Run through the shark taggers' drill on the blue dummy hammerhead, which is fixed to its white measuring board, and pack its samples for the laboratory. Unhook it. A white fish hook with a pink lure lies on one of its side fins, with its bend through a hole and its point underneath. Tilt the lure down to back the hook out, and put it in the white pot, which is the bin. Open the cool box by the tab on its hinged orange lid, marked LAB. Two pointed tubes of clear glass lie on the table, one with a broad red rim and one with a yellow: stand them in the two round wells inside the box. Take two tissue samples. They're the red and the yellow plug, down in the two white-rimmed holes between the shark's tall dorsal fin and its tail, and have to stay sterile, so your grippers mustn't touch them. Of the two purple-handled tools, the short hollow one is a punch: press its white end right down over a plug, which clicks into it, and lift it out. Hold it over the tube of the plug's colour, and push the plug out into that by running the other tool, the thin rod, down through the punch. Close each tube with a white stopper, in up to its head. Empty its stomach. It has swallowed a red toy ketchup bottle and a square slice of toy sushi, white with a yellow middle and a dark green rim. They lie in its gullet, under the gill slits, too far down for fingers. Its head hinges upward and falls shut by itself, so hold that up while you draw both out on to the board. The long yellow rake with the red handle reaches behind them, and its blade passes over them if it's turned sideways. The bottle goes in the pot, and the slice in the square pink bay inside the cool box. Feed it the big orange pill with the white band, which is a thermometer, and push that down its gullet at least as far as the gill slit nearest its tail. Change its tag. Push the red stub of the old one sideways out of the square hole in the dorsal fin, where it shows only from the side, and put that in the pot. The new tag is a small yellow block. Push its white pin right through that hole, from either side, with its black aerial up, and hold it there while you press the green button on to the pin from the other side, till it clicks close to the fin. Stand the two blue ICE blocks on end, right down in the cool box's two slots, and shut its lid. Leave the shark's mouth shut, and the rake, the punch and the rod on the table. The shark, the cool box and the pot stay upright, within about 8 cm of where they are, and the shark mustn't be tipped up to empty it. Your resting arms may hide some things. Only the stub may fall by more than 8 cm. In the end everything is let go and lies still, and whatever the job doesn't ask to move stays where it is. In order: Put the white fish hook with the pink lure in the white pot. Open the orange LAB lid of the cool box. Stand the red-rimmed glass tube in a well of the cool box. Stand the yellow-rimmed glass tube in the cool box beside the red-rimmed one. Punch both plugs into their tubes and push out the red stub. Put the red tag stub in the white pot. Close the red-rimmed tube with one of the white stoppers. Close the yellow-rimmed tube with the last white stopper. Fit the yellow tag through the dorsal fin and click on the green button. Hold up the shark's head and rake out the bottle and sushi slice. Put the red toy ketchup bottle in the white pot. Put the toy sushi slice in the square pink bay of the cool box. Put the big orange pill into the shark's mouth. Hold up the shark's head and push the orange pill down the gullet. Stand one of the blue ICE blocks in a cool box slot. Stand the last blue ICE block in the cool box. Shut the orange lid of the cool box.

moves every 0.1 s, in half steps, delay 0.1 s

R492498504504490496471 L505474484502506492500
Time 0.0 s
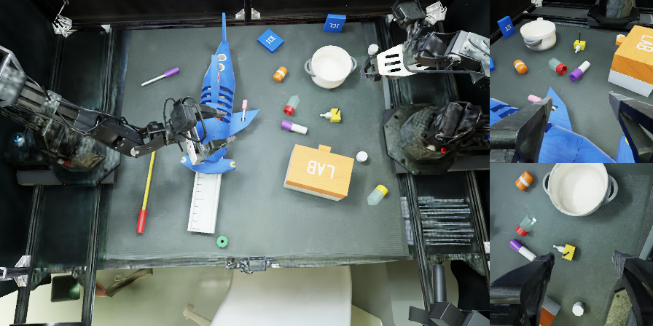C574 R578676355468588535593522529062 L491685323590529531533500405061

R484496505506480490471 L509448468503512486500
R478492507509474488484 L512428458505516480500
R469484511511472488500 L510420452505518478500
R465480510512470491500 L510416452507518476500
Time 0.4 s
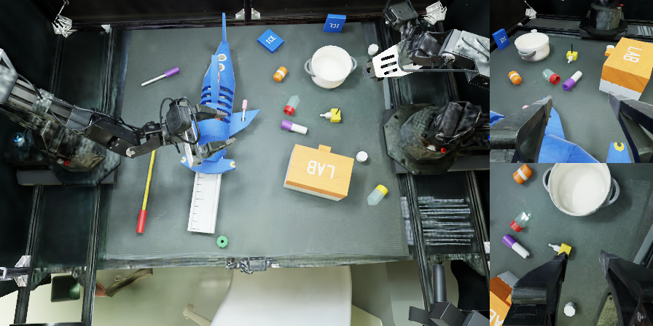C574 R576677356471590534591514540033 L491677318594522525526498403061

R465482510512470491500 L508414452507518476500
R464482508512470491500 L504414454505518476500
R464482508512470491500 L502410452505518476500
R464482508510472492500 L502410454505516476500
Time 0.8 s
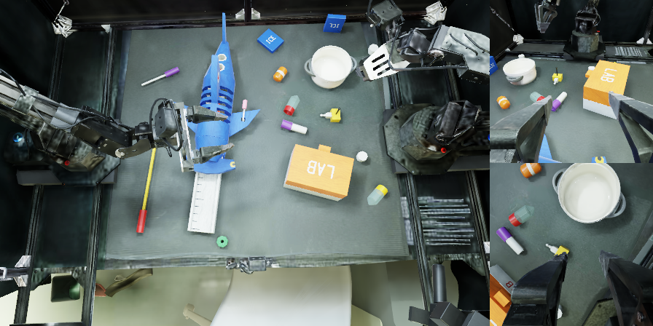C574 R572676358473590534583504556033 L491665312598509516516498401061

R464482508510472492500 L498408454505516474500
R463482510512470493500 L494410454505516474500
R462484506512470493500 L492408456505516474500
R458484508512466491500 L495436470505510482500
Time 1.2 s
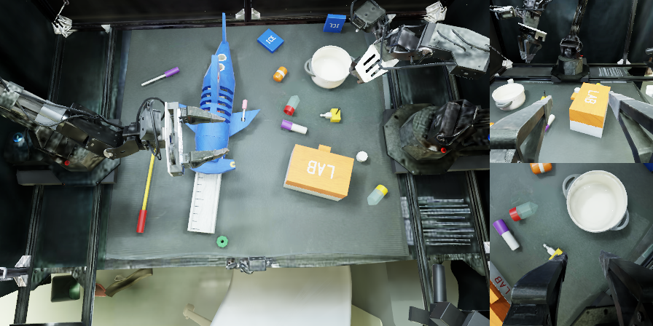C574 R567676359474590534573495569033 L490652305600497507507499400061

R452484508515462487500 L501462484504506490500
R448484508515460487500 L504478490502502494500
R446486506515458487500 L504480492
R444486505515458487500 L504482494
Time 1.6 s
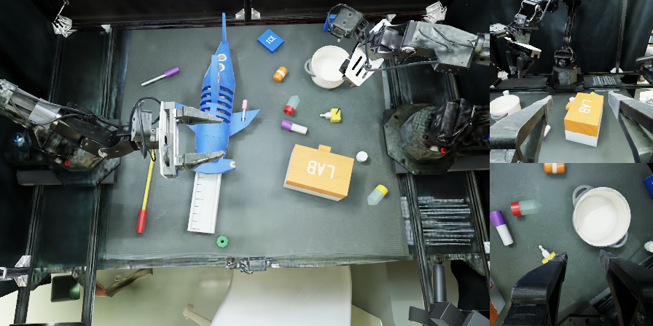C574 R560676360476591534553483583033 L489649303600494505505500400061

R444488505515458487500 L504482492
R442490503515458487500 L504486494
R442490501515458489500 L502492496
R440490499515458489500 L500496500
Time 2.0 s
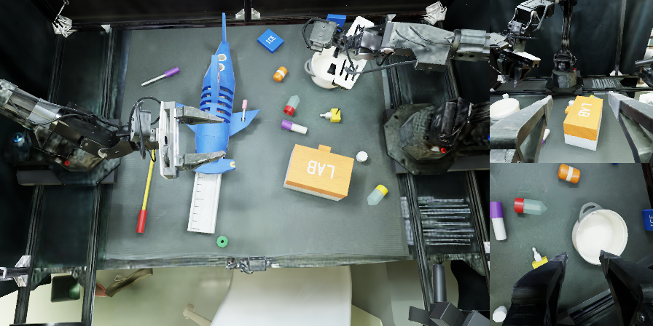C574 R552677361478591535528471592033 L490647303600492505505500400061

R442492499515458489500
R440494497515458489500
R440494497513458489500
R438494495513458489500
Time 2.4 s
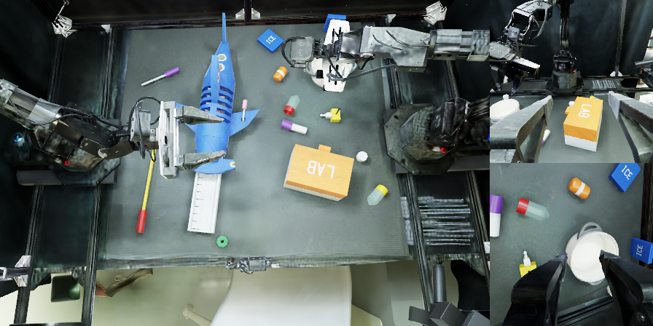C574 R543679361479591536500463593033 L490647303600492505505500400061

R440496493513458489500
R438498491515458489500
R440498489515458489500
R439500487513458489500
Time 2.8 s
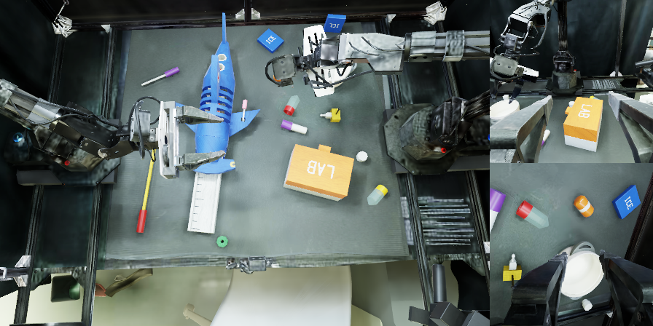C574 R534682360480591537473458587033 L490647303600492505505500400061

R441502487513458489500
R439504485512458491500
R439502485512458491500
R441504483513458489500
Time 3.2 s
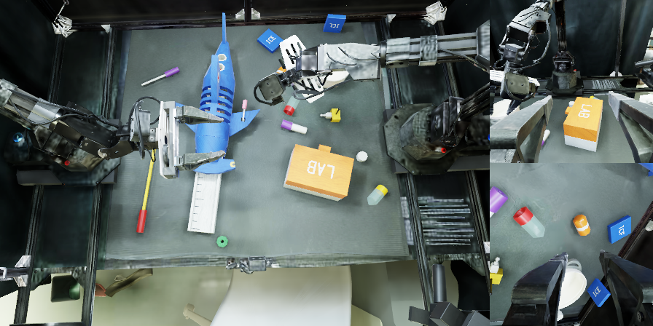C574 R526686359480590538447457573033 L490647303600492505505500400061

R441504481513458489500
R441504479512458491500
R441506477512458491500
R443508475513458489500
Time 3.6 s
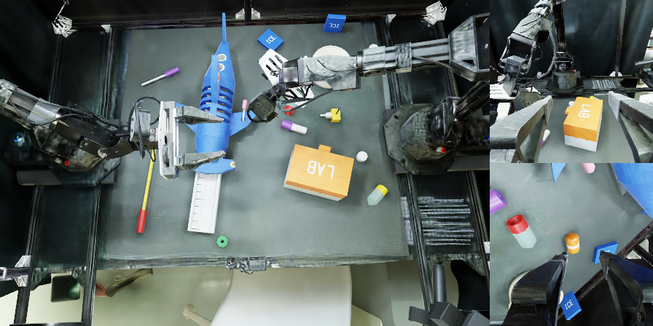C574 R517691356480590539426460554033 L490647303600492505505500400061

R443510475513458489500
R447508474512462491500
R453502478510466494500
R459498480508472496500
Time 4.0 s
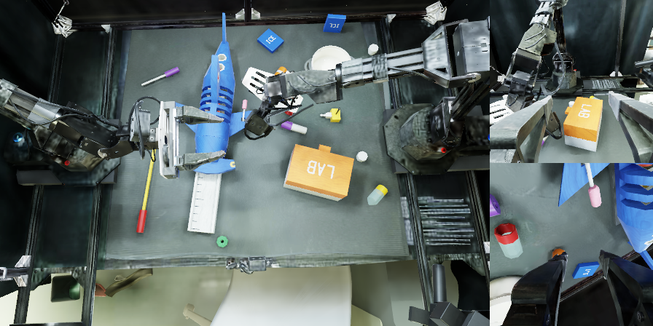C574 R510697352480589540412466532033 L490647303600492505505500400061

R471488487504482500500
R475486487504486500500
R474484489504486500500
R477486487504486500500
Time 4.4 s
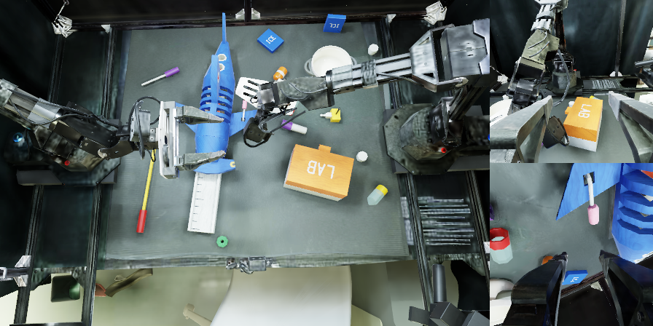C574 R507699351480589540408469523033 L490647303600492505505500400061

R477484487504486502500
R479484487504486502500
R478484489504488502500
R476484489504488502500
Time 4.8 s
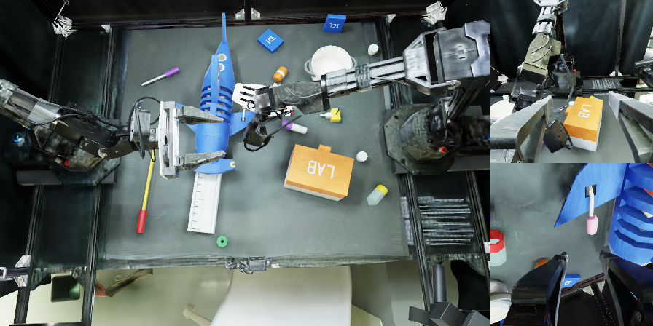C574 R505701350480589540406471516033 L490647303600492505505500400061

R480482489502490504500
R484478491502494506500
R486474493502496506500
R488474493500496506500
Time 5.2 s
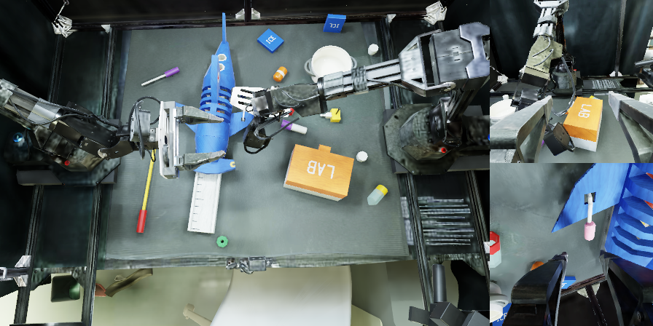C574 R504702349479589541405472513033 L490647303600492505505500400061

R488476493500498506500
R488474495500498506500
R490476496
R494480496
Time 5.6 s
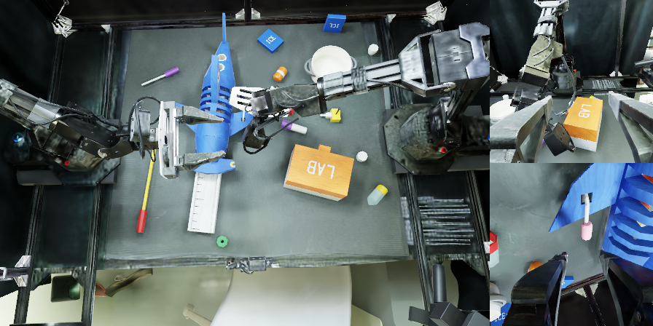C574 R503701349478589541405471512033 L490647303600492505505500400061

R496482498
R498490500
R500496500
hold
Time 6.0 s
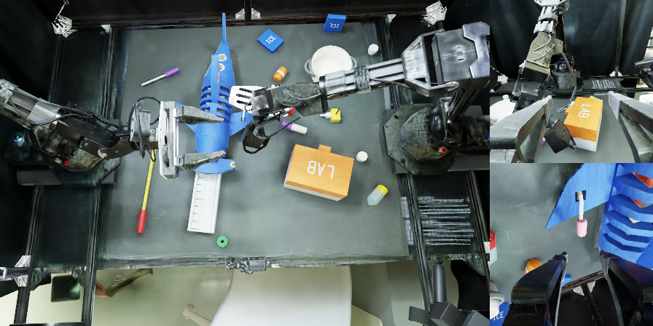C574 R502699349477588541405470512033 L490647303600492505505500400061

hold
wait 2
R496516502
R490532504
R488546509
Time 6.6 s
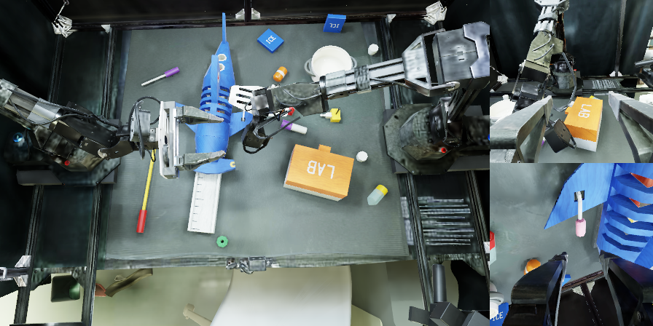C574 R501699348476588540406469511033 L490647303600492505505500400061

R489554514
R493542514
R497536516
R497534518
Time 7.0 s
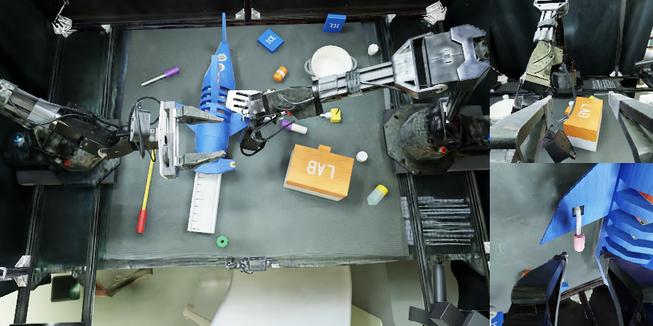C574 R499705349475588540405469510033 L490647303600492505505500400061

R499530516
R499530516
R501530516
R501526514
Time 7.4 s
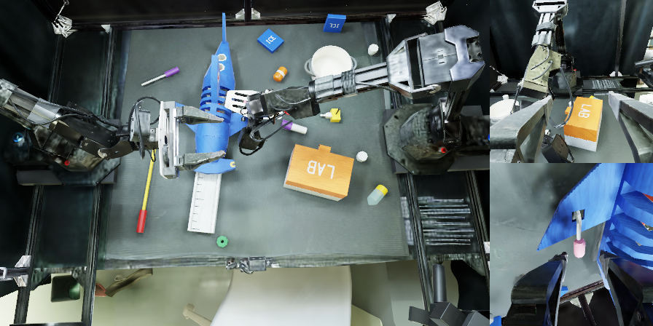C574 R499708350475588540405469510033 L490647303600492505505500400061

R501520512
R504516510
R504516510
R506516510
R506516508
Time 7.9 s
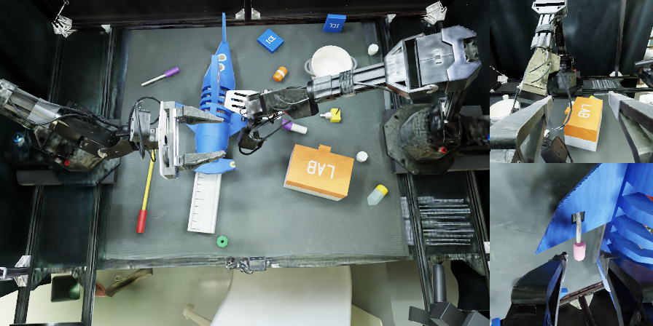C574 R499709351475588540405469510033 L490647303600492505505500400061

R504512508
R502506506
R502506502
R500502500500500500467
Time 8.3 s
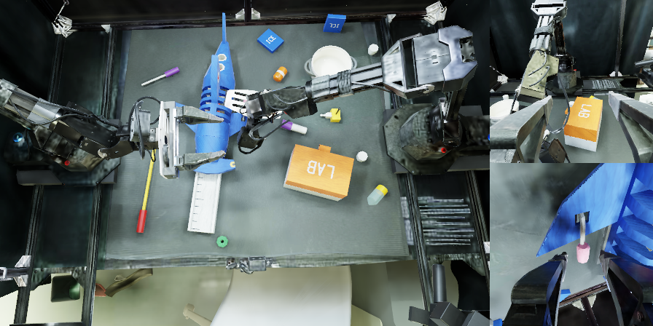C574 R499710352477588540405470511033 L490647303600492505505500400061

R500500500500500500467
R502500500500500500482
R502500500500500500489
R500500500500500500489
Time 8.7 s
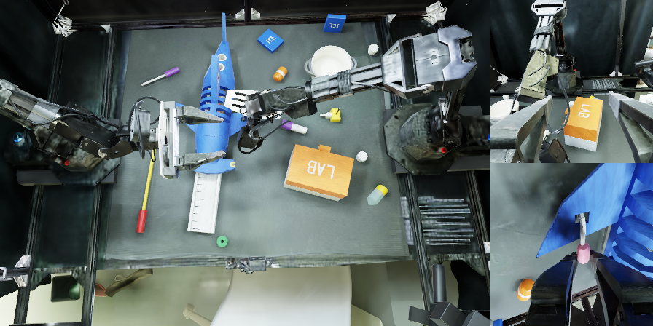C574 R499710352476588540405470511012 L490647303600492505505500400061

R500500500500500500489
R502500502
R502498504
R502496506
R502496506
R502492508
R502490508
R502488506
R502484506
R502484506
R500486506
R500486506
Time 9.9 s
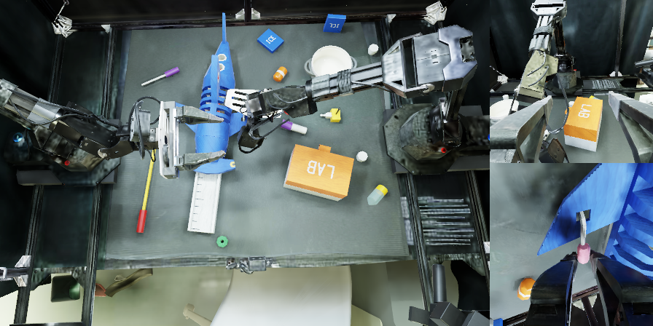C574 R499710352477589540405470512012 L490647303600492505505500400061

R500486506
R498484506
R498484506
R500488502
R498492498
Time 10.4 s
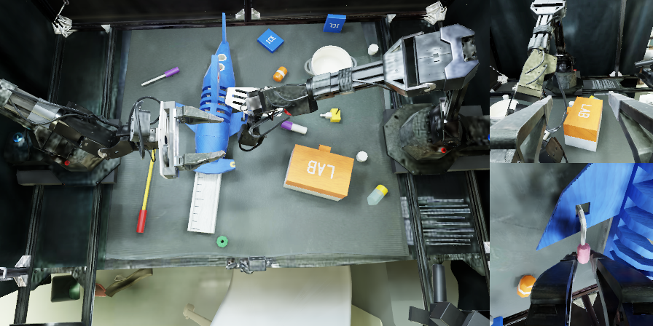C574 R500709353477588540405470512012 L490647303600492505505500400061

R498496498
hold
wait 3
R498502498496500500490
R498506498492498500490
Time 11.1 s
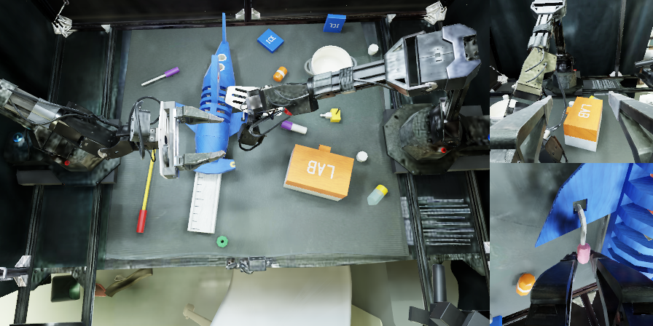C574 R499708353477589540405470511012 L490647303600492505505500400061

R496504502490498502490
R496504504486500503490
R496504504486500503490
R496502502486500503490
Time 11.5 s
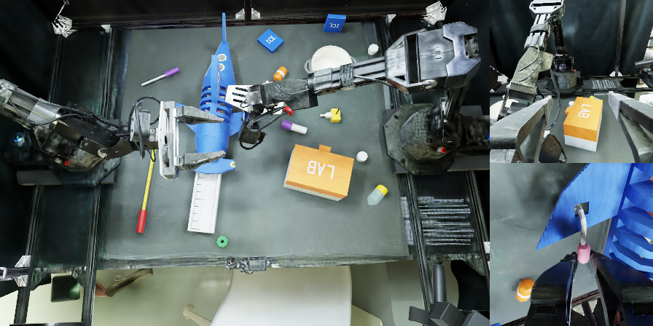C574 R499709353476591533405470512012 L490647303600492505505500400061

R498502500486500503490
R496502500484500503490
R498504500484500501490
R498504502484500501490
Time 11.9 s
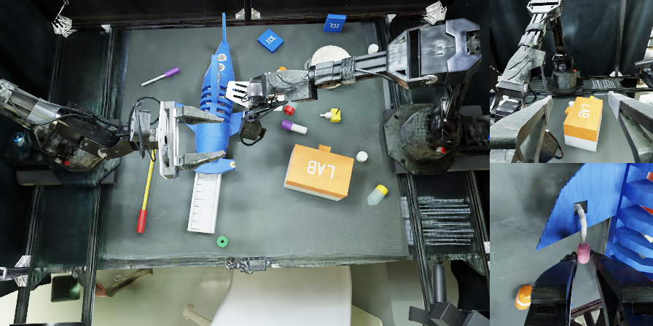C574 R499710353475594525405471514012 L490647303600492505505500400061

R496504500484500503490
R496504500484500503490
R494504498484500503490
R494504498484500501490
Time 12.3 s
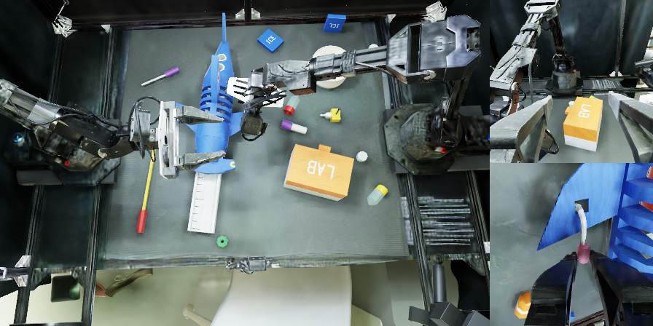C574 R499711353474595516405472515012 L490647303600492505505500400061

R496506498484502501490
R498508500484502501490
R498510500484502501490
R498512500484500499490
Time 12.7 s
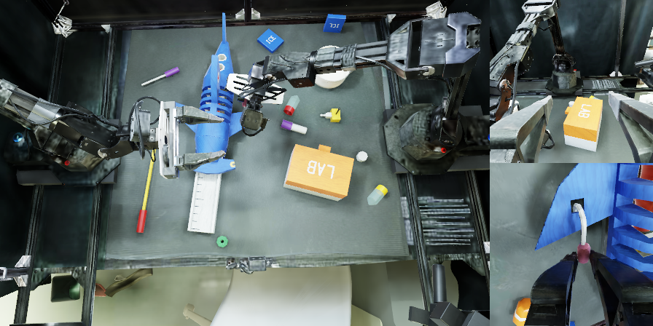C574 R499711352473596507406472517012 L490647303600492505505500400061

R498514498484500499490
R496514498484500499490
R496514498484502499490
R496514500484502499490
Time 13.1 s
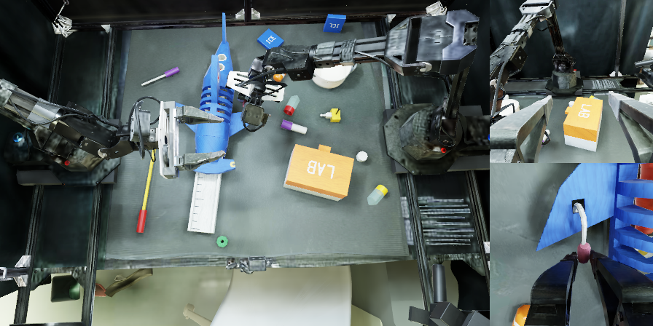C574 R499711352473596499405473518012 L490647303600492505505500400061

R496514500484500499490
R496514498482500499490
R496516498482502499490
R496514498482502501490
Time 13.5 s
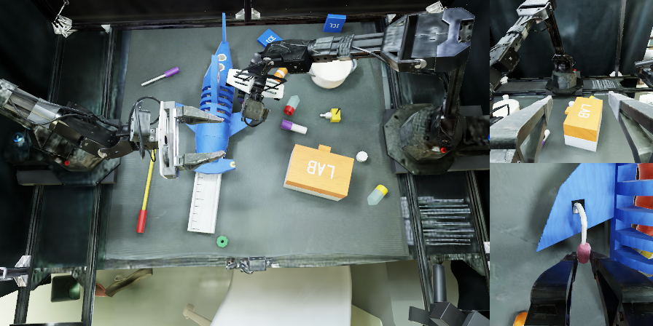C574 R499712352473596490405475519012 L490647303600492505505500400061

R496514498482502499490
R498516498482502499490
R498514498482502499490
R498514498482502499490
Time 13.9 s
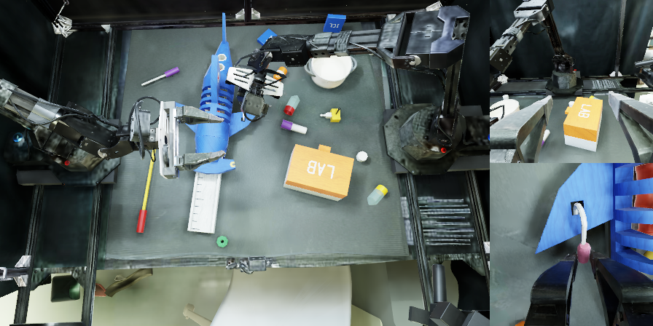C574 R498713351472594481405476520012 L490647303600492505505500400061

R498514496482502499490
R496514496482502499490
R496514496482502497490
R498516496482500497490
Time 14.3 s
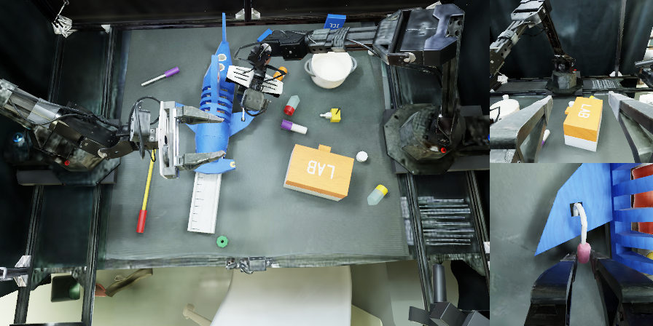C574 R498714351472592473405478522012 L490647303600492505505500400061

R498516496482500499490
R500516496482502497490
R500516496482502497490
R500516496482500497490
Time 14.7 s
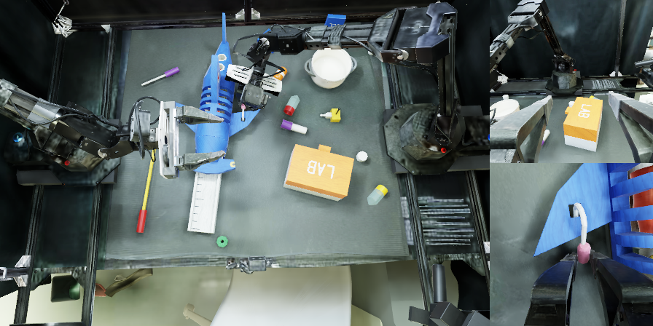C574 R498715350472589465405480523012 L490647303600492505505500400061

R500516496482500497490
R500516496482500497490
R500516496486502497490
R500514496492502498490
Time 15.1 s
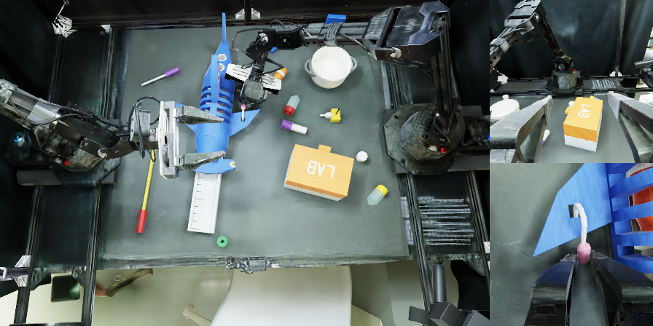C574 R498716350473586458405482524012 L490647303600492505505500400061

R500512498
R500510496
R500510496
R500510496
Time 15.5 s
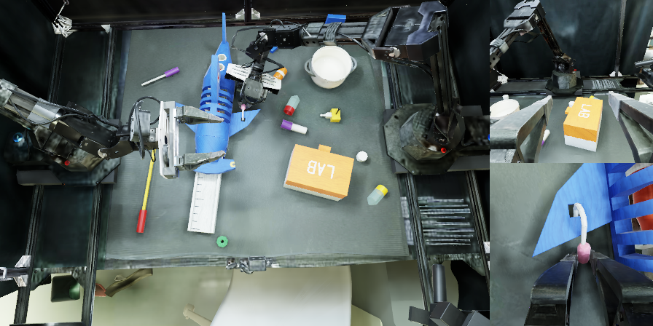C574 R498716350473586457405482525012 L490647303600492505505500400061

R500508496
R502506498
R502504498
R502504498
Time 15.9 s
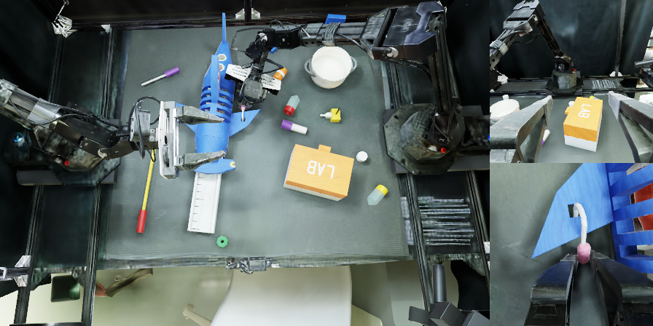C574 R498717350473586456405483525012 L490647303600492505505500400061

hold
R502504498
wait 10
R500498498
R500496494
R500494494
R500492494
R498488490
R499486486
R499482484
R499480480
R499478476
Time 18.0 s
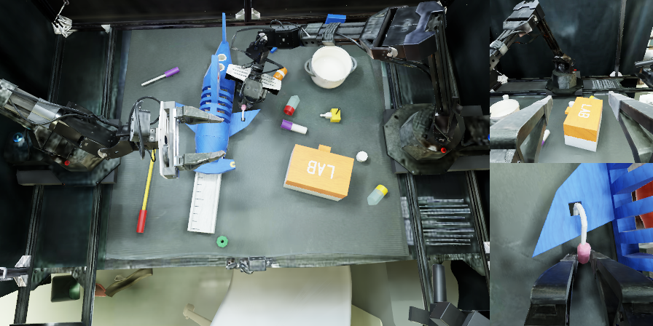C574 R498717350474586457405484526012 L490647303600492505505500400061

R497476474
R495478476
R495480478
R495482478
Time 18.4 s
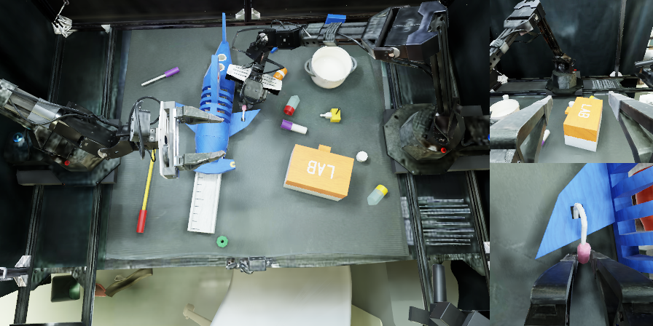C574 R498716350474586457405484526012 L490647303600492505505500400061

R495482480
R495482480
R495484480
R495486484
R497492488
R498494490
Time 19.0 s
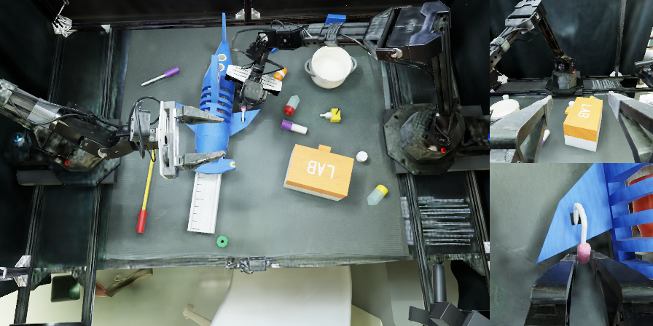C574 R498714348473586457405483526012 L490647303600492505505500400061

R498494490
R497492488
R497490486
R495488484
R493484480
R495486480
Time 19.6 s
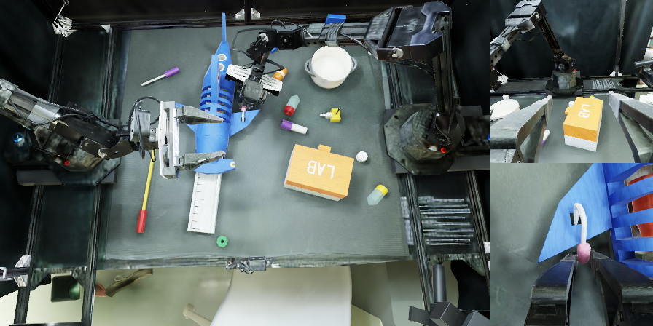C574 R498714348473586457405484527012 L490647303600492505505500400061

R495490482
R498498490
R498500490
R498500490
R498500490
R498500490
R498500490
R498500490
R498500490
R498496492
R498490492
R498486492
R498480492
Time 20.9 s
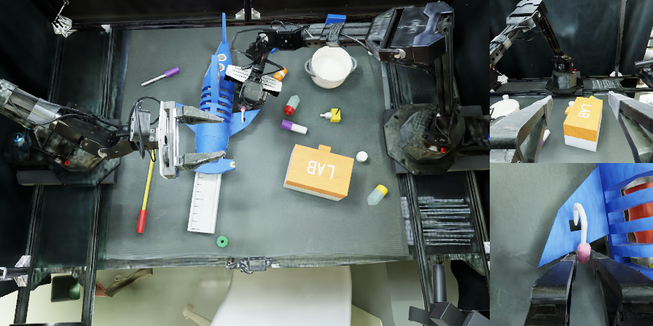C574 R498712347473586457405483526012 L490647303600492505505500400061

R498478494
R496474496
R494472496
R494470500
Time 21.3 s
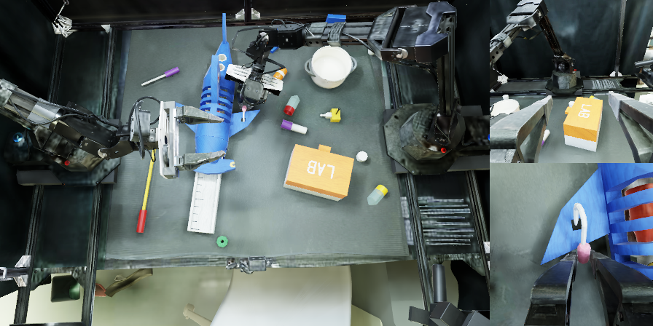C574 R499711347474586457405485525012 L490647303600492505505500400061

R492470502
R491472516502504506490
R493476522502506506490
R495482524502506504490
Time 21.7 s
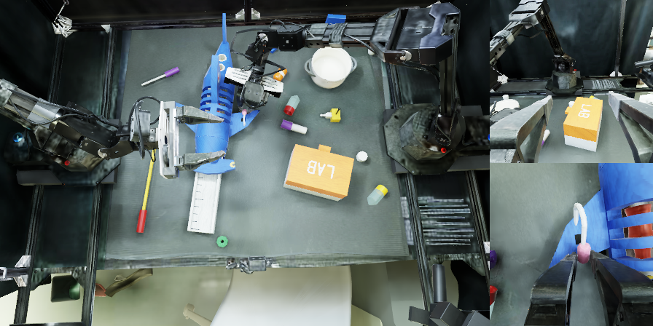C574 R499707343475586455404484523012 L490647303600492505505500400061

R495490526502506502490
R495492526502506502490
R497494526502506502490
R495494526502504504490
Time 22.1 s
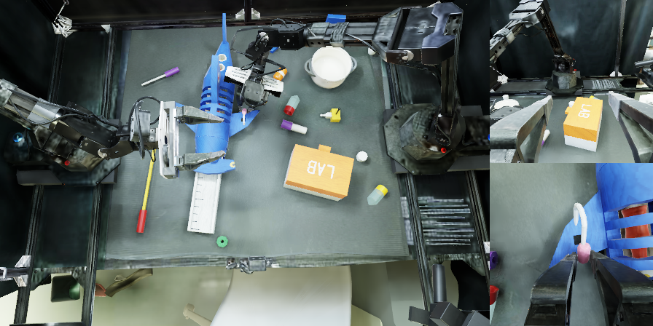C574 R499707343475586455404485524012 L490647303600492505505500400061

R495494524502504504490
R495494522
R497496512
R498496504
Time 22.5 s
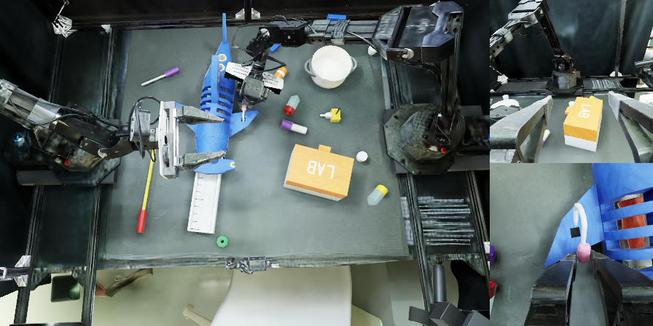C574 R498706346474586456405484526012 L490647303600492505505500400061

hold
hold
hold
hold
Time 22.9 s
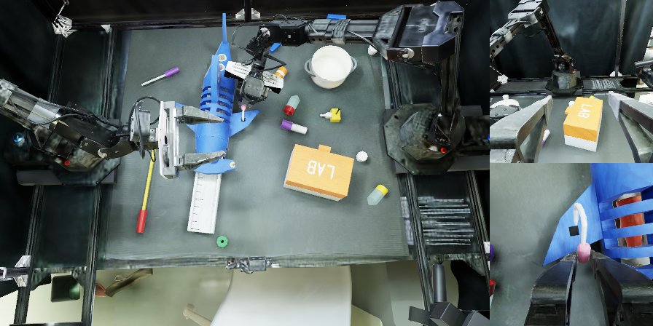C574 R498706346473586456405483525012 L490647303600492505505500400061

R519490521506500498490
R540480540510500496490
R556476555514502493490
R567480557514502491490
R572484553515502489490
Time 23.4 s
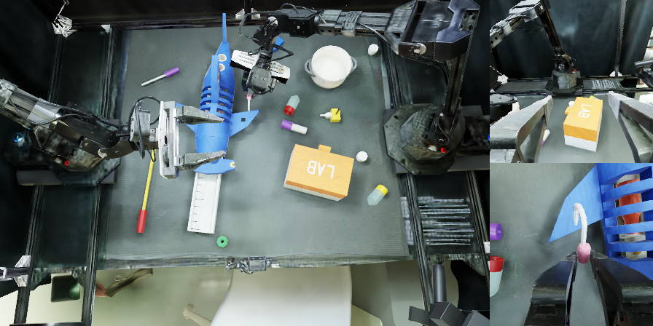C574 R504700354473589463405481524012 L490647303600492505505500400061

R572486549513502489490
R576490546513502489490
R578492544515502487490
R578494542515502487490
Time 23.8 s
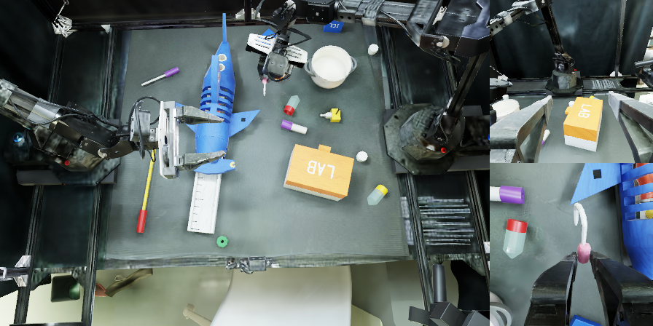C574 R516695363477593472404483524012 L490647303600492505505500400061

R580500542513502487490
R584508542513502485490
R584510540513502485490
R584516536513502485490
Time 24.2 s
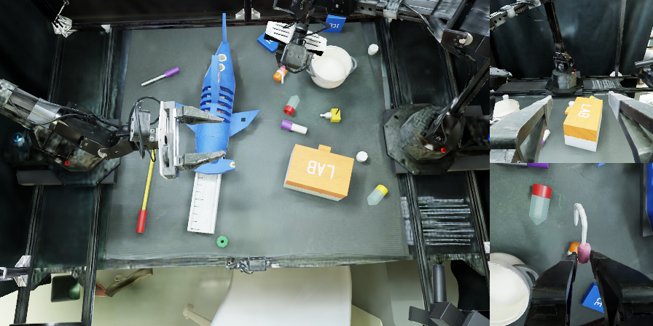C574 R528693371481596481404486524012 L490647303600492505505500400061

R586520536513502485490
R586524536513502485490
R587526532513500483490
R587530528513500483490
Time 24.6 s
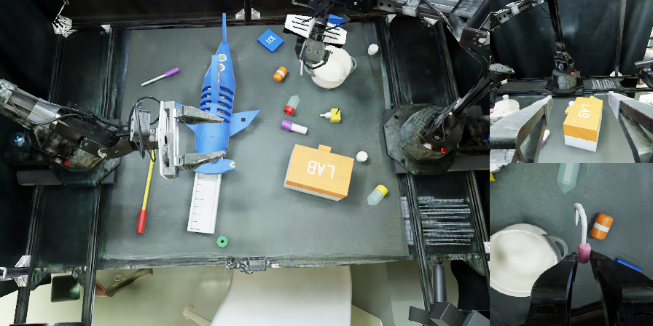C574 R542693378487599490404490525012 L490647303600492505505500400061

R583532524511498482490
R561528515507498486490
R554526508505498488490
R550526504503498488490
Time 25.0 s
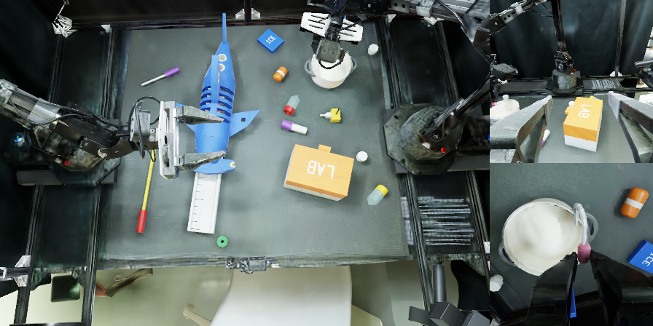C574 R552695382493600496403494524012 L490647303600492505505500400061

R548526504503498488490
R544526504501500488490
R538524502501498488490
R534522500500498490490
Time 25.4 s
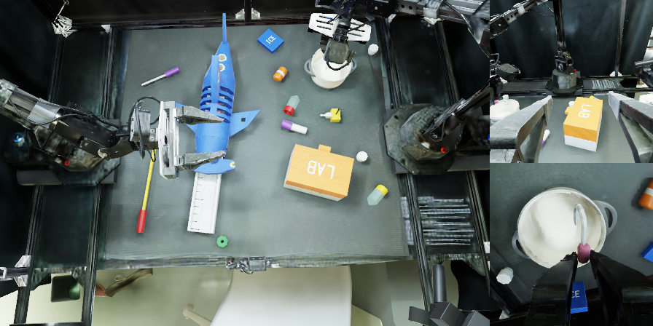C574 R558696383496600499403496524012 L490647303600492505505500400061

R530522499500498492490
R528522499498500492490
R528522499498500490490
R528524497498498490490
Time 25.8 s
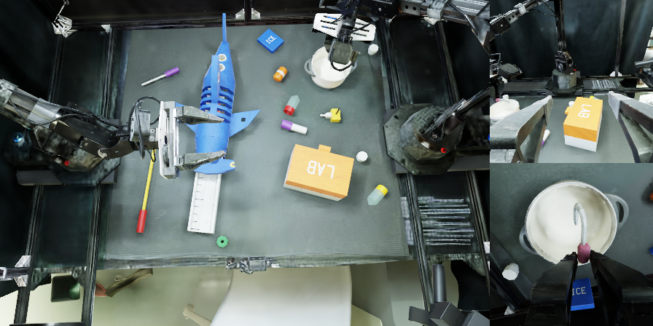C574 R560697384497600501403497524012 L490647303600492505505500400061

R524520497498498492490
R520520497498498492490
R514520497498498494490
R512520495496498494490
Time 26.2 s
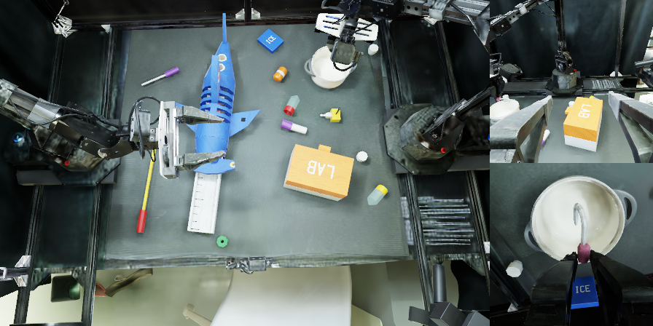C574 R562697384498600502403498524012 L490647303600492505505500400061

R512518493496498494490
R512518493496498494490
R510516494496500494490
R506514498
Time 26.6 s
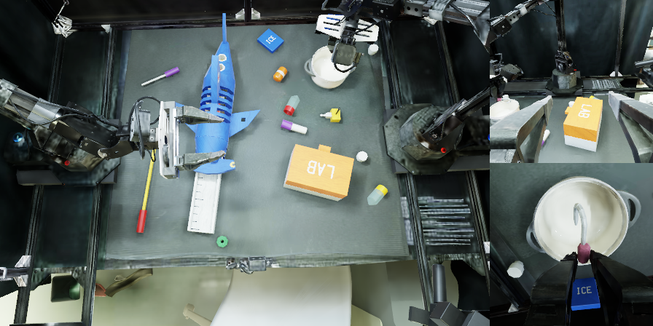C574 R563698384500600501403499523012 L490647303600492505505500400061

R504510498
R502506498
hold
hold
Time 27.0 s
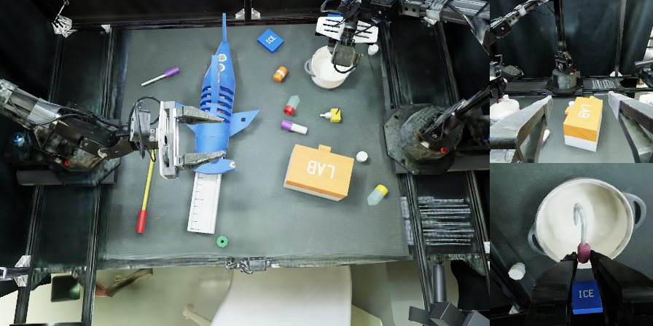C574 R563699384501600500403501523012 L490647303600492505505500400061

hold
R502514504
R500528510
R500542510
R500550506
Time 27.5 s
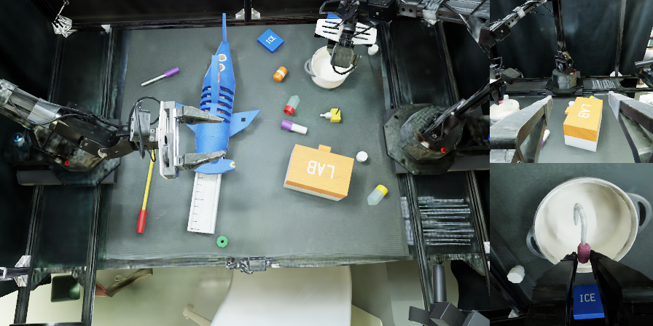C574 R564703385501600500403501524012 L490647303600492505505500400061

R500556502
R500556500
R498536500
R498514500
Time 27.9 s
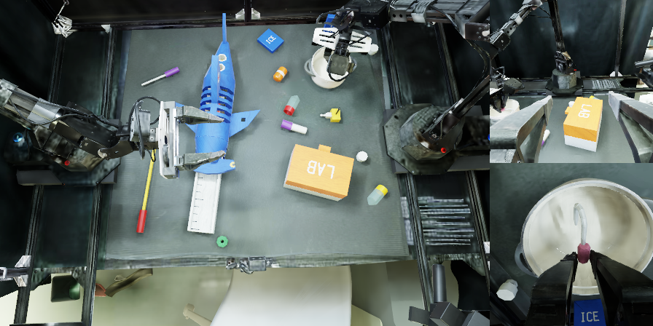C574 R564712385501600500403501524012 L490647303600492505505500400061

hold
hold
R498500500500498500515
R498500500500498500515
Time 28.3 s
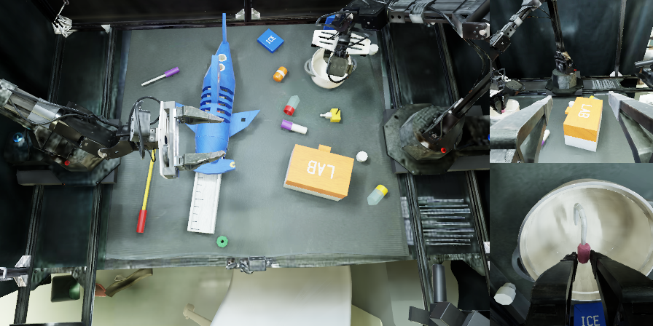C574 R564713385501600500403501524014 L490647303600492505505500400061

R498500500500498502511
hold
hold
hold
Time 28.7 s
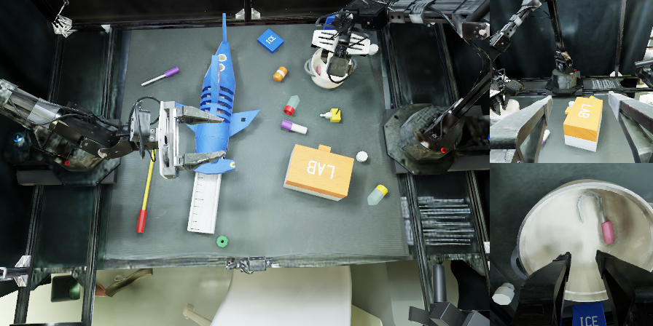C574 R564713385501600500403501523026 L490647303600492505505500400061

R500472500
R500444500
R498422504
R494412510
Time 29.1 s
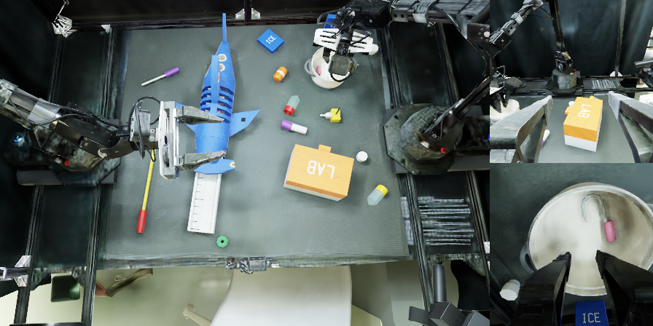C574 R564707383502600498403503523026 L490647303600492505505500400061

R494436510
R494464510
R492482510
R492486510
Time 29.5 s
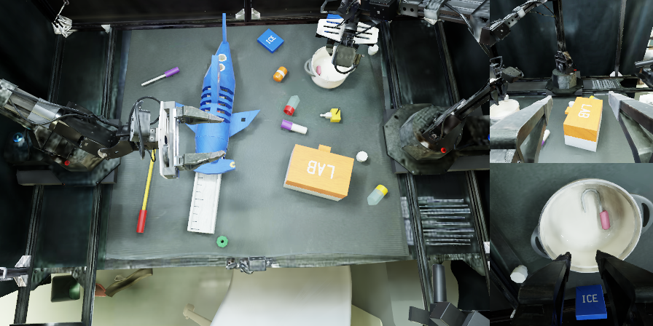C574 R565701384502600498403503523026 L490647303600492505505500400061

R492486510
R494488508
R494488508
R498494504
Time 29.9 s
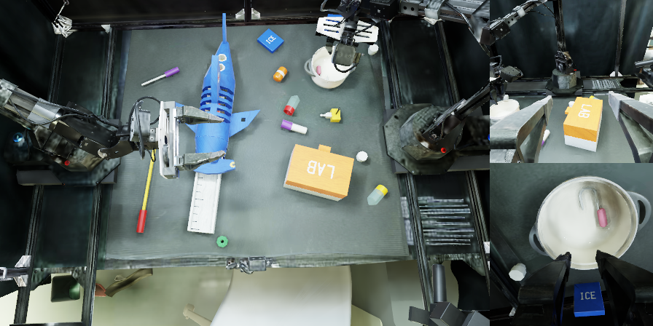C574 R564700384501600499403501523026 L490647303600492505505500400061

R498498502
hold
hold
R491492472494502504523
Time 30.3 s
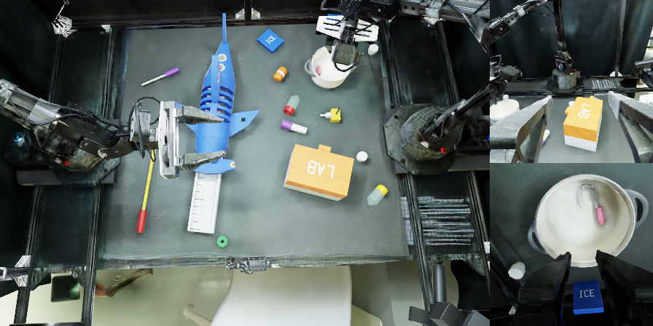C574 R564699385501600499403501523026 L490647303600492505505500400061

R483486443486504505523
R479482423480504507512
R480484411476502507500
R484484407474502507500
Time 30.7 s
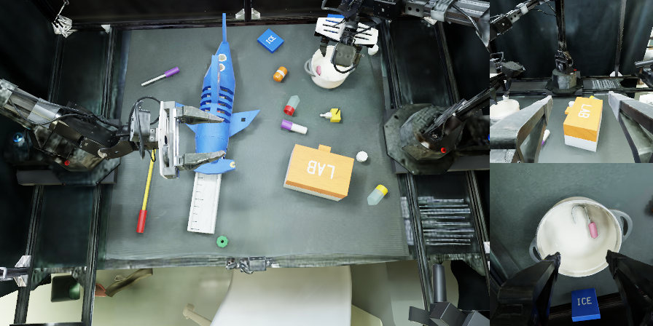C574 R560695376495599491403497525048 L490647303600492505505500400061

R486486407474502505500
R488490405474500505500
R488490403474500505500
R490492403472500503500
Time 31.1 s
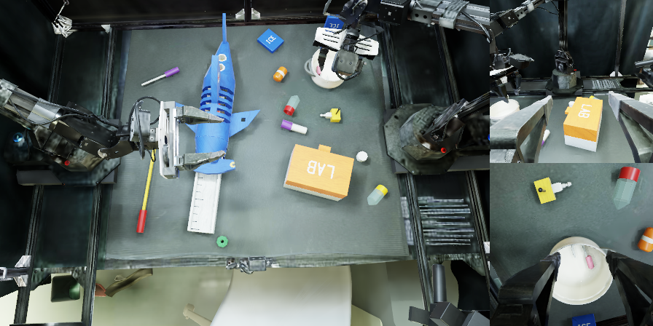C574 R557691361489597477404496526048 L490647303600492505505500400061

R492498404472500503500
R494502402472500503500
R494504402472500503500
R496510402470500501500
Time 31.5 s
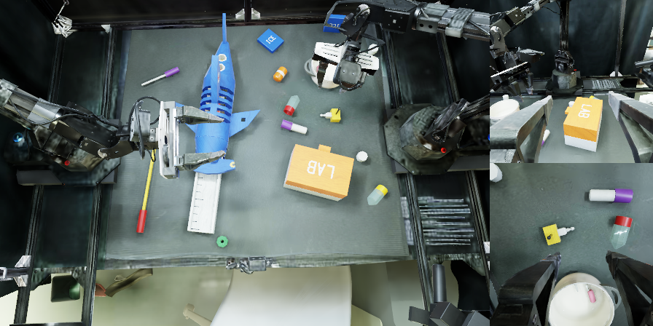C574 R554690347485592464404495527048 L490647303600492505505500400061

R500514402470500501500
R504516408472500499500
R505514432478500499500
R505512442482500497500
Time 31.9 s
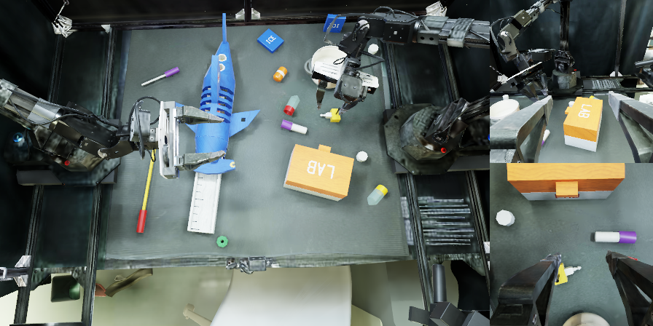C574 R553691333483585451404497528048 L490647303600492505505500400061

R508512446482500497500
R508510448484498497500
R508510454486500497500
R508510460488500497500
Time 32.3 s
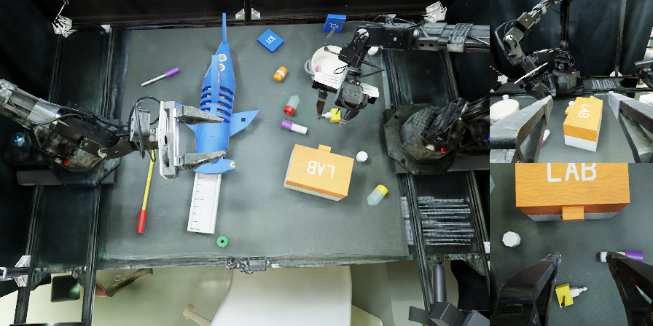C574 R553691327482581445404499528048 L490647303600492505505500400061

R508510464490498498500
R509510468490498496500
R509510470490500496500
R511510472490500496500
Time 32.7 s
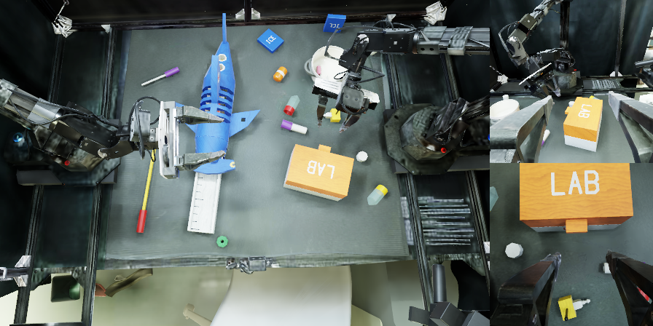C574 R553691323482579442404499529048 L490647303600492505505500400061

R511510470492498496500
R509510476494498496500
R509510480494498496500
R509510484494500496500
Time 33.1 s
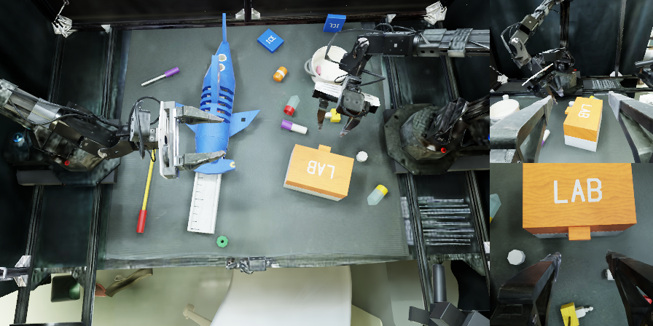C574 R553691321482578440404500529048 L490647303600492505505500400061

R509510486496498496500
R511510488496498496500
R511510488496498496500
R506508490
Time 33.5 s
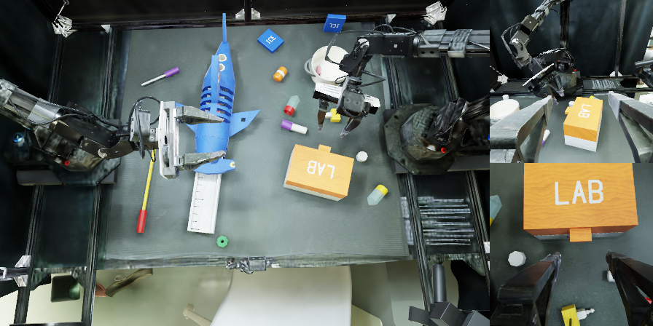C574 R554692320482578440404500529048 L490647303600492505505500400061

R504506494
R504504496
R502502498
hold
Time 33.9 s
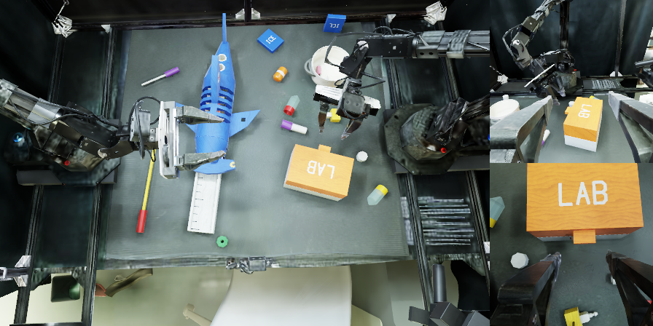C574 R555693319483577439404502528048 L490647303600492505505500400061

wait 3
R492520492
R485540481500496500500
R485548473
R487544469
R491532478
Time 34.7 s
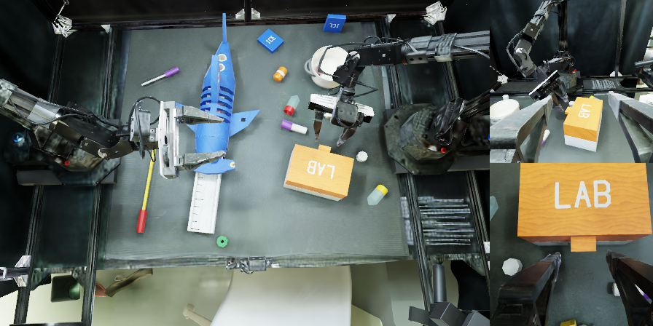C574 R552700315485577438403502526048 L490647303600492505505500400061

R495524482
R496514492
R498506496
hold
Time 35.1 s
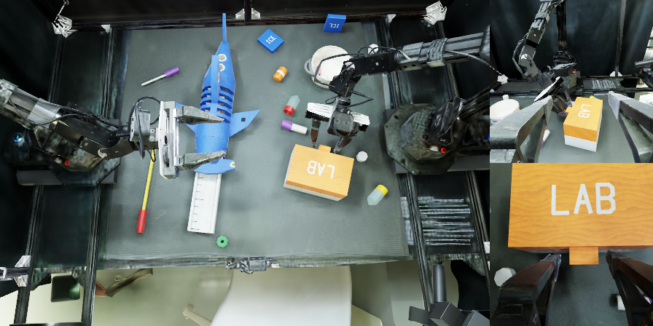C574 R552703313485577438403502526048 L490647303600492505505500400061

hold
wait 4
R500500500500500500495
R500500500500500500495
R500500500500500500494
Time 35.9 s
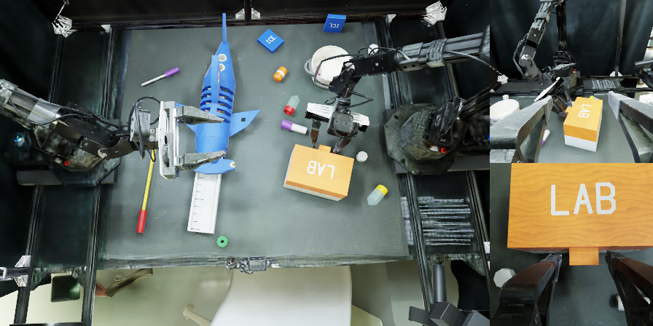C574 R552703313485577438404502526044 L490647303600492505505500400061

R500500500500500500494
R500500500500500500494
R500500500500500500494
R500500500500500500494
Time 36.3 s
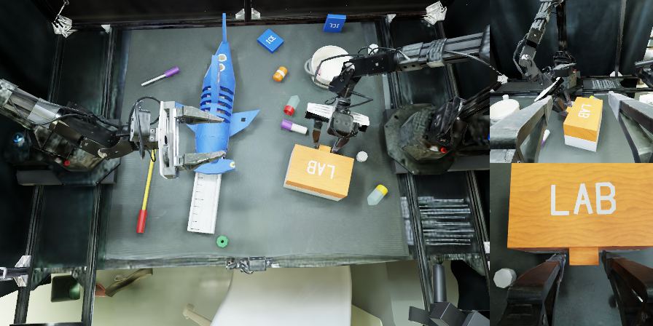C574 R552703313485577438404502526036 L490647303600492505505500400061

R500500500500500500494
R500500500500500500494
R500500500500500500494
R500500502500500500494
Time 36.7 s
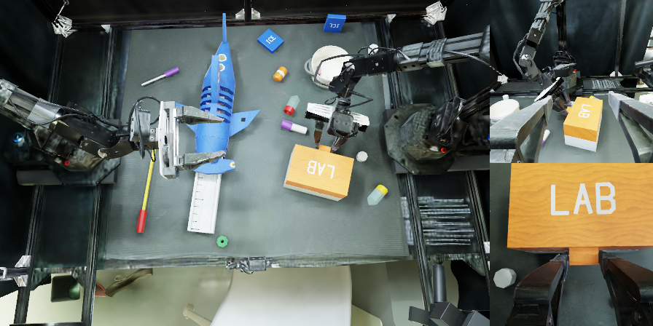C574 R552703313485577438404502526030 L490647303600492505505500400061

R500500502500500500495
R500500500500500500495
R498486496506500498507
R496474490514500497500
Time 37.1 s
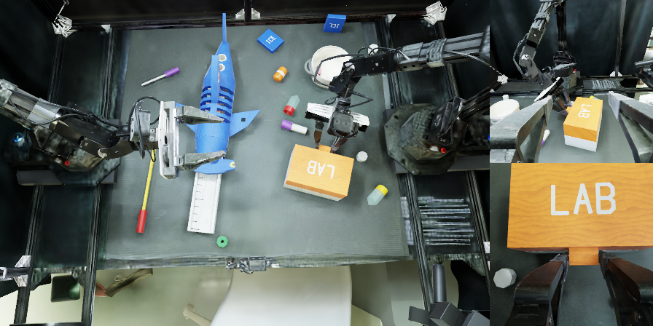C574 R552703313485578439404502527030 L490647303600492505505500400061

R495462484522500495500
R491454480526498495500
R487446469530496495500
R484440459534496496500
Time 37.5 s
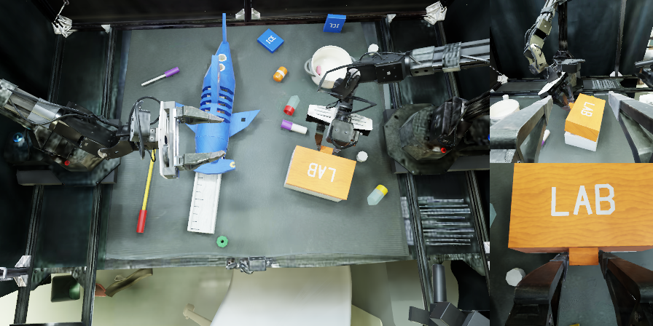C574 R551696310489587451404504529031 L490647303600492505505500400061

R478438449538494496500
R477440443540494496500
R475448435540492496500
R475454431538494496500
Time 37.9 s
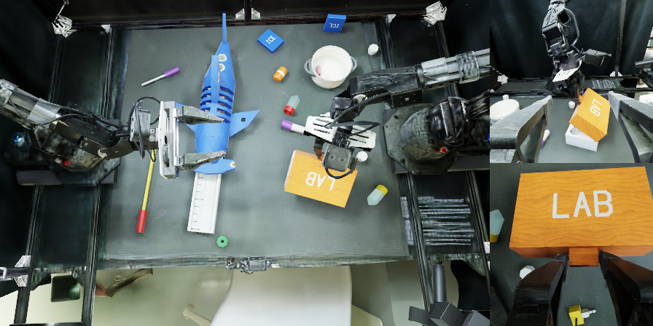C574 R549688301495596473404503529031 L490647303600492505505500400061

R473466429538494496500
R473474425538494494500
R473486423538494494500
R474494421538494494500
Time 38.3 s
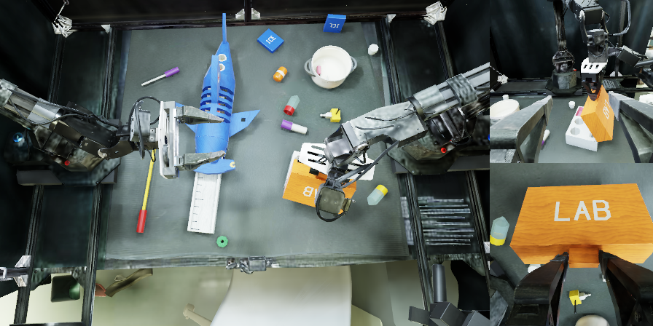C574 R546683289502600497404502528030 L490647303600492505505500400061

R475504429536496494500
R479510439532496495500
R482510453524498497500
R484510463520498497500
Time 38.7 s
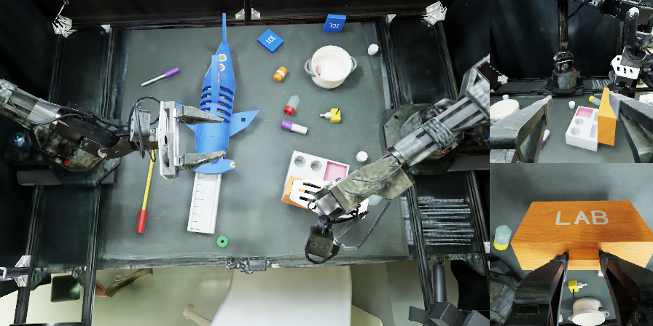C574 R542685278506598517404501527030 L490647303600492505505500400061

R487510471516500497500
R489508475514500499500
R491506482510500500500
R493506486508498500500
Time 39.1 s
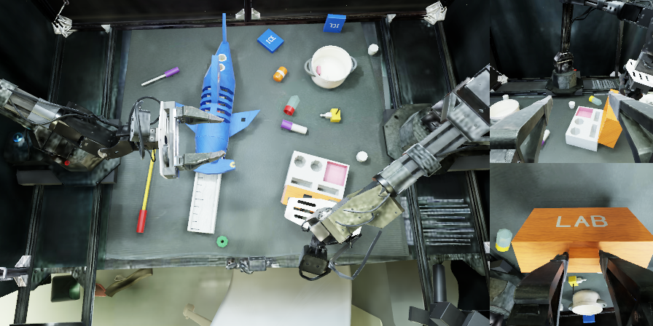C574 R541687273508596526404501527030 L490647303600492505505500400061

R493504486508498500500
R493504486508500500500
R491504488508500500500
R491502488508500500500
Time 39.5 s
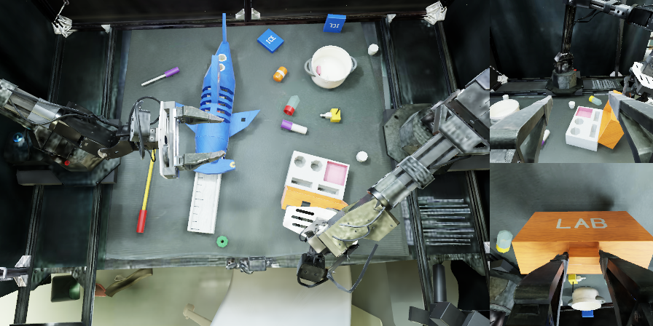C574 R541688271510595530404501527030 L490647303600492505505500400061

R492500492
R492496496
R492494500
R492494502
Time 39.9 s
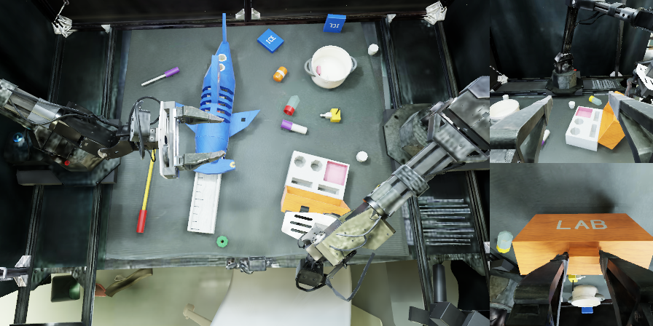C574 R541689270510594533404501526030 L490647303600492505505500400061

R492494500
R492494500
R492492502
R494494500
R494492500
R494492500
R494494500
R496494498
R498496498
R498496498
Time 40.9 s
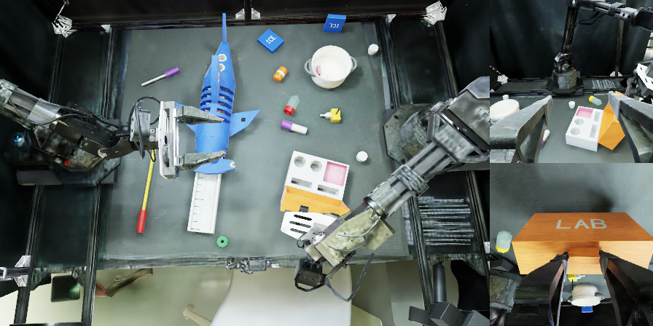C574 R540689270510594533404501527030 L490647303600492505505500400061

hold
hold
hold
R502498500500500500515
R500498500500500502515
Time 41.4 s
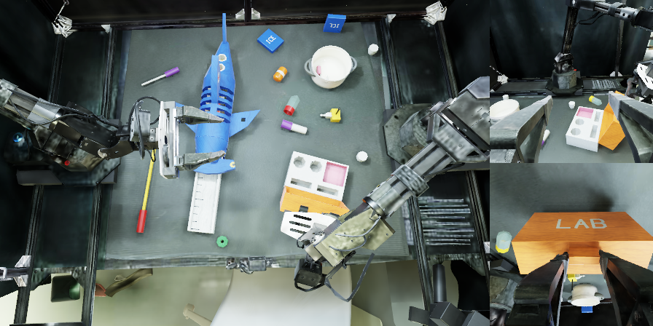C574 R540689270509594533404500527036 L490647303600492505505500400061

R502500500500500500509
hold
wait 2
R500474494
R499450488
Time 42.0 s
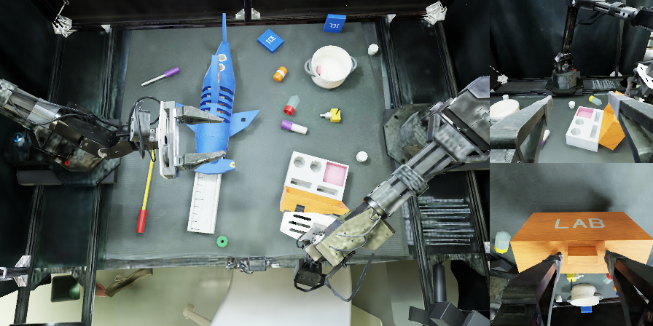C574 R539688270509594533404500527044 L490647303600492505505500400061

R484446509504504500500
R470456535508506500500
R463482560510506500500
R458502578512510501500
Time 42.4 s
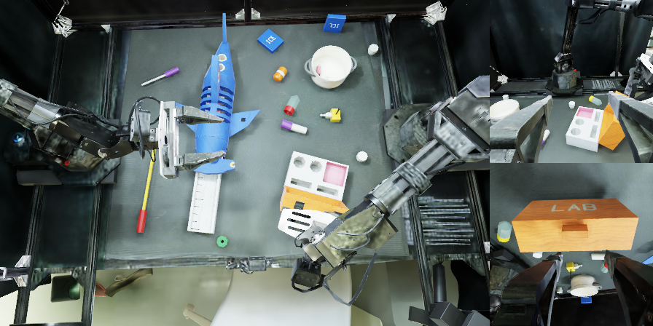C574 R536679274510593536404499529044 L490647303600492505505500400061

R462514582512510499500
R470522583514508497500
R476528585514506495500
R480530585514506495500
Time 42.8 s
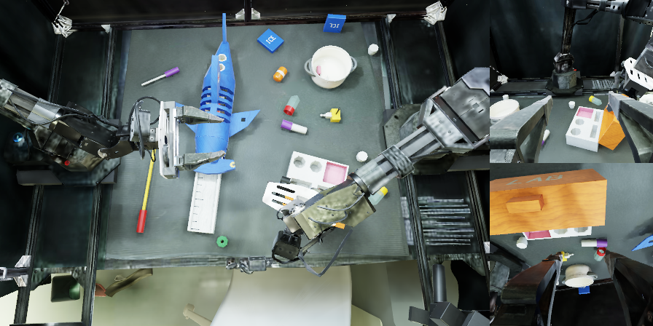C574 R530680287511591541406496534044 L490647303600492505505500400061

R484534585514508495500
R486536585514508493500
R486536583514506493500
R490542584514506493500
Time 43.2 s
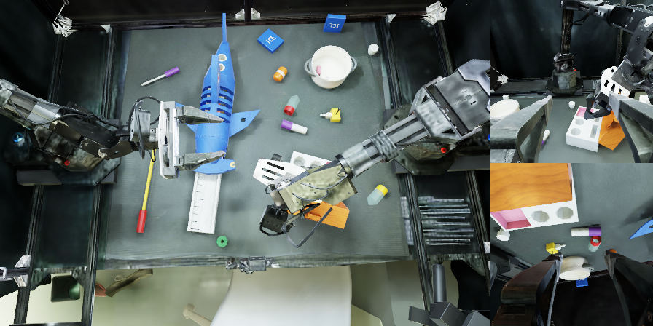C574 R526684301514588546408494538044 L490647303600492505505500400061

R494548582512506491500
R494552584512506491500
R498556584512504491500
R504558580513504489500
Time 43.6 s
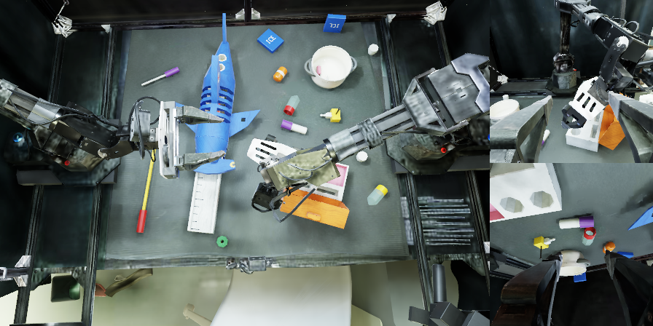C574 R524690315517585550409494542044 L490647303600492505505500400061

R506558578513504489500
R512558579511504488500
R516558579511502486500
R519556575509502486500
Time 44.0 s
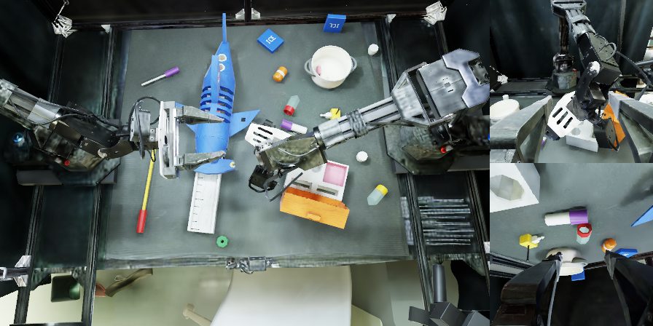C574 R525697328521581554410495544044 L490647303600492505505500400061

R516544553507502488500
R518540545506500490500
R518536539506500490500
R518536539504500490500
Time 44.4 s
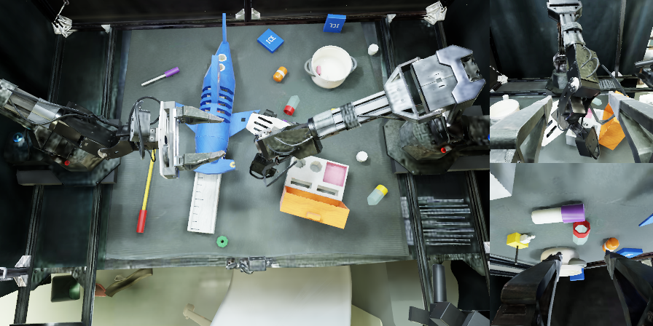C574 R526702335524579556410495544044 L490647303600492505505500400061

R518534537504500490500
R519530531504500490500
R517526525504500490500
R515524521502500490500
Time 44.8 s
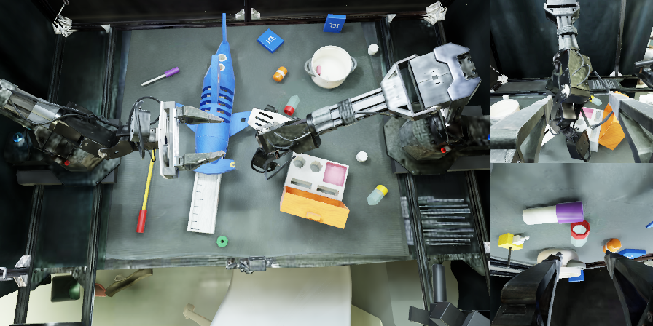C574 R527704340525578557411496545044 L490647303600492505505500400061

R517524521502500490500
R517524521502500490500
R517526521502500490500
R515522517502500492500
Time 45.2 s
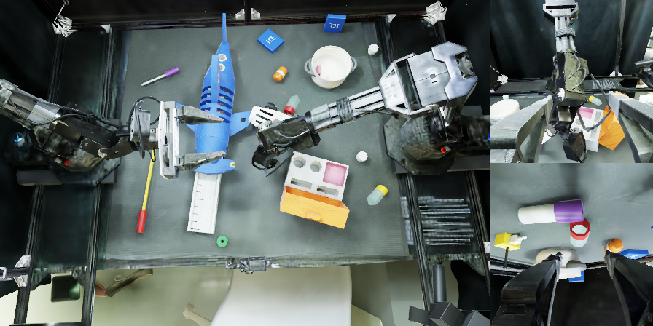C574 R528706342526578557411497545044 L490647303600492505505500400061

R513520513502500492500
R512516509502500492500
R512516507502500492500
R514516507502500492500
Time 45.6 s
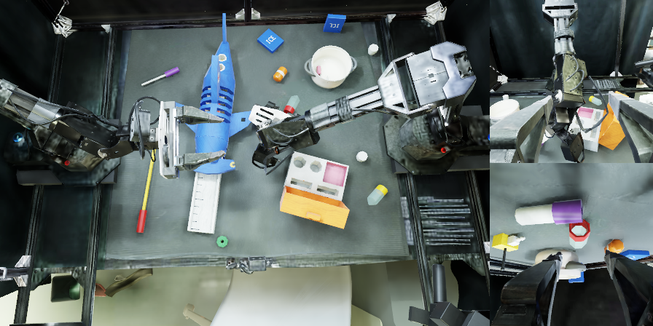C574 R528706343527578557411497545044 L490647303600492505505500400061

R512516507502498492500
R510510506
R508508504
R504504502
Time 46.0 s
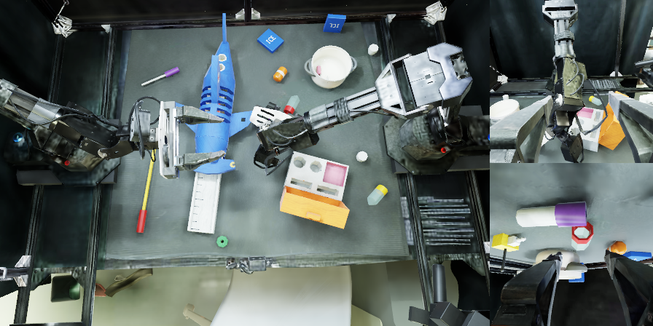C574 R530708343529576558411499545044 L490647303600492505505500400061

hold
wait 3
R504520510500502500500
R505540522
R509548528
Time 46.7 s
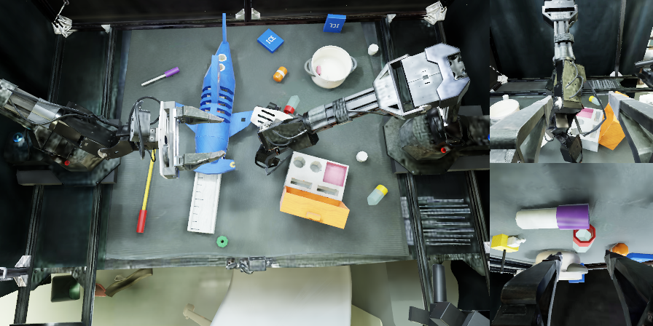C574 R530711345530576558410501544044 L490647303600492505505500400061

R511544531
R509532520
R507524514
R504514508
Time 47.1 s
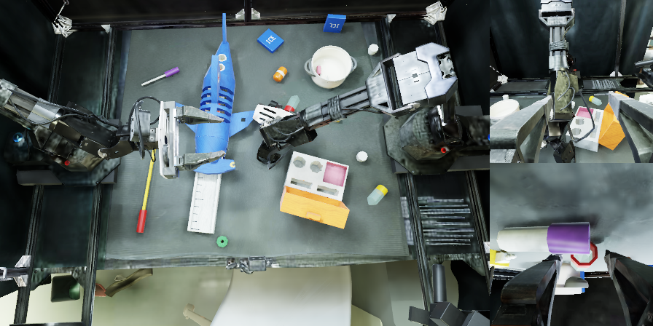C574 R532718349530576558411501545044 L490647303600492505505500400061

R502506502
hold
hold
hold
hold
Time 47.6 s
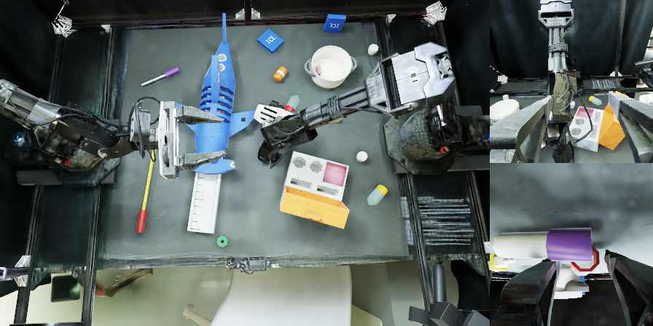C574 R532719350530576558411501545044 L490647303600492505505500400061

hold
hold
R500500500500500502460
R498498500500500502460
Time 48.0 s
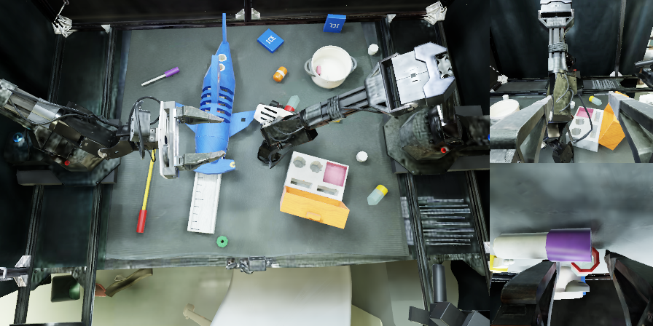C574 R533719350530576558411500545030 L490647303600492505505500400061

R500498500500500500471
R498498500500500500473
R498498500500500502473
R498498500500500502473
R498484500
R498468500
R498454500
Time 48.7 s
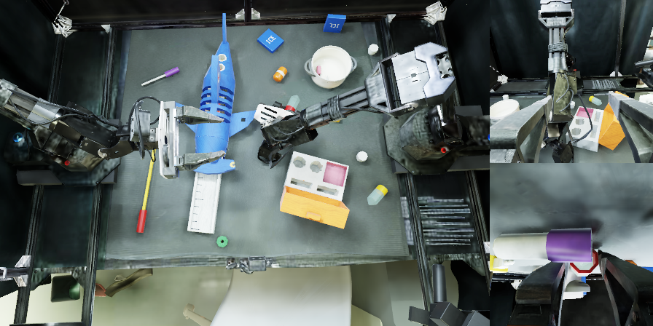C574 R533717350530576558411500546028 L490647303600492505505500400061

R498450500
R496464500
R494480500
R494490500
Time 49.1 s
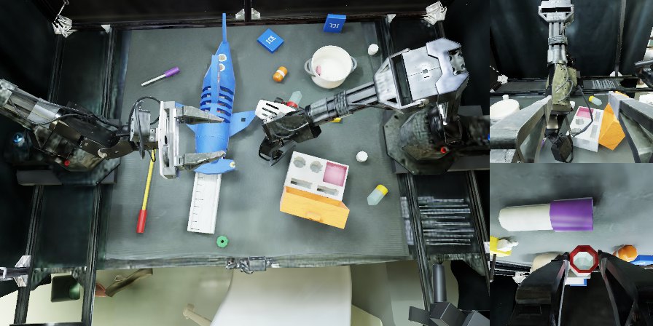C574 R533712350530576558411500546028 L490647303600492505505500400061

R492490500
R492490500
R492490500
R494492498
R494494500
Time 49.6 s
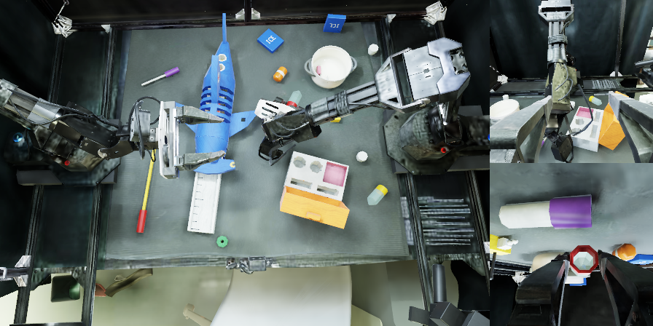C574 R533712350529576558411500545028 L490647303600492505505500400061

R498496500
hold
hold
hold
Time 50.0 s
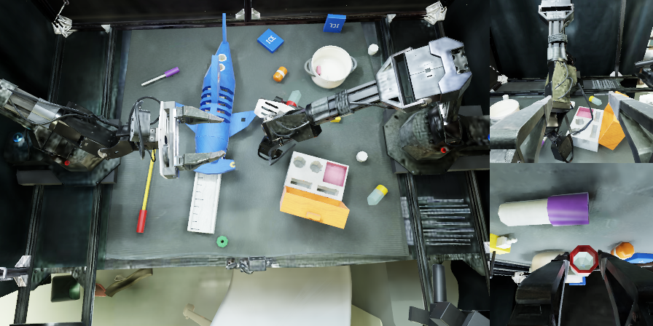C574 R532711350529576558411499545028 L490647303600492505505500400061

hold
R521490489484504495490
R539476476470508491490
R552468466462512490490
R558468463458512490490
R556470457456508492490
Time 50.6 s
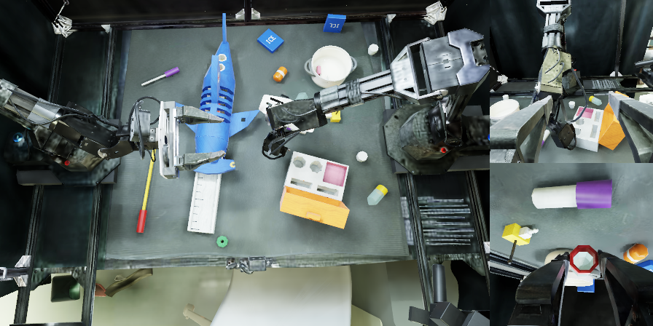C574 R538705345534585540413512548028 L490647303600492505505500400061

R554470452456506492490
R548470448456504496490
R543470446454502498490
R537474444454500500490
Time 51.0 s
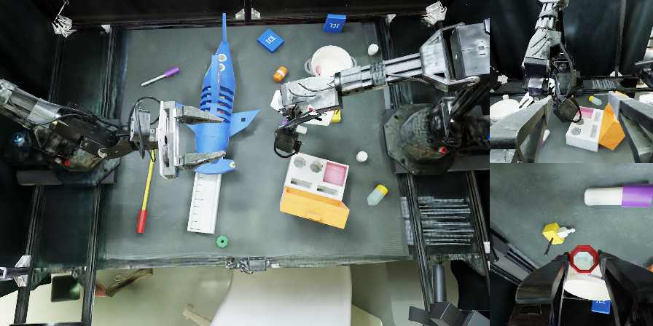C574 R545698337535592515414526544028 L490647303600492505505500400061

R535478444456500504490
R531482443456498506490
R527486441456498506490
R521492441456498508490
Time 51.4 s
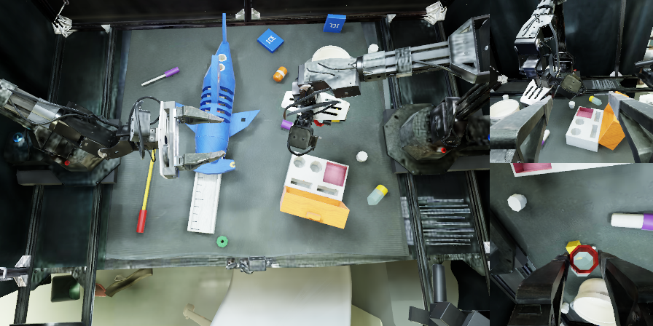C574 R549693328530595491411531534028 L490647303600492505505500400061

R519496441455498510490
R517500441457498512490
R513502441457500514490
R509506442457502514490
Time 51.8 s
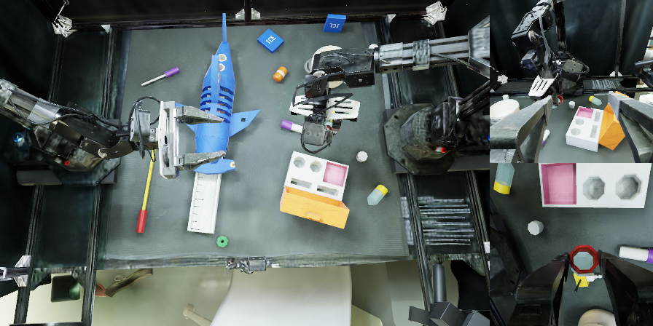C574 R551691319521592468407530524028 L490647303600492505505500400061

R507508444457502516490
R500510446459504518490
R496510448461508520490
R492508454465512522490
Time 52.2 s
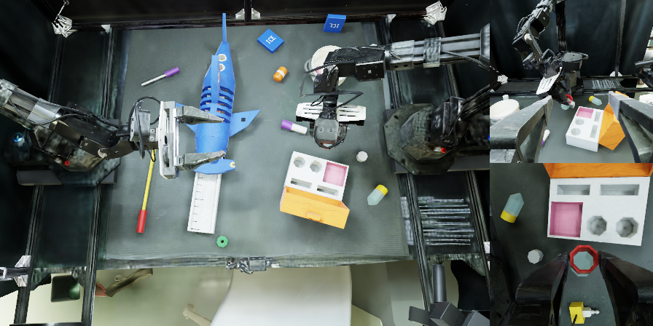C574 R551691310509584447404521517028 L490647303600492505505500400061

R488504457467514525490
R484506465469518527490
R481510473471520525490
R489512481479516513490
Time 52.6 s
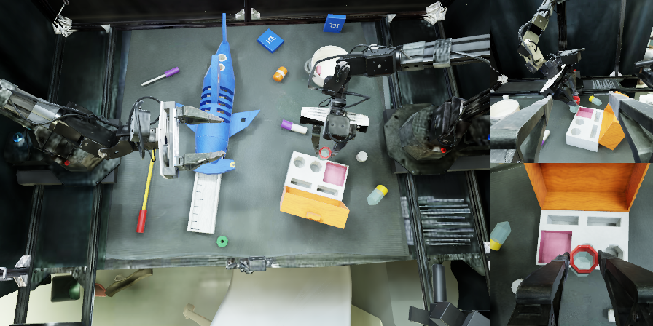C574 R548691305489574434402504522028 L490647303600492505505500400061

R497518488488510501490
R502522490492506498490
R506526492494504496490
R506530492494502494490
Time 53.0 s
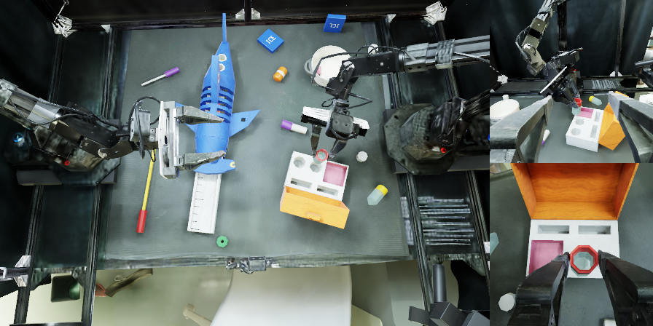C574 R546692304483571432403500525028 L490647303600492505505500400061

R504532494494504492490
R506530494494504492490
R506524494494504492490
R506520494494502492490
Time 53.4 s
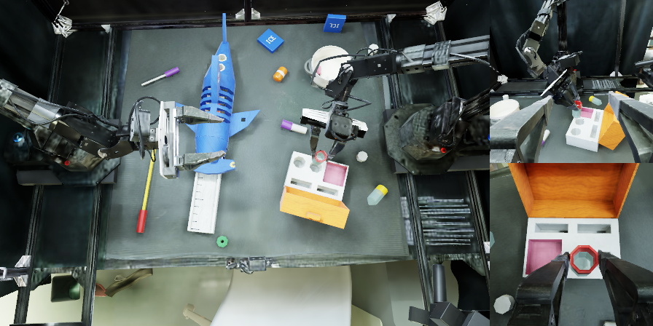C574 R546694304482571432403500525028 L490647303600492505505500400061

R506518492494502492490
R508518492494502492490
R508516494496502492490
R506516494496502492490
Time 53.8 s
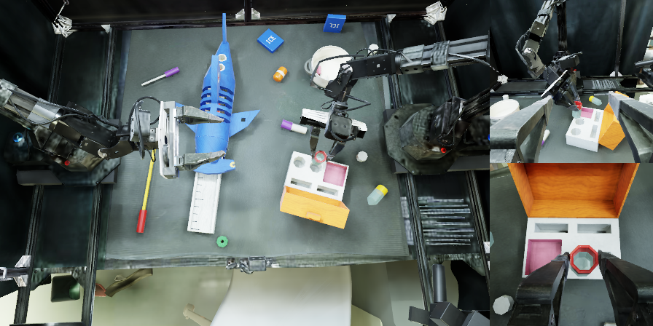C574 R546694304483570431403501525028 L490647303600492505505500400061

R506512494496502494490
R504508496
R502504498
hold
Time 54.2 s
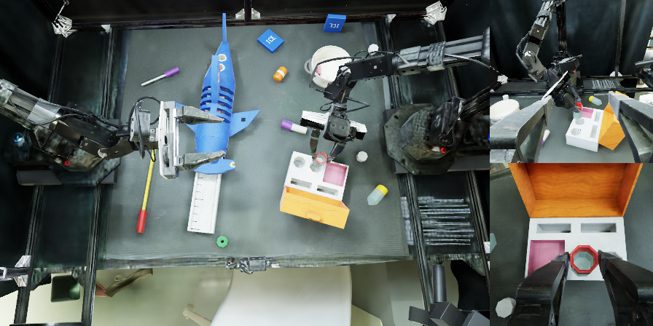C574 R547696304484570430403503526028 L490647303600492505505500400061

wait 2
R500502496
R500504494
R500506492
R500506490
R500504490
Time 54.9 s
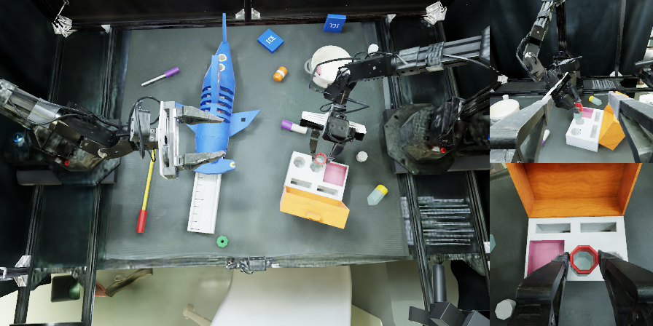C574 R547697303483570430404504527028 L490647303600492505505500400061

R500502492
R500500496
R502500496
hold
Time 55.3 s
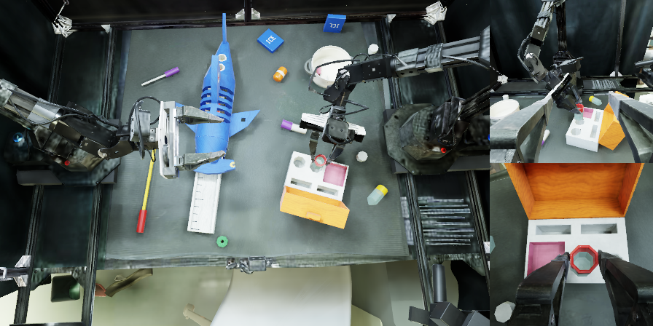C574 R547697302484570430404504526028 L490647303600492505505500400061

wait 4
R498504500
R498508500
R500510500
R500512500
R500514500
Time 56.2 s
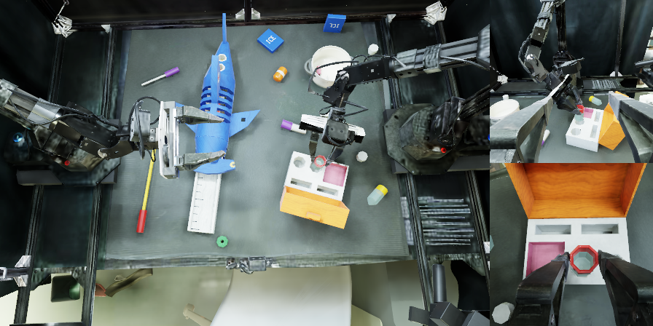C574 R547698302484570430404503526028 L490647303600492505505500400061

R500514502
R500512500
R500510500
R500510500
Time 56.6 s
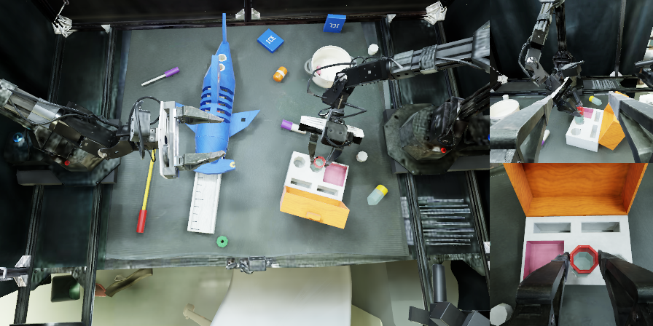C574 R547700302484570430404503526028 L490647303600492505505500400061

R502508500
R502508500
R502510500
R500506500
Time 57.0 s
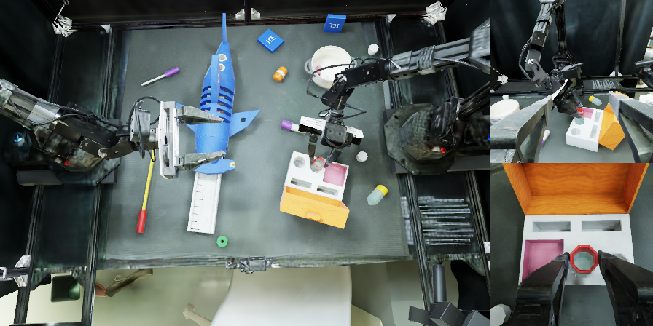C574 R547702302484570430404503526028 L490647303600492505505500400061

hold
R500508502
R500512502
R502514500
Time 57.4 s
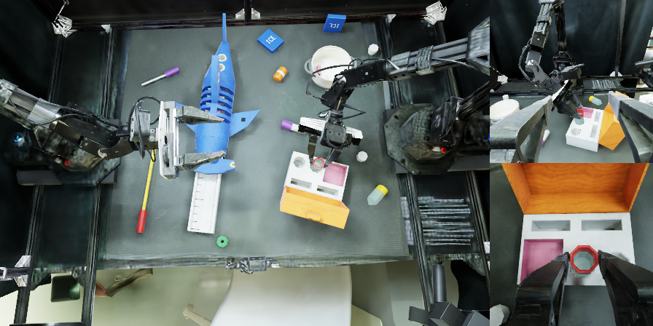C574 R547703302484570430403503526028 L490647303600492505505500400061

R502514500
R502516500
R502514500
R500514502
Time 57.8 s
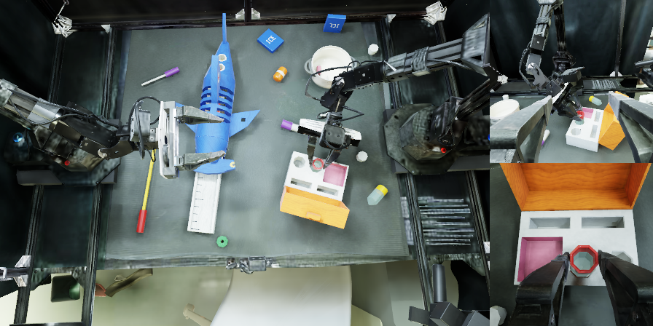C574 R547705302484570430404503526028 L490647303600492505505500400061

R500514500
R502514500
R502508500
R502504500
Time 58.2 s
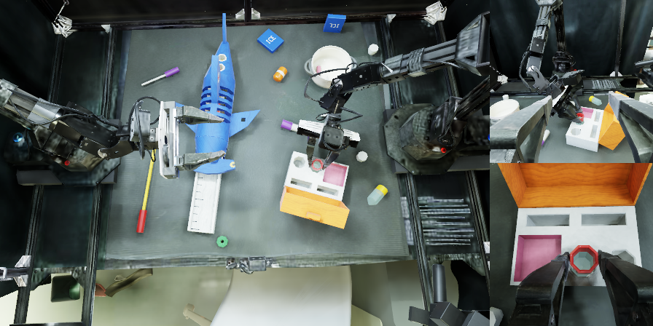C574 R547707302484570430404503526028 L490647303600492505505500400061

hold
hold
R502500500500500498514
R502500500500500498511
R500500500500500500509
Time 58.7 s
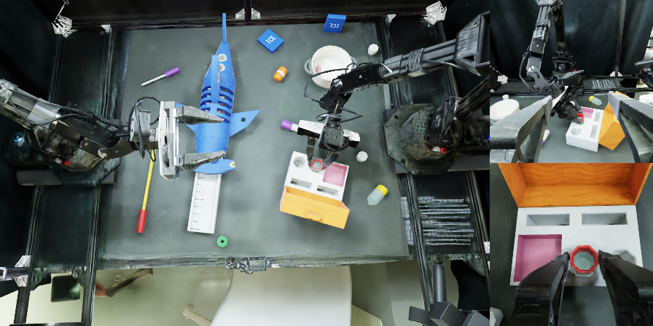C574 R547707302484570430404504526038 L490647303600492505505500400061

hold
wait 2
R503484514
R507466528
R506436536
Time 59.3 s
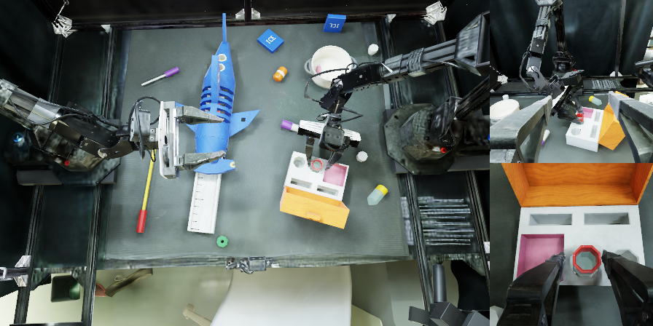C574 R549706303485570430403505525038 L490647303600492505505500400061

R500414540
R514420509506500492508
R531436479509498478508
R546468456515494471500
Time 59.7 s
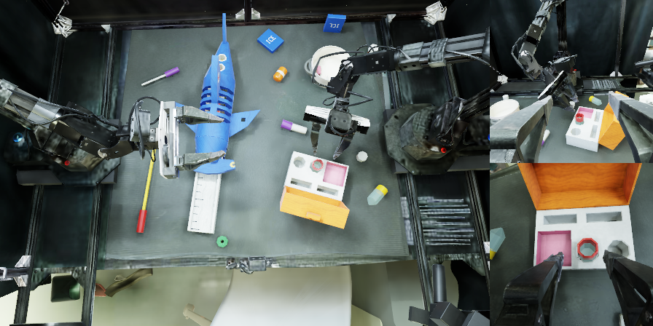C574 R552694305489572431405513528046 L490647303600492505505500400061

R552490450519494469500
R556504455523496469500
R560508459525498469500
R564512465529500473500
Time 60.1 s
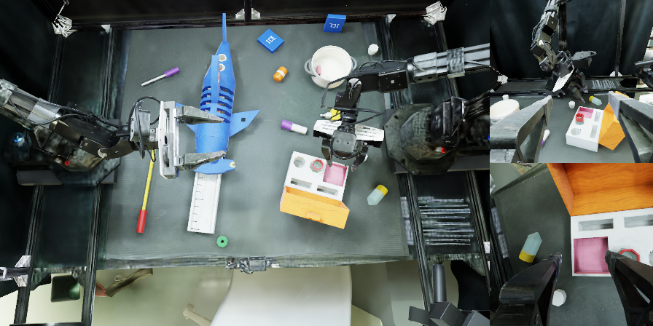C574 R562693297507580441409530529046 L490647303600492505505500400061

R565512469531502475500
R563510477535506480500
R563510481537506482500
R561510487539508488500
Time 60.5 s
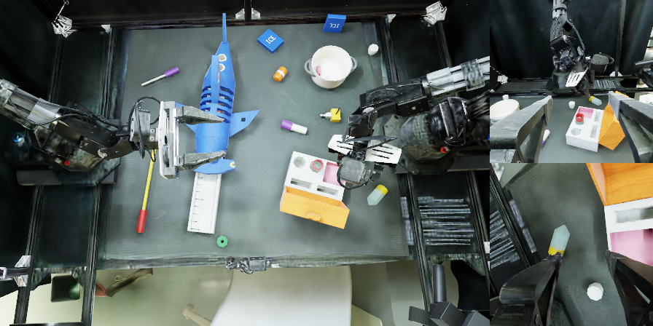C574 R574695291519589458417537541046 L490647303600492505505500400061

R558510491538508492500
R552508494538512498500
R548508498540512504500
R542504500538514512500
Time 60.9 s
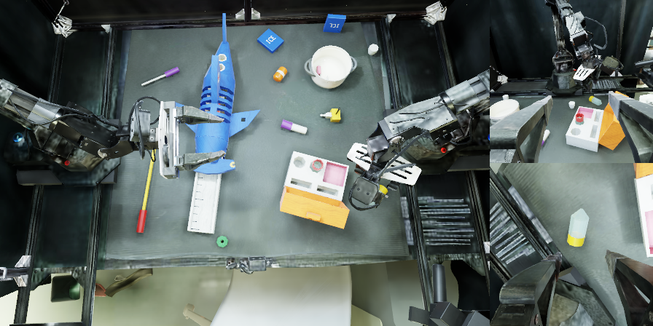C574 R585696290521596479423529557046 L490647303600492505505500400061

R538502500533516516500
R530500501529518523500
R524498501525518527500
R512514499515510521500
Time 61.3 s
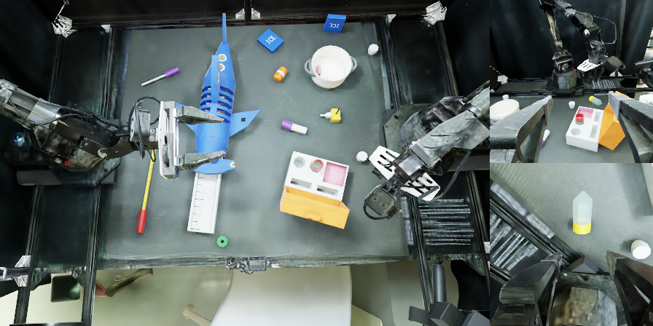C574 R592696289509600497430508571046 L490647303600492505505500400061

R502528498507504512500
R494532500504502508500
R494528500502502506500
R496524500
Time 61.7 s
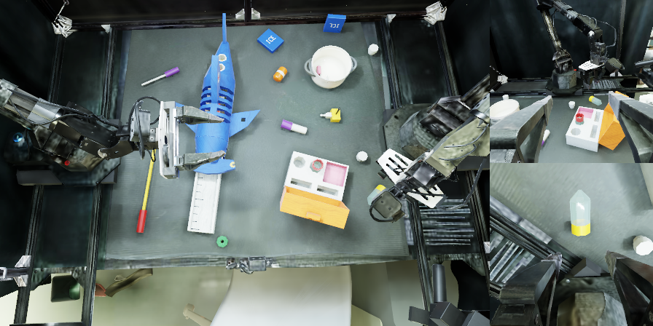C574 R593700289503600500431502573046 L490647303600492505505500400061

R496522500
R496520498502500504500
R496518498
R498518498
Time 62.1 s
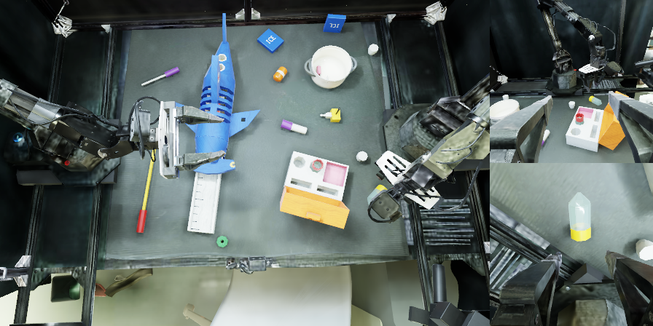C574 R593704289502600501432501573046 L490647303600492505505500400061

R496516500
R496510500
R496506500
R496504500
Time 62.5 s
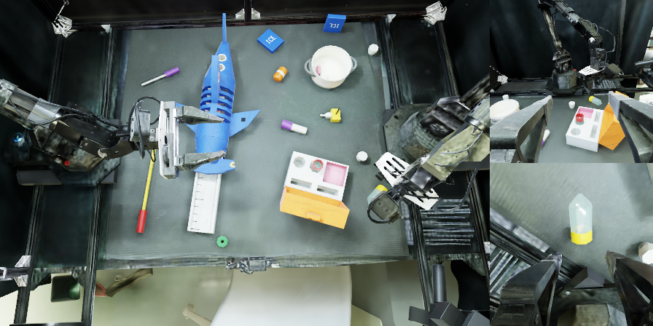C574 R593705289502600501432501573046 L490647303600492505505500400061

R496502500
R496502500
R496502500
hold
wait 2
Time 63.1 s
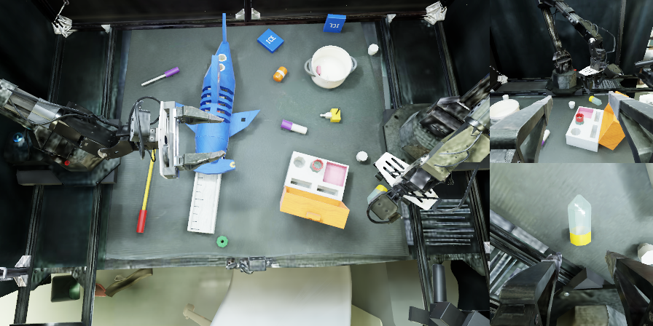C574 R592706289502600501432500573046 L490647303600492505505500400061

hold
R500518498500496502500
R500536496500492502500
R502548498500494502500
R502550500
R502542500
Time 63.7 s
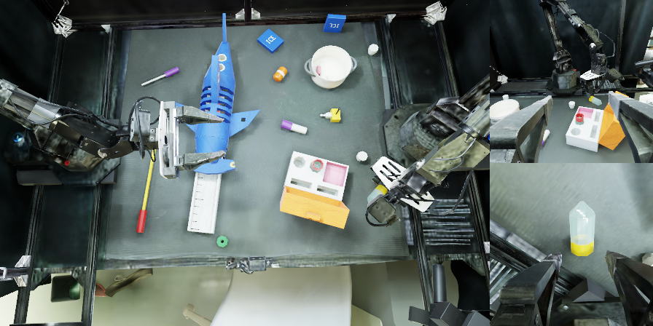C574 R592713289500600501429500571046 L490647303600492505505500400061

R502534502
R502526502
R500520502
R500512502
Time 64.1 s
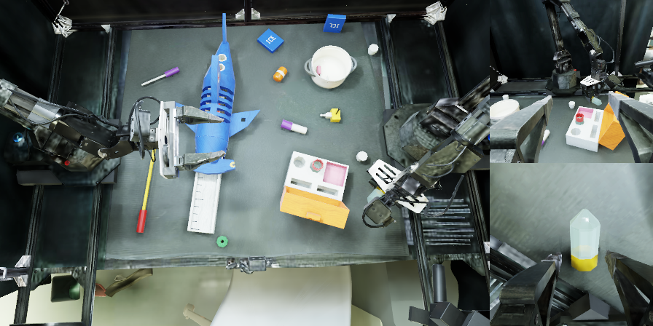C574 R592718288500600501429500571046 L490647303600492505505500400061

R502506504
R502502504
hold
R502502504
R502502504
hold
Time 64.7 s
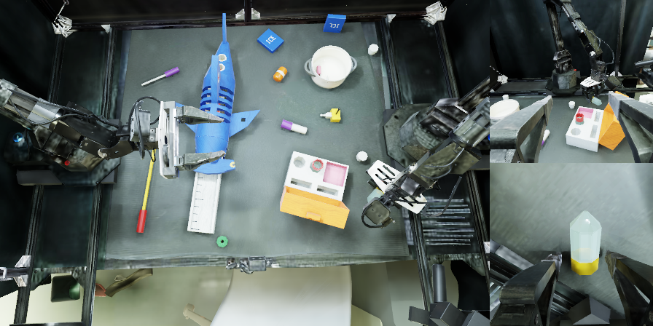C574 R592718289500600501429500570046 L490647303600492505505500400061

hold
R500500500500498500460
R500500500500498500460
R500500500500498500469
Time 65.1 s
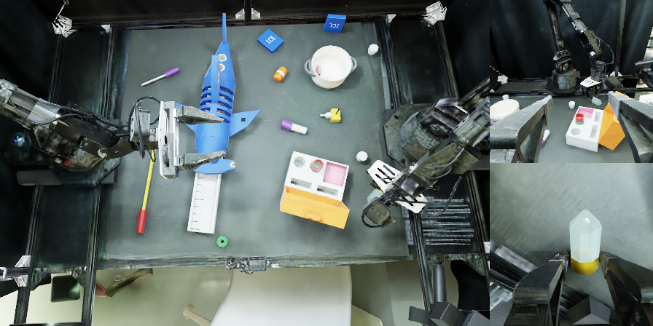C574 R593719289500600501429500570028 L490647303600492505505500400061

R500500500500500500473
R500500500500500500473
R500500500500500500473
R500484500
R500470500
R498456496
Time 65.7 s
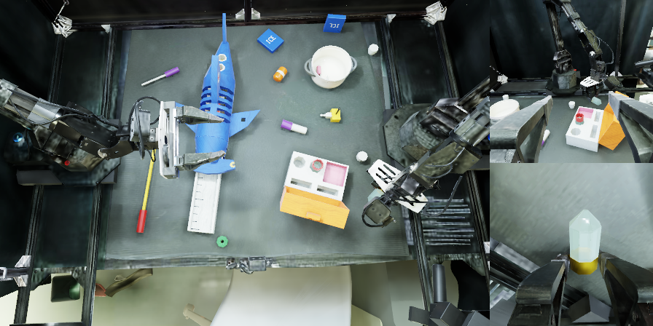C574 R593717290501600502429499570028 L490647303600492505505500400061

R492452492
R492464490
R492480490
R493488488
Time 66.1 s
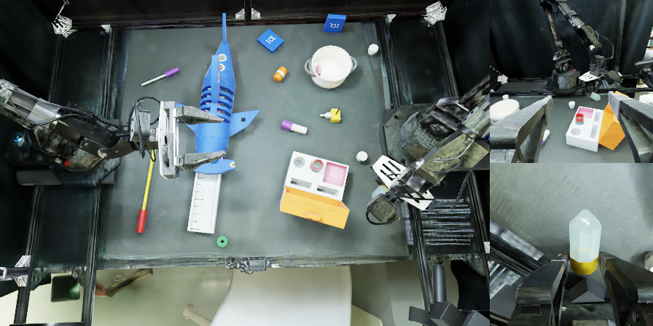C574 R594712290501600503429499570028 L490647303600492505505500400061

R491490488
R493490488
R493490488
R494492490
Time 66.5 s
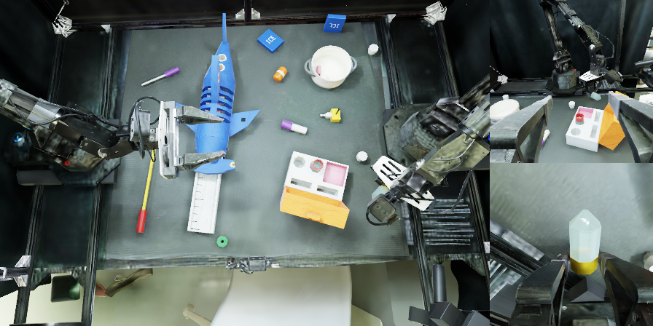C574 R593712289501600502429499570028 L490647303600492505505500400061

R496496494
hold
hold
hold
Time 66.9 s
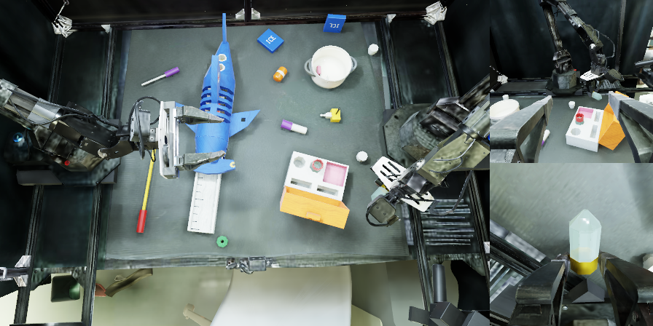C574 R593711289500600501429499571028 L490647303600492505505500400061

R498498502500484500490
R494498504500470500490
R492498504500462500490
R492498506500462500490
R492496508500462500490
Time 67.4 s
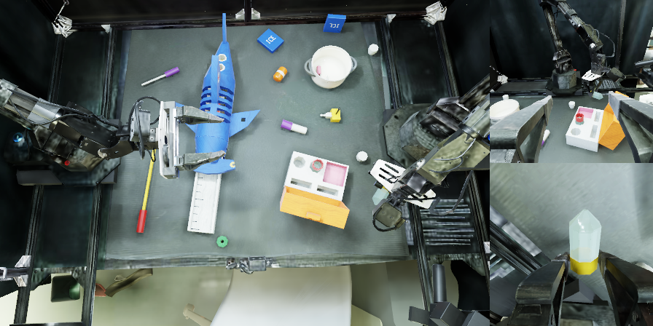C574 R592711289500600501415500552028 L490647303600492505505500400061

R490496506500462500490
R490498508500462498490
R492498508502462498490
R492498508502464498490
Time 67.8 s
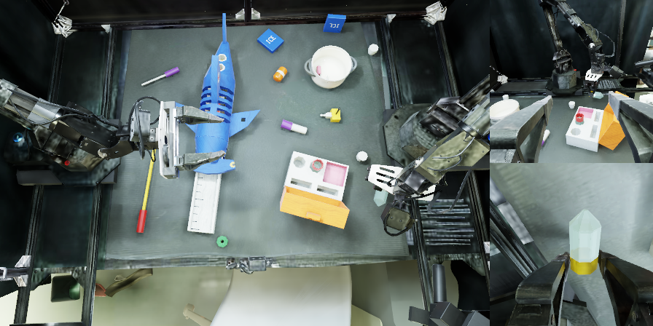C574 R590710290500600501404500529028 L490647303600492505505500400061

R492498506502462500490
R492512508502466500490
R494526508502472500490
R496538508502486498490
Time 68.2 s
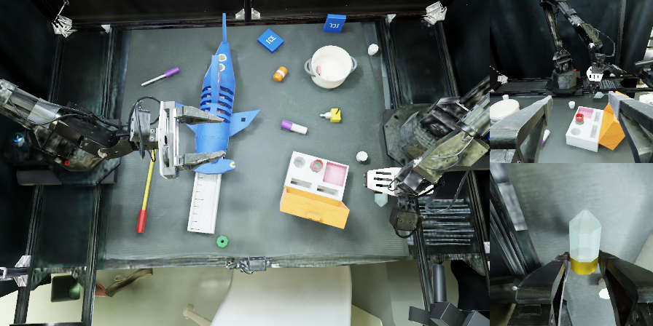C574 R588711289499600501400499506028 L490647303600492505505500400061

R502546510502496496490
R505542514
R507534512
R509522514
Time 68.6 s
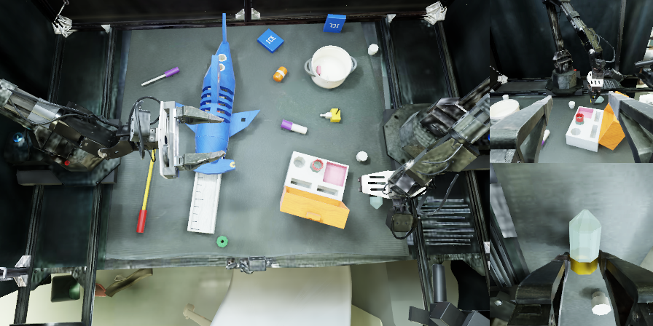C574 R587716289499600500400499503028 L490647303600492505505500400061

R509514512
R509510512
R509510514
R509510514
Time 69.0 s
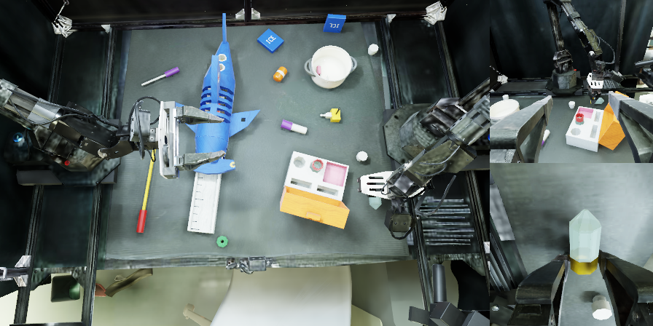C574 R587717289499600500400499503028 L490647303600492505505500400061

R509510514
R508506510
R504504506
R502502504502500500516
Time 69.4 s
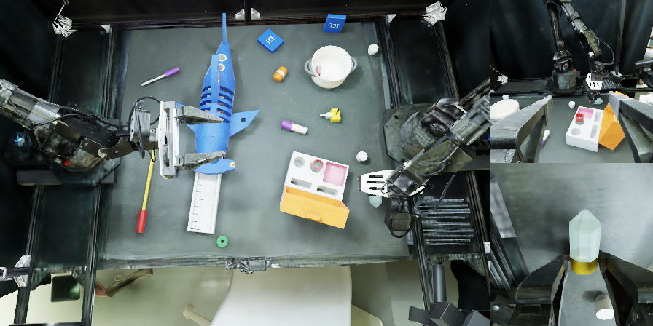C574 R588718291501600501400501504028 L490647303600492505505500400061

R500500500500500500516
R500500500500498500513
hold
hold
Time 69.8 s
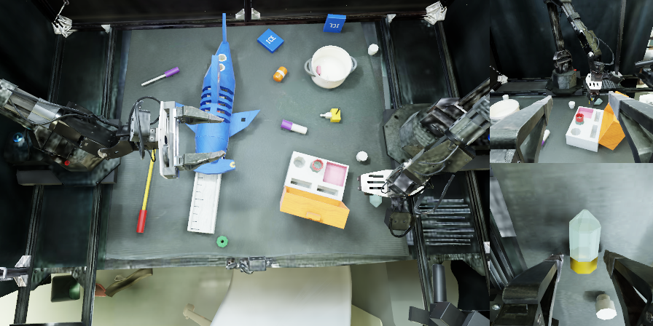C574 R588718291501600502400501504043 L490647303600492505505500400061

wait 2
R502478500
R500456500
R498438496
R492430490
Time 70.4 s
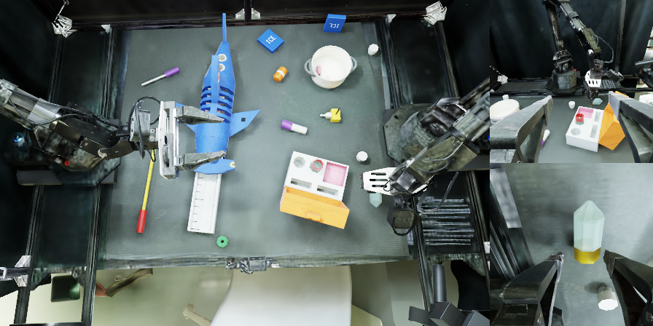C574 R589713292502600503400502503043 L490647303600492505505500400061

R492450490
R492474490
R492488490
R493490488
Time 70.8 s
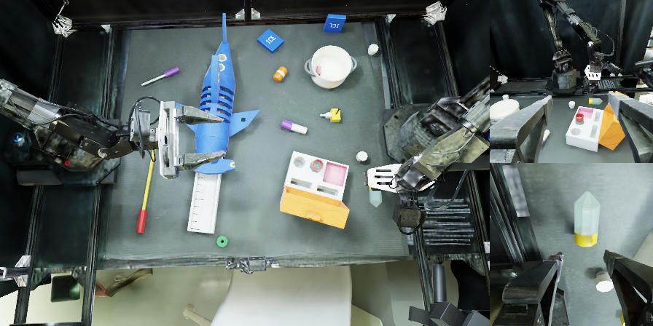C574 R590708292502600503400502503043 L490647303600492505505500400061

R493490488
R493490488
R492492492
R496496494
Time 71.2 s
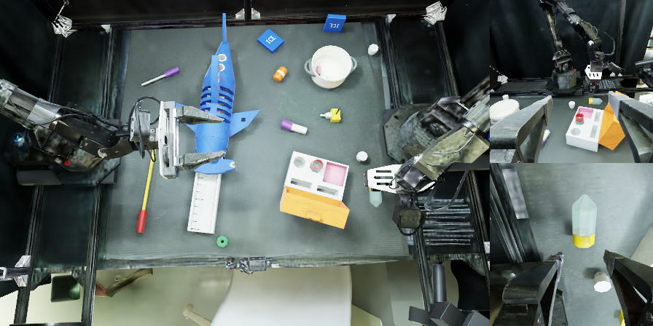C574 R589707291501600502400501504043 L490647303600492505505500400061

R498498498
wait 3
R500500500500516500500
R502500500500534500500
R502500500500544500500
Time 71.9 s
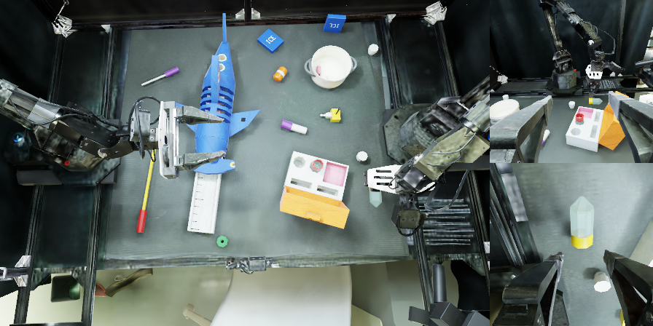C574 R589707291501600502401501512043 L490647303600492505505500400061

R502498500500546500500
R502498502500544500500
R502500502500544500500
R502500502500546502500
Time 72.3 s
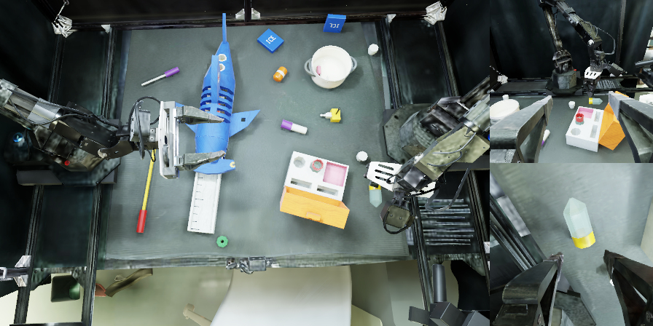C574 R589707291501600501408500539043 L490647303600492505505500400061

R502500502500546502500
R502500504500546500500
R502502504502546500500
R502502504502546500500
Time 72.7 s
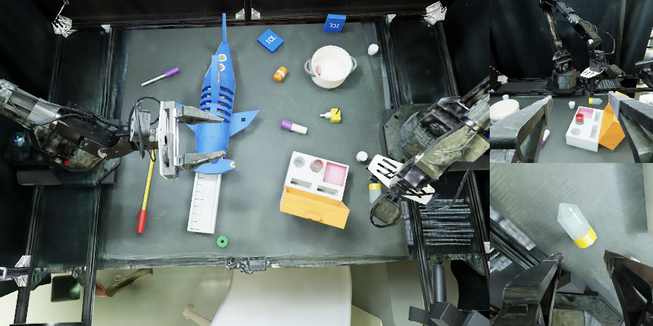C574 R590707291501600501423500564043 L490647303600492505505500400061

R502502504502544500500
R502502504500544500500
R502502504500544500500
R502502506500546500500
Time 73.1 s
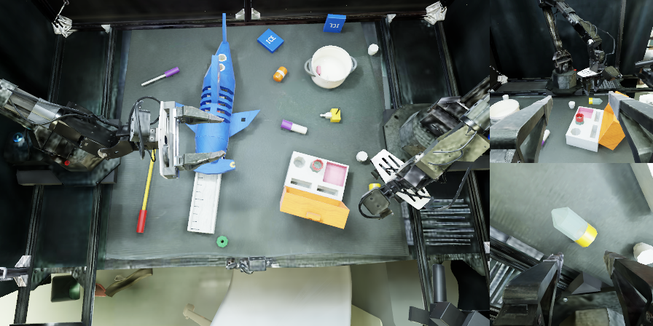C574 R590706290501600501444500583043 L490647303600492505505500400061

R502502504502546500500
R502502504502546500500
R502504506502546500500
R502504506502544500500
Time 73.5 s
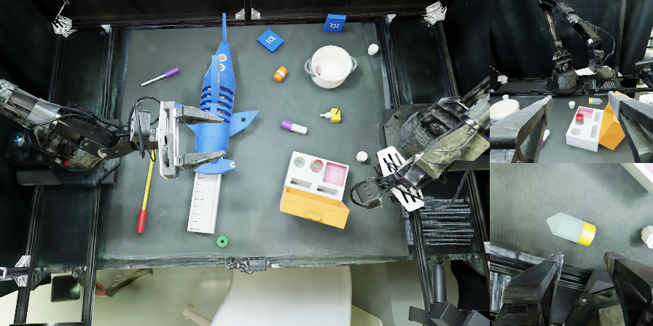C574 R590706290501600500470500595043 L490647303600492505505500400061

R502502506502544500500
R502502506502544500500
R502502506502546500500
R500504506502546500500
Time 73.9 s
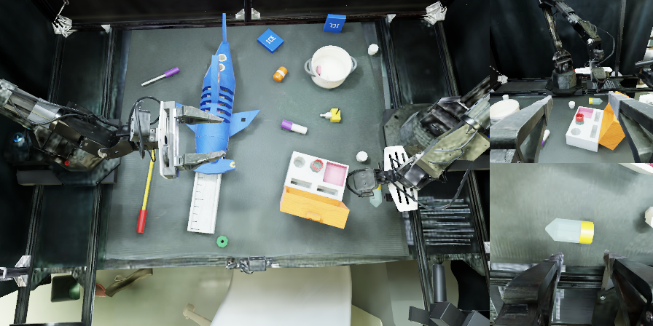C574 R590706290500600500498500600043 L490647303600492505505500400061

R500504506500546500500
R500504508500544500500
R502504508502546500500
R504506508502546498500
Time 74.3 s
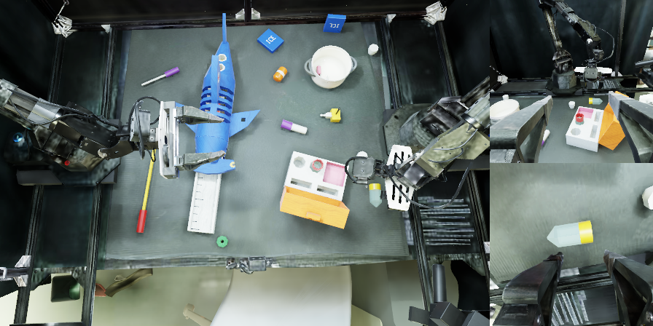C574 R590706289500600499527501596043 L490647303600492505505500400061

R504506508502544498500
R504506510502544498500
R504506510504546498500
R504506510504546498500
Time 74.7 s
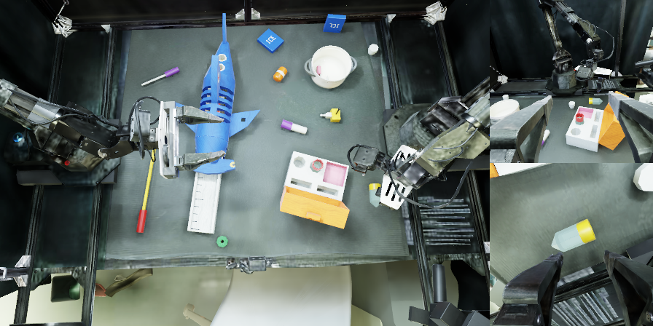C574 R589706289500600499553501585043 L490647303600492505505500400061

R503506512504544498500
R504506510502544498500
R504506510502546498500
R503508512504546498500
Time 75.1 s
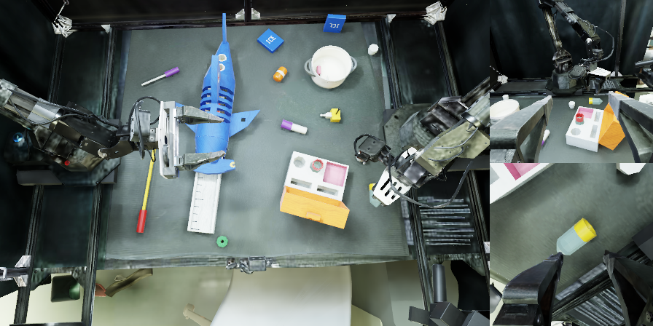C574 R589705288500600499574501567043 L490647303600492505505500400061

R503508512504546498500
R503508512504544498500
R503508514504544498500
R503508514504546498500
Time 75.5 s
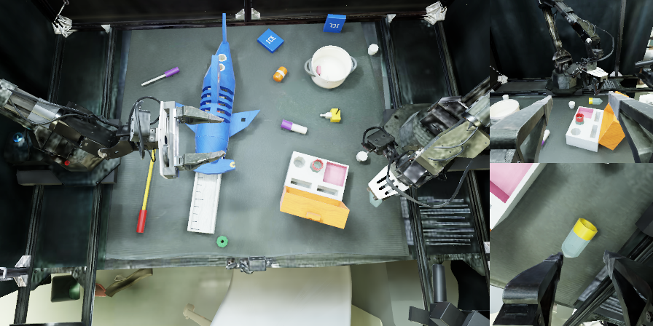C574 R589705288500600499590501543043 L490647303600492505505500400061

R503508514504546498500
R505508514504544498500
R505508516504544498500
R505508516504544498500
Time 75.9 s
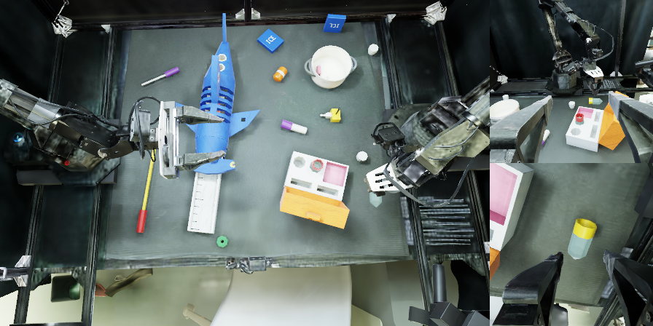C574 R588705288499600498599501516043 L490647303600492505505500400061

R503510516504546498500
R505510514504528498500
R505510514504512498500
R505508514504504498500
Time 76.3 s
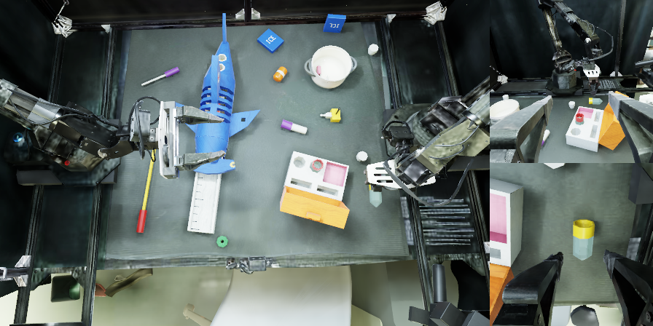C574 R588705288499600499600501498043 L490647303600492505505500400061

R505508514
R505510514
R505510514
R506506510
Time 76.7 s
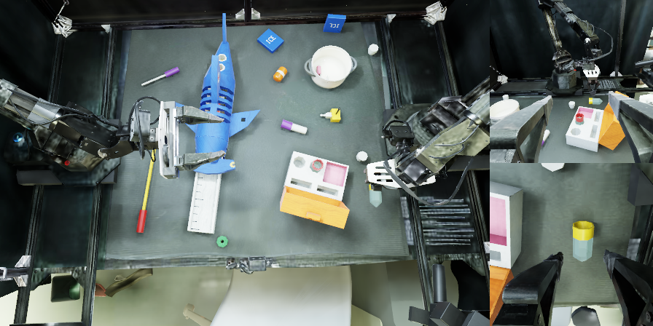C574 R588706289499600499600501497043 L490647303600492505505500400061

R504504506
R502504504
hold
hold
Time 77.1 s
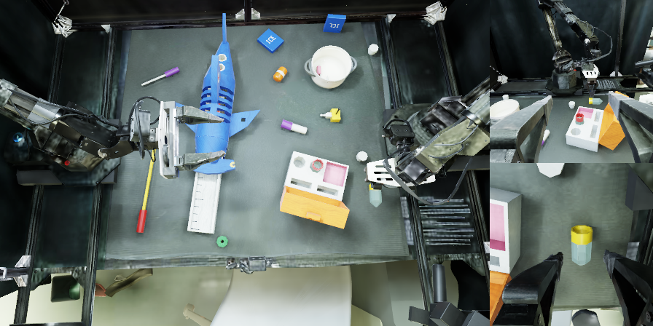C574 R589706290500600500600500496043 L490647303600492505505500400061

hold
R500518500
R500536500
R500548500
R500550502
R500542500
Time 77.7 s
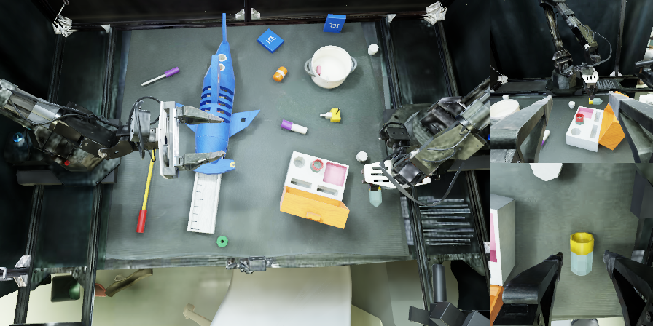C574 R589713290500600500600500496043 L490647303600492505505500400061

R500532500
R500524500
R500520500
R500512500
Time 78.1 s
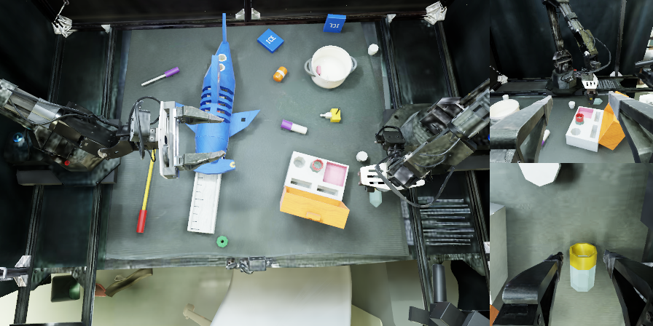C574 R589718290500600500600500497043 L490647303600492505505500400061

R500506500
hold
hold
hold
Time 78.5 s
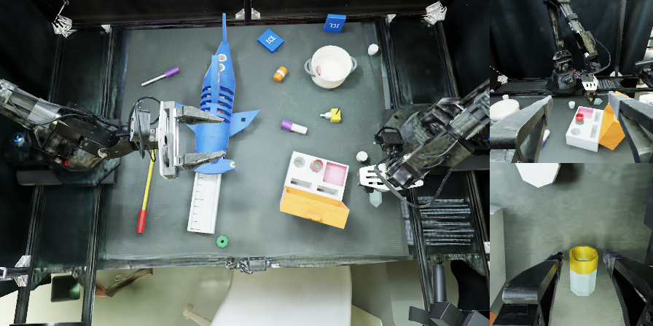C574 R589719290500600500600500497043 L490647303600492505505500400061

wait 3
R500500500500500500460
R500498500500500500460
R500498500500500500472
R500500500500500500473
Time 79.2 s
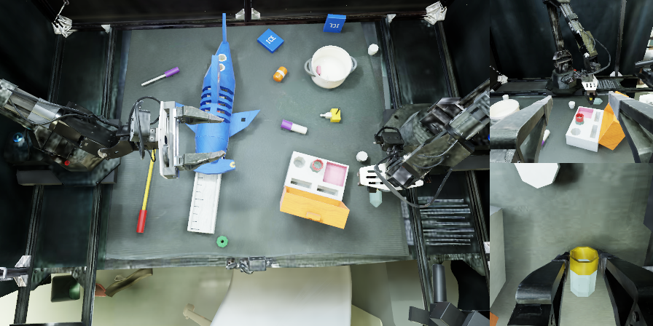C574 R589719290500600500600500496028 L490647303600492505505500400061

R500500500500500500473
R500484500
R500470500
R496458496
R492452492
R490466490
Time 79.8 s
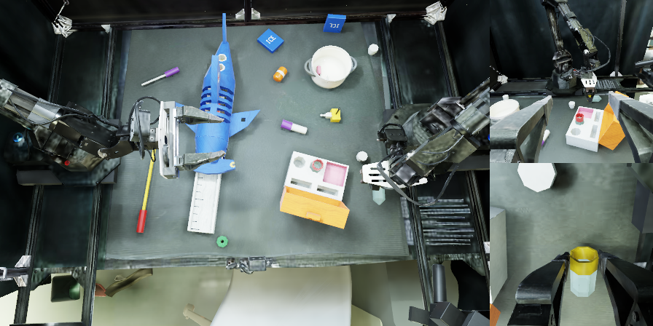C574 R590714292501600502600499496028 L490647303600492505505500400061

R492480490
R492490490
R490490490
R490492490
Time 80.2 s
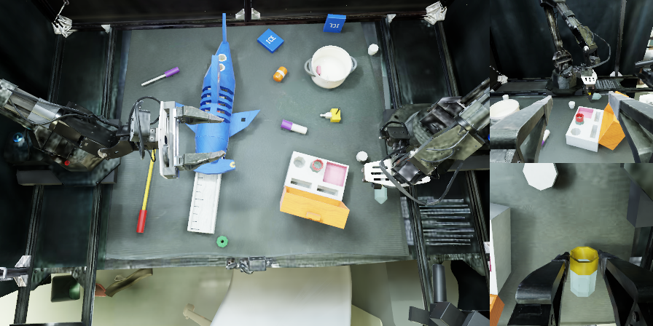C574 R590713292501600502600499496028 L490647303600492505505500400061

R490492490
R494494492
R496496496
R498498496
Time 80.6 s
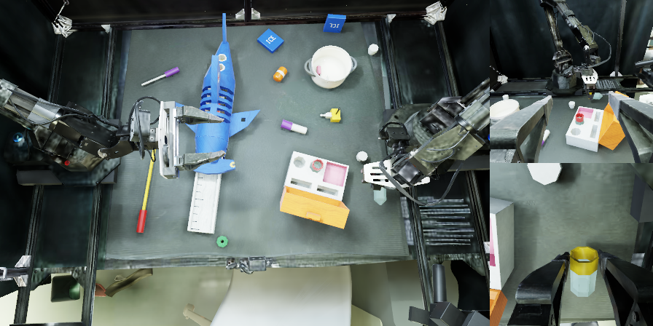C574 R589712291500600501600500496028 L490647303600492505505500400061

hold
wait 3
R502500502500486492490
R506498502499470484490
R506496502495466480490
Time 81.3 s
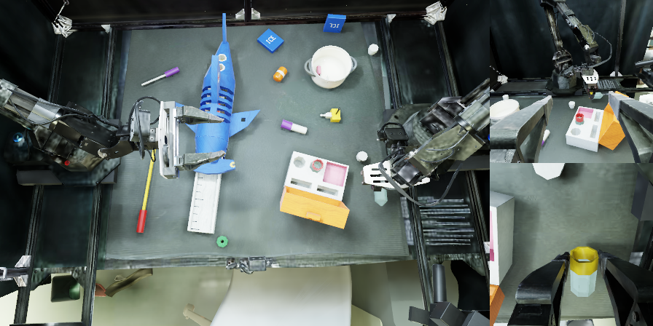C574 R589711290504600500600496506028 L490647303600492505505500400061

R506496502493464478490
R506494500491464480490
R506492498489466479490
R504492494485466481490
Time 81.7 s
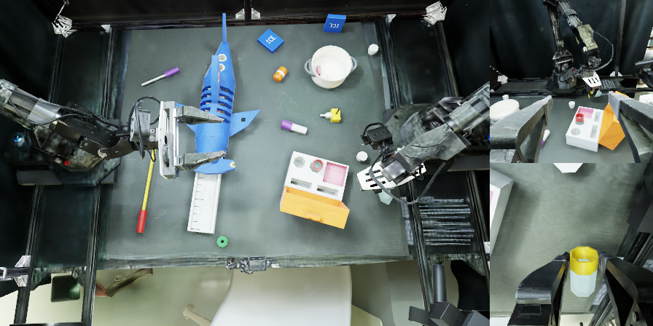C574 R590710291517598498594484531028 L490647303600492505505500400061

R502492492483466481490
R500490492479466483490
R500488492477466483490
R498486490475468485490
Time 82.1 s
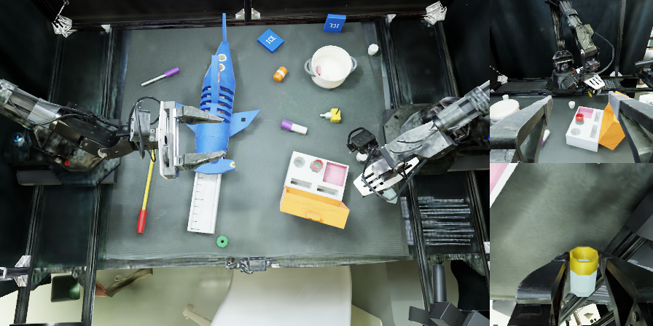C574 R591709289529595491581480555028 L490647303600492505505500400061

R497486488475470487490
R495484488472470491490
R493484488470472491490
R491484488468472493490
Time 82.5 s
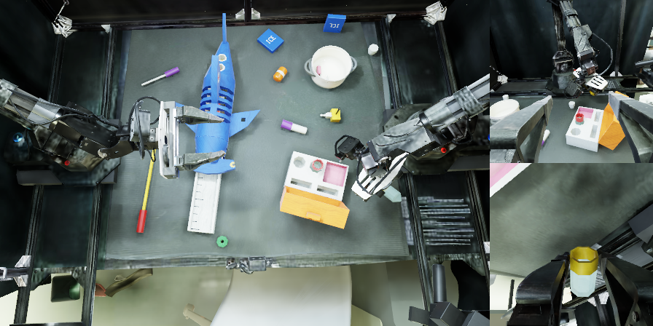C574 R590706288539591483566486574028 L490647303600492505505500400061

R489482487466474494490
R487482487464474496490
R487482487464476498490
R485480487464476502490
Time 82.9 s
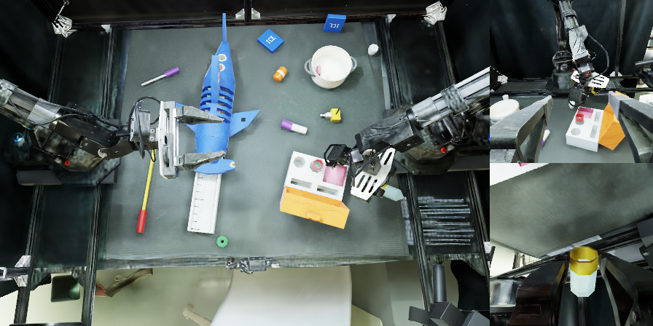C574 R588704286545584471551502586028 L490647303600492505505500400061

R483480487462476502490
R479478487462478504490
R478478489462480506490
R476478489460480508490
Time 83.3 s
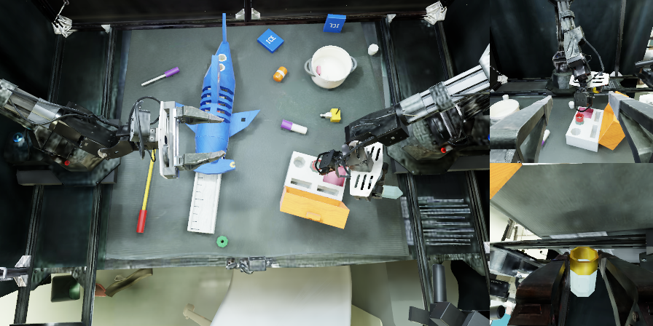C574 R585700284549578460536524590028 L490647303600492505505500400061

R476478489459480510490
R474478491459482512490
R474478491461484514490
R472476493459486516490
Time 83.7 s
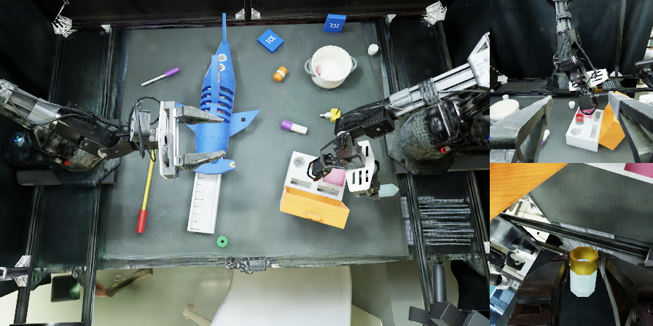C574 R581697283549570449522547585028 L490647303600492505505500400061

R470476493459486518490
R468476495461486520490
R468476497461486520490
R468474497461488522490
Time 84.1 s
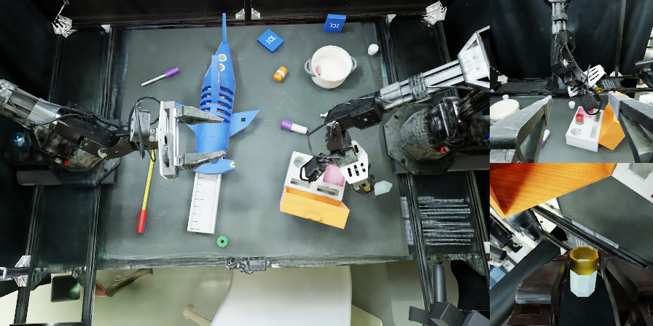C574 R576694283548562438506568573028 L490647303600492505505500400061

R468474499461490524490
R466474498461492526490
R466474500461492526490
R466474502463492528490
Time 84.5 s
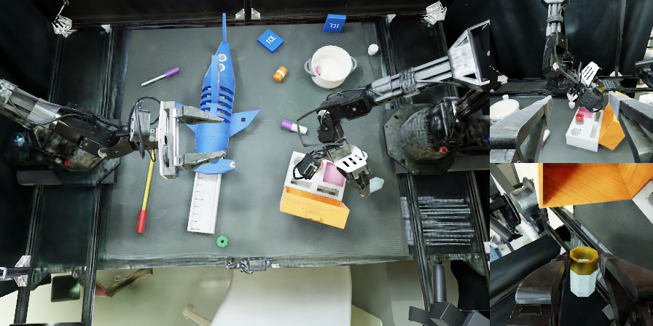C574 R570691283544554428490583555028 L490647303600492505505500400061

R466474502463494530490
R464472504464496532490
R464472506464496532490
R462472508464496532490
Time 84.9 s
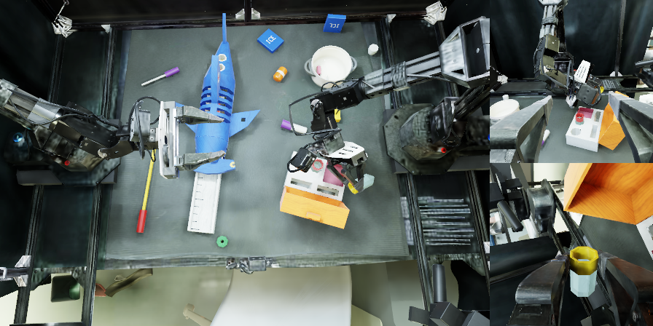C574 R565688284538545420471589536028 L490647303600492505505500400061

R463472510466498535490
R463472510466500535490
R463472512468500537490
R463472514468500537490
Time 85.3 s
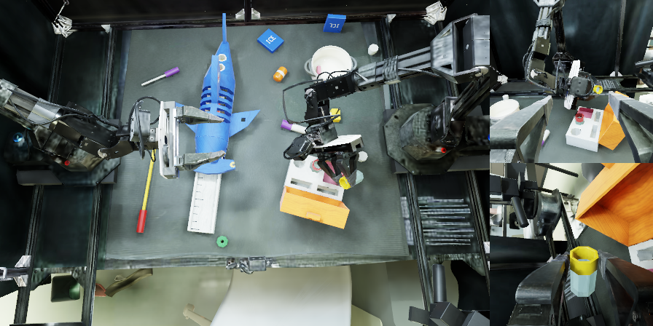C574 R559685286532536413452586518028 L490647303600492505505500400061

R463470514470502539490
R463470516470502539490
R463470518470504539490
R465472520472504541490
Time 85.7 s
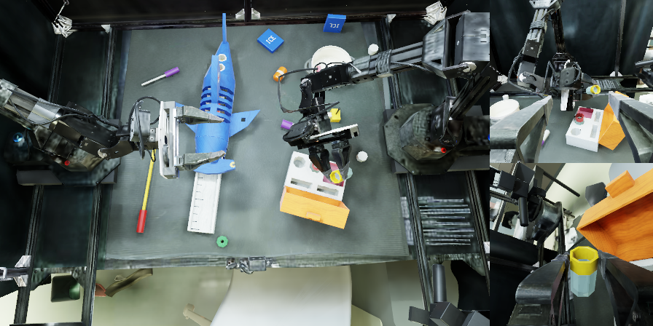C574 R553681289525527407433574504028 L490647303600492505505500400061

R465472522474506541490
R465470522474506541490
R465470524474508541490
R467470525476508543490
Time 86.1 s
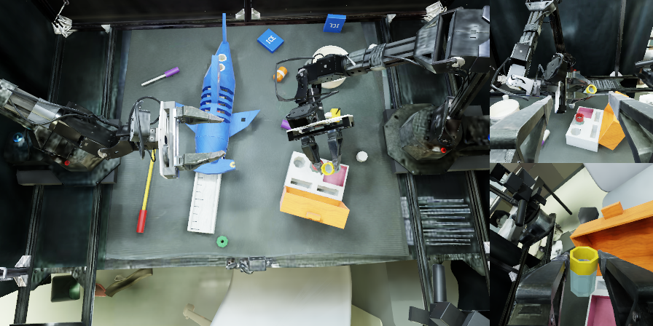C574 R547678293517519403417555496028 L490647303600492505505500400061

R467470527478510543490
R469470529480510543490
R469470531480510543490
R470476533480510543490
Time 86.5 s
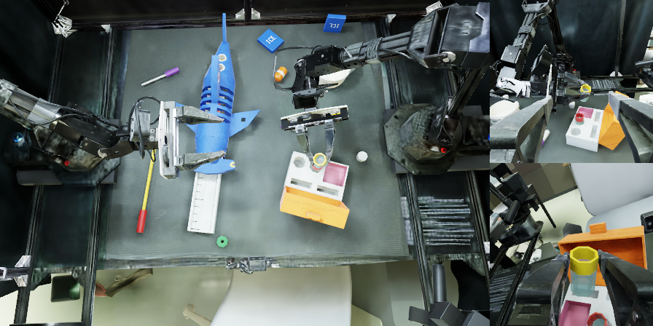C574 R541675298509510401405531495028 L490647303600492505505500400061

R470482533482512543490
R475514531484512539490
R477542527486512533490
R485536517489508520490
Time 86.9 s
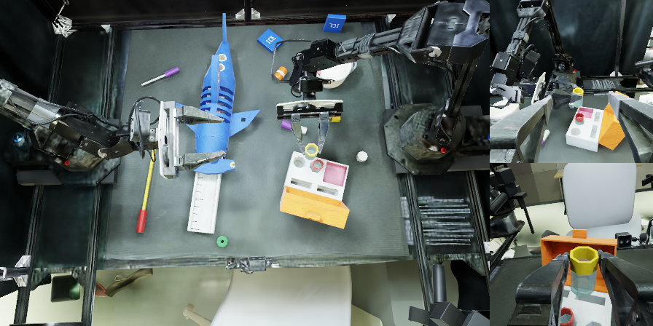C574 R537678303502502400400506498028 L490647303600492505505500400061

R492538510494504510490
R496540504
R500542502
R500536502
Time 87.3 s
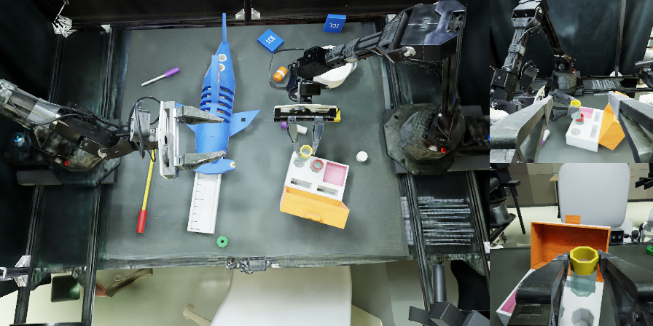C574 R536687304500500400400502500028 L490647303600492505505500400061

R500528502
R500518502
R500512502
R500508502
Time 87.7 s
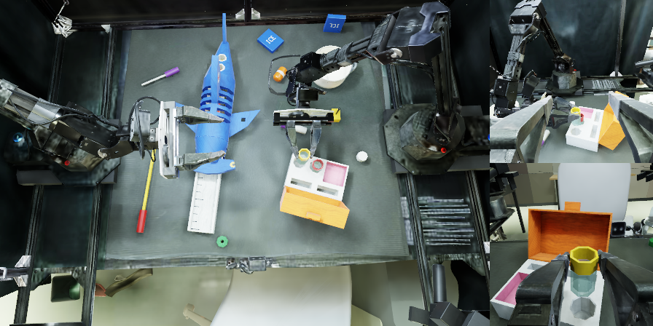C574 R536692304501500400400503499028 L490647303600492505505500400061

R500508502
R498506502
R500508502
R500508502
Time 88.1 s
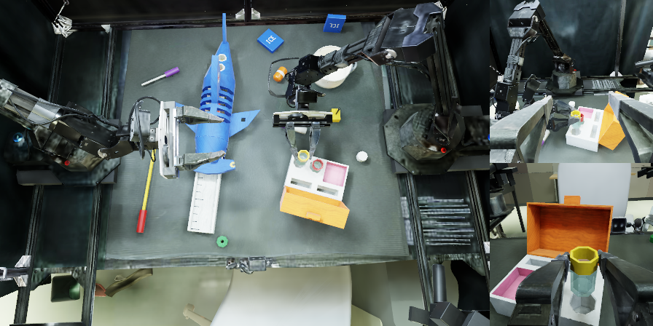C574 R536695304500500400400503500028 L490647303600492505505500400061

hold
R500496502
R500494502
R500492502
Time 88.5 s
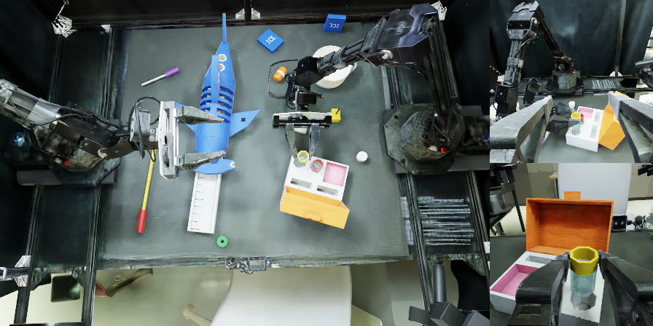C574 R536696304501500400400502499028 L490647303600492505505500400061

R500492502
R500492500
R500494498
R500494498
R502496498
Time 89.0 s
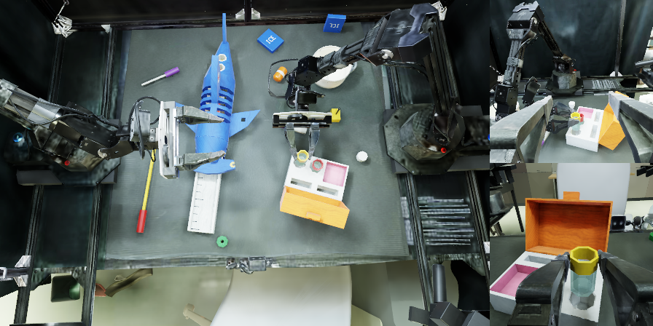C574 R536695304500500400400502500028 L490647303600492505505500400061

R502496498
hold
hold
hold
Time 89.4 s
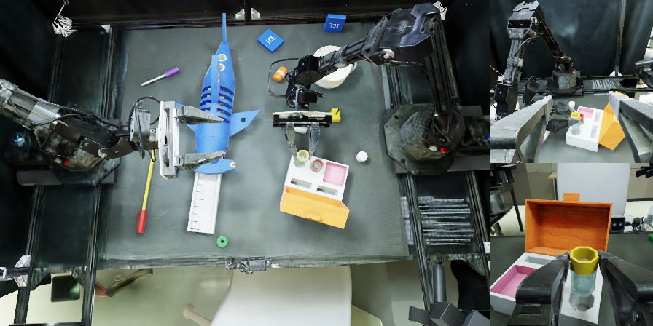C574 R536695304500500400400501500028 L490647303600492505505500400061

hold
R500504500
R500506502
R500508502
R502510504
R502514504
R500518504
R500522502
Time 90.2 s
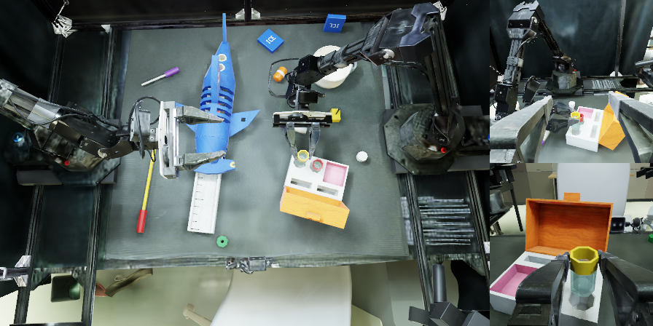C574 R536695304500500400400501500028 L490647303600492505505500400061

R500522502
R500522502
R500522502
R500520504
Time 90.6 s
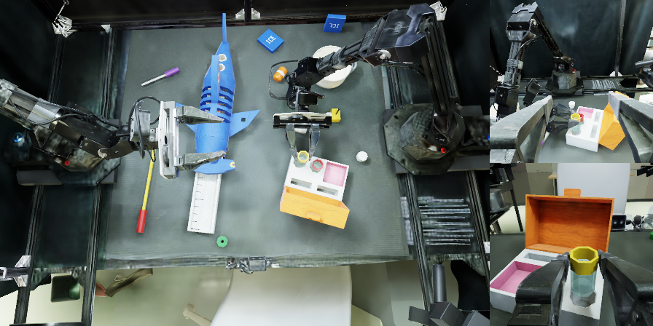C574 R536697304500499400400501500028 L490647303600492505505500400061

R498518504
R498518504
R498518504
R496518504
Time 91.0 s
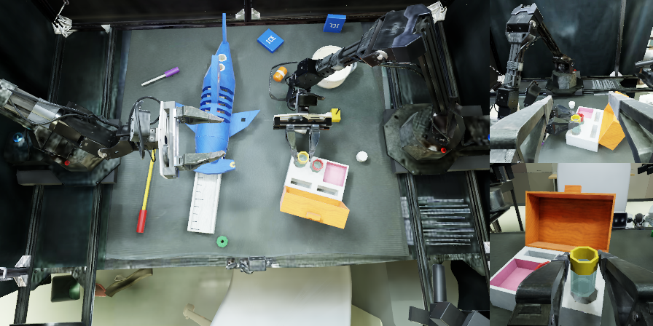C574 R537699304500499400400501500028 L490647303600492505505500400061

R496518504
R496514504
R498512504
R496516504
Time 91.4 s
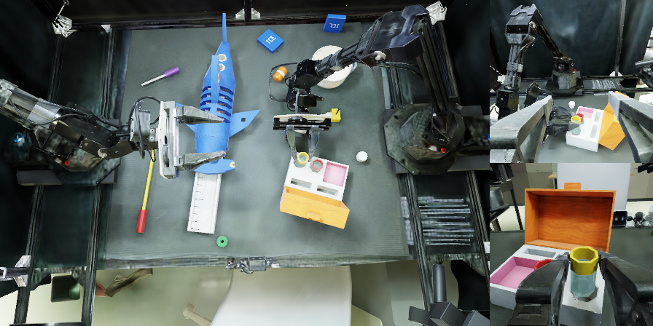C574 R537700304500499400400501500028 L490647303600492505505500400061

R496522504
R496522504
R500524502
R500524500
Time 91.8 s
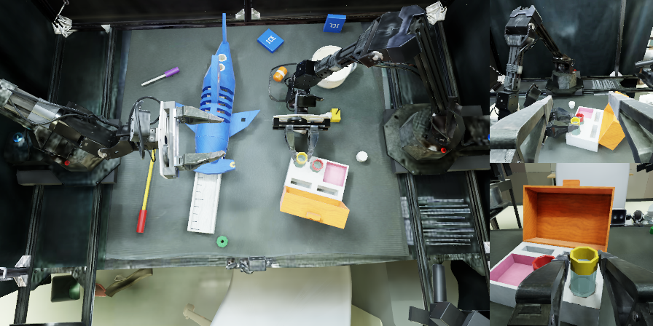C574 R536701305499499400400501501028 L490647303600492505505500400061

R500522500
R500524500
R500526500
R500524500
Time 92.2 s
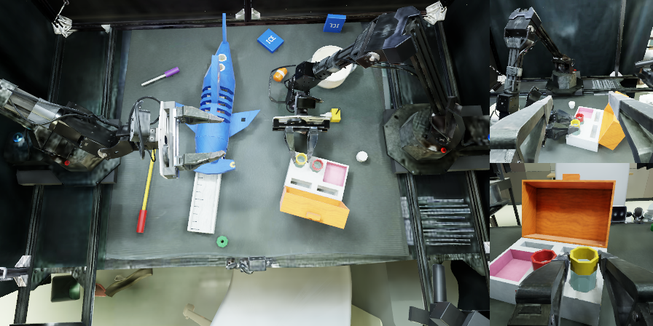C574 R536704305499499400400501501028 L490647303600492505505500400061

R500518500
R500514500
R500512500
R500512500
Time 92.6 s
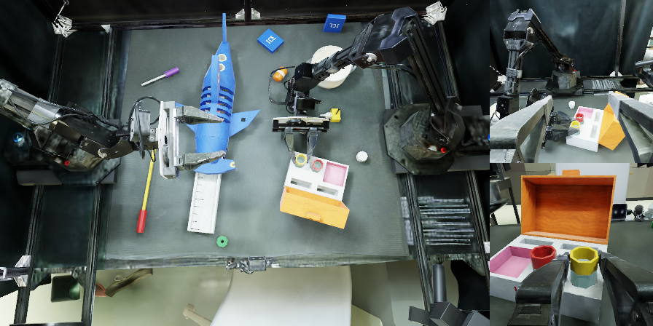C574 R536705305499499400400501501028 L490647303600492505505500400061

R500510500
R500508500
R500506500
hold
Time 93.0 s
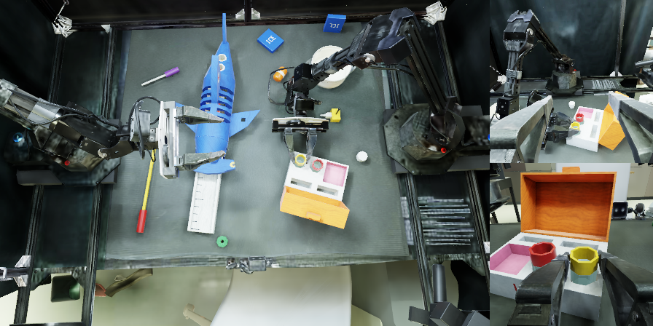C574 R536706305500500400400501500028 L490647303600492505505500400061

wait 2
R500500500502500500514 L490472504498500492500
R500500500502500500511 L480442507495500484500
R500500500500500500509 L471422511493500480500
L480446507495502486500
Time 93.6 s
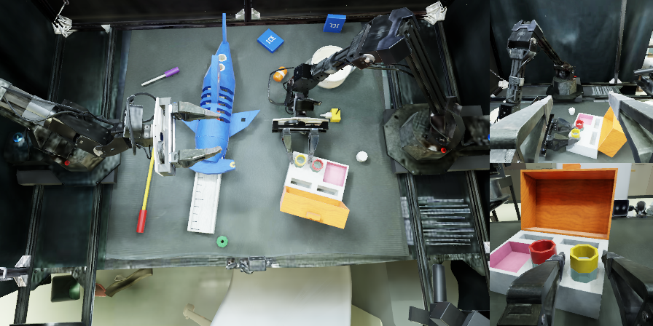C574 R536706305500500400400502500038 L487639304599485505505497400061

L478448507495502486500
L472438509493500484500
L465428514491500480500
L475450511495500486500
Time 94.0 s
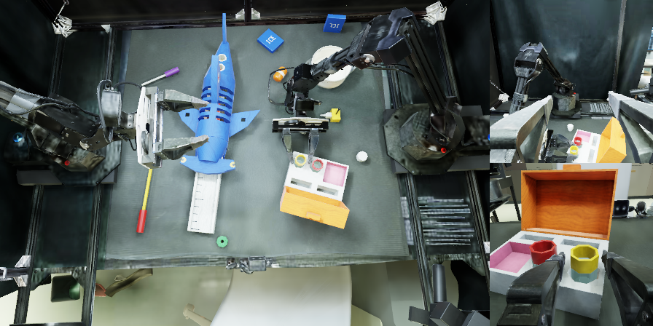C574 R536706305500500400400502500038 L482629306597475506504493400061

L473452511495500486500
L465442512495500484500
L459432516493500480500
L471454511495500486500
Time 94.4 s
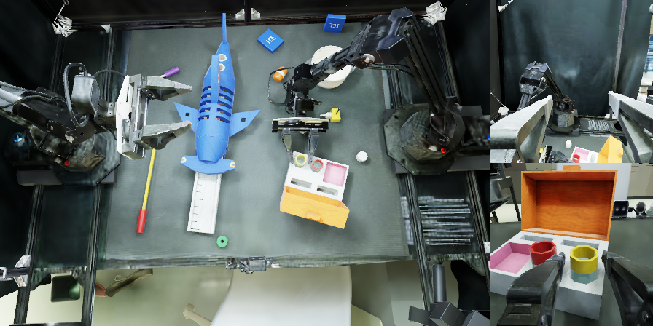C574 R536706305500500400400502500038 L476619308594465507503488401061

R499496524 L497464516502502500473
R500492548 L515464523509504512473
R504484554507494486500 L539490532515502525485
R508480546511488474500 L555518531517500533500
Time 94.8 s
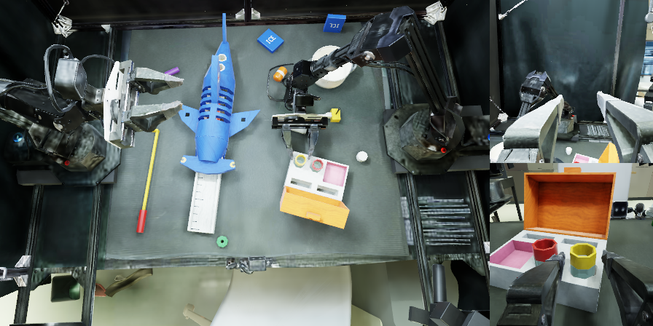C574 R536705310501500400400504499038 L477614311595470504502492400035

R509474526515484469500 L561542533516498539500
R507468512519482469500 L558552537514498543500
R504476506515488481500 L539536528509498528500
R504476502517488483500 L532536536507496528500
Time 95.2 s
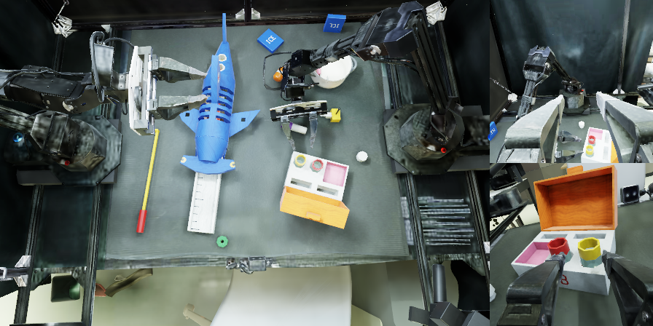C574 R538702314510507401403525492038 L486622317600492503503502400035

R506474500519488477500 L532544542507496532500
R504476502517490483500 L526536541505494526500
R504476502517492483500 L520538547505492526500
R504474502521490479500 L518542553505492530500
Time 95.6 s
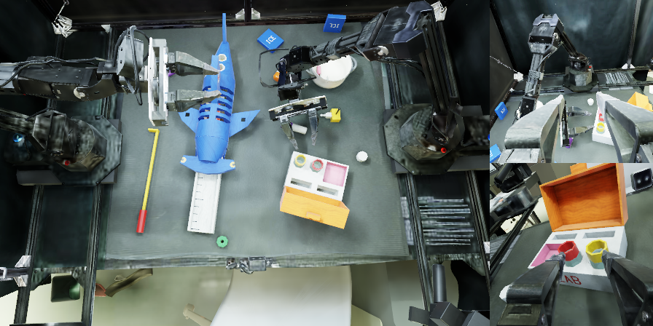C574 R539699314518514403409540489038 L489629323599509505505506400035

R502476502517492483500 L514536549503492526500
R502476502519492483500 L508536552503492526500
R504474504523494479500 L503540558503490530500
R502476504521494485500 L502534554501490526500
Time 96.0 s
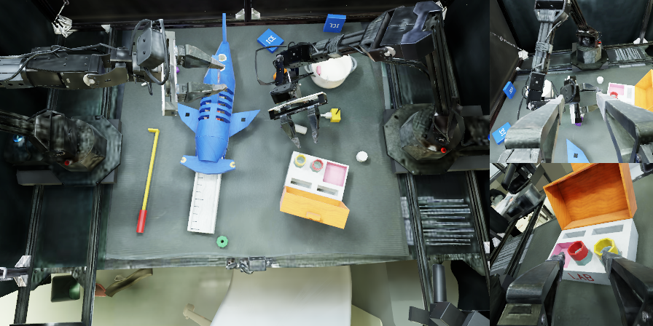C574 R540696315525522406417555491038 L491638331596527510507509401035

R502474504521494485500 L497534558501490526500
R502474506523496483500 L491534562499488528500
R502474504521496487500 L491530558499488526500
R502474504523498487500 L485530557499488526500
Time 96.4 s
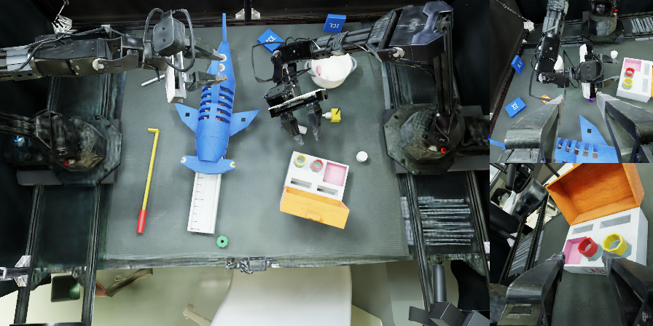C574 R541693316530529409425566496038 L489646341589544515512511401035

R500474506527500483500 L479532563499488528500
R500476506523500487500 L479528557497488524500
R500478506523502487500 L473526559497486524500
R498480508527504485500 L469528561497486528500
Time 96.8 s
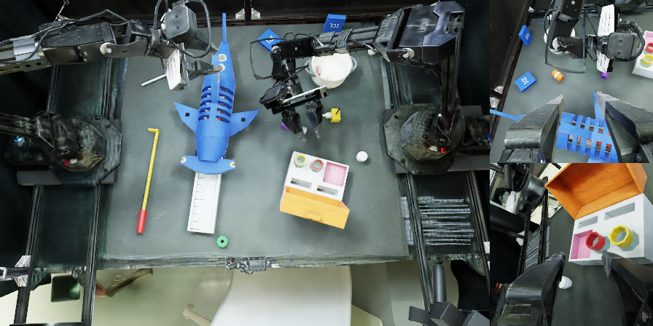C574 R542690317534537413434575506038 L485653350579558520516512402035

R498480506525502489500 L471522555495486524500
R496484506525504489500 L465522558495484524500
R496486508527506487500 L459522560495484526500
R494488508524506491500 L461518554495484522500
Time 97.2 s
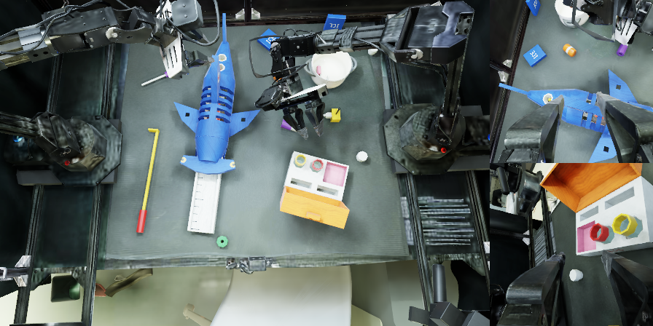C574 R543689318536545418444581520038 L478658359565572524521513403035

R494488508526506491500 L456518552493482522500
R494490508529508489500 L449518554493482526500
R492490508524506493500 L454514548493484522500
R492494510524508491500 L450514548493482522500
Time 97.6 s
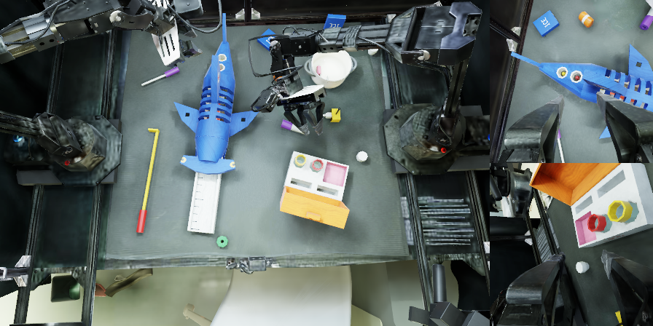C574 R543688319538553424454582534038 L470663367551582526528513405035

R491496512529510489500 L442514547491482526500
R490496510526508493500 L448510540491484522500
R490498510526508495500 L446514540491482522500
R490500510530510491500 L444520539489480526500
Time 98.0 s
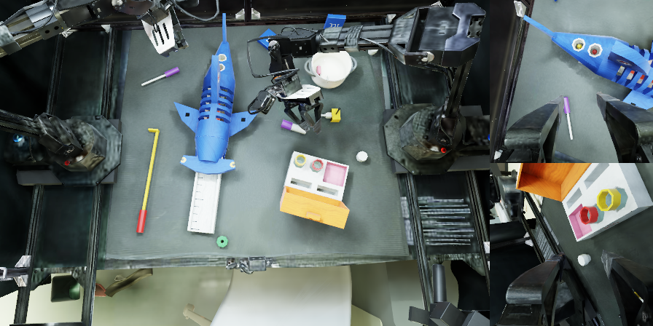C574 R542689321539560431464579549038 L460667374535590525534513407035

R490500510524510495500 L452516534491484520500
R487502511526510495500 L454524532489484522500
R485506513530512493500 L452536534487484525500
R486502509524510495500 L463528526489486520500
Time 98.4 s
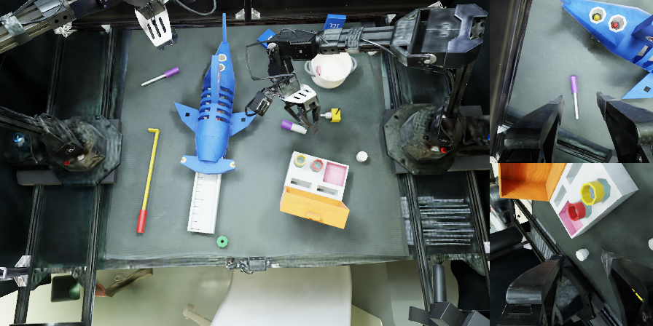C574 R542691323540568438476573564038 L452673379518596520540512409035

R486502509524510497500 L473538521487490517500
R485506513526512497500 L481554517485492519500
R485506513524510497500 L483558515485492521500
R483506513524510497500 L488560509483494519500
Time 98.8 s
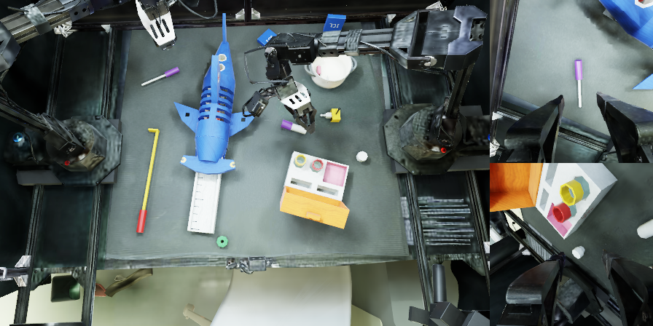C574 R541693325540573445485564575038 L447683381504599512542509410035

R483510511524510497500 L492566504483496517500
R483514511526512497500 L492572502483496515500
R486510509518508499500 L496546502490496510500
R484512509518508501500 L492548498489496512500
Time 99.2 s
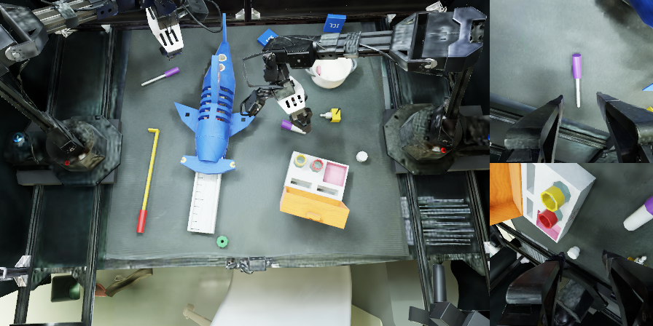C574 R539695326540579453493554584038 L446695381493600502542505410035

R483516513520510499500 L490556494485498513500
R481520515524512497500 L488570491483498515500
R486512509518508499500 L492546496488498509500
R481516513522512501500 L496516500496496504500
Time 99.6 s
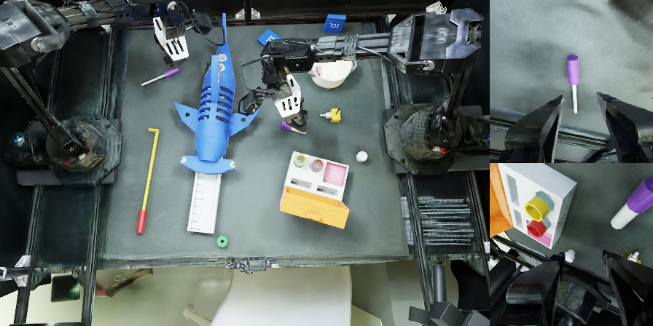C574 R538698328540582460500544590038 L444707379484598493542500409035

R475522519530518499500 L500498504
R469526525538522502500 L502492504
R469528527538522502500 L502492504
R469524525536520506500 L502490504
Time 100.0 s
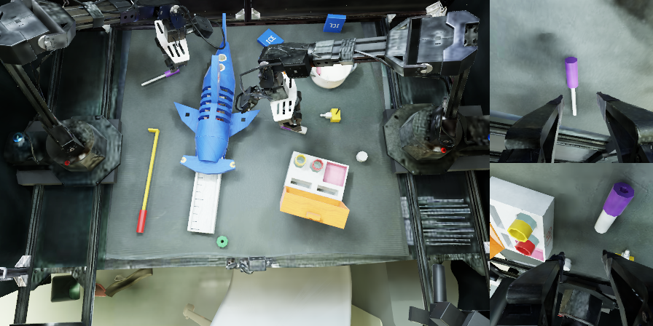C574 R535702332538588472514525596038 L444707379483598492542500409035

R469520523532518505500 L502492504
R471514519526516507500 L502492504
R479508513516508505500 L500494502
R481506511514506507500 L500494502
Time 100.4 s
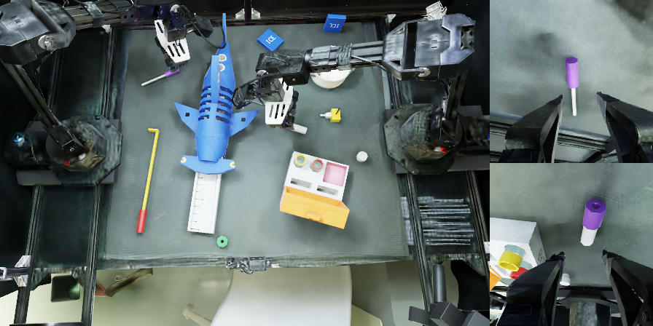C574 R532705335535592482523510597038 L444707379483598492543500410035

R479506513514508507500 L500494502
R477506511514508507500 L500494502
R477506511514508507500 L502496502
R477506511516508507500
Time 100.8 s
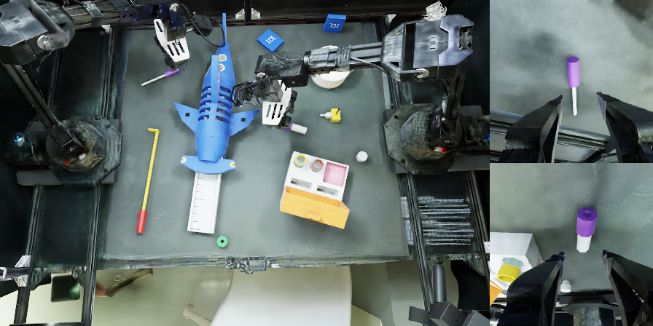C574 R531707336533594487528504596038 L444706380484598493543500410035

R480504509514508507500
R484500507508504506500
R488500505504500504500
R488498503
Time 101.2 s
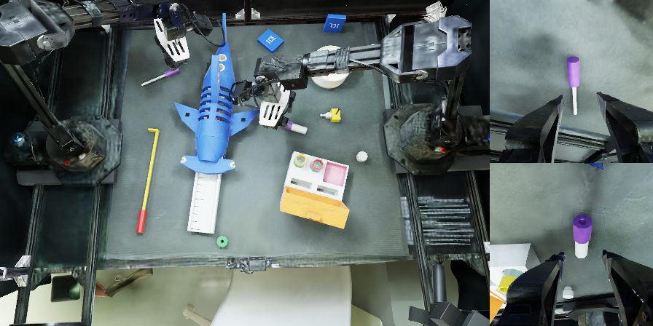C574 R529708337531594490532500595038 L444706380484598493543500410035

R488498503
R490498504
R492498502
R494498502
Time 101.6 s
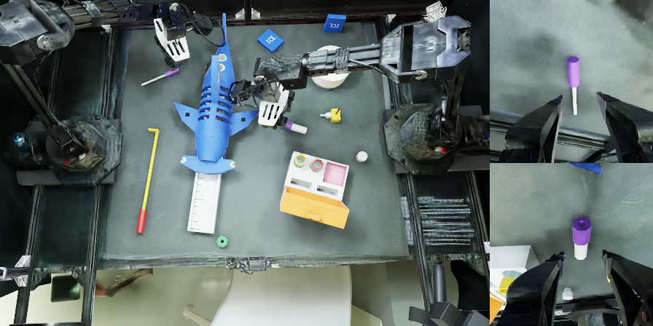C574 R528707337531595491531499595038 L444706380484598493543500410035

hold
hold
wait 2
L502518506
L503534514498502500500
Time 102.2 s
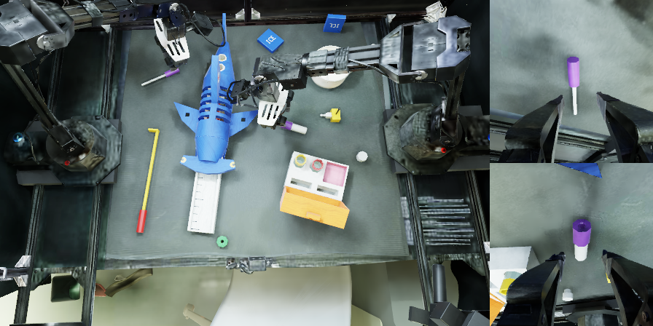C574 R528707337530595491531499595038 L444706380484599493543500410035

R502524500 L502552510
R504548498 L496558506
R514558497 L492552500
R522560495 L488546493
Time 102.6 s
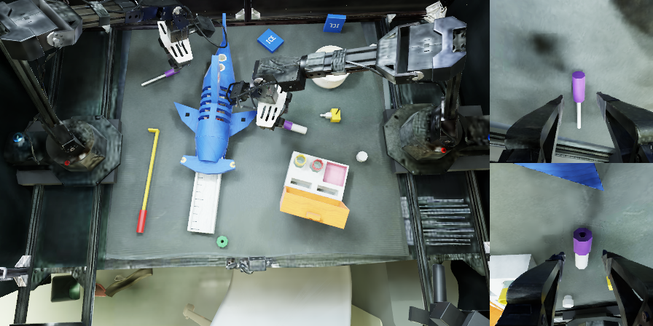C574 R527713338528595491531499595038 L446713382486599494544500410035

R522546495 L486540491
R520536495 L486536491
R516522495 L486528491
R514514497 L488520491
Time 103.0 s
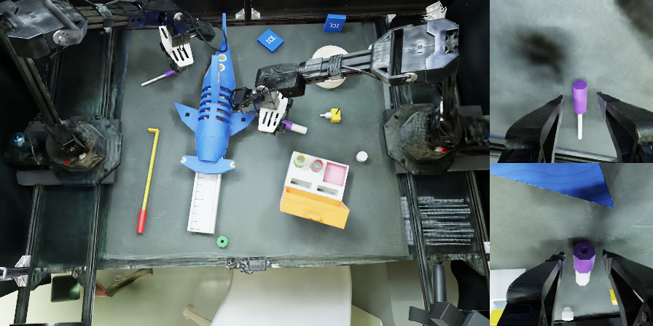C574 R529718337528596491531499595038 L445717382486599494544500410035

R512508497 L488516491
R514508497 L488514491
R510504496 L488514491
R506502500 L488514491
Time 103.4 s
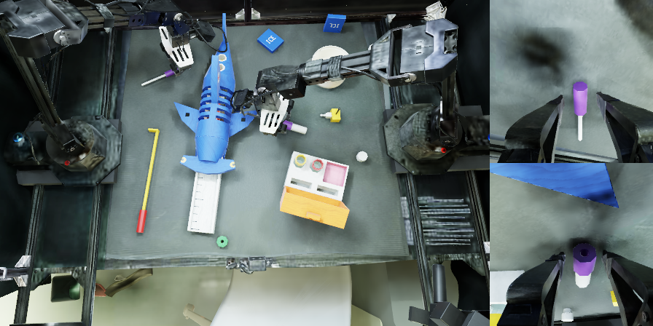C574 R530719337530595491531499595038 L445717382486599493544500410035

L490510494
L496506496
R502500500500500500462 L498504500500500500466
R502500500500498500462 L498504500500500500466
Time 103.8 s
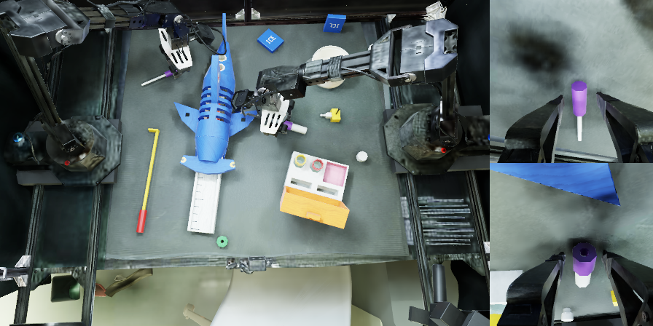C574 R530719337530595491531499595024 L444719381485598492543499410021

R500500500500500500477 L498502500500500500480
R500500500500500500478 L498500500500500500486
R500500500500500500478 L498500498500500500486
R500500500500500500478 L498500498500500500486
R500484500 L500486500
R500470500 L500470500
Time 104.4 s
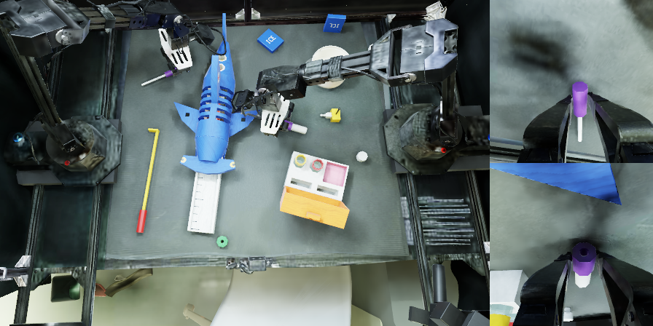C574 R531719337530595491531499595023 L444719381485598492543499410015

R496456500 L500456500
R490446502 L504446504
R486456503502500506490 L510458508
R484470501502500508490 L512472511
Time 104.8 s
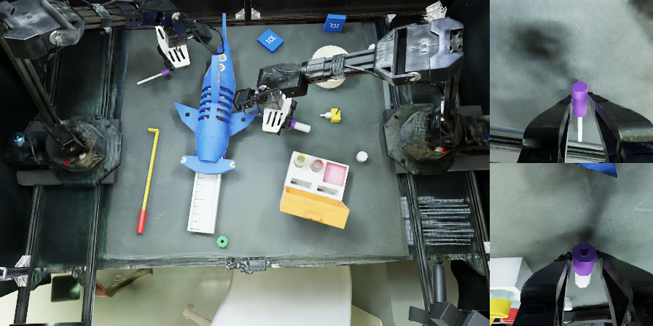C574 R532715336533594491531499595023 L442714380483598490543499410015

R486480501502500508490 L512482509
R486482503502500508490 L512482509
R486484503502500506490 L512482509
R488484503 L508488506
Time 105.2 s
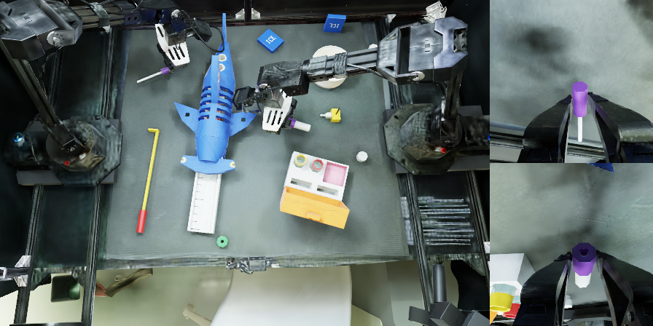C574 R532714336532594491531499595023 L443712381483598491543499410015

R490488504 L506492504
R494492502 L504496502
R494496500
R496496502
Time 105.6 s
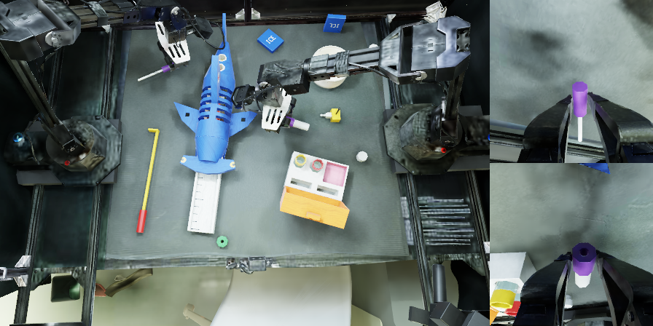C574 R530712337530595491531499595023 L444712381484598492543500410015

hold
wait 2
L500470498
L500440498
L500420500
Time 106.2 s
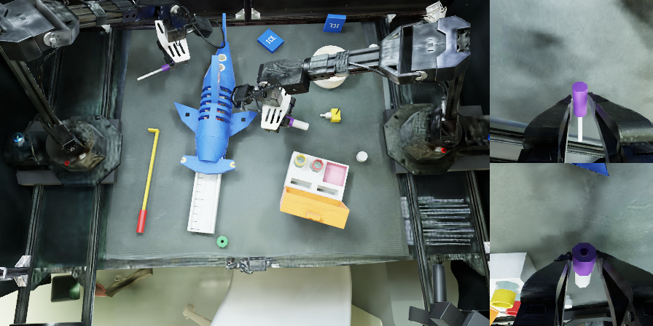C574 R530712337530595491531499595023 L444707381484598492543500410015

L502442500
L502444498
L504434498
L504420500502502502490
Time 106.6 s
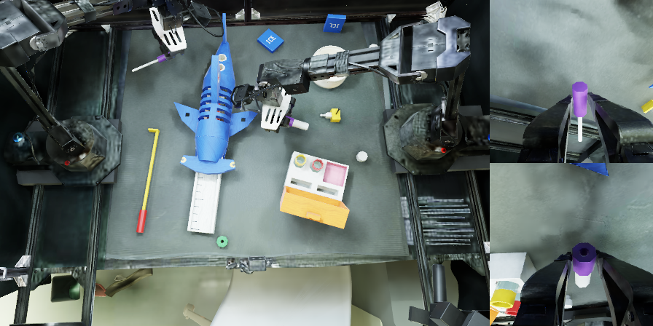C574 R530712337530595491531499595023 L444695381484598492544500410015

L504444498
L516448499508502502490
L530440501514500505490
L540428500520500505490
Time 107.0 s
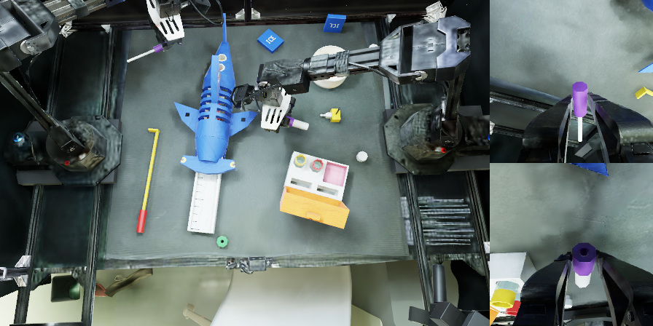C574 R530712337530595491531499595023 L446684382483598496544504410016

L528452499514502503490
L540464500520502503490
L556468503530498503490
L558474499528500505490
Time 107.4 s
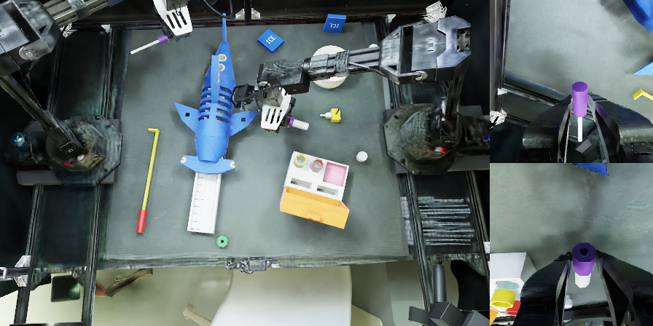C574 R530712337530595491531499595023 L452675382482598509544516412016

L566480491528502503490
L570480493530500499490
L564482493528500499490
R498498496490496504490 L569482487528500497490
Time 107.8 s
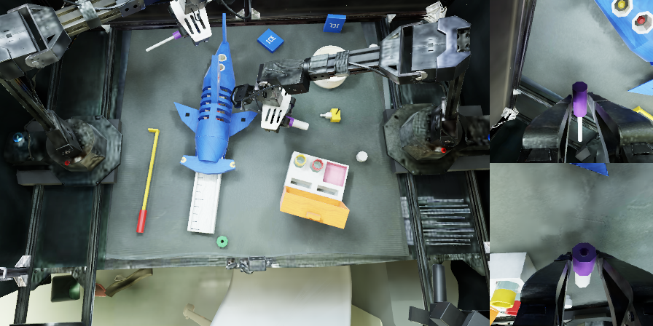C574 R530712337530595491531499595023 L464671380482595526544531416016

R492496492480490509490 L571478485530500493490
R492496494475490511490 L569478483530500493490
R492494498475492513490 L571476477529502489490
R490494498475492513490 L571474475529500487490
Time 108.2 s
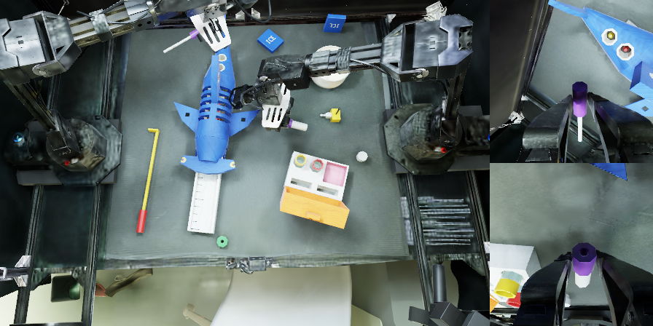C574 R528711335525595481523513596023 L475666377486590541546543422016

R492494496475492513490 L571472473529500487490
R492494496475492515490 L570472467527502485490
R490492496475492517490 L570470463527502483490
R490492498475492517490 L570468461527502481490
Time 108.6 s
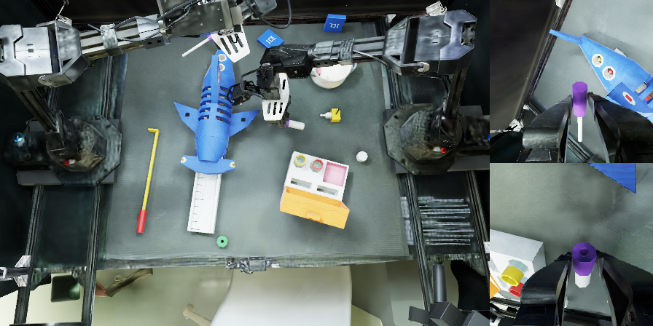C574 R526709335517594469514529595023 L487660371495583555551550430016

R488492497477492517490 L568468459525502481490
R488490499479494517490 L564466455523502479490
R486488499479494519490 L562466453523502479490
R492492500485496513490 L544478468517502487490
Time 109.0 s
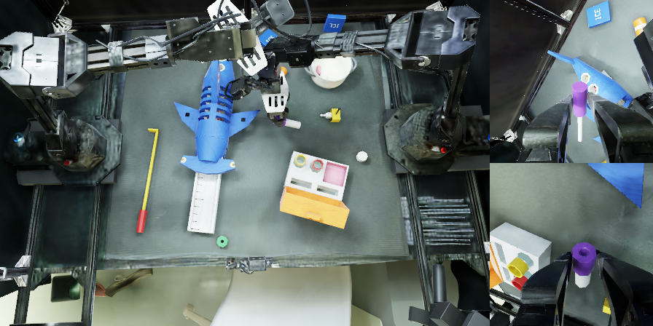C574 R523707334508591459504541591023 L497654363505575566557552436016

R492492502485498513490 L542480466515504485490
R490490500485494517490 L546474460517502481490
R488488503483494521490 L552466448519502477490
R492494504487498515490 L540478458513504485490
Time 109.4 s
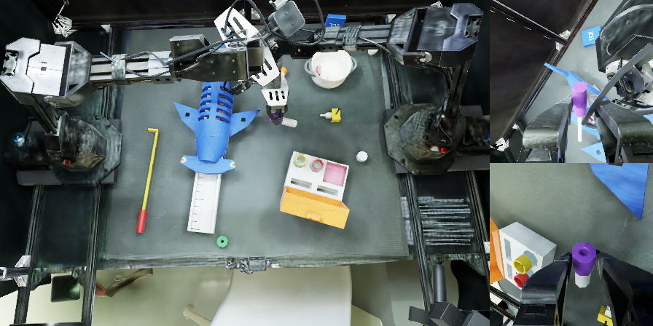C574 R520704335501588452495548588023 L504649356514568572562550440016

R492492506487498515490 L538478456513504483490
R488488503485496519490 L540472456513502479490
R484484505485496523490 L547466442515504475490
R490488506489498516490 L536476454511504482490
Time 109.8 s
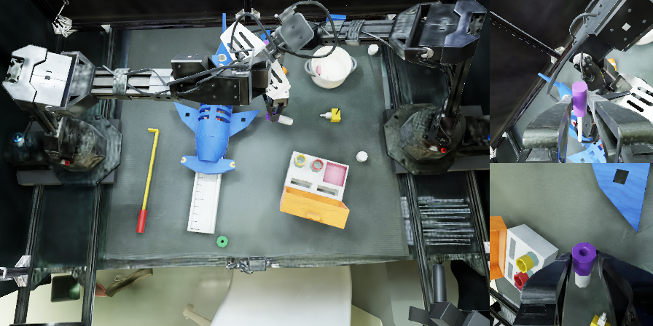C574 R517702336492584446485553584023 L511644348523562575567546442016

R490488506489498516490 L532476451511504482490
R488486507489498522490 L532470449511504478490
R483482513489498526490 L537464438513504475490
R489488512491500518490 L530476447509506482490
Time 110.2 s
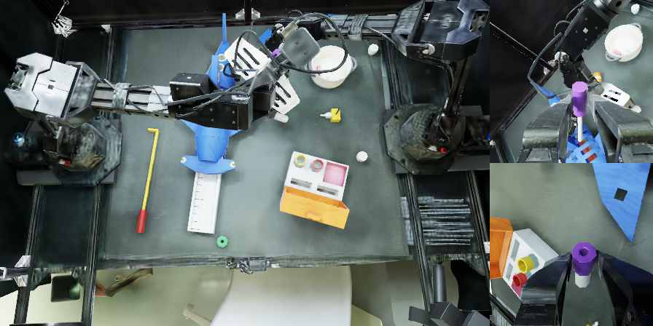C574 R514699338483580442476554581023 L516638339532554578571540442016

R490486510491500518490 L526476447509506480490
R485484511491498522490 L527470445509504476490
R483480515491498526490 L529462435509506472490
R489486514491502518490 L523474445507506480490
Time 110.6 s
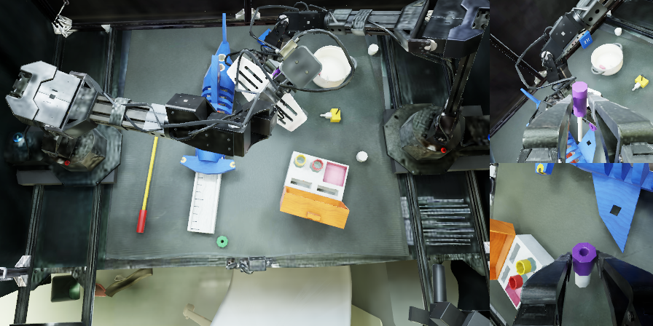C574 R511696340474575439466553578023 L520633329541547578575532442016

R487484513493502520490 L521474445507506480490
R485480515495500524490 L521470441507506476490
R483478519495500528490 L521466429507506474490
R489486516493502518490 L517474441505506480490
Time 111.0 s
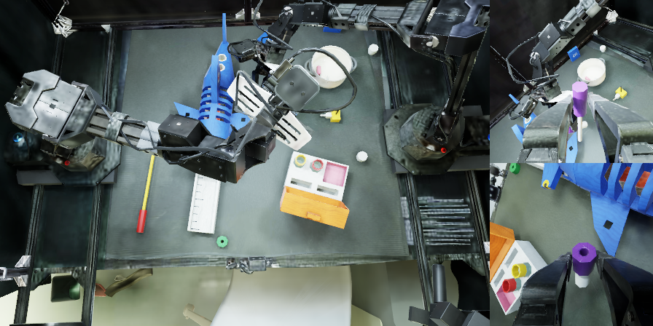C574 R508692343465569437458548577023 L522628319549539578576523440016

R489484518495504518490 L513476441505506480490
R487480519495502524490 L511474438503506476490
R485476525497502528490 L511468426503508472490
R491484520495504518490 L509478440505508480490
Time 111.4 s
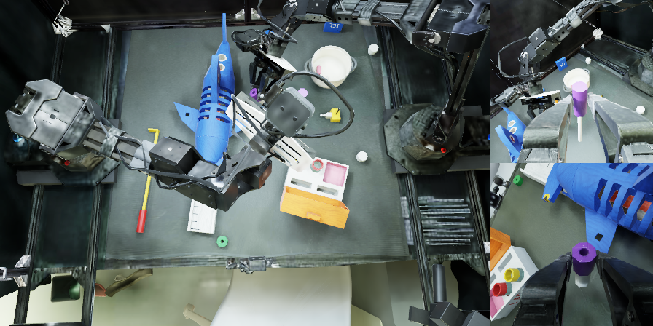C574 R506688346456563437451542576023 L524623309557532576577513437016

R489482524497504520490 L507500440505508480490
R487478525499504526490 L505516434503508476490
R485474529499504528490 L505524432503508476490
R488474534499506528490 L500544446505508484490
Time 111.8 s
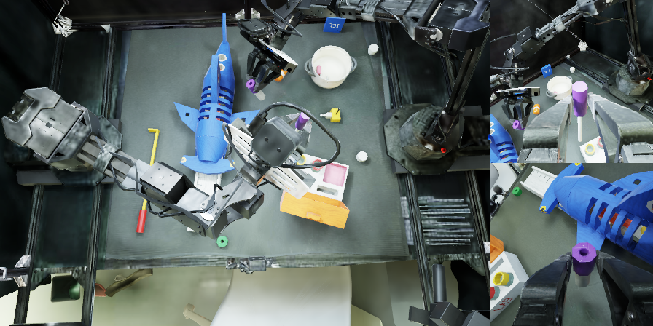C574 R503684350446557438445533577023 L525624298564524573575501434016

R488474536501506528490 L501568470506506492490
R488472536501508528490 L500580490506502496490
R493482526499506518490 L498550496
R491482528499508518490 L498550498
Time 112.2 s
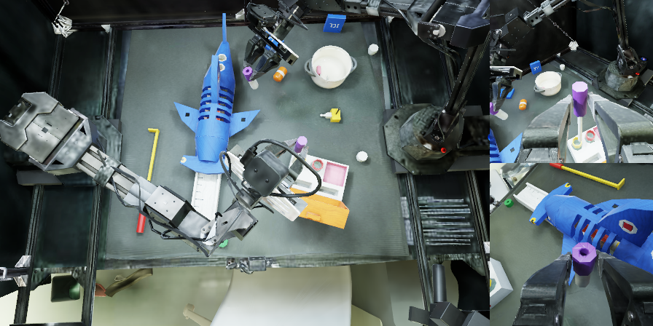C574 R501679356437549440443521579023 L525636294566521572574499433016

R486480533503508522490 L500564500
R484476541505508526490 L500580498
R488482534501508518490 L502560498506502502490
R468490539501508516490 L502536496506502502490
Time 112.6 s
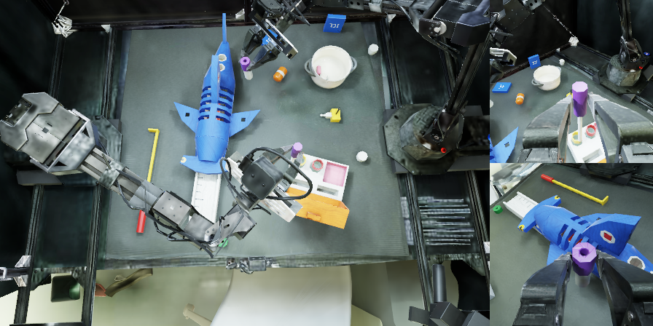C574 R498676361429543444442511581023 L524646295566521572574498433016

R448494546501506518490 L500516498
R438500553503506518490 L502512498
R438516545500506510490 L502510498
R442524535498504504490 L502510498
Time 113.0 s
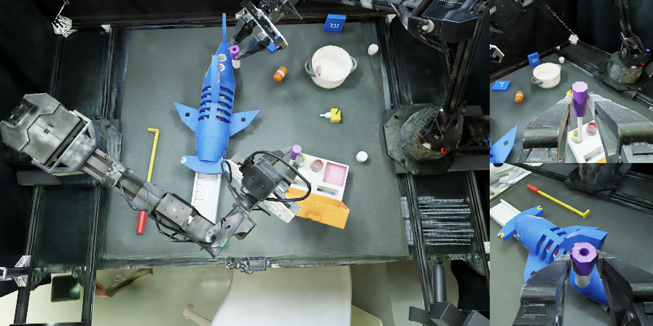C574 R489674368424538447444501583023 L525647295566520572574498433016

R449526522 L500508498
R455524512 L500504498
R464522506
R472520505
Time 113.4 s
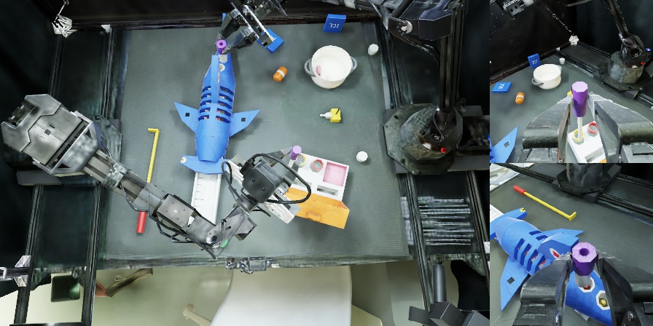C574 R482677372423537448444501583023 L525648295566519572574499433016

R482524503
R490526502
R494526500
R494524500
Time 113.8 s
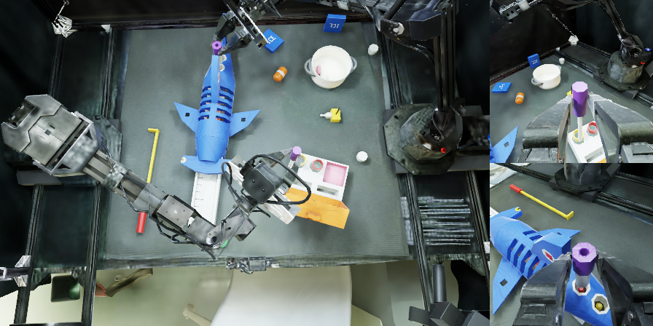C574 R480679373423538448444501583023 L525648294566519572574499433016

R494524498
R494524498
R494520498
R496518498494502500490
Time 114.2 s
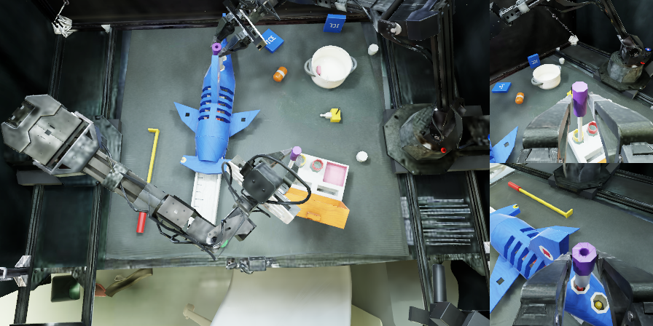C574 R480681373423538448444501583023 L525648294566519572574499433016

R496512498
R498514498
R498514496
R498516496
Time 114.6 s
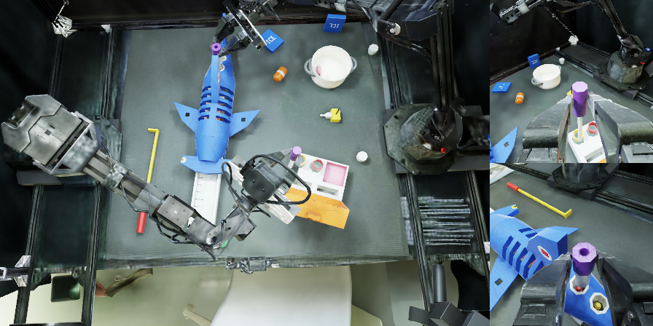C574 R480681373423537448445501583023 L525648294566519572574499433016

R500514496
R500508496
R500506498
hold
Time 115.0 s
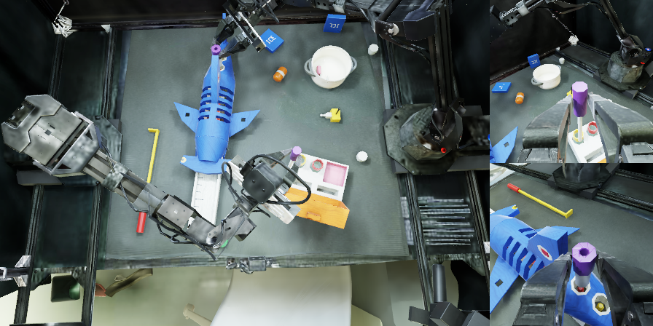C574 R479683373423536448445503583023 L525648294566519572574499433016

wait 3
R502502500
R502504498
R502504498
R502504496
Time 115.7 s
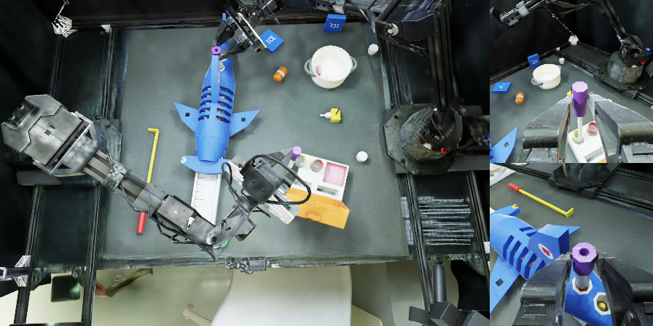C574 R480684372423536448445503583023 L525648294566519572574499433016

hold
hold
R498496498
R500496500
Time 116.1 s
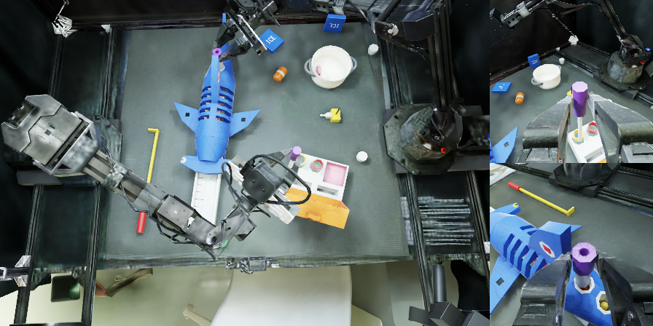C574 R480685372423537448445503583023 L525648294566519572574499433016

R500496500
hold
R500500500
R500502502
R498504502
R500506502
R500508500
R500512500
R500514500
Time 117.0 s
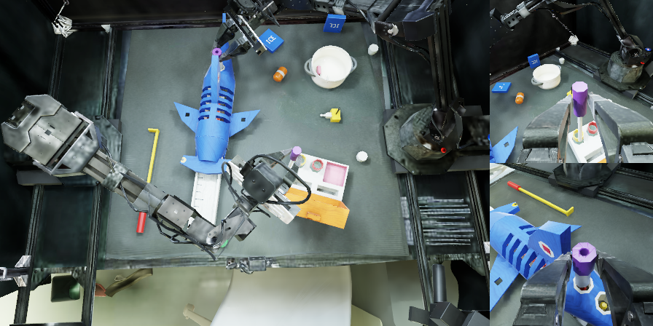C574 R480685372423536448445502583023 L525648294566519572574499433016

R500516500
R500514500
R500512500
R500518500
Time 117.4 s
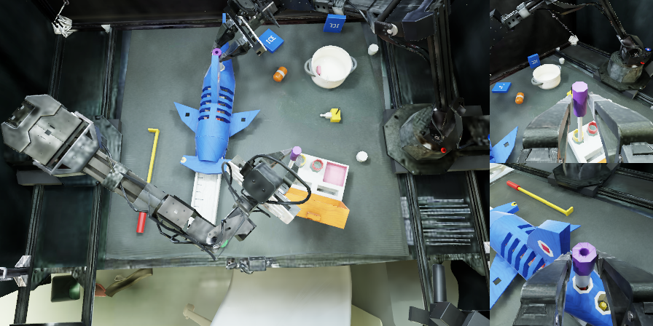C574 R480685372422536448445502583023 L525648294566519572574499433016

R500524500
R500524498
R500520498
R500520500
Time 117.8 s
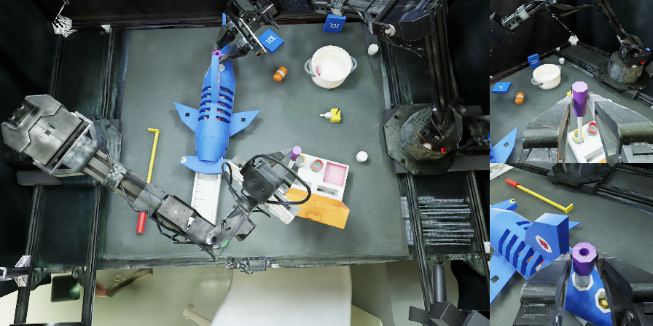C574 R480688372423536448445502583023 L525648294566519572574499433016

R500518500
R500518500
R500518500
R500518500
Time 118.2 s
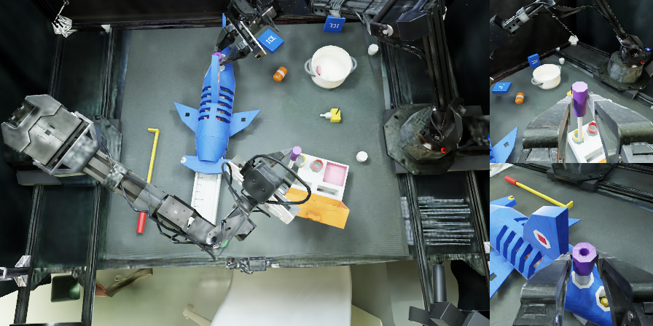C574 R480691372423536448445502583023 L525648294566519572574499433016

R502520498
R500518498
R500518500
R502522500
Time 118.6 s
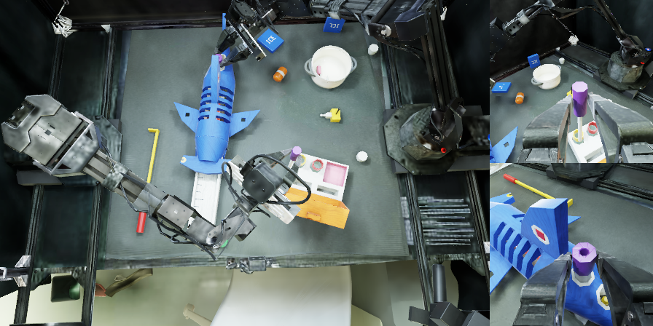C574 R480692372422536448445502584023 L525648294566519572574499433016

R502526500
R500520500
R500516500
R500516498
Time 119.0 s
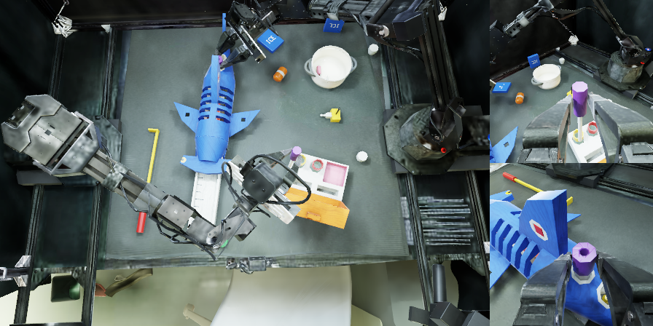C574 R480694372422536448445502583023 L525648294566519572574499433016

R500514498
R502514498
R502514498
R502514498
R502514498
R502514498
R502514498
R502510498
R502504498
R502500498
R502494498
R502490498
R502488498
R500482498
R500478498
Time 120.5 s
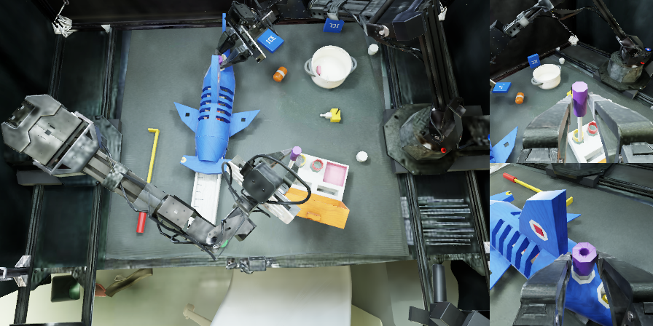C574 R480694372422536448445503584023 L525648294566519572574499433016

R500474498
R500468496
R500464496
R500462496
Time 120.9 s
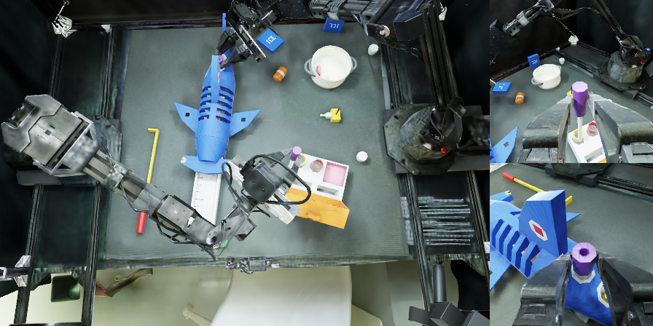C574 R480694372423537448446504584023 L525648294566519572574499433016

R500458496
R498452496
R498450496
R498446496
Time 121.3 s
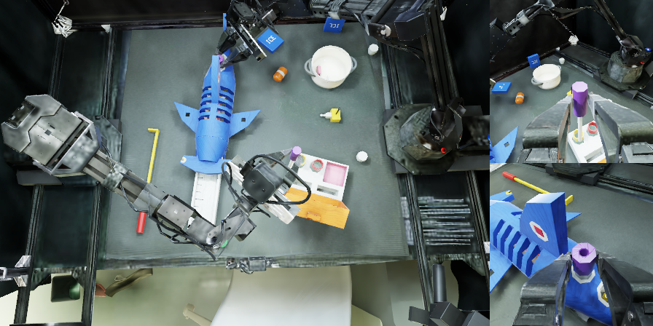C574 R480693372423538448446504584023 L525648294566519572574499433016

R496448496
R496448498
R498448496502498506490
R496446496502498506490
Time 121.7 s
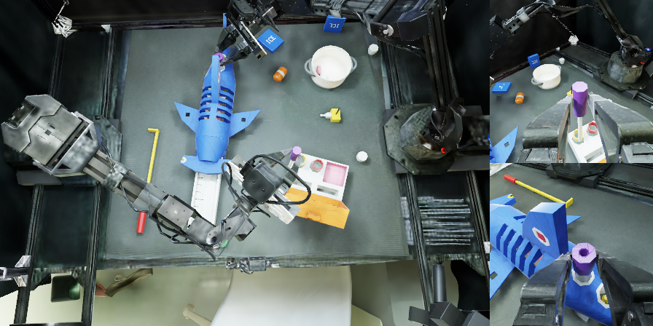C574 R480690372423538448446505584023 L525648294566519572574499433016

R496448496
R496456496
R496460496
R496462496
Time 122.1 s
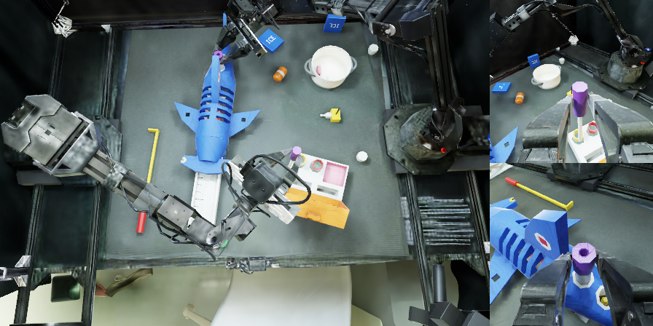C574 R480689372423537448446504584023 L525648294566519572574499433016

R496462496
R496462496
R496464496
R496470498
R496482498
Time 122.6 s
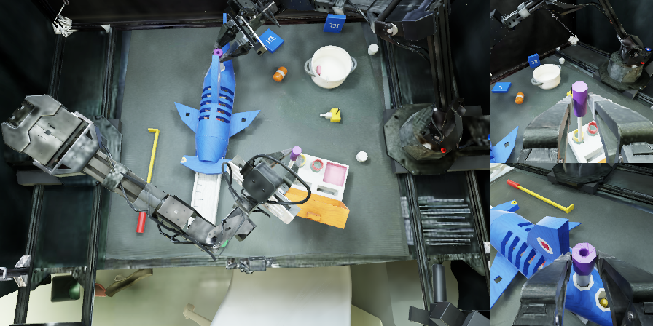C574 R480685372423537448445503583023 L525648294566519572574499433016

R496490500
R498498506
R502502508
R502504508
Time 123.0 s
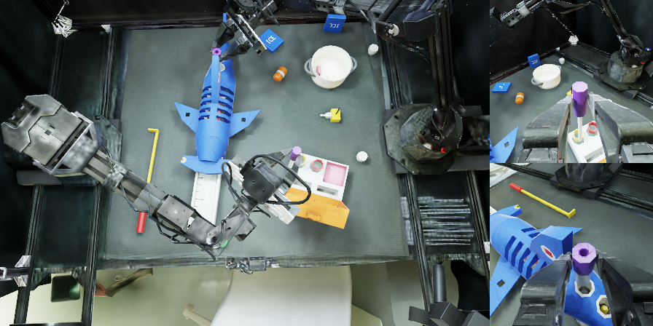C574 R480684371423536448445503583023 L525648294566519572574499433016

R502502506
hold
R502502504
R500500504
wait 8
R522484511
R543466524
R560456535500498498490
R547472528
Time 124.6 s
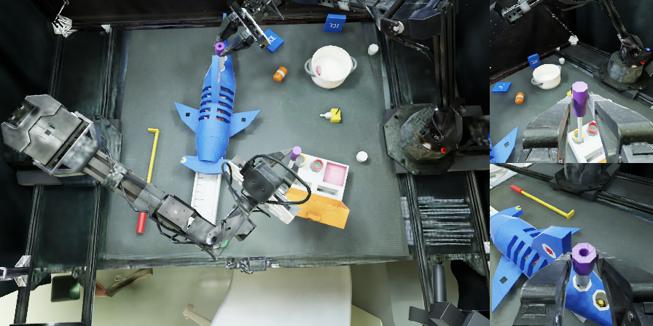C574 R485678375422536448445501583023 L525648294566519572574499433016

R545490486500488496490
R545500444502476494490
R543500430504472494490
R536508420504470494490
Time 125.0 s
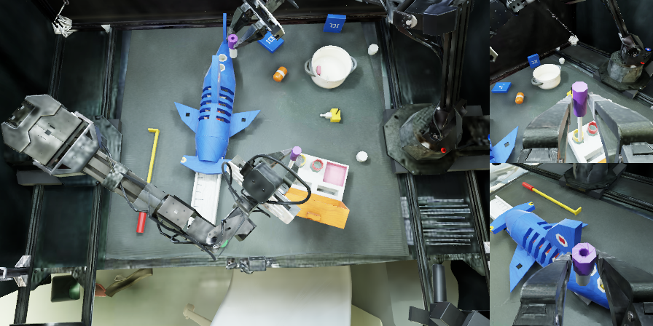C574 R492675372428538442438501578023 L525648294566519572574499433016

R532518411504468494490
R530524405504466494490
R523520429502476496490
R525520431502476496490
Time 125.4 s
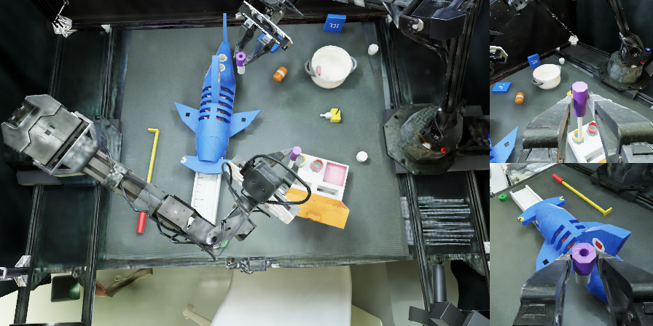C574 R496676360439541432426500567023 L525648294566519572574499433016

R533522425502472496490
R540522416502468496490
R529518435500476496490
R531518435500476496490
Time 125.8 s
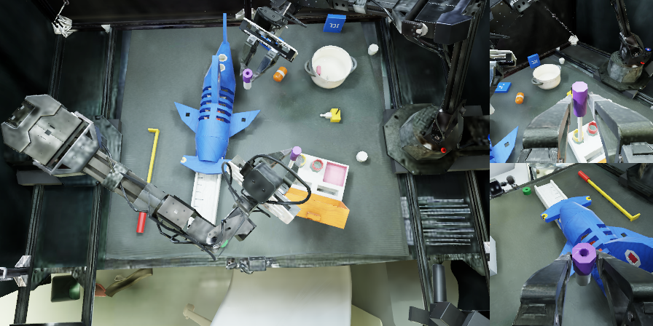C574 R501678349449542425417499556023 L525648294566519572574499433016

R541520430500474494490
R550522420500468494490
R554520414500464494490
R558522417500464494490
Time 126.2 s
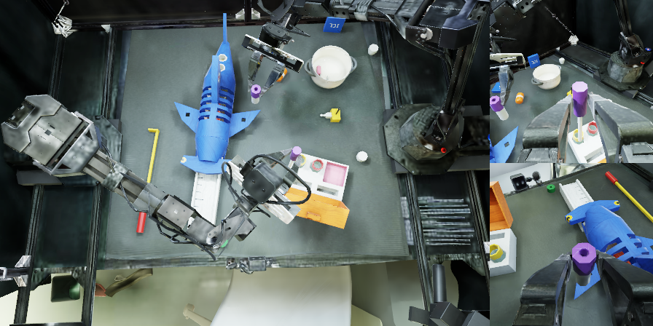C574 R507680338462544418409500542023 L525648294566519572574499433016

R558520421498466494490
R562518423498466496490
R565516425498464496490
R567518429498466494490
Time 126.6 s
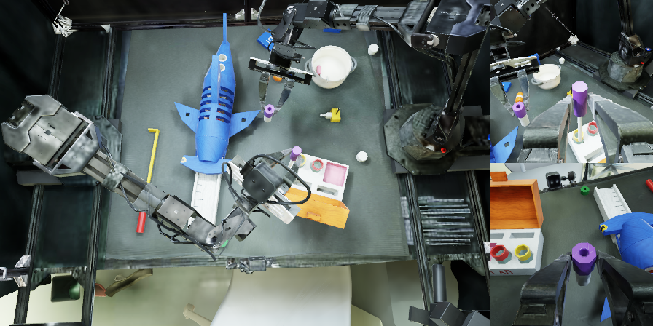C574 R516681326479544413403500524023 L525648294566519572574499433016

R571516431496466494490 L520486507
R573516433496464494490 L542472512500500502490
R573514437496466492490 L551464516
R575512439494466492490 L559472533
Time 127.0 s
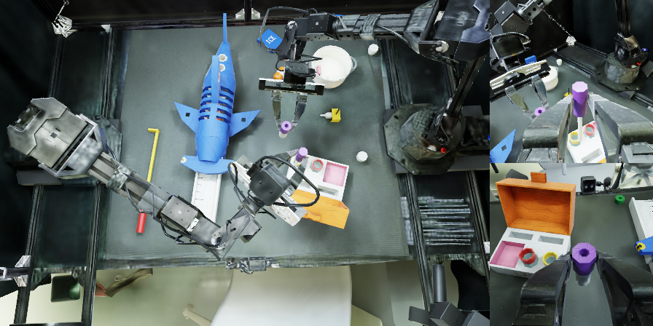C574 R526681316496544410400501505023 L530645294567520572573501432016

R581512442494464492490 L562480539
R576510447494466492490 L560484539
R574510453494468492490 L552502534
R568512461494470492490 L543512530
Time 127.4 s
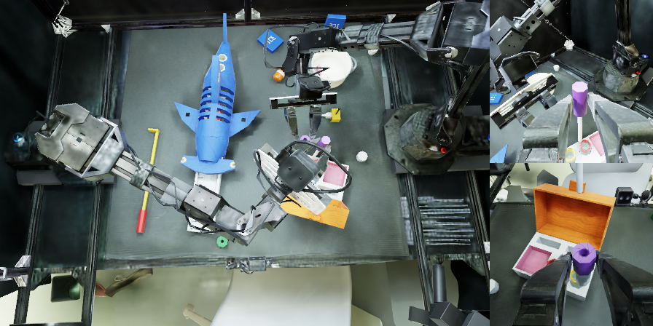C574 R537681308513542410401502487023 L540644299566520572573501432016

R561514469494474492490 L535518528
R551512472494478492490 L529512523
R545512476496482494490 L523508521
R535512484496488494490 L515500515
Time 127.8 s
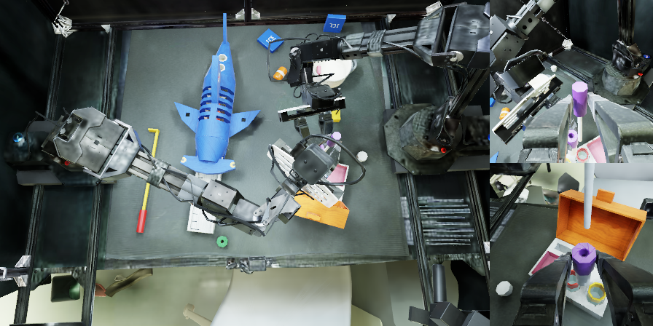C574 R544681304523540411403502475023 L545648302566520572573501432016

R527518487498492494490 L511500513
R520522491498494492490 L509502512
R516524493498494492490 L509504514
R516528493498494492490 L507504514
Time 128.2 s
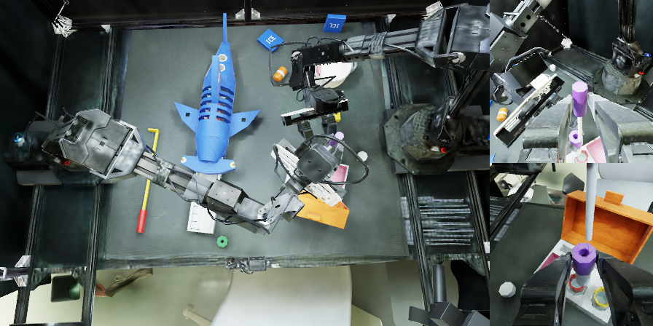C574 R546682303525540412404502474023 L546650302567521572573501432016

R516532493496494492490 L507504516
R518534491496496492490 L507506514
R516528491496496492490 L505504514
R516524493498496490490 L503500512
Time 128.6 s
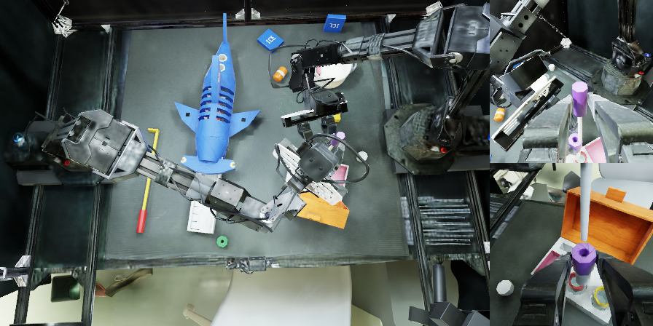C574 R546684303525540412404501473023 L547652303567520572573500432016

R516520493496496490490 L501498512
R516520493498496490490 L502498510
R516518493496496490490 L502498510
R514518493496496490490 L502498510
R512514495498496494490 L502498510
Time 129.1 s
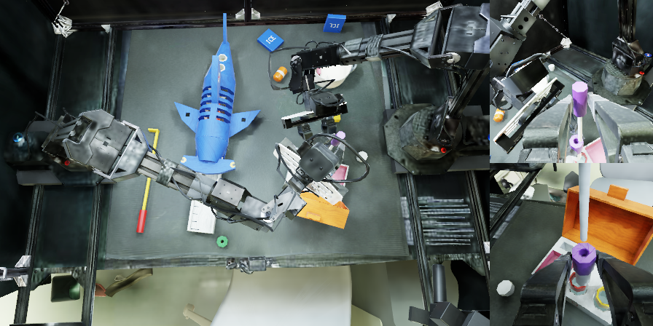C574 R547686303526539412404503473023 L547652304567520572573500432016

R508508496 L500498506
R504502498
hold
hold
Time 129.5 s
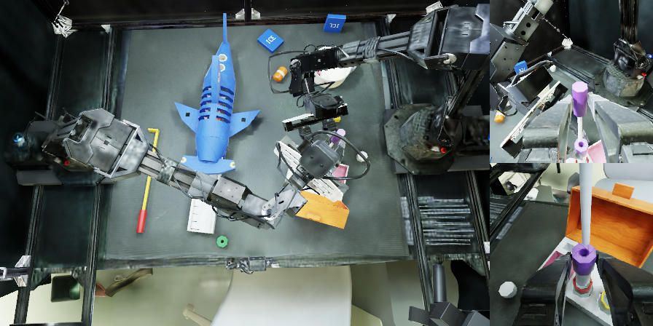C574 R548687302528539412404505472023 L547652305566520572574500432016

hold
R502504498 L500506496
R500506498 L502514496
R500508498 L502518494
R498508500 L502520494
R498510498 L502520494
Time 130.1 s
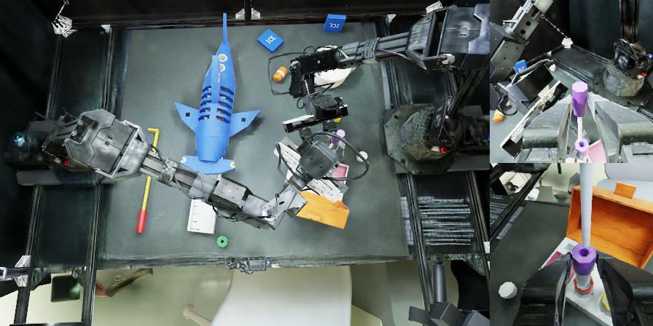C574 R548688302528538412404505471023 L548653305566520572574500433016

R498508500 L502516494
R498504500 L502516494
L500514494
L500512496
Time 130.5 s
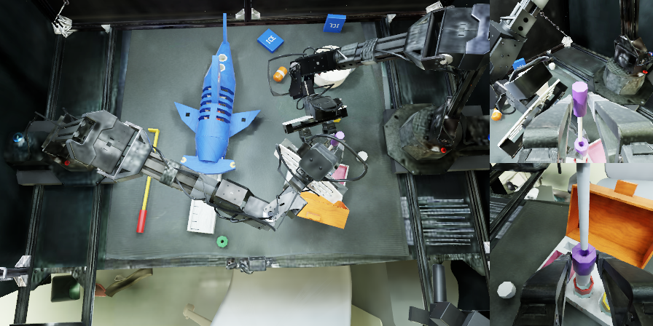C574 R548688302528538412404505471023 L548656304566520572574500433016

L500508494
L500504494
L500504494
L500504496
L500504496
L500504496
L500504496
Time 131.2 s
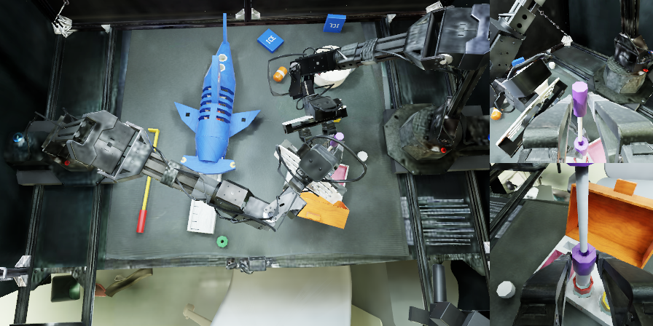C574 R548689302528539412404505471023 L548656304566520572574500433016

L500502496
L500500498
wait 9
L500500498
L500502496
L500506496
L500508498
L502510500
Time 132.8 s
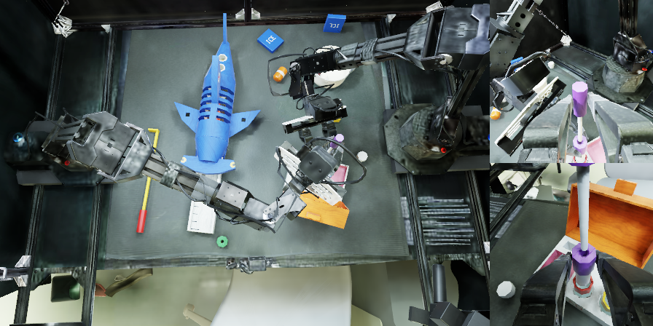C574 R548689302528539412404505471023 L548657304567520572573500432016

L500512500
L500514500
L500512500
L500512500
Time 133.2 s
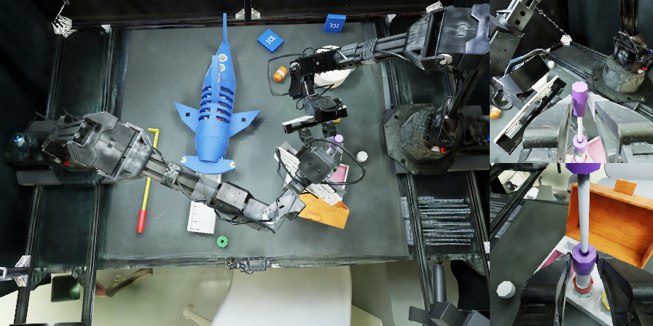C574 R548689302528539412404505471023 L548658304566520572574500432016

L500514500
L502512500
L502510500
L502514500
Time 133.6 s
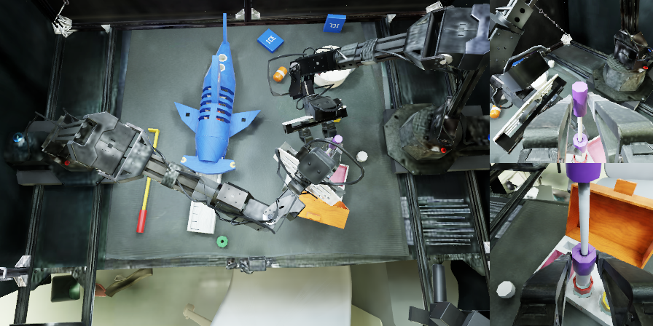C574 R548689302528539412404505471023 L548659304566520572574500432016

L502518500
L502522500
L500522500
L500524500
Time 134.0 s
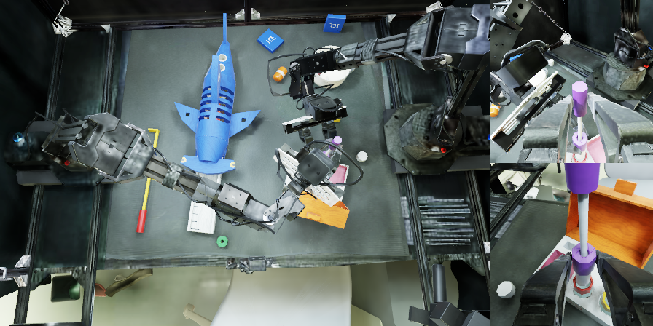C574 R548689302528539412404505471023 L548661304566520572574500432016

L500520500
L502520500
L500522500
L500522500
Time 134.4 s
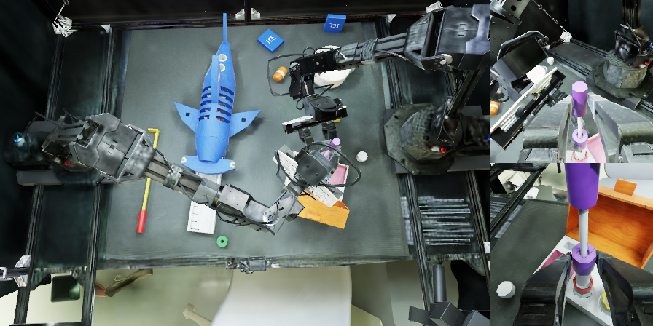C574 R548689302528539412404505471023 L548663304566520572574500432016

L500522500
L500524500
L500522500
L500522500
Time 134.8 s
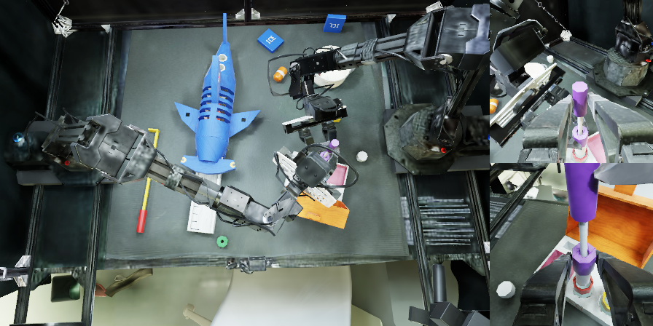C574 R548689302528539412404505471023 L548666304566519572574500432016

L500522500
L500522500
L500522500
L500524500
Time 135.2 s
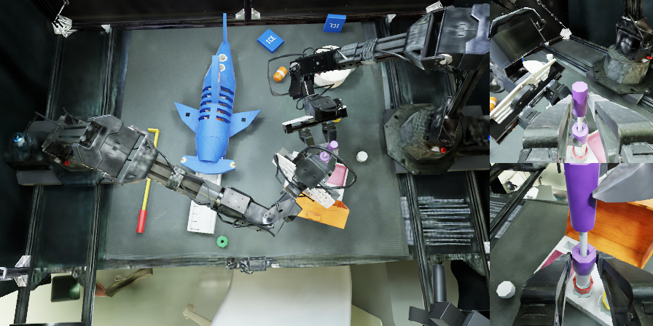C574 R548689302528539412404505471023 L548668304566519572574500432016

L500524502
L500526502
L500526502
L500528502
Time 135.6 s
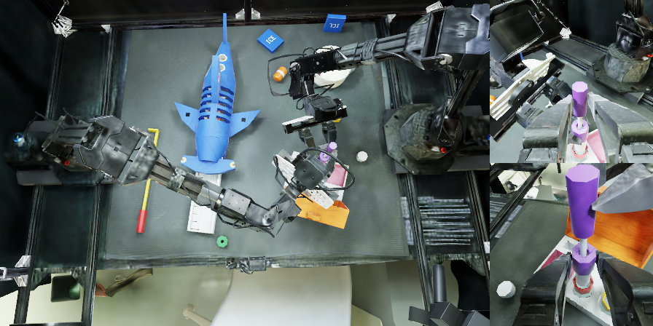C574 R548689302528539412404505471023 L548670304567519572574500432016

L500528502
L500532502
L500530502
L500532502
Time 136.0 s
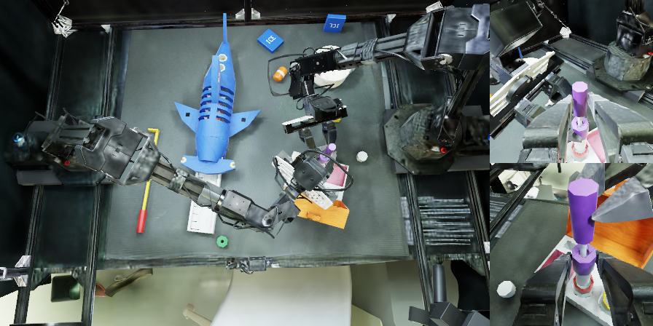C574 R548689302528539412404505471023 L548672304567518572574500432016

L500532502
L500530502
L500536502
L500540502
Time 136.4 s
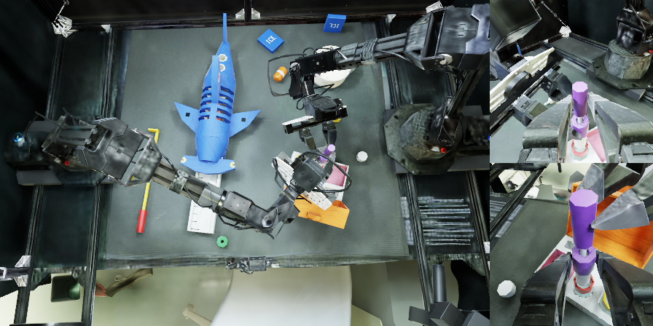C574 R548689302528539412404505471023 L548674304567518572574500432016

L500532502500500500490
L500522502
L500514502
L500510502
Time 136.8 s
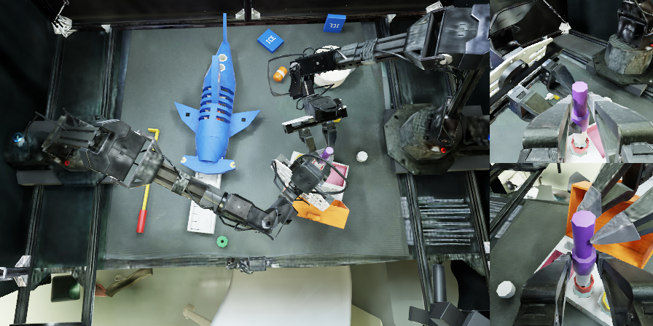C574 R548689302528538412404505471023 L548677303567518572573500432016

L500508504
L500508502
L500508502
L500506502
L500506502
L500506502
L500506502
L500506502
L500504502
L500480502
L500458502
L500436500
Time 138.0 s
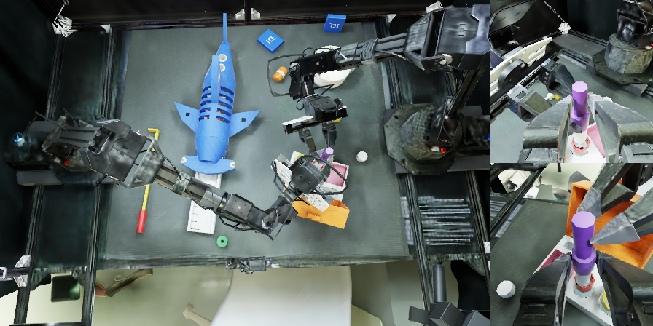C574 R548689302528539412404504471023 L548677303567519572573501432016

L500414500
L500392502498498490490
R502504502 L502372502499498484490
R502506502 L500354502497500478490
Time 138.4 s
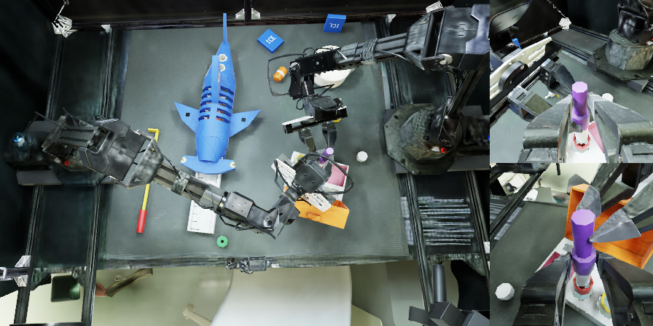C574 R548688302528537412404504471023 L548673303566522572573502432015

R502506502 L500354500497500480490
L500388498499500484490
L500422498499500488490
L498440498498500490490
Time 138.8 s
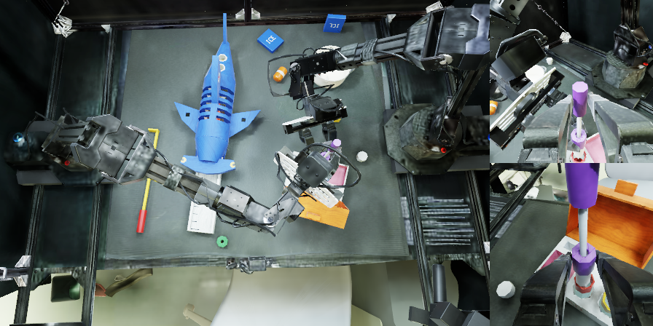C574 R548689302529539412404504471023 L548662303566519572574499432015

L498442498498500490490
L498444498498500490490
L498446498498500490490
L498456498498500490490
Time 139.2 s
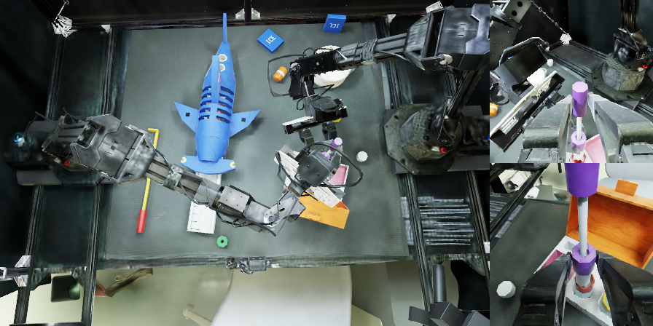C574 R548689302529539412404504471023 L548659303566518572574498433015

L498470500498500494490
L498490498
hold
L498504498
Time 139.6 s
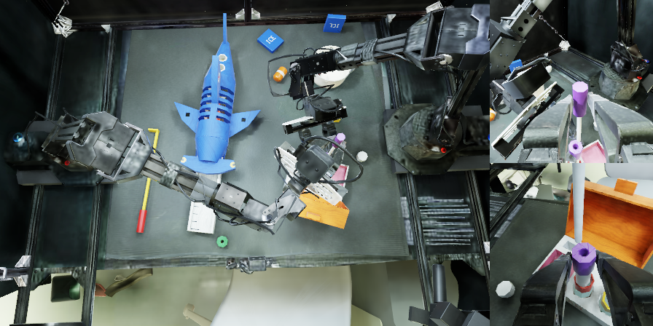C574 R548689302528539412404504471023 L548654303567516572574494433015

L500506498
L500504500
hold
hold
hold
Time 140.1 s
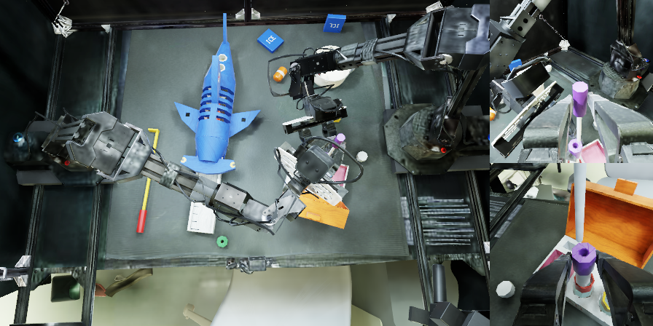C574 R548689302528539412404504471023 L548654303567517572574495433015

R489484520502514500490 L475494487
R478470541506526500490 L449486474
R478468541506526504490 L449482470
R478464547506530506490 L441484469
R478460549508532504490 L433488477502500502490
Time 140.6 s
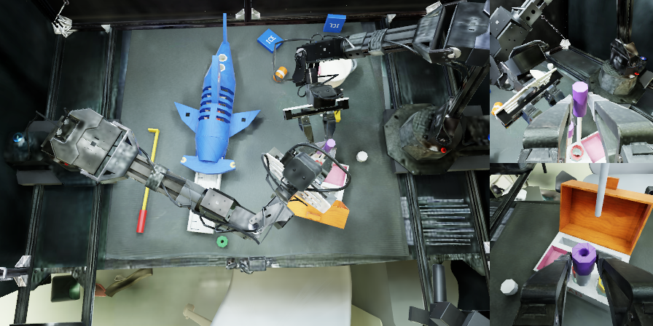C574 R545685309515541410401506486023 L540652298568517571573495432015

R482466541506528504490 L443488485
R482466545506530504490 L439490485
R482462551506534504490 L431492487
R484466545506528504490 L441494487
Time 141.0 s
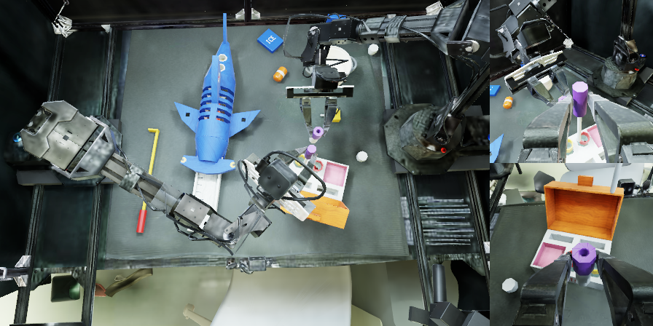C574 R542679317497544410400505506023 L529648295568517572573495432015

R480466551506530504490 L466502492
R473464557506534504490 L488510501
R474468549506528506490 L498512508
R463470554506528506490 L498512508
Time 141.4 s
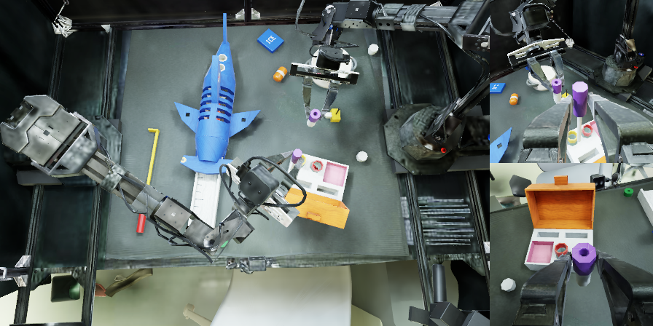C574 R539674326481546413403505524023 L525647293568517571573495432015

R451470558506528506490 L498510508
R449472562506528506490 L498510508
R441480563504526506490 L500508508
R431490561504524506490 L500506506
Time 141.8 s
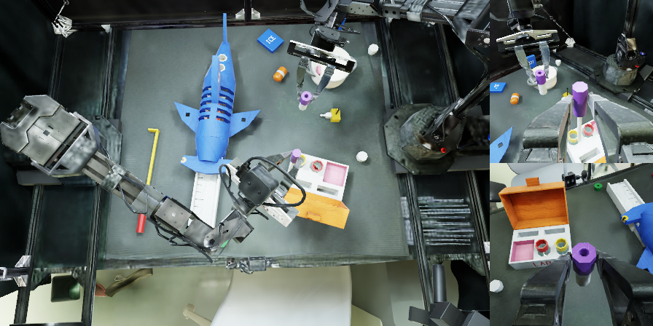C574 R532671336467547418408503540023 L525648293568517571573496432015

R427494561504524504490 L500504504
R448494544502516504490 L502502504
R446496544502514504490 L502502504
R436498547502516504490
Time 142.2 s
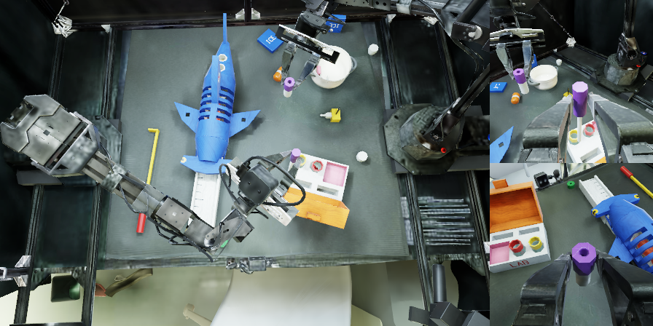C574 R523671344458547422413503549023 L525648294567517572573496432015

R427500555502520506490
R446498540502514506490
R446498544502514506490
R438498551500516504490
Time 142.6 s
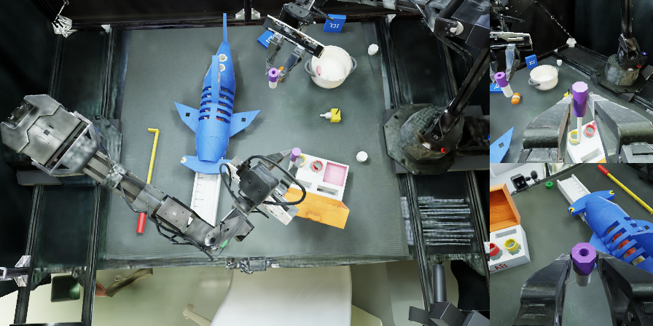C574 R514673351451546426418503557023 L525648294567517572573496432015

R429500559500520504490
R448496544502514506490
R448496544502514506490
R440498551500518506490
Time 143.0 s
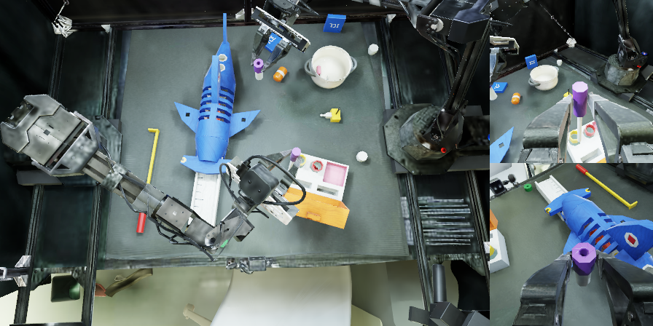C574 R505675358444545430423504564023 L525648294567517572573496432015

R429502561500522506490
R448496546502516506490
R450496546502516508490
R444498553500518508490
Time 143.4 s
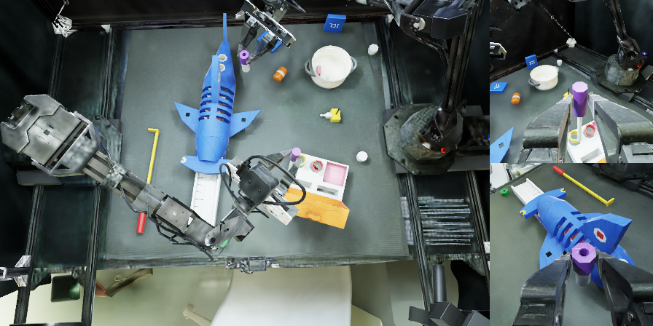C574 R496677366437544436430504571023 L525648294567517572573496432015

R433500563498520508490
R452492548500516506490
R456494542500514506490
R456494540500514508490
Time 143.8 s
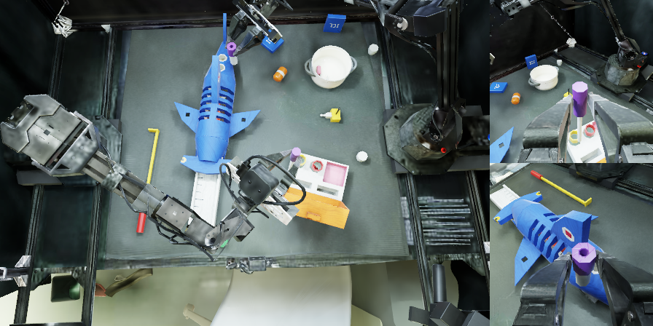C574 R488680374431542441437506577023 L525648294567517572573496432015

R458498542500514508490
R464494538502512506490
R468490535502512506490
R475484527502508506490
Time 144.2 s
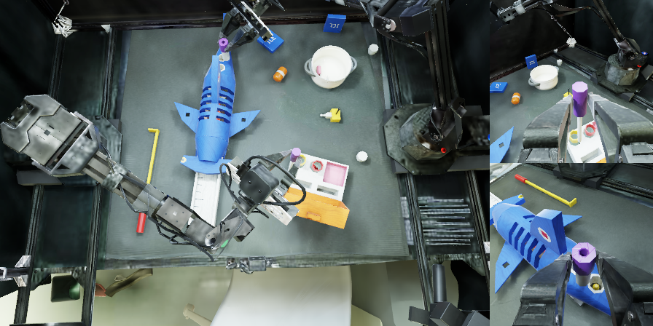C574 R483684379427540445442507581023 L525648294567517572573496432015

R481486517504506506490
R487490511504504506490
R490492510504502506490
R492496508504502506490
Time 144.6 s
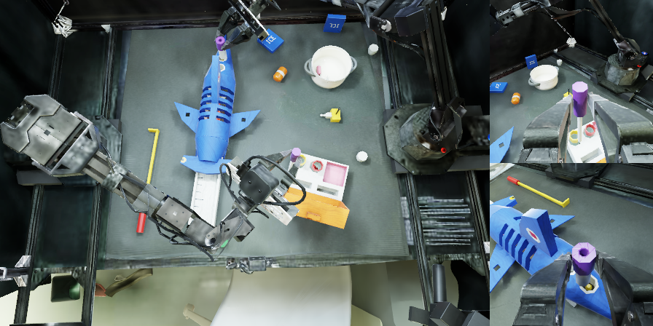C574 R482685380426540446444508583023 L525648294567517572573496432015

R492496508506502506490
R492498508504502506490
R494494506
R496490504
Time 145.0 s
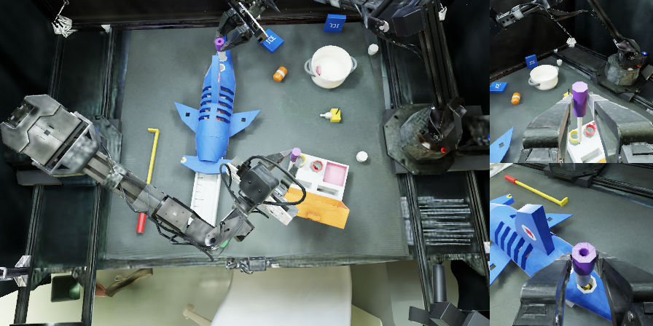C574 R481687381425539446444507583023 L525648294567517572573496432015

R496486504
R496486506
R496486506
R496486506
R496486506
R496486502
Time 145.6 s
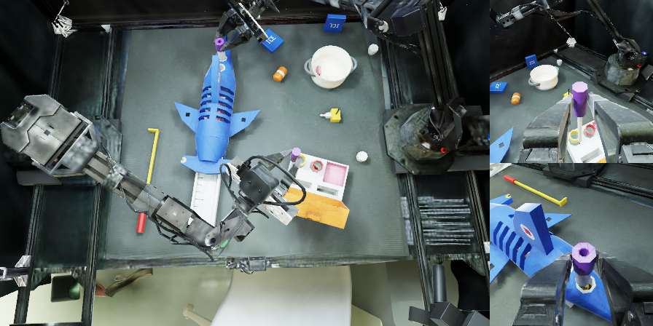C574 R481687381425539447445506583023 L525648294567517572573496432015

R498490500
R496488502
R498490500
R498490500
R500490502
R498492500
R498492500
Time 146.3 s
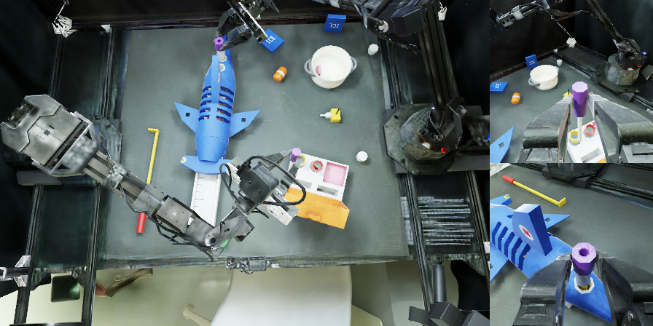C574 R481687381424539447445506583023 L525648294567517572573496432015

R500494500
R500496500
hold
hold
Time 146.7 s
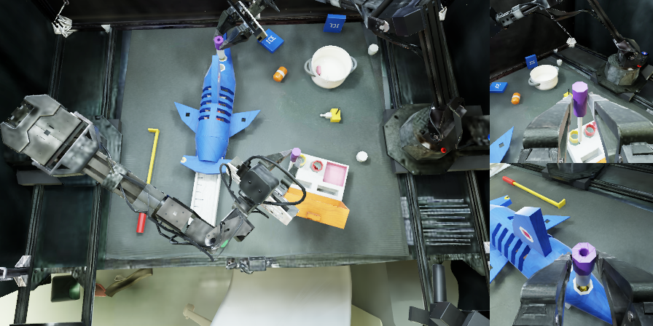C574 R481686381424538447445505583023 L525648294567517572573496432015

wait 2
R502504500
R502506498
R500508498
R502512498
R502514496
R502518498
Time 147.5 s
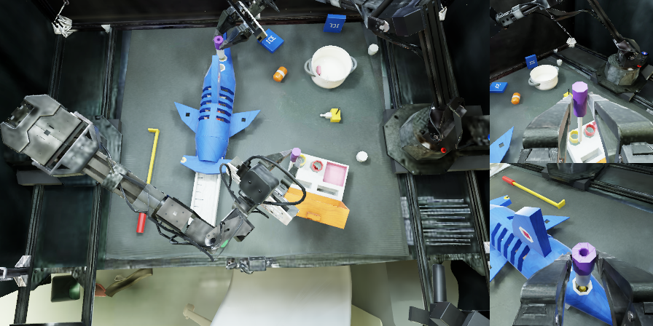C574 R481686381424538447444504583023 L525648294567517572573496432015

R502520496
R504522496
R504524496
R504526496
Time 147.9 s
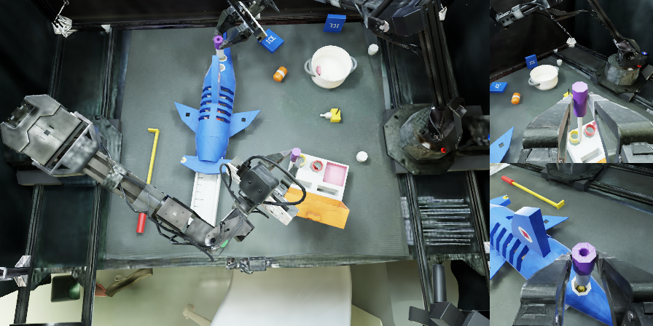C574 R480686382424538448444503583023 L525648294567517572573496432016

R504528496
R502528496
R504530498
R504534496496500494490
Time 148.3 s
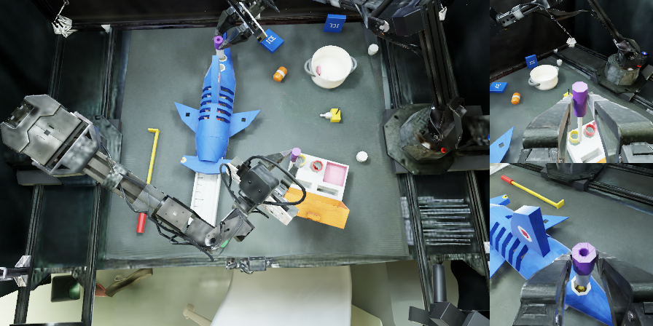C574 R480686382423538448445502583023 L525648294567517572573496432016

R504534494496500494490
R504534496496500494490
R504538496496500494490
R504544496496500494490
R504544496496500494490
R504546496496500494490
R504548494496500494490
R506548494494500494490
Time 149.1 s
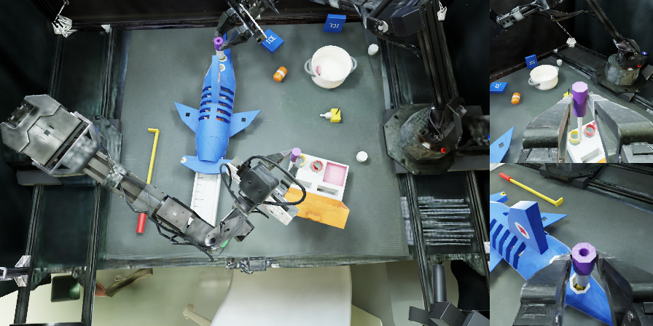C574 R480688382424538448444501583023 L525648294567517572573496432016

R504548494494500496490
R504550492494500494490
R504550492496500494490
R504556492496500494490
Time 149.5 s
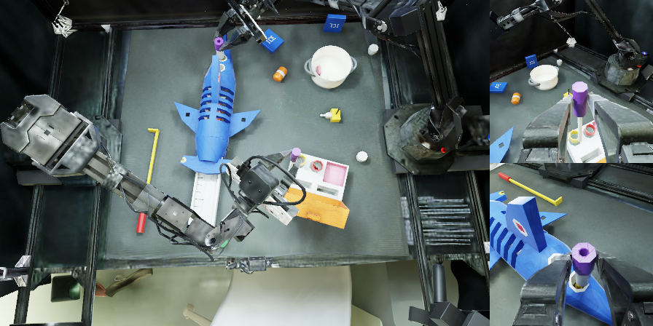C574 R480689382423537448445501583023 L525648294567517572573496432016

R506562492496500492490
R500500500500500500490
hold
hold
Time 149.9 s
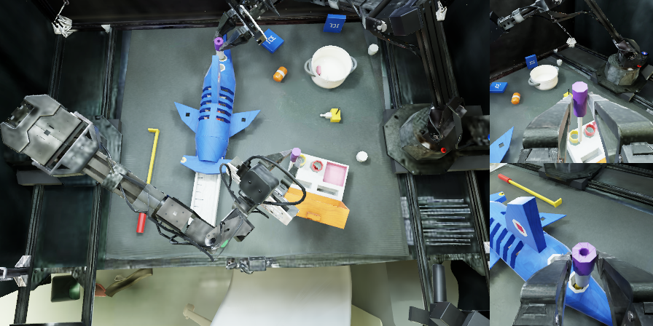C574 R480689382422536448445501583023 L525648294567517572573496432016

R500504498
R500498498
R500490498
R500486498
R498480498
R500486498
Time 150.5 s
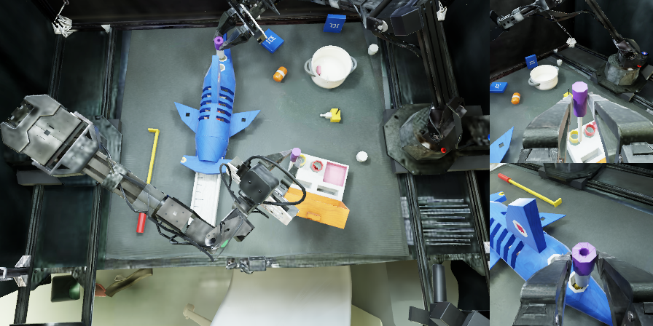C574 R480687383423537449445501583023 L525648294567517572573496432016

R500490498
R500494498
R500496498
R500496498
hold
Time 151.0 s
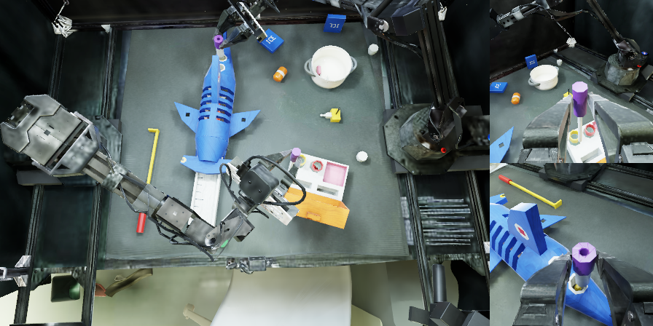C574 R480686383423537448445501583023 L525648294567517572573496432016

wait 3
R500504496
R500506494498500498490
R502508494496500498490
R504510492
R504510492
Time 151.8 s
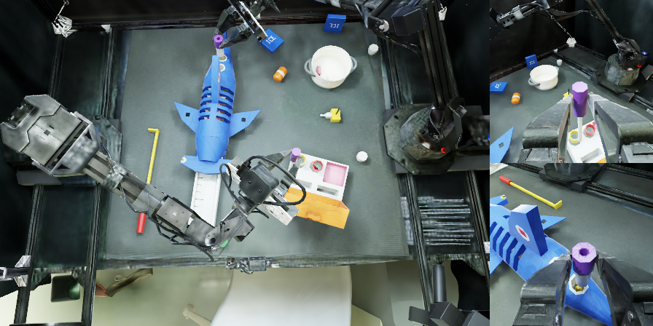C574 R481686382423537448445501583023 L525648294567517572573496432016

R504510492
R502510492
R502508494
R502508494
R502508494
R500506494
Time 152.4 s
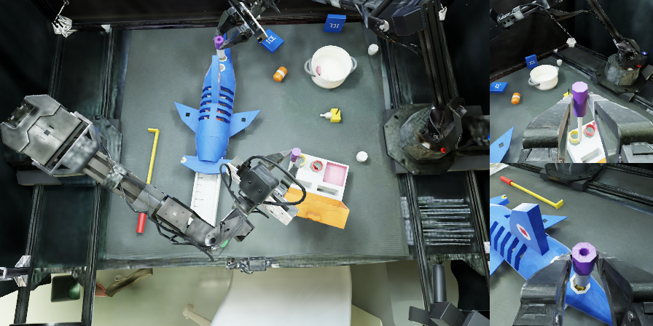C574 R481687382423537448445503583023 L525648294567517572573496432016

R500504496
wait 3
R500504498
R500506496
R500506498
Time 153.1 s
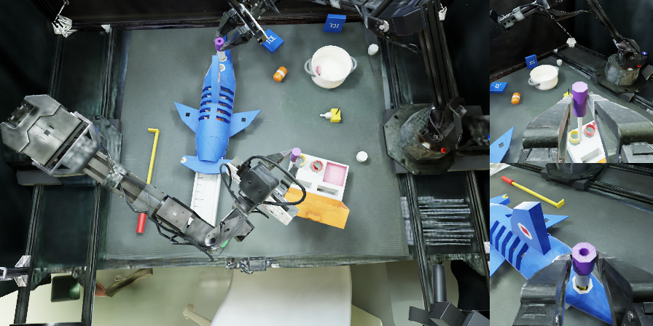C574 R481688381423537448445503583023 L525648294567517572573496432016

R500508498
R500508498
R500512500
R500514498
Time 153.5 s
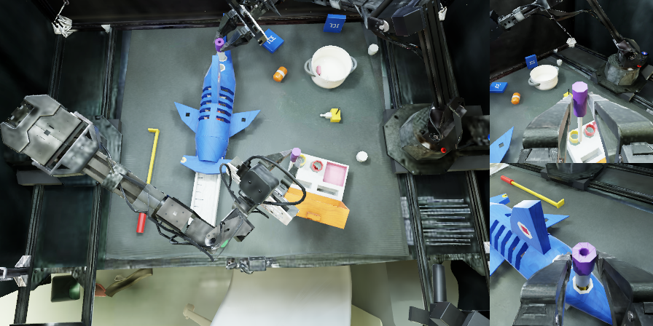C574 R481688381423536448445502583023 L525648294567517572573496432016

R500514500
R500516498
R500520498
R500518498
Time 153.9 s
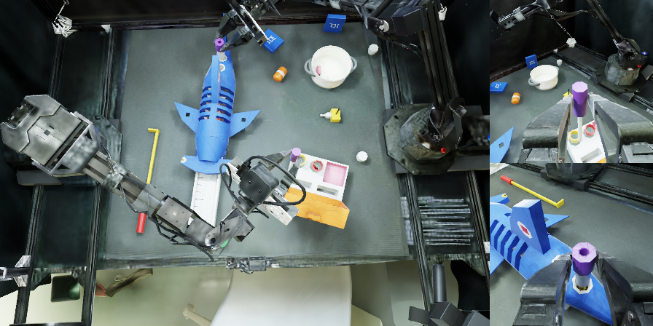C574 R481688381423536448445502583023 L525648294567517572573496432016

R500518498
R500524498
R500530498
R500532498
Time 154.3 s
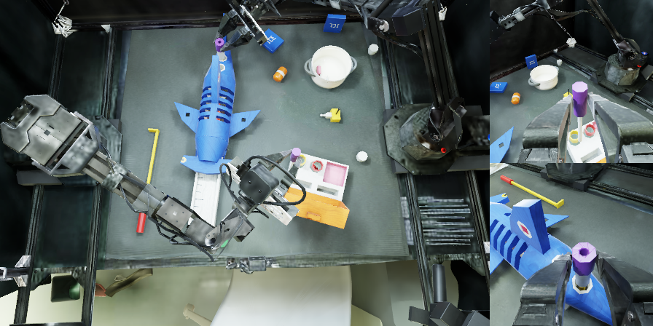C574 R481688381422536448445501583023 L525648294567517572573496432016

R500538498496500496490
R500542498496500494490
R500544496496500494490
R500546494496500494490
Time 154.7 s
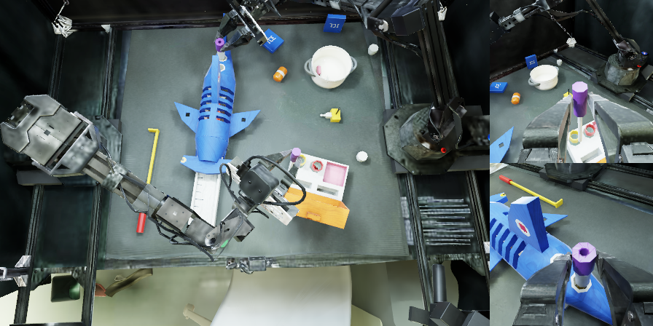C574 R481689382422535448445501584023 L525648294567517572573496432016

R500546494
R500548494498500494490
R500500500500500500490
hold
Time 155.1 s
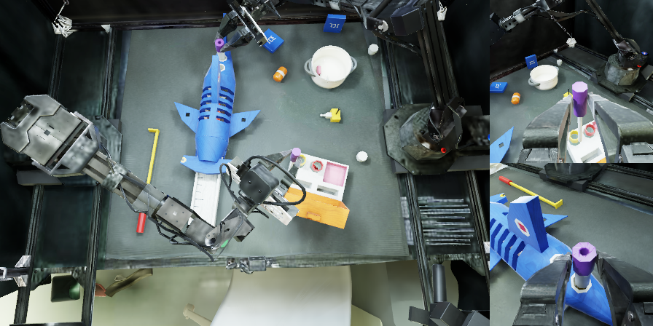C574 R481689382422534448445501584023 L525648294567517572573496432016

R500504500
R500504500
R500498500
R500490500
R500482500
R500476500
R500484500
R498490500
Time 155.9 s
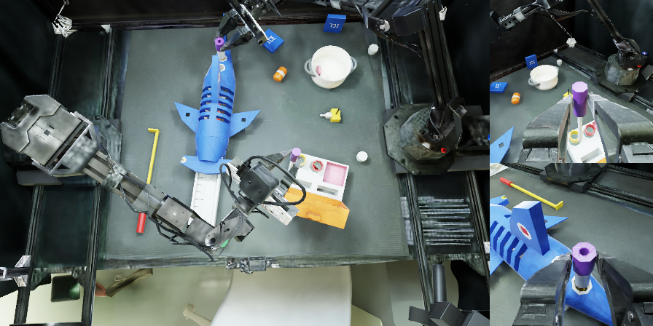C574 R481687381422535448445501584023 L525648294567517572573496432016

R500492504
R498492502
R498492502
R498492504
R498492504
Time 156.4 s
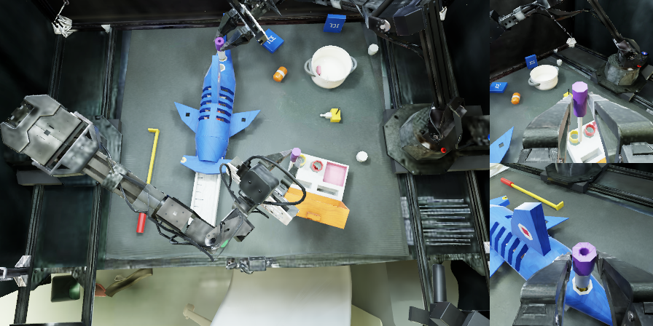C574 R481687381422535448445502584023 L525648294567517572573496432016

R500494502
R500496502
hold
hold
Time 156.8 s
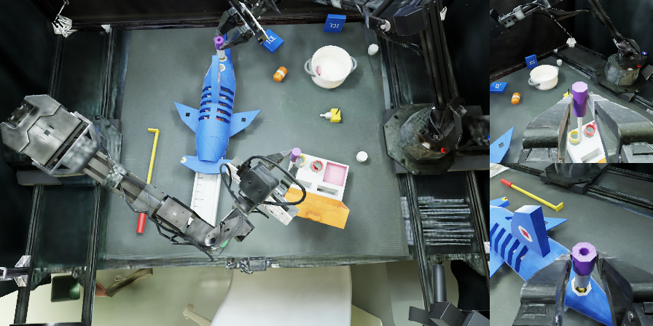C574 R481686382422535448445501584023 L525648294567517572573496432016

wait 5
R500504498
R498506498
R498508498
R498510498
R498510498
R498510498
R498510496
R498510498
R500510498
R500510496
R500510498
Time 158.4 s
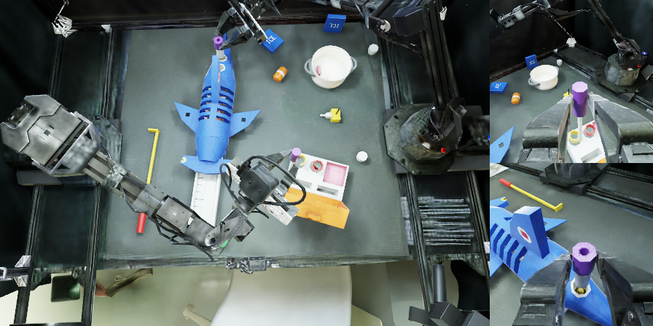C574 R480686381422535449445500584023 L525648294567517572573496432016

R502510498
R502510498
R502508500
R500506502
hold
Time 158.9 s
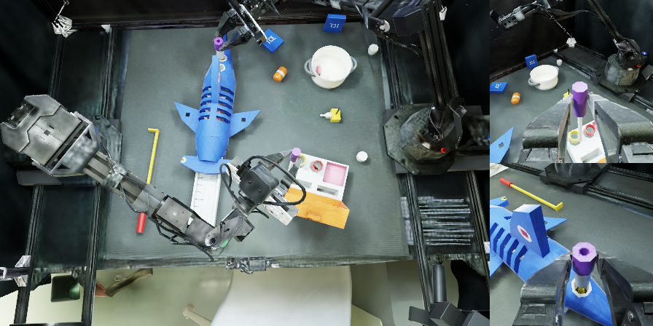C574 R480687381422535448445501584023 L525648294567517572573496432016

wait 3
R500500498
R500504498
R500506498
R500508498
R500510498
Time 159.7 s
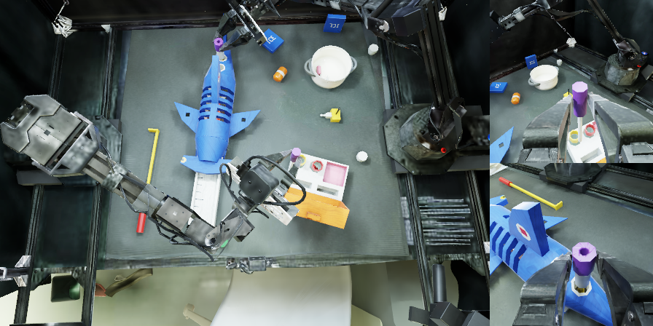C574 R480688381422535449445501584023 L525648294567517572573496432016

R500510498
R500512498
R500516496
R502518496
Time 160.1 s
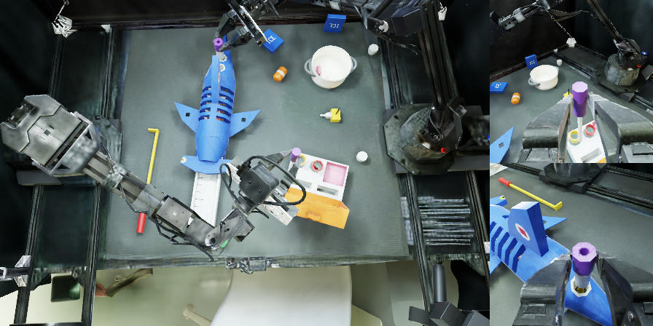C574 R480688381421534449446500584023 L525648294567517572573496432016

R502518496
R500518494
R502520494
R502524494
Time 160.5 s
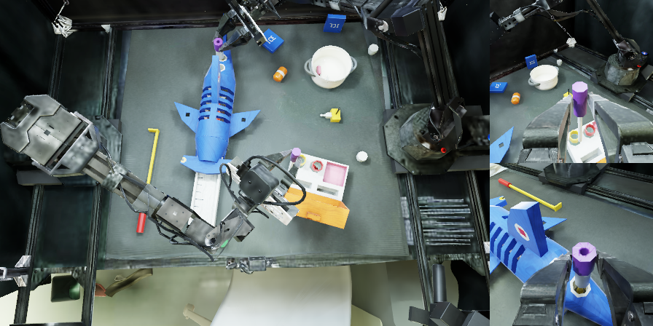C574 R480688381421534449446500584023 L525648294567517572573496432016

R502530494
R502532494
R502536494
R500500500500500500490
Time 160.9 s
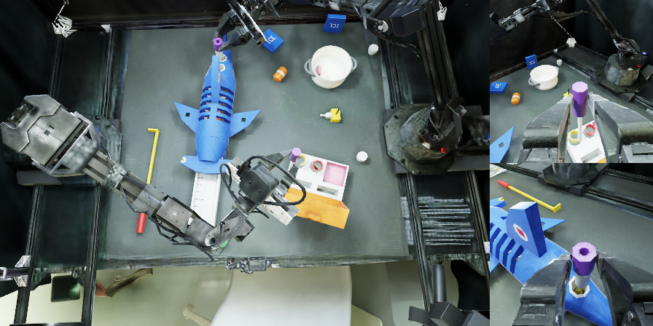C574 R480688382420532449446500584023 L525648294567517572573496432016

hold
R502504500
hold
R502496500
R502486500
R502488500
R500488500
R500488498
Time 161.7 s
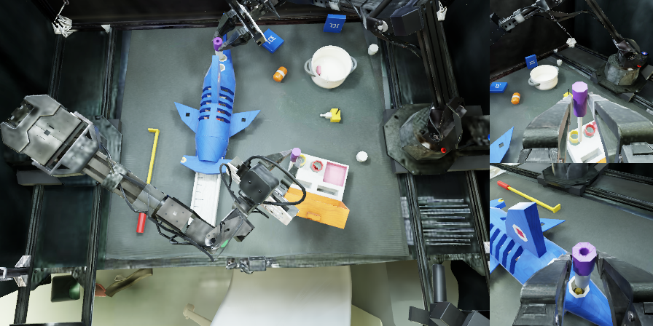C574 R480688382420532449446501584023 L525648294567517572573496432016

R500488498
R500488500
R500488500
R500488500
R500490500
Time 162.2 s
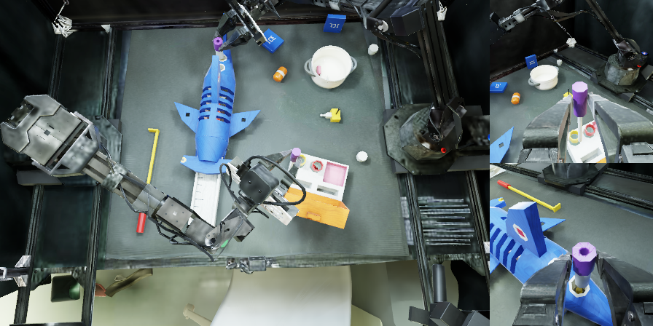C574 R480688382421533449446501584023 L525648294567517572573496432016

R498488498
R498488500
R498490500
R498492500
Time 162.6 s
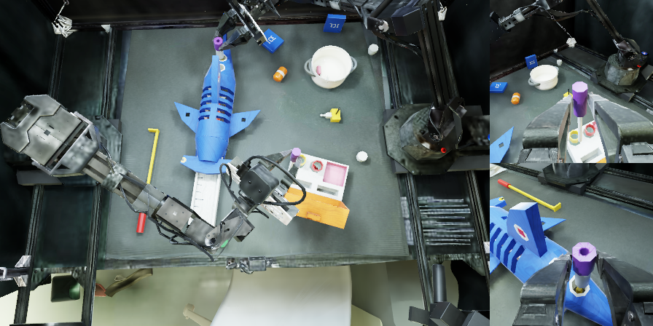C574 R480687382421533449446500584023 L525648294567517572573496432016

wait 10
R506500500498500498490
R512500501498500496490
R514502501498500494490
R512508499
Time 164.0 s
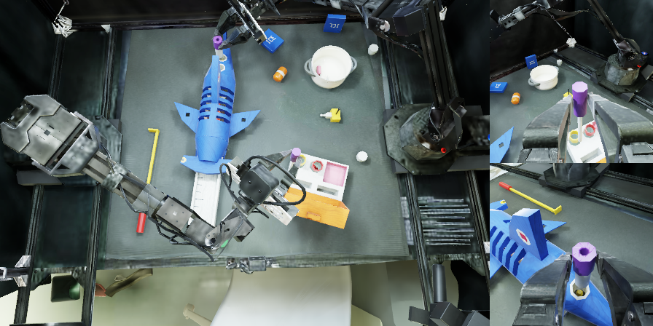C574 R480685381421533449446500584023 L525648294567517572573496432016

R512516501
R510518500
R510516502
R508514502
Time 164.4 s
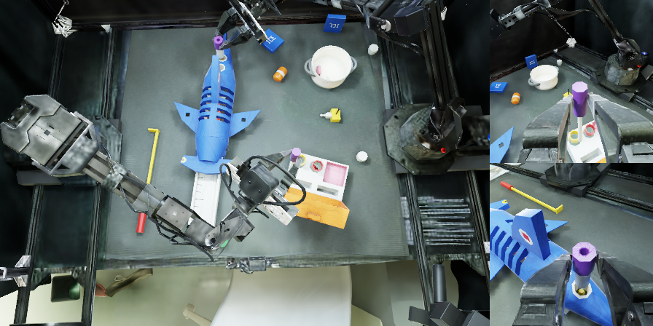C574 R480685381421534449446501584023 L525648294567517572573496432016

R508514502
R508514502
R508514502
R508512502
R506508504
R504504504
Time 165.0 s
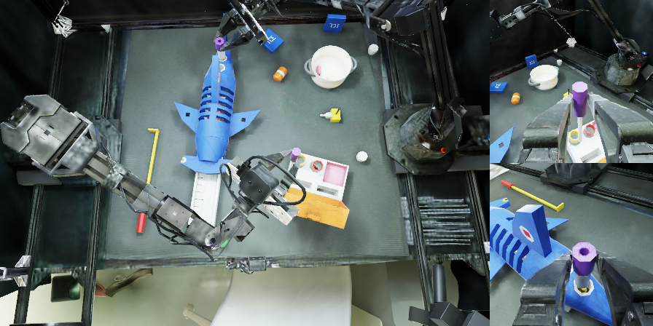C574 R481687381421534449446502584023 L525648294567517572573496432016

hold
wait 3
R500504500
R500506500
R500508502
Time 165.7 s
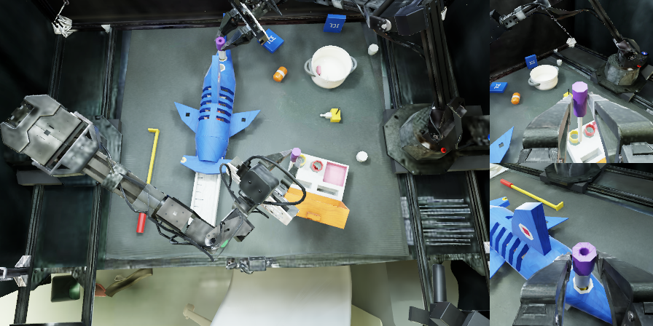C574 R482687381421534449446502584023 L525648294567517572573496432016

R500510502
R500510502
R500514500
R500516500
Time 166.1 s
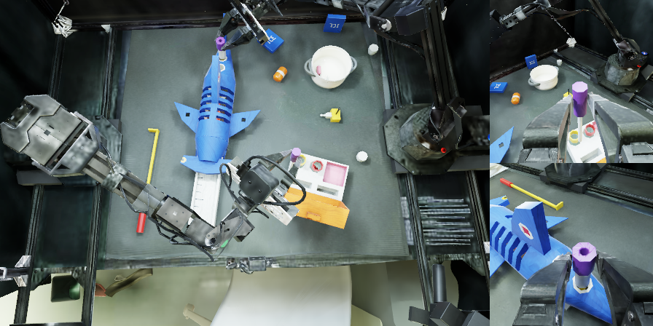C574 R482687382421534449446501584023 L525648294567517572573496432016

R500516500
R498518500
R498520502
R498522502
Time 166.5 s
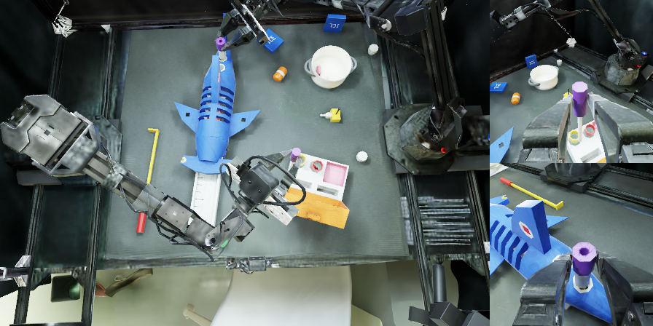C574 R482687381421534449446501584023 L525648294567517572573496432016

R500520500
R500520500
R500518500
R500522500
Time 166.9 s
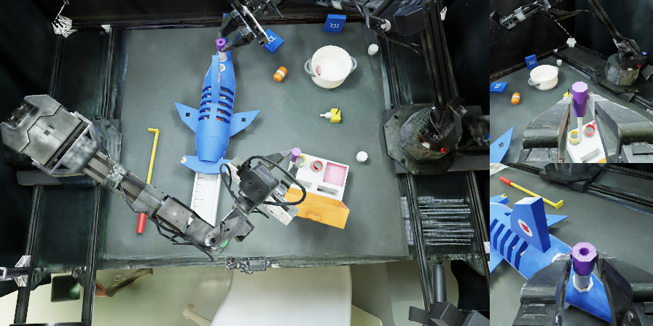C574 R482688382421534449446501584023 L525648294567517572573496432016

R498526500
R498530500
R500532498
R500534498
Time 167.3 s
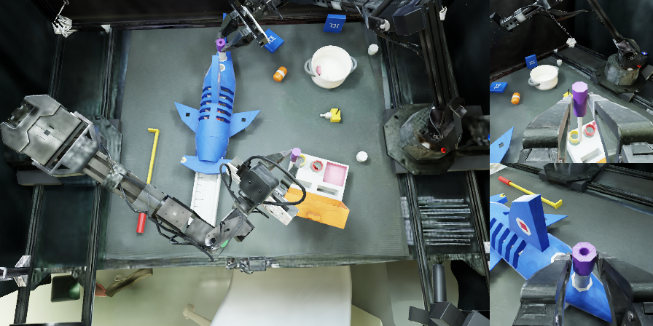C574 R482689382421534449446500584023 L525648294567517572573496432016

R500536498
R502538498
R502540498
R502536498
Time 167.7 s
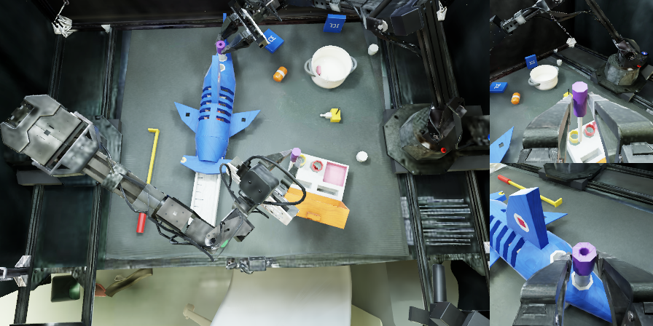C574 R481692382421533449446500584023 L525648294567517572573496432016

R502536498
R502536498
R502536500
R502536500
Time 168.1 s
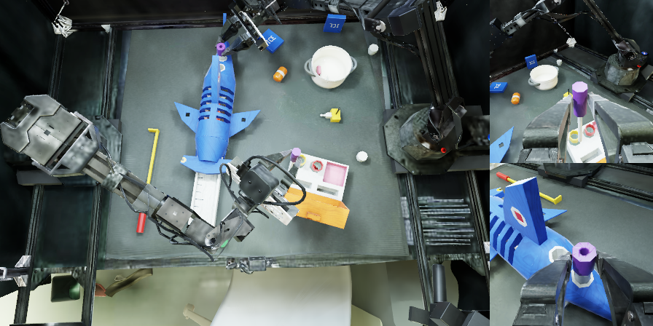C574 R481694382421533449446500584023 L525648294567517572573496432016

R502536500
R504534498
R502528500
R502524500
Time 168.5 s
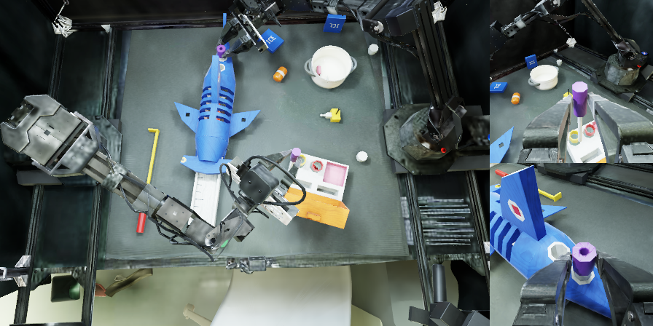C574 R481696382421533449446500584023 L525648294567517572573496432016

R502524500
R502524500
R502522500
R502518498
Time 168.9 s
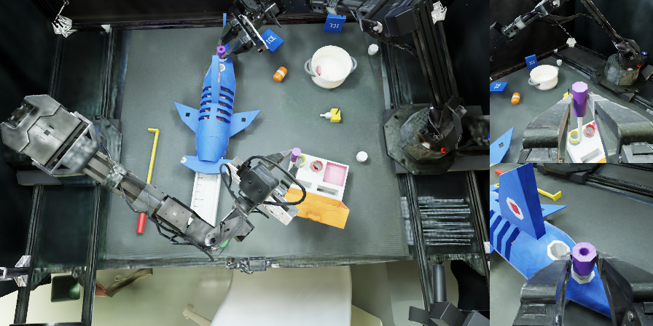C574 R481696382421533449446501584023 L525648294567517572573496432016

R502518498
R502518498
R502512498
R502506498
R502504498
R502498498
R502492498
R502492498
R502486498
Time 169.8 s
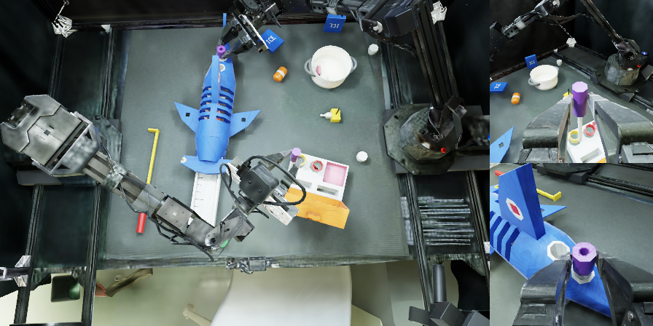C574 R481696382421533449446502584023 L525648294567517572573496432016

R502482498
R502478498
R502472498
R502470500
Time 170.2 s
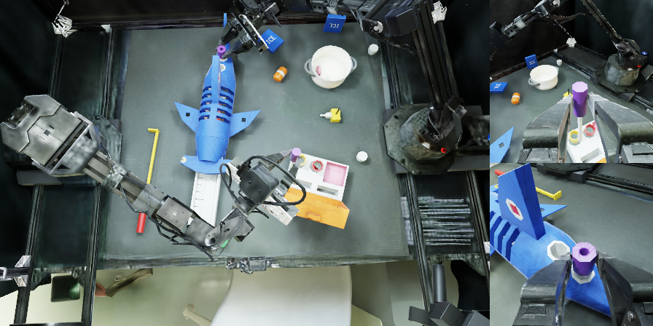C574 R482696382421535449446503584023 L525648294567517572573496432016

R500466498
R498460498
R498456498
R498452498
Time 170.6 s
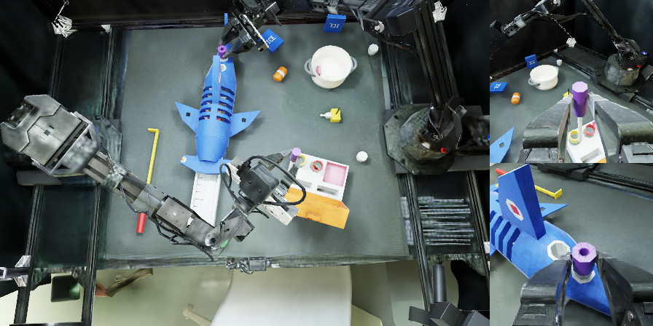C574 R482696382422536449446504584023 L525648294567517572573496432016

R496450498
R496448500
R494450498500498506490
R496448498502498506490
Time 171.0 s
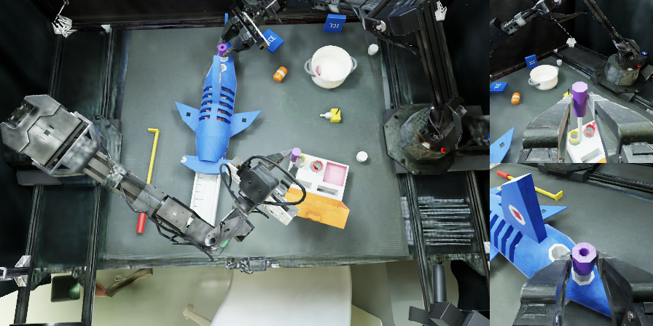C574 R482694382422536449446504584023 L525648294567517572573496432016

R496450498
R494448498
R494456498
R494460498
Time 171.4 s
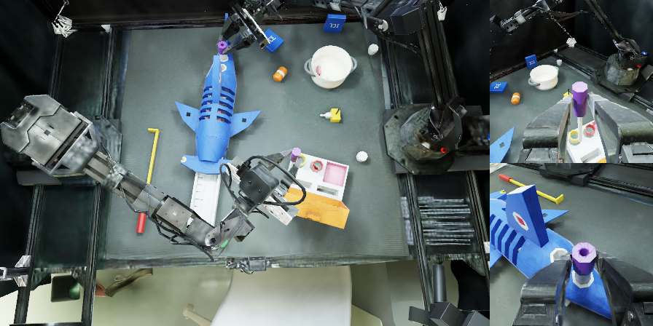C574 R483691382422535448446504584023 L525648294567517572573496432016

R494466498
R494464498
R494464498
R494464498
R494474498
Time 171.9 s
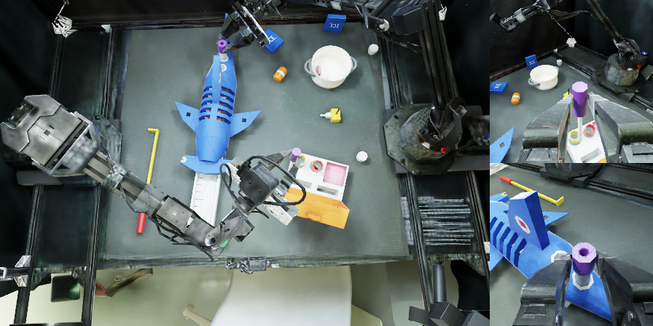C574 R482689382422535448446503584023 L525648294567517572573496432016

R494486498
R496492500
R498496500
hold
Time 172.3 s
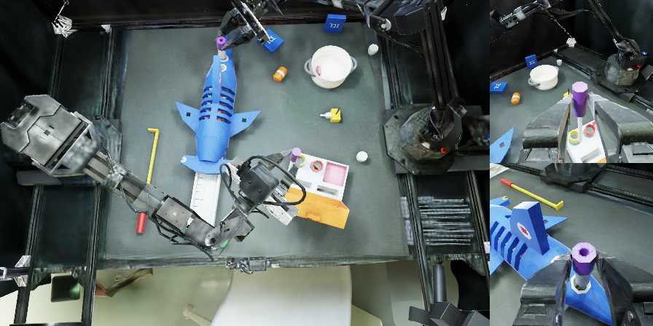C574 R482687382421534448446502584023 L525648294567517572573496432016

hold
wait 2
R527492487
R553484476
R571482471
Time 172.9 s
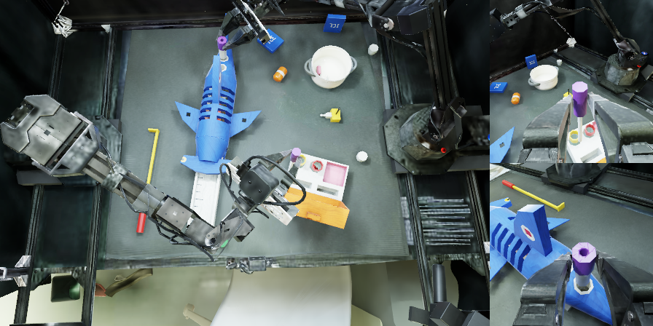C574 R485684379422534448445501584023 L525648294567517572573496432016

R574488463498496498490
R570494455498490498490
R565498445500486498490
R551508432502480496490
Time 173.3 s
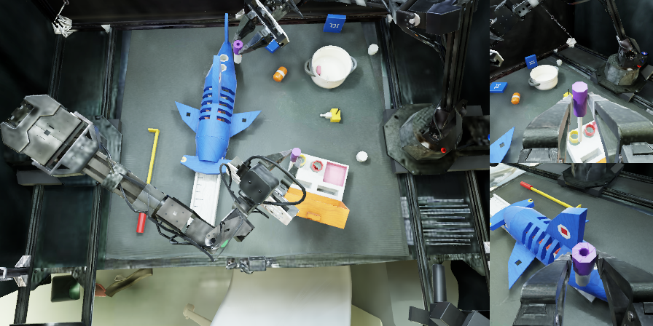C574 R496680372424534445441500581023 L525648294567517572573496432016

R540516424502474496490
R530520423500472496490
R526522415500466496490
R528524411502464496490
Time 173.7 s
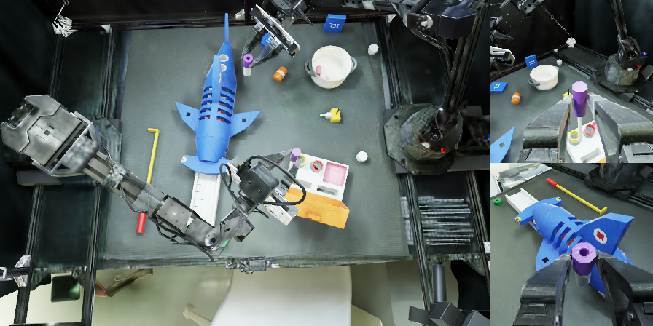C574 R501679360433535435430499571023 L525648294567517572573496432016

R525522425502470496490
R527522425500470494490
R532522421500466494490
R529522433500470496490
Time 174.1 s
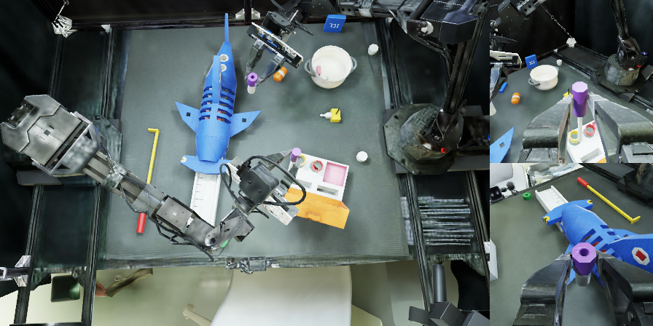C574 R504680347447537424418498557023 L525648294567517572573496432016

R535522430500468496490
R541522428500464496490
R537520438500470496490
R541520436498468494490
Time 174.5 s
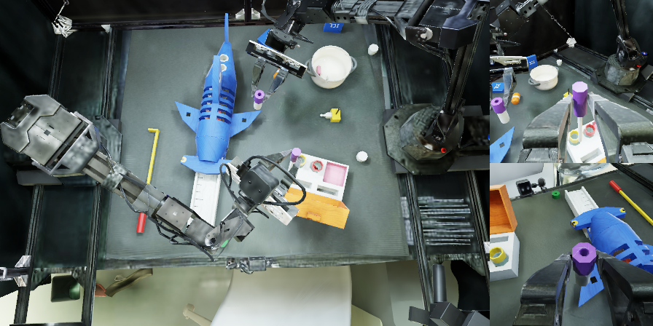C574 R508681336462538416409497541023 L525648294567517572573496432016

R547520430498464494490
R541518444498470494490
R545518442498468494490
R555520438498464494490
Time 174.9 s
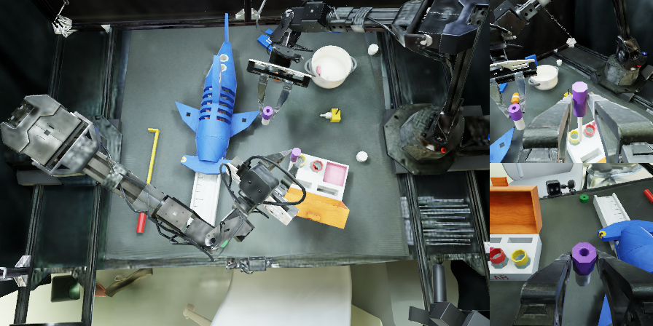C574 R514681326477538411403498524023 L525648294567517572573496432016

R546518452498470494490
R550516448498468494490
R558516447498464494490
R548514458498472494490
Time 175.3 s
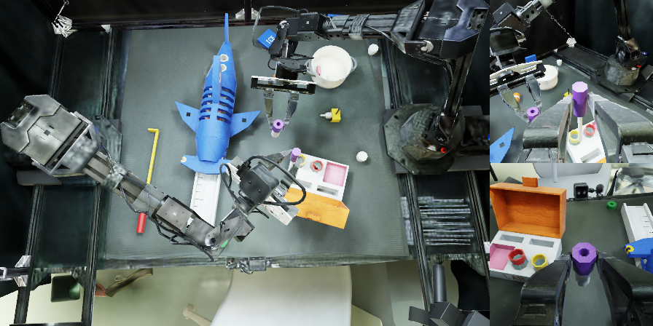C574 R521681318495539408400499505023 L525648294567517572573496432016

R554514454496468492490
R564514453496462492490
R564514457496462492490 L519500519502500502490
R556516463498468490490 L536504536
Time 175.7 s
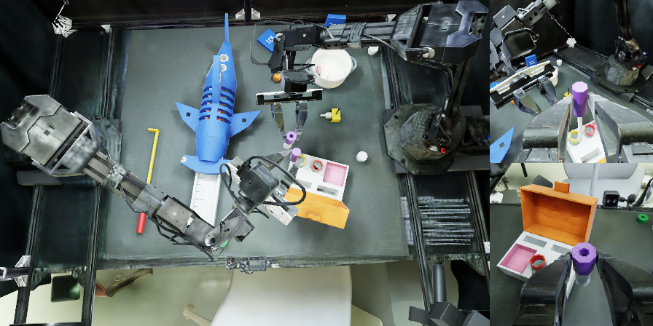C574 R529681310514538409401500485023 L525648294568517571573496432016

R545516474498476492490 L544502550
R539516482498480492490 L540500550
R533516487496484492490 L530500537
R524522491496490494490 L525502527
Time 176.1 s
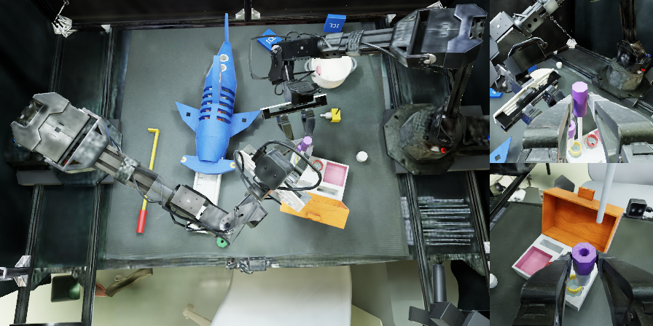C574 R534681306525538411404501474023 L531649301567518572573497432016

R518528495498494494490 L519504521
R516530497498496492490 L517506521
R514532497498496492490 L515506523
R514532497498496492490 L515504519500500502490
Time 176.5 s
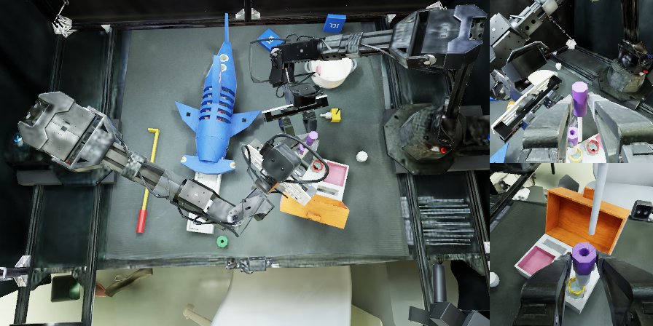C574 R535682306526538411404501472023 L534650303568518572573497432016

R514534497498496492490 L513504519
R512534499496498492490 L511504521
R514534499496498490490 L511504519
R514530499496498490490 L507502514
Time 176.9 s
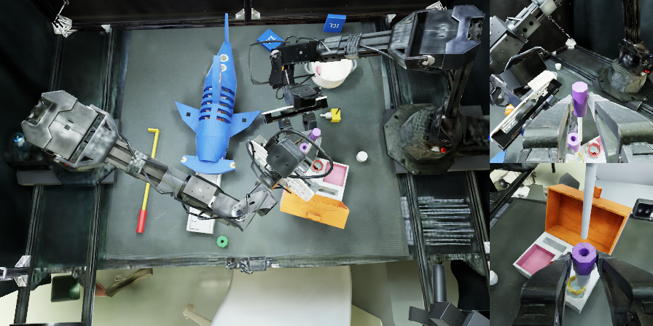C574 R535684306526538412404500472023 L536651305568518571573497431016

R512526499498498492490 L505500512
R512524499496498492490 L504498508
R512524499496498492490 L504498508
R512524499496498492490 L504498510
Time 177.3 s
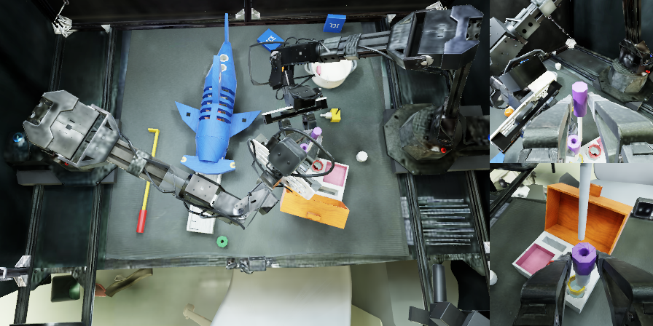C574 R535685305527538411404501472023 L536651305568518571573497431016

R510518498498498492490 L502498510
R506510500 L502498508
R504504500 L502498504
R504502500
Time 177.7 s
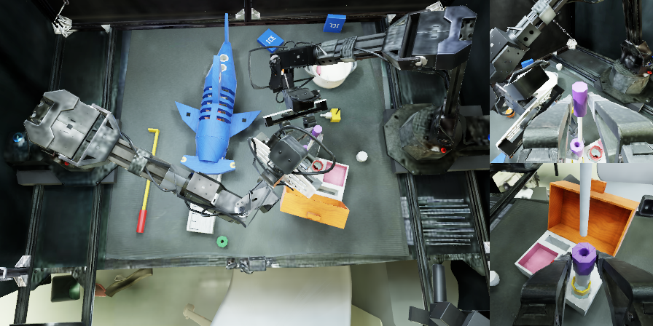C574 R536687305528536411404504471023 L536651307567518572573498432016

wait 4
R500502500 L498508502
R500504500 L498516504
R500506500 L498518506
R498508500 L496522508
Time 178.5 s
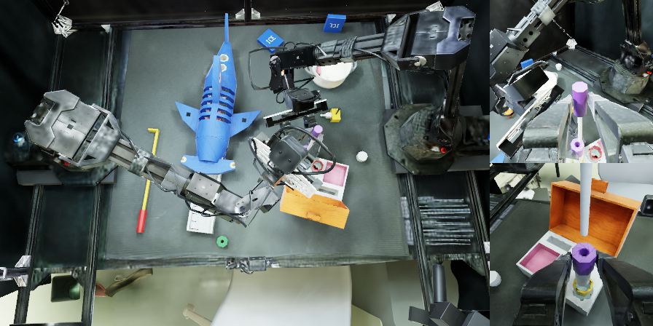C574 R537687305529536411405504471023 L536652307567518572573497432016

R498508500 L496524510
R498508500 L496520508
R500504500 L498518506
L498518504
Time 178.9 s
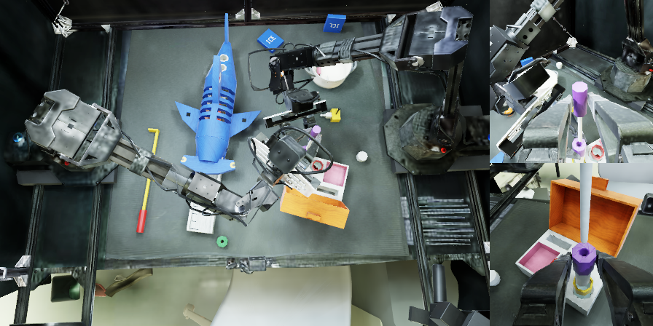C574 R537688305529536411405505471023 L536654307567518572573497432016

L498516504
L498514504
L498510504
L498508504
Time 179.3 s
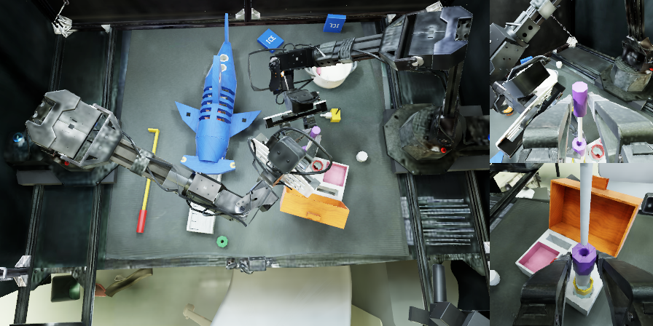C574 R537689305529536411404504471023 L536655307567518572573497432016

L498508504
L498508504
L498506502
hold
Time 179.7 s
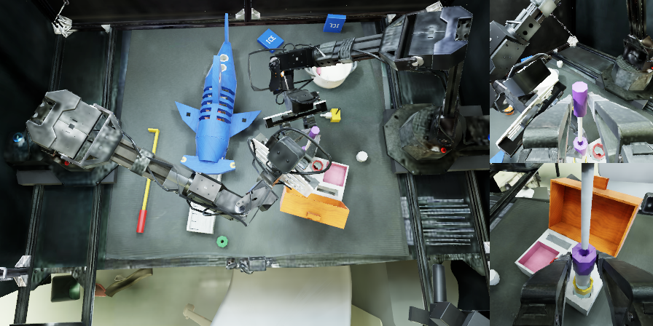C574 R537689305529536411404504471023 L536656308567518572573498432016

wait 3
L500502498
L502504500
L502506500
L502508498
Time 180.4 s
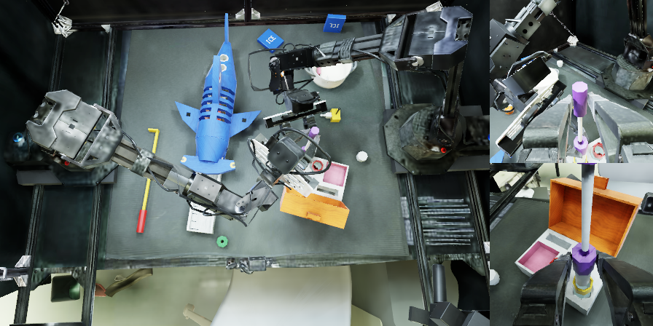C574 R537689305529536411404504471023 L536657308567518572573498432016

L502506498
L502508498
L500506498
L500506500
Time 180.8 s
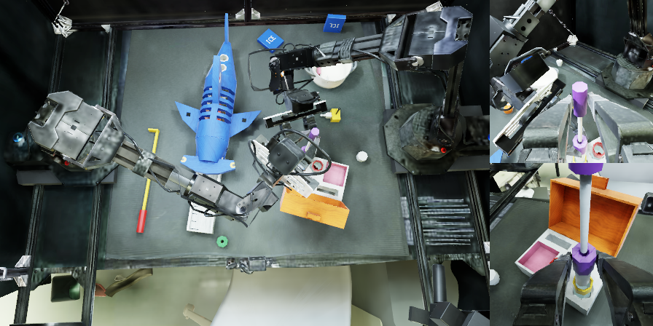C574 R537689305529536411404504471023 L536658308567518572573498432016

L500508500
L500508498
L500506500
hold
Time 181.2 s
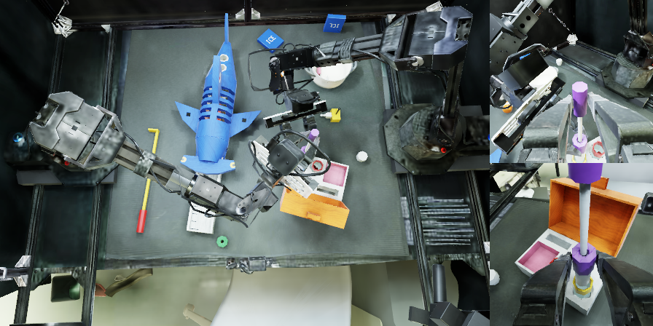C574 R537689305529536411404504471023 L536659308567518572573498432016

L500508500
L500512498
L500514498
L500516498
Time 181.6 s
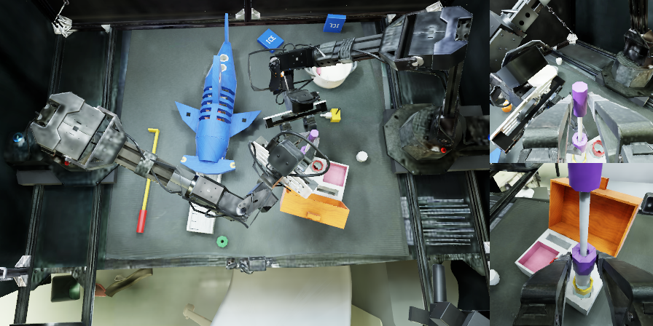C574 R537689305529536411404504471023 L536660307567518572573498432016

L500516500
L500514500
L500514498
L500514500
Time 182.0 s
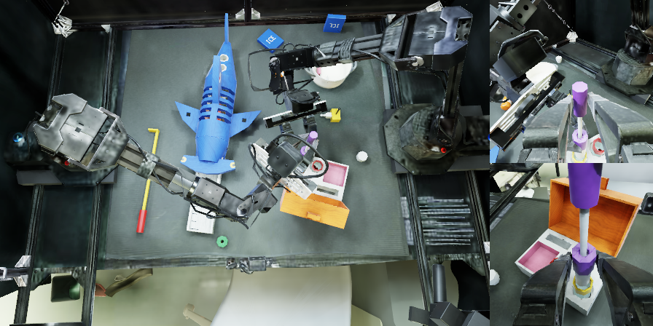C574 R537689305529536411404504471023 L536663307567518572573498432016

L500514500
L500514500
L500514500
L500514502
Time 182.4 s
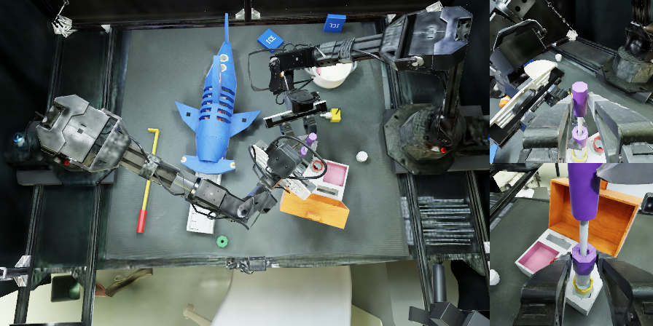C574 R537689305529536411405504471023 L536665307567518572573498432016

L500514500
L500516500
L500514500
L500516500
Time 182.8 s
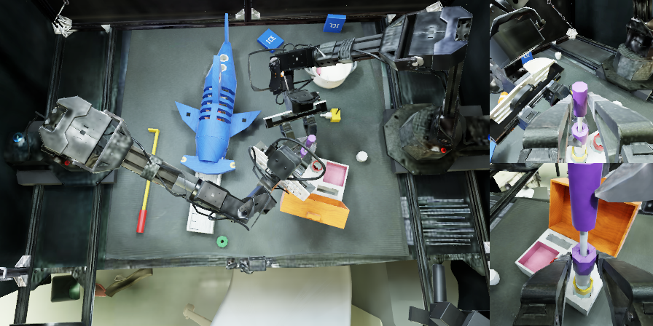C574 R537689305529536411405504471023 L536668307567518572573498432016

L500516500
L500514500
L500514500
L500516502
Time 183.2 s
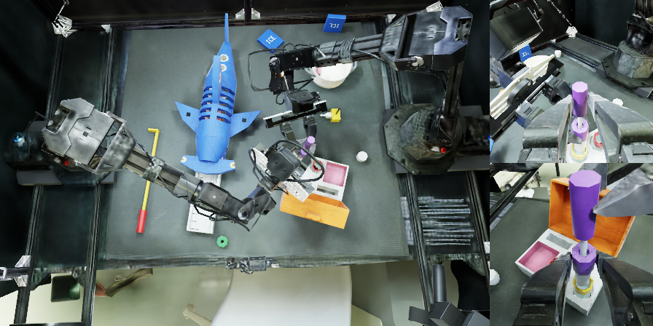C574 R537689305529536411405504471023 L536670307567518572573497432016

L500516502
L500516502
L500518502
L498516502
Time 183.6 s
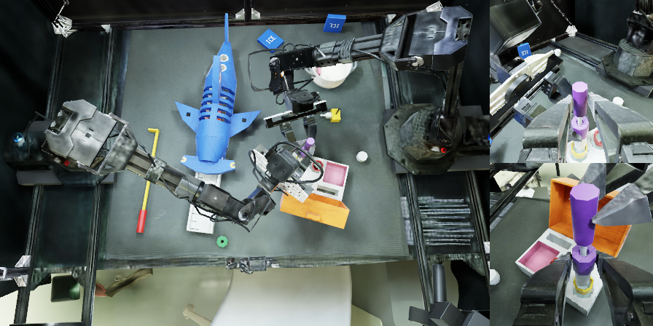C574 R537689305529536411405504470023 L536673307568518571573498432016

L498520502
L498524502
L498524500
L498520500
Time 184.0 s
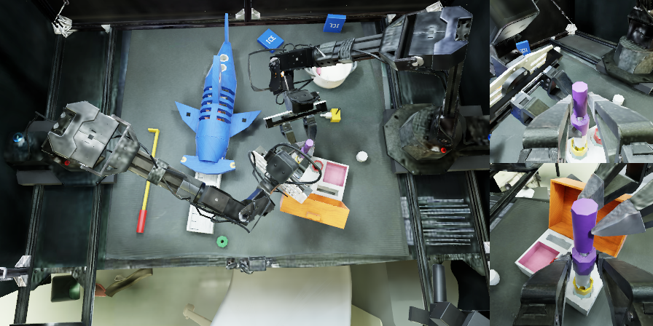C574 R537689305529536411404504471023 L536675307568518571573498432016

L498518500
L498516500
L498512502
L498506502
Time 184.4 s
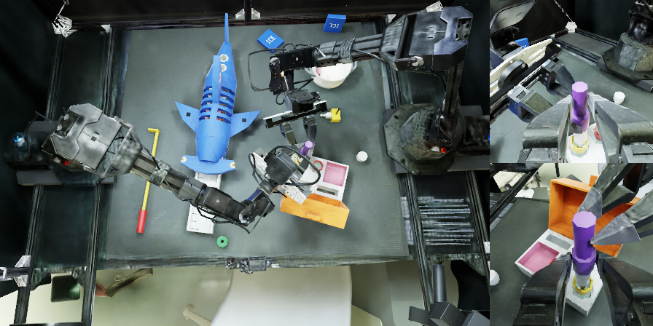C574 R537689305529536411404504471023 L536677307568518571573497432016

L498506502
L498506500
L498506502
L498506502
L498506502
L498506502
L498506502
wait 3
L500478502
L498454502
L500434502
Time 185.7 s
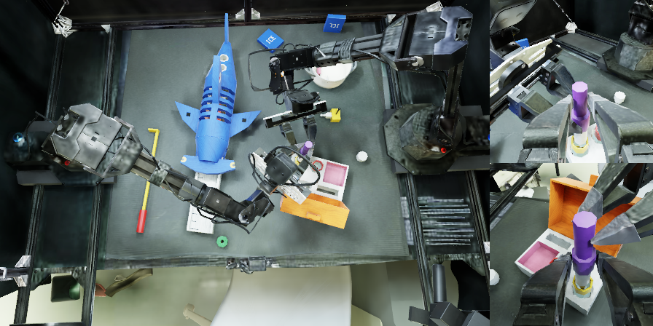C574 R536689305528536411404504471023 L536677307568518571573499432015

L502414500498498496490
R502506500 L506398500498498490490
R502508500 L506390500499500488490
R500506500 L506386500499500488490
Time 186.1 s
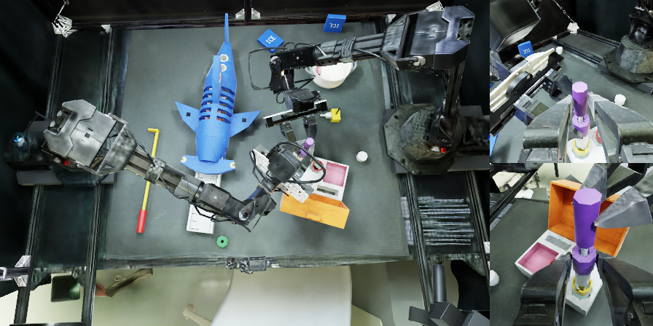C574 R537688305529536411405503470023 L536669307567520572573500432015

R498506500 L506386500498500490490
R498504502 L506410500498500490490
R498504502 L504432500496500490490
R496504502 L502448502496500490490
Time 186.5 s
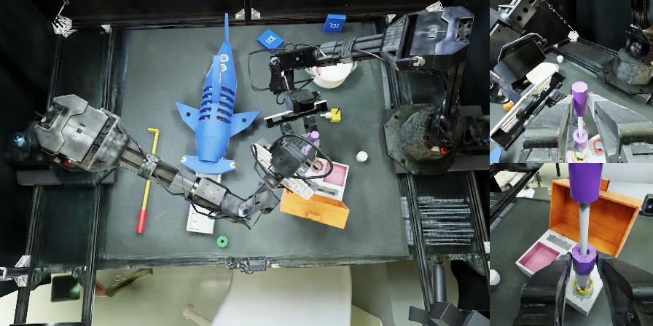C574 R537688305529536411405504470023 L537661307566520572574500433015

R498502500 L502450500498502490490
L504450500498502490490
L502452500498502490490
L502462500500502492490
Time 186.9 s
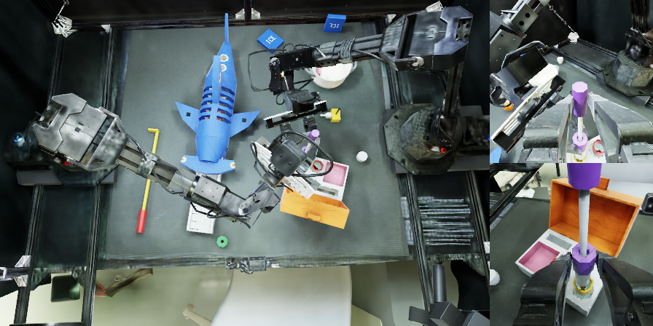C574 R537689305529536411405504470023 L537658307567519572574497433015

L502476498
L502488498
hold
hold
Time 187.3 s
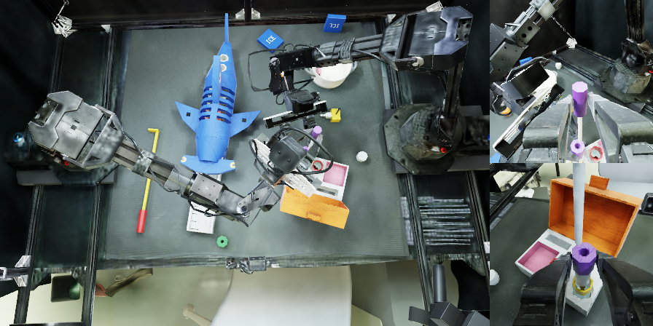C574 R537689305529536411405504470023 L537655307567517572573496432016

hold
R500476502506502494490 L490454504496500492490
R502452504511504486490 L480408507493500484490
R502462506517504485490 L475392511491500480490
R502482508517504485490 L476406509491500482490
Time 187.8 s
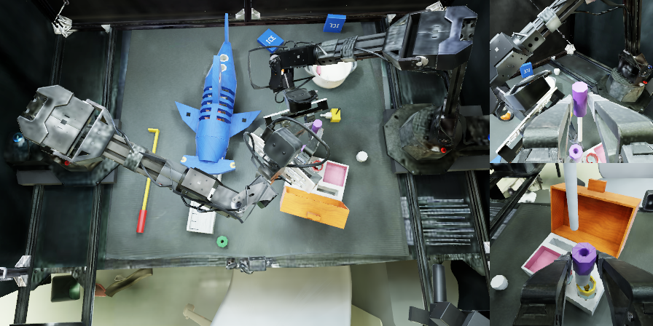C574 R537685306529538412404514474023 L534642309569514571572487432016

R504502508519504485490 L476422509493500486490
R502502504514502491490 L484450505494500492490
R500504504514502491490 L482450505496500490490
R500506506517504489490 L478448507494500490490
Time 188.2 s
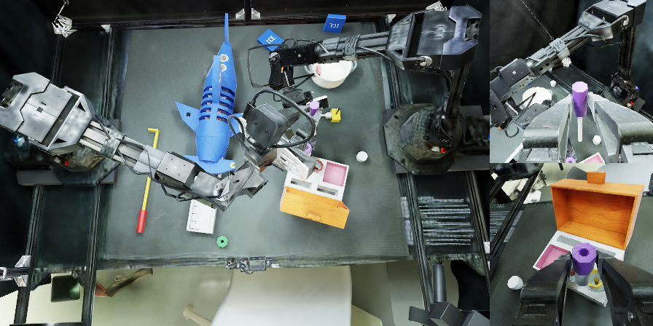C574 R537686307531542415406527479023 L531630310570511571571479433016

R500508508519506487490 L472432509495500488490
R500504506514504491490 L482456505496500492490
R500504504514504491490 L480458505496500492490
R500506506517506489490 L476450507494500490490
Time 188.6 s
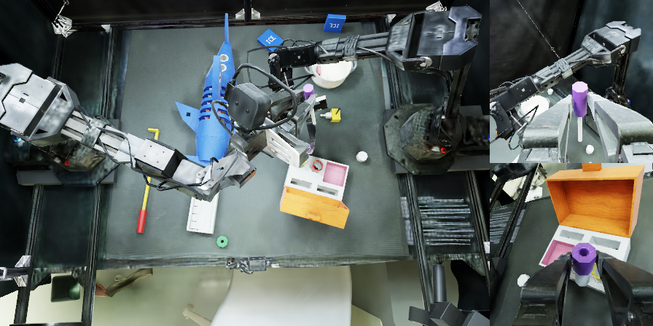C574 R538688308532547418409538485023 L527619312570508571569471434016

R500510508519506487490 L470436509495500488490
R500504506512504493490 L480458505496502492490
R498504506514504493490 L475466513492500492490
R500508508517506489490 L467468527488498491490
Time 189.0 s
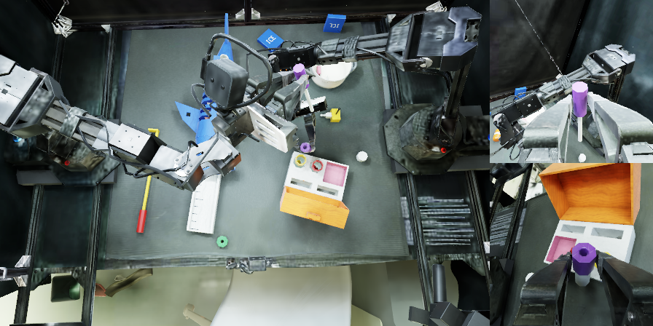C574 R538690309533551421412547493023 L521607315571505571567463436016

R500510510521508485490 L460466536486498491490
R498506508514504491490 L477488527492498498490
R498506508514504493490 L480512537486496501490
R498508508516506491490 L478532547480494503490
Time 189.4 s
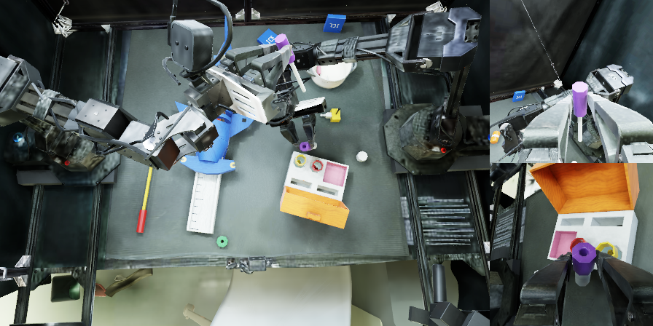C574 R538692311535555424417555502023 L514600321570506571565453440016

R498512510519508487490 L469534565476492501490
R498508508512504493490 L482534545484494503490
R498508508514506493490 L484544543484494505490
R498512510517508489490 L482558545478494505490
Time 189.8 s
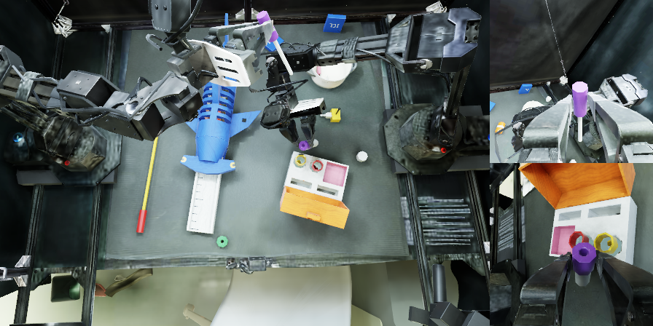C574 R538694312535559428422561512023 L508601331567514573566444450016

R497514512521510487490 L475564557474492505490
R498510508514506491490 L486554539484494507490
R498510510514506491490 L484556535482494505490
R498512510517508489490 L478564537476494505490
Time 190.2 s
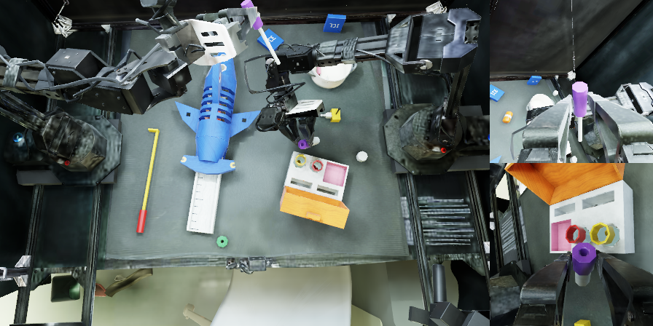C574 R539696314536563432428566523023 L502605340563523574567437462016

R497512512519510489490 L472568547474492505490
R495514512521512489490 L466568548472488503490
R495514514523512487490 L464574544470488503490
R495514514521512489490 L468572537474490503490
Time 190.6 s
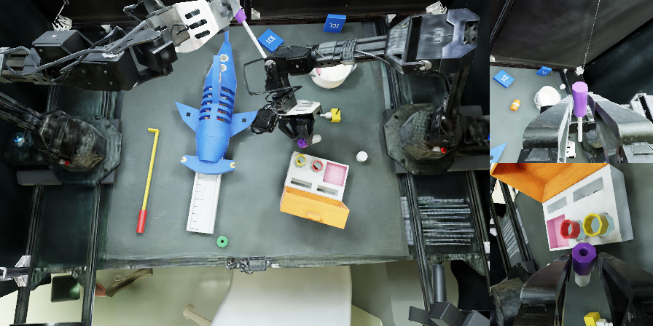C574 R539698316537568436438569537023 L494612349559534573567429478016

R495514514523512489490 L464570536474488503490
R495516516525514487490 L460576532470488503490
R493512514521512489490 L467570527474490503490
R493512516521512489490 L465570526472488501490
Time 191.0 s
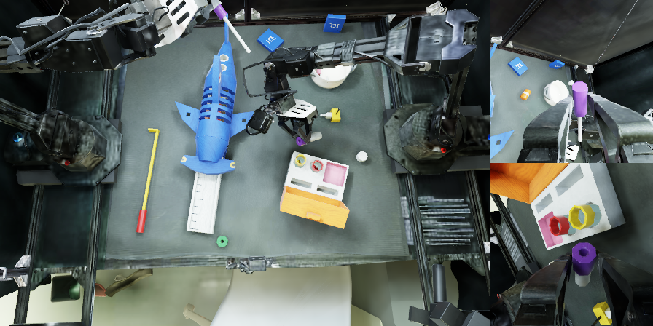C574 R538700318538573442449568552023 L485618356555543571565424496016

R493514518525516489490 L459576526470486499490
R493512516520512493490 L469568521474488501490
R493512516522512493490 L465570518472486499490
R491512520527516489490 L459578516468484497490
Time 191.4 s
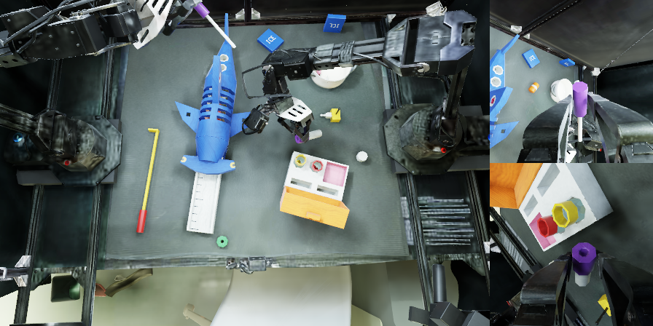C574 R538702321538577448460564566023 L476624360552551568560421514016

R491510514520512493490 L471568513476488501490
R491510516520514493490 L467570511474486499490
R489512520526520493490 L460576508468484497490
R489514526530524491490 L450580508462480492490
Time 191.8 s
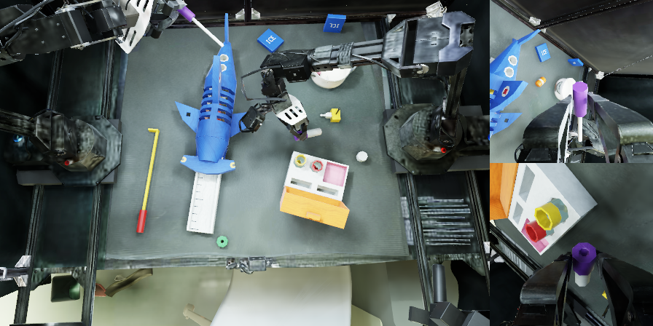C574 R537704323538581455474556579023 L467630362550558564551420532016

R487514525532524491490 L448582508462478490490
R487512525532524491490 L452584502462478490490
R485512525532524493490 L454582498462478490490
R485512527532524495490 L458582496462478490490
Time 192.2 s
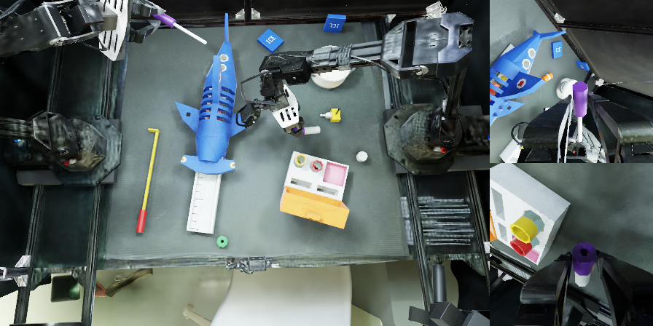C574 R536707327537586465493540591023 L456638363549564559535424554016

R483512527532526495490 L460578494462476488490
R481510529532526497490 L462578490463476486490
R481510529532526499490 L464578488463476486490
R479510527532526499490 L470584489460474490490
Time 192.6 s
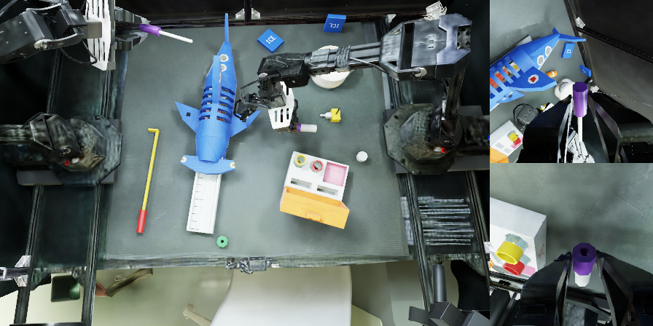C574 R534709332535590475512522597023 L447646362550569553516433572016

R479508527532526501490 L474594491458474492490
R479514525528524503490 L486606493460478502490
R481520523524520503490 L494612498461482510490
R485520519520514503490 L502604498465488514490
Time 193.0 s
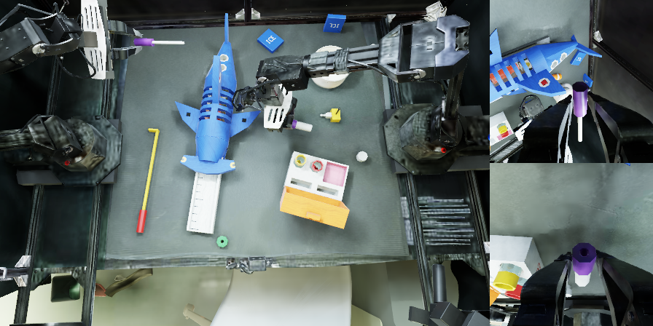C574 R532711335533593485530505595023 L442657361546576546501447585015

R489524514512506503490 L508610500469492523490
R492528508506500502490 L512616503471496529490
R494530506 L512618501471498531490
R498526504 L508618498471498531490
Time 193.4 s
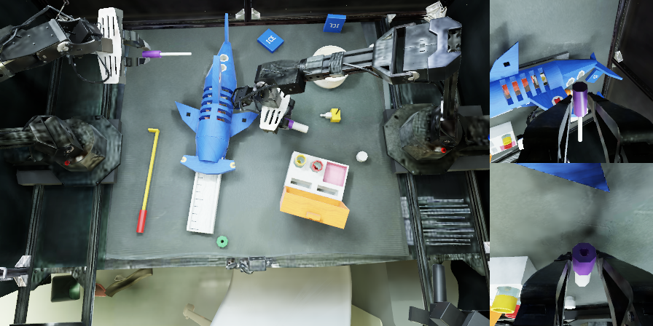C574 R530716336532594488533501594023 L444670363536585537503459591015

R500520504 L504618494470498533490
R502518504 L502610492473500531490
R504512502 L517582489479500523490
R504506502 L533554487485498513490
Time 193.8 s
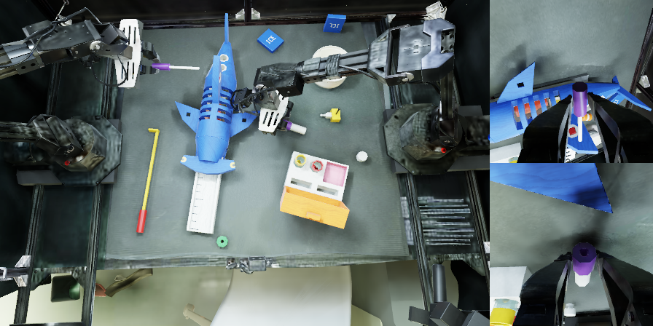C574 R530719336531594488533501594023 L445684363523593527507471595016

R504504502 L531534489490500508490
R504502502 L519526489492502506490
R502502502 L506522492494500506490
R502502502 L504524492494500506490
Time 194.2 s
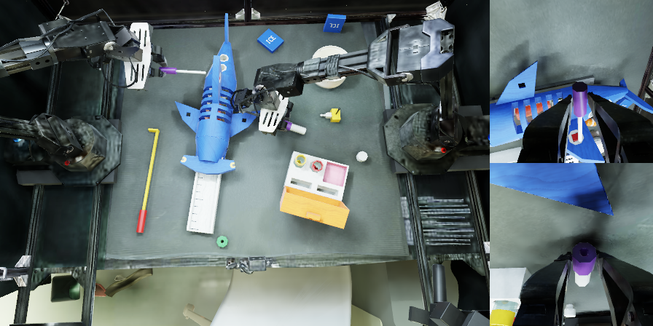C574 R530719337531594488533501594023 L448685363523594526508472596016

R504502502 L504524492494500506490
L502526492494500506490
R500500502500498500517 L502518492494500504490
R498498502500498502517 L502510494
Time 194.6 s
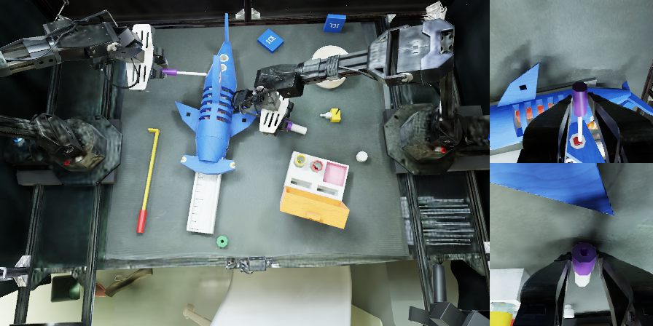C574 R530719337532594489532500595025 L449687362521595524508474596016

R498498500500500502514 L500508496
L498504498
hold
hold
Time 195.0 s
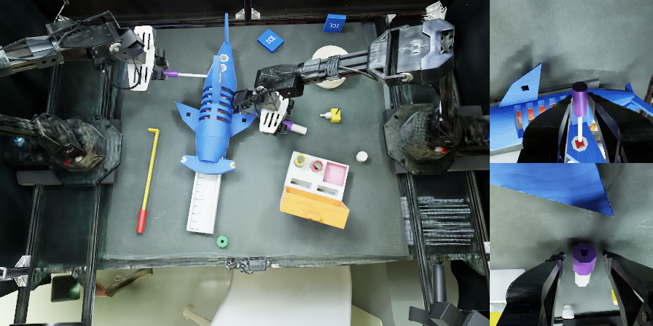C574 R530719337531594489532500595039 L449688362521595523508475597016

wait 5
R496480502
R494466504
R492460504
R488468505
R488472505
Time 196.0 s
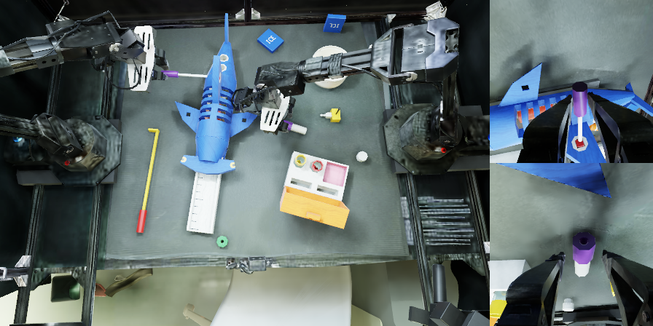C574 R531715337532594489532500595039 L449688362521595523508475597016

R486474505
R486474505
R486474505
R488476505
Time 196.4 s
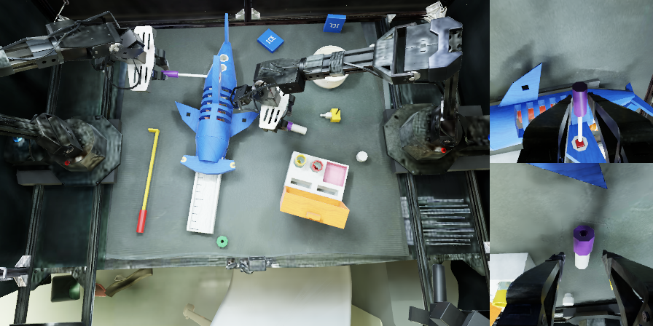C574 R530712337533594489532500595039 L449688362521595523508475597016

R488476505
R486476505
R488480505
R490486506
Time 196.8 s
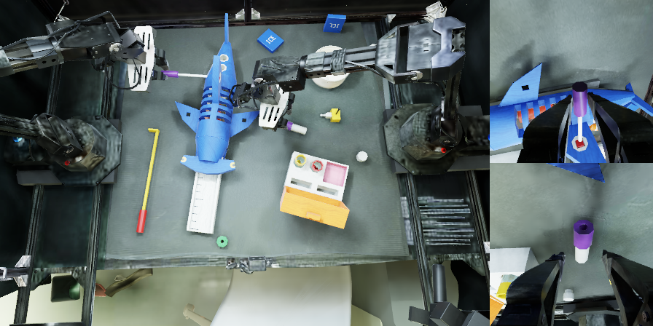C574 R529710337533594489532501595039 L449688362521595523508475597016

R490490506
R490490506
R490490506
R492494504
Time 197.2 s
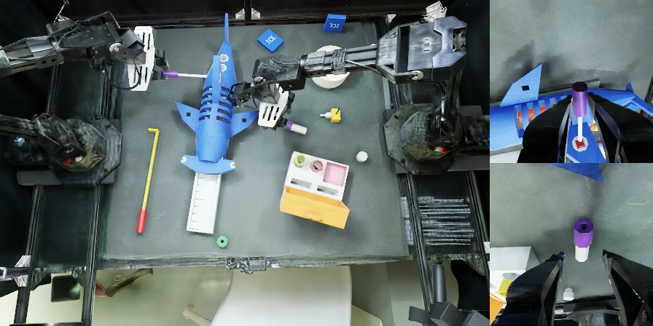C574 R529709337532594489532501595039 L449688362521595523508475597016

R496496504
R498498502
hold
hold
R480498509499498514488
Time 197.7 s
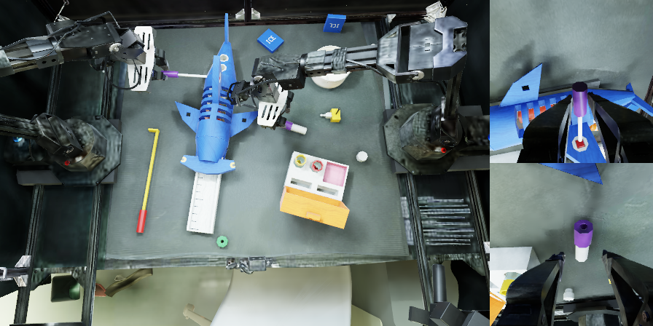C574 R528708337531594489532501595039 L449688362521595523508475597016

R461496514499494530488
R447490520498492540494
R447490520498492542500
R451488522500492540500
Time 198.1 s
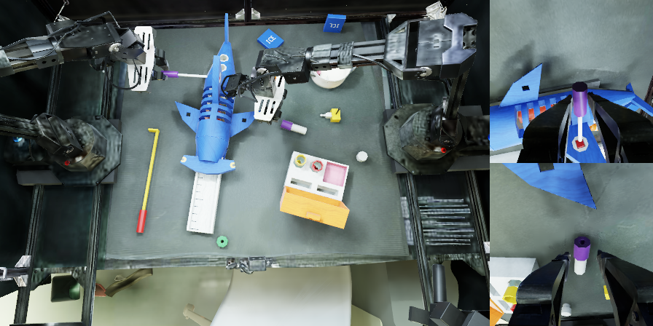C574 R519706340510599490527507596028 L449688362521595523508475597016

R451486522502492540500
R451480526506492542500
R451476528506492542500
R453470530508492540500
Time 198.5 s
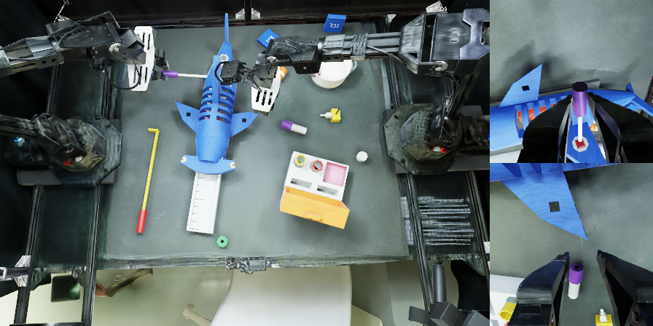C574 R510702345484598493519510598028 L449688362520595523508475597016

R454468532510494541500
R456462534512496541500
R458458536514496539500
R460456538516496539500
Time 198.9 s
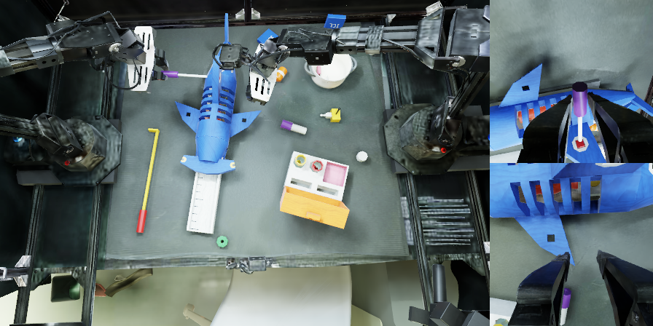C574 R501694352460592499513507599028 L449688362520595523508475597016

R460454540516498539500
R469476527511500525500
R479500513504500510500
R484516503
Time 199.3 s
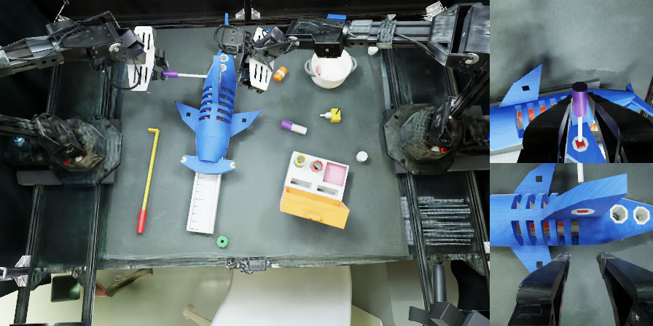C574 R495687357445583506512501599028 L449688362520595523508475597016

R482518501
R480520501
R480520501500500500500
R484522499
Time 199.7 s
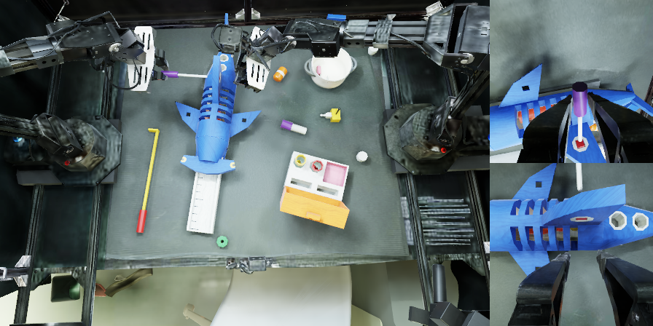C574 R493687358444583506511501599028 L449688362520595523508475597016

R488518499
R490516500
R492516498
R492516496
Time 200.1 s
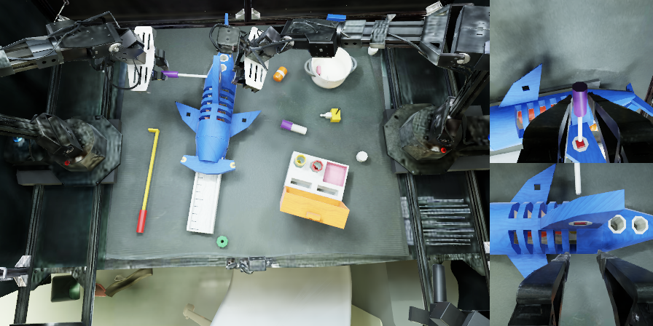C574 R492687358444582506511501599028 L449688362520595523508475597016

R494516498
R494516498
R496510496
R498506498
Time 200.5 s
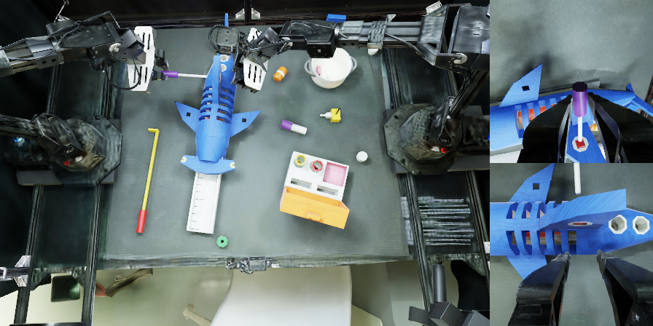C574 R492689359444583506512501599028 L449688362520595523508475597016

R498504498
R498502496
hold
hold
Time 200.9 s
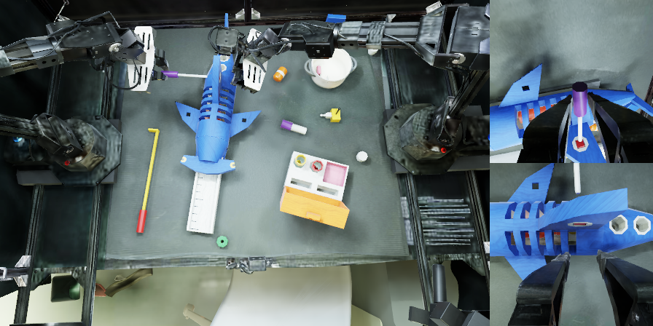C574 R492689359444583506512501599028 L449688362520595523508475597016

hold
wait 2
L504500500
L506502500
L508500500
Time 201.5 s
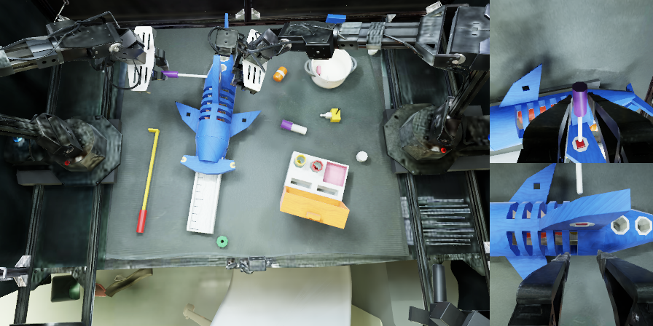C574 R491689358444583506511501599028 L449688362520595522508476597016

L510500500
L512498501
L514496503
L516496503
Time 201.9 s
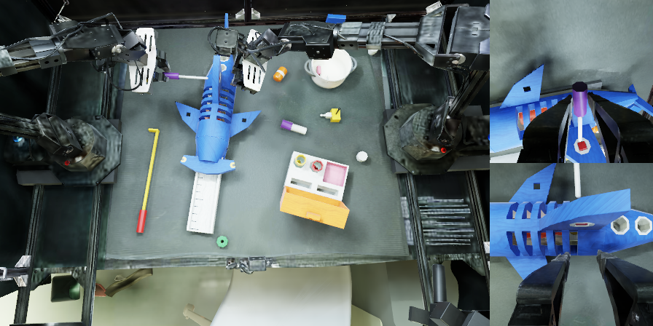C574 R491689358444583506511501599028 L449690361519596522508476597016

L516496503
L516494503
L516492505
L518492505
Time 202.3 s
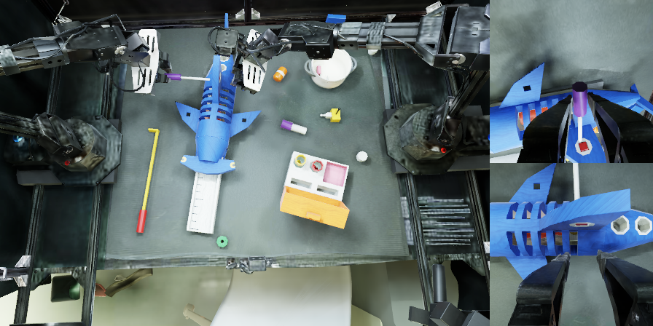C574 R491689358444583506512501599028 L451690361519596522508476597016

L518492505
L516494503
L516492503
L516492503
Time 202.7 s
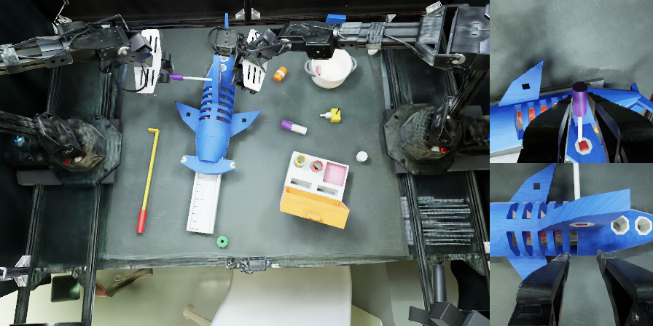C574 R491689358444583506512501599028 L452690361519596522508476597016

L516490505
L516492505
L516490505
L516490505
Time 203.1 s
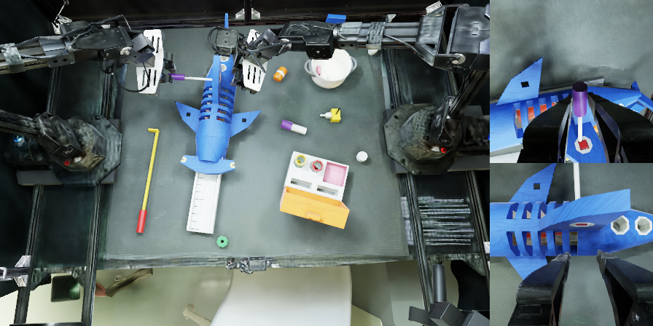C574 R491689358444583506512501599028 L453690361519596522508476597016

L518490503
L520490503
L500500500500500500490
hold
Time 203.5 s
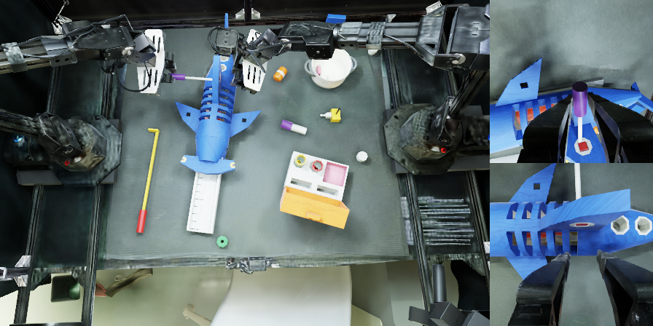C574 R491689358444583506512501599028 L453691361518596522509476597016

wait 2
L498498500
L492498502
L488498501
L484500503
L488502505
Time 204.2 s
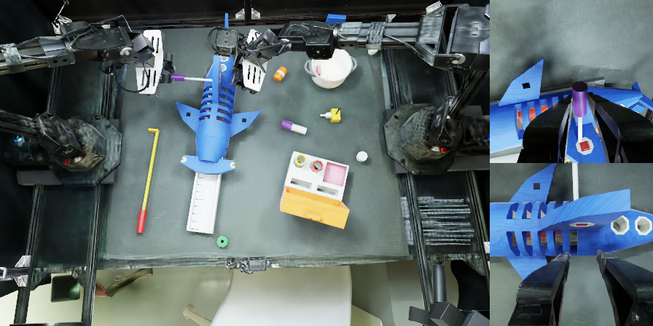C574 R491689358444583506512501599028 L452691361519596522509476597016

L492500504
L496500504
L496500504
L496500504
L496500504
L496500502
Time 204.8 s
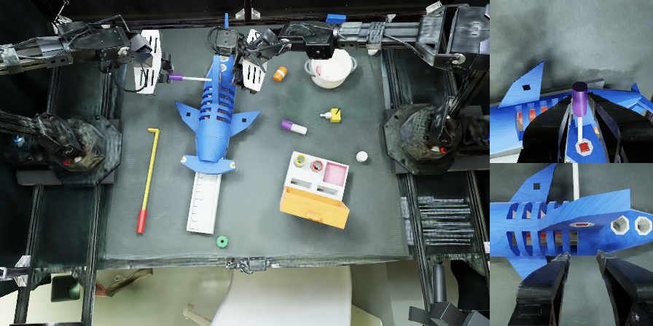C574 R491689358444583506512501599028 L451691361519596522509476597016

L498500502
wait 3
L502498500
L506492502
L510490504
L514486507
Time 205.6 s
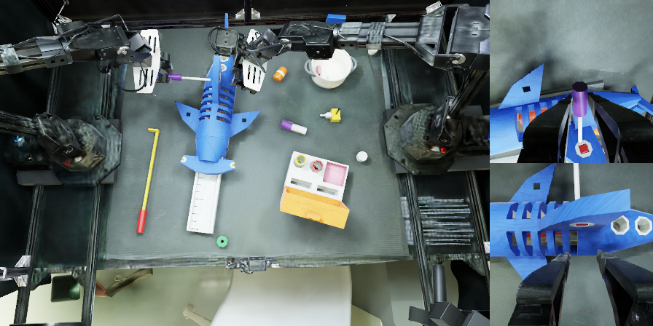C574 R491689358444583506512501599028 L451690361518596522508477597016

L514486505
L512490505
L510492502
L510494502
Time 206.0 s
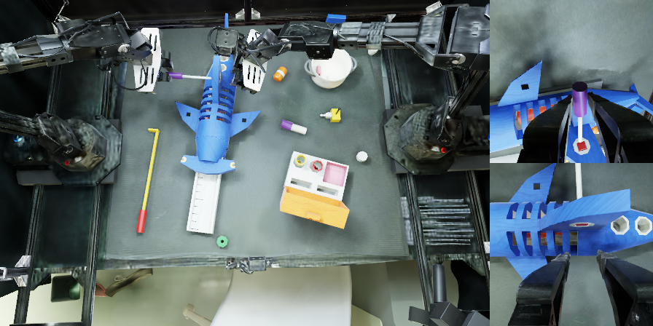C574 R491689358444583506512501599028 L451690361518596522508477597016

L510494502
L510494502
L508494502
L504496500
hold
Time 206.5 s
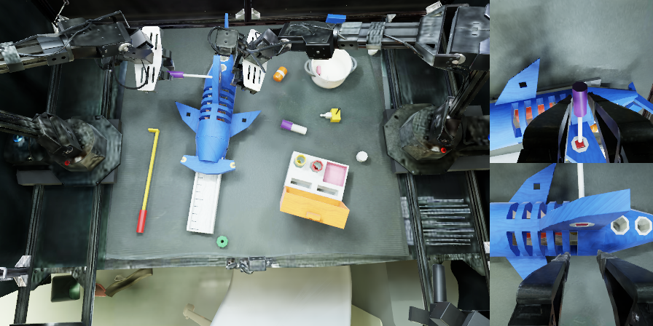C574 R491689358444583506512501599028 L452689362518596522508476597016

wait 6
L504500498
L506500498
L508500498
L506500500
L508498500
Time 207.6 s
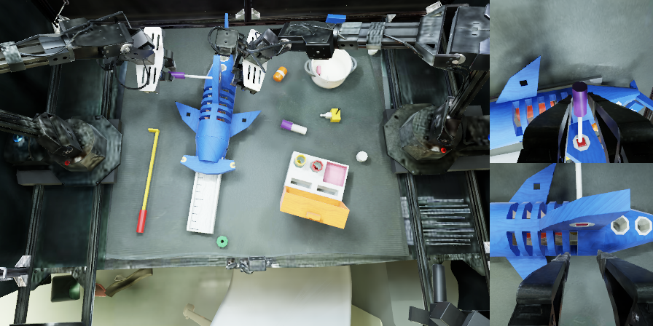C574 R491689358444583506512501599028 L453689361519596522509476597016

L508498500
L508500500
L506500500
L506500500
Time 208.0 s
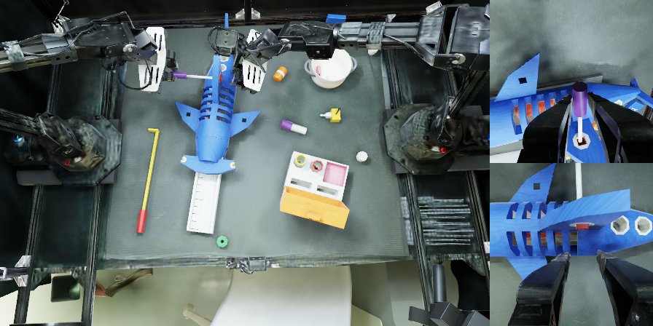C574 R491689358444583506512501599028 L455689361519596522509476597016

L508498502
L508498502
L508498500
hold
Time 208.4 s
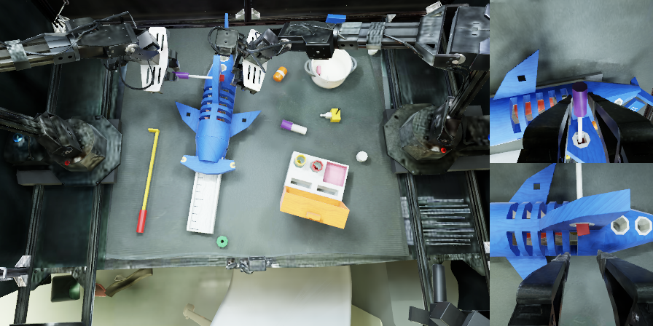C574 R491689358444583506512501599028 L456689361519596522509476597016

hold
hold
hold
hold
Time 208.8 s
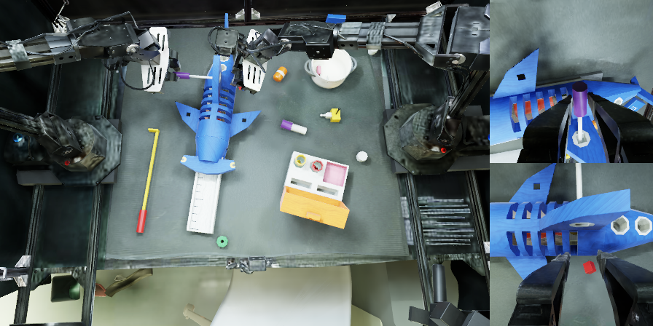C574 R491689358444583506512501599028 L456689361519596522509476597016

hold
hold
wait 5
R488502503
R474500501
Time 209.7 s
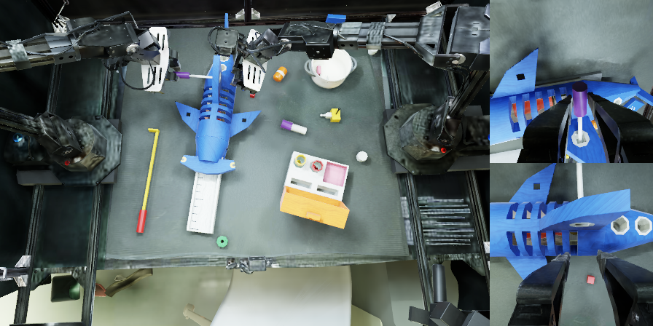C574 R491689358444583506511501599028 L456689361519596522509476597016

R470500503
R472500499
R476500499
R478500499
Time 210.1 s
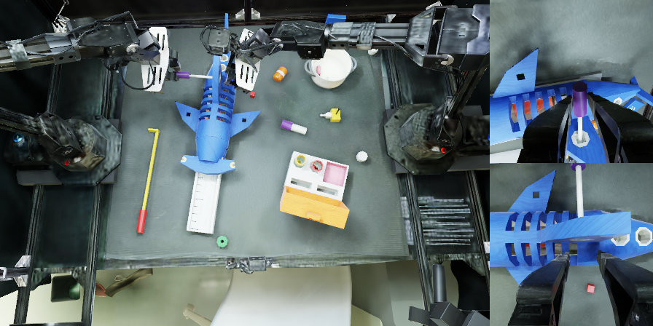C574 R486690359444583506512501599028 L456689361519596522509476597016

R486498499
R492498500
hold
hold
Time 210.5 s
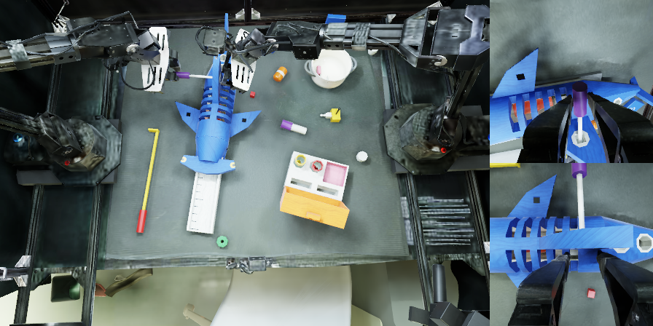C574 R485690359444583506511501599028 L456689361519596522509476597016

hold
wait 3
R500498498500500500473
R500500498500500500473
R500500498500500500486
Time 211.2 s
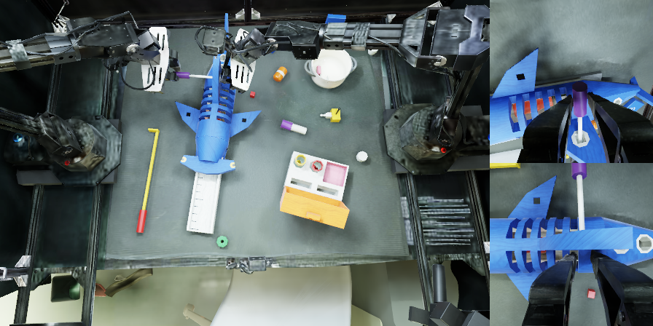C574 R485690359444583506512501599000 L456689361519596522509476597016

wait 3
R512500501
R522500499
R534496498
R538486498
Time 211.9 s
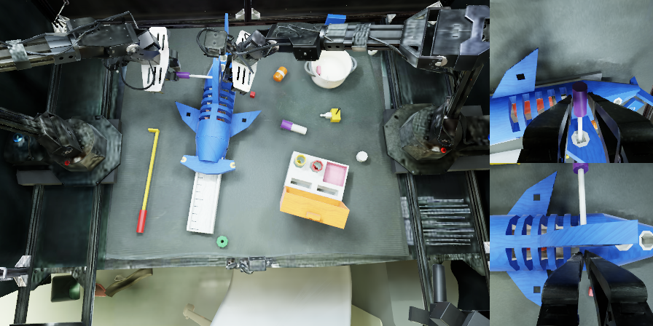C574 R487691358445583505512501599000 L456689361519596522509476597016

R530486499
R532474501
R540460502
R532466503
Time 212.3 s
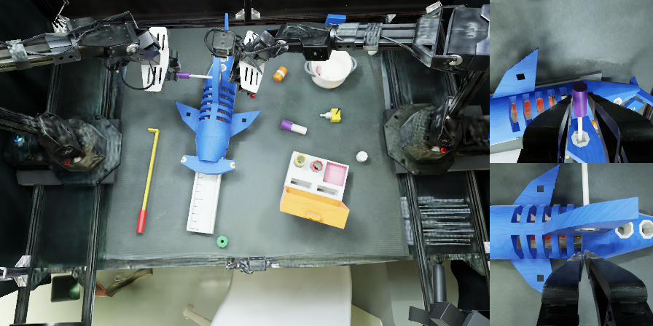C574 R491687357444583505511501599000 L456689361519596522509476597016

R520482507
R512494505
R512498505
R512498505
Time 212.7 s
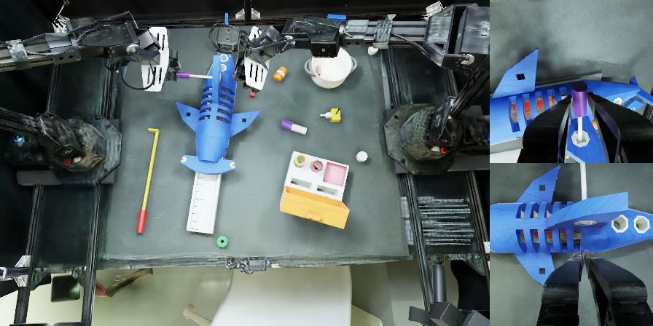C574 R493685357444583505511501599000 L456689361519596522509476597016

R508496506
R504498504
hold
hold
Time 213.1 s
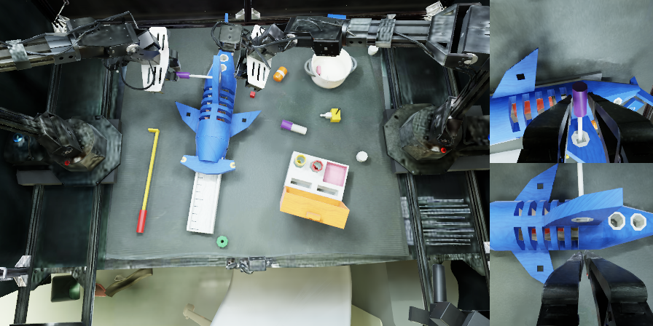C574 R494685357444583506512501599000 L456689361519596522509476597016

hold
R516528505500500492531 L482500503
R530554509499500484531 L462502504
R532556511499500484522 L456504504
R536568512499500480500 L454506508500508506490
R542580512497502476500 L454506506500518510490
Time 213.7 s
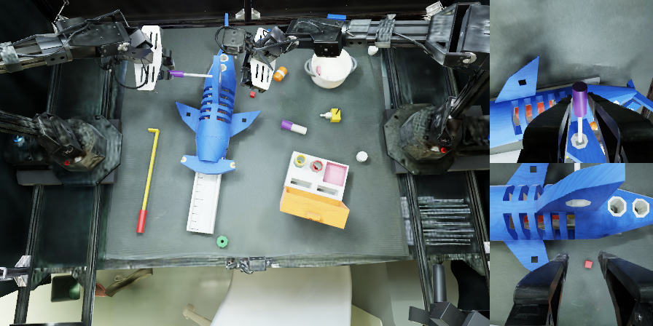C574 R499691359450587505512501599031 L451688362519596522511475596016

R538574508497500478500 L460506506500516510490
R542574508497500478500 L474506505500520510490
R548576508497500478500 L488506505501526512490
R546570506497500478500 L494506506501524512490
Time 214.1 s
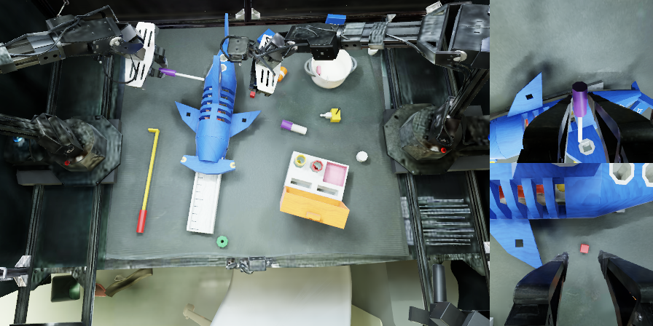C574 R506702361461592504512501599031 L447688363517596521526475593016

R528546503499500486500 L498502510501528512490
R514528501498500492500 L499500512501536514490
R506520498 L499500514501540516490
R504518498 L499500514499540514490
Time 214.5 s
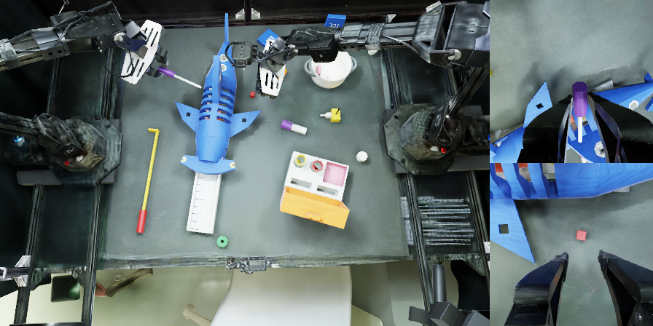C574 R509705361465594504512500599031 L447688364513597519548477585016

R504518498 L499498514499540514490
R504518498 L499498516499540514490
R504512500 L499498516499540514490
R502508500 L499498516499540512490
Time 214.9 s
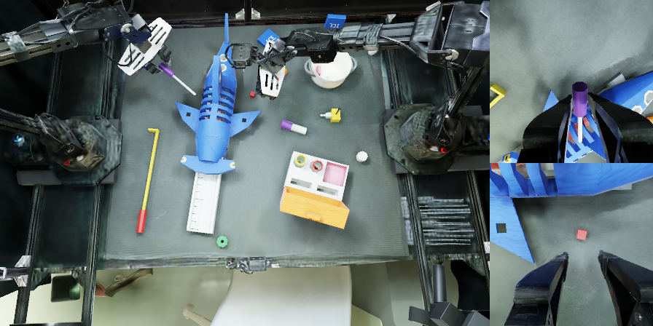C574 R509707361466594504512501599031 L447688366509598516571483569016

R502504500 L499500516497540512490
L499502516497540512490
L499504516498540510490
L499504516498542510490
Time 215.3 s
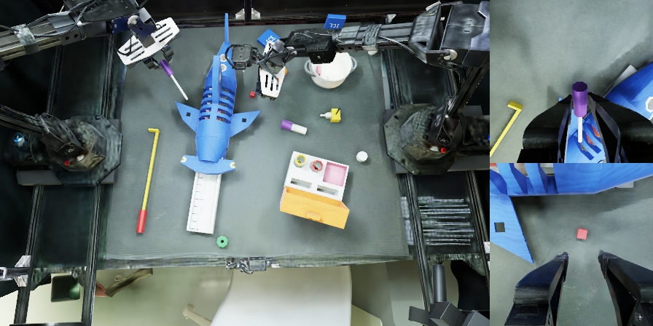C574 R510708361467594503512501599031 L447689367505599512587490547016

L499504518496540510490
L499504518496540510490
L499508518496540510490
L499510516496542510490
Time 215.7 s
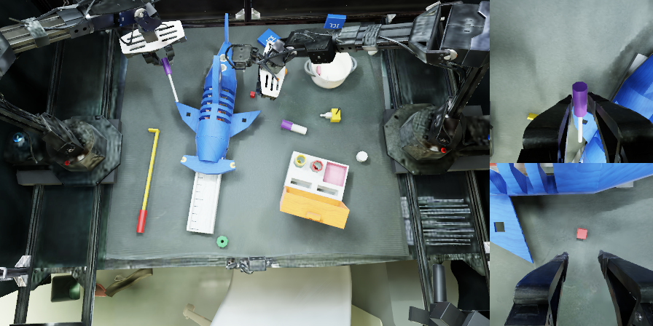C574 R510708361467594503512501599031 L447690370501600508598497522016

L499510516496542508490
L499512518496540508490
L499512520496540508490
L497514518494540508490
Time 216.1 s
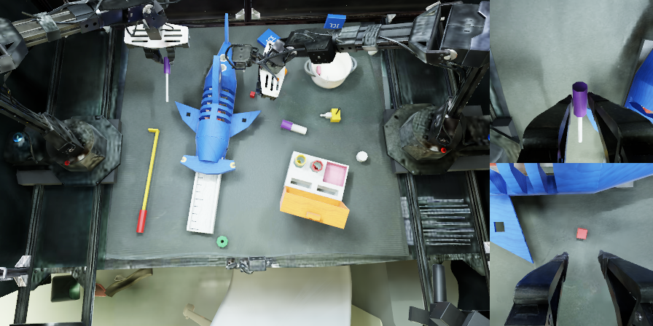C574 R510708361467594503512501599031 L447693372498600505600503494016

L497514518494542508490
L497516520494540506490
L499518518494540506490
L499518518494542506490
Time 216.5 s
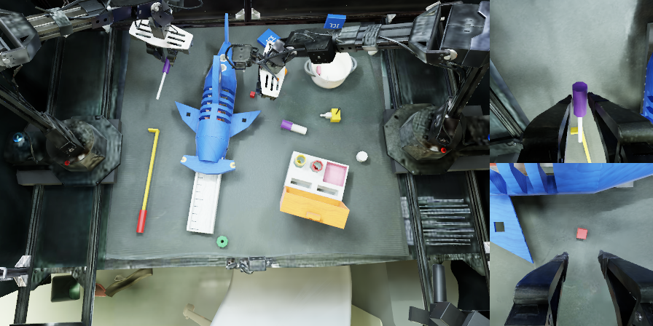C574 R510708361467594503512501599031 L446696374494600502594506467016

L499520518494542506490
L497522518494542504490
L497522520492540504490
L497522520492540504490
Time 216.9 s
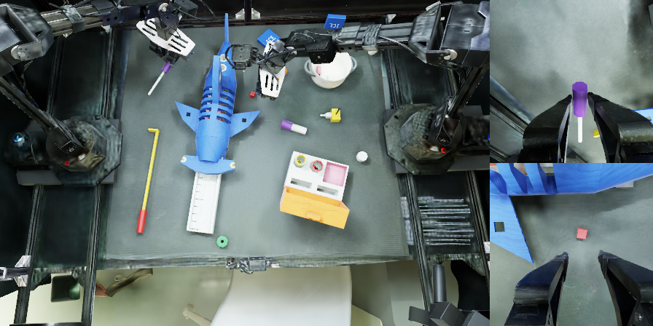C574 R510708361467594503512501599031 L446700376490600499581507442016

L497524520492540504490
L497524518490540502490
L497524518490540502490
L495522518490540502490
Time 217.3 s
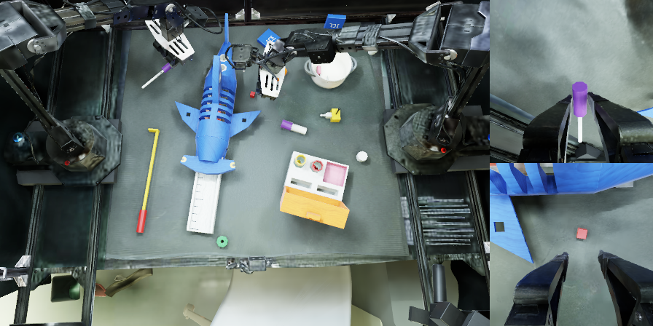C574 R510708361467594503512501599031 L445705379487599495562504422016

L497532516490538500490
L497540516490534500490
L499544512494520498490
L500544508498506498490
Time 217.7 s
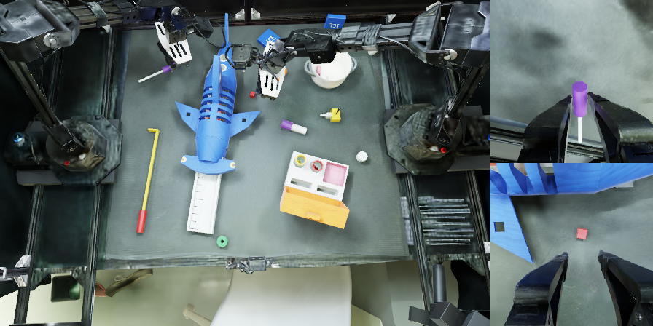C574 R510708361467594503512501599031 L444713381484598492544500410016

L500536504
L496528500
L494514500
L494506500
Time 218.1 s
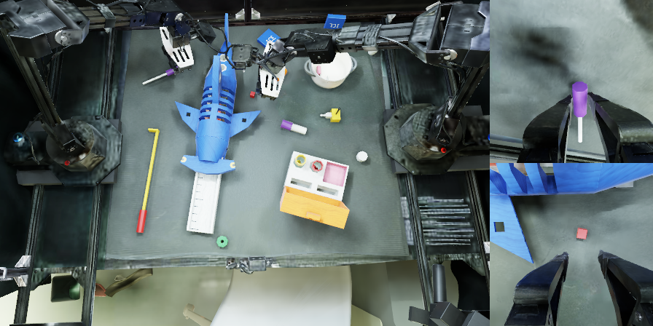C574 R510708361467594503512501599031 L445718381485599492543500410016

L492502498
L492500500
L492500498
L492500498
L496498498
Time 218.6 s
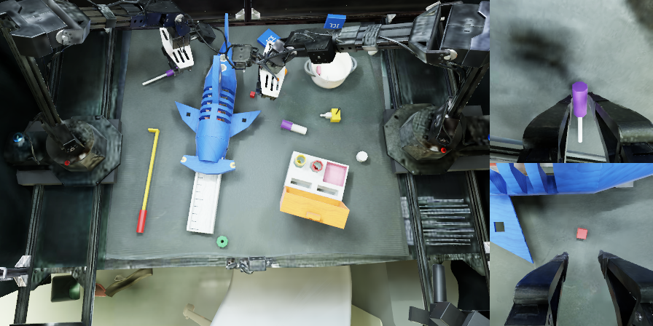C574 R510708361467594503512501599031 L445718381485599492544499410016

hold
L500496500502500498518
L500496502502500498518
L502496502502500500514
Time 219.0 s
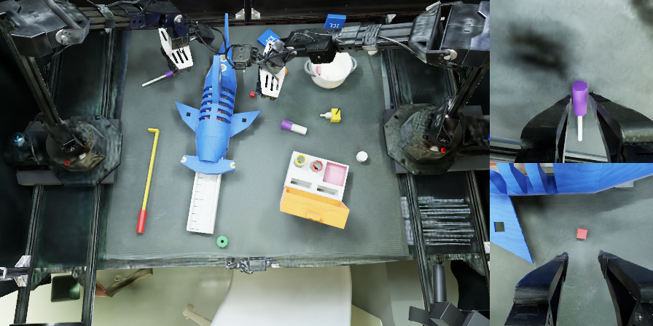C574 R510708361467594503512501599031 L444718381485599492544499410031

hold
hold
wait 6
L504480502
L506466502
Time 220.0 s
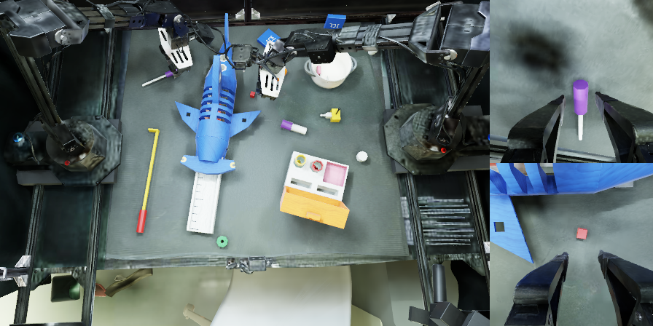C574 R510708361467594503512501599031 L444718381485599492544500410032

L506460502
L504474500
L504480500
L504480502
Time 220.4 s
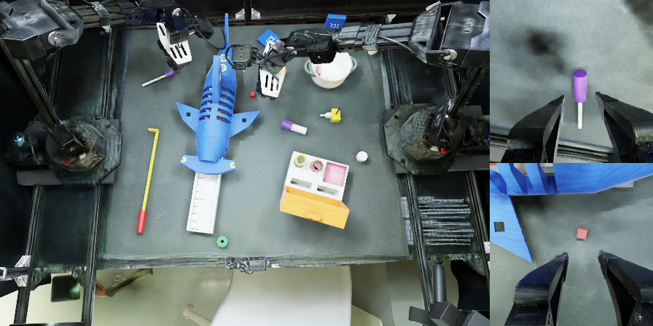C574 R510708361467594503512501599031 L444712381484598492544500410032

L506480502
L506480502
L506482500
L504482500
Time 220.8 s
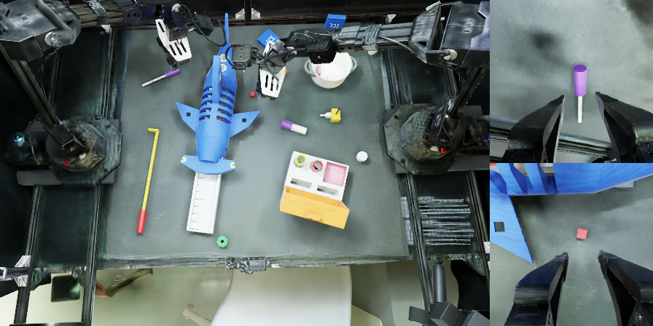C574 R510708361467594503512501599031 L445709382484598492545500410032

L506482500
L506488500
L506494500
L504498500
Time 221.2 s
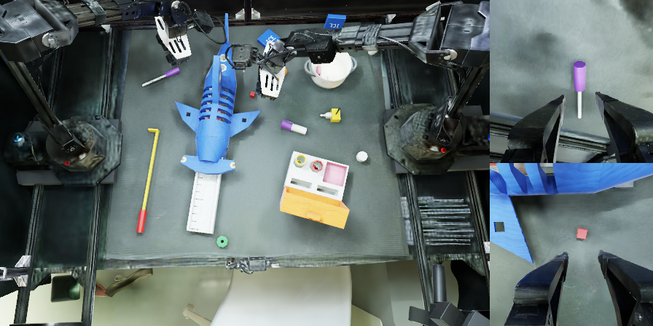C574 R510708361467594503512501599031 L445707382484598492545500410032

L504498500
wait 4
R496500500500510500500
R492500498500520498500
R490500498502526500500
R484500495502526500500
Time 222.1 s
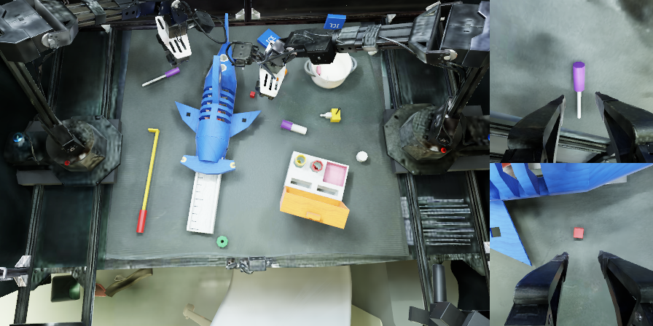C574 R510708362468595507524501597031 L445707382485599492544500410032

R484498495502514502500
R488498497
R490498498
R490498498
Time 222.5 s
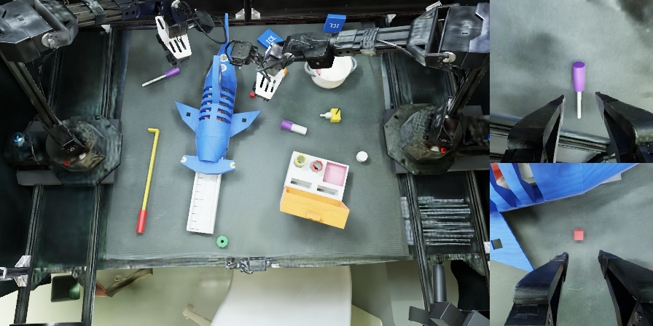C574 R509708361469595509530500595031 L445707382485599492544500410032

R490498498
R492498498
R496500498
R498500500
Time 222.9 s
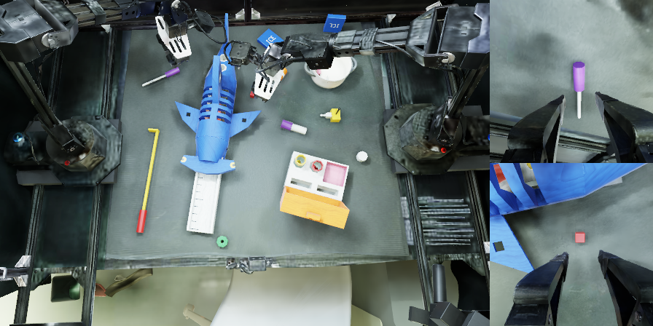C574 R508708361468594510530500595031 L445707382485599492544500410032

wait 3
R492522502500502500500
R488546501500506500500
R484554501
R484550503
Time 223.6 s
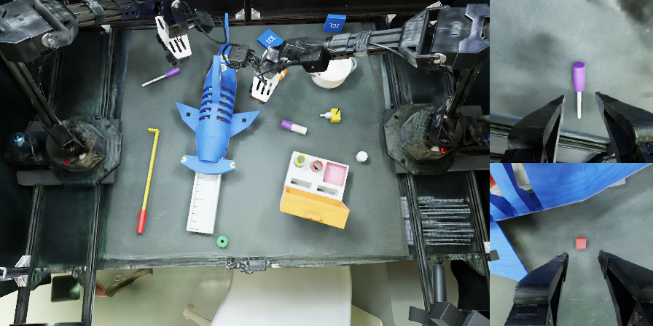C574 R506714361468594510533500595031 L445707382485599492544500410032

R488538505
R490526506
R494514502
R498504502
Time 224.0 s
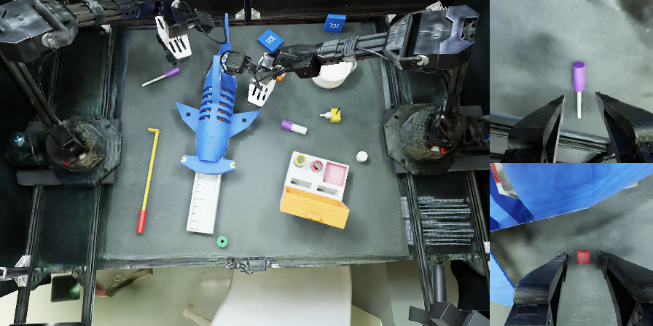C574 R505720362469594510532500595031 L445707382485599492544500410032

hold
hold
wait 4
R500500500500500500469
R500500500500500500469
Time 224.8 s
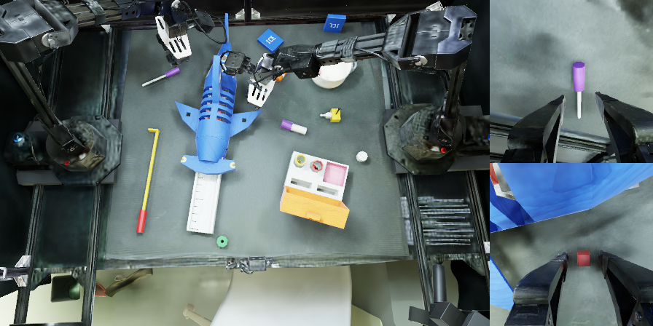C574 R505720362468594511532500595017 L445707382485599492544500410032

R500500500500500500483
R500500500500500500488
R500500500500500500488
R500500500500500500488
R500484500
R500470500
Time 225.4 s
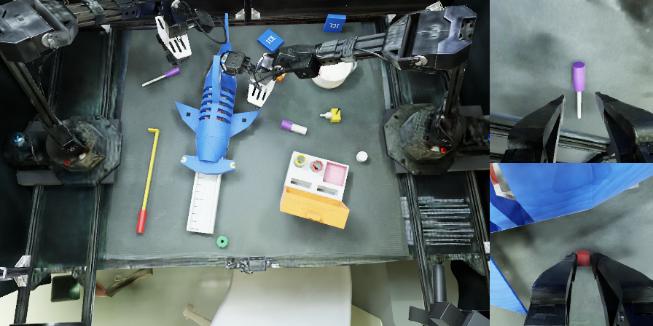C574 R505720362469594510532500595013 L445707382485599492544500410032

R500456500
R496442502
R496456502
R496470502
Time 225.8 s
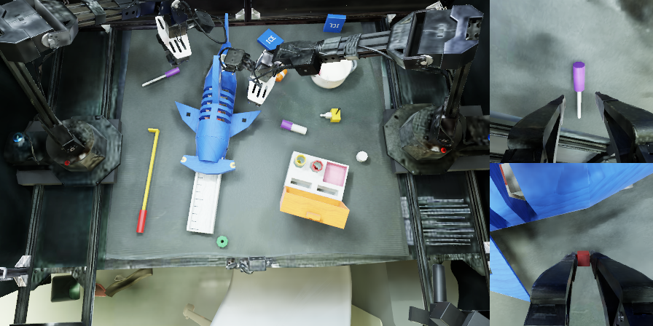C574 R505715362470595510532500595013 L445707382485599492544500410032

R498480502
R496482502
R496484502
R498484502
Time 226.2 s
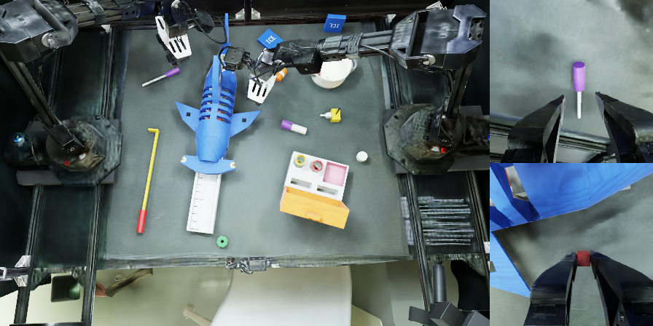C574 R505714362470595510532500595013 L445707382485599492544500410032

R498488502
R498494502
R500496500
hold
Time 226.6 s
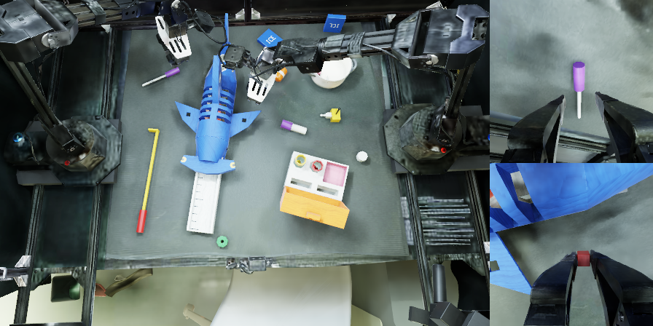C574 R505712362469594511532500595013 L445707382485599492544500410032

hold
hold
hold
R521486515498504496490
R543474532496510492490
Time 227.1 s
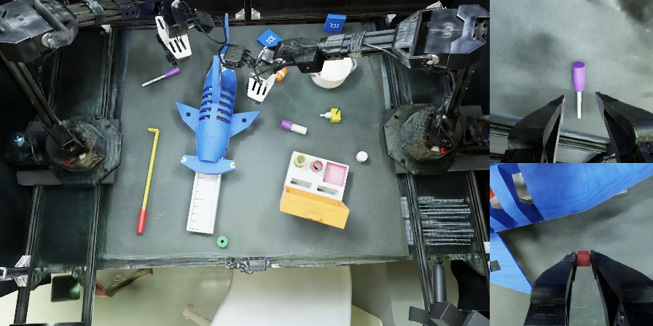C574 R505711362469595510533500595013 L445707382485599492544500410032

R558466545496514490490
R568468547496516490490
R574472541495516488490
R572472535495514488490
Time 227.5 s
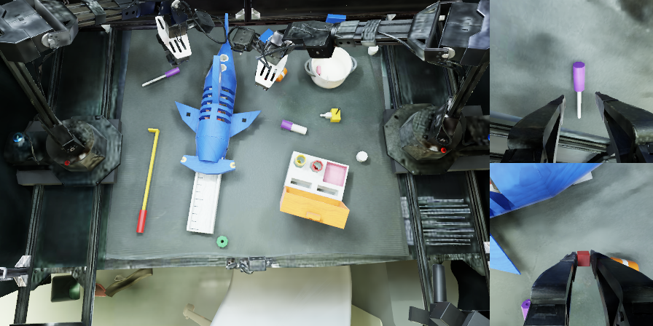C574 R514704369474596511541501591013 L445707382485599492544500410032

R579478532495514486490
R583482528493516486490
R583486526493516486490
R585494524493516486490
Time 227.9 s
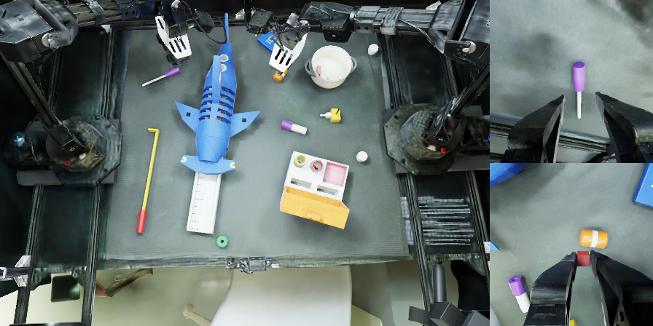C574 R526698375481598510549501587013 L445707382485599492544500410032

R589500522491516486490
R589504518491516486490
R591512516491516484490
R592518510489516483490
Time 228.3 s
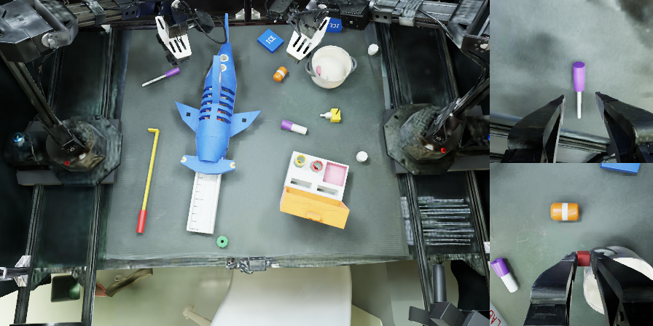C574 R540696379488599508558500581013 L445707382485599492544500410032

R590524508489516483490
R590530504489516483490
R590538498489516485490
R580538496489514485490
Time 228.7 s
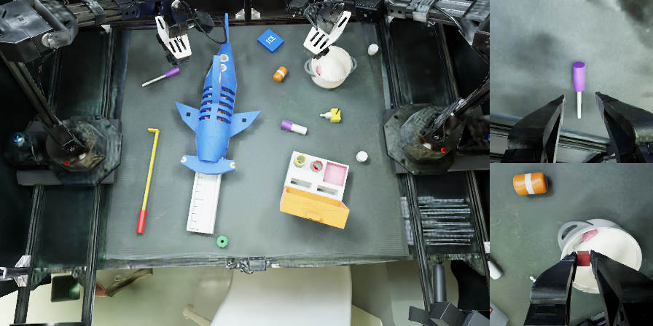C574 R554698381496600504566500575013 L445707382485599492544500410032

R558554495490510490490
R540570494492504492490
R524582493494502494490
R518588491494500494490
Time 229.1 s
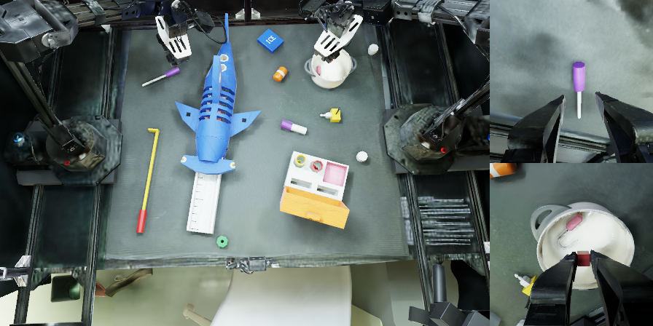C574 R560705381498600502569500572013 L445707382485599492544500410032

R514566491494500494490
R514542491494500494490
R514526491494500494490
R514524491494500494490
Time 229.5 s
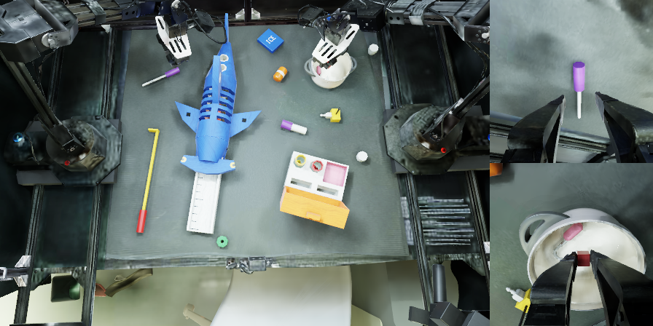C574 R560711381498600502569500572013 L445707382485599492544500410032

R515524489494500494516
R515524489494500494516
R510516492496500496513
R508510496
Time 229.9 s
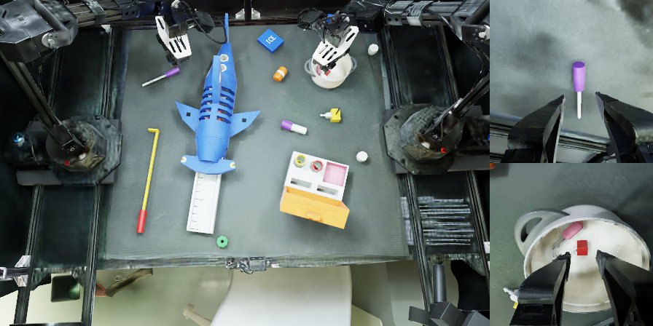C574 R562713380500600500569500572027 L445707382485599492544500410032

R504504498
hold
hold
R502472500
R502446500
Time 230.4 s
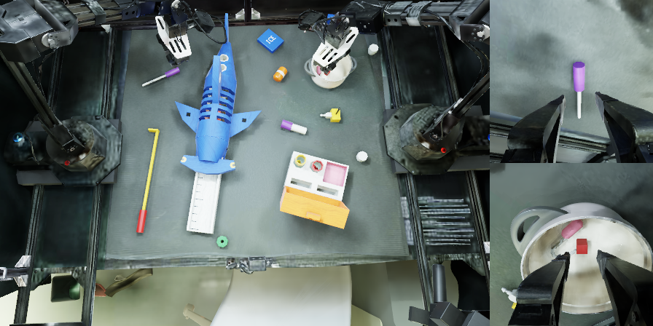C574 R563713379501600499569500572028 L445707382485599492544500410032

R498422502
R490410510
R490434510
R492462510
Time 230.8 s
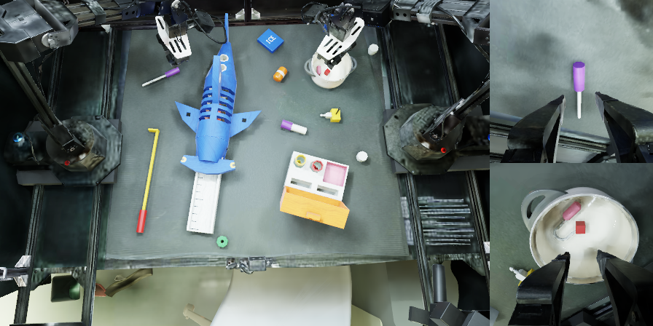C574 R563703379502600498570500572028 L445707382485599492544500410032

R490478510
R490482510
R490484510
R490484510
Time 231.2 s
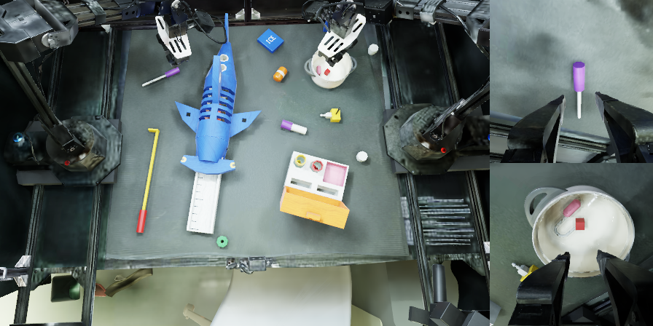C574 R563701379502600498570500572028 L445707382485599492544500410032

R492488508
R496492504
R498496500
hold
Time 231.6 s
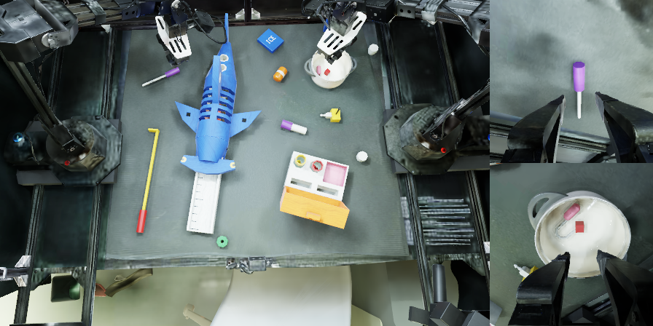C574 R562700380501600499569500572028 L445707382485599492544500410032

hold
hold
R491492472500492500514
R485484443498486500514
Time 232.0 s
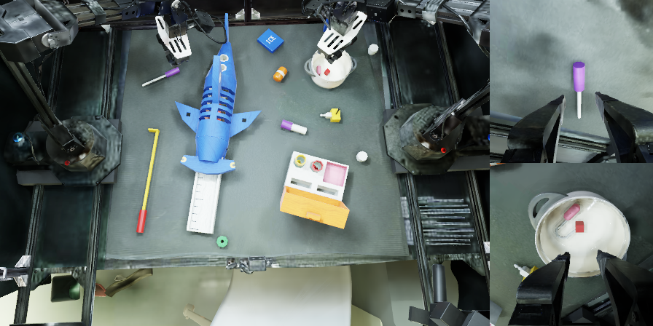C574 R562699380500600500569500572034 L445707382485599492544500410032

R482480421498480498508
R489492437498488498500
R497494438498488498500
R503492430498486498500
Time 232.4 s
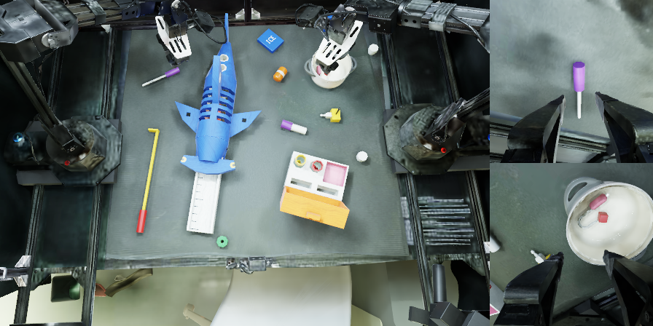C574 R558695370499600501562500579042 L445707382485599492544500410032

R500488414498480498500
R501496438496486496500
R509500438496486496500
R517500431498484496500
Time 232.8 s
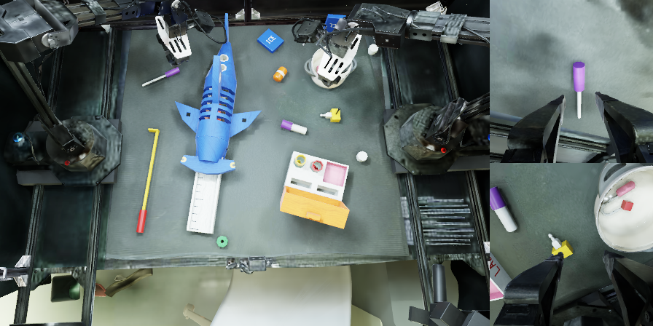C574 R558692359499600500554500584042 L445707382485599492544500410032

R516496413498478498500
R513502437498484496500
R519508441498486496500
R529514433496484496500
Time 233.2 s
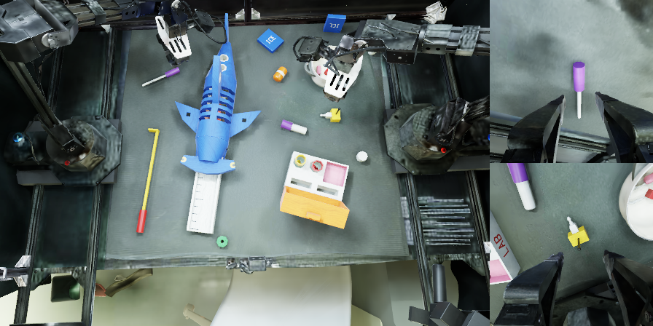C574 R559690348498600500544500590042 L445707382485599492544500410032

R532514415498476496500
R523514441498484496500
R529522443498484494500
R537528440498482494500
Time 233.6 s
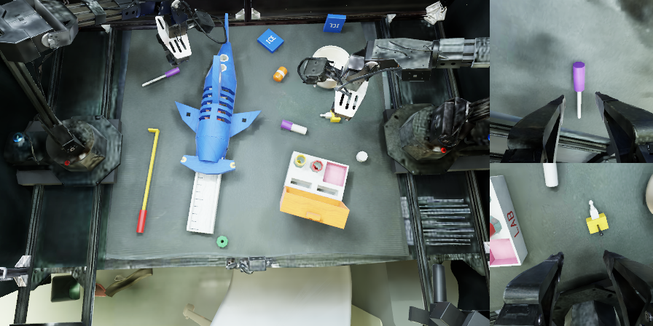C574 R562691337498600500534501594042 L445707382485599492544500410032

R542532424498476494500
R531526445500482494500
R536530454500484494500
R546538450500482494500
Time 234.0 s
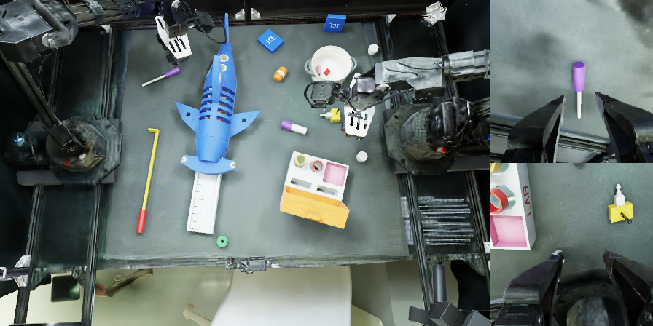C574 R567693327498600500522501598042 L445707382485599492544500410032

R551542442500478494500
R540534458500482494500
R537532470500484494500
R539532478500488494500
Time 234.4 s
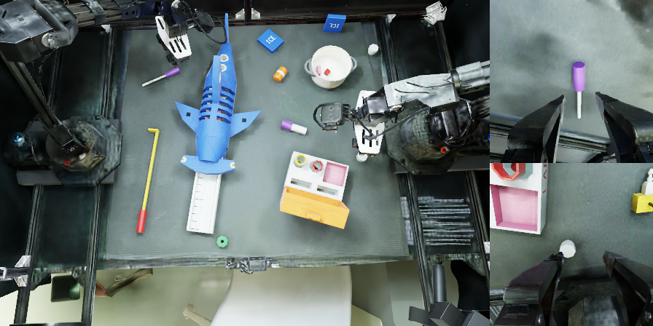C574 R572697319499600499510501599042 L445707382485599492544500410032

R539530478500488494500
R535528482502490494500
R531526485502492494500
R529524489502492494500
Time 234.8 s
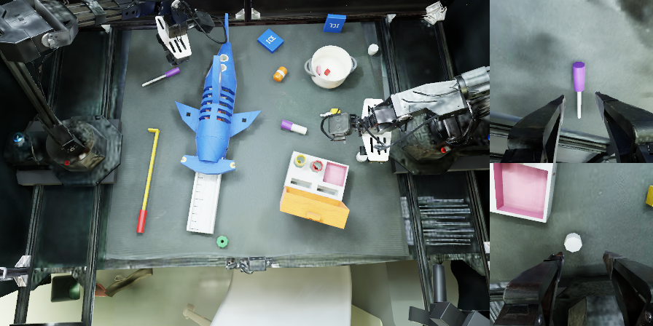C574 R577700315498600500503500600042 L445707382485599492544500410032

R526522491500494494500
R524520491500494494500
R524520491500496494500
R524520491502494492500
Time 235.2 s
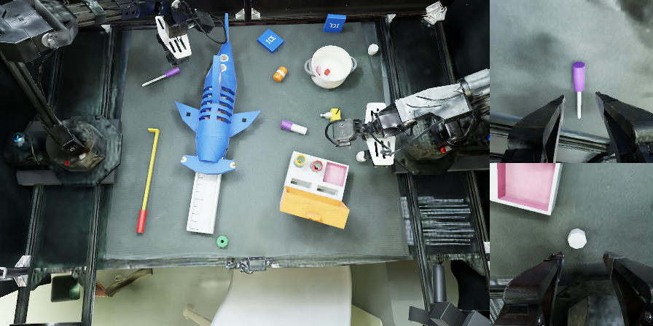C574 R579701314498600499500501600042 L445707382485599492544500410032

R522520493502496494500
R518518497502498494500
R514514501502500494500
R514514503502500492500
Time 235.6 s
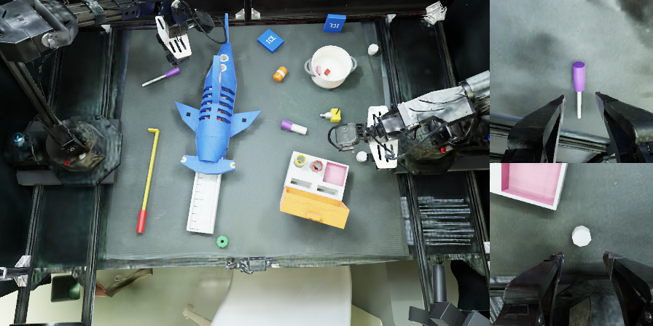C574 R580702312498600499498501600042 L445707382485599492544500410032

R514514503502500492500
R514514503502500492500
R512512503
R506508500
R504504500
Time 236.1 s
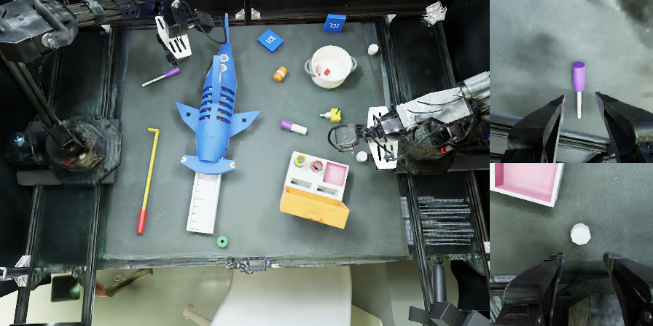C574 R581703313501600500498500600042 L445707382485599492544500410032

hold
hold
hold
R500512500500484500500
R498524500500470502500
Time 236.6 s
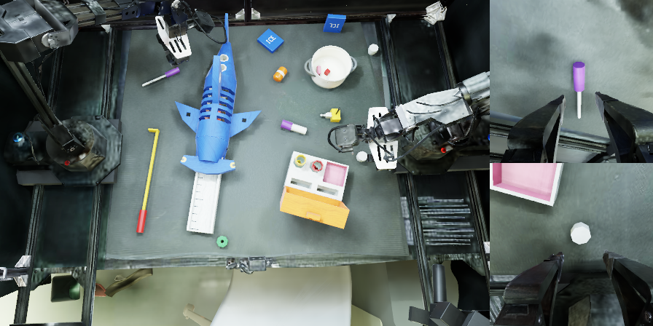C574 R582704313501600500496500600042 L445707382485599492544500410032

R498538500498468502500
R498546498498474500500
R498544498500486500500
R498542500
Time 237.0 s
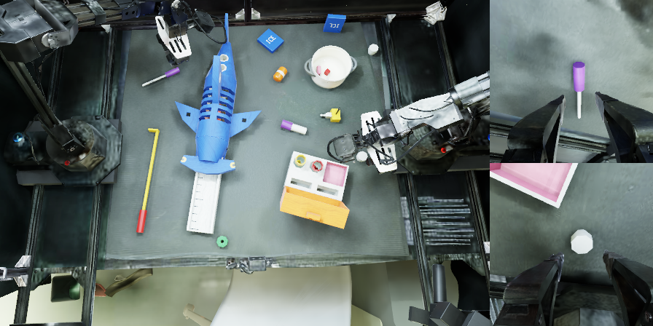C574 R582711313501600500480500598042 L445707382485599492544500410032

R500532500
R500524500
R500514500
R500506500
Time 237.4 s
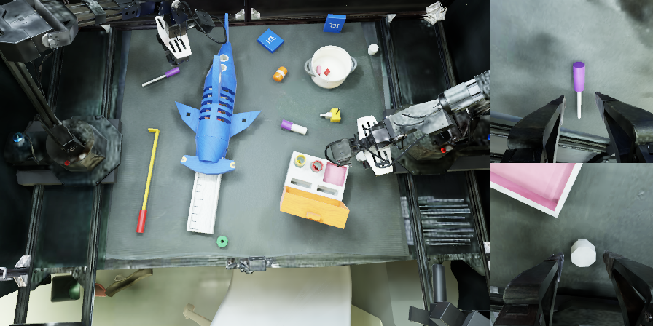C574 R581716313501600500479500598042 L445707382485599492544500410032

hold
hold
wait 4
R500500502500500500460
R500500500500500500460
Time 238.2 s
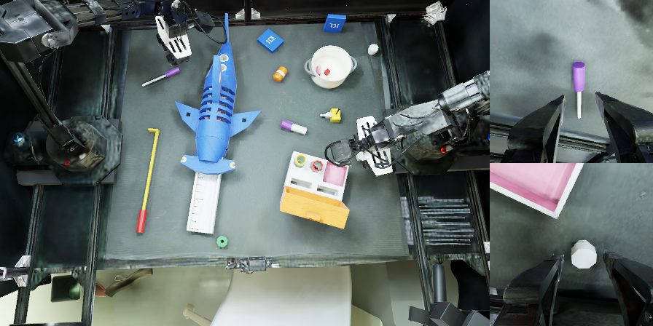C574 R582716313501600500479500598027 L445707382485599492544500410032

R500500500500500500474
R500500500500500500475
R500500500500500500475
R500500500500500500475
R500486500
R500470500
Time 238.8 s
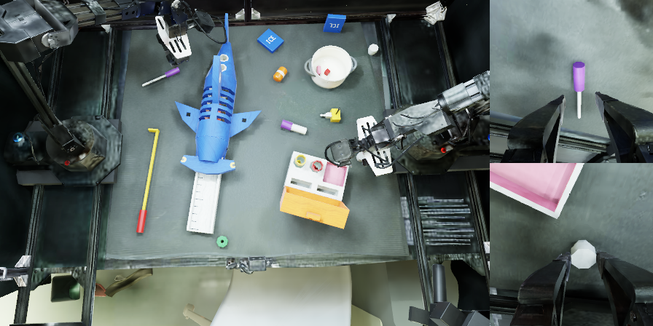C574 R582716313502600501478500598026 L445707382485599492544500410032

R496458500
R490452498
R488466497
R490480498
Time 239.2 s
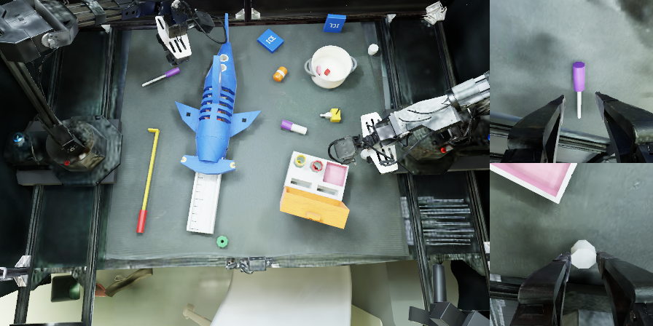C574 R583710313503600501478500598026 L445707382485599492544500410032

R490488498
R488490495
R488492495
R486492495
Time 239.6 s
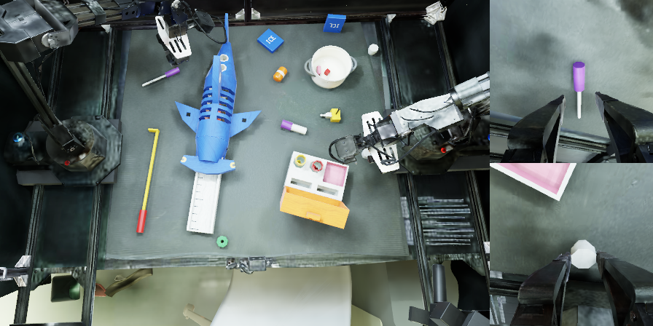C574 R583709313503600501478500598026 L445707382485599492544500410032

R490494498
R496496500
hold
hold
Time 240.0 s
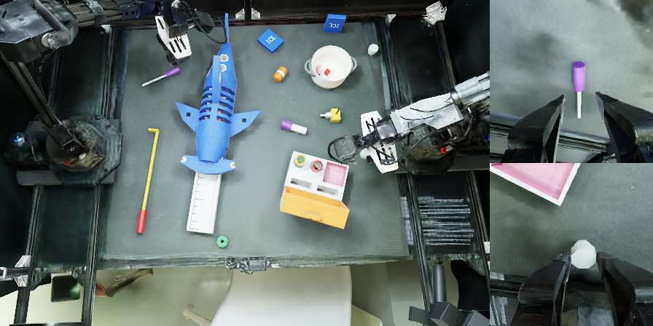C574 R582709313502600501478500598026 L445707382485599492544500410032

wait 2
R482462495500508500490
R464424490500516500490
R447428486500526500490
R435448483500530500490
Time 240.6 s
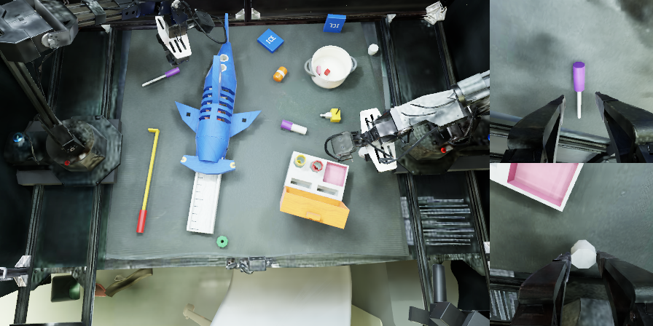C574 R576699311501600500486500599026 L445707382485599492544500410032

R431468483500530500490
R427474483500530500490
R425478481500532500490
R427478481500530500490
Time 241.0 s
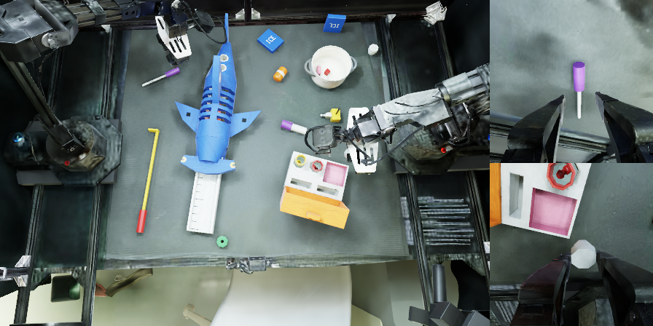C574 R563694308501600500505500600026 L445707382485599492544500410032

R433484483500528500490
R441490487500526500490
R450494490500522500490
R460494492500518500490
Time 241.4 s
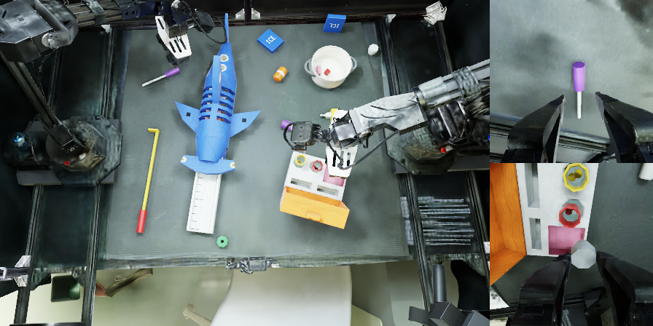C574 R553692305501600500521499598026 L445707382485599492544500410032

R468494493500514500490
R476496497500510500490
R486504499500506502490
R494510500
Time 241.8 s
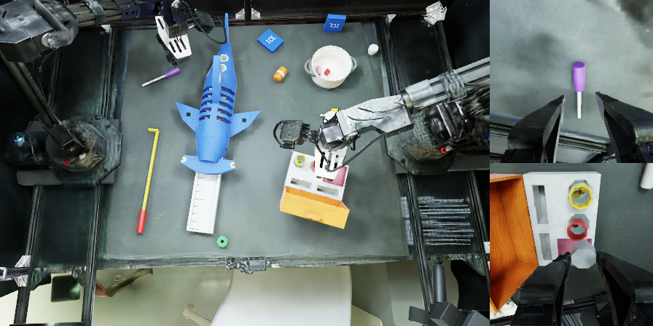C574 R548692304502600500526499596026 L445707382485599492544500410032

R496514500
R500516502
R502520502
R504522502
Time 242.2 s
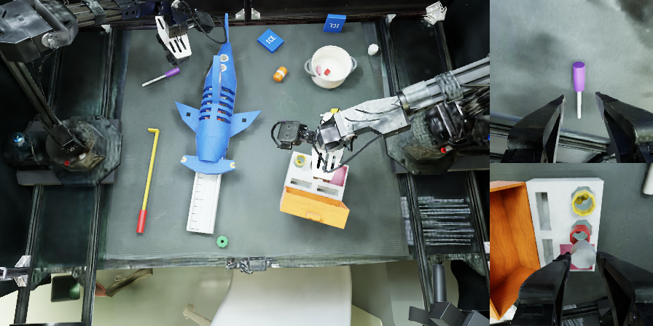C574 R547694304500600500527500596026 L445707382485599492544500410032

R506516502
R508510504
R508508504
R508508504
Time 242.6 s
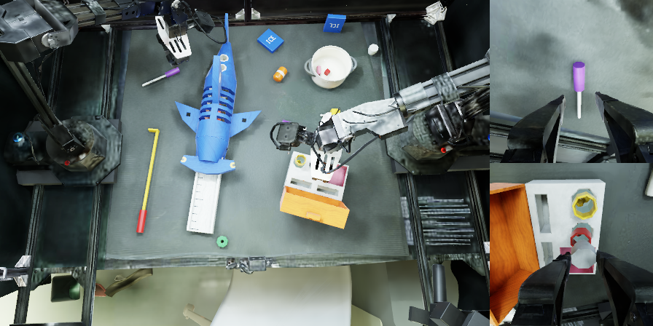C574 R547695303500600500527500596026 L445707382485599492544500410032

R508508504
R506506504
R506504502
R504502502
hold
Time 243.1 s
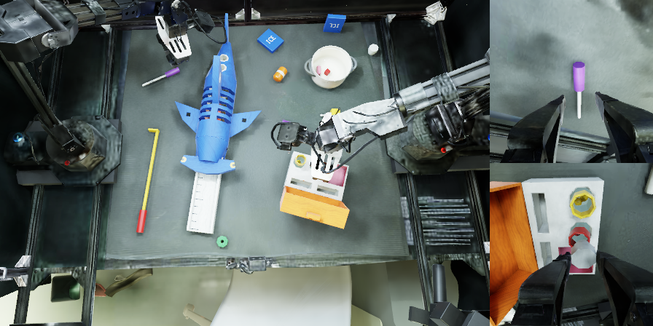C574 R548696304501600500527500596026 L445707382485599492544500410032

hold
R500504498
R500508496
R502510494
R502512492
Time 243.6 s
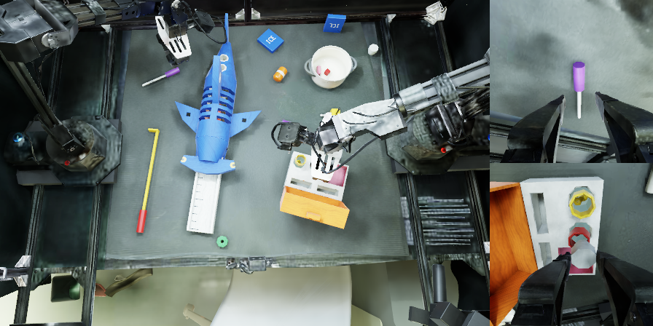C574 R548697304500600500528500596026 L445707382485599492544500410032

R502508494
R502506494
R502502494
R502502494
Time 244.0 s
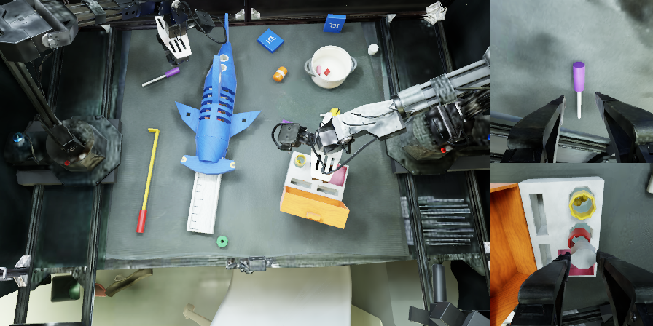C574 R548698304501600500529500596026 L445707382485599492544500410032

R502502494
R502502494
R500500496
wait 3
R500502500
R498504500
R496504500
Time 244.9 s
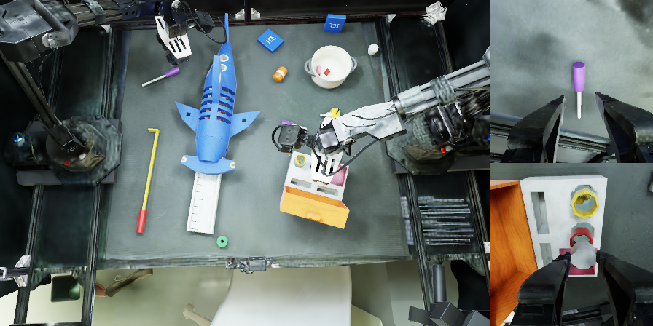C574 R548698303501600500528500596026 L445707382485599492544500410032

R498506500
R498506500
R498506500
R498506500
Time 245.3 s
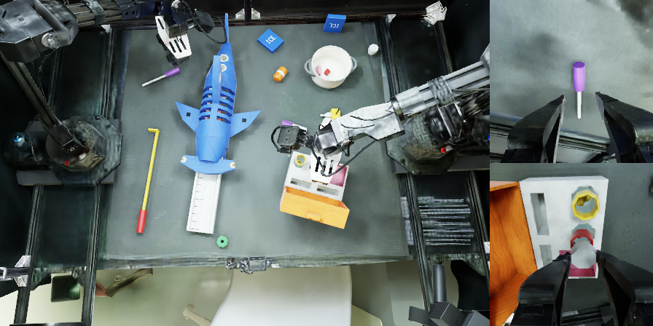C574 R548699303501600500528500596026 L445707382485599492544500410032

R498506500
R498504500
hold
R500506500
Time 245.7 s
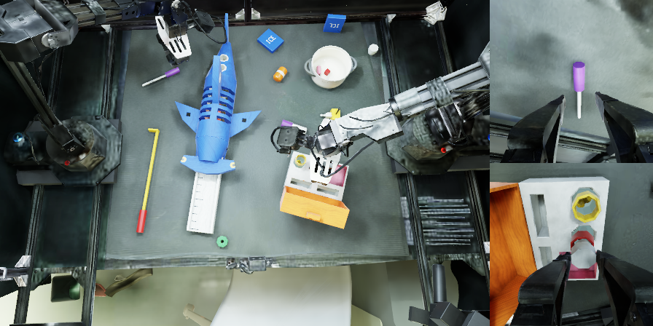C574 R548700303501600500528500596026 L445707382485599492544500410032

R502512500
R500512500
R500512500
R500514500
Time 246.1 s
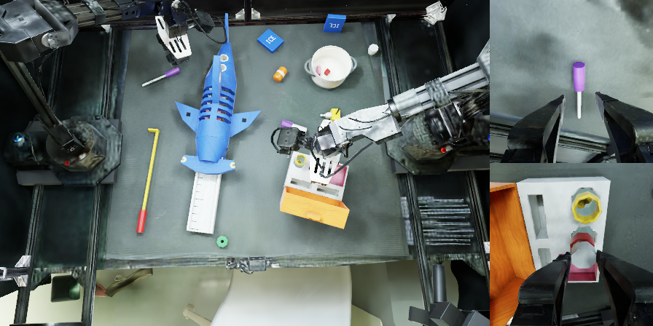C574 R548702303501600500528500596026 L445707382485599492544500410032

R498510500
R500508500
R500500500
R500500500
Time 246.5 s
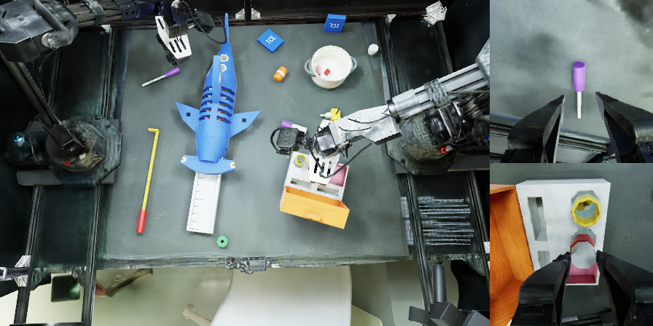C574 R548702303501600500527499596026 L445707382485599492544500410032

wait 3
R500500500500500500514
R500500500500500500513
R500500500500500500511
hold
hold
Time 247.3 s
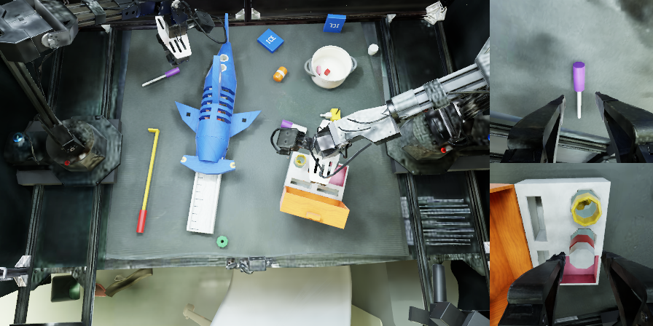C574 R548702303501600500528499596037 L445707382485599492544500410032

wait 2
R498476500
R498452500
R489442526500510504505
R478444551500518506505
R478458553500520504500
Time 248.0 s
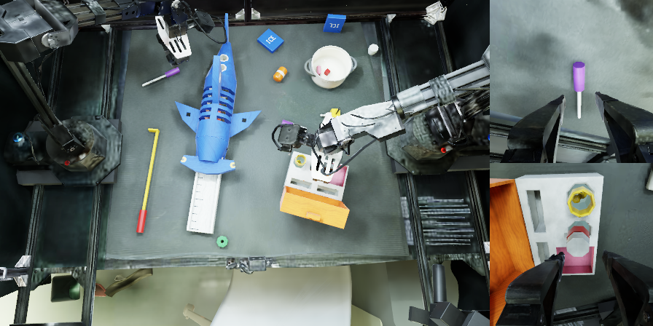C574 R548696306502600501531498595042 L445707382485599492544500410032

R479474563500524504500
R483484571500524504500
R482490583500528504500
R485490561500520504500
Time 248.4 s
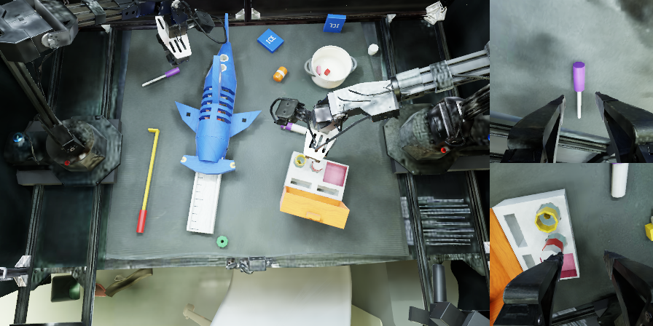C574 R546694318503600501545498589042 L445707382485599492544500410032

R491492560500520504500
R493494566500522504500
R494494582500530504500
R497494562500522504500
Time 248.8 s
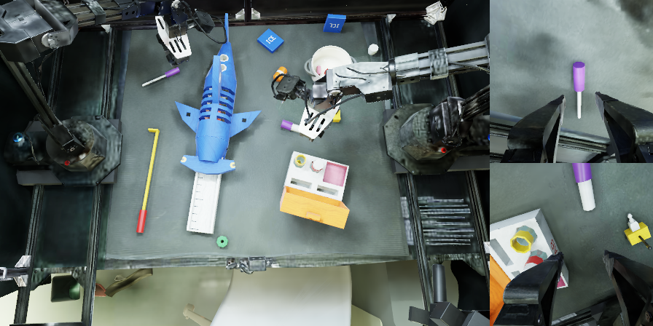C574 R546694330502600500557498582042 L445707382485599492544500410032

R501496562500520504500
R505498568500522502500
R510498583500528502500
R507498562500522502500
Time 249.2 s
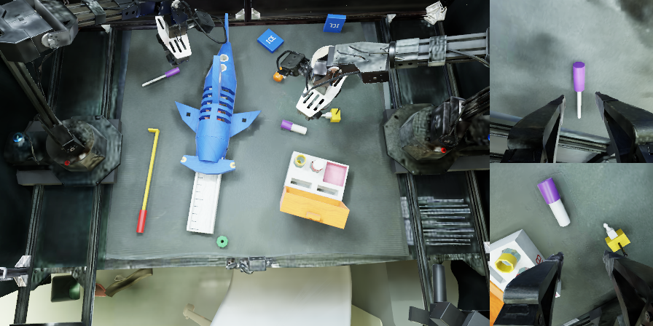C574 R547694341502600500568499573042 L445707382485599492544500410032

R513500559500522502500
R517500563500522502500
R524502579500528502500
R519502561500522500500
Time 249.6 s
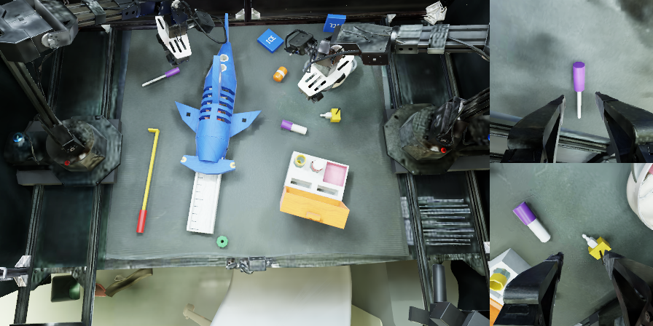C574 R550694352501600500578500563042 L445707382485599492544500410032

R525502557500522500500
R529502561500522500500
R539502574500528500500
R530502555500522500500
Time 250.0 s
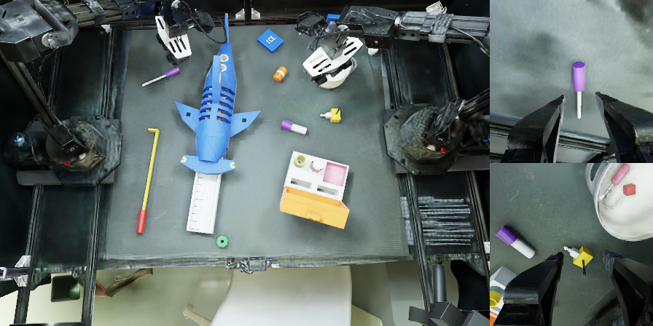C574 R555695363501600500586499551042 L445707382485599492544500410032

R532502551500520500500
R537502556500522502500
R549504568500528502500
R538504552500522500500
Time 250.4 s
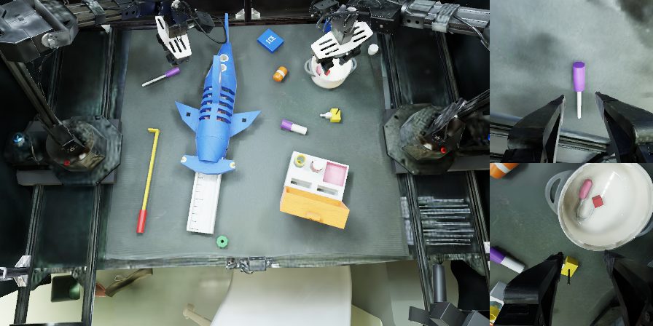C574 R562695373500600500592500539042 L445707382485599492544500410032

R542504544500522500500
R548504546500522500500
R559504559500528500500
R546502544500522500500
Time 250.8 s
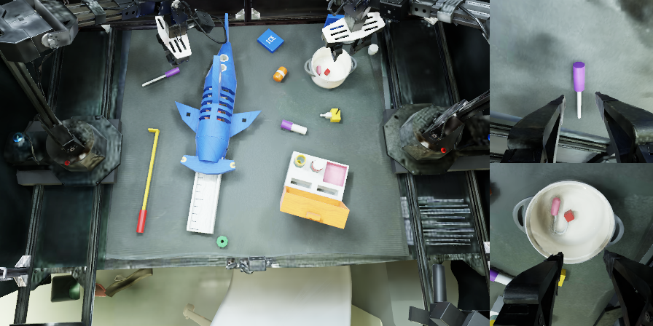C574 R570695381501600499597500525042 L445707382485599492544500410032

R548504538500522500500
R554504541500522500500
R568504549500528500500
R552504534498522500500
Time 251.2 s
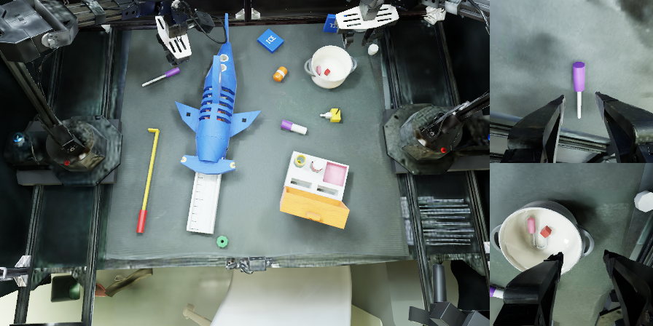C574 R579696388501600499599499511042 L445707382485599492544500410032

R553504530500520500500
R559504531500522500500
R567504533500526500500
R559504529500522500500
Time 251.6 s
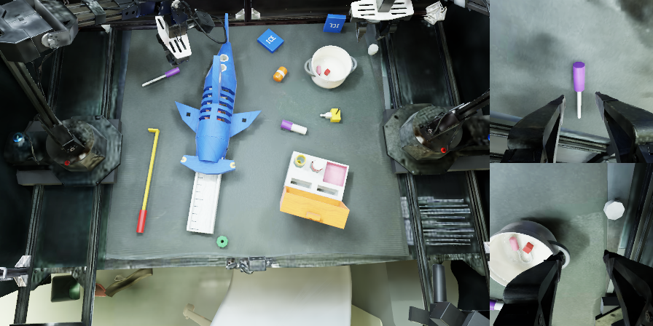C574 R589696394500600499600500497042 L445707382485599492544500410032

R541516518500514500500
R528524511500510500500
R522528507500506500500
R520524507500506500500
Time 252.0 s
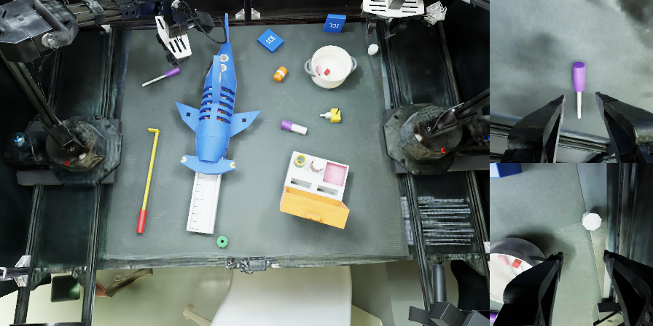C574 R594699396500600499600500490042 L445707382485599492544500410032

R516520505498506500500
R514516505
R514516503500504500500
R512514503500504502500
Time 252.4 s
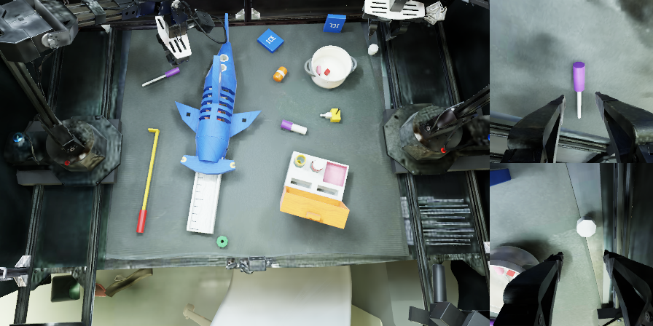C574 R596702397500600499599500488042 L445707382485599492544500410032

R514516503
R512514503500504500500
R508508502
R504504500
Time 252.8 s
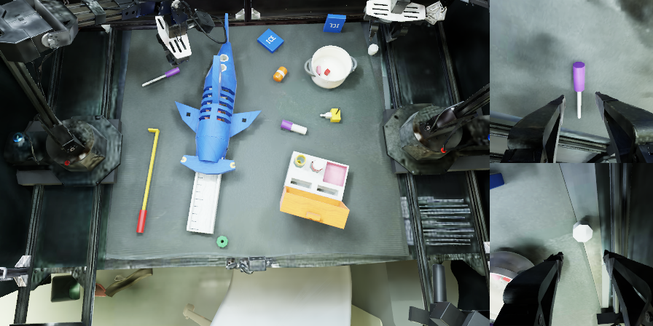C574 R597704397500600499599500487042 L445707382485599492544500410032

R504502498
R504502500
R504502500
R504502500
R504502498
hold
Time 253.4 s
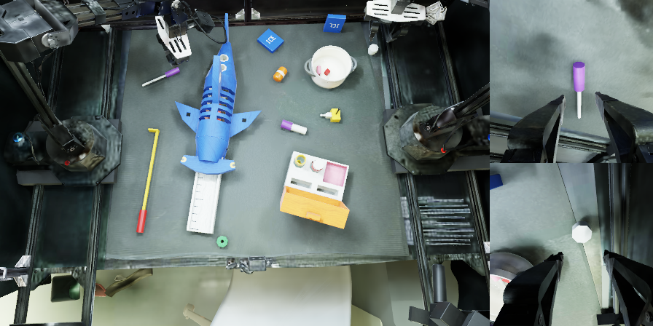C574 R598704397500600499599500486042 L445707382485599492544500410032

hold
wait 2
R500522506500506500500
R500546510500512500500
R500556508498508500500
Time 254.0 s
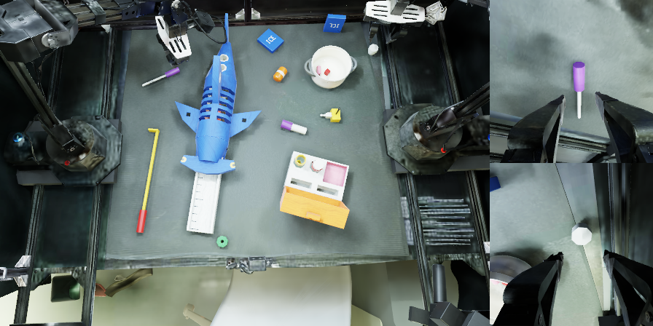C574 R598708398500600499598500482042 L445707382485599492544500410032

R500554502
R500542500
R500530500
R500516500
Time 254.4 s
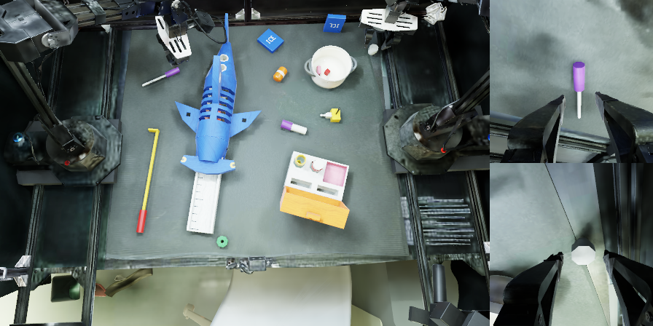C574 R598716399500600499598500481042 L445707382485599492544500410032

R500508498
hold
hold
hold
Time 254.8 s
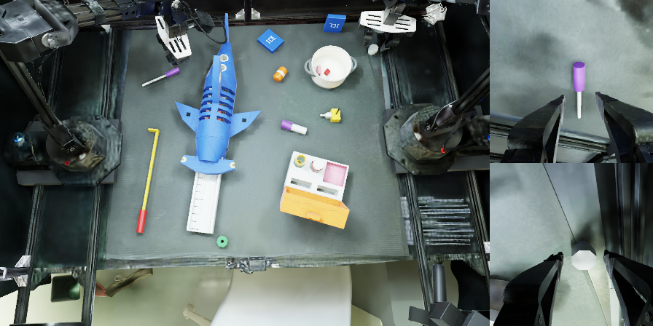C574 R598717398500600499598500481042 L445707382485599492544500410032

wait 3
R500498500500500500460
R500498502500500500460
R500500500500500500473
R500500500500500500475
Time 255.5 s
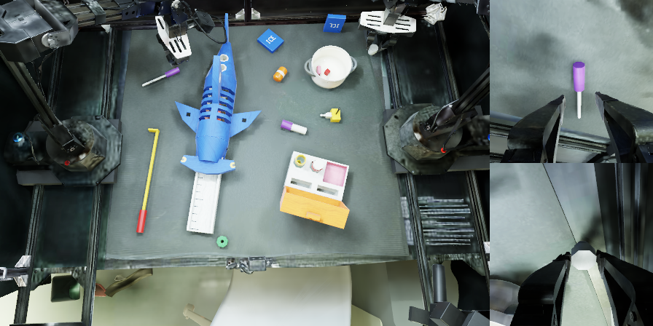C574 R598717398500600499598500481026 L445707382485599492544500410032

R500500500500500500475
R500498502502500500475
R500484500
R500470500
R500456502
R498450508
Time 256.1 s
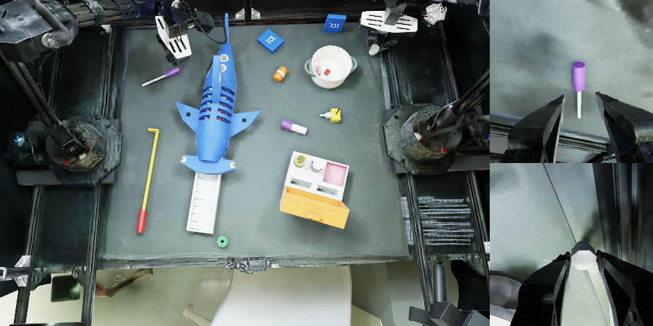C574 R598714397500600497598499481026 L445707382485599492544500410032

R495462512
R497476512
R497484512
R497486514
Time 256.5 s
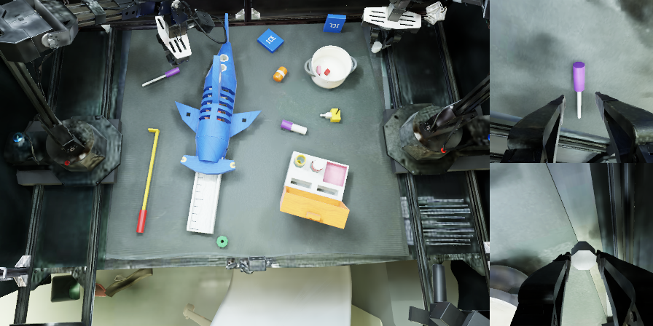C574 R598711397500600497598499481026 L445707382485599492544500410032

R497486514
R497486514
R498490510
R498494506
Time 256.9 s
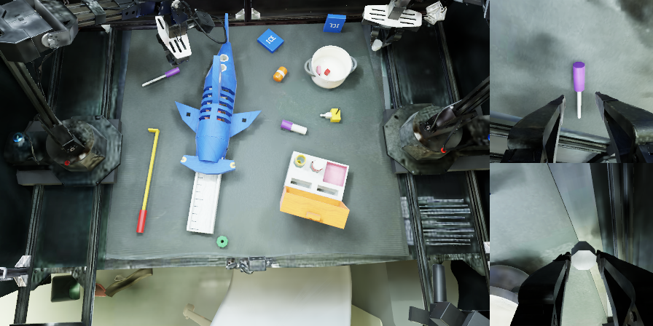C574 R598710398500600498598500481026 L445707382485599492544500410032

R498496504
hold
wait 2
R500454500
R498410500
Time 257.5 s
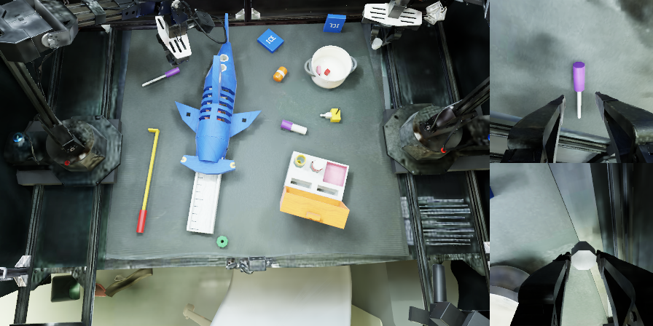C574 R598707398500600499598500481026 L445707382485599492544500410032

R474396493500488500490
R451404486500478500490
R429442475498468500490
R419474468498462500490
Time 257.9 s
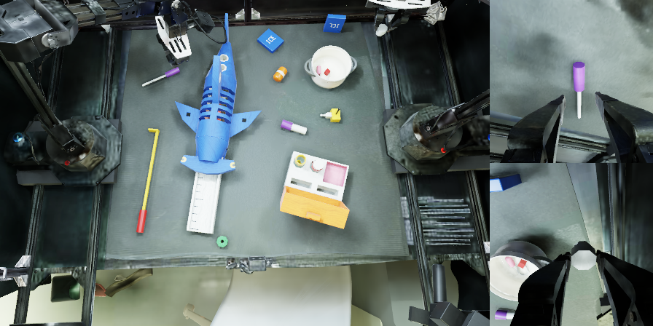C574 R592691397500600499599500489026 L445707382485599492544500410032

R433494471498468500490
R433498469500468500490
R432500465500466500490
R437502467498468500490
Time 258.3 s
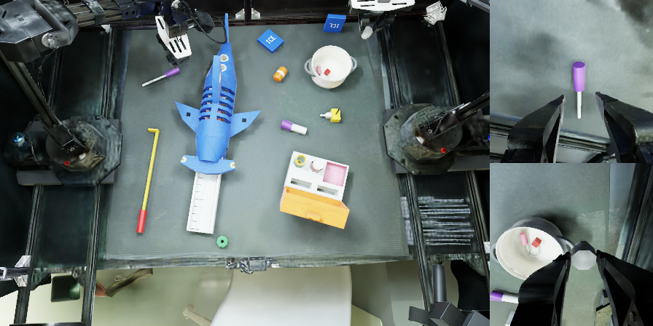C574 R580690392500600499600500508026 L445707382485599492544500410032

R438502463498466500490
R436506459498466498490
R442508459498470498490
R442508453498468498490
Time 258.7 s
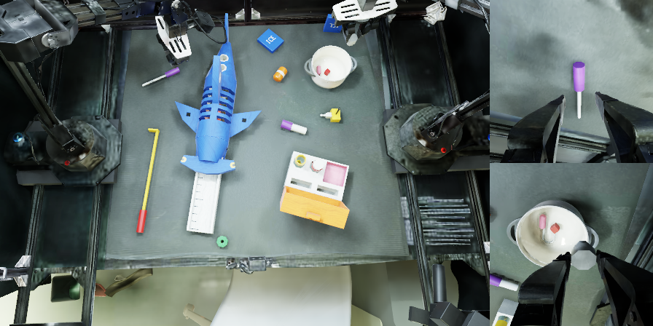C574 R569689385500600500596500527026 L445707382485599492544500410032

R442508449498464498490
R448508454498468498490
R446510447498468498490
R447508444498466498490
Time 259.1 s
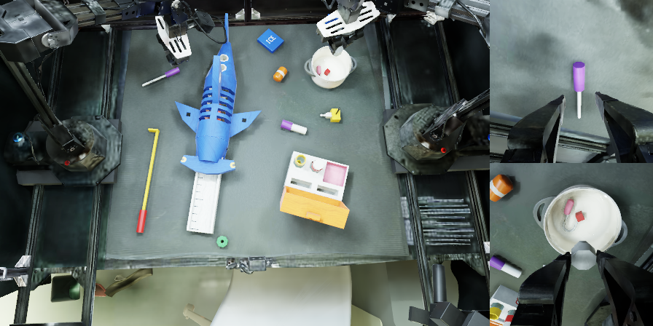C574 R560689377500600500590500543026 L445707382485599492544500410032

R452508448498468498490
R453508442498466498490
R453508438498466498490
R459508440498468498490
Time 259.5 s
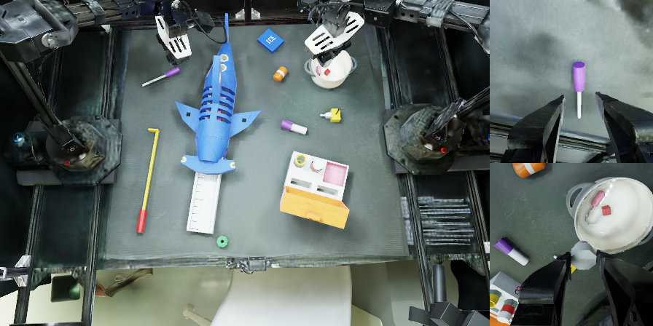C574 R552689368500600500580500559026 L445707382485599492544500410032

R459508436498468498490
R461508432500466498490
R465508436500468498490
R465508430498468498490
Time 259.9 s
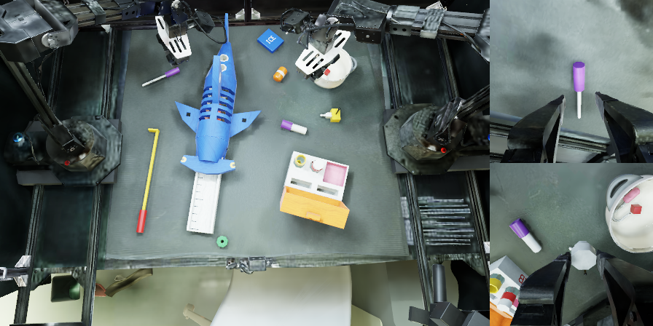C574 R545689357500600500568500573026 L445707382485599492544500410032

R467508428498466498490
R471508433500468498490
R475508427500466498490
R477508423498466498490
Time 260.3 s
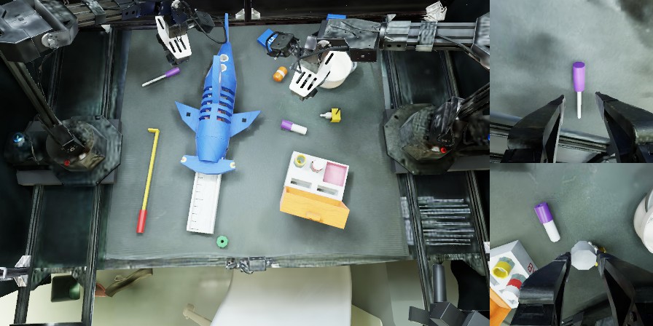C574 R540689345500600500554500584026 L445707382485599492544500410032

R479508427498468498490
R481508423500468498490
R486508419500466498490
R487508423500468498490
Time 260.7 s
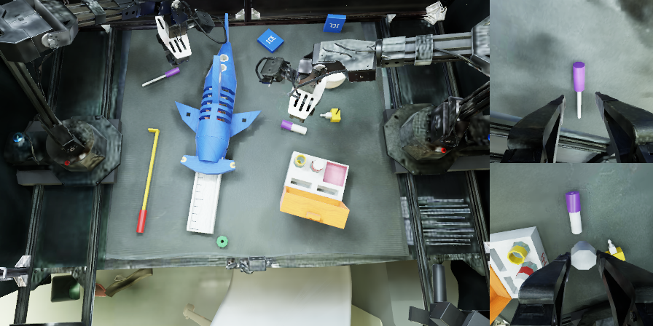C574 R537689333500600500537500593026 L445707382485599492544500410032

R491508424498468498490
R494506420498466498490
R495506424500468498490
R501510428500472498490
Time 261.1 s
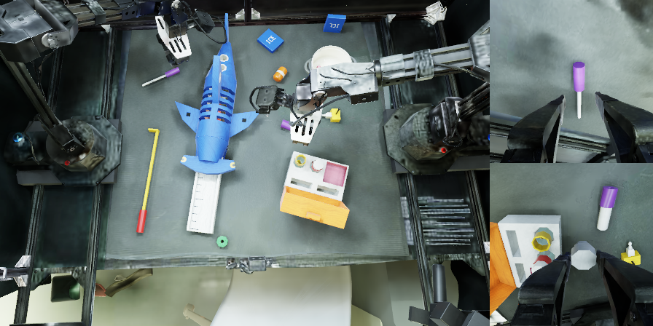C574 R535690320500600500520500598026 L445707382485599492544500410032

R503512440500476498490
R502514450500478498490
R504514458500482498490
R504512466500484498490
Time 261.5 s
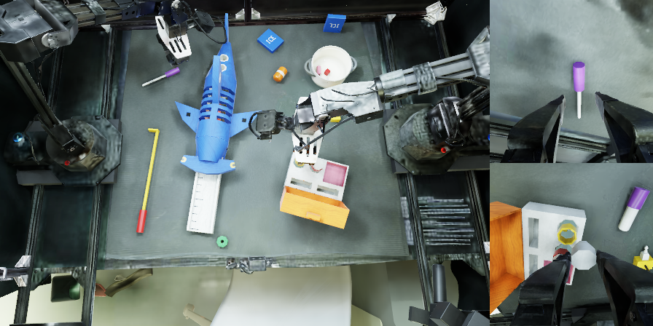C574 R536690311500600500508500600026 L445707382485599492544500410032

R503510476500488498490
R501516486500492498490
R500520492500494498490
R502526494
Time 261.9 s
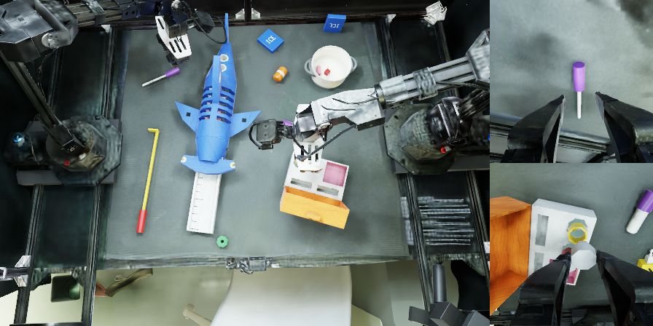C574 R535691308499600500505500600026 L445707382485599492544500410032

R504526492
R508530492500496496490
R510530494500496494490
R510524496500496494490
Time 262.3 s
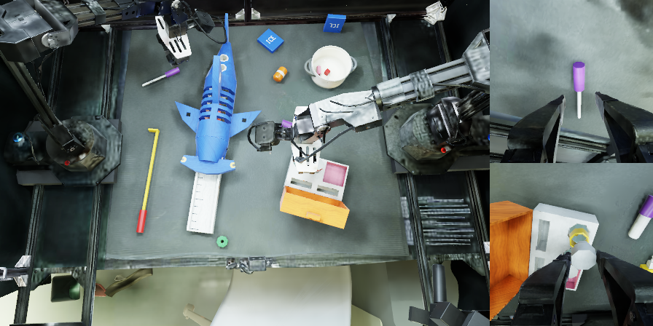C574 R535693308498600500504500600025 L445707382485599492544500410032

R510520496500496494490
R512516497500496496490
R512516497
R510514494
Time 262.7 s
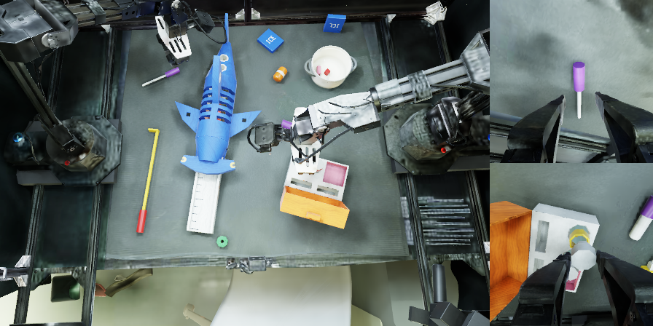C574 R535694308499600500504500600025 L445707382485599492544500410032

R508510494
R506506496
R504504498
hold
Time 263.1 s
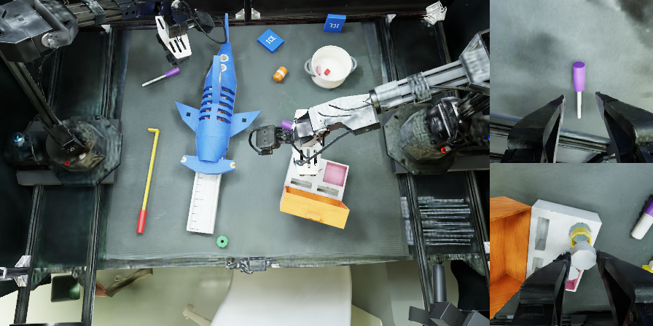C574 R536695307500600500502500600025 L445707382485599492544500410032

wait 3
R500504500
R500506500
R502508500
R502510500
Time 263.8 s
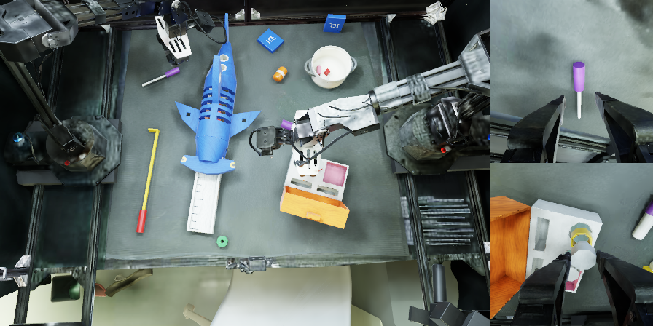C574 R536696307500600500502500600025 L445707382485599492544500410032

R504510500
R504510500
R502506500
hold
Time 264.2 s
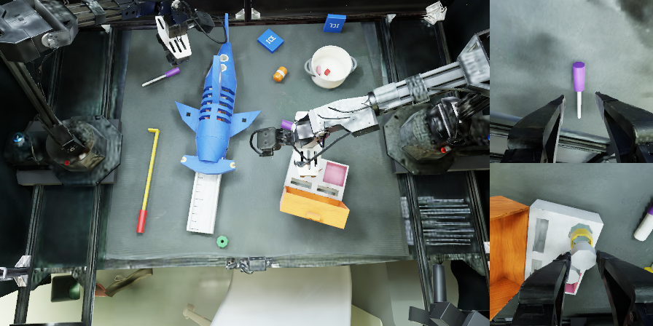C574 R536698307500600500502500600025 L445707382485599492544500410032

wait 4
R500502500
R500506500
R500508500
R502506500
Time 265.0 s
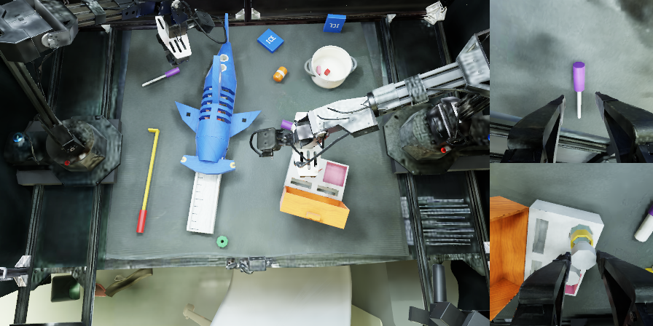C574 R536698307500600500502500600026 L445707382485599492544500410032

R500506500
R500508500
R500508500
R500506500
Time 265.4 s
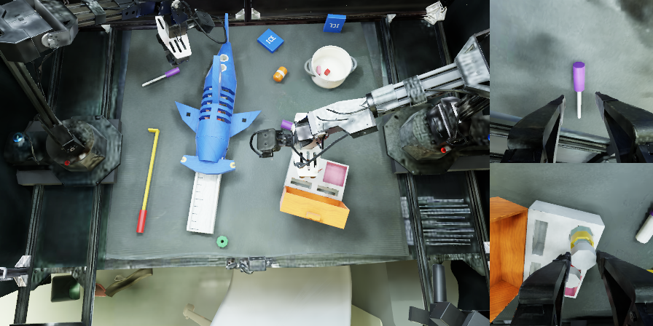C574 R537700307500600500502500600026 L445707382485599492544500410032

R500504500
hold
R500506500
R500512500
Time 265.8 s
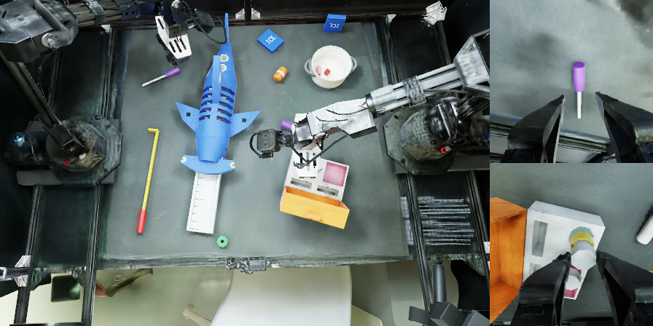C574 R536700307500600500502500600026 L445707382485599492544500410032

R500512500
R500512500
R500514500
R500510500
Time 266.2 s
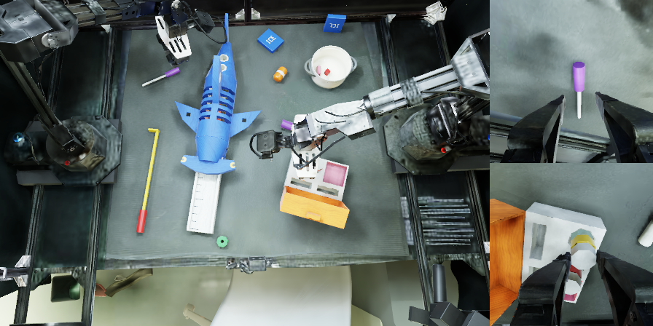C574 R536702307500600500502500600026 L445707382485599492544500410032

R502506500
R500500500
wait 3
R500500500500500500514 L500470500
R500500500500500500513 L500440500
R498500500500500500511 L504414504
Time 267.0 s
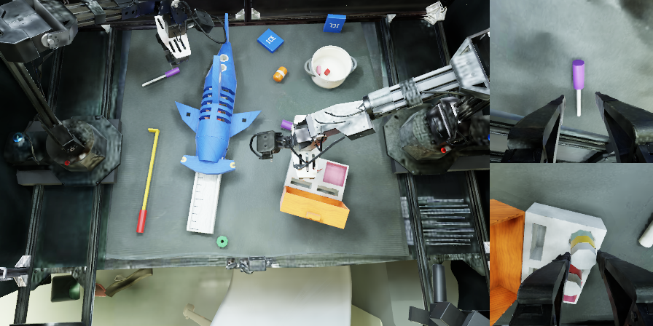C574 R537702307500600500502500600037 L445703381484598492544500410032

L506432504
L504432502
L504424502
L506410502
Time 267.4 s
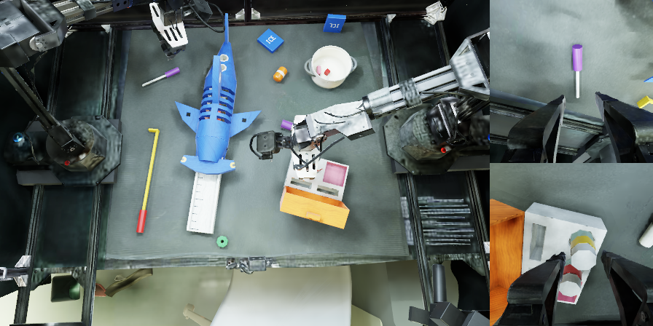C574 R537703307501600500502500600037 L445692382484598492545500411032

L506432504
L506434502
L506424502
L506410500
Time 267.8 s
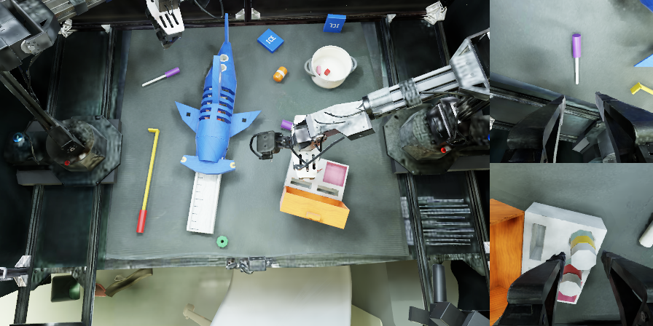C574 R537703307501600500502500600037 L445680382484598492545500411032

L506432500
R498484500 L522438491500510494513
R498470500 L537436480500516492513
R500462500 L545430472502518492507
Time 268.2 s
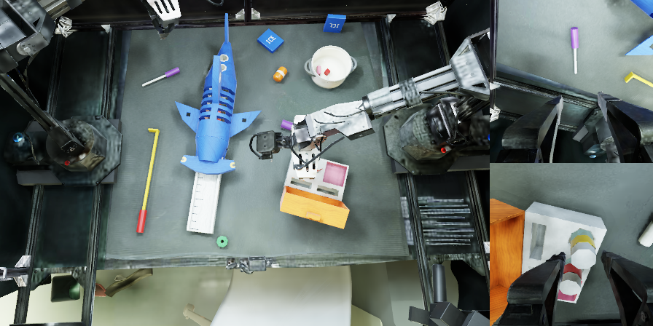C574 R537701307502600500502500600037 L447669381485598492541499409044

R502452510498500504513 L556454463502524490500
R505450520498500506513 L564480455503528488500
R507448530498500506507 L568494449501530488500
R505464526 L550494466500520490500
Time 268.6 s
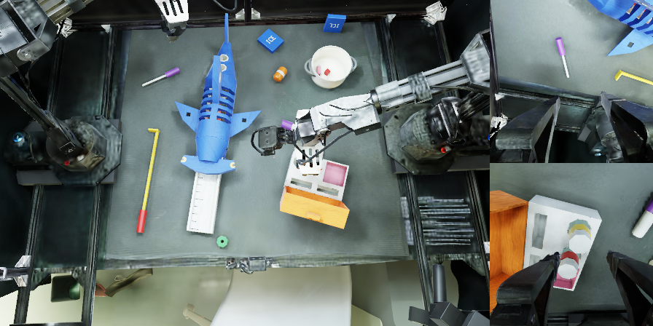C574 R538694309501600499501501600050 L457665373489599494527497404045

R512476537498502506500 L546500464500520490500
R520482551498502506500 L550508458500522490500
R531484565496502506500 L561514445501528488500
R526492551 L544514454500522492500
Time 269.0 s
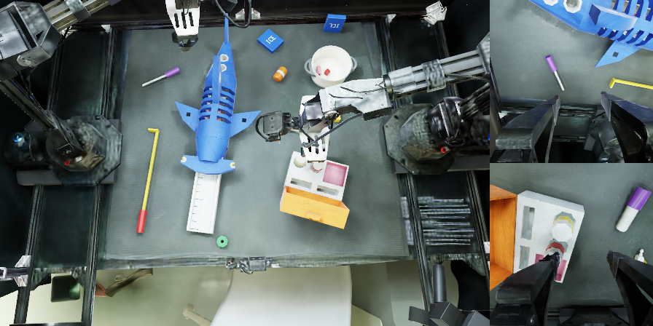C574 R540690317497600498500502600050 L465665366494600496514497401045

R532500550498502504500 L540514452500520492500
R540504550498502506500 L540516448498522492500
R547506560498502508500 L549516434498526490500
R536506548500504506500 L536512450498520494500
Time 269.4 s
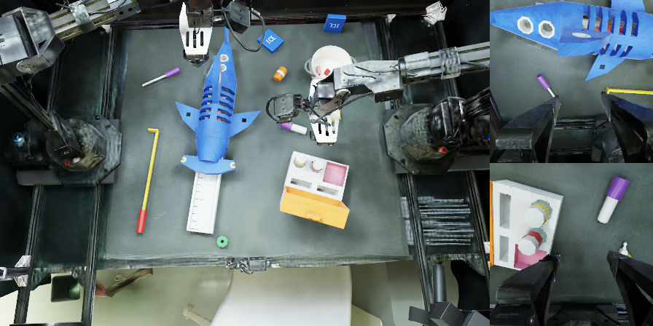C574 R545690326494600497499503600050 L473668358498600496501496400045

R536516540 L532512447498520494500
R542526542500502504500 L533518441498522492500
R550532550500502506500 L539520430498526492500
R538524540 L531512443498520494500
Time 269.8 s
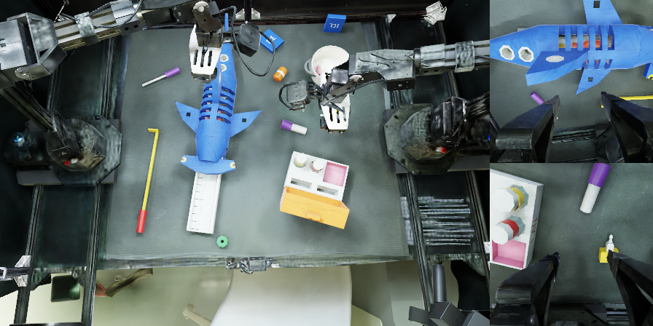C574 R552693333490599497499503600050 L479671348502600496488496401045

R541532532500504504500 L527510443498520492500
R545540530 L527516439496520492500
R550548536500504504500 L531516425496524492500
R541536528 L523510439496520494500
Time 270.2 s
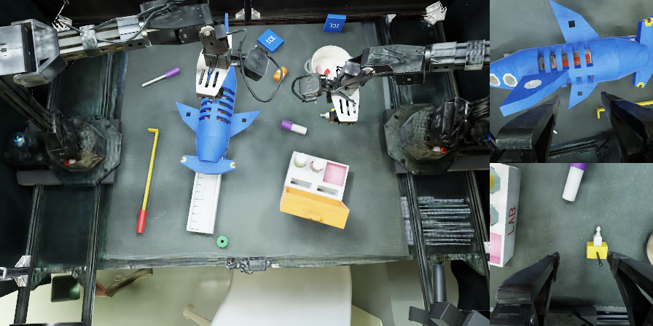C574 R558698339487599498499502600050 L484673338505600494476495403045

R543536522500504504500 L521512439496520494500
R551542520502502504500 L519516435496520492500
R559550527502504504500 L522518423496524492500
R545538518 L517512439498518494500
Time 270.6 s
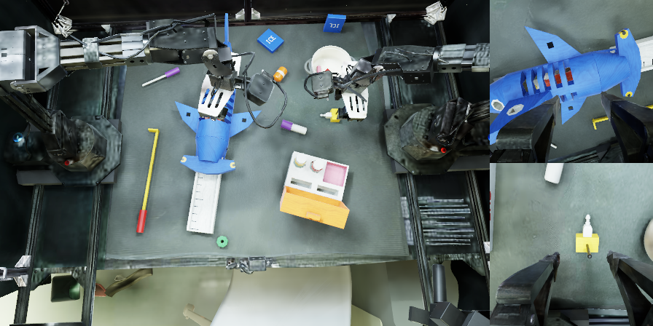C574 R565704344483599499499500600050 L487675327508599492464495407045

R528524507 L513510437498518494500
R516514499 L511514432496520494500
R510510496 L512516418496524492500
R510508496 L511512436496518494500
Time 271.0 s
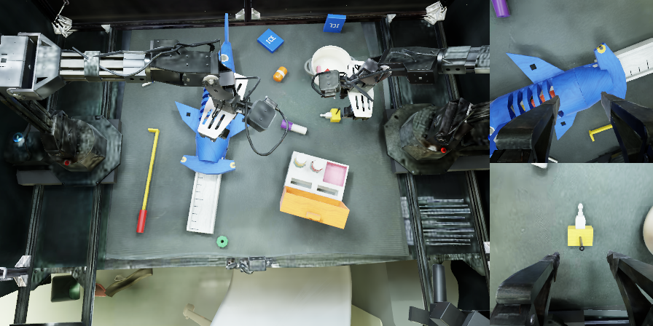C574 R567706345483598500500500600050 L490677315511599489453496412045

R510508496 L507510436496518494500
R510510496 L503514432496520494500
R508506498 L502516418494522494500
R506506498 L501510434496518494500
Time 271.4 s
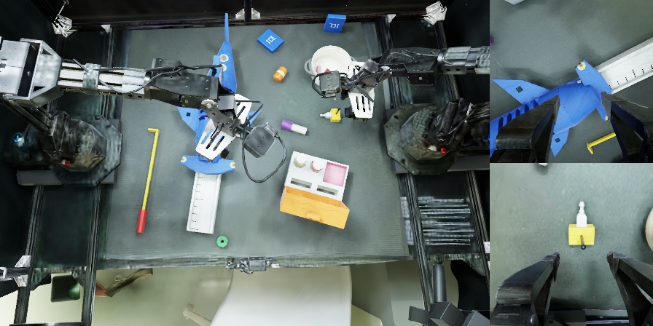C574 R568706345483599499501501600050 L491679304514598486443496418045

R504504500 L499510436496518494500
L497512432496518494500
L494514420494522494500
L493512436496518496500
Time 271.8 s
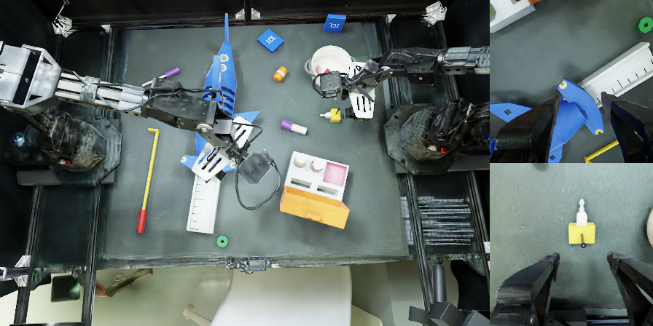C574 R568707345484599499501501600050 L491681292515597483434497425045

L491512438496516496500
L489514431494518494500
L486514417494522494500
L487510435496516496500
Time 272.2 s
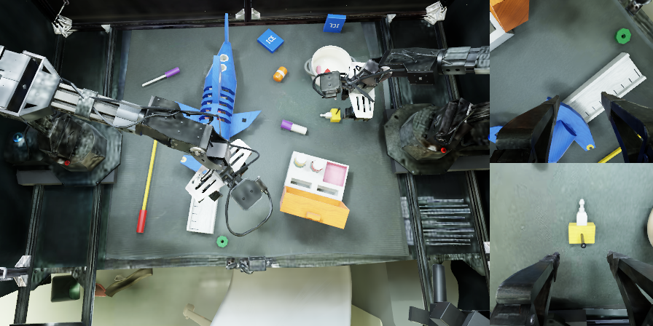C574 R568707345484599499501501600050 L489683280517596479426498433045

L483514439496516496500
L481518435494518496500
L475518423494522494500
L481514439496516496500
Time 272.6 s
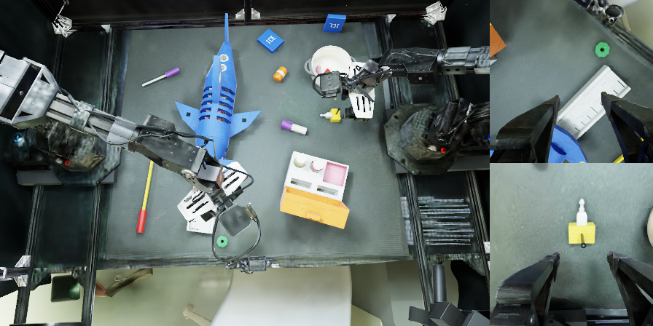C574 R568707345484599499501501600050 L486685269517595474419499441045

L482532451496512496500
L482554457496512498500
L482564453496512498500
L486548463498510500500
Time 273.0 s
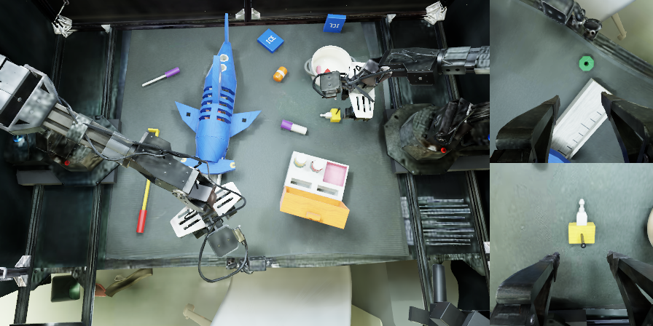C574 R569707345484599499501501600050 L483691261518594471415500447045

L491544482
L498546494
L498548498
L498540498
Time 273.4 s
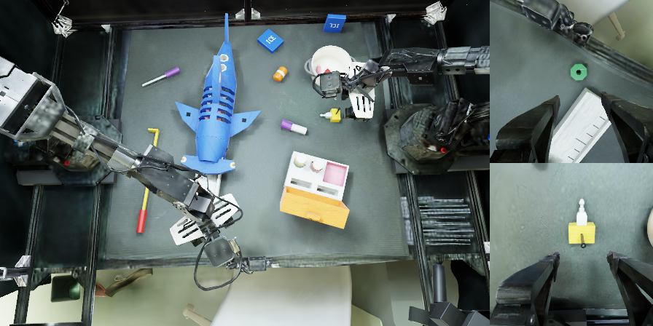C574 R569707345484599499501501600050 L482698259517594471414500450045

L498534498
L498530500
L498526500
L498524498
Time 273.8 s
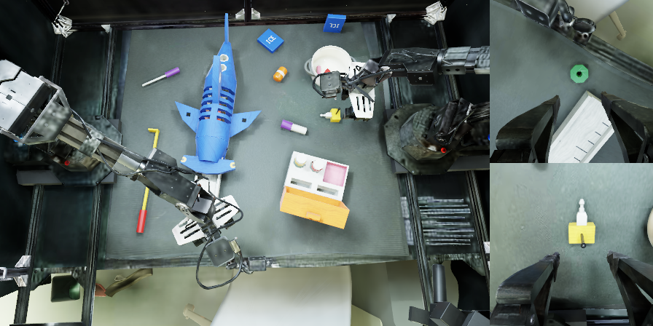C574 R569707345484599499501501600050 L482703259517594471414500450045

L498522498
L498522498
L498518500
L498516500
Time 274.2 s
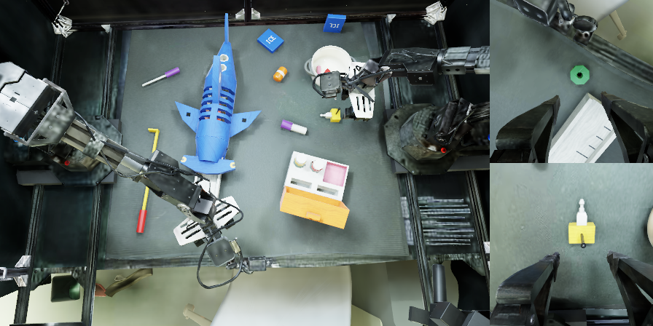C574 R569707345484599499501501600050 L482705259517594471414500450045

L498512500
L498508498
L496506500
L498506500
L496506500
L498506500
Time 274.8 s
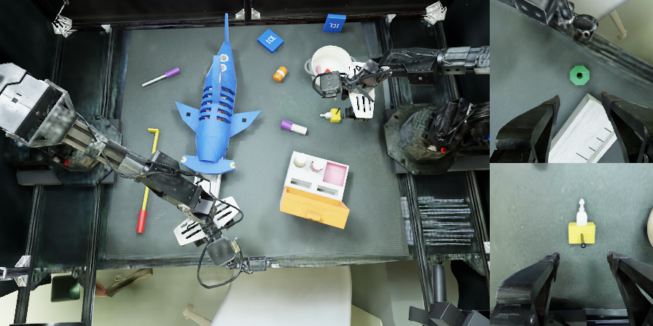C574 R569707345484599499501501600050 L482706259517594471414500450045

hold
hold
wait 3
L502516494
L505534486
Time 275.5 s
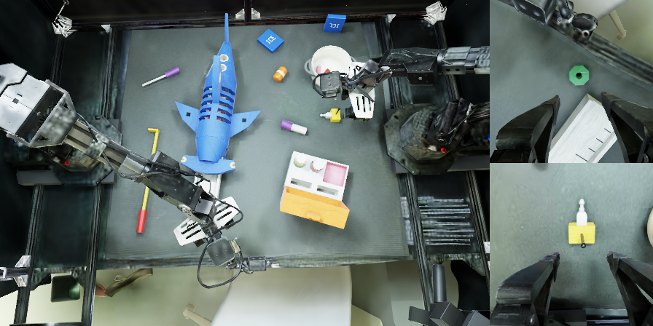C574 R569707345484599499501501600050 L482707259517594471414499449045

R494522500 L505546482
R490546500502502500500 L505546482
R490558498 L507538484
R494558494 L505530488
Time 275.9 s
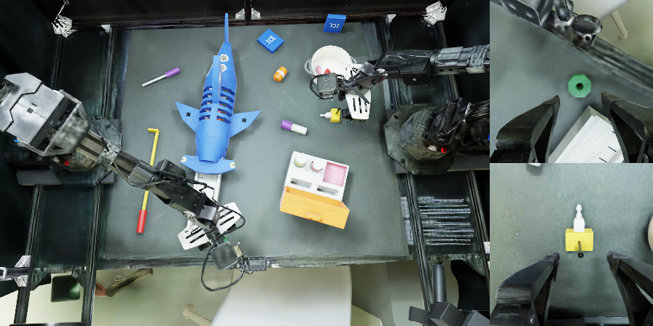C574 R567712346483599500502500600050 L483715256516594471414499449045

R498546494 L504522490
R500536492 L506514490
R502520492 L504506492
R504510492 L504498494
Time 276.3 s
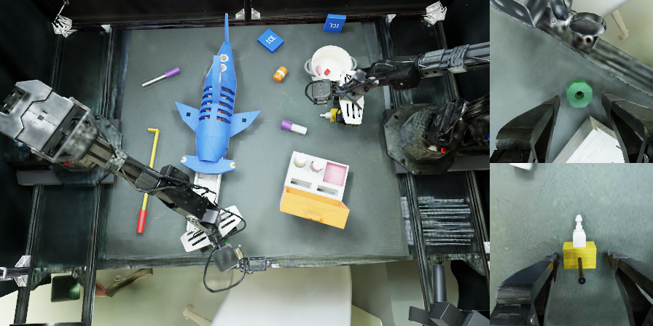C574 R565718346483598501503500600050 L483719255516594471414499449045

R506506492 L506494494
R506504492 L504494496
R506504492 L504494496
R506504492 L504494496
R504504494 L504496498
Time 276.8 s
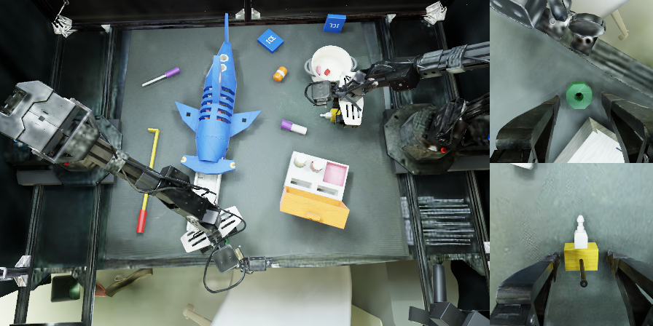C574 R566719345483599500502500600050 L483719255516594471414499449045

R504502496 L504496498
R502502498500500500460 L502498498498502498460
R500500500500500500460 L502498498498502498460
R500500500500500500464 L500500500500500500470
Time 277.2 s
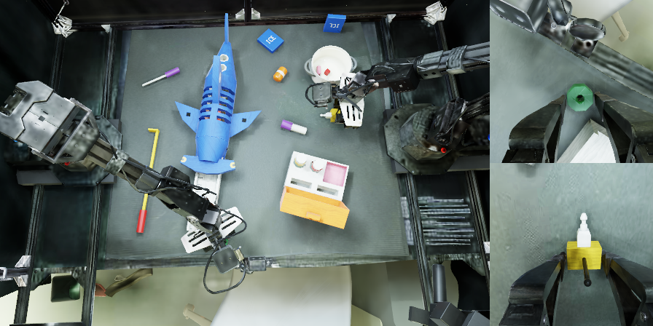C574 R566719345483599500502500600034 L484719254517594470413500450028

R500500500500500500467 L498500502500498500474
R500500500500500500467 L498500502500500500474
R500500500500500500467 L498502502500500500474
R500484500 L498486502
R500470500 L498472502
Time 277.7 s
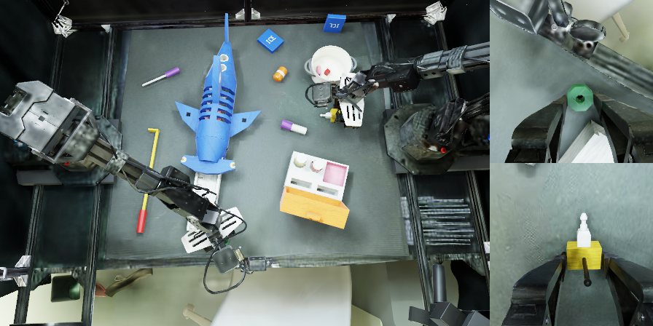C574 R567719344484599500502500600034 L484719254517594470413500450028

R498458502 L500458502
R490452506 L504448500
R488464507 L506460496
R490478508 L506474496
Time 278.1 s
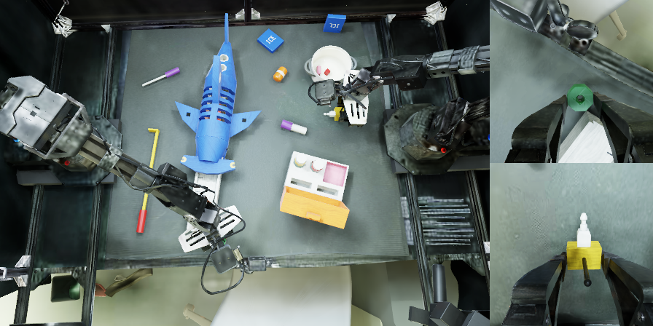C574 R568713344485599499501501600034 L483713255516594470413499451028

R490488508 L506486496
R488488507 L506488498
R490490508 L506488498
R488490507 L506490498
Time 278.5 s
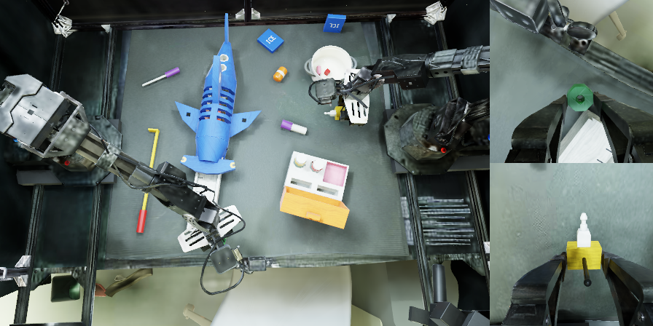C574 R567713344485599499501501600034 L483713255516594470413499451028

R490492508 L506490496
R494494504 L504492498
hold
hold
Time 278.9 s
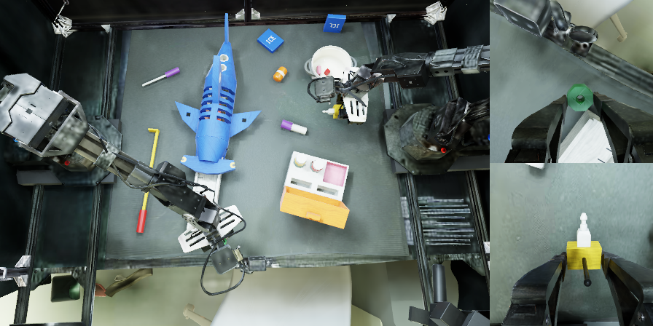C574 R566712345484599500502500600034 L484711254517594470413500450028

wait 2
R474490509 L506470496496500494490
R447478516498502500490 L510442492495500488490
R431472519 L514422491491500484490
R449482512 L510444494495500488490
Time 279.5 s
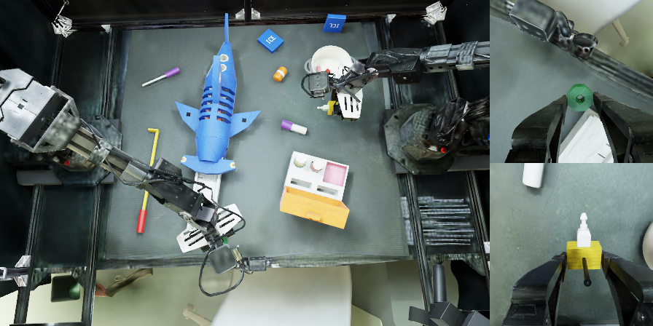C574 R559708347483599500503501600034 L485703254523592467413504450028

R448482510500502500490 L508444494495500488490
R439478511 L506434494493500486490
R427474515 L506422492491500484490
R450482510 L506444494493500488490
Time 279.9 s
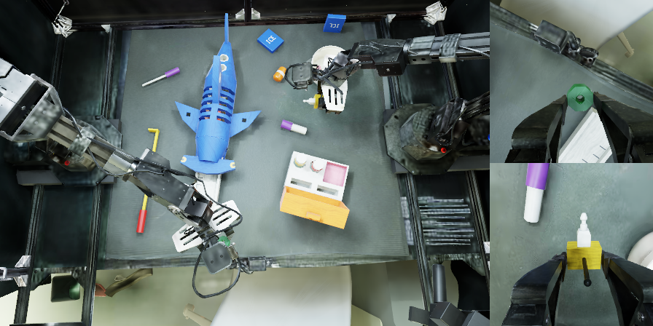C574 R548704350483599500505500600034 L487691253531588463414509450028

R448482510498500500490 L502446496493500488490
R437478511498502500490 L502436496493500486490
R425474513 L500422496491502484490
R446480506 L500446496494502490490
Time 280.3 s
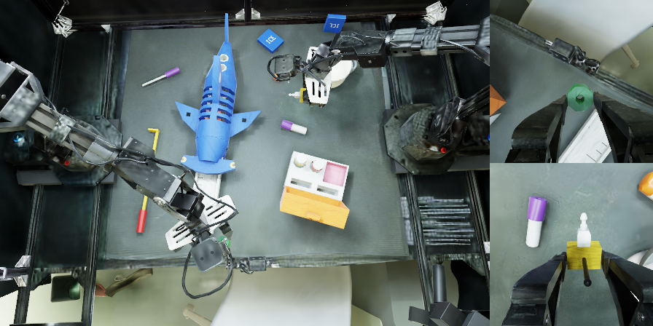C574 R538701353483599500506501600034 L487680253538583459415514449028

R444480507500502500490 L498446498494500490490
R436478509 L496438498493500486490
R424474509500502502490 L494422500491500484490
R444480505 L496448498493500488490
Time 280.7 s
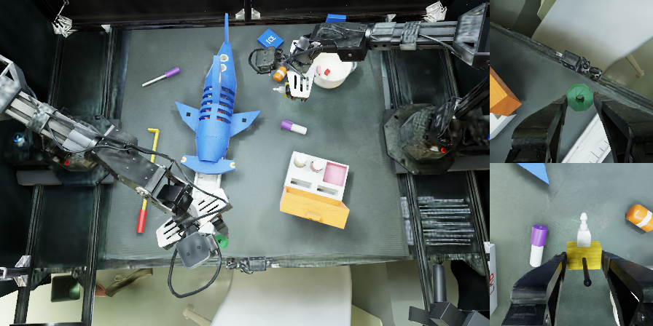C574 R527697355483599500508502600034 L487667253545577456416519449028

R442480505502502502490 L494450500494500490490
R434478505 L492440502493500488490
R422472504502502502490 L488426503491502484490
R444478503 L492448502493502488490
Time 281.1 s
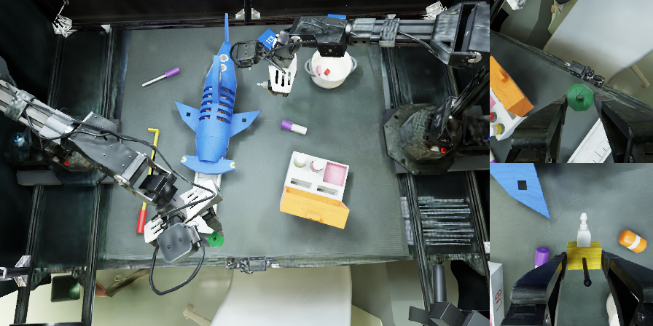C574 R516694356483599501510501599034 L485656254552571452418524447028

R444480501500502502490 L492450502495500488490
R436478503500504502490 L488444503493500488490
R424476501 L484432505491500486490
R446480500 L490452504494500490490
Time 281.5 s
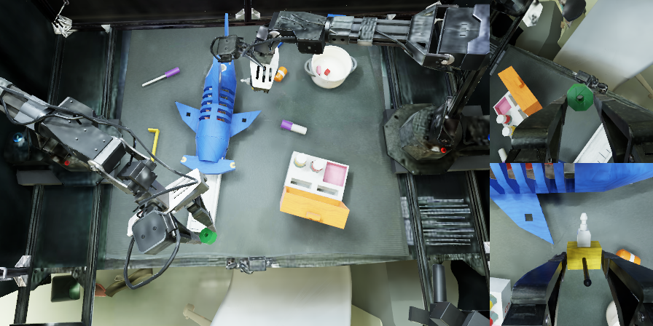C574 R505692357483599501513501599034 L482644256558564449421529446028

R462486498 L488454503494500490490
R470486501 L484448505493500488490
R468488501 L480434509491500486490
R476488499 L488456505494500490490
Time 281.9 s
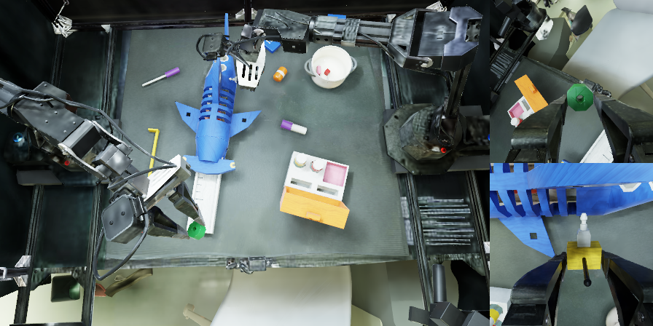C574 R499691358483599501513501599034 L478633258563556446423533445028

R486490497 L487464517490496496490
R492488498 L483462529484490497490
R494488498 L482462533482488499490
R496488496 L492490546479482511490
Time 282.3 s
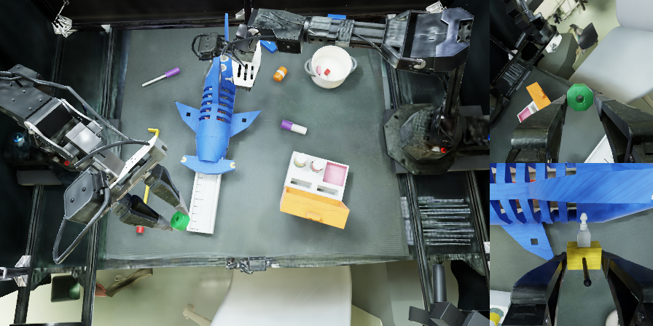C574 R498691358483599501512501599034 L473622262568547444427532439028

R498490498 L502514554475476521490
R496490498 L507532558473472527490
R498492498 L510540554473472529490
R498492500 L512548551475474531490
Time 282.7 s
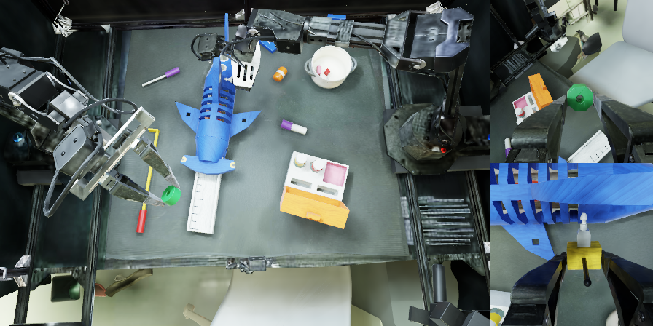C574 R498691357483599501512501599034 L472620271572544446435513425028

R500494500 L514550551474474533490
R500494500 L514552547472474533490
R500494500 L514554547470474533490
R500496500 L512552545471474531490
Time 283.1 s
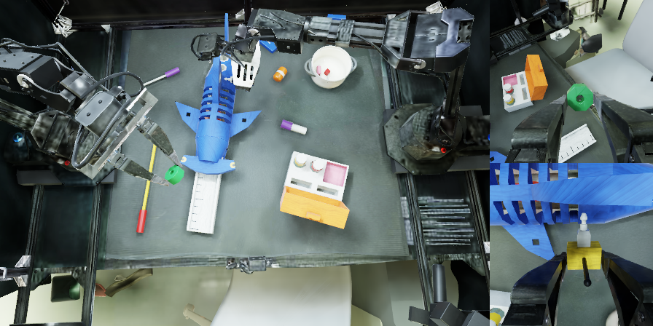C574 R497691357483598501512501599034 L472625280573546449447490416028

L512550545471474531490
L508548542471474529490
L508548544469474529490
L508546542467474527490
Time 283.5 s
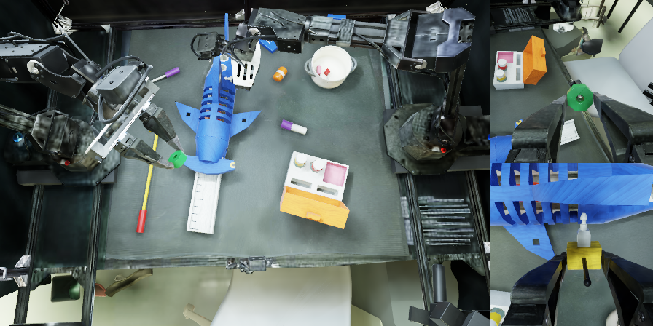C574 R497690357482598501512501599034 L471628287574547452464467413028

L508546542467474527490
L506544542467474527490
L504542540467474525490
L504540540465474524490
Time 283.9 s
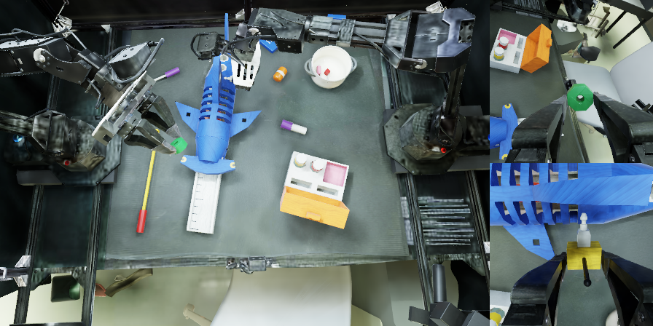C574 R497690357482598501512501599034 L470631294576545454483446418028

L504540540465474522490
L504538542463474522490
L504536540463474520490
L504534540463474520490
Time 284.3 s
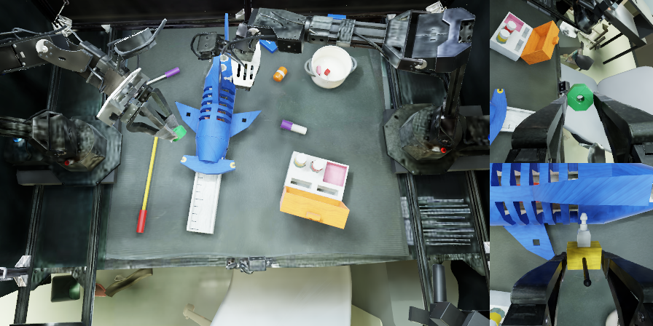C574 R497690357482598501512501599034 L469633300580543457501428430028

L502532540461474518490
L502532540461476518490
L502530542461474516490
L502530542459474514490
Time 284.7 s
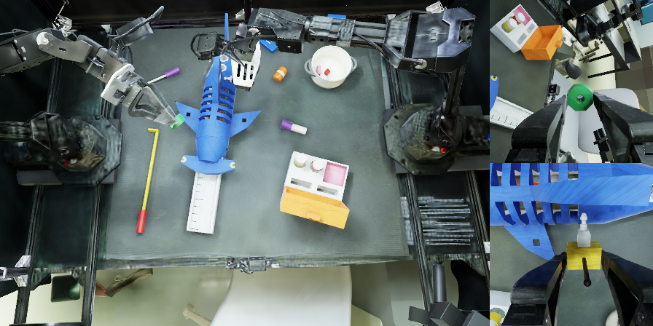C574 R497690357482598501512501599034 L468634306583539460516415449028

L500528542459474514490
L500526542459476512490
L500524542459476512490
L500524542457476510490
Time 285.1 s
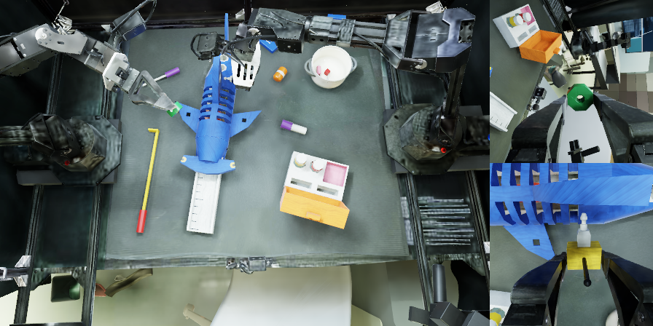C574 R497690357482598501512501599034 L467635313587534465525407473028

L498522544456474508490
L498520544456474506490
L498518546456476506490
L496518546458476504490
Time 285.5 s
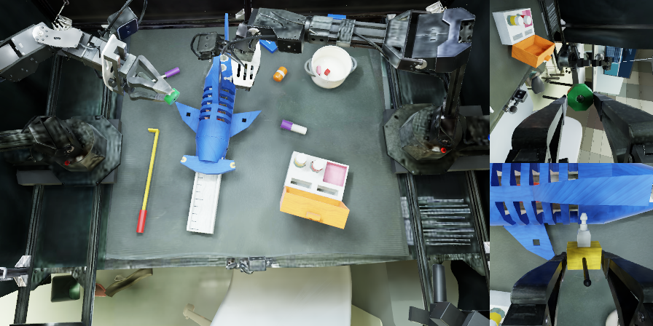C574 R497690357482598501512501599034 L466634319592527471528404500028

L494518548456476504490
L494516548456476502490
L492514550456476500490
L492514552456476496490
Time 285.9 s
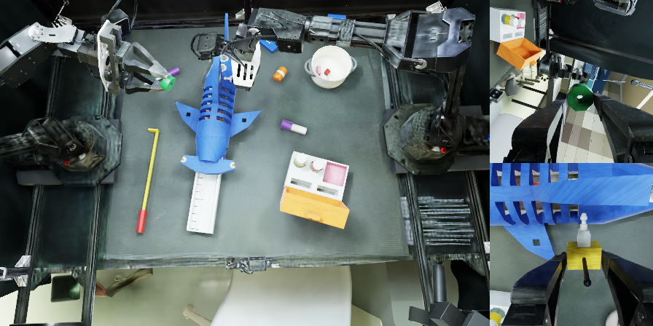C574 R497690357482598501512501599034 L463634327596519480525407527028

L490516554454476496490
L489520556454476496490
L489520558454476496490
L491526560454478496490
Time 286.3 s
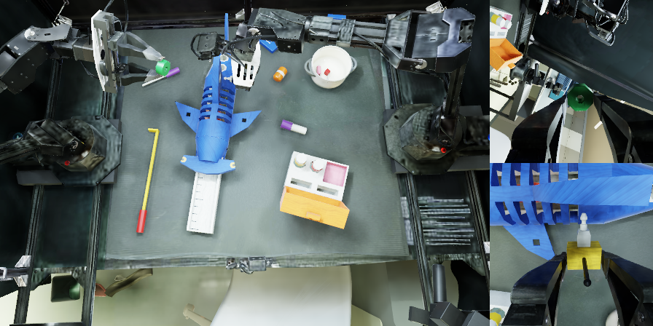C574 R497690357482598501512501599034 L461633335599511491514415551028

L491530560452478496490
L497544564450480500490
L501554568448482502490
L507570566450486508490
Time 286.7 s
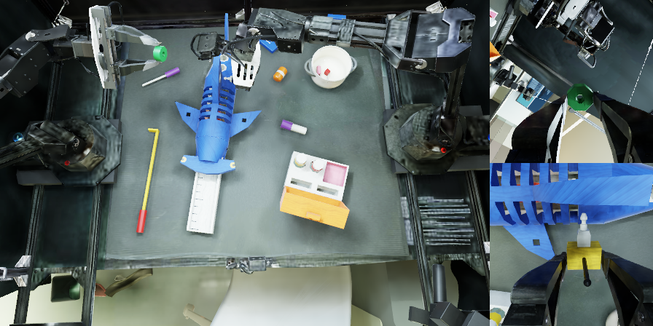C574 R497690357482598501512501599034 L459636344600507500505430571028

L511582563451490512490
L512574549461494510490
L512580541463498512490
L514590537463498514490
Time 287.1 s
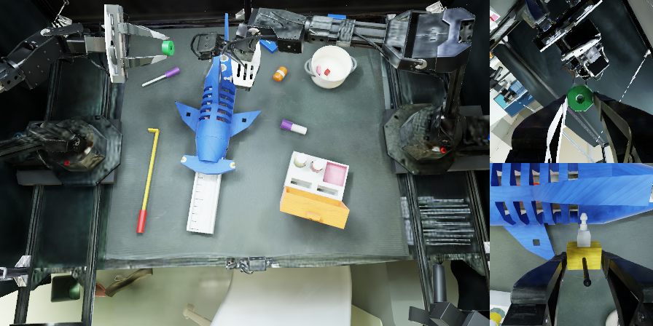C574 R497690357482598501512501599034 L461646352599513502505446584028

L513590533463498514490
L511594529463498514490
L509598526461498514490
L507596524461498514490
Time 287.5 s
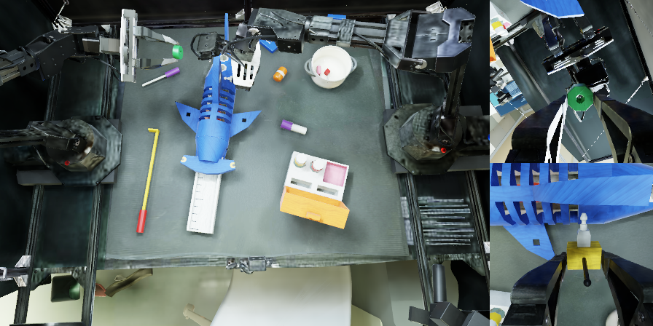C574 R497690357482598501512501599034 L463659357598521500508462592028

L505596518463498514490
L503598514461498514490
L502592510463498514490
L500586504467498513490
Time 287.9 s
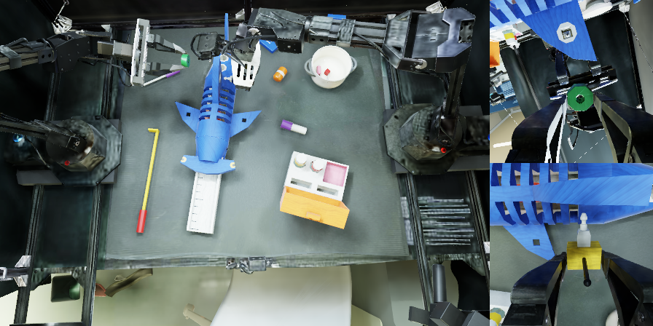C574 R497690357482598501512501599034 L464673360596528495511480597028

L500576500469498511490
L498568498474498509490
L498558496478498507490
L498550496480500507490
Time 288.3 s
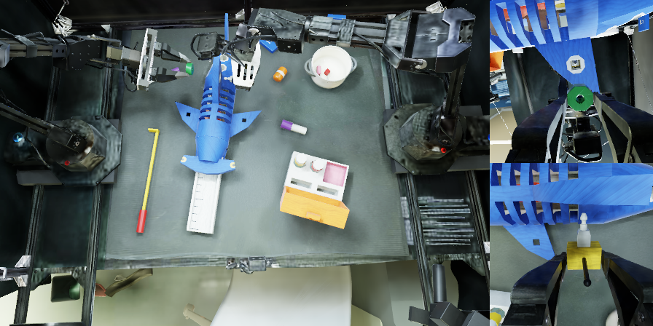C574 R497690357482598501512501599034 L465682361594532492511493599028

L498538494484500505490
L504526492488500503490
L510518494492500502490
L514518493492500502490
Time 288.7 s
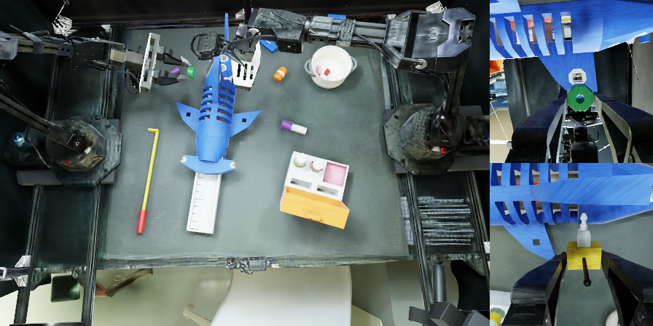C574 R497690357482598501512501599034 L465685361594534491510497599028

L516516493492500502490
L516516493492500502490
L514516495492500502490
L510516494492500502490
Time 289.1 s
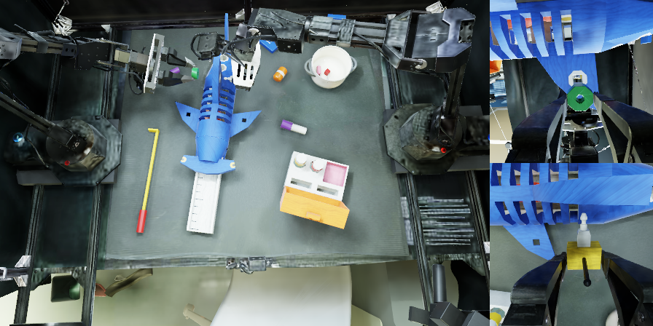C574 R497690357482598501512501599034 L468685360594534491511497599028

L504516494492500502490
L502514494492500502490
L500514496494500502490
L500514496494500502490
L500514494494500502490
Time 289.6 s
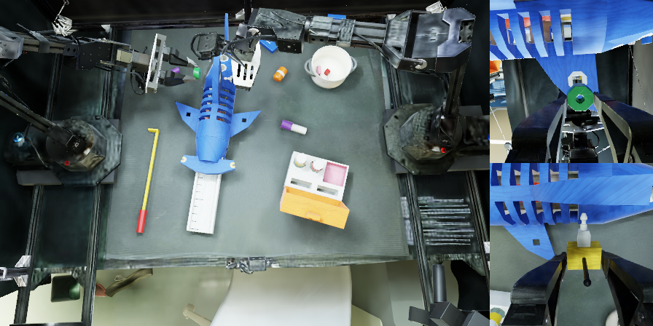C574 R497690357482598501512501599034 L469686361594534491510498599028

L500512494
L498508494
L498504496
L498502496
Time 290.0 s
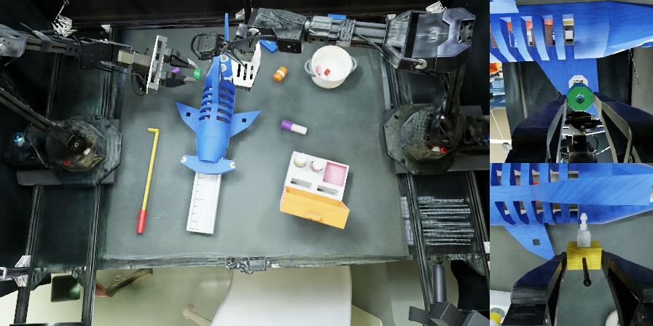C574 R497690357482598501512501599034 L469687360594534490510500599028

L498504496
L498504496
hold
hold
hold
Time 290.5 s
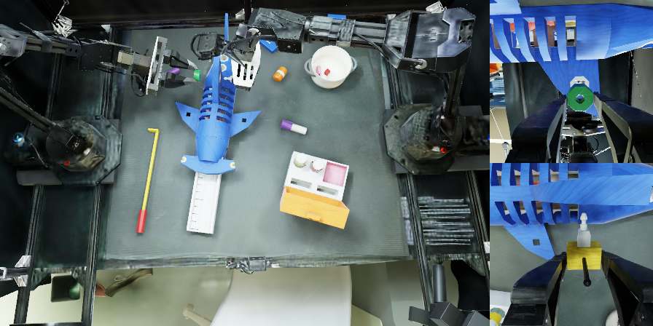C574 R497690357482598501512501599034 L469687360593534490510501599028

hold
R498498500
R494500502
R492498502
R488498503
R486502499
R486506501
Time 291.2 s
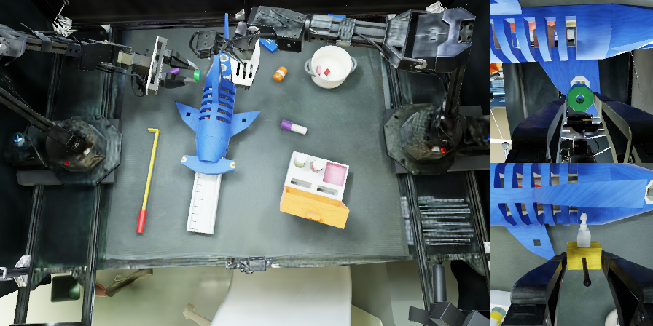C574 R496688358481598501512501599034 L469687360594534490510501599028

R486510501
R484508501
R484510499
R484510499
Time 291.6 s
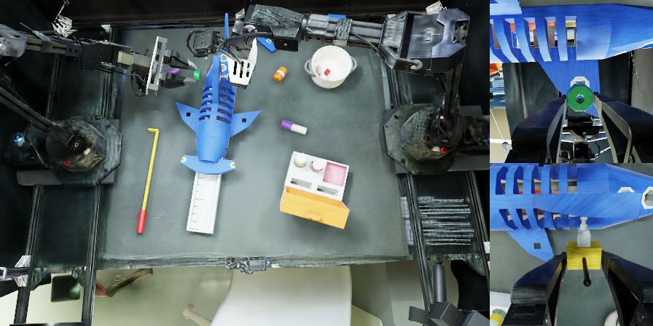C574 R495688358482598501512501599034 L469687360593534490510501599028

R482510499
R500500500
R500500500
hold
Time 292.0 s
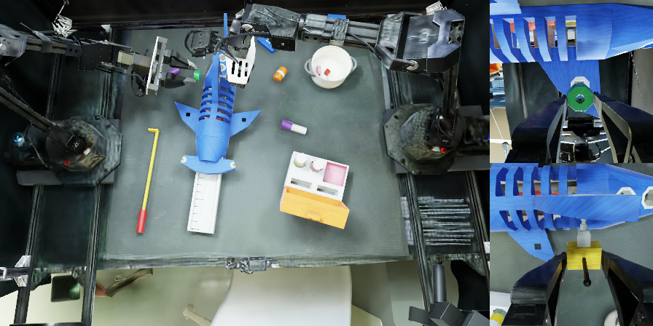C574 R494688358482598501512501599034 L469687360593534490510501599028

hold
R504498498
R508498496
R508500496
R512500497
R514500497
R512498499
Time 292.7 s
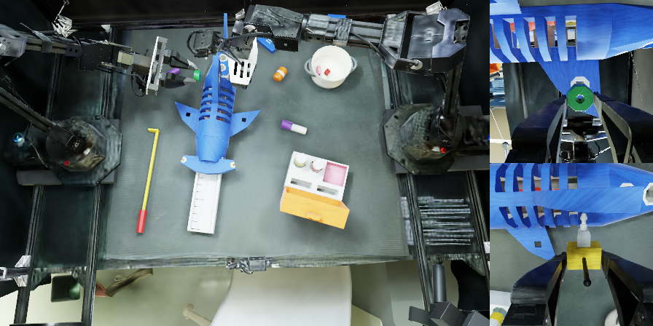C574 R496688358482598501512501599034 L469687360593534490510501599028

R506498500
hold
hold
hold
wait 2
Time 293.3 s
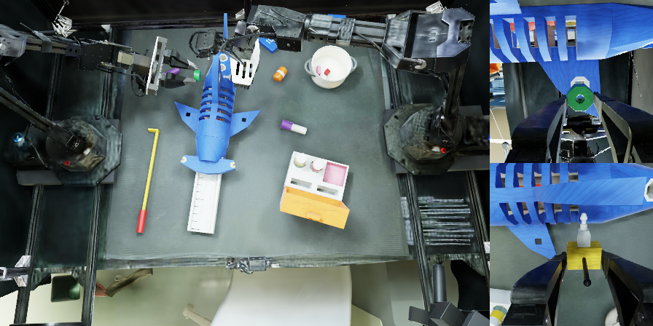C574 R497688357482598501512501599034 L469687360594534490510501599028

hold
R498504500
R494506502
R492510502
R490512502
R490512500
R492512500
R492510502
R492510502
R492510502
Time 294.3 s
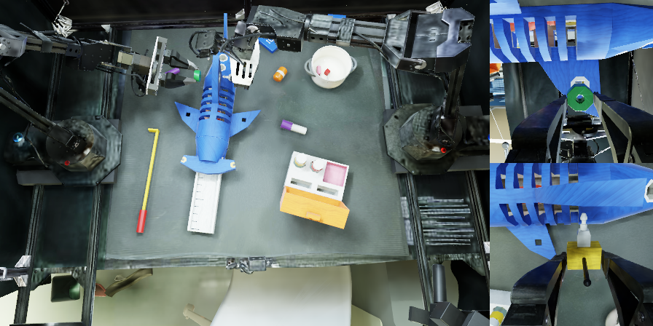C574 R496689357482598501512501599034 L469687360594534490510501599028

R496508500
R498504500
hold
hold
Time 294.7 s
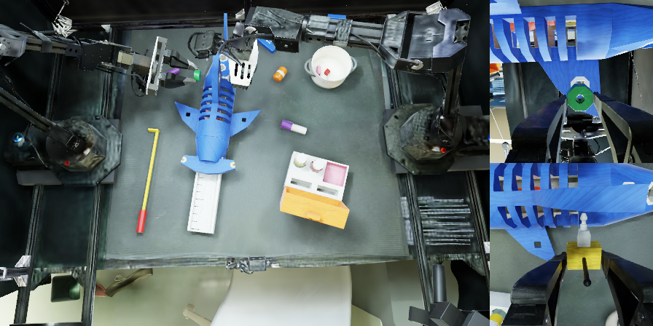C574 R496690358482598501512501599034 L469687360594534490510501599028

hold
R496500500
R494500500
R492500500
R492500500
R490500498
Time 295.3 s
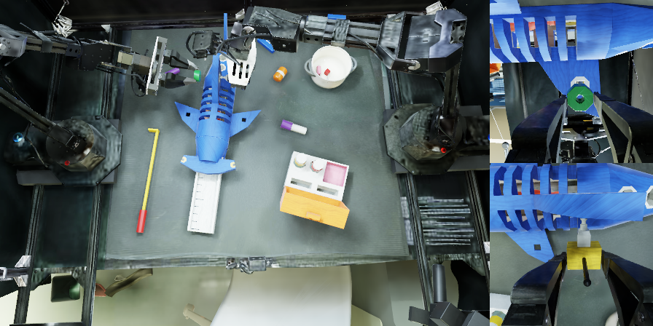C574 R494690358482598501512501599034 L469687360594534490510501599028

R490500500
R490500500
R490500500
R490500500
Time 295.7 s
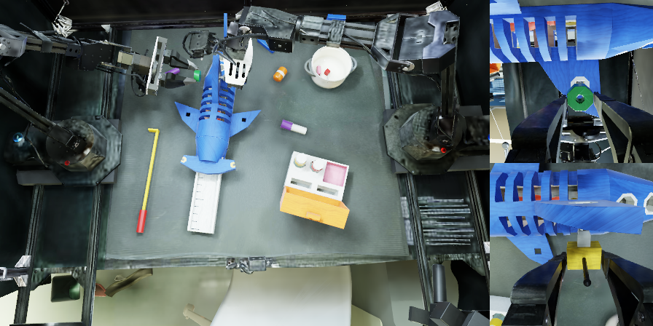C574 R492690358482598501512501599034 L469687360594534490510501599028

R492500498
R492498500
R494500498
R494502500
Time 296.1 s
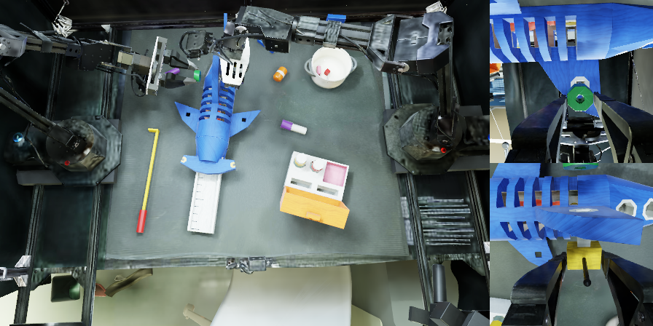C574 R491690358482598501512501599034 L469687360594534490510501599028

R494500500
R494500500
R496498500
R494498498
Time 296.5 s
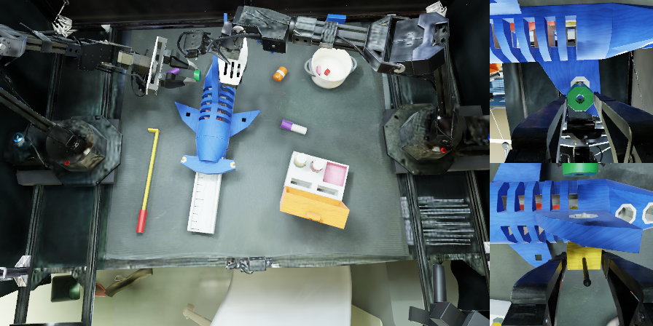C574 R490690358482598501512501599034 L469687360594534490510501599028

R494498500
R496498498
hold
R496500500
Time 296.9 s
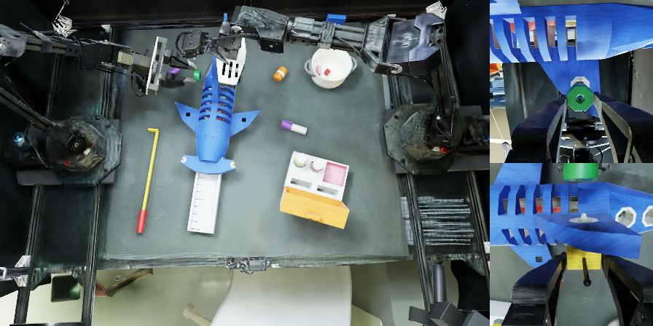C574 R489690358482598501512501599034 L469687360594534490510501599028

R490498500
R492498500
R492498502
R488496501
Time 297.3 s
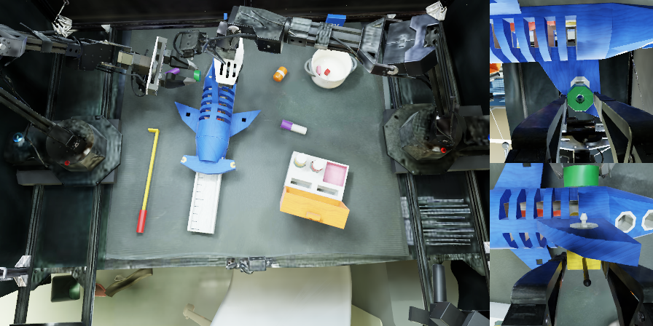C574 R487690359482598501512501599034 L469687360594534490510501599028

R492498500
R496498500
R500500500
hold
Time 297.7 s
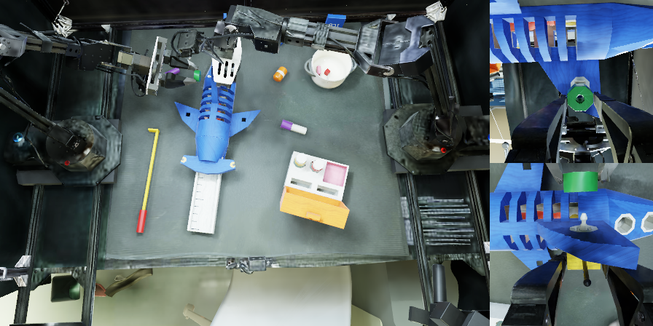C574 R486690359482598501512501599034 L469687360594534490510501599028

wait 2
L504500500
L508502500
L510504500
L512504503
L514502503
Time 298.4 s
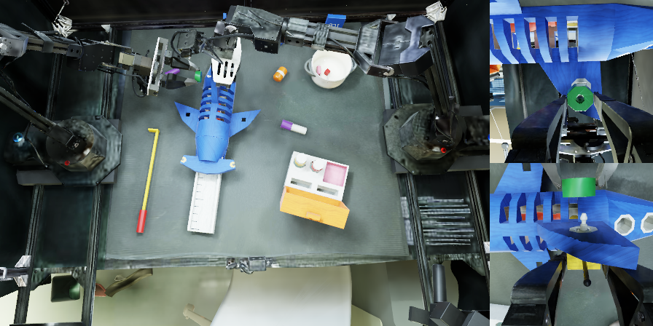C574 R486690359482598501512501599034 L470688359593534490510501599028

L514502505
L510500506
L506500506
L506500504
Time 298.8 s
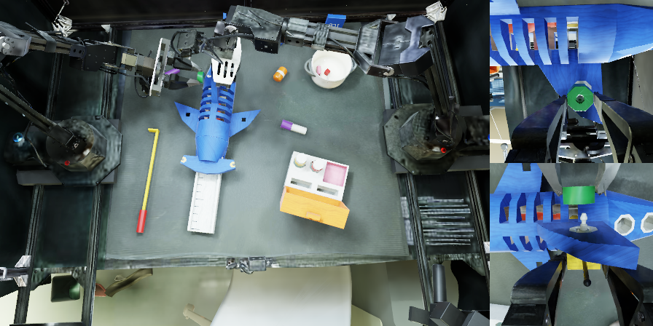C574 R486690359482598501512501599034 L471688359593534490510501599028

L504500504
L504498504
L502500504
hold
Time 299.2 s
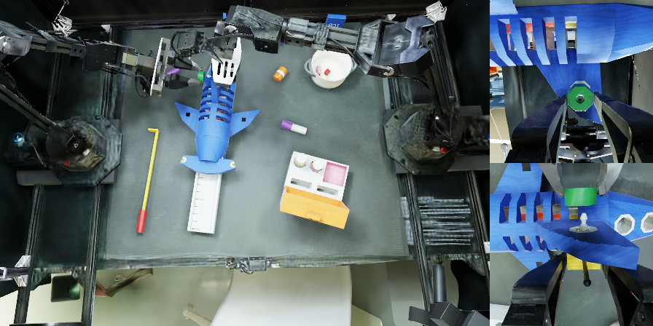C574 R486690359482598501512501599034 L471688360593534490510501599028

hold
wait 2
L502498500500500496490
L506498500
L508496500
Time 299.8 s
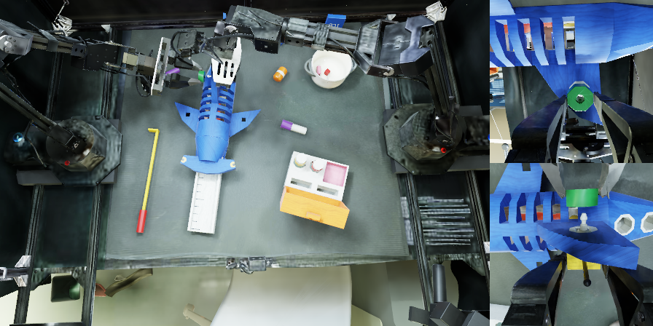C574 R486690359482598501512501599034 L472688360594533490510500599028

L508498500498500496490
L508498498
L508498498
L510498498
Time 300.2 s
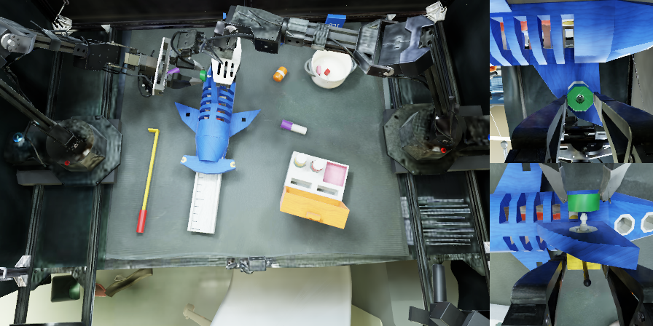C574 R486690359482598501512501599034 L473688360594532490510501599028

L510498498
L508498498
L508500498
L508500498
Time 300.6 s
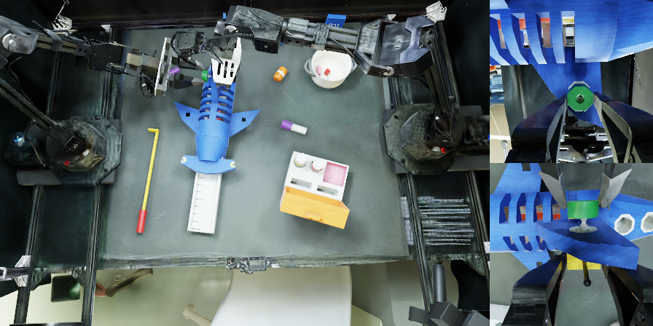C574 R486690359482598501512501599034 L474688360594532490510501599028

L508500498
L508500498
L508500498
L506500498
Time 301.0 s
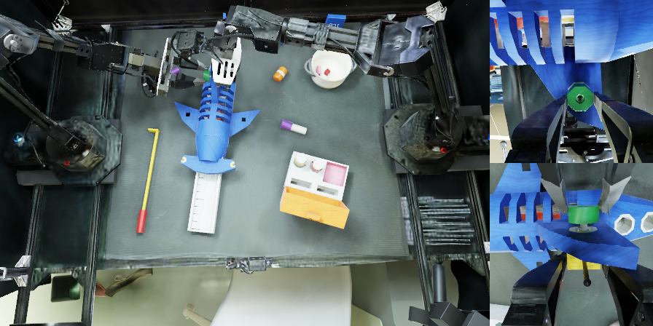C574 R486690359482598501512501599034 L475688360594531490510501599028

L504500498
L510500496
L514500497
L516498497
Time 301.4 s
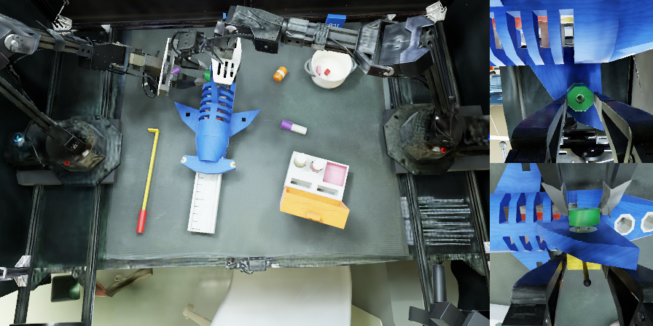C574 R486690359482598501512501599034 L476688360594532490510501599028

L510498496
L504500498
L504500498
L504500498
L504498498
L504498498
L504498498
L504498498
R502500500500498500515 L504500498500500500515
R502500500500498498515 L504500498500500500515
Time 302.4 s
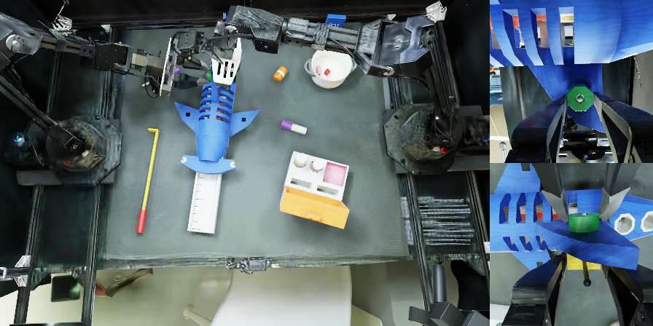C574 R486690359482598501513501599035 L477688360594532490510501599029

R502500500500498500513 L504498498500500500513
R502498504
hold
R502500504
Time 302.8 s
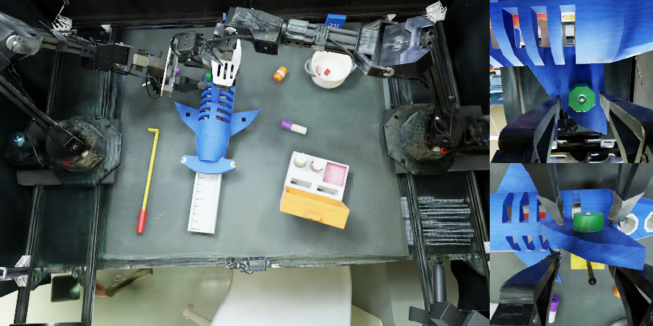C574 R486690358482598501512501599047 L478688359594532490510501599042

hold
R506478502 L476488503
R510456504 L456478504
R510436504 L432472497
R508424504 L423476480
R508426506 L429480475
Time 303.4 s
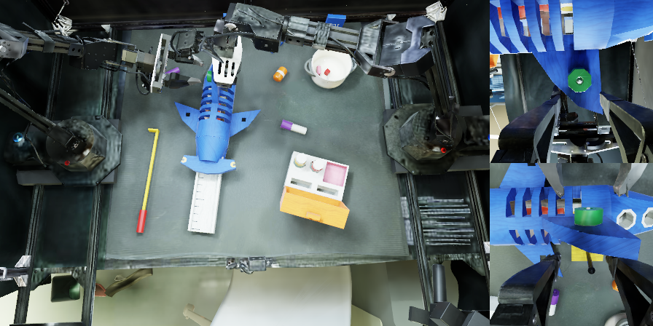C574 R487685357484599501511501599048 L469683359595531490510499599042

R504420500 L436486459500506502500
R502412494 L436490445502512504500
R501410488 L439492439504514504500
R496450464 L459502440506518506500
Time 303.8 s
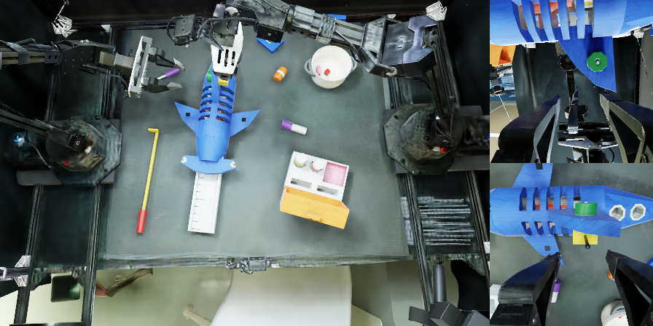C574 R488672357482598501511501599048 L458679352594532486516496599042

R491492436500504502500 L475510441506524506500
R488514419 L485514439506526506500
R494518414 L493516442508528506500
R500514416504500502500 L497516442510530506500
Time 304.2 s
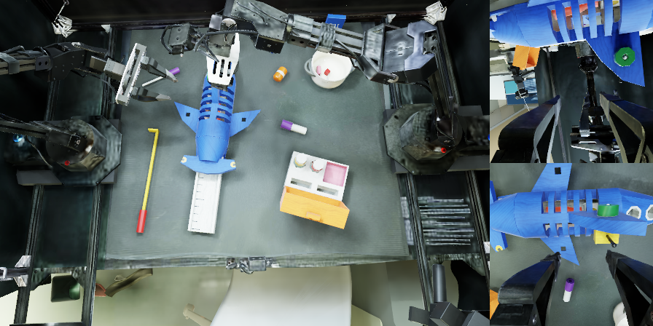C574 R485675345482598501512501599048 L456680343590536476530491595042

R502514422 L499516444510530504500
R508516422502500504500 L500516450512530505500
R510518422 L502516452512530505500
R511516424502502504500 L502516456512530505500
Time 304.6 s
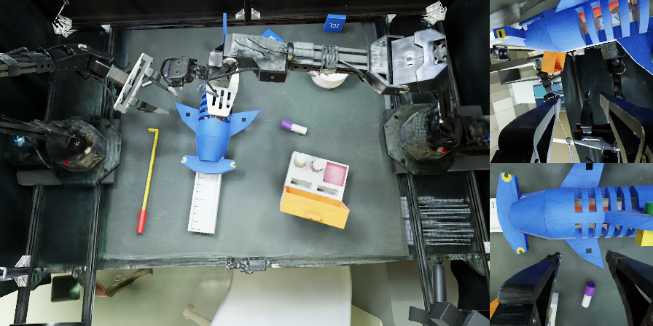C574 R485679331480598502512500599048 L456682334583541463547485587042

R515518425502500504500 L500516458512530503500
R520518423 L498516460512530503500
R521518425502500504500 L498516460512530503500
R525520427502500504500 L498516460512530503500
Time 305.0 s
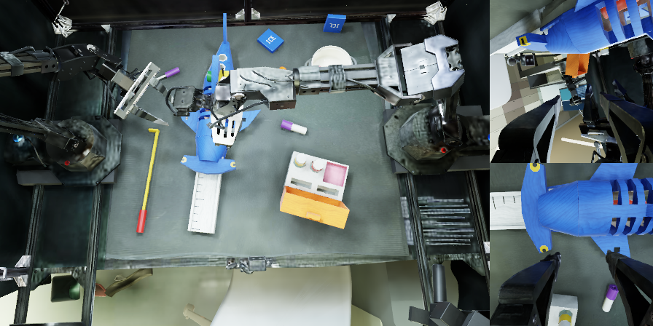C574 R487685318479598503512500599048 L456684327575545452561479576042

R529522427500498504500 L496516460512530503500
R529522429500498504500 L494516462512528503500
R522540451 L492518462512530501500
R517558471 L492518464514530501500
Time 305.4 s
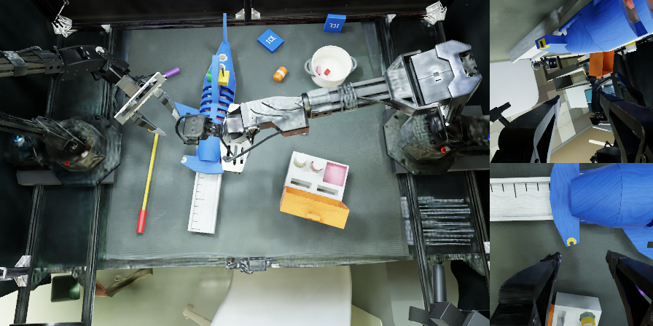C574 R491690305476597502510500599048 L455686320566550443574474562042

R513568485 L492516466512530501500
R510546494 L488518461514534501500
R508528498 L486520457516540501500
R508516498 L484522453516544499500
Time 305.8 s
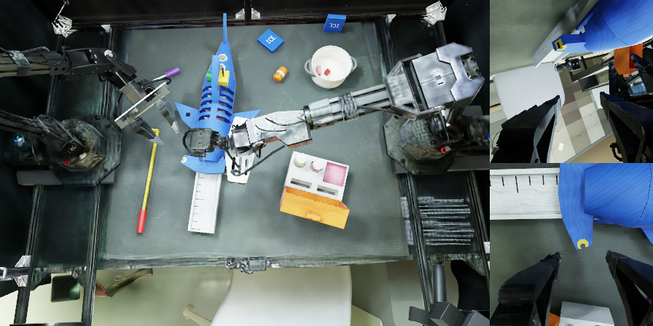C574 R492697304474597502510501599048 L453688313553555436584469543042

R508514498 L482522455518544499500
R506512500 L480522459518544497500
R506512500 L478522461518544497500
R506510500 L478522463516544497500
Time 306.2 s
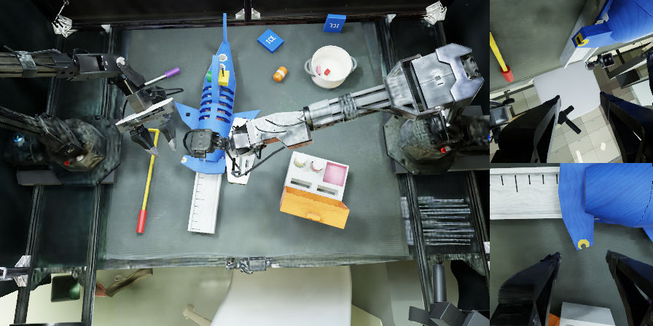C574 R492698304475597502511500599048 L450691305536561430592463516042

R506508500 L476522465516544497500
R502504500 L475520467516546495500
L475520469516546495500
L477520473514546493500
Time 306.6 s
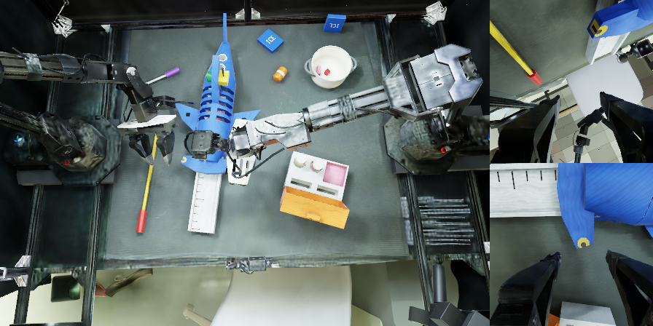C574 R493699303476597503511500599048 L445694298519567428591460487042

L477520475514544493500
L477520477514544493500
L475518477514546493500
L477518479514546493500
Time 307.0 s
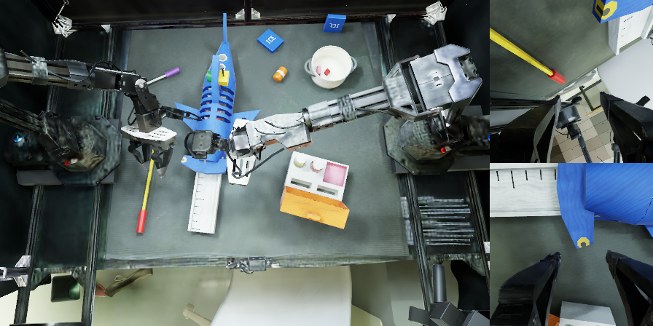C574 R493699304476597503511500599048 L441697294503572431582459460042

L477518481514546493500
L477518485512546493500
L479518485512546491500
L481518487512546491500
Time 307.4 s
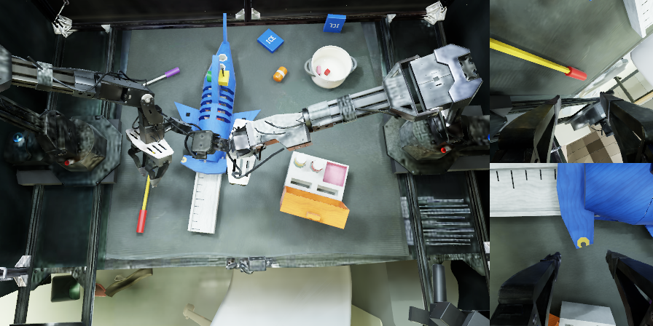C574 R493699304476597503511500599048 L437699290488578438565459436042

L481516487512546491500
L482516489512546491500
L484516491510546490500
L486516491510546490500
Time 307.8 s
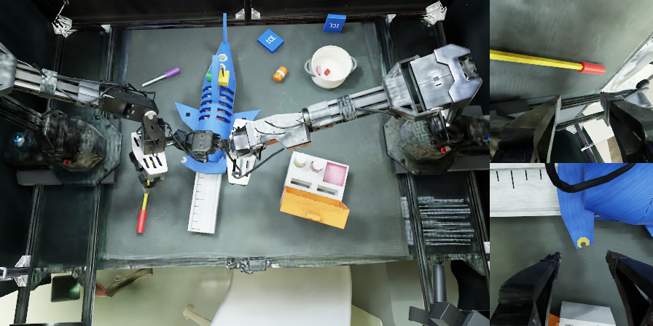C574 R493699304476597503511500599048 L433702288477582448542461418042

L488514493510546490500
L488512493511546488500
L490512494511548488500
L490512494508548490500
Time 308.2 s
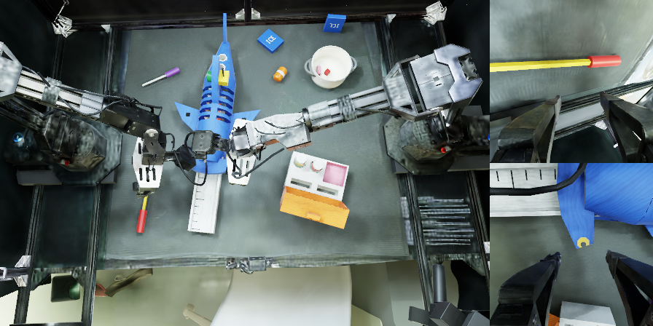C574 R493699304476597503511500599048 L430703286469587461515464408042

L492512492508546490500
L494512494508546490500
L494512494509548488500
L498510492509548488500
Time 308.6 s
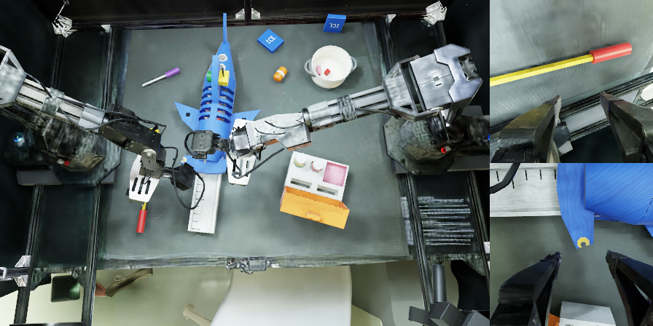C574 R493699304476597503511500599048 L429705285465590474487468406042

L500510490509548488500
L500508490506546490500
L502508490507546488500
L502508490507546488500
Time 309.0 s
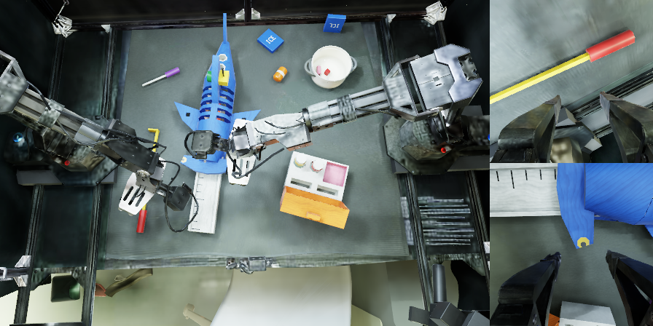C574 R493699304476597503511500599048 L428706283465593488460473412042

L505506488507548488500
L505506486506548490500
L505506484506548490500
L505504484506548490500
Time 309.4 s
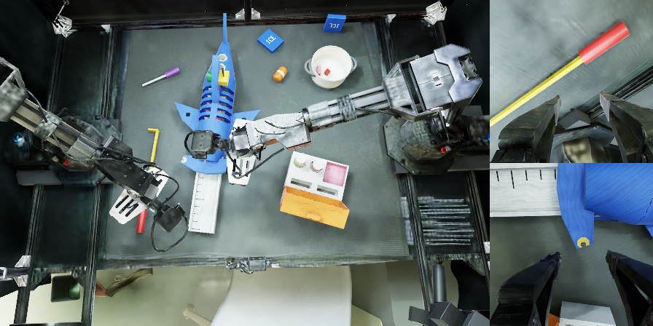C574 R493699304476597503511500599048 L428707281469595501435479427042

L505504482507548488500
L507502480507548488500
L507502478507548488500
L507502476504546490500
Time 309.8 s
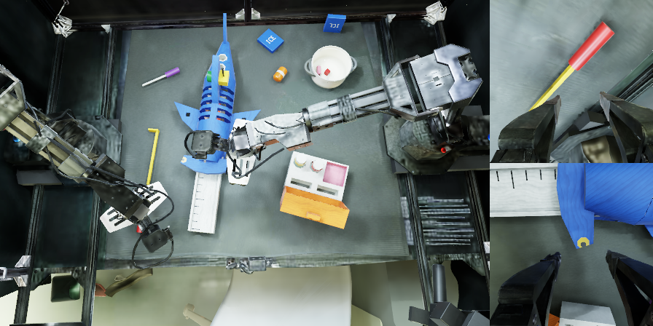C574 R493699304476597503511500599048 L428707277476596512416486448042

L507502474504546490500
L507500472505548488500
L507498470505548488500
L507498470505546488500
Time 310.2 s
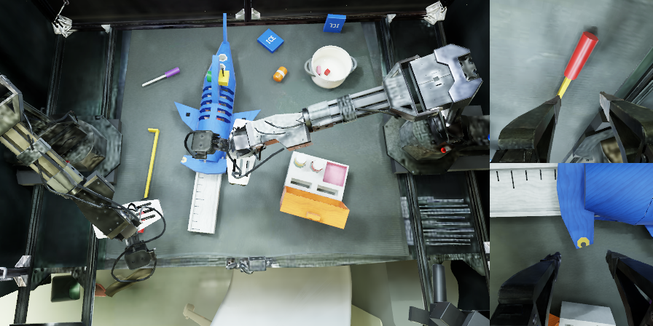C574 R493699304476597503511500599048 L428707273486597520404492473042

L507498472504540490500
L507498476502532492500
L505498480502526494500
L505498482502522494500
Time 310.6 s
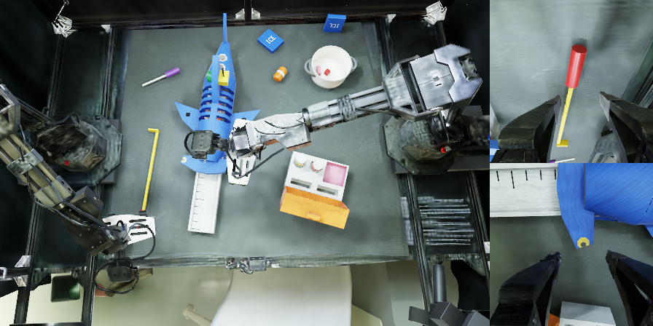C574 R493699304476597503511500599048 L428707269494597524400496493042

L505498482502520494500
L505498482502520494500
L503500484502520494500
L504500490500514496500
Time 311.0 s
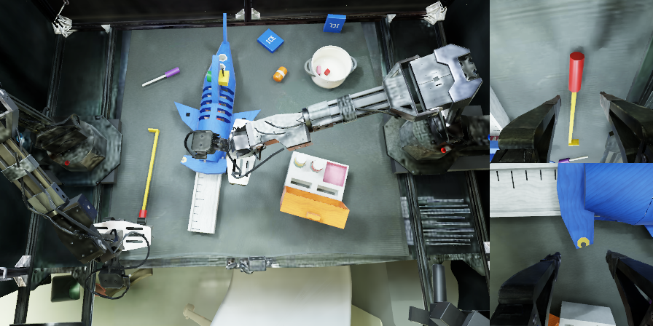C574 R493699304476597503511500599048 L428707266500597526400499504042

L504500494500508498500
L506500496
L506500496
L506500498
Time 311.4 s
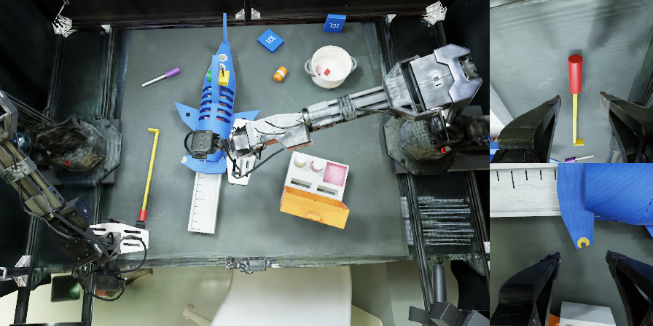C574 R493699303476597503511500599048 L428707266501596526400499507042

L506498498
L504500498
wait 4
L502516502498502498500
L502536508500506498500
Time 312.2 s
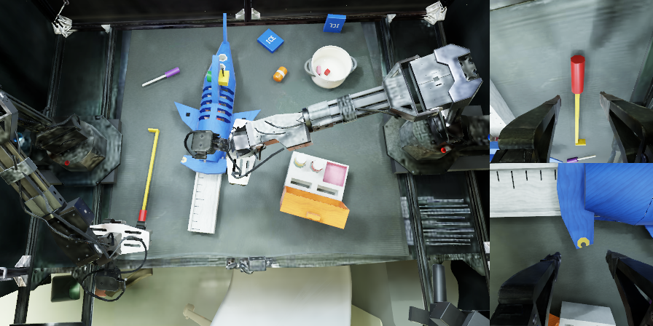C574 R493699303476597503511500599048 L429707265502597525400500508042

R494522500500500502500 L499550516
R490546502 L497554520
R490558502 L497544520
R494562504 L495536520
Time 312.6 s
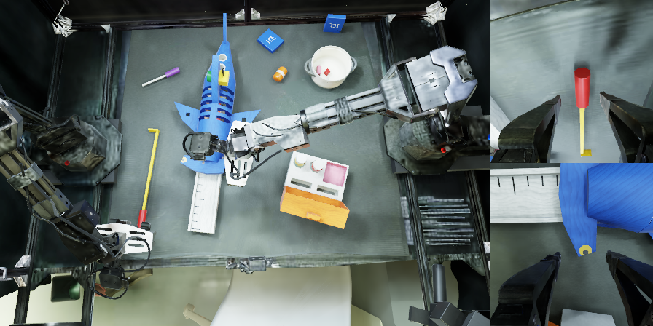C574 R490703303474597502510501599048 L430715266504597525401501511042

R498552502 L497528520
R502542504 L497524518
R504528504 L497516516
R506518504 L497510516
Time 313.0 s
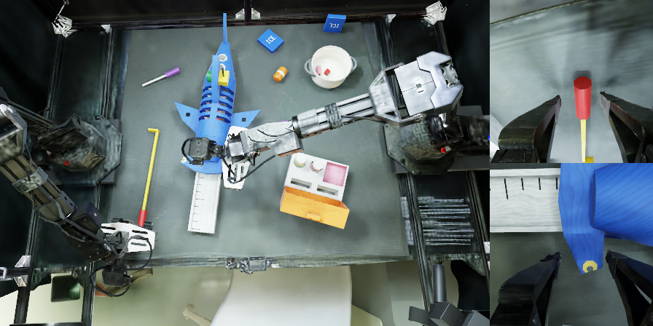C574 R489709303474597502510501599048 L430718266504597525401501512042

R508512504 L497506516
R508510504 L497506516
R508510504 L495504516
R508510504 L495504516
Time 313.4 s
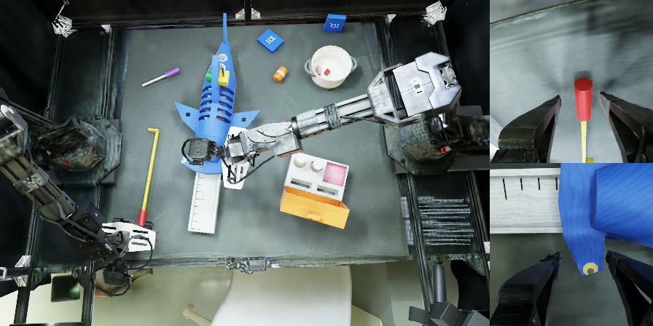C574 R489709303474597502510500599048 L430719267504597525401501512042

R508510504 L498502510
R506508504 L500502506
R504504504500500500460 L500500502500498502460
R502502502500500500460 L498500502500500502460
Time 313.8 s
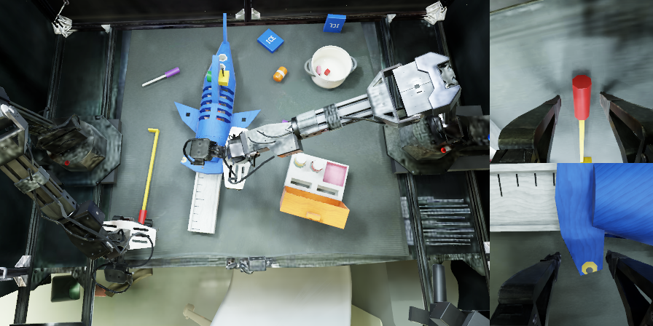C574 R490711303475597503510500599034 L430719268503597526401500511028

R500498502500500500467 L498500502500500500473
R500498498500500500471 L500500500500502500483
R500498498500500500471 L498500500500502500483
R500498498500500500471 L498500500500500500483
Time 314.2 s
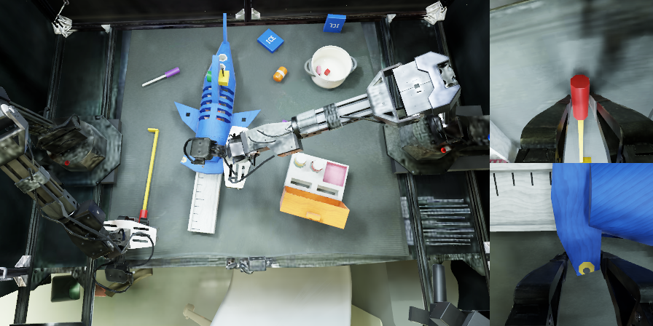C574 R490711304475597503510500599031 L430719268503597526401500510018

R498490494484500501490 L498486500
R498480490470500503490 L498470500
R499474488460500504490 L500458498
R499470488456502506490 L502452492
R498472492456502506490 L505466488
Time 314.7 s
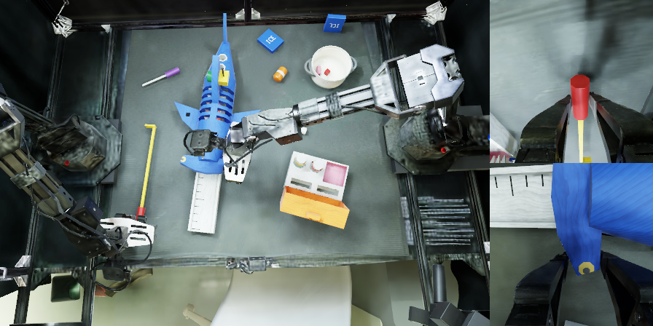C574 R490707303474595483510520598030 L429714270502596528400499510018

R498470492456502506490 L505480486
R498470494456502504490 L505490486
R500470496456502504490 L507490486
R500470498456502504490 L504494490
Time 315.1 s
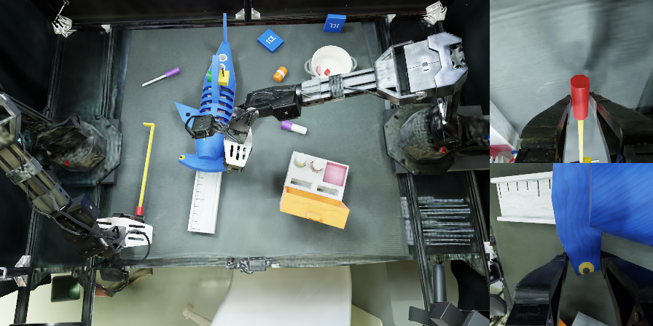C574 R490703302472587460509544589030 L429712269502596527400500510018

R500470498456502504490 L502496494
R500470500454502504490 L502498496
R500470502454502502490
R500472504456502502490
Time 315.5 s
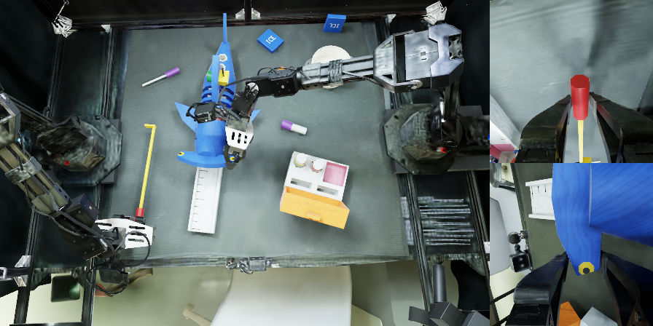C574 R490698302469573439507566575030 L430712269503596526401500510018

R500476504462502502490
R500480504468502503490
R500482504470502501490
R500482504470502501490
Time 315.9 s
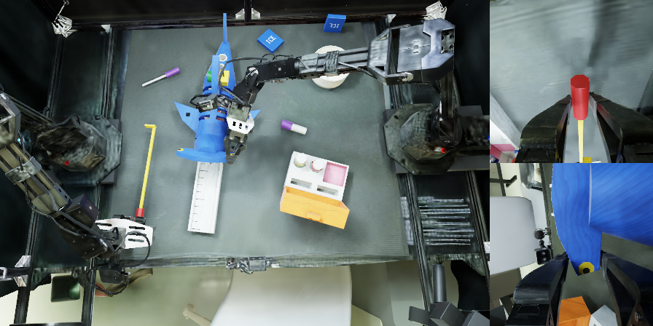C574 R490695304468560427506578562031 L430712269503596526401500510018

R500480504470502501490
R500484502476502501490
R500490502484502499490
R500494500490502498490
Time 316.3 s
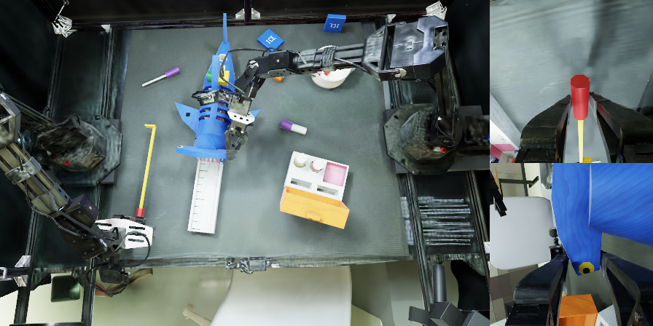C574 R490693305467551420505585552031 L430712269503596526401500510018

R500496498494502498490
R500496498494502498490
R500496498494502498490
R500496496
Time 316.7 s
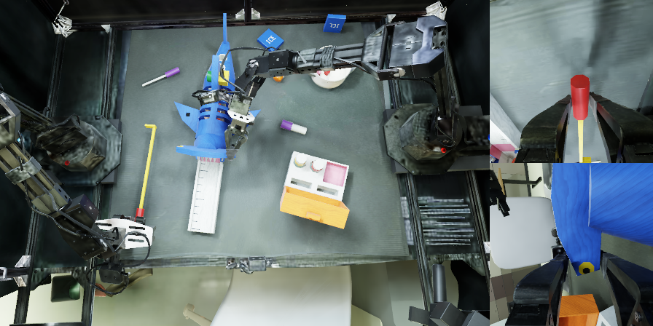C574 R490693305467550420506586551031 L430712269503596526401500510018

R500496496
R500498496
hold
hold
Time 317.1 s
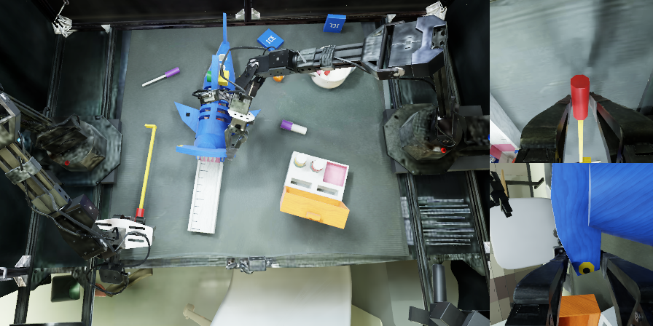C574 R490693305467549419506586550031 L430712269503596526401500510018

L517492477498500500490
L534482456496500502490
L543480446494498502490
L549478446494494502490
L555476444494494502490
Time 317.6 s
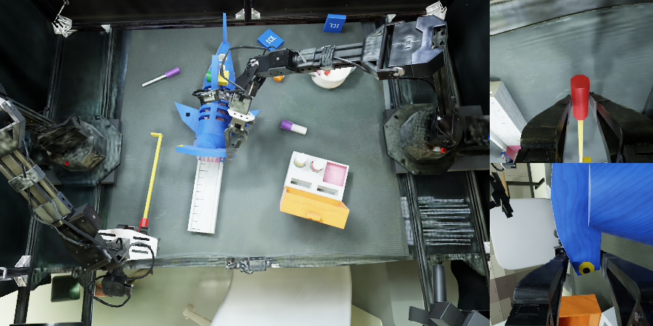C574 R490693305467549419507587550031 L436708259503597522401500511018

L552478448496496502490
L554476448496496502490
L556474449494496502490
L556472451492496502490
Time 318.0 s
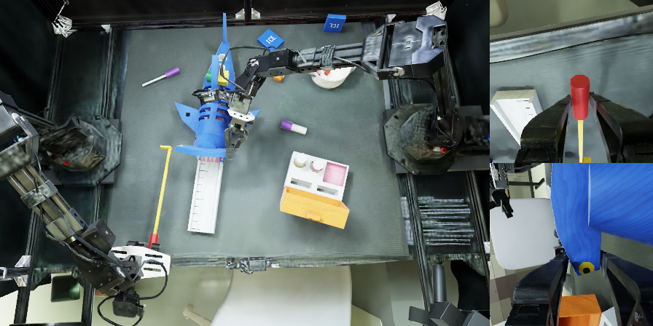C574 R490693305467549419507587550031 L444703249502598520401500510018

L560472451492496500490
L562470451492496500490
L560470453492496502490
L562468457492496502490
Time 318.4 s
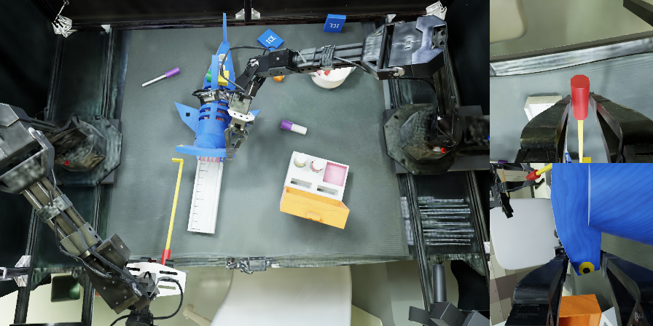C574 R490693305467549419507587550031 L454698240501599515400500510018

L566468457492496502490
L566466459490498500490
L565484489496498500490
L565498515
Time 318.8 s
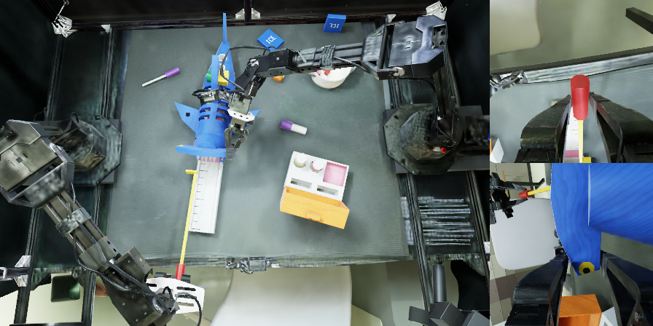C574 R490693305467549419507587550031 L464694233500599512401499510018

L550516536504498498490
L532520544506498498490
L516522541508498498490
L507516530
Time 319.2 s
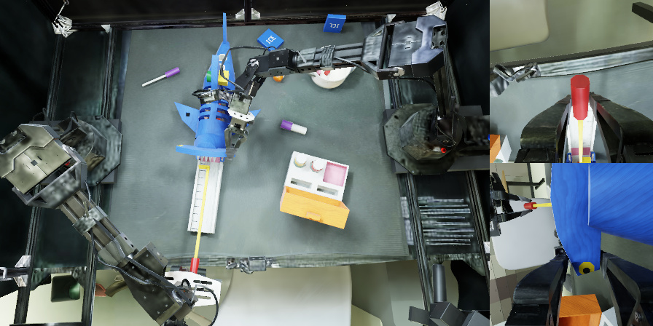C574 R490693305467549419507587550031 L470697239501599515401499510018

L505514526
L507512526504498498490
L507508526
L509506524
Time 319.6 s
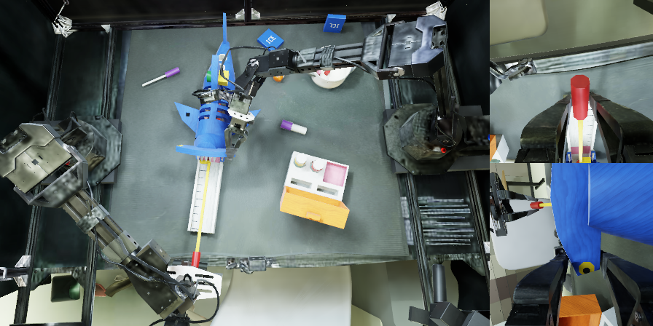C574 R490693305467549419507587549031 L470700242501598518401499510018

L507504522502496498490
L509500522
L507500522
L507498520
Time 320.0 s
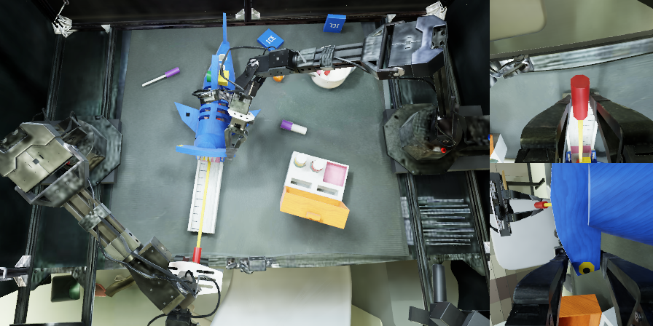C574 R490693305467549419507587549031 L470703244501598520401499510018

L505494514
L506490510
L506488508
L506486508
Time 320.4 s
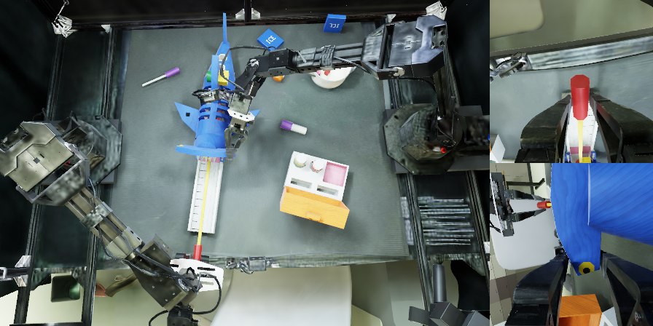C574 R490693305467549419507587549031 L470703245500598520400498510018

L506486508
L506490506
L504496506
hold
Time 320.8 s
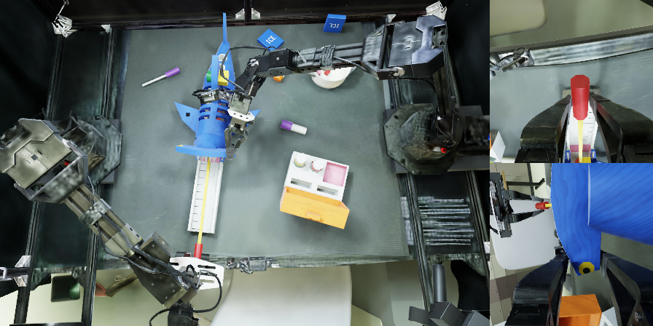C574 R490693305467549419507587549031 L471702246501598519400499509018

hold
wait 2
L501506514504502500490
L503512528506502500490
L506516538508502498490
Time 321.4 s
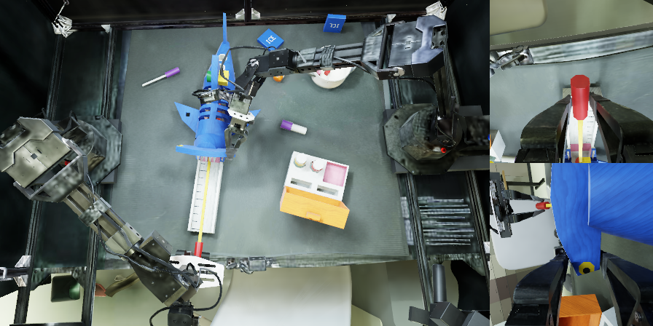C574 R490693305467549419507587549031 L471703248501598521400499510018

L508516540508502498490
L508514540506502498490
L506514540506502500490
L506512544506502500490
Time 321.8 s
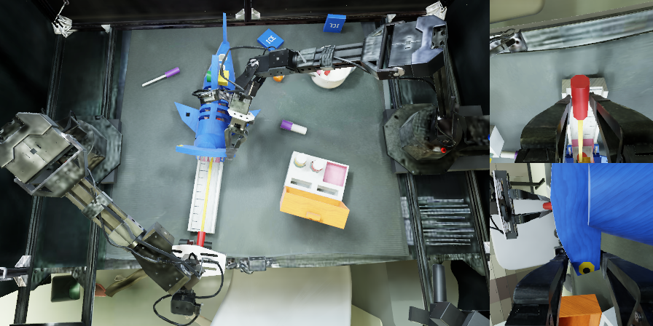C574 R490693305467549419507587549031 L472705255502597524401500511018

L506510548506500500490
L508502550
L508498552
L508496554504500500490
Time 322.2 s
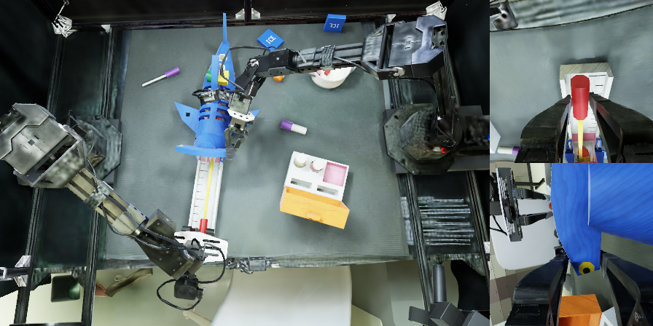C574 R490693305467549419507587549031 L473706264503596526401499511018

L507498556
L507500558
L507500562
L509500566
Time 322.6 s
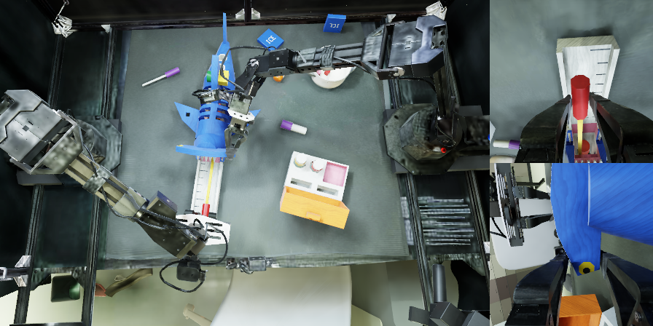C574 R490693305467549419507587549031 L474705273503596528401499512018

L507502564
L507504564
L507504564
L505504560
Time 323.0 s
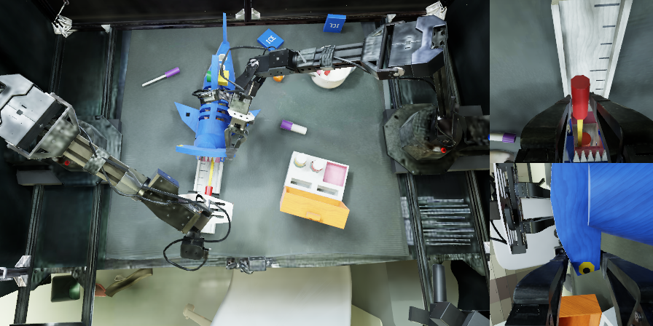C574 R490693305467549419507587549031 L476704285503596527401500512018

L506504554
L504506544
L501506526
L501506522
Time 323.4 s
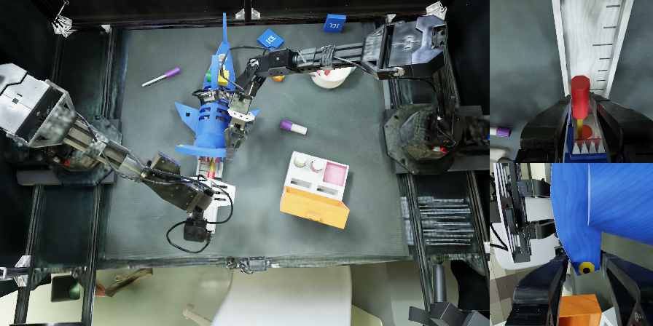C574 R490693305467549419507587549031 L477704293503596527401500511018

L501506520
L501506522
L501506520
L499506518
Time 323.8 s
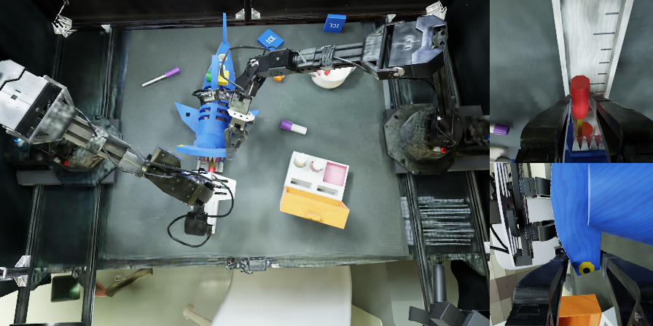C574 R490693305467549419507587549031 L477704296503596527401500512018

L499506520
L501504518
L499506514
L500506508
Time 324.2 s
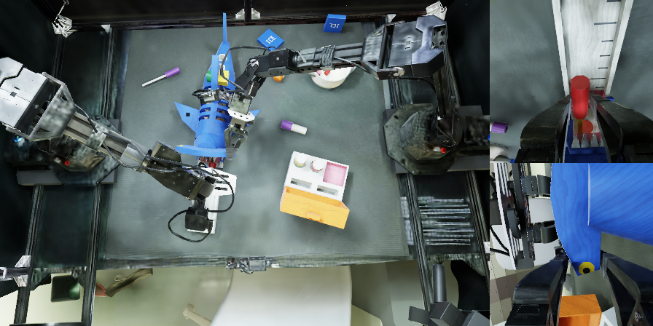C574 R490693305467549419507587549031 L477704298503596527401500512018

L498506506
L498506504
L498506504
L500506504
L500506504
L500506502
L500506502
L500504502
L498504500
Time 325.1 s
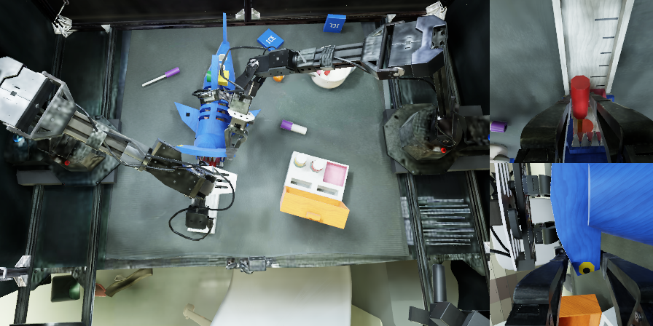C574 R490693305467549419507587550031 L477705299503596528401500511018

L498504498
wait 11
L500500498499500484490
L500500498495500468490
L502496496494500456490
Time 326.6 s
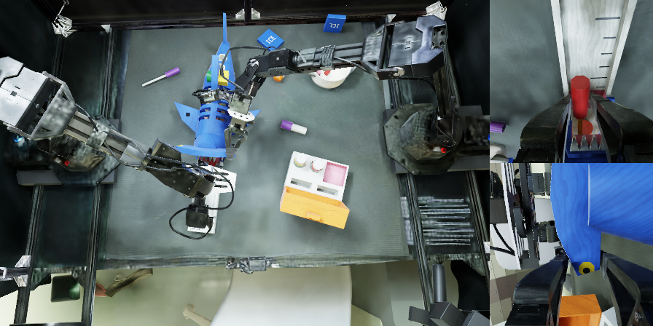C574 R490693305467549419507587550031 L477706300509596528401507510018

L502494494492502452490
L502496494492504452490
L500496494494504454490
L500496494494504454490
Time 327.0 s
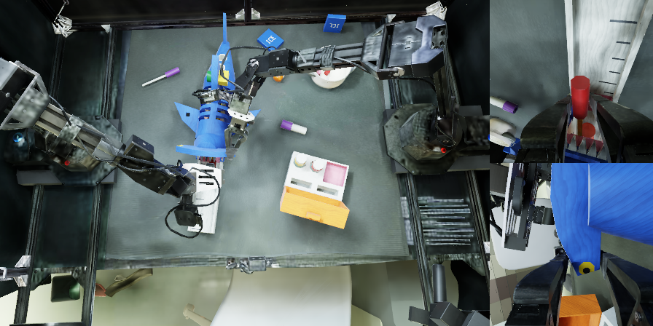C574 R490693305467549419507587550031 L477706300536590525407535508018

L500496494494504454490
L500496494494506456490
L500496492496508456490
L498496492496508456490
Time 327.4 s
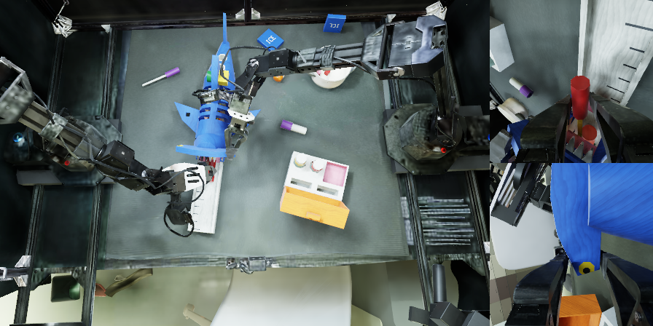C574 R490693305467549419507587550031 L478706300560577522421561504018

L498494490498508456490
L498494492498508456490
L498496496500508456490
L498496496500506456490
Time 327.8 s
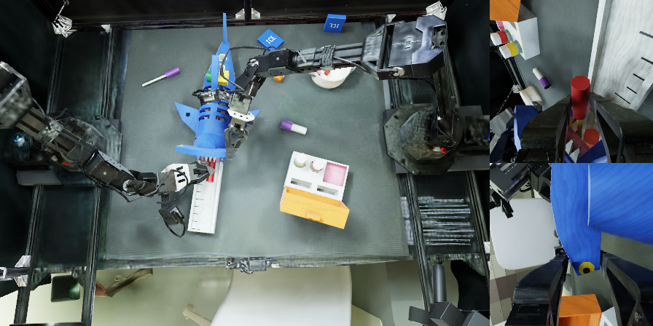C574 R490693305467549419507587550031 L478705300579557520441581501018

L496496494498506456490
L493494478497506470490
L492492462499504484490
L490492450496502494490
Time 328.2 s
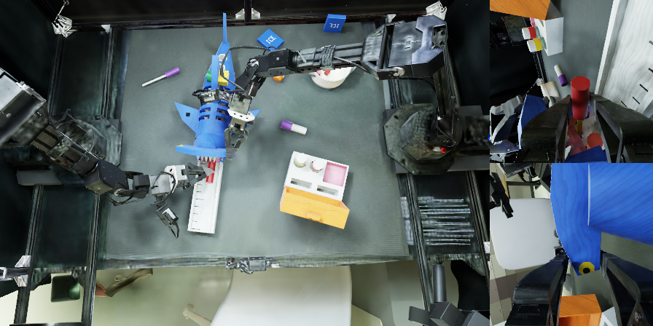C574 R490693305467549419507587550031 L477704297589541517458591501018

L491490444494502498490
L495488444494500500490
L495488444492500500490
L495486442492500498490
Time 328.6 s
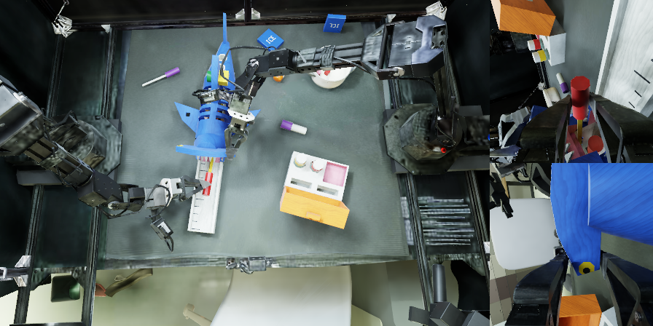C574 R490693305467549419507587550031 L476702288589542516458591499018

L495484442492500498490
L495482442492500500490
L495484442490500500490
L495480438490500502490
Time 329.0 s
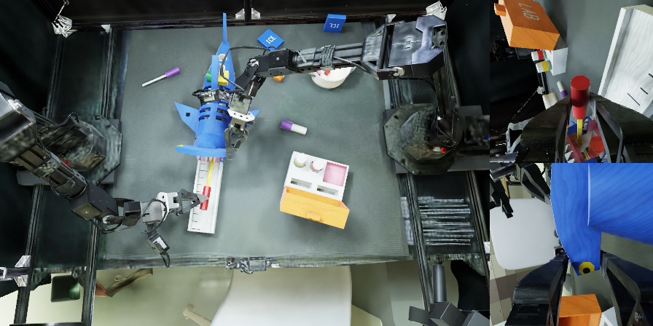C574 R490693305467549419507587550031 L475700279589543515457590496018

L495478436490500504490
L495472434486500507490
L493470434484502509490
L493468432484502509490
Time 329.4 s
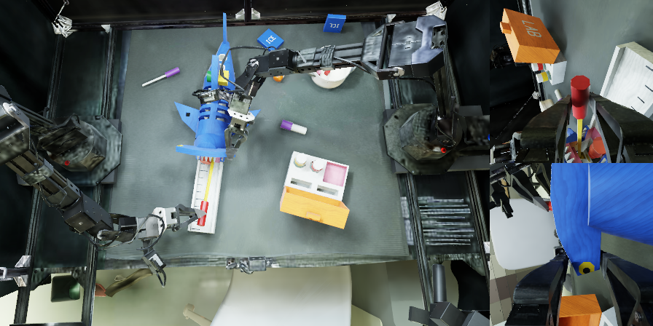C574 R490693305467549419507587550031 L474698269587548512452588492018

L493468432486502509490
L493470434488502509490
L495472434485502511490
L495474436487502511490
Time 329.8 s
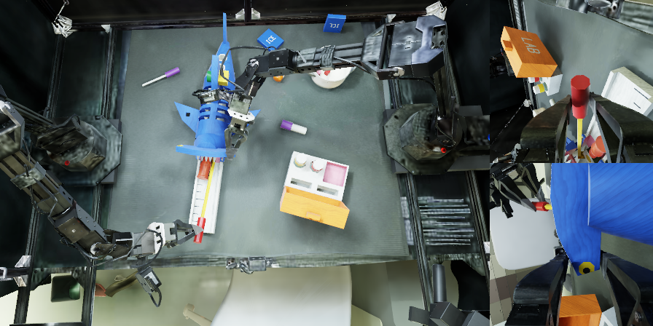C574 R490693305467549419507587550031 L473695258583555508446583488018

L495476436487504511490
L493476434489504512490
L493480436491504512490
L494486454494502508490
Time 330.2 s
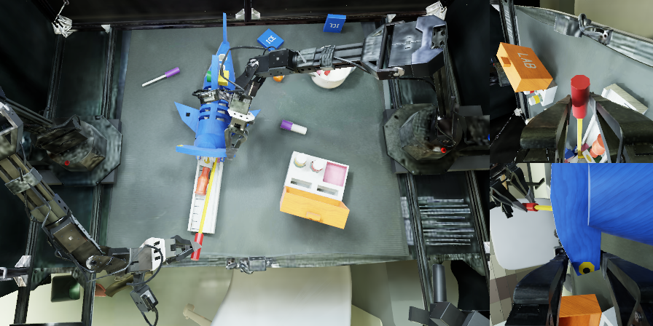C574 R490693305467549419507587550031 L472692249578562504439578486018

L496490458494502508490
L496488460494502508490
L496488458494502506490
L497490470494502504490
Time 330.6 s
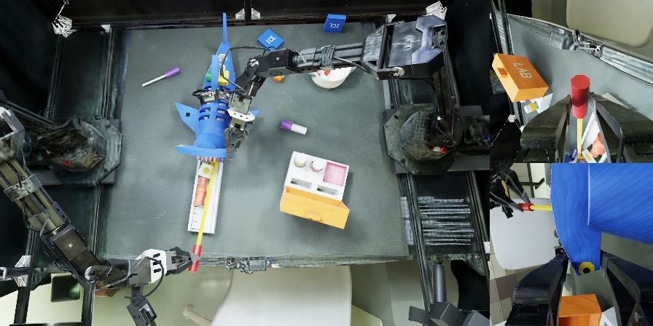C574 R490693305467549419507587550031 L472691243575566503435574486018

L497490472494502504490
L497488472
L497488470496502502490
L497488470496502504490
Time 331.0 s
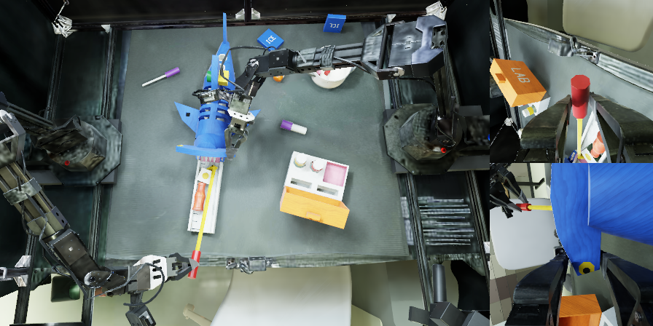C574 R490693305467549419507587550031 L471690240573568502433572486018

L497488470494502504490
L497488474494500502490
L499490478
L497492482
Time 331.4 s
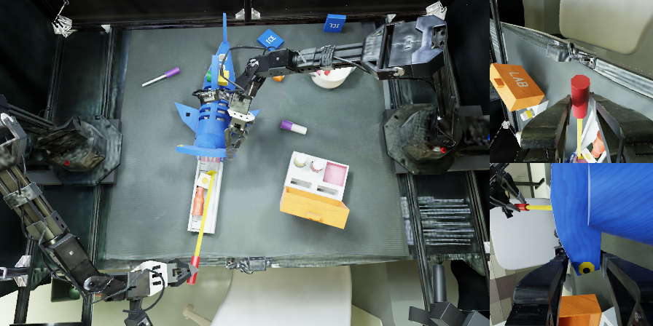C574 R490693305467549419507587550031 L471690238571570501431571485018

L499492486
L499490486
L499490486
L499492488
L498494490
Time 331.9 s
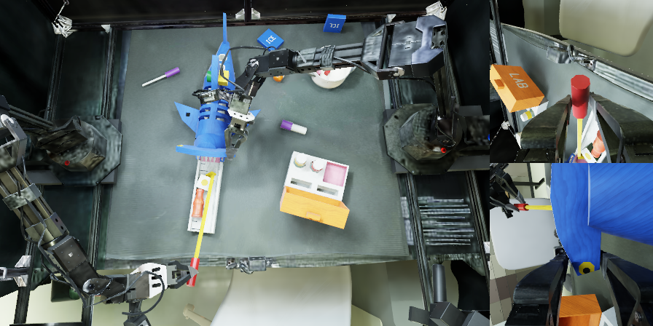C574 R490693305467549419507587550031 L471689237572570500431571485018

L500496494
L500496496
hold
hold
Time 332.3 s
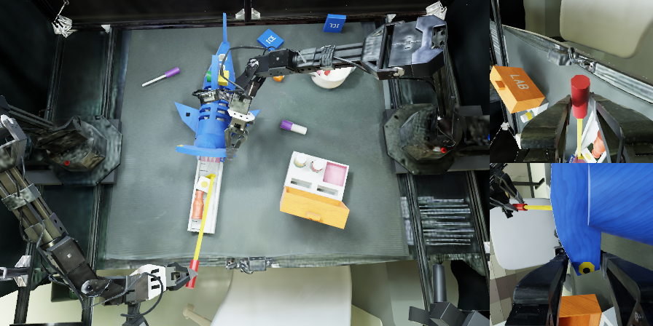C574 R490693305467549419507587550031 L471689236572570500431571484018

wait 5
L500500500505504516490
L500500500509510530490
L504500502510510537490
L508502508510506539490
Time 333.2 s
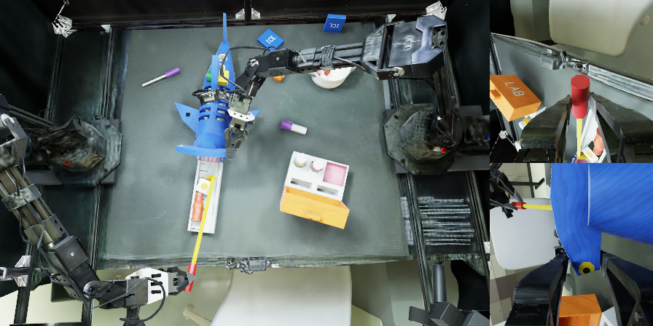C574 R490693305467549419507587550031 L470689234562579499421561493018

L506502506510506541490
L504504504510506543490
L500504504510506543490
L498502506510506543490
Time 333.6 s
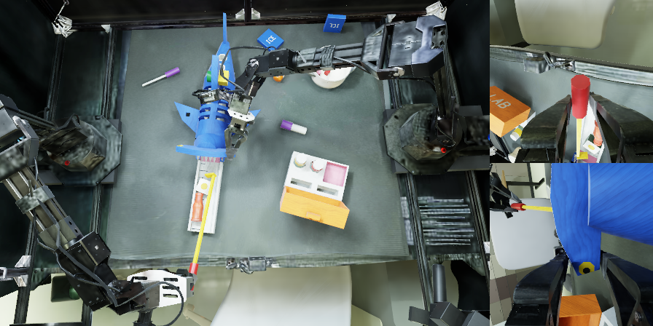C574 R490693305467549419507587550031 L470689234540591502409540501018

R500508494514500499490 L466504504510502541490
R500518492528500497490 L438506503508496538490
R498514492526500497490 L444506499505496526490
R498514494524500499490 L438506499505496522490
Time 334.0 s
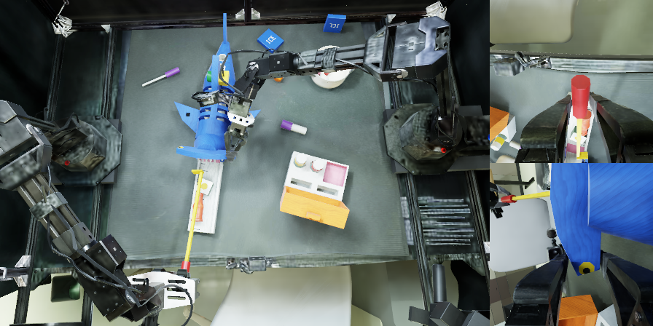C574 R490695304468558425508581559031 L463689235520598507402520501018

R498514494526500499490 L426504501505496520490
R498516494528500499490 L416502504507494520490
R498518494530500499490 L410500508507492522490
R498518496530500497490 L409496514509492522490
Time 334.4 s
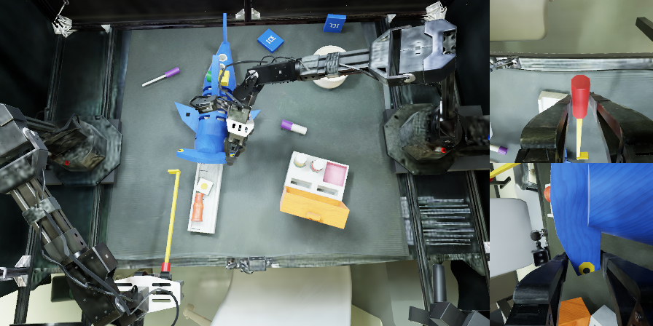C574 R490697303469569434509571570031 L450690235509599512400509497018

R498518496530500497490 L411496518509492522490
R498520498534500498490 L439496513505496514490
R498524498540500498490 L468496509502500508490
R498526500542500498490 L488496507
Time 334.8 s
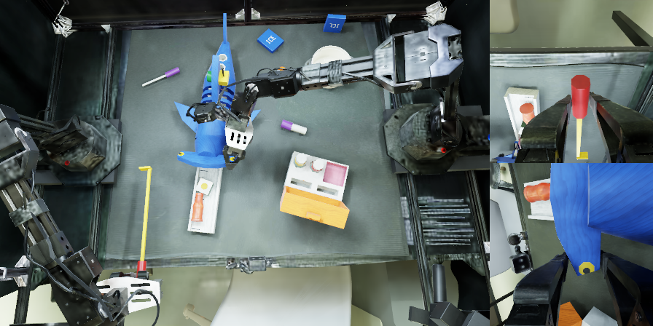C574 R490701302471581450510555583031 L440690236500599516400501495018

R498526502544500498490 L494496510
R500526504544498498490 L494496508
R498524504544498498490 L494496510
R498524508544498498490 L496498506
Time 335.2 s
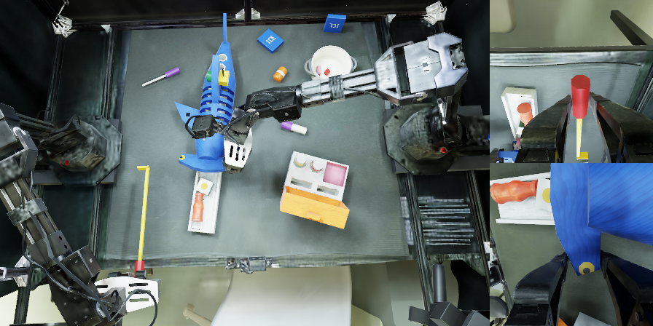C574 R490706302473592472512532594031 L439690236499599516400500494018

R500524510544498498490 L498500504
R500522510544498498490 L502500502
R497522512544498498490
R498514508528496499516
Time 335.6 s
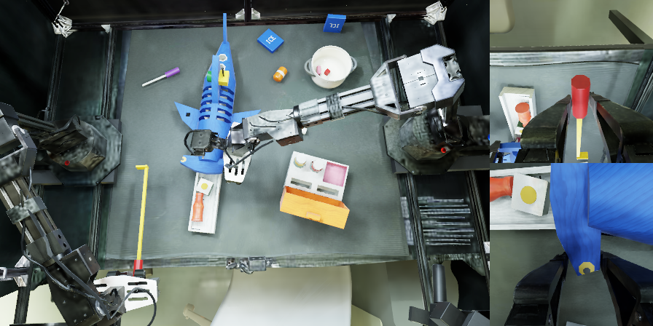C574 R490710303475597497512506599031 L439690236499599516400500495018

R498506504514496501516
R498500502506496500513
R491498514
R489498516
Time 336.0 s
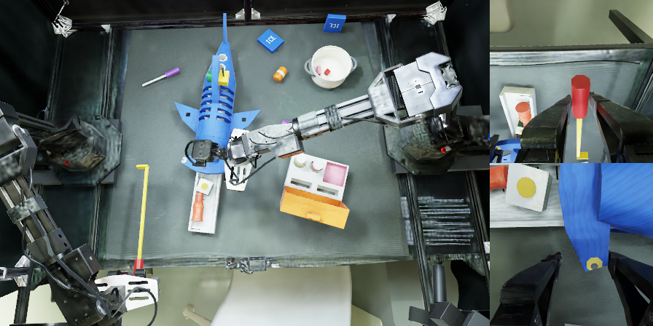C574 R492711302477597501511501599046 L439690237499599516400500495018

R487496517
R489498516
R491496516
R493498514
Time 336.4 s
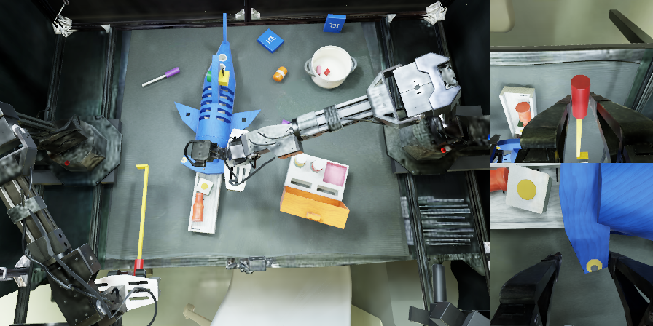C574 R491711302476597502510501599046 L439690237499599516400500494018

R498500510
R498500510
R502480506
R504464504
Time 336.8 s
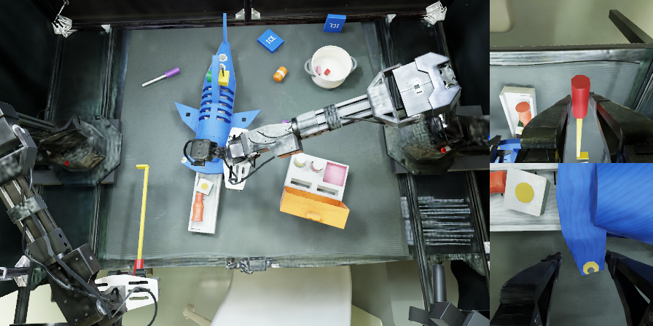C574 R490711303476597502510500599046 L439690237499599516400500494018

R504454500
R502456500
R500456498
R502458498
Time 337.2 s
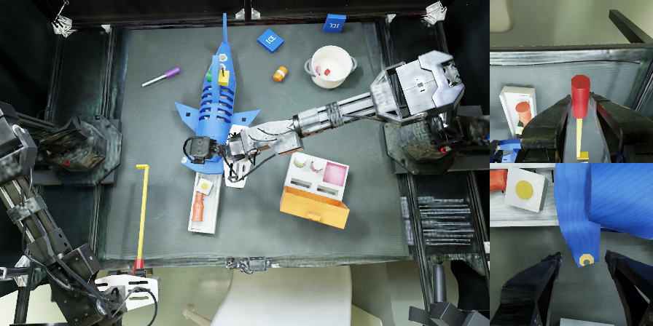C574 R491707303477597503510499599046 L439690237499599516400500494018

R500458498
R502460498
R500462498
R500464498
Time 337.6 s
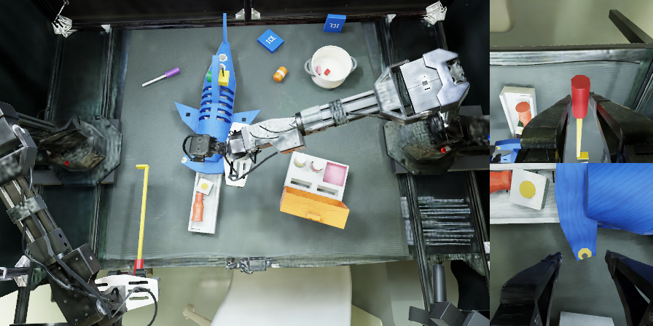C574 R492704304477597503510499599046 L439690237499599516400500494018

R502464496
R502466496
R500470496
R500476496
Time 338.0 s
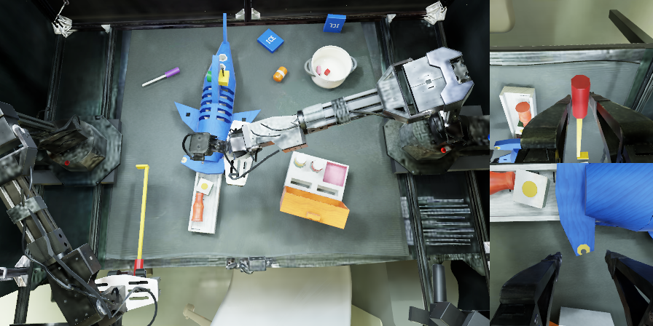C574 R492701304477597503511499599046 L439690237499599516400500494018

R500478496
R500480496
R500480496
R500480496
R500486496
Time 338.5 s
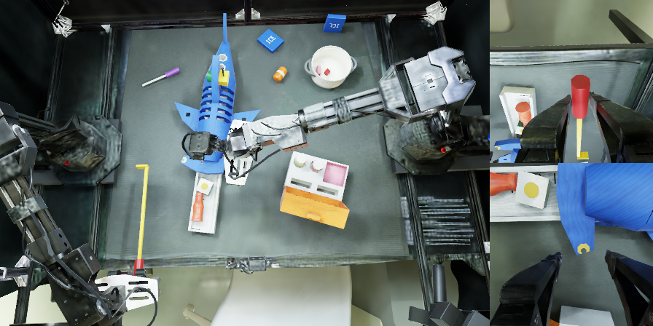C574 R492700304476597503511500599046 L439690237499599516400500494018

R500492496
R500496498
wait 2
R492498492496486498500
R487498481492470496500
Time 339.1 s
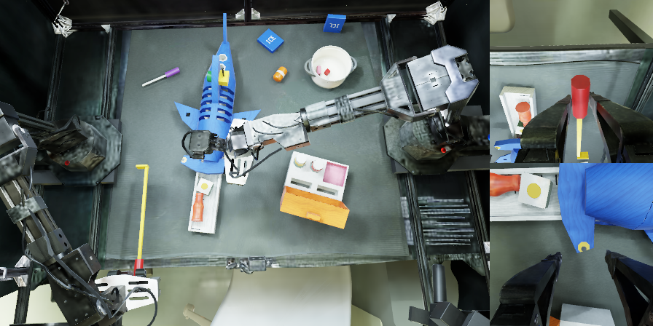C574 R491698303476597501507501600046 L439690237499599516400500494018

R483502479490462494500
R483512481488464491500
R483514483488464493505
R481516481488462495500
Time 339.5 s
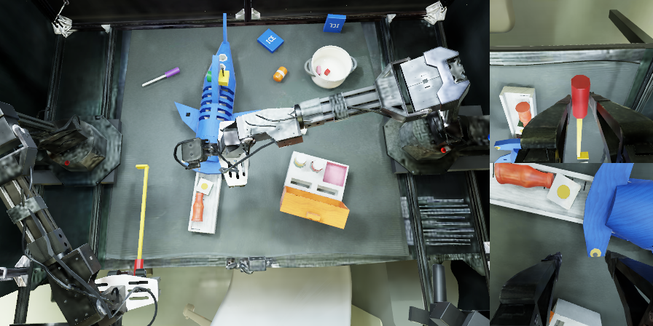C574 R488695298478597489481507598048 L439690237499599516400500494018

R481514479486462499500
R483514479486462499500
R483514481486464501500
R483514481486464503500
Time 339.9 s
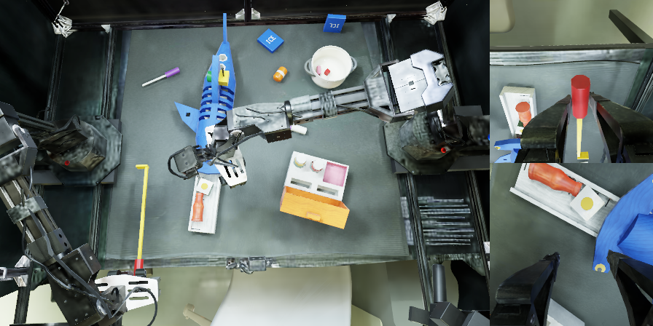C574 R484694294480595476456513589050 L439690237499599516400500494018

R485518481486464503500
R485518481484464505500
R485520479484464505500
R483522483484464507500
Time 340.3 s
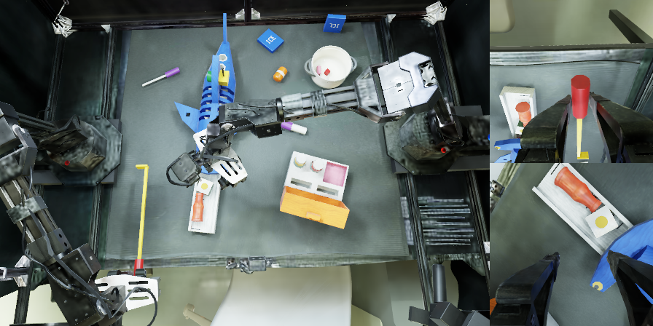C574 R481694290482592464435516574050 L439690237499599516400500494018

R483526481484464507500
R485528481484466509500
R485528481483466511500
R485530481483466511500
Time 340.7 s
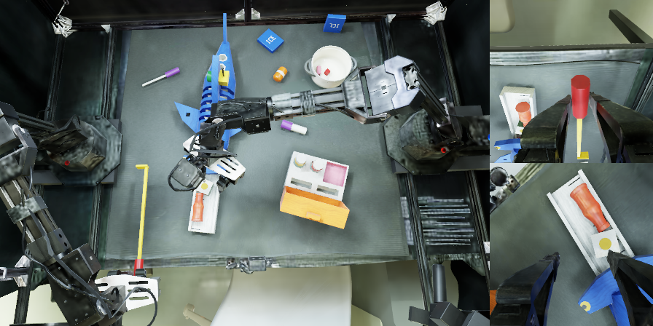C574 R478696287485587452417515554050 L439690237499599516400500494018

R485530483483468513500
R485530481483468513500
R483530485481470515500
R485528485481470517500
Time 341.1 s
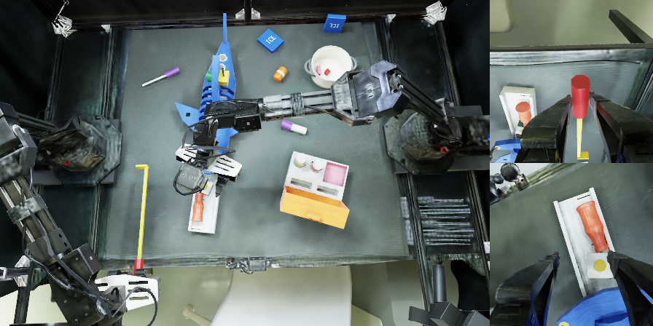C574 R475698283487580442406508533050 L439690237499599516400500494018

R490522494488482509500
R492522494488486507500
R492520492488484509500
R490522494487484511500
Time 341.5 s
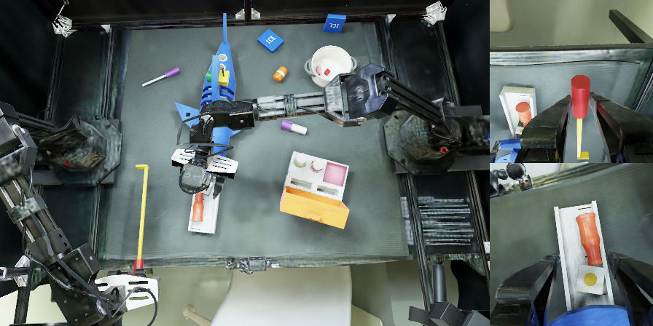C574 R473700282487575435402500520050 L439690237499599516400500494018

R490522494487484513500
R490522494485486513500
R490520496485484513500
R492520498490492508500
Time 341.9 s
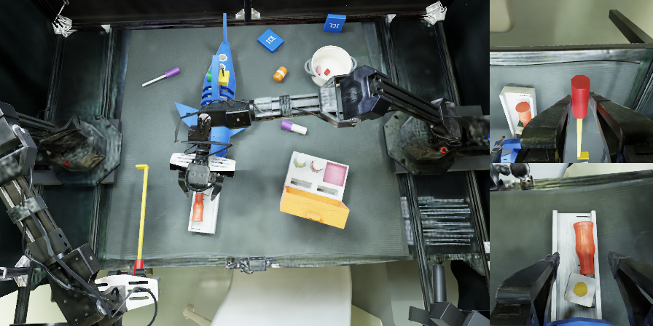C574 R471701280487569429401490508050 L439690237499599516400500494018

R498518502494498500500
R500514500
R502516502496502496500
R502516502496502496500
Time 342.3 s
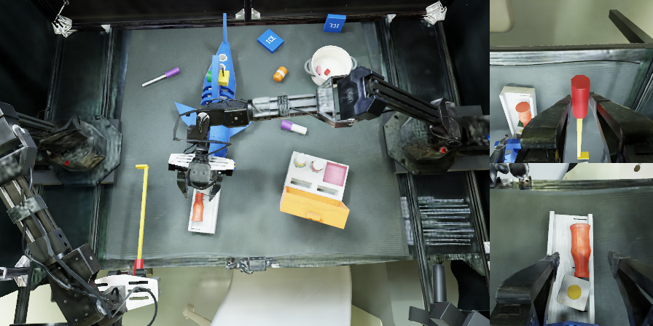C574 R470701280486568428401487507050 L439690237499599516400500494018

R504516502496502494500
R504516502498502494500
R502512502
R502506502
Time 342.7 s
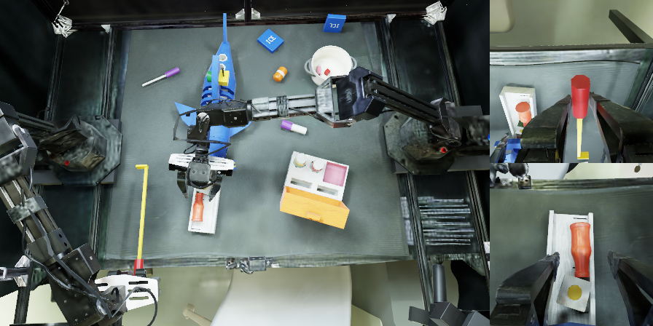C574 R470703280487567427401489508050 L439690237499599516400500494018

hold
hold
hold
hold
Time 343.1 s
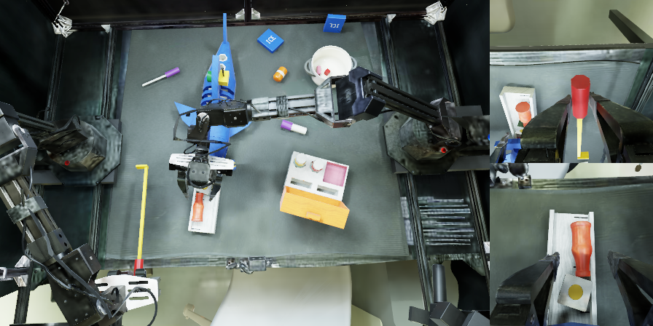C574 R470703280487567427401489508050 L439690237499599516400500494018

R495516482500498500500
R489532467500496500500
R488534459
R492528452
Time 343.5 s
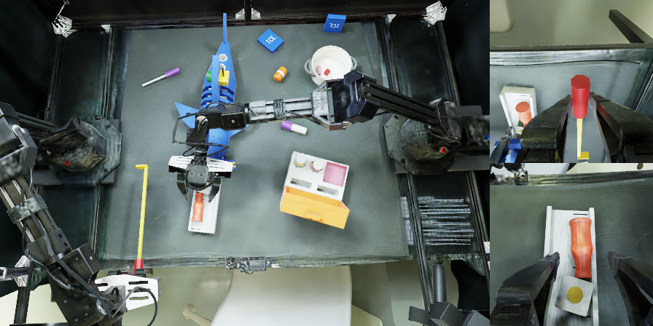C574 R469708278488567427401491508050 L439690237499599516400500494018

R494518458
R493510468
R495502482
R497496488
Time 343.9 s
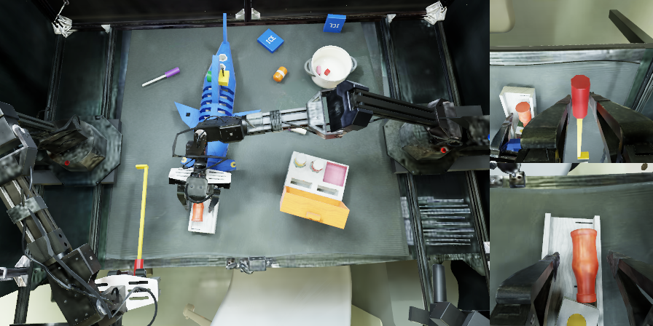C574 R469712274489567427401491507050 L439690237499599516400500494018

R496492490
R496492492
R496492492
R498494492
R498496494
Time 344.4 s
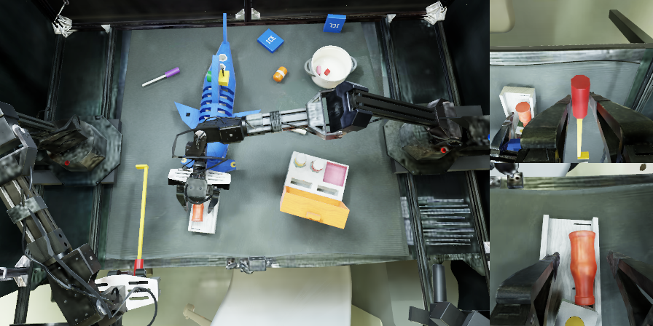C574 R468712273488567427401490507050 L439690237499599516400500494018

R500496496
R500498500500500500460
R500500502500500500460
R500500500500500500464
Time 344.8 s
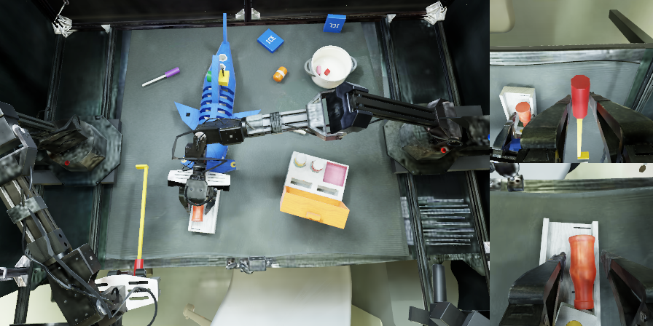C574 R468711272488567427401490507028 L439690237499599516400500494018

R500500502500500500473
R500500502500500500473
R500500502500500500473
R504486502
R510470504
R514456507
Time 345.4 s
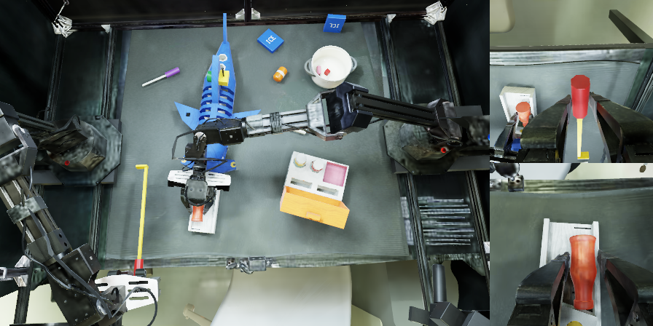C574 R469711272489567427401491507028 L439690237499599516400500494018

R514440505
R508454506
R504470504
R502482506
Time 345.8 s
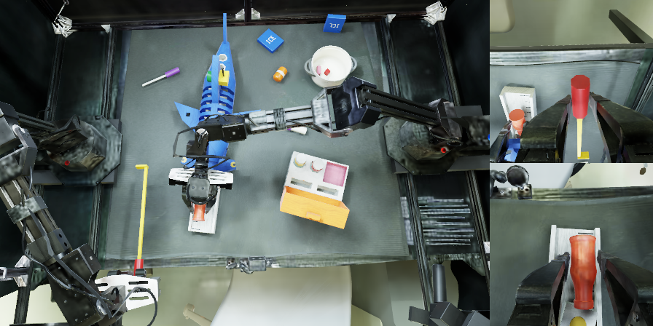C574 R470706272489567427401490506028 L439690237499599516400500494018

R502484506
R502484506
R502482506
R500486506
R500490504
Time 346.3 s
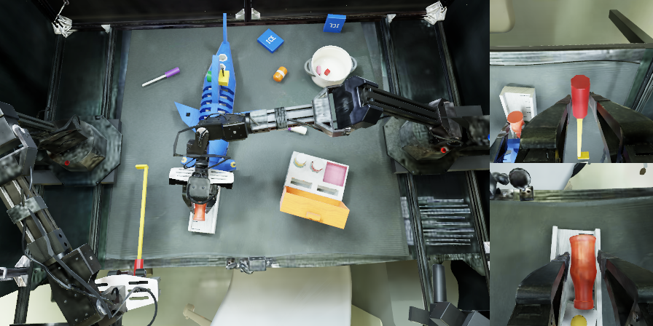C574 R471704272489567427401490506028 L439690237499599516400500494018

R500498504
hold
hold
hold
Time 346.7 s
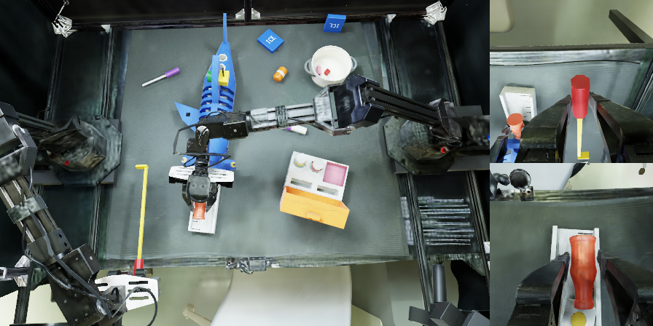C574 R471704273488567427401490507028 L439690237499599516400500494018

hold
R501488528502500500490
R502474554504502502490
R501464576504502502490
R497474558
R504478554504502502490
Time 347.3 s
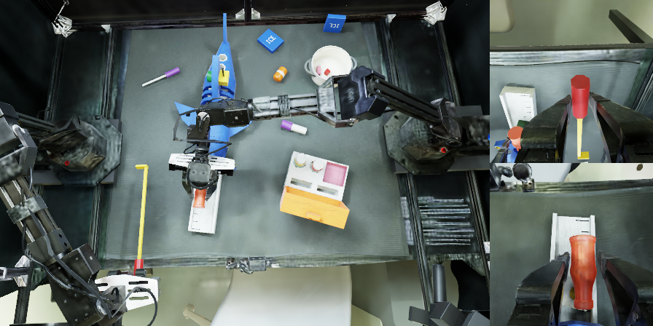C574 R471699284487568428401490508028 L439690237499599516400500494018

R507472556
R511464565506500502490
R506476552
R508478554
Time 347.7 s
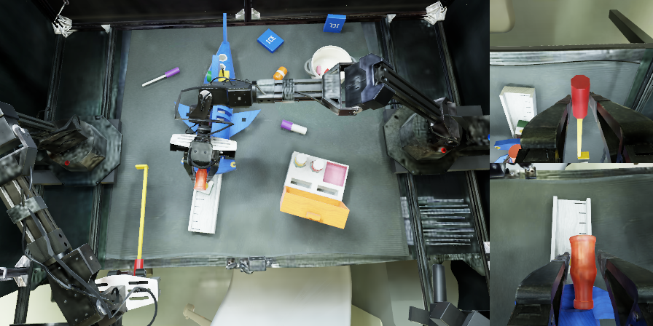C574 R472694294485570430401489509028 L439690237499599516400500494018

R513476557504500502490
R517470567506500502490
R512478551
R514480553504500500490
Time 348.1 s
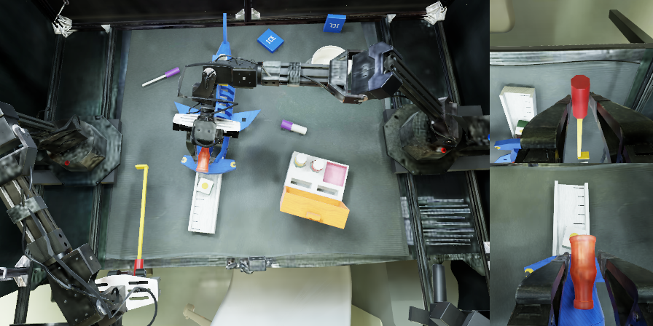C574 R474689304484572432401488511028 L439690237499599516400500494018

R520480555504500498490
R523474563506500500490
R516482553
R520482551504502500490
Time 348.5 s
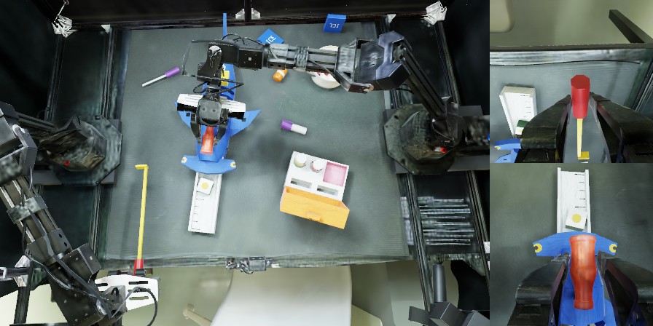C574 R477684314483574434401488511028 L439690237499599516400500494018

R526480553504502498490
R533474564506502498490
R524484549
R526488551
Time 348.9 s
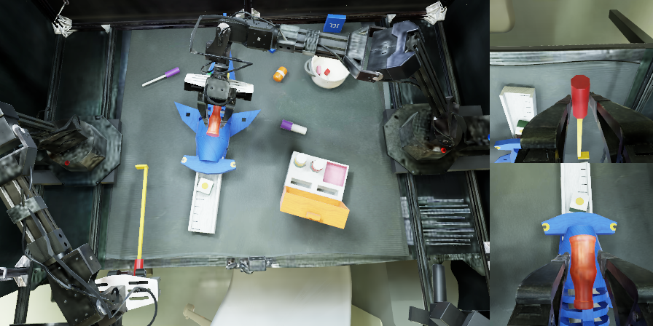C574 R482679324482575437402488514028 L439690237499599516400500494018

R534488552504500498490
R541486562504502496490
R528490547
R532496550504502498490
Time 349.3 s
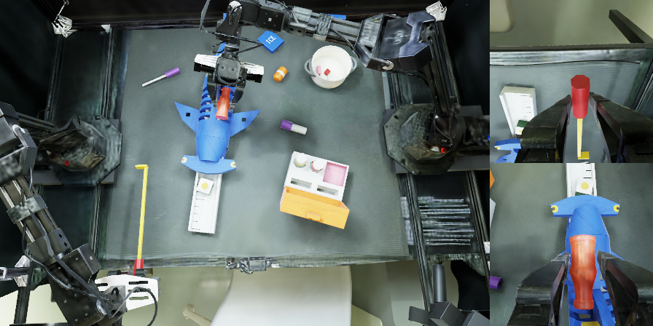C574 R487676334482577439402489515028 L439690237499599516400500494018

R540500552504500496490
R545496560504502496490
R534502548
R536508548502502496490
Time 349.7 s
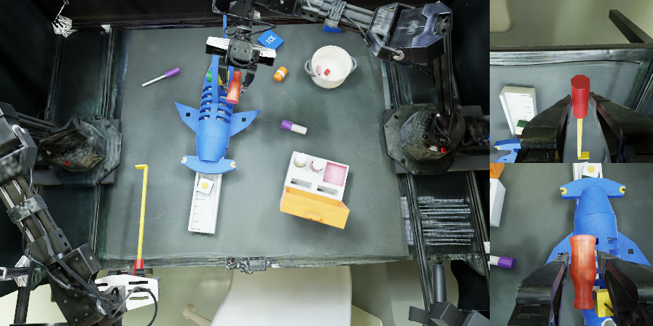C574 R494673343481579441402489517028 L439690237499599516400500494018

R542512550504500496490
R551512556504502494490
R538510546
R540516544
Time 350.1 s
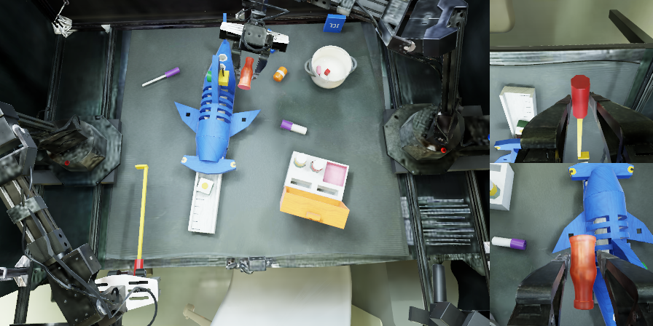C574 R502673352481580443402491519028 L439690237499599516400500494018

R548522544502500496490
R556524553502502494490
R540520542502502494490
R542524538500502494490
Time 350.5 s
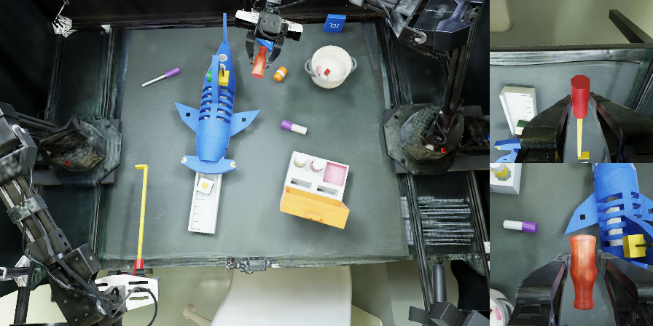C574 R510675360481582445403492521028 L439690237499599516400500494018

R550530538500500494490
R560534547500502494490
R544530538
R546532534500502496490
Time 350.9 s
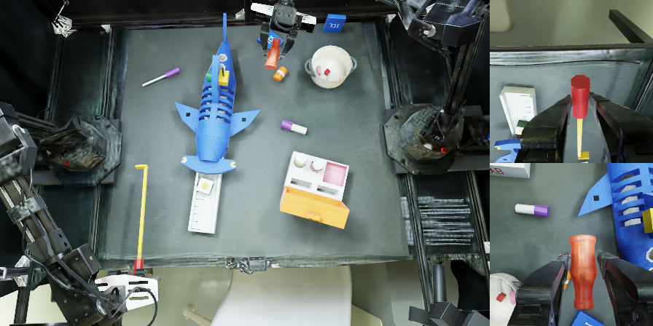C574 R519678367482582446403494523028 L439690237499599516400500494018

R553540532500500494490
R562544537500500494490
R547536530
R549536522498500494490
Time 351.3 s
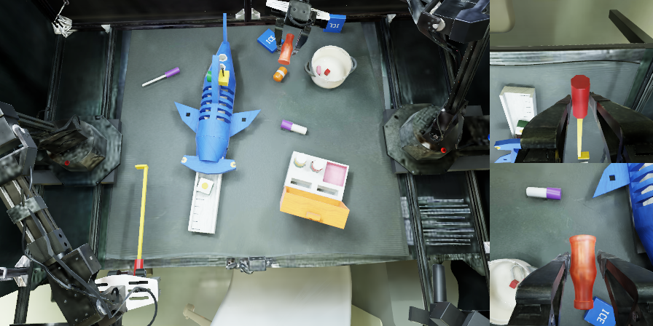C574 R528682373483583447403495524028 L439690237499599516400500494018

R559540517498498494490
R569544519498500494490
R553536516496500494490
R556536511496500494490
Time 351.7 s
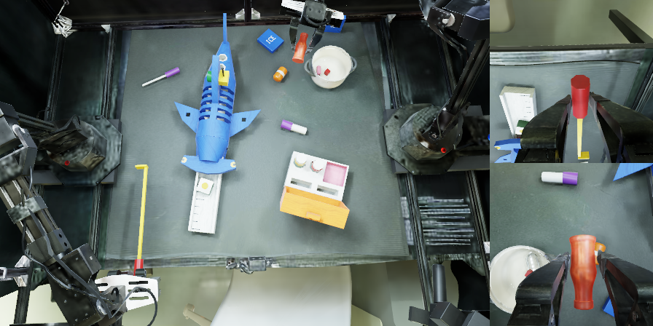C574 R538686376484584448403497525028 L439690237499599516400500494018

R564540505496498494490
R570542507496498494490
R556536507496500496490
R548534500494500496490
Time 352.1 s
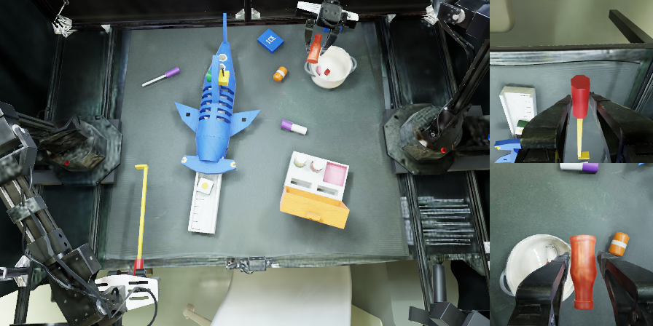C574 R548690377485584447403498525028 L439690237499599516400500494018

R542530496494498496490
R540528496494498496490
R536528496494498496490
R530526495494498496490
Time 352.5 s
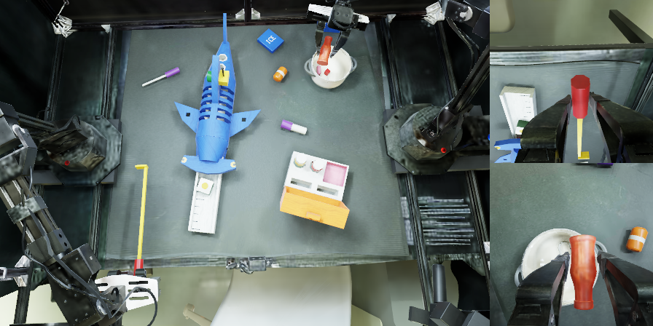C574 R555693377486583446403499525028 L439690237499599516400500494018

R524524497496498496490
R520520497496498498490
R520520497496496498490
R520520495494496496490
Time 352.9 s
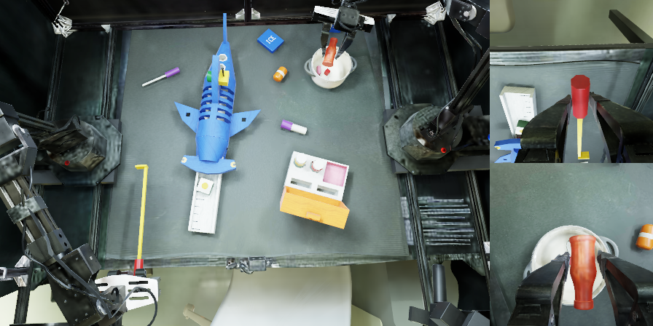C574 R558694377486583446403499525028 L439690237499599516400500494018

R520522495494498496490
R516520495494498496490
R510518496496498498490
R506516496
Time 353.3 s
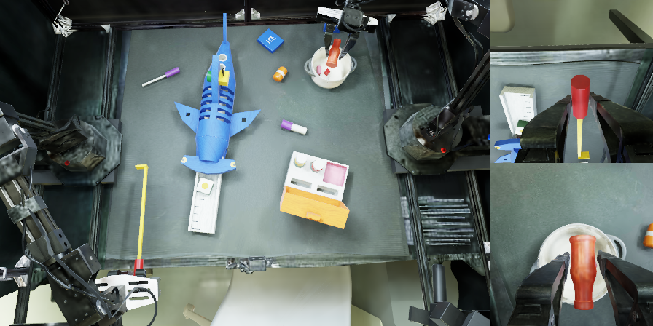C574 R560695377486583446403500525028 L439690237499599516400500494018

R504516496496496498490
R506516496494496496490
R506516496494496496490
R504516496496498498490
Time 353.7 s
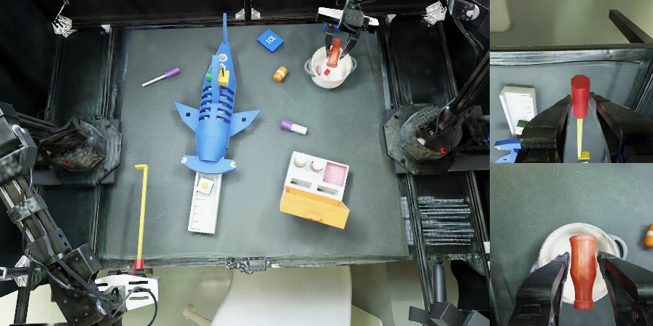C574 R560695377487583445403501524028 L439690237499599516400500494018

R500510498
R500508498
R500504498
hold
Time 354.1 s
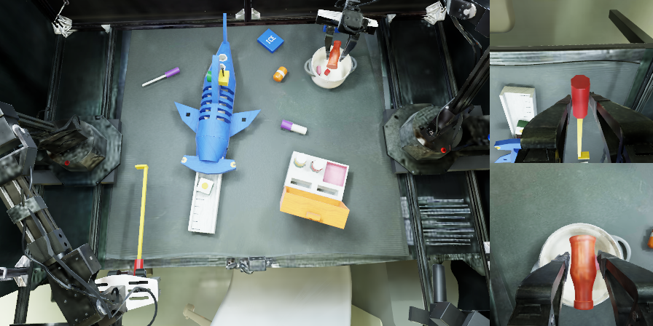C574 R561696377487582445403501524028 L439690237499599516400500494018

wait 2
R498516500
R498532500
R498544500
R498550498
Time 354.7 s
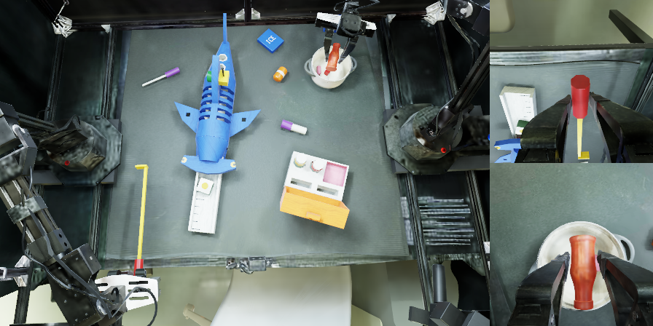C574 R561701377488582445403501524028 L439690237499599516400500494018

R498554498
R498554498
R498534498
R498514498
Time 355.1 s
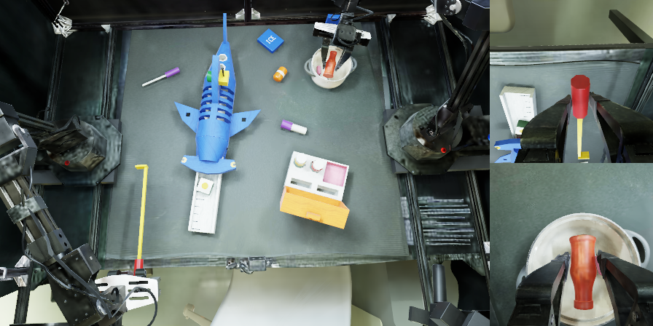C574 R561710377488582445403502524028 L439690237499599516400500494018

R496502498
hold
R498500498498498500515
R498500498498498500515
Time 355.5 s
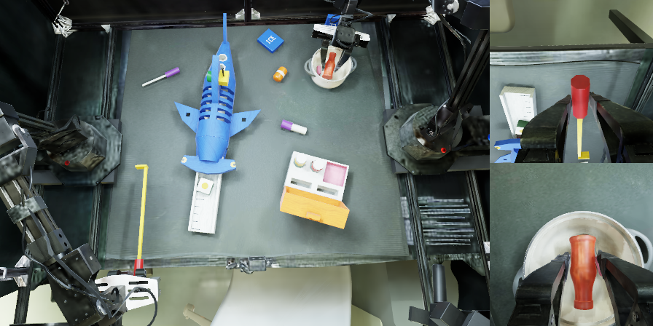C574 R561710377487582444403502524029 L439690237499599516400500494018

R498498500500500500512
hold
hold
hold
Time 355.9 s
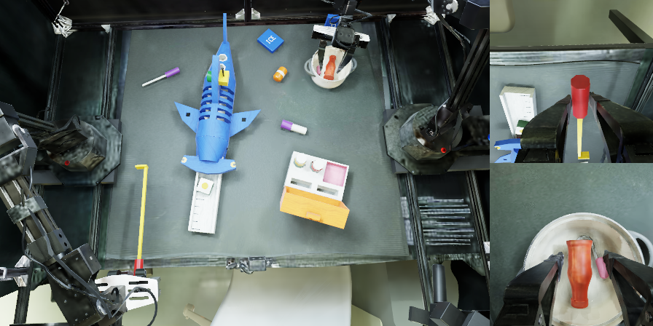C574 R561710376488582444403502524042 L439690237499599516400500494018

hold
R500470502
R500444502
R498422502
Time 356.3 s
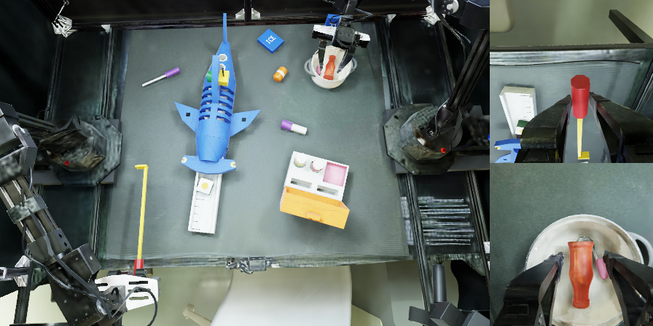C574 R561707376488581443403502524042 L439690237499599516400500494018

R498416504
R500442504
R502470506
R500488506
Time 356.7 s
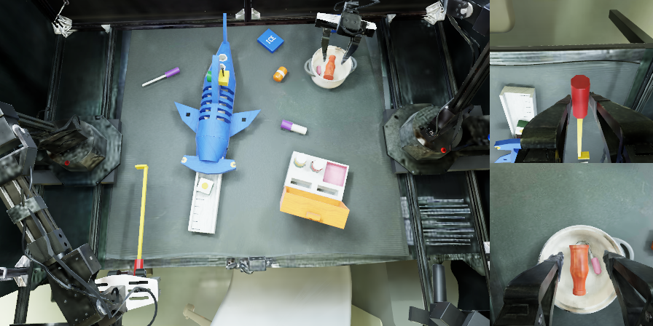C574 R561698376488581443403502523042 L439690237499599516400500494018

R500492506
R500492506
R500492504
R500494504
R500496504
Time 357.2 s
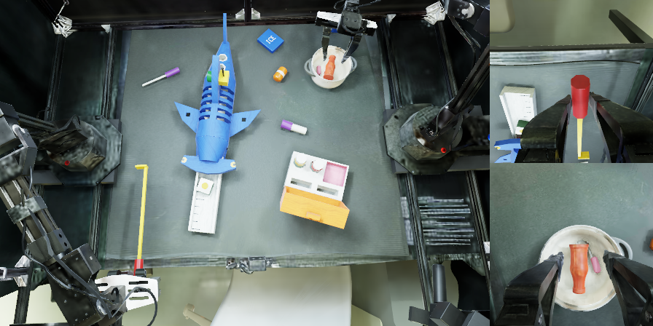C574 R560697376488582444403502524042 L439690237499599516400500494018

hold
hold
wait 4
R472502491502500498513
R443504481504502498513
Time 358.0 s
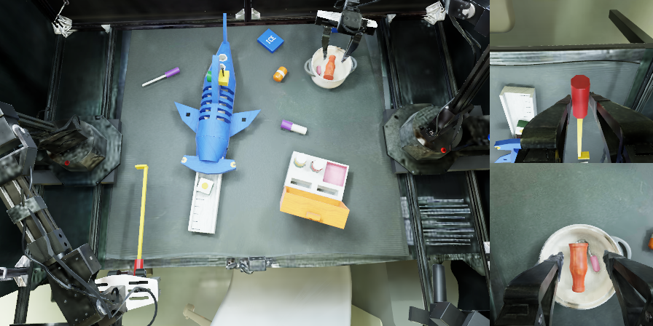C574 R560696377488582445403502525047 L439690237499599516400500494018

R421506468506500498507
R443508473
R447510474502500498500
R439512471
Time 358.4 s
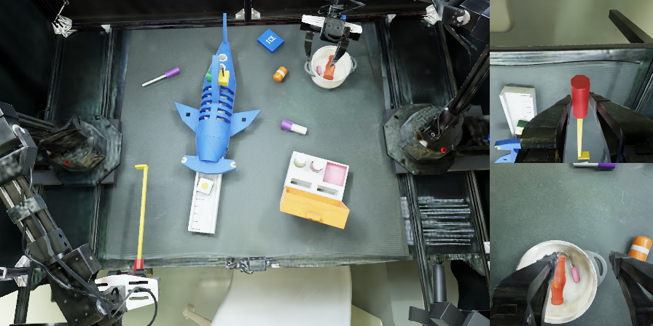C574 R549696373488585448403502526054 L439690237499599516400500494018

R426512461502502498500
R445512467
R450510466500502500500
R444510463
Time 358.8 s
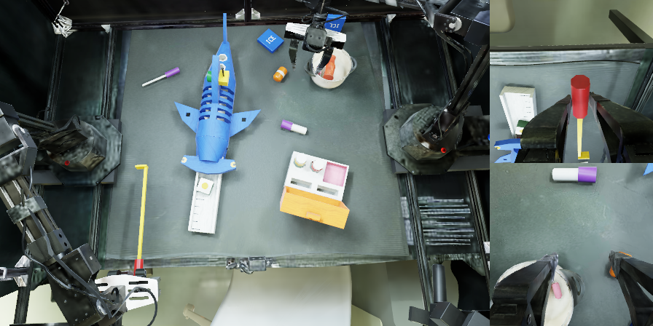C574 R539697367488586450404502527054 L439690237499599516400500494018

R430510453502504500500
R450508460
R452508458
R448508456498504502500
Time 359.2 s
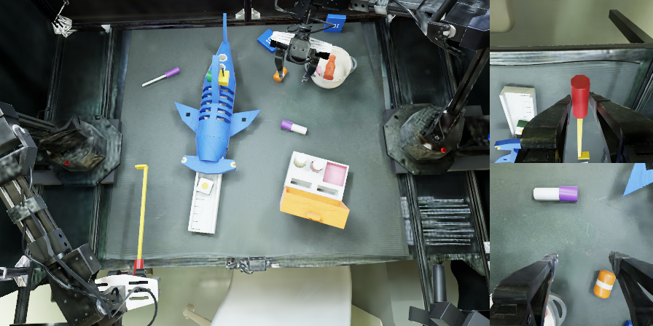C574 R530697360487587452404502529054 L439690237499599516400500494018

R438508445
R454506456
R458506454500502500500
R452506450
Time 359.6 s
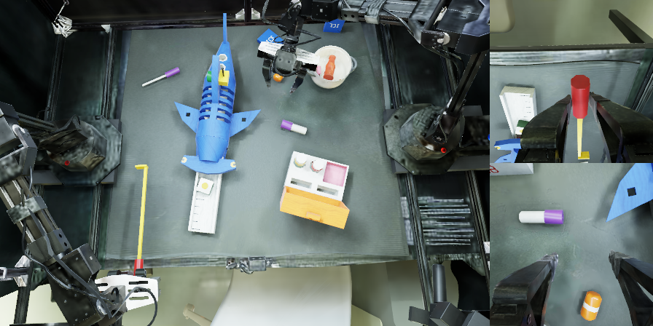C574 R522697353486587452405501531054 L439690237499599516400500494018

R443506437498504502500
R458506448
R462506450
R458504446498504500500
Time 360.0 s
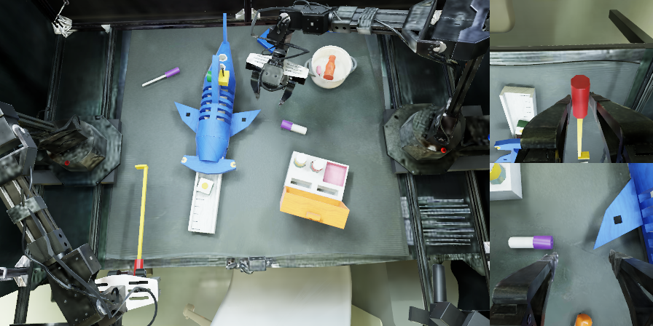C574 R514697344485586452405501532054 L439690237499599516400500494018

R451502432
R465504444
R467504444496502502500
R465504440496504502500
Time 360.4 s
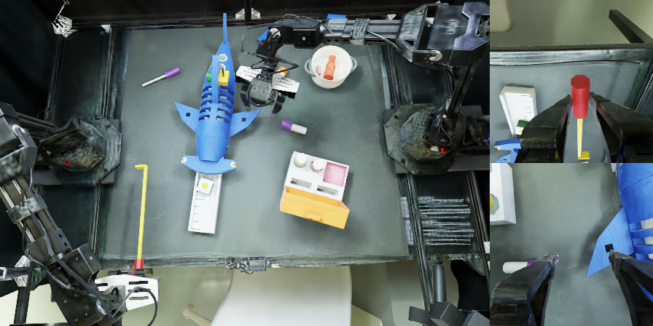C574 R508696334484586452406501533054 L439690237499599516400500494018

R457502428496504504500
R469504443
R471502441496502502500
R471502439496504500500
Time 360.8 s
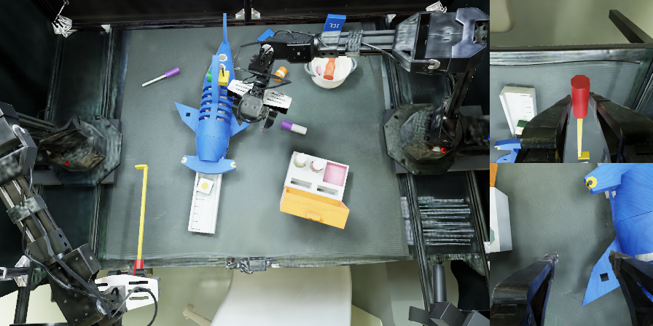C574 R503696325482585451406500535054 L439690237499599516400500494018

R465500424494504500500
R477502439
R475502439496502502500
R471502437496504502500
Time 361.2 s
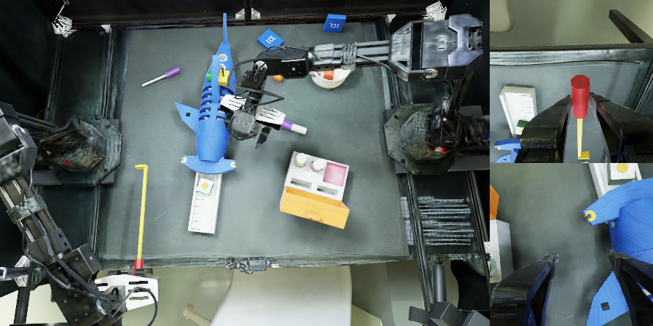C574 R499695314481585450407501537054 L439690237499599516400500494018

R466502422494504502500
R475502439
R462508450
R446514457496502500500
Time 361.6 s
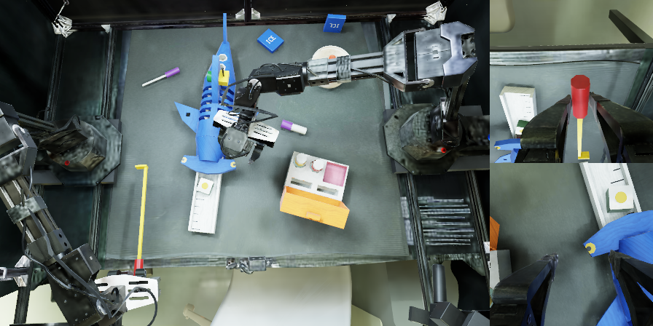C574 R494695304480583448407502538054 L439690237499599516400500494018

R438516455
R456512462
R461512474
R459514484
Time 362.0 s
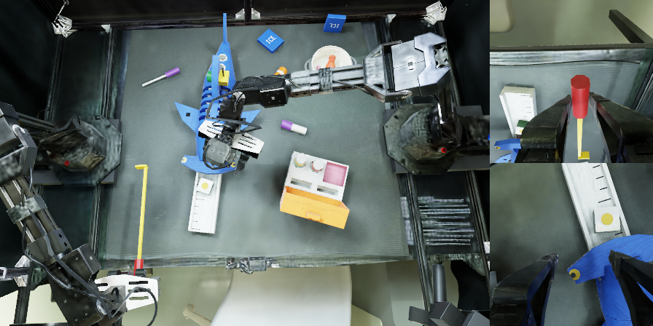C574 R485697298480583448408502538054 L439690237499599516400500494018

R460514488
R464510488
R473508487
R476506489
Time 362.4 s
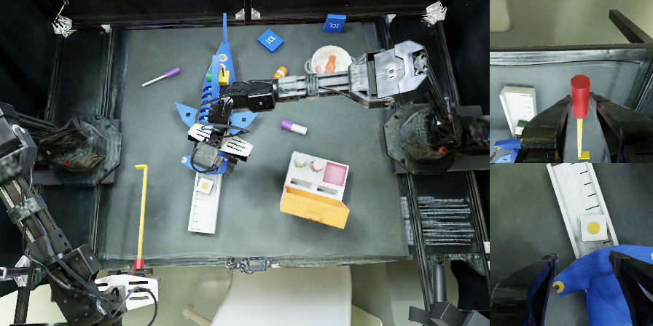C574 R479699297480583448408502539054 L439690237499599516400500494018

R480506491
R480504491
R482506491
R482506489
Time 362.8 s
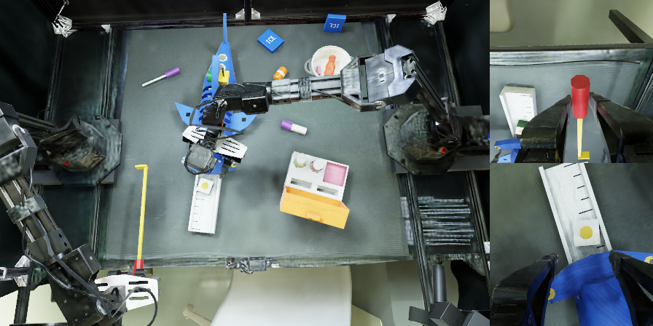C574 R476701297480583448408502539054 L439690237499599516400500494018

R486502489
R490500492
R494500492
R496500494
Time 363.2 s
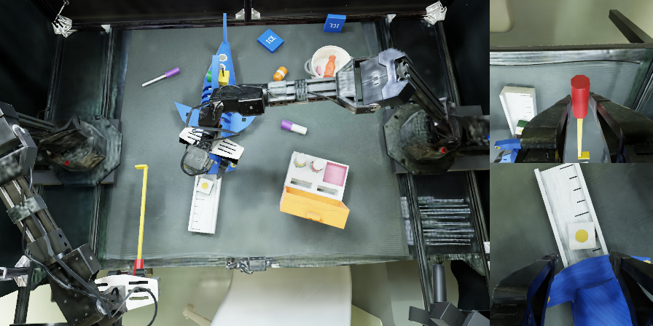C574 R475701296480583448408502539054 L439690237499599516400500494018

R496500494
R496500494
R498500494
R500500496
hold
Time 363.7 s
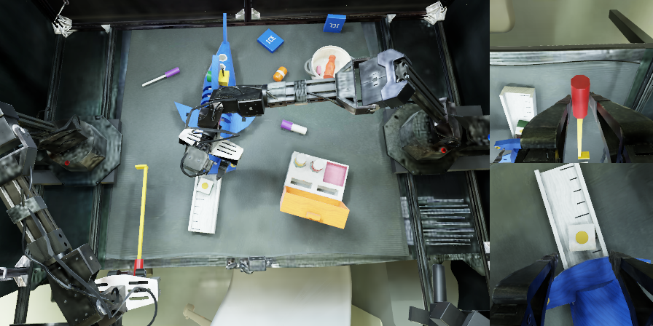C574 R475701296480583448408502538054 L439690237499599516400500494018

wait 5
R494520490500494500500
R491542478500488502500
R487550471500490502500
R487544469500494502500
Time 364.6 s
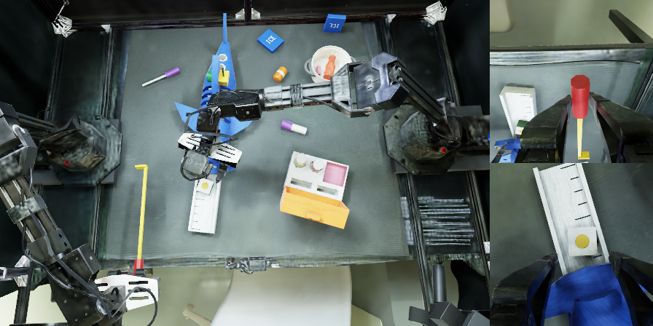C574 R474707293482583447406502535054 L439690237499599516400500494018

R489530475
R491522482
R492508494
R494502498
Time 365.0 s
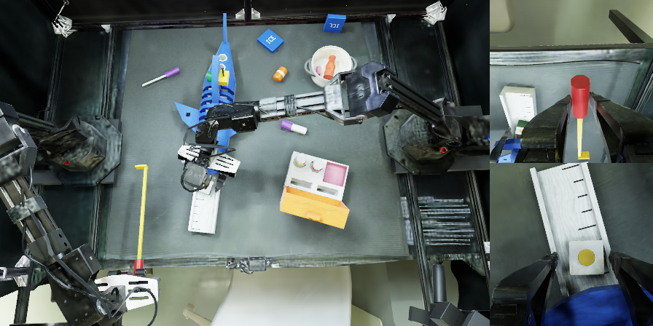C574 R473712289483583446406502534054 L439690237499599516400500494018

R494500502
R496500502
R496500502
R496500502
R496500502
R498498502
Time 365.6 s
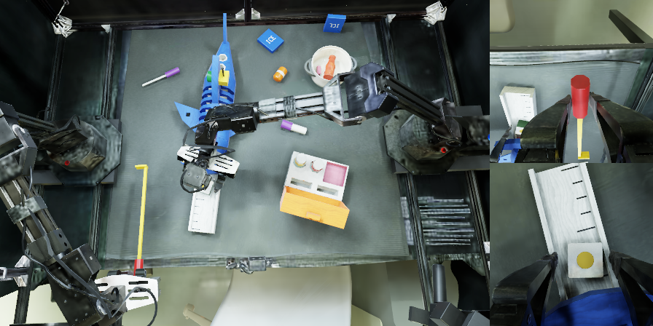C574 R472712289482582446406502534054 L439690237499599516400500494018

R500498502500500500460
R500498502500500500460
R500498502500500500460
R500498500500500500465
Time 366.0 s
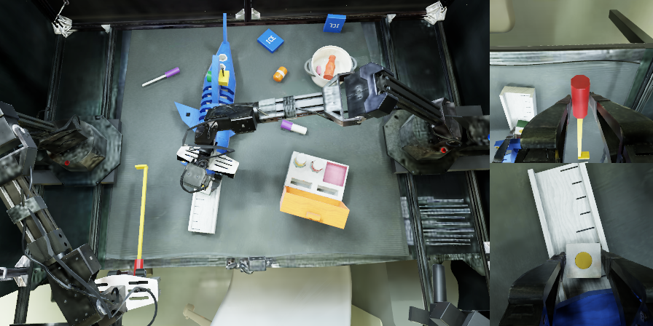C574 R472712289482582446406502534036 L439690237499599516400500494018

R500498500500500500465
R498498500500500500465
R500484500
R500472500
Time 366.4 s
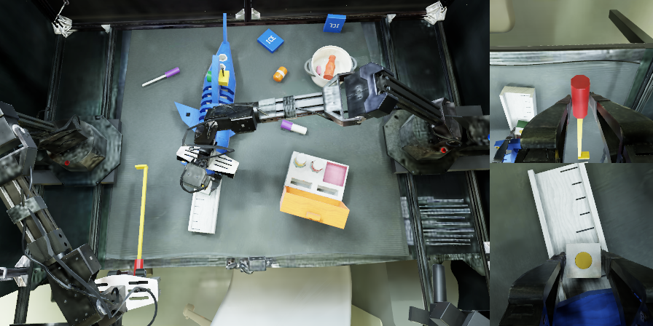C574 R472711289482582446406502533036 L439690237499599516400500494018

R500460500
R498450500
R498454500
R496462500
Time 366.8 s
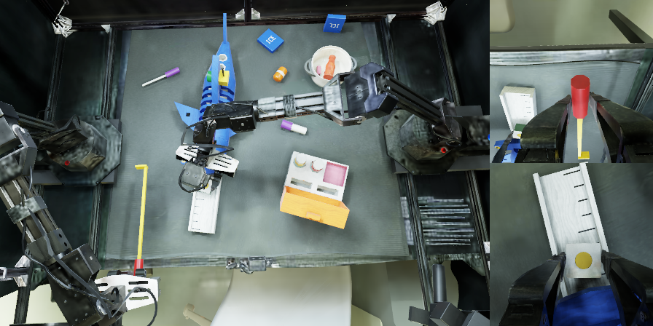C574 R473708289484583446406504533036 L439690237499599516400500494018

R496470500
R496476500
R496476500
R496476500
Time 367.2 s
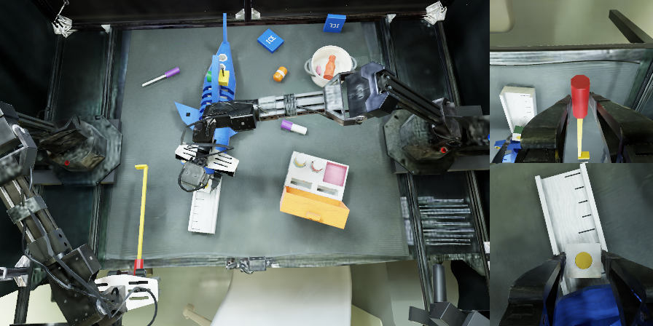C574 R473707289484583446406503533036 L439690237499599516400500494018

R496478500
R498488500
R500494500
hold
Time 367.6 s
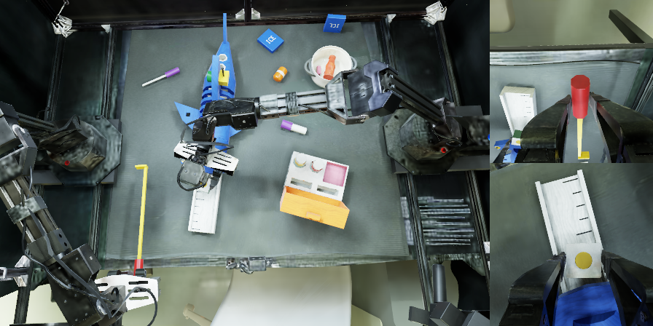C574 R472705289482582446406502534037 L439690237499599516400500494018

hold
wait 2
R500454500
R500406500
R520386499504486502490
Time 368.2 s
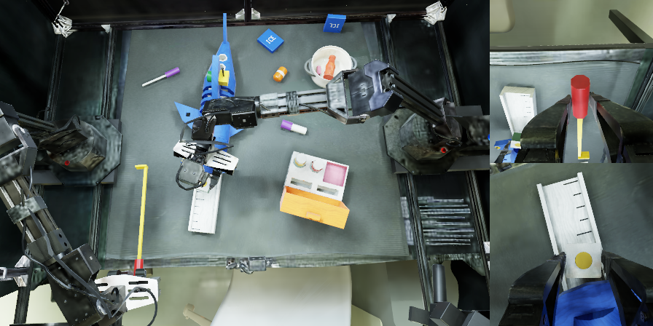C574 R472698289483583446406503534037 L439690237499599516400500494018

R540394498510474504490
R558436499512464503490
R568470493514456503490
R578494492514454501490
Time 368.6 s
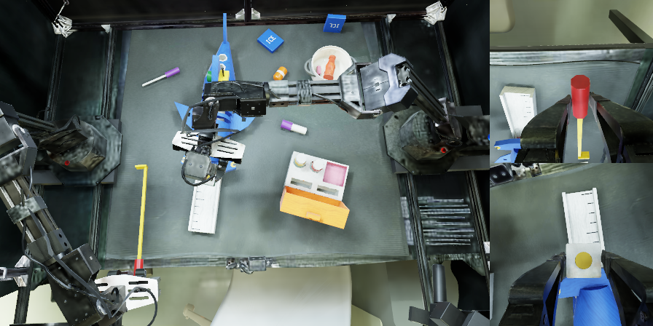C574 R480683290490585449401498516037 L439690237499599516400500494018

R584506494512452499490
R586508496510452496490
R586508500510454496490
R590508500508454494490
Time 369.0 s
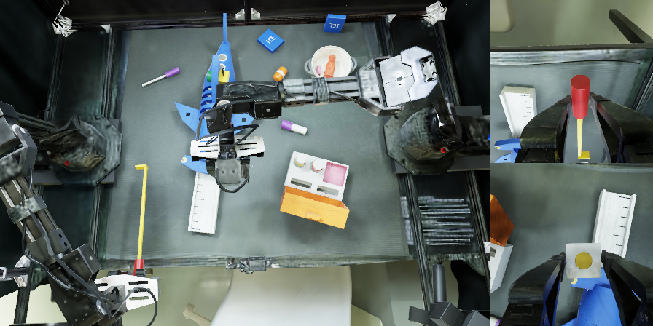C574 R494681289503589454401497487037 L439690237499599516400500494018

R592510502508454494490
R594510502506454492490
R594510504504454492490
R566514503502468492490
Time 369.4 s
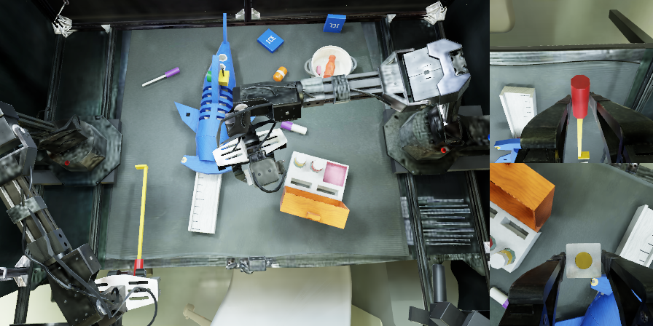C574 R509680290516590460409498460037 L439690237499599516400500494018

R566516505502468492490
R578516508502462490490
R564514505502470490490
R568512505502470490490
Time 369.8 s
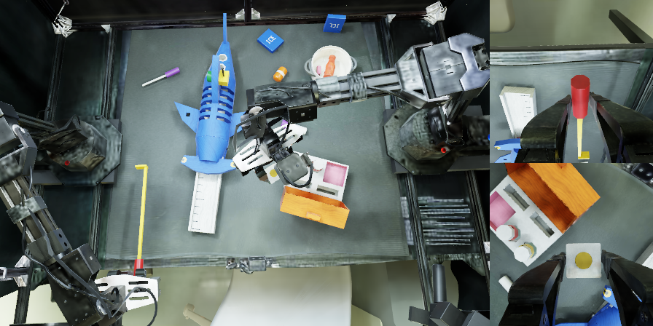C574 R519679291524590465418500443037 L439690237499599516400500494018

R578514510500464490490
R566514507500470490490
R570514509499468488490
R580516512499464488490
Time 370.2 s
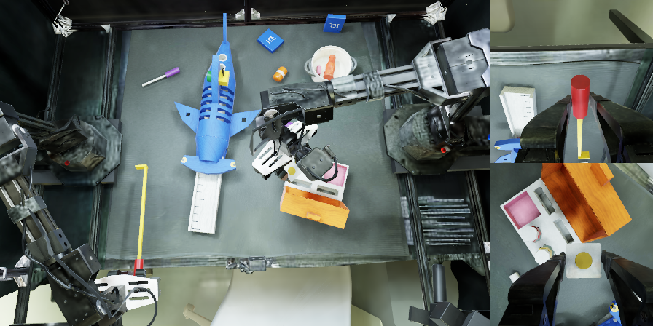C574 R529678292532590469429501429037 L439690237499599516400500494018

R568516509499470488490
R572514511499468486490
R581514516499464484490
R569516513499470486490
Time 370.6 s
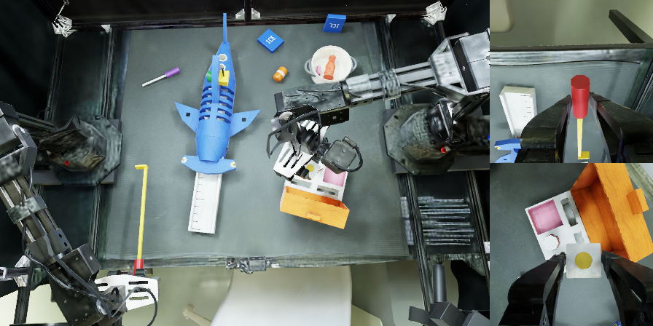C574 R541677294540588475445501417037 L439690237499599516400500494018

R571518513497470486490
R581520518497466484490
R571520515497470484490
R561544513499474484490
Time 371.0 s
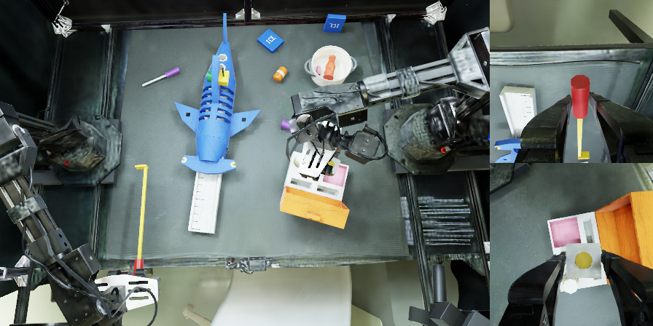C574 R552677296547586480461500408037 L439690237499599516400500494018

R555568513499476484490
R551578512499478486490
R538582510501486488490
R524580507501494488490
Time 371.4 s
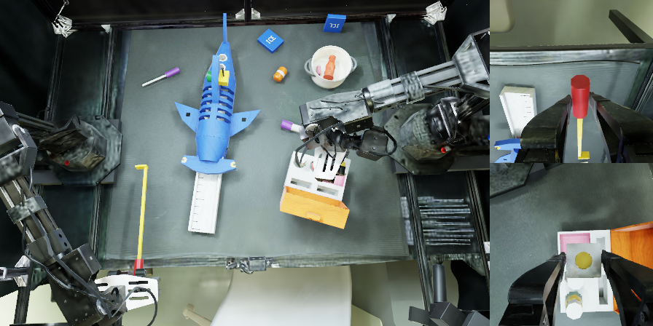C574 R559686298551584484471499404037 L439690237499599516400500494018

R516574505503496488490
R516568505503498488490
R516560505503496488490
R518550505503496488490
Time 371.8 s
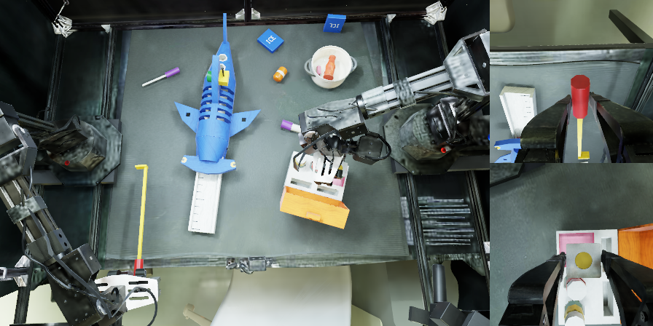C574 R558694298551584484471499404037 L439690237499599516400500494018

R518544505503496488490
R518542505503496488490
R520542505503496486490
R520540505503496486490
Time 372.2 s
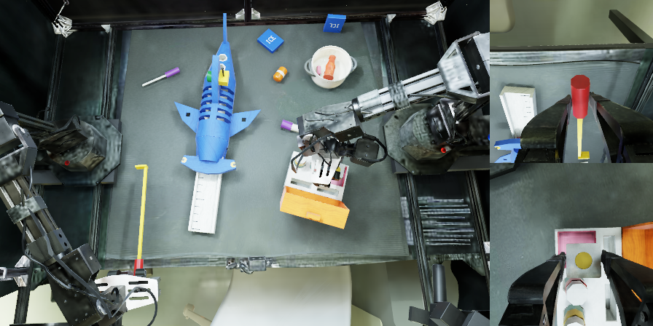C574 R558697298551584484471499404037 L439690237499599516400500494018

R518540505503496488490
R520540505503496488490
R520534505503496488490
R520528503501496488490
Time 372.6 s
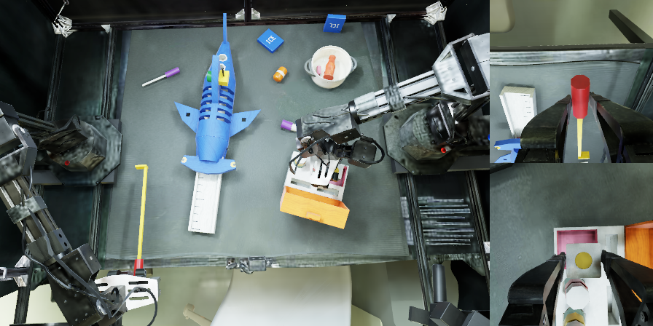C574 R558700298551585484471499404037 L439690237499599516400500494018

R522526503501496488490
R522524505503496488490
R520522505503498488490
R520522503503498488490
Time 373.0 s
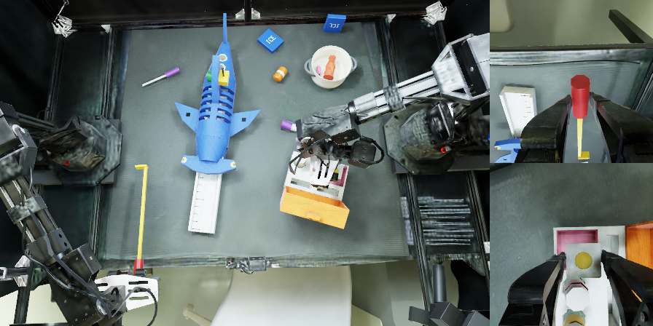C574 R559701298552584484471499404037 L439690237499599516400500494018

R516518503502498490490
R510510502500498494490
R506504502
hold
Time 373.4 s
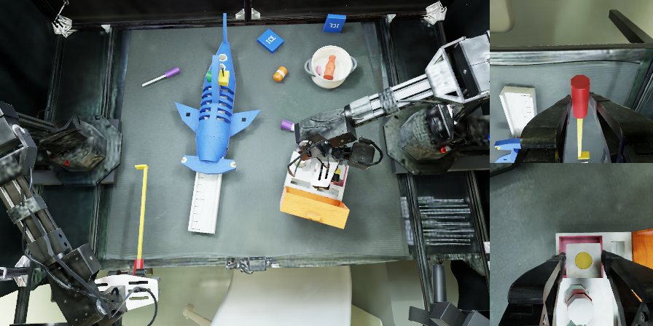C574 R561703298555582485473501404037 L439690237499599516400500494018

hold
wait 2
R500516500
R502530500
R502536500
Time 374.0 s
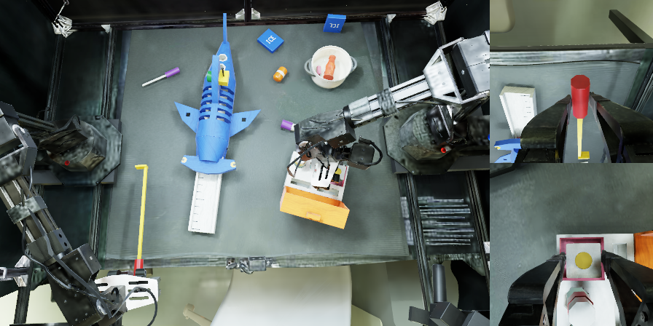C574 R561705298556582485473501404037 L439690237499599516400500494018

R500534500
R498528498
R498522498
R498514500
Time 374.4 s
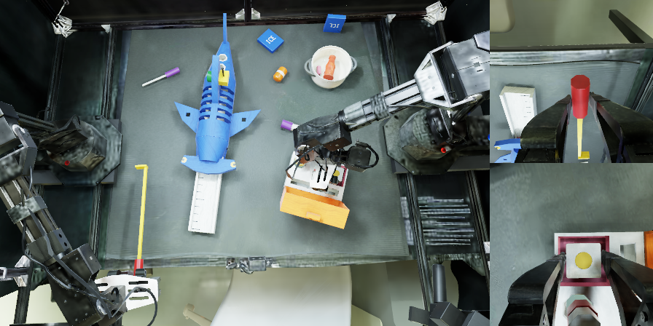C574 R561710298556582485472501404037 L439690237499599516400500494018

R498506498
hold
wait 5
R500500500500500500514
R500500500500500500507
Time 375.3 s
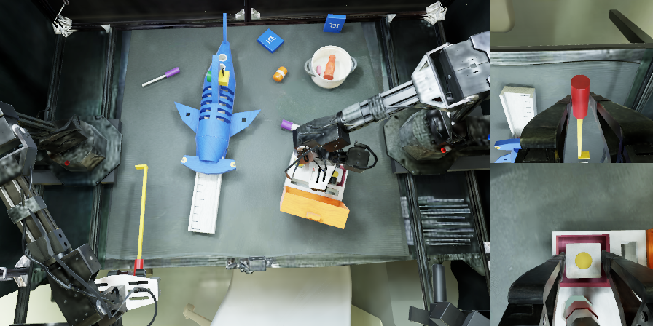C574 R561711298556582485472501404037 L439690237499599516400500494018

R500500500500500500505
hold
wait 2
R494480502
R486460503
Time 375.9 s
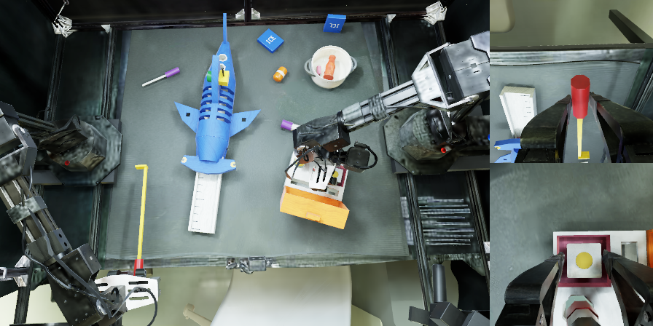C574 R561711298556581485472501404041 L439690237499599516400500494018

R478444505
R472436507
R476454507
R482474507
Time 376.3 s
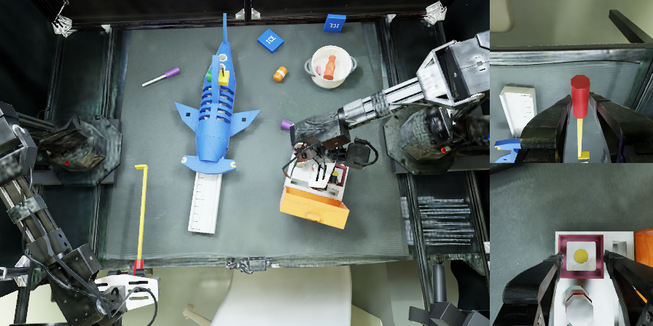C574 R559703298558580485474501403042 L439690237499599516400500494018

R486486505
R488488505
R488488505
R488490505
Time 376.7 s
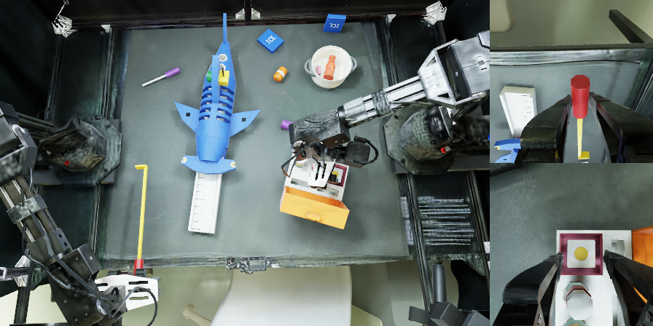C574 R559702298557581485474501404042 L439690237499599516400500494018

R492492504
R494496502
R496498502
hold
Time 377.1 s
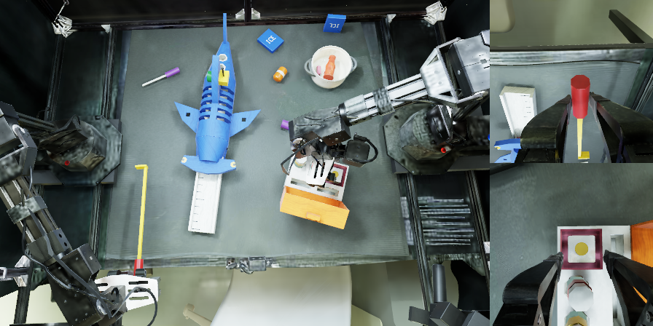C574 R558701299556582485473501404042 L439690237499599516400500494018

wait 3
R480460505
R459420510
R447418526506512502500
R440434537514524505500
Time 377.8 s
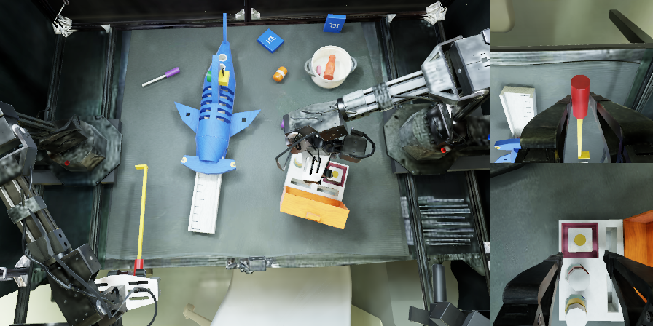C574 R552691301555582485471502404042 L439690237499599516400500494018

R446470546518532507500
R454498546518536505500
R464518544518538505500
R464526546518538505500
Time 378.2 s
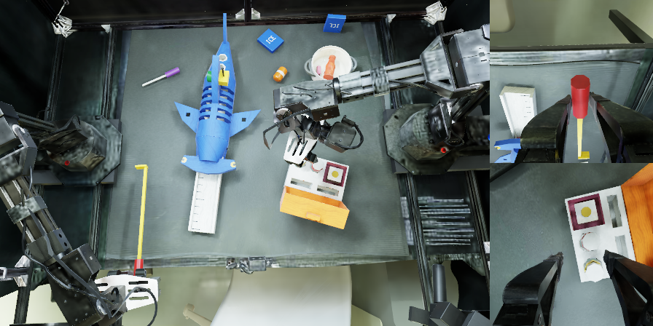C574 R543687309548586483450511414042 L439690237499599516400500494018

R466528546518538505500
R468528549518538507500
R470528549516538507500
R470528551516538505500
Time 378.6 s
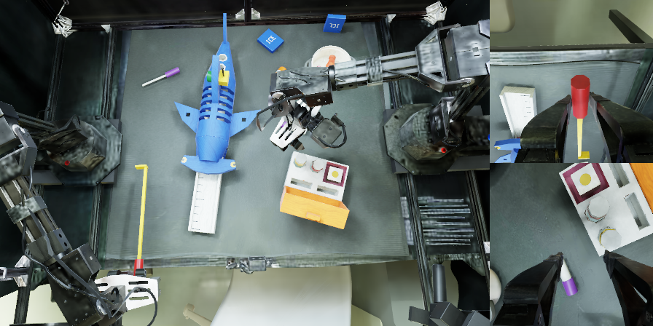C574 R538691318539590482430517431042 L439690237499599516400500494018

R474528553516538505500
R473526555516538505500
R473526555516538505500
R475526557514540505500
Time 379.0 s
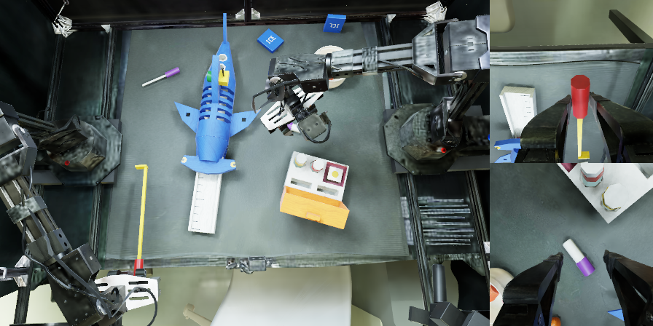C574 R534694327532593483415521452042 L439690237499599516400500494018

R475524557514540507500
R477524559514540507500
R479526559514538507500
R481524561514538507500
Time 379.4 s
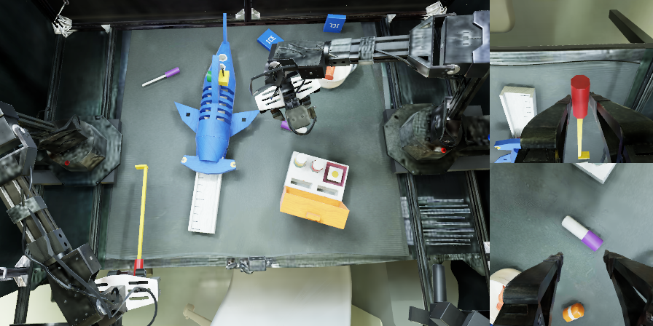C574 R530697338524596484405520478042 L439690237499599516400500494018

R483524561514540505500
R485524561514540505500
R485522563512540507500
R485520563512538507500
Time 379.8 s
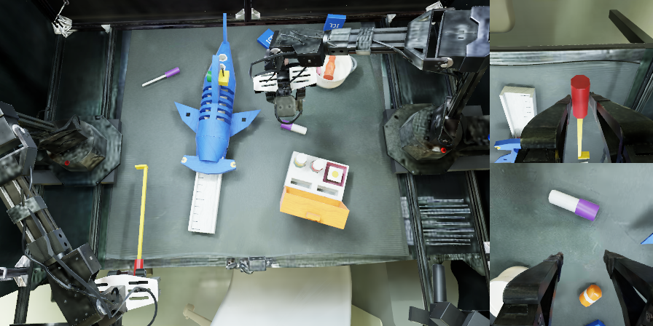C574 R528700349517598488402518505042 L439690237499599516400500494018

R487520565512540507500
R489520566512540507500
R491518568512540509500
R493518568512540509500
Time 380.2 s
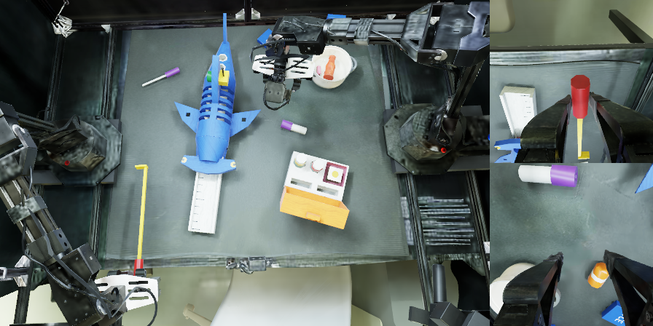C574 R527703360511599491406513531042 L439690237499599516400500494018

R495518566512536509500
R497518556510532506500
R498516544508526504500
R499514526504514502500
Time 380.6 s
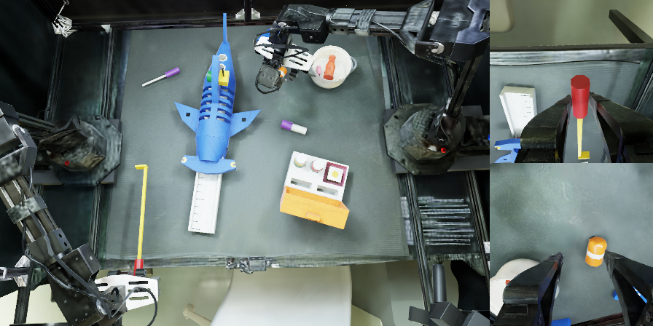C574 R527704371505600496414506551042 L439690237499599516400500494018

R499510522504512502500
R497508520504512504500
R497510522502512504500
R499510520502510502500
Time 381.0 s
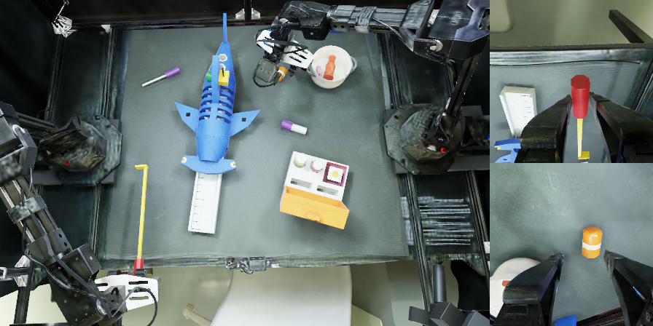C574 R527705374503600498418504557042 L439690237499599516400500494018

R499510518502510502500
R497508516502508502500
R497508518502510502500
R497508516502508502500
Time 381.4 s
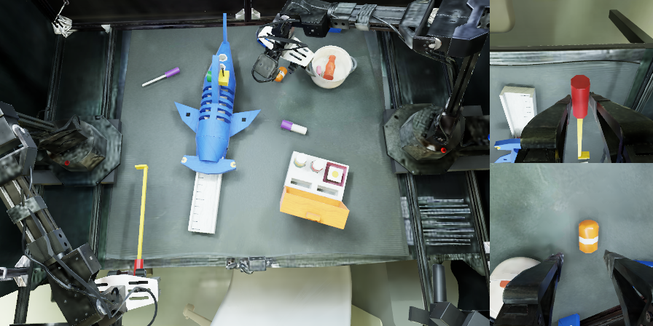C574 R527705377503600499422503562042 L439690237499599516400500494018

R497508512
R496508506
R496506504
R496506502
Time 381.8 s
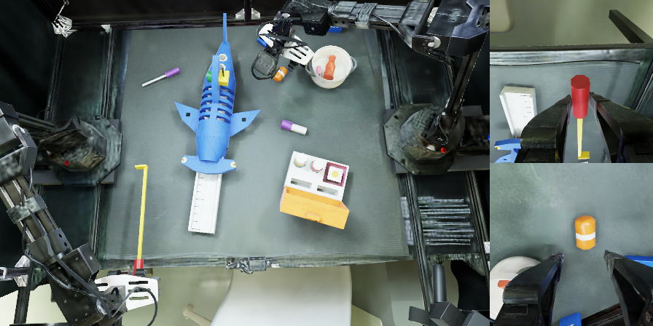C574 R527706378502600500423502564042 L439690237499599516400500494018

R496504502
R494504502
R496504502
R498504500
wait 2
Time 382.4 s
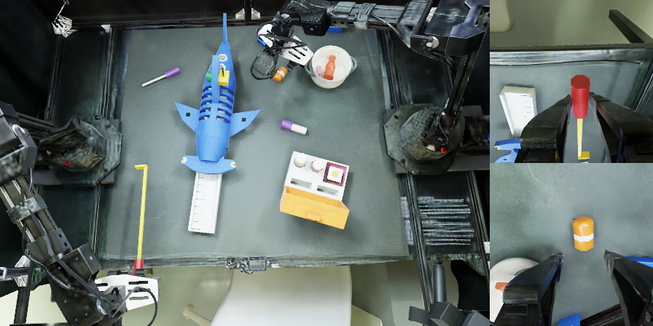C574 R527706378502600500423501564042 L439690237499599516400500494018

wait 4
R498524500500494500500
R494546500500488500500
R496556498500490500500
R502558494500494498500
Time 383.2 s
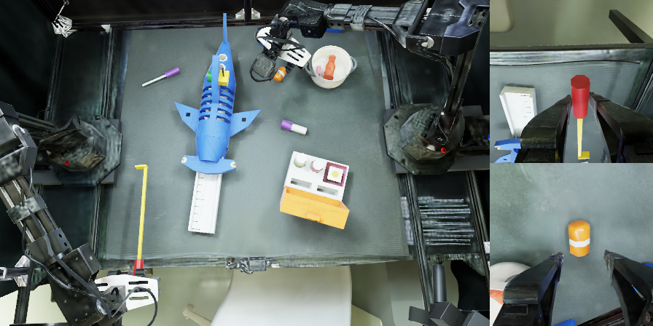C574 R525712379501600500421500561042 L439690237499599516400500494018

R504546494
R506536494
R506522492
R506512492
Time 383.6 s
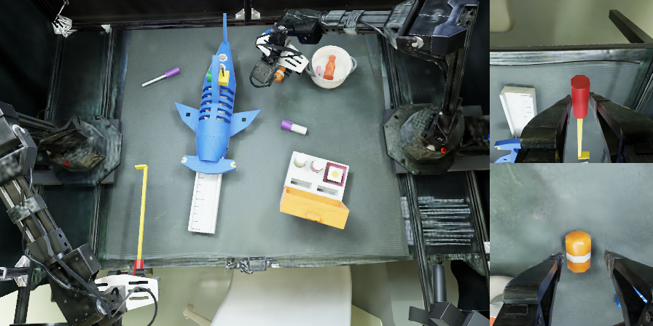C574 R525717379500600501421500561042 L439690237499599516400500494018

R506508492
R506506492
R506506492
R506506492
R502502494
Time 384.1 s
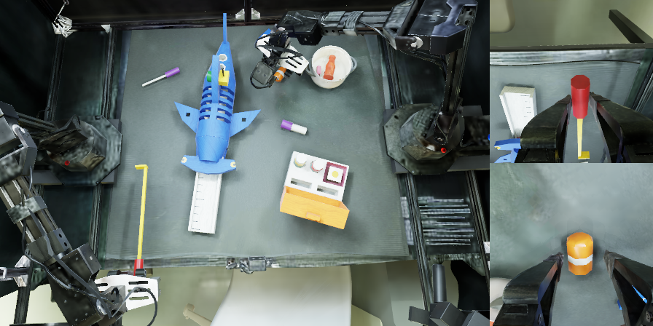C574 R526718379501600500421501561042 L439690237499599516400500494018

R500502494
R500500498500498500460
R502500498500500500460
R500500500500500500473
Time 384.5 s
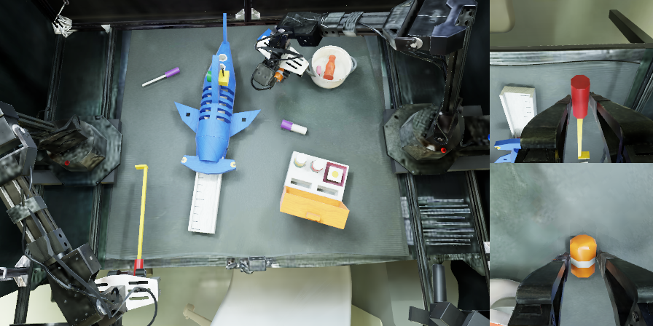C574 R526718378501600500420501560026 L439690237499599516400500494018

R500500500500500500475
R500498502500500500475
R500498500500500500475
R500486500
R500470500
R498456502
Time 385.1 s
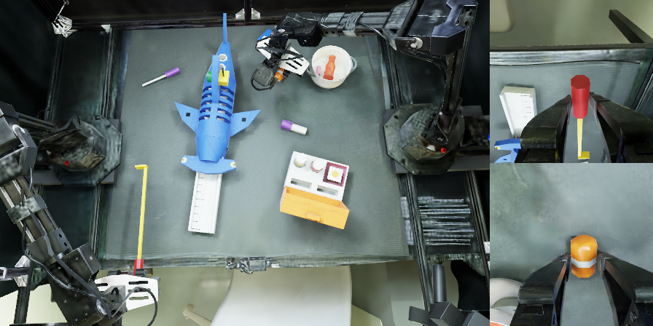C574 R527718378503600499420503560026 L439690237499599516400500494018

R492442506
R488452507502500506490
R486464507502500506490
R488476507502500506490
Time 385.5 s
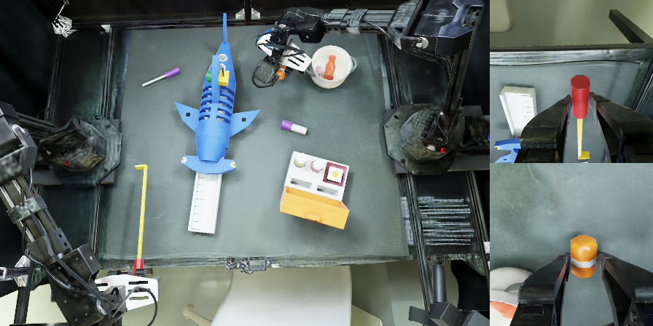C574 R527714378504600499420504559026 L439690237499599516400500494018

R488478507504500506490
R488478507504500506490
R490480508504502506490
R490484506
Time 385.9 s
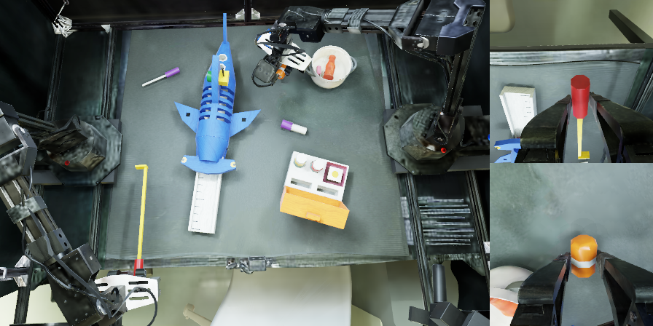C574 R527712378503600499420503559026 L439690237499599516400500494018

R494490504
R496494504
hold
hold
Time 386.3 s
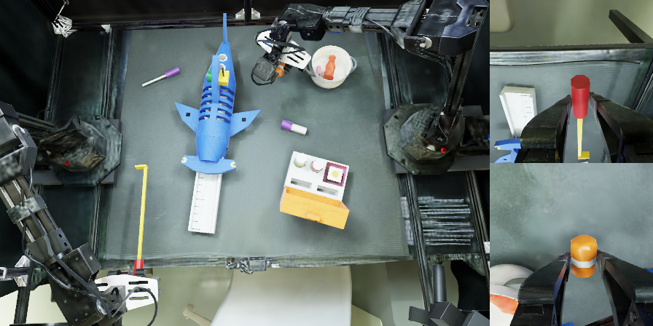C574 R526711378501600500420501560026 L439690237499599516400500494018

hold
hold
R500454500
R500410500
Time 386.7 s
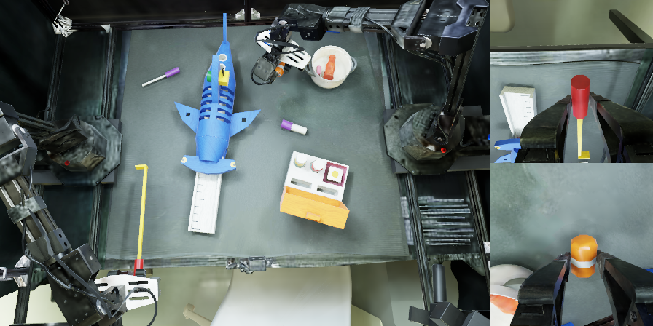C574 R526709378501600500420501560026 L439690237499599516400500494018

R500378498
R502372498
R502374498
R502374500
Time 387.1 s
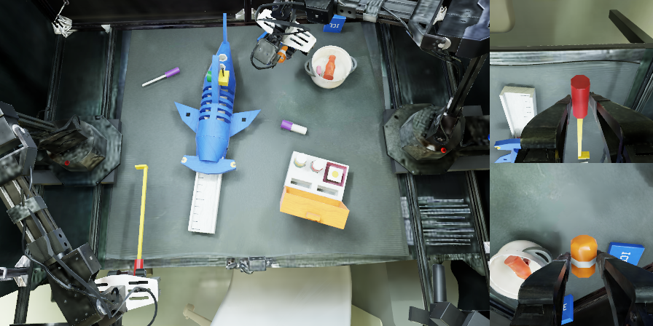C574 R525687378501600501420500560026 L439690237499599516400500494018

R486378489500496500490
R471386481500494500490
R452428464502490502490
R436474451502486500490
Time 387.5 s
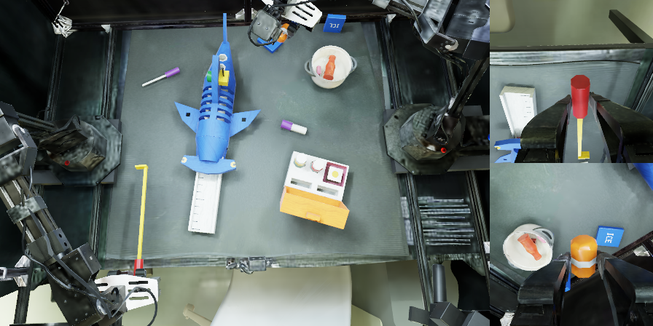C574 R521666376499600502419498558026 L439690237499599516400500494018

R428504447502484500490
R432516445502486500490
R434522445504486502490
R436526445504486502490
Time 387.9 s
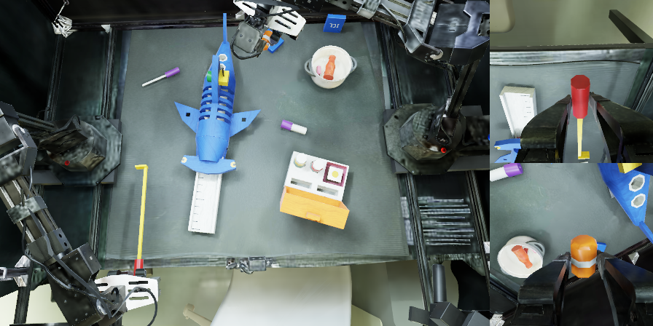C574 R510665367496600504414494551026 L439690237499599516400500494018

R456524462502490500490
R458526460500492500490
R454526454502492500490
R447528442502488502490
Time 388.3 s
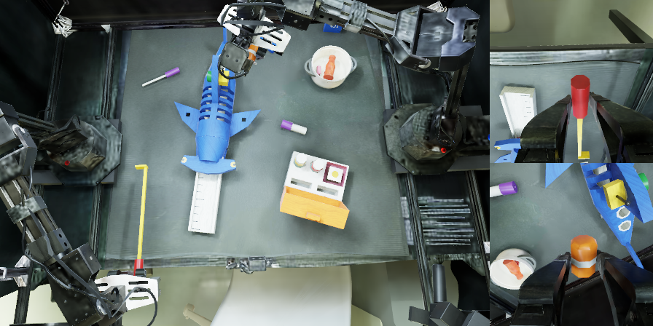C574 R502667360494600506412492546026 L439690237499599516400500494018

R460524452502490500490
R462524450502490500490
R458528448502490502490
R453530438502488502490
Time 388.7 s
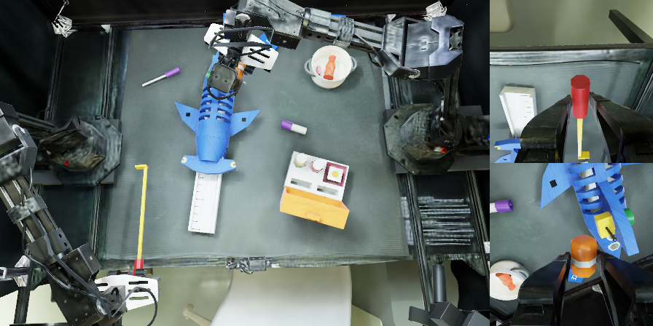C574 R495669351491599507409489541026 L439690237499599516400500494018

R464524450500490500490
R468524447500492500490
R467524442502492502490
R461530432502488504490
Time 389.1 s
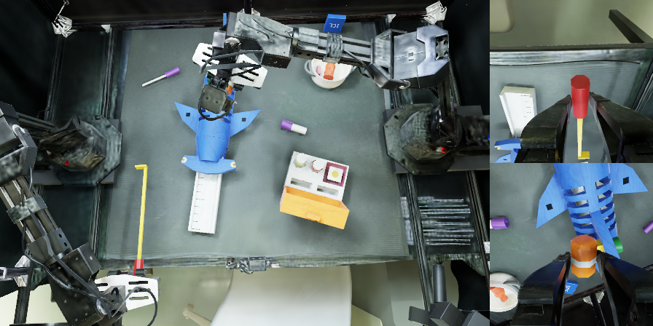C574 R488672342489599507408487536026 L439690237499599516400500494018

R470524445502490502490
R472524445500492502490
R471526441500492502490
R467530430502488502490
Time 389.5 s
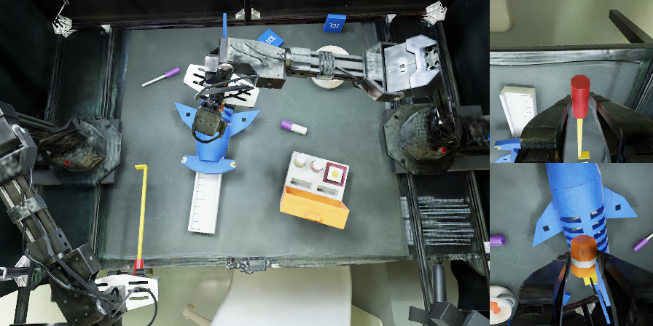C574 R483674332485599507406484531026 L439690237499599516400500494018

R477524443502490500490
R479522441502492502490
R477524435500492502490
R473528425500490504490
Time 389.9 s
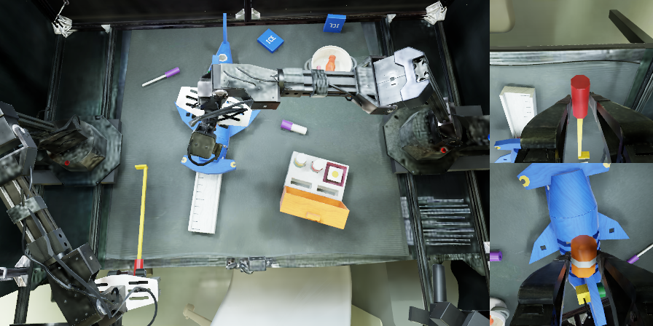C574 R479676321483598507405481525026 L439690237499599516400500494018

R483524443500490502490
R485522439502490502490
R483524435502490502490
R481528425500490504490
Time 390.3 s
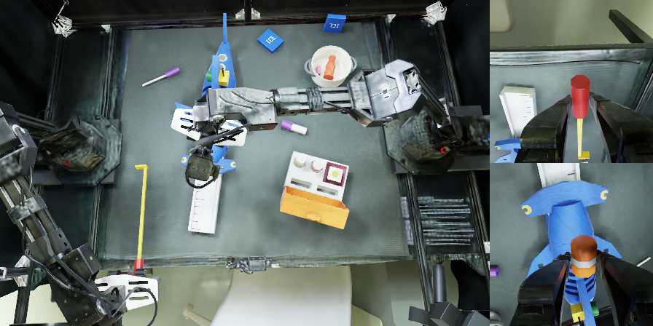C574 R476679311480598506404479520026 L439690237499599516400500494018

R489522439500492502490
R491530442500492502490
R491540438500492502490
R489548429500490504490
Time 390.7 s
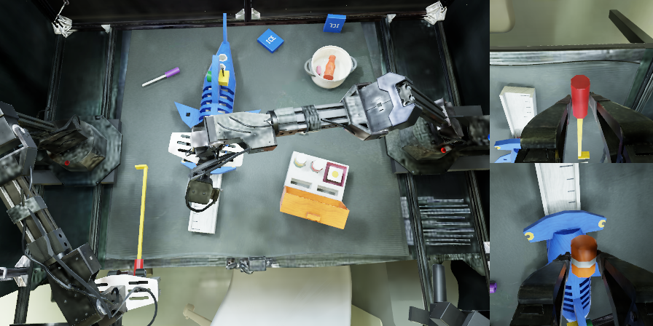C574 R474682300477597505404476515026 L439690237499599516400500494018

R495568442502492502490
R500588458502494500490
R503602478
R504604492
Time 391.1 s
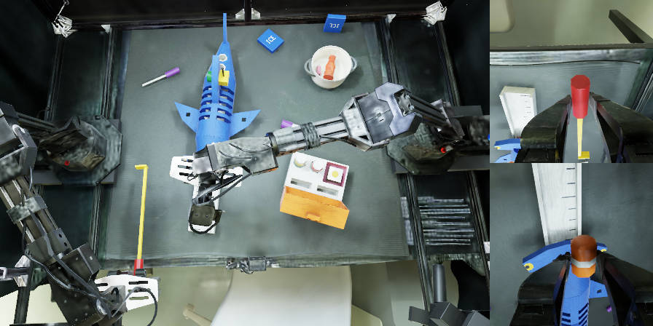C574 R472692291474596504404473511026 L439690237499599516400500494018

R506604498
R506586500
R508576500
R508568500
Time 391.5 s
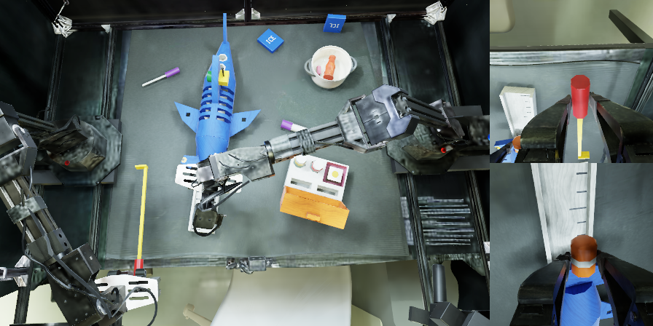C574 R472705291474596504404473511026 L439690237499599516400500494018

R506558500
R508550500
R508534500
R510528500
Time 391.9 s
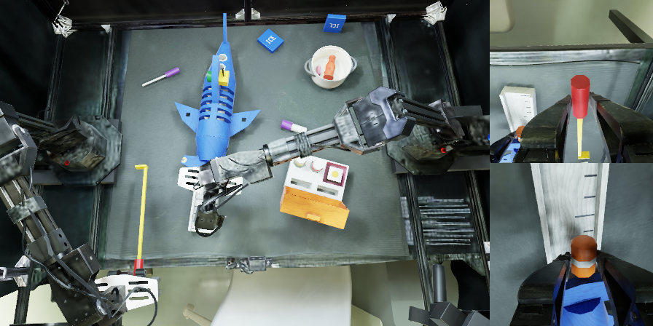C574 R472710291474596504404473511026 L439690237499599516400500494018

R508522500
R510524500
R508522500
R508520500
R506514498
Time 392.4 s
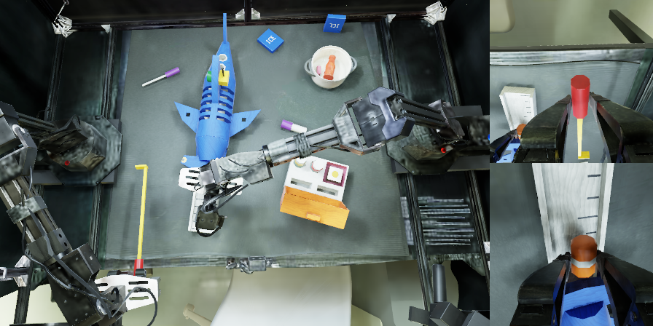C574 R473712291474597504404474511026 L439690237499599516400500494018

R504510498
R502506500500500498514
R502504500500500498510
R502500500500500500508
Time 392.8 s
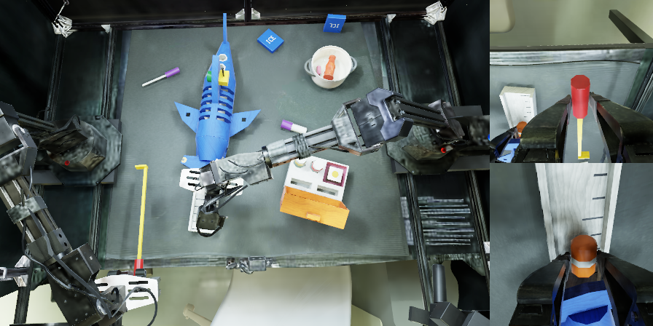C574 R473713291476597504404475511036 L439690237499599516400500494018

hold
hold
hold
R504476498
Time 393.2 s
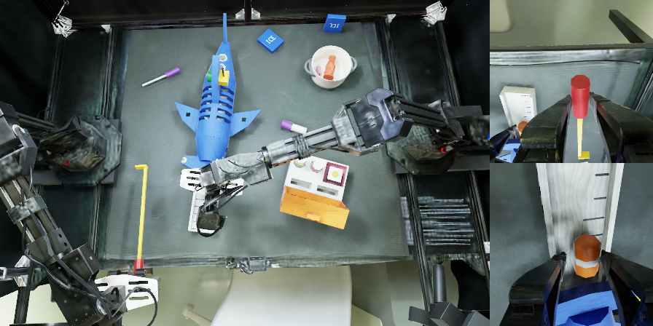C574 R473713291475597504404475511036 L439690237499599516400500494018

R506452498
R508432498
R504418494
R498432492498498506500
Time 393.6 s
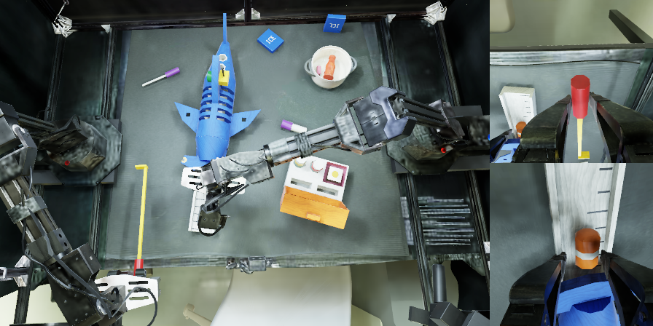C574 R476709292479598505403478512035 L439690237499599516400500494018

R492448494498498508500
R490466498498498506500
R490470498498498506500
R488470497498498506500
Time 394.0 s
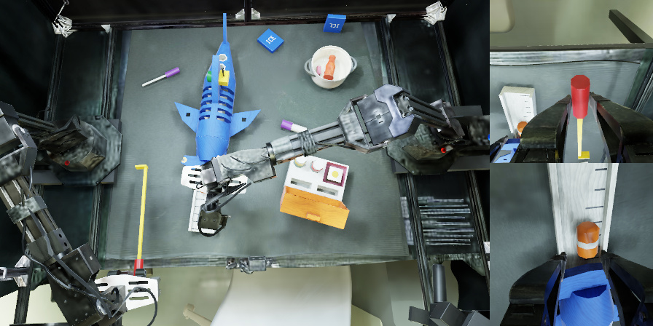C574 R476706291479598505403478512035 L439690237499599516400500494018

R488470497498498506500
R492476500
R494484500
R498494500
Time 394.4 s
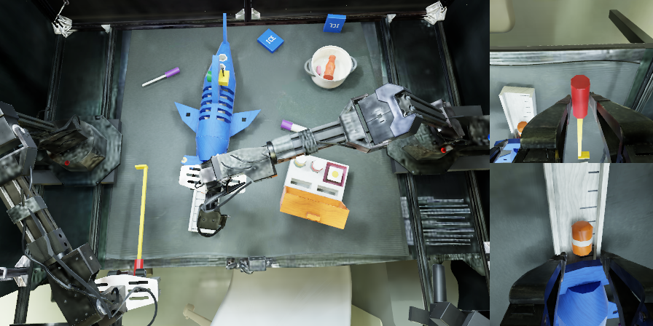C574 R475703291476597504404476511035 L439690237499599516400500494018

R498496500
hold
hold
hold
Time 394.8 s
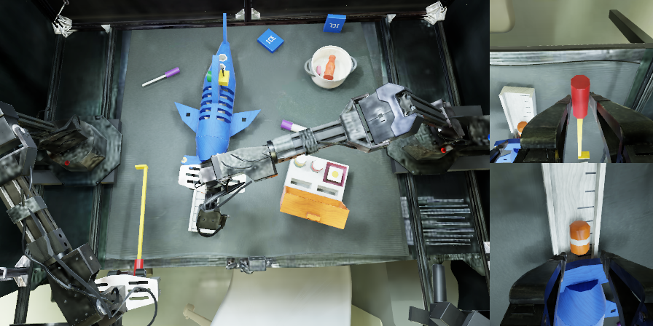C574 R475702291476597504404476511035 L439690237499599516400500494018

hold
R504490506496516504513
R507480512494532508513
R513478517492542508507
R515482521490544508500
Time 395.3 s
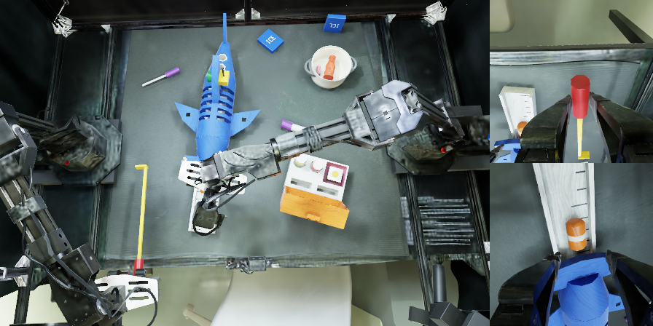C574 R475698291472596504408472526048 L439690237499599516400500494018

R517486523490544508500
R517484525490544508500
R519488525488542507500
R521492525488542507500
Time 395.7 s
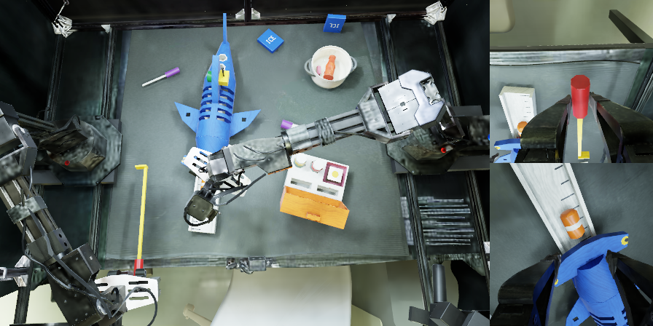C574 R478693294467594504420470552048 L439690237499599516400500494018

R521496525486544507500
R521500523486544507500
R521504523486542507500
R523508523486542507500
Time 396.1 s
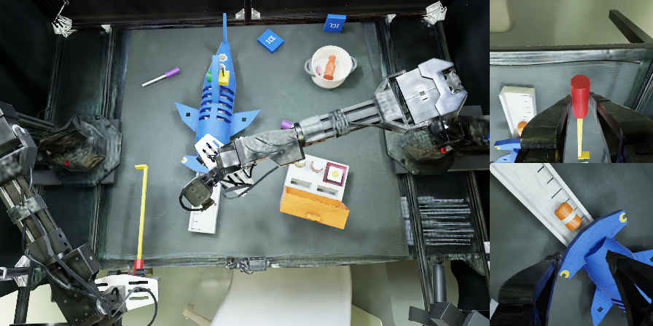C574 R481690296462593505439471574048 L439690237499599516400500494018

R523516521486542507500
R523518523486542507500
R525526523484542507500
R527530521484542507500
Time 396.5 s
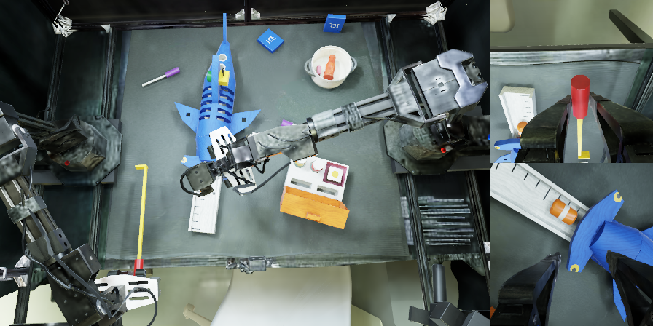C574 R484690299458590505462477590048 L439690237499599516400500494018

R527534521484540507500
R529538521482540505500
R531538519482536505500
R529536517486532505500
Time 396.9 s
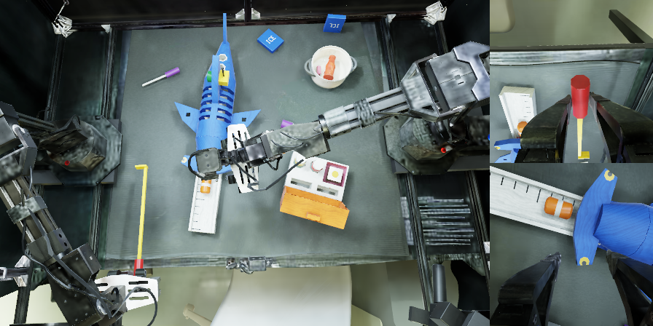C574 R489693300454588505487488598048 L439690237499599516400500494018

R525534515488526503500
R523532513490520500500
R522530511492516500500
R520530511492516500500
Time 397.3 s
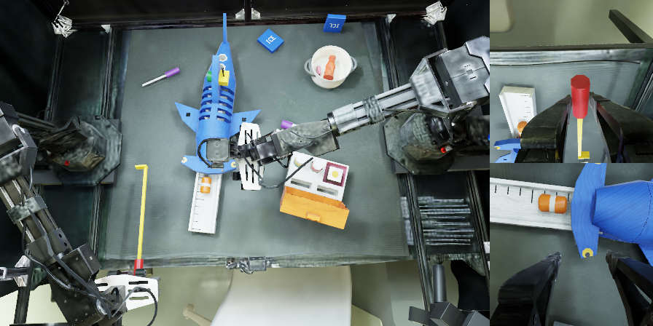C574 R492695301451587504501495600048 L439690237499599516400500494018

R520530511492516500500
R519530513494516500500
R516528511496512498500
R512524509498506498500
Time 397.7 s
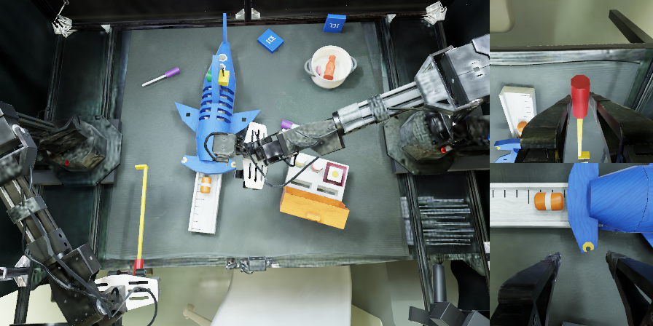C574 R494697302450586504510501600048 L439690237499599516400500494018

R510524508
R510522508
R510522508
R508522508
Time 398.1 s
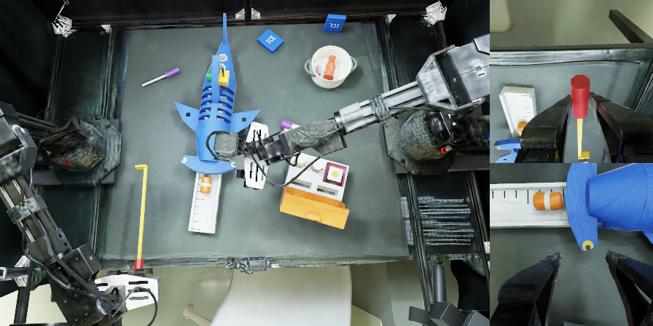C574 R494697302450586504510501599048 L439690237499599516400500494018

R506520506
R504516504
R504514502
R502512502
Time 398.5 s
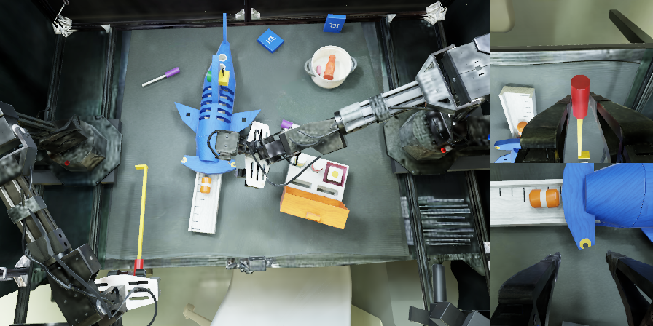C574 R495698303450587505511501599048 L439690237499599516400500494018

R502510502
R502506500
hold
hold
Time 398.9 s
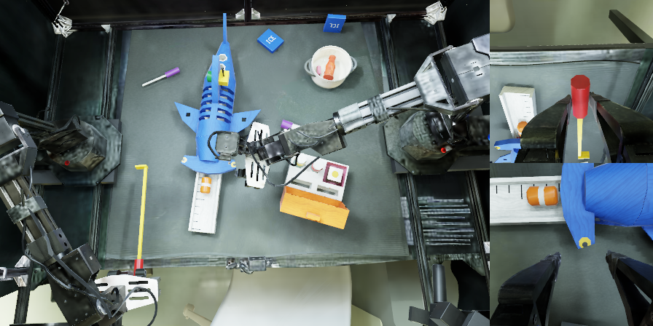C574 R495699303451587505511501599048 L439690237499599516400500494018

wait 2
R490522502
R482544505
R476550507
R472544505
R472528501
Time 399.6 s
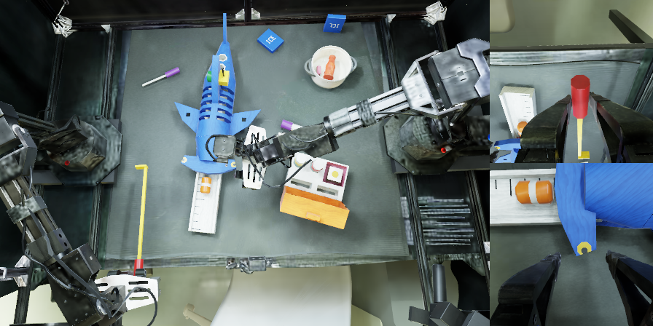C574 R493709304452588505511500599048 L439690237499599516400500494018

R474514499
R480500499
R486494499
R488488497
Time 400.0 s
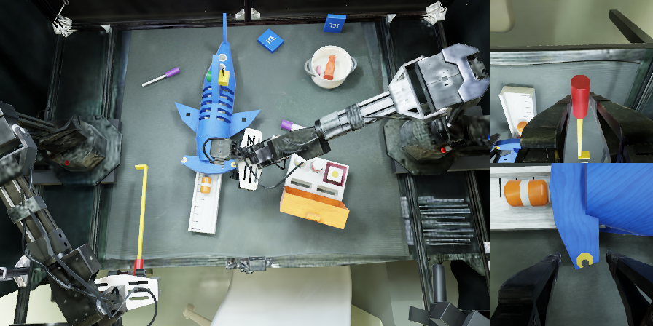C574 R492712304453588505511500599048 L439690237499599516400500494018

R488488497
R488488497
R490490498
R494494500
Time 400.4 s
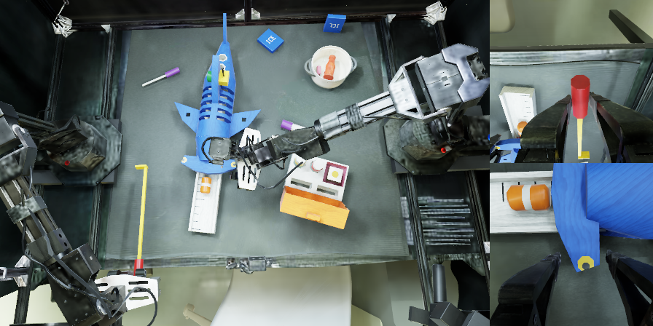C574 R490711304451587505511500599048 L439690237499599516400500494018

hold
R500500500500500500460
R500500500500500498460
R500500500500500500467
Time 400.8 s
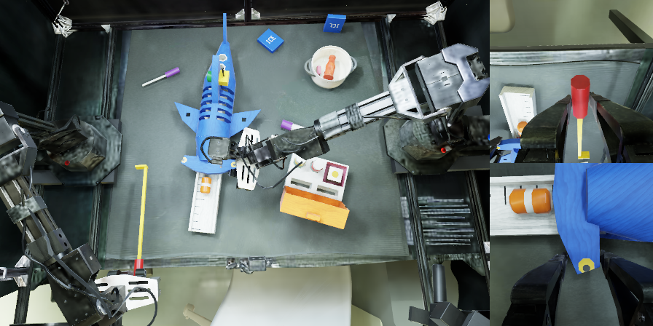C574 R490711304451587505511501599031 L439690237499599516400500494018

R500498502500500500470
R500500500500500500470
R500500500500500500470
R500490498486500501490
R498482494470500503490
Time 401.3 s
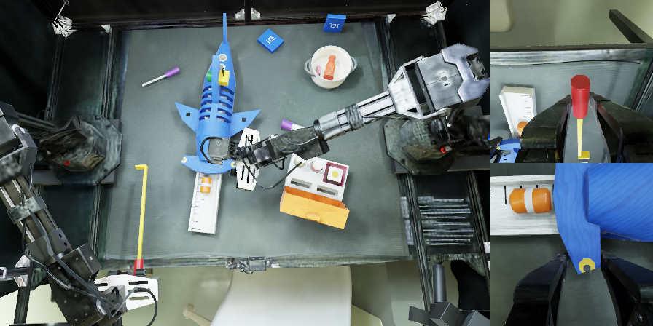C574 R490711304452587503510502599031 L439690237499599516400500494018

R498474492460502504490
R500472494456504506490
R500470494456504506490
R502470496454506504490
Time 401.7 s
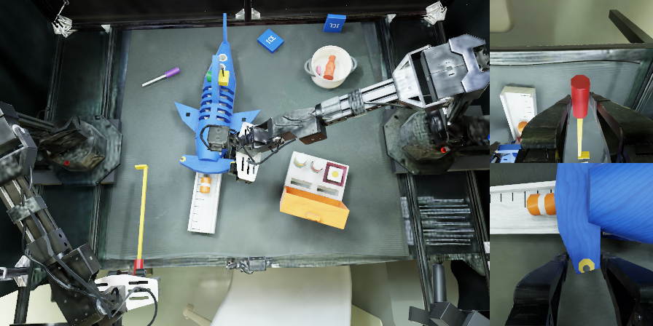C574 R490707302450585482508526596031 L439690237499599516400500494018

R502470498454506504490
R502468500454506504490
R502468502454506504490
R504468504454506504490
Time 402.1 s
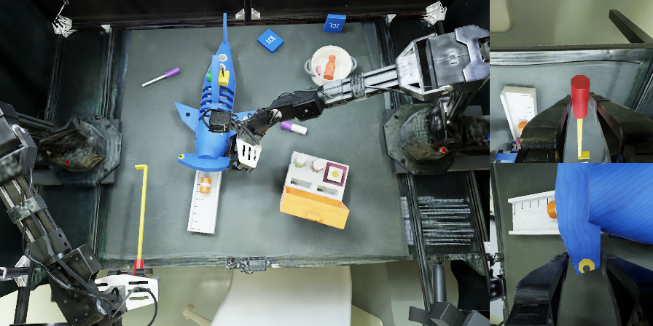C574 R489702302448576461507549587031 L439690237499599516400500494018

R504470506452506502490
R504470506452506502490
R506472510452504502490
R504472510452504502490
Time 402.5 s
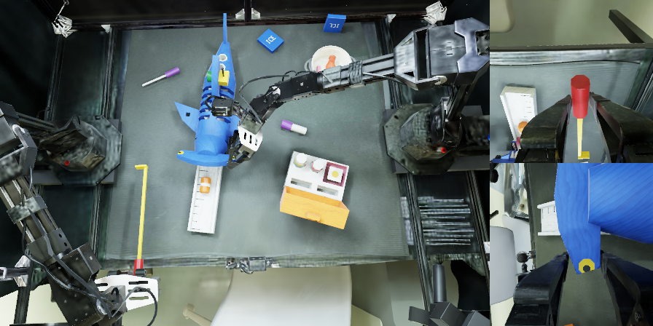C574 R489697303446562444507570571031 L439690237499599516400500494018

R503472514452504502490
R505474514452504502490
R506482510468504501490
R504490506482504499490
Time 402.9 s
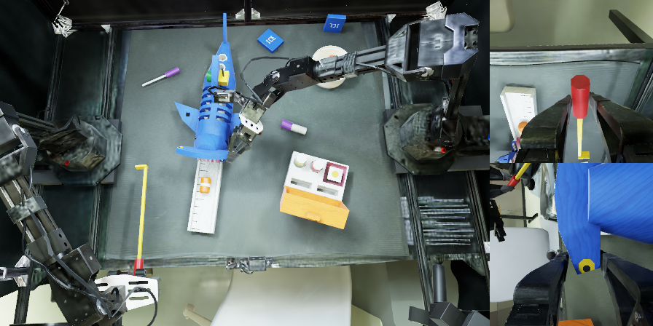C574 R490693304444546431505585552031 L439690237499599516400500494018

R504498502492504498490
R504498502494502498490
R504498502494502498490
R504498502494504498490
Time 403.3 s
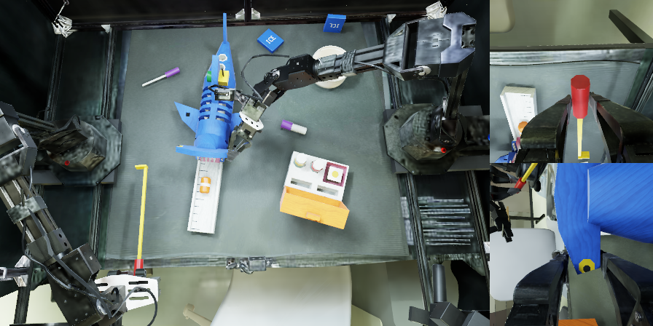C574 R490693305444545430506586551031 L439690237499599516400500494018

R504500502494502498490
hold
hold
L521486481492512502490
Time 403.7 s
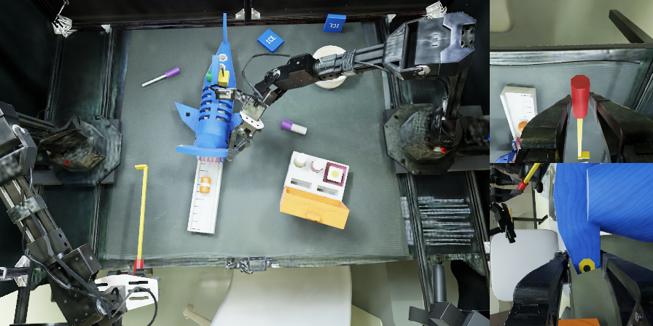C574 R490693305444544430506587549031 L439690237499599516400500494018

L538476464486524503490
L536480468488518503490
L540480468488520503490
L546472460486528503490
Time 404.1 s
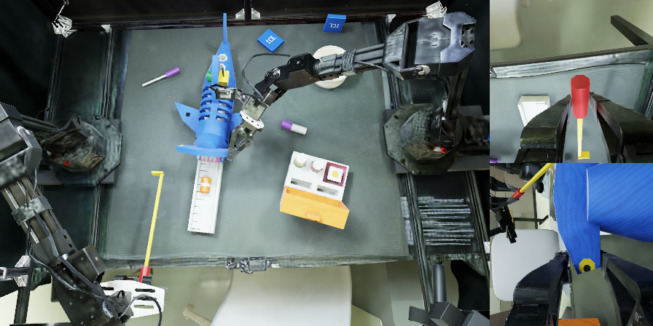C574 R490693305444544430506587549031 L445686232498600509400498508018

L560466455482528501490
L566466455482524501490
L554476466486516499490
L551484474492500500490
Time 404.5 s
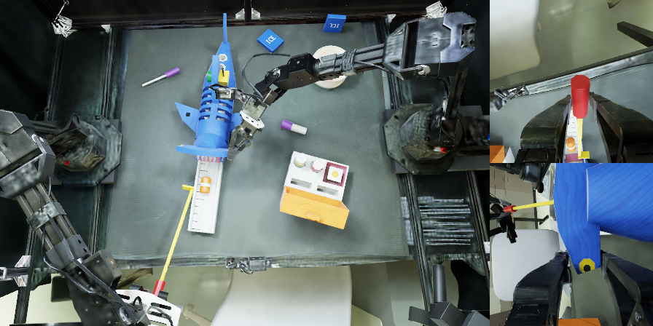C574 R490693305444544430506587549031 L455680225499600499403499524018

L547492478496490500490
L547494482496486500490
L541494486496486500490
L533496487496488502490
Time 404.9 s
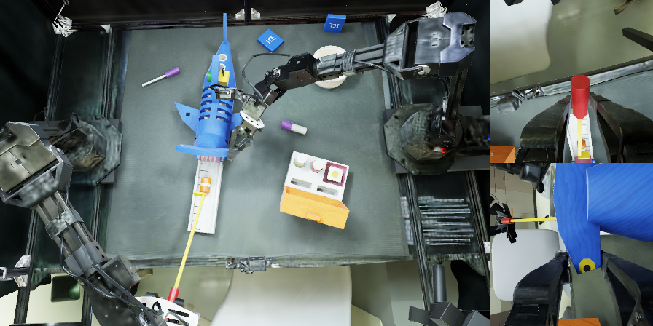C574 R490693305444544430507587549031 L463679222499600497402500518018

L526498495494490502490
L520500503492492502490
L518502505490492502490
L516502509490492502490
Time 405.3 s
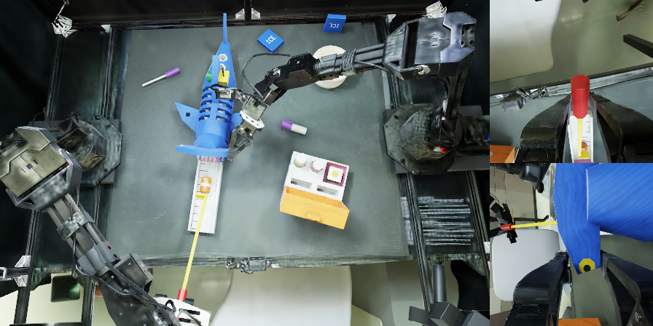C574 R490693305444544430507587549031 L466680222499600494401499513018

L514498509490494502490
L512492509488494499490
L508488506490496500490
L502488502494498498490
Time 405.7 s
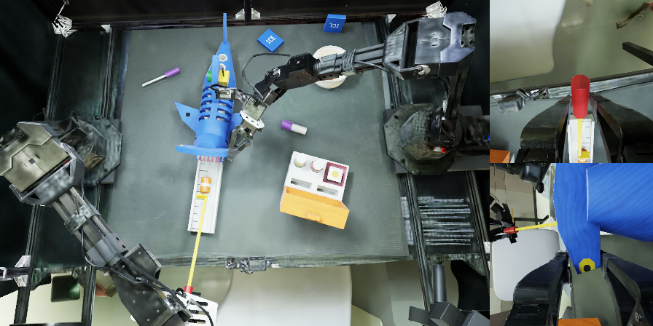C574 R490693305444544430507587549031 L469681223498599489400499509018

L498488500
L498488500
L496488500
L496488500
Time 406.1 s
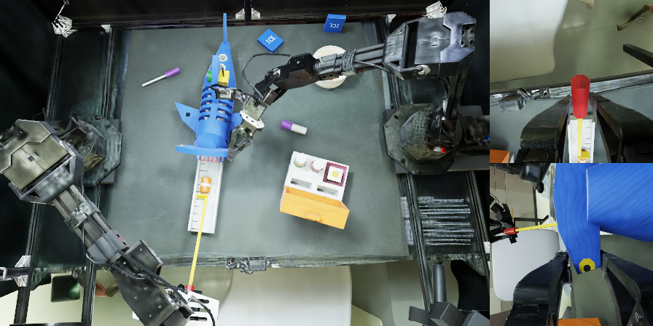C574 R490693305444544430507587549031 L469681223498599489400499509018

L498490498
L498494498
hold
hold
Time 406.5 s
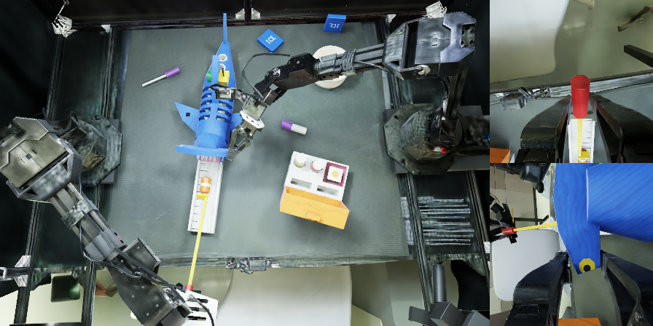C574 R490693305444544430507587549031 L469680223499599488400500509018

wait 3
L500512498502502502490
L500522498
L502536504506504502490
L502546510508504502490
L505548528512502503490
L504546544514502501490
L509542556514500501490
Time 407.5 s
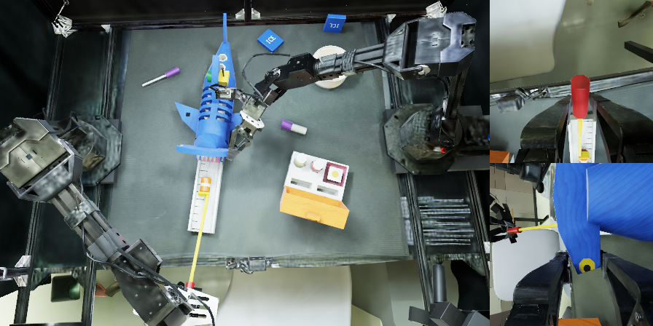C574 R490693305444544430507587549031 L468686226498600493401499511018

L513532563512500499490
L515524563510498498490
L515524563510498498490
L513526563512500499490
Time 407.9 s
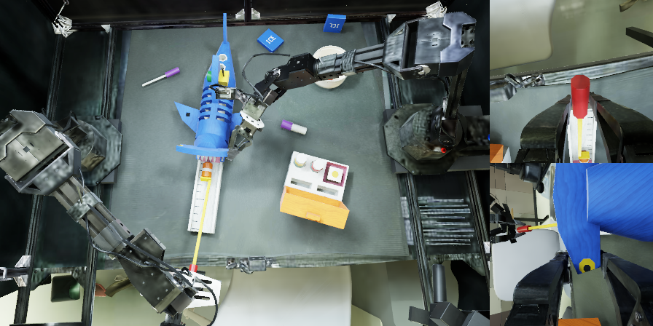C574 R490693305444544430507587549031 L470691236499600499401499511018

L513526563512500499490
L513526565512500499490
L513526565510500498490
L513524567510498498490
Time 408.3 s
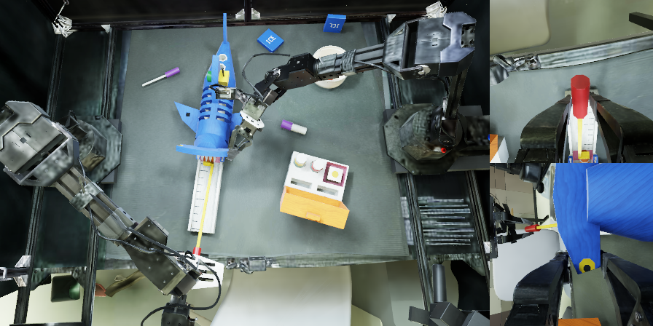C574 R490693305444544430507587549031 L471694246499600505401499511018

L513524567510498498490
L513524571510500498490
L511524571510500500490
L511522573510500500490
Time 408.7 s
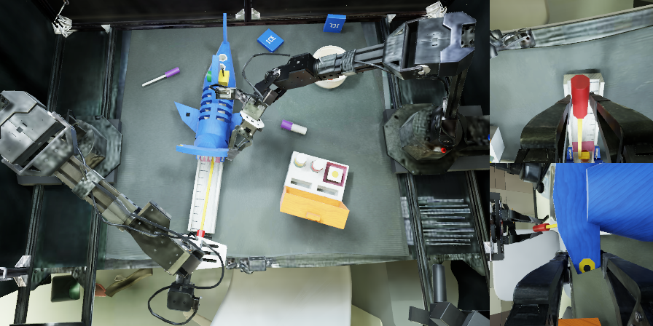C574 R490693305444544430507587549031 L472697256500600509401499511018

L511522573510500500490
L511522573508500500490
L511522573508498500490
L511522573510498500490
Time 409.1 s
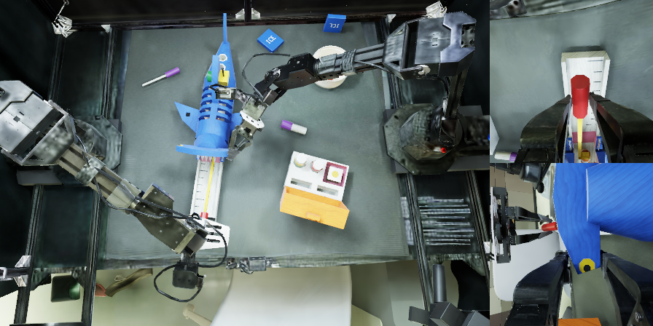C574 R490693305444544430507587549031 L474700267501599513401499511018

L509524572510500500490
L507524570510500500490
L507520564508500500490
L504516548506500502490
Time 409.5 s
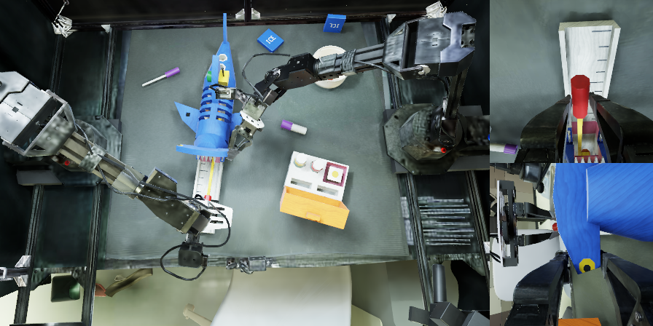C574 R490693305444544430507587549031 L475702278502598517401500511018

L504516542506500502490
L502516538
L503514532
L501512530
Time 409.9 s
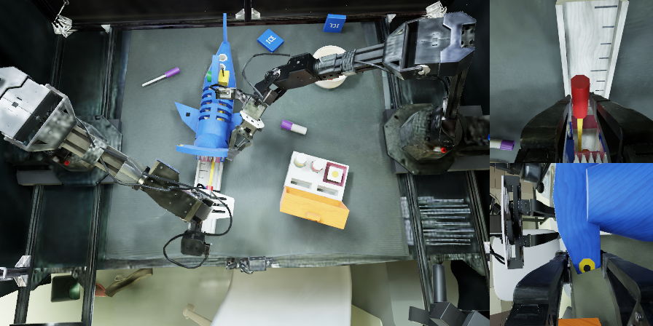C574 R490693305444544430507587549031 L476703283502598519401500511018

L501512528504500502490
L501510528
L501512526
L501512526504500502490
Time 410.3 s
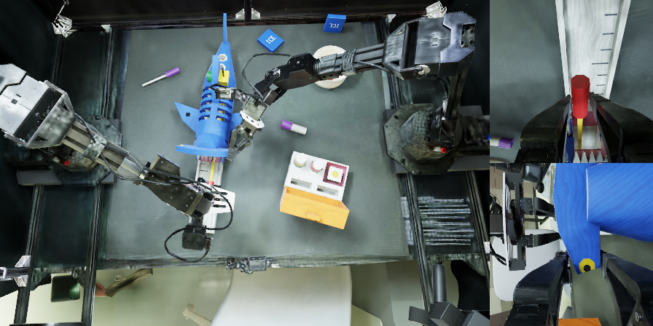C574 R490693305444544430507587549031 L476704286502598519401500511018

L501512528
L501512524
L499510518
L497510512
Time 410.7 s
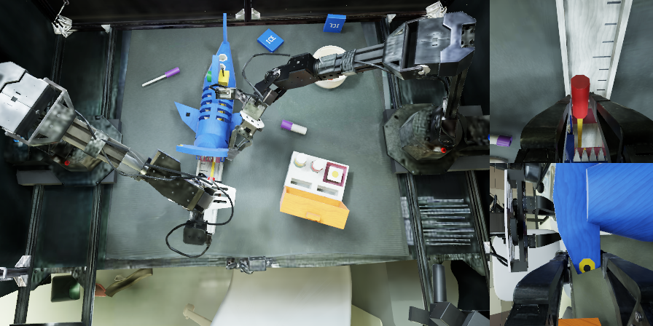C574 R490693305444544430507587549031 L477704288502598519401500511018

L498510510
L500510510
L498510510
L498510510
L498508506
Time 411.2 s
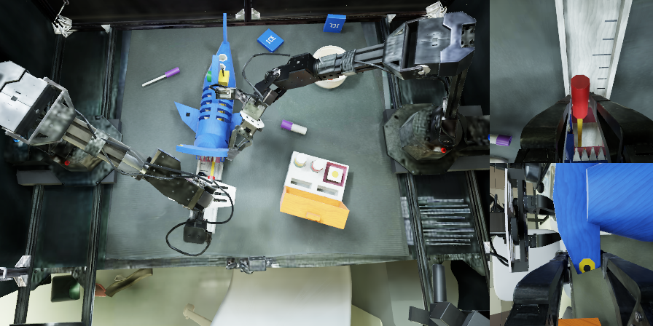C574 R490693305444544430507587549031 L476704289502598520401500511018

L500506504
L498506502
L498504502
hold
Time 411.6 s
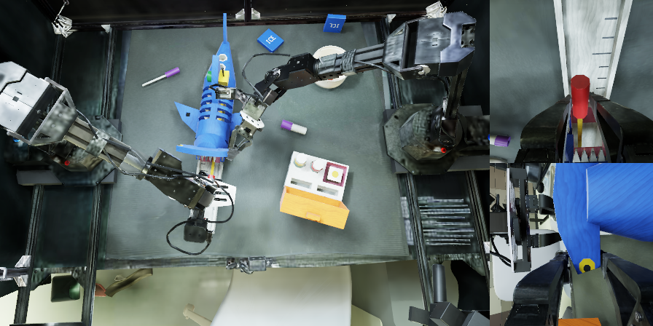C574 R490693305444544430507587549031 L476705289501598520401499511018

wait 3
L497498470
L495494440
L493490424
L494486412
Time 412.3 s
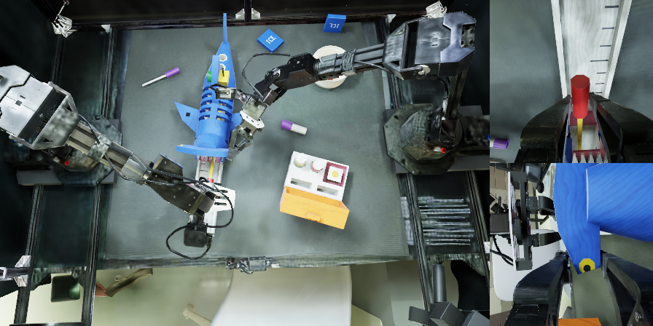C574 R490693305444544430507587549031 L475705284500598522401498511018

L494486410496500498490
L496486418
L496486416
L496484412494500498490
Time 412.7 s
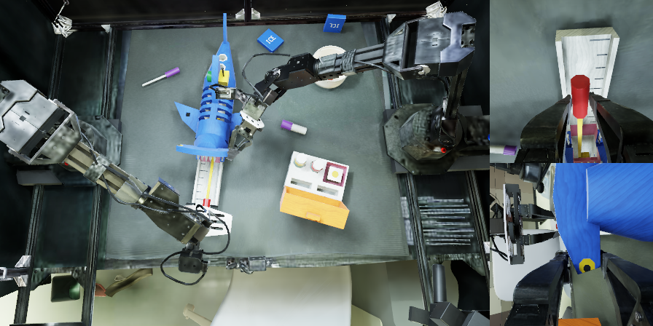C574 R490693305444544430507587549031 L474704271500598521401498511018

L494484416494500498490
L492478414492500498490
L492472412492500498490
L494468416490500498490
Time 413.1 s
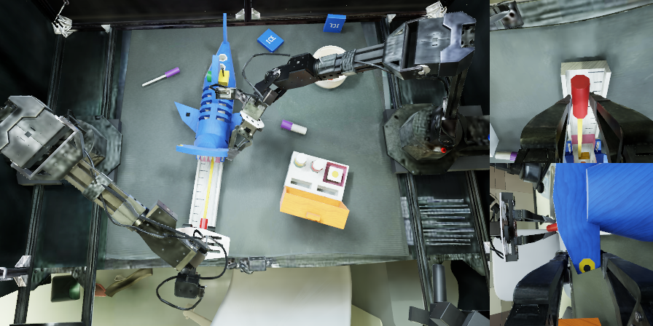C574 R490693305444544430507587549031 L473702258500598519401498510018

L492460416488500499490
L494452416486500499490
L492448418484500499490
L484448419484500499490
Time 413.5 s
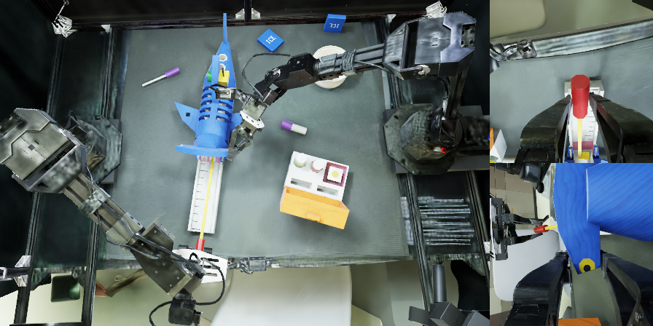C574 R490693305444544430507587549031 L472696245499599513401497511018

L474446419484500499490
L470448423486502499490
L450468454494504498490
L433486485502504498490
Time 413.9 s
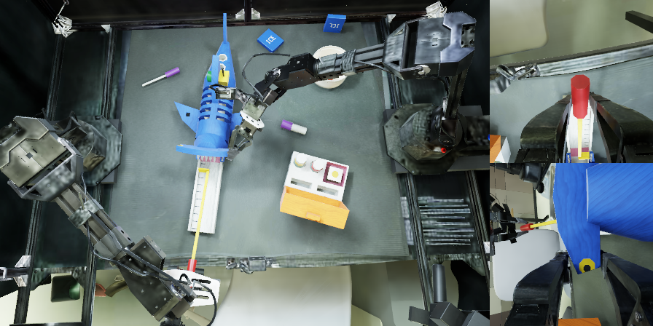C574 R490693305444544430507587549031 L467691235498600508401497511018

L420492504504506498490
L442486501500504496490
R500506496510500498490 L445490512502504496490
R500512494520500499490 L439494523504506494490
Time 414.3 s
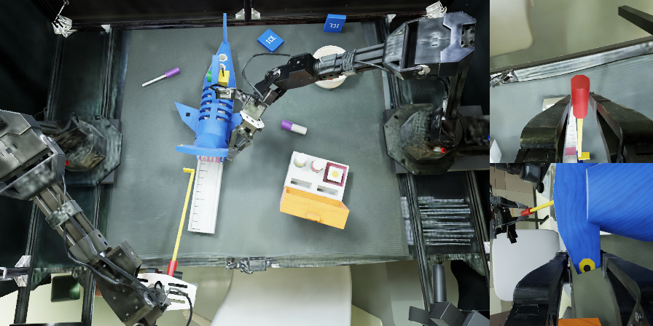C574 R490693305444544430507587550031 L455692237498599512401496514018

R500516492526500497490 L429498529506506494490
R500512496520500499490 L443494515502506496490
R500512494520500499490 L445498522502506496490
R500514494522500499490 L442500533504506494490
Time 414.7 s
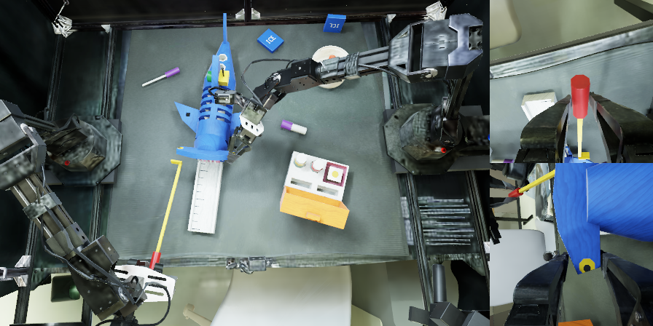C574 R490695304444554437508579560031 L445694242499599517402496517018

R498514494526500497490 L434504539506506494490
R500510496520500499490 L449502526502506496490
R500514498520500499490 L453504530502506496490
R500514496524498499490 L450508540504506496490
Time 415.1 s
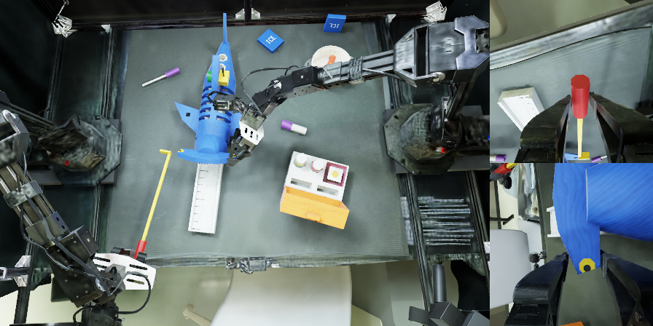C574 R490697303445562444509571570031 L436696249501598521402497520018

R498516496528498497490 L442512549506506496490
R498514498520500499490 L454506532504506496490
R498512500520500499490 L458508536504506496490
R498514498522500499490 L456512548504508494490
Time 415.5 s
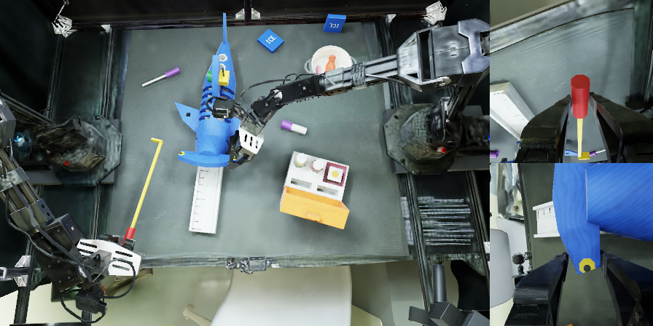C574 R490699302446570453510561579031 L427698257503597526403497524018

R498516500526498499490 L449516558506508494490
R498512500520498499490 L462512540504508496490
R498516500524498499490 L486528537504496496490
R496520500532498497490 L506544542506484496490
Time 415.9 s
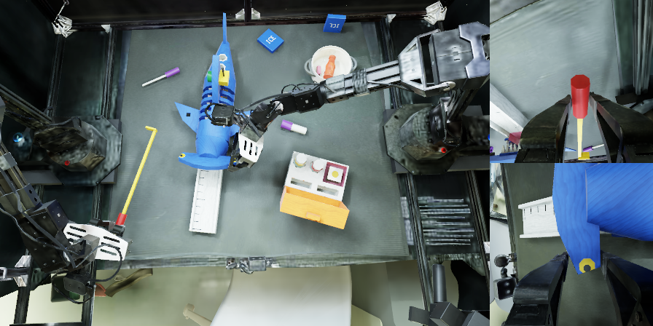C574 R490702302447576463511549586031 L421701266506596529404498527018

R496516502526498499490 L510538535504486496490
R496514504526498499490 L529542515504482498490
R494516504530498499490 L546548498502478500490
R494516502528498499490 L550546492500478500490
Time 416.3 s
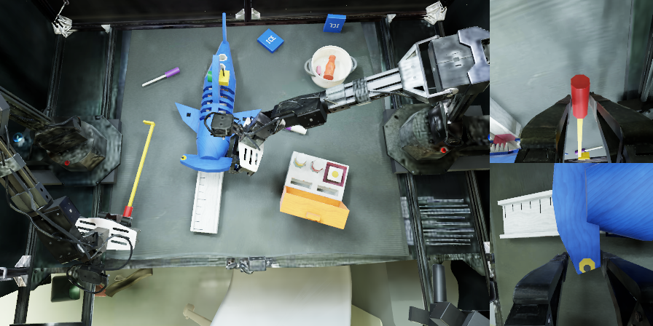C574 R491705302449583477511533594031 L425709270504595532401498516018

R492518506532498499490 L535544490498486498490
R492522506536498498490 L514546491498494498490
R494522508540498498490 L504538490
R492522508542498498490 L500530496
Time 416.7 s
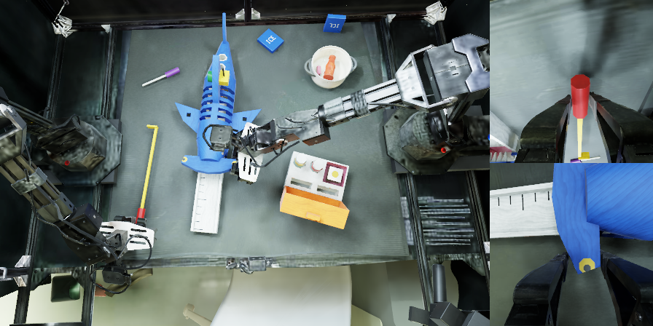C574 R491709303451587494511513599031 L429717269502595531401499511018

R492514504528498499516 L500518500
R492506502514498501516 L498508500
R490498498504498502513 L498504502
R488492489502494504500
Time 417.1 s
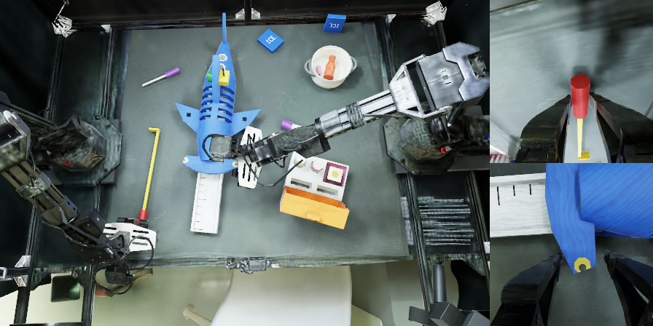C574 R491712306453588506514501599045 L429719268503595531401499511018

R489492487502494502500
R489492487502494502500
R489490485500494504500
R493492488
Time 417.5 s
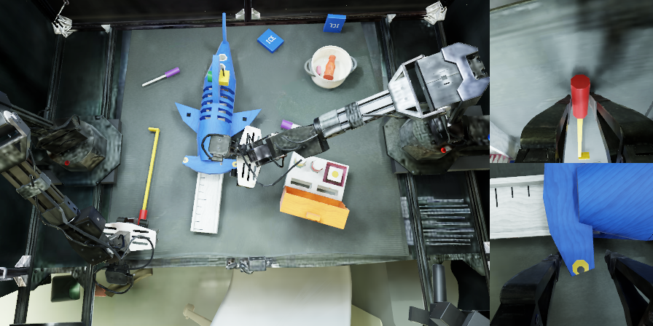C574 R491711306452588506513500599045 L429719269502595531401499510018

R494494490
R498496492
R498498494
R506476496
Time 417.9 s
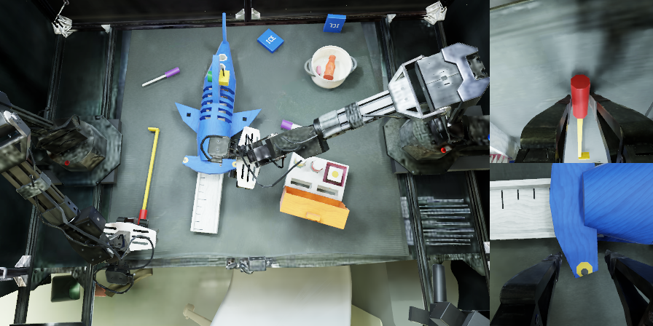C574 R490711304452587505511501599045 L429719269502595531401499510018

R512452499
R516432499 L500500500500500500517
R516422499 L500500498500500500517
R512444499 L500500500500500500514
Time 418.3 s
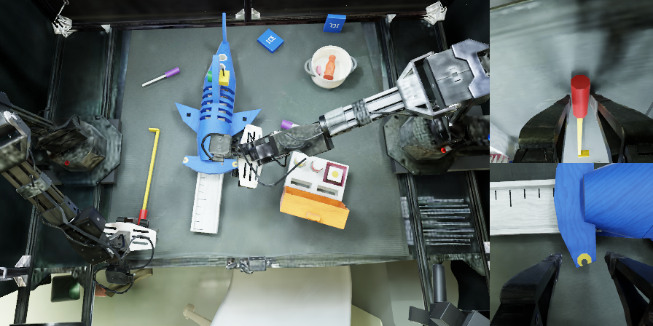C574 R492704304452588505511500599045 L429719269502595532401499510032

R506466498
R502482500
R502486500
R500484500
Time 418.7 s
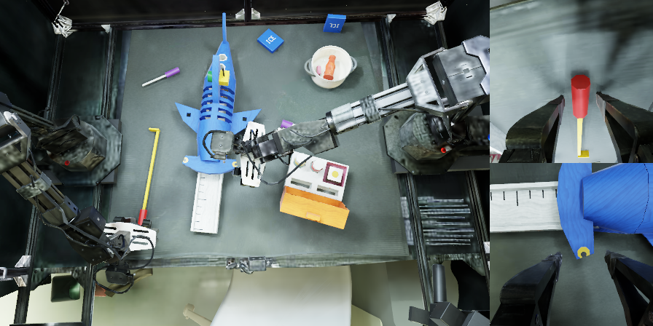C574 R493701304452588505511501599045 L429719269502595532401499510034

R500490500 L500482496
R500494500 L500468494
L502460490
L505468486
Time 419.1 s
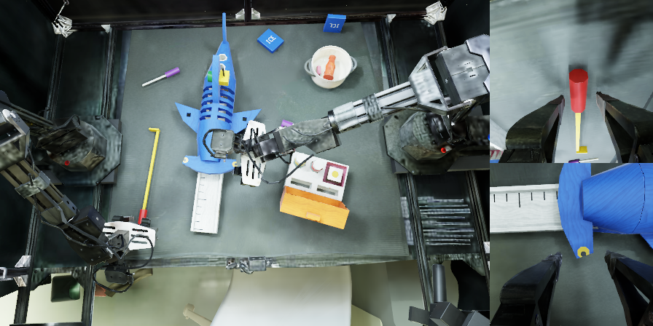C574 R493699304451587505511501599045 L429716269502594533400499509034

L503472484
L503472486
L505472486
L505474484
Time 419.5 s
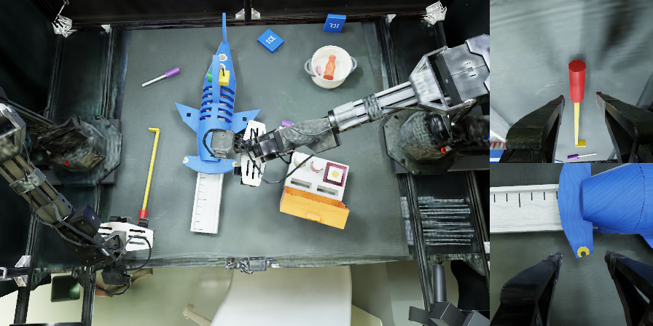C574 R493699304451587505511501599045 L429713269502594533400499509034

L505474486
L505474484
L505476486
L505480486
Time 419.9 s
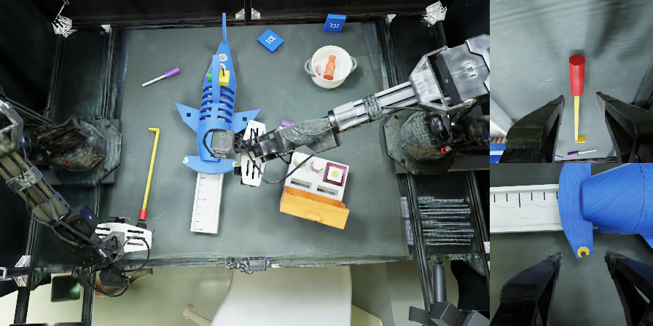C574 R493699304451587505511501599045 L429710268502594533400499509034

L503486488
L505488488
L505490488
L505490488
L505490488
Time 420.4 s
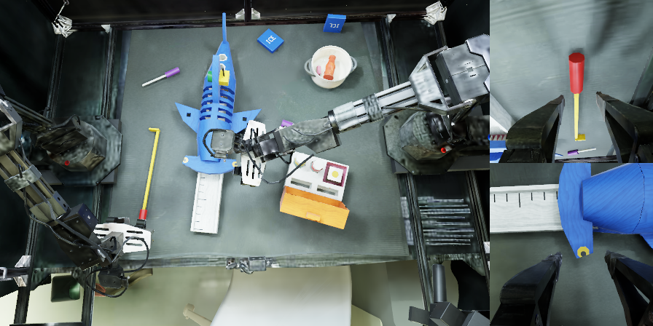C574 R493699304451587505511501599045 L429709268502594533400499509034

L502492492
L502496496
hold
hold
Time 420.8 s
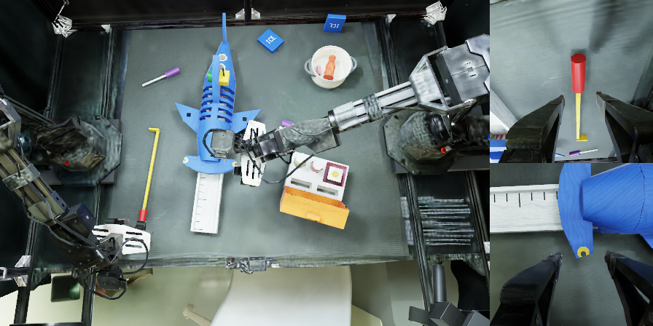C574 R493699304451587505511501599045 L429708267502595532400499510034

hold
hold
R511498529498504502515
R521498557496506504515
R530500581492510506508
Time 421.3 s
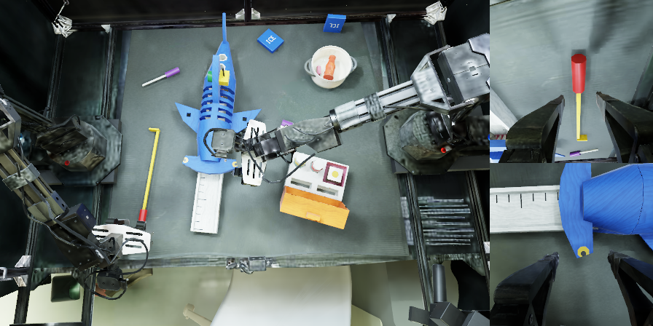C574 R494698306449586503510502599059 L429708267502595532400499510034

R523506569494510502500
R529508565494512502500
R537510566494510504500
R543510576494512506500
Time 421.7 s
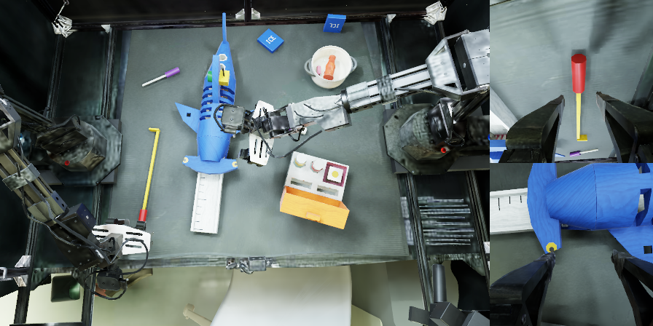C574 R498696317446584503515506599060 L429708267502595532400499510034

R531512563496512502500
R535512560496514502500
R543514562498514504500
R547512576498516506500
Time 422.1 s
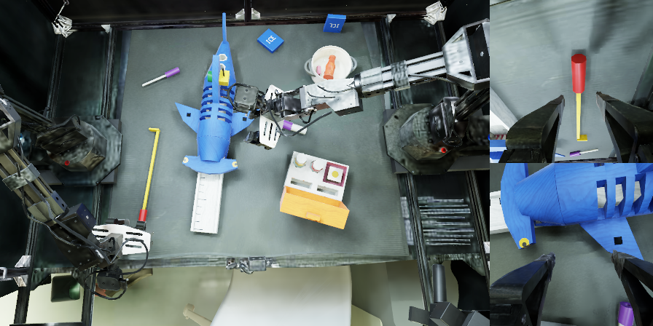C574 R503696327443582505521509597060 L429708267502595532400499510034

R535514562498512504500
R533518562498514504500
R537522566498516504500
R540524580500520506500
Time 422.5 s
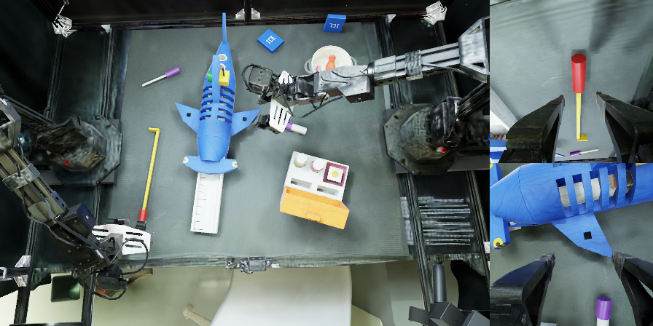C574 R508695338439579509527510596060 L429708267502595532400499510034

R533522562500516502500
R529524561500514502500
R529528565502516504500
R532532584500522506500
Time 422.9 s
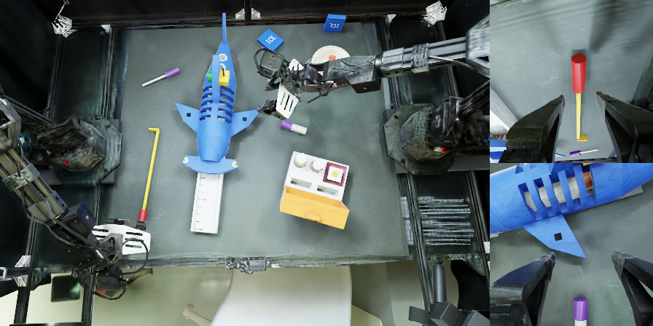C574 R511696349436576515534511593060 L429708267502595532400499510034

R527530561500516502500
R525534561500516500500
R523540565502518500500
R526548581502522500500
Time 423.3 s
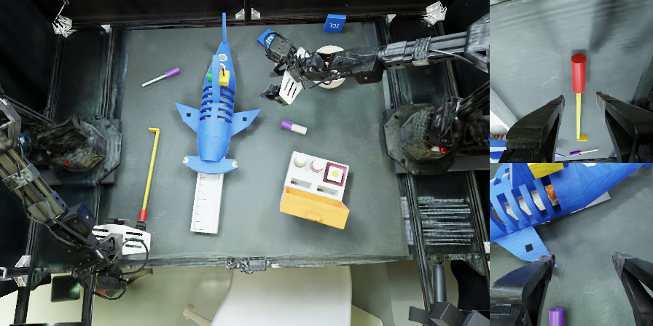C574 R513697360434571522542510590060 L429708267502595532400499510034

R525546561500516498500
R527548559500516496500
R531548565502518496500
R536552580504522498500
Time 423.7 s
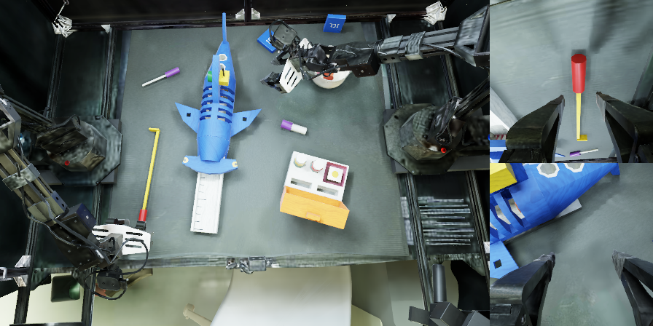C574 R515700371434569530549509587060 L429708267502595532400499510034

R531546559502518496500
R535546556500520496500
R539548560500522496500
R543550572502524496500
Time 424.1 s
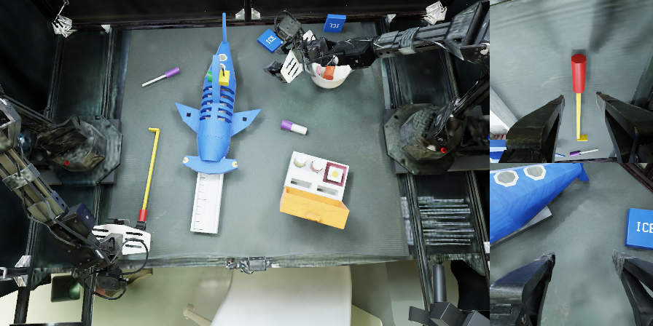C574 R518703382436566539556506582060 L429708267502595532400499510034

R539544558500520496500
R538542546500516496500
R536540538500512494500
R536538536500512494500
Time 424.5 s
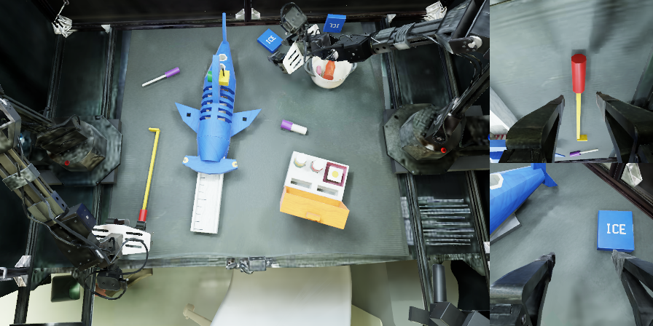C574 R522705392439564547564504577060 L429708267502595532400499510034

R535536532500510494500
R531536523498510494500
R529536519498508494500
R527536515498508494500
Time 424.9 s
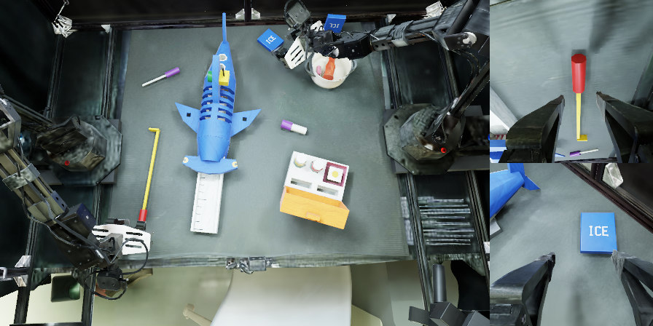C574 R525706396441564550567502575060 L429708267502595532400499510034

R527534515498508494500
R527534513496508494500
R529534515496508494500
R526532511496506496500
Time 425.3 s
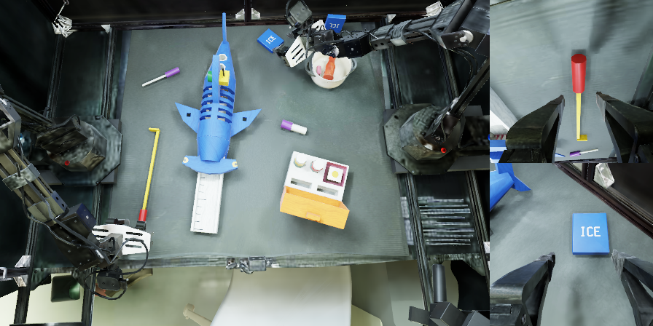C574 R526707398443563552568501573060 L429708267502595532400499510034

R522532505496504496500
R520532503496504494500
R520532501496504494500
R520532499494504494500
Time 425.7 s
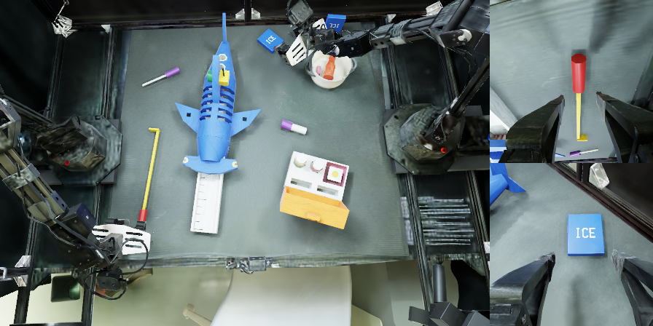C574 R527707400443563553569501573060 L429708267502595532400499510034

R518530499494504496500
R516522499496502496500
R510514498
R506508500
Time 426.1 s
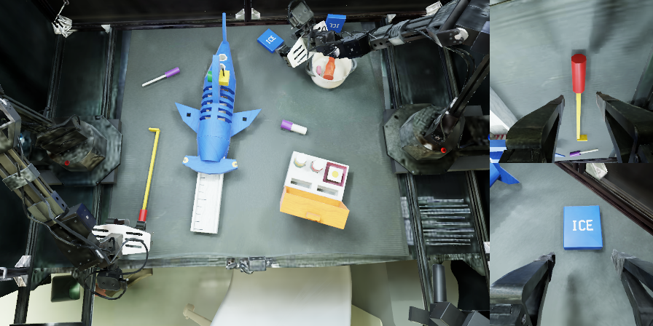C574 R529711399445565553570501572060 L429708267502595532400499510034

R502504500
hold
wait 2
R489516512
R479534523500498500500
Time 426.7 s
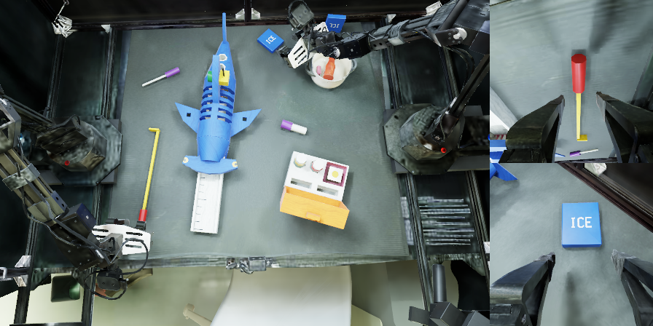C574 R529713399446566552570501572060 L429708267502595532400499510034

R469534531
R464526534
R469514529
R473508523
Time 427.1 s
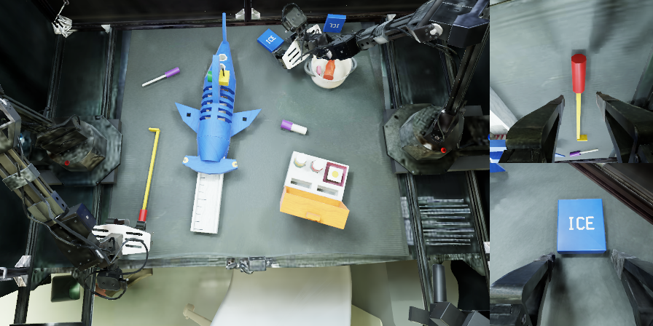C574 R525720403446566551569501572060 L429708267502595532400499510034

R483500515
R490500508
R496500504
R494498504
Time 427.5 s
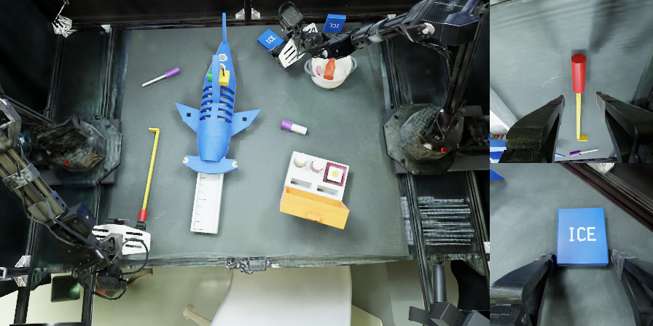C574 R523720405445565552569501572060 L429708267502595532400499510034

R496500504
R496500502
R496500502
hold
R498500502500500500460
R498500502500500500460
R500502500500500500460
R500500500500500500460
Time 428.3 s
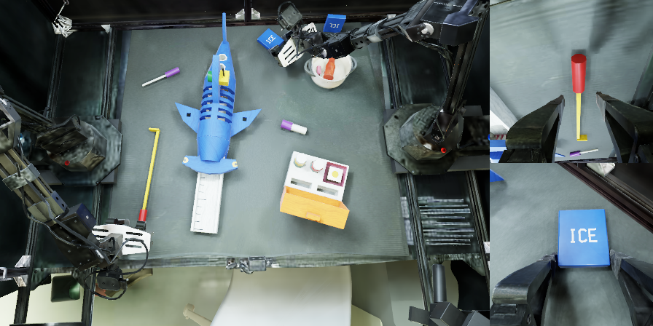C574 R523720405445565552569501572054 L429708267502595532400499510034

R500500500500500500460
R500486500
R500470500
R498456500
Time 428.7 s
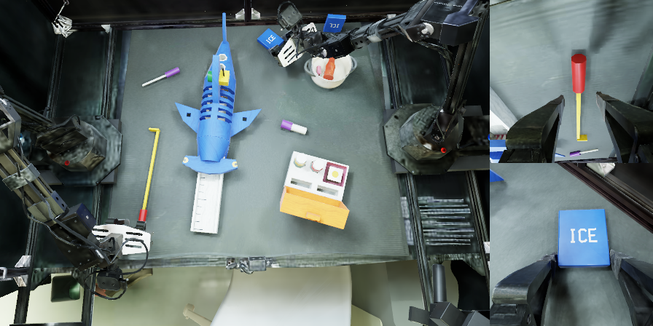C574 R523720405446566552569501572054 L429708267502595532400499510034

R498444502
R494448506
R494460506504500504490
R494470508
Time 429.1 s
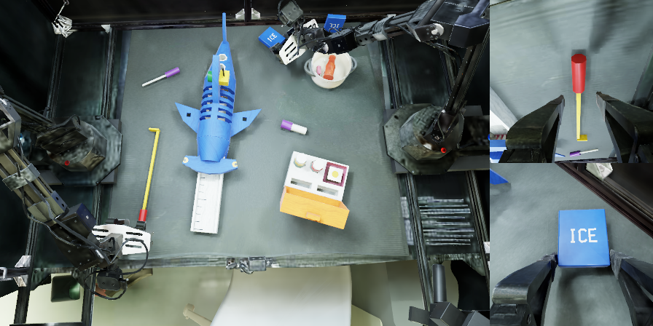C574 R524716404447568551569500572054 L429708267502595532400499510034

R492470508504500506490
R492468510506500506490
R490468510506500506490
R492476508504500506490
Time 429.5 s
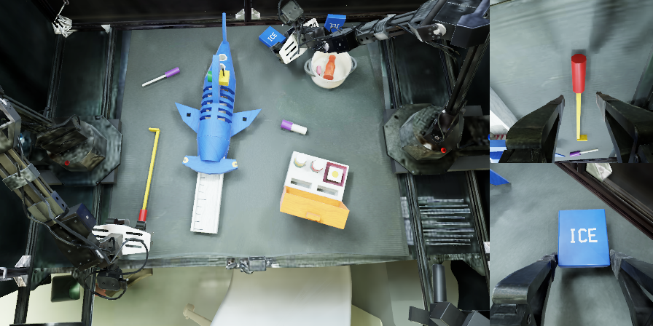C574 R524714405446567551569501572054 L429708267502595532400499510034

R494484504
R498492502
hold
hold
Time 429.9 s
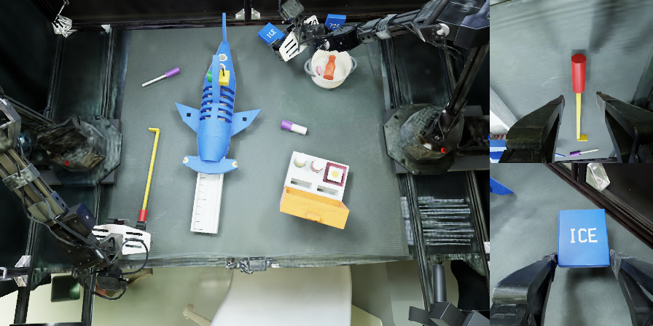C574 R523713405445565552569501573054 L429708267502595532400499510034

hold
hold
R498452498
R496406496498500502490
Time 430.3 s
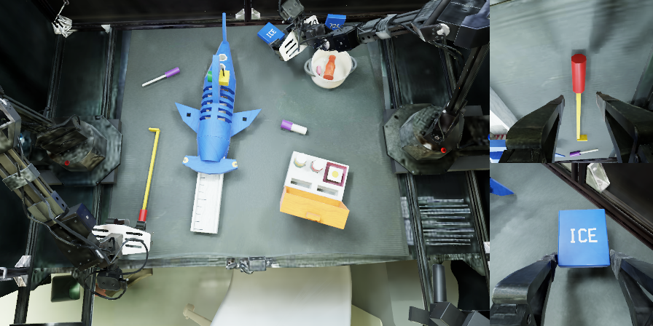C574 R523711405445566552569500573054 L429708267502595532400499510034

R475392471485500517490
R458408446473502529490
R451438430469496529490
R453458428469494523490
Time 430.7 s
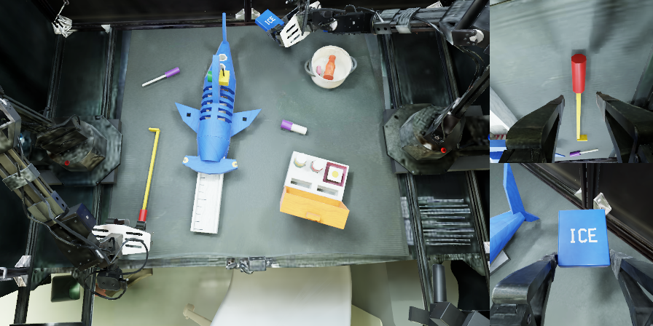C574 R518693400438563546569516571054 L429708267502595532400499510034

R467478444479492519490
R476488461485494515490
R474484451477498519490
R469476431467496523490
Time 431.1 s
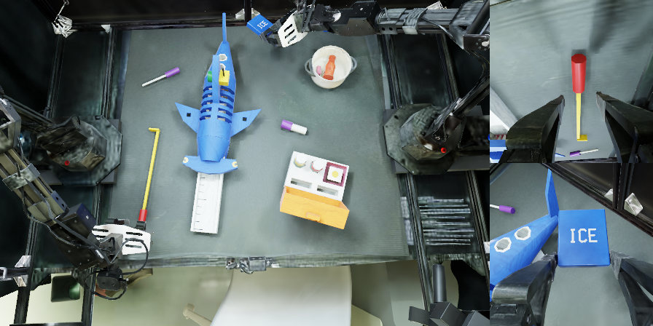C574 R514688393431561538565530570054 L429708267502595532400499510034

R473482433471494517490
R477486425469492513490
R480486417467490513490
R485492427474488509490
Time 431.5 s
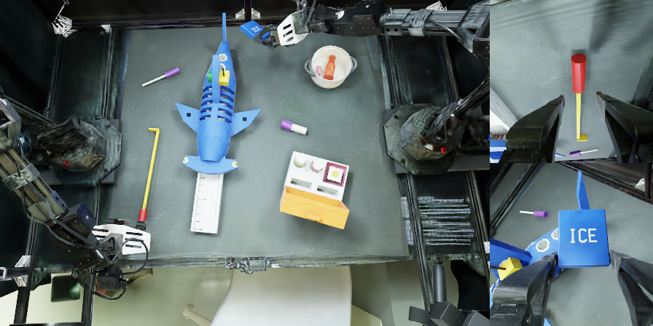C574 R509682383423558526559550563054 L429708267502595532400499510034

R490492421470488507490
R492488416464490506490
R493492424470490503490
R496494420472488501490
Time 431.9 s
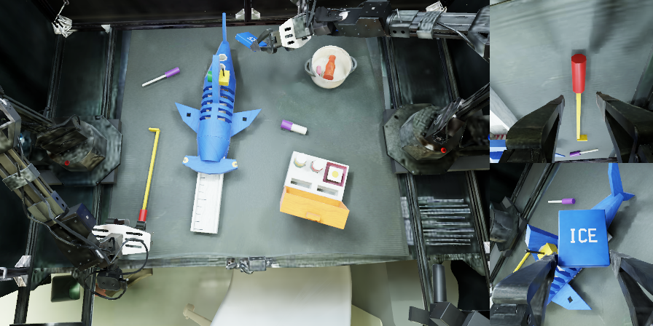C574 R507677372418556513553565555054 L429708267502595532400499510034

R500492414466488500490
R503496424470488499490
R506496420470488497490
R510494414466488494490
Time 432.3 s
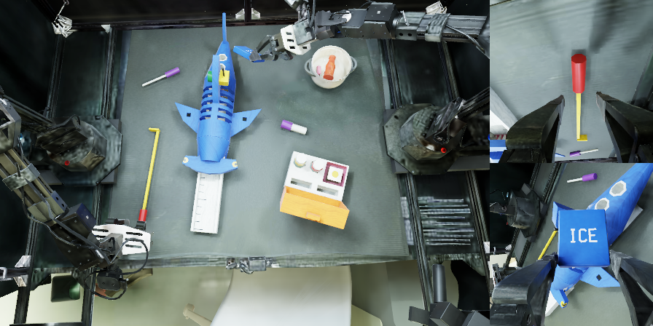C574 R506673361417556500550575543054 L429708267502595532400499510034

R511500424470488495490
R516500421470488491490
R522498417464490488490
R517500429472490489490
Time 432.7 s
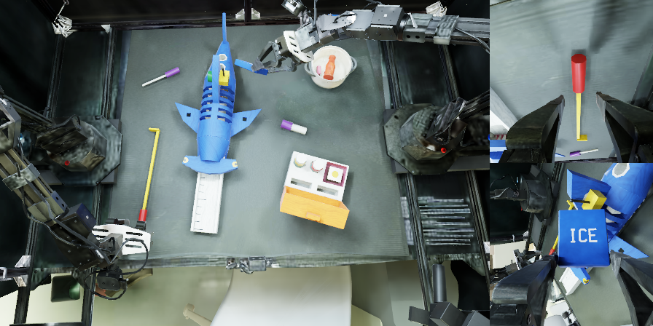C574 R508669350419556486551581529054 L429708267502595532400499510034

R523502425473488487490
R530504419467488482490
R525504431473490485490
R531506429473490483490
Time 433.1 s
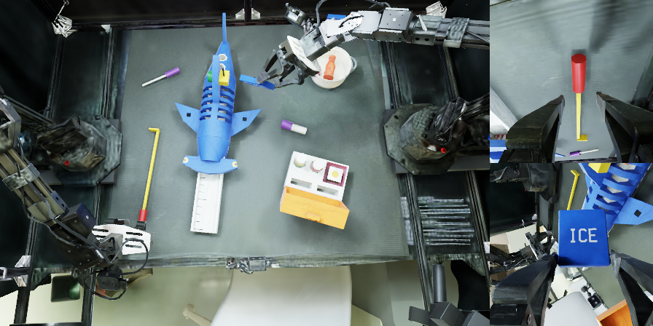C574 R512666339423558474555582517054 L429708267502595532400499510034

R540506424469492477490
R533508435475490481490
R539508436475490479490
R547508430469492473490
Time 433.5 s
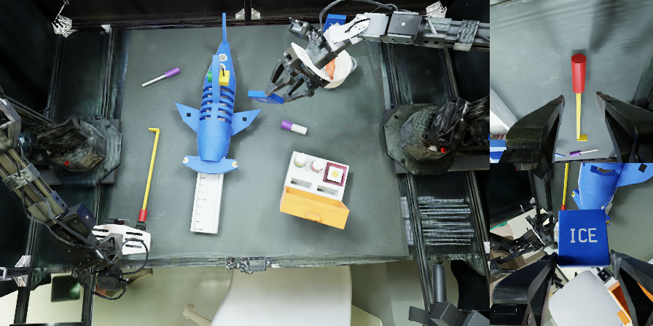C574 R517664330429560463563578505054 L429708267502595532400499510034

R539510444477492477490
R543512440479492473490
R553512436475494467490
R542512448481494475490
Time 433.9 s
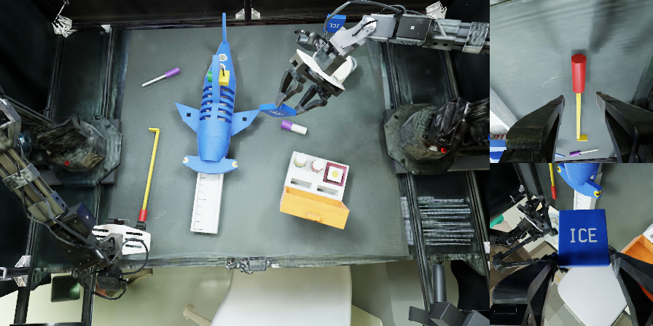C574 R524662321438563454574567494054 L429708267502595532400499510034

R546512450481494471490
R556512447478498463490
R571512439476498457490
R575512439478498455490
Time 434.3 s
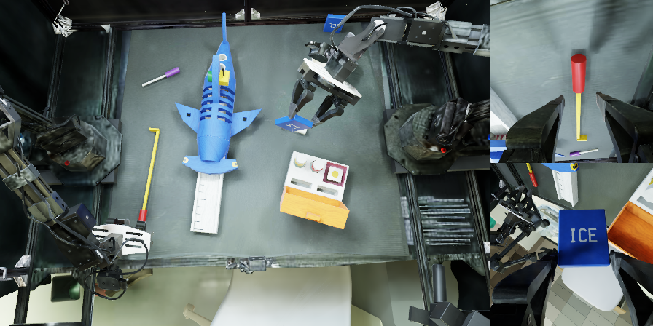C574 R532661313449568447584552485054 L429708267502595532400499510034

R576514447480500453490
R576516451482500451490
R578522456486502451490
R578526458490504450490
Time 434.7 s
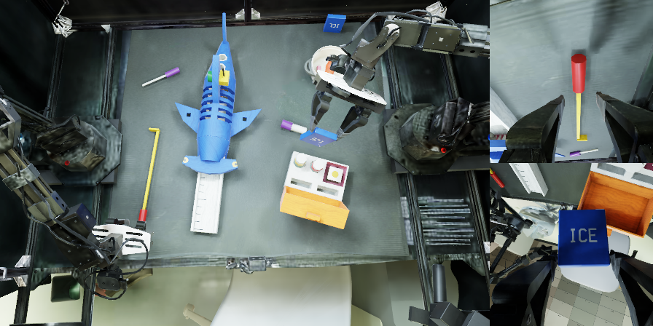C574 R544660306464573442593527477054 L429708267502595532400499510034

R570544453492504454490
R560560449494502458490
R546562452494500466490
R528570455495498476490
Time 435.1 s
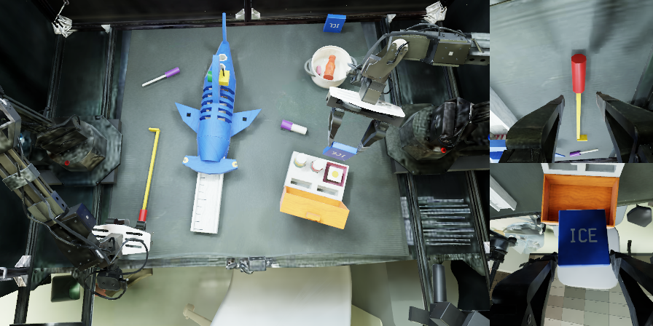C574 R554666299478578441596506472054 L429708267502595532400499510034

R512580455497498484490
R506590450497498486490
R508572460497498486490
R508568464497498488490
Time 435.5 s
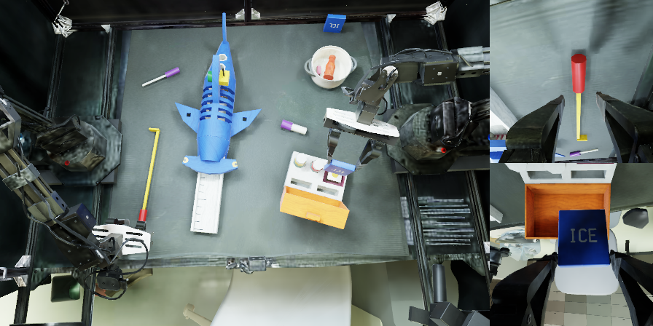C574 R554676293480578441596503471054 L429708267502595532400499510034

R505568468496498490490
R507568468496496490490
R509560470498496490490
R511554474498496490490
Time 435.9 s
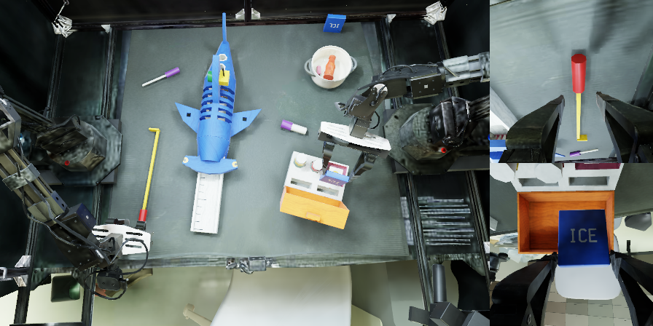C574 R552684289480578441595502470054 L429708267502595532400499510034

R513546479498494490490
R515542485498496490490
R517538489498496490490
R519538489498496490490
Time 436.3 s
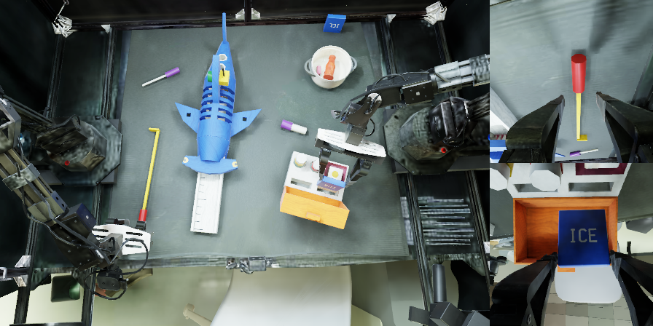C574 R552688287480578441595502470054 L429708267502595532400499510034

R518538491498496490490
R518538491496496490490
R518538491498494490490
R518532491498496490490
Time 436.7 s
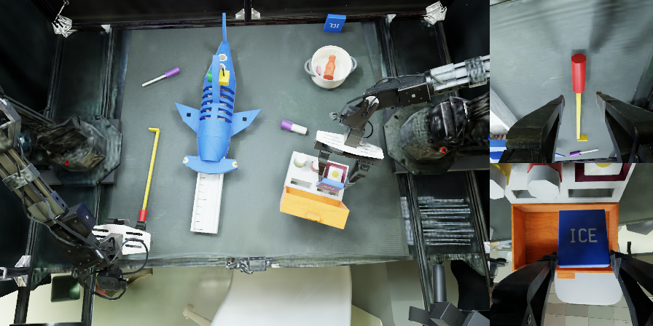C574 R552690287480578441595502470054 L429708267502595532400499510034

R518528491498496490490
R520524491498494490490
R520524491498494490490
R520522491498494490490
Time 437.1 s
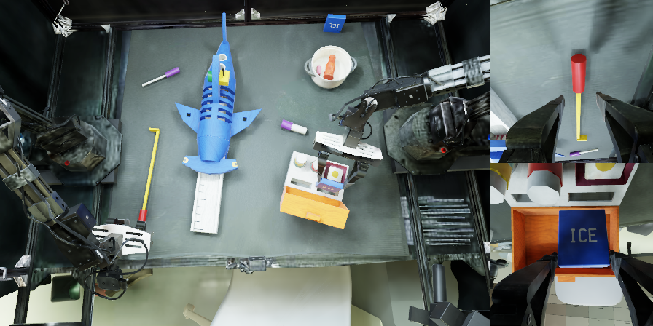C574 R552691287480578441595502470054 L429708267502595532400499510034

R518522491498496490490
R514516493498496492490
R510510494
R506506498
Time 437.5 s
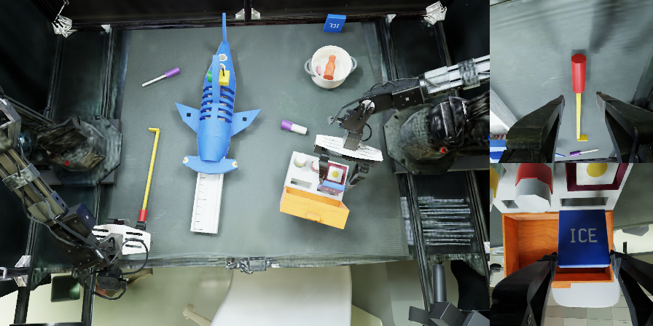C574 R554694286484579440596498472054 L429708267502595532400499510034

hold
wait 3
R500502502
R500504502
R498506504
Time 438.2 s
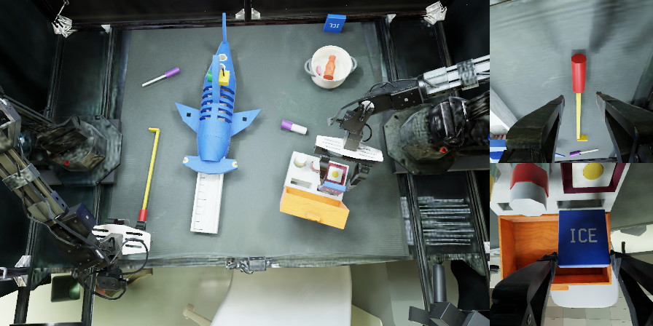C574 R554694286485579440596497473054 L429708267502595532400499510034

R498508504
R498506504
R496502506
R498502504
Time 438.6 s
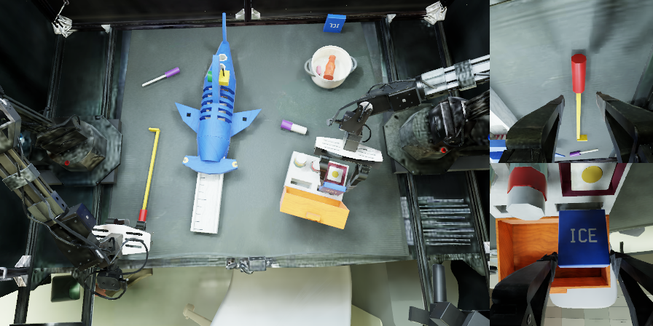C574 R555695286486579440596497473054 L429708267502595532400499510034

R498500504
R496500506
R496500506
R498500504
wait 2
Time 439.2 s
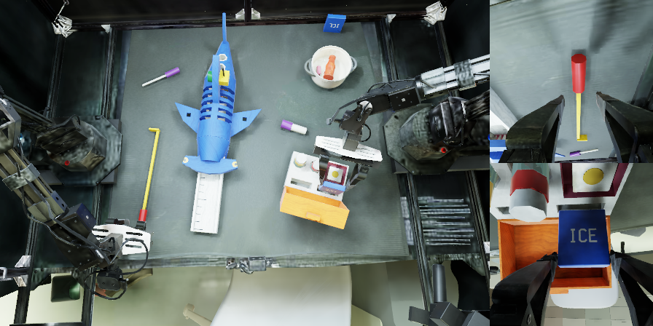C574 R554695287485579440596497473054 L429708267502595532400499510034

hold
R498502502
R498504502
R498506502
R498506500
R500506500
R500506500
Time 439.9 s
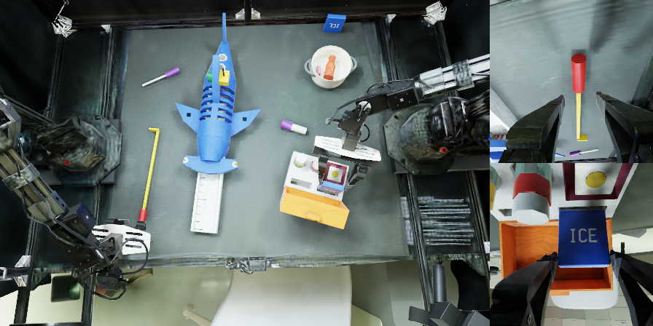C574 R554696287485579440596498473054 L429708267502595532400499510034

R502508500
R500508500
R500506500
hold
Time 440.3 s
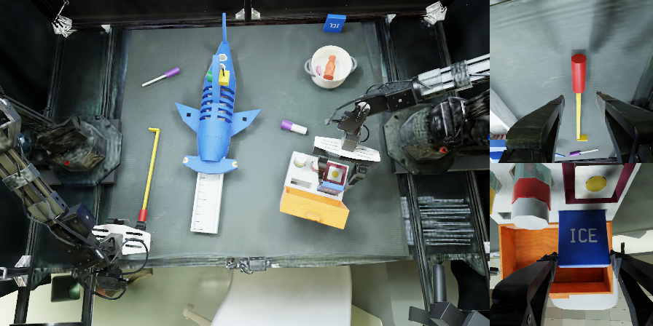C574 R554697287485579440596498473054 L429708267502595532400499510034

R500508500
R500512500
R500516500
R502516500
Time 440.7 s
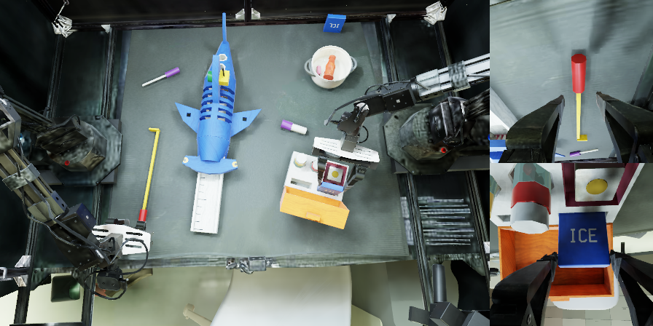C574 R554699287485578440596497473054 L429708267502595532400499510034

R502516500
R502516500
R502518500
R502518500
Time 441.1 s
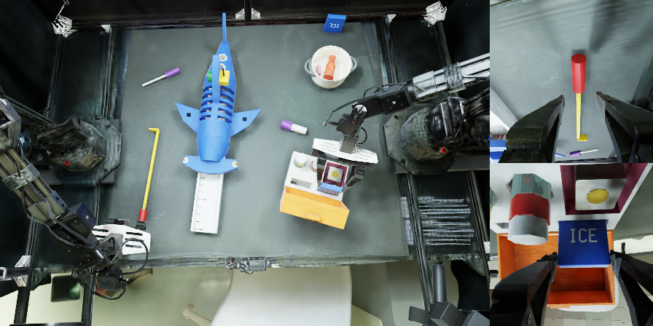C574 R554701287485578440596497473054 L429708267502595532400499510034

R500516500
R502518500
R500518500
R502516500
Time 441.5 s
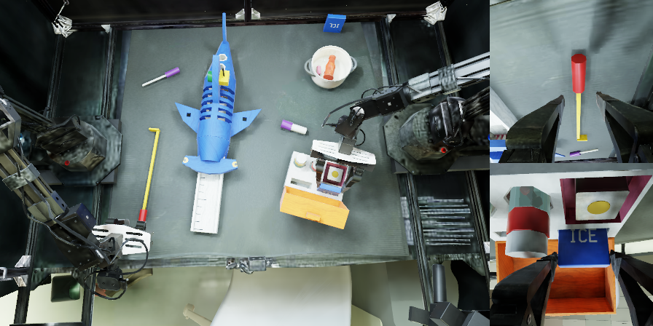C574 R554704287485578440596497473054 L429708267502595532400499510034

R502510500
R502506500
hold
hold
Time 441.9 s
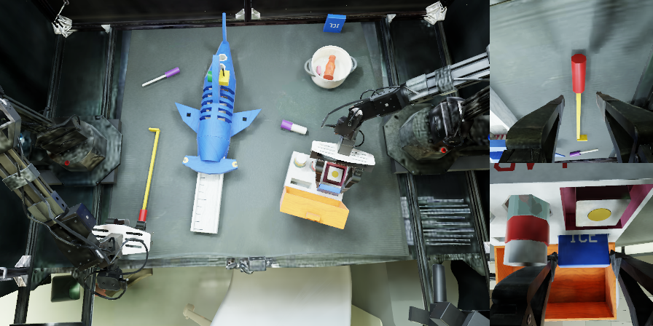C574 R554705287485578440596498473054 L429708267502595532400499510034

hold
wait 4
R500502500500502500514
R500502500500502500508
R502502500500500500506
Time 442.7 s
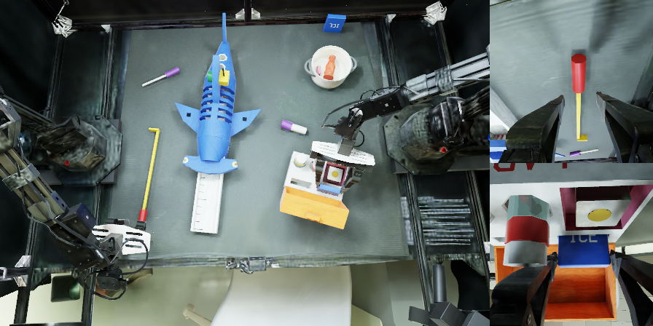C574 R554705287484578440596498472059 L429708267502595532400499510034

R504502500
hold
hold
R505482512
R509462524
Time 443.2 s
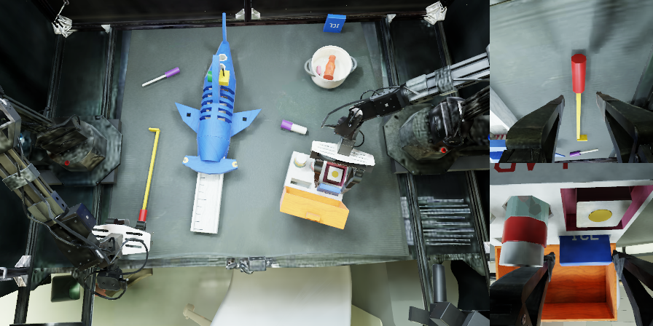C574 R554705287485579440596498473060 L429708267502595532400499510034

R505432532
R501410530
R476424541502508502474
R457450558506516498474
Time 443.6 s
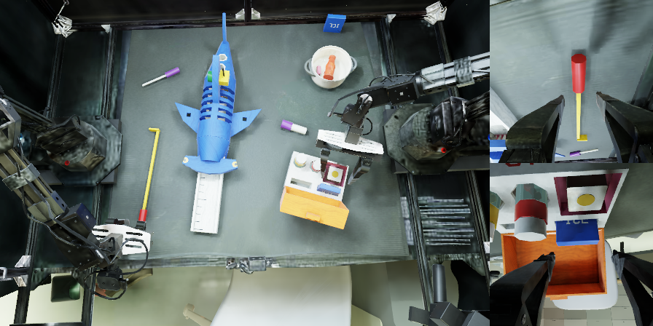C574 R556694293486579440596495471049 L429708267502595532400499510034

R447466566508520496486
R449478570510522496500
R451486574510522494500
R450490578510522494500
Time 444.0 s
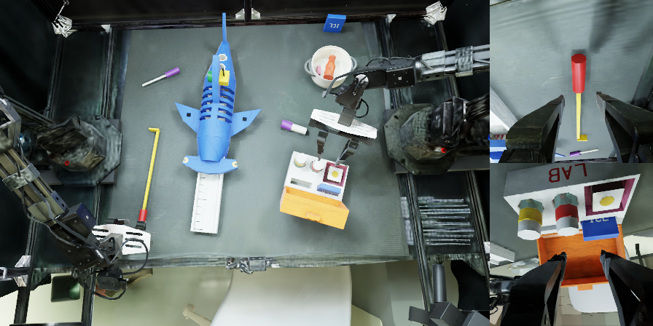C574 R549692305483583447590492458035 L429708267502595532400499510034

R461488554506516498500
R465488554506516498500
R465490566508520496500
R460490580510524494500
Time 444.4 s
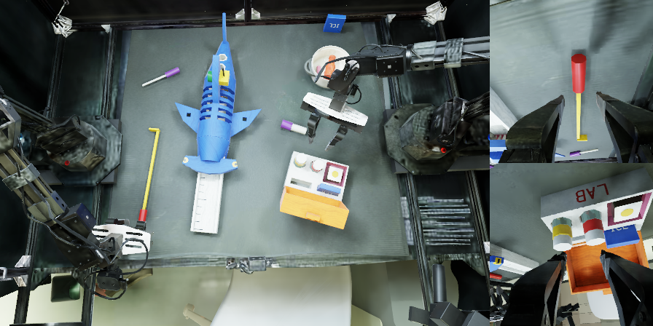C574 R545693315482586452585489448035 L429708267502595532400499510034

R469490559508516498500
R473490559506516498500
R475490571508518496500
R472490587510524494500
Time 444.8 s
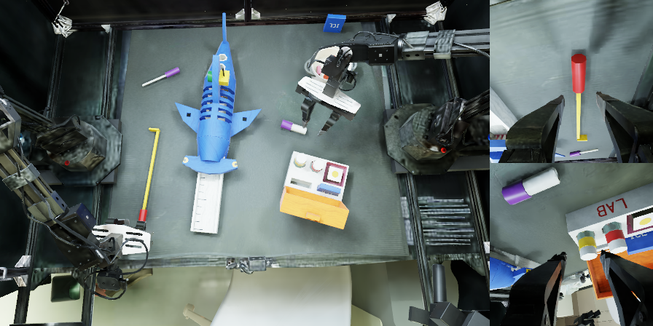C574 R542694326481589458578488439035 L429708267502595532400499510034

R477488563508518498500
R481488561506516498500
R481490573508520496500
R482490589510524494500
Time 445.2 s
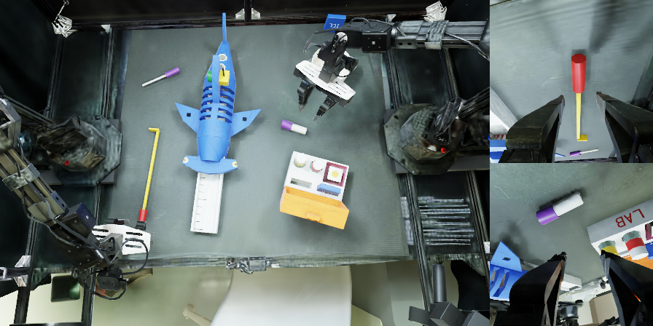C574 R540694337481591463570486430035 L429708267502595532400499510034

R485488565508516498500
R487486563508516498500
R491488574508520496500
R494490590510524494500
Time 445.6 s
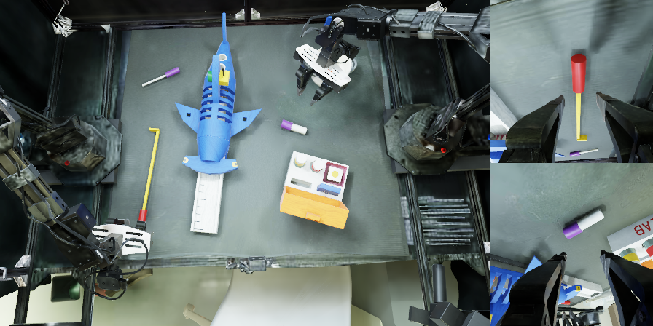C574 R540695348482593469561486422035 L429708267502595532400499510034

R493488568508518498500
R495488566508518498500
R499488574508520496500
R504488590510524494500
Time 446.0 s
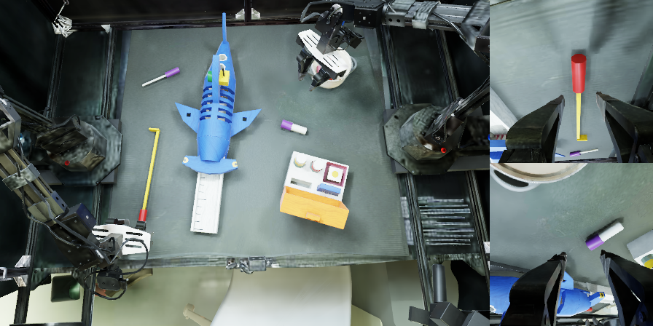C574 R541696360483595474551486415035 L429708267502595532400499510034

R501486568508516498500
R503486566508516498500
R507486574510520496500
R512486589512524495500
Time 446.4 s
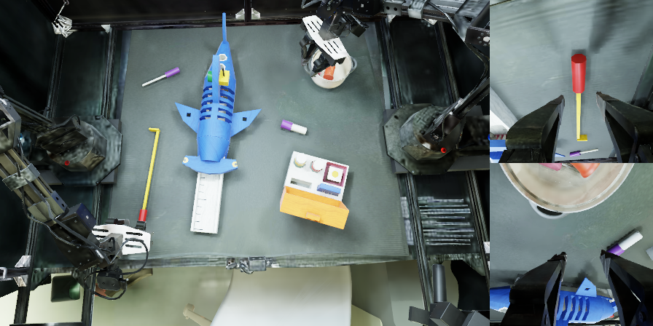C574 R543697371485597479541486410035 L429708267502595532400499510034

R509484566510518496500
R511484565508518496500
R515486573510520496500
R522486587510524494500
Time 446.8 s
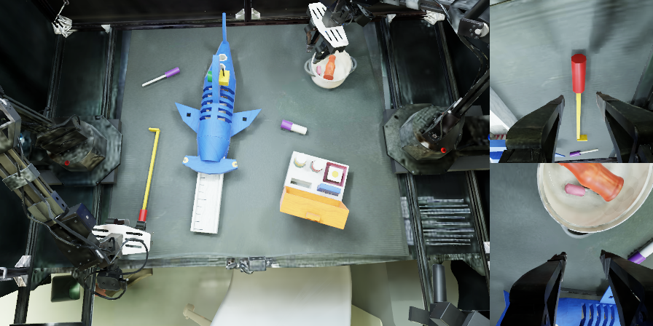C574 R547698382488598484529488405035 L429708267502595532400499510034

R517484567510516498500
R519484563508516496500
R523484571510520496500
R530484583512524495500
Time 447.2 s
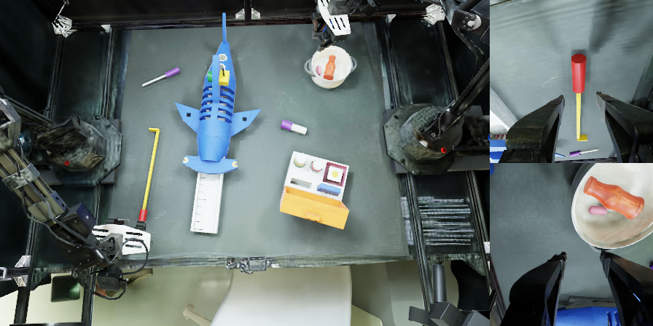C574 R551698392491599487518489402035 L429708267502595532400499510034

R523482565510518496500
R525482561510518496500
R529482567510520494500
R537482576510522494500
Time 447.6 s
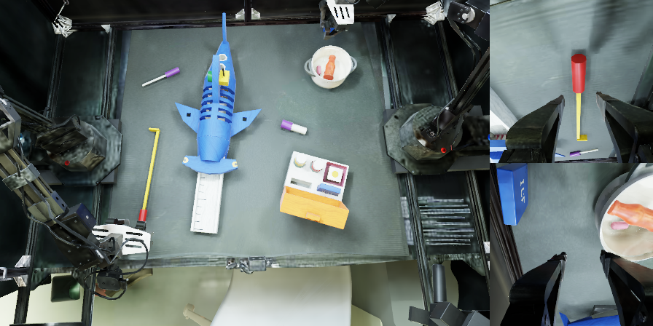C574 R557699402495599492506492401035 L429708267502595532400499510034

R529482561510518496500
R524480551510514498500
R520480547510512498500
R520480545508512498500
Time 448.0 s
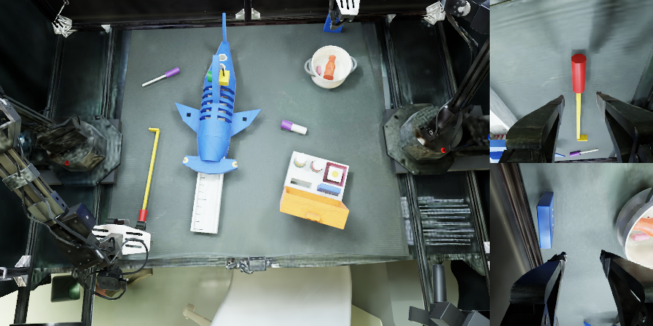C574 R563700410498600494497494400035 L429708267502595532400499510034

R518480541508512498500
R514478535508510498500
R509478530508508500500
R507476530508506500500
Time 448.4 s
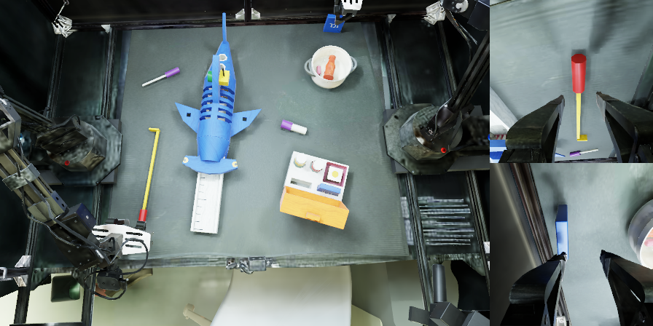C574 R566700414500600495491495400035 L429708267502595532400499510034

R509478528508506500500
R507478526508506500500
R507478526508506500500
R505478524508506502500
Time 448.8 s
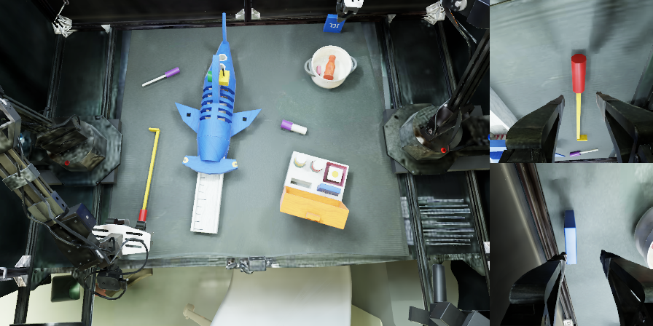C574 R568700416501600496489496401035 L429708267502595532400499510034

R501478520508504502500
R497476518508502502500
R495476516508502502500
R495476516508502502500
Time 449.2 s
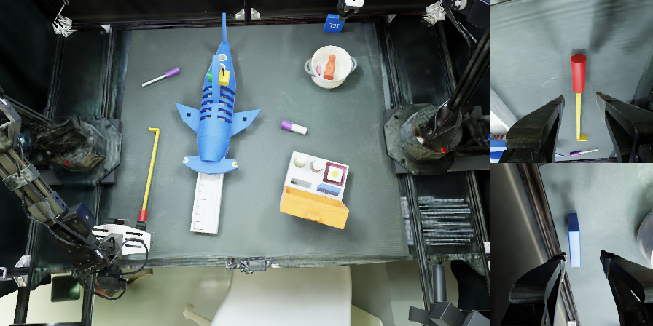C574 R569700417501600496488496401035 L429708267502595532400499510034

R495476516508502502500
R495478512506500502500
R498484508
R498486504
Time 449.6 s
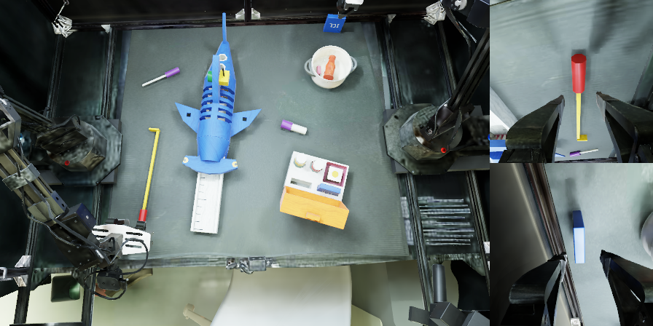C574 R569699418501600498487498401035 L429708267502595532400499510034

R500490502
R500494502
hold
hold
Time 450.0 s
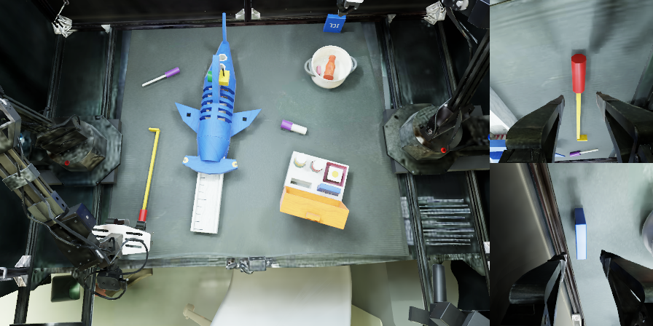C574 R569697419500600499487499401035 L429708267502595532400499510034

hold
R498522500500498500500
R496544502500496500500
R498560500
R500570492496496498500
R503562488494496498500
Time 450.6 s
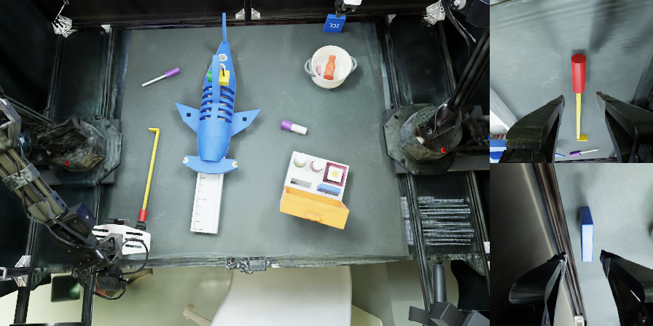C574 R568702421499600502488502401035 L429708267502595532400499510034

R503554486494498498500
R503540488494498498500
R503530488494498498500
R503524486494498498500
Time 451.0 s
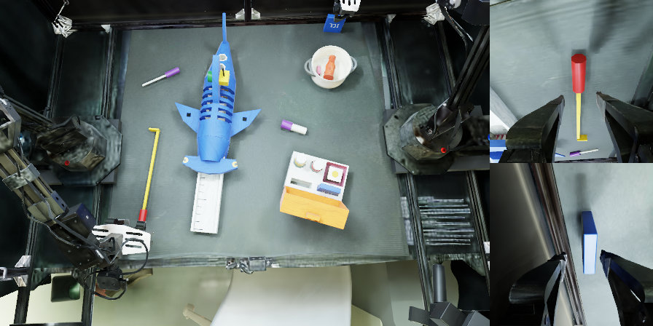C574 R568706421499600502489502401035 L429708267502595532400499510034

R503522486494498498500
R503522486494498498500
R503522488494498498500
R502518490
R500512492
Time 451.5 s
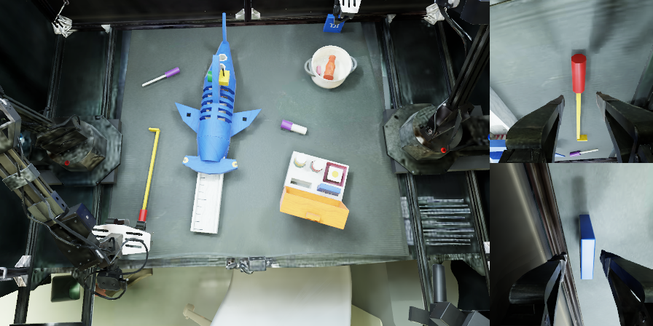C574 R568708420500600500489500401035 L429708267502595532400499510034

R500506494498500498465
R500502498500500500465
R498500498500500500480
R498500498500500500487
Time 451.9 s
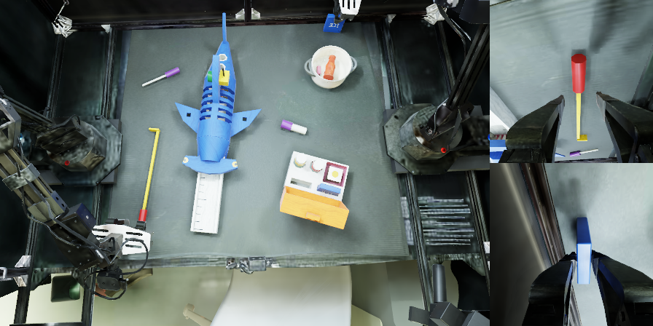C574 R568709419500600500489500401014 L429708267502595532400499510034

R498500500500500500487
R498500498500500500487
R498486500
R498470498
R500458500
R496444506
R493448514506500502490
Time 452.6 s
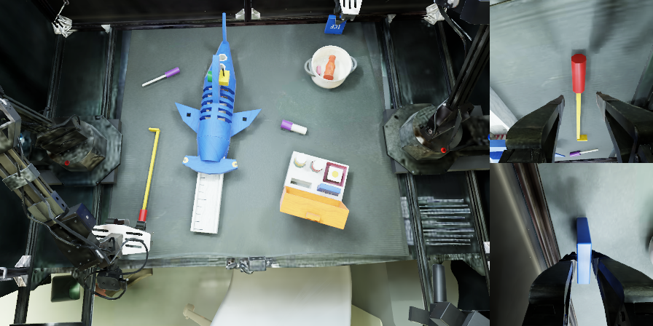C574 R569706417502600497489497401014 L429708267502595532400499510034

R493462514506500504490
R495472514506500504490
R495474514508502502490
R495474514508502502490
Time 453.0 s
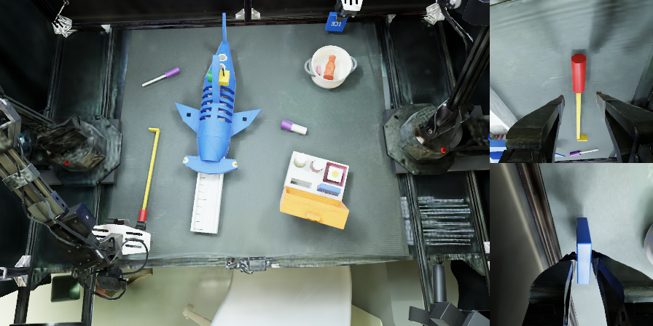C574 R569705417502600496489497401014 L429708267502595532400499510034

R495476514506500502490
R496480510506500502490
R498490504
R500494504
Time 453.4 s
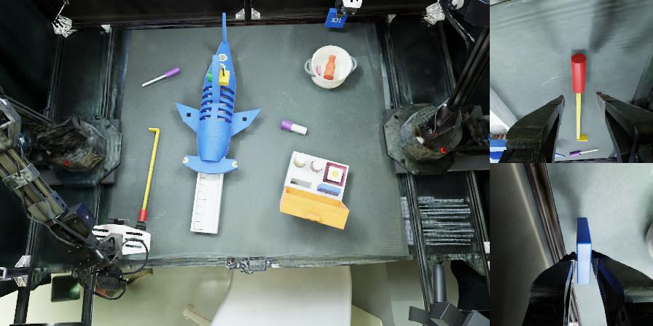C574 R568702419500600499489499401014 L429708267502595532400499510034

hold
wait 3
R490460494500494500490
R481422485500488500490
R457430468500472502490
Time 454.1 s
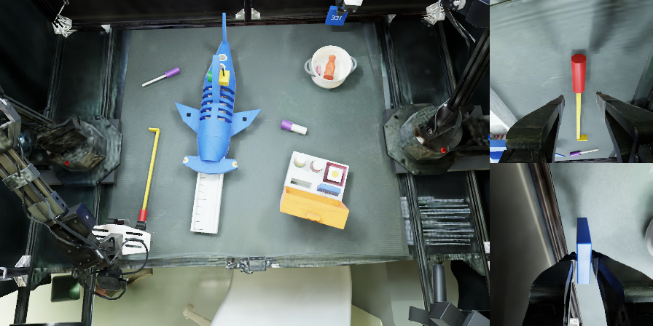C574 R567696418501600500491500400014 L429708267502595532400499510034

R444460453500460502490
R458486464498470500490
R456494460498470500490
R454496454498464500490
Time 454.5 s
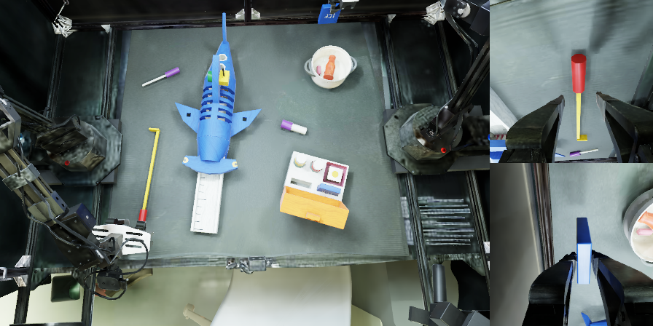C574 R559691412500600500511500401014 L429708267502595532400499510034

R466498464500472500490
R460498454498468500490
R458500446498462498490
R455500436496456498490
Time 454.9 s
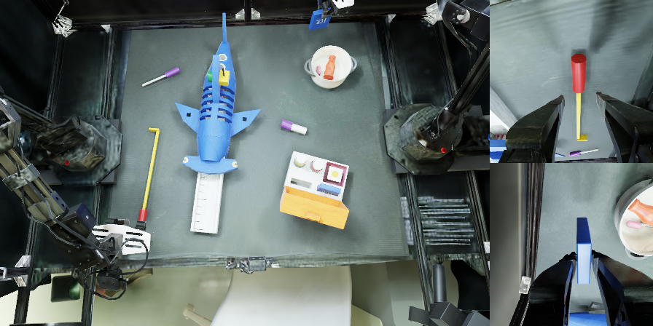C574 R551689405499600501531501405014 L429708267502595532400499510034

R451502428496454498490
R455504426496454498490
R459504426498454498490
R463502424498454498490
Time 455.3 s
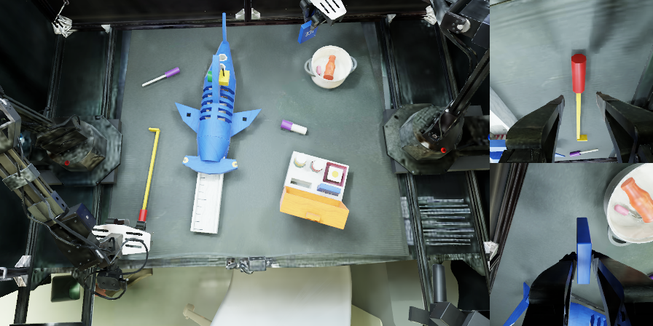C574 R542687393499600500557501418014 L429708267502595532400499510034

R464502422498454498490
R468502422496454498490
R472504423496452496490
R473504423498454496490
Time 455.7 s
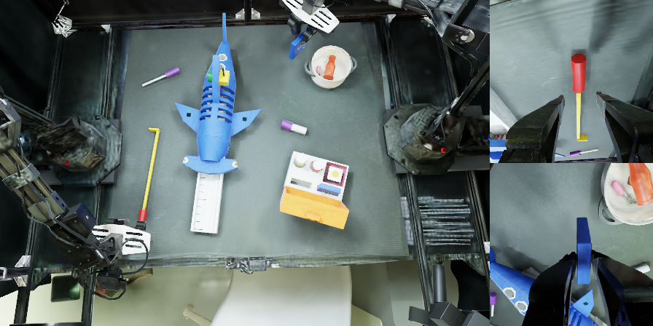C574 R534686381499600500578501437014 L429708267502595532400499510034

R476504421498454498490
R480504421498454498490
R482504421498454496490
R484504421498454496490
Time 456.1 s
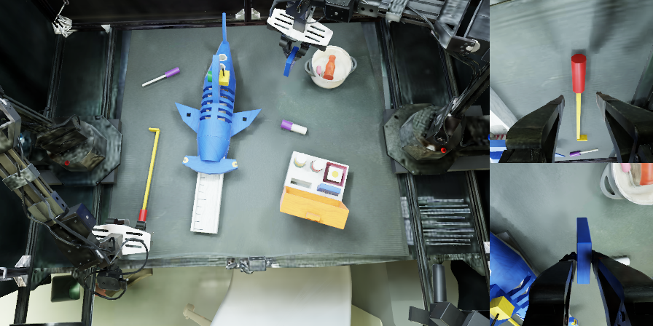C574 R529685368499600500592501461014 L429708267502595532400499510034

R488504419498452496490
R492504420498452496490
R494504422498454498490
R498506422498454496490
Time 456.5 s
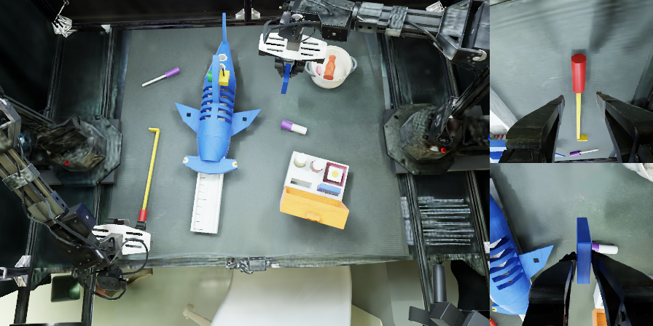C574 R526684354499600500599501489014 L429708267502595532400499510034

R500506422498454496490
R502504422498454496490
R504504422498454496490
R508504422498454498490
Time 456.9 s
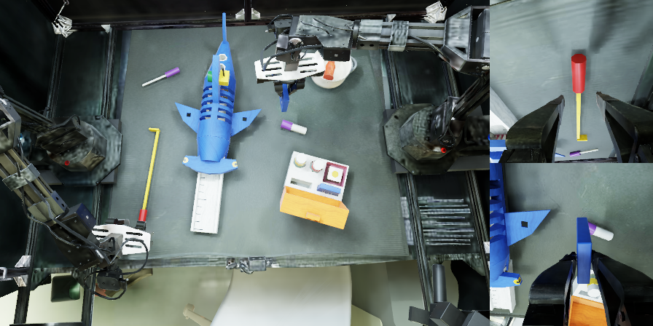C574 R524683340500600499598501518014 L429708267502595532400499510034

R510506422498454498490
R512504422498454498490
R514504423498454496490
R517506425498454496490
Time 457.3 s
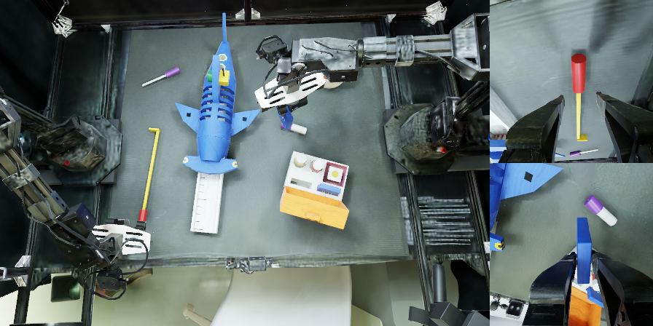C574 R525682327499600499590501545014 L429708267502595532400499510034

R519506425500454496490
R521506427500454496490
R523504427500452496490
R525506431498454496490
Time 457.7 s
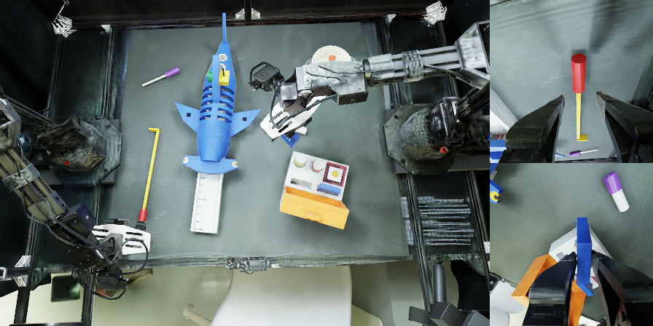C574 R527681314499600499573501568014 L429708267502595532400499510034

R529506431498454496490
R531506433500454496490
R533506433500454496490
R535510434500452496490
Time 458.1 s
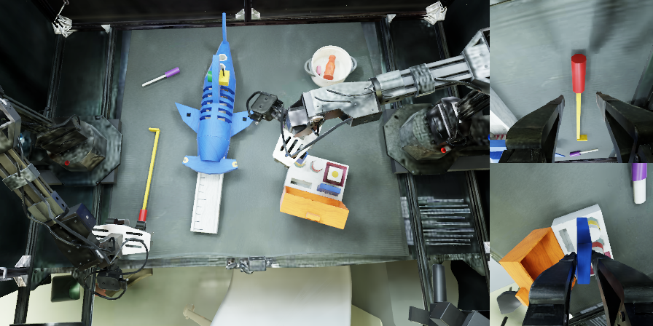C574 R531680302500600499551501586014 L429708267502595532400499510034

R539514436500454496490
R528536455500468496490
R519552477500482498490
R512560493500492496490
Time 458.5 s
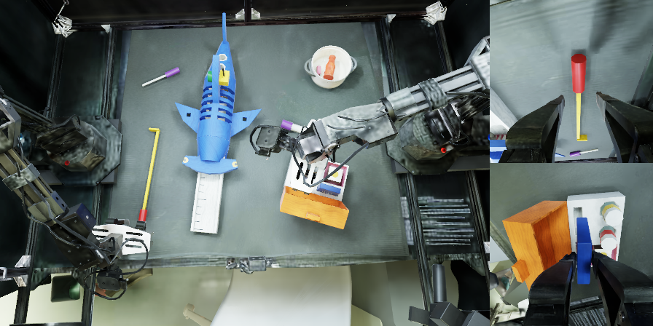C574 R535682293499600498532502595014 L429708267502595532400499510034

R508558498500494496490
R508552496500494494490
R510544496500496494490
R510540498502496494490
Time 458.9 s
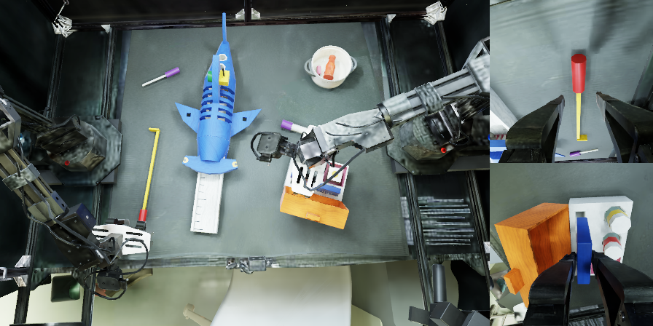C574 R535688293498600498530502595014 L429708267502595532400499510034

R510538498502498494490
R508538498502498492490
R508538500500498492490
R510540500500498492490
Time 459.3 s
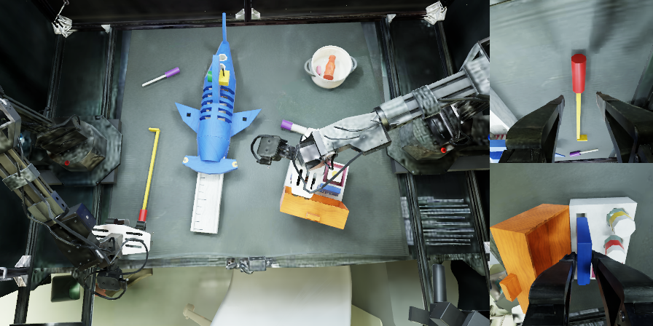C574 R535690293499600498530502595014 L429708267502595532400499510034

R510538502500498494490
R510532502502500494490
R510526502502500492490
R510524502502498492490
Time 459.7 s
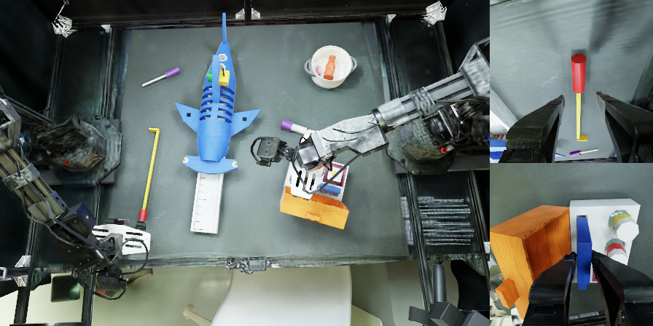C574 R535692293498600498529502596014 L429708267502595532400499510034

R510522500500498494490
R510520500500500494490
R510520502500500494490
R506518502
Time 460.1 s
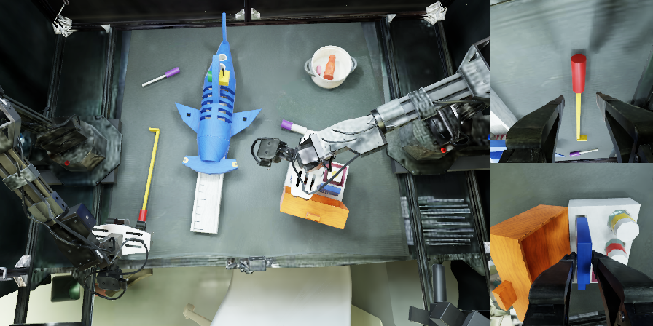C574 R536694293500600498530502596014 L429708267502595532400499510034

R504512500
R502506500
hold
hold
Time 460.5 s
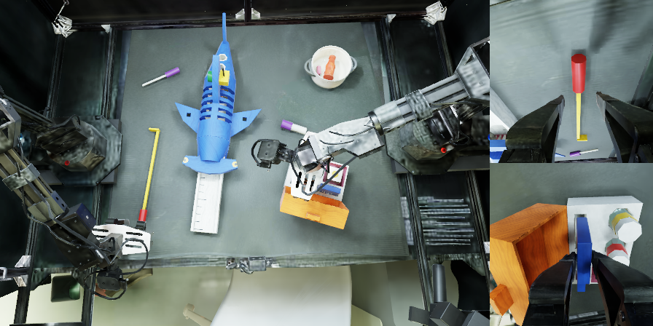C574 R537695293501600498529501596014 L429708267502595532400499510034

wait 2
R500502500
R502506498
R502508498
R502508500
R500504500
hold
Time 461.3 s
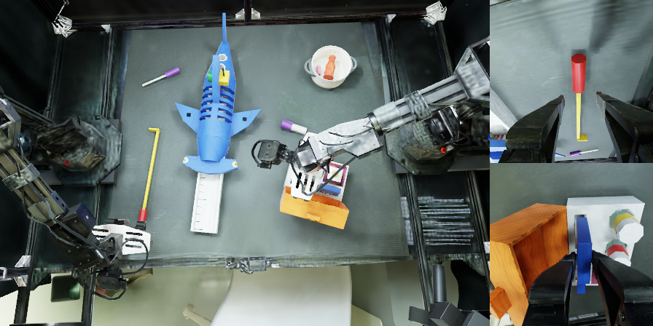C574 R537696293501600498529501596014 L429708267502595532400499510034

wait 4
R500504498
R500506498
R500506498
R500504498
R500506498
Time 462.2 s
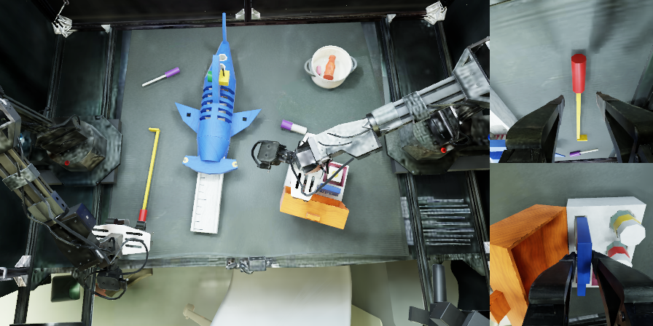C574 R537697293501600498529501596014 L429708267502595532400499510034

R500506498
R500506498
R502506500
R500504498
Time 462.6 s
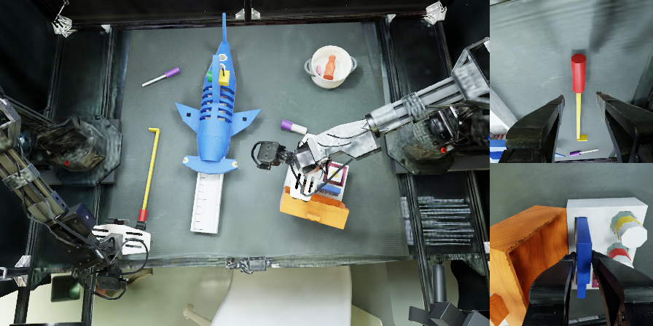C574 R537698293501600498529501596014 L429708267502595532400499510034

R500500498
R500506500
R500510500
R500512500
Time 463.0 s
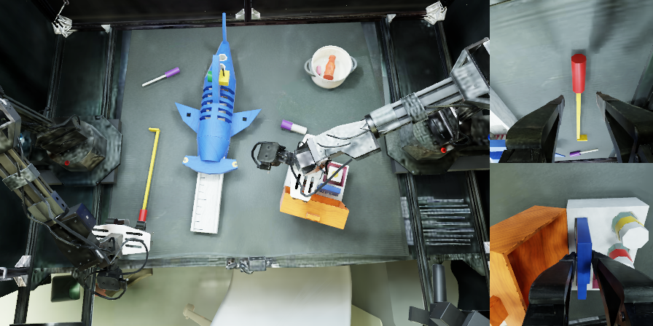C574 R537699293501600498529501596014 L429708267502595532400499510034

R500514500
R500516500
R500514500
R500514500
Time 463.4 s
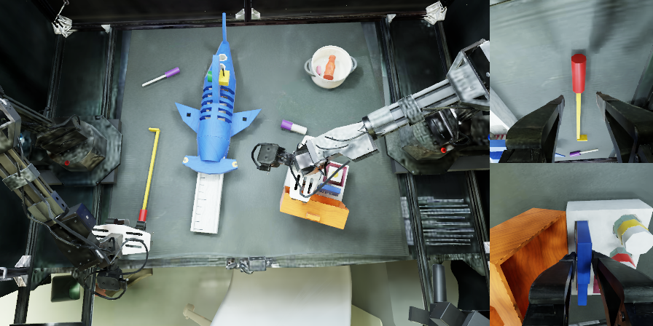C574 R537702293501600498529501596014 L429708267502595532400499510034

R500514500
R500514500
R500514500
R500516500
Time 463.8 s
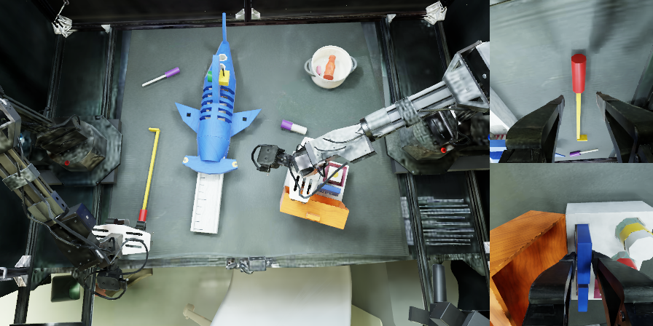C574 R537705293501600498530501596014 L429708267502595532400499510034

R500516500
R500510500
hold
hold
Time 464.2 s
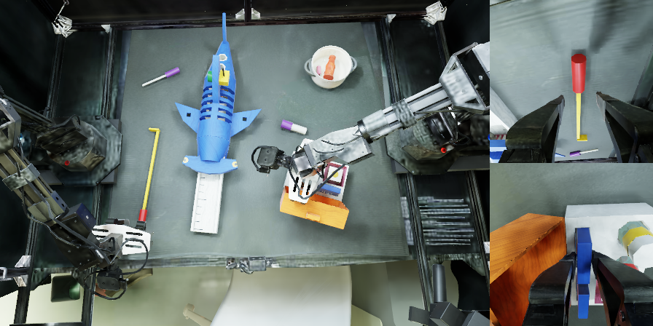C574 R537707293501600498530502596014 L429708267502595532400499510034

hold
R500500498502500500514
R500500498502500500513
R500500498500500500510
hold
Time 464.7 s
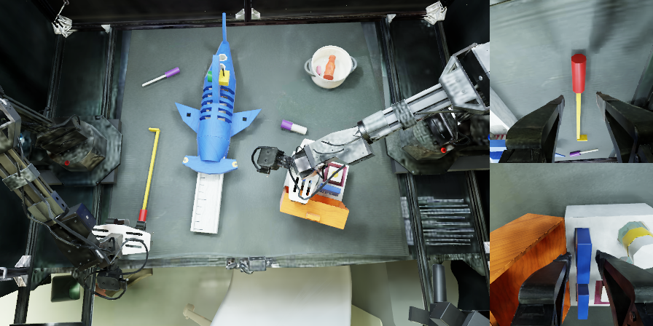C574 R537707293501600499529501596026 L429708267502595532400499510034

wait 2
R500474500
R500452500
R494418500
R490394500
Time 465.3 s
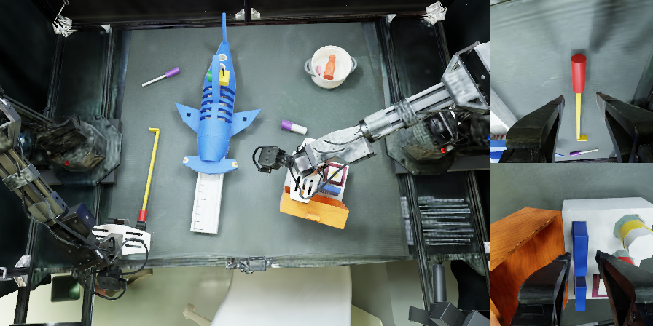C574 R538702293504600499529499596026 L429708267502595532400499510034

R490378498500494504500
R490368494500488504500
R491394486502474502523
R491422478504462500523
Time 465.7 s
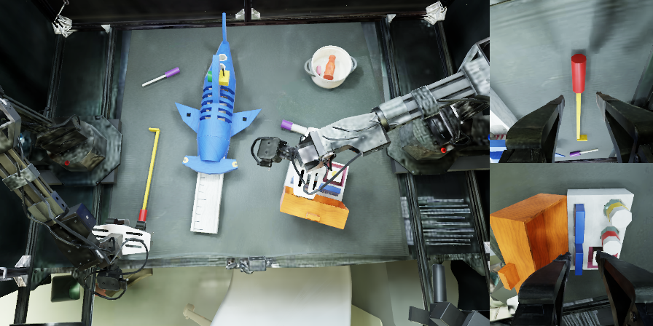C574 R537683292504600500523499597036 L429708267502595532400499510034

R491454472506456498512
R491474472506456496500
R493488474506456494500
R493492472506456494500
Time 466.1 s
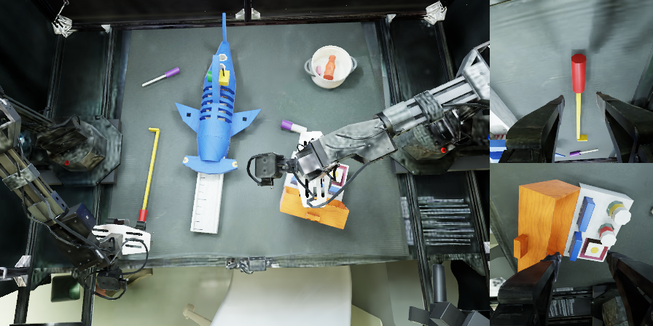C574 R537678288507600505495495600048 L429708267502595532400499510034

R493492472506456496500
R493492470506456496500
R493492470506456494500
R493492470506456494500
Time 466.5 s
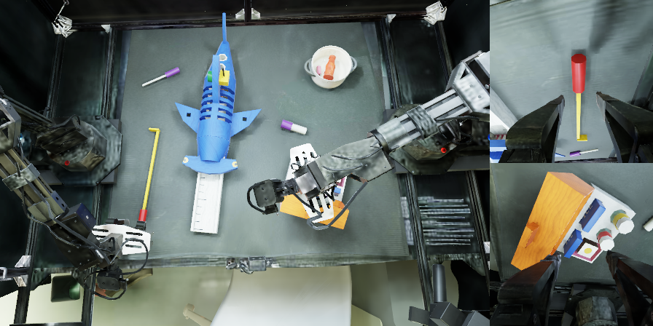C574 R536678283510599512468492594048 L429708267502595532400499510034

R495492470506456494500
R497492468506456494500
R497492468506456492500
R497492468506456492500
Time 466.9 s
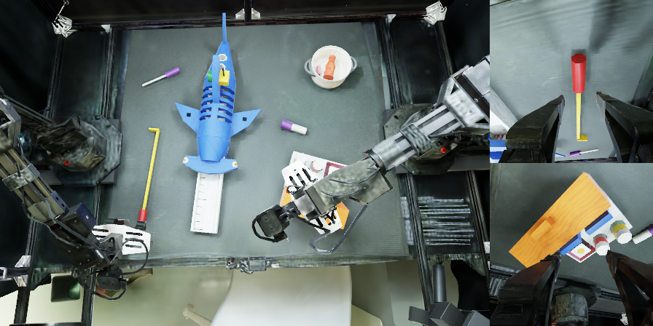C574 R536678278511598519443491582048 L429708267502595532400499510034

R497492468504456492500
R499492468504456492500
R499492468504456490500
R502492466506456490500
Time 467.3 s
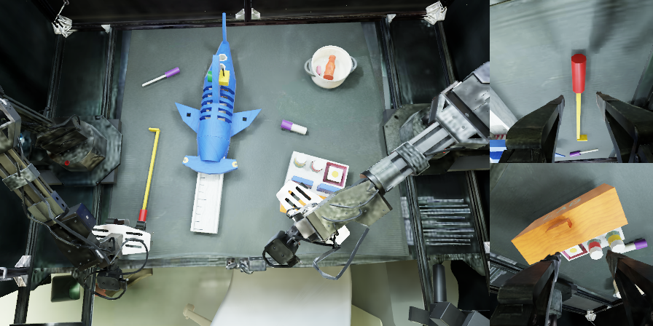C574 R536678273512596525422493563048 L429708267502595532400499510034

R501492468506460492500
R503492470504466492500
R501492476502472494500
R499490486500484498500
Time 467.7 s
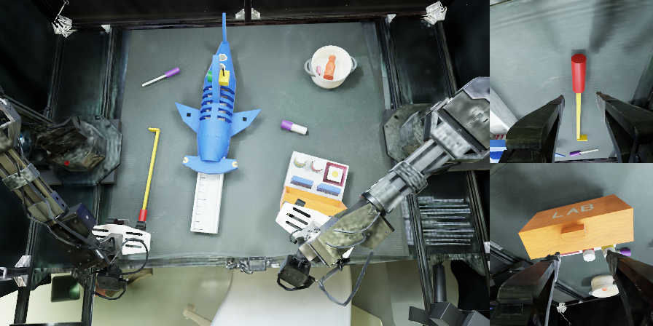C574 R537679268512594531410496544048 L429708267502595532400499510034

R499492488500486498500
R499490486500484496500
R501490482502480496500
R503490480502478496500
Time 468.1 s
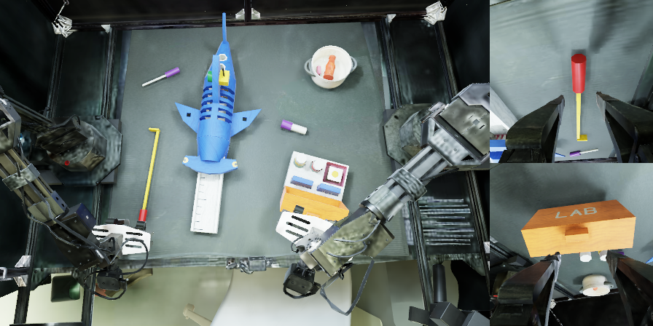C574 R537679266512593534407499536048 L429708267502595532400499510034

R501492484500482498500
R498490490498490500500
R496490496
R496490498
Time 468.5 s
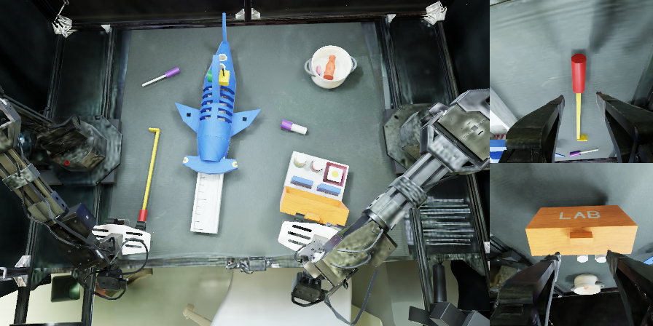C574 R538679265511593535404500529048 L429708267502595532400499510034

R498490498
R496490498
R498492498
R500494498
R500494500
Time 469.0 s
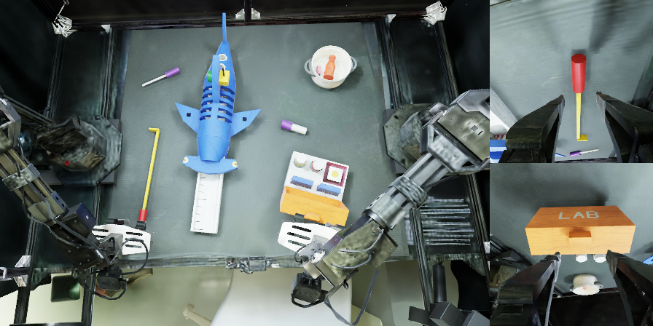C574 R538678264511593535404500529048 L429708267502595532400499510034

R500494500
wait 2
R504520506
R509540514496500502500
R511550521
R509548522
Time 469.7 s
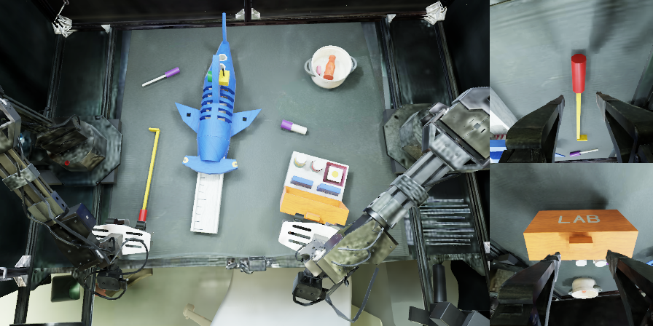C574 R539683265509594533404500527048 L429708267502595532400499510034

R505538522
R503530518
R503518514
R503510512
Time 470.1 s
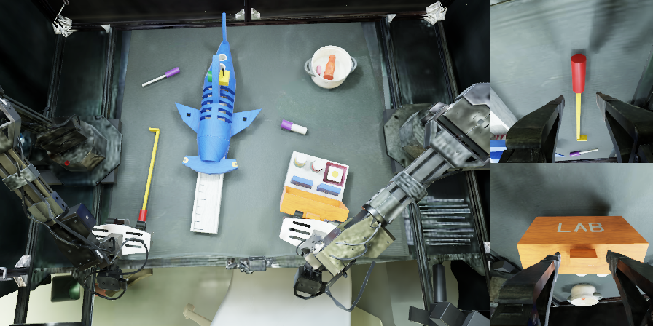C574 R539688267509594533404500526048 L429708267502595532400499510034

R504504510
R504502510
R504504510
R504502510
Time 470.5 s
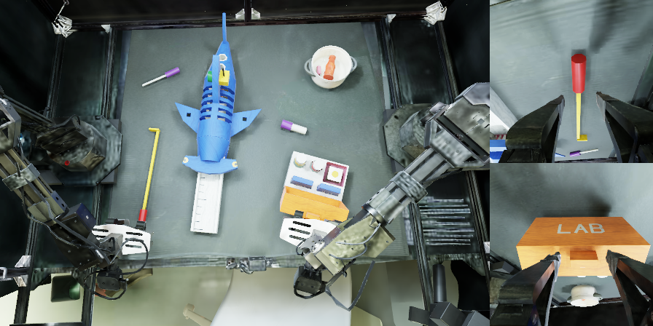C574 R539688267509594533404500527048 L429708267502595532400499510034

R502502506
hold
R502502502502500500495
R502502502500500500495
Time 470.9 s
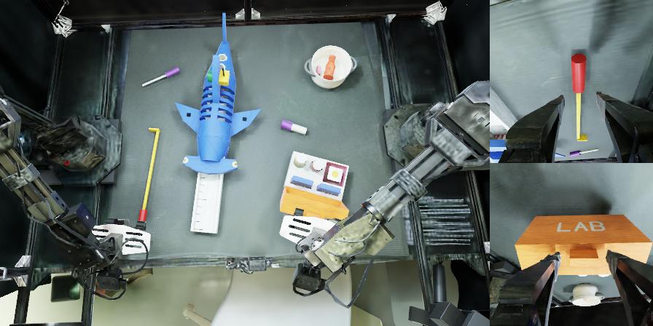C574 R539688268510594533404500528046 L429708267502595532400499510034

R500500502500500500494
R500500500500500500494
R500498500500500500494
R498498500500500500494
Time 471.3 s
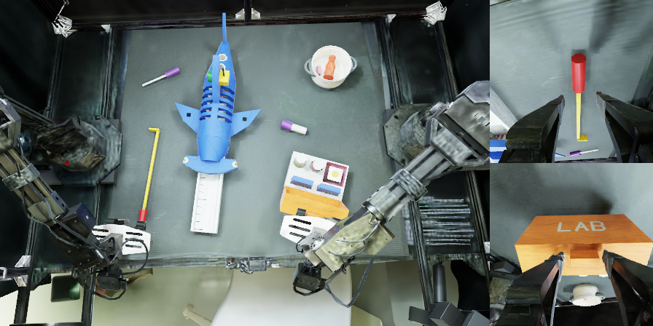C574 R540689268509594533404500528038 L429708267502595532400499510034

R498498498500500500494
R498498498500500500494
R498498498500500500494
R498500498500500500494
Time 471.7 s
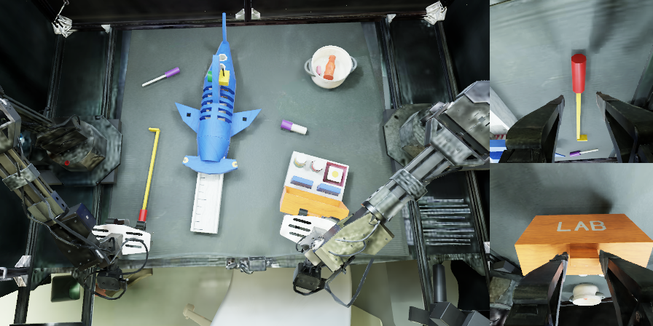C574 R539688268510594533404500528030 L429708267502595532400499510034

R500500498500500500494
R500500498500500500495
R500500498500500500495
R502494508494500502507
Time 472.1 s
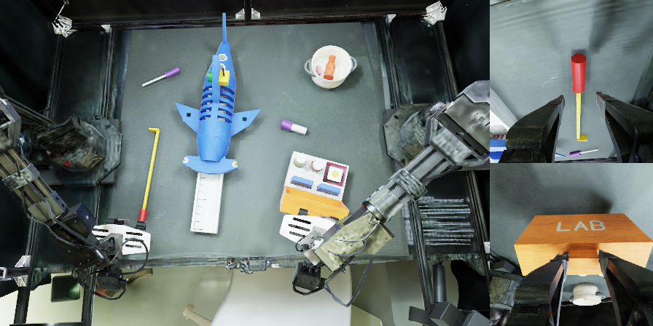C574 R539688269510594533404500528030 L429708267502595532400499510034

R505488518488500503500
R509480530480500505500
R510476539478498507500
R514476551474498509500
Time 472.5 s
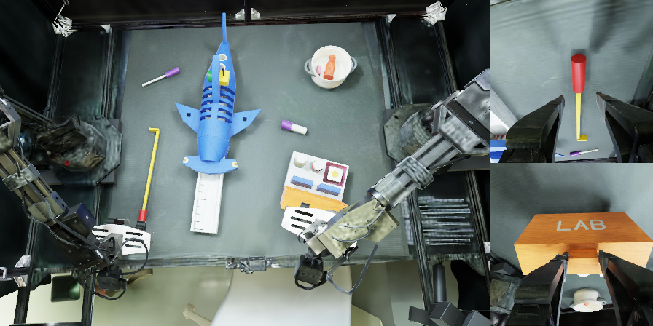C574 R540686272508597524404500528030 L429708267502595532400499510034

R517478559470500509500
R519484567465500510500
R519490571463500510500
R521500573463500510500
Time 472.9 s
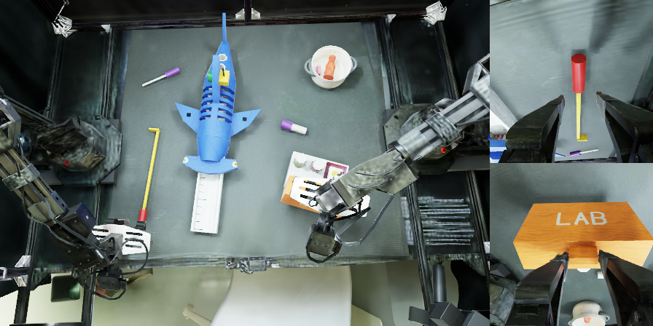C574 R543682282502600503404501527030 L429708267502595532400499510034

R521508573463502510500
R521520573464504508500
R521528571466504508500
R519538569466504508500
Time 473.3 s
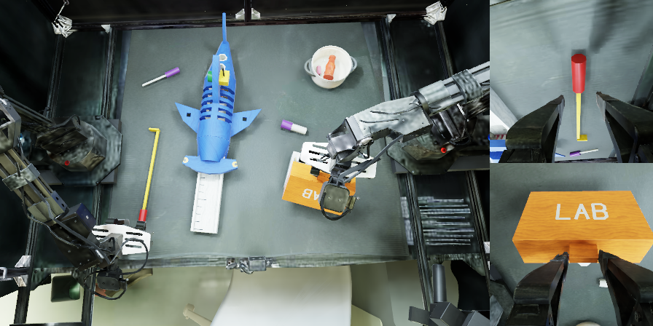C574 R547683294495598480403500526031 L429708267502595532400499510034

R517546567464504508500
R517556561464504506500
R517562557464506504500
R512548535476506501500
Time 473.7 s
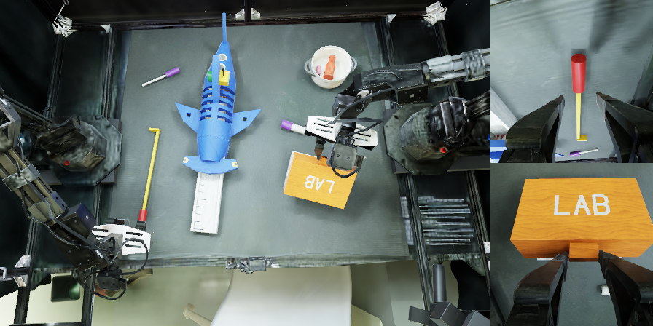C574 R549689305489590459403499525031 L429708267502595532400499510034

R511550525478506499500
R511552521478504499500
R513552519478504499500
R511548513480506497500
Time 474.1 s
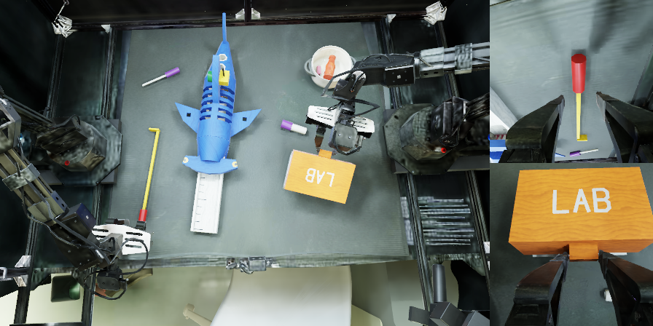C574 R550694309485584448403499526031 L429708267502595532400499510034

R512546509482504497500
R512542505484504497500
R512534501488502495500
R512532499490502496500
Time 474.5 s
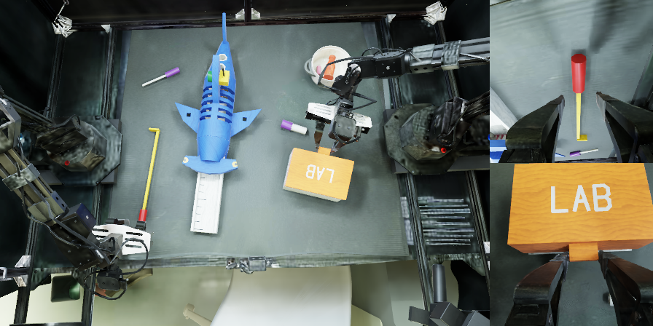C574 R550698311483580442404499527031 L429708267502595532400499510034

R512530499488502495500
R512532499488502495500
R512532499488502495500
R512530497490502496500
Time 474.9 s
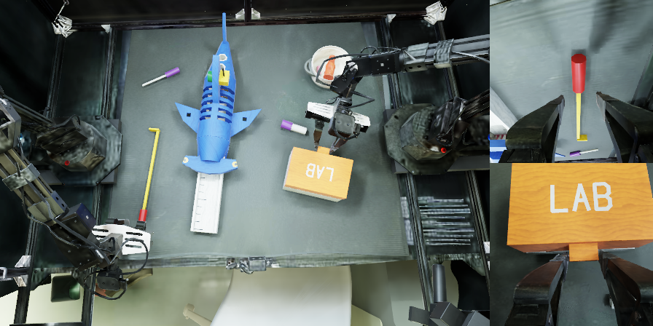C574 R550701312482577439404498526031 L429708267502595532400499510034

R512524497492502494500
R512520495494502494500
R512518493494502494500
R512516493496502494500
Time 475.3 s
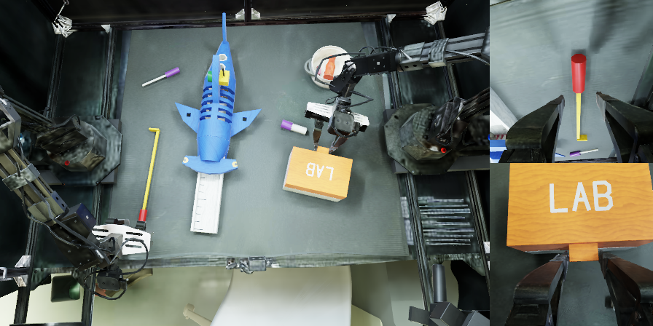C574 R550702313482576438404499526031 L429708267502595532400499510034

R512516493496502494500
R512516493496502494500
R510512492496502494500
R510508494
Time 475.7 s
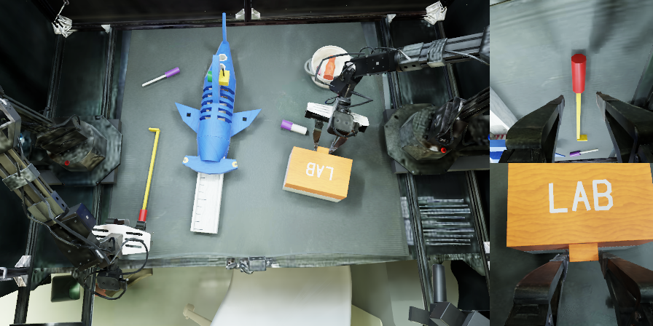C574 R551703313482576437404500528031 L429708267502595532400499510034

R508508494
R508508494498498496515
R508508494498498496515
R508504496500498498509
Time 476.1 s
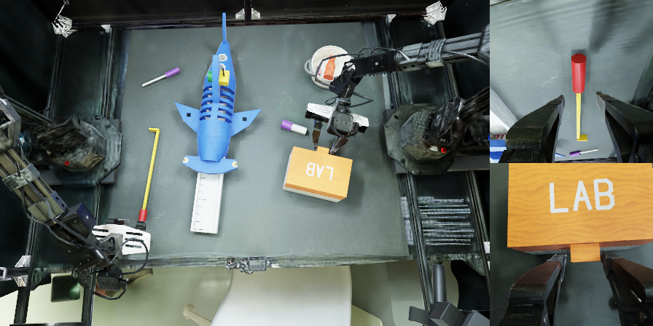C574 R551703312483575437404501528044 L429708267502595532400499510034

R504502498
hold
hold
R503482512
R505462522
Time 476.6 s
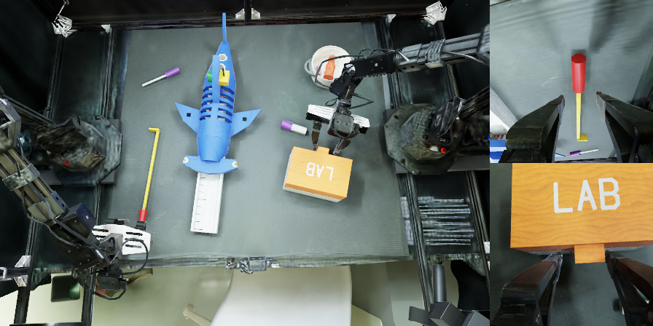C574 R552703312484575436404502527045 L429708267502595532400499510034

R505448532
R502444540
R499460530
R493478520
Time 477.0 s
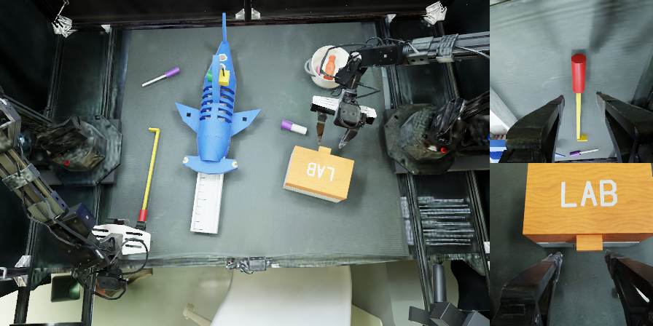C574 R555696316485575436404503526045 L429708267502595532400499510034

R491490512
R490490510
R488490509
R490492510
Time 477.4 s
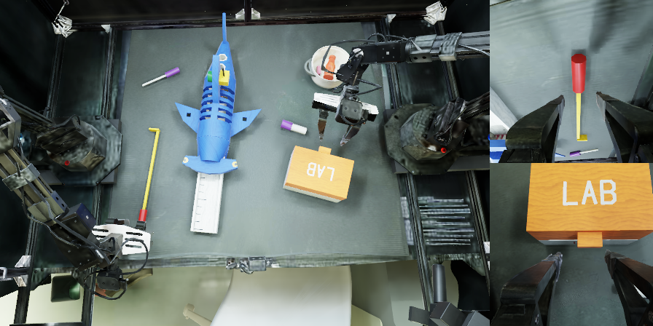C574 R554696316485575436403503526045 L429708267502595532400499510034

R492494508
R496496504
R498498502
hold
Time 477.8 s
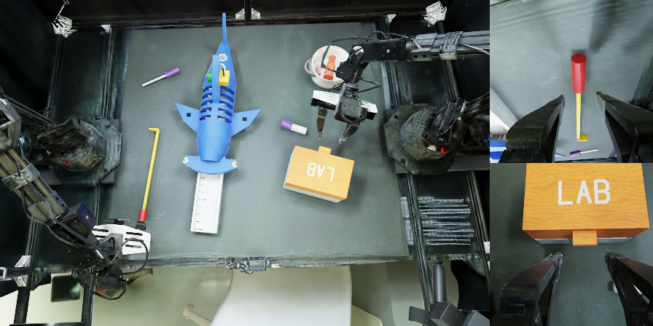C574 R554695317484575436404502527045 L429708267502595532400499510034

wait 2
R496498494
R496498490
R495498486
R493496482
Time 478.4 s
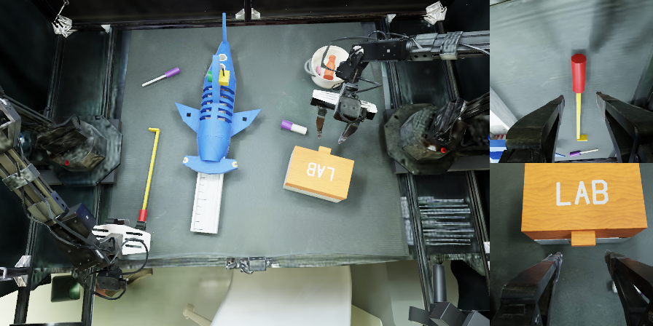C574 R553695317483576437404502528045 L429708267502595532400499510034

R493498480
R493498480
R493498482
R495496486
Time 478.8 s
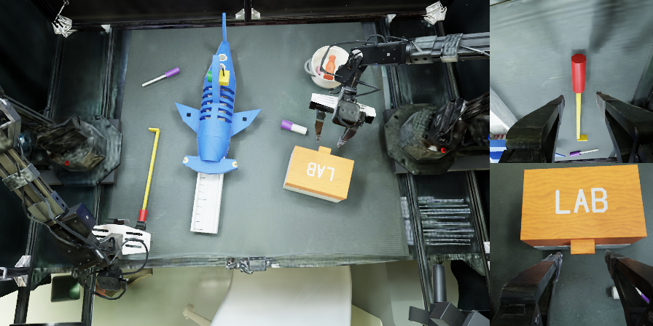C574 R552694314483576437404502528045 L429708267502595532400499510034

R495496486
R495498484
R493498482
R493498480
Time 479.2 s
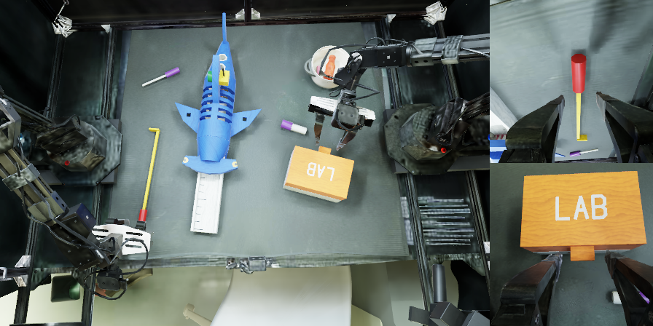C574 R551694312483576437404502528045 L429708267502595532400499510034

R493498480
R495498482
R495498482
R495502484
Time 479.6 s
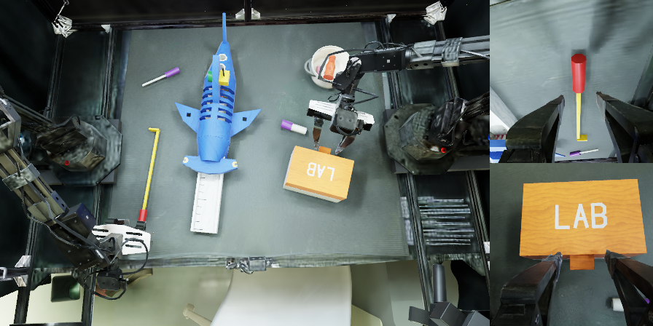C574 R550694310483576437404502528045 L429708267502595532400499510034

R495508486
R497510488
R498512490
R502516490
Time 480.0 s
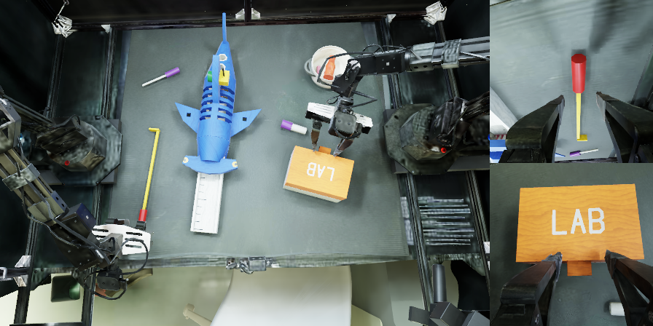C574 R549694308482576437404501528045 L429708267502595532400499510034

R504518492
R506520492
R510522490
R510522490
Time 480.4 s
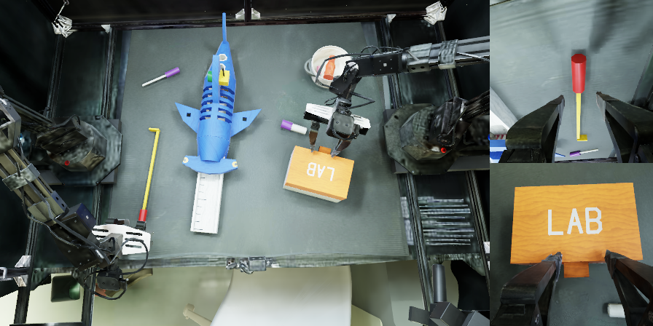C574 R548696308481576437404500529045 L429708267502595532400499510034

R510522490
R510522492
R510518492
R510514492
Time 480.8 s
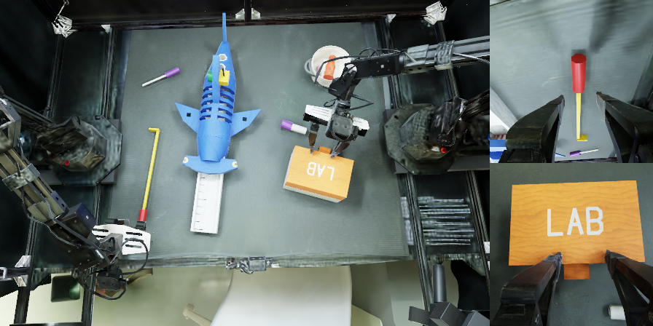C574 R548697308481575437404500529045 L429708267502595532400499510034

R512512493
R512514493
R512514493
R512514493
R500500500500500500500
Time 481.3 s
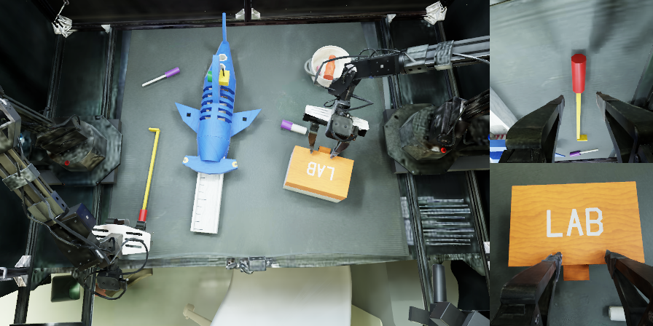C574 R548697308481575437404500529045 L429708267502595532400499510034

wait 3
R504488502
R504472504
R509470518
R511476531
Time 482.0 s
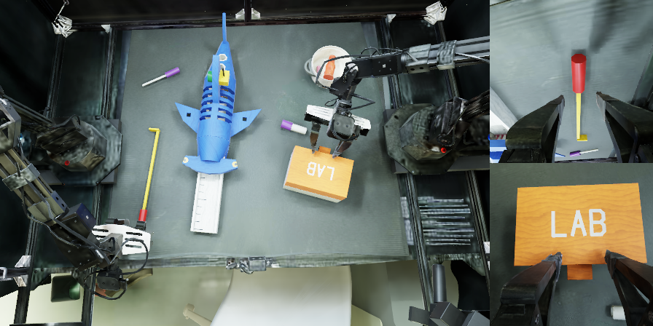C574 R550695308483575437404501528045 L429708267502595532400499510034

R512482535
R505486522
R505488516
R505490516
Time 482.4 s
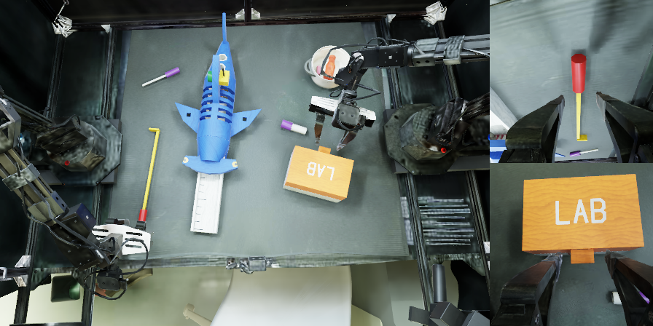C574 R552693313482575437404502529045 L429708267502595532400499510034

R505490518
R503492518
R503492516
R503492516
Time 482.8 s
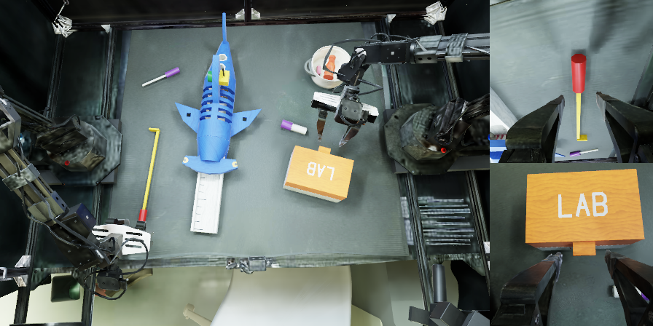C574 R553693315482575437404502529045 L429708267502595532400499510034

R503490516
R502492510
R498492506
R496494504
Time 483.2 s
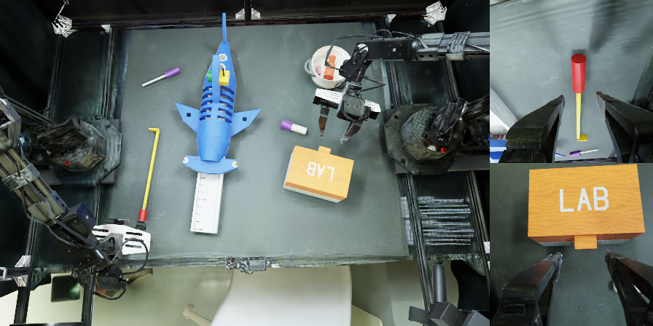C574 R554692317482575437404502529045 L429708267502595532400499510034

R496494504
R496494504
R496494504
R496496504
R498496502
hold
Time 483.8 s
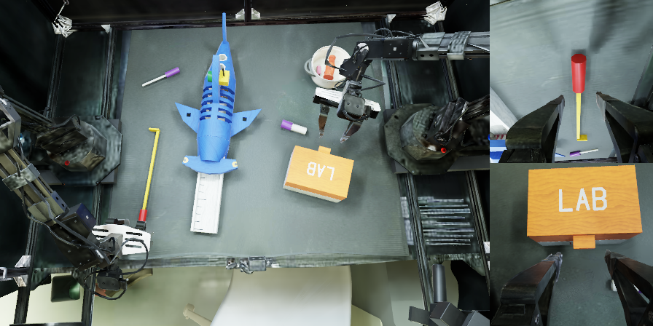C574 R554692317482575437404501528045 L429708267502595532400499510034

hold
hold
hold
hold
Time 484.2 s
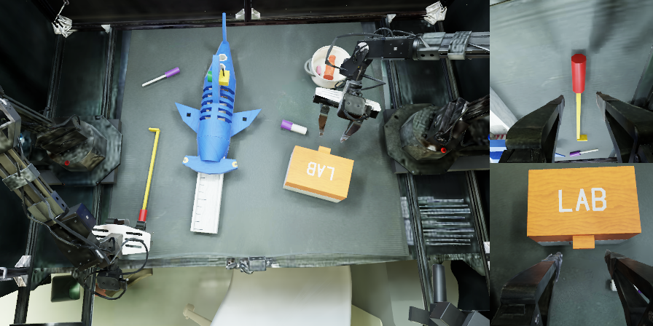C574 R554691317482575437404500528045 L429708267502595532400499510034

hold
hold
hold
hold
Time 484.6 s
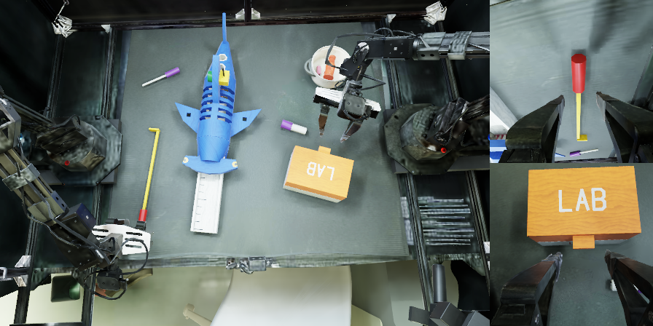C574 R554691317482575437404500528045 L429708267502595532400499510034

hold
hold
hold
hold
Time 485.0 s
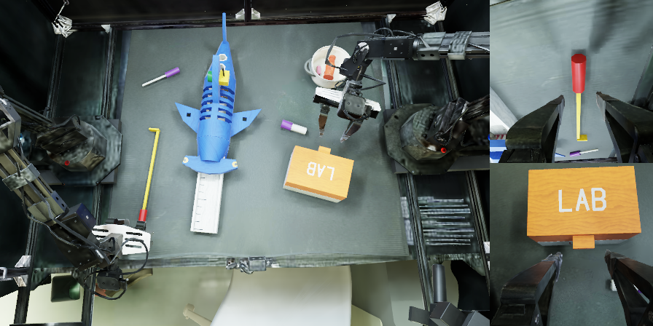C574 R554691317482575437404500528045 L429708267502595532400499510034

done
